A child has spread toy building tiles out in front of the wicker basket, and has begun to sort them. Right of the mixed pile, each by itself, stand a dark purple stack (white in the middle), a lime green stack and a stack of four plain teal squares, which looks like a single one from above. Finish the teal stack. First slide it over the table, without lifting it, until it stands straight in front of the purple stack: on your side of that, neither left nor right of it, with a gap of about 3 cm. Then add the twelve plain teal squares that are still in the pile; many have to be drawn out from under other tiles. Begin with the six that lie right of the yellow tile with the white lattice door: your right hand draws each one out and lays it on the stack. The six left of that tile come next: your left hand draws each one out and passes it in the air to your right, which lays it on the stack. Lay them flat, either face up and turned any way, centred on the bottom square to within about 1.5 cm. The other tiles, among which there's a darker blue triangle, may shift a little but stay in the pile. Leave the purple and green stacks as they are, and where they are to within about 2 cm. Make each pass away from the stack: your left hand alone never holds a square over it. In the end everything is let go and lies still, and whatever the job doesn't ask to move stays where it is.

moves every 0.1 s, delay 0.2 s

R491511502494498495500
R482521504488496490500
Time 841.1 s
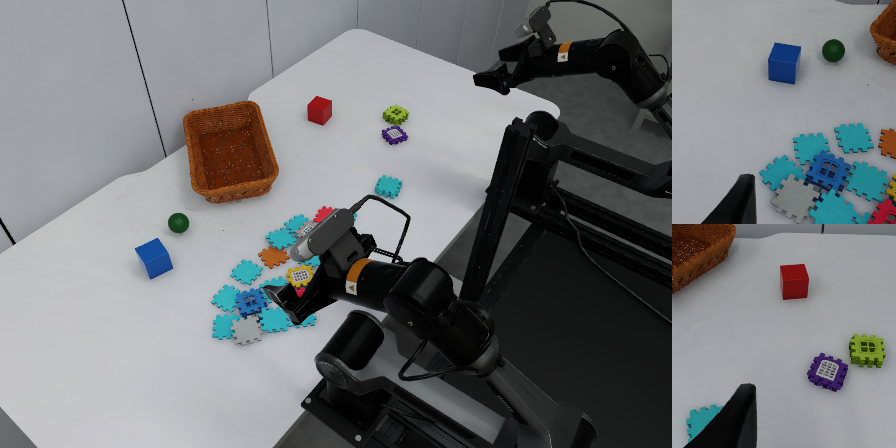C547 R577651495430545555561499579100 L488657376434550556564498577100

R475530505484496486491
R472531505484496484491
R472530504485497485491
R471529503486498485495
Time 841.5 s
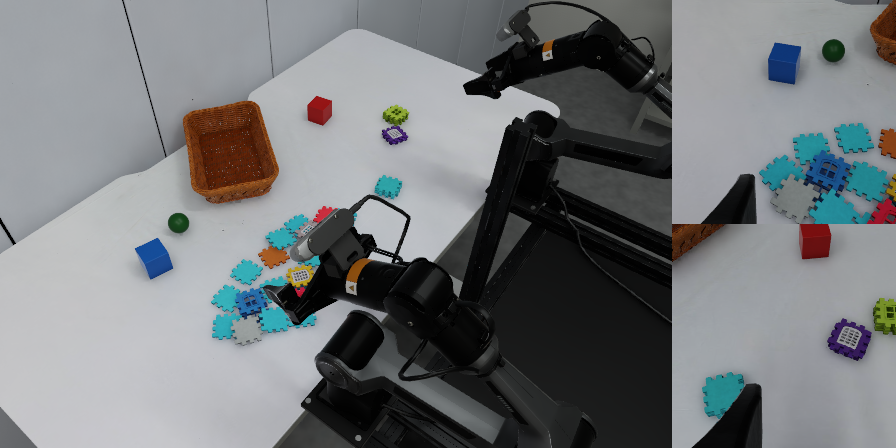C547 R572658495434560545558503581094 L488657376434550556564498577100

R472528501488499486493
R472527500488499486495
R472527498489499486493
R472526498490499486495
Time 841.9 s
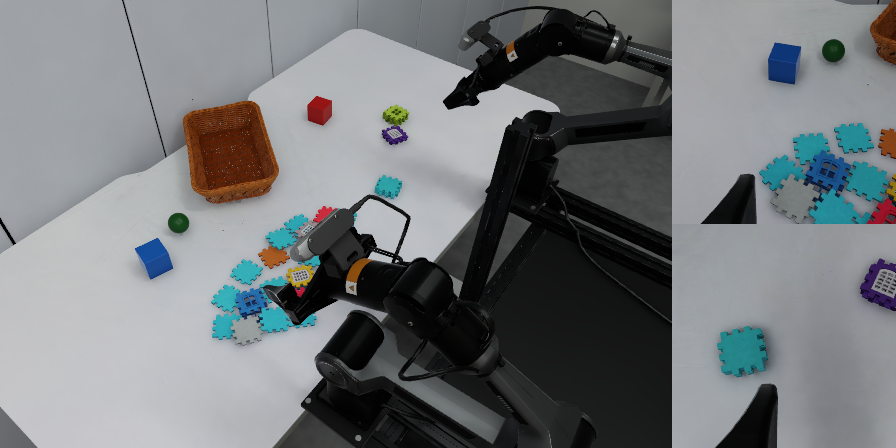C547 R563669495446578531556507582084 L488657376434550556564498577100

R470524496491500487494
R469523495491501488500
R469524494491502489500
R470524494493501488500
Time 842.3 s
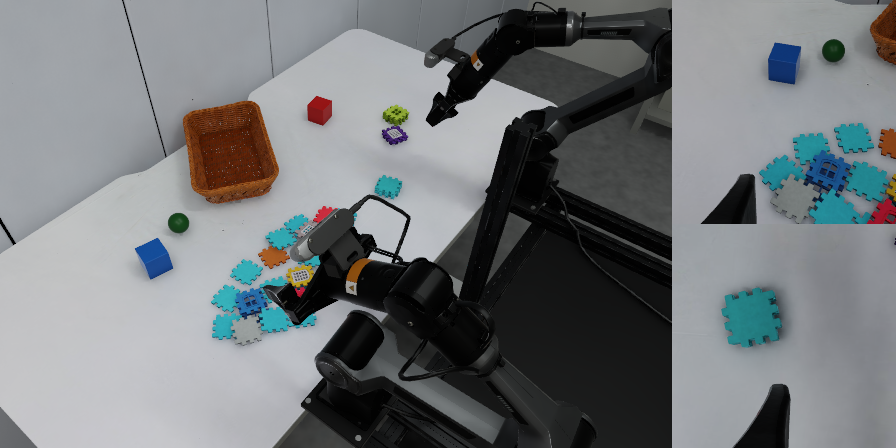C547 R555679493462590520557506582076 L488657376434550556564498577100

R469525493493501488500
R469526491493502488500
R469528491493502488500
R469528491493503488500
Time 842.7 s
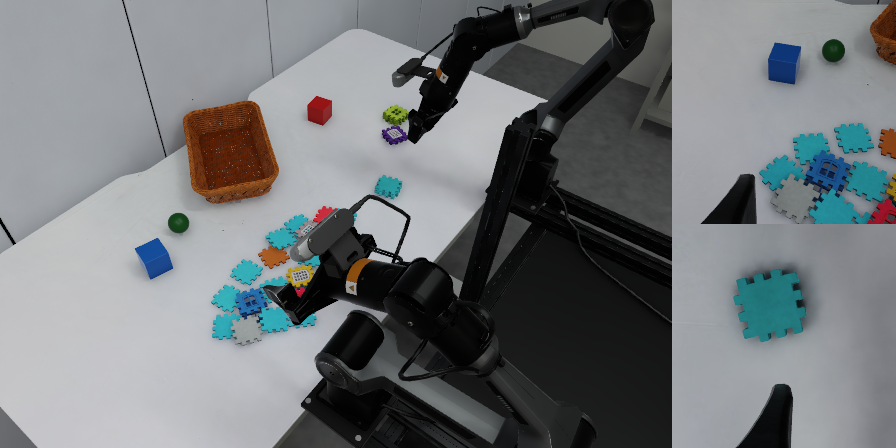C547 R547689491479597512558503581075 L488657376434550556564498577100

R478519494495502493500
R480517494496502494500
R482517494496501494500
R481518494496501494500
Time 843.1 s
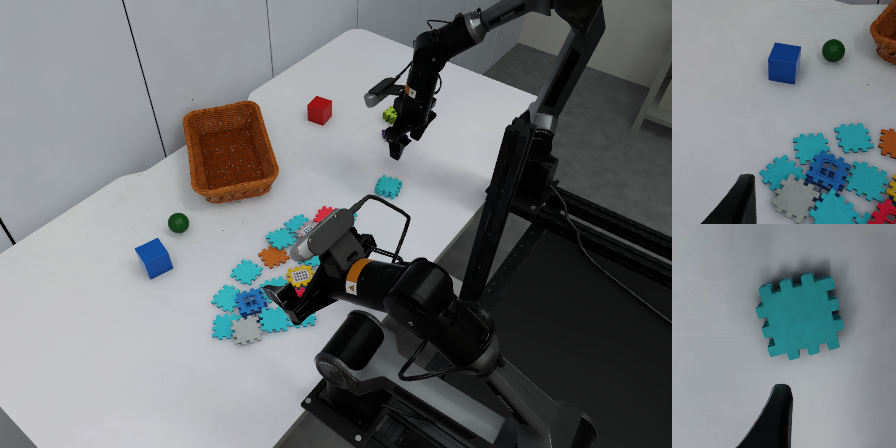C547 R540697489492600506560500580075 L488657376434550556564498577100

R487512495497501496500
R490511496498501497500
R492510497
R492511498499501498500
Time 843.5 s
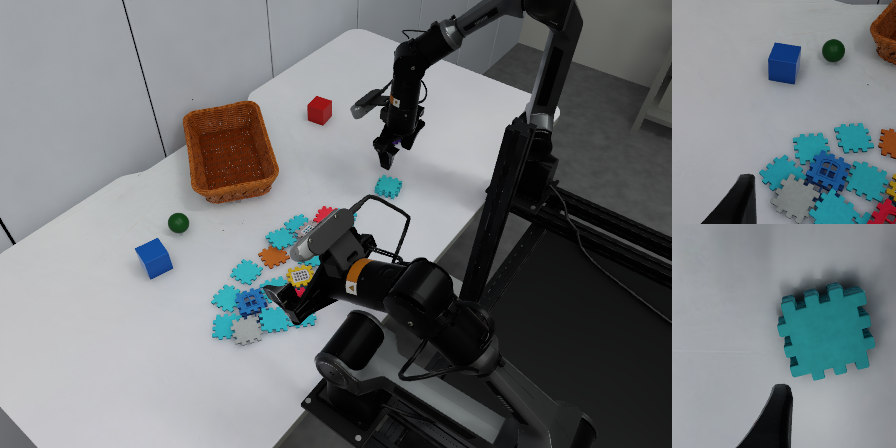C547 R536703487499600502561499580075 L488657376434550556564498577100

R492510498
R492509498499501499500
R492508498
R492508498498501499500
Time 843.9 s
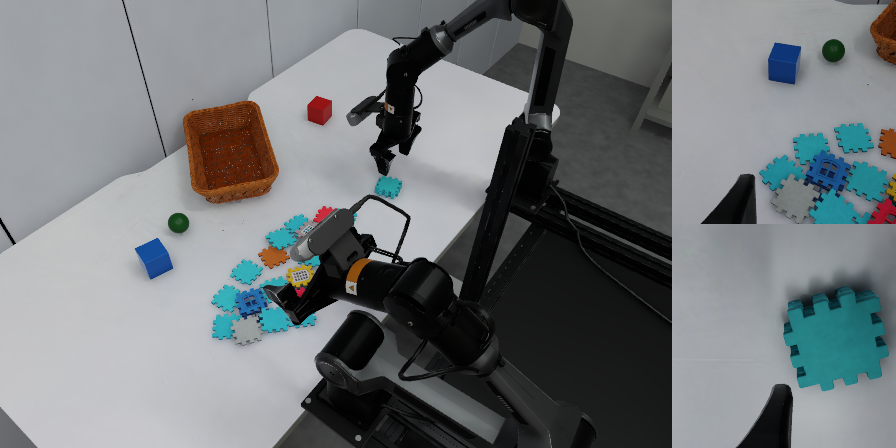C547 R535706487502600501561498579075 L488657376434550556564498577100

R492507498
R493504499
R495502500
R495501500
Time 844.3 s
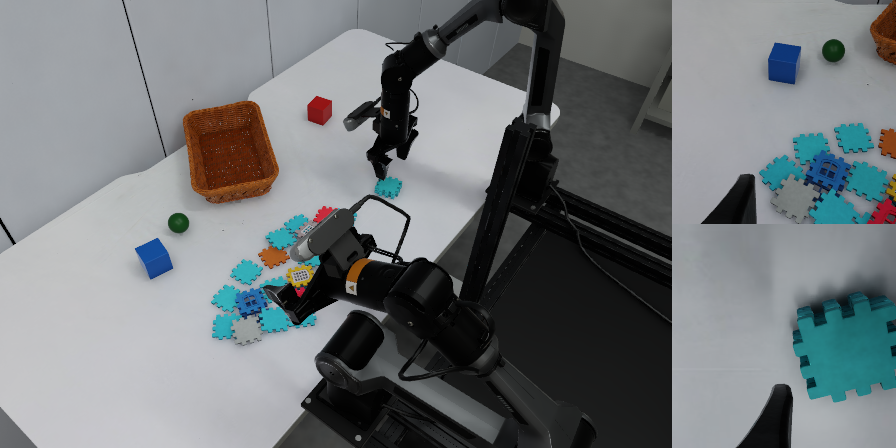C547 R534709486504600500561498579075 L488657376434550556564498577100

R495500500
R496500500
R496500500
R497500500
R498500500
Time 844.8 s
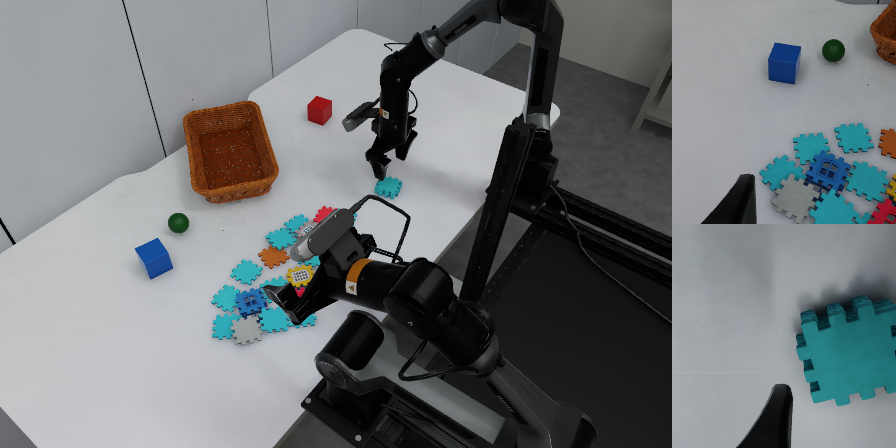C547 R533709486503600500562498579075 L488657376434550556564498577100

hold
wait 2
R500504499500493500500
R501507498500487500500
R502511497500482500500
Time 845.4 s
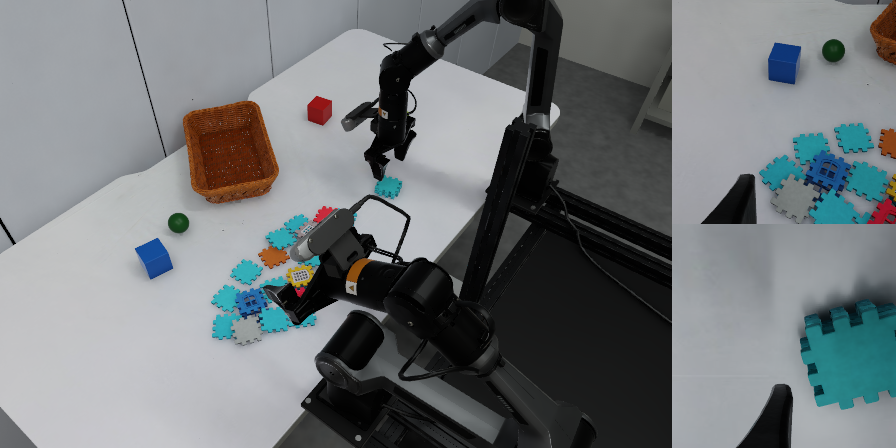C547 R532709486503600499561499579075 L488657376434550556564498577100

R504513496500481499500
R506518495500483499500
R506521495500485499500
R506516497500490499500
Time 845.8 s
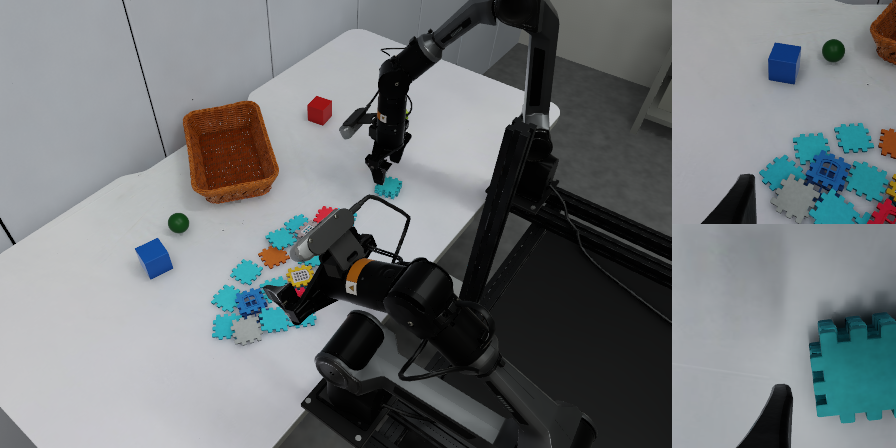C547 R532712485502600499547500588075 L488657376434550556564498577100

R505514498501494499500
R505514499501497499500
R505514499
R506513500
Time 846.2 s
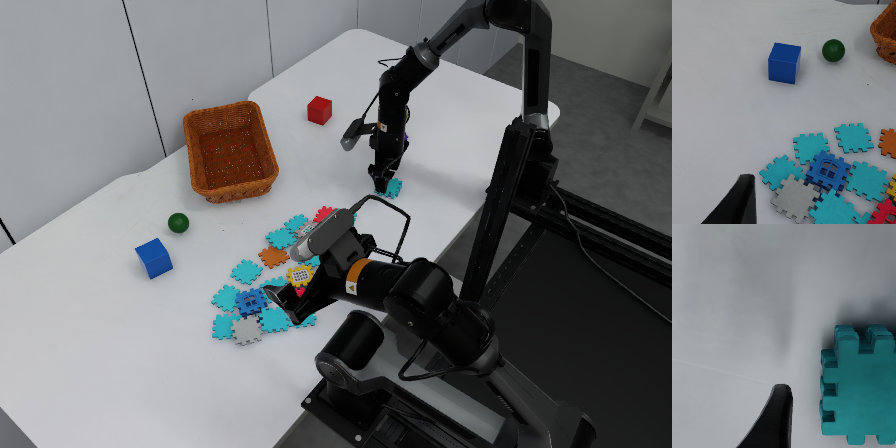C547 R532717484502600499538500592075 L488657376434550556564498577100

R506510500
R506510500
R506510500
R506511500
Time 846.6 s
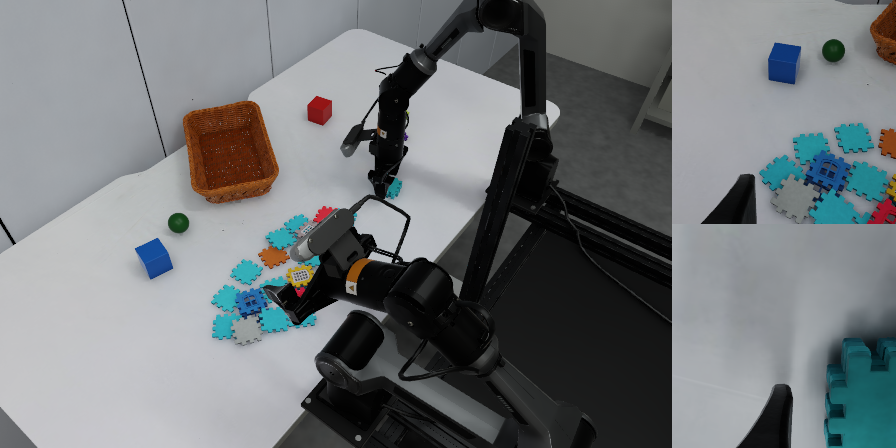C547 R532720484501600499537500593075 L488657376434550556564498577100

R506509500
R506506500
R506503500
R506502500
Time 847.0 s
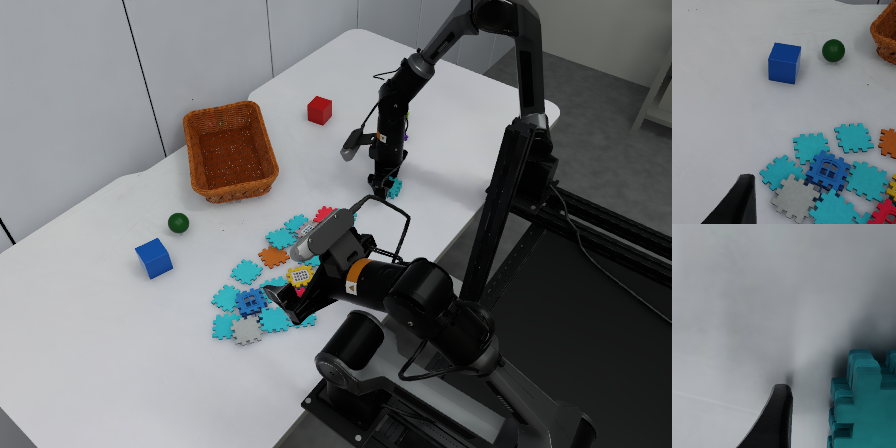C547 R532723484501600499537500593075 L488657376434550556564498577100

R506502500
R505502500
R503501500
hold
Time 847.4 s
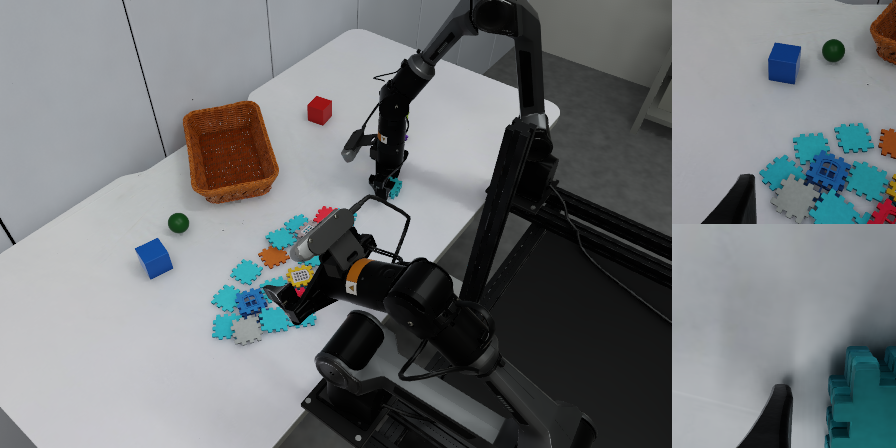C547 R533723484502600500537500593075 L488657376434550556564498577100

hold
R500500500500500500462
R500500500500500500462
R500500500500500500476
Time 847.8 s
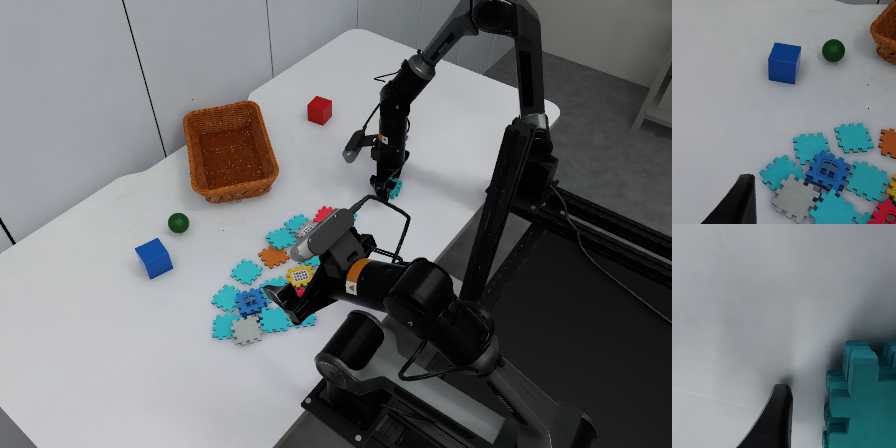C547 R533723484503600500537499593068 L488657376434550556564498577100

R500500500500500500492
R500500500500500500492
R500500500500500500492
R504500505500502500490
R508500510500503500490
R513500517500505500490
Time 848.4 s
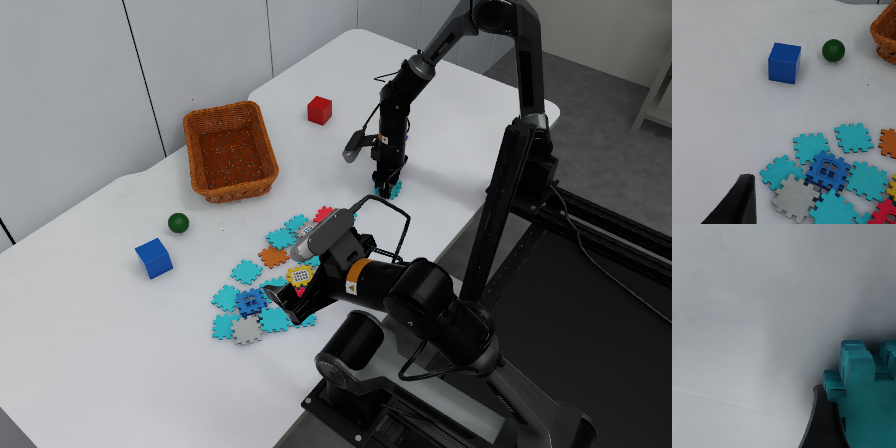C547 R533723484503600500537499593045 L488657376434550556564498577100

R518500522500506499490
R521500526500506499490
R523499528500506499490
R525499530500507500490
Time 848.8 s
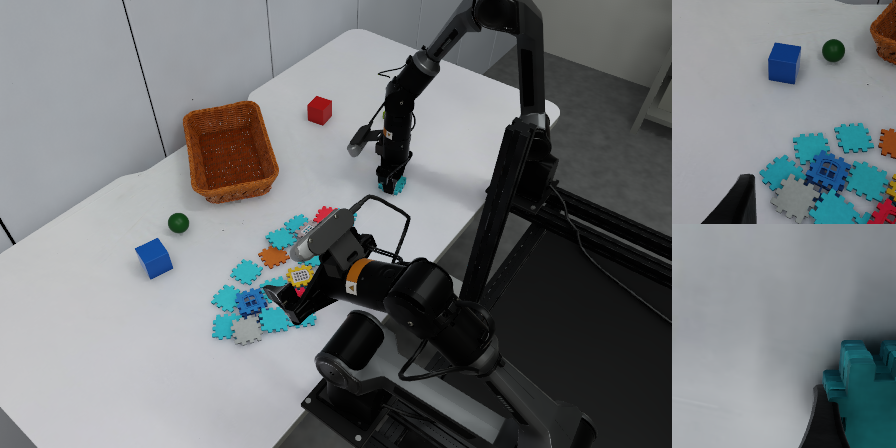C547 R536723489502600500542499591045 L488657376434550556564498577100

R525499530500507500490
R525499531500508500490
R524499531500508500490
R516499521500505500490
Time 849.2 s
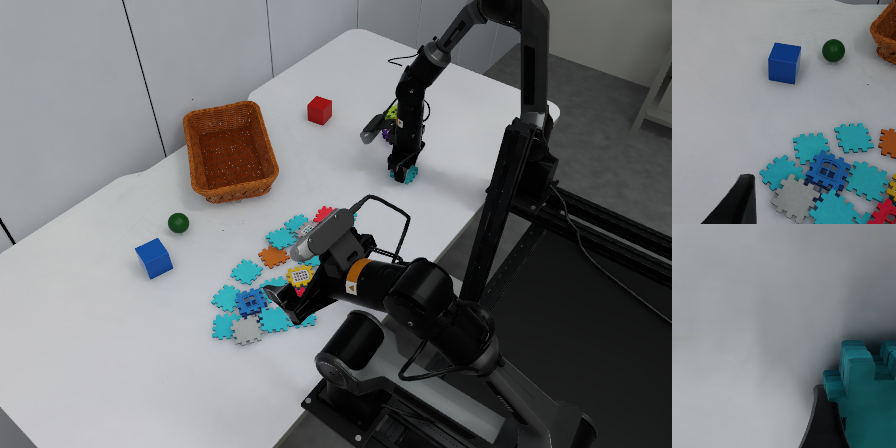C547 R544723498503600499549499587045 L488657376434550556564498577100

R514499518500504500490
R514499518500504501490
R515499519500505501490
R511499513500503501490
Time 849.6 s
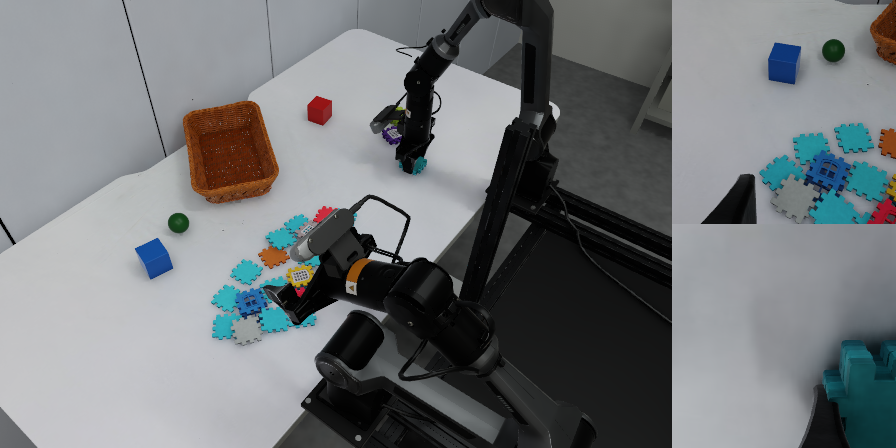C547 R549723505503600499555499584045 L488657376434550556564498577100

R509499510500503500490
R508499509500503500490
R508499510499503500490
R508499509499503501490
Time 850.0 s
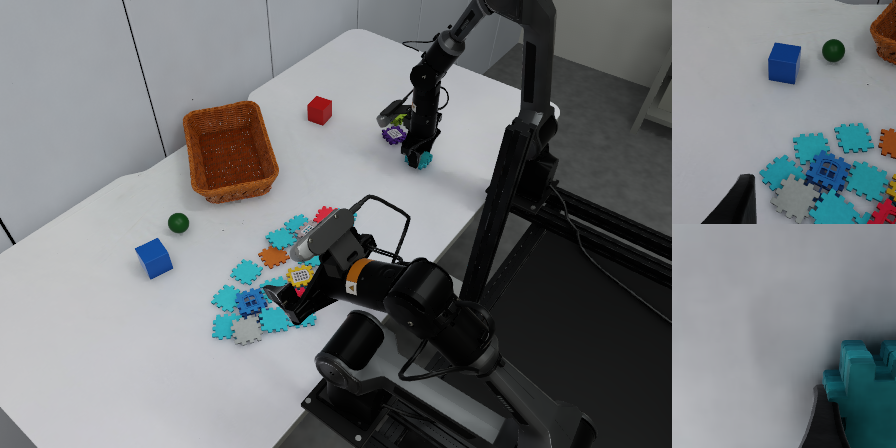C547 R553723510503600499558499582045 L488657376434550556564498577100

R507499508
R506499508500503500490
R506499508500503500490
R505499506
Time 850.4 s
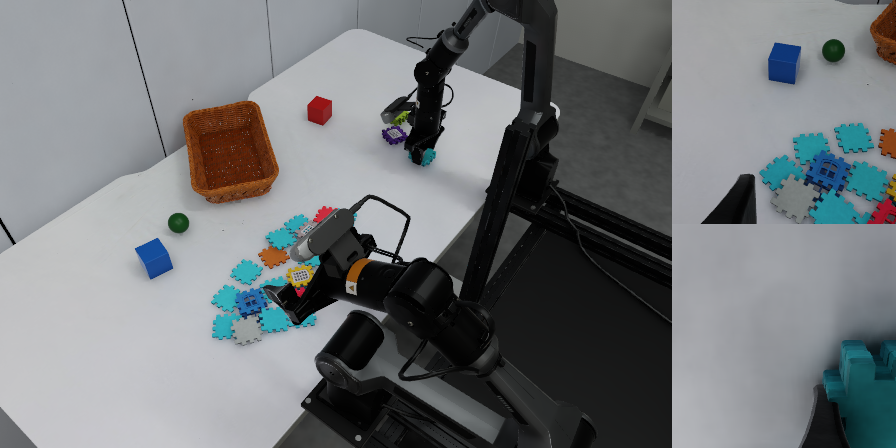C547 R555723513503600499559499581045 L488657376434550556564498577100

R503499504
R501499503
R501499502
R501499502
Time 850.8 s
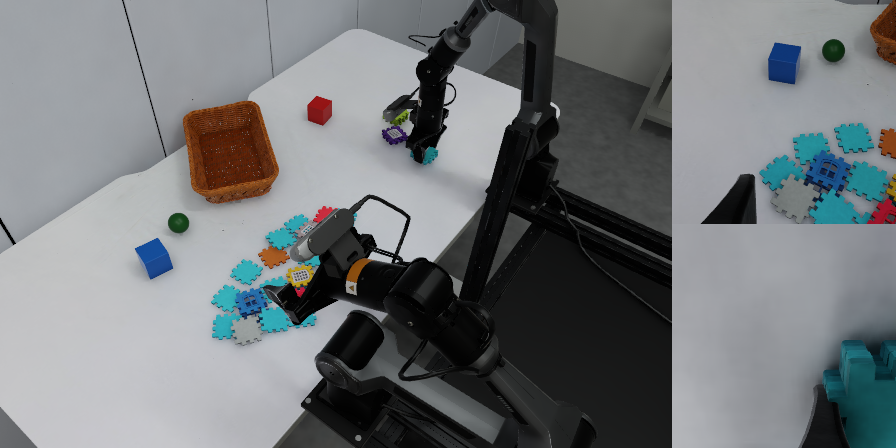C547 R556723514503600499561499579045 L488657376434550556564498577100

R501499502
hold
hold
hold
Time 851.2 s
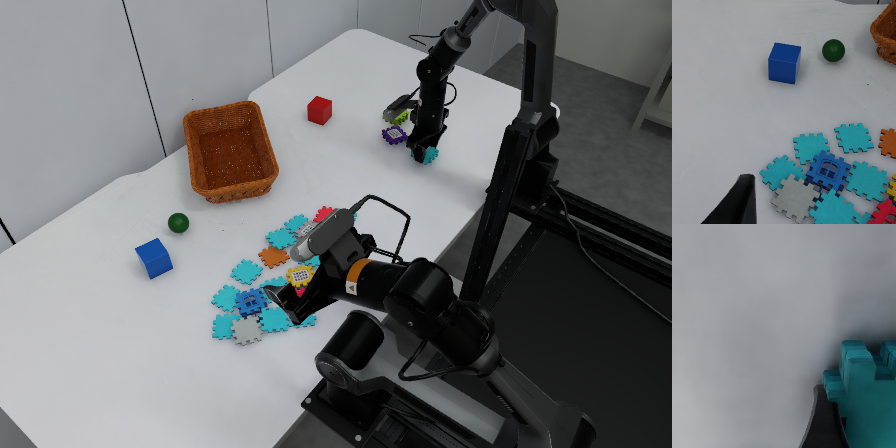C547 R557723514503600499561499579045 L488657376434550556564498577100

hold
R500499503
R502499506
R503499508
R502499509
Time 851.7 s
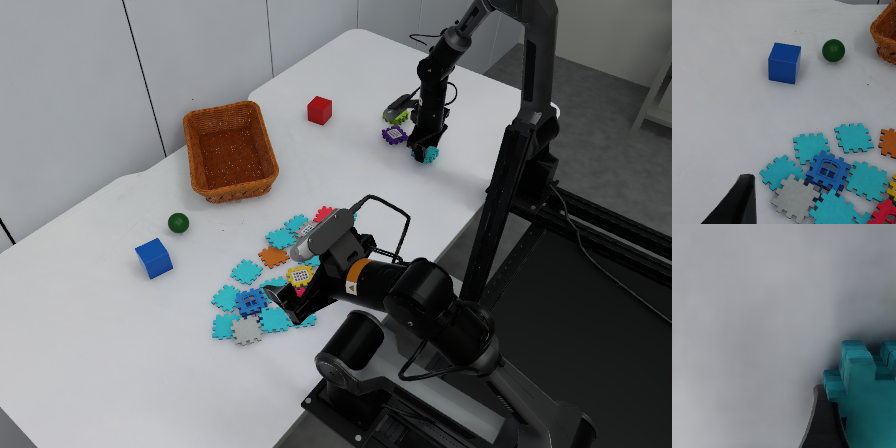C547 R557723515503600499561499579045 L488657376434550556564498577100

R500499507
R499499504
R499500501500500500520
R499500500500500500520
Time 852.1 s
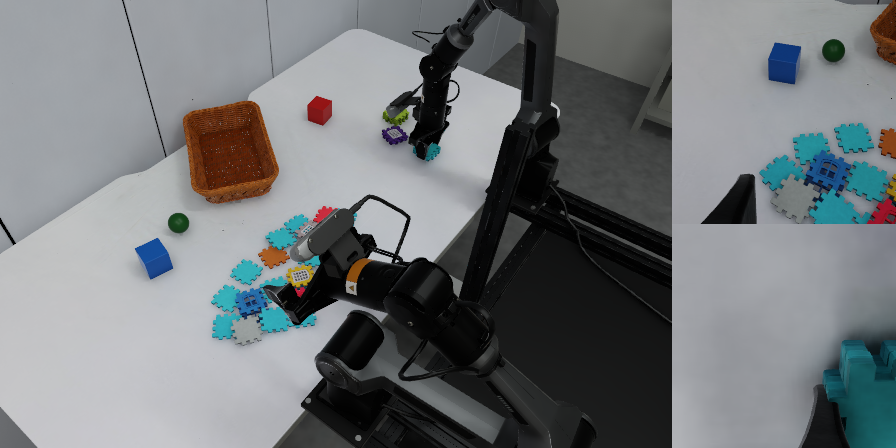C547 R558723517502600499561499579045 L488657376434550556564498577100

R499500500500500500513
hold
hold
hold
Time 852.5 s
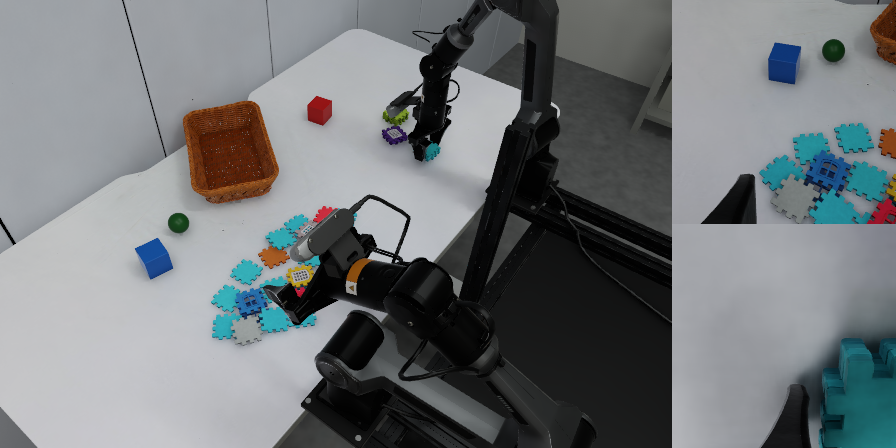C547 R558723517502600499561499579064 L488657376434550556564498577100

R499494500
R499488500
R500478500
R499470500
R500466499
R500465499
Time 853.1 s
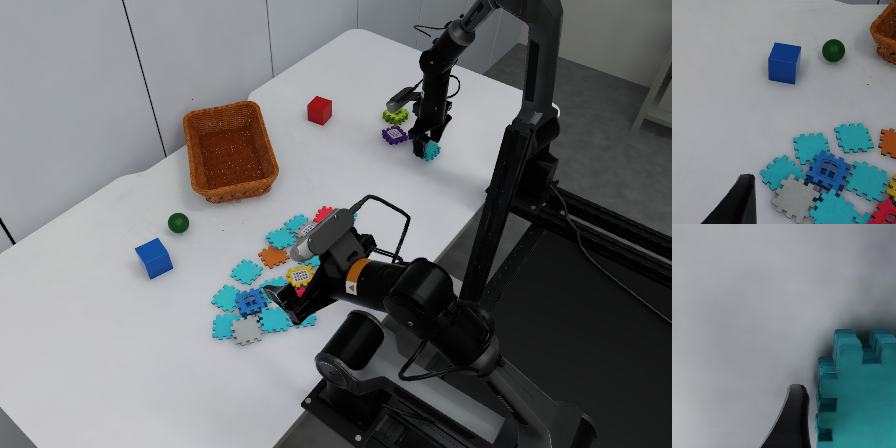C547 R558719517502600499562499579064 L488657376434550556564498577100

R501476499
R500487498
R500495498
R499497499
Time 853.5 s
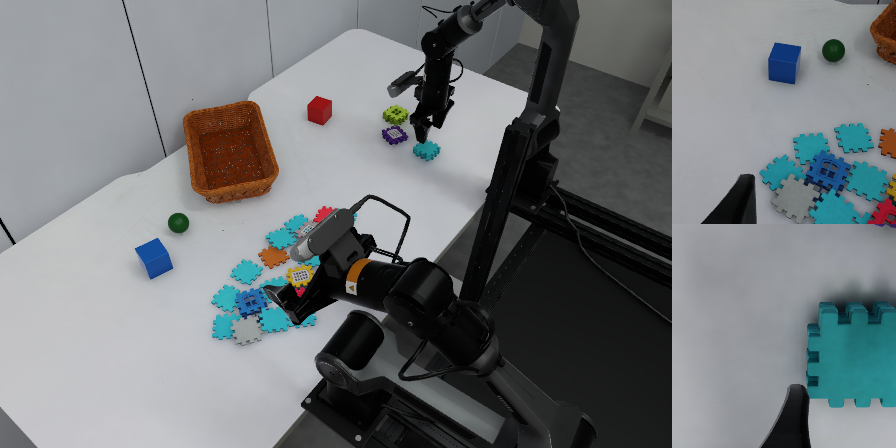C547 R558710518502600499562499578064 L488657376434550556564498577100

R499498500
R499498500
R499498500
hold
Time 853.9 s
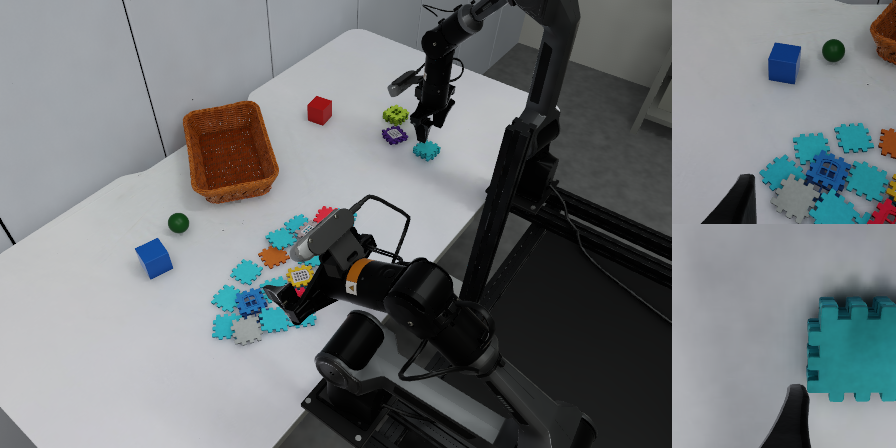C547 R558710518503600499562499578064 L488657376434550556564498577100

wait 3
R500511499
R500520499
R501526499
R501521498
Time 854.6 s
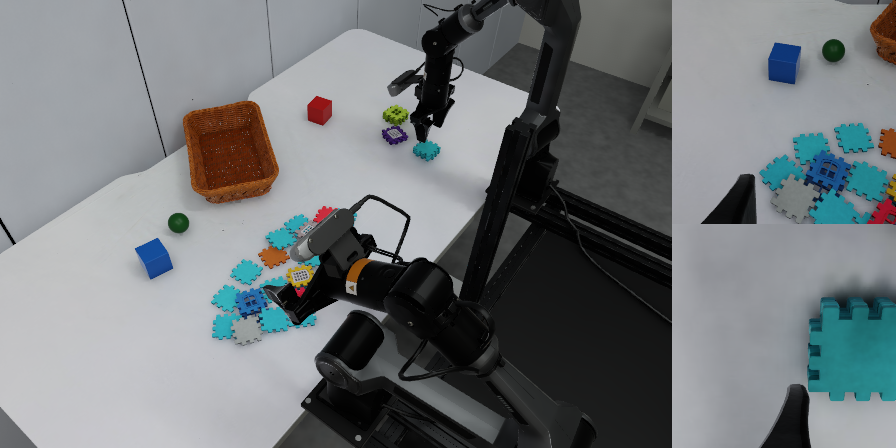C547 R558710518502600499562499579064 L488657376434550556564498577100

R502519499
R502517499
R502518498
R503517498
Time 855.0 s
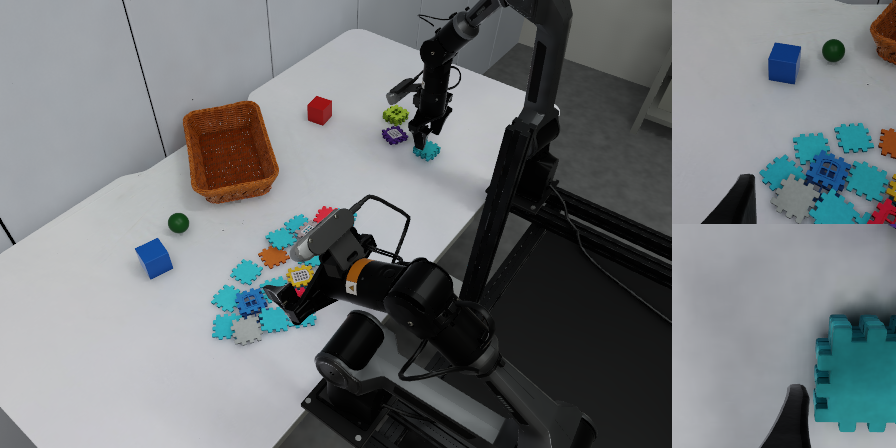C547 R558715517502600499561500579064 L488657376434550556564498577100

R503514498
R503513498
R504513499
R504514498
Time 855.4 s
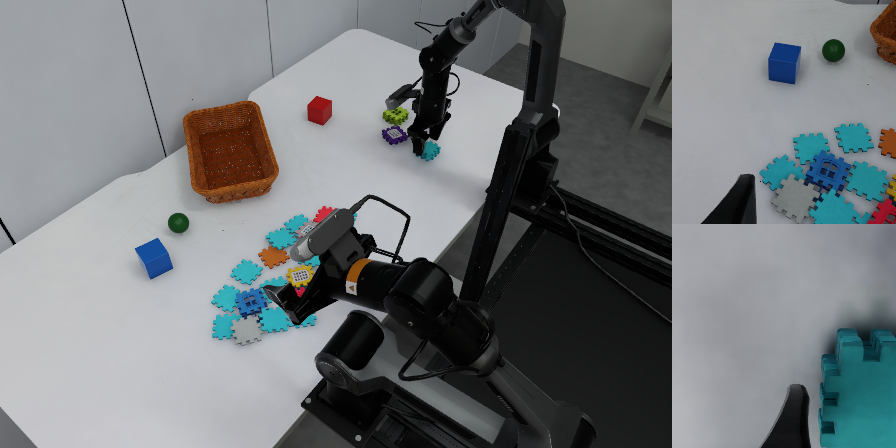C547 R557719517502600499561500579064 L488657376434550556564498577100

R504512498
R504509499
R504507499
R504506499
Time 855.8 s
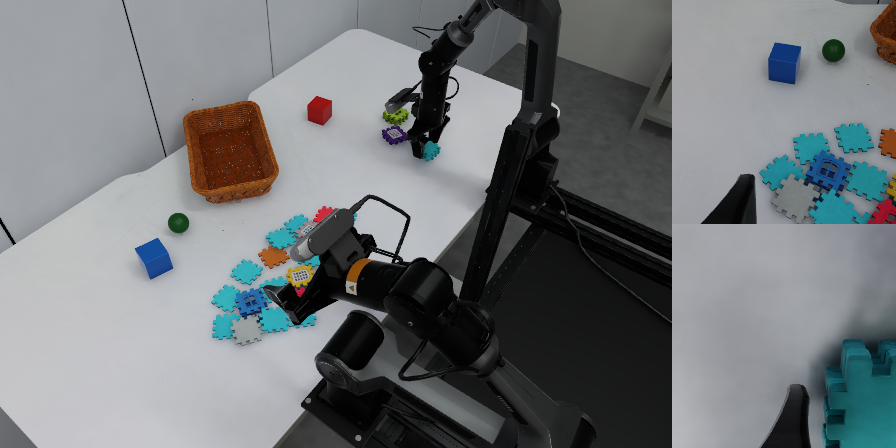C547 R557721517501600499562500579064 L488657376434550556564498577100

R504505499
R504505499
R504504499
R503503499
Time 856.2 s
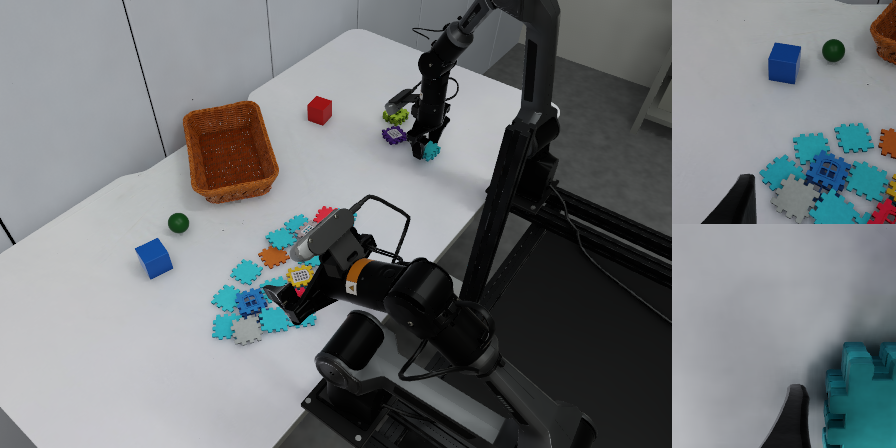C547 R557722517502600499562500579064 L488657376434550556564498577100

R502502499
hold
hold
R500500500499500500472
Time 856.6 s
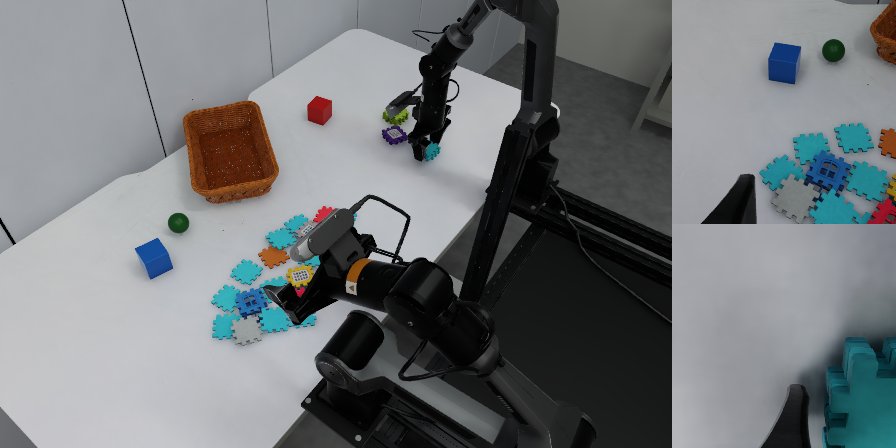C547 R558723517502600499561500579064 L488657376434550556564498577100

R500500500499500500472
R500500500500500500485
R500499500500501500492
R500499500500501500492
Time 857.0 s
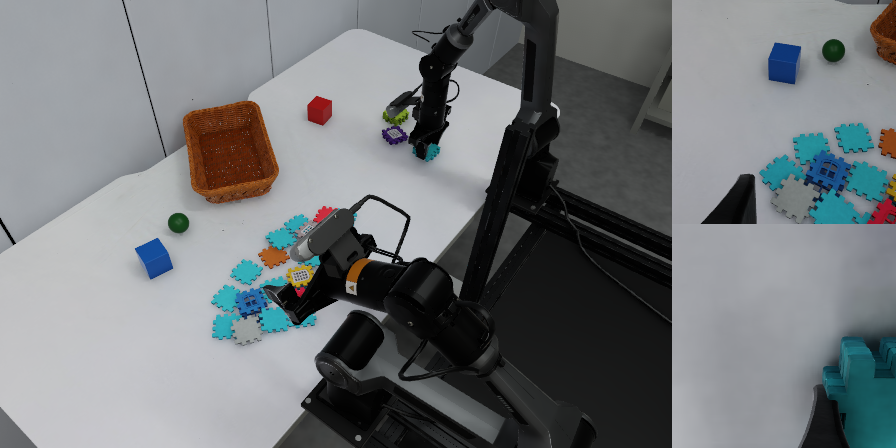C547 R558723517502600499561500579046 L488657376434550556564498577100

R500499500500501500492
R498499502
R497499504
R496499506
R495499507
R496499505
R497499503
R499499502500500500520
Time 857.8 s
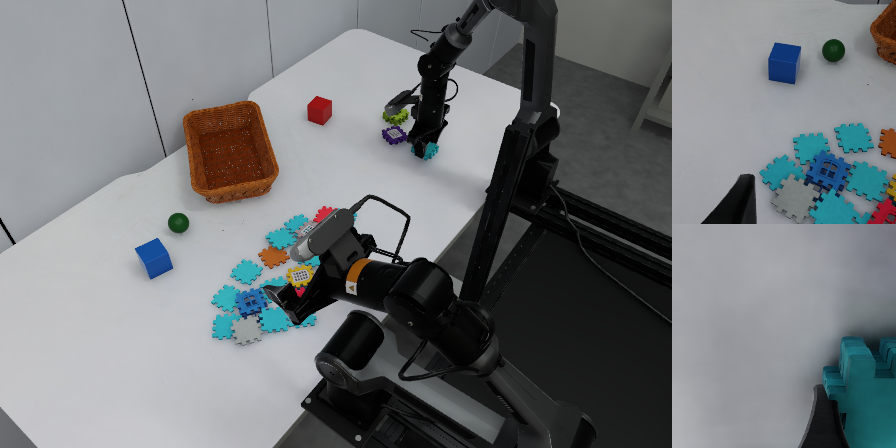C547 R557723518502600499561500579046 L488657376434550556564498577100

R499499502500500500520
R499499502500500500512
R498499502
hold
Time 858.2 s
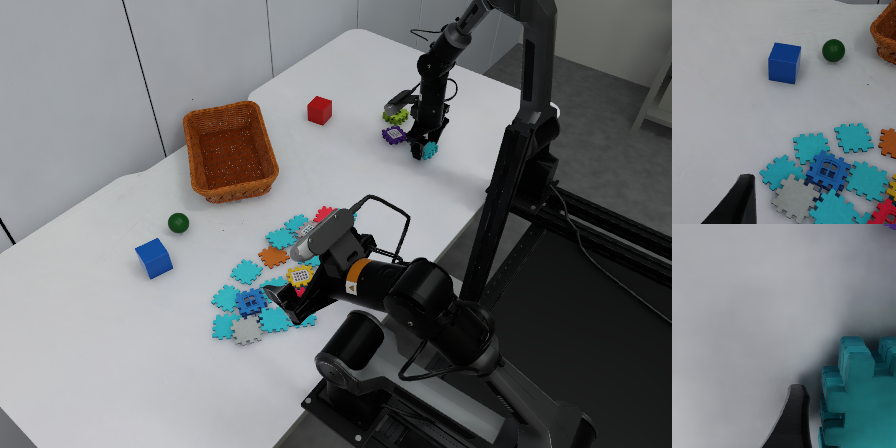C547 R557723518502600499561500579064 L488657376434550556564498577100

hold
R500494500
R501488499
R500478500
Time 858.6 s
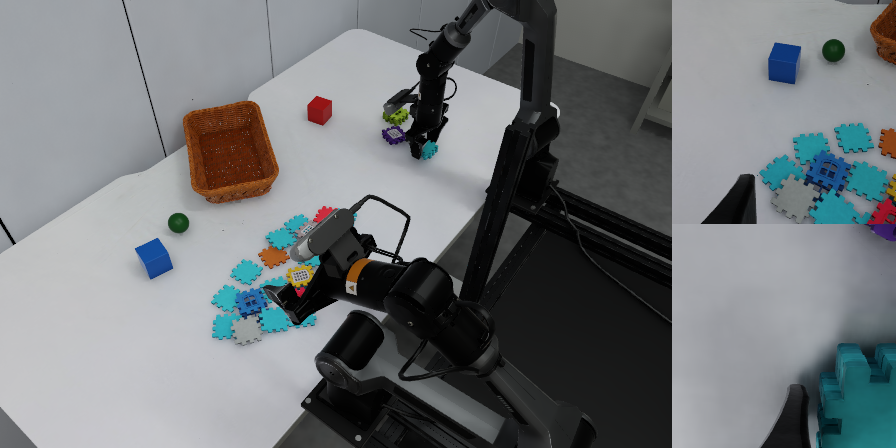C547 R557723519502600499562499579064 L488657376434550556564498577100

R499470501
R498465501
R499464500
R499476499
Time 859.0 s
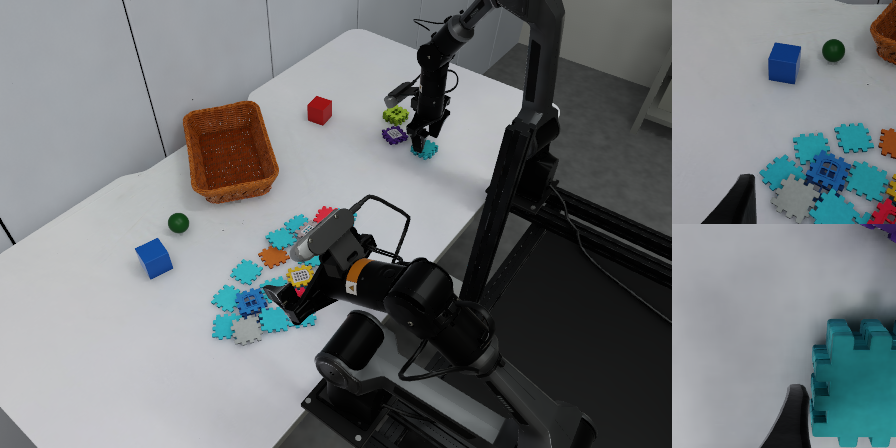C547 R557717519503600499562499579064 L488657376434550556564498577100

R499487499
R499494499
R498496499
R497496500
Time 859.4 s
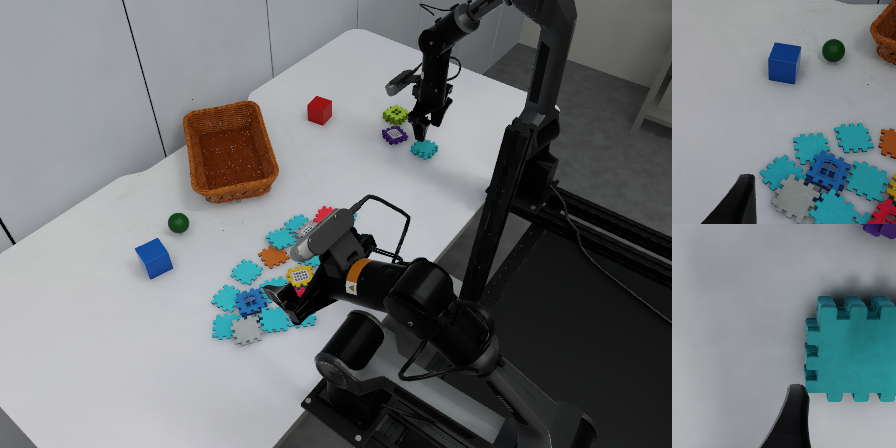C547 R557710519503600498562499579064 L488657376434550556564498577100

R497497500
R498497500
R499498500
hold
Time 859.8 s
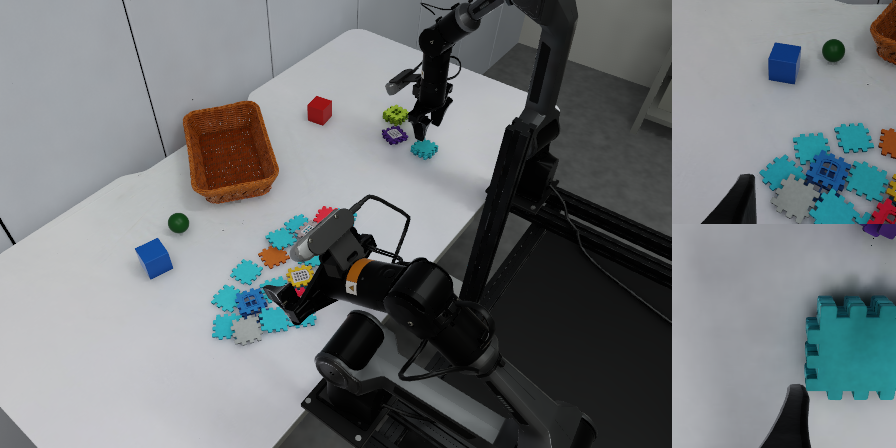C547 R557709519503600499562499579064 L488657376434550556564498577100

hold
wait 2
R487500494499492500500
R474499489499485500500
R465499484499479500500
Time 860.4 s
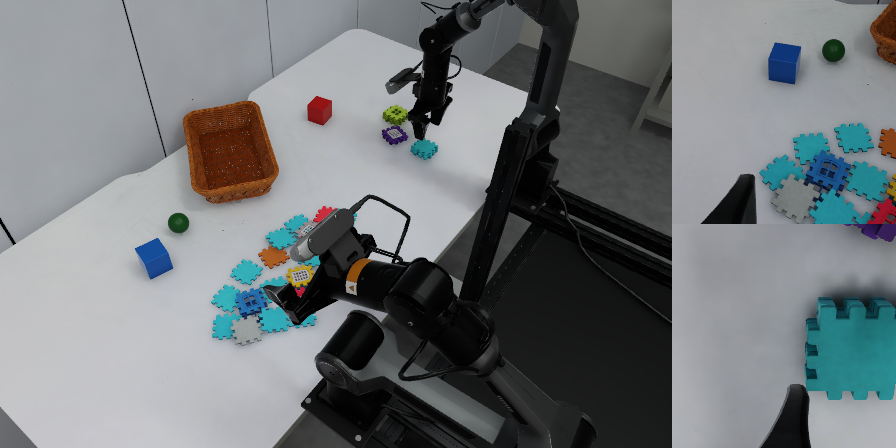C547 R557709519502600499561499579064 L488657376434550556564498577100

R464500481499477500500
R465501480499477500500
R465501480499477500500
R464501480499477499495
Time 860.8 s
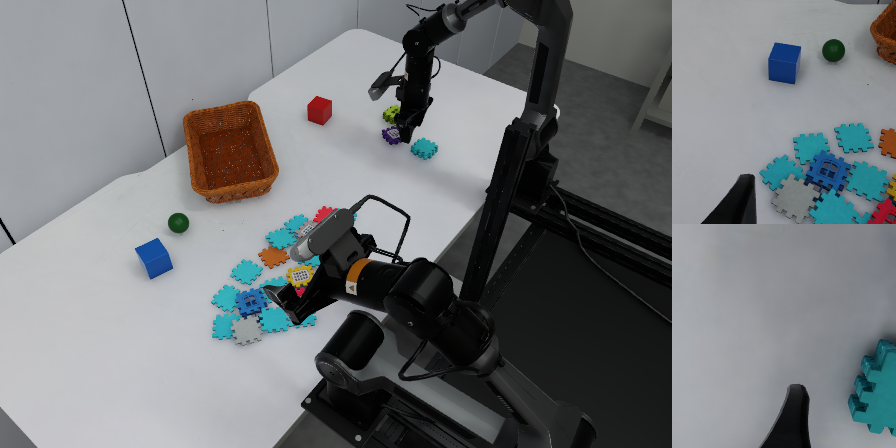C547 R545707514501600500542500591064 L488657376434550556564498577100

R464502480499477499495
R465502480500477499500
R466502480500477499500
R466502479500477500500
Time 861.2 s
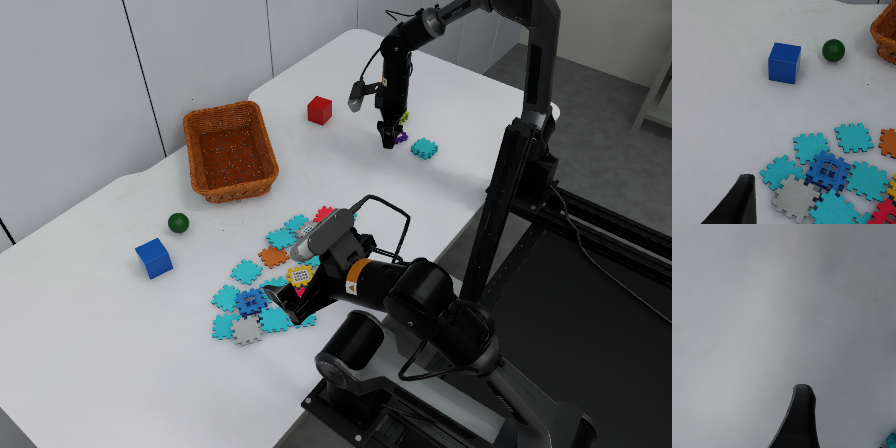C547 R533707508500600499517501599060 L488657376434550556564498577100

R466502480501477500500
R466502480501477500500
R466502479501477499500
R470502476501478499500
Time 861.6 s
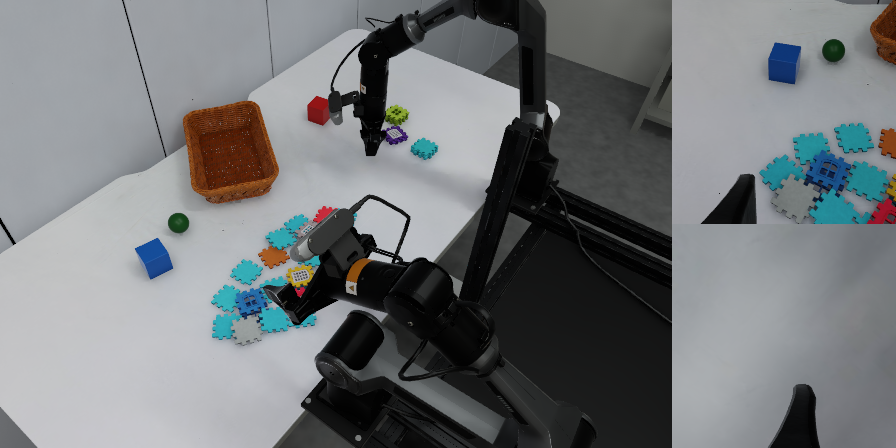C547 R521706501499600500491500600060 L488657376434550556564498577100

R474503473501478499500
R479504469501479499500
R483504466501479498500
R485504464501480498500
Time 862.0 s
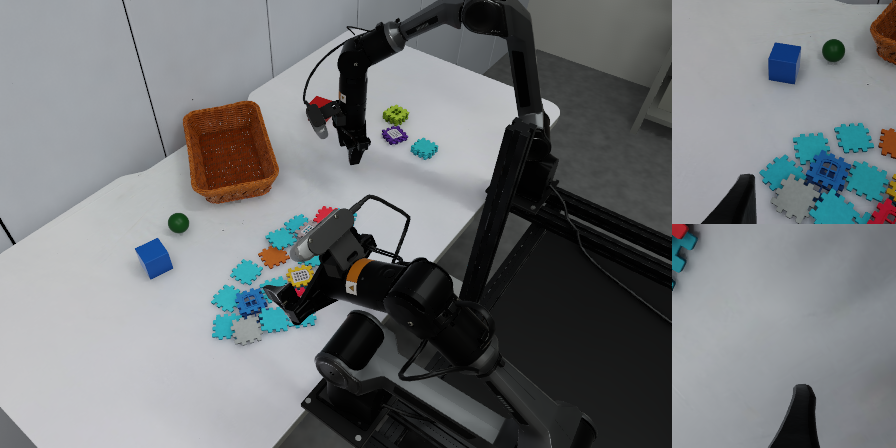C547 R509706491498600500464500593060 L488657376434550556564498577100

R487504463501480498500
R487505463501480499500
R487505462501480499500
R487505462502480499500
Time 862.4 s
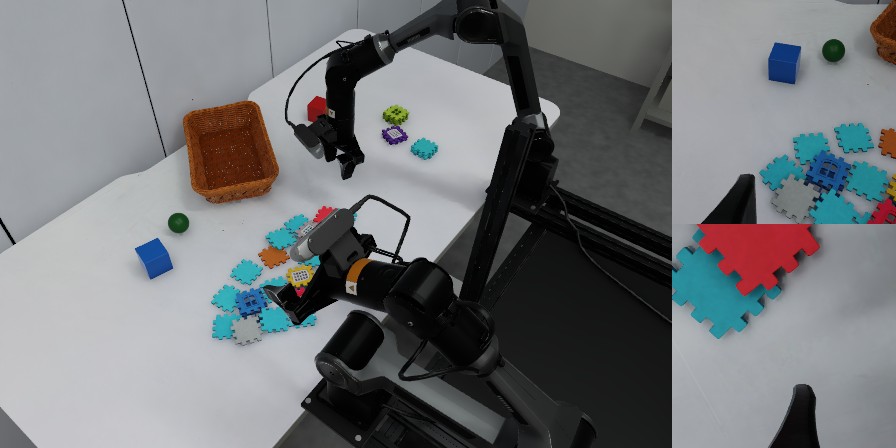C547 R505706480499600499447500585060 L488657376434550556564498577100

R488505462502480499500
R488505463502481500500
R488505464502481500500
R488505463502480500500
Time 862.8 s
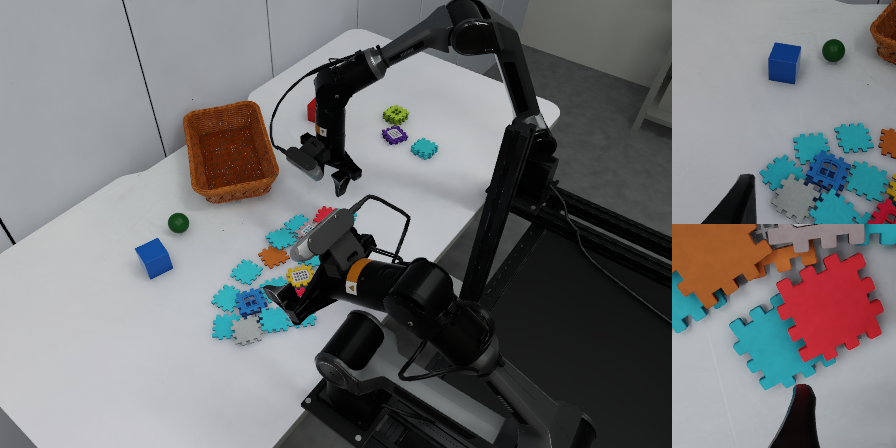C547 R500707467498600499430499571060 L488657376434550556564498577100

R488505463502480500500
R488505463502480500500
R489505465502481501500
R493504476502487500500
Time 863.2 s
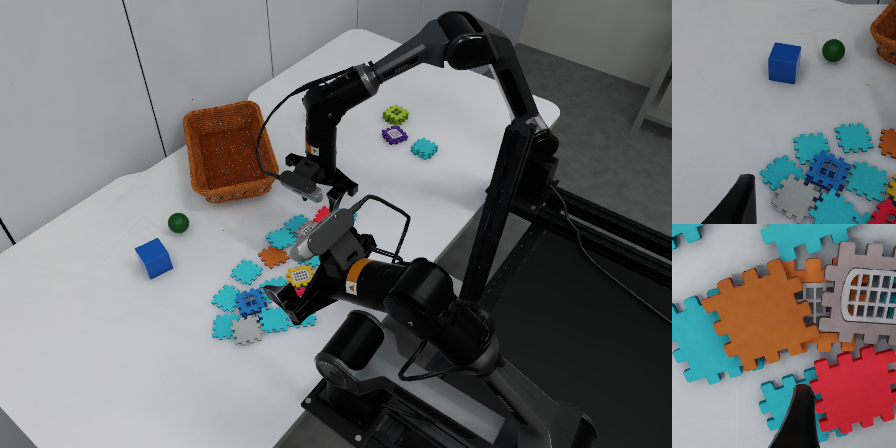C547 R496707454497600499416498554060 L488657376434550556564498577100

R494505480502488500500
R495506483502489500500
R495506483502490500500
R496506486502491500500
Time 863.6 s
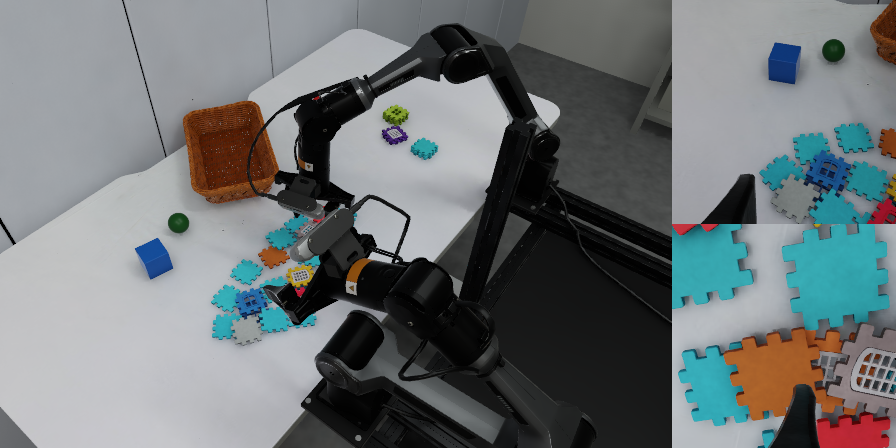C547 R493708444496600499409497541060 L488657376434550556564498577100

R497508489502493499500
R498509493502495498500
R498510495502496498500
R499510495502496498500
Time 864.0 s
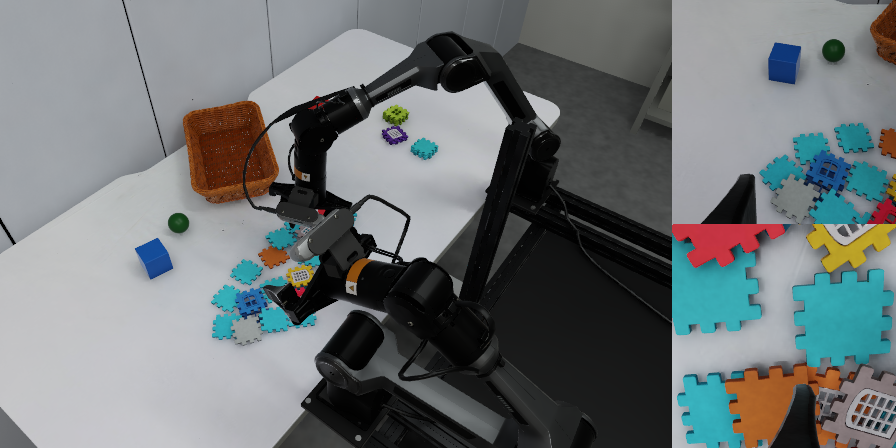C547 R491709439496600499405497532060 L488657376434550556564498577100

R499510495502496498500
R499510494502496498500
R499508496502496499500
R500506498502497499500
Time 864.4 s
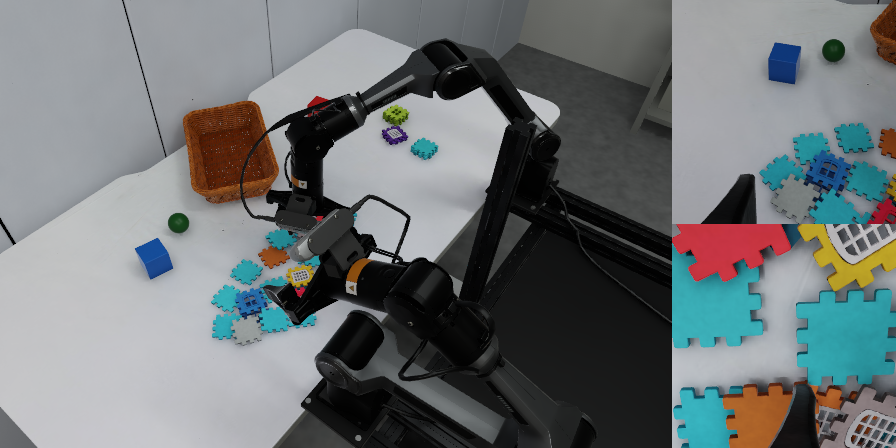C547 R491711437498600499404498529060 L488657376434550556564498577100

R500505500
R500504501
R501504501
R501504502
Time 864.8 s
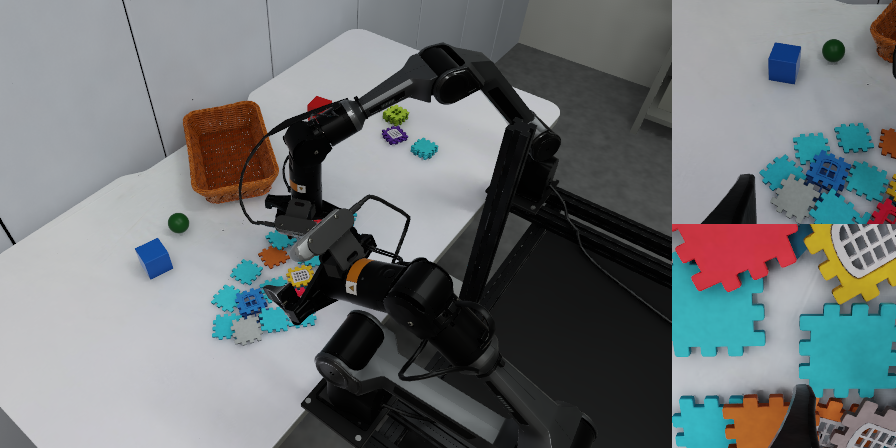C547 R491711436499600500404499527060 L488657376434550556564498577100

R501504501
R500503501
hold
hold
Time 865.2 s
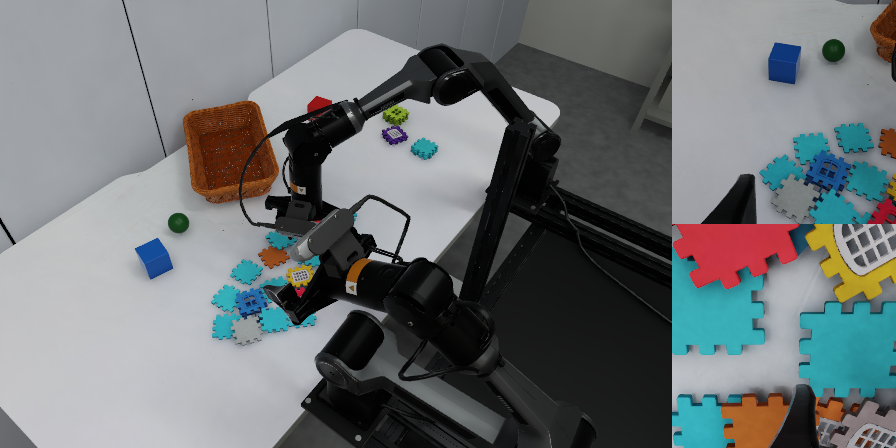C547 R491712436499600501403499526060 L488657376434550556564498577100

hold
hold
R502513498500500499505
R505527496501500497505
R504532497501500497500
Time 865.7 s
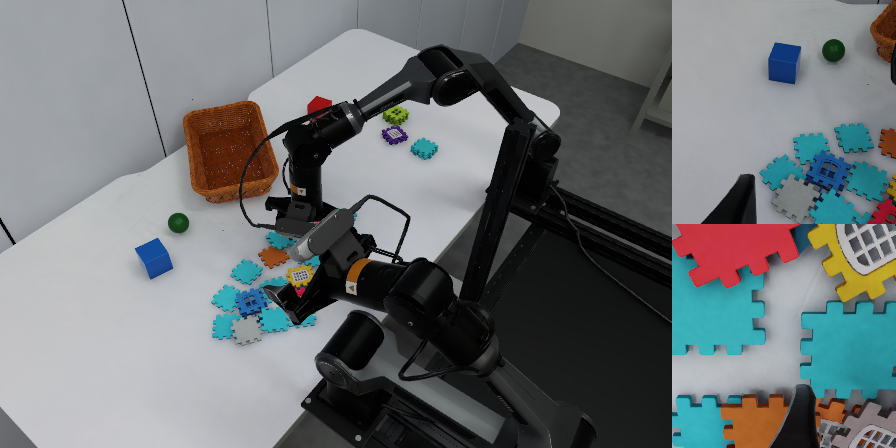C547 R491713436499600501403499526061 L488657376434550556564498577100

R503530498
R502521500
R501514500
R500508500
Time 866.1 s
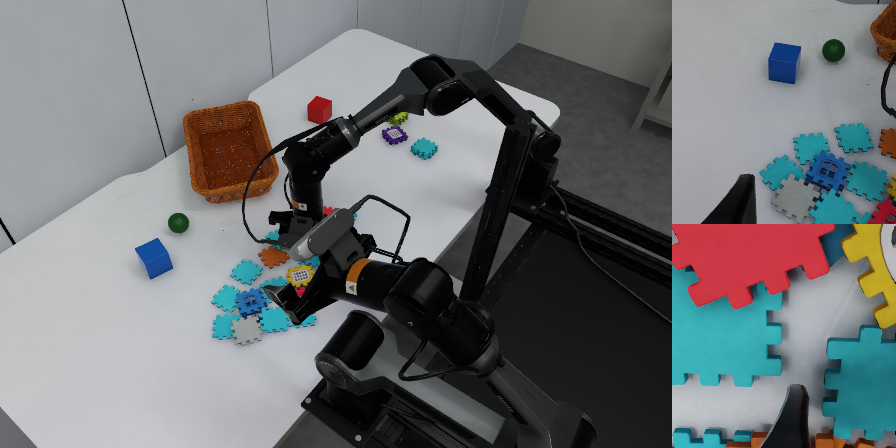C547 R493721436503600503403503525064 L488657376434550556564498577100

R500506500
R501504501
R501504501
R501504501
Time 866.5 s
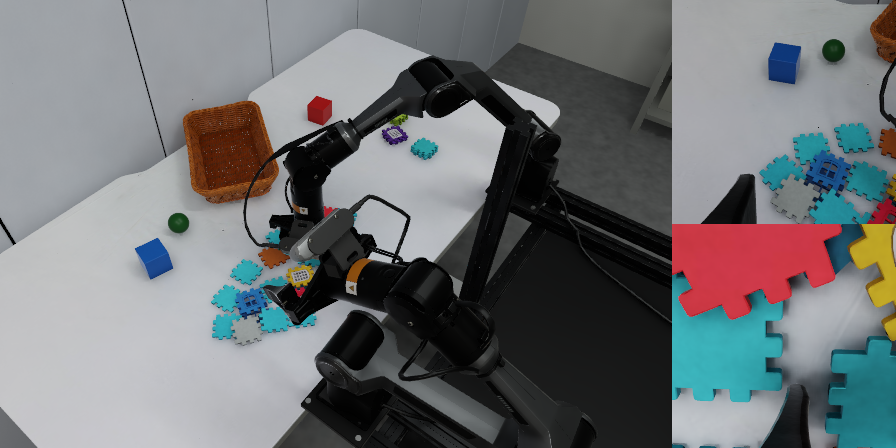C547 R493723436503600502403502524064 L488657376434550556564498577100

R500503501
R500503501
R500503501
R501502501
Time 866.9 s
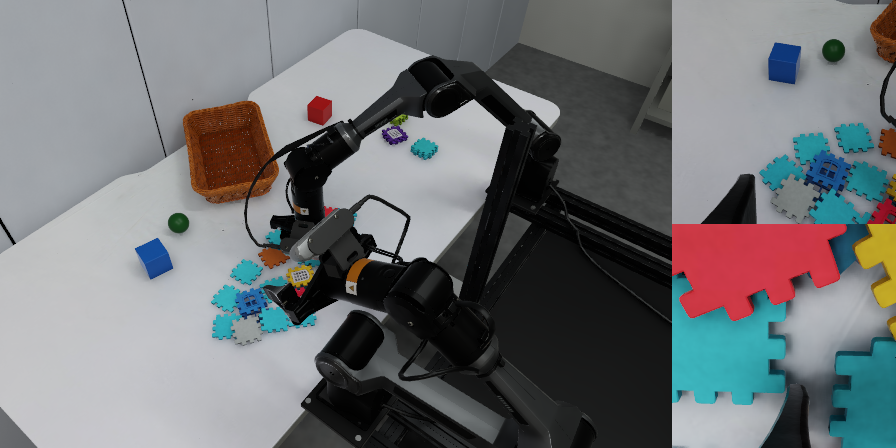C547 R493724436503600502403502525064 L488657376434550556564498577100

R501502501
R501502501500500500472
R500502501500500500472
R502502501500500499485
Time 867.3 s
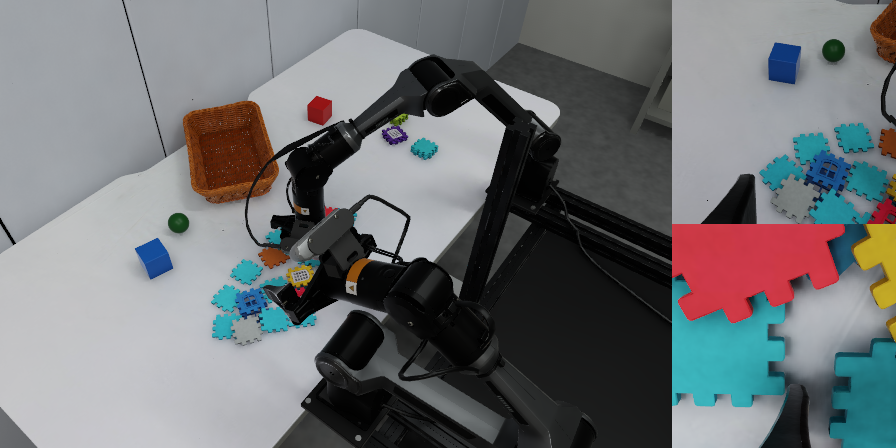C547 R493724436502600502403501525058 L488657376434550556564498577100

R503501501500500498492
R502501501500500498492
R502501500500501499492
R500493500
R499485499
R499472499
R497459499
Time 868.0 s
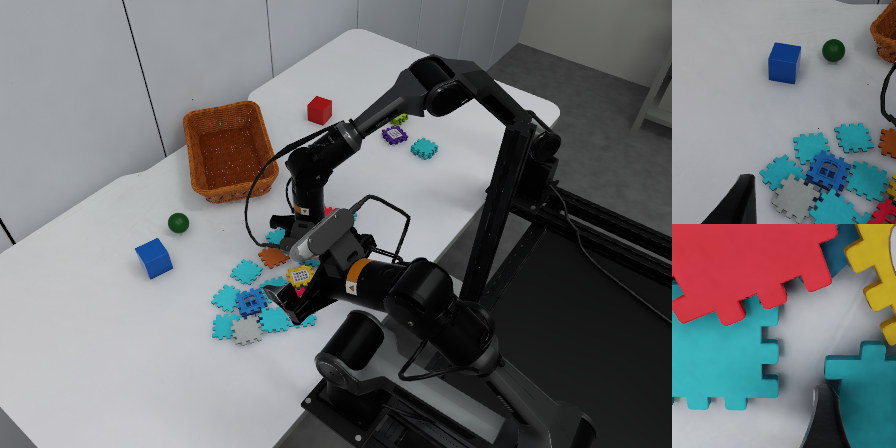C547 R493724436501600502403501525045 L488657376434550556564498577100

R495463498
R494472497
R495482497
R496487497
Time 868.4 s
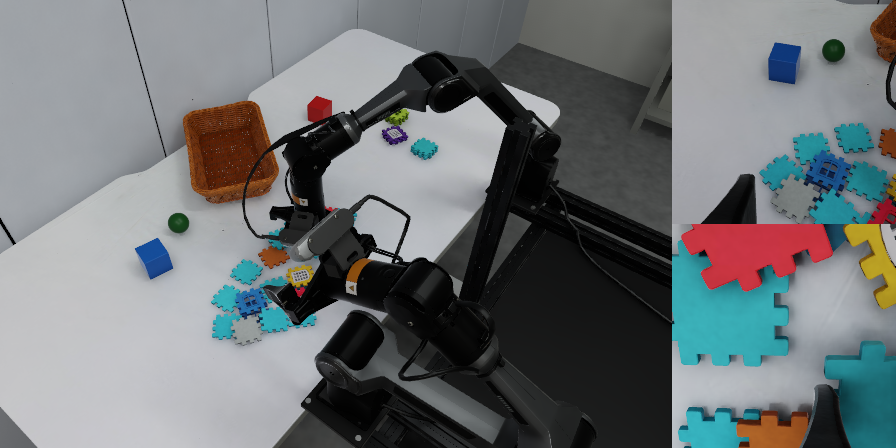C547 R493717436504600503403503526045 L488657376434550556564498577100

R495487497
R495487497
R496489497
R497492497
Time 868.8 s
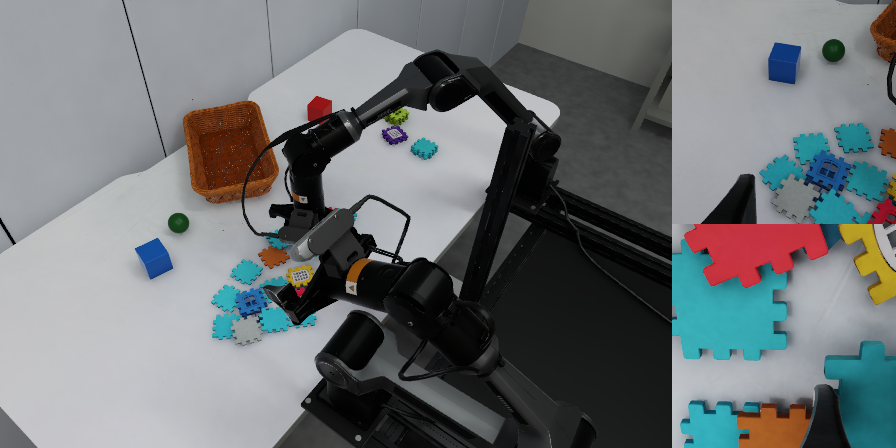C547 R493716436504600503403503526045 L488657376434550556564498577100

R499496498
hold
hold
hold
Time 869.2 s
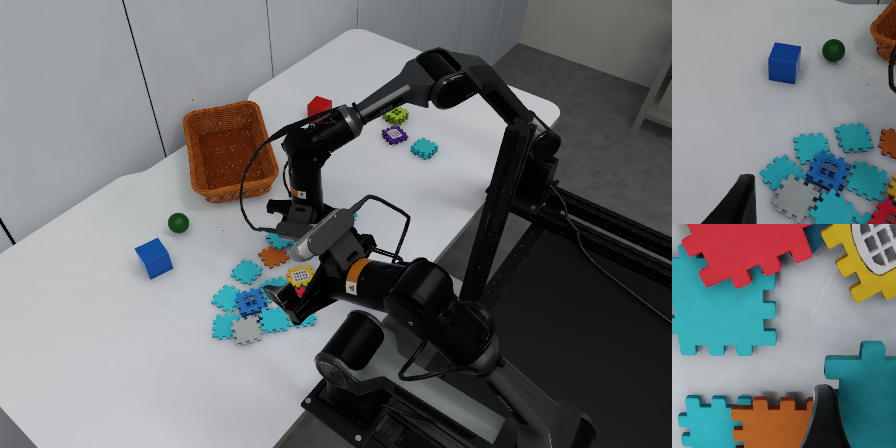C547 R492714436502600503403501526045 L488657376434550556564498577100

hold
R504500513500501499490
R508499528500502499490
R511500539500503498490
R510501546500504499490
R509502546500504500490
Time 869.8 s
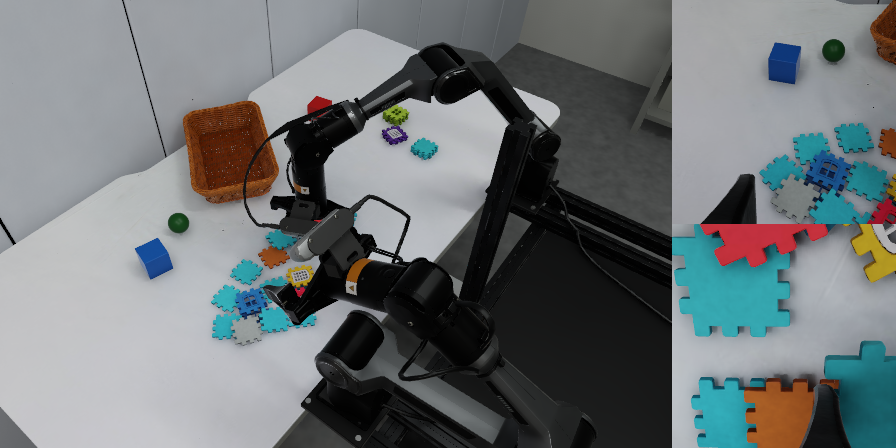C547 R494713439504600503404503527045 L488657376434550556564498577100

R510501544500504500490
R511501544500503501490
R511501544499503501490
R511502544499503501490
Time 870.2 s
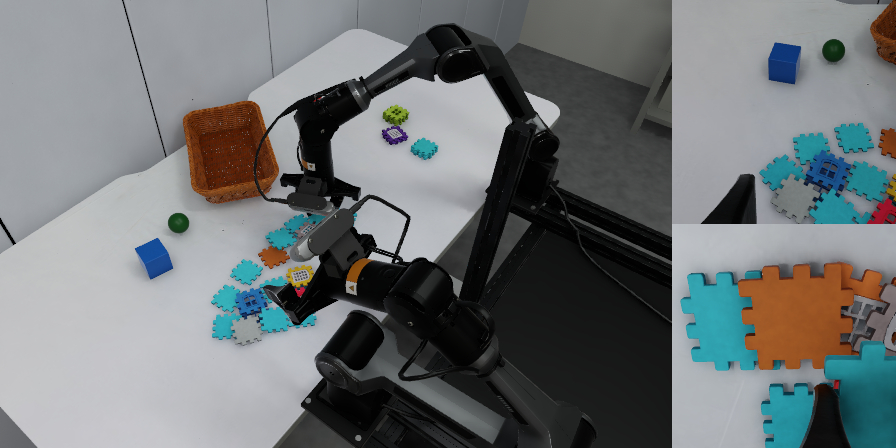C547 R498712454505600502405505532045 L488657376434550556564498577100

R512502544500504501490
R513502544500504501490
R513502543500503501490
R513502544500503501490
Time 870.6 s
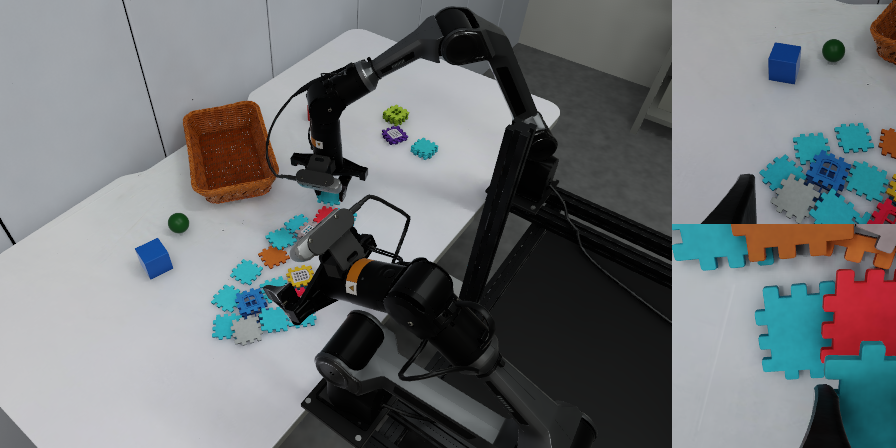C547 R503711467505600501407505536045 L488657376434550556564498577100

R514502544500503501490
R515502544500503502490
R515502543500503502490
R518503540500504502490
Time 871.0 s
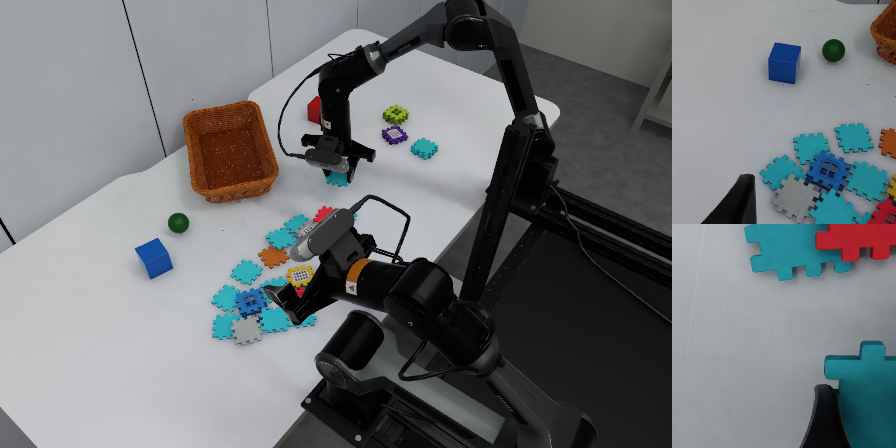C547 R507710481505600500409504540045 L488657376434550556564498577100

R521503537500504501490
R528504532500504501490
R533505528500504501490
R536506525500504500490
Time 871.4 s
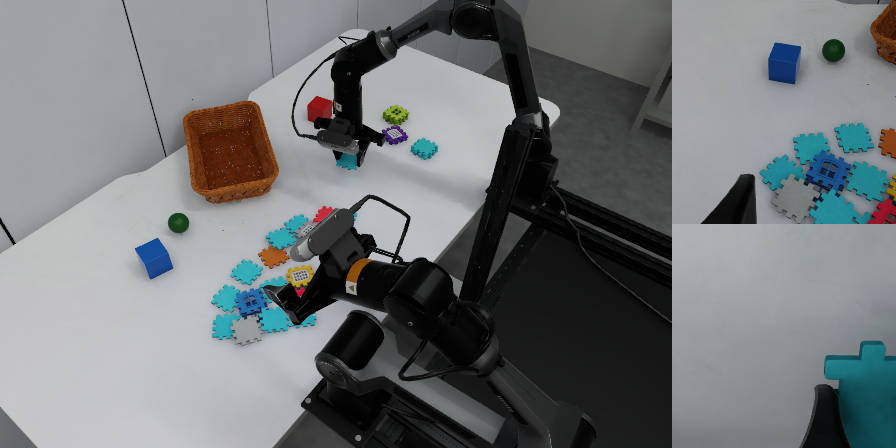C547 R513710494504600500411503545045 L488657376434550556564498577100

R537506523500504500490
R538505522500504501490
R539505522500504501490
R539506521500504501490
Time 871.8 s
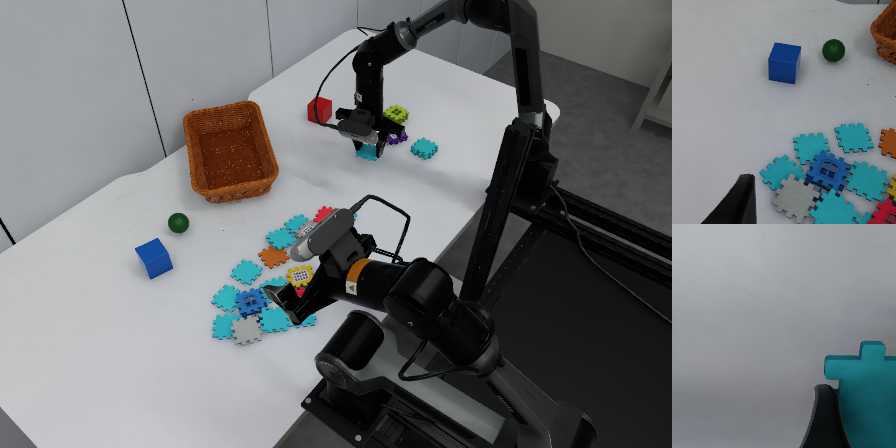C547 R525710501504600499413504549045 L488657376434550556564498577100

R539506521500504501490
R539506520500504501490
R540506520501505500490
R540506520501505500490
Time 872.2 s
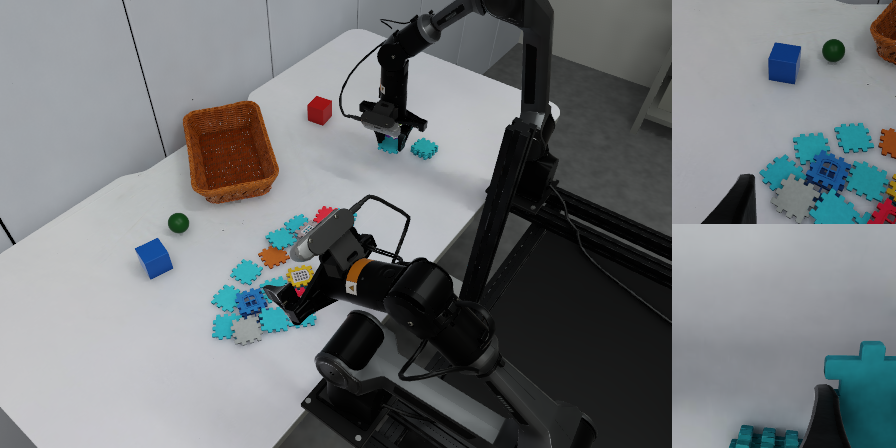C547 R538711508503600499416503554045 L488657376434550556564498577100

R540506520501505500490
R541506520502504501490
R542506519502503501490
R529511512
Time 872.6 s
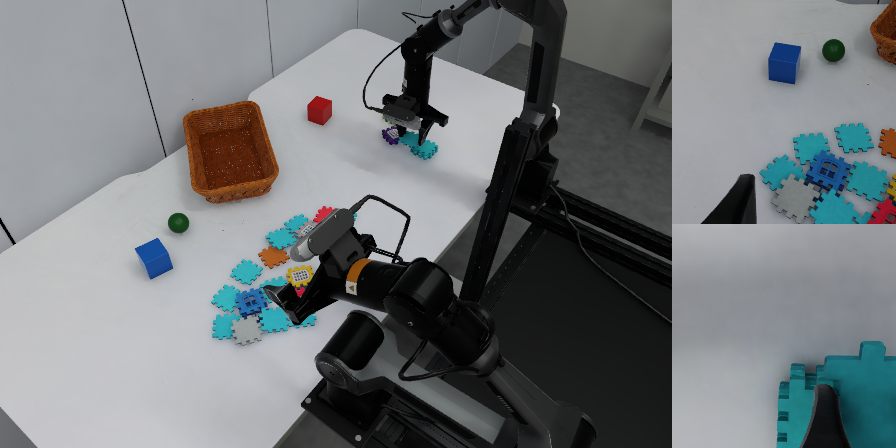C547 R550711514503600499420503560045 L488657376434550556564498577100

R515517506
R505517503
R503517501
R504514500
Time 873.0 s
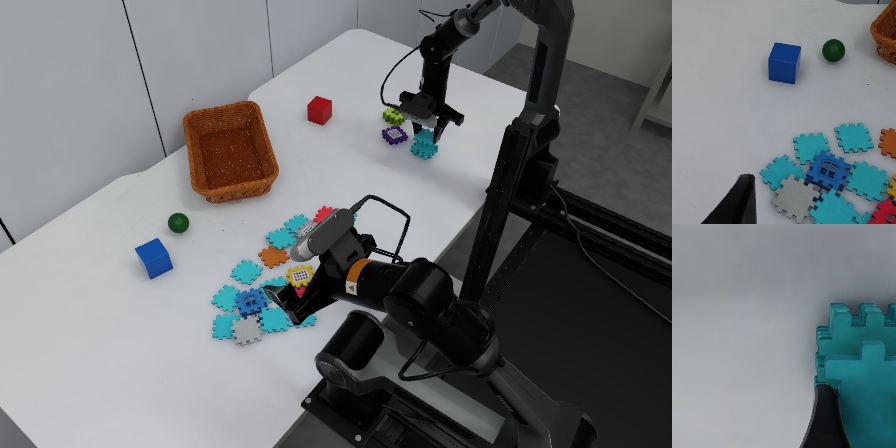C547 R558714518501600500421500562045 L488657376434550556564498577100

R505513499
R506510498499500498514
R506508498499500498514
R505507499499500498510
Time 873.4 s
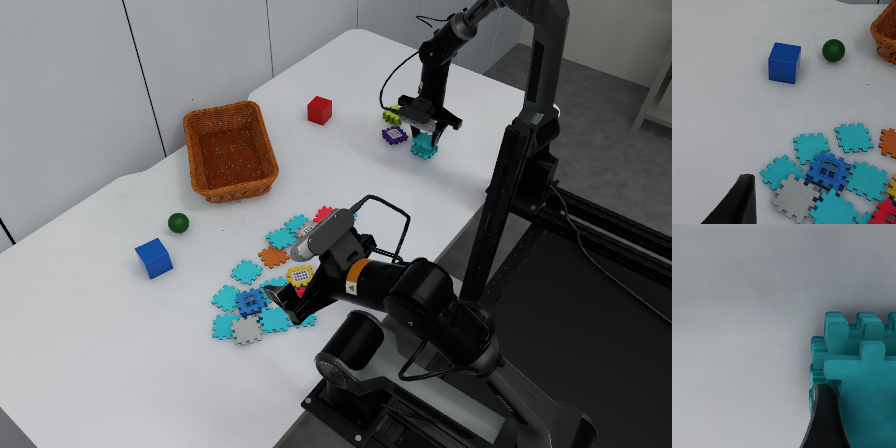C547 R557716518500600501421500562047 L488657376434550556564498577100

R505507499
R505507499
R505505500
R503494500
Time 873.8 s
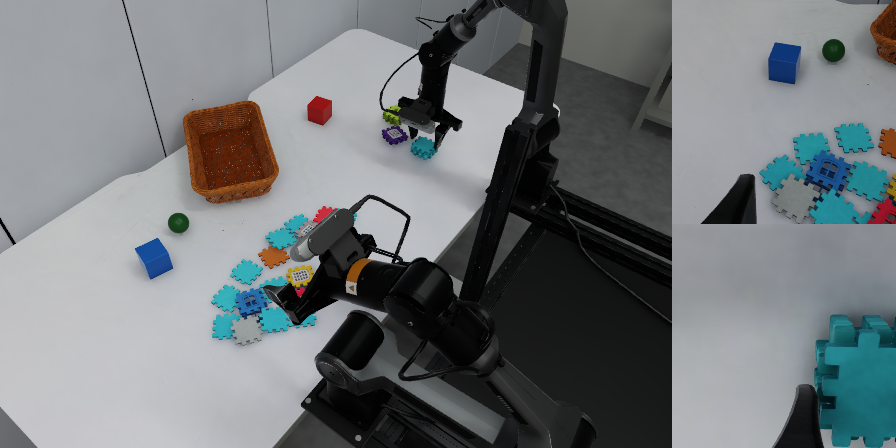C547 R558717518501600500421501562058 L488657376434550556564498577100

R502483500
R500470500
R500459500
R499468501
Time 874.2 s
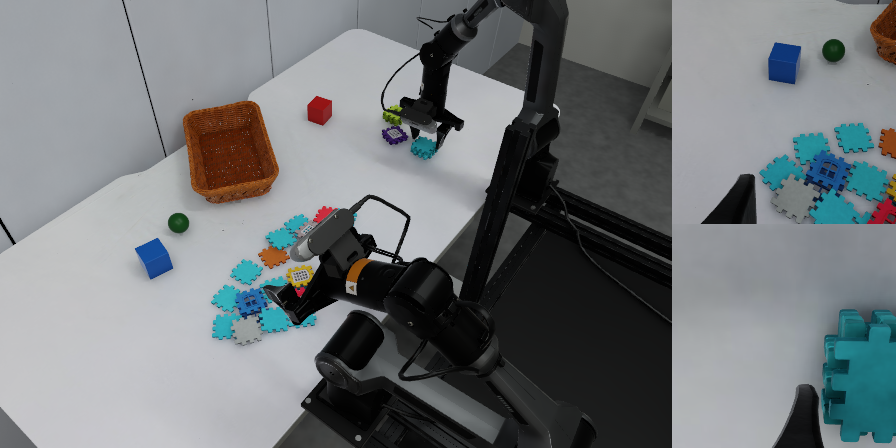C547 R559716518502600500421501562058 L488657376434550556564498577100

R499481500
R499492499
R498494500
R497494500
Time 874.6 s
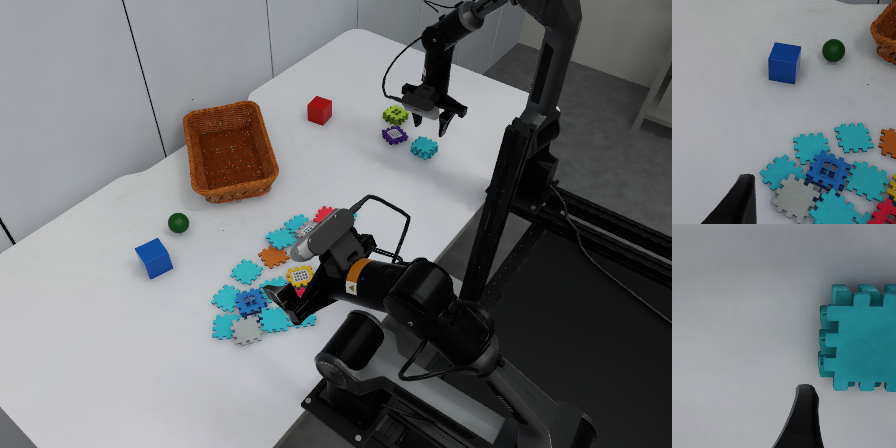C547 R559708518502600500422502562058 L488657376434550556564498577100

R498495500
R498497500
hold
hold
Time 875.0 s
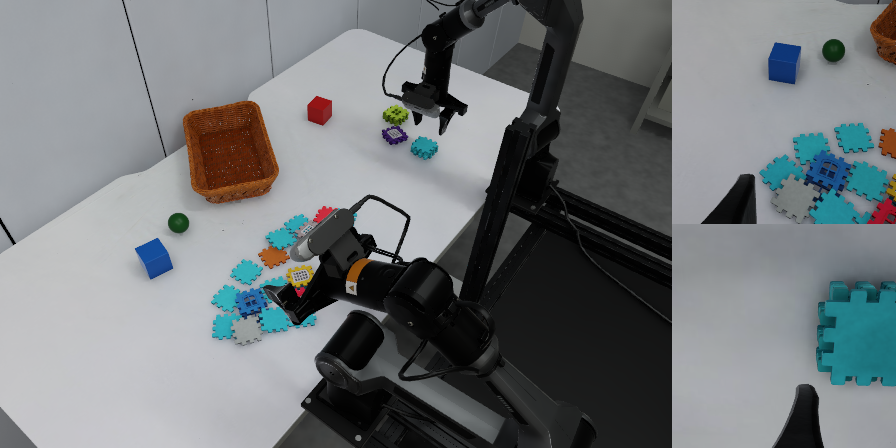C547 R559707518502600500421502562058 L488657376434550556564498577100

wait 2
R492500488500499500500
R484501477499497500500
R479501468498496499500
R480502464498496498500
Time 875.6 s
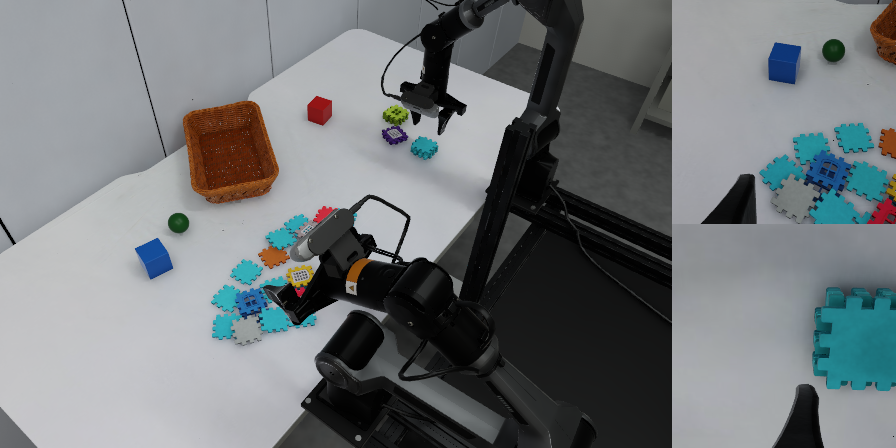C547 R557706517502600500420501560058 L488657376434550556564498577100

R481502462498497498500
R481503463498497497500
R481503463498497497500
R481503463499497497500
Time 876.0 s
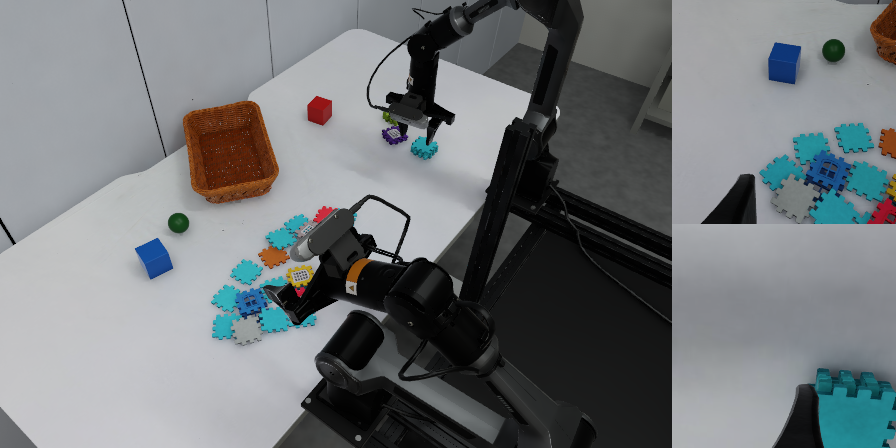C547 R549706506502600499417502555058 L488657376434550556564498577100

R480503464499497498500
R480503464499497498500
R480503464499496498500
R481503464499497498500
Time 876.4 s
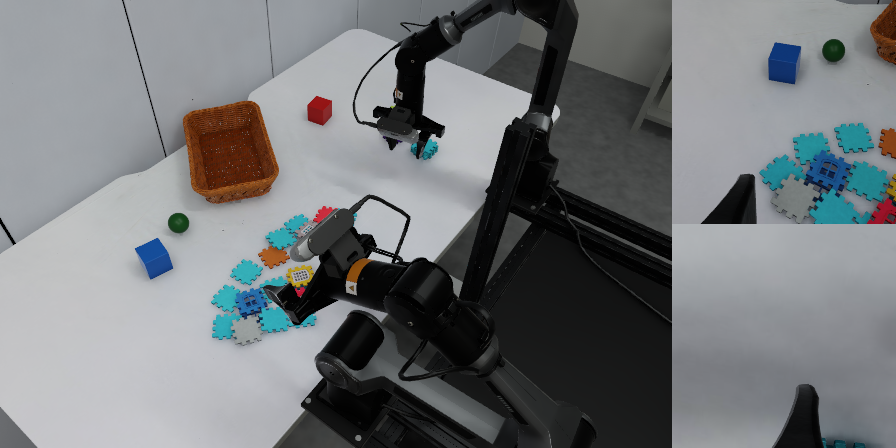C547 R542706494504600499414504551058 L488657376434550556564498577100

R481503463500497498500
R481503463500497498500
R481503463500497498500
R482503464500497498500
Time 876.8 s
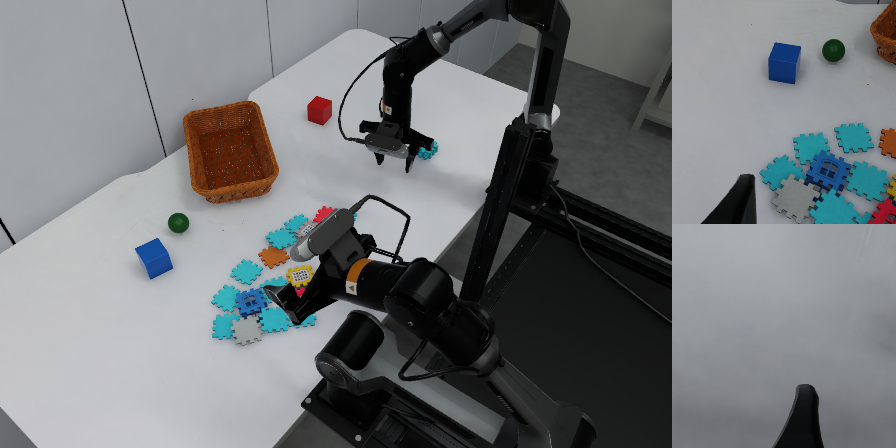C547 R535706482504600498411505546058 L488657376434550556564498577100

R482504463500497498500
R483504463500497499500
R483504463500497499500
R483503463501497499500
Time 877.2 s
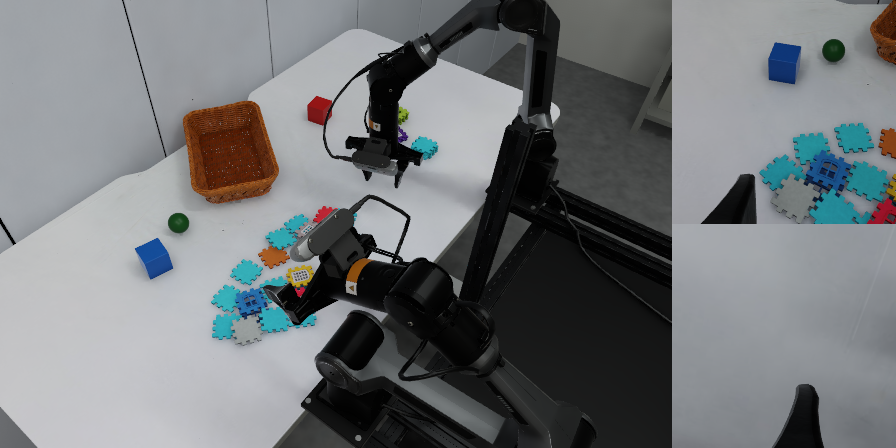C547 R528706470505600499409505541058 L488657376434550556564498577100

R483503462501497499500
R484504462501497499500
R484504463501497499500
R484505463501497500500
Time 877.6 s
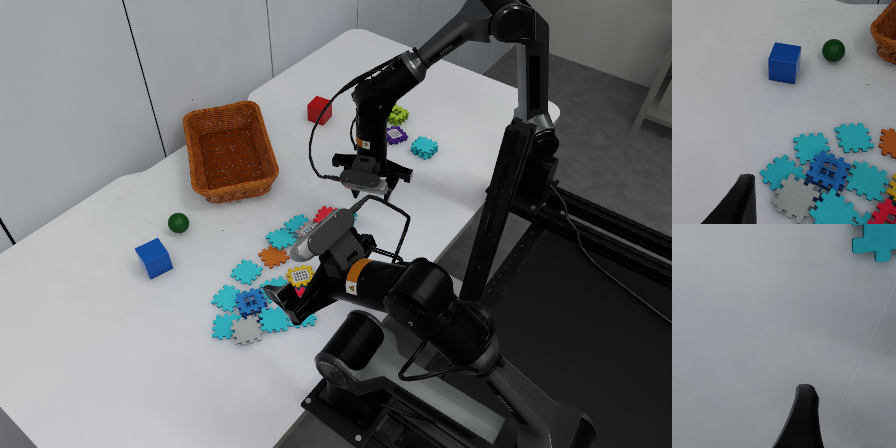C547 R522706457505600499407505536058 L488657376434550556564498577100

R484505463501497500500
R484505463501496500500
R484504463501496500500
R485504465502497501500
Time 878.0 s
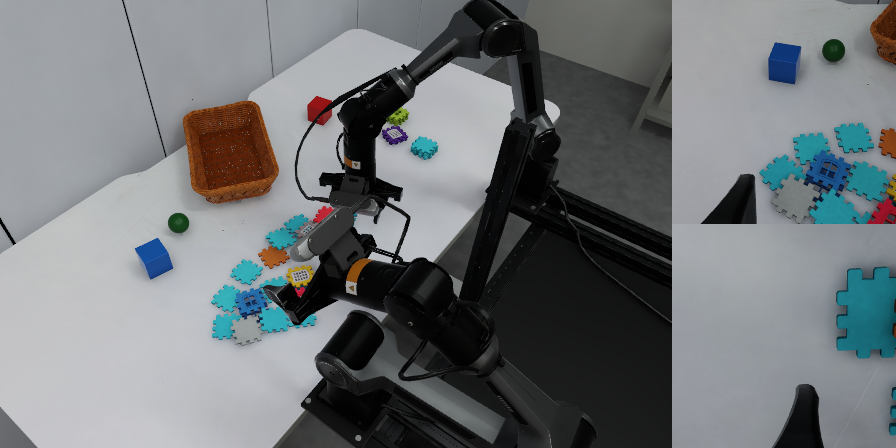C547 R516707444504600500405504532058 L488657376434550556564498577100

R490504476
R491505480502498500500
R491506484
R491506484502498501500
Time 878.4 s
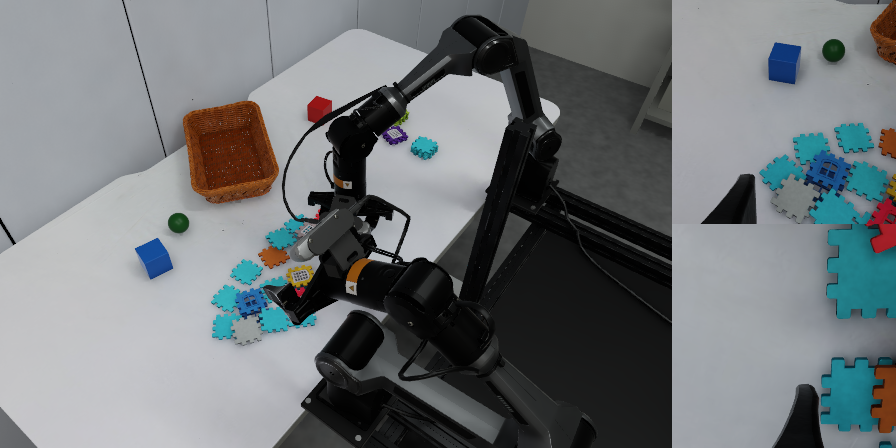C547 R511707433503600500404503529058 L488657376434550556564498577100

R493505487
R495507490
R496508493
R496510495502499500500
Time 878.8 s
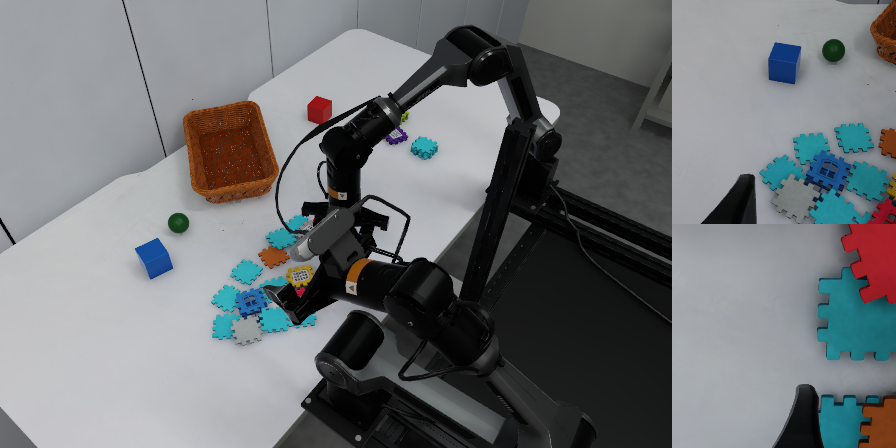C547 R509708428502600500404502527058 L488657376434550556564498577100

R496510495
R496509495
R497509495502499501500
R498508497
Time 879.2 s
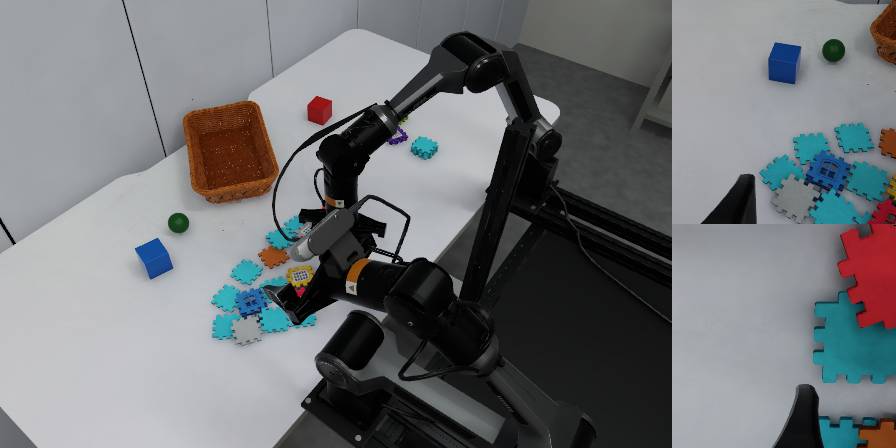C547 R508710425503600501404502526058 L488657376434550556564498577100

R498506499
R497505499
R497504500
R497503500
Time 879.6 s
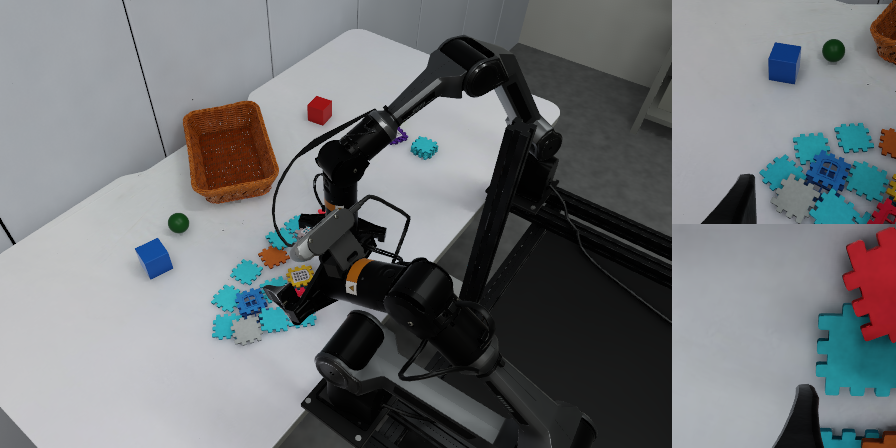C547 R508711424503600501403502526058 L488657376434550556564498577100

R497503500
R498503500
R499502500
hold
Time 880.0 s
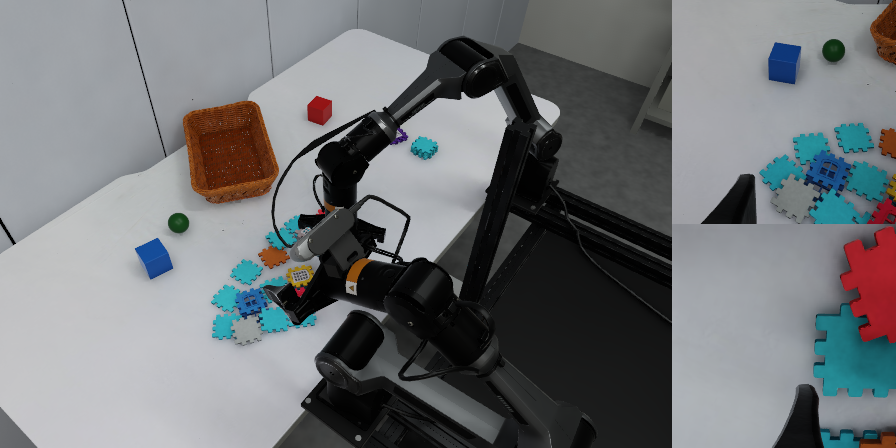C547 R507712425503600502403502526058 L488657376434550556564498577100

hold
hold
hold
hold
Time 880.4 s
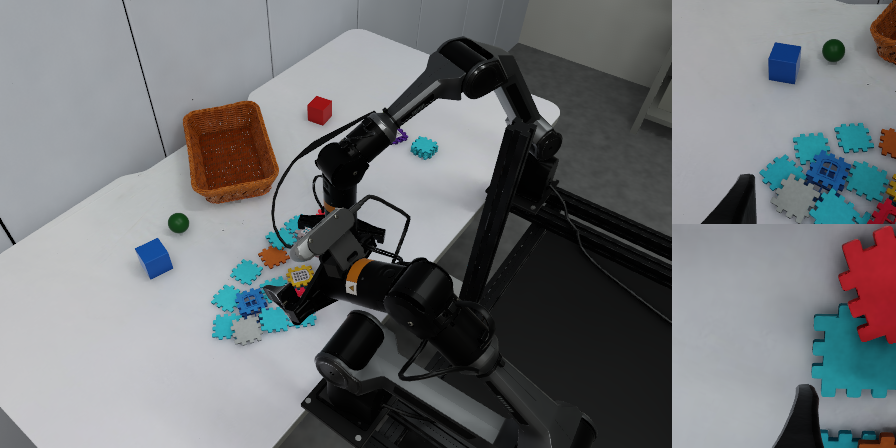C547 R507712425502600503403502526058 L488657376434550556564498577100

hold
R501508502500500500506
R501516504500500500506
R502523506
R503526508
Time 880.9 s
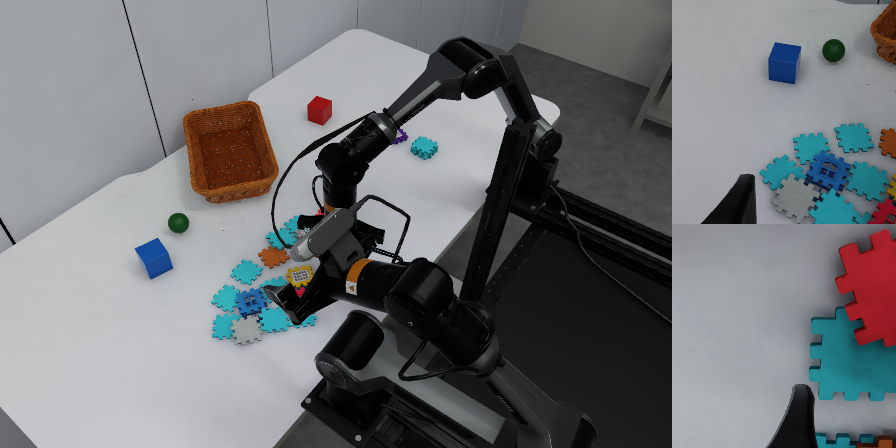C547 R507713424501600502403501525062 L488657376434550556564498577100

R502524507
R501523506
R501517505
R501512505
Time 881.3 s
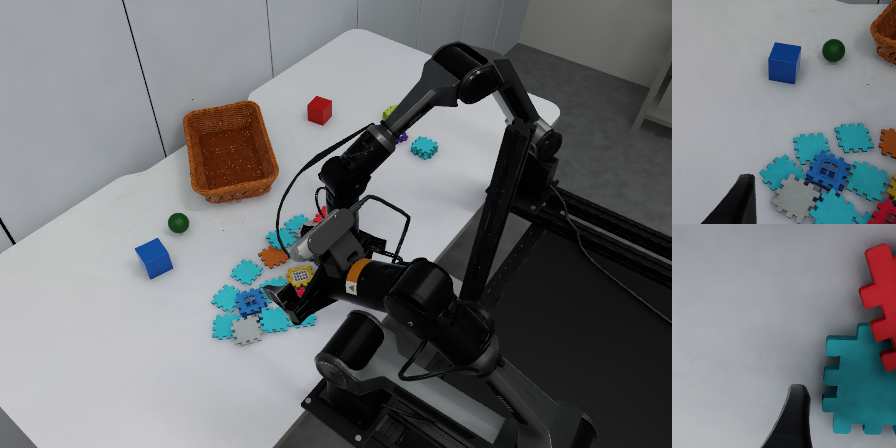C547 R508720425502600502403501525064 L488657376434550556564498577100

R501507505
R501504505
R501503505
R502503505
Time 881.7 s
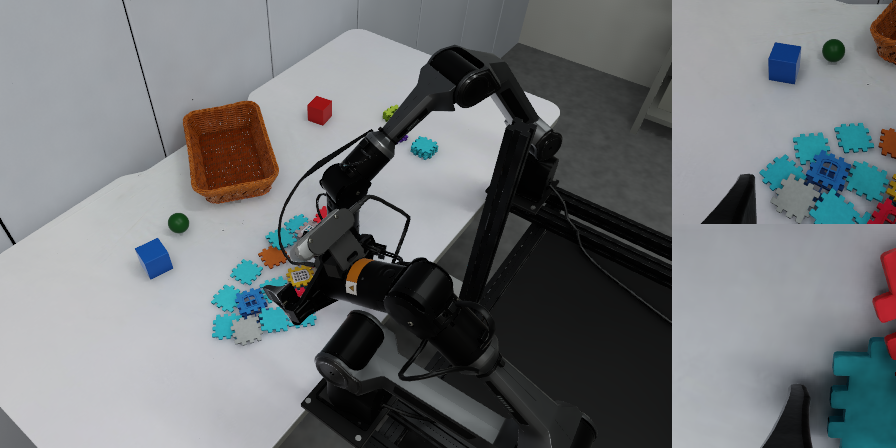C547 R508724425501600502403501525064 L488657376434550556564498577100

R502503505
R502503505
R502503505
R502503505
R502503505
R502503505
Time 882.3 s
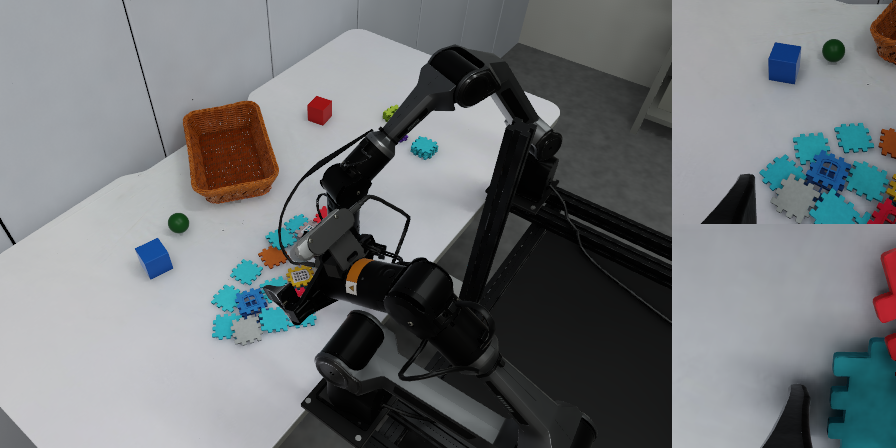C547 R508724425501600502403500525064 L488657376434550556564498577100

R502503504501501498473
R502502504501501498473
R503502502501500498485
R503502500501500498492
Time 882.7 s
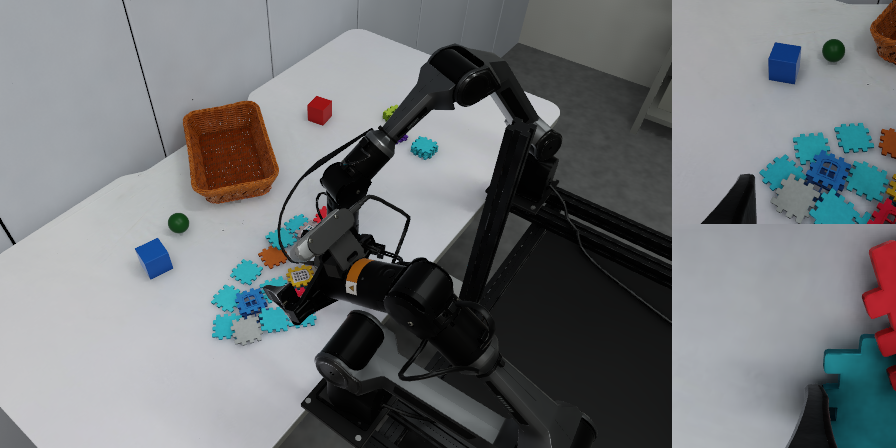C547 R508724426500600501403500525048 L488657376434550556564498577100

R503502500500500499492
R503502500500500499492
R502497501
R502493502
R505490507
R507488511
R508486513
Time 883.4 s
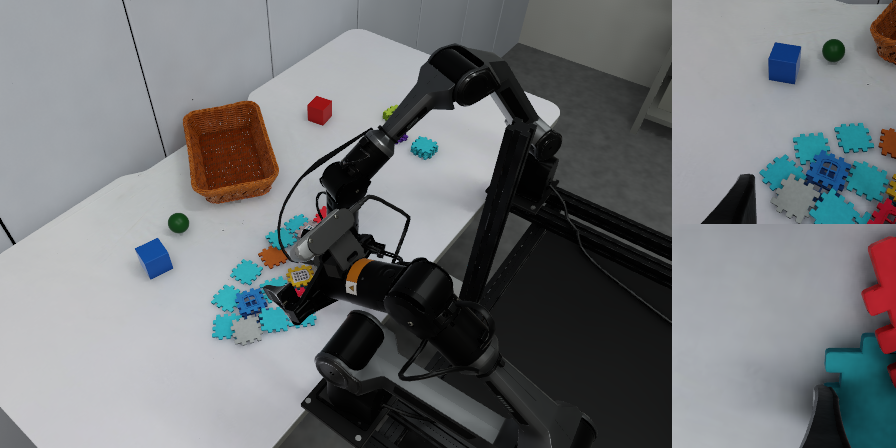C547 R508724427501600502403500526045 L488657376434550556564498577100

R506484513
R502481510
R499478507498499504490
R497473502498499504490
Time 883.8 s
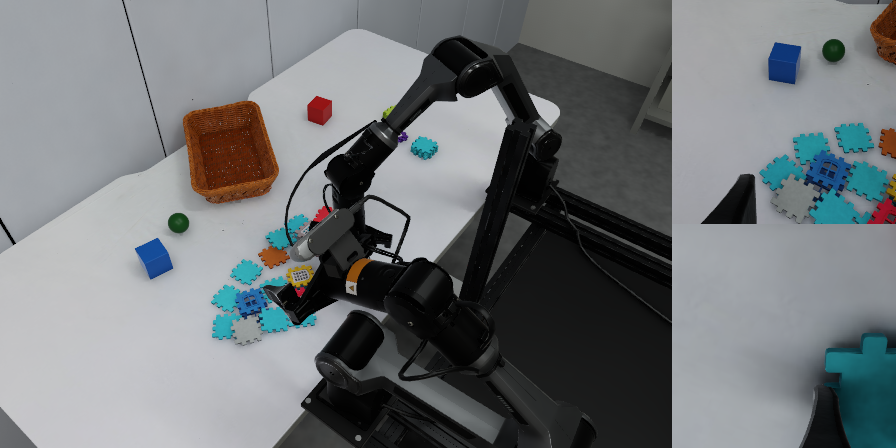C547 R513723432505600504404504526045 L488657376434550556564498577100

R496468500498499504490
R495473498498499503490
R494480497498499504490
R493485496498500504490
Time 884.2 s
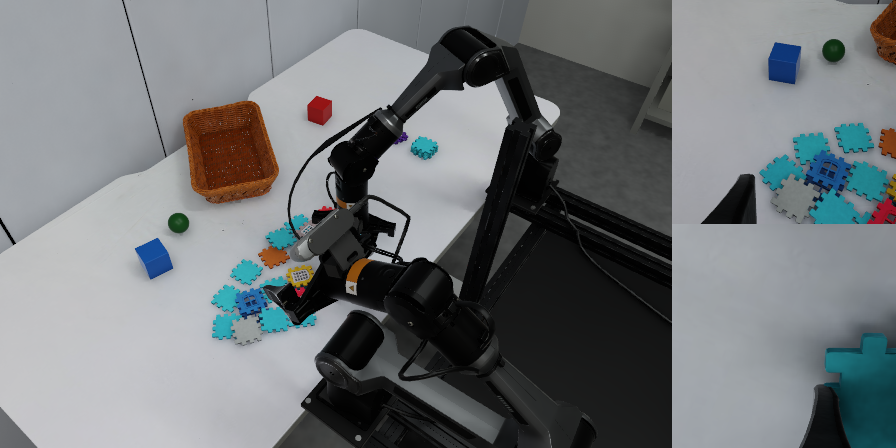C547 R514718435505600504404504526045 L488657376434550556564498577100

R491487494498500505490
R491487494497500505490
R491487494497500504490
R492489495498500504490
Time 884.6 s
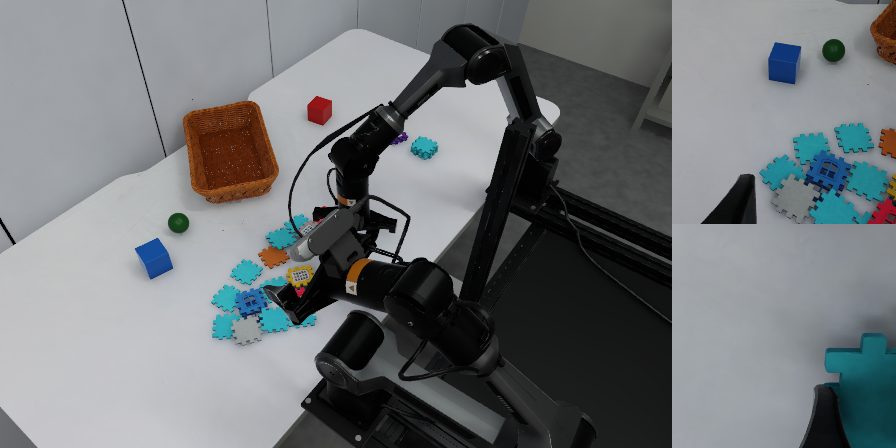C547 R514716435505600504404504526045 L488657376434550556564498577100

R494493496499499503490
R497497498
R498499499
hold
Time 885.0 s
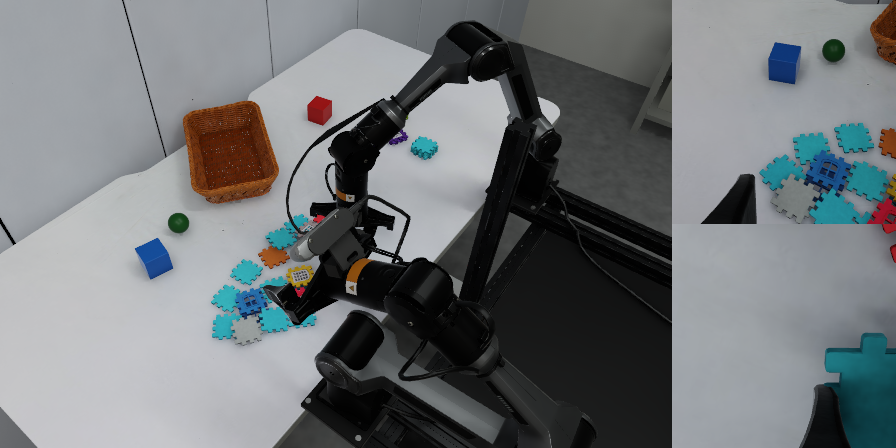C547 R512714434502600503403502526045 L488657376434550556564498577100

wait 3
R502499513499502500490
R504499527499503499490
R507499538500504499490
R508501542500505498490
R510501542500504498490
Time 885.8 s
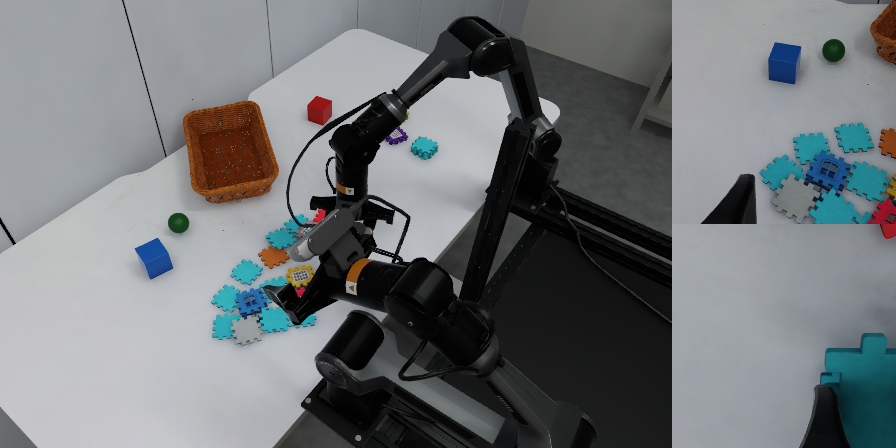C547 R512712439502600502404501527045 L488657376434550556564498577100

R510501541500504499490
R510501541499504499490
R510501541499504499490
R511501541499504499490
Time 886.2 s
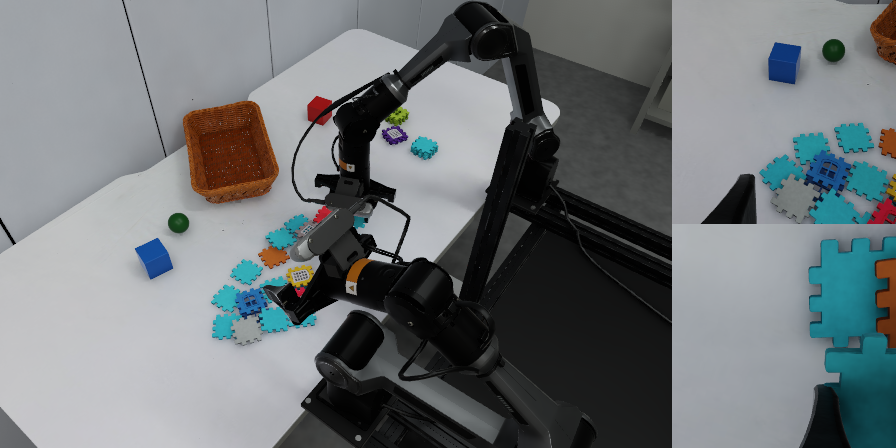C547 R514711453503600502405502532045 L488657376434550556564498577100

R512501540499504499490
R512501539499504499490
R512501539500505500490
R512502539500505500490
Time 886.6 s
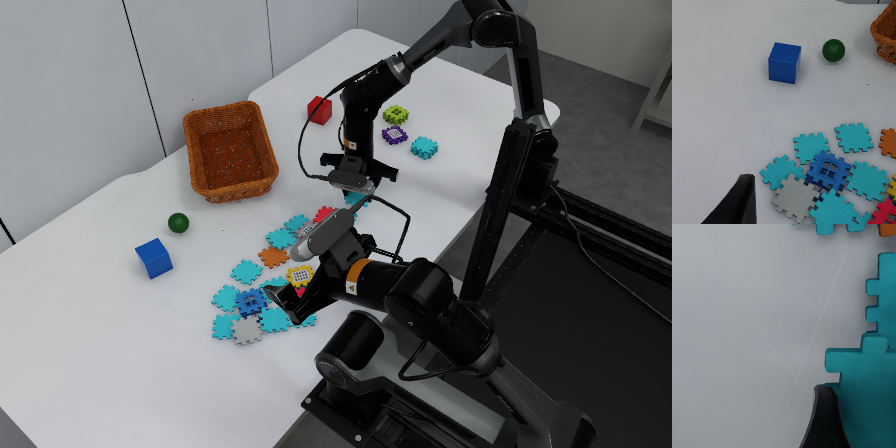C547 R517711467503600501407503536045 L488657376434550556564498577100

R512502539500505500490
R514502539499504500490
R515502538499504500490
R520502535499504499490
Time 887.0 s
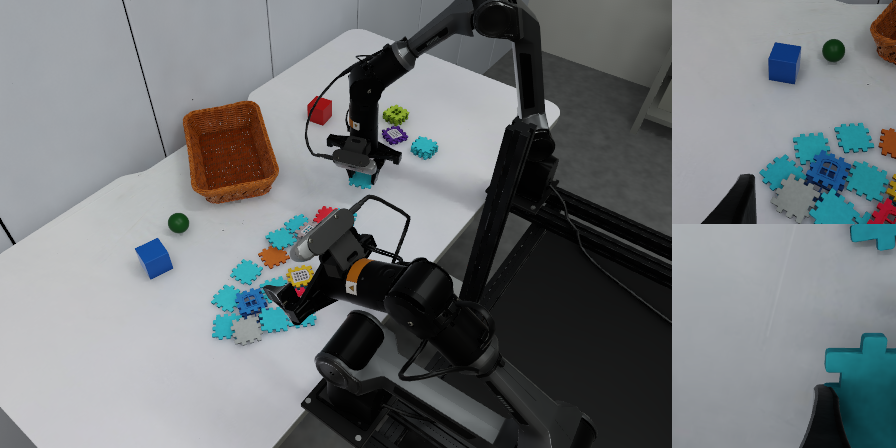C547 R519710480502600501409502542045 L488657376434550556564498577100

R524503532499504499490
R530504528499505499490
R533505526499505499490
R535505524499505499490
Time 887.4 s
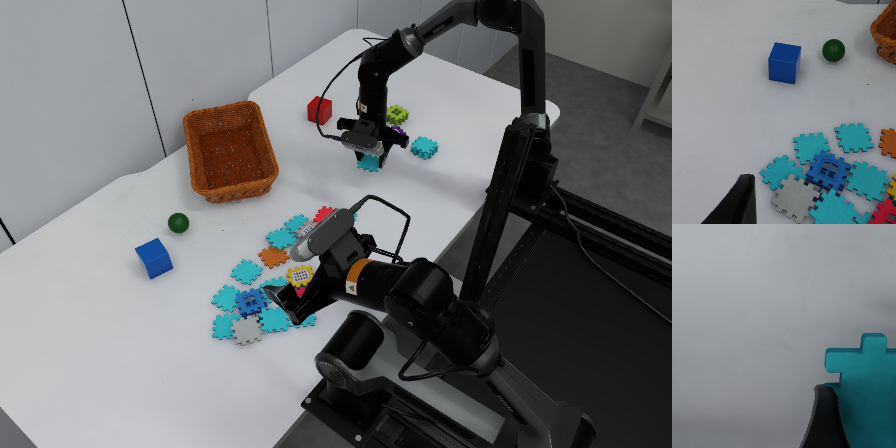C547 R525709492502600500411502546045 L488657376434550556564498577100

R535505524499505499490
R535505523499505499490
R535505523499505500490
R535505523500505500490
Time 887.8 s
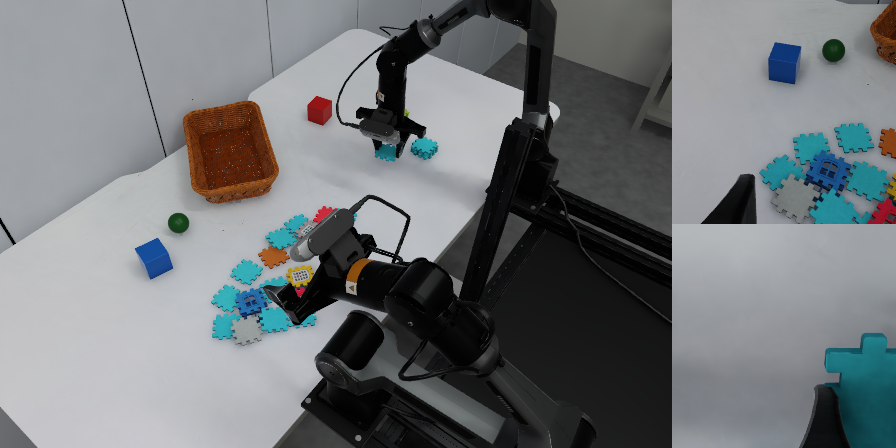C547 R536710501503600500414502551045 L488657376434550556564498577100

R535505522500506500490
R535505522500506499490
R536505522500505499490
R536505522500505500490
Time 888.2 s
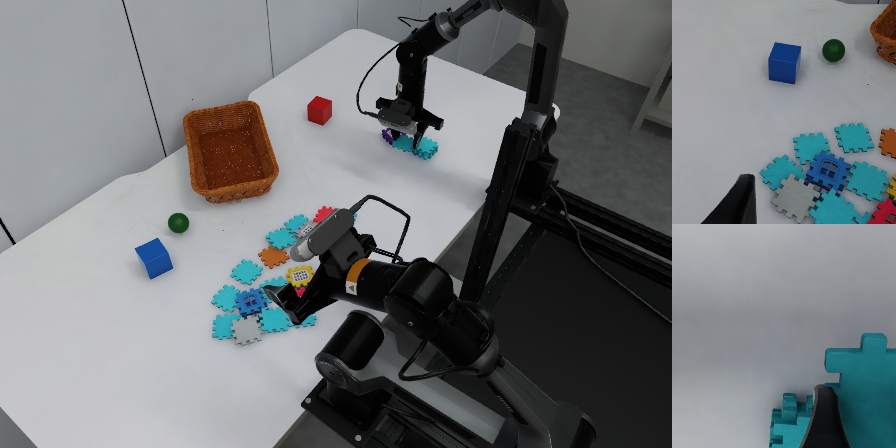C547 R546710510502600500417501556045 L488657376434550556564498577100

R537505521500505500490
R526511512500503500490
R514517503
R506518498
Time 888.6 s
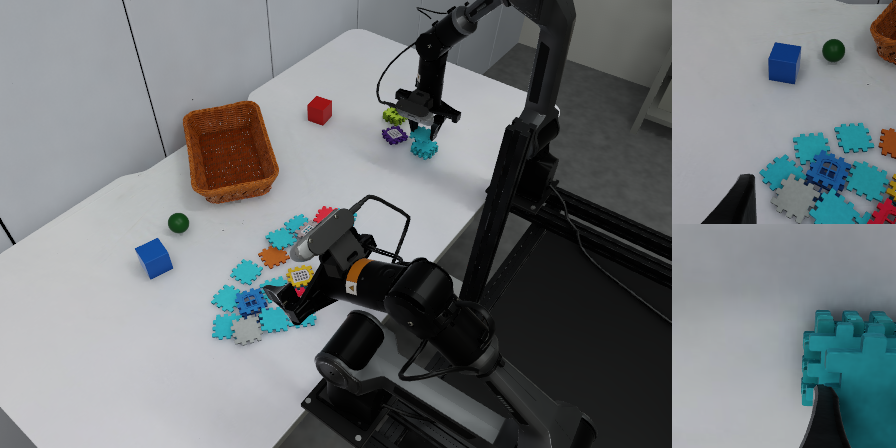C547 R557711518501600501421500561045 L488657376434550556564498577100

R503517496
R504514495498500498490
R505512495498501498490
R505510495498501498514
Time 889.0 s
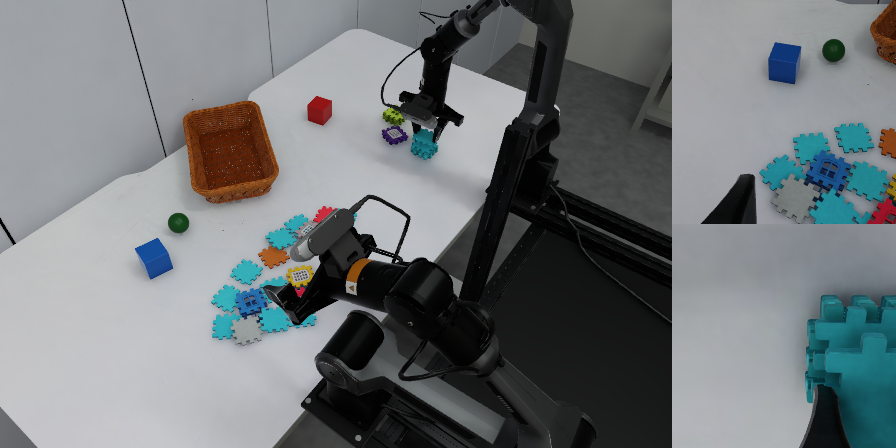C547 R558714519500600502421499561045 L488657376434550556564498577100

R505508494497501498514
R505507494497501498510
R505507495498501498500
R505506495
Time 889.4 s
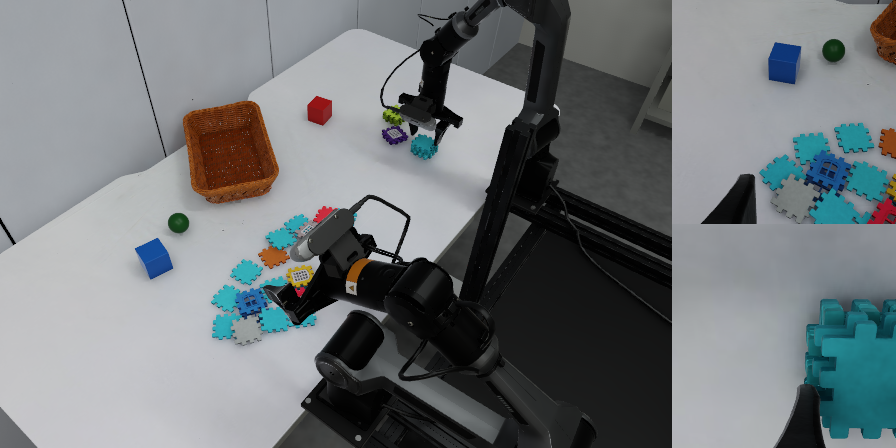C547 R558715519500600502421499561058 L488657376434550556564498577100

R505505496
R503494497
R502484499
R501470500
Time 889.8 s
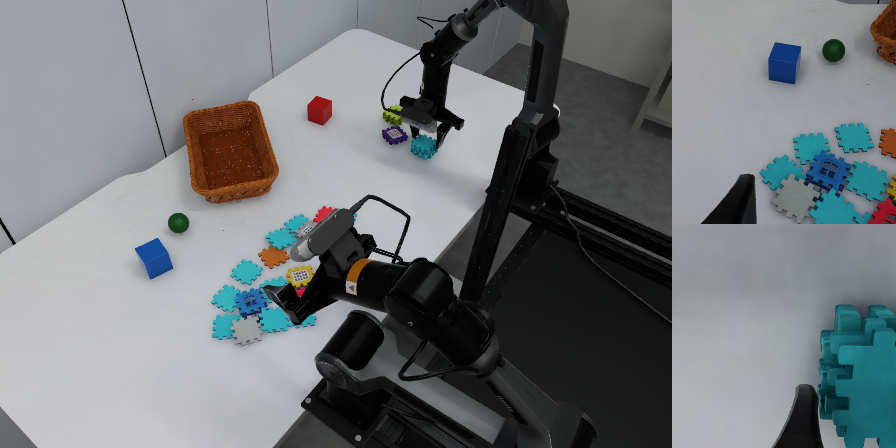C547 R559717518501600501421501561058 L488657376434550556564498577100

R500459500
R499468501
R499481500
R499492499
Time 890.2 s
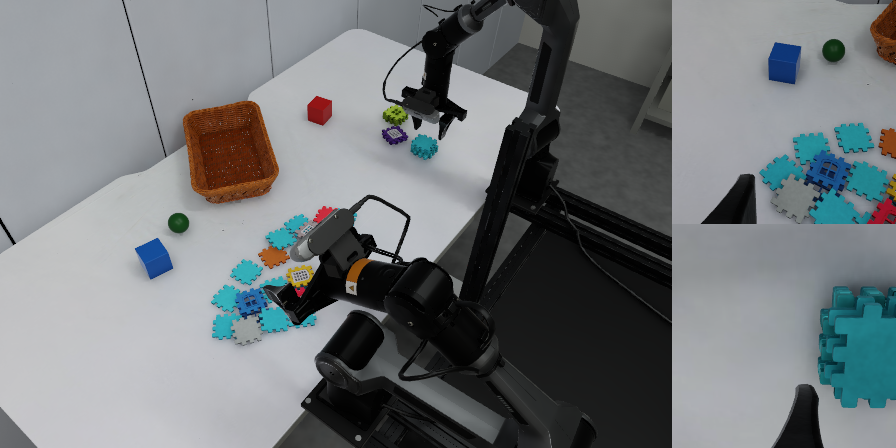C547 R559709518502600501421501562058 L488657376434550556564498577100

R498494500
R497494501
R498495501
R499497500
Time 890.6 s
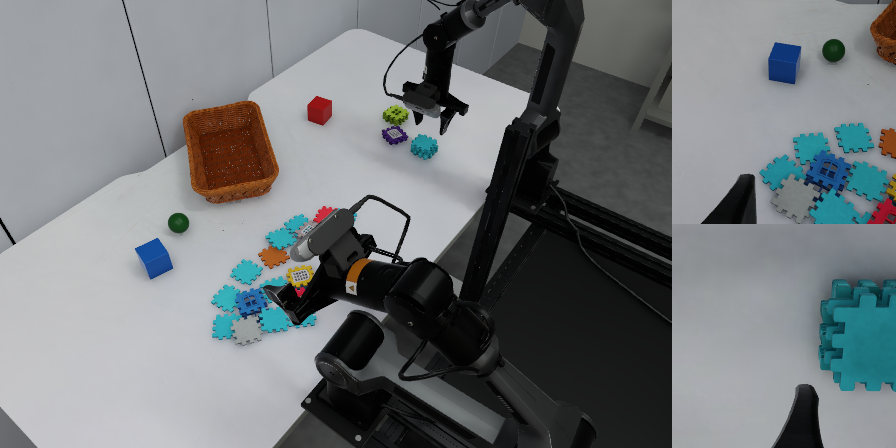C547 R560706518502600501422501562058 L488657376434550556564498577100

hold
hold
hold
hold
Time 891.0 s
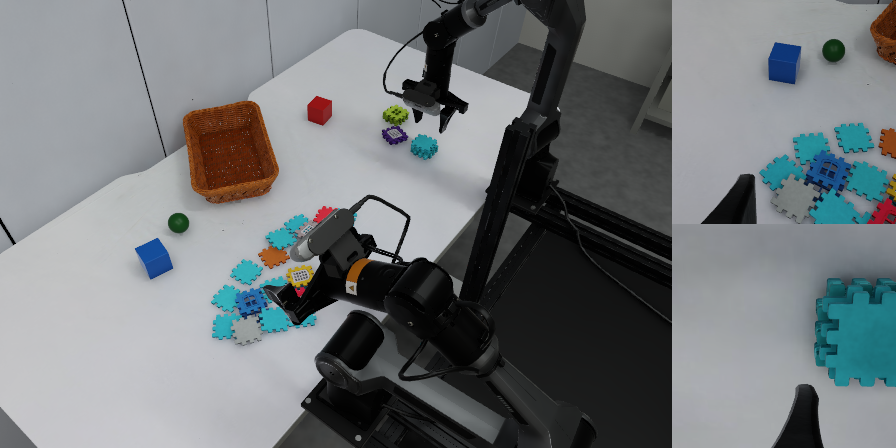C547 R559705518502600501422501562058 L488657376434550556564498577100

R487500493499506500500
R475500487499512500500
R467500481499518500500
R466501478498521499500
R466502477498521499500
R466502477498521499500
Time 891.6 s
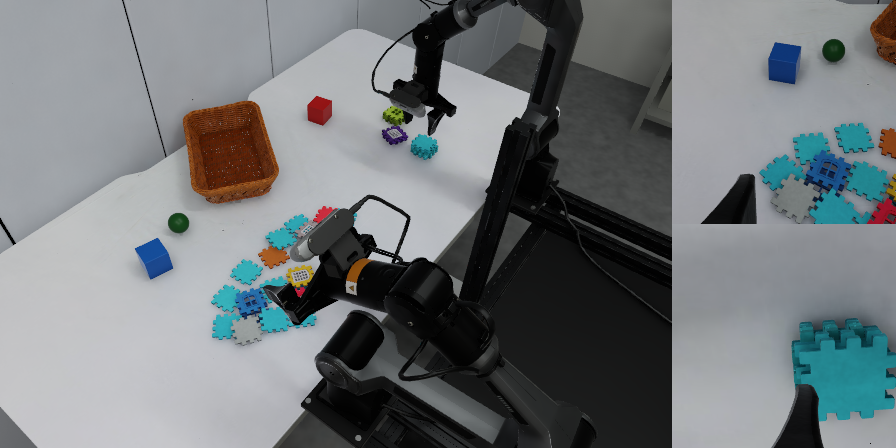C547 R551704515501600501429500570058 L488657376434550556564498577100

R466502477499521499500
R466502477499521498500
R467503477499521498500
R468503476500521499500
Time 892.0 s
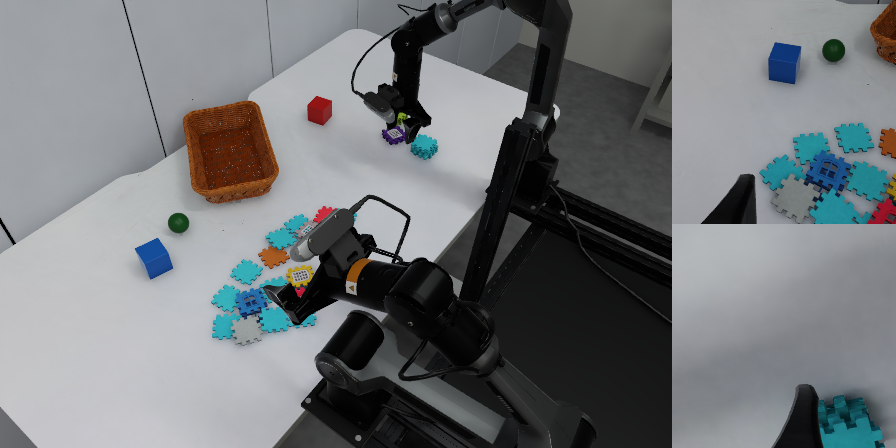C547 R539704507501600500446501584058 L488657376434550556564498577100

R471504474500521499500
R473504471500520499500
R477505468500519498500
R480506466500518498500
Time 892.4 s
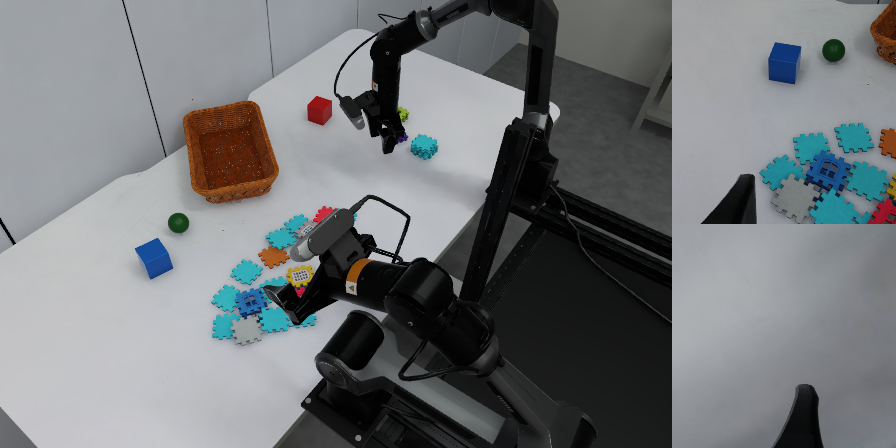C547 R528704499501600499466501594058 L488657376434550556564498577100

R481507465500518498500
R482507465501518498500
R482507464501518498500
R483506464501518499500
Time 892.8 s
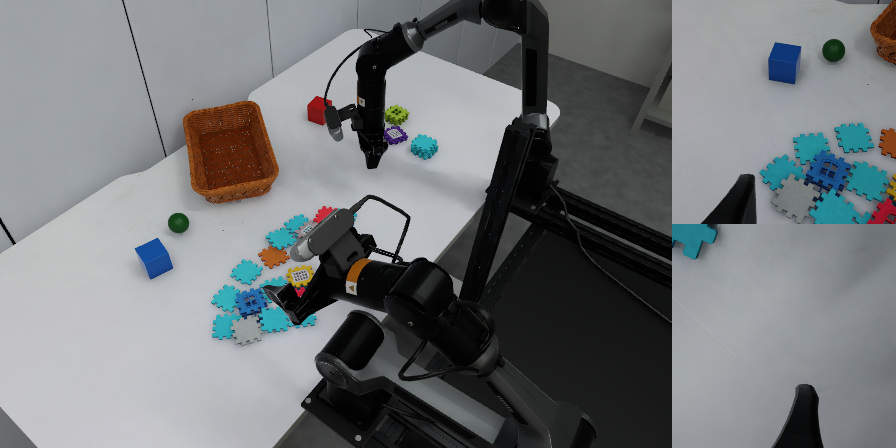C547 R521705488502600499485501599058 L488657376434550556564498577100

R483506464501518499500
R483506466501518499500
R489506476501513499500
R491507480501511499500
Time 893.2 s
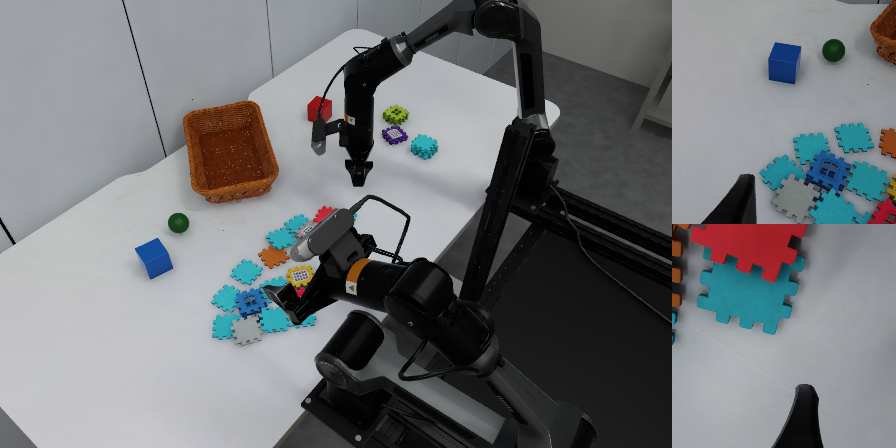C547 R515706475502600499504501600058 L488657376434550556564498577100

R492507482501509499500
R492507482501509499500
R493506486501508499500
R495507489501506500500
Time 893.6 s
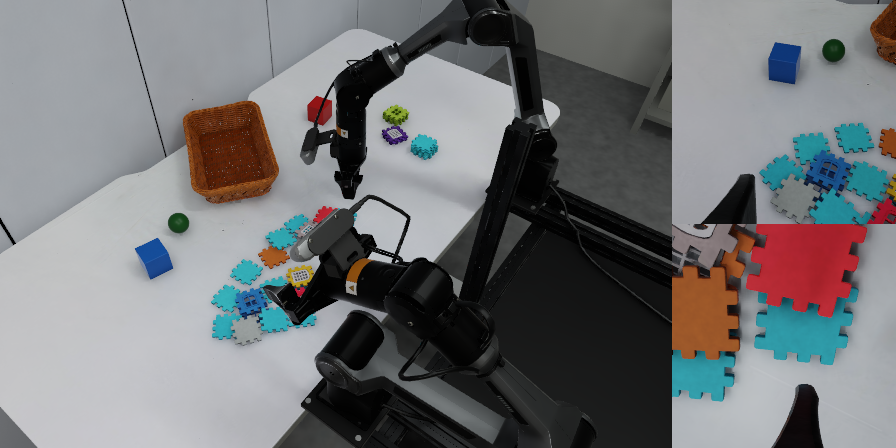C547 R511707468503600499516500599058 L488657376434550556564498577100

R496509492501505500500
R497510493501504500500
R496510494501503500500
R495509494501503500500
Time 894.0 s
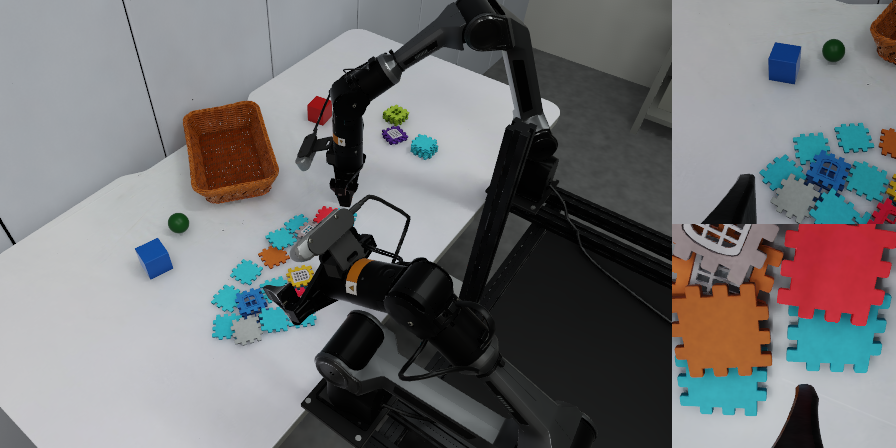C547 R510709464504600499523500597058 L488657376434550556564498577100

R494509494501503501500
R494508495501503501500
R495507497
R495505499
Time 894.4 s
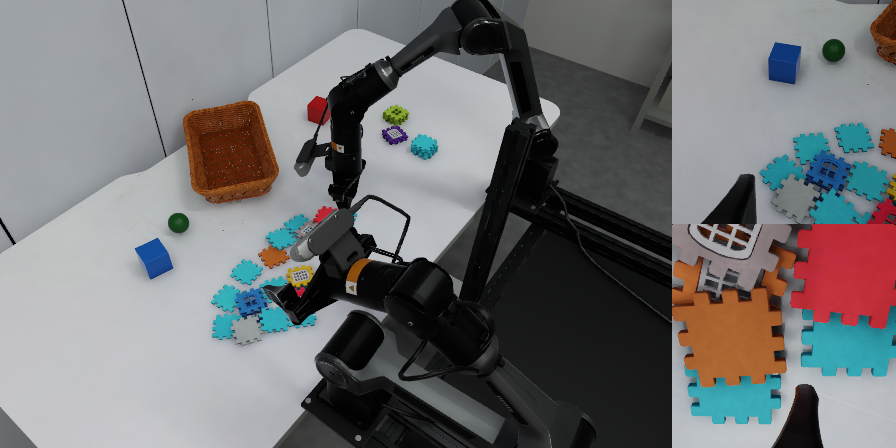C547 R510711462505600500526499597058 L488657376434550556564498577100

R495504500
R495503500
R496504500
R497503500
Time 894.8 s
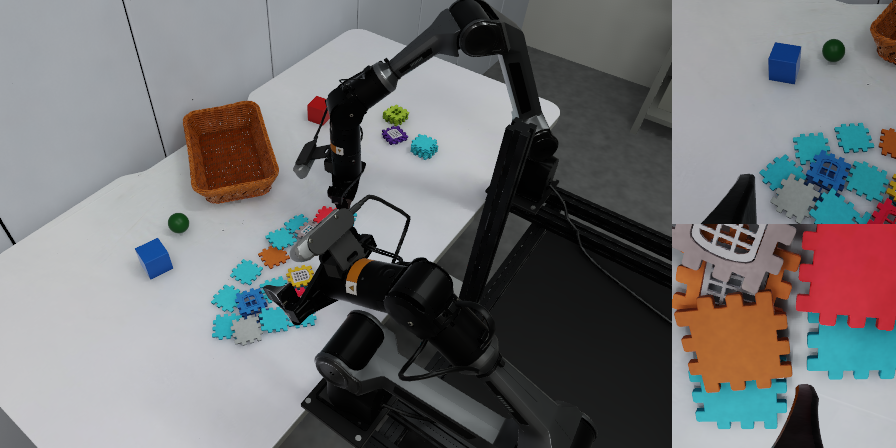C547 R509711462505600500527499596058 L488657376434550556564498577100

R498502501
hold
hold
hold
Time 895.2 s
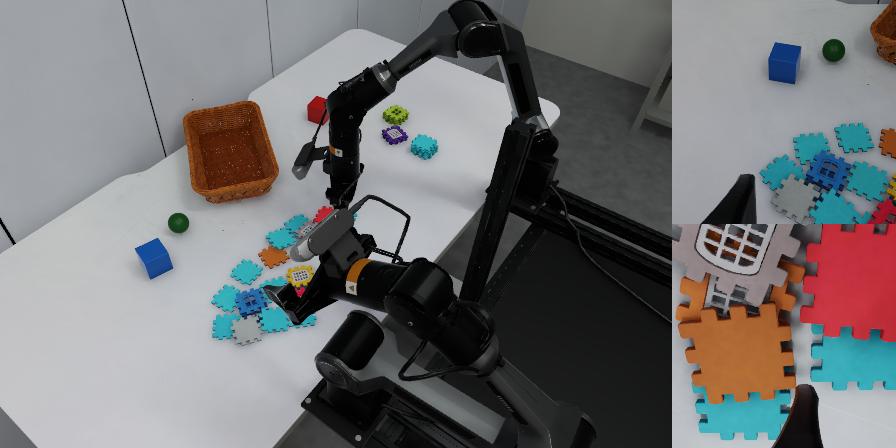C547 R508712461504600500527499596058 L488657376434550556564498577100

hold
R501508500
R501515501
R502521501
R505524502500499499500
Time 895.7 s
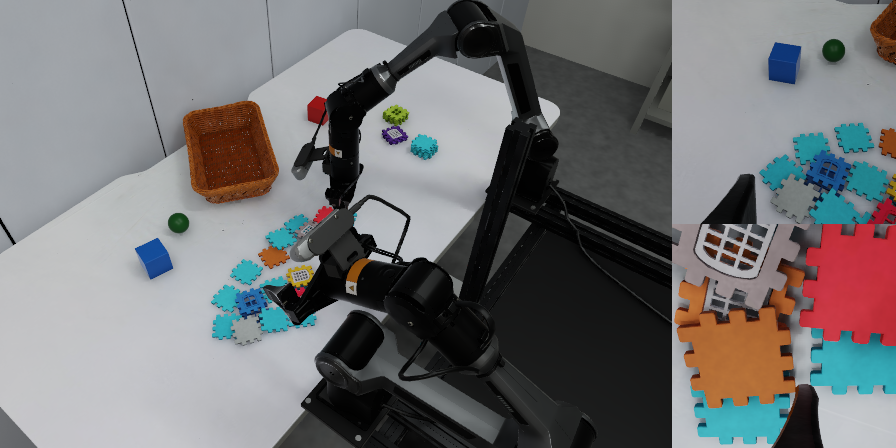C547 R508713461503600500527499596058 L488657376434550556564498577100

R505524502
R504523503
R504517503
R505513503
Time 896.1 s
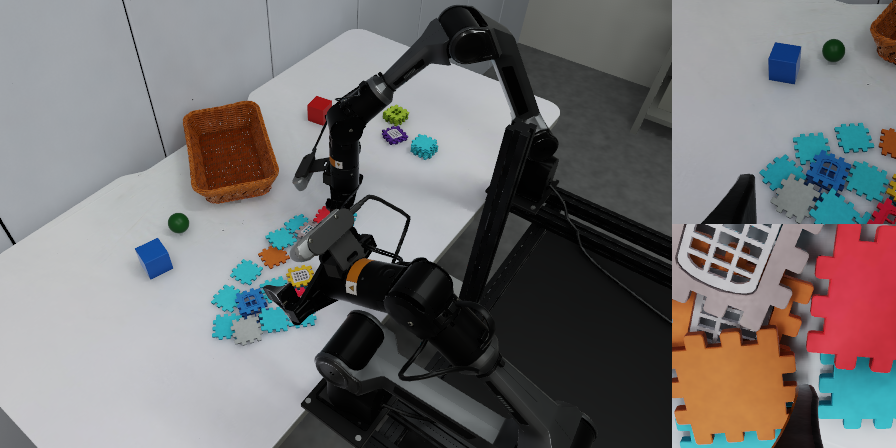C547 R508720461503600500527499596058 L488657376434550556564498577100

R505508503
R504505503
R504503503
R504503503
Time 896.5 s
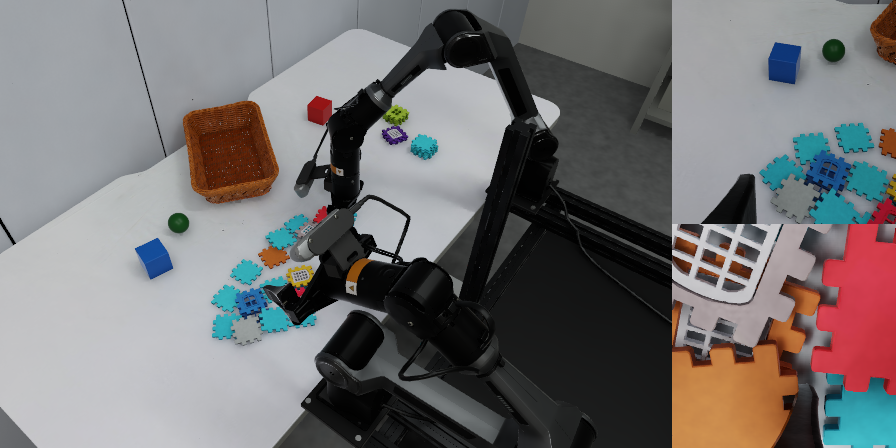C547 R509724461503600500526499597058 L488657376434550556564498577100

R505503503
R505503503
R505503502
R505503502
R504503502500500499478
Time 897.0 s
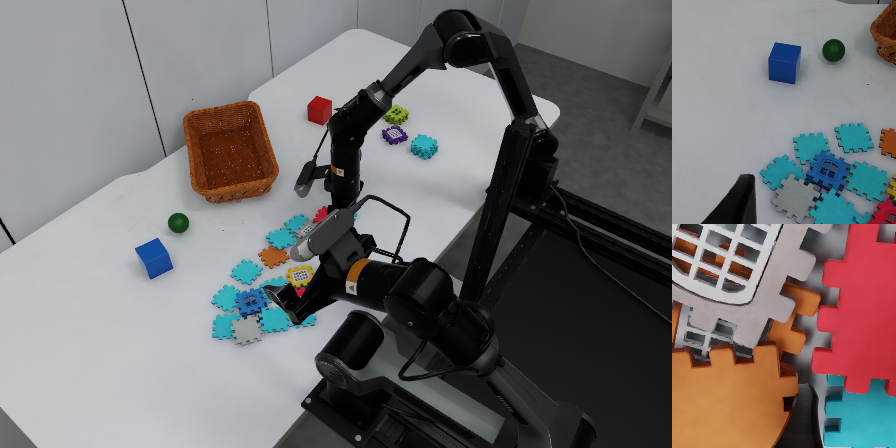C547 R509724461502600500526499597058 L488657376434550556564498577100

R504502502500500499478
R504502502500500499489
R504502501500500499492
R503502501500500499492
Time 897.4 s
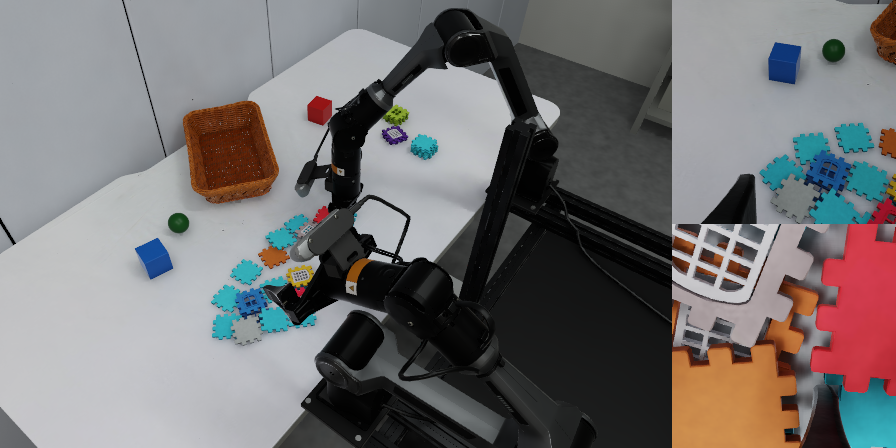C547 R509724461502600500526500597045 L488657376434550556564498577100

R503502500501500499492
R502497499
R502493498
R507490494
R513488491
R516486489
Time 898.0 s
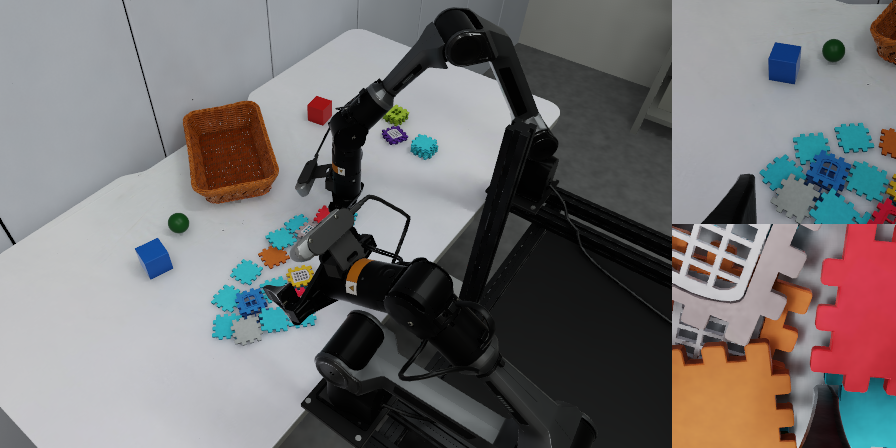C547 R509724462502600500526499596045 L488657376434550556564498577100

R514484486
R506485488
R501482488499500503490
R500480489499500504490
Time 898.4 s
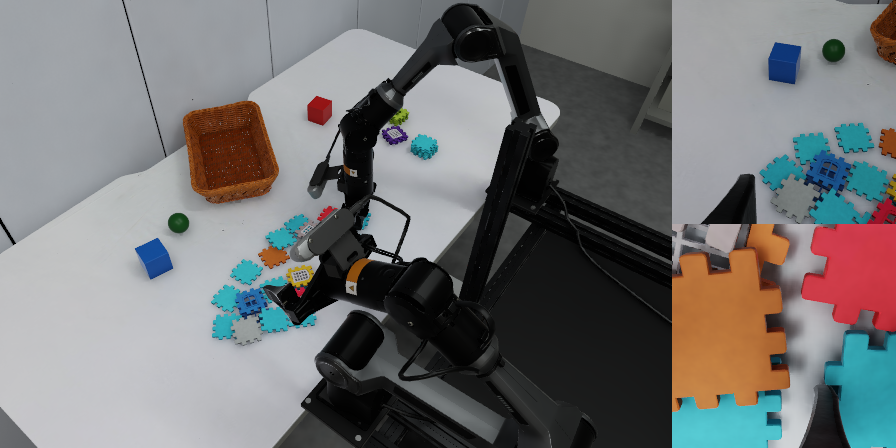C547 R517723460506600501526497596045 L488657376434550556564498577100

R499473489499500504490
R498468490499500503490
R496473492499500503490
R494480493499500503490
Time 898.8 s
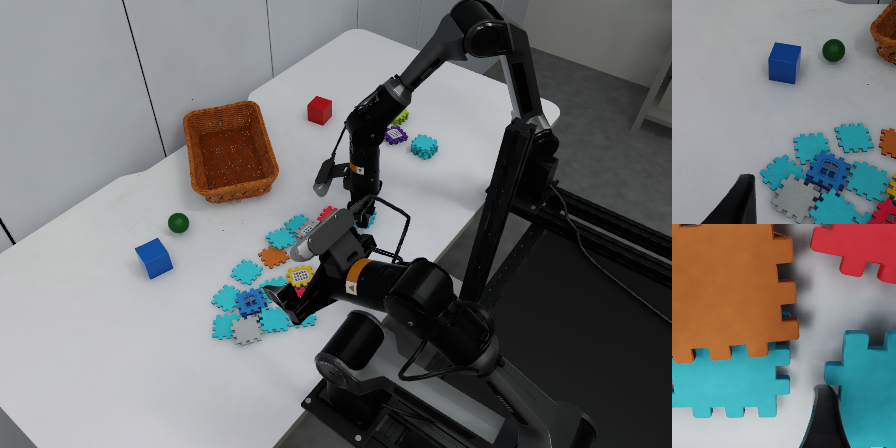C547 R519719459506600501526497596045 L488657376434550556564498577100

R491485492499500504490
R490487492498500504490
R489487492498500504490
R489487492498500505490
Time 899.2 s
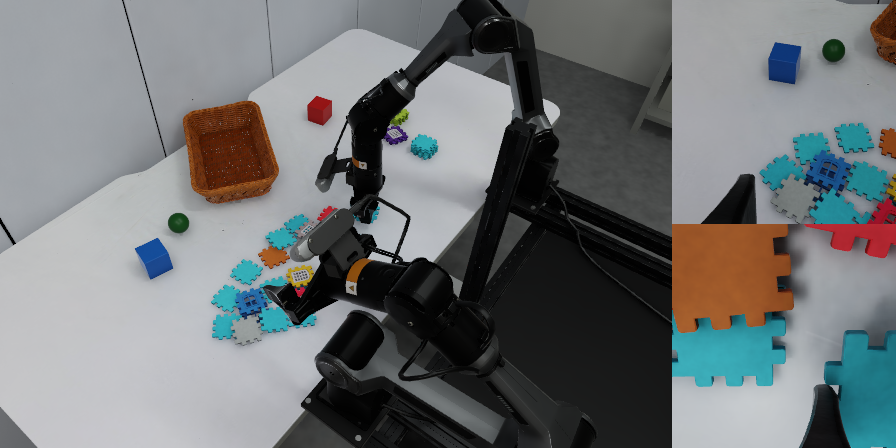C547 R520717459507600502526496597045 L488657376434550556564498577100

R491489493499501504490
R494493495
R497497497
hold
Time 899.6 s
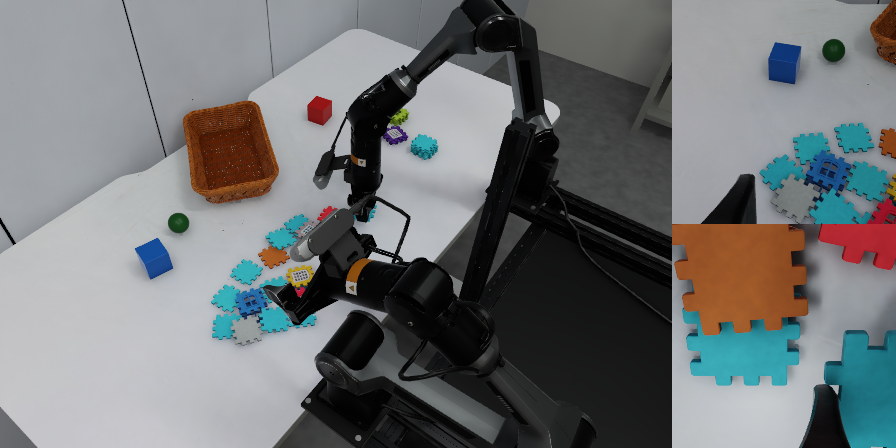C547 R518714457503600501526498597045 L488657376434550556564498577100

hold
hold
R504499514500502500490
R508497527500503500490
R513497538499505499490
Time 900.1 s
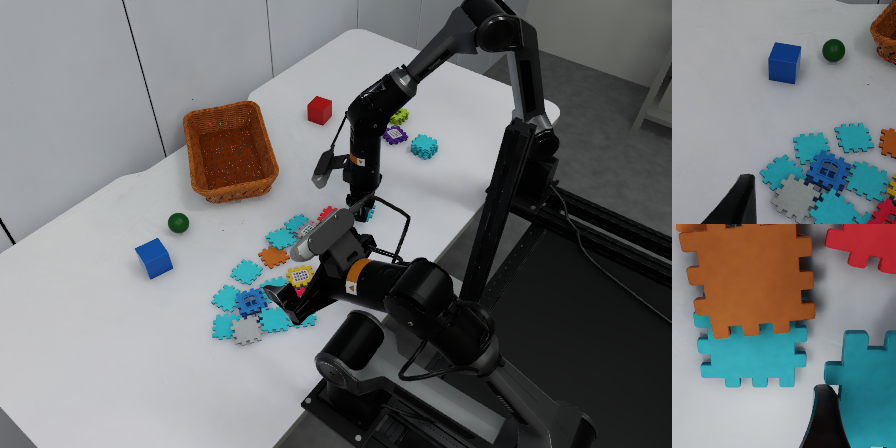C547 R518713457503600501526498596045 L488657376434550556564498577100

R515499542499505499490
R516499542500505499490
R516500541500505499490
R516499541500505499490
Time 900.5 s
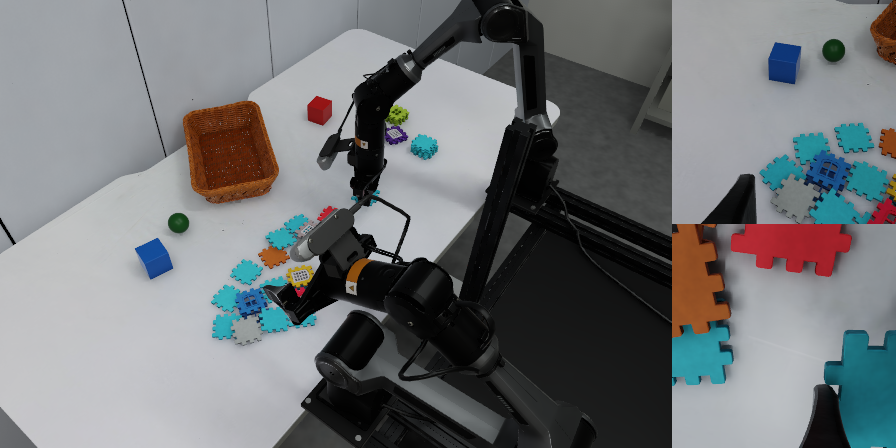C547 R521711468503600500532499595045 L488657376434550556564498577100

R516499541500505500490
R516499541500505500490
R517500540500505500490
R519500539500504500490
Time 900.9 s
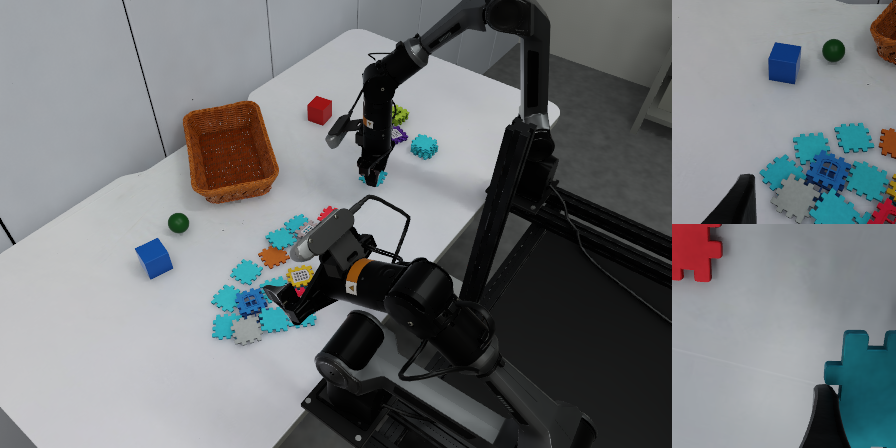C547 R525710481504600499539499592045 L488657376434550556564498577100

R521501538500505500490
R525502535500505500490
R528503532500505500490
R531505529500505501490
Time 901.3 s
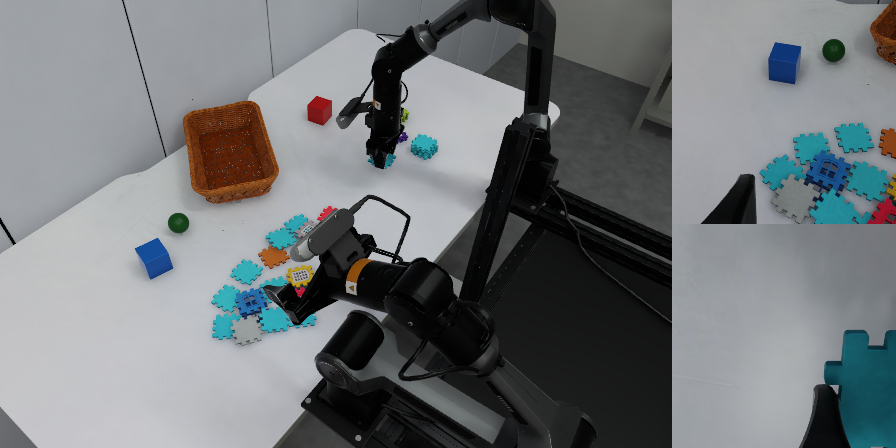C547 R531709494504600499545499589045 L488657376434550556564498577100

R532505528500505501490
R533505528500506501490
R533505527500506501490
R533506527500506501490
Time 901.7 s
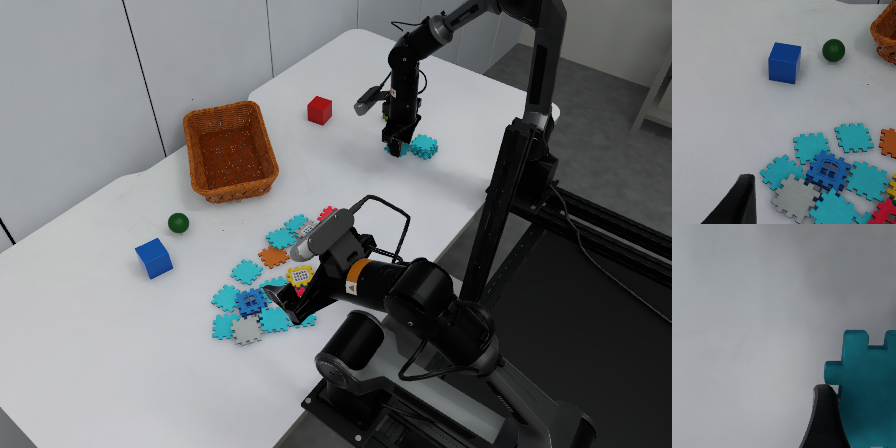C547 R541709503504600498552500586045 L488657376434550556564498577100

R533506526501506501490
R534505526501506501490
R534505525501505500490
R524511517501503500490
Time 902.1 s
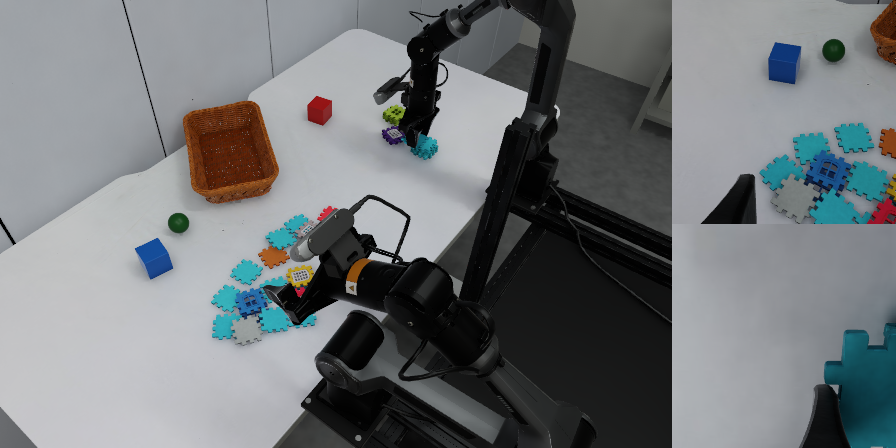C547 R552710512503600498559500581045 L488657376434550556564498577100

R512517508
R505518503
R503517501
R504514500
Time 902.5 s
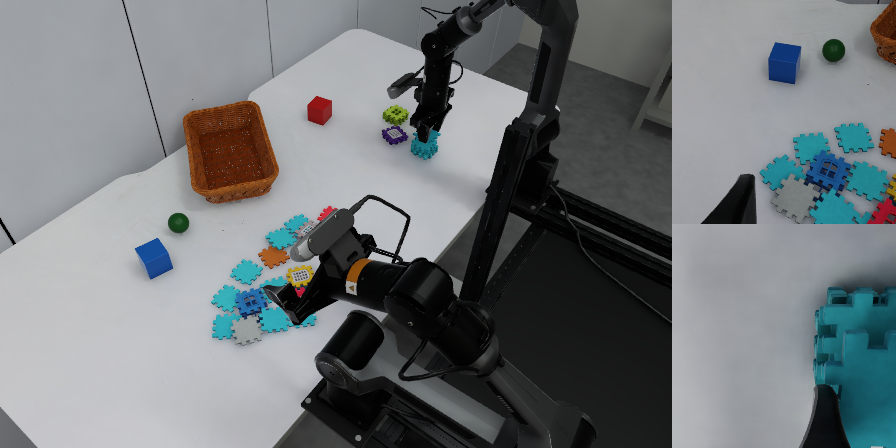C547 R558712517502600498562500578045 L488657376434550556564498577100

R504512500
R504509500500499499514
R504508500500499499514
R505507500500499499510
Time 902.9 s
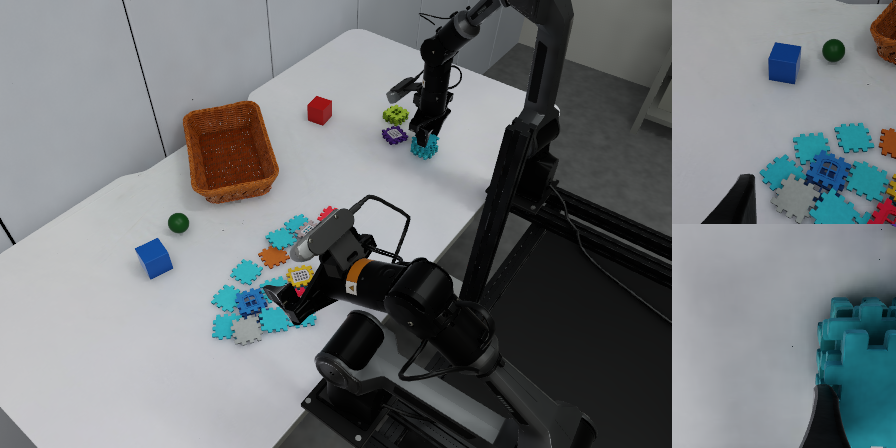C547 R558714517502600499562500578047 L488657376434550556564498577100

R505506499
R505506499
R505506500
R504496500
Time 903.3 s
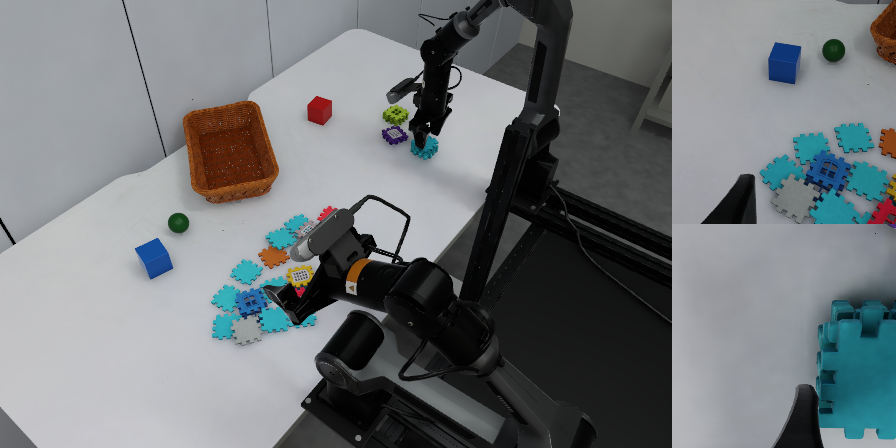C547 R558715517502600499562500578058 L488657376434550556564498577100

R502485500
R502471500
R501460500
R500468501
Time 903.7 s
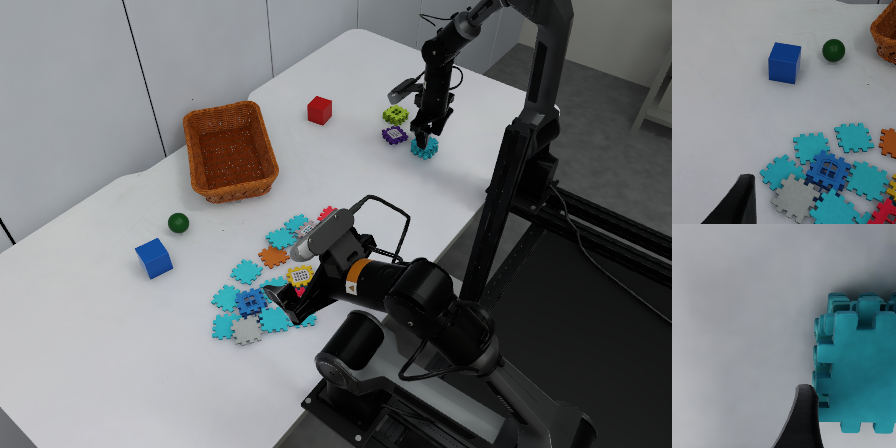C547 R559714517502600499562500578058 L488657376434550556564498577100

R499481500
R499492499
R499495500
R498495500
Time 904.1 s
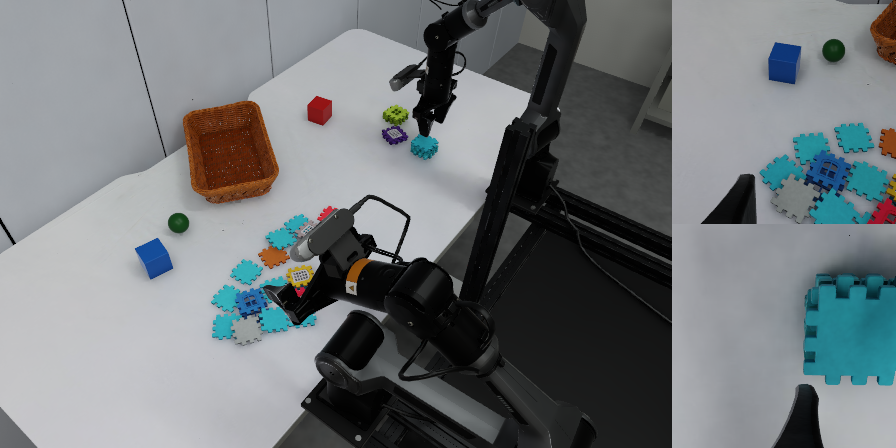C547 R559706517503600499562499579058 L488657376434550556564498577100

R498495500
R498496500
R498497500
hold
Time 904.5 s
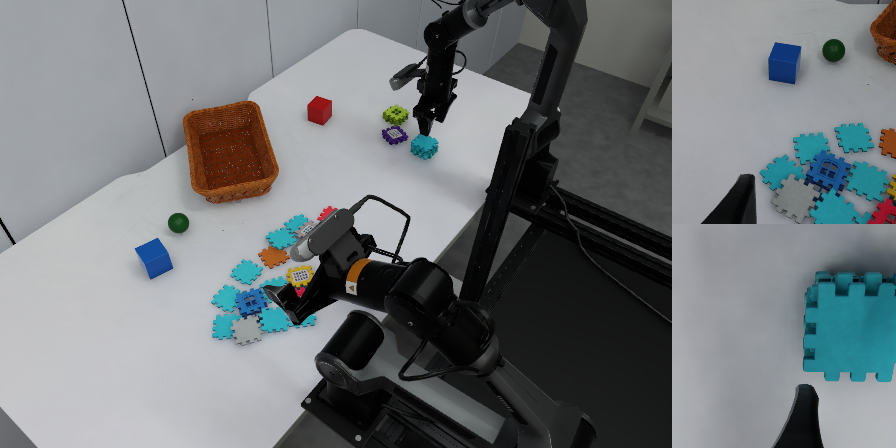C547 R559705518503600499562499579058 L488657376434550556564498577100

hold
hold
hold
R489500492499498500500
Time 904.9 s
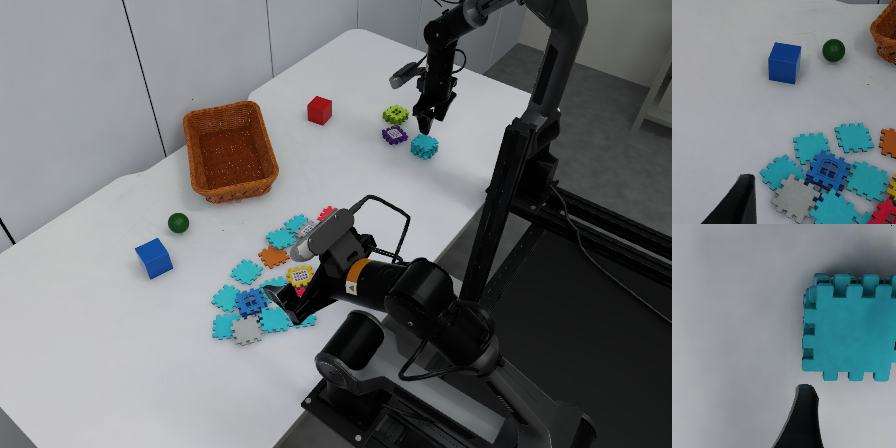C547 R559705518503600499562499579058 L488657376434550556564498577100

R478500484499497500500
R470500477499496500500
R468501474498496499500
R469502473498496499500
R470502473498496499500
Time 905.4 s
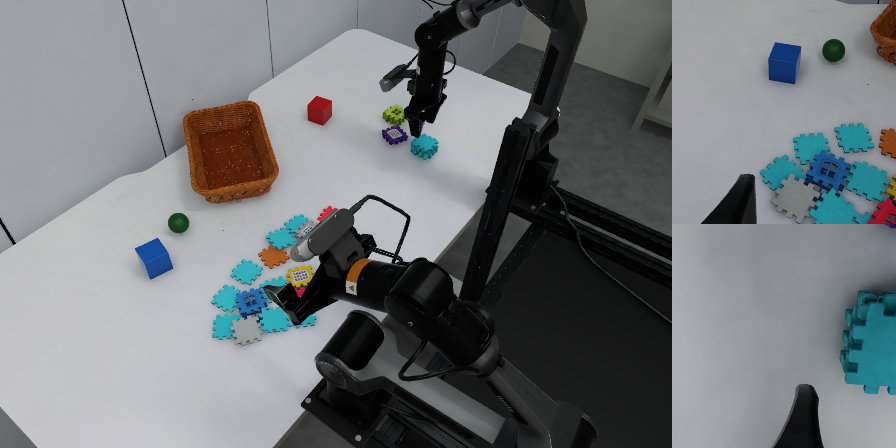C547 R552704513502600500557499582058 L488657376434550556564498577100

R470502473499497499500
R470503473499497499500
R470503473499497499500
R470503473500496498500
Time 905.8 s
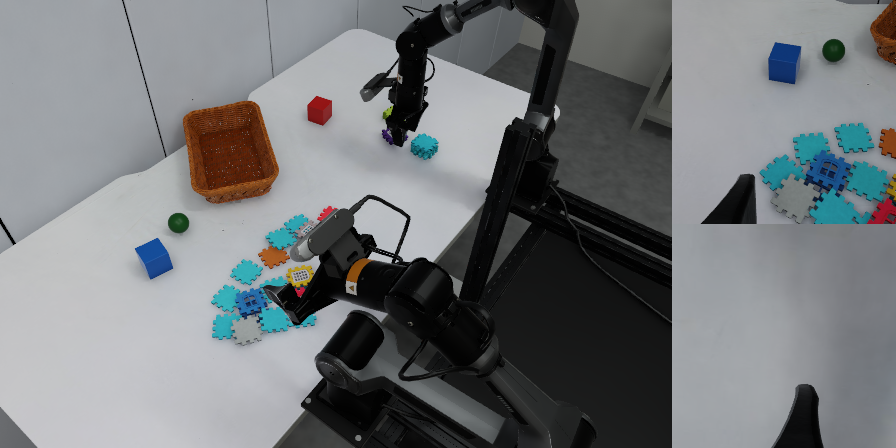C547 R541703505501600499552500585058 L488657376434550556564498577100

R472503472500496498500
R473503471500496498500
R478504469500496498500
R481505466500496498500
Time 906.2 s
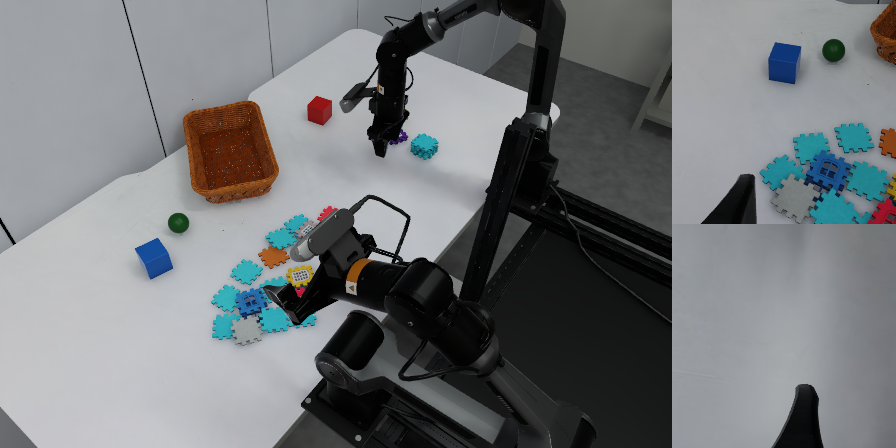C547 R530703495501600499547501588058 L488657376434550556564498577100

R486506464500497498500
R489507462500497498500
R491507462500497498500
R491507461500496498500
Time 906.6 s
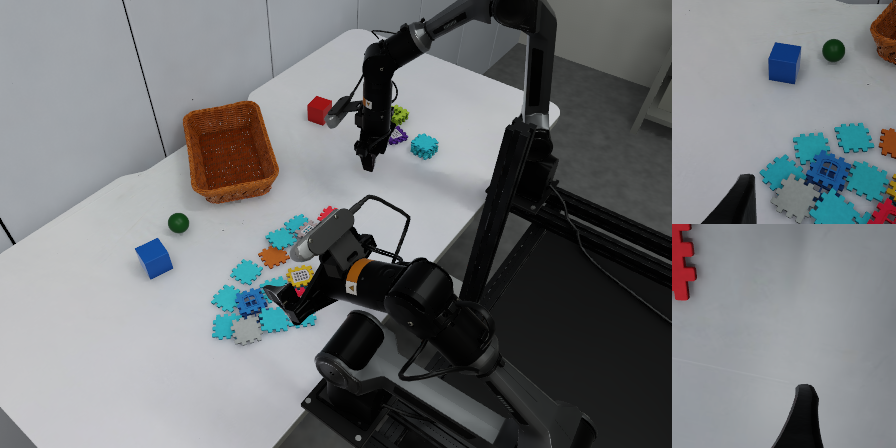C547 R524704484502600499542500591058 L488657376434550556564498577100

R492507461501496499500
R492508460501497499500
R492508460501497499500
R491507461501497499500
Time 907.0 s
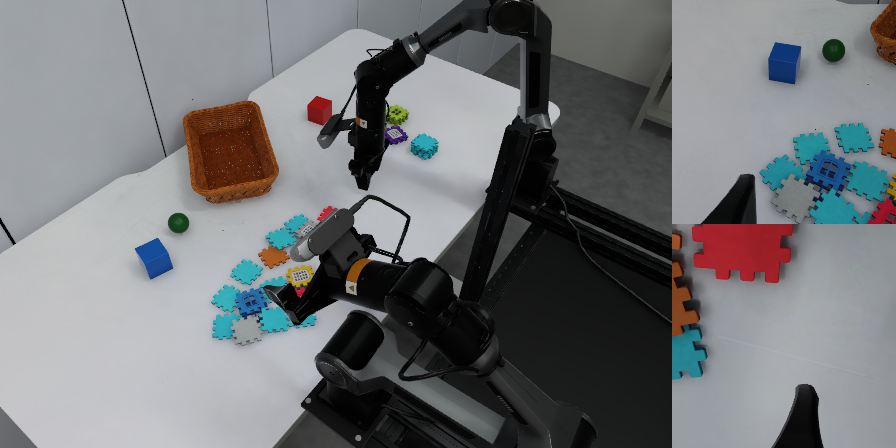C547 R520705471503600499537500593058 L488657376434550556564498577100

R492507462501496499500
R493507464501496499500
R496507475
R497507479
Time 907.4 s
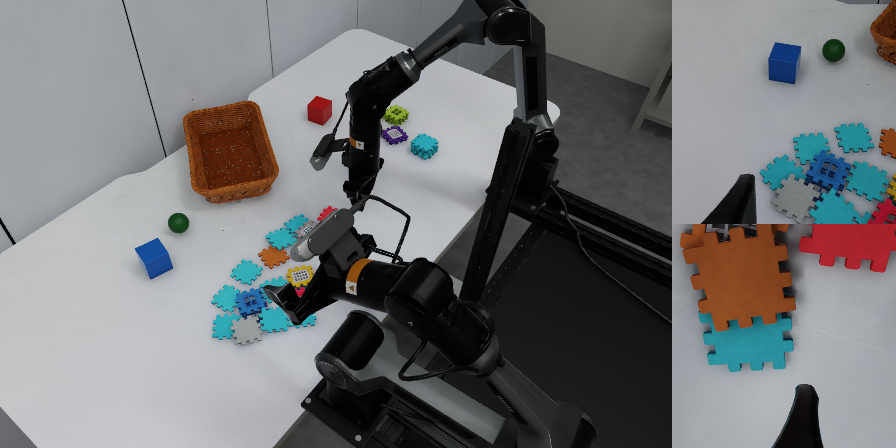C547 R517706457502600499533500595058 L488657376434550556564498577100

R497507481501499499500
R498507481
R498507485501498499500
R499509489
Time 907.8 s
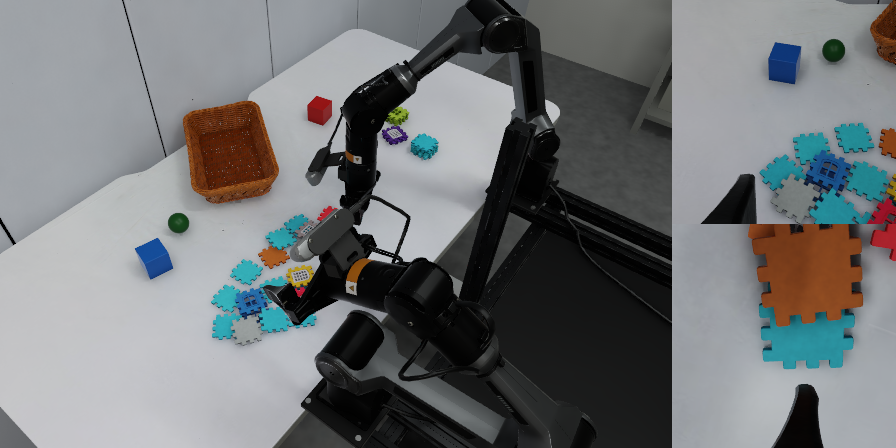C547 R515707449502600499530500595058 L488657376434550556564498577100

R500510492
R500510493
R499510493
R498510493501500501500
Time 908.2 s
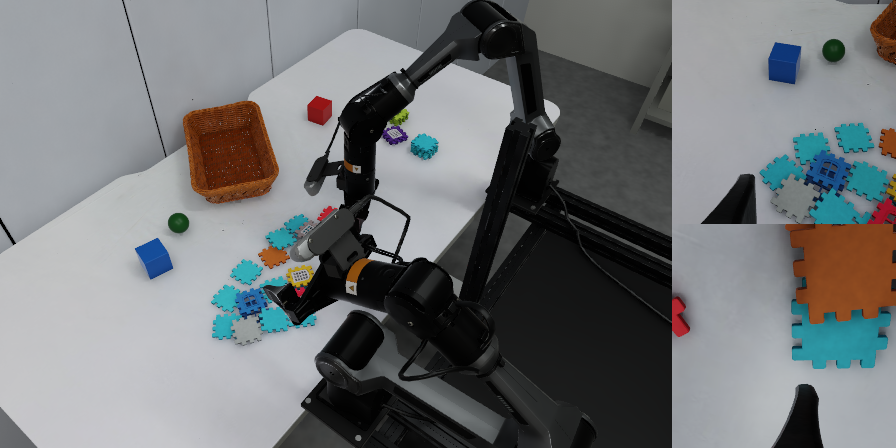C547 R515709446503600500528500596058 L488657376434550556564498577100

R498510493
R498509494
R498507497
R498506499
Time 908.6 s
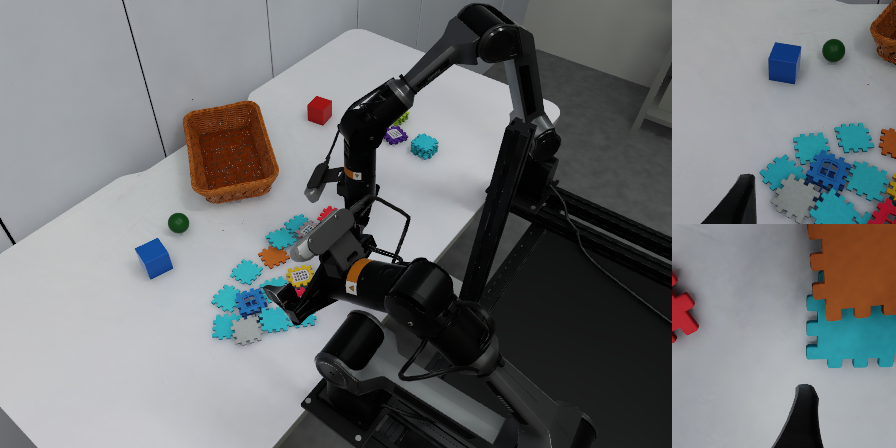C547 R515711443504600500529499596058 L488657376434550556564498577100

R497505500
R497505500
R497505500
R498503500
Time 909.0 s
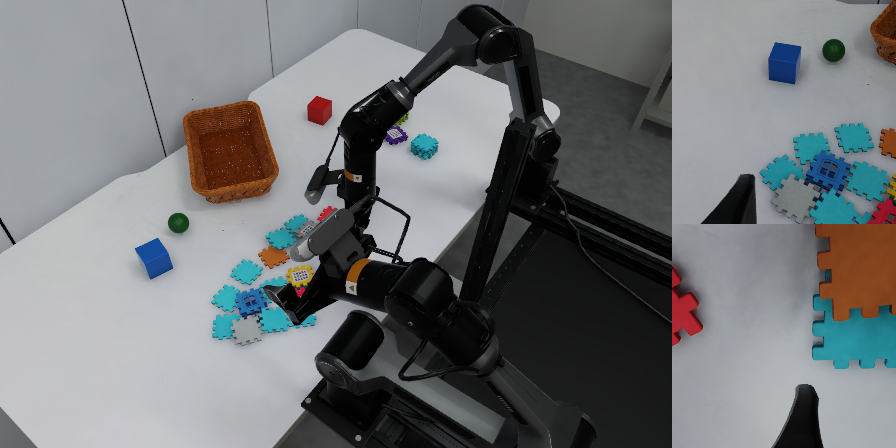C547 R515711443504600500529499596058 L488657376434550556564498577100

R499502500
hold
hold
hold
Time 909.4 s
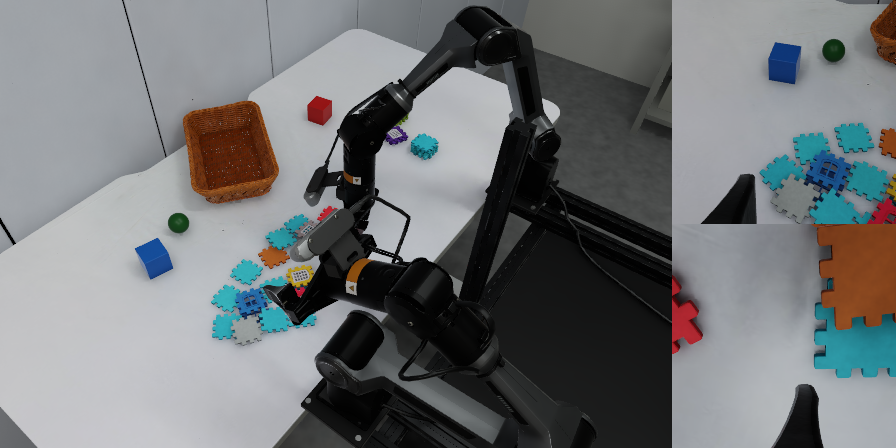C547 R515712443503600501529499596058 L488657376434550556564498577100

hold
R501508501500499499506
R501515501500499499506
R501521502
R502523503
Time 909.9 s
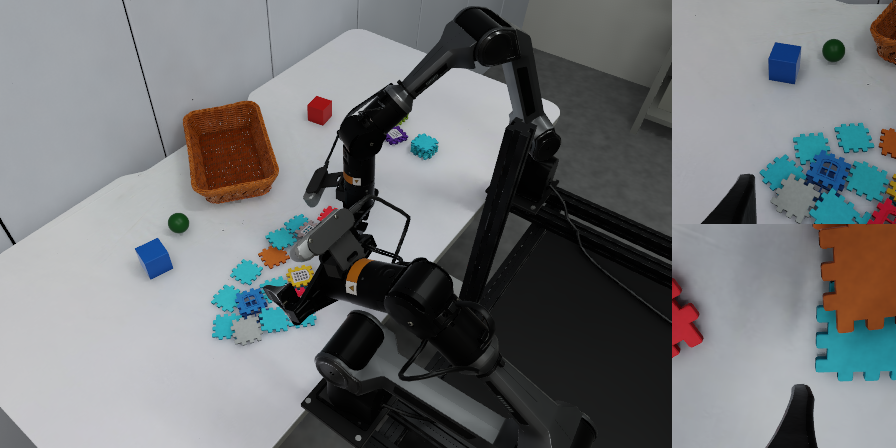C547 R514713443503600501528499596062 L488657376434550556564498577100

R502523503
R502522503
R502518503
R503513504
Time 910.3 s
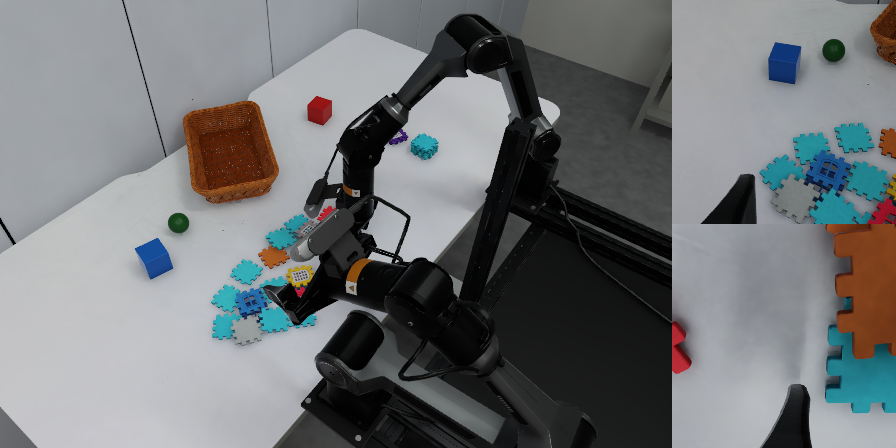C547 R514720442503600500528499596064 L488657376434550556564498577100

R503508504
R503504504
R503503504
R503503504
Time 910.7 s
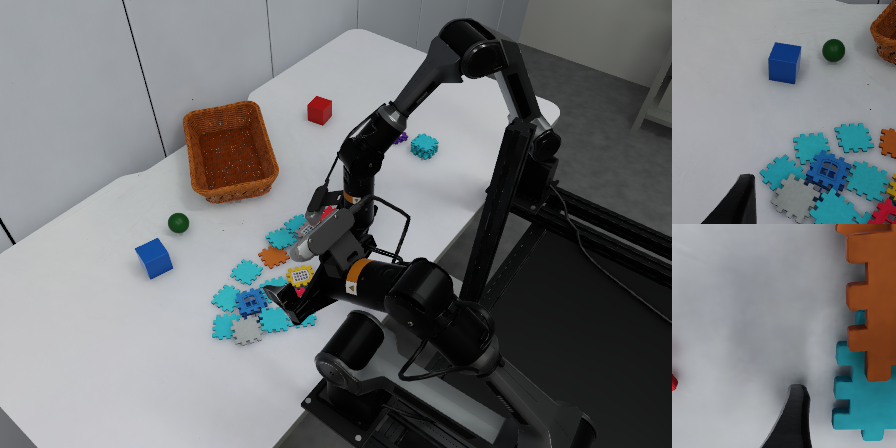C547 R515724442503600500528499596064 L488657376434550556564498577100

R503503504
R503503504
R503503504
R503503504
R503502503501500499473
R503502503501500499473
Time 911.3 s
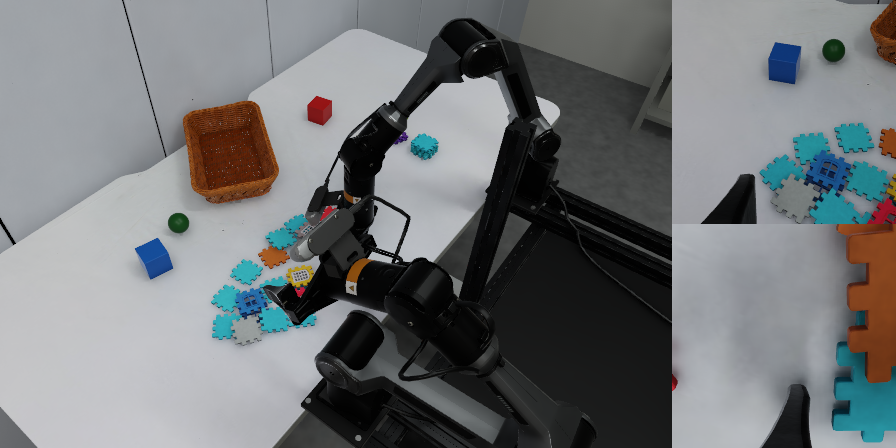C547 R515724442502600500527499596064 L488657376434550556564498577100

R503502503501500499485
R503502502501500499492
R504502502501500499492
R504502502500500499492
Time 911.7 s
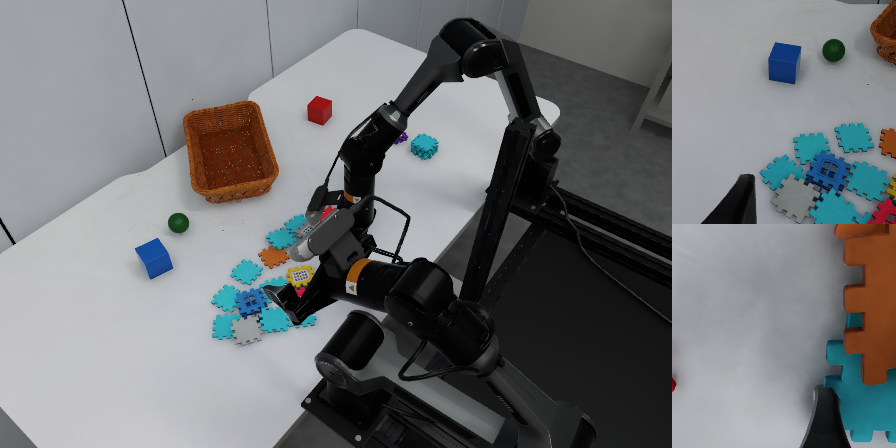C547 R514724443502600500527500596045 L488657376434550556564498577100

R504497500
R503493499
R509490496
R514488494
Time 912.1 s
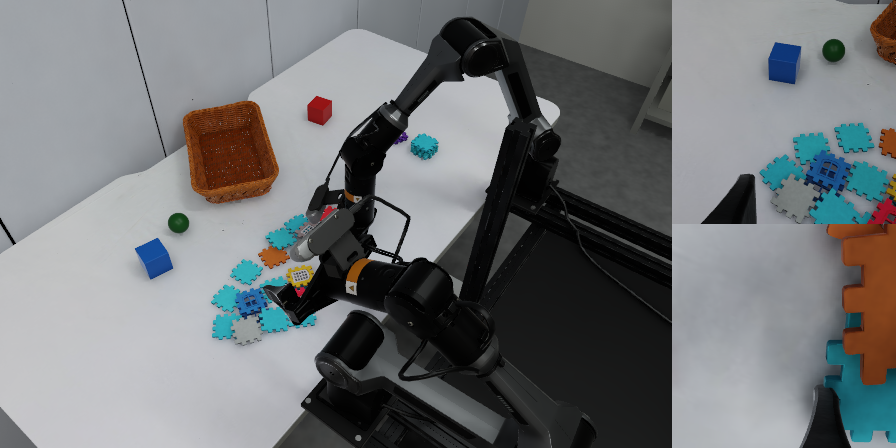C547 R515724443501600500527500596045 L488657376434550556564498577100

R518486492
R517484489
R508485489
R504483489
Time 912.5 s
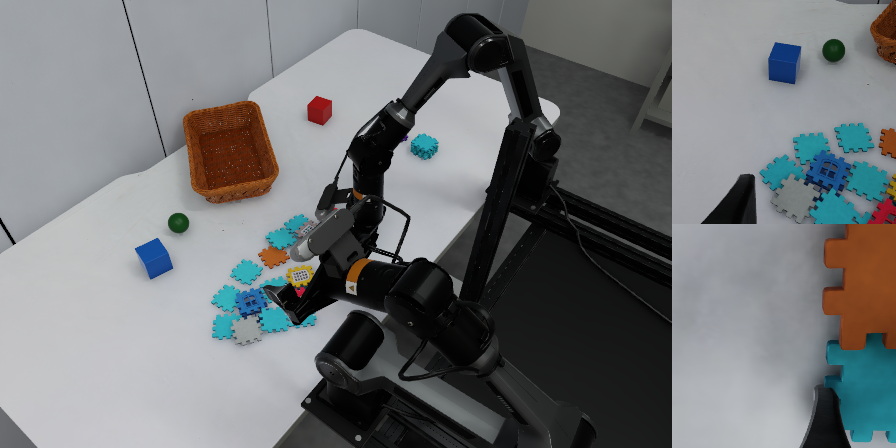C547 R521723444505600501528497596045 L488657376434550556564498577100

R503480489499499503490
R502474489499499503490
R501469490
R499474491498500503490
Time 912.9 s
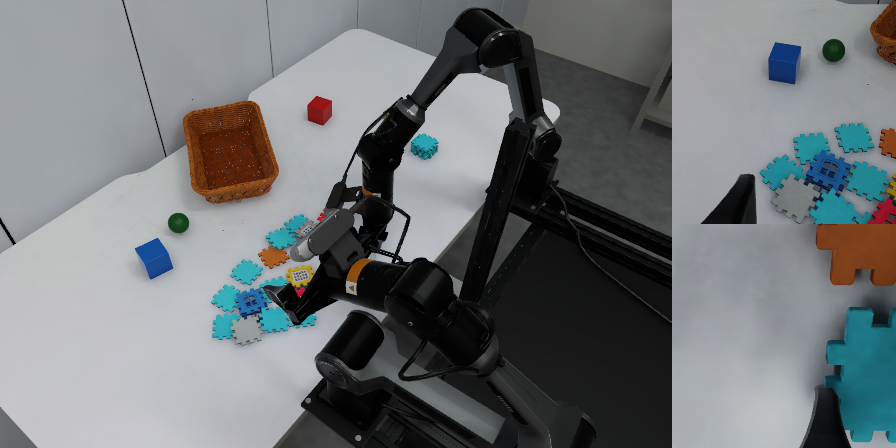C547 R525721443505600502527497596045 L488657376434550556564498577100

R497481492498500503490
R495487492498500503490
R495489492498500502490
R495489492498500502490
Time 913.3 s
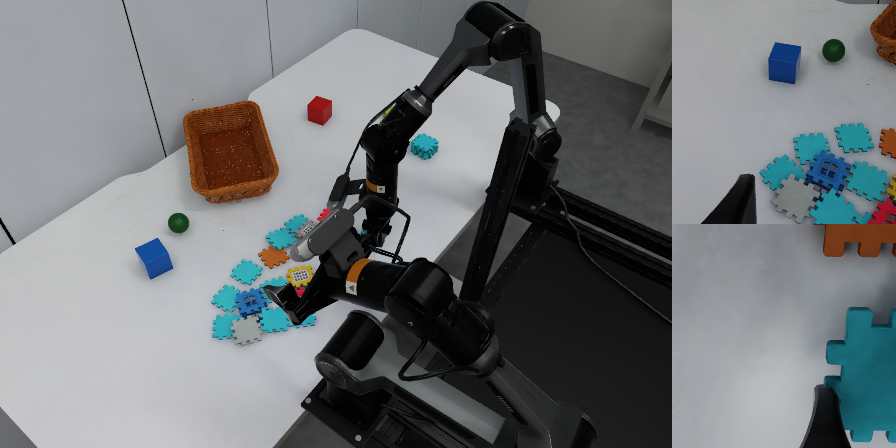C547 R526716442505600502527497596045 L488657376434550556564498577100

R495489491498499503490
R494491492498499503490
R495493493
R496496496
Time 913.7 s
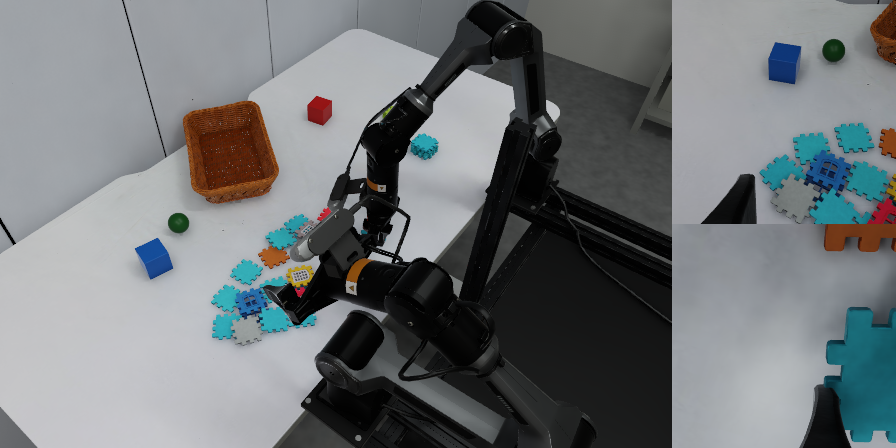C547 R526715442504600502527497596045 L488657376434550556564498577100

R499498498
hold
hold
hold
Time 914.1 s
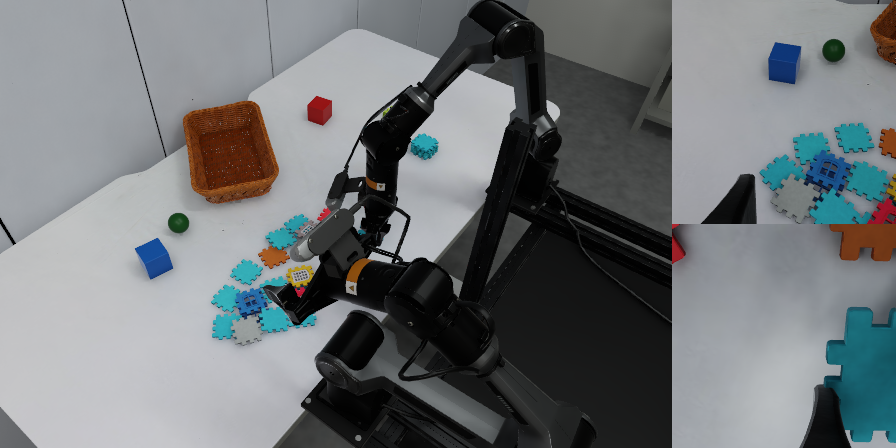C547 R524713441502600501527498596045 L488657376434550556564498577100

hold
R501499514500502499490
R503498528500504499490
R505497539500505499490
R507498544500505498490
R507498544500504499490
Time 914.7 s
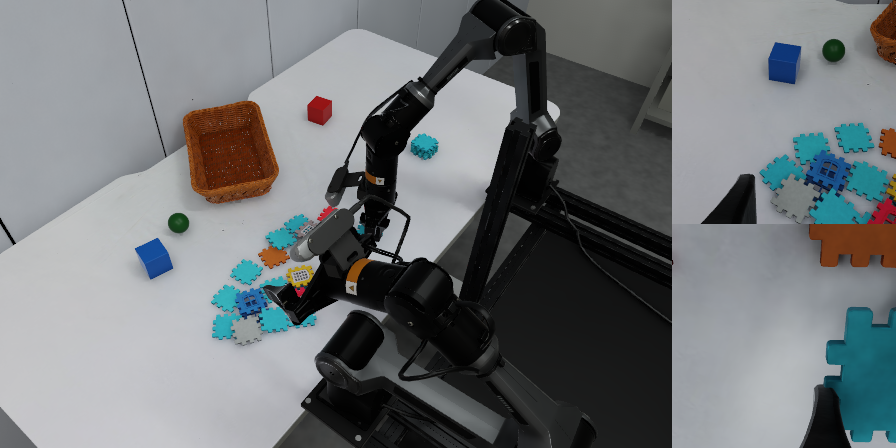C547 R524712445502600500529499596045 L488657376434550556564498577100

R507498543500504499490
R508499543500504499490
R508499543500504499490
R509499543500504499490
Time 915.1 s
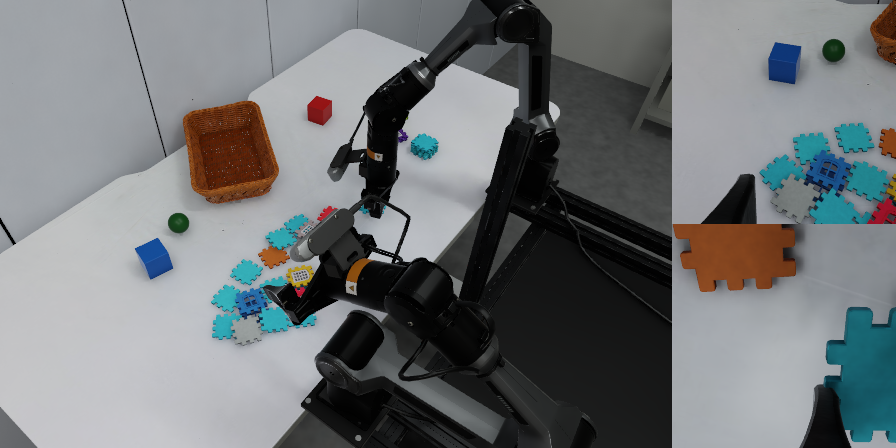C547 R526710458503600500535499594045 L488657376434550556564498577100

R509498542500504500490
R509498542500504500490
R510498542500504500490
R512499541500504499490
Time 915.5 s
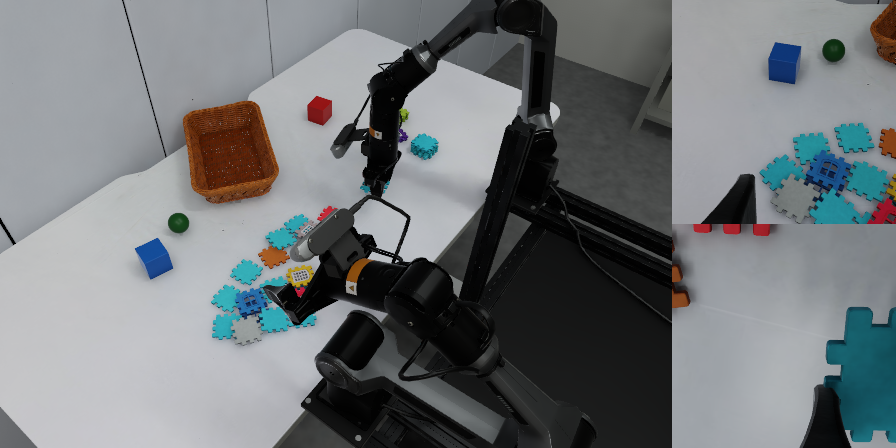C547 R527709472503600500540499592045 L488657376434550556564498577100

R515500540500504499490
R521502537499505499490
R525503535499505499490
R529504533499505499490
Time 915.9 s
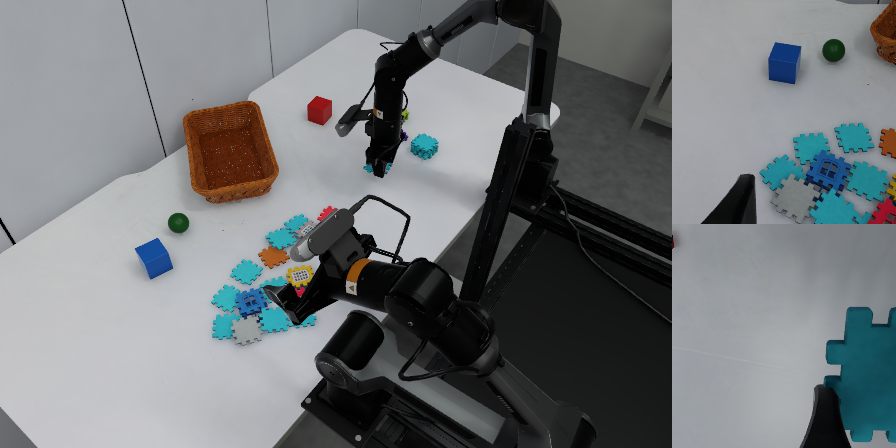C547 R530708486502600499545500589045 L488657376434550556564498577100

R529504531500505499490
R530504530500505500490
R530504530500505501490
R530505530501504501490
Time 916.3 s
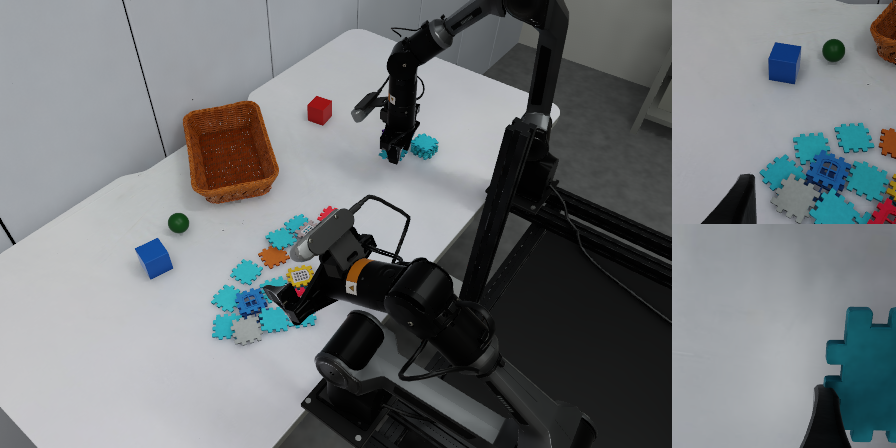C547 R539708496504600498551500586045 L488657376434550556564498577100

R529505530501504501490
R530505529501505501490
R530505530501505501490
R531505529501505501490
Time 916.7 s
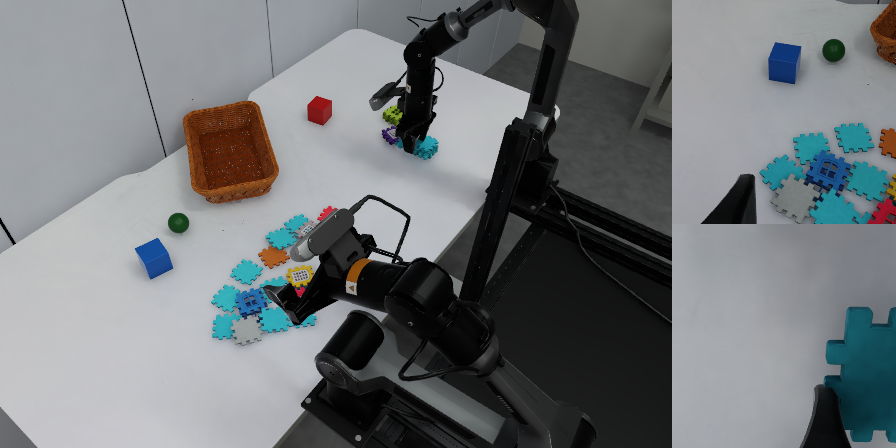C547 R549708506504600497556500583045 L488657376434550556564498577100

R531504529502505501490
R521510519501503501490
R511516510
R504517503
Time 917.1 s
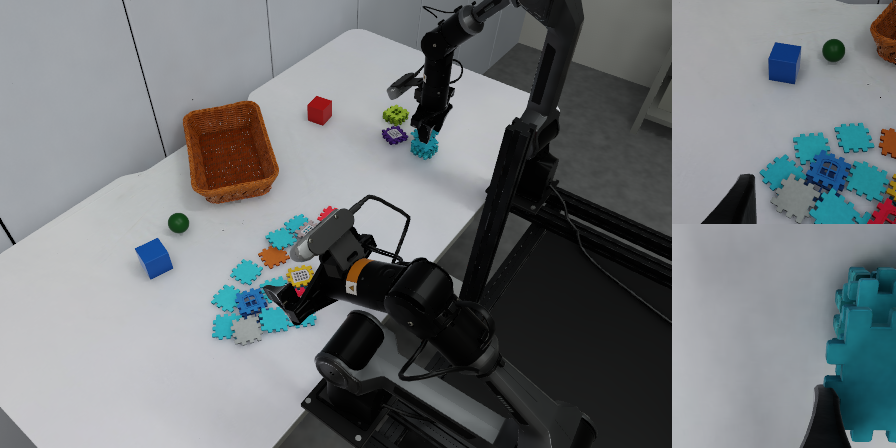C547 R559709515503600498562500579045 L488657376434550556564498577100

R503517501
R503514500
R503512500
R503509500500500499515
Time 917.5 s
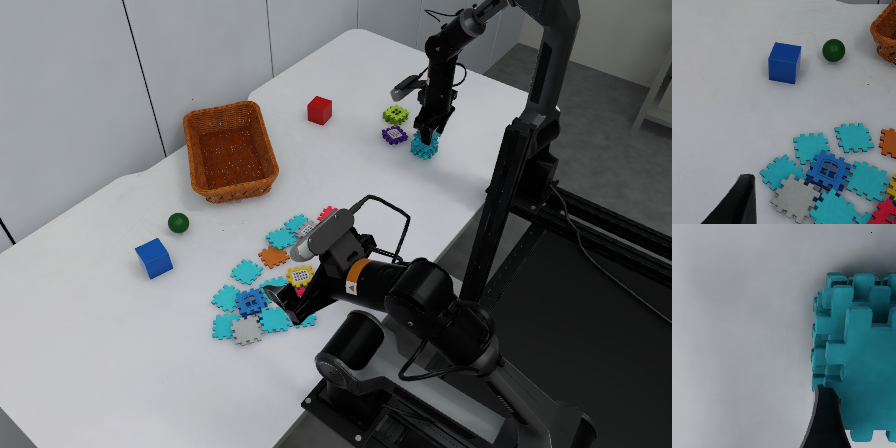C547 R560712516502600499562500579045 L488657376434550556564498577100

R503507500500500499515
R503506500500500499509
R503506499
R503506499
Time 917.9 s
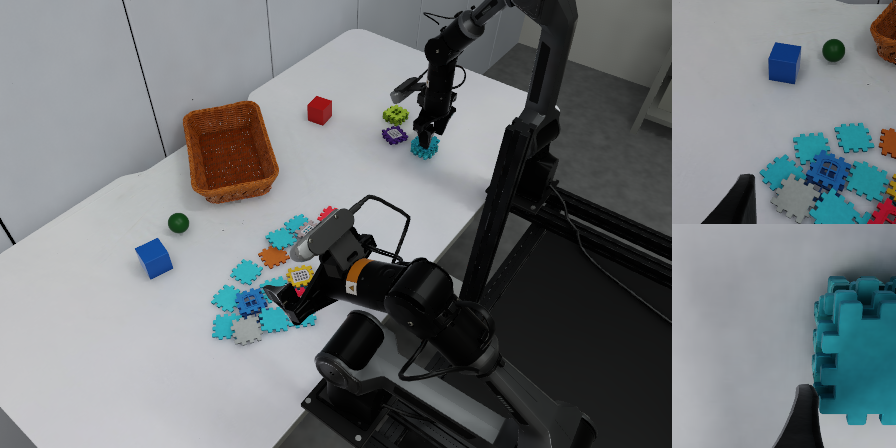C547 R560713516502600499562500579058 L488657376434550556564498577100

R502505500
R502494500
R501483501
R501469500
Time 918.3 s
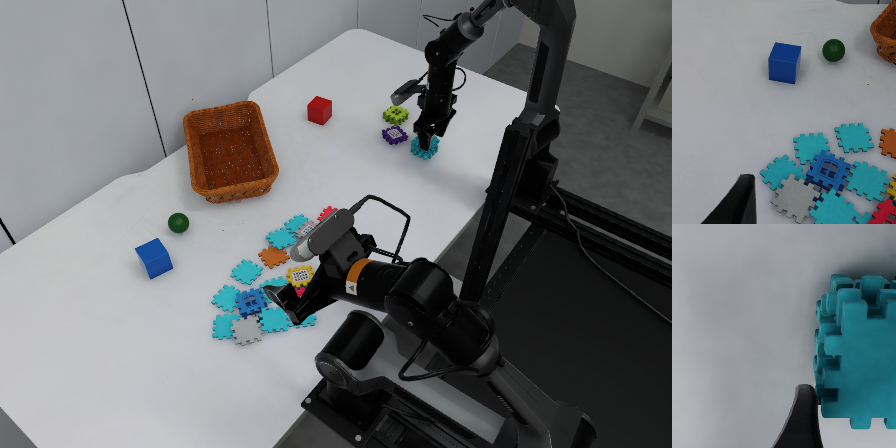C547 R560715516502600498562500579058 L488657376434550556564498577100

R500459501
R500468501
R500481500
R500491499
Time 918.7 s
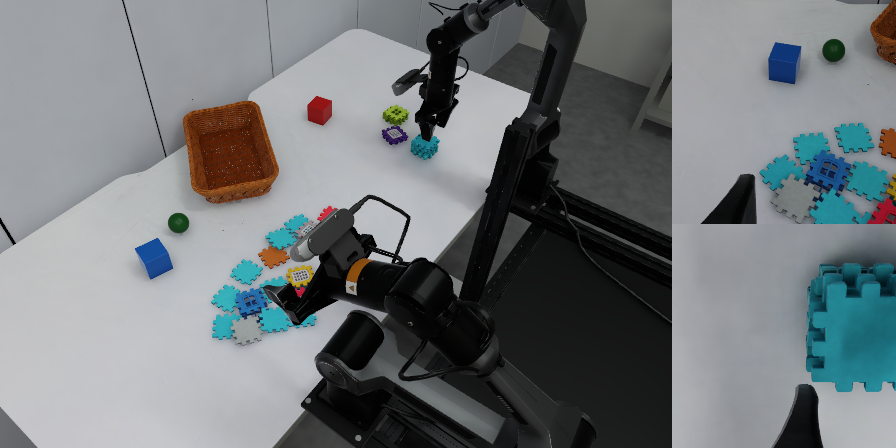C547 R560707516502600499562499578058 L488657376434550556564498577100

R499494500
R498494501
R498494501
R498496500
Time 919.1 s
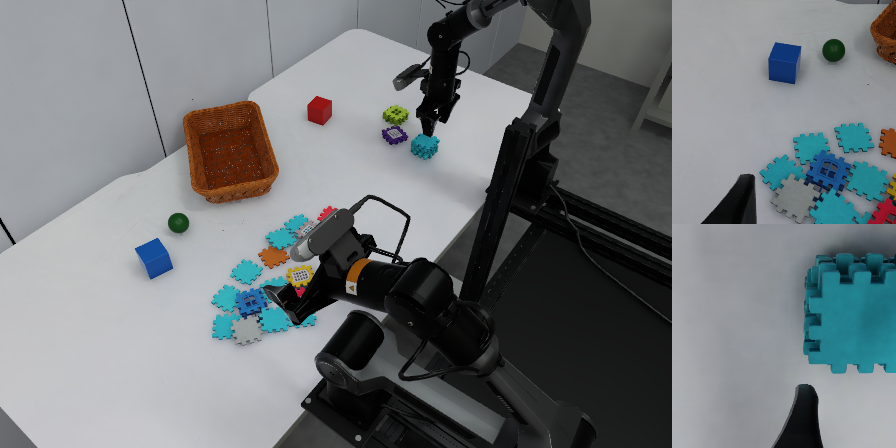C547 R561705516503600499562499578058 L488657376434550556564498577100

R499498500
hold
hold
R487500492499495501500
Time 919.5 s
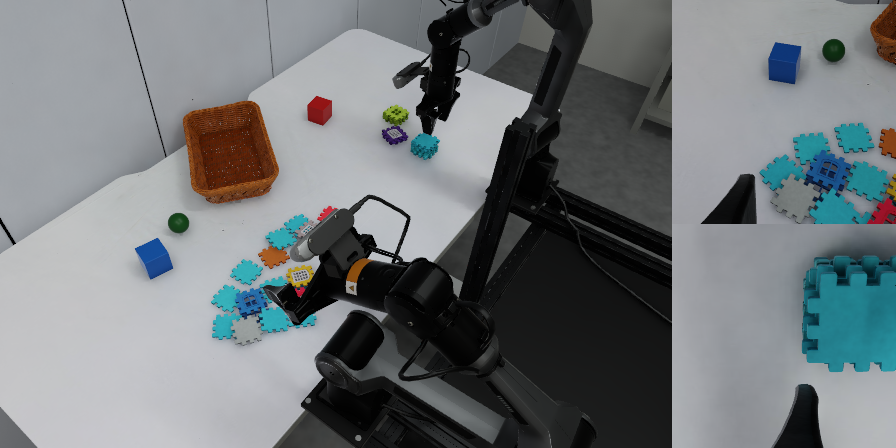C547 R561704517503600499562499579058 L488657376434550556564498577100

R475500484499491501500
R466501477498488501500
R465503474498487501500
R466504473497487500500
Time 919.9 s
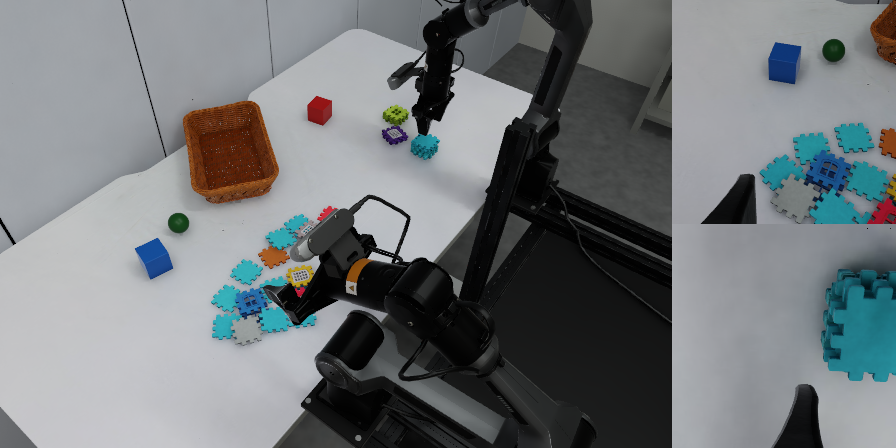C547 R556703514501600499556500583058 L488657376434550556564498577100

R466504472498487500500
R466504472498488500500
R467504472498488500500
R467504472498488500500
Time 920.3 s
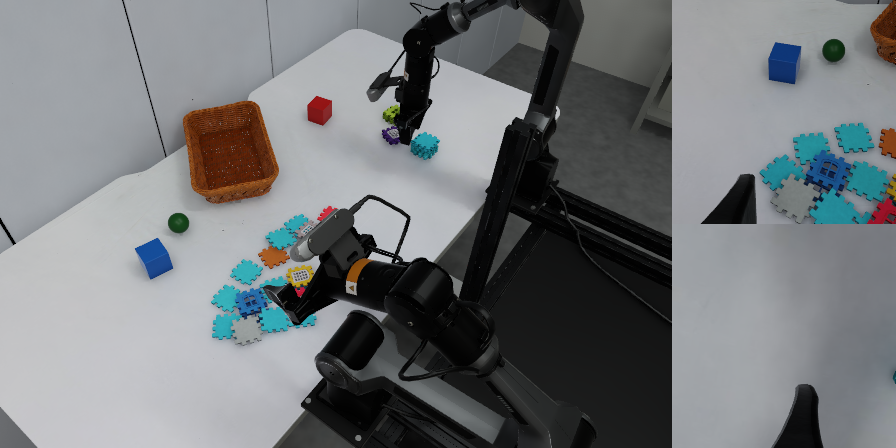C547 R544703506500600498541502591058 L488657376434550556564498577100

R467504471498487500500
R468504471499487500500
R468504471499487500500
R468504471499487500500
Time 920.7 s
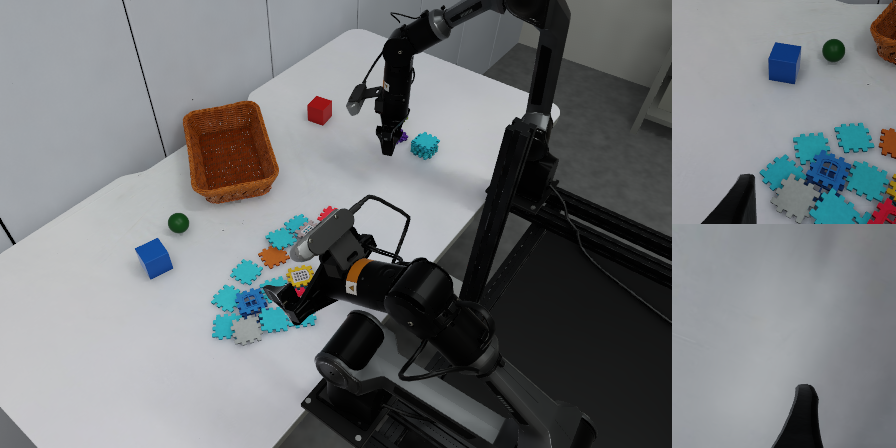C547 R532703497499600497526503597058 L488657376434550556564498577100

R468504471499487500500
R468505470499487500500
R469505470500486500500
R469505470500486501500
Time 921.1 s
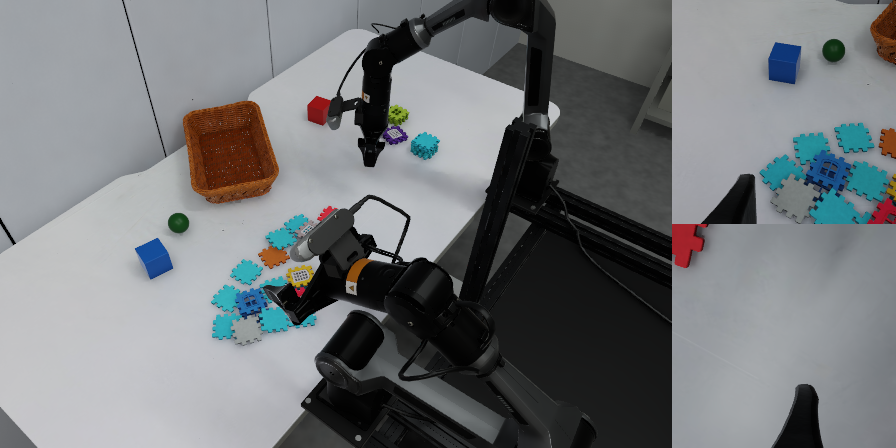C547 R521703488498600496511504599058 L488657376434550556564498577100

R469505471500486501500
R469505471500487501500
R469505471500487501500
R469506470500487501500
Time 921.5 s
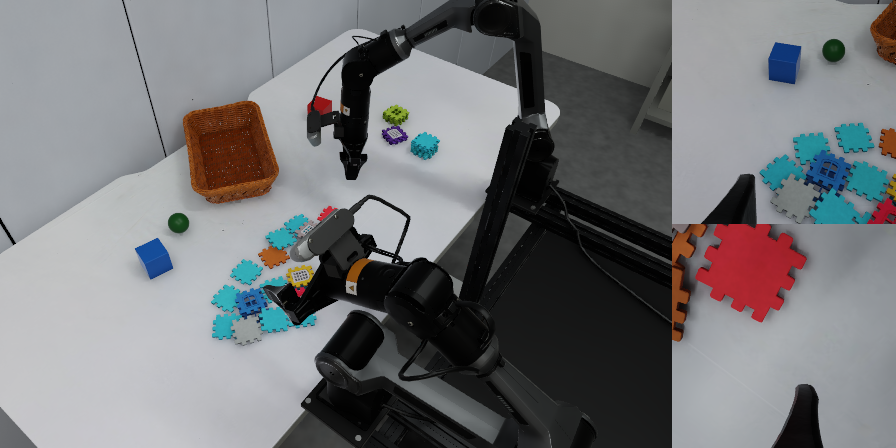C547 R510704478496600496495504600058 L488657376434550556564498577100

R469506470500486501500
R470506470501486502500
R470506470501486502500
R470506470501486502500
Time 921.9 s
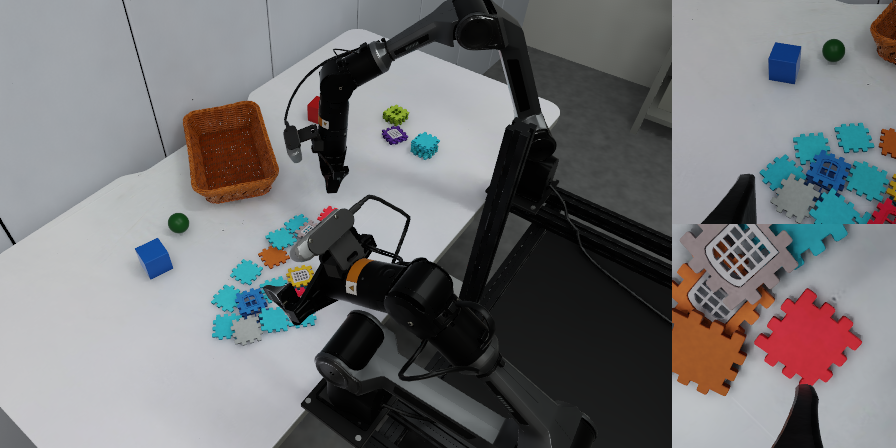C547 R499705469494600496480503598058 L488657376434550556564498577100

R470506471501486502500
R471506471501486503500
R472506472501487503500
R481506480501490502500
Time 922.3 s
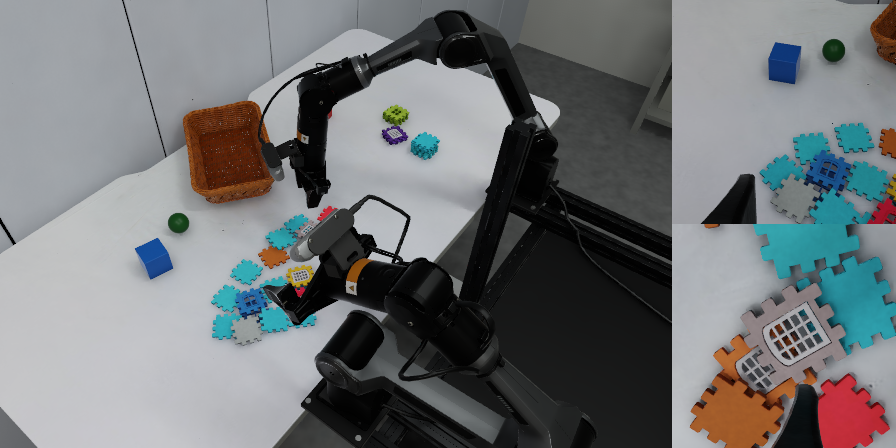C547 R488706459491599495465502594058 L488657376434550556564498577100

R484507483501491501500
R485507485502492501500
R485507485502493501500
R489506487501494501500
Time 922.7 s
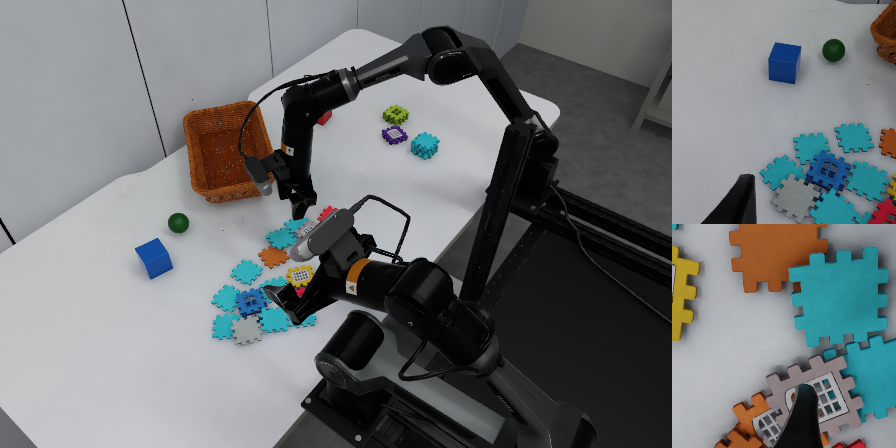C547 R480706451489599494454500589058 L488657376434550556564498577100

R492508490501495501500
R494509493501496501500
R495510494501496501500
R495511494501496500500
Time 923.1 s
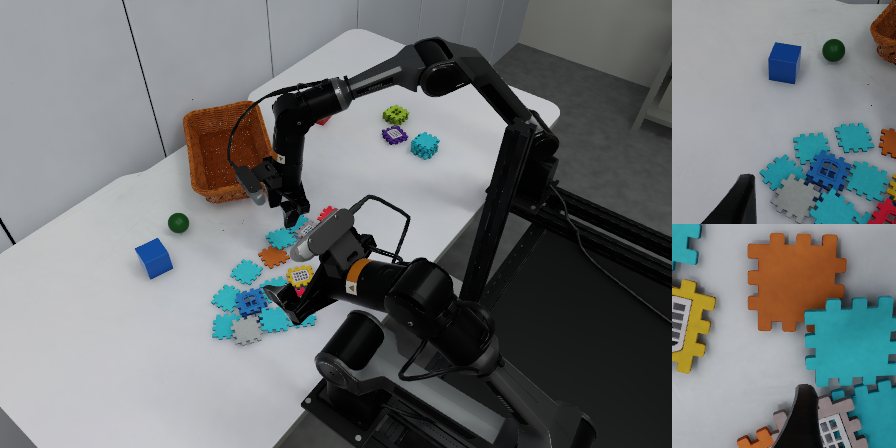C547 R477708447488599494449499586058 L488657376434550556564498577100

R494510494501497501500
R494510494501497501500
R496509495
R496506497
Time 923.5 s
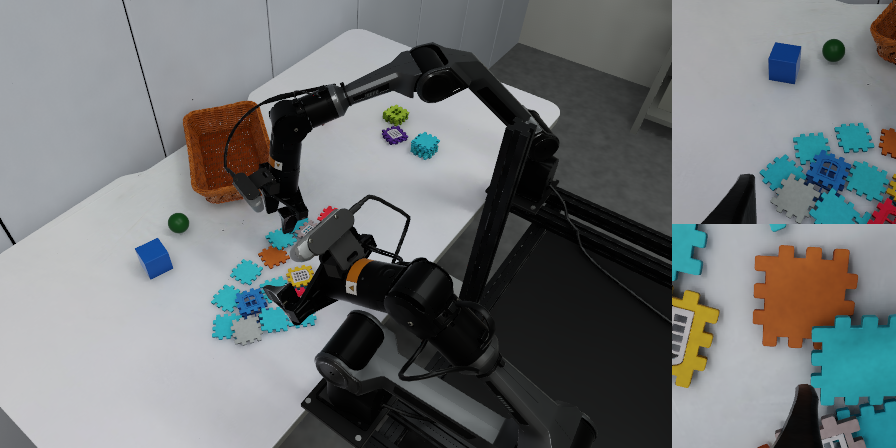C547 R476710446488599493446499584058 L488657376434550556564498577100

R497504498
R498504499
R499504500
R499504500
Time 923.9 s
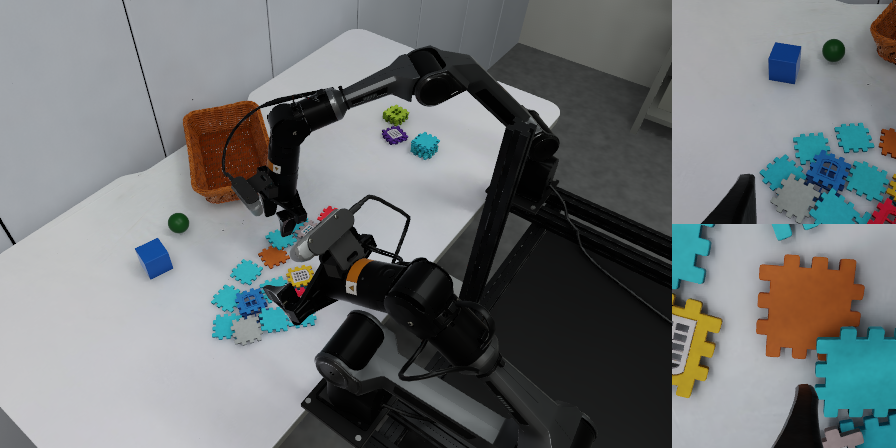C547 R475711445488599493445499584058 L488657376434550556564498577100

R499504500
R499503500
R498501500
hold
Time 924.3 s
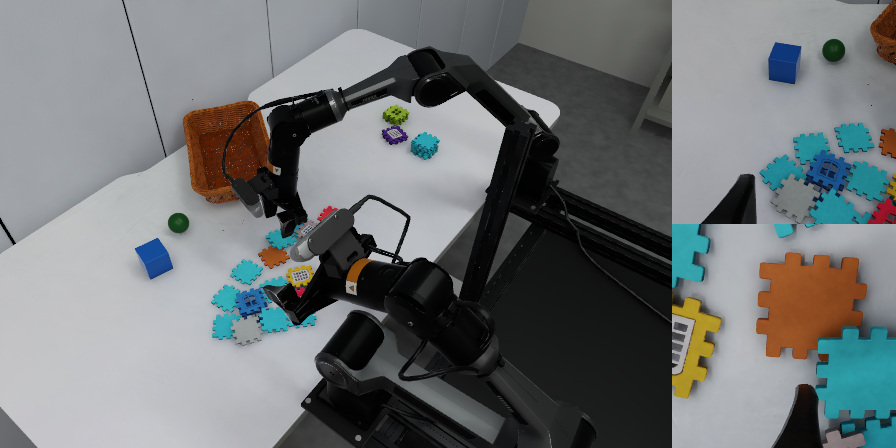C547 R475712445488599494445499583058 L488657376434550556564498577100

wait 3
R504507504500500500506
R508514508500500499506
R511521510
R511522511500501498500
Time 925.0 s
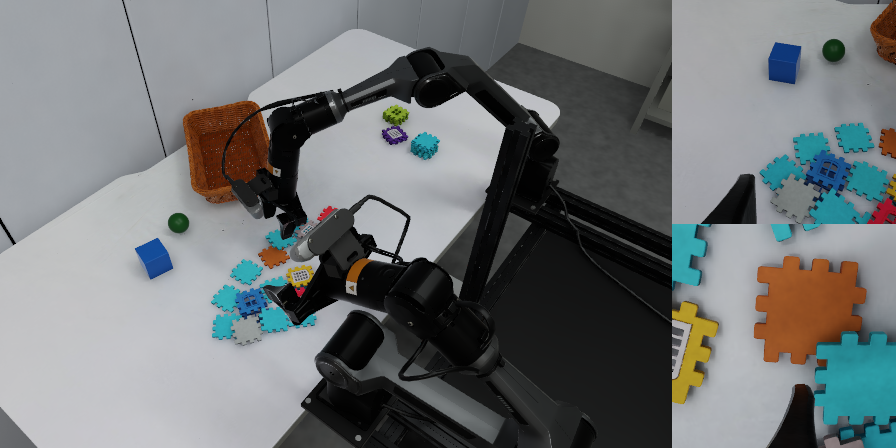C547 R475713445487599494444498583062 L488657376434550556564498577100

R505520508
R501518506
R500515504
R503514504
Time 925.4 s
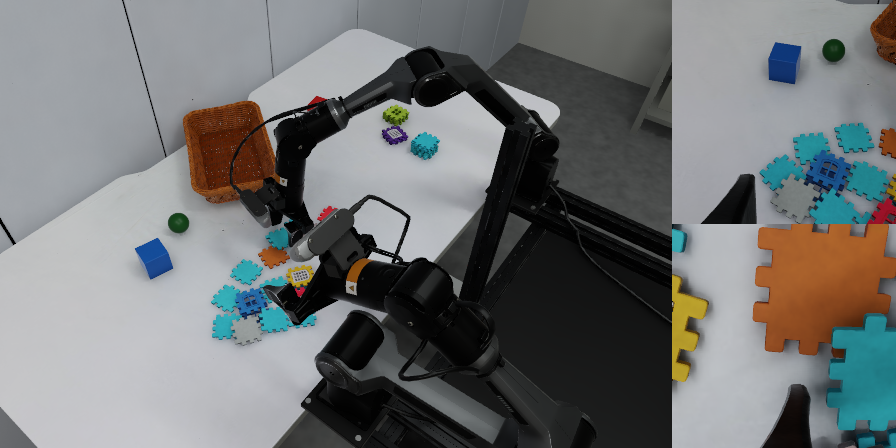C547 R477720446488599494444498583064 L488657376434550556564498577100

R505510503
R505507503
R504505503
R504505503
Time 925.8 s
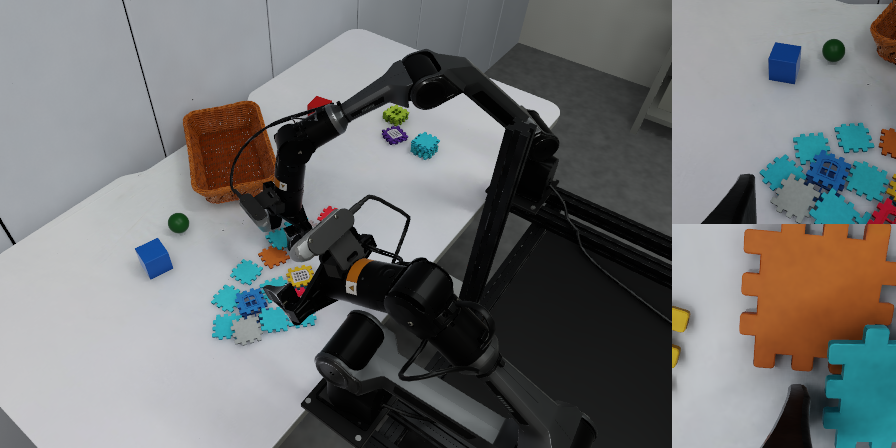C547 R477723447488599494444498583064 L488657376434550556564498577100

R505505503
R505504503
R504504503
R503502502
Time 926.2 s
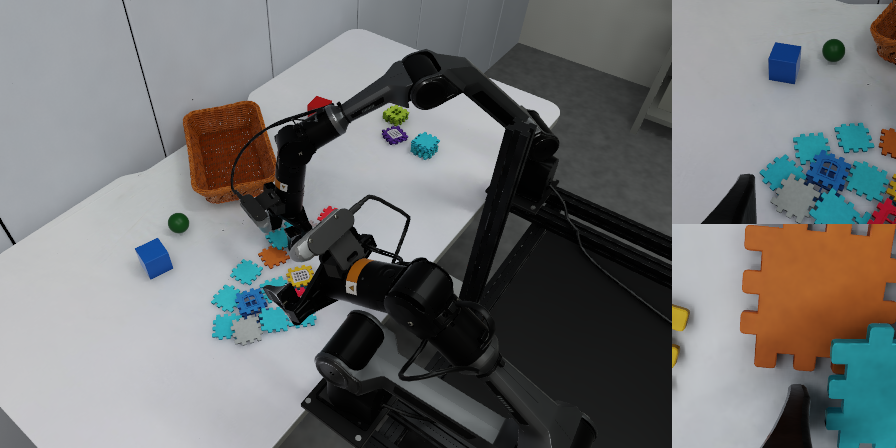C547 R477723447488599494444498583064 L488657376434550556564498577100

R503502501
R502502502
R502502502500500499473
R502502502500500499473
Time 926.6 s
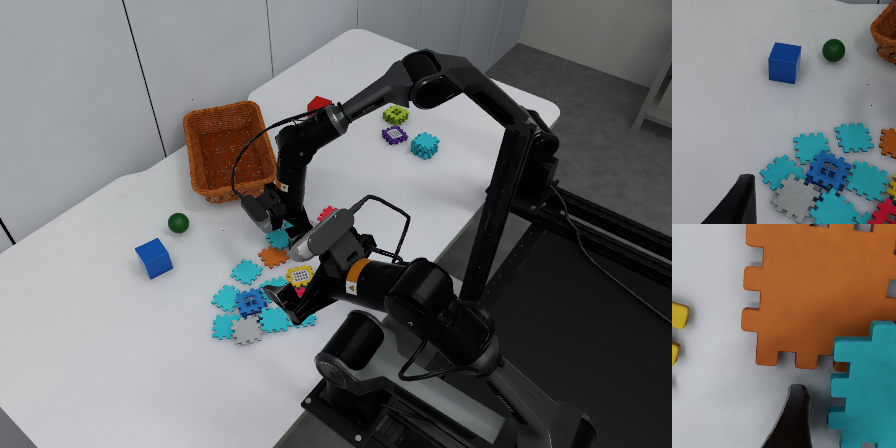C547 R478724447488599494444498583064 L488657376434550556564498577100

R502502502500500499485
R501501501500500499492
R501501501500500499492
R501501500500500499492
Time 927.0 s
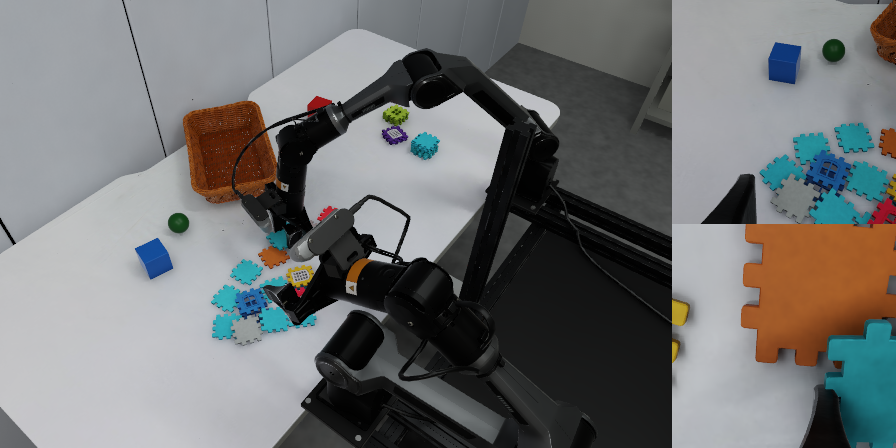C547 R478724447488599494444499583045 L488657376434550556564498577100

R501493500
R500485501
R500472501
R498459499
R494462497500499503490
R492470497499499504490
R493481497499500504490
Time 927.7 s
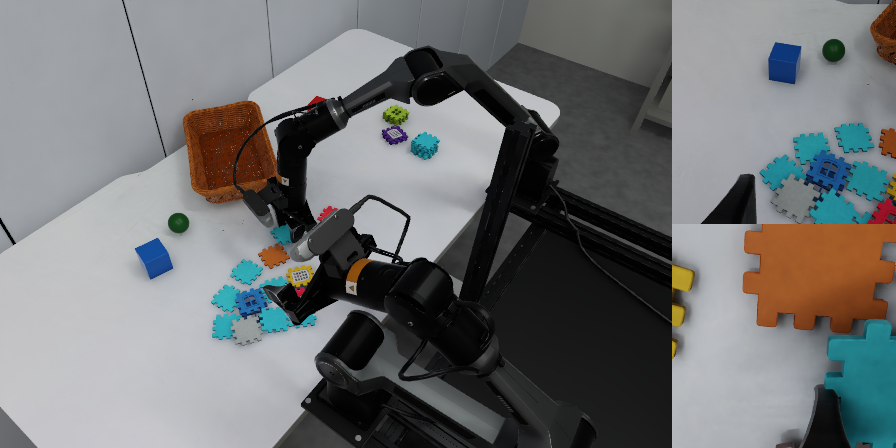C547 R480720448493600495445500583045 L488657376434550556564498577100

R494487497499500503490
R493487496499500504490
R494487496499500504490
R494488497500500503490
R496492498
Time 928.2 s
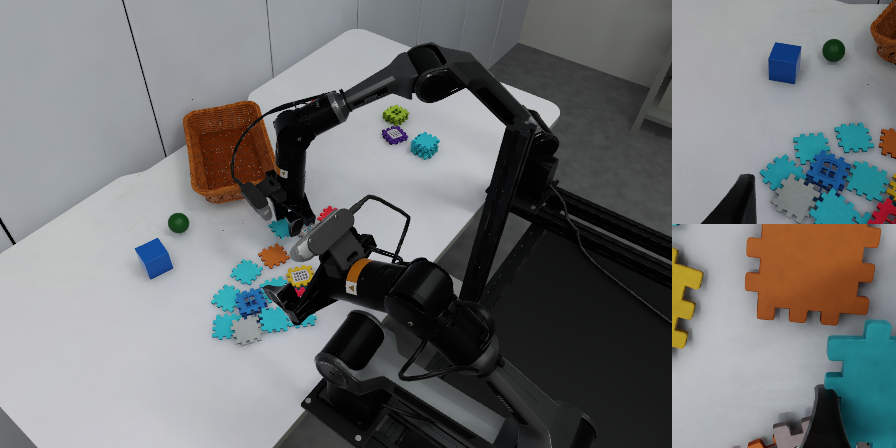C547 R479716449491599495444500583045 L488657376434550556564498577100

R498496498
R500499498
R501500498
hold
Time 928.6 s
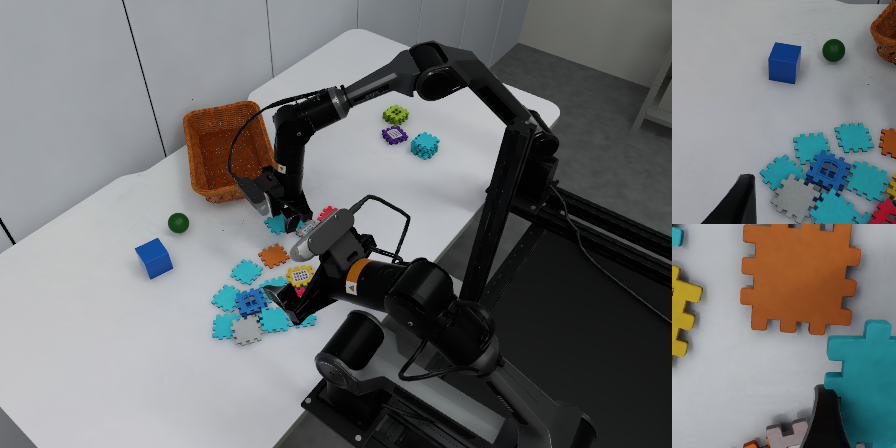C547 R477714448489599494445499583045 L488657376434550556564498577100

hold
hold
hold
hold
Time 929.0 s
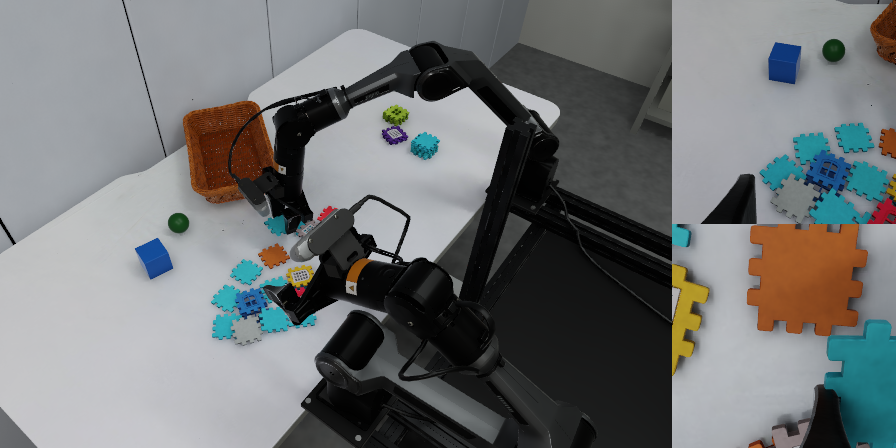C547 R478713448489599494444499583045 L488657376434550556564498577100

R506499513500504499490
R513498527500508498490
R519498537500512497490
R520499544500514497490
R519499544500514498490
R519499542500513499490
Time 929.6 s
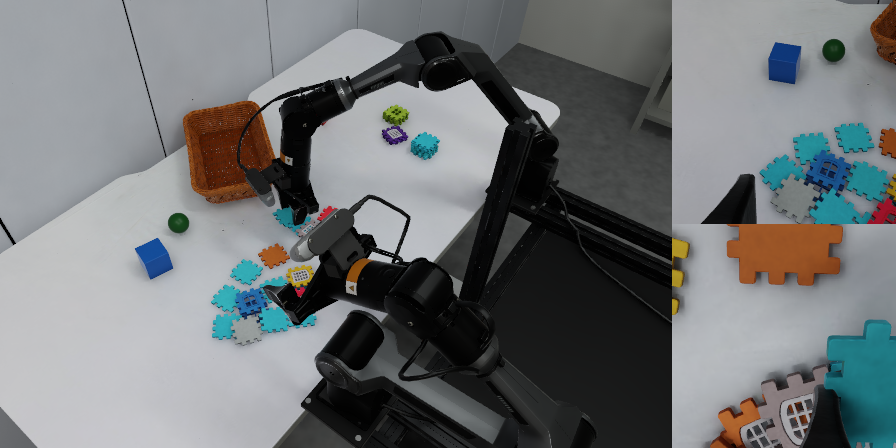C547 R482712454492600495451500587045 L488657376434550556564498577100

R520499541500513499490
R520499541500513499490
R520500541500513499490
R521500541500513499490
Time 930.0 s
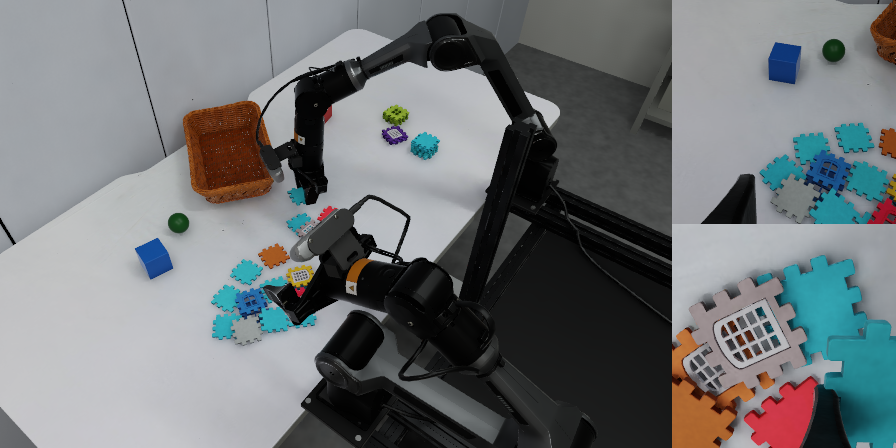C547 R489710467494600496464502593045 L488657376434550556564498577100

R521499541500513500490
R522500540500513500490
R522500540501513500490
R522500540501514499490
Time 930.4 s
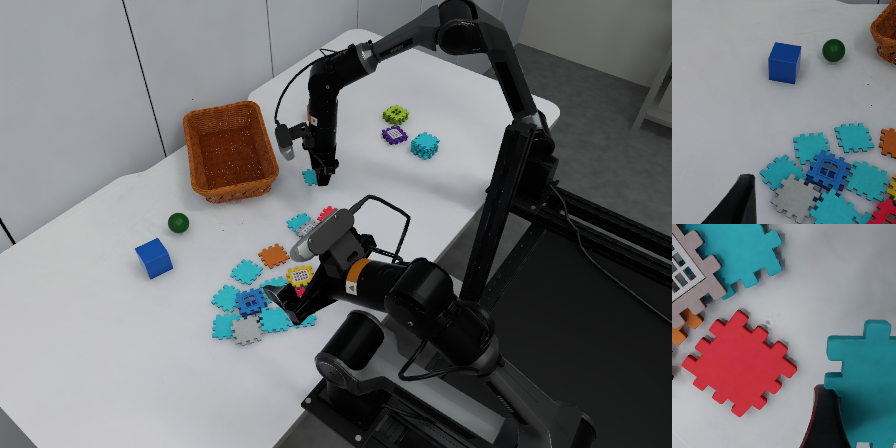C547 R496709480495600497478502598045 L488657376434550556564498577100

R523500540501514499490
R524500540501513500490
R527501536500513500490
R530502533500513499490
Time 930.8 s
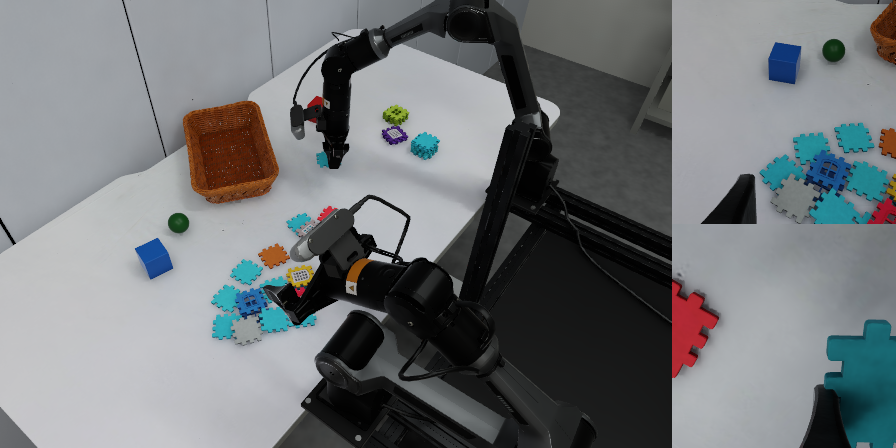C547 R503708492496600498493502600045 L488657376434550556564498577100

R534503526500514499490
R538504521500515499490
R540504518499515499490
R542504517499515498490
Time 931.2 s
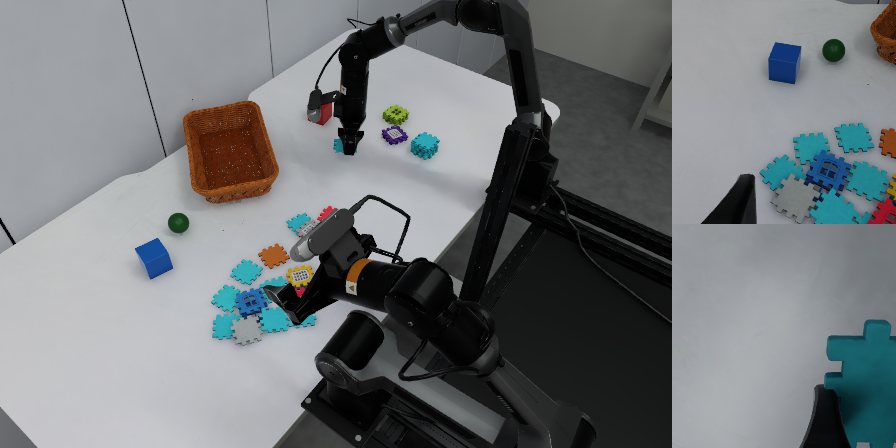C547 R513707502497600499508502600045 L488657376434550556564498577100

R542504516499515498490
R543505514500516498490
R543505513500516499490
R543505513500515499490
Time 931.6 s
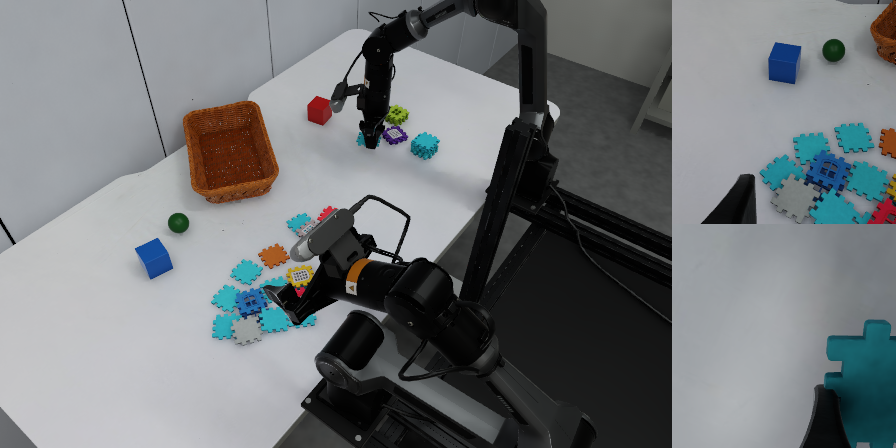C547 R526707507499600498524502597045 L488657376434550556564498577100

R543505514500515499490
R543505514500515499490
R543505513500515498490
R544505512500515498490
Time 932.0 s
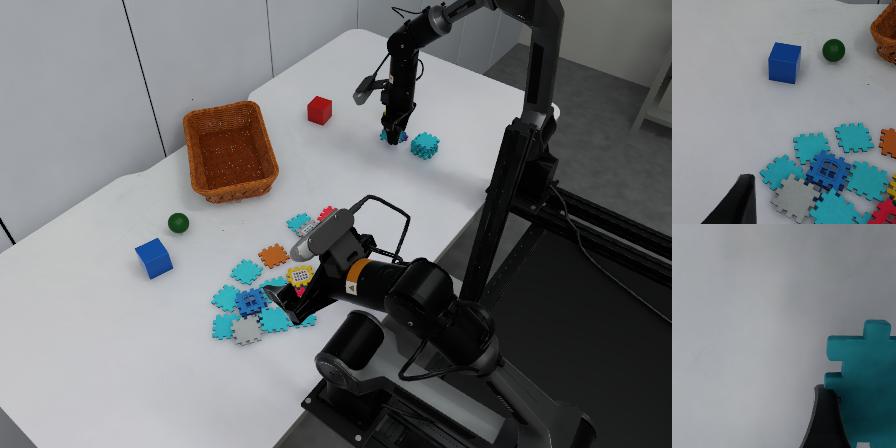C547 R540707511500600498541502591045 L488657376434550556564498577100

R544505512501515498490
R544506511501515498490
R530512507501511499490
R516517503500506500490
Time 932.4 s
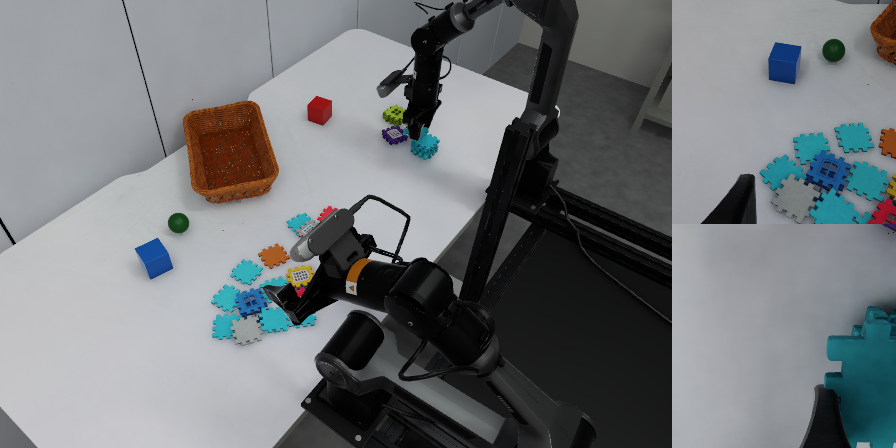C547 R554707515502600498556501583045 L488657376434550556564498577100

R506517501
R504517501
R504515499
R504513498
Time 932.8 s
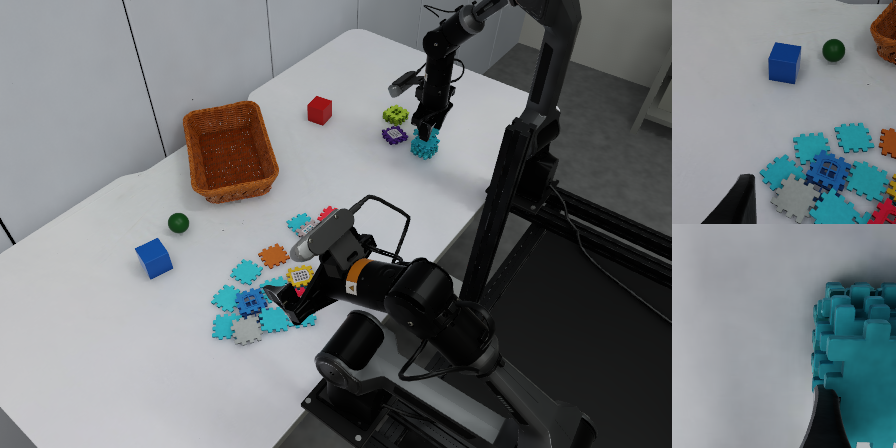C547 R558710517502600499561500579045 L488657376434550556564498577100

R504510498499500499514
R504508498499500499514
R505507498499500499510
R505506497
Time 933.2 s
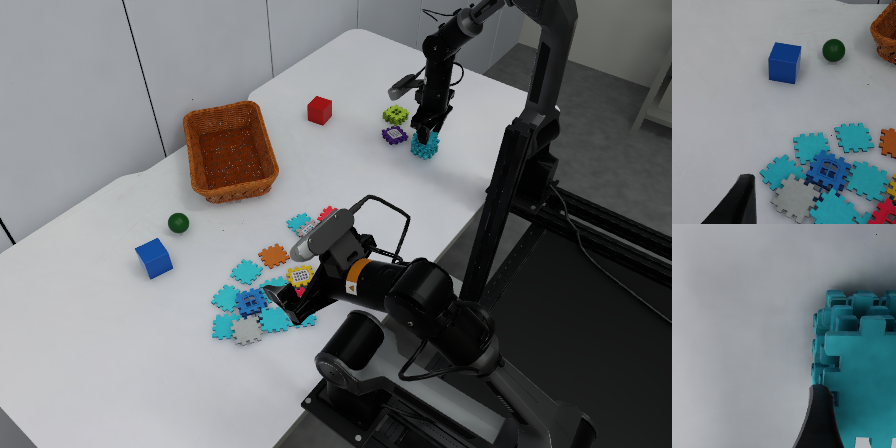C547 R558712517501600499562500579053 L488657376434550556564498577100

R505507497
R504505498
R502494499
R501483500
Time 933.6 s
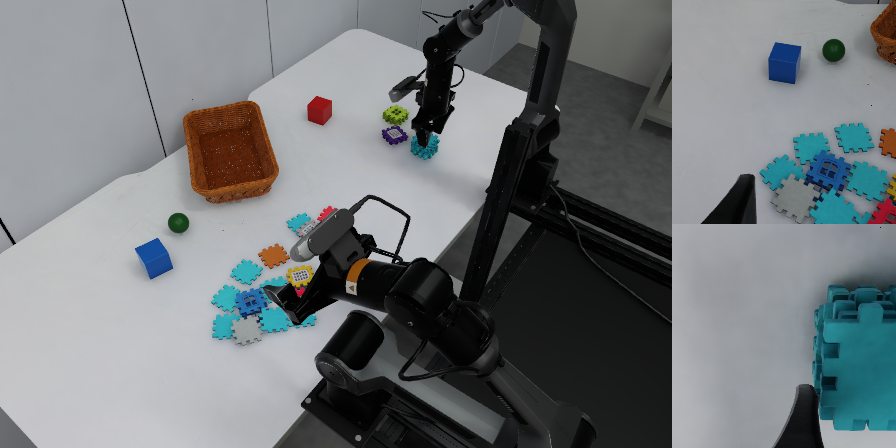C547 R559713517502600498562500579058 L488657376434550556564498577100

R501470500
R500459501
R499468501
R499481500
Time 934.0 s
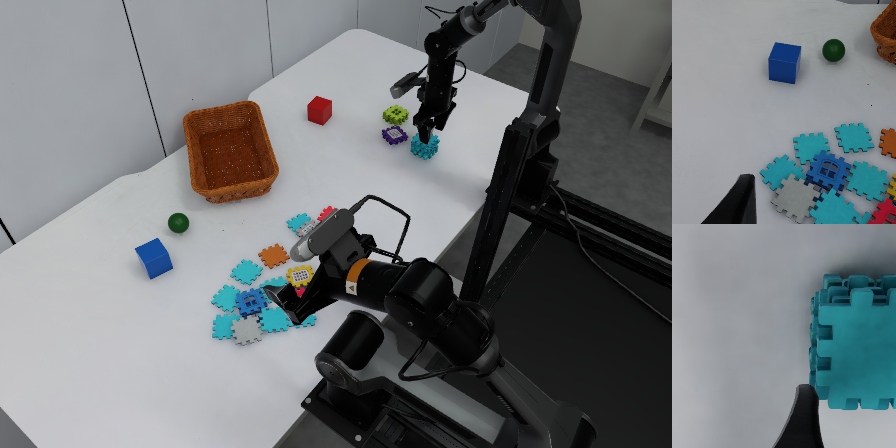C547 R559709517502600499562500579058 L488657376434550556564498577100

R499491499
R499494499
R498495500
R498497500
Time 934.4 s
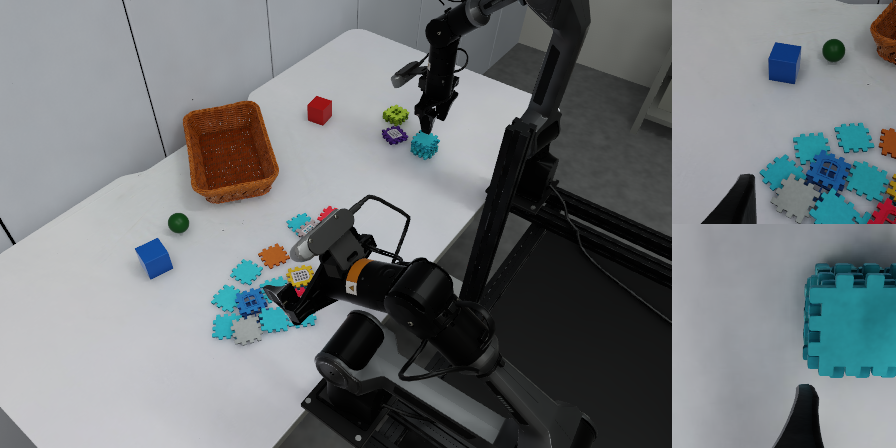C547 R560703517503600498562500579058 L488657376434550556564498577100

R498498500
hold
hold
hold
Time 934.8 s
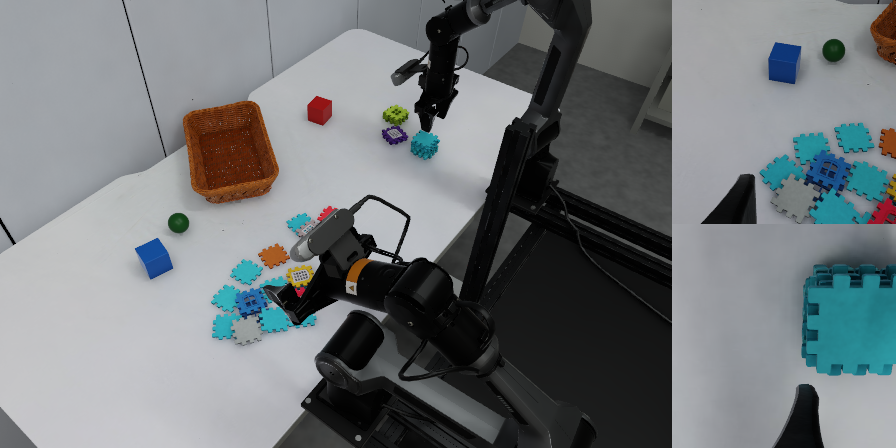C547 R559702517502600499562500579058 L488657376434550556564498577100

hold
R486500497
R472500494500501501500
R462500491
R460502489499503500500
R460502487499504500500
R460502487499504500500
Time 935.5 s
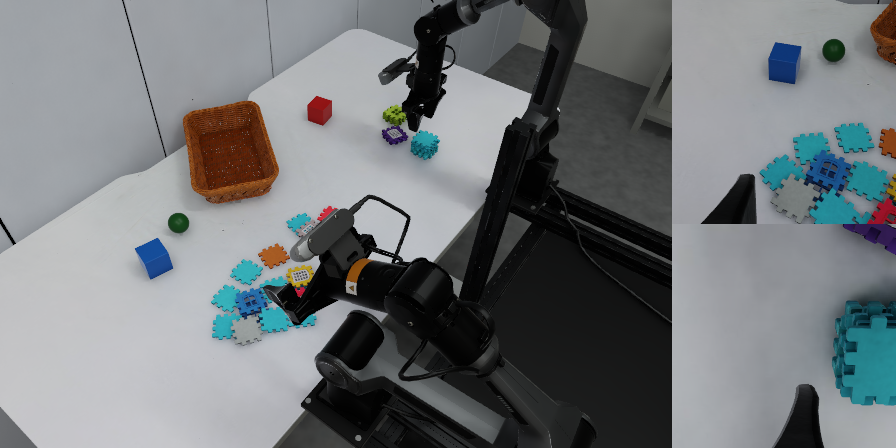C547 R550701516500600500561500579058 L488657376434550556564498577100

R460503487499504500500
R460503487499503500500
R460503487499503500500
R461503487
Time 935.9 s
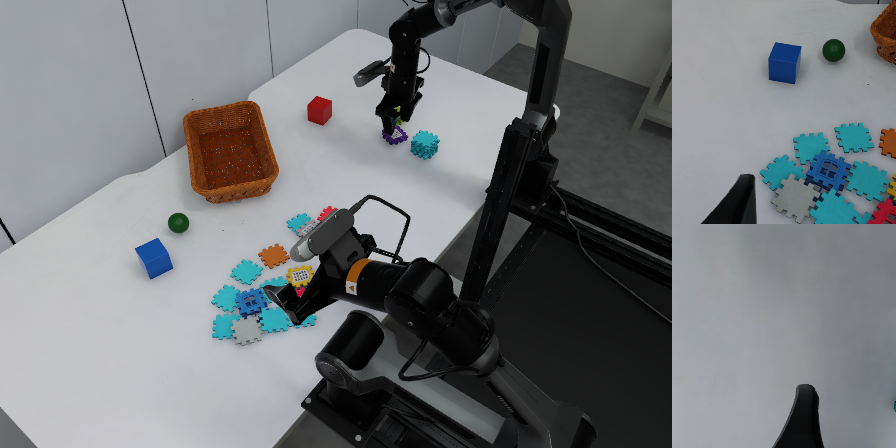C547 R536701512499600500563501577058 L488657376434550556564498577100

R461503486500503500500
R461504485500503500500
R463504482500503500500
R465505480500503499500
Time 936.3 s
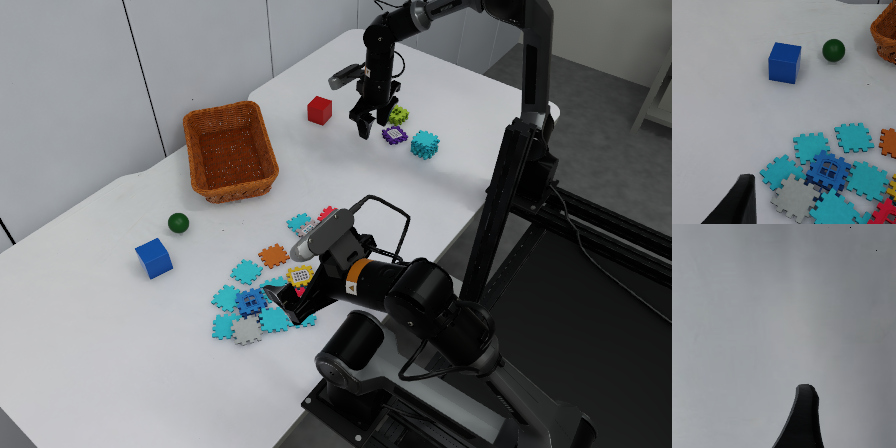C547 R522701508498600500565502576058 L488657376434550556564498577100

R470506475500503499500
R473508471500503499500
R476508467
R477508466499502499500
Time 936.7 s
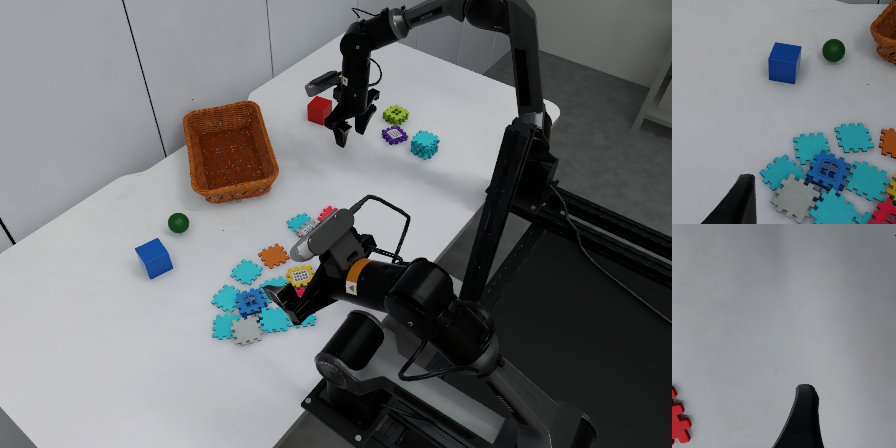C547 R510702501496600500567503574058 L488657376434550556564498577100

R477508466
R478509466500502499500
R478509465500503499500
R478509464
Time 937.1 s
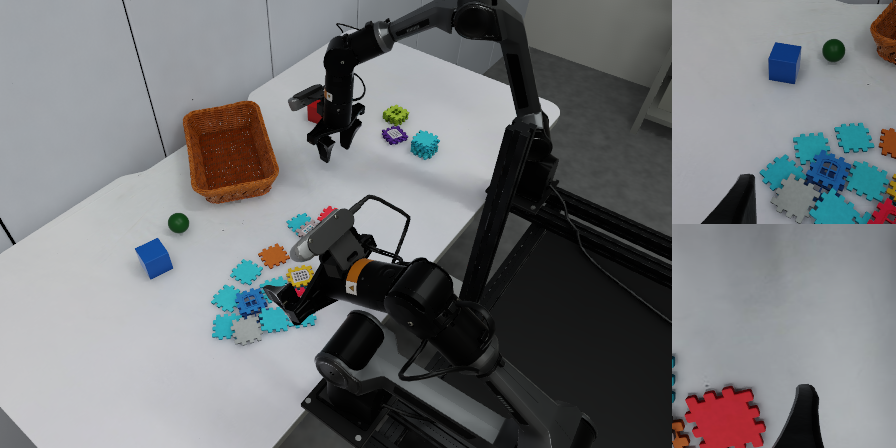C547 R502703490496600499568503573058 L488657376434550556564498577100

R478509465500503500500
R478509465
R479509465500502501500
R480508466
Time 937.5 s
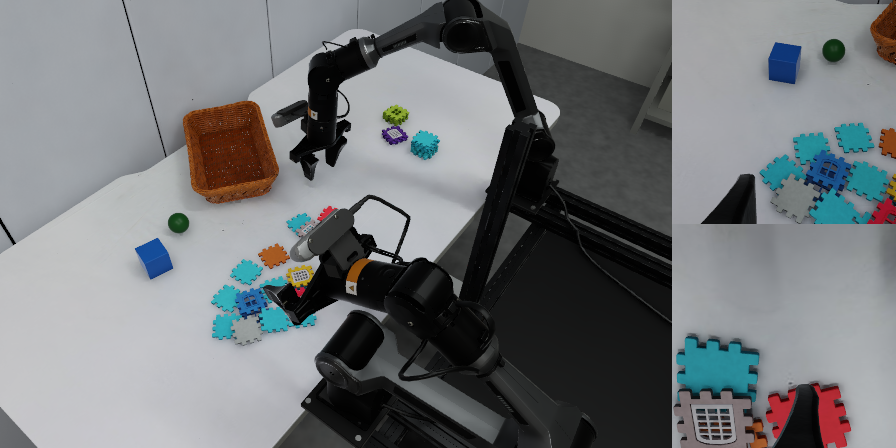C547 R494705478495600498570504572058 L488657376434550556564498577100

R487507477
R489508481500502499500
R490508483
R490508483501502500500
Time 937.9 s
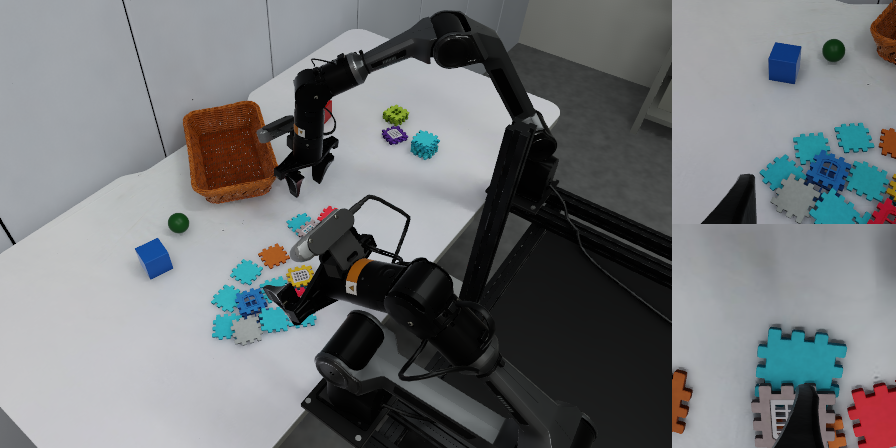C547 R487706467494600498570506571058 L488657376434550556564498577100

R493507485
R495509488
R496510492501501498500
R497511495
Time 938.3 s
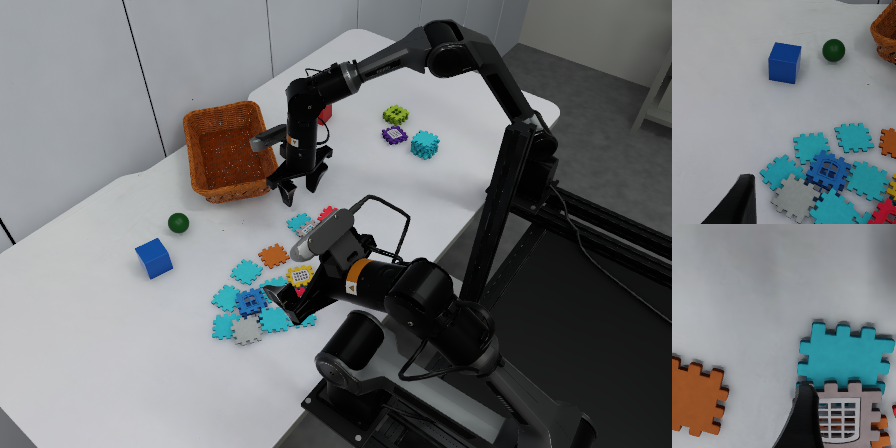C547 R484708462493600498571507570058 L488657376434550556564498577100

R497511496
R498511495
R498510495501500498500
R498510495
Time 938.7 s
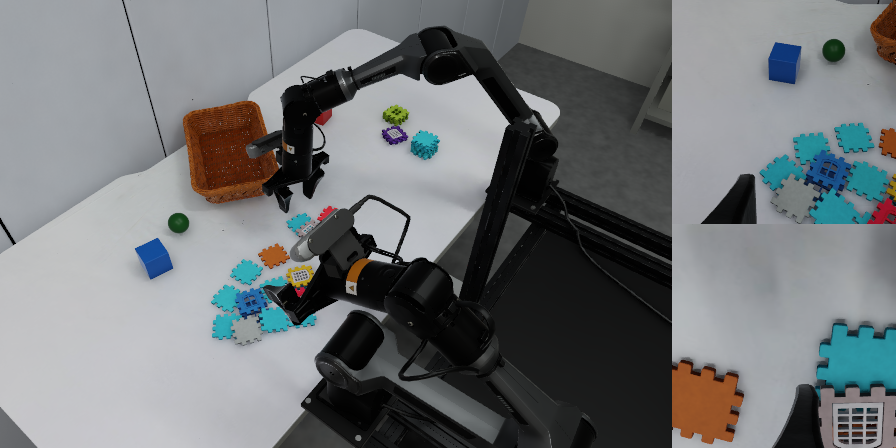C547 R483710460494600498572506569058 L488657376434550556564498577100

R499507497
R501506499
R501505500
R501504500
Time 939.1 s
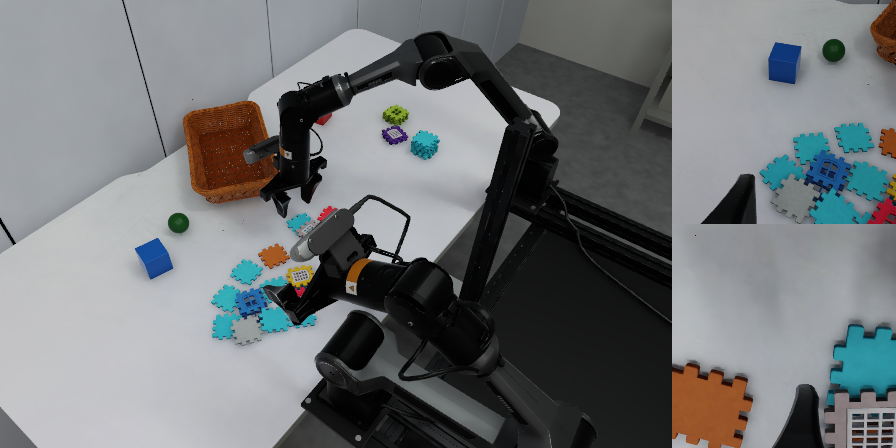C547 R482712458495600498572505569058 L488657376434550556564498577100

R501504500
R501504500
R501504500
R501503501
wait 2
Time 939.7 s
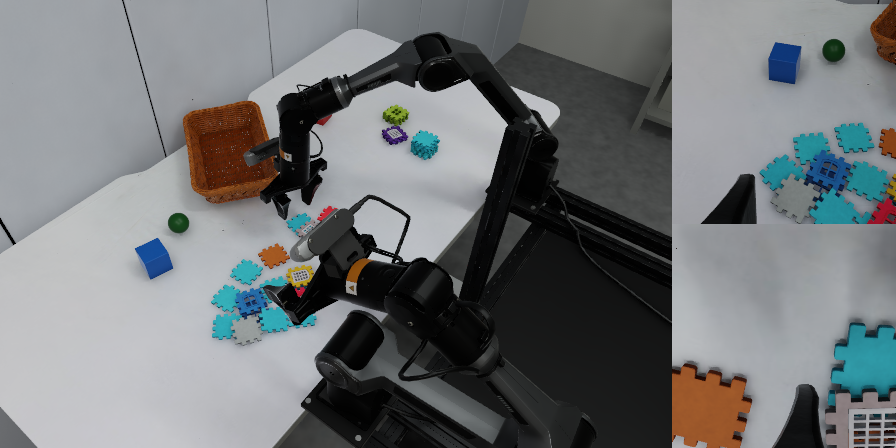C547 R482712458496600498572504569058 L488657376434550556564498577100

hold
hold
R502507502501502498506
R504515504501504496506
R505520505501505494500
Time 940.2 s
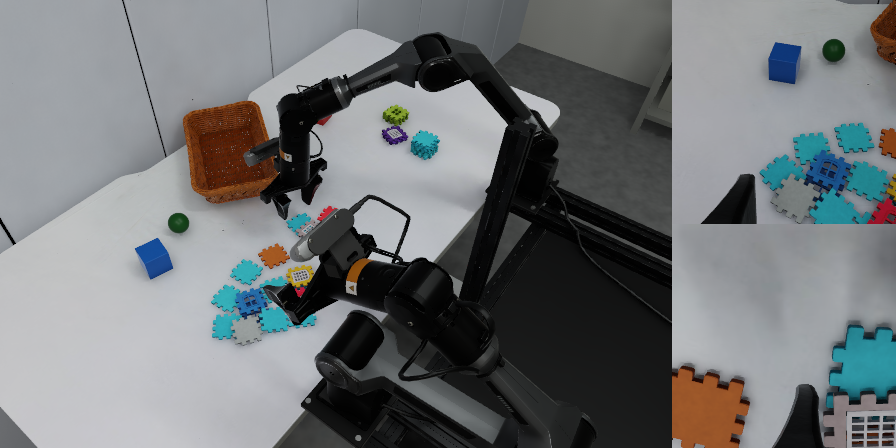C547 R482713458496600499572504569059 L488657376434550556564498577100

R505522506500506493500
R503521505500505496500
R502520504500503498500
R500515503
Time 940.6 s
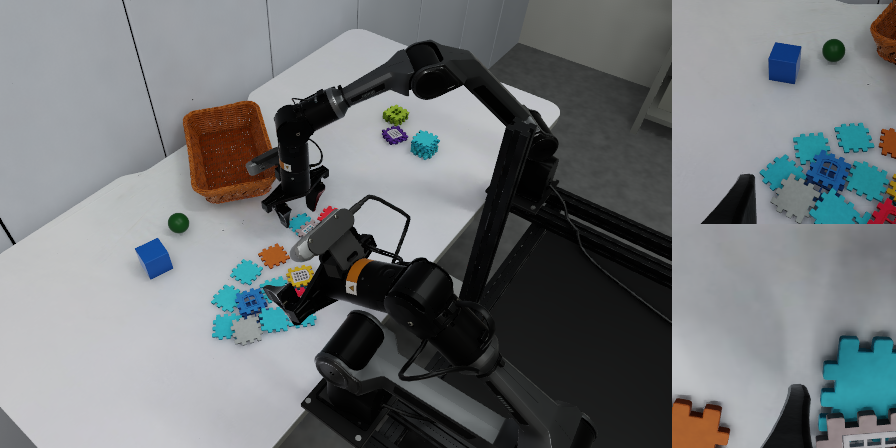C547 R484719459502600500575499566063 L488657376434550556564498577100

R501512503
R501508503
R500506504
R500504504
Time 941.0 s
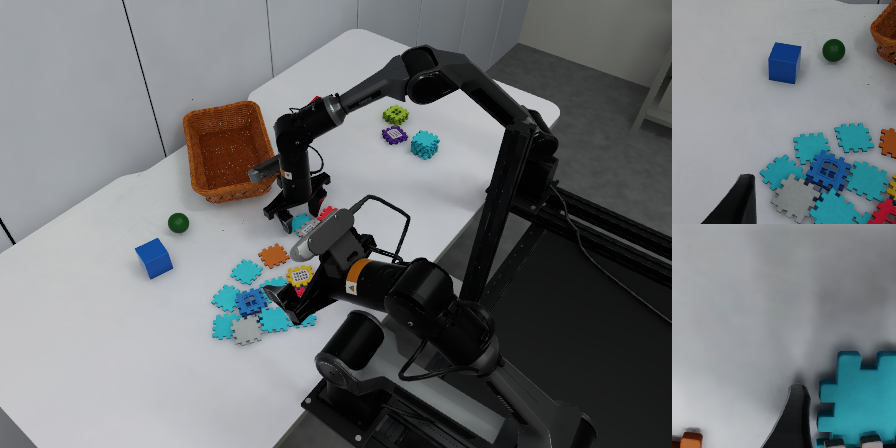C547 R485723459504600500576497565063 L488657376434550556564498577100

R500504504
R500504504
R500504504
R500504504
R501504503
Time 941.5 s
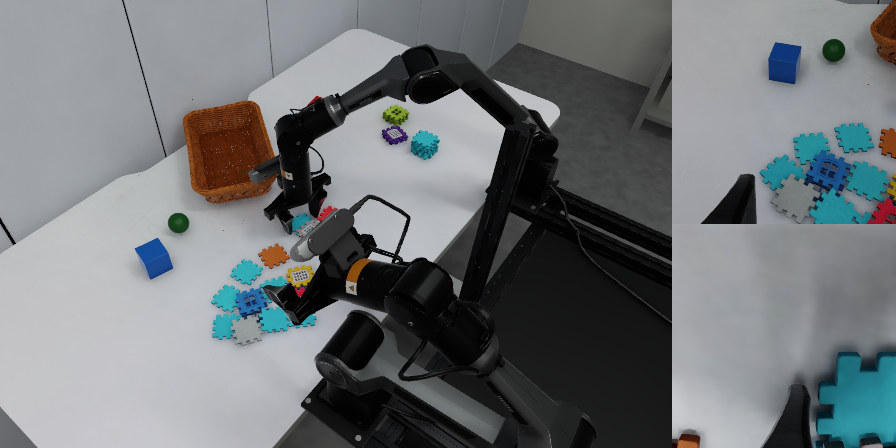C547 R485724459503600500576497565063 L488657376434550556564498577100

R501504502
R502503502
R502503501500501499473
R502503501500500499473
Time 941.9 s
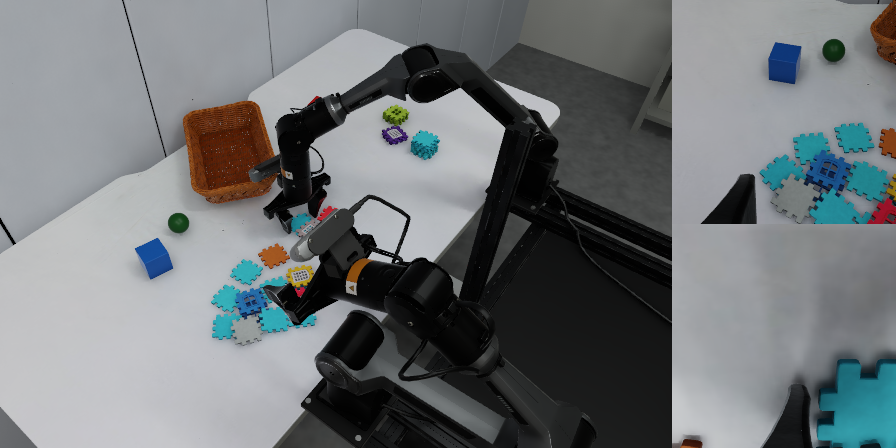C547 R484724459502600500576498565063 L488657376434550556564498577100

R503503501500500498485
R504502500500500498492
R504502500500500498492
R504502500500500498492
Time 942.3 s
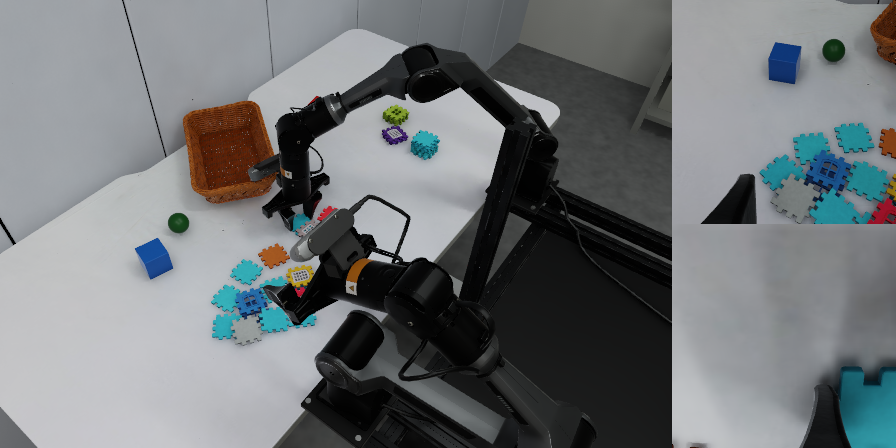C547 R483724460501600499577500564045 L488657376434550556564498577100

R501497500
R499493501
R496490505
R493488508
R489486510500500503490
R486485510500499506490
R484481508500499507490
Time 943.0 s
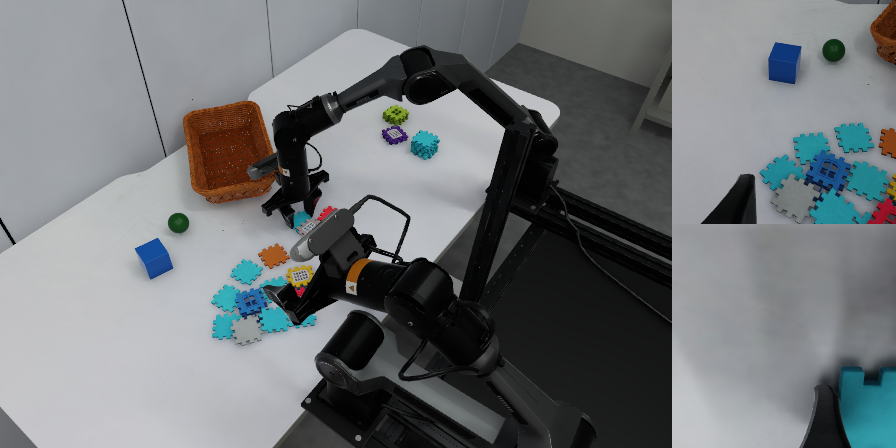C547 R484724462505600500577496564045 L488657376434550556564498577100

R483477506500499506490
R483469503500498508490
R484463501500498510490
R487467499500498509490
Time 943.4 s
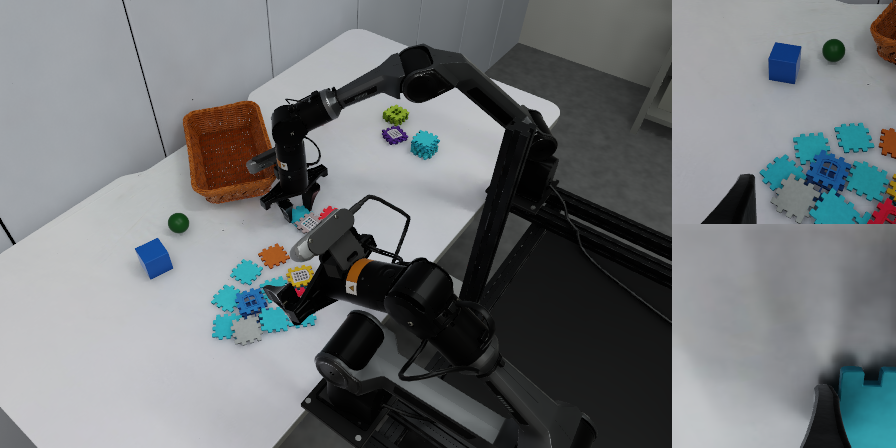C547 R483723465505600499578497563045 L488657376434550556564498577100

R488473498500498508490
R489479498500498507490
R490483497500498506490
R490483497500499506490
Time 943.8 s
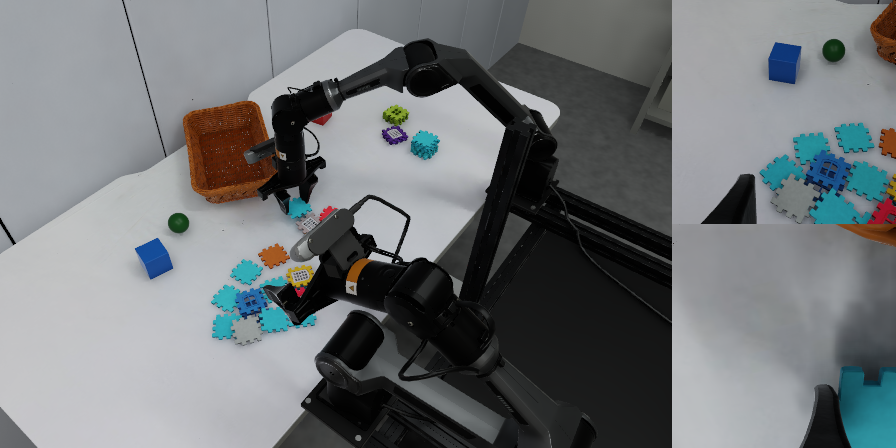C547 R481718466502600499578499563045 L488657376434550556564498577100

R490482497500499506490
R491484497500499505490
R493490497500499504490
R495494497
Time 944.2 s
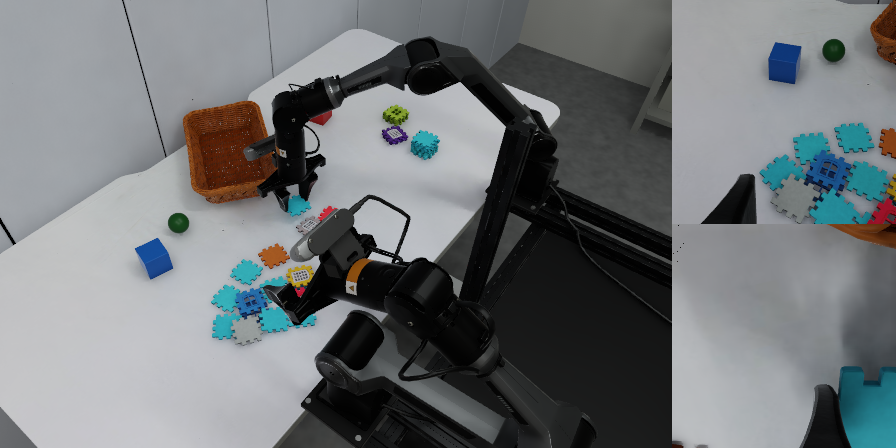C547 R481716466500600499578500563045 L488657376434550556564498577100

R496497497
R497498498
R498499499
hold
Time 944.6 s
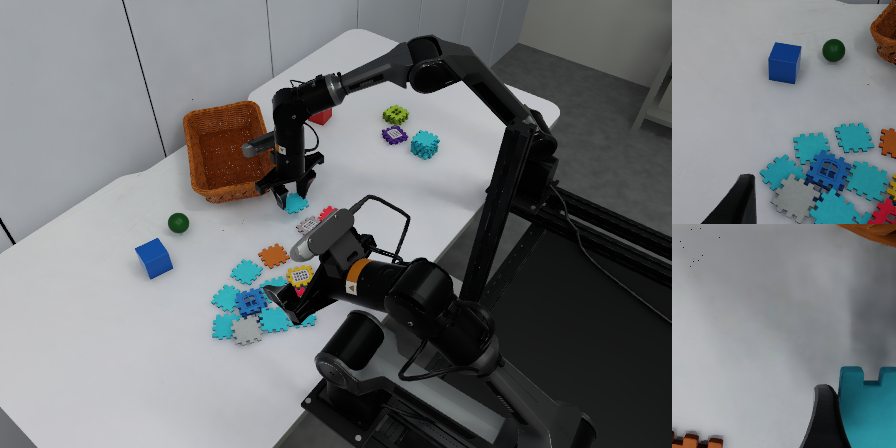C547 R480714466498600499577502564045 L488657376434550556564498577100

hold
hold
R508499512500499499490 L495505502500499495500
R516496524500498498490 L491511505500497489500
R523496534500498498490 L487515507500496485492
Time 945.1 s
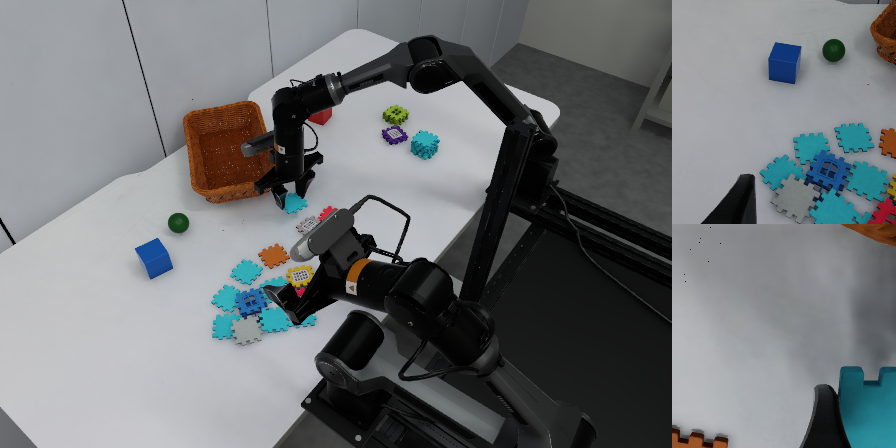C547 R479714466497600499577503564045 L488657376434550556564498577100

R526496540500499497490 L485517508499495484492
R527497540500499497490 L486517509499494484492
R528497537500498497490 L486518509499494484500
R528497536499498498490 L487518510498494485494
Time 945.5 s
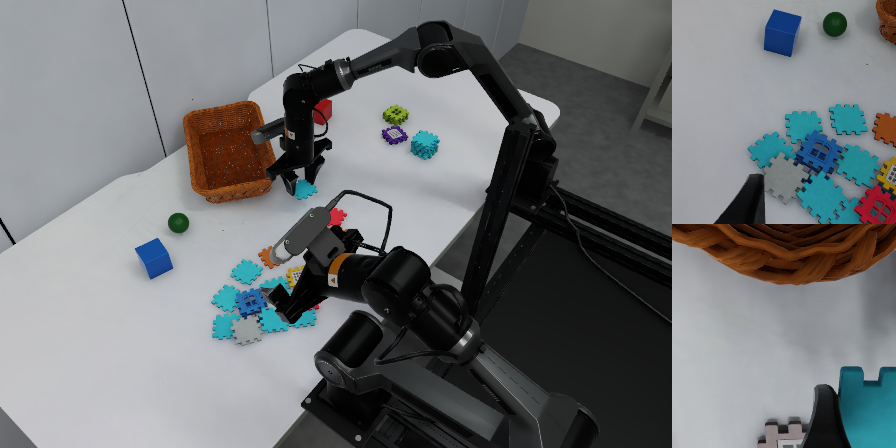C547 R485711475498600500575502566045 L485662378440560553559488580092

R528498536499498498490 L488518510498493485495
R528498536500498498490 L488518511497492486493
R529498535 L490518512498492485495
R529498534500498499490 L491518514498492485494
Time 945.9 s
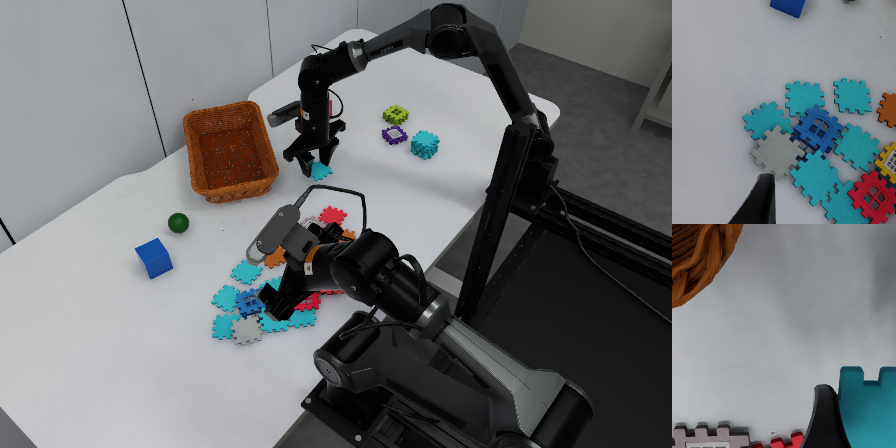C547 R493709487499600500573501569045 L481667381448571548551481584084

R530498535 L493518515498491485495
R530498534500498499490 L492518515498490487493
R531498534 L491516514497490488495
R534499530499498498490 L492515515497490489494
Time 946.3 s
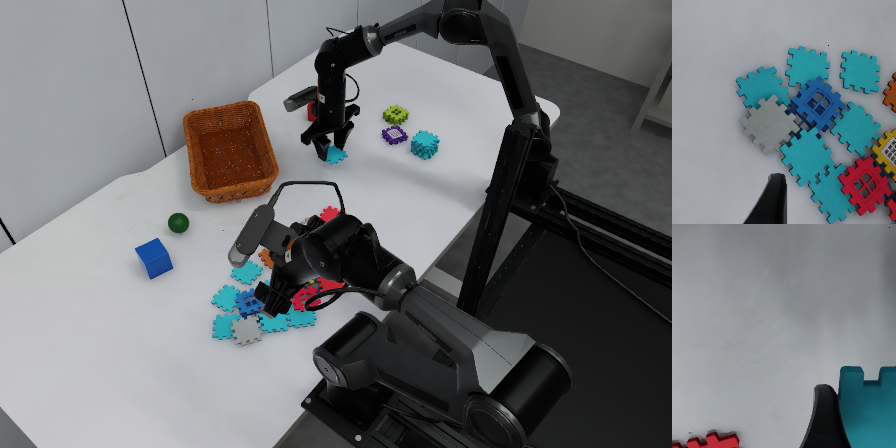C547 R502707498499600500571501571045 L479674385459581541540475588076

R536500526499498498490 L493515517497491489495
R540502520499497498490 L493514518497490489493
R542504515499498498490 L493515518497490490495
R544505512498498498490 L494515519497490490494
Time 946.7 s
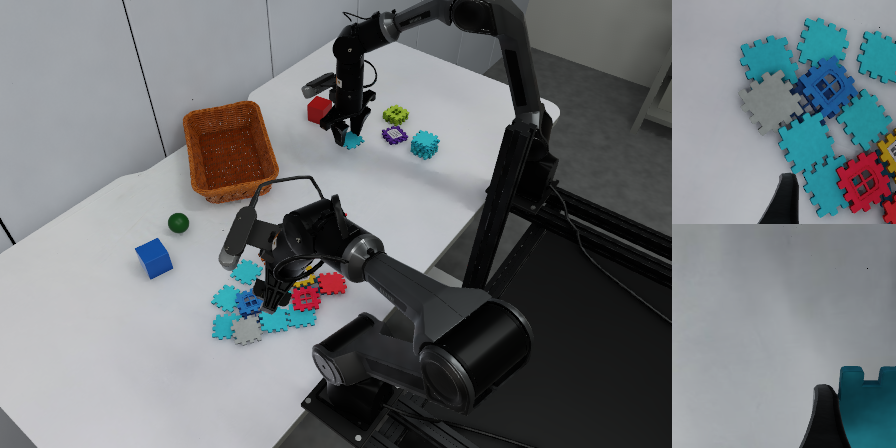C547 R511705508500600500569500573045 L477680389467588533526475593068

R545505511498498498490 L495516519497490491495
R545505511498498498490 L495516519496490491500
R545504510498498499490 L495517520496490491500
R544504509 L496518520496489491500
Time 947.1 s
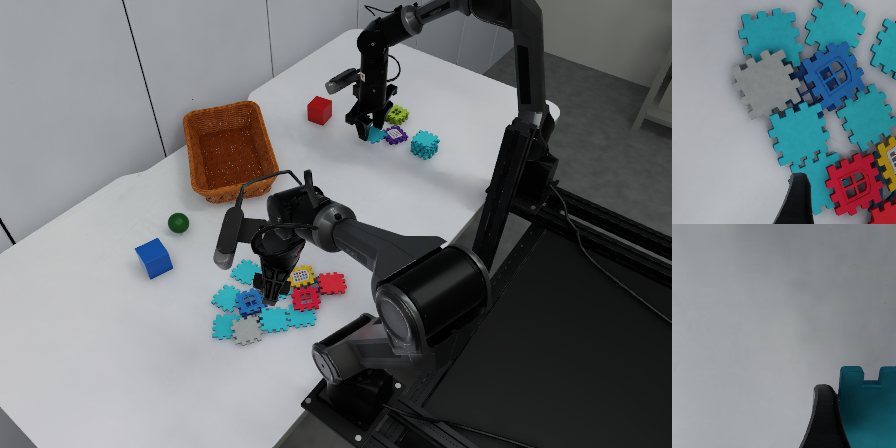C547 R525706513501600499566500575045 L476685394475593525511477597060

R544505509499498499490 L496518520496489492500
R544505508 L497520520495489492500
R545505508499498499490 L497519521495489492500
R545505507 L498520521495488492500
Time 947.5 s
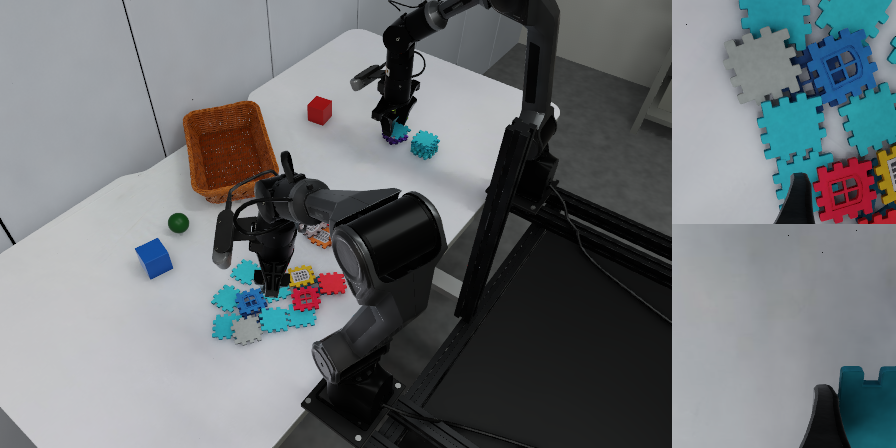C547 R539706517501600499564500577045 L475692400483597516497483599060

R545505507499498498490 L498520521495488492500
R531511503 L499521521495488492500
R517517500 L500521521495488492500
R508518498 L501522519495488492500
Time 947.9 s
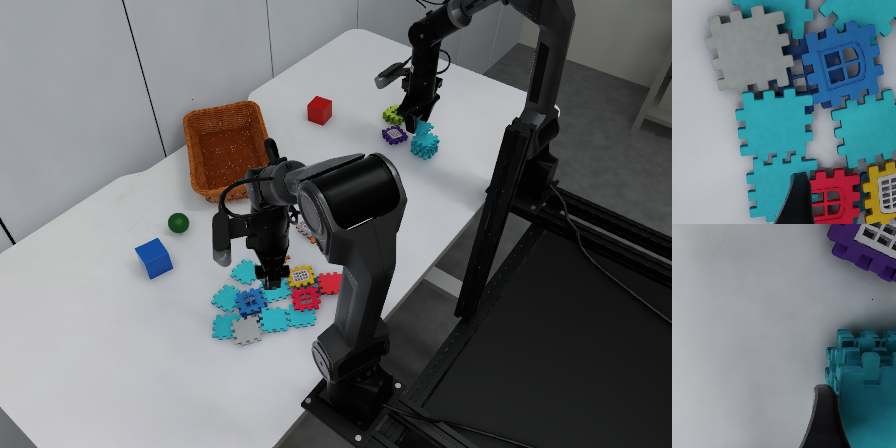C547 R552706520502600499562499579045 L474699406490599508483491598060

R506517497 L501523518495488492500
R506515497 L502524514495490493500
R506513496498501498490 L502525511496492494500
R507510496498501498514 L502517506498495496500
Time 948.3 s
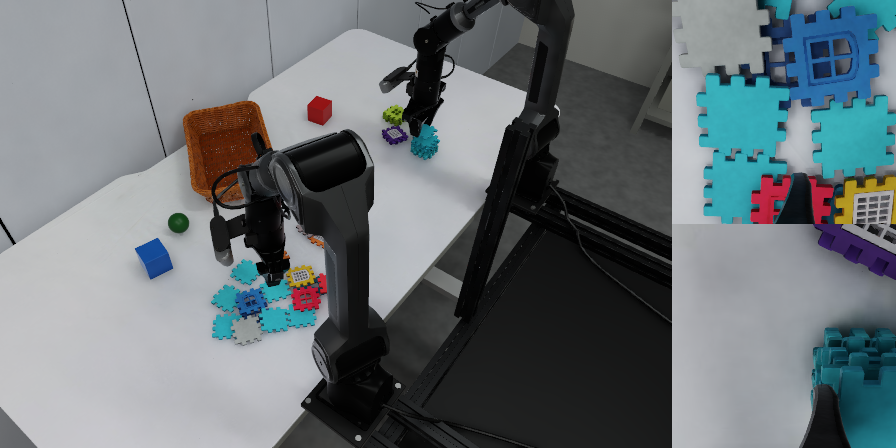C547 R553710521501600500561499579045 L473707413498600501469498595060

R507508496497502498514 L502508504499498498500
R507507496497502498510 L501502503
R507507496497501498500
R506506495497501498500
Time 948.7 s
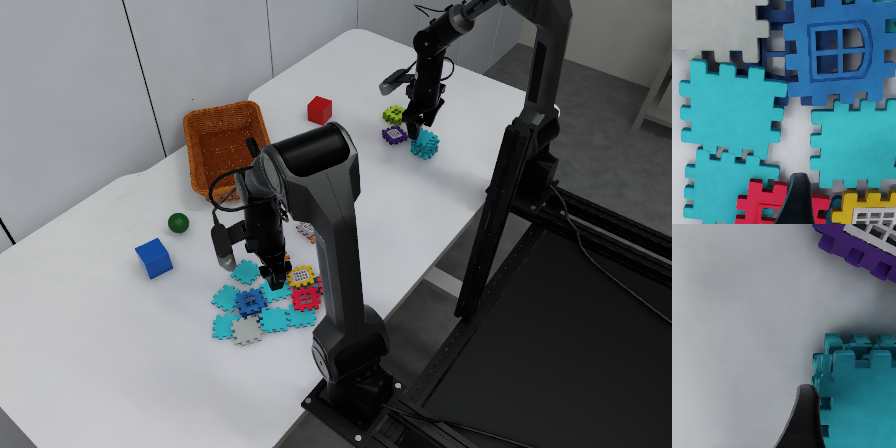C547 R553711521501600501561499579058 L474711414501600499466501594060

R505505495
R503494497
R502485498
R501484499
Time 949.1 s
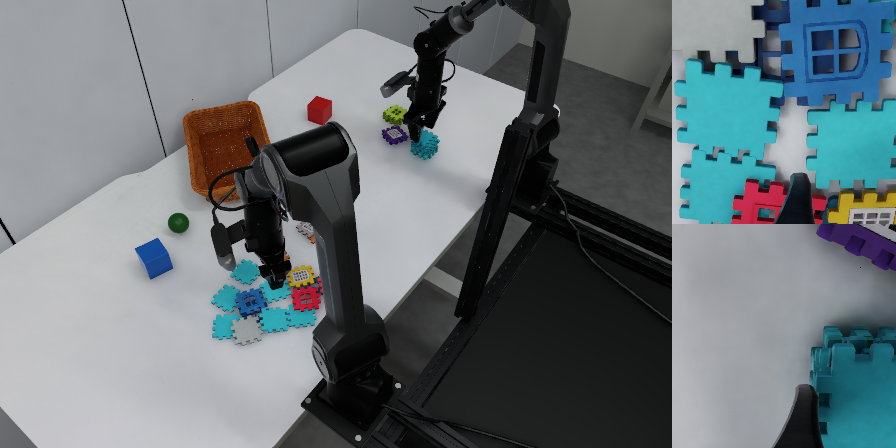C547 R555712520502600499561499579058 L474712414501600499466501594060

R499481500
R498481501
R498481501
R498483501
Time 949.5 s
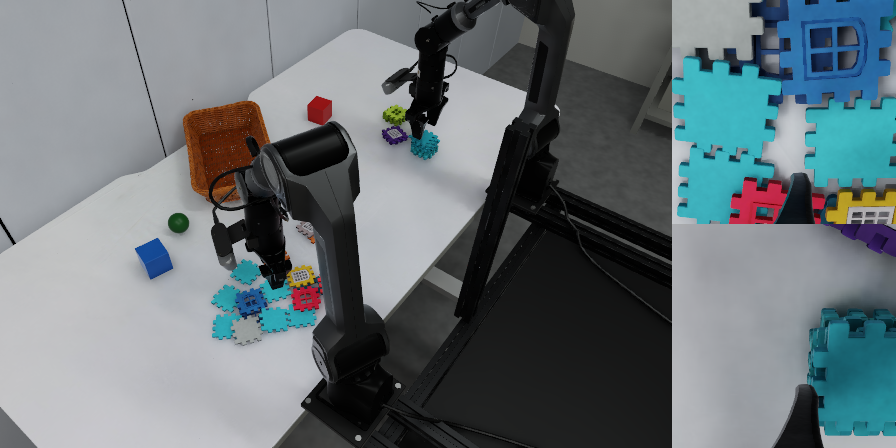C547 R555709520503600498561499579058 L474712415501600499466501594060

R498485501
R497485501
R497485501
R497485501
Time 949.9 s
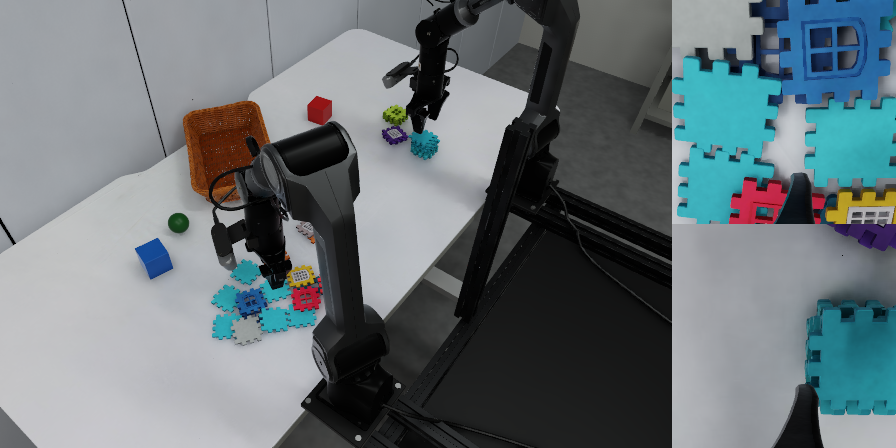C547 R556705520503600498561499579058 L474712415501600499466501594060

R498488500
R498491500
R497493500
R497494501
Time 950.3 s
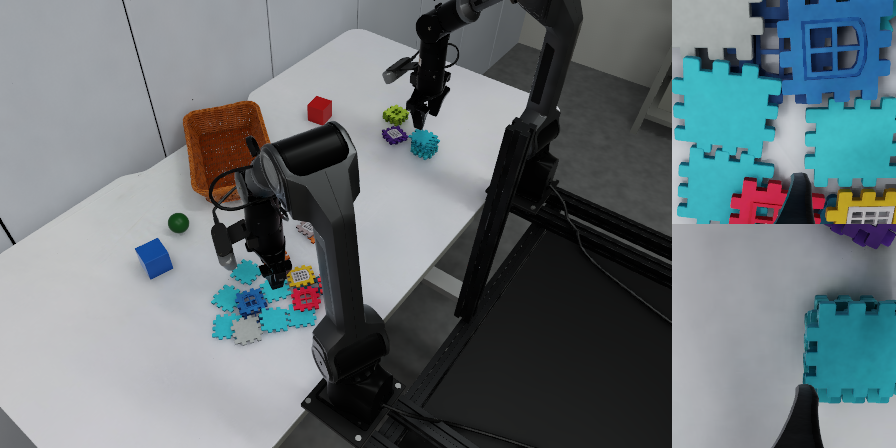C547 R556702520504600498561499579058 L474712415501600499466501594060

R497494501
R498495500
R499497500
hold
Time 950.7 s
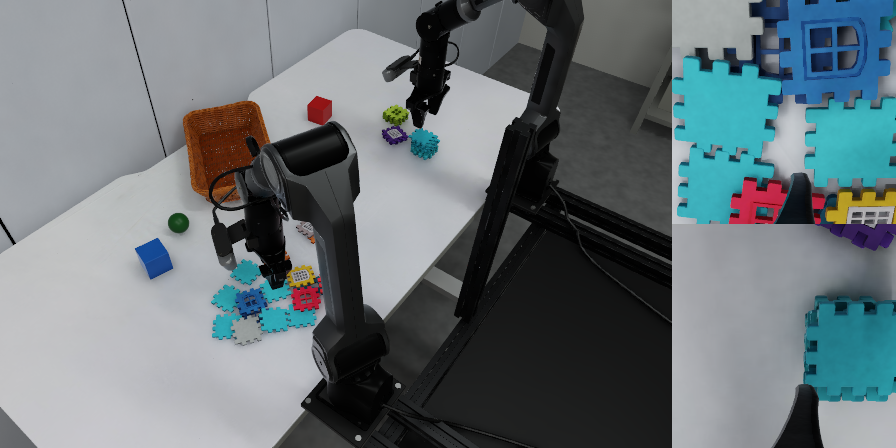C547 R555701520503600498561500579058 L474712415501600499466501594060

hold
hold
L500509499500500500504
L500517499
L500523499
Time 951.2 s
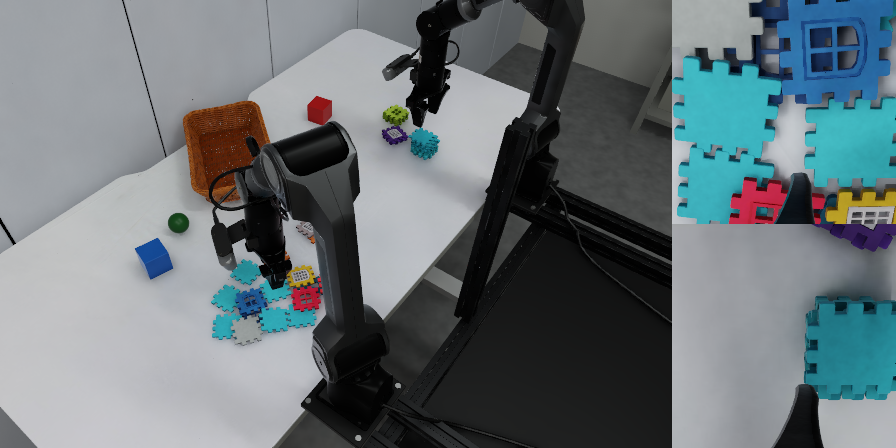C547 R555701520503600498561500579058 L474712415501600499466502594061

L501526497
L501525496
L501524496
L501518495
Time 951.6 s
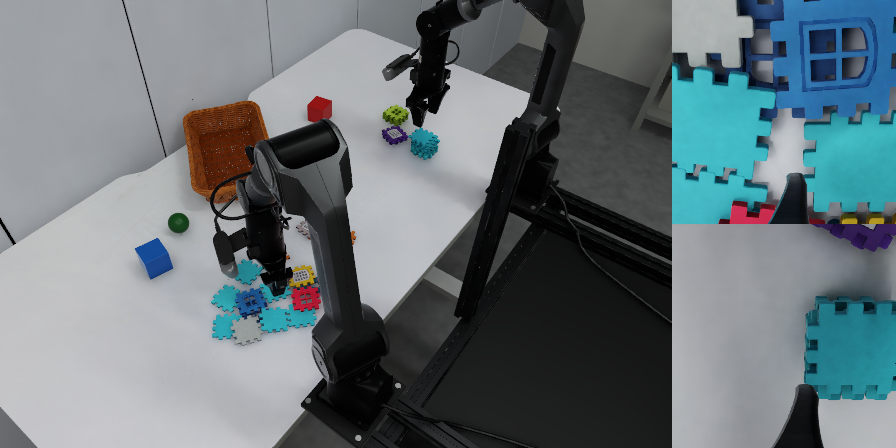C547 R555701520503600498561500579058 L474718415502600499465501594063

L502513494
L502507493
L501505493
L501503494
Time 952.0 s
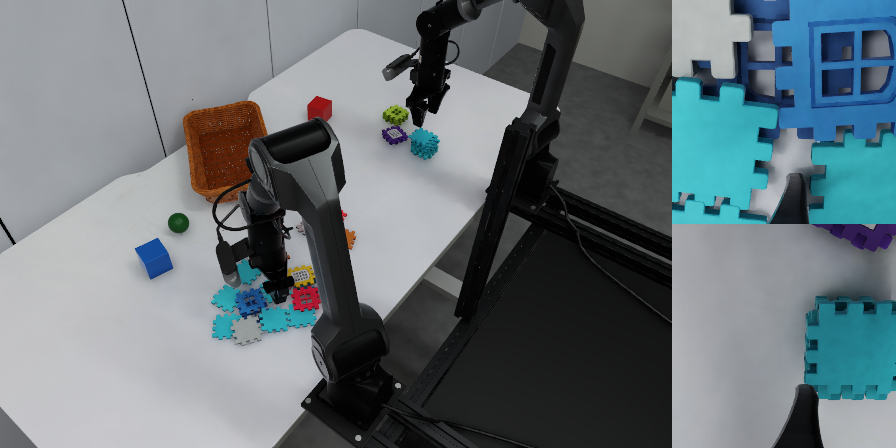C547 R555701520503600498561500579058 L474724415502600500464501593063

L501503494
L501503494
L501503494
L501504494
L501504494
L501504494499501500473
L501503494499501500473
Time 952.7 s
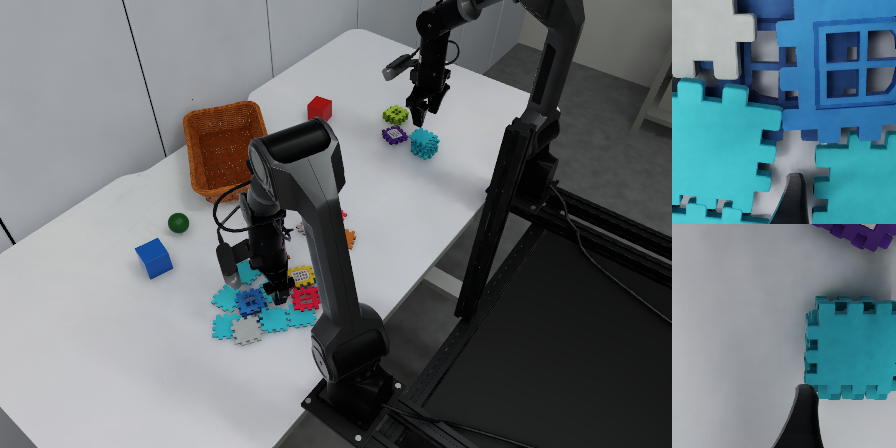C547 R555701520503600498561500579058 L474724415502600500464501593063

L502503493498501500486
L502503492498501500492
L502503493498501500492
L502502495499501500492
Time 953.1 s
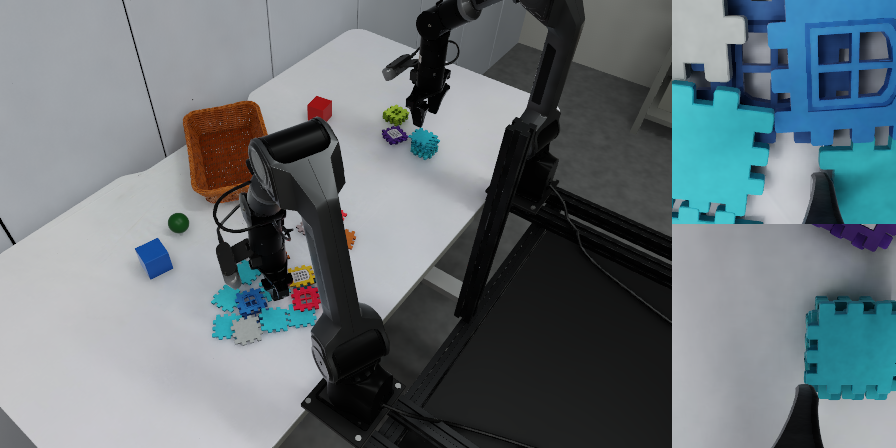C547 R555701520503600498561500579058 L474724416501600501464499593045

L501494496
L500486498
L500473498
L499461500
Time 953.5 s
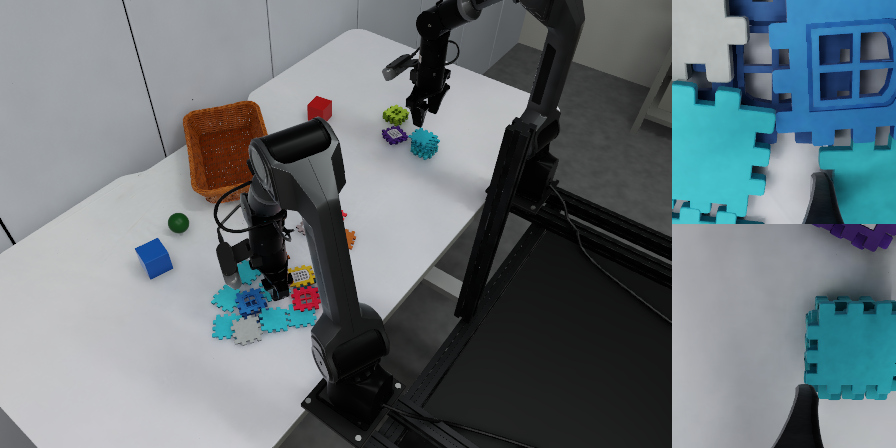C547 R555701520503600498561500579058 L474724415501600501464500593045

L498467503
L497478505
L498488505
L498491506
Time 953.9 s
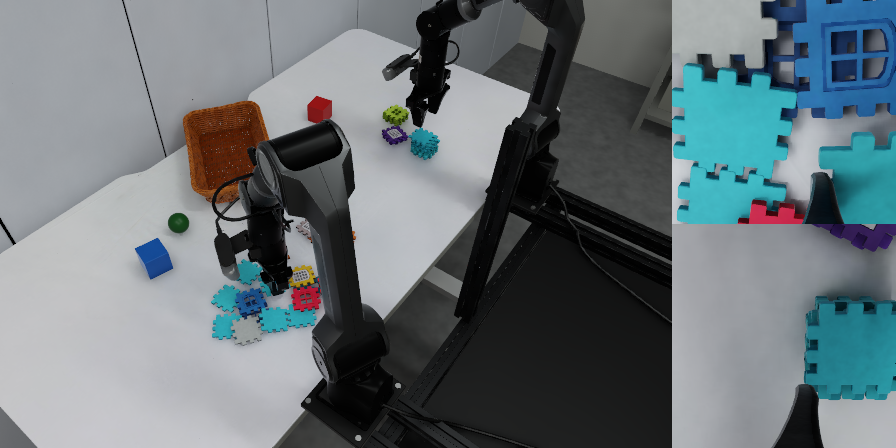C547 R555701520503600498561500579058 L474717413501600498465502594045

L498491507
L498491507
L498493505
L499496503
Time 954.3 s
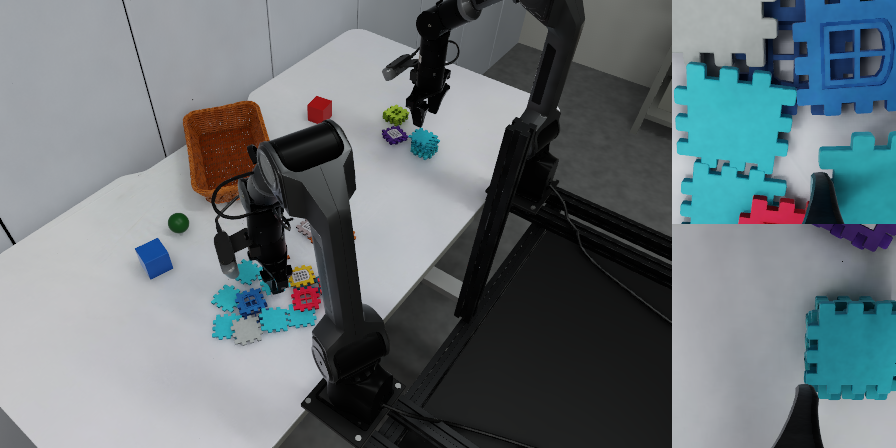C547 R555701520503600498561500579058 L474716414501600498466502594045

L500498501
hold
hold
hold
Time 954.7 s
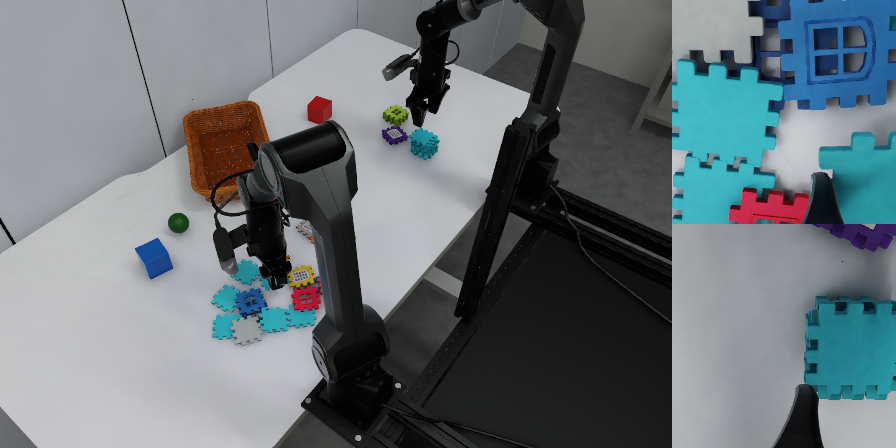C547 R555701520503600498561500579058 L474714415501600500466501594045

hold
R493496489497504503500 L504494505505504504490
R486491477493508505500 L507488510510508507490
R481488468490510507500 L510484513515511510490
R480487464488511507500 L510483515517512511490
R479486464487511507500 L510483515517513511490
R479486464486511507500 L510483515517513511490
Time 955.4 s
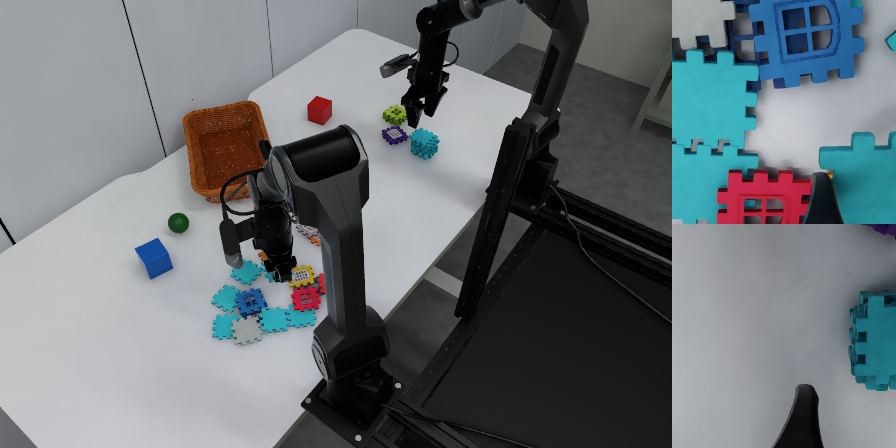C547 R551698514496600492567508574058 L476710417495599510473489596045

R479486464486511506505 L510482514518513510490
R478485464486510506505 L510481515518513510490
R478484465486510506500 L511481515518513509490
R478483465486510506500 L511480515519514509490
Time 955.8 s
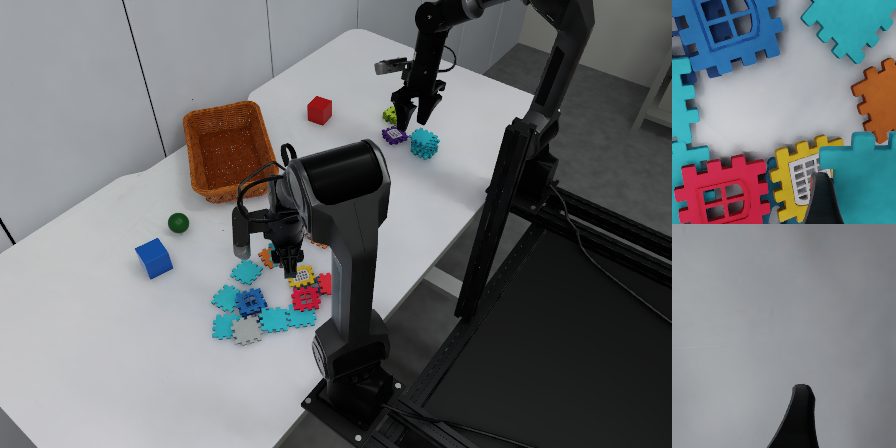C547 R544694503487597479573524564062 L479703422486594530489469594045

R479482465485510506500 L512480515519514509490
R479482465485509506500 L512479515519515509490
R479481465484509506500 L513477516519515509490
R479481465484509505500 L514476516518516509490
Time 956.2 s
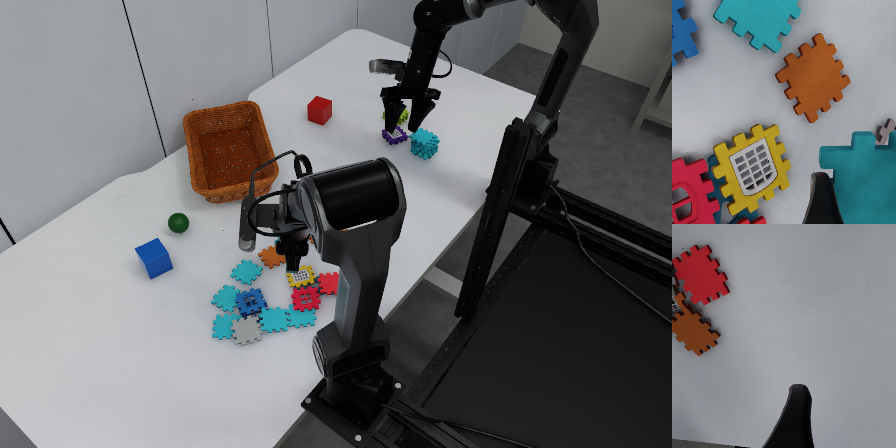C547 R537688492477591467577538551063 L482697426483585550504450587045

R480481465484509505505 L515475515518516509490
R480480466484508505505 L517475515518517509490
R481480466483508504500 L518474514519516508490
R482480466483508504500 L519473514519516507490
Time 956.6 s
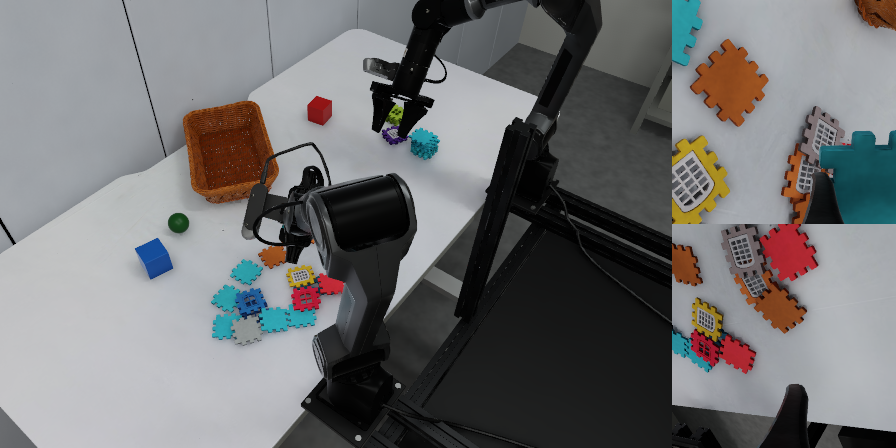C547 R528681480465582454578552534067 L486688431485570569526435572045

R482479466482508503500 L519472513519516507490
R482479466482508503500 L519472512518517508490
R482478467482508503500 L519471511518517508490
R482478468482508502500 L520471510518517508490
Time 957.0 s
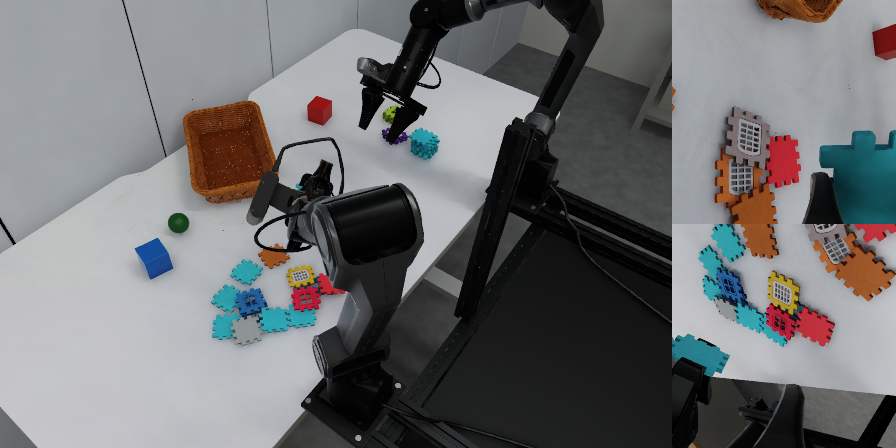C547 R522674472458572445577560520067 L490681436491556582539426555045

R481477470482508502500 L521470509518517508490
R481477471482509502500 L521470509518518507490
R481477472482509502500 L520470508518518507490
R481477473482509501500 L520471507518518507490
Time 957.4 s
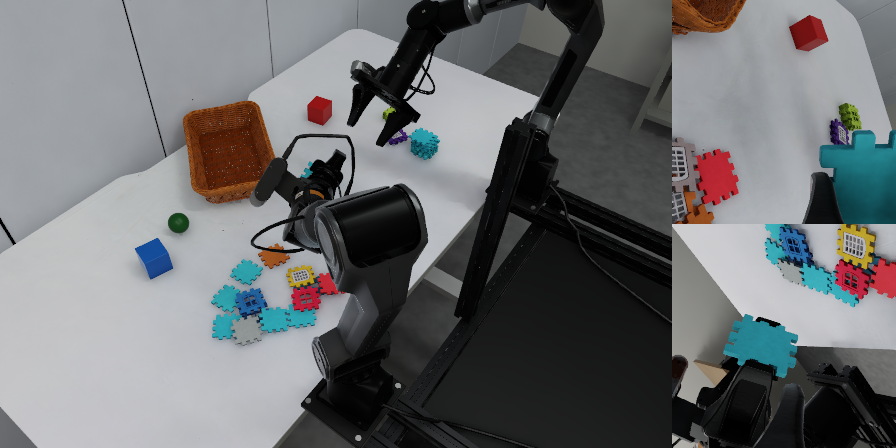C547 R516666461451559436576565502067 L495672439501540592553422533045

R482476473482508501500 L520472507517518507490
R482476473481508500500 L518471507517518506490
R488485482487506499500 L513480505512513504490
R493494492493504499500 L509490503507508501490
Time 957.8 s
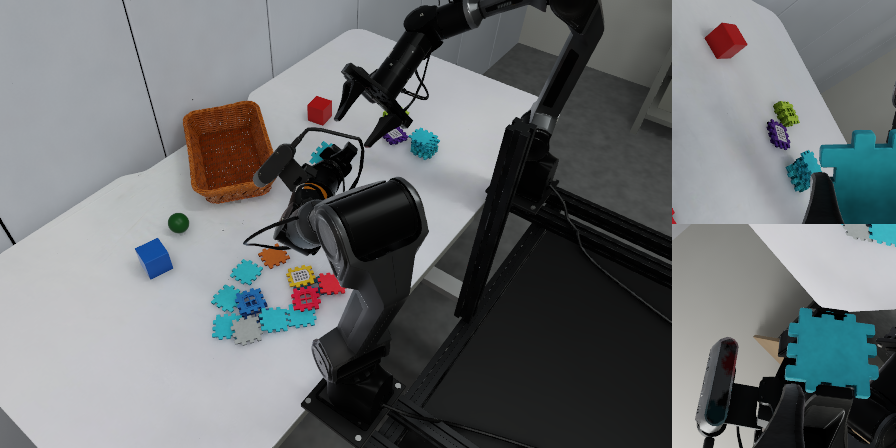C547 R510658452444544430573566483067 L500662442516523596564423508045

R497502498497503498500 L505498501503504500490
R499504500 L503500501
R500504500 L502500501
R500504500 L502500501
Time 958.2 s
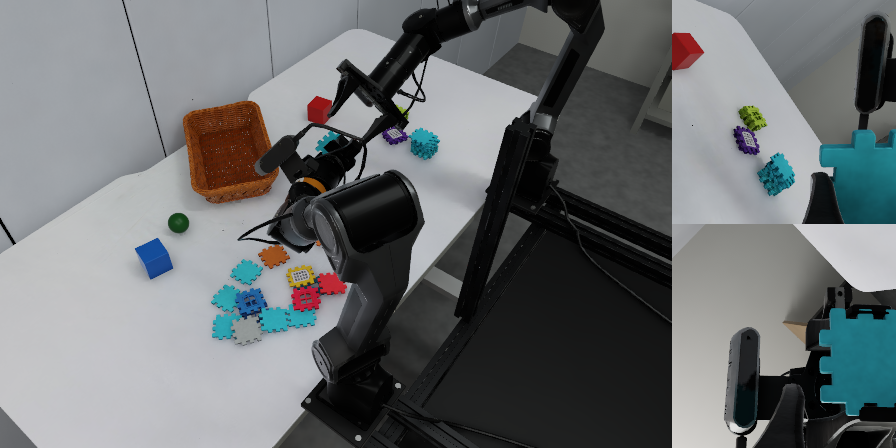C547 R507654449441538429572565475067 L502658443522516596566425497045

R500504499 L502500500
R500503499
hold
hold
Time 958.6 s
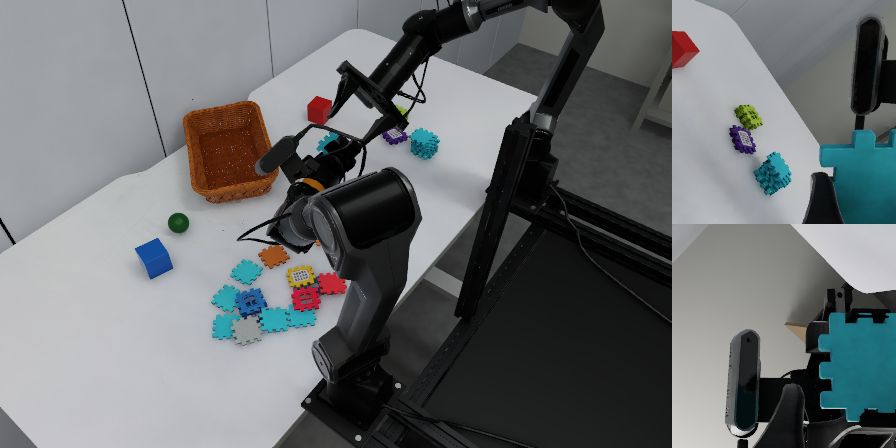C547 R507655449440539430572564474067 L503658443524515596565424496045

hold
hold
R496503496
R493506492
R491507491
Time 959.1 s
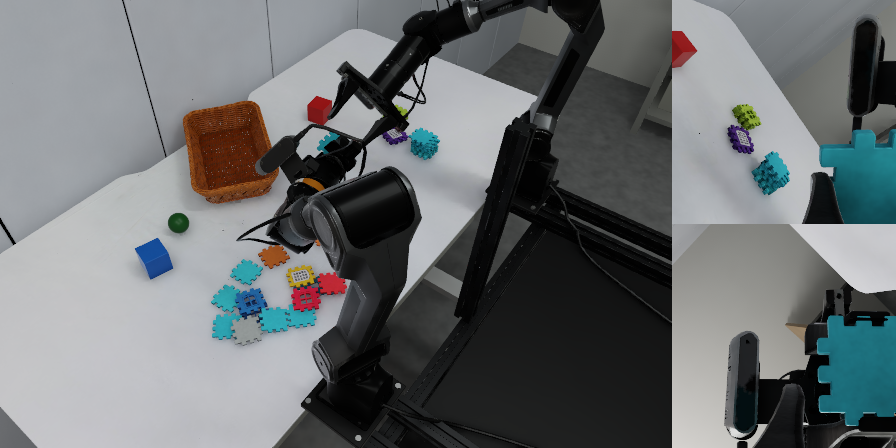C547 R507655448440539430572564474067 L503658443524515596565424495045

R493505494
R494503494
R495502494
R495502493
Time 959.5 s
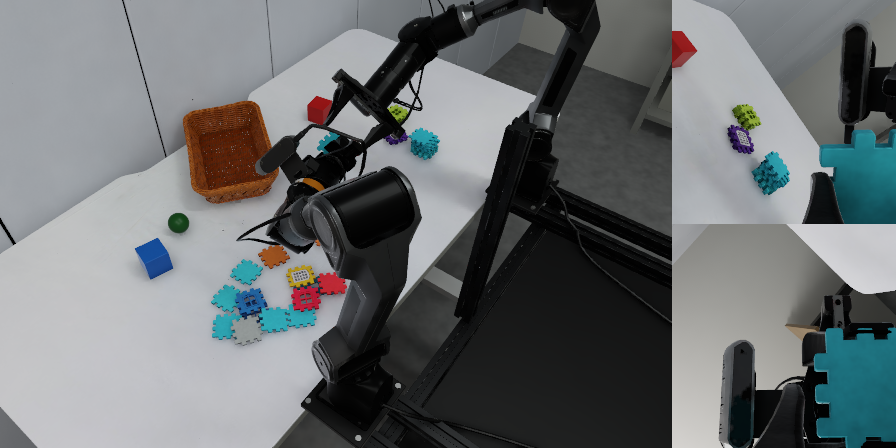C547 R505657446441539430573563473067 L503658443524515596565424495045

R494502493
R494501493
R495501494
R496499497
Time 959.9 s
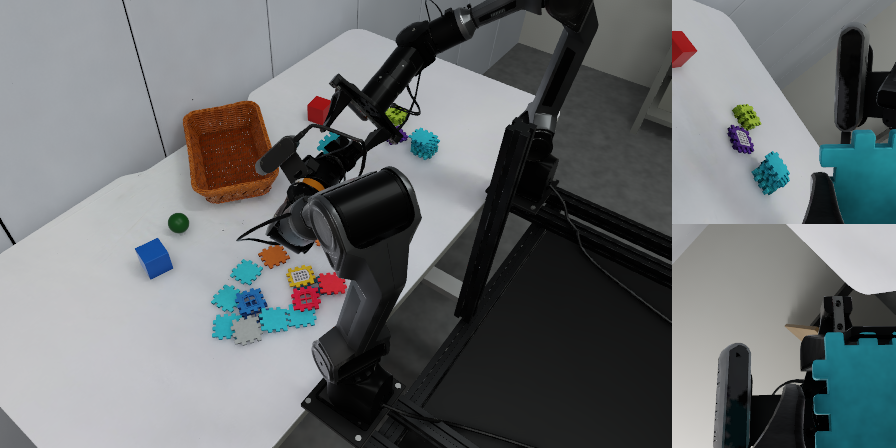C547 R504658443441539430573562473067 L503658443524515596565424495045

R497498499
R498498501
R498498501
R498498501
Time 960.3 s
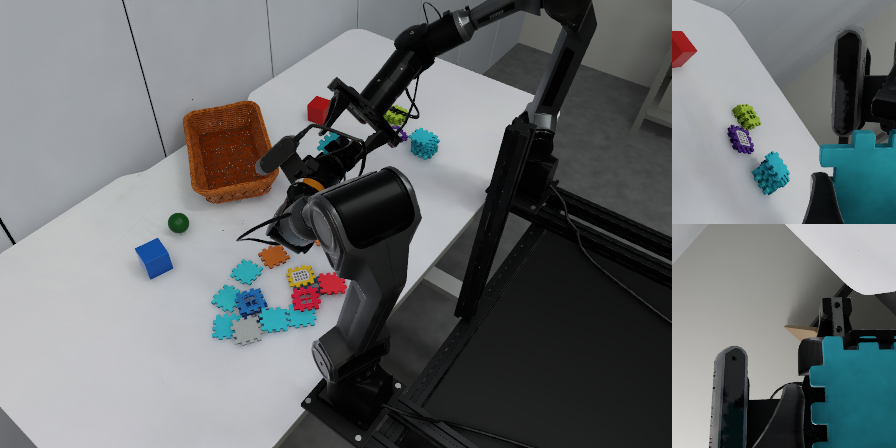C547 R504659442441539430573562473067 L503658443524515596565424495045

R498498501
R498498501
R499498500
hold
hold
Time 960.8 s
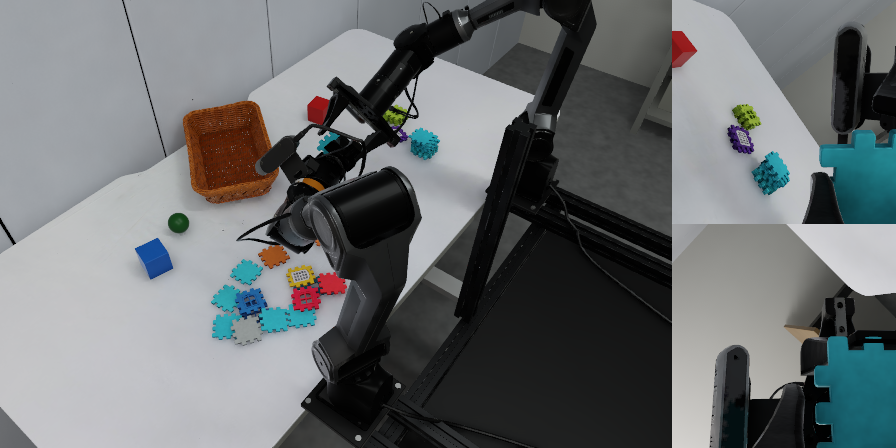C547 R503658442441539430573563474067 L503658443524515596565424495045

hold
R500500500500500500469
R500500500500500500469
R500500500500500500483
R500500500500499500492
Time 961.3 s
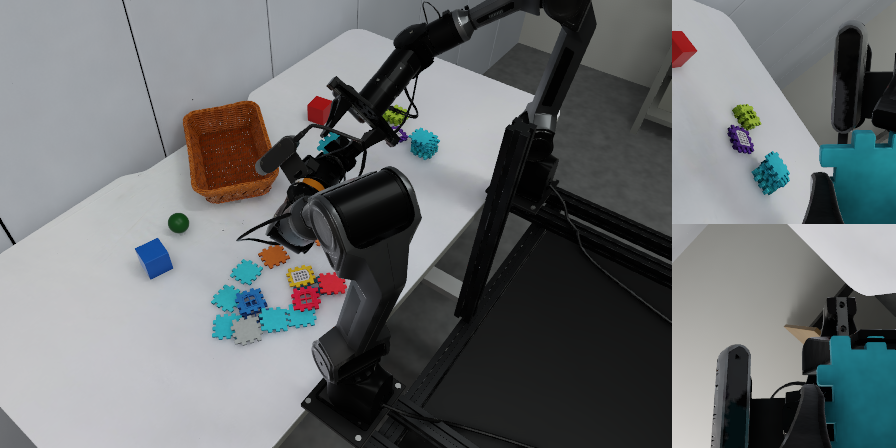C547 R503658442440539430573563474050 L503658443524515596565425495045

R500500500500500500492
R500500500500500500492
L500500500500500500515
L500500500500500500515
L500500500500500500510
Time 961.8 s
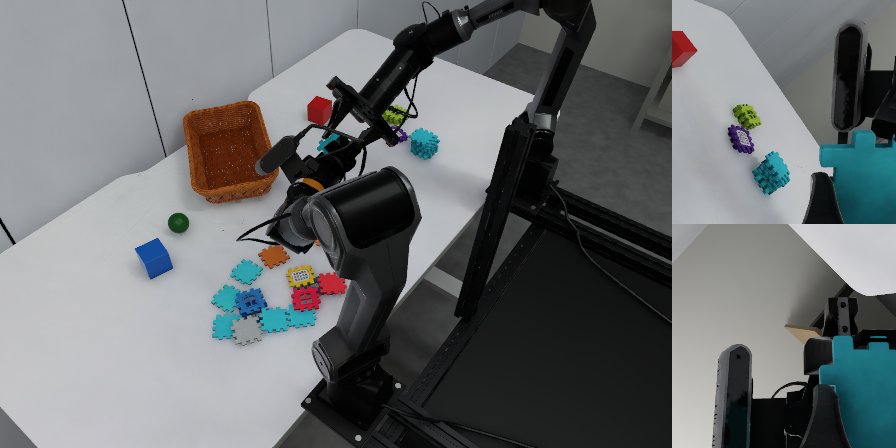C547 R503658442440539430573563474045 L503658443524515596565425495047

hold
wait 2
R504503509503499500490 L499502496499499502500
R507506518506499500490 L498505492497499504500
R513512525512498499490 L498512493494497509500
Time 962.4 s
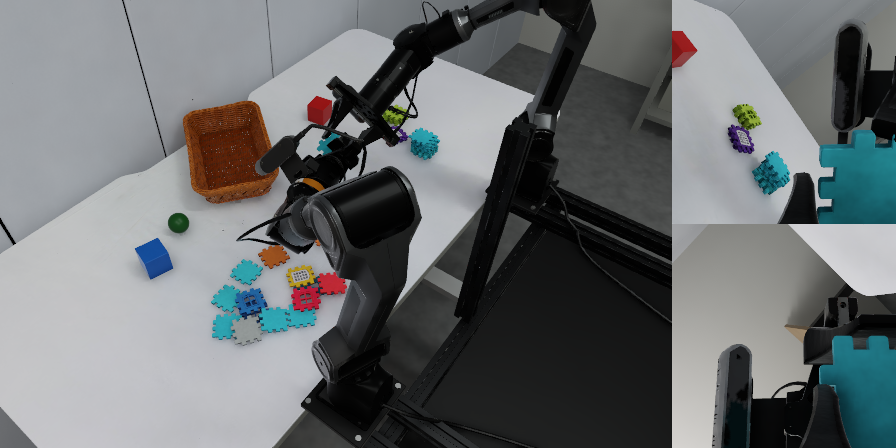C547 R503658442440539430573563474045 L503658443524515596566425495058

R517515528517498499490 L498519495492496513500
R522518529522498499490 L496525498490495517500
R524521530524498498490 L495526500489495519500
R525526531525499497490 L493526500488495520500
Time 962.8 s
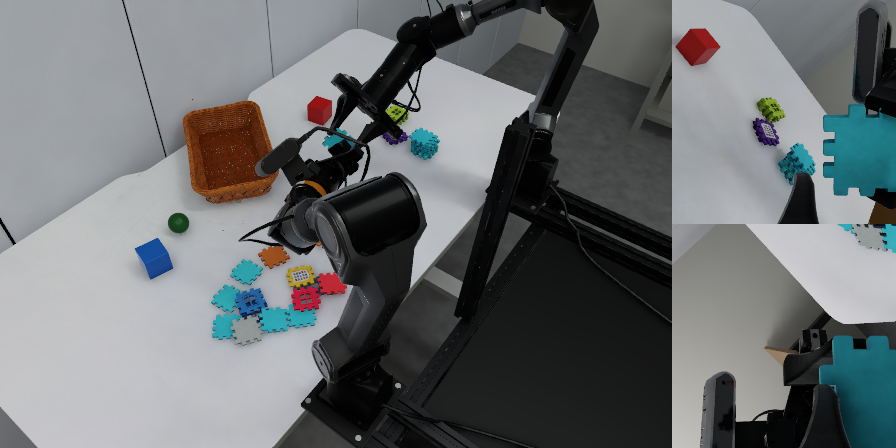C547 R506662450442548435573566483045 L502662442520523595573431501058

R525528533526500496490 L491525499487495520500
R525529533525500496490 L488523499487496520500
R525529534525500497490 L486521499488496520500
R525528534525500498490 L485519499488497519500
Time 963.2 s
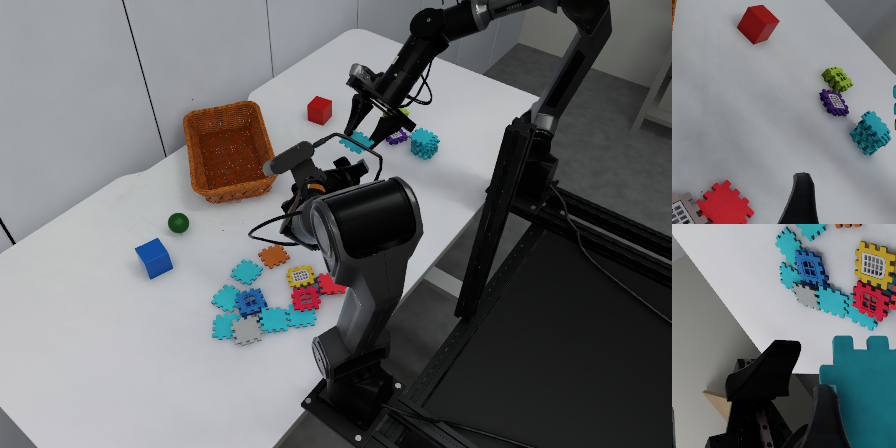C547 R514669459445565448575566504045 L500672441510540591586450512058

R525528534525500498490 L485520498487498519500
R525527534524500498490 L484521497485499518500
R524526535524499498490 L484523496483500517500
R523525536523499499490 L484523495482501516500
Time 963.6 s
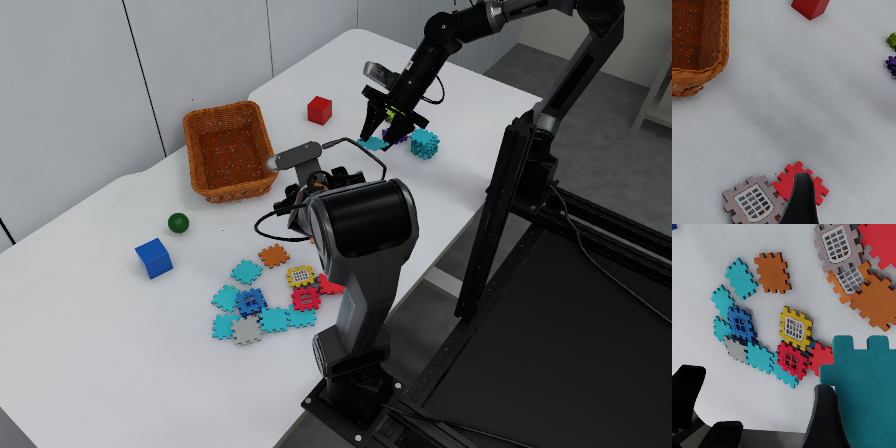C547 R522677468448578465576560523045 L495678441498552585594472519058

R522524537523499499490 L484522494482502516500
R522523537524499500490 L484522494482504515500
R522522538524498500490 L485521493481505514500
R521520539524498500490 L485521493481506512500
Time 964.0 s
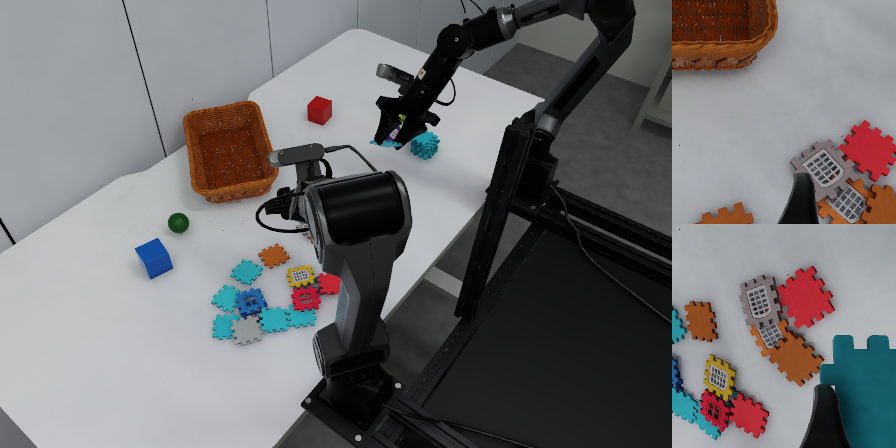C547 R530685478451586484577551538045 L490685439488566574598494520058

R520519539523497500490 L485520492480507511500
R520516540523497500490 L485519492480508511500
R520515540523496500490 L484518491479510510500
R520513540523495499490 L485518491479511507500
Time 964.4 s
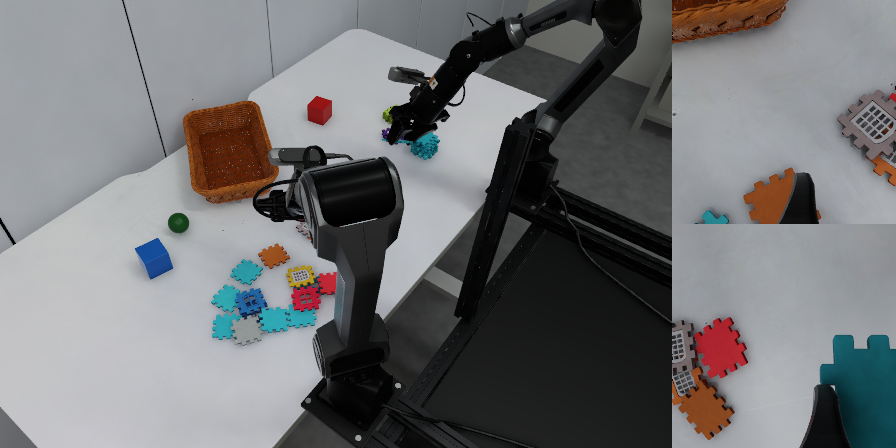C547 R537693490453588504577539551045 L485691437483578561599512513058

R520512539522495499490 L485518491479511505500
R521511539522494499490 L485517491480512503500
R522511538521494499490 L485517491480512502500
R523511535520492498490 L484516491480513501500
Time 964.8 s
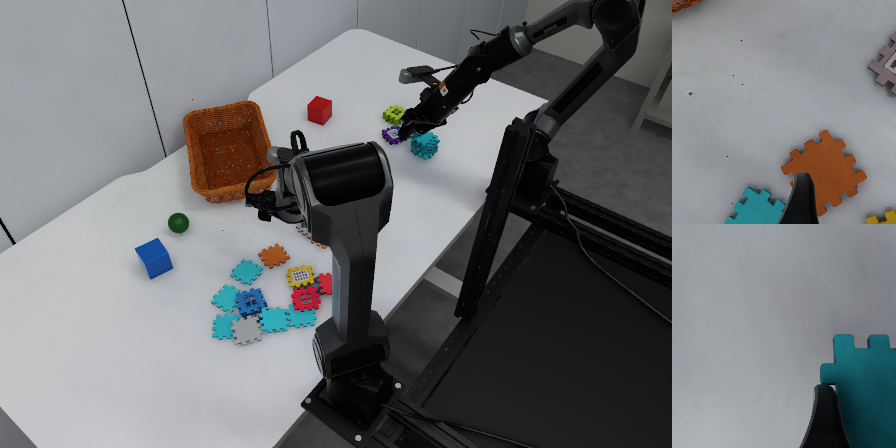C547 R544698503455586522575524562045 L479696436482588545597522496058

R523511532519491497490 L484515491481514500500
R523511526516490498490 L483514490481515498500
R522511521513490498490 L483514489482516497500
R512514510507493500490 L483514488482516496500
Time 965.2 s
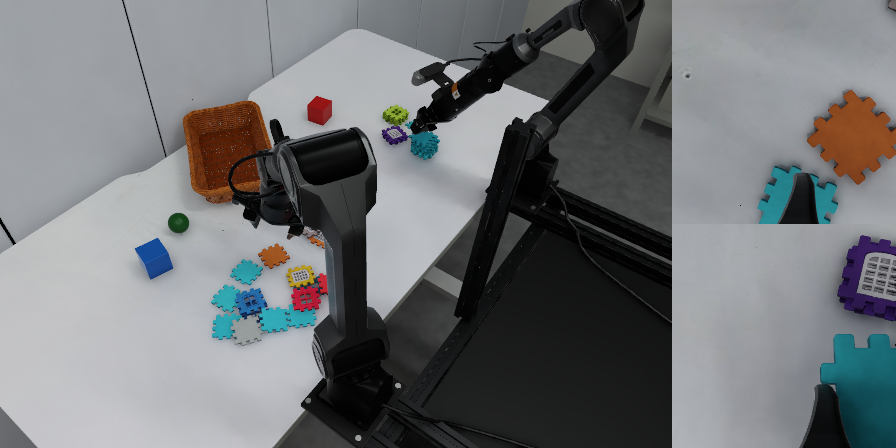C547 R553701515455581537571507570045 L473701434486595528595521476058

R503517502503495501490 L482513487482516495500
R499515499502497501490 L481513485483516494500
R500511500 L481513484483515493500
R500507500 L484517484486513492500
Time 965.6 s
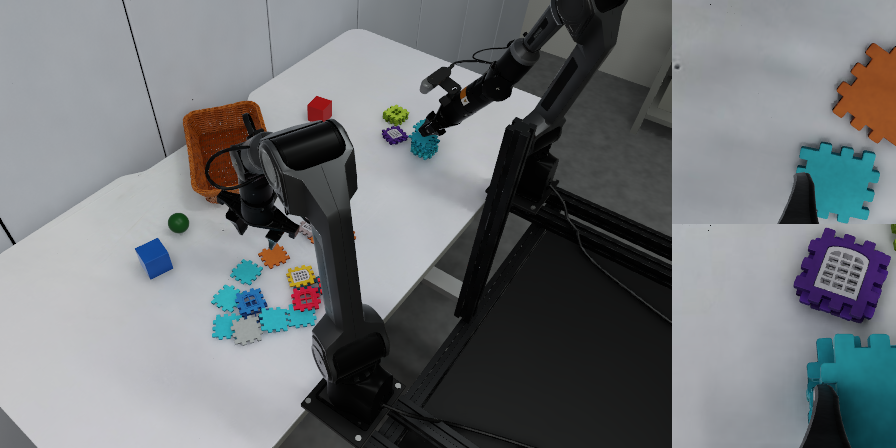C547 R557706519454579540566500575045 L466706432492599513589513456058

R500506499 L488520486488511493500
R500503498500500501524 L495515489492507495500
R501502498500500501524 L500507493495503496500
R501501498500501501516 L503501496497501497500
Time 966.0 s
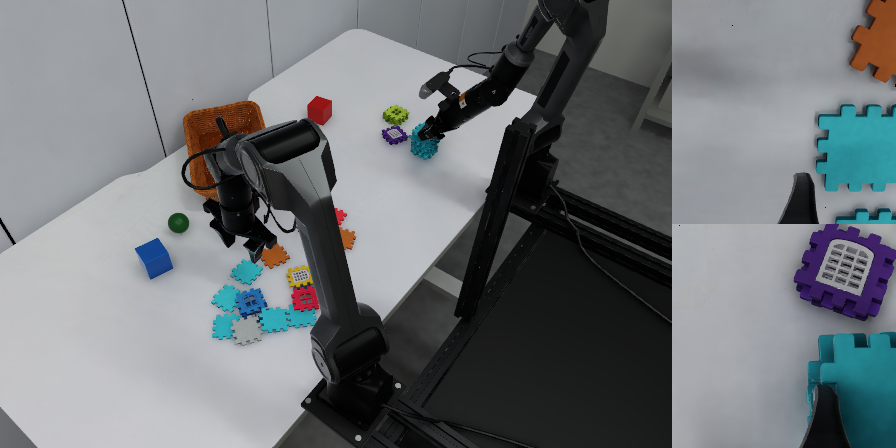C547 R557709519454579540565499576049 L459712428499600500582501442058

R501501498 L503499497
R500501498 L504499497
R500501497 L504500496
R500500497 L503500497
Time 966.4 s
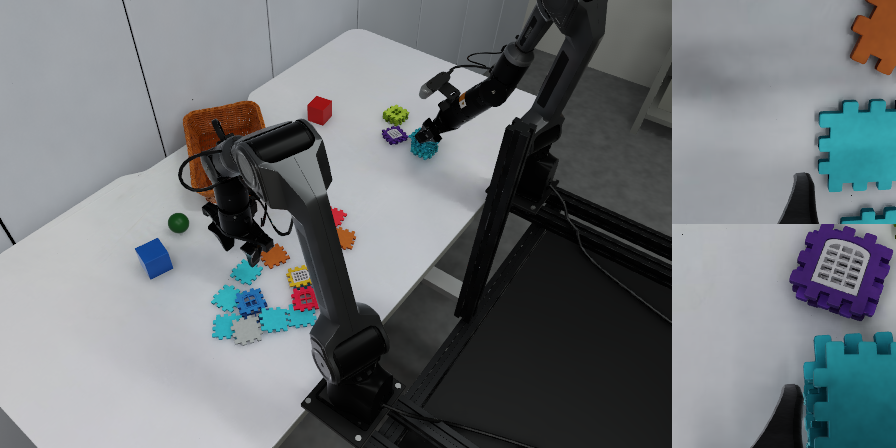C547 R557709519454579541566499575068 L459713427500600498580499441058

R501491498498501496500 L502500498
R501484499496502492500
R502484500496503492500
R503485500497503492500
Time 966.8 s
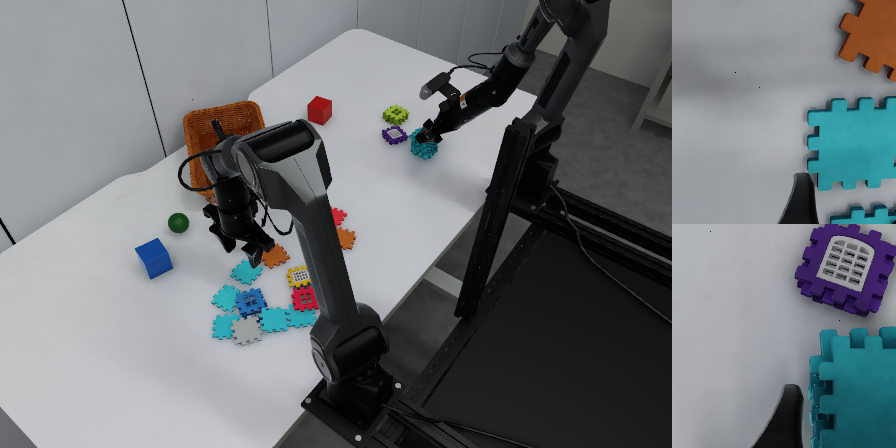C547 R557708518455580540566499575068 L460713426502600497581496441058

R502485500498502492500
R502484501498502493500
R502485501498502493500
R502487501499502494500
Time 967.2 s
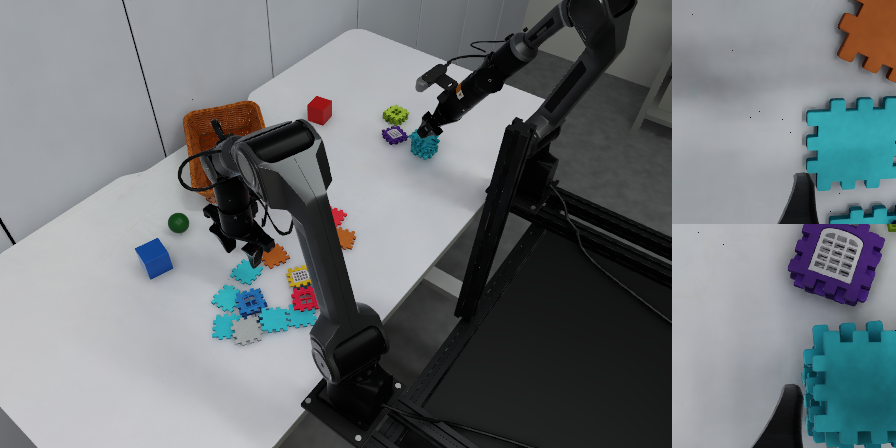C547 R558704518464585538568496574068 L460713426502600497581496441058

R502488501499502495500
R502487501499503495500
R502487501499501495500
R501489502500501496500
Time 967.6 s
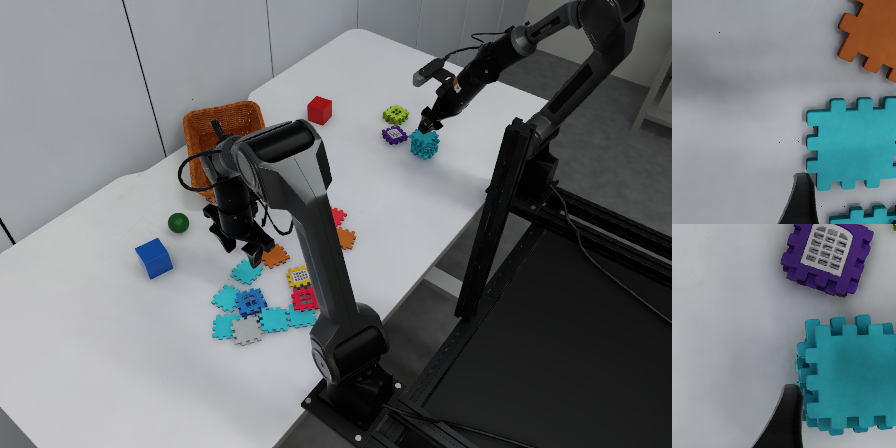C547 R558701517470588536568493573068 L460713426502600497581496441058

R500492502
R500494502
R500495502
R499495503
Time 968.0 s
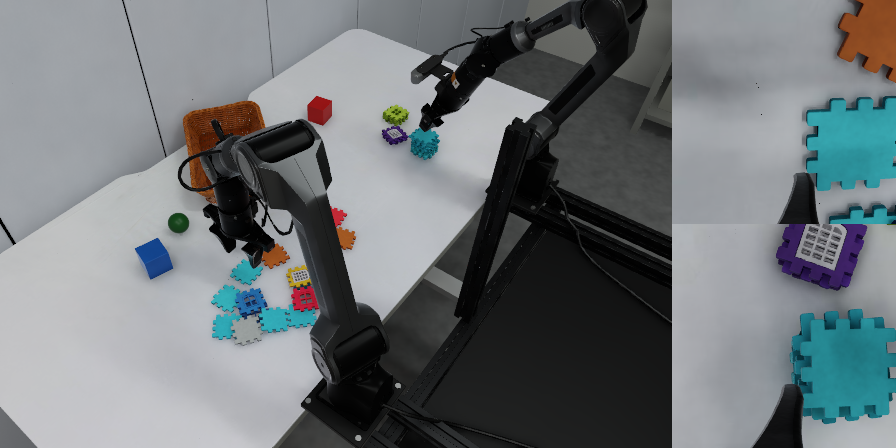C547 R559699517474590535568491572068 L460713426502600497581496441058

R500495503
R500495502
R500497501
hold
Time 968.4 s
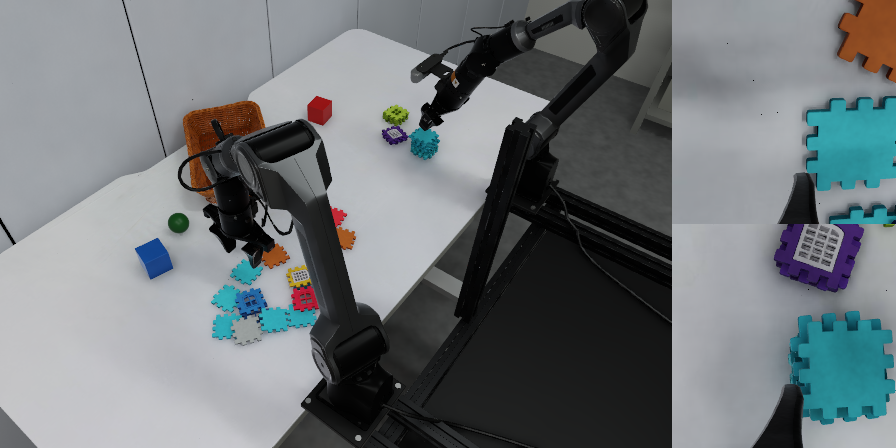C547 R559699518474590536569491572068 L460713426502600497581496441058

hold
hold
L501514500500499500506
L502529499500498500506
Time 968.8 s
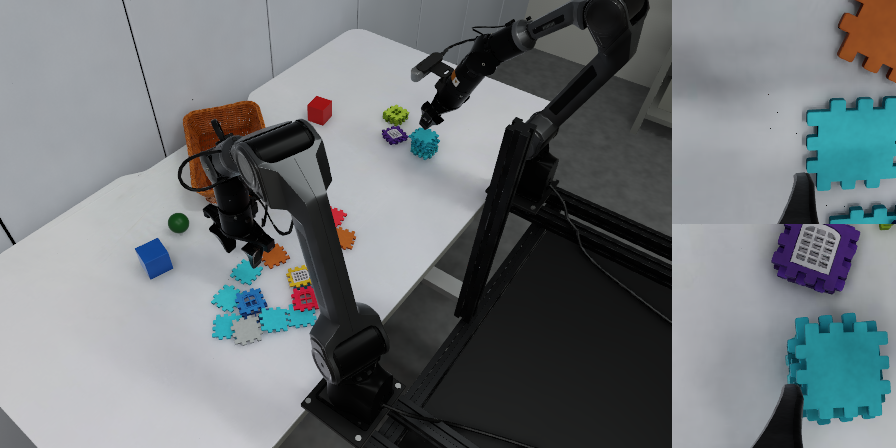C547 R559698518474589536569491572068 L460713426502600497581496441058

L502533500
L501530501
L501519501
L502513500
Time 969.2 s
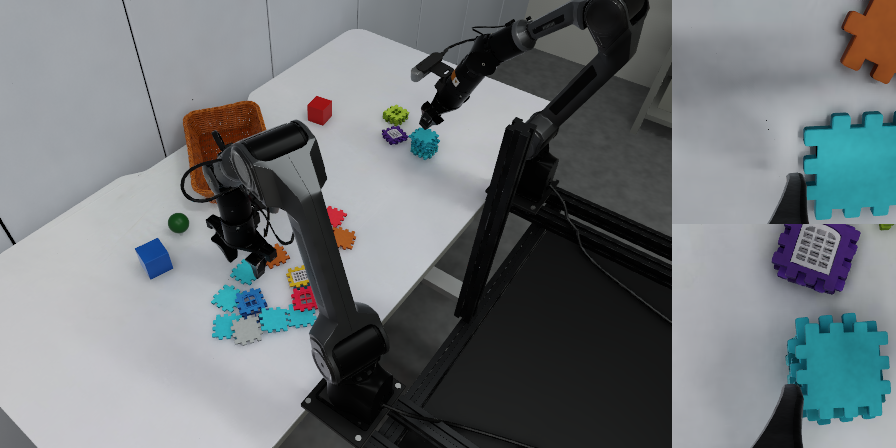C547 R559698518474589536569491572068 L460720425503600495581495442064

L502508499
L502506499
L502504500
L501503500
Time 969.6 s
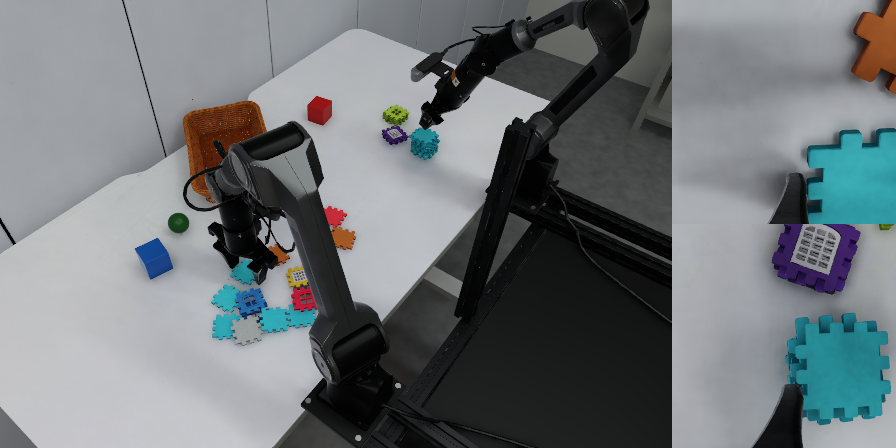C547 R559698518474589536569491572068 L461724425503600496581495442064

L501503500
L501504500
L501504500
L501503500
L501503500501500501473
L501503500501500501473
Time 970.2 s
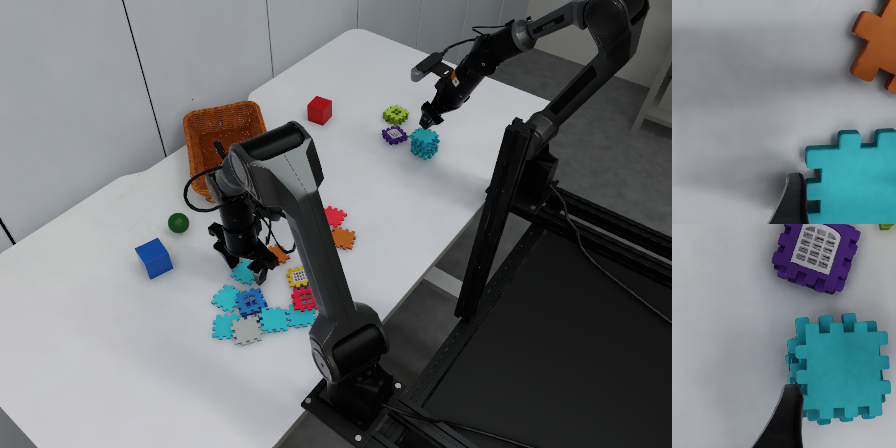C547 R559698518474589536569491572068 L461724425503600496581495442064

L502503498500500500485
L502502497499500499492
L503502496498500499492
L503502497498500499492
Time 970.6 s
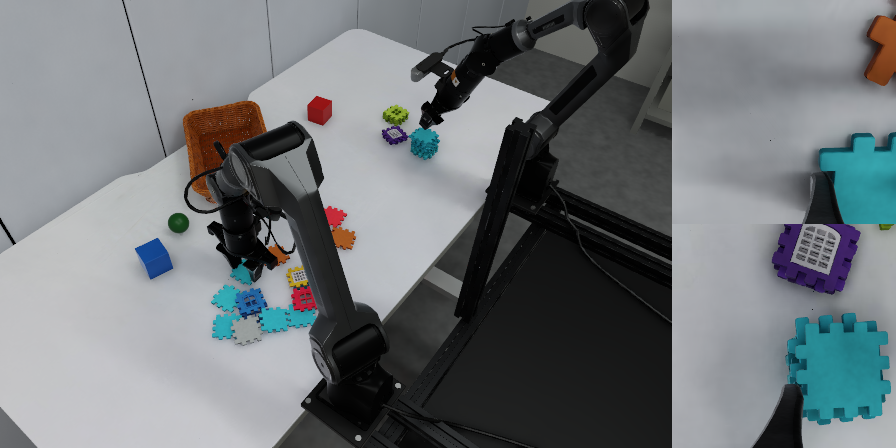C547 R559698518474589536569491572068 L460724426501600498581498442045

L501494499
L500486501
L500473500
L499460501
L496464506
L493473509503500503490
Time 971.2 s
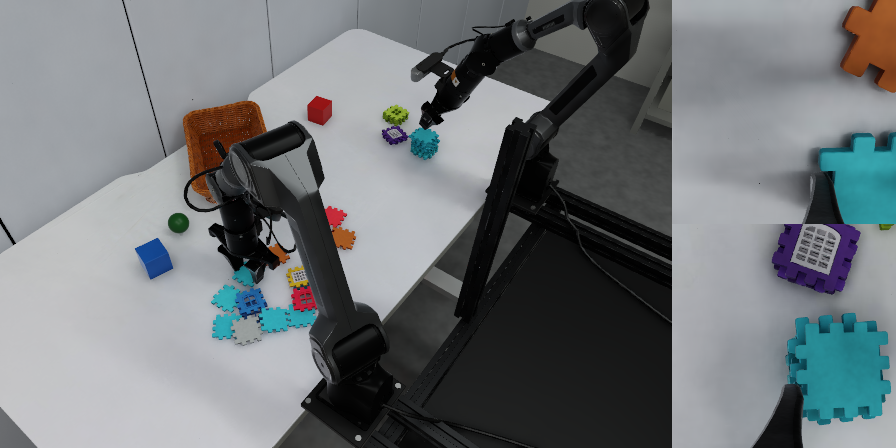C547 R559698518474589536569491572068 L462722424504600495582494443045

L493483509503500503490
L494486508503501503490
L493486508503501503490
L493486508503501503490
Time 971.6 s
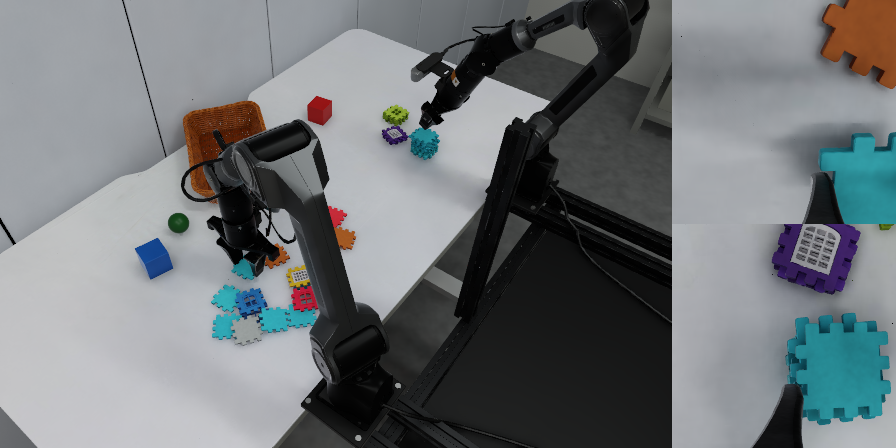C547 R559698518474589536569491572068 L462718424504600494582493444045

L495489507503501502490
L497493504
L499497502
hold
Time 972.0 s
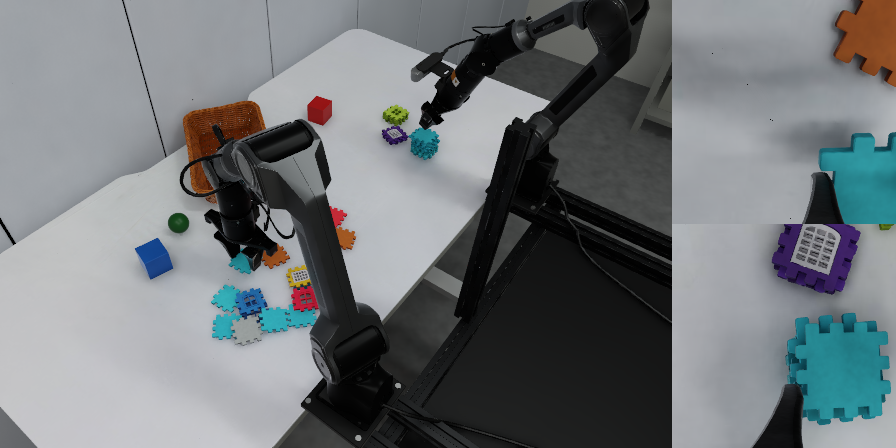C547 R559698518474589536569491572068 L461715425503600497582496444045

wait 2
R492496492494503502500 L509496505505495503490
R484491483488505504500 L519491511510489506490
R479489474483507505500 L525489513514484507490
R477489468481506505500 L526489515517481507490
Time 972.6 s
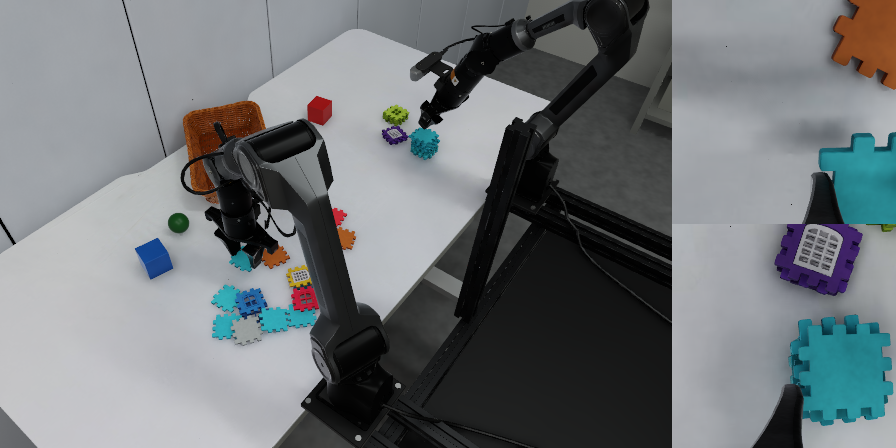C547 R557697517474590535570493571068 L462713426501600499583498445045

R478489466480506504500 L524488512518481506490
R479489465480505504500 L523488511519481504490
R479489465480505504500 L521487510520481503490
R479490465480504504500 L519486509520482501490
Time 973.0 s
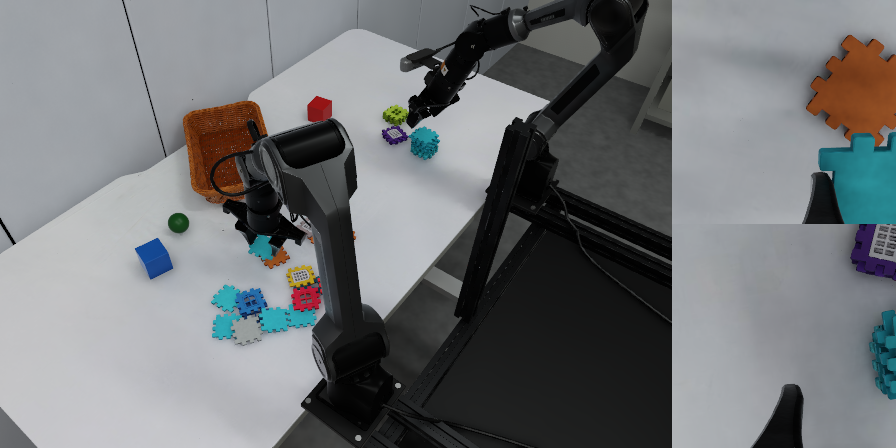C547 R550692508470593520575510566068 L471708430492599515591513462045

R479490465479504503500 L518485509521482499490
R479489465479504503500 L517484509521483498490
R479488465479504503500 L517483509522484496490
R479488466479505503500 L517482510522486494490
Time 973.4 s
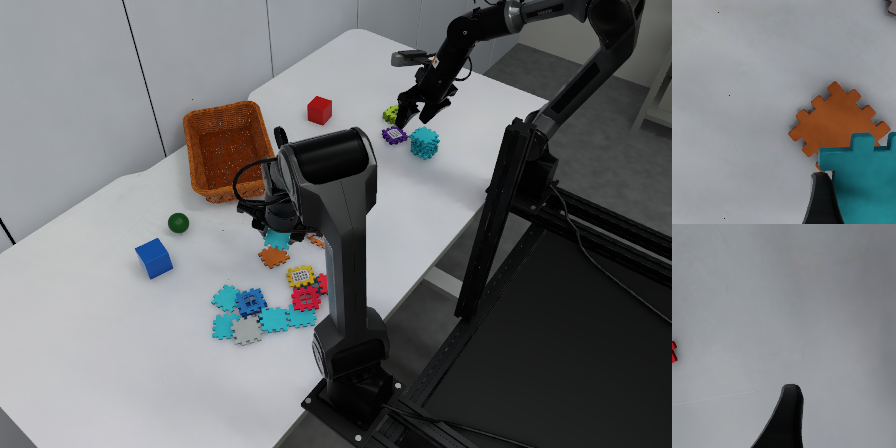C547 R542688498465594502577527558068 L477703432485594532596521484045

R479487467479505503500 L517481510523487492490
R478486466478505503500 L518480510523488491490
R478485466478505503500 L518479510523488488490
R478484467478505502500 L517478510522489487490
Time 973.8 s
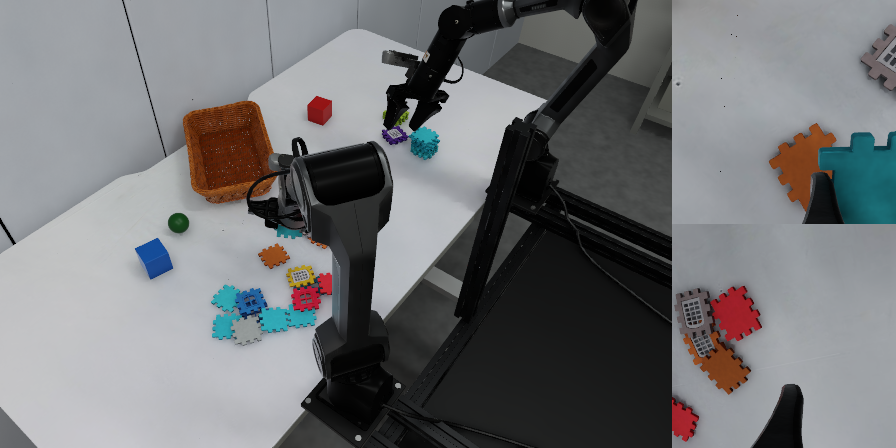C547 R535683488461591485578542547068 L482697435483585550598518502045

R478484467478505502500 L517477509522491484490
R477484468478504502500 L518477509522493483490
R477483468477504502500 L521476509521496481490
R477482468477504503500 L521475508521496481490
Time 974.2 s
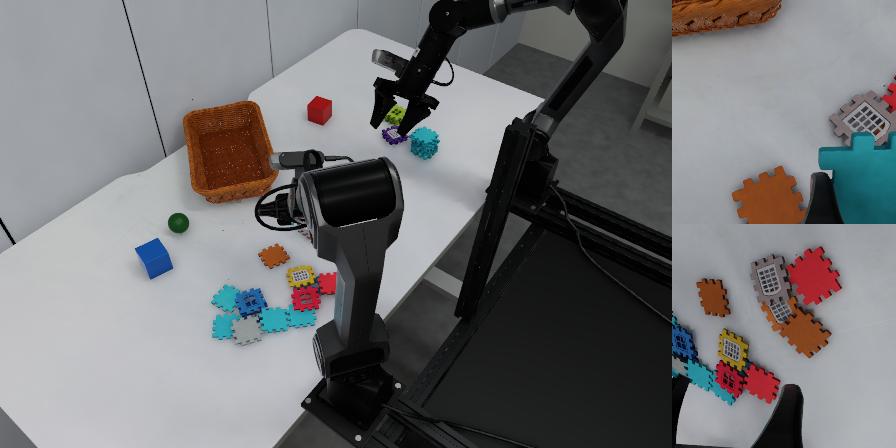C547 R528677479456584468578554532068 L487690438486574566598504517045

R477482468477505503500 L520474506520497479490
R477481468477504502500 L519474505519498479490
R476481469477504502500 L518473504518499478490
R476480469477504502500 L518473503517501478490
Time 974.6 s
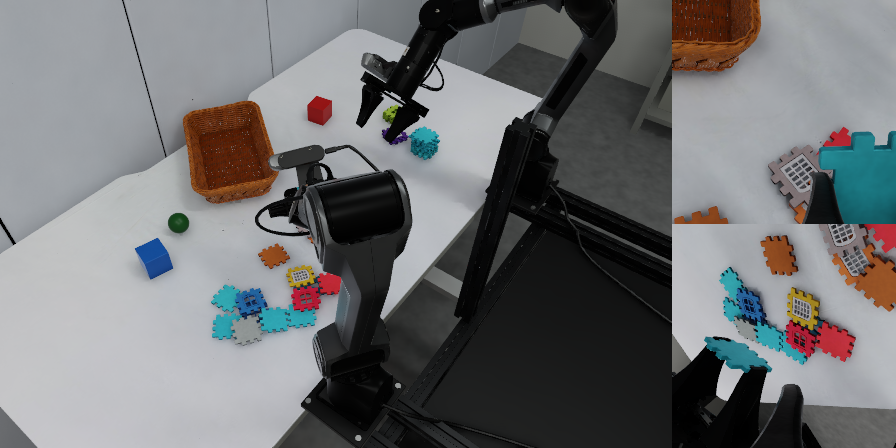C547 R521671469451573453577562514068 L493682440495560580596481520045

R477480469477504503500 L517472502516502477490
R477480469477504503500 L516471501516503476490
R477480470478504503500 L515470499515503476490
R479482472480503503500 L513470498514504477490
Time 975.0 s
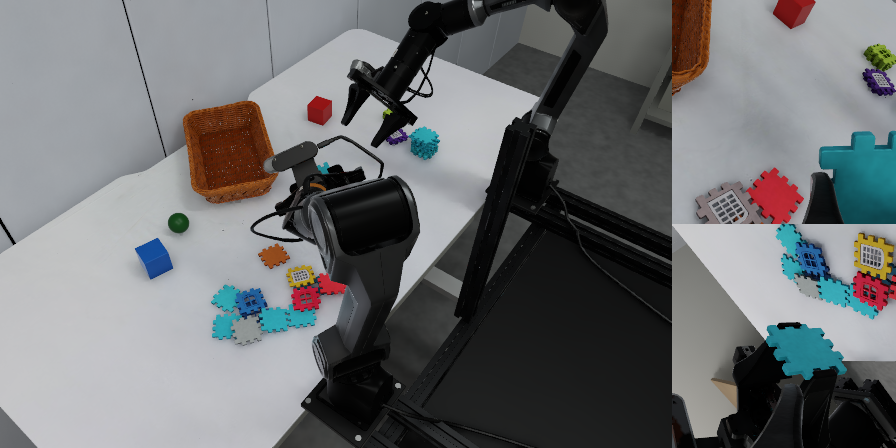C547 R513665460446559440576565496068 L498674441506545589589458515045

R484487480485502502500 L510478497510503483490
R487490483489502502500 L508480497509504485490
R489492485492502501500 L506482497508503486490
R489494485493502501500 L506482497508503486490
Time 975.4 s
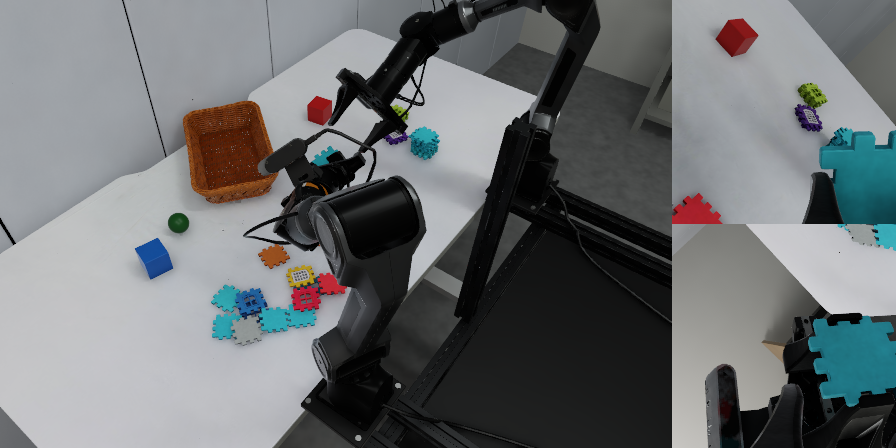C547 R507660451443545432574565481068 L501666442516530594579439506045

R491497490495502500500 L505487498506503489490
R492498492497502500500 L504491499505502492490
R493499493 L504494501503502493490
R494499492 L504495502503502494490
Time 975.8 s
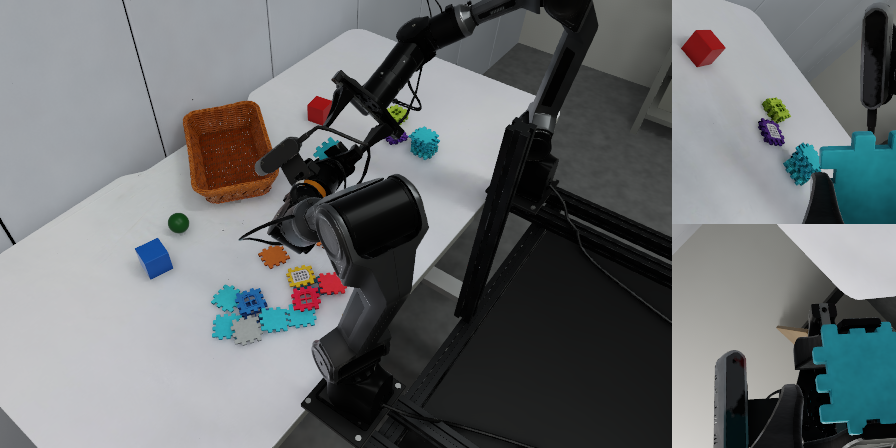C547 R505658447442540429573564476068 L501661442520521596572430500045

R494499492 L503496503503501493490
R494500493497502500500 L502495504503502494490
R494499493497502500500 L501495505503501494490
R495500496 L500496504502501494490
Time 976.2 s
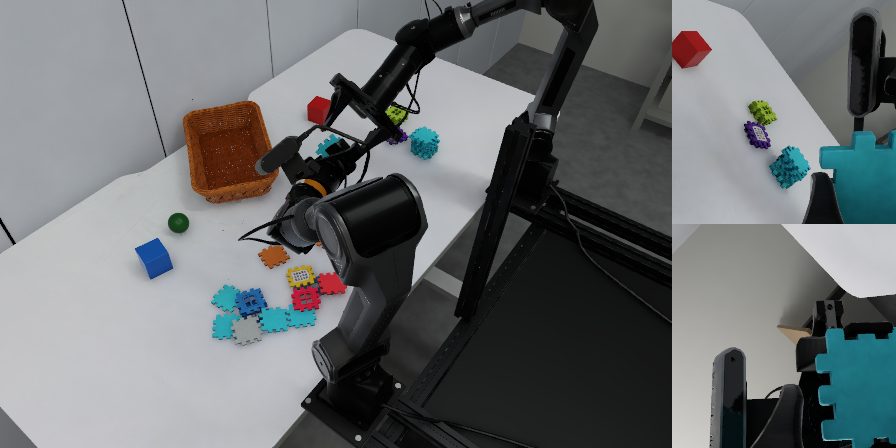C547 R504658444442540429573564476068 L502659442522519596570428498045

R496502498 L501497503502501495490
R497503500 L500497502502500496490
R497503501 L501498502502500497490
R497503501 L500498502502500497490
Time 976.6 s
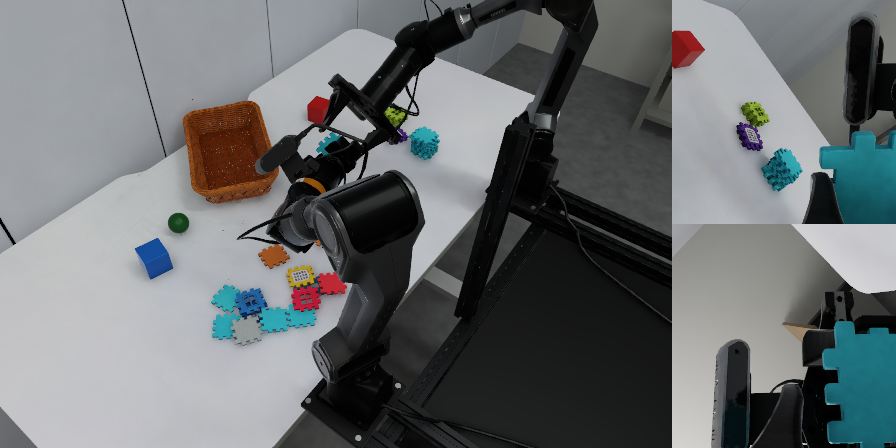C547 R504657442441539429572564475068 L503659442523517596568427497045

R497503501 L500498502501500497490
R498502501
hold
hold
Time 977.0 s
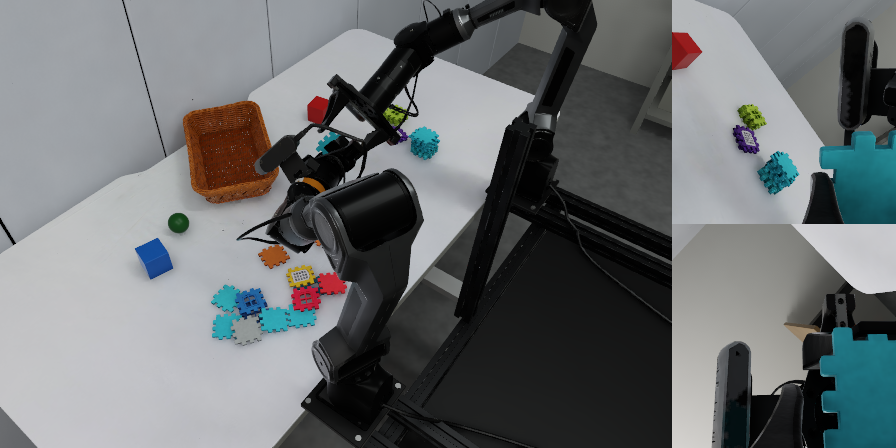C547 R503657442441539429572564474068 L502658443523516596567426496045

hold
hold
hold
R500501500500500499468
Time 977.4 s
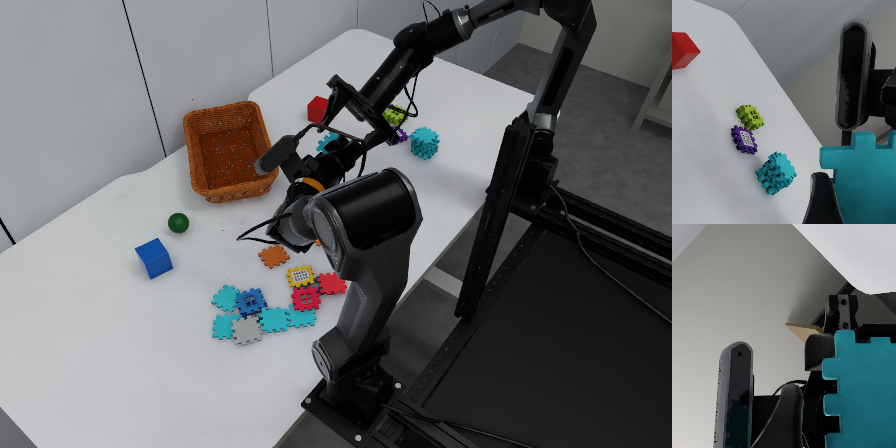C547 R503657442440538430572564474068 L502658443523516596566425496045

R500501500500500499468
R500500500500500500482
R500500500500500500492
R500500500500500500492
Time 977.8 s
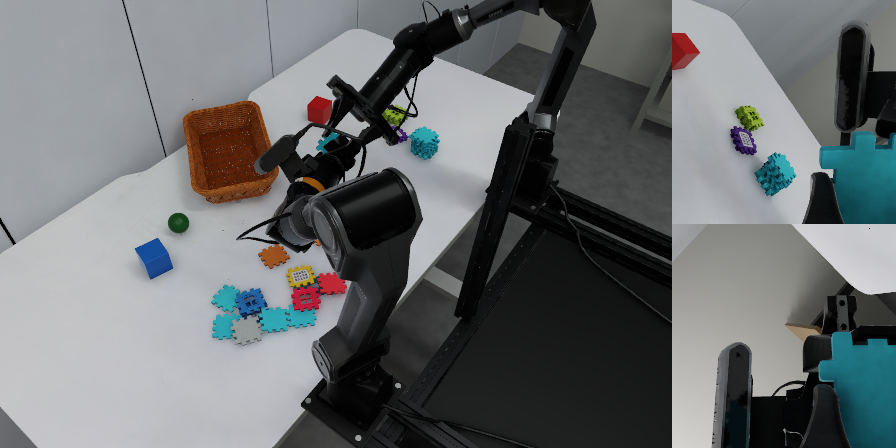C547 R503658442440538430572564474045 L502658443523515596566425496045

R500500500500500500492
L500501500500500500515
L500501500500500500515
L500500500500500500510
hold
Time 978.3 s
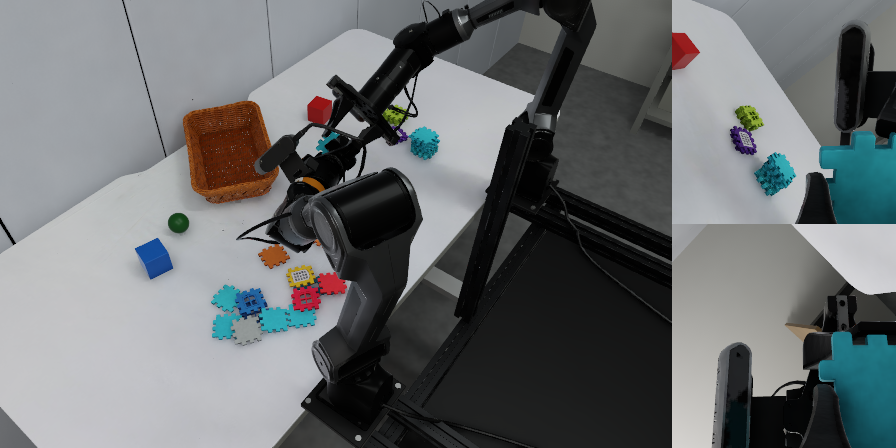C547 R503658442440538430572564474045 L502658443524515596566425496053

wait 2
R503503508503500500490 L499503493499500503500
R506505516505500500490 L498506487498500505500
R511509522510499499490 L500514486496501511500
R515512524514498499490 L502521485493501517500
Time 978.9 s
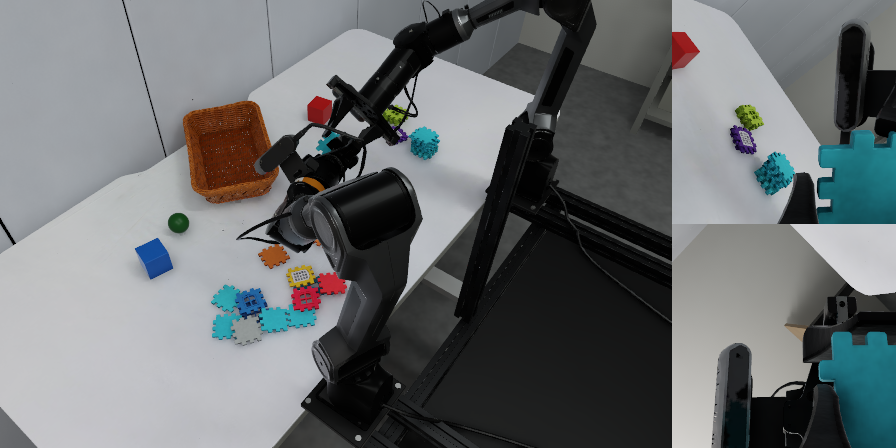C547 R503658443440539430572564474045 L502658443523516596566425496058

R520514523518497498490 L503527487492502522500
R522516524521497498490 L501531488490501525500
R523519525522498498490 L501532489490502526500
R522521528523499498490 L500532489490502527500
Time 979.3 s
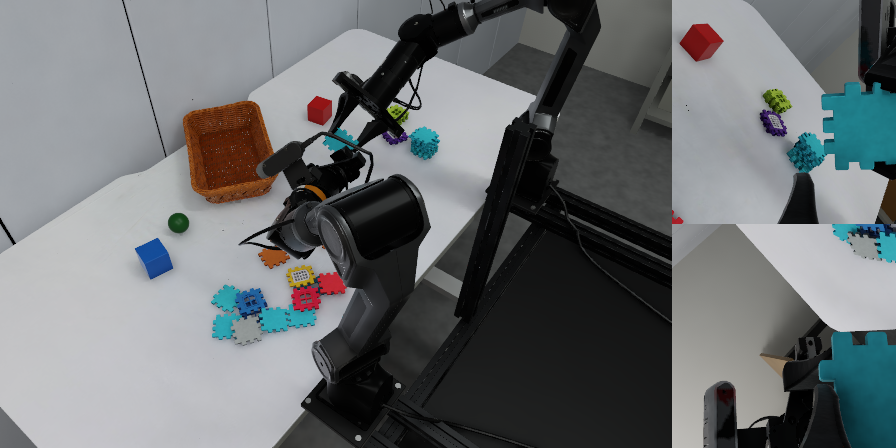C547 R507662451442551436574566485045 L502663439522525594577436499058

R522522529523499498490 L497530489490502526500
R522522529523500498490 L495529489490502526500
R522523529523500498490 L494527488490503525500
R522523529523500498490 L493527487490503525500
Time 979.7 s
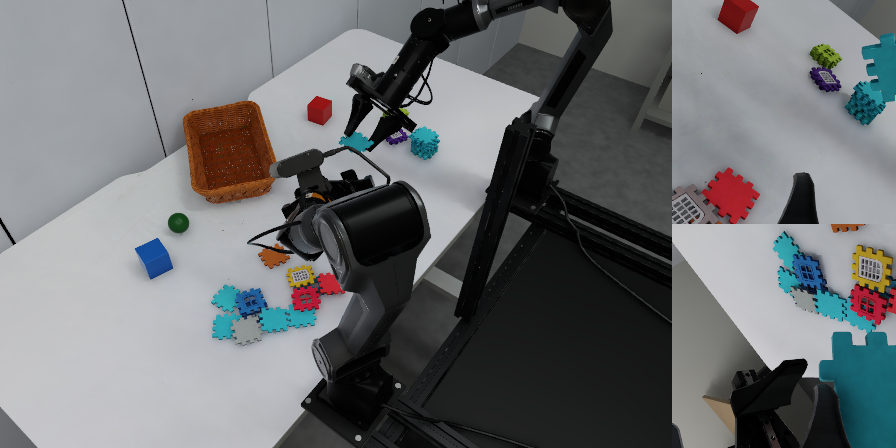C547 R514669459445566449576565503045 L503673437517540590592460501058

R522523530522499498490 L493526486489504525500
R522522530522499499490 L492525486489505525500
R521521530522498499490 L491525485488505524500
R521521530522499500490 L490524484488506523500
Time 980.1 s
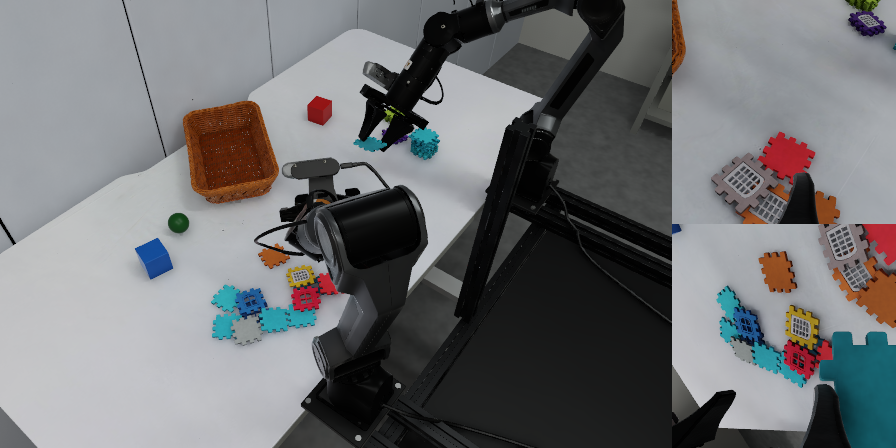C547 R522677468448579467577560521045 L501682434508554584599489498058

R520520532521499500490 L490524483487506523500
R520519532521498500490 L490524482486507522500
R519518533521498500490 L490524481485508522500
R519517533521497500490 L489524481484508521500
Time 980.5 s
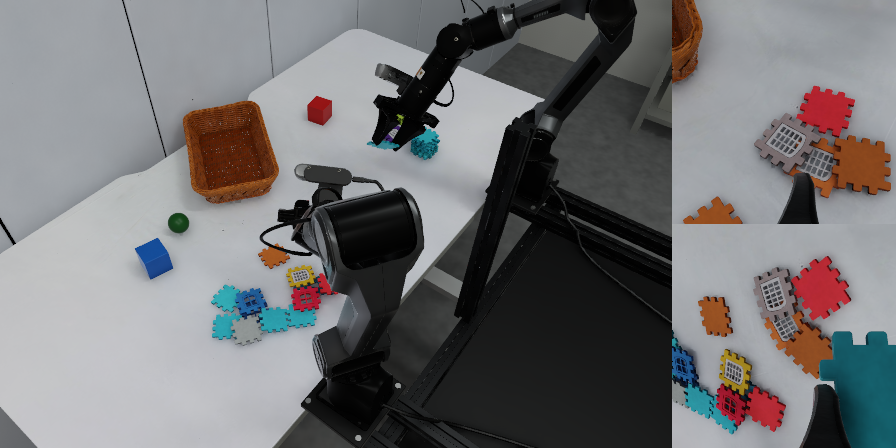C547 R528684476450585482578553534045 L499687430501563578599510491058

R518516534521498500490 L489523481483509520500
R518515535521497500490 L489522481483510519500
R517514536521497500490 L489520481483510518500
R517512536521496500490 L489518481483511517500
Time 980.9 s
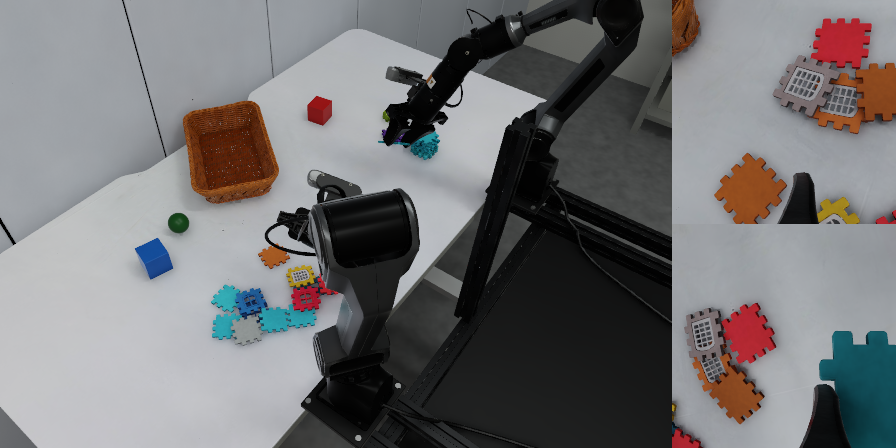C547 R535690485452588498577543546045 L496694425493574567593529477058

R517510536521496500490 L488518480482513517500
R517509536520496500490 L488517480481514516500
R518508535520495500490 L487515480480515515500
R518507535520494500490 L488514479480516514500
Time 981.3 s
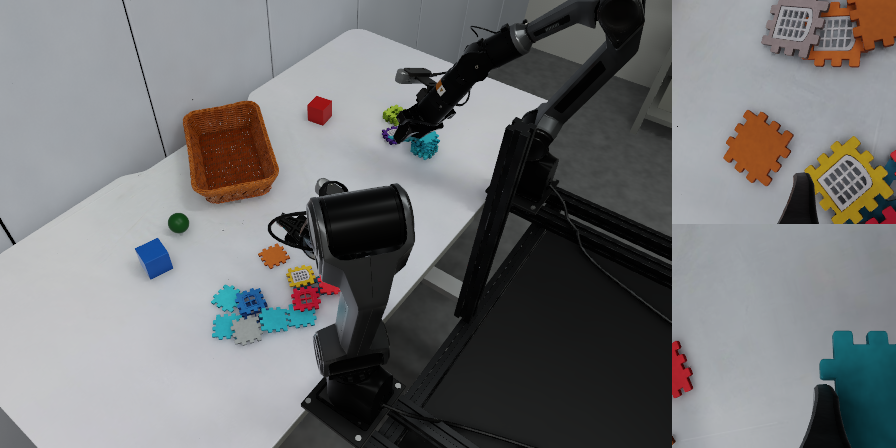C547 R541696496454587515576530557045 L494699420487583555583539461058

R519506534520493499490 L489514478480516511500
R519505533519492499490 L489513477480515510500
R519506530517492498490 L487512477479516509500
R519507527516491497490 L486511477479515508500
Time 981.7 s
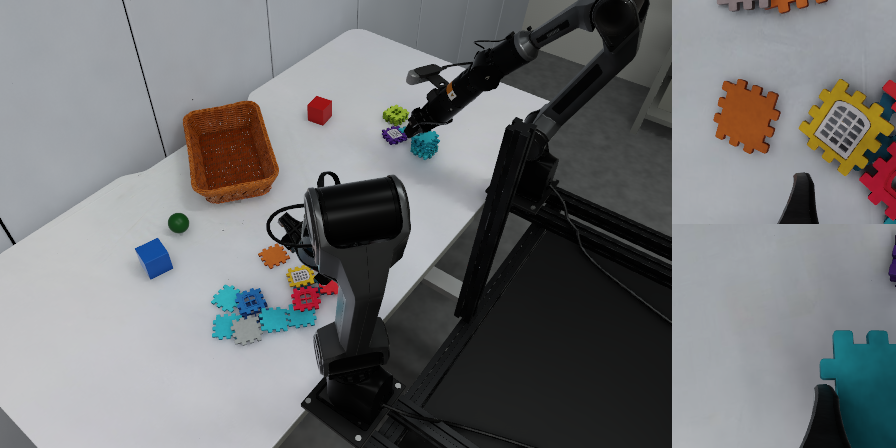C547 R548699508454584530574517565045 L491703415484590541568540438058

R519508521513491497490 L486510477479517507500
R520508517510491497490 L486509476479517505500
R512511508506493498490 L484507475479517504500
R504515502503495500490 L483506475479518503500
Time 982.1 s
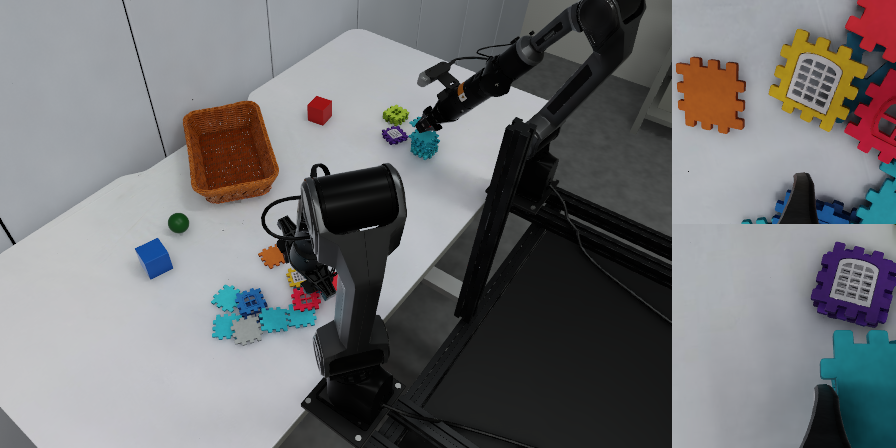C547 R557702518455579541569502572045 L486706409482595524549530418058

R499514499502496500490 L482506475480518501500
R499511501 L482507474480518499500
R500507501 L484512476482516498500
R500505501 L486516478484514498500
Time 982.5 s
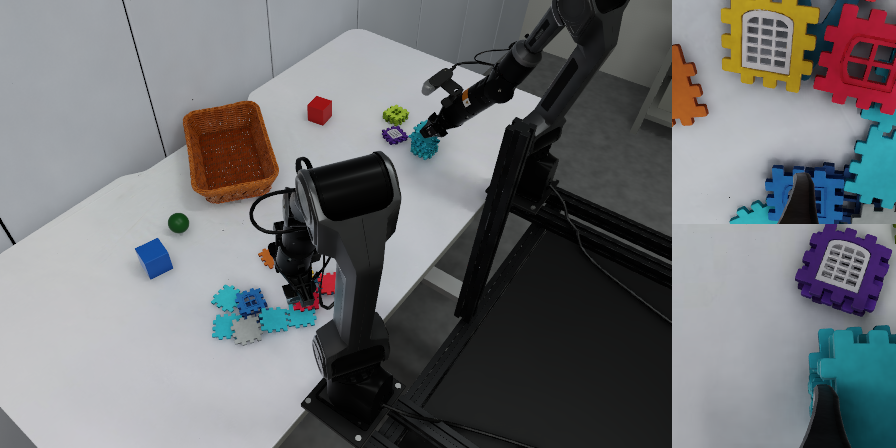C547 R557706518454579540566500575045 L481707404482598511534516407058

R500502501501500501524 L491512484489508498500
R500501500501500501524 L495506488493504499500
R500500500500500501516 L498502492496502499500
L499501492496501500500
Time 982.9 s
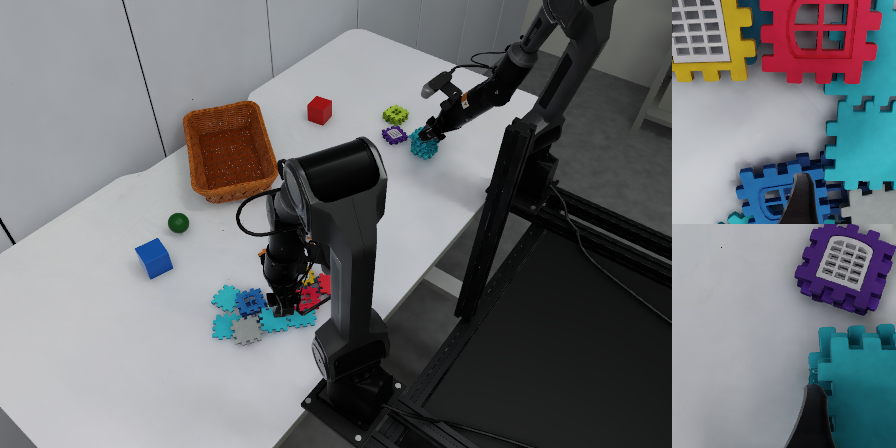C547 R557708518453579540566500576059 L478711400485599501521504402058

L499501492496501500500
L500501492497500500500
L500501493
R501492498499501495500 L500501495
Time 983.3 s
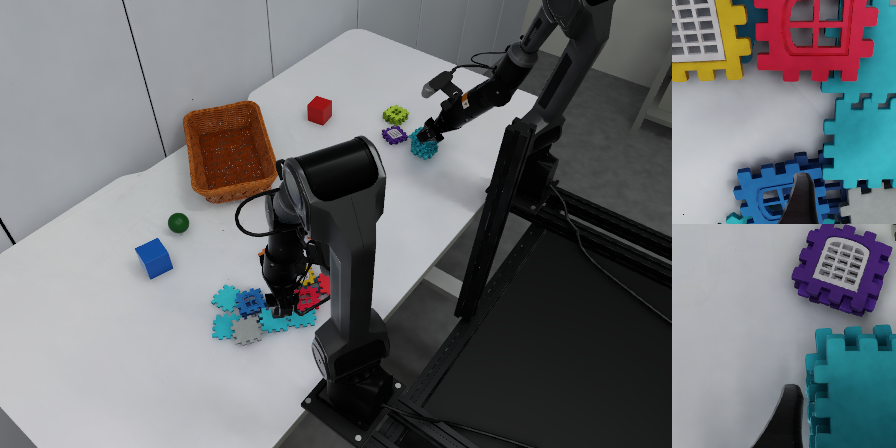C547 R557708518453578541566500575068 L477712400485599500520503402058

R501484498497502491500 L500501496
R502484500497503491500 L500500497
R503484501497504492500 L501500498
R502484500498504493500 L501501498
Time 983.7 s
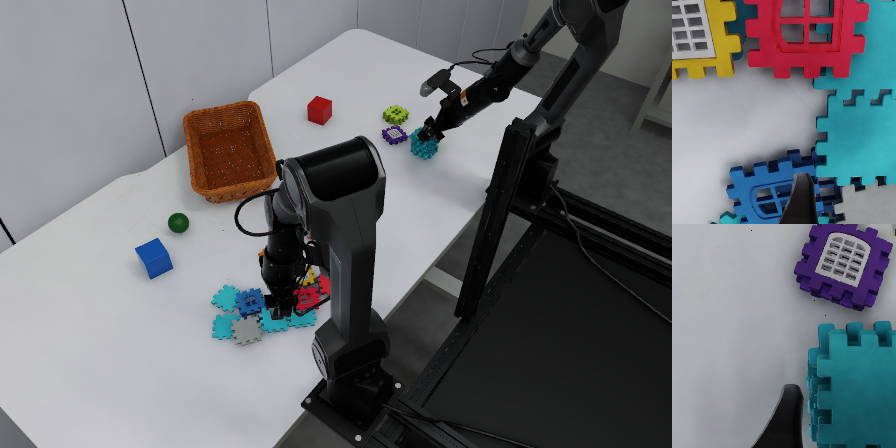C547 R558706518458581540566497575068 L477712399485599499520502402058

R502484500498503493500
R502485500499503494500
R502487500499502494500
R501487501499502495500
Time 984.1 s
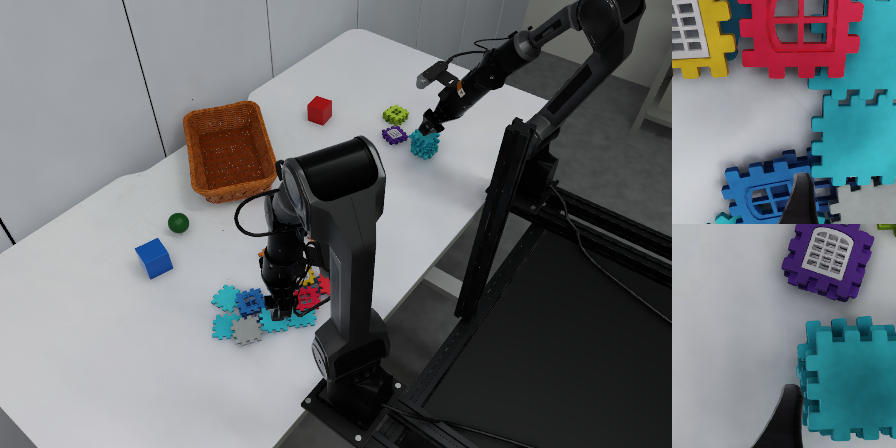C547 R559702517466586539568494573068 L477712398485599498520501402058

R501487501500502495500
R501486501500501495500
R500489501500501497500
R500492501
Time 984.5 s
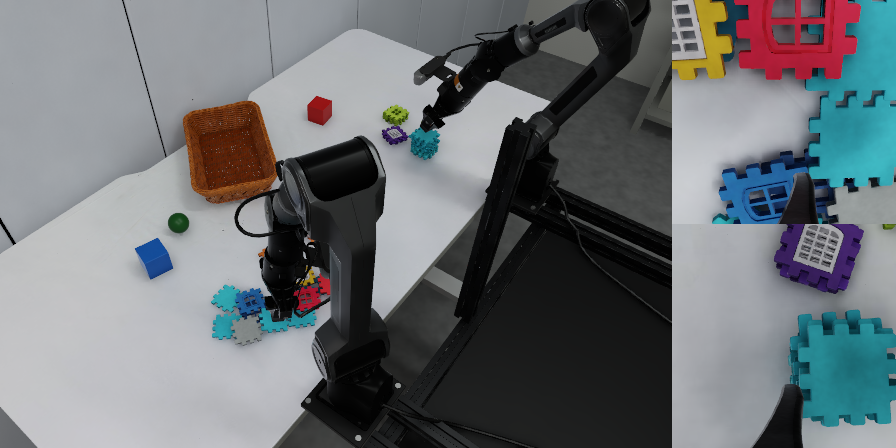C547 R559699517472588538569491572068 L477712398486599498520501402058

R499494500
R498494501
R498495501
R498495501
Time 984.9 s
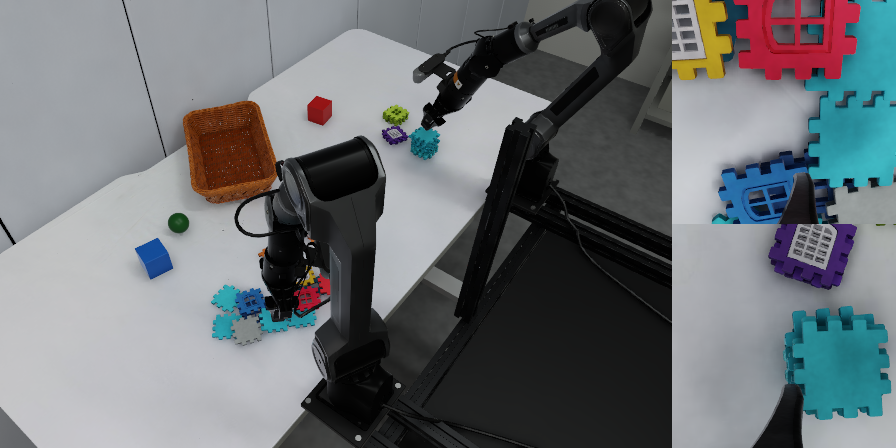C547 R560698517474589538569490571068 L477712398486599498520501402058

R499496500
R500497500
hold
hold
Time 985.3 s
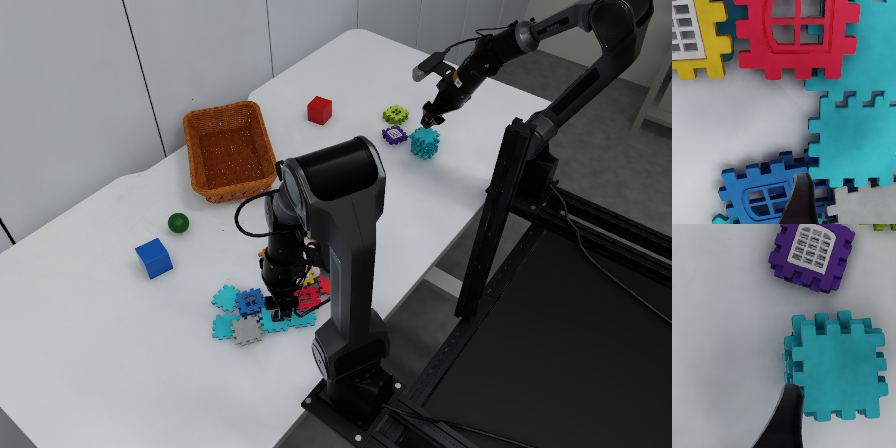C547 R559697517474589538569489572068 L477712398486599498520501402058

hold
hold
L502508500499500500506
L503516500499500500506
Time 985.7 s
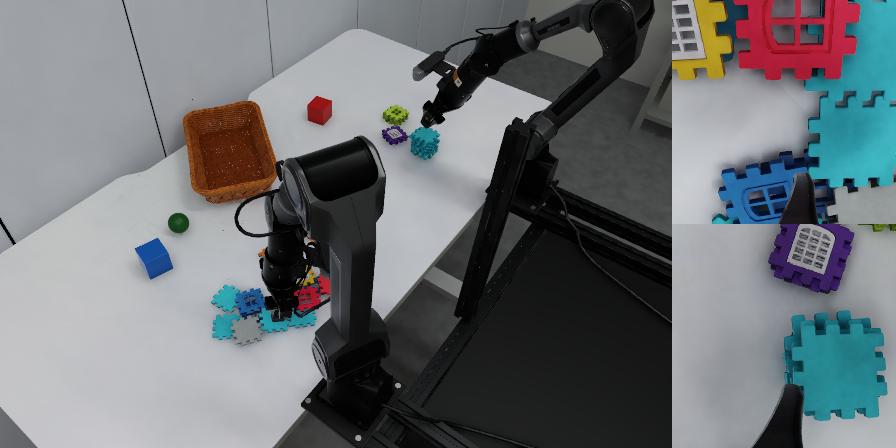C547 R559697517474589538569489571068 L477712398486599498520501402058

L505522500
L506524501
L504523502
L501522502
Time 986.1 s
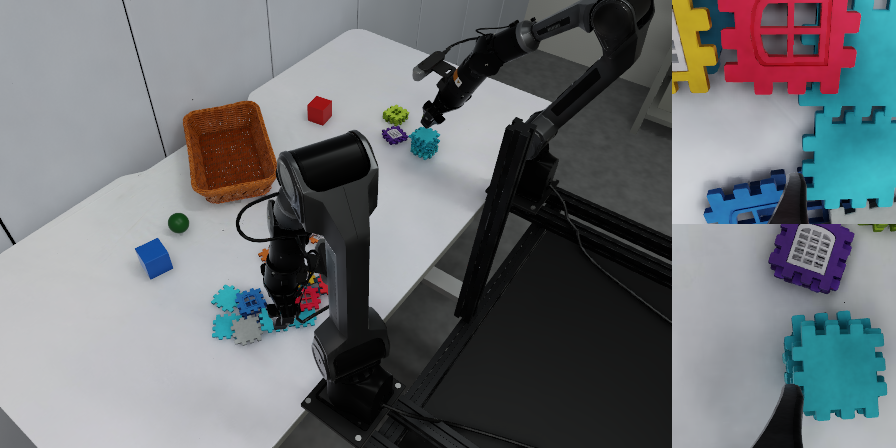C547 R559697517474589538569489572068 L478717397486599496521499402064

L500516501
L501512500
L501507499
L501504499
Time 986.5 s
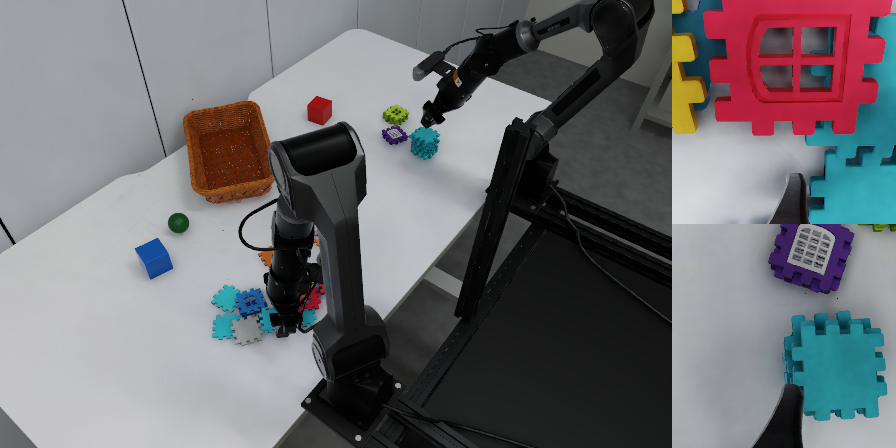C547 R559697517474589538569489572068 L478723397485599497521500402064

L501503499
L502502499
L502502499
L501502498
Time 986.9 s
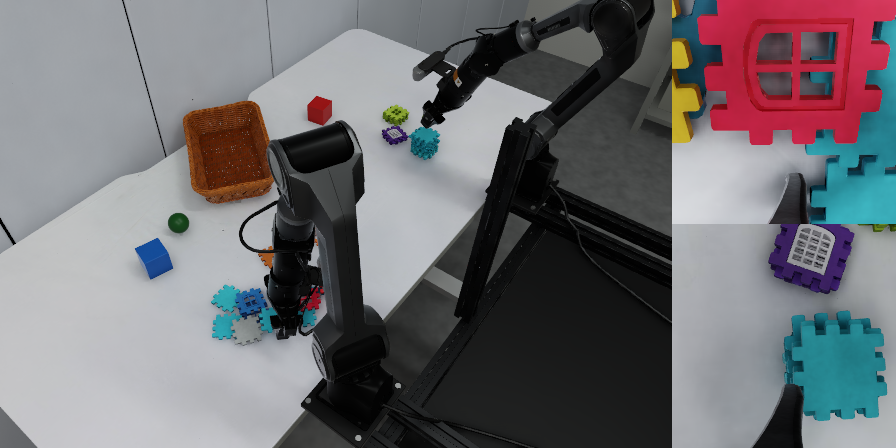C547 R559697517474589538569489572068 L478724397485599497521500402064

L501502498
L501503498
L501502499499501500473
L502502499499501500473
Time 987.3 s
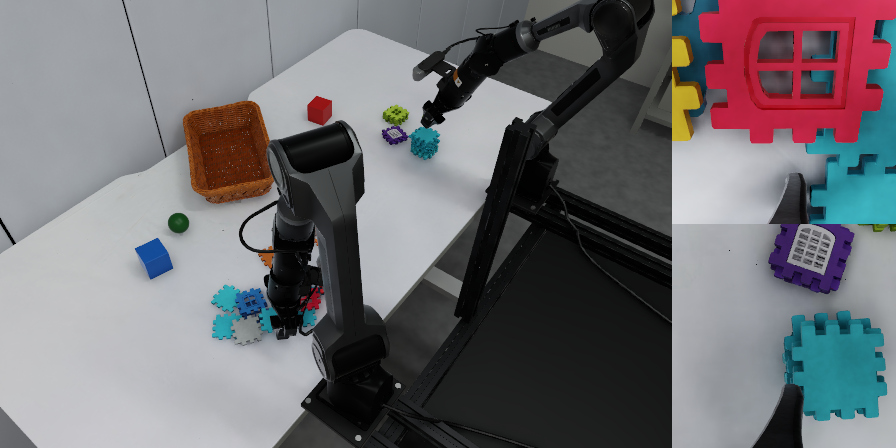C547 R559697517474589538569489572068 L478724397485599497522500402064

L501502501500501500485
L501502500500501500492
L501502500500501500492
L501502500500501500492
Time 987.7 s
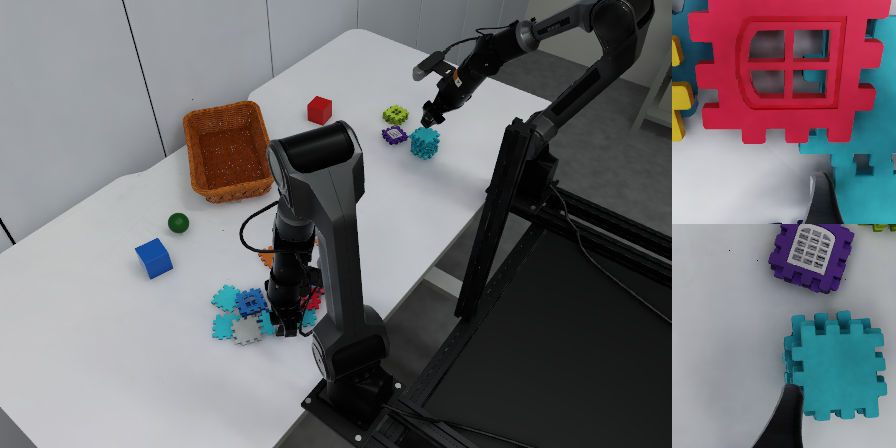C547 R559697517474589538569489572068 L478724396485599496521499402045

L501494502
L502486503
L501473503
L501462504
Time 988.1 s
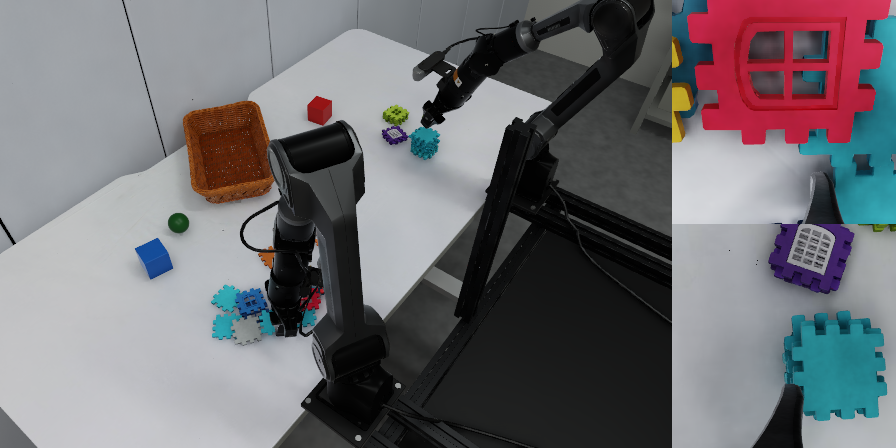C547 R559697517474589538569489572068 L479723397485599496521499402045

L500470503
L501482502
L501491502
L500494504
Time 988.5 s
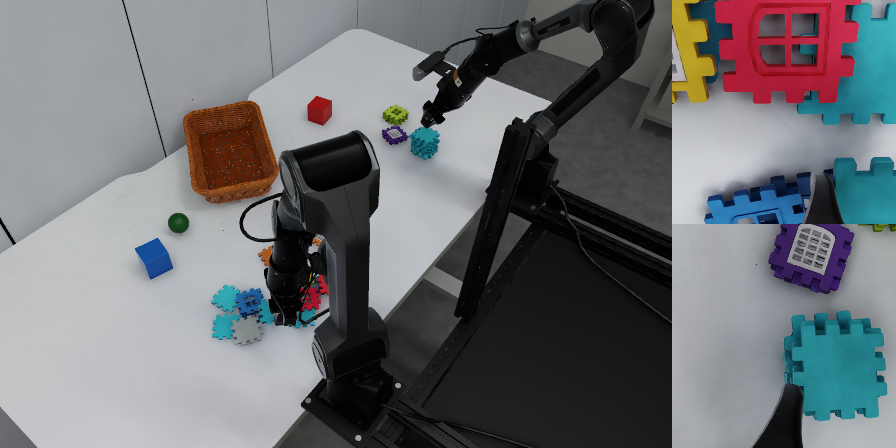C547 R559697517474589538569489572068 L479716397485599496521499402045

L500494504
L500494504
L500495504
L500497502
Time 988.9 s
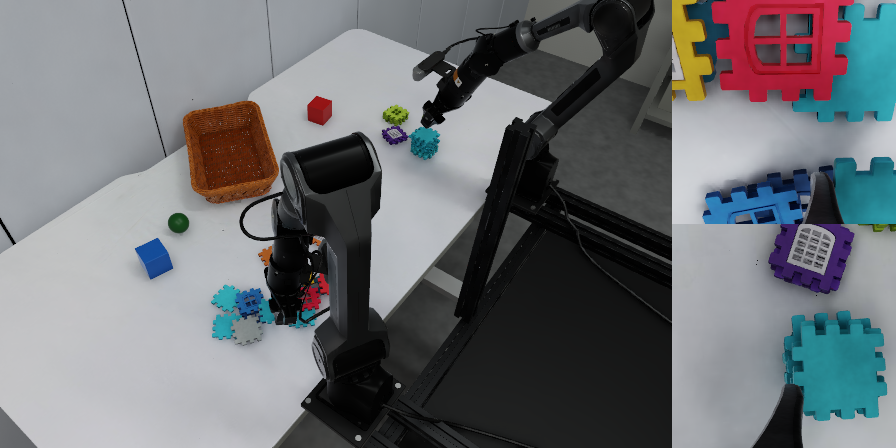C547 R559697517474589538569489572068 L479714397485599496520499402045

hold
hold
hold
hold
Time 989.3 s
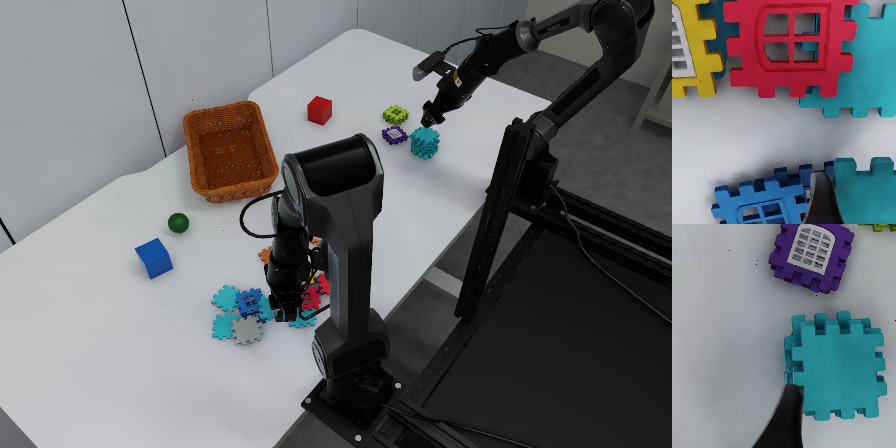C547 R559697517474589538569489572068 L479714397485599497520500402045

R493497493495503501500 L505500506505494501490
R487494486490505503500 L511499511511488502490
R482491480487506504500 L515498515516483501490
R482492476485505503500 L515499516518482501490
R483493474484504503500 L514498517518483499490
R483494474484504503500 L513497517518483498490
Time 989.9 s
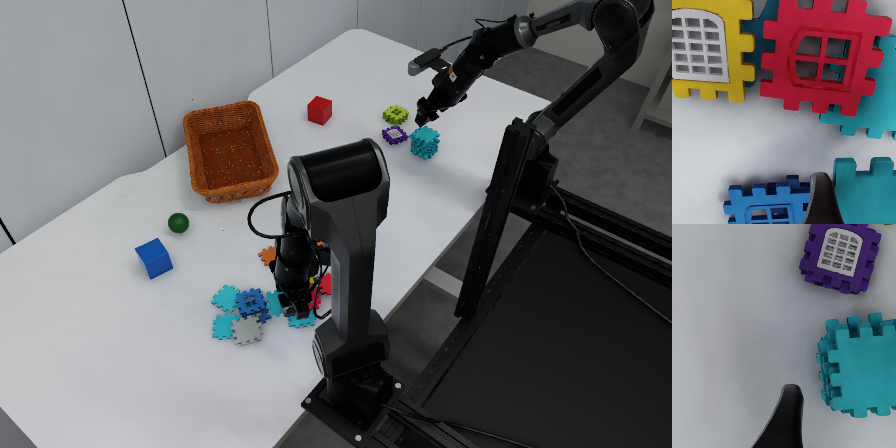C547 R555694513472591531573499569068 L482713401483598504532510406045

R483494473484504503500 L513495518519483496490
R483494473484503502500 L512495518519484495490
R483493473484503502500 L512493518519484493490
R483493473483503502500 L512492518519485492490
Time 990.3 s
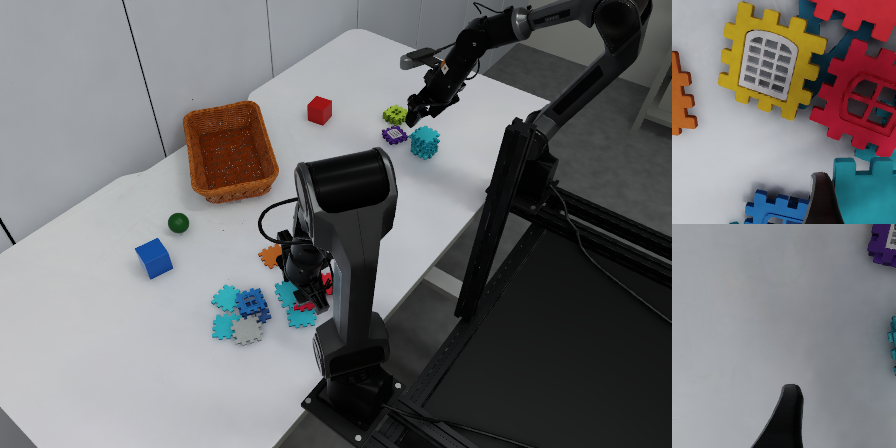C547 R549691506468593518576513564068 L486711406482596520550526417045

R483493473483503502500 L512491518519485491490
R484492472484503502500 L512490519519485489490
R484492472484503502500 L512488519518485488490
R484491473484503502500 L512487519518486487490
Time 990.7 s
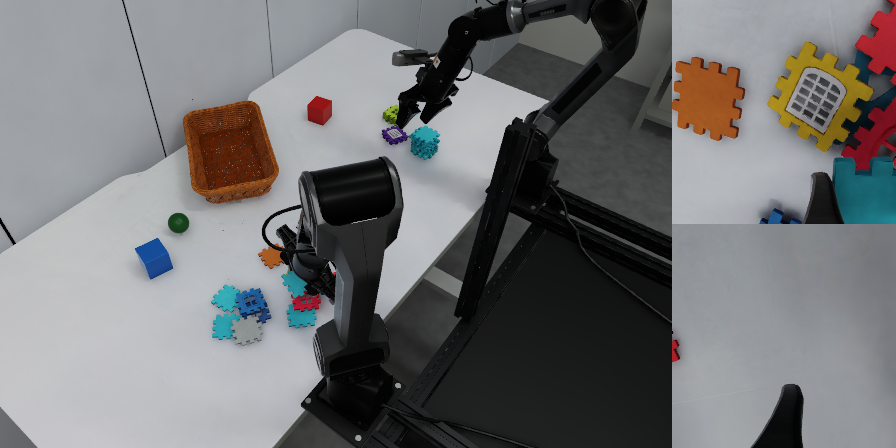C547 R543687498465594503577527558068 L489709412484592535565537433045

R483491474483504502500 L511486518518486485490
R483491474483504502500 L511485518518487484490
R483490474483504501500 L512483518517488483490
R483490474483504501500 L512482517516489482490
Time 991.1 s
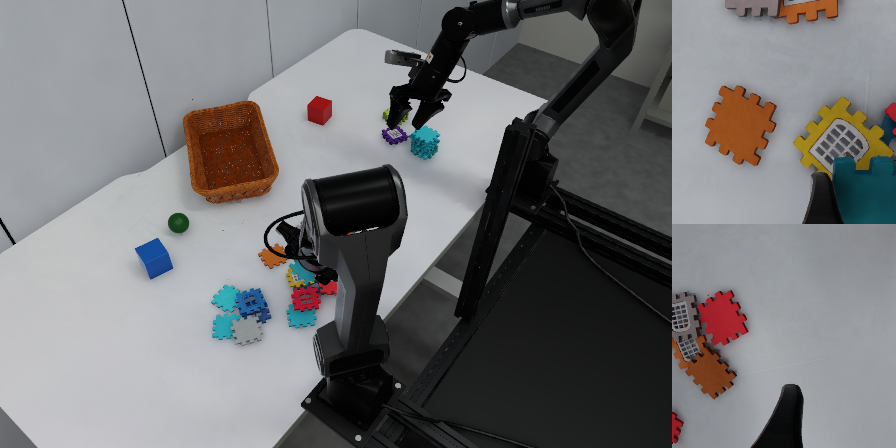C547 R537683490461591489578539549068 L492705418488586550579539452045

R483489474482504501500 L512482516515489481490
R483489474482504501500 L511481515515489480490
R482488474482504501500 L511480514514490480490
R482488474482504501500 L512479513514491479490
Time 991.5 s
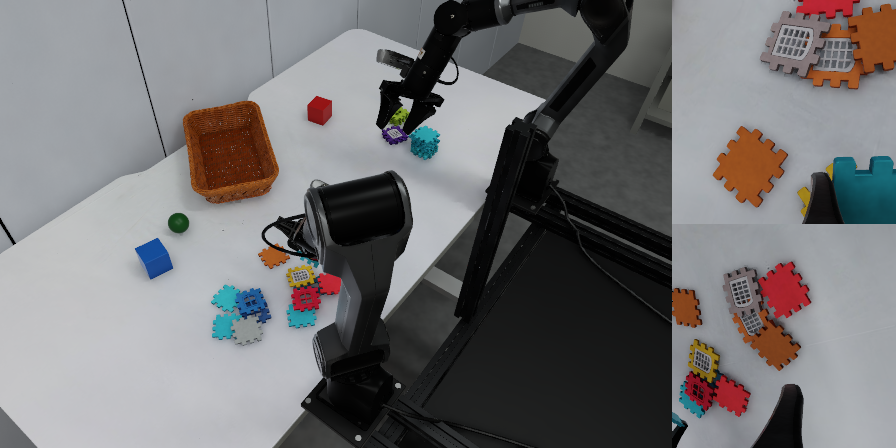C547 R531679482457587475578549538068 L495699424494578563590531470045

R482488474482503501500 L512478512513492478490
R482488474482503501500 L511478512513492478490
R482488475482503501500 L511477511512492477490
R482487475482504501500 L510475511512493477490
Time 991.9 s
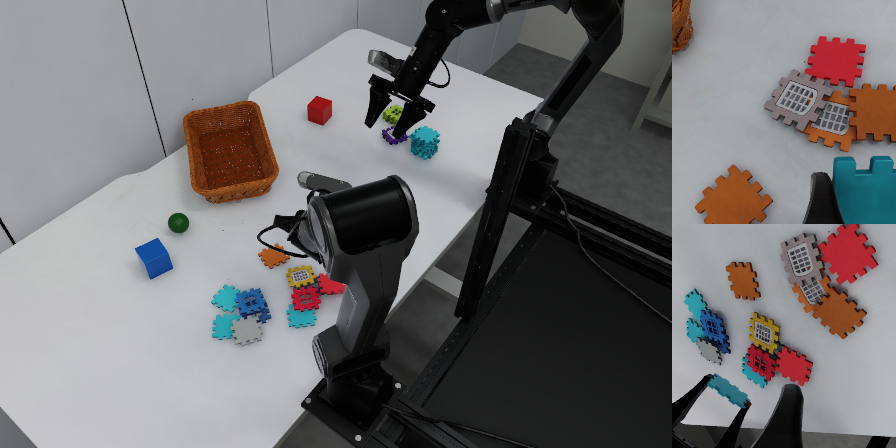C547 R525675475453580462578558525068 L497692428501569573598515484045

R482487475482503501500 L510474511512493476490
R482487475482503501500 L509473511512494476490
R482486475481503501500 L508471511512495476490
R482486475481503501500 L507469511511495476490
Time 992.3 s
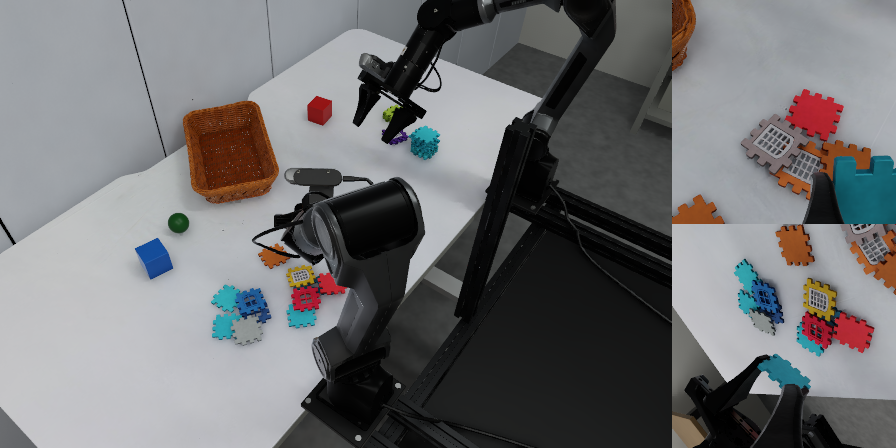C547 R519670467449570450577563511068 L499686431508559581600493495045

R482486475481503501500 L507468511511496476490
R482486475482502501500 L506467511511496475490
R482486475482502501500 L505467511511497475490
R483485475482502502500 L504466510511497475490
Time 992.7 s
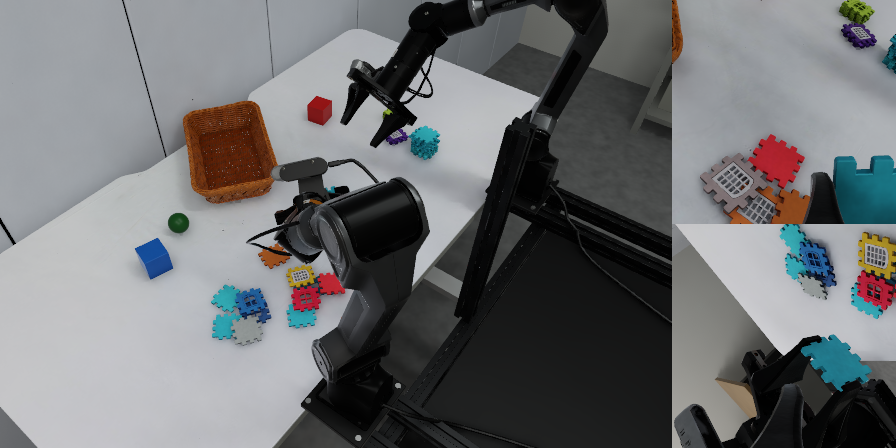C547 R513665460445559440575566495068 L500678435515547587595469501045

R484486475484502502500 L503465509511498475490
R486488477486502502500 L503467509510498476490
R490494483491501500500 L503475506508499483490
R492498487494501500500 L502479506507500485490
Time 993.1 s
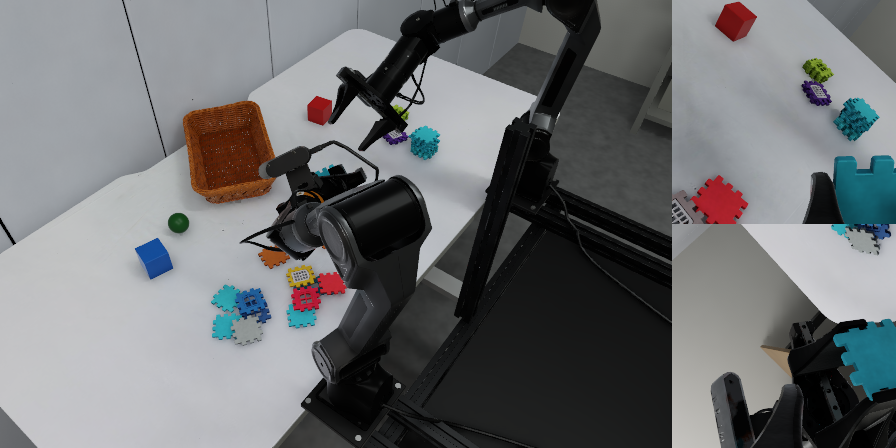C547 R507660452442545432573565481068 L501668438520533592584446501045

R493500489496501499500 L501481506506500486490
R493500489496501499500 L500480507506500486490
R494501491497501499500 L500485506505500488490
R495501492 L500489506504500490490
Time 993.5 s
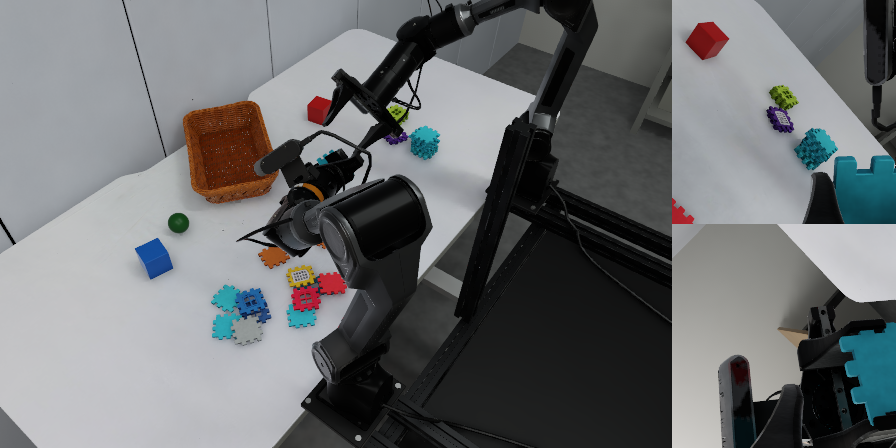C547 R505658447441540430572565476068 L501662440522524594576435499045

R495501492 L500491507503500492490
R495501492 L501492509503500492490
R495501492 L501492509503500492490
R496502492 L502493509503500493490
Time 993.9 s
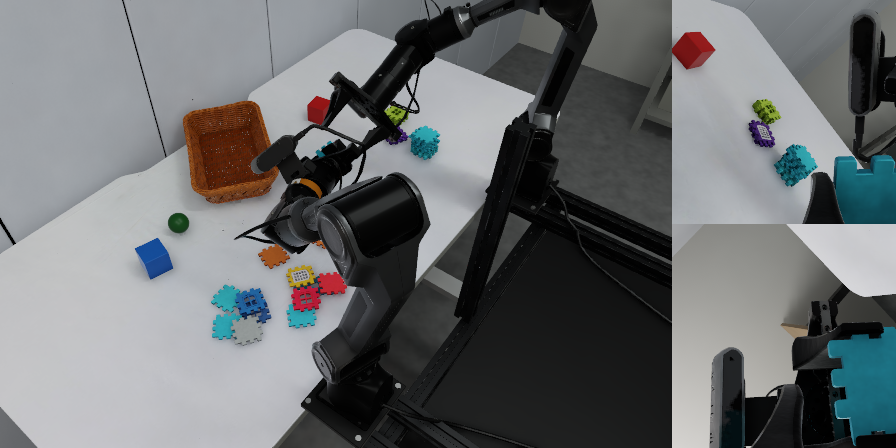C547 R504658444441539429572565475068 L501659441523520595571429498045

R497503495 L502495506503501494490
R497503498 L502496504502501496490
R498503500 L502497502502501497490
R498503500 L502497502502501497490
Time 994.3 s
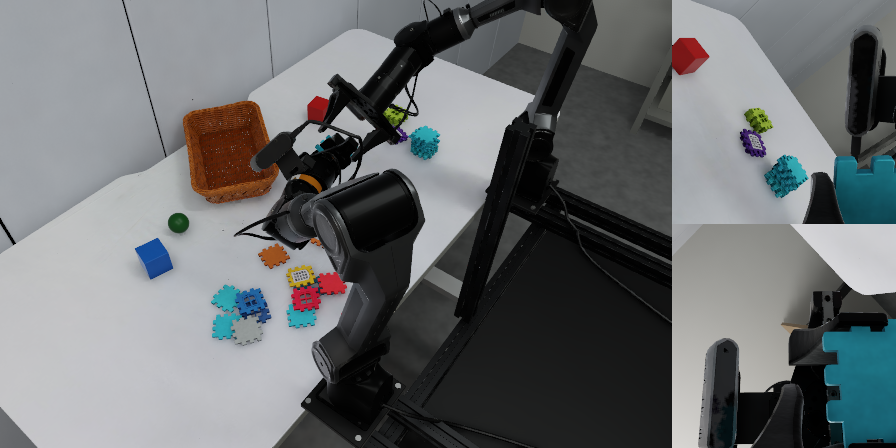C547 R503657442441539429572565475068 L500658443522517596568426498045

R498503500 L502497502502502497490
R498503500 L503498501501502497490
R498502500 L502498501
hold
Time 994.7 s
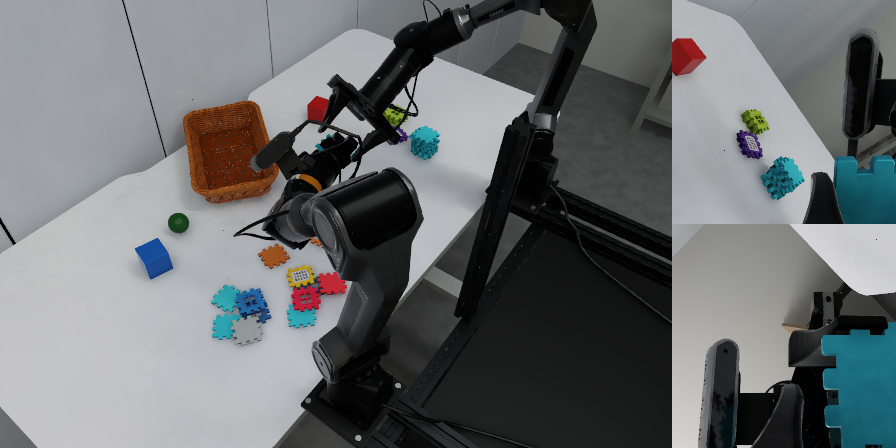C547 R503658442441539429572564475068 L501657444523516596567425497045

hold
hold
hold
hold
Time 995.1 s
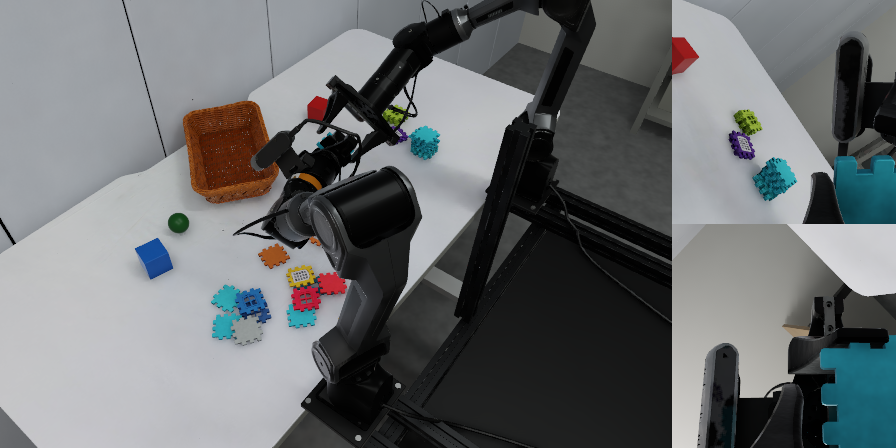C547 R503658442441539430573564474068 L501657444524515596565424496045

hold
hold
R500500500500500500468
R500500500500500500468
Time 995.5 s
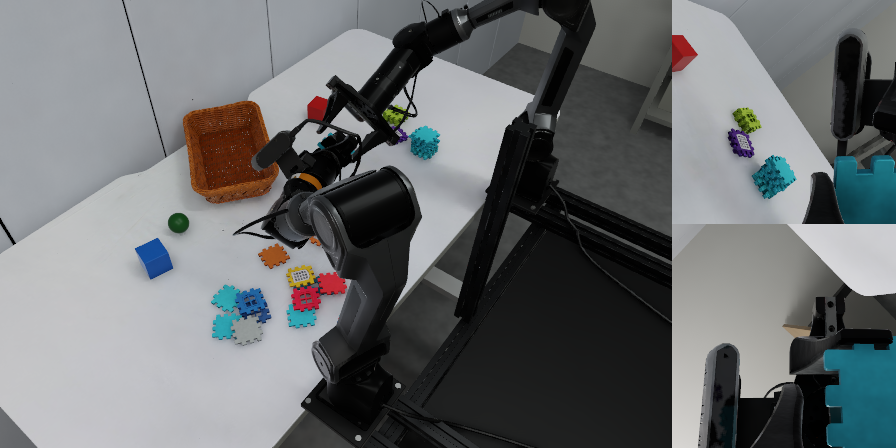C547 R503658442441539430573564474068 L501657444524515596565424495045

R500501500500500500482
R500500500500500500492
R500500500500500500492
R500500500499500500492
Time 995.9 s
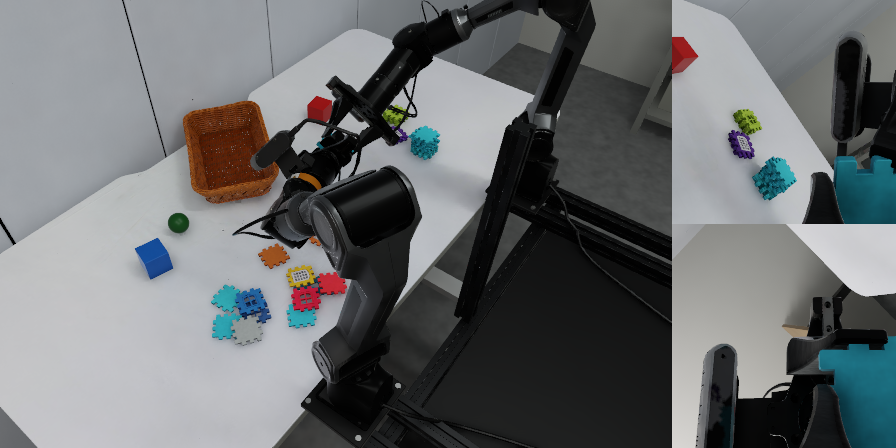C547 R503658442441539430573564475045 L501657444524515596565424496045

L500501500500500500515
L500501500500500500515
L500501500500500500510
hold
hold
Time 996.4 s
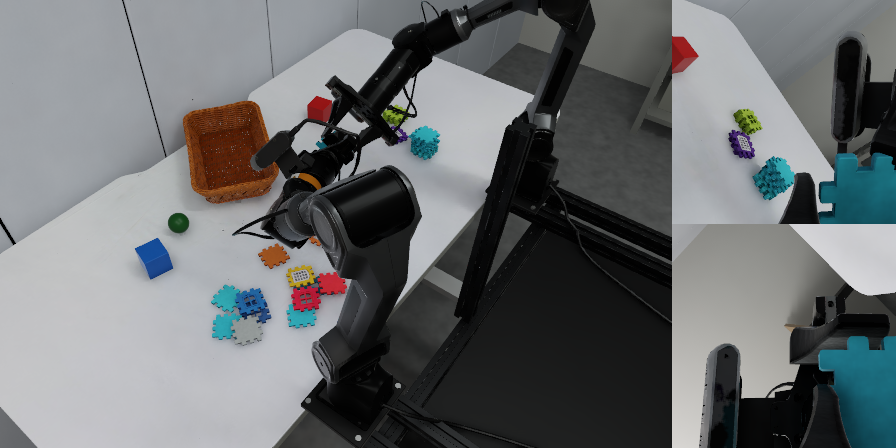C547 R503658442441539430573563474045 L501657444524515596565424496058

hold
R505504508503500500490 L499502495499499501500
R508507517506499500490 L499503489498499502500
R514512525512499499490 L500510487496497505500
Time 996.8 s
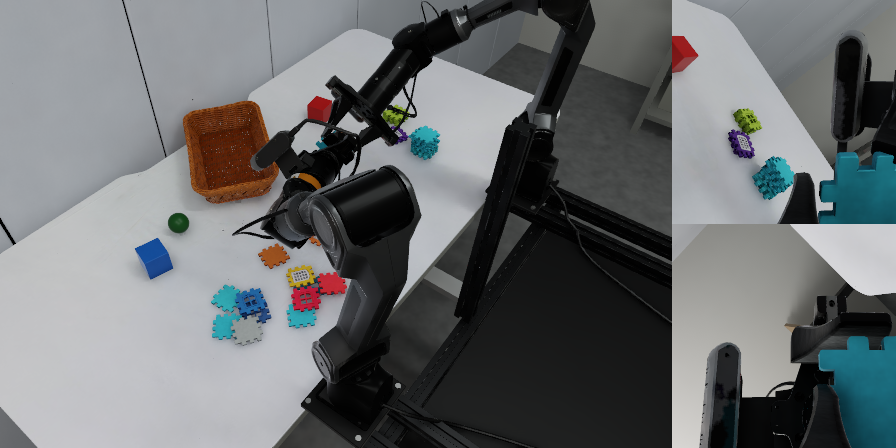C547 R503658442440539430573564474045 L501657444524515596565424496058

R520516529517498499490 L501515487493496507500
R524519529521497498490 L500523488490495510500
R525522530523498497490 L499527489489494512500
R526524531524499496490 L498529489488493513500
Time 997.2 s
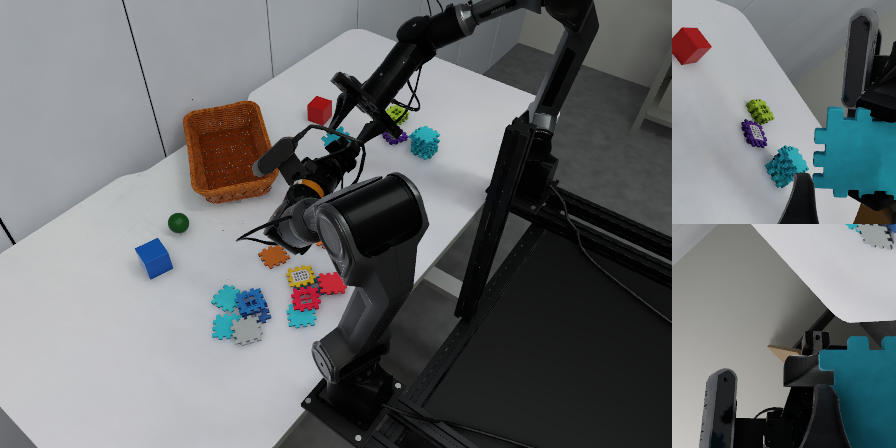C547 R506661450441547435573566483045 L502660441522520595568427500058

R526525533525500497490 L497529488487493513500
R525525534526500497490 L495528487487493513500
R525525535525500498490 L493528486486494513500
R524525535525500498490 L493528485486494513500
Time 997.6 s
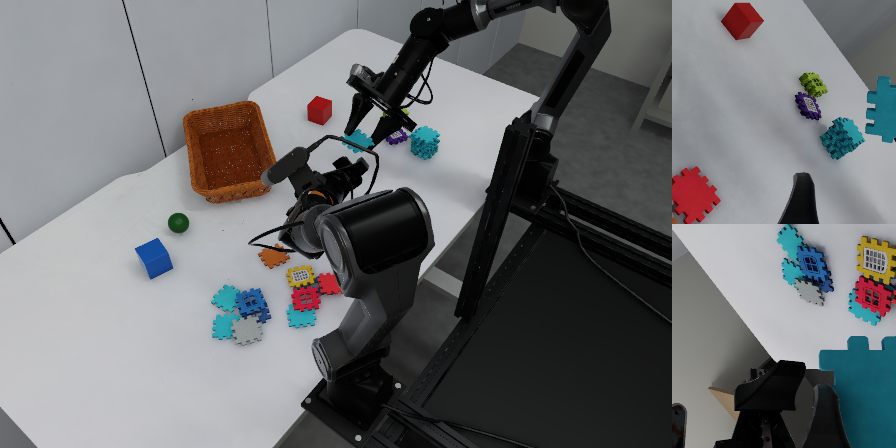C547 R514668459445564446575566502045 L502669438514535593577437513058

R524525535525500498490 L492527484485495512500
R523524535525500499490 L492527483485496512500
R523523536524500499490 L492526482485496511500
R522522537524500499490 L492525481484498511500
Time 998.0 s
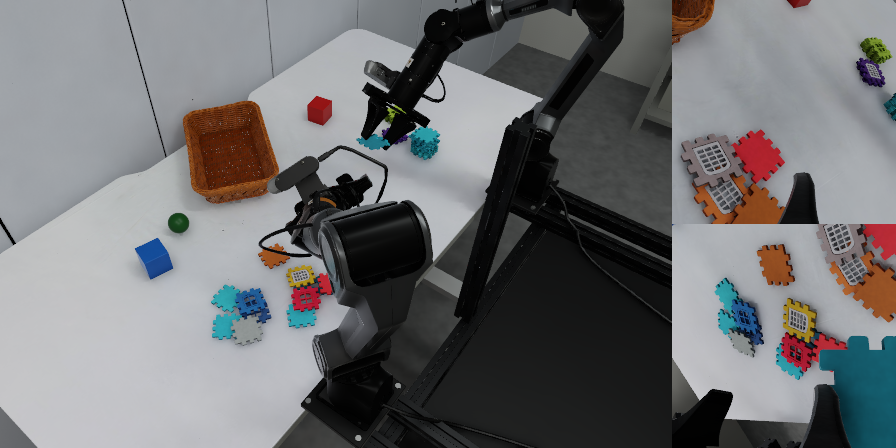C547 R522676468449577463577561521045 L500678434504550586584451525058

R522522538524499499490 L492524480483498510500
R521520539524499500490 L492524480483499509500
R521519539524499500490 L493522481483500509500
R520518539524498500490 L493519482484501508500
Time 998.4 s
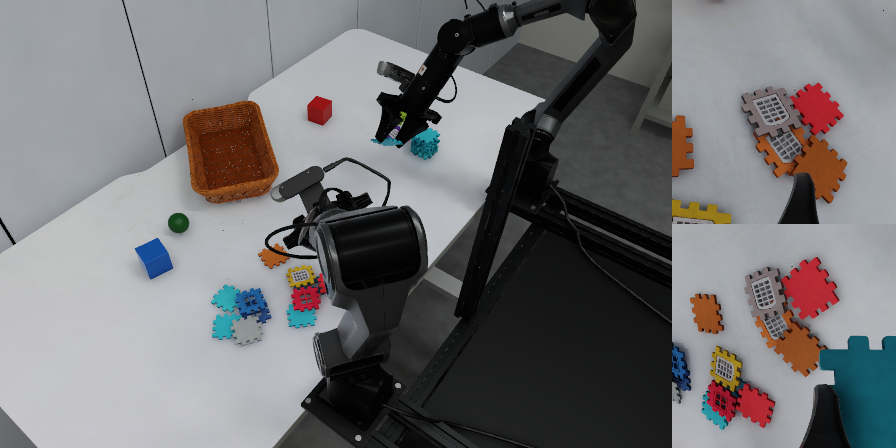C547 R530684478451585481578552536045 L499686428496565576588466534058

R519517540524498500490 L493519482483501508500
R519515541523498500490 L493518481482502507500
R519513541523498500490 L493519480481503507500
R519511541523497500490 L494518479481504505500
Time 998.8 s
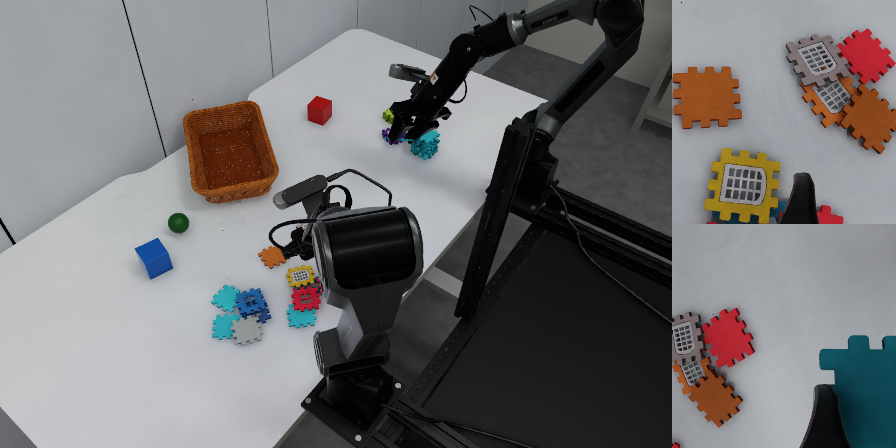C547 R538691489454589500577540549045 L497692422491576564590479538058

R519510540523496500490 L495518479481504503500
R519509540523496500490 L496517479481505502500
R520508539523495500490 L495516479481504502500
R521507538523494499490 L494515479481505501500
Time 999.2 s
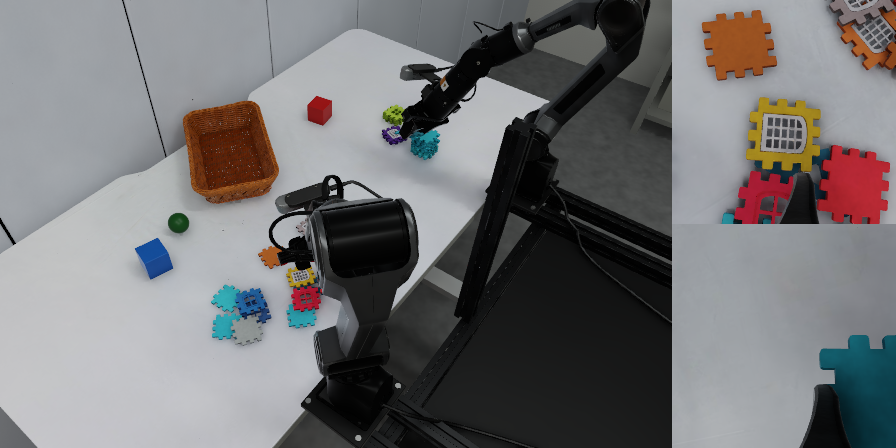C547 R545696501456588519577526558045 L496698416490587548593491535058

R521506537522494499490 L493514478481505500500
R521506531520492499490 L493513478481506499500
R521508526518491498490 L493512477481506498500
R512512515512492499490 L492512477481506497500
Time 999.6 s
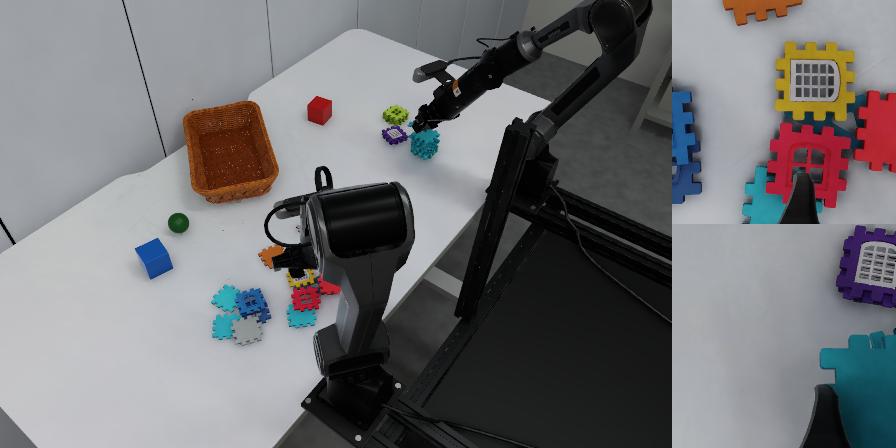C547 R553699513458583536575510566045 L494703410491595531595499531058

R503514507507494500490 L492511476481506496500
R498512502504497502490 L492511477483506495500
R498509502502499502490 L492511477484506494500
R498505502 L493515480487505494500
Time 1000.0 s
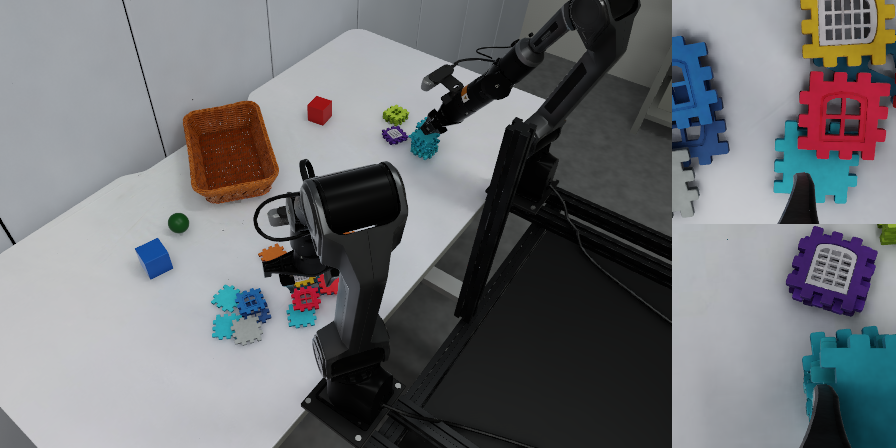C547 R558704518457580542569500572045 L491707404495599513597502524058

R498504502 L495517483489504495500
R498502501502500502524 L498512488492502496500
R499500501502500502524 L500506493496501498500
R499498501502500502516 L500501497
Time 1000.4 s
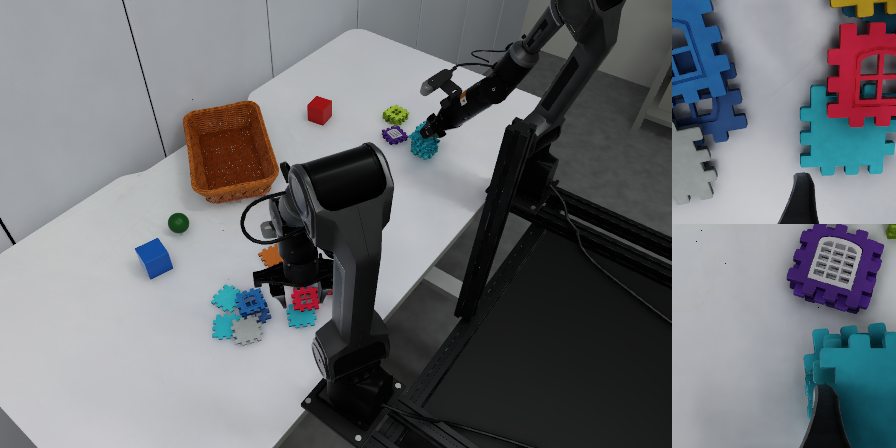C547 R558707518456580542569500572049 L488711399500600501598500518058

R498498500 L500500498
R498499500 L501500497
R498499500 L501500497
L501499498
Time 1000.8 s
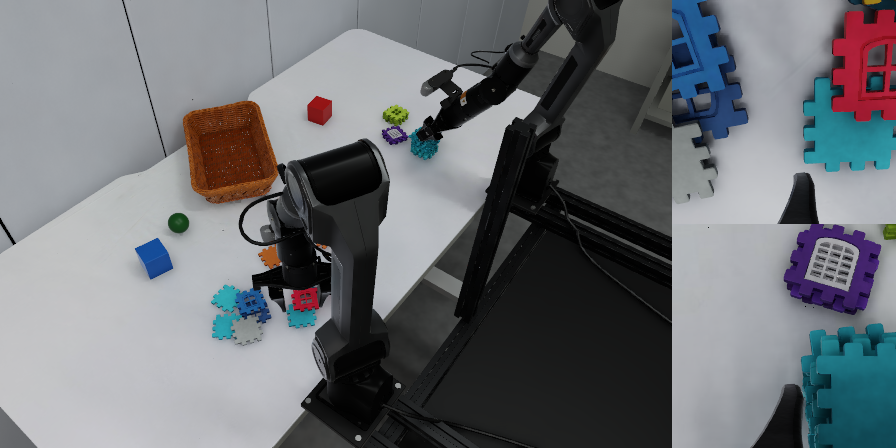C547 R558707518456579543570500572068 L488712398501600499599499517058

R500491499497501496500
R501484499494501492500
R501484499495501492500
R502484498495501493500
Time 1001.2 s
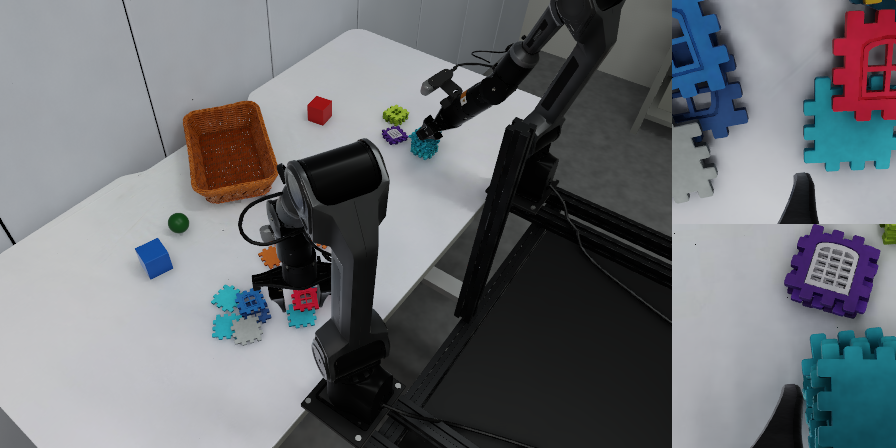C547 R558706518457580542570499571068 L488712398501600499598499518058

R502484498496502493500
R502484499496502493500
R502486501497501494500
R502487501497500494500
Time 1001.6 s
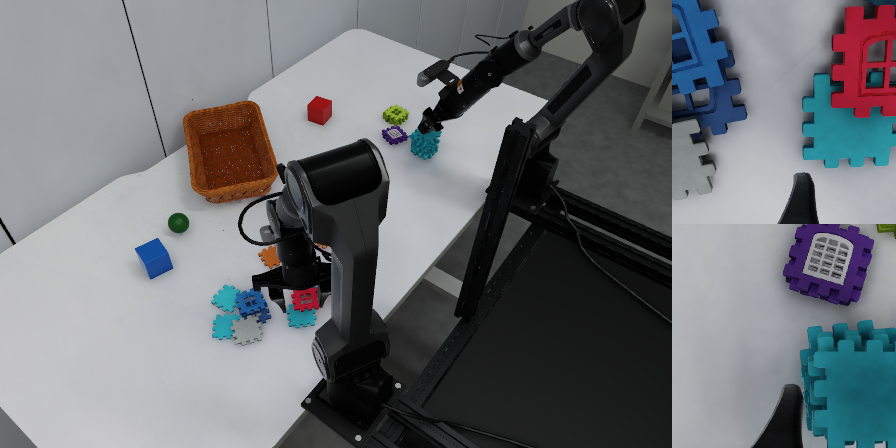C547 R558701518465586538571498571068 L488712398502600499598499518058

R501488500497500495500
R501487499498501496500
R501487499498501496500
R500490500498501497500
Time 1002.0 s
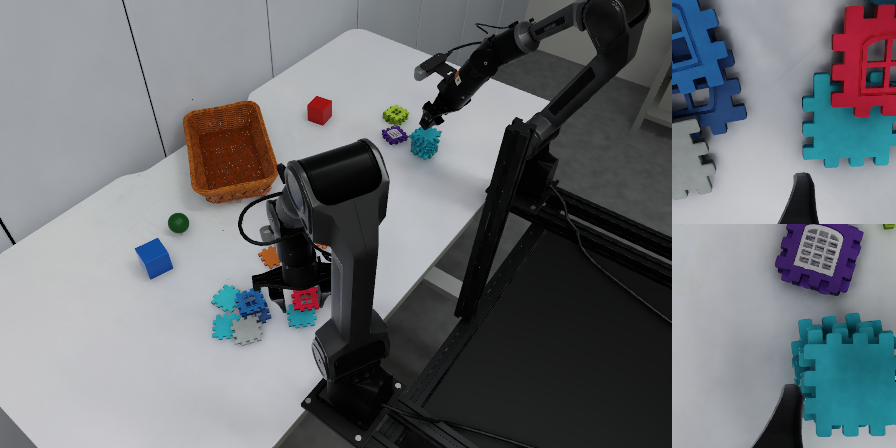C547 R559698518471589535571496570068 L488712398502600499598499518058

R500493501
R500495501
R500495501
R499495501
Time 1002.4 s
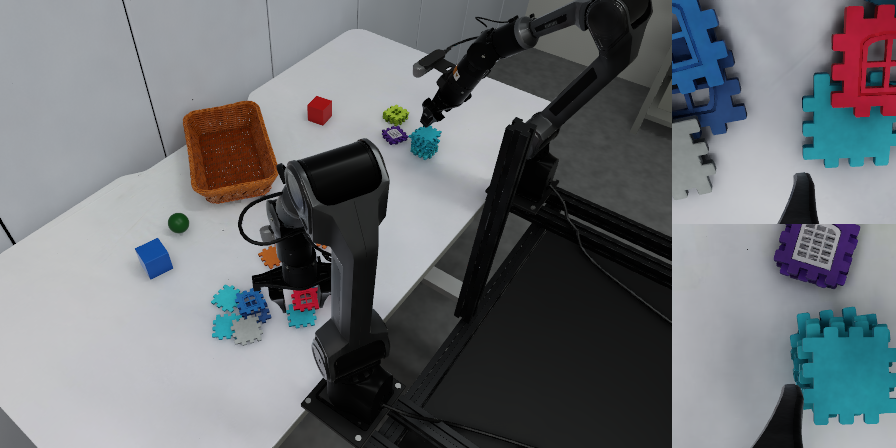C547 R559697517474591533571495570068 L488712398502600499598499518058

R499495501
R499496501
R500497501
hold
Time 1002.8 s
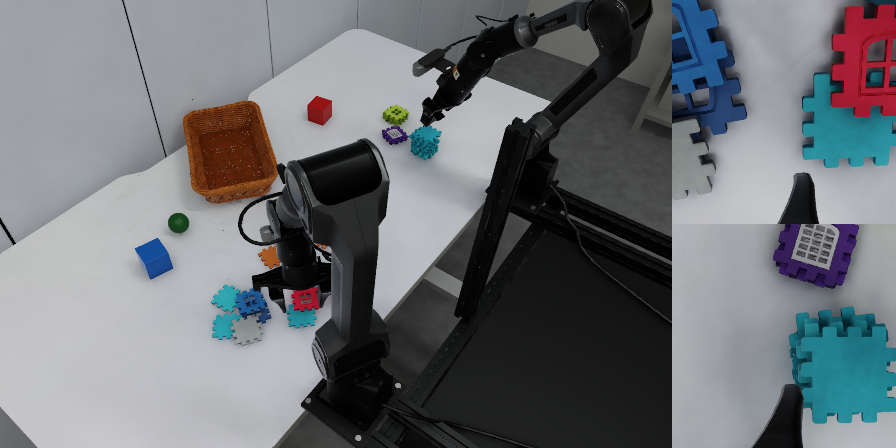C547 R559696517474591533571495570068 L488712398502600499598499518058

hold
hold
hold
L500508500500500500506
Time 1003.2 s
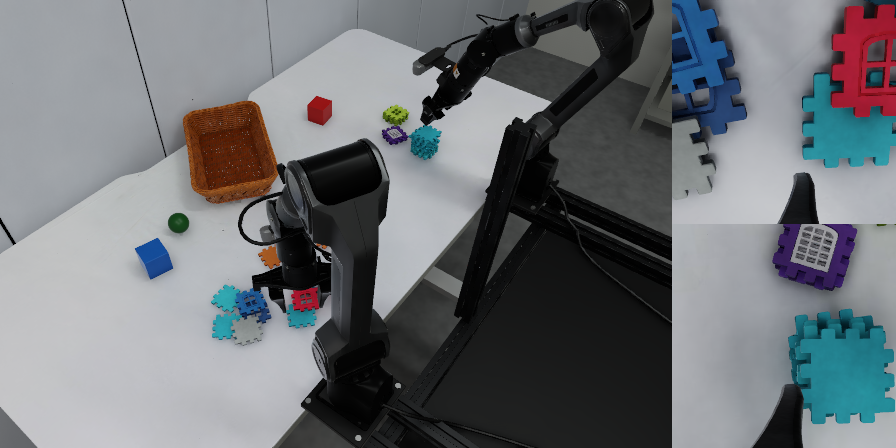C547 R559695517474591533571495570068 L488712398502600499598499518058

L499516500500499500506
L499522499
L500525498
L501525497
L501525498
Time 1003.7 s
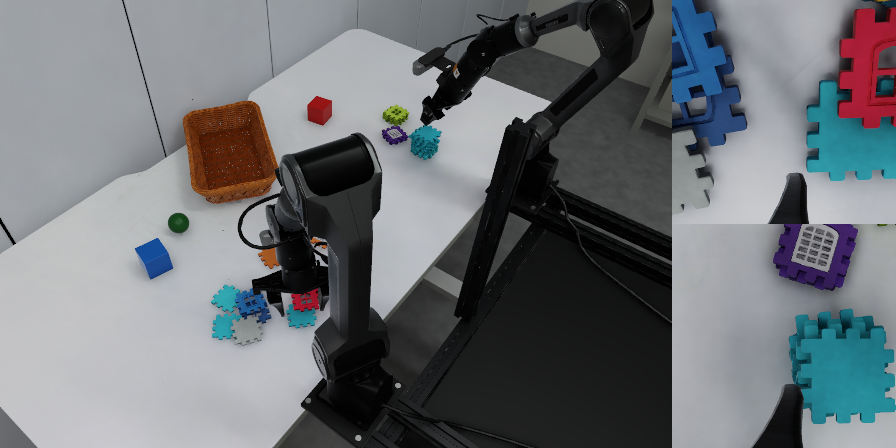C547 R559695517474591533571495570068 L488716398502600498598498518063

L501520497
L502515495
L502509495
L502506495
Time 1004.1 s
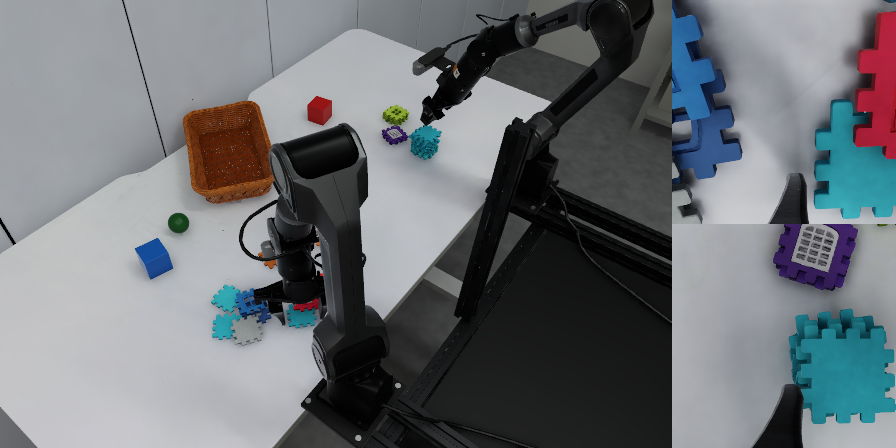C547 R559695517474591533571495570068 L488723398502600498598498518063

L502505495
L502505495
L502505495
L502504495
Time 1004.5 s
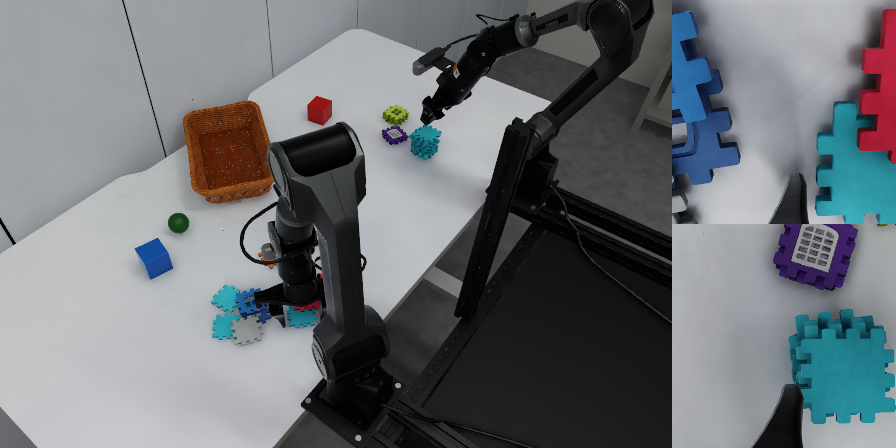C547 R559695517474591533571495570068 L488724398502600499598499518063

L502504495
L502504495
L502504496499500499473
L501503497499500499473
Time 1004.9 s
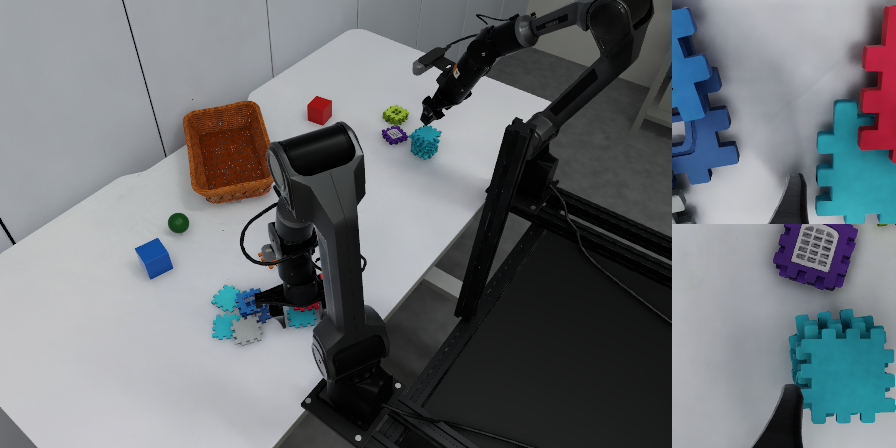C547 R559695517474591533571495570068 L488724398502600499598499518063

L502502497499500499485
L503502497499500499492
L502502497499500500492
L502502498499500500492
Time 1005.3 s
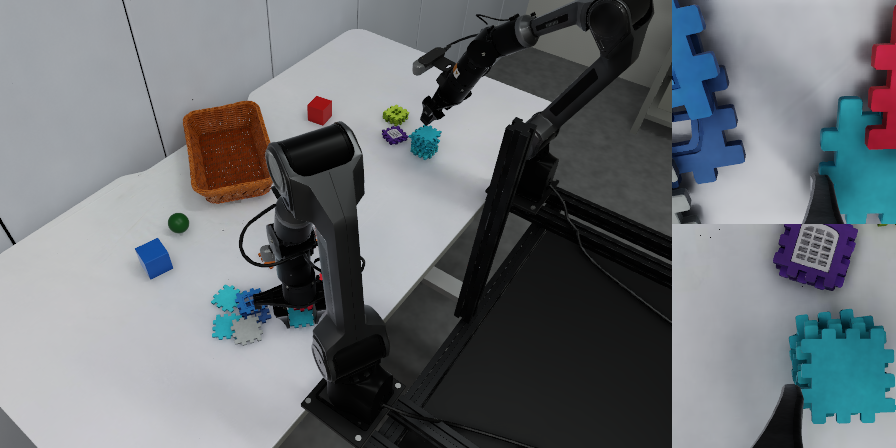C547 R559695517474591533571495570068 L488724397502600499598499519045

L501497498
L500492498
L500490491
L499488484
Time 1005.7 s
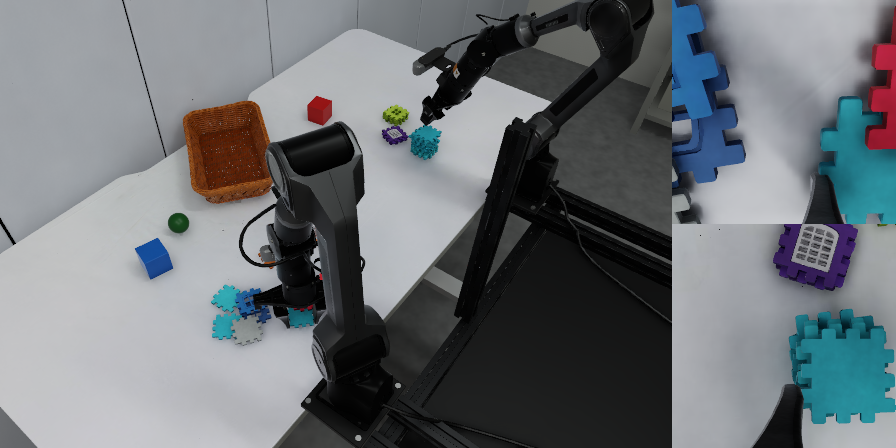C547 R559695517474591533571495570068 L488724397502600499598499520045

L498487482
L498488480
L498491487
L499490489
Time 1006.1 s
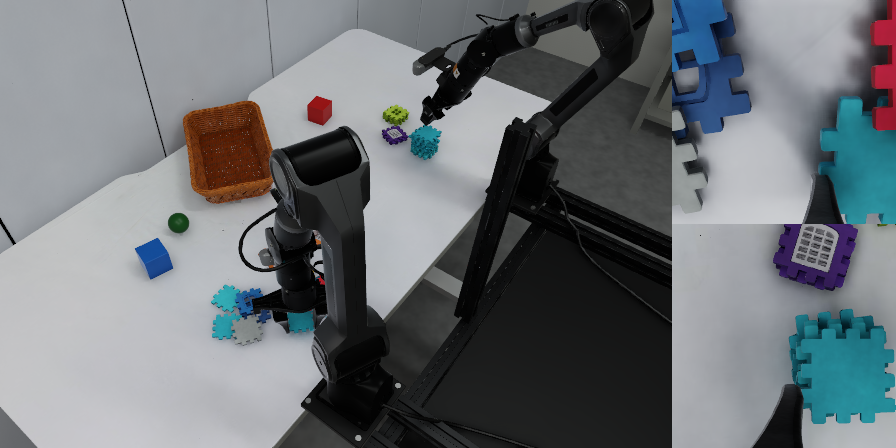C547 R559695517474591533571495570068 L488722393502600498598499519045

L498487490
L499480491
L500475493
L500481496
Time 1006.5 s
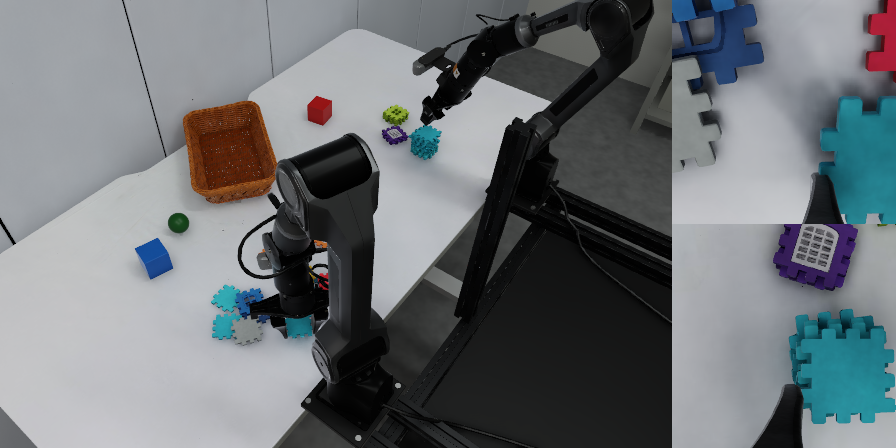C547 R559695517474591533571495570068 L487719389502600499598499519045

L499488499
L497493502
L497494504
L497494505
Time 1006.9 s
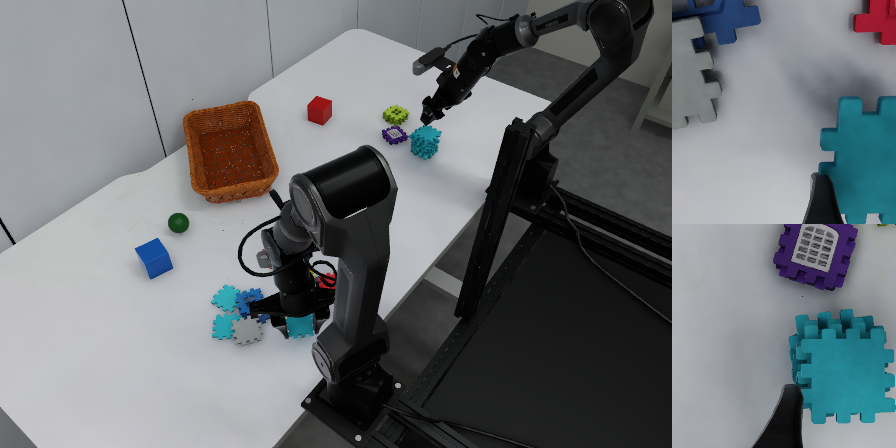C547 R559695517474591533571495570068 L488715386503600497598498519045

L497494505
L497496504
L498497502
hold
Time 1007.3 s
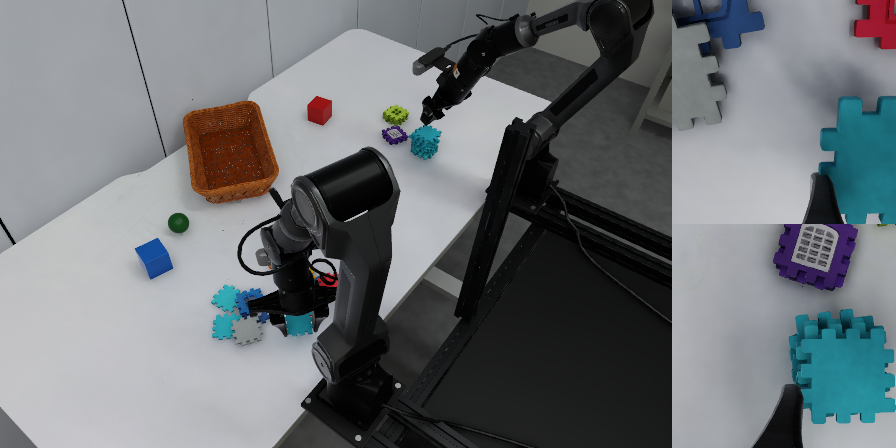C547 R559695517474591533571495570068 L488714387502600498598498519045

hold
hold
hold
R491496490494503502500 L505497510505498502490
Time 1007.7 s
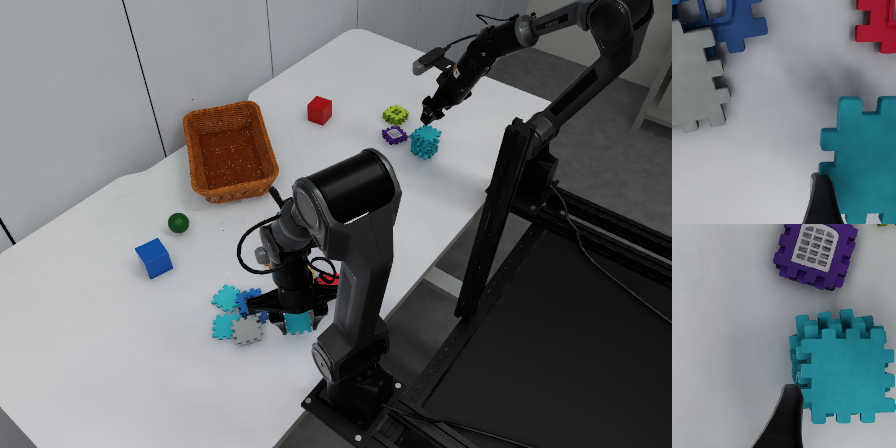C547 R559695517474591533571495570068 L487713387502600499598498519045

R483492480488505504500 L510494520511495505490
R477489471482506505500 L513491527516493506490
R477490467480506505500 L515491528518491506490
R477490465479506504500 L513490527519492505490
R478491464479505504500 L512489526519492504490
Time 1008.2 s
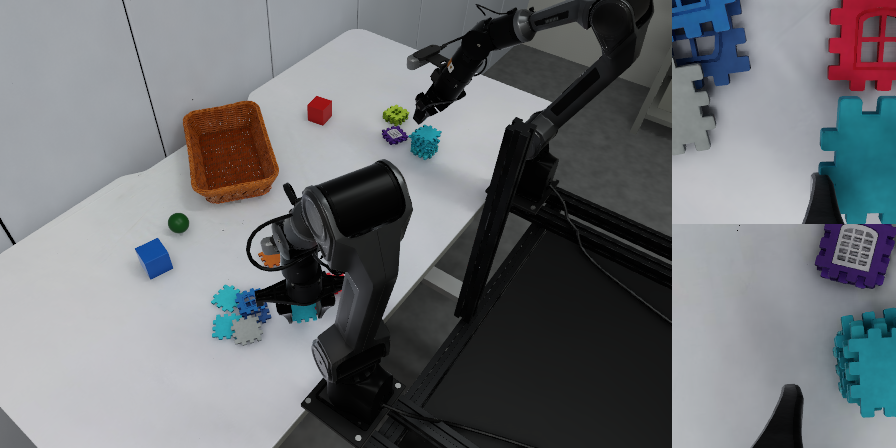C547 R554692512470592524574506567068 L490711393497600509597500523045

R478491464478505503500 L510488526520493502490
R478490464478505503500 L510487526520493500490
R478489464478505503500 L509486526521494499490
R478489464478505503500 L509484526521495498490
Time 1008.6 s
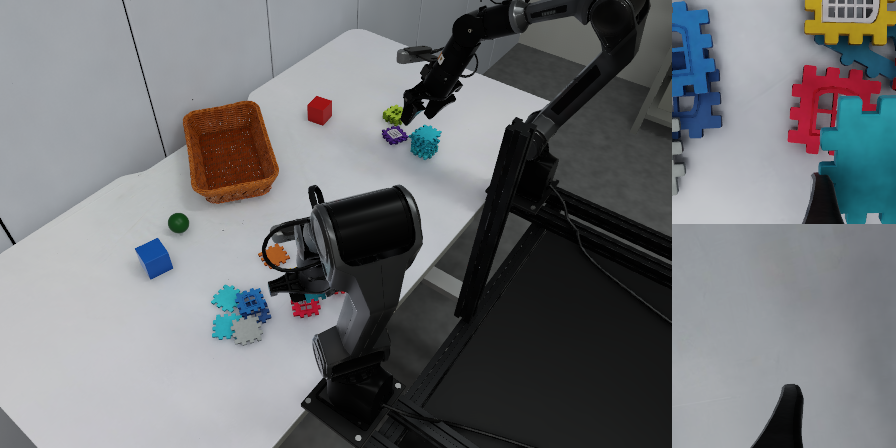C547 R545687502465594505576525560068 L494707401491595529595499532045

R478488464478505503500 L509482526521496497490
R478488465478505502500 L509481526521496496490
R478487465478505502500 L510480526521496495490
R478487465478505502500 L510478525521496493490
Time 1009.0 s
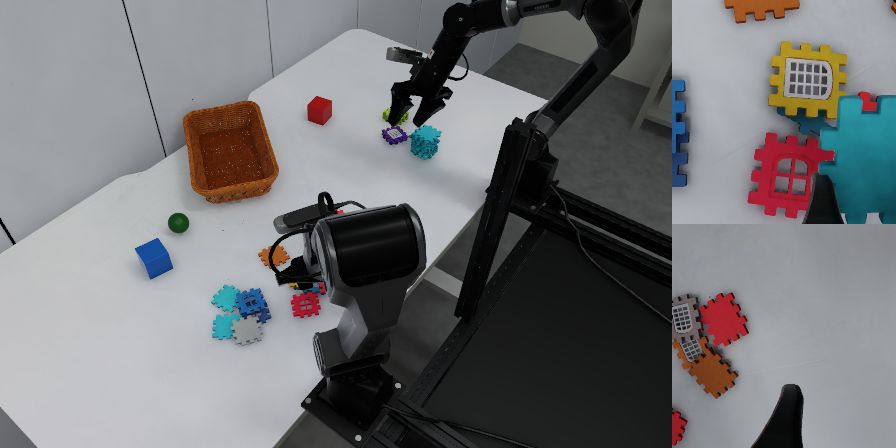C547 R538683491460591487578541548068 L496702410490587548593491536045

R477486465478504502500 L510476525521497492490
R477485466478504502500 L510475524521499491490
R477485466478504502500 L512473524521501490490
R477484466477504501500 L513472523520502489490
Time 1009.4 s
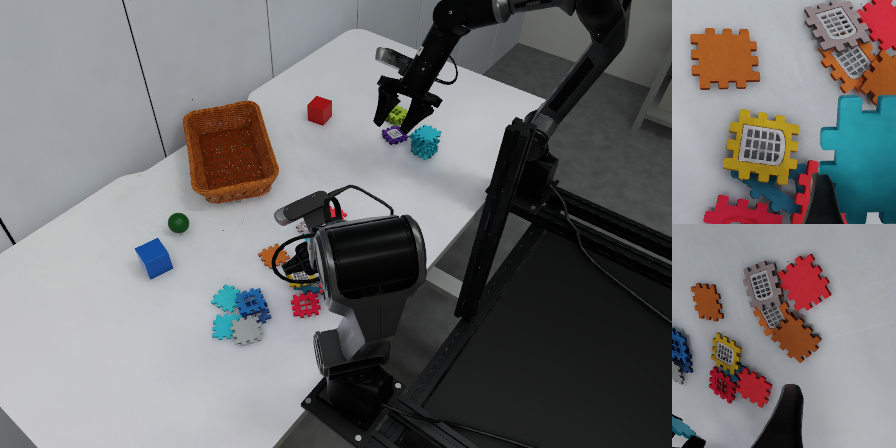C547 R529677481455584470578554533068 L498695418491575565589477539045

R477484466477504501500 L514471522520503488490
R477483466477504501500 L514471521519503488490
R477483467477504501500 L514469520519504487490
R476483467477504501500 L514470519518505487490
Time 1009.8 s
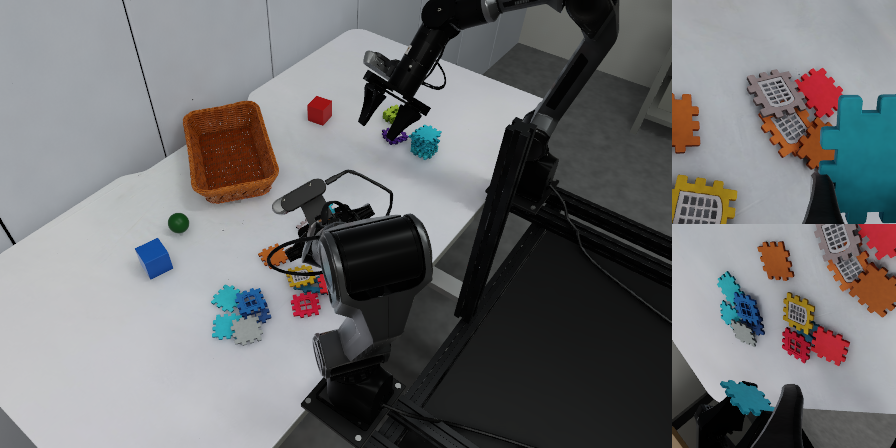C547 R521672471450573454577562516068 L500686425498560580586461532045

R476483467477504501500 L513469518517506486490
R476482467477504501500 L513468518517507486490
R477482467477503502500 L510466518516507485490
R479483470479503502500 L509467516515508485490
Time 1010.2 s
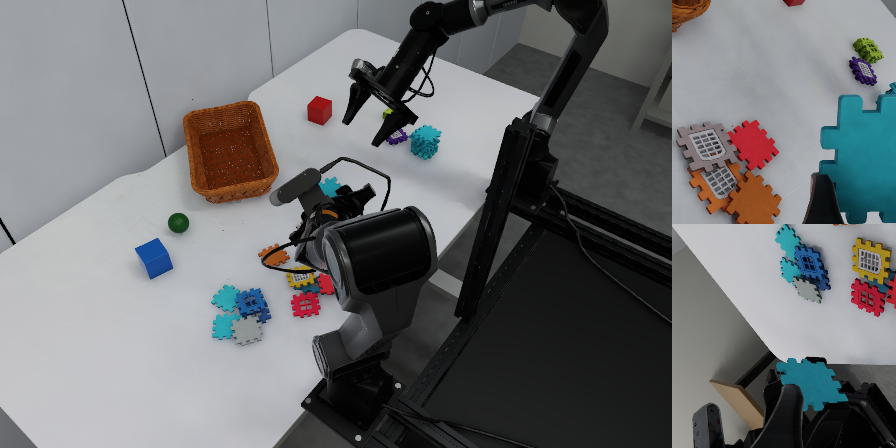C547 R513666461446559440575566497068 L502677431507543590581445521045

R485489479485502501500 L508476512511507489490
R488492481489502500500 L508480510509506490490
R490494483492501500500 L506483509508505491490
R490495483493501500500 L505484508508505492490
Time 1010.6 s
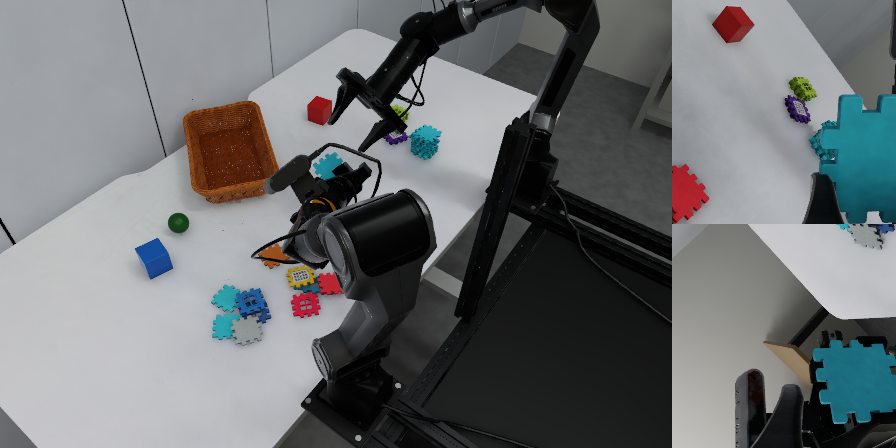C547 R507661452442545432573565481068 L504667436516528595574433508045

R491498488495502500500 L505487506506505493490
R493500490497502499500 L506491506504504495490
R495501491 L506494506503504496490
R496502491 L505496507503503496490
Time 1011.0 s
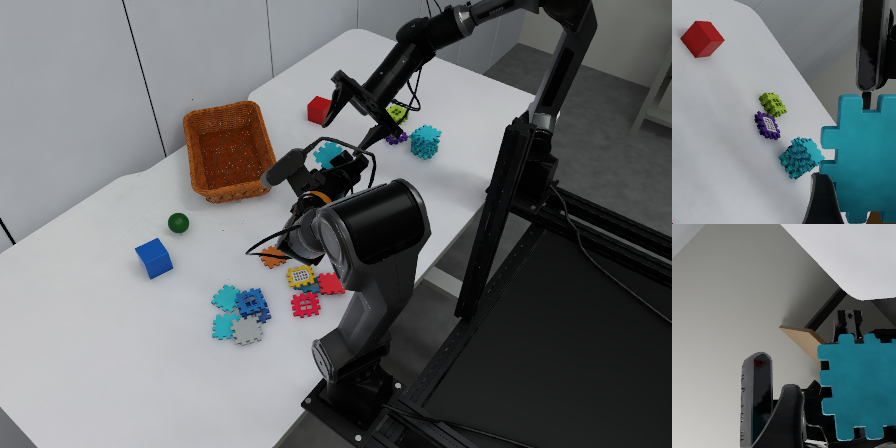C547 R505658447441540430572565476068 L504663439520520596570428501045

R496502491 L505495507503503496490
R496501491 L505494507503503496490
R496501491498501499500 L506494507503503496490
R497502494 L506495505503503496490
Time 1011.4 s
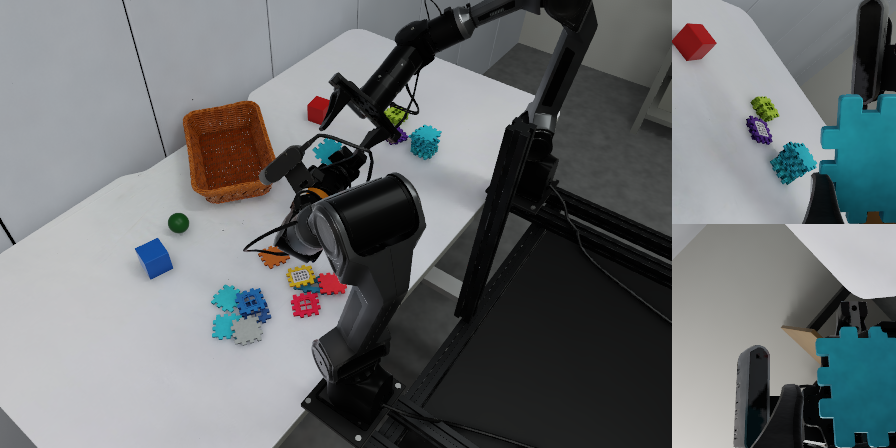C547 R504658444441539430572565475068 L503662440521519596568427499045

R497503497 L506497503502503497490
R498504499 L505497502502502497490
R499505499 L505498502502502498490
R499504499 L505498502502502498490
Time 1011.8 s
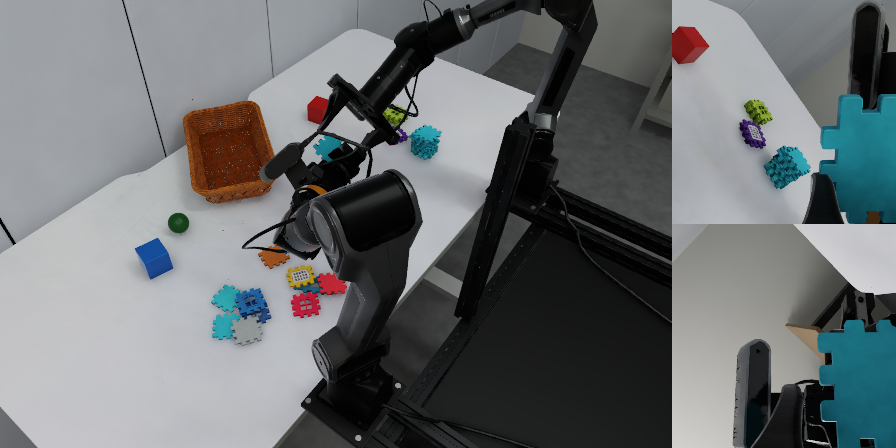C547 R503657442440538430572565474068 L504661441522517596567426498045

R499504499 L505498502501502498490
R500504499 L504498501
R500502500 L503499500
hold
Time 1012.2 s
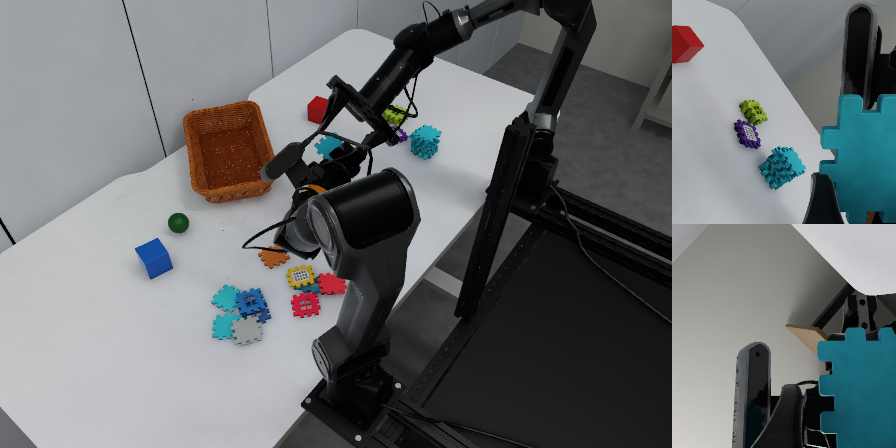C547 R503658442440539430572564474068 L504661442523516596566425497045

hold
hold
hold
R501501500500500500468
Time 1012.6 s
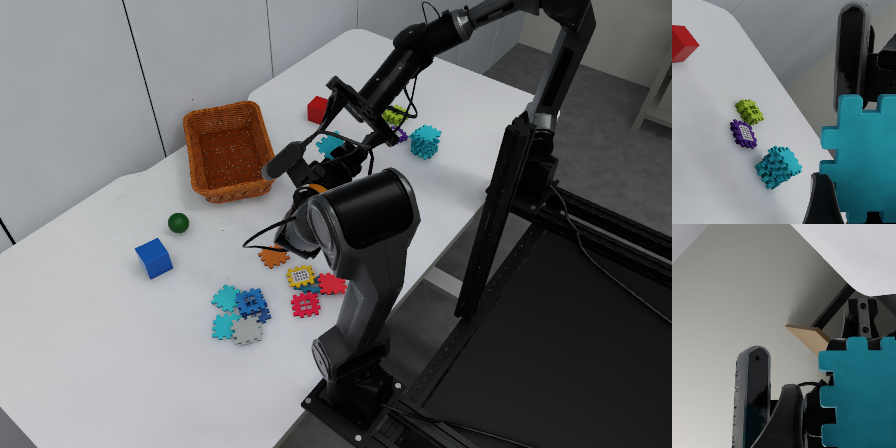C547 R503658442440539430572564474068 L505660442523515596566425496045

R500501500500500500468
R500501500500500500482
R500501500500500500492
R501501500500500500492
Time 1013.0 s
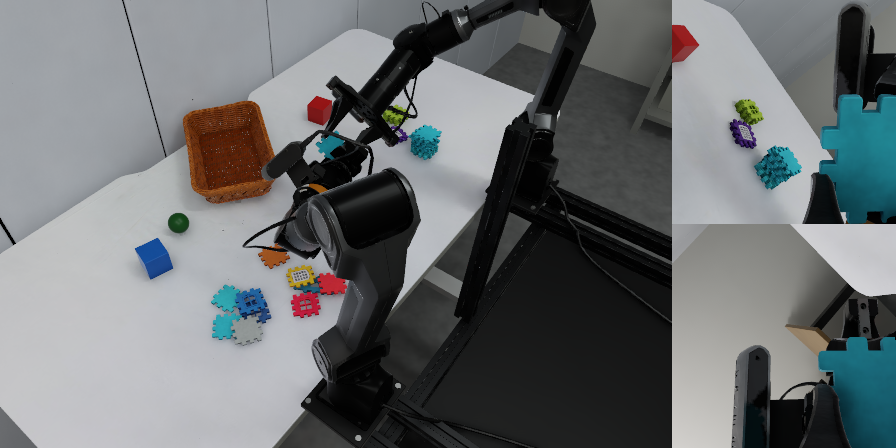C547 R503658442440539430572564474045 L505660442523515596566425496045

R501501500500500500492
L500500500500500500515
L500500500500500500515
L500501500500500500510
hold
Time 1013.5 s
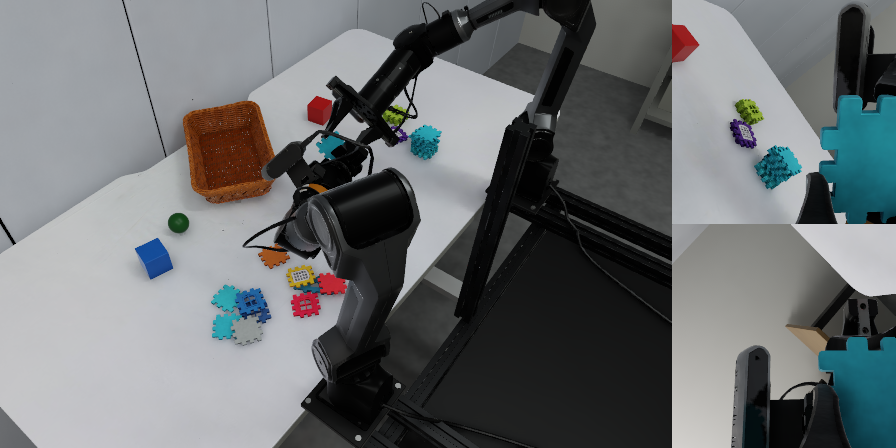C547 R503658442440539430572564474045 L505660442523515596566425496053

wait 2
R503502509503499499490 L498501496499500500500
R506505518506499499490 L496502491498499500500
R512510525512499499490 L494507490495496502500
R517512528516498499490 L492512490493494503500
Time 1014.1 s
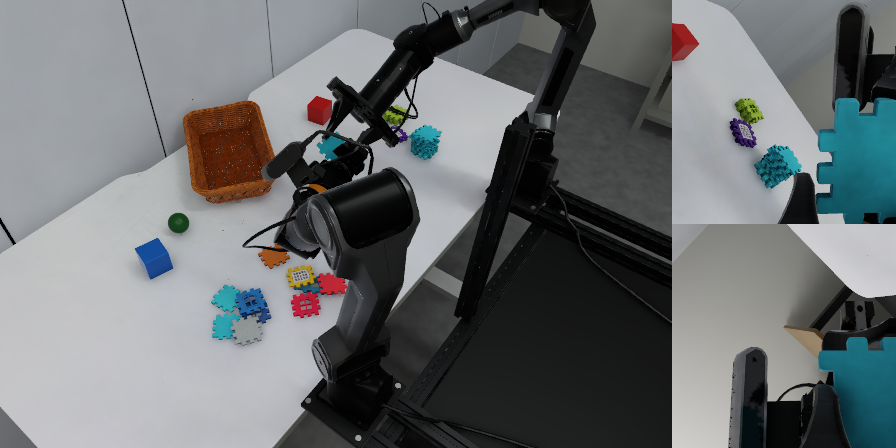C547 R503659443440540430573564475045 L505661442524516596566425496058

R521514529520497498490 L488518492490491505500
R524518530523498497490 L485523494488489505500
R525521531524498497490 L482524494487488506500
R525523533525499497490 L481524493486488507500
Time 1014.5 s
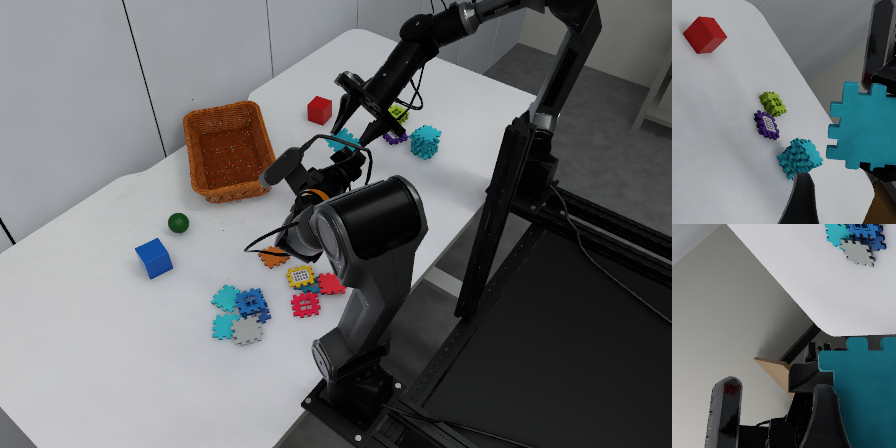C547 R508663452442552437574566487045 L503664439518523596567426505058

R524523534525499498490 L480524492485488507500
R524523534525500498490 L479524491485488507500
R523523534525500498490 L478523491485488506500
R523522535525500499490 L477521491486489506500
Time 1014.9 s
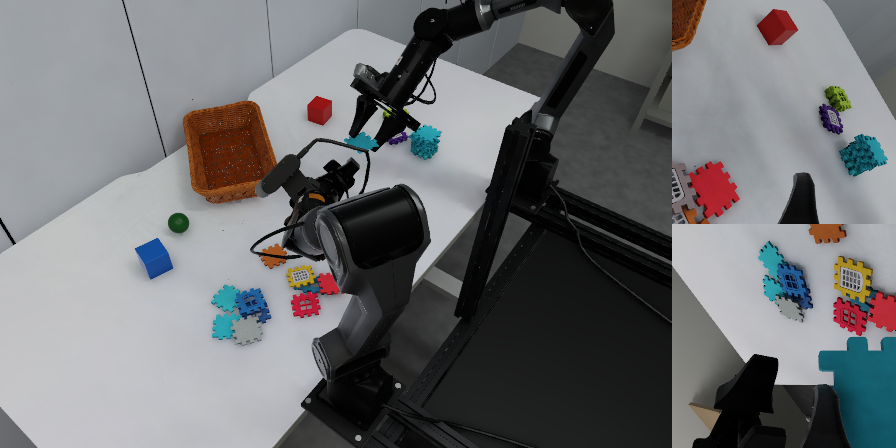C547 R516671461446569451576564507045 L497672438504539592569432525058

R523522535524499499490 L476519491486490506500
R522521536524499499490 L476518491485491506500
R521520536524499499490 L477519490484491505500
R521520537524499500490 L477520489483491505500
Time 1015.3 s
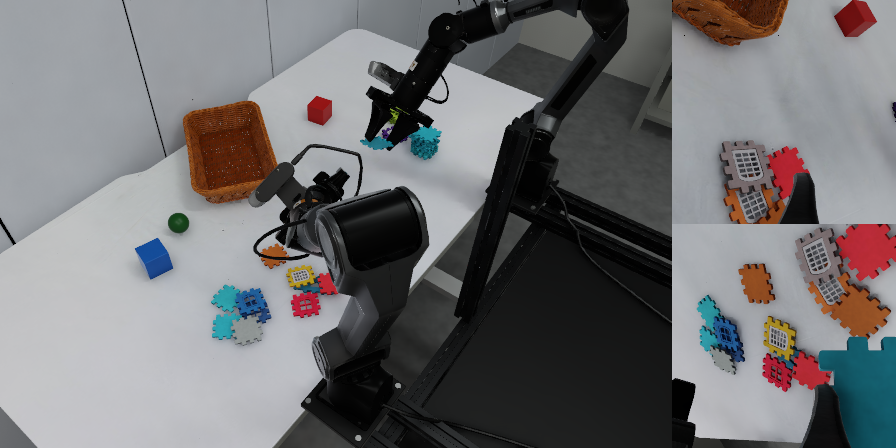C547 R524679471449580469578558524045 L491680434492553585569441543058

R520519538524499500490 L477521488482492504500
R520517539523499500490 L478521488482493503500
R519515540523498500490 L478521487482494502500
R519514540523498500490 L478521486481494501500
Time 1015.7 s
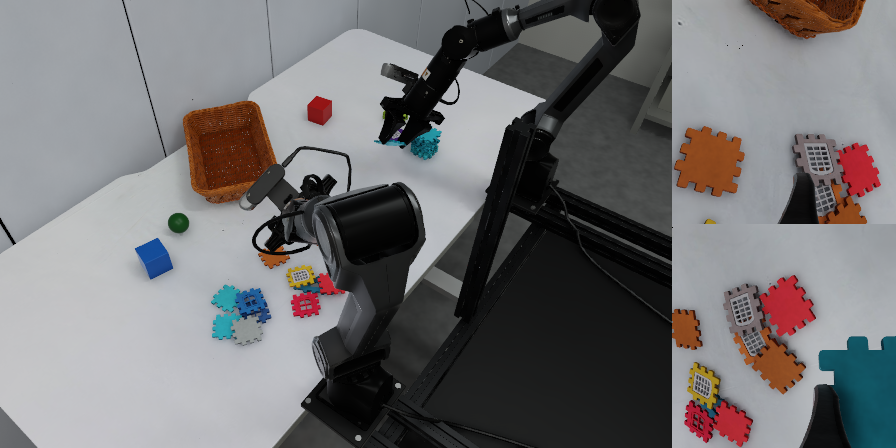C547 R532686481452587488578549539045 L484686431482566573566453558058

R519513540524497500490 L477520485481494501500
R518511541524497500490 L477519485481495500500
R518509541523497500490 L477518485481496499500
R518508541523497500490 L477518484480496498500
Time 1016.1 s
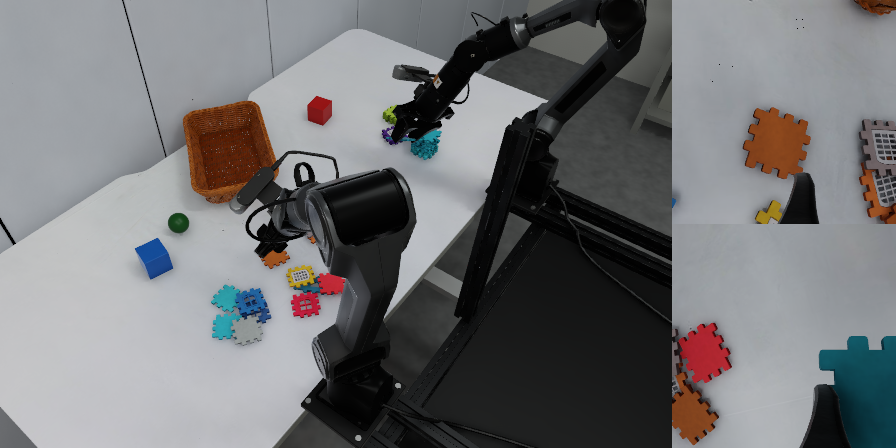C547 R540692492454589507578536551045 L478692428478578558563466570058

R519507541522496500490 L478517484480497496500
R519505540522495499490 L479517483481497495500
R520504539522494499490 L479516482481498494500
R520504537522493498490 L479516482481499493500
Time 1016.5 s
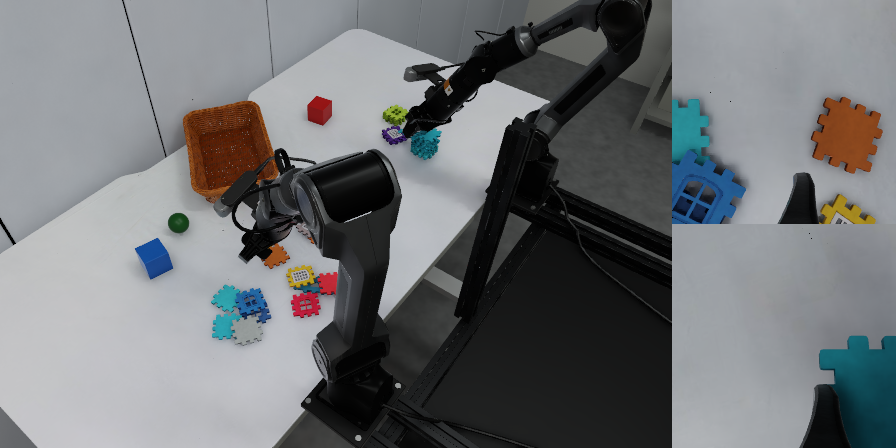C547 R547697504456586525577522560045 L471698424478589541559479578058

R521505531519492498490 L478515482482500492500
R521507526516491497490 L478514481482500491500
R513511516511493498490 L479514480483500490500
R504514508506494500490 L479513479484500490500
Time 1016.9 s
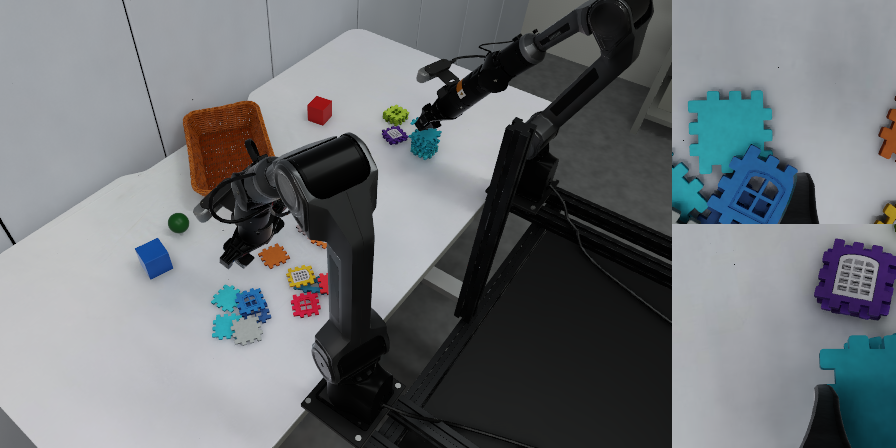C547 R555700516457581540574506567045 L464703420484596523557490582058

R498512503503496501490 L480513479486500489500
R497508503502499502490 L481513479487501489500
R497505503 L486516481489501490500
R498503503 L489518483491501492500
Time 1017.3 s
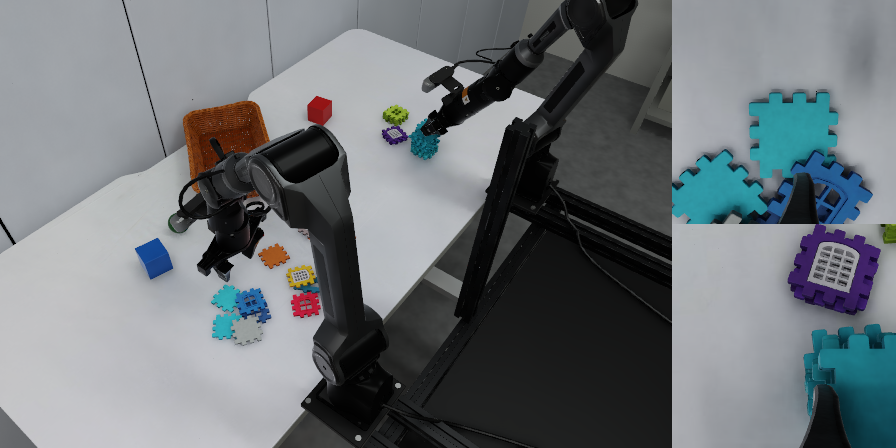C547 R558705518456580542569500572045 L456708415494600508556497583058

R498501503502500501524 L495512488494500495500
R498499502502500501524 L498505492497500497500
R498499502501500501516 L500500495
R498499501 L500499495
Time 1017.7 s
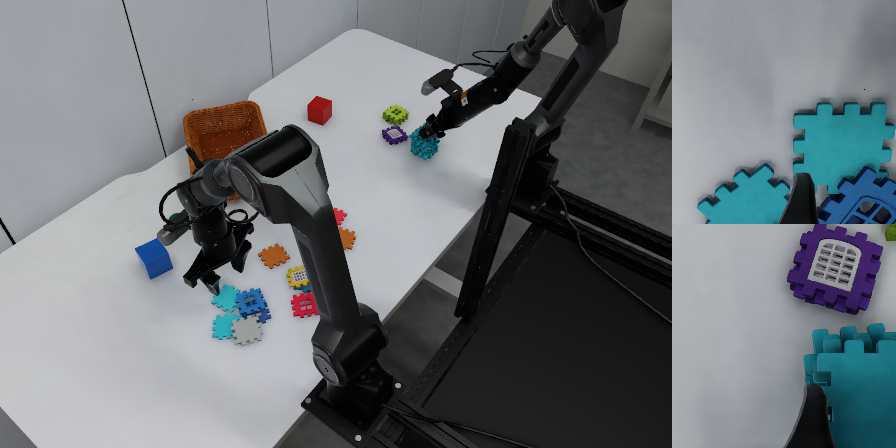C547 R558706518456579542570500572059 L453713412501600501556499583058

R498499501 L500499495
R498498501 L500499495
R498499500 L500499496
R500491500498501496500 L501499498
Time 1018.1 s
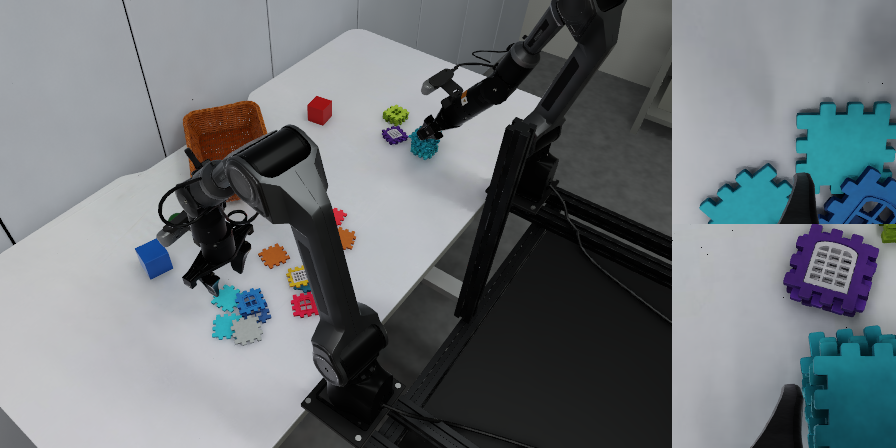C547 R558706518456579543570500572068 L452713411502600500556499583058

R501483500496502492500
R502484500495502492500
R503484499495502492500
R503485498495502493500
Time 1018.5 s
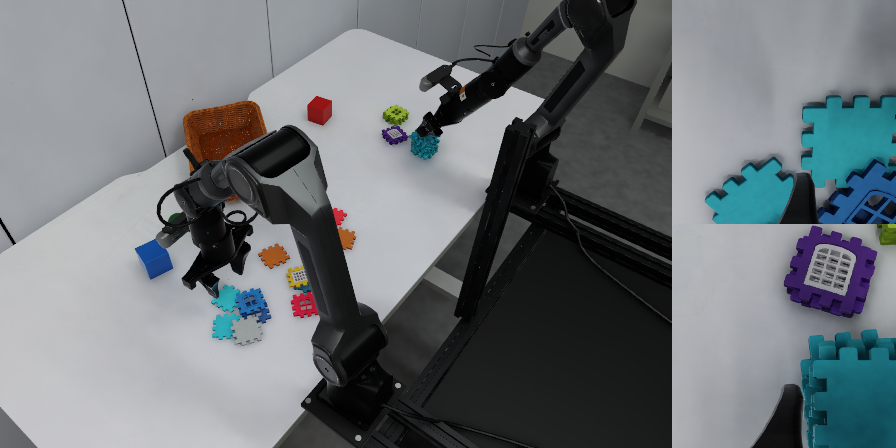C547 R558704518459581541570499572068 L453713410502600499556499583058

R503485499496502493500
R503486499497501494500
R502487499497501494500
R502488500498501495500
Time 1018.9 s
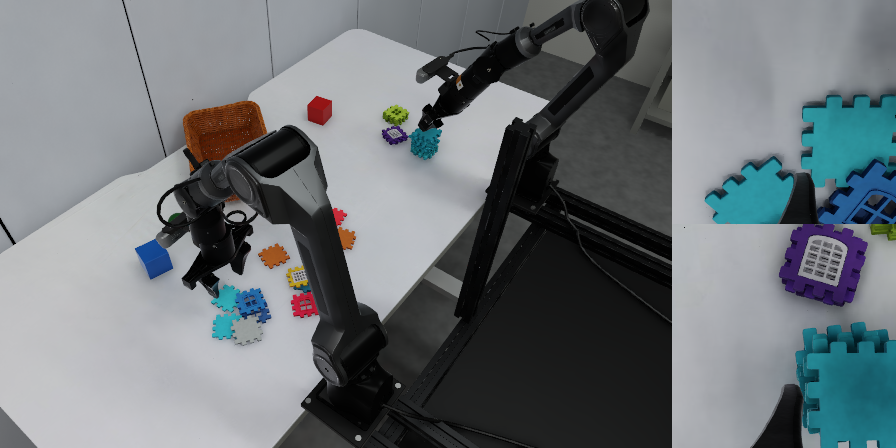C547 R558700518466586537571497570068 L453713410503600499556499583058

R502488500498502495500
R502487500498501495500
R502490500499501497500
R501493501
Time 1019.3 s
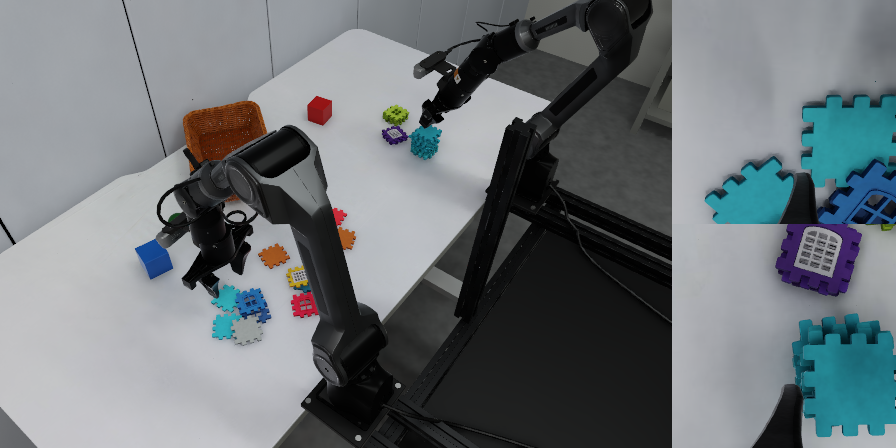C547 R559697518472589535571495570068 L453713410503600499556499583058

R500495500
R500495501
R500495501
R500495501
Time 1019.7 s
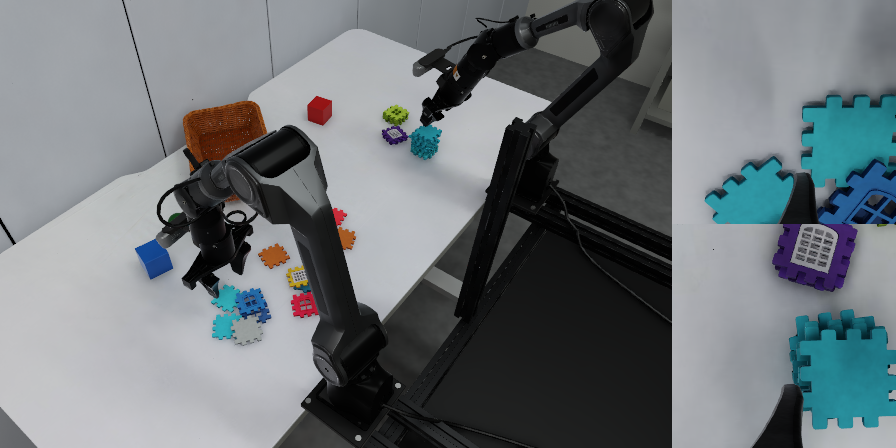C547 R559696517474590534572495570068 L453713410503600499556499583058

R500496501
R500497501
hold
hold
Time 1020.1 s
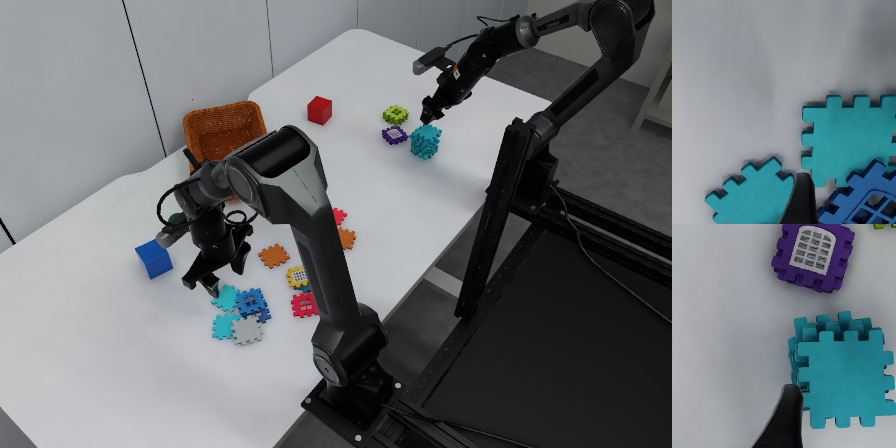C547 R559695518474590535572494569068 L453713410503600499556499583058

hold
hold
L498507501500500500506
L496514501500500500506
L494520502
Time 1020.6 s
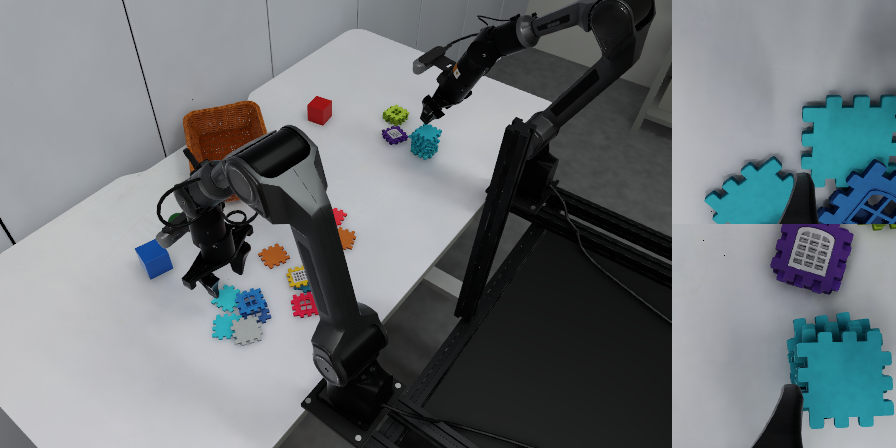C547 R559695518474590535572494569068 L453713410503600499556499583059

L493524502
L493524503
L495523502
L497518501
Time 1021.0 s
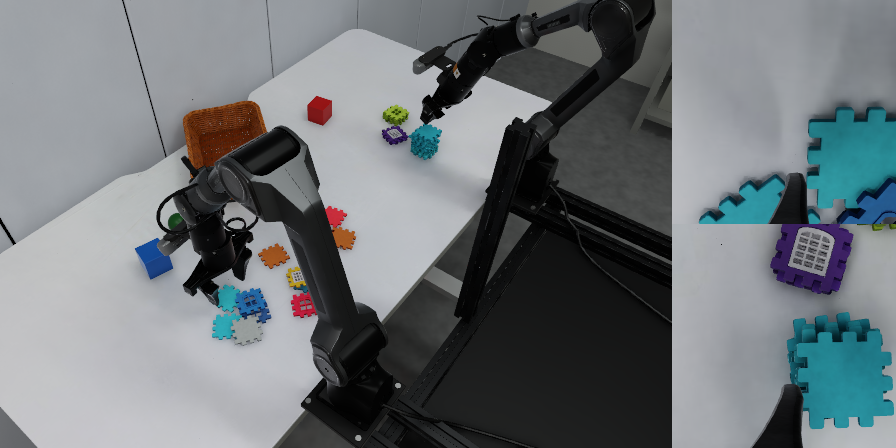C547 R559695518474590535572494569068 L452719410504600498556500583063

L499513499
L500509497
L501507496
L502507496
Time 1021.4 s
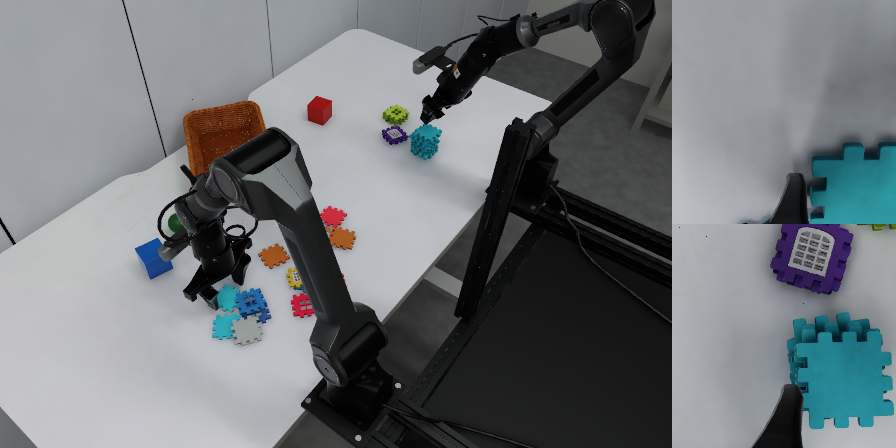C547 R559695518474590535572494569068 L451723411503600499556499583063

L502506496
L502506496
L502505496
L502505496
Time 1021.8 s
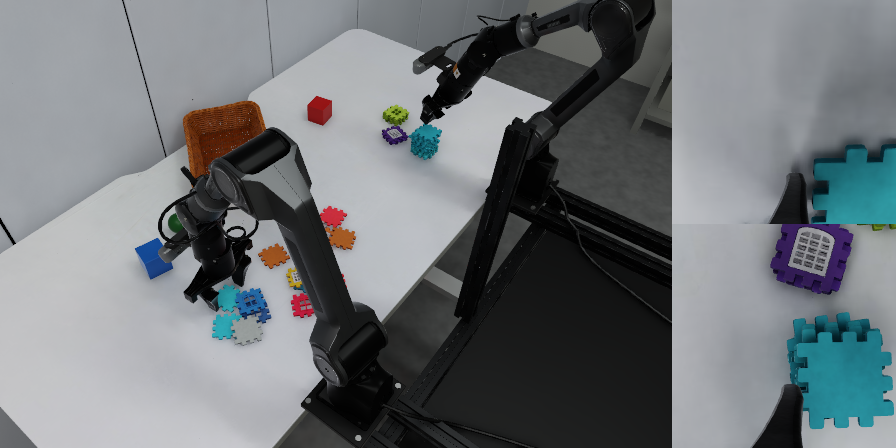C547 R559695518474590535572494569068 L451723411503600499556499583063

L501504497
L500503498500501500473
L501503498500501500473
L501503498499500500485
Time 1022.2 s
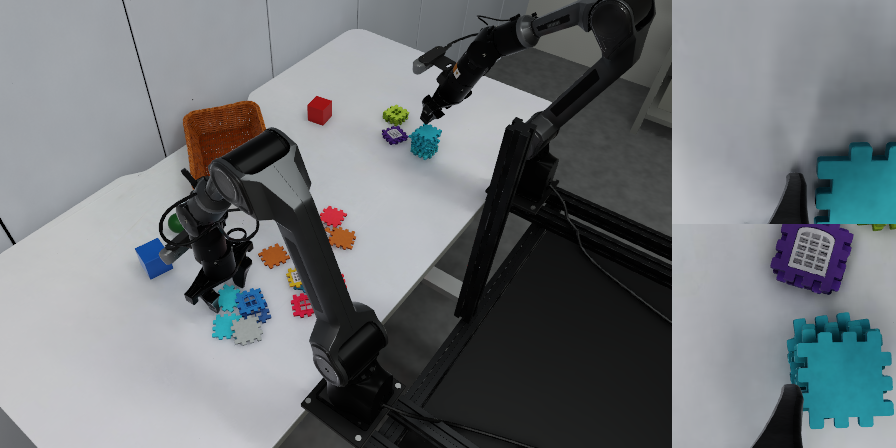C547 R559695518474590535572494569068 L452724411503600499556499583052

L501502497499500499492
L501502498499500499492
L501502498499500499492
L499497500
L496492502
L493489504
L489487508
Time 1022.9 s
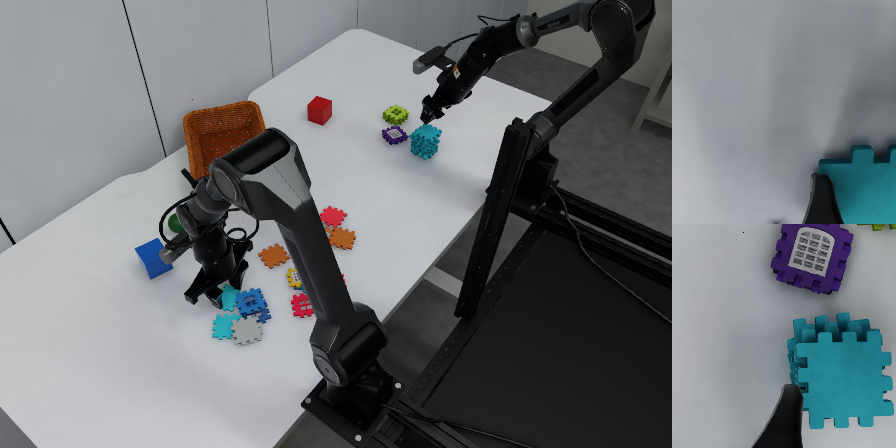C547 R559695518474590535572494570068 L451724411503600500557499582045

L486485511
L485485513
L486483512
L488482510
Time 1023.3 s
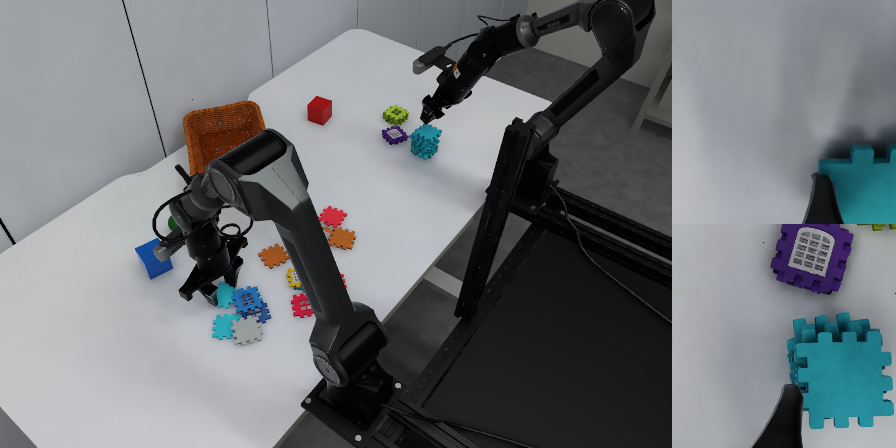C547 R559695518474590535572494570068 L449723412504600499556499583045

L491476508
L494472507
L496475506
L496479506
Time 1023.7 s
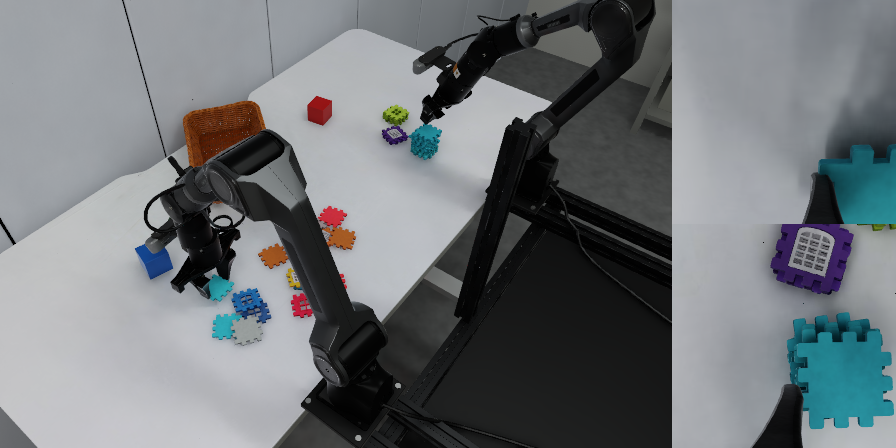C547 R559695518474590535572494570068 L446720414504600498556499583045

L495483507502501503490
L495485507502501503490
L495486507502501503490
L496488506502501502490
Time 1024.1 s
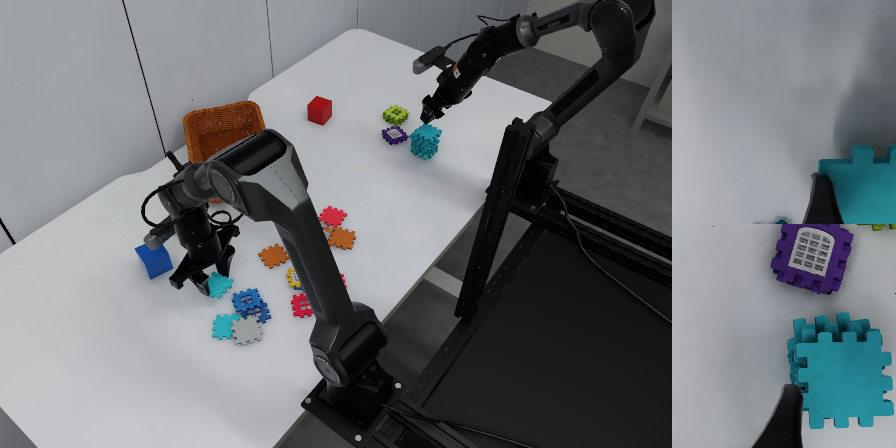C547 R559695518474590535572494570068 L446717414505600497556499583045

L498493503
L500497501
hold
hold
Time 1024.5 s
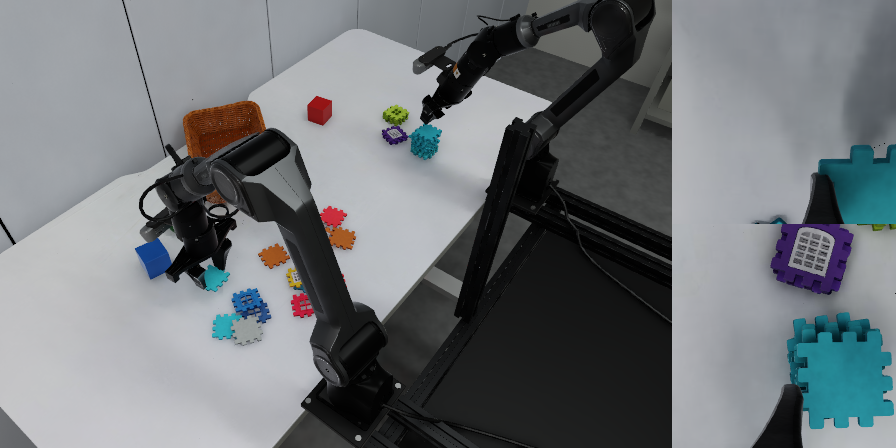C547 R559695518474590535572494569068 L445714415503600499556499583045

hold
R492496490493502501500 L509495507504500504490
R483492480487504503500 L518491513508499508490
R477490471482505505500 L525488517512499511490
R476491466479506505500 L525487519514498513490
R477492464478505504500 L525485518516498513490
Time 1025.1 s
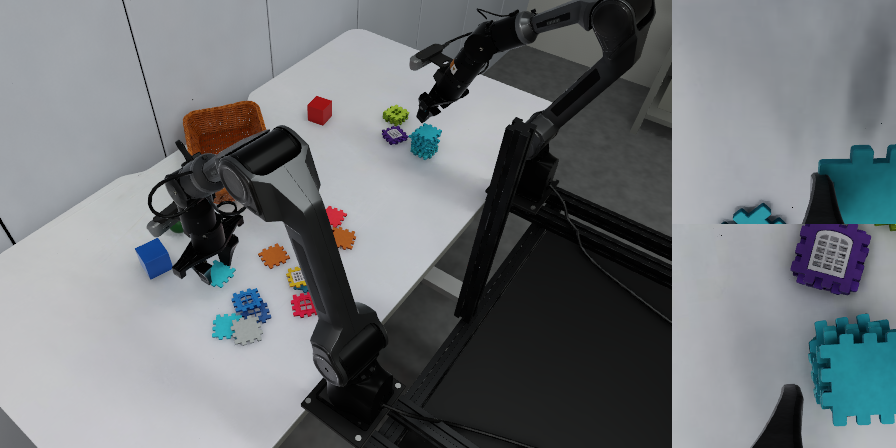C547 R556692515472591529573501568068 L449711417499600503557498582045

R477492463478505503500 L525484517517498513490
R478491464479504503500 L524483516519499511490
R478490464479505503500 L524482516520500510490
R478490464479505503500 L524481516521501508490
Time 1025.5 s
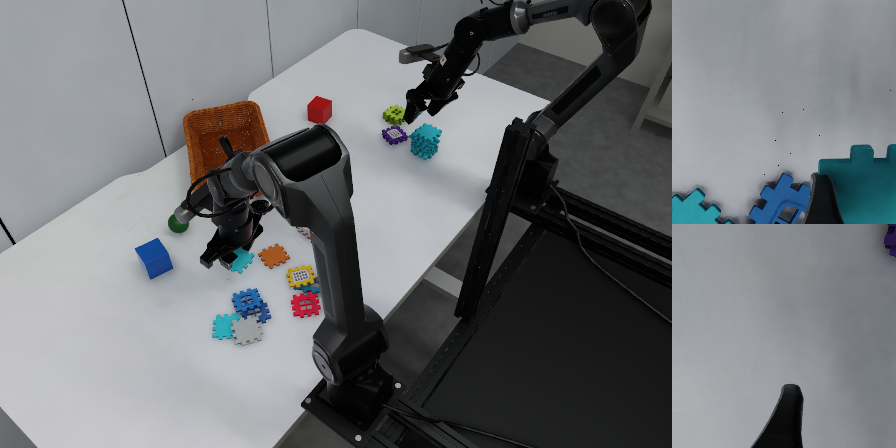C547 R547688504467594511576520562068 L457706422485597519557493582045

R478489464478505503500 L524480516521501507490
R478488465478505503500 L524478516522502505490
R477488465478505503500 L524478516522503504490
R477487465478505503500 L525477516522504502490
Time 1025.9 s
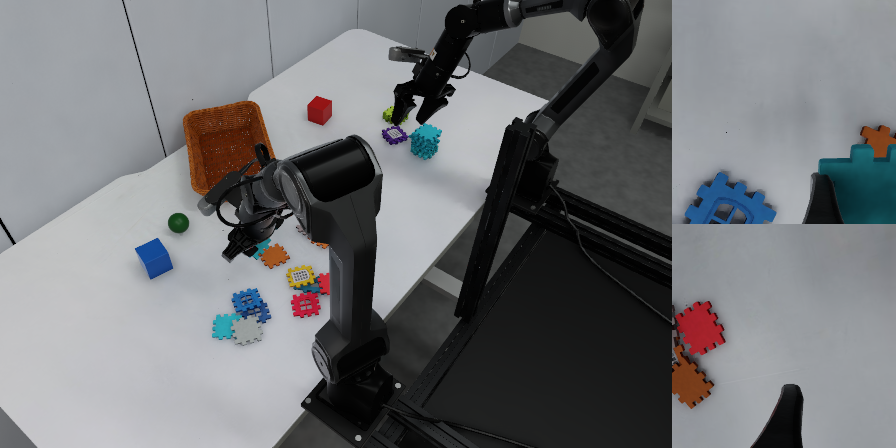C547 R540683494462592492578536551068 L465699426476589539560482578045

R477487465478505502500 L526476516523505501490
R477486465477505502500 L526475515523505499490
R477486466477505502500 L526474515522506497490
R477485466477504502500 L528474514521508496490
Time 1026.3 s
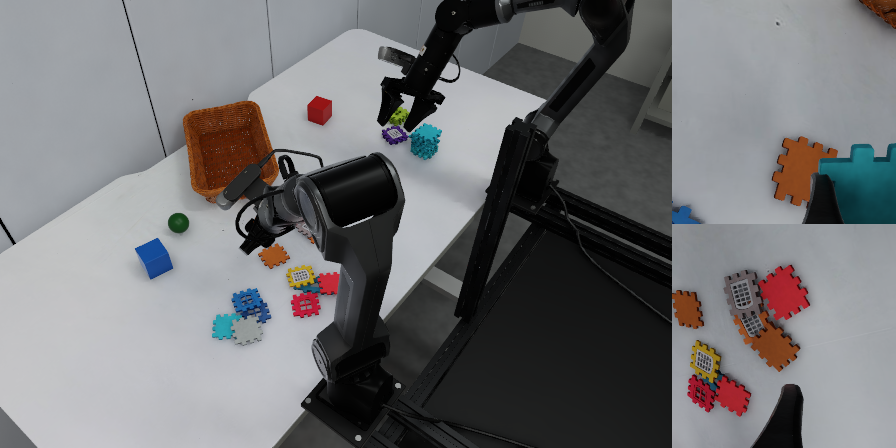C547 R532678483457586474578550537068 L472692431475577559564468570045

R476485466477504502500 L530473514521510496490
R476484466477504501500 L530473513520511495490
R476484466477504501500 L531472512520511494490
R476483467477504501500 L530472510519511493490
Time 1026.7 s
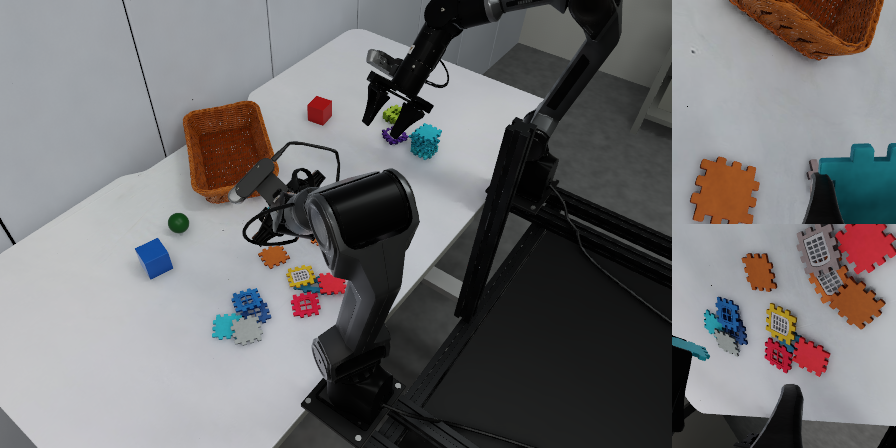C547 R523673473451576457577560520068 L480684435481562576568453556045

R476483467477504501500 L530472509519512492490
R476483467477504502500 L529471507518513492490
R477482467477504502500 L528470506518513492490
R477482468478504502500 L526469504517514491490
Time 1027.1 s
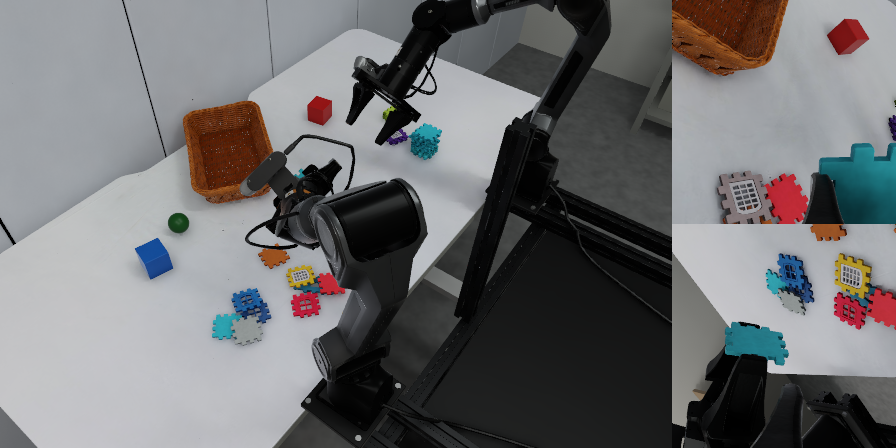C547 R515667463447563443576565502068 L489675439495546588571440536045

R478484470480503502500 L523470503516513491490
R484489479485502501500 L518478501512510493490
R486493483489502500500 L515481501510509494490
R488495484492502500500 L512484501508508494490
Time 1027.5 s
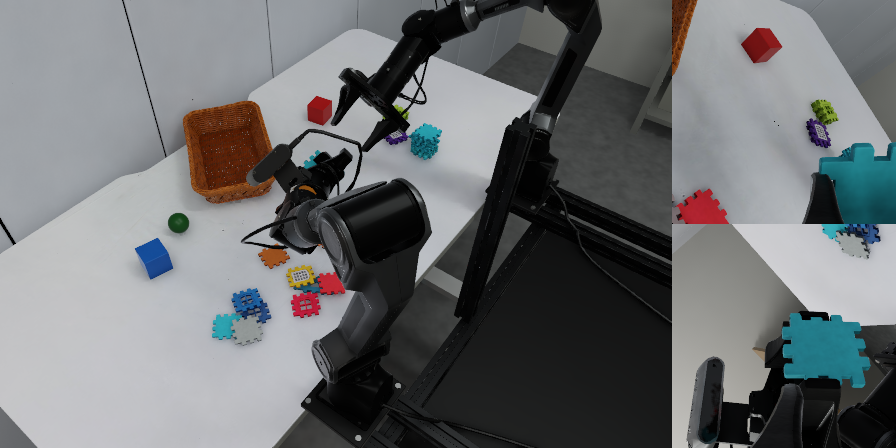C547 R508661453443547433574566483068 L496665440510530595571431515045

R489496484493502500500 L511485501508507494490
R491497488495502500500 L508488502506506495490
R493499490497502500500 L506491504505504496490
R495501491 L504495505503503496490
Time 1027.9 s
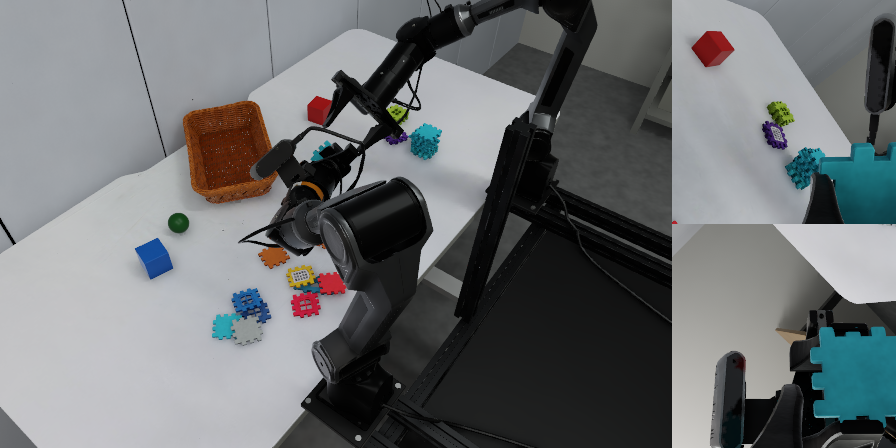C547 R505659448441540430573564476068 L500660441518522596569428503045

R495502491 L504496505503503496490
R496502491 L503496506503502496490
R496502491 L504495506503502496490
R496502492498500499500 L504495506503503496490
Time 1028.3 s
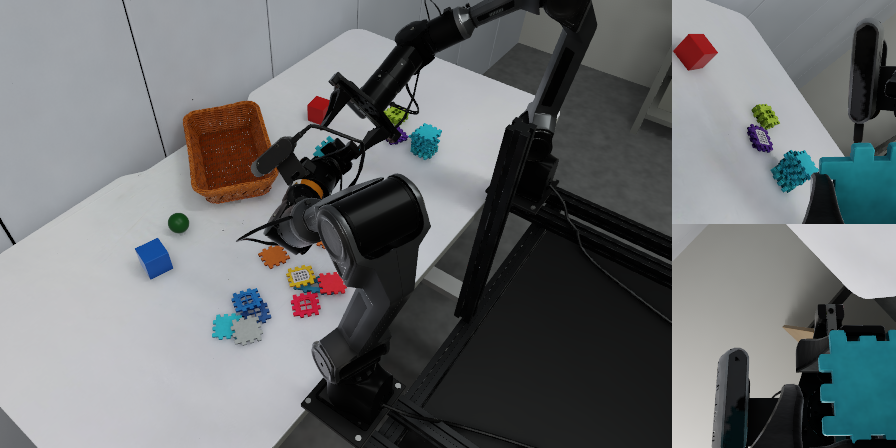C547 R504658444440539430572565475068 L501659441521519596568427500045

R496502494 L503496505503502497490
R497502497 L502497504502502497490
R498503498 L502498503502501497490
R498503499 L501498503502501497490
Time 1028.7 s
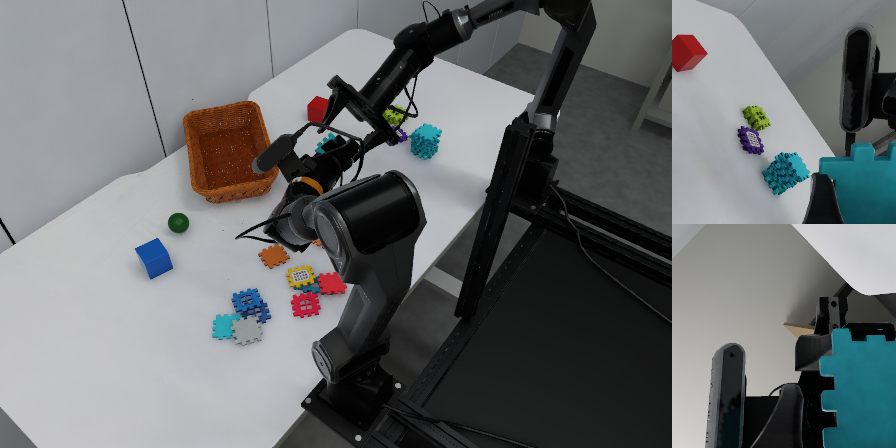C547 R503658442441538429572565475068 L501658442522517596567426497045

R499503499 L502498502501501497490
R499503500 L501498502
R499503500
R499502500
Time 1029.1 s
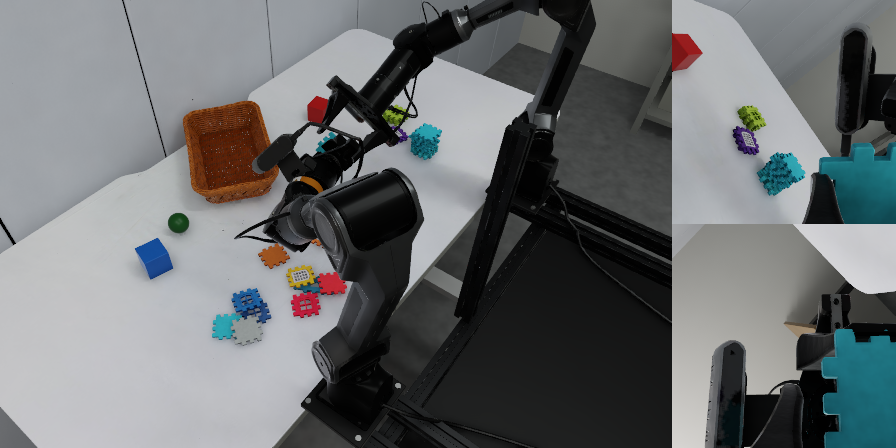C547 R503658442441538429572564474068 L501658443523516596566425496045

hold
hold
hold
hold
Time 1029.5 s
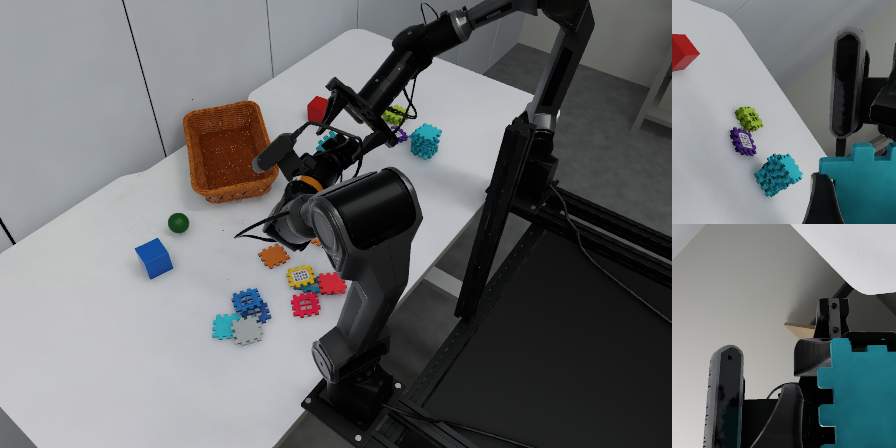C547 R503658442441538429572564474068 L502657443524515596566425496045

R500500500500500500468
R500500500500500500468
R500500500500500500482
R500500500500500500492
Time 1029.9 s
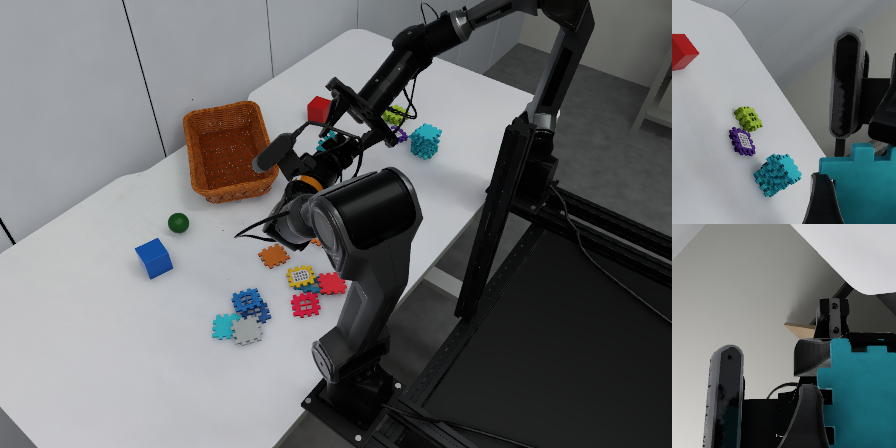C547 R503658442441538429572564474045 L502657443524515596565424496045

R500500500500500499492
R500500500500500499492
L500500500500500501515
L500500500500500501515
L500501500500500501510
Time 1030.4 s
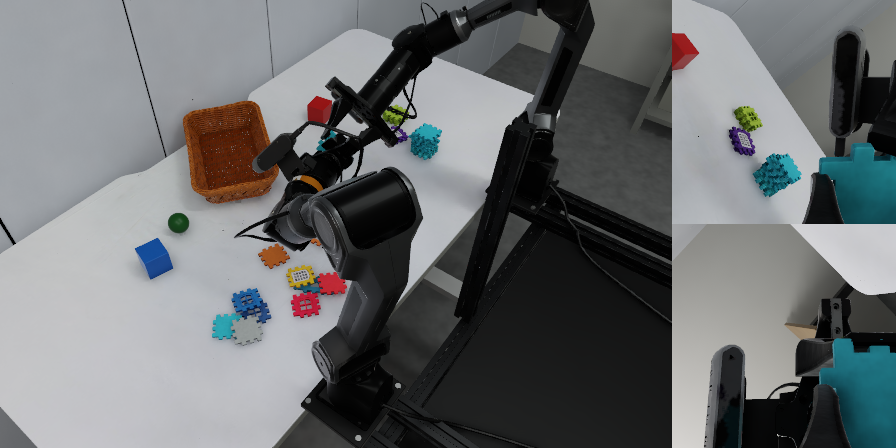C547 R502658442441538429572564474045 L502657443524515596565424496047

hold
hold
hold
R504504509504500500490 L498502494499499500500
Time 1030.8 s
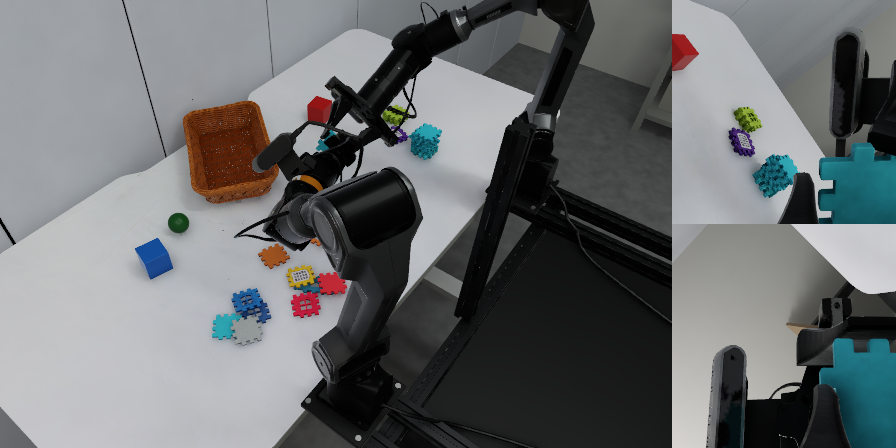C547 R502658442441538429573563473045 L502657443524515596565424496058

R507506518506500500490 L496504489498497500500
R513511525512499499490 L493509487495494500500
R517512529516499499490 L491515486492491500500
R522515530520498498490 L487521487489488499500
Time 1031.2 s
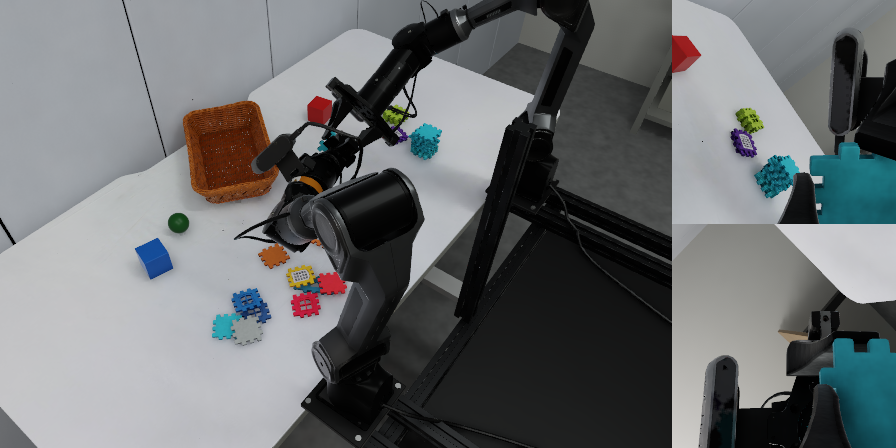C547 R503660445441542431573564477045 L501657442523516596565424497058

R524518531523499498490 L484525487487486498500
R525522532524499497490 L481526487487484498500
R525524533525500497490 L481527487487484498500
R525525534524501497490 L480527485486484498500
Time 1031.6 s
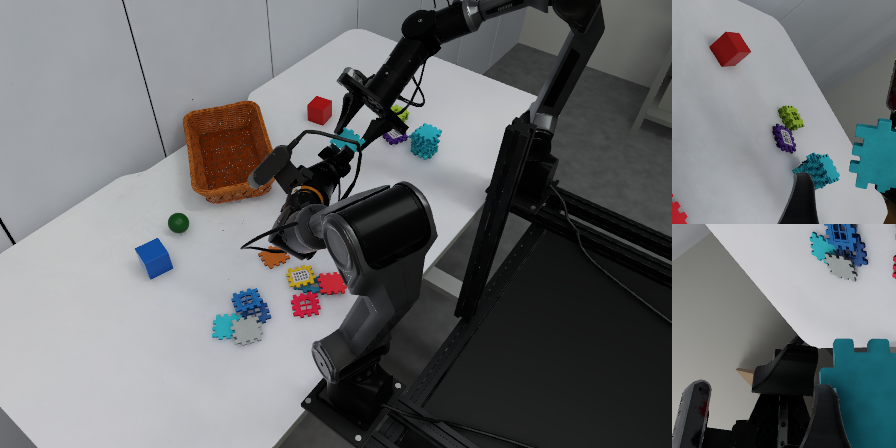C547 R509664454444557441574566493045 L497663439511526596565425513058

R526525534524501497490 L480527484486485499500
R525526534524501498490 L479527483486485499500
R525526534524500498490 L479527483486485498500
R525525534523500498490 L479527482485485498500
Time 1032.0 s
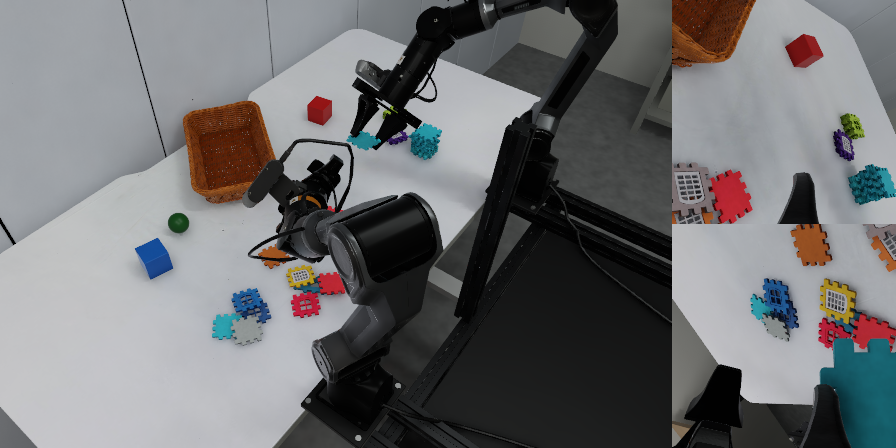C547 R517672464447573457577563512045 L490671435495540592559427534058

R525524535523500498490 L479526481485486498500
R525524535523500498490 L480525480484487498500
R524523536523499499490 L480523480485487498500
R524522536523499499490 L479522480485487498500
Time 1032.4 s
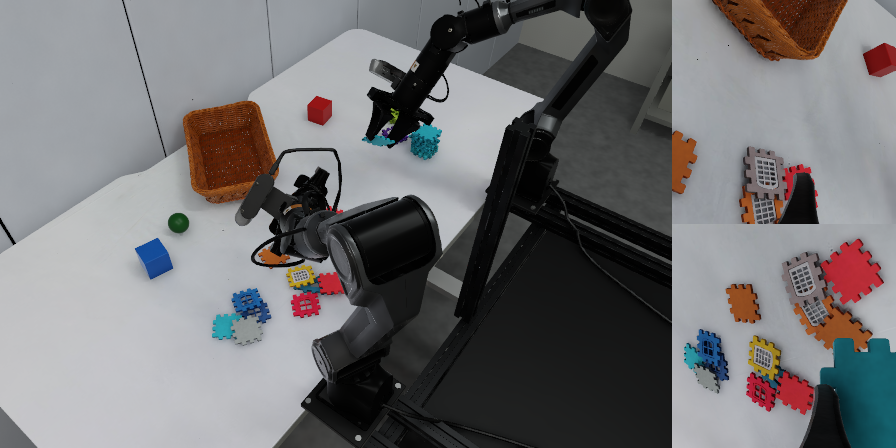C547 R525680473449583476578556529045 L484680430483554582550433555058

R523520537522499499490 L479521481485488497500
R522519538522499499490 L480521481484488496500
R522518539522498499490 L480522480483488495500
R522516539522498499490 L480522479483488495500
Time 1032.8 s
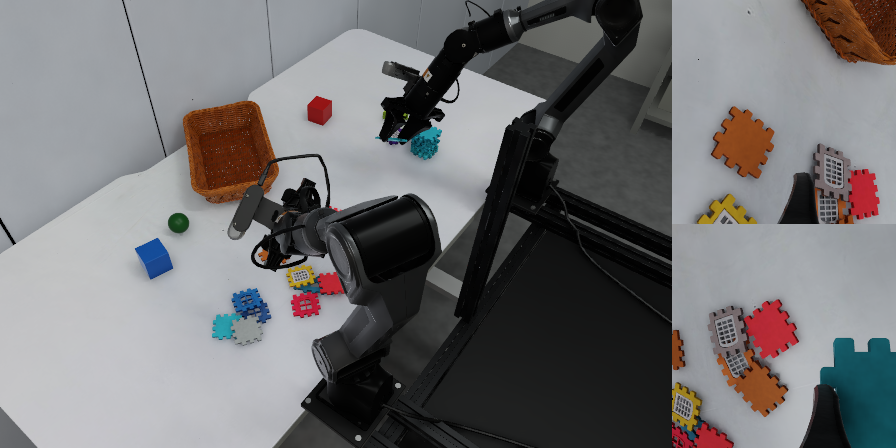C547 R533687484452587495578546543045 L478686424474567570540441570058

R522514539522497499490 L480522478483488494500
R522513539522497499490 L481521478483488493500
R523511539522497499490 L482520477483489492500
R523510538521496499490 L483519477483490492500
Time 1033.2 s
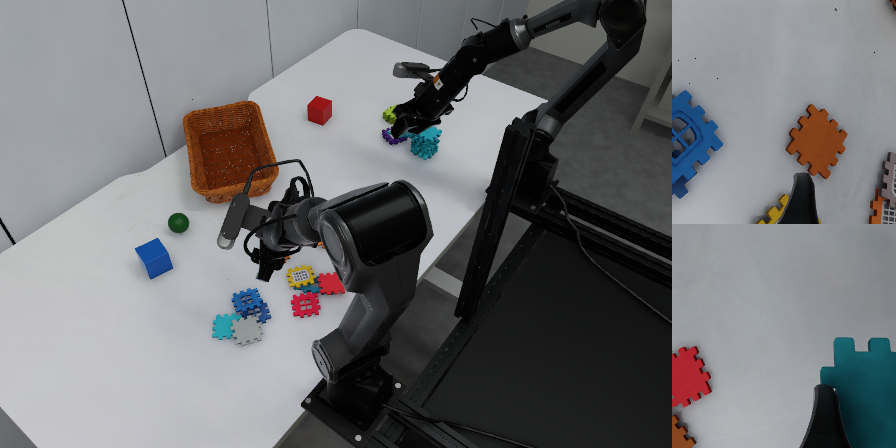C547 R540693496454587514577532555045 L472693418471579554528453584058

R523508538521495498490 L483519477483491491500
R524508536520494498490 L483518476483491490500
R525508533518494497490 L483517476483492490500
R526509527515493496490 L484517475484492489500
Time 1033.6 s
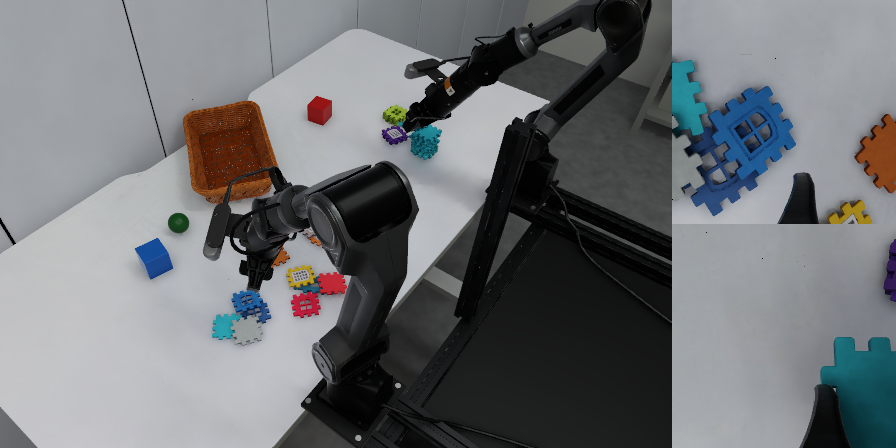C547 R547696509455583532576516564045 L466698412473589536514467593058

R526511522513492495490 L484517475484492488500
R518516512508493496490 L483516474485492487500
R509519504504495498490 L483515473485493486500
R502517499502497500490 L484515473487494486500
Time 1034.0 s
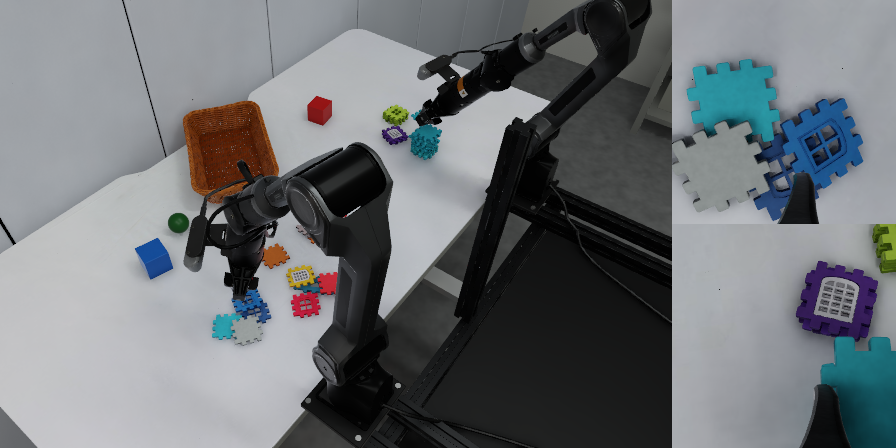C547 R556699519456579543572502569045 L460703406482597519503481598058

R501513499 L486516473488494486500
R502509500 L490519476490495488500
R502507500 L492521478492496489500
R502505499500500500524 L497515485495497493500
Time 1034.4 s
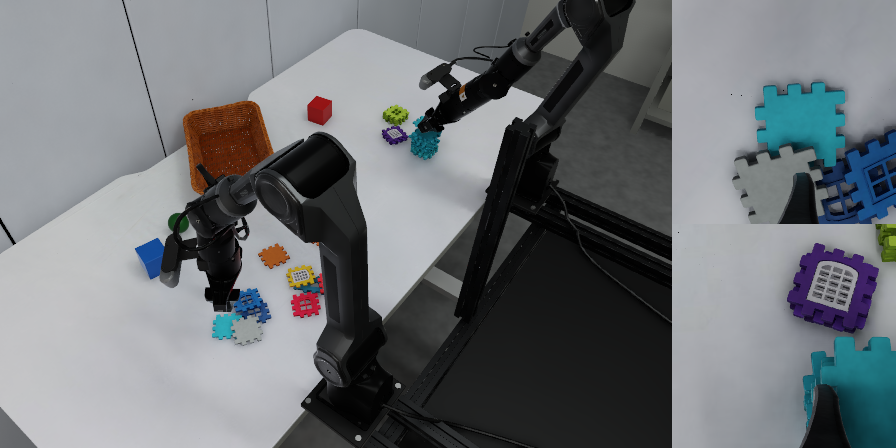C547 R556704519455578543569500572045 L454708399494600506494494600058

R502503498500500500524 L500508490497499496500
R503502498500500500516 L501502494
R503502498 L501501495
R503502498 L501501495
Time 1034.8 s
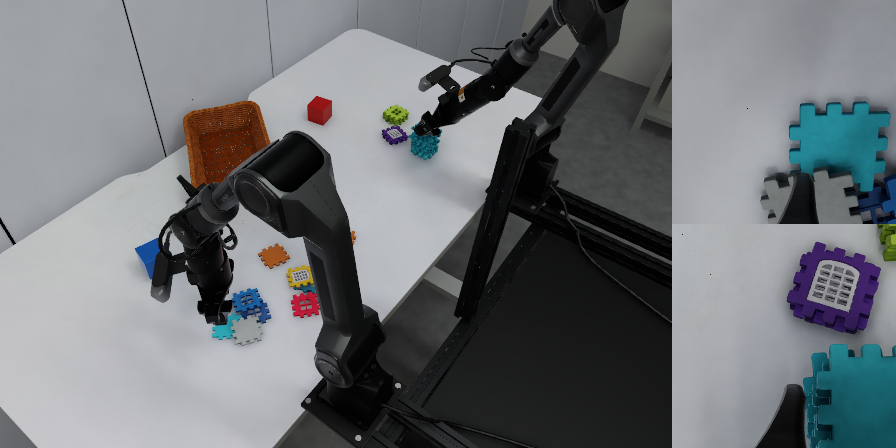C547 R556705520455578543569500572067 L453712396500600501491499600058

R503502498 L501501495
R502501499 L501500495
R501492499497501495500 L501500497
R501484499495502492500 L501500498
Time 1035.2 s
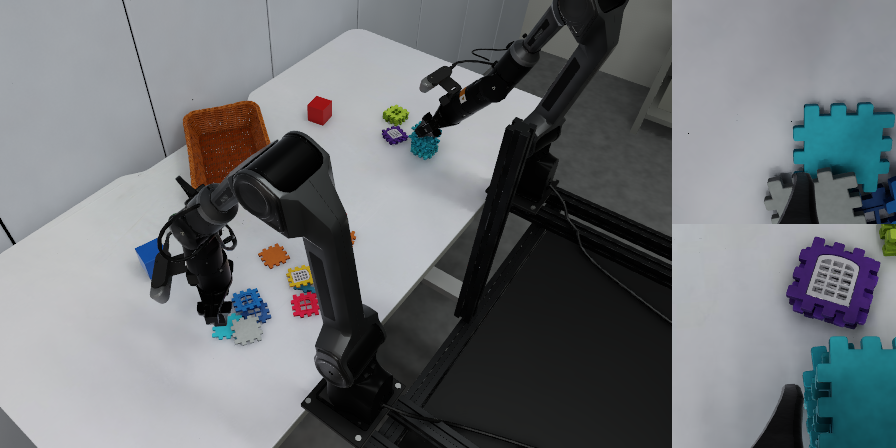C547 R557705519455578543569500572068 L453712395501600501491499600058

R502485500495502492500
R502484499495503493500
R501484499496503493500
R501484499496503494500
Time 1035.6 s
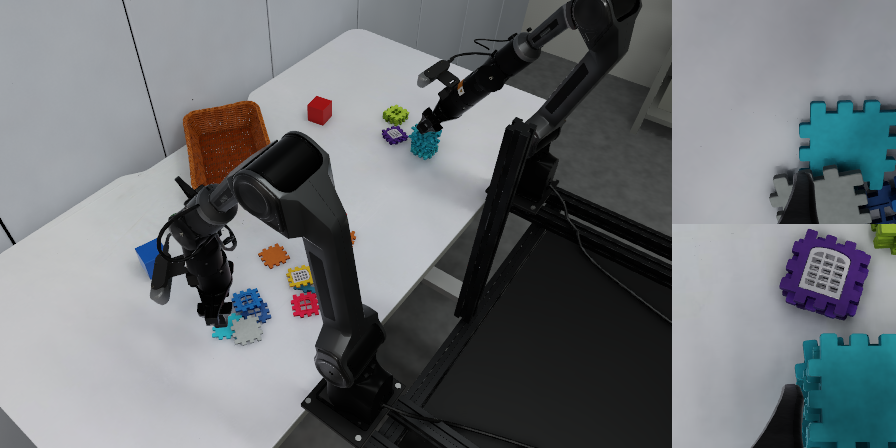C547 R558702519462583540570497572068 L453712395502600500491500600058

R502486499497502494500
R502487499497501494500
R501487499497501495500
R501487499497501496500
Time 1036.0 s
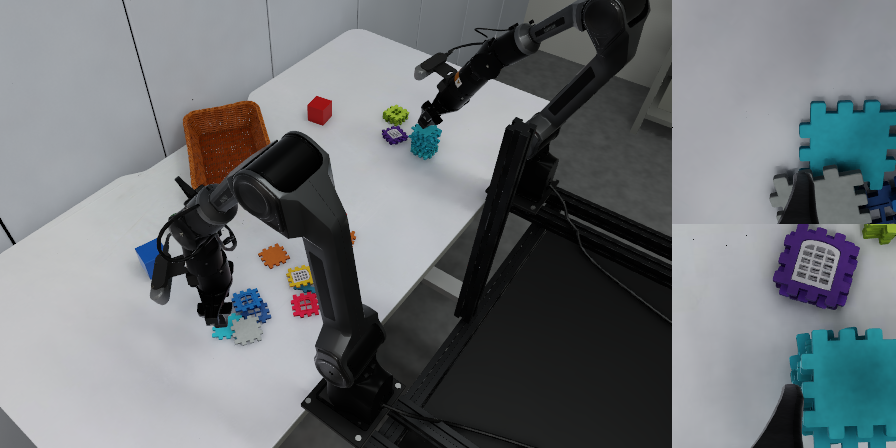C547 R558698519469587538571495570068 L453712395502600500491500600058

R500487498497501496500
R500490498498500497500
R499493499
R499495499
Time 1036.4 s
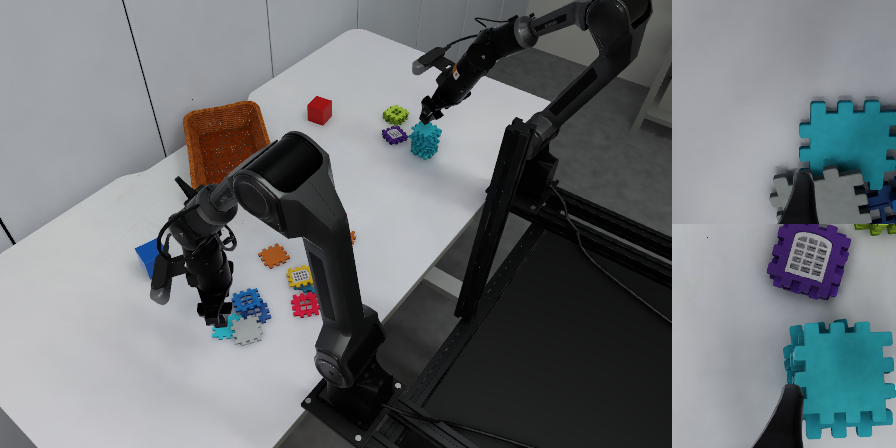C547 R559696519474590535572494569068 L453712395502600500491500600058

R498495499
R498495499
R498495500
R498496500
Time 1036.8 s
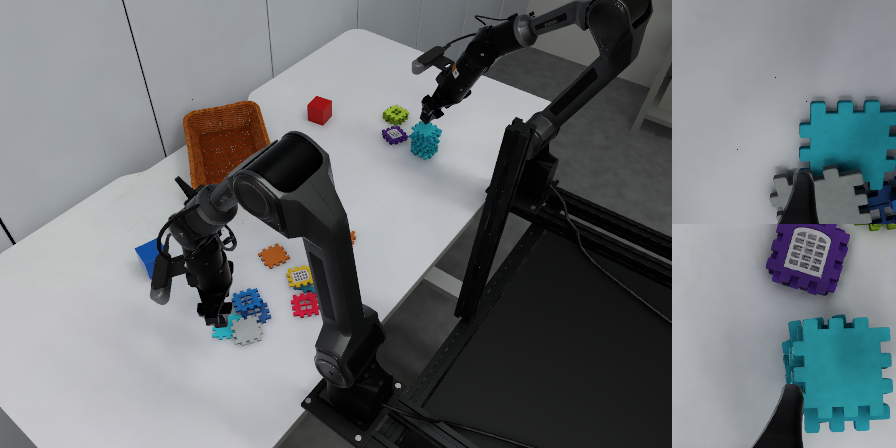C547 R559695518475590535572493570068 L453712395502600500491500600058

R499498500
hold
hold
hold
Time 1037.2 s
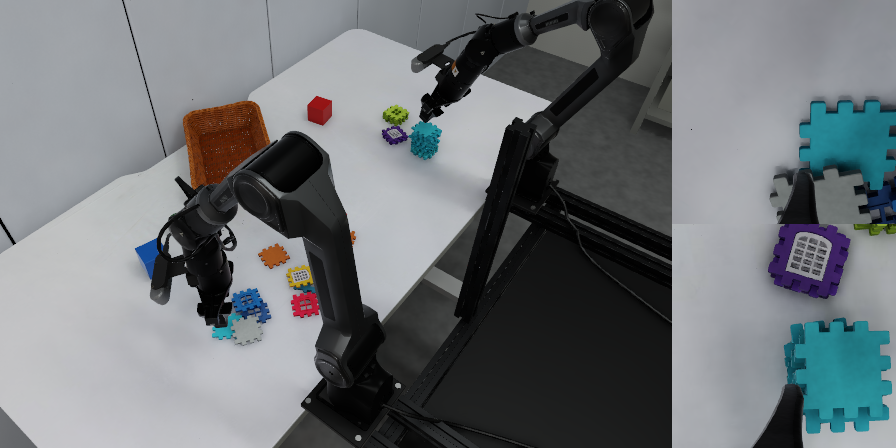C547 R559694518475590535572493570068 L453712395502600500491500600058

L499508499500500500506
L498516498500500500506
L497522497
L497525497
L498524498
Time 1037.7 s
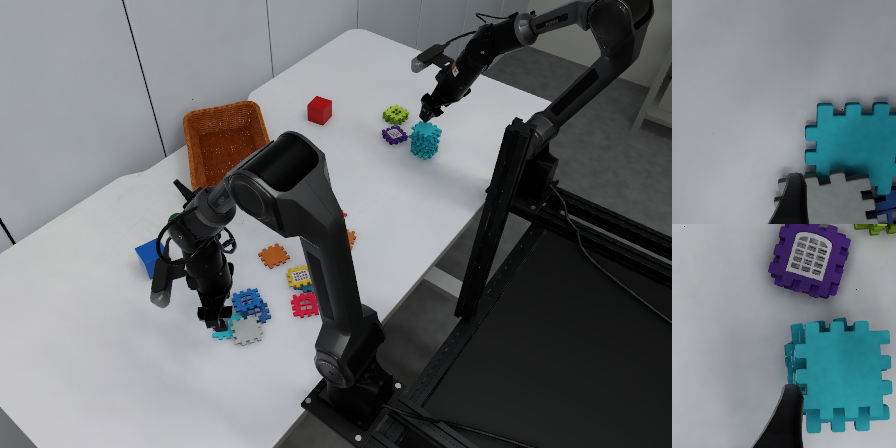C547 R559694518475590535572493570068 L453715394503600500490501600063

L499523499
L500518499
L501514499
L501509499
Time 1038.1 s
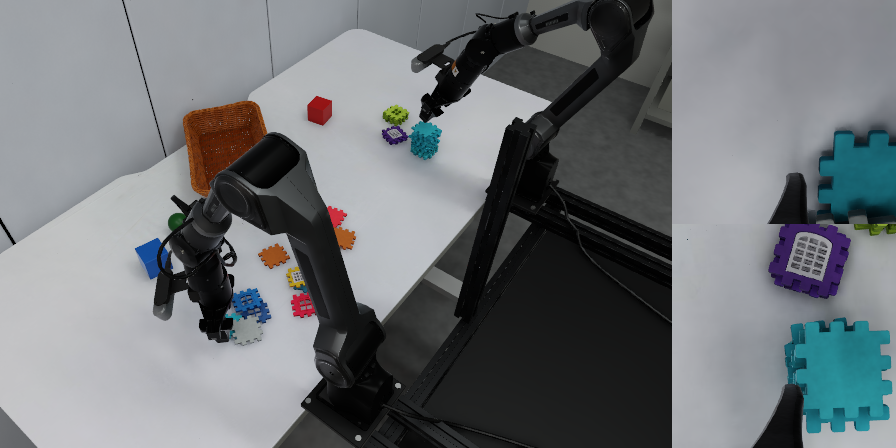C547 R559694518475590535572493570068 L453722393503600500490501600064

L501506499
L500504499
L501503499
L501503499
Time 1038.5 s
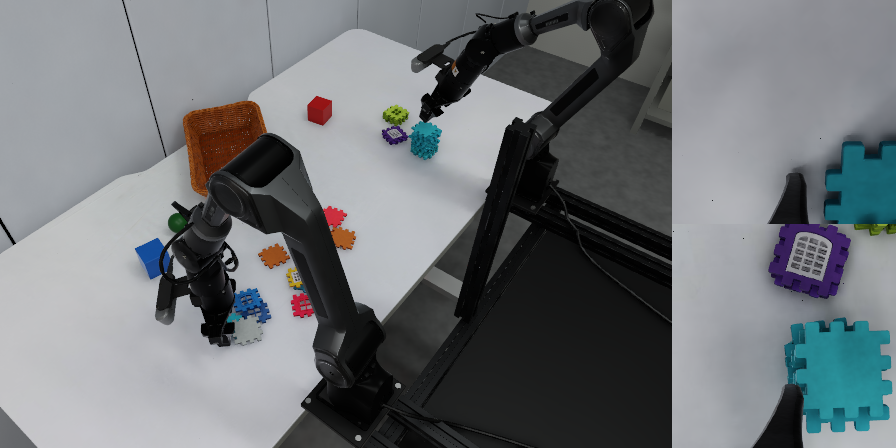C547 R559694518475590535571493570068 L453724393503600500490500600064

L501503499
L501503499
L501504499
L501504499500500500473
L501503499500500500473
L502503498500500500485
L502503498499500499492
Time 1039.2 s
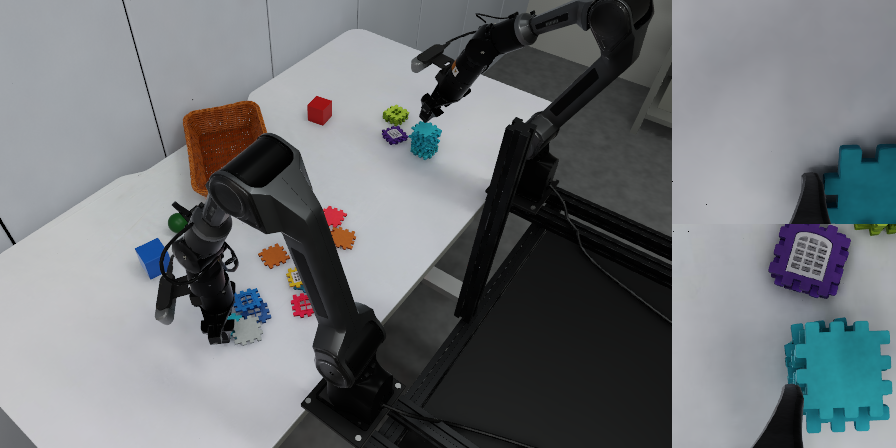C547 R559694518475590535571493570068 L453724393502600501491500600048

L502503498499500499492
L502503498499500499492
L500498499
L497493500
L493490499
L488488500
L484486501
L483486503
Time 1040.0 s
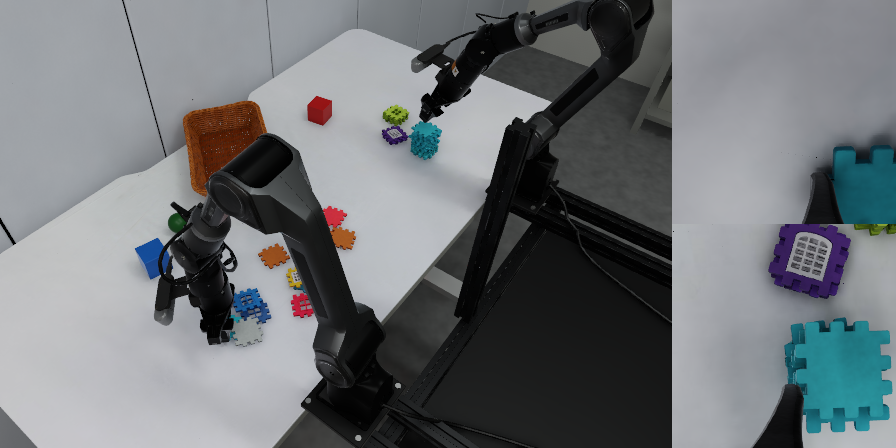C547 R559694518475590535571493570068 L452724393503600500490501600045

L484484503
L486483503
L489477503
L491471504
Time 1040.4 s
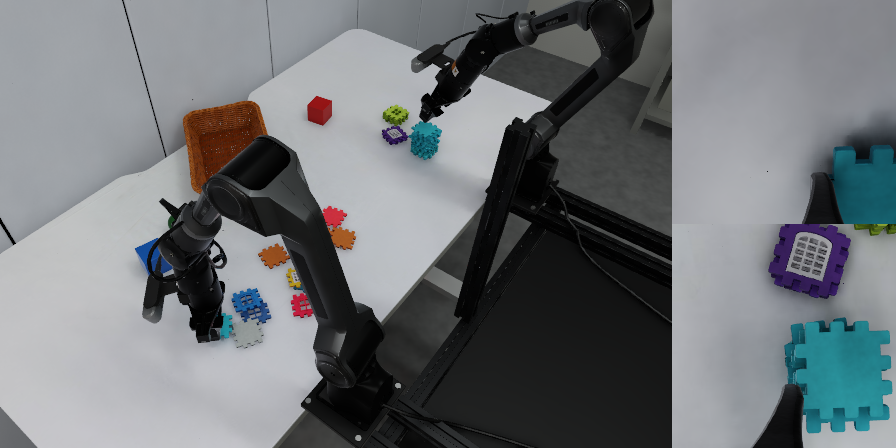C547 R559694518475590535571493570068 L448721392503600499490501600045

L493474505
L493481505502500502490
L494487505502500502490
L494489505502500502490
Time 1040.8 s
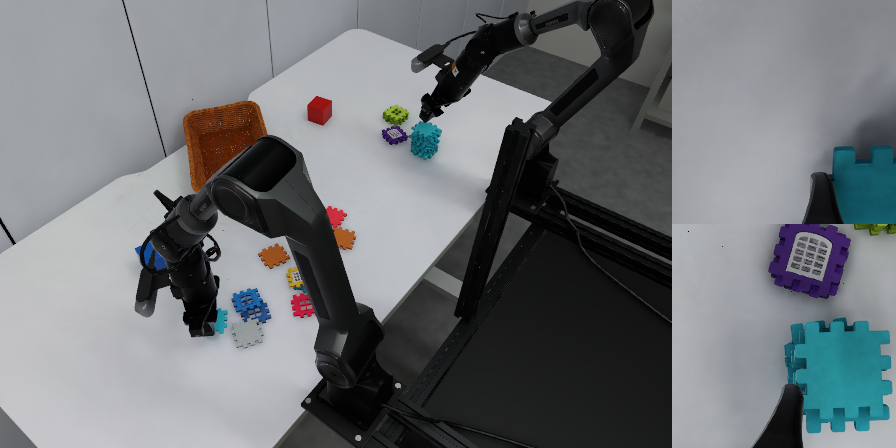C547 R559694518475590535572493570068 L447717392504600498491502600045

L494489506503500503490
L494489506503500503490
L495491505
L497494503
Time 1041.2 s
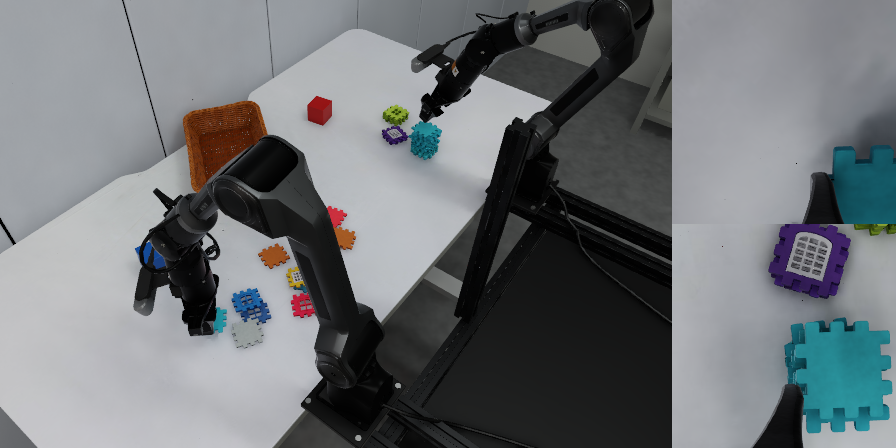C547 R559694518475590535572493570068 L447716392503600499491502600045

L499498501
hold
hold
hold
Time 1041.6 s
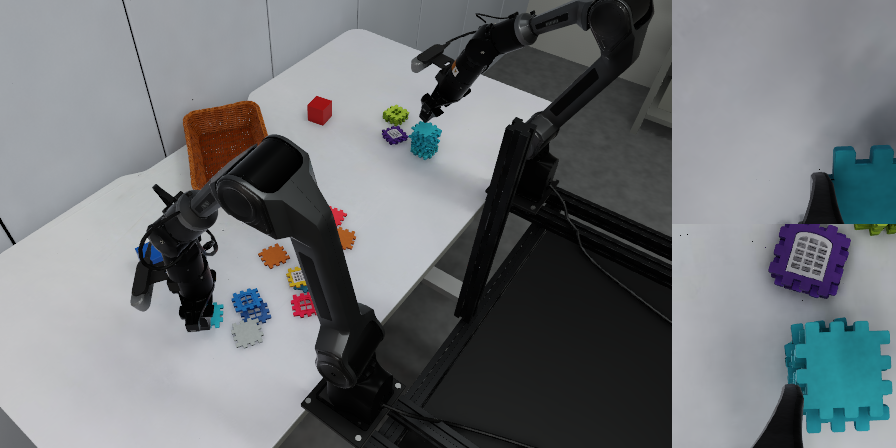C547 R559694518474590535572493570068 L446714393502600500491500600045

R492496490494503502500 L508495510502502505490
R483492480487505504500 L515490519505504510490
R478489471482506505500 L522487525509506514490
R477490466480506505500 L524487527511507516490
R478491464479505504500 L524486527513508516490
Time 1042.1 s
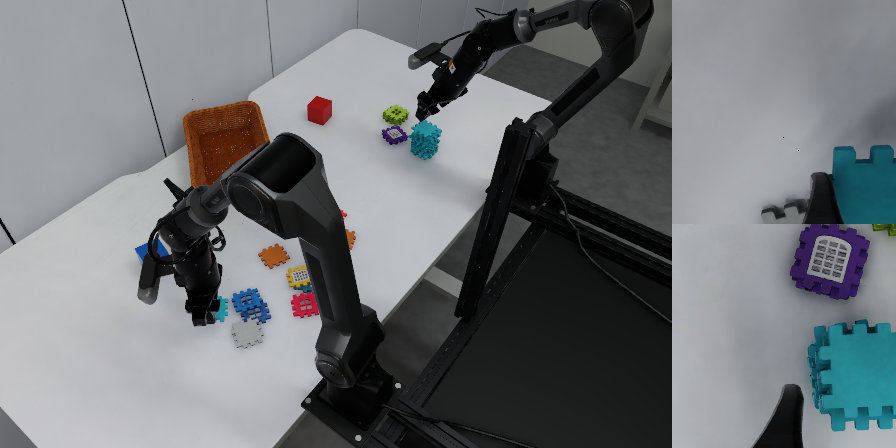C547 R555692515472591530573500568068 L449711396497600504493496600045

R478492463478505503500 L523485527514508516490
R478491463478505503500 L522483526516509515490
R478491463478505503500 L523482526517509514490
R479490463478505503500 L523481525518510513490
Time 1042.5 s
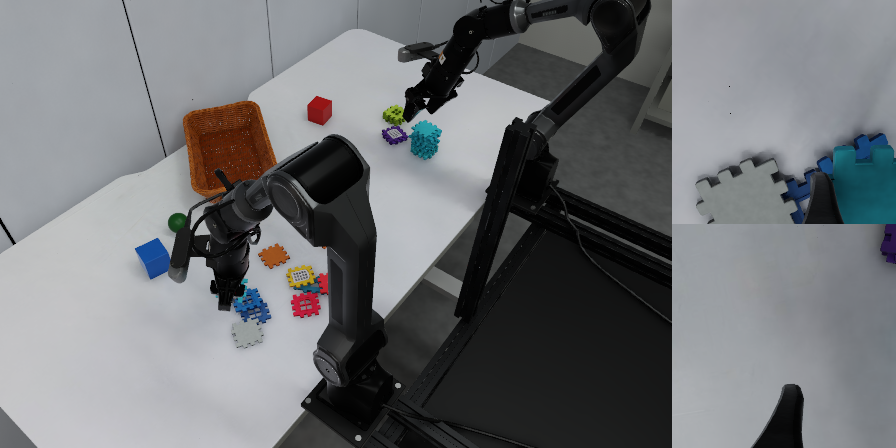C547 R547687505467594511576519562068 L456706404481596518503482598045

R479489463478505503500 L523481525518511511490
R478488464478505503500 L523480525519512510490
R478488464478505503500 L524479526519513509490
R478487464478505503500 L525477526520513508490
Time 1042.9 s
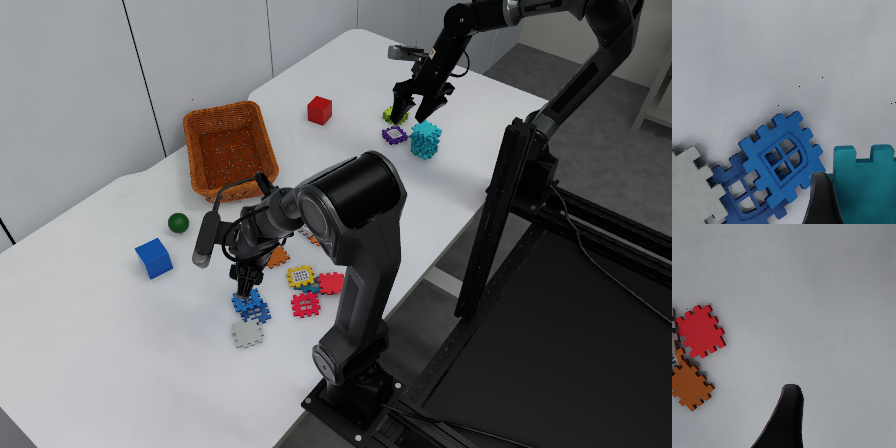C547 R539683494462592492578536551068 L463700411471588538517466593045

R478487464478504502500 L526476525520514507490
R478486465477504502500 L527475524520514506490
R478486465477504502500 L529474524519516505490
R477485465477504502500 L530474524519516504490
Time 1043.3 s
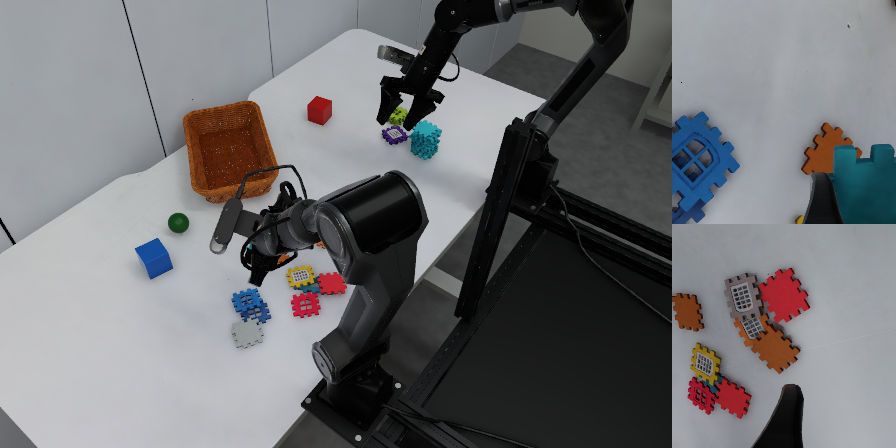C547 R531678484457586475578550537068 L470692419469575558532451581045

R477484464477504502500 L531473523518517502490
R477484465477504501500 L532473522518517502490
R477484466477504501500 L533472521518518501490
R477483466476504501500 L534472520517518501490
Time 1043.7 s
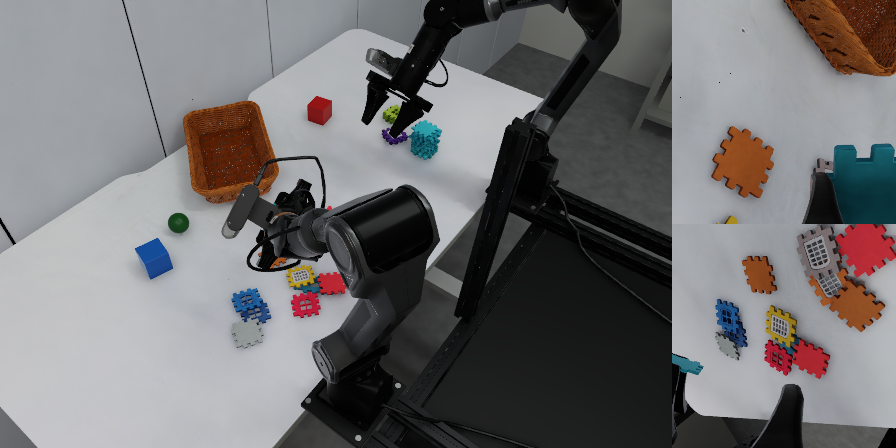C547 R523673474451577458577560520068 L477684426476560576546439564045

R477482466476504502500 L534471518517518501490
R477482466477503502500 L535471517517519501490
R477481466477503502500 L534470516517520500490
R477482466477503502500 L534469514516521500490
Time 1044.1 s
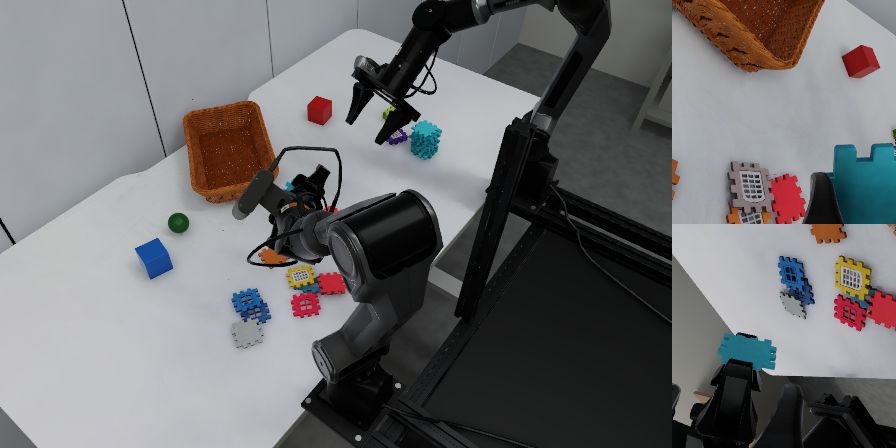C547 R514666462446561442575566499068 L486674433490543590559430540045

R479483469479503502500 L531471513515520499490
R485488478485502501500 L523480510510515499490
R488491481489502501500 L518483509509512498490
R489494483492501500500 L516485508508511498490
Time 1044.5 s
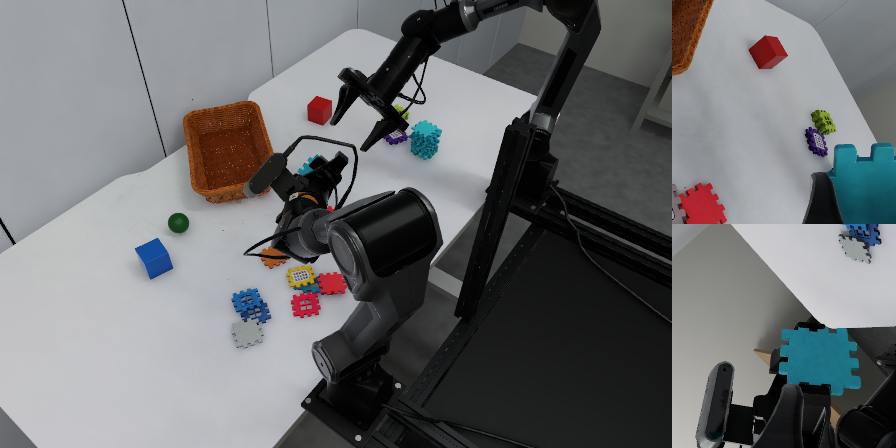C547 R508661453443547433574565483068 L494665437506529596566427518045

R490495483493501500500 L515486508508511498490
R492498488495501500500 L512489506506509498490
R494499489497501500500 L510493506504507498490
R495500490 L509496506503505498490
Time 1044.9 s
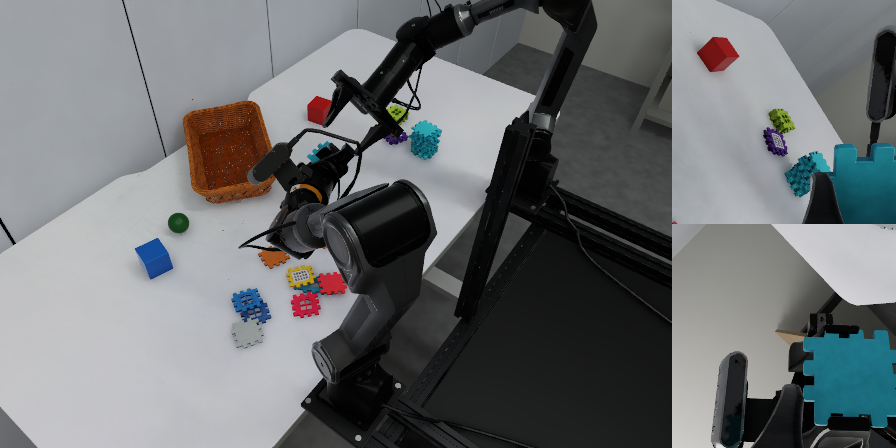C547 R505659448441541430573564477068 L498660440516521597567426505045

R496500490 L508497506502505498490
R496500491 L508497507503505498490
R496500491498501499500 L509496507503505498490
R497501491 L510496507503505499490
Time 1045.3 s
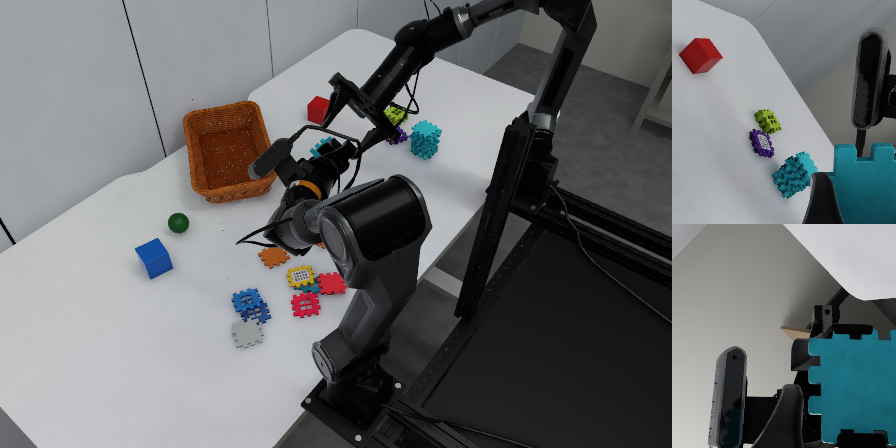C547 R504658445441540430572565476068 L499658441519518597567425501045

R497501493 L508497505503504499490
R498503496 L506498504502503498490
R499503498 L505499503501503498490
R499503499 L505499502501503498490
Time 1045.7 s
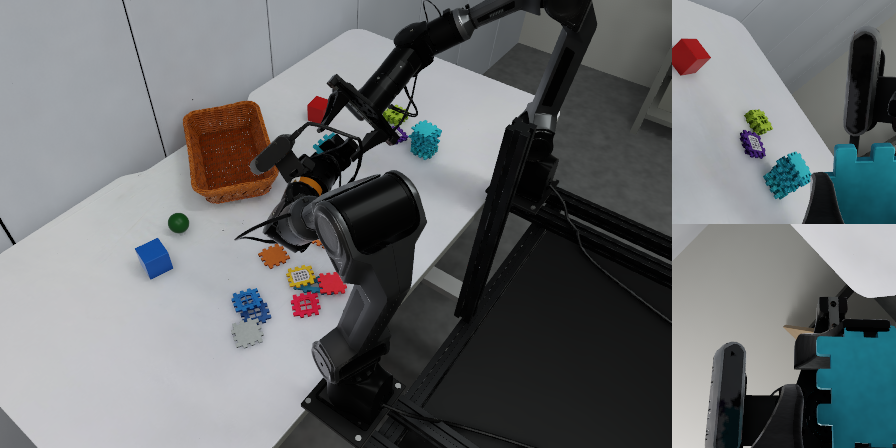C547 R503657442440539430572565475068 L500658442521517596567426498045

R500503499 L505499502501503498490
R500503499 L505500502501503498490
R500502499 L505500501
R500502499 L504500500
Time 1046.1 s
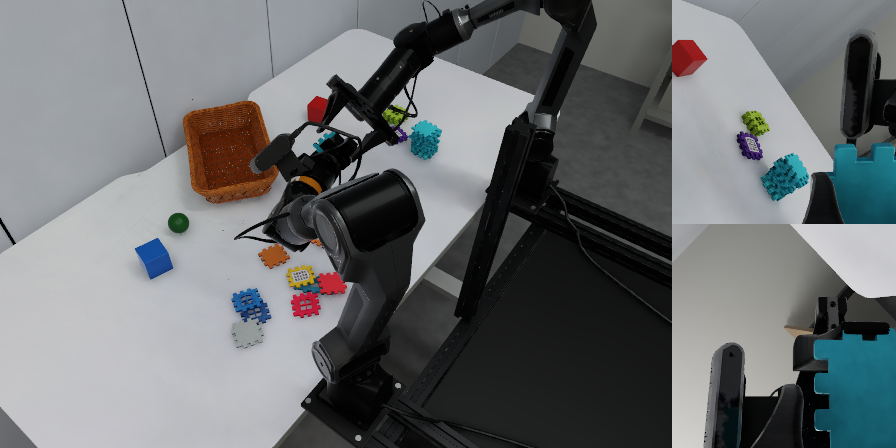C547 R503658442440539430572565474068 L500657443522516596566425497045

L503500500
hold
hold
hold
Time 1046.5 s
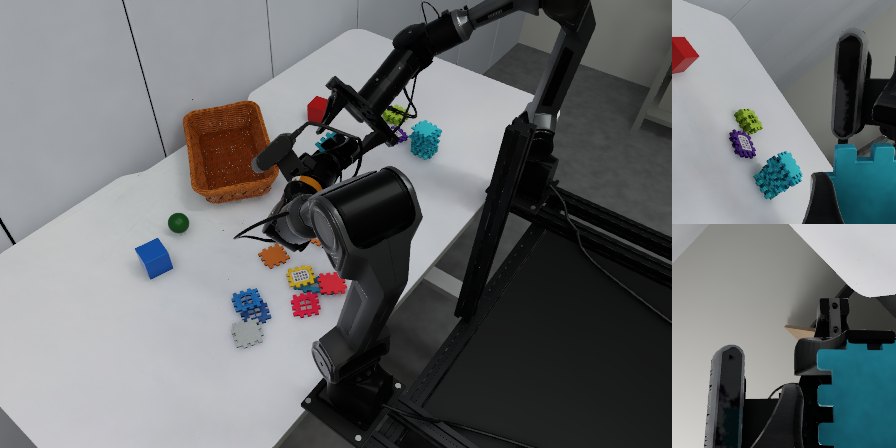C547 R503658442440539430572564474068 L501657443524515596566425495045

hold
R500500500500500500468
R500500500500500500468
R500500500500500500482
R500500500500500500492
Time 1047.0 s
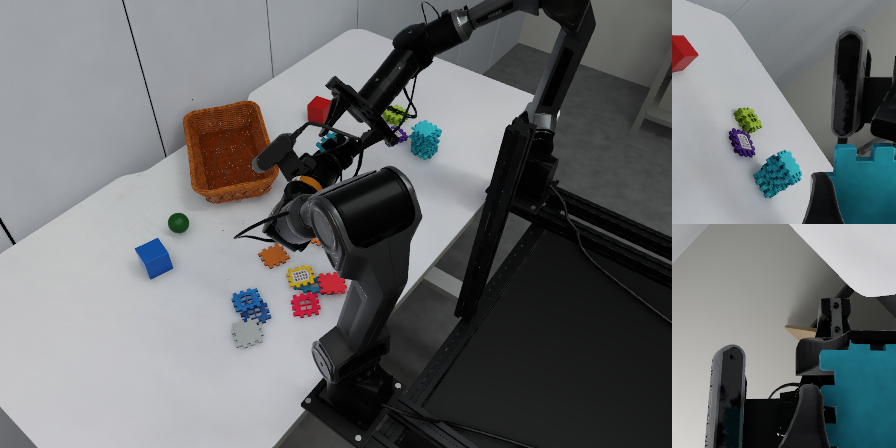C547 R503658442440539430572564474050 L502657443524515596566425495045

R500500500500500500492
R500500500500500500492
L500500500500500500515
L500500500500500500515
L499500500500500500510
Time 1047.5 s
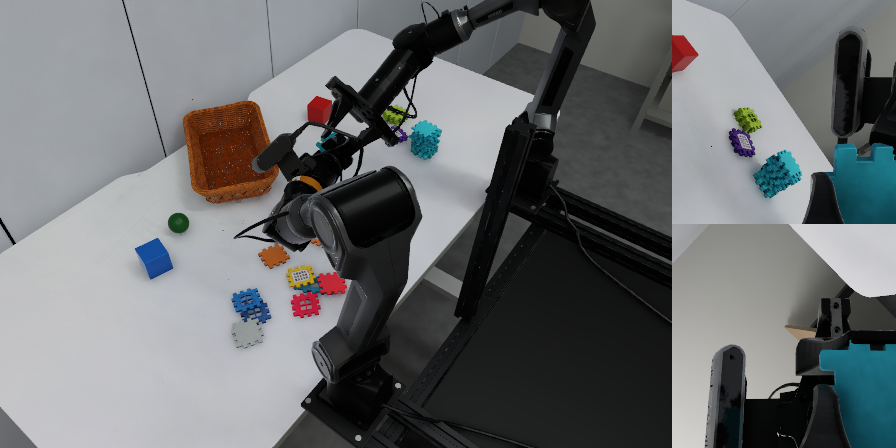C547 R503658442440539430572564474045 L502657443524515596566425495047

hold
hold
hold
R504504509502499500490 L497500496
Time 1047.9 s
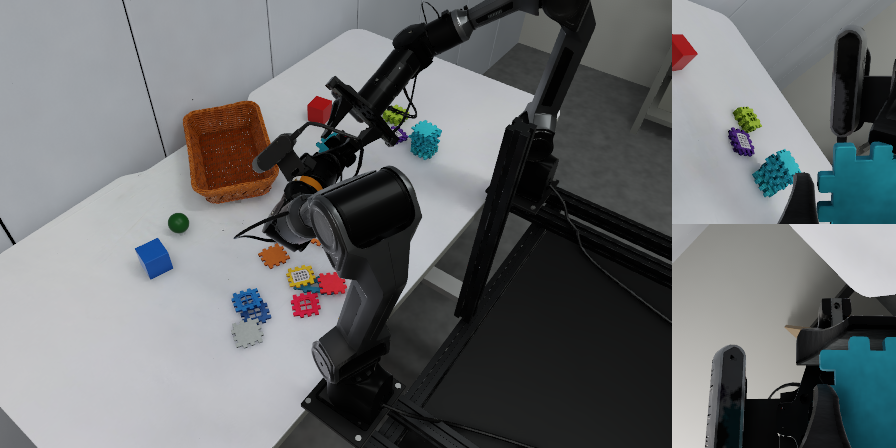C547 R503658442440539430572564474045 L502657443524515596566425495058

R508507518504499500490 L496499491500499500500
R514512525509498500490 L493502489498497502500
R519516527514497500490 L490505488497495503500
R524518528518496501490 L488508488496493505500
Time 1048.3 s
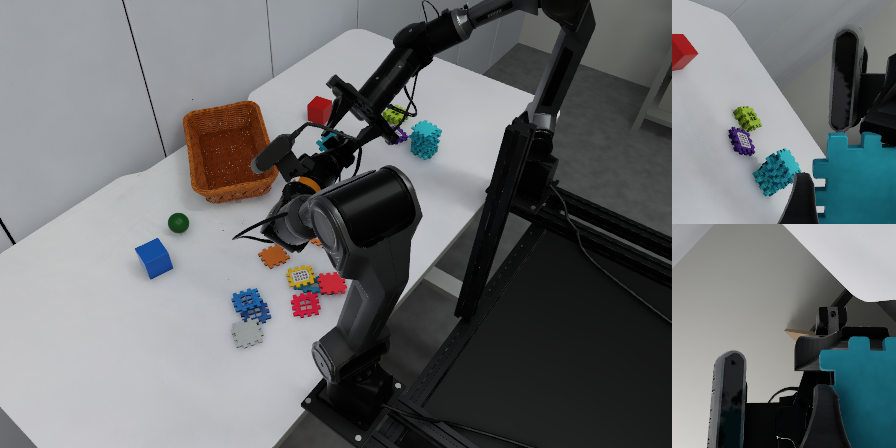C547 R503659445440541431573564474045 L501657442524515596566425495058

R526518529520495501490 L485511488494492505500
R527519530521495501490 L482513489493490506506
R527520530521495501490 L481515489493490507506
R527520531521495501490 L479516489492489507505
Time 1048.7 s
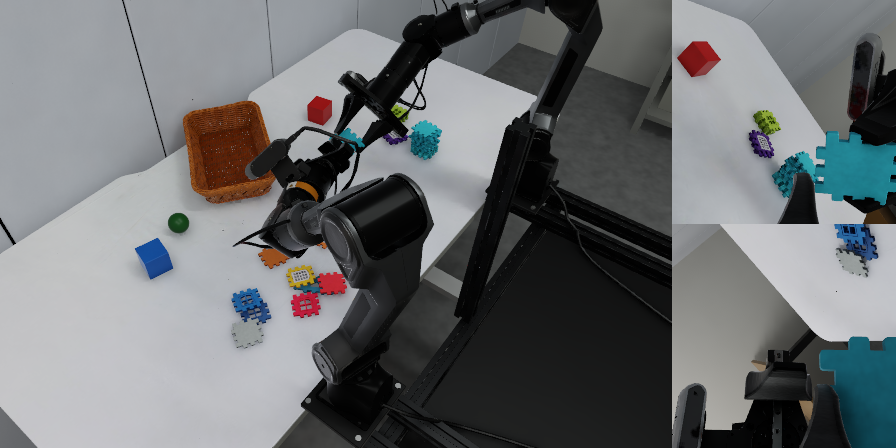C547 R510666456442554439573567490045 L497659439517520597569428502061

R526520532522496501490 L478516488492489508500
R525520533522496500490 L477514488492488508500
R525520534523497500490 L477514488493488508500
R524519535523497500490 L477514488493488508505
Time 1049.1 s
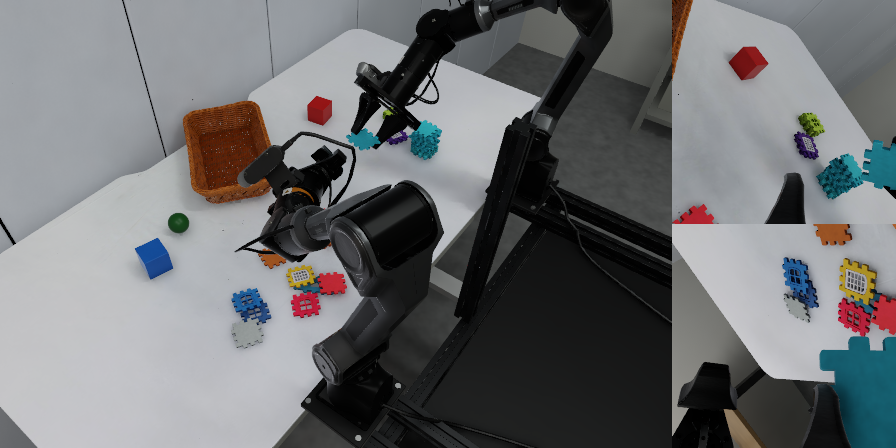C547 R517671464444564448573568506045 L492663437508527596572432513065

R524519536523497500490 L477514487492489507505
R524519536523497500490 L477514486492489507505
R525519536523497500490 L477513486492489507500
R524518537523496499490 L477513486492489507500
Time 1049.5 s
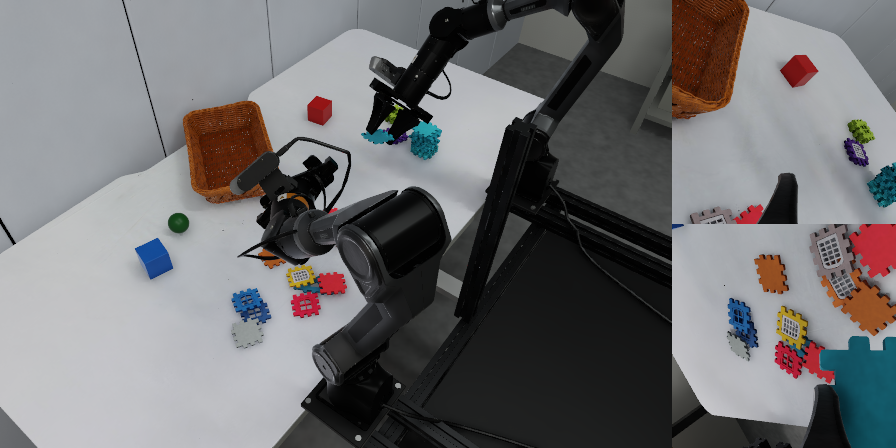C547 R525677474446575461573564523045 L486666434496534594575439525070

R524518537523496499490 L477513486492489507500
R524517537523496499490 L477513485492489507505
R524517538523497499490 L477512484491489507505
R524517538524497498490 L478512483491490506505
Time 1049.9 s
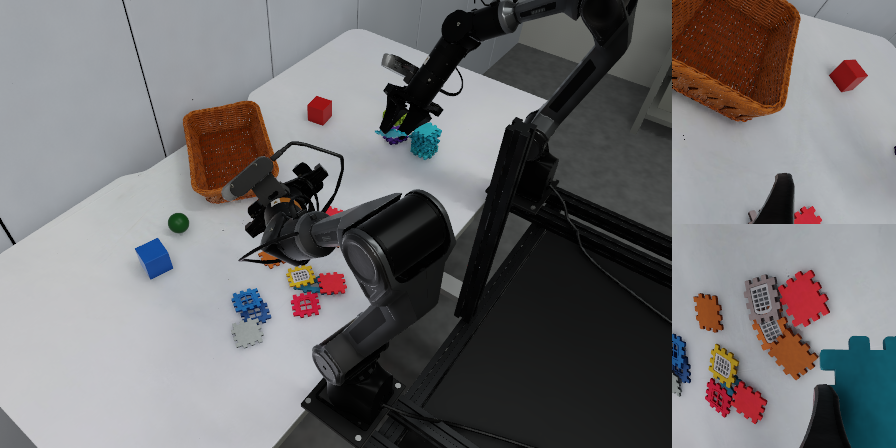C547 R532683484449583477573556539045 L479670431485540590576447537073

R524516538524496498490 L478512483491490506500
R524515538524496497490 L478510484491490506500
R524515539524496497490 L477509484491490506500
R524514539525496497490 L477509483491490506500
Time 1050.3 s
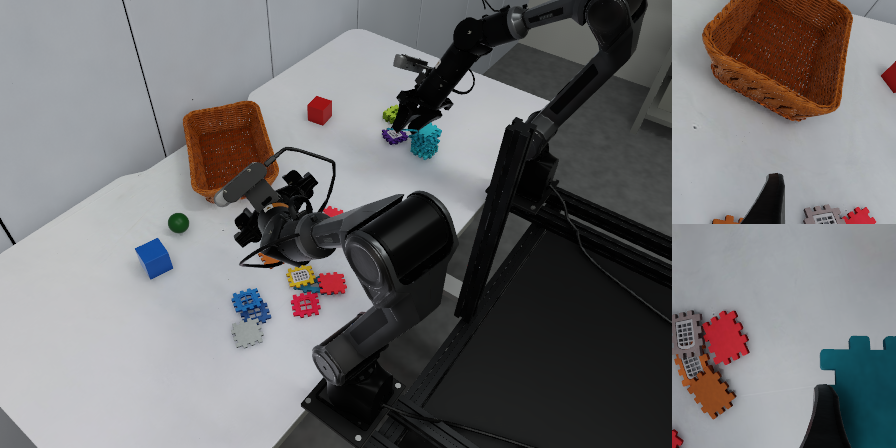C547 R540689495451587494572544553045 L473673427474547584576455548079

R524513539525496496490 L477507483491491506500
R525512538526496496490 L477506484491492505500
R525511538526496495490 L477506484491492505500
R527510538526497494490 L478506484491492505500
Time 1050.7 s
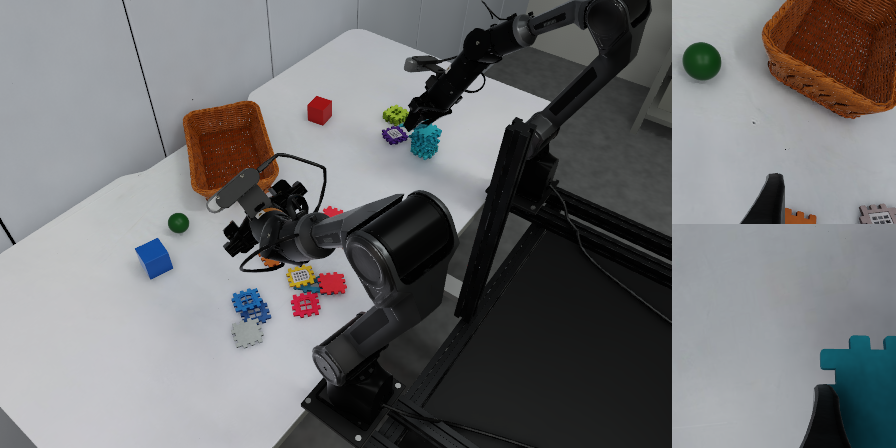C547 R547694506454588513572528564045 L467677423465553577573465558079

R527508537526497494490 L478507483490492505500
R519510527519498496490 L478508483490492504500
R510513516512498497490 L478509482489492503500
R504513508505499499490 L479509482489492502500
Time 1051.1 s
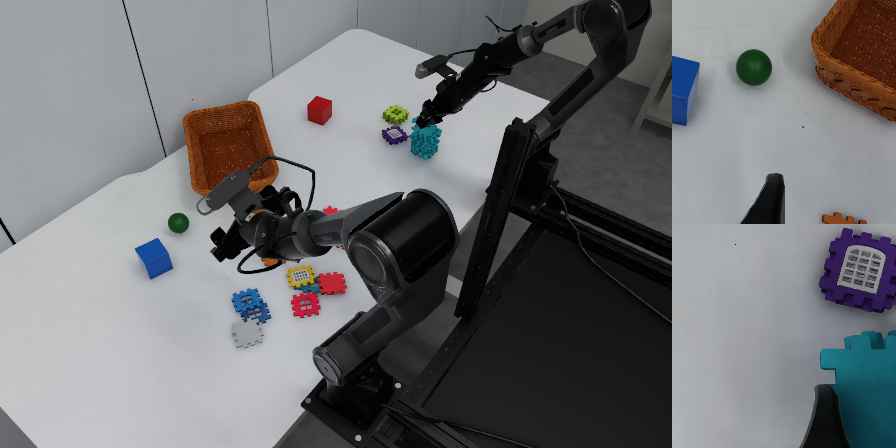C547 R555699516458584534570507571045 L460678419456557570571474566079

R502511505 L480509482489493501500
R501507503503500499490 L480509482490493501500
R501504502 L487507486493495500500
R501502502 L493505491495497500500
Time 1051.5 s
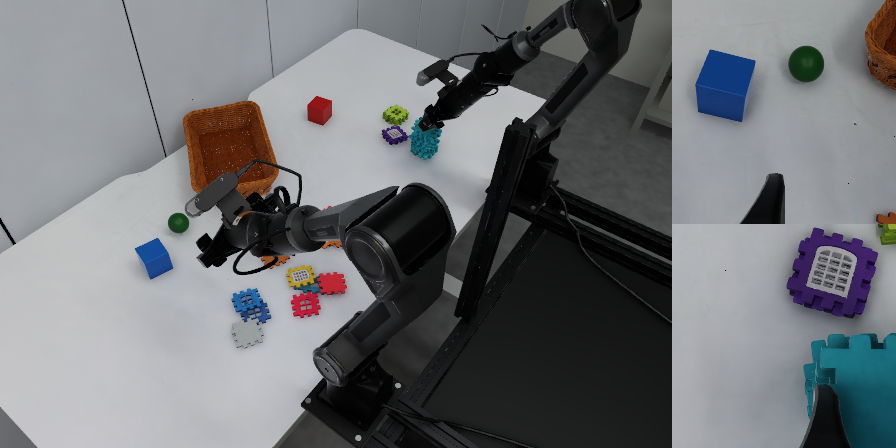C547 R557702519461583539571500571045 L454680415450562561567483572079

R501501502 L497503494497498500500
R501500502 L498503495
L498503496
L499503496
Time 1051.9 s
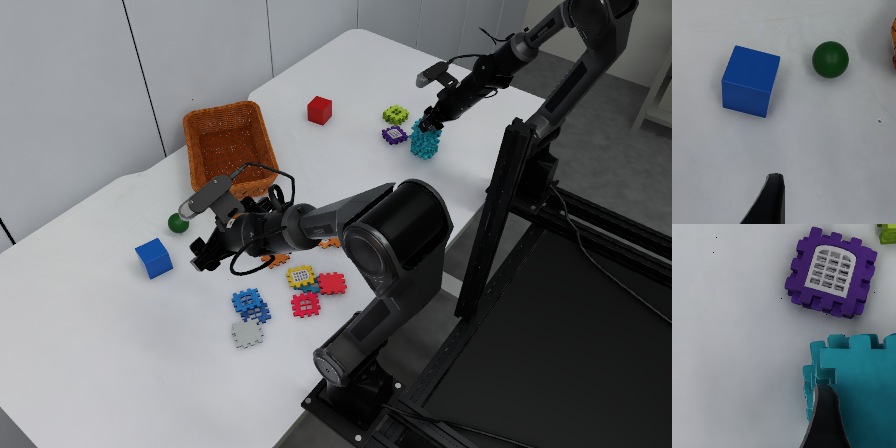C547 R557703519461583540571500570045 L452680413448564557565486575079

L499502496
L500502497
L500500499
hold
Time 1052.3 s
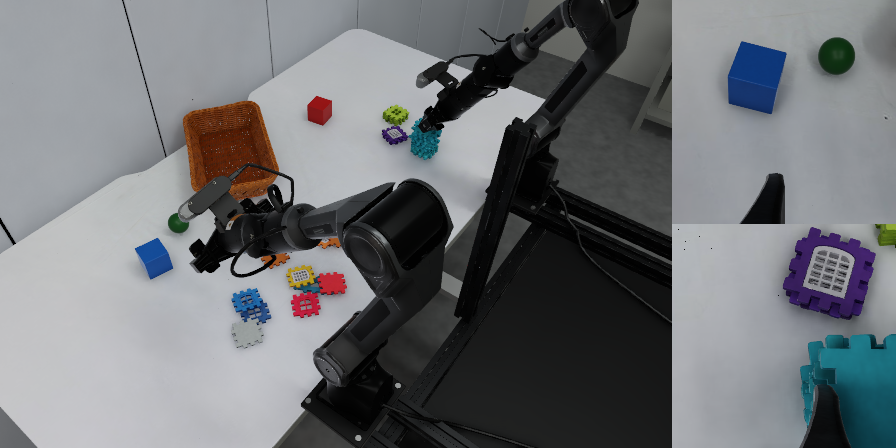C547 R557703519461583540570499571045 L452681412448565556564487575079

hold
hold
hold
R500501500
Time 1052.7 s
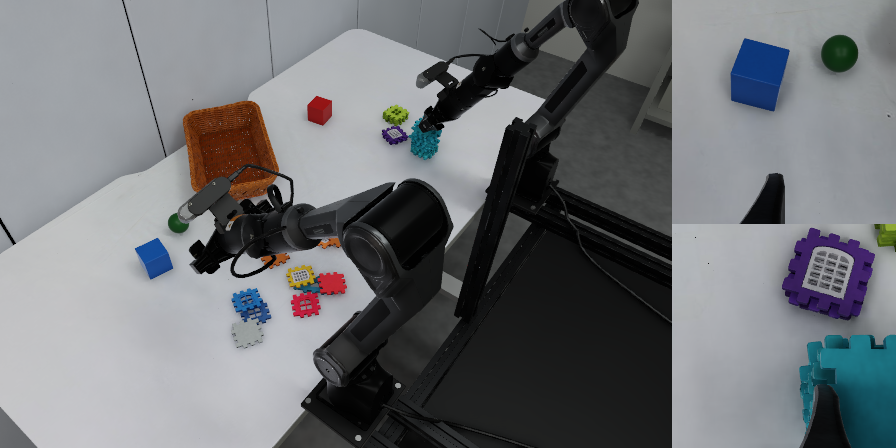C547 R557703519461583540570498571045 L451681412448565555564487576079

R500502500500500499490
R500502500500500499524
R500501500500500500524
R500501500500501500516
hold
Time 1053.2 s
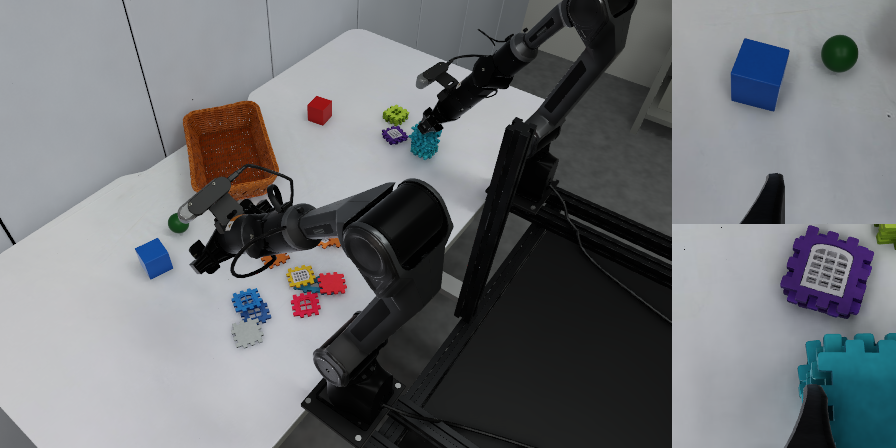C547 R557704519461583541570498571059 L451681412448565555564487576079

hold
hold
hold
R500494499497499500500
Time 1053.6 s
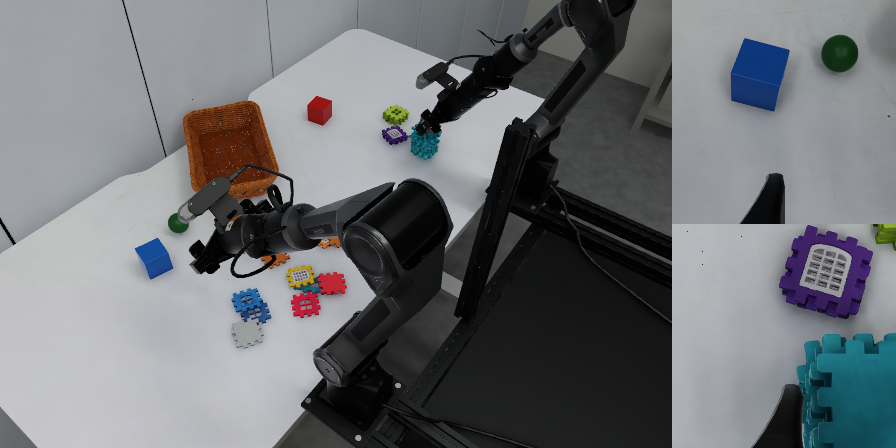C547 R557704519462583541571498571068 L451681412448565555564487576079

R500488499494497499500
R500478498489495499500
R501469497486494499500
R502464496484494499500
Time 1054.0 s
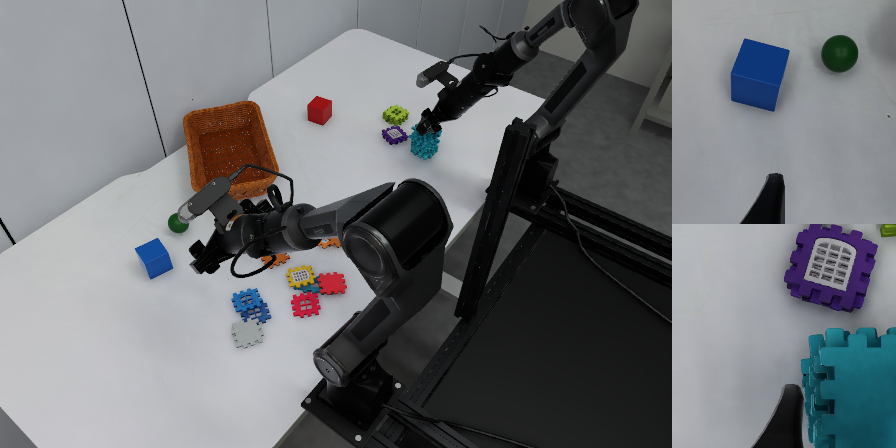C547 R557702519462585536570501571068 L451681412448565555564487576079

R504463494483494498500
R504462494485495498500
R504461495488495498500
R503473497492497499500
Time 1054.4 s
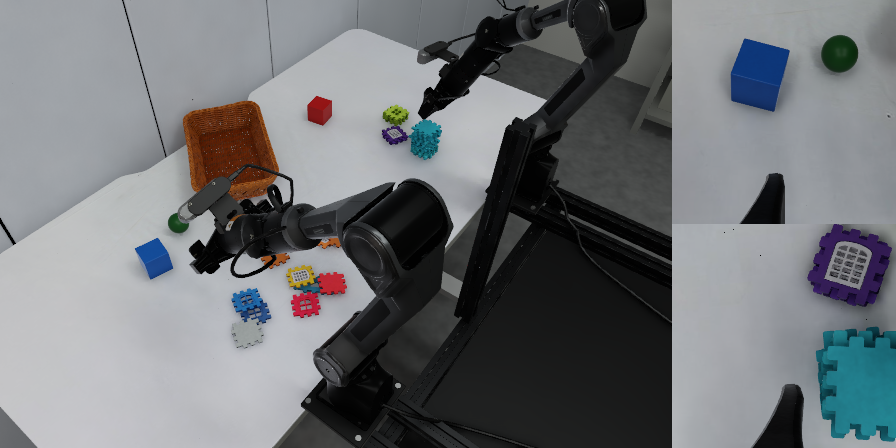C547 R557692518461590519567514573068 L451681412448565555564487576079

R503485498496499499500
R503493499
R503495500
R503495501
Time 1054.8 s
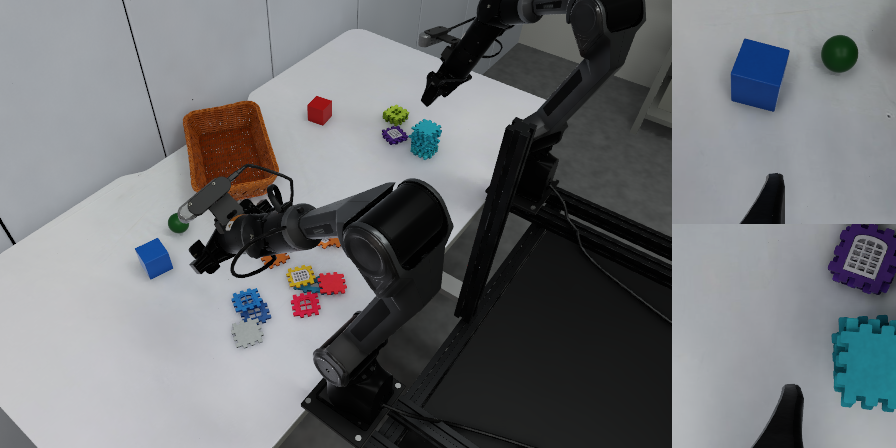C547 R557685517461592510564519575068 L451681412448565555564487576079

R502495501
R502496501
R501497500
hold
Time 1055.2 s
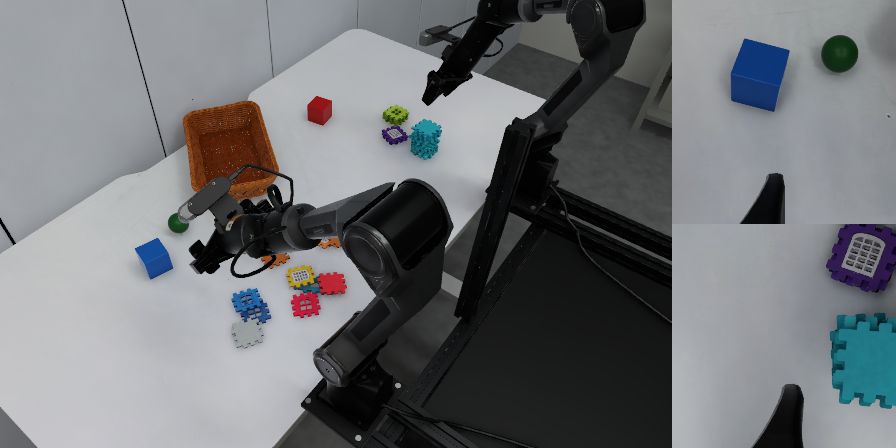C547 R558684517461592510564519574068 L451681412448565555564487576079

hold
hold
hold
hold
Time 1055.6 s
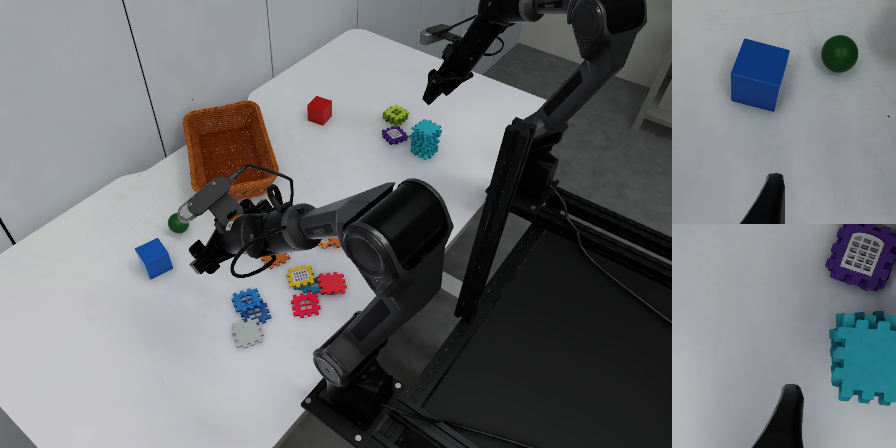C547 R558684517462592510564519574068 L451681412448565555564487576079

hold
hold
hold
hold
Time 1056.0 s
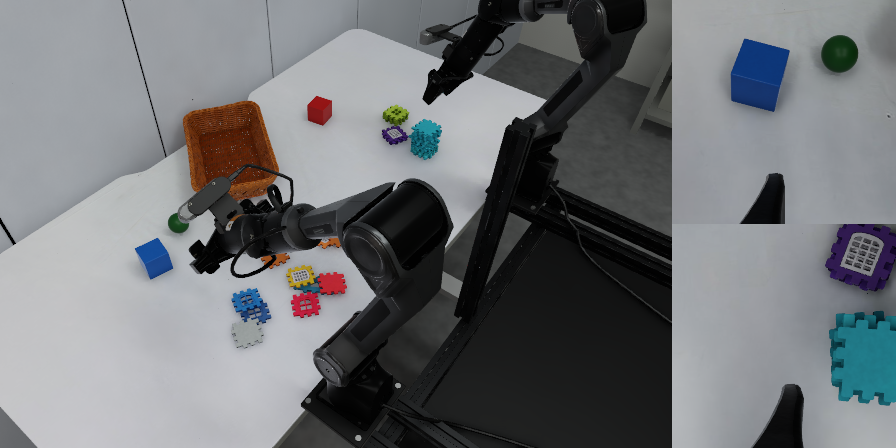C547 R558684517462592510564519574068 L451681412448565555564487576079

hold
hold
hold
hold
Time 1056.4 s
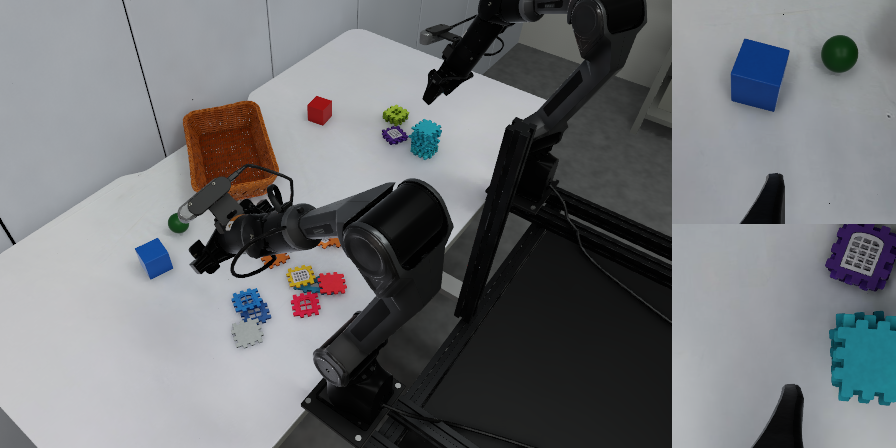C547 R558684517462592510564519574068 L451681412448565555564487576079

hold
hold
hold
hold
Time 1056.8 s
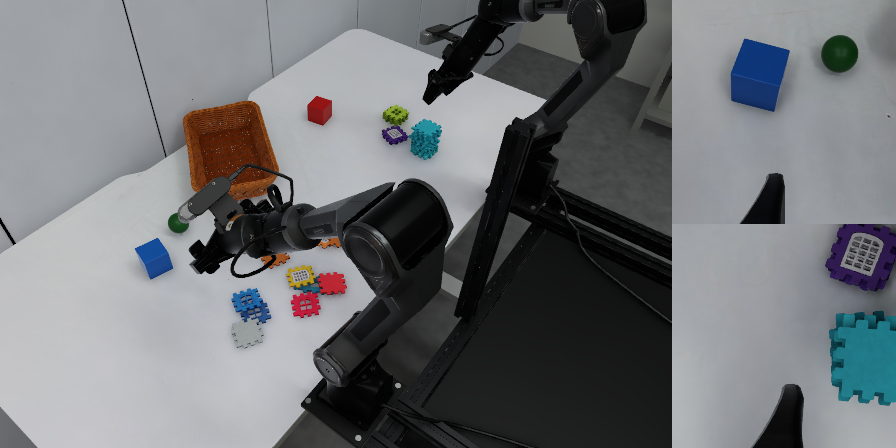C547 R558684517462592510564519574068 L451681412448565555564487576079

done
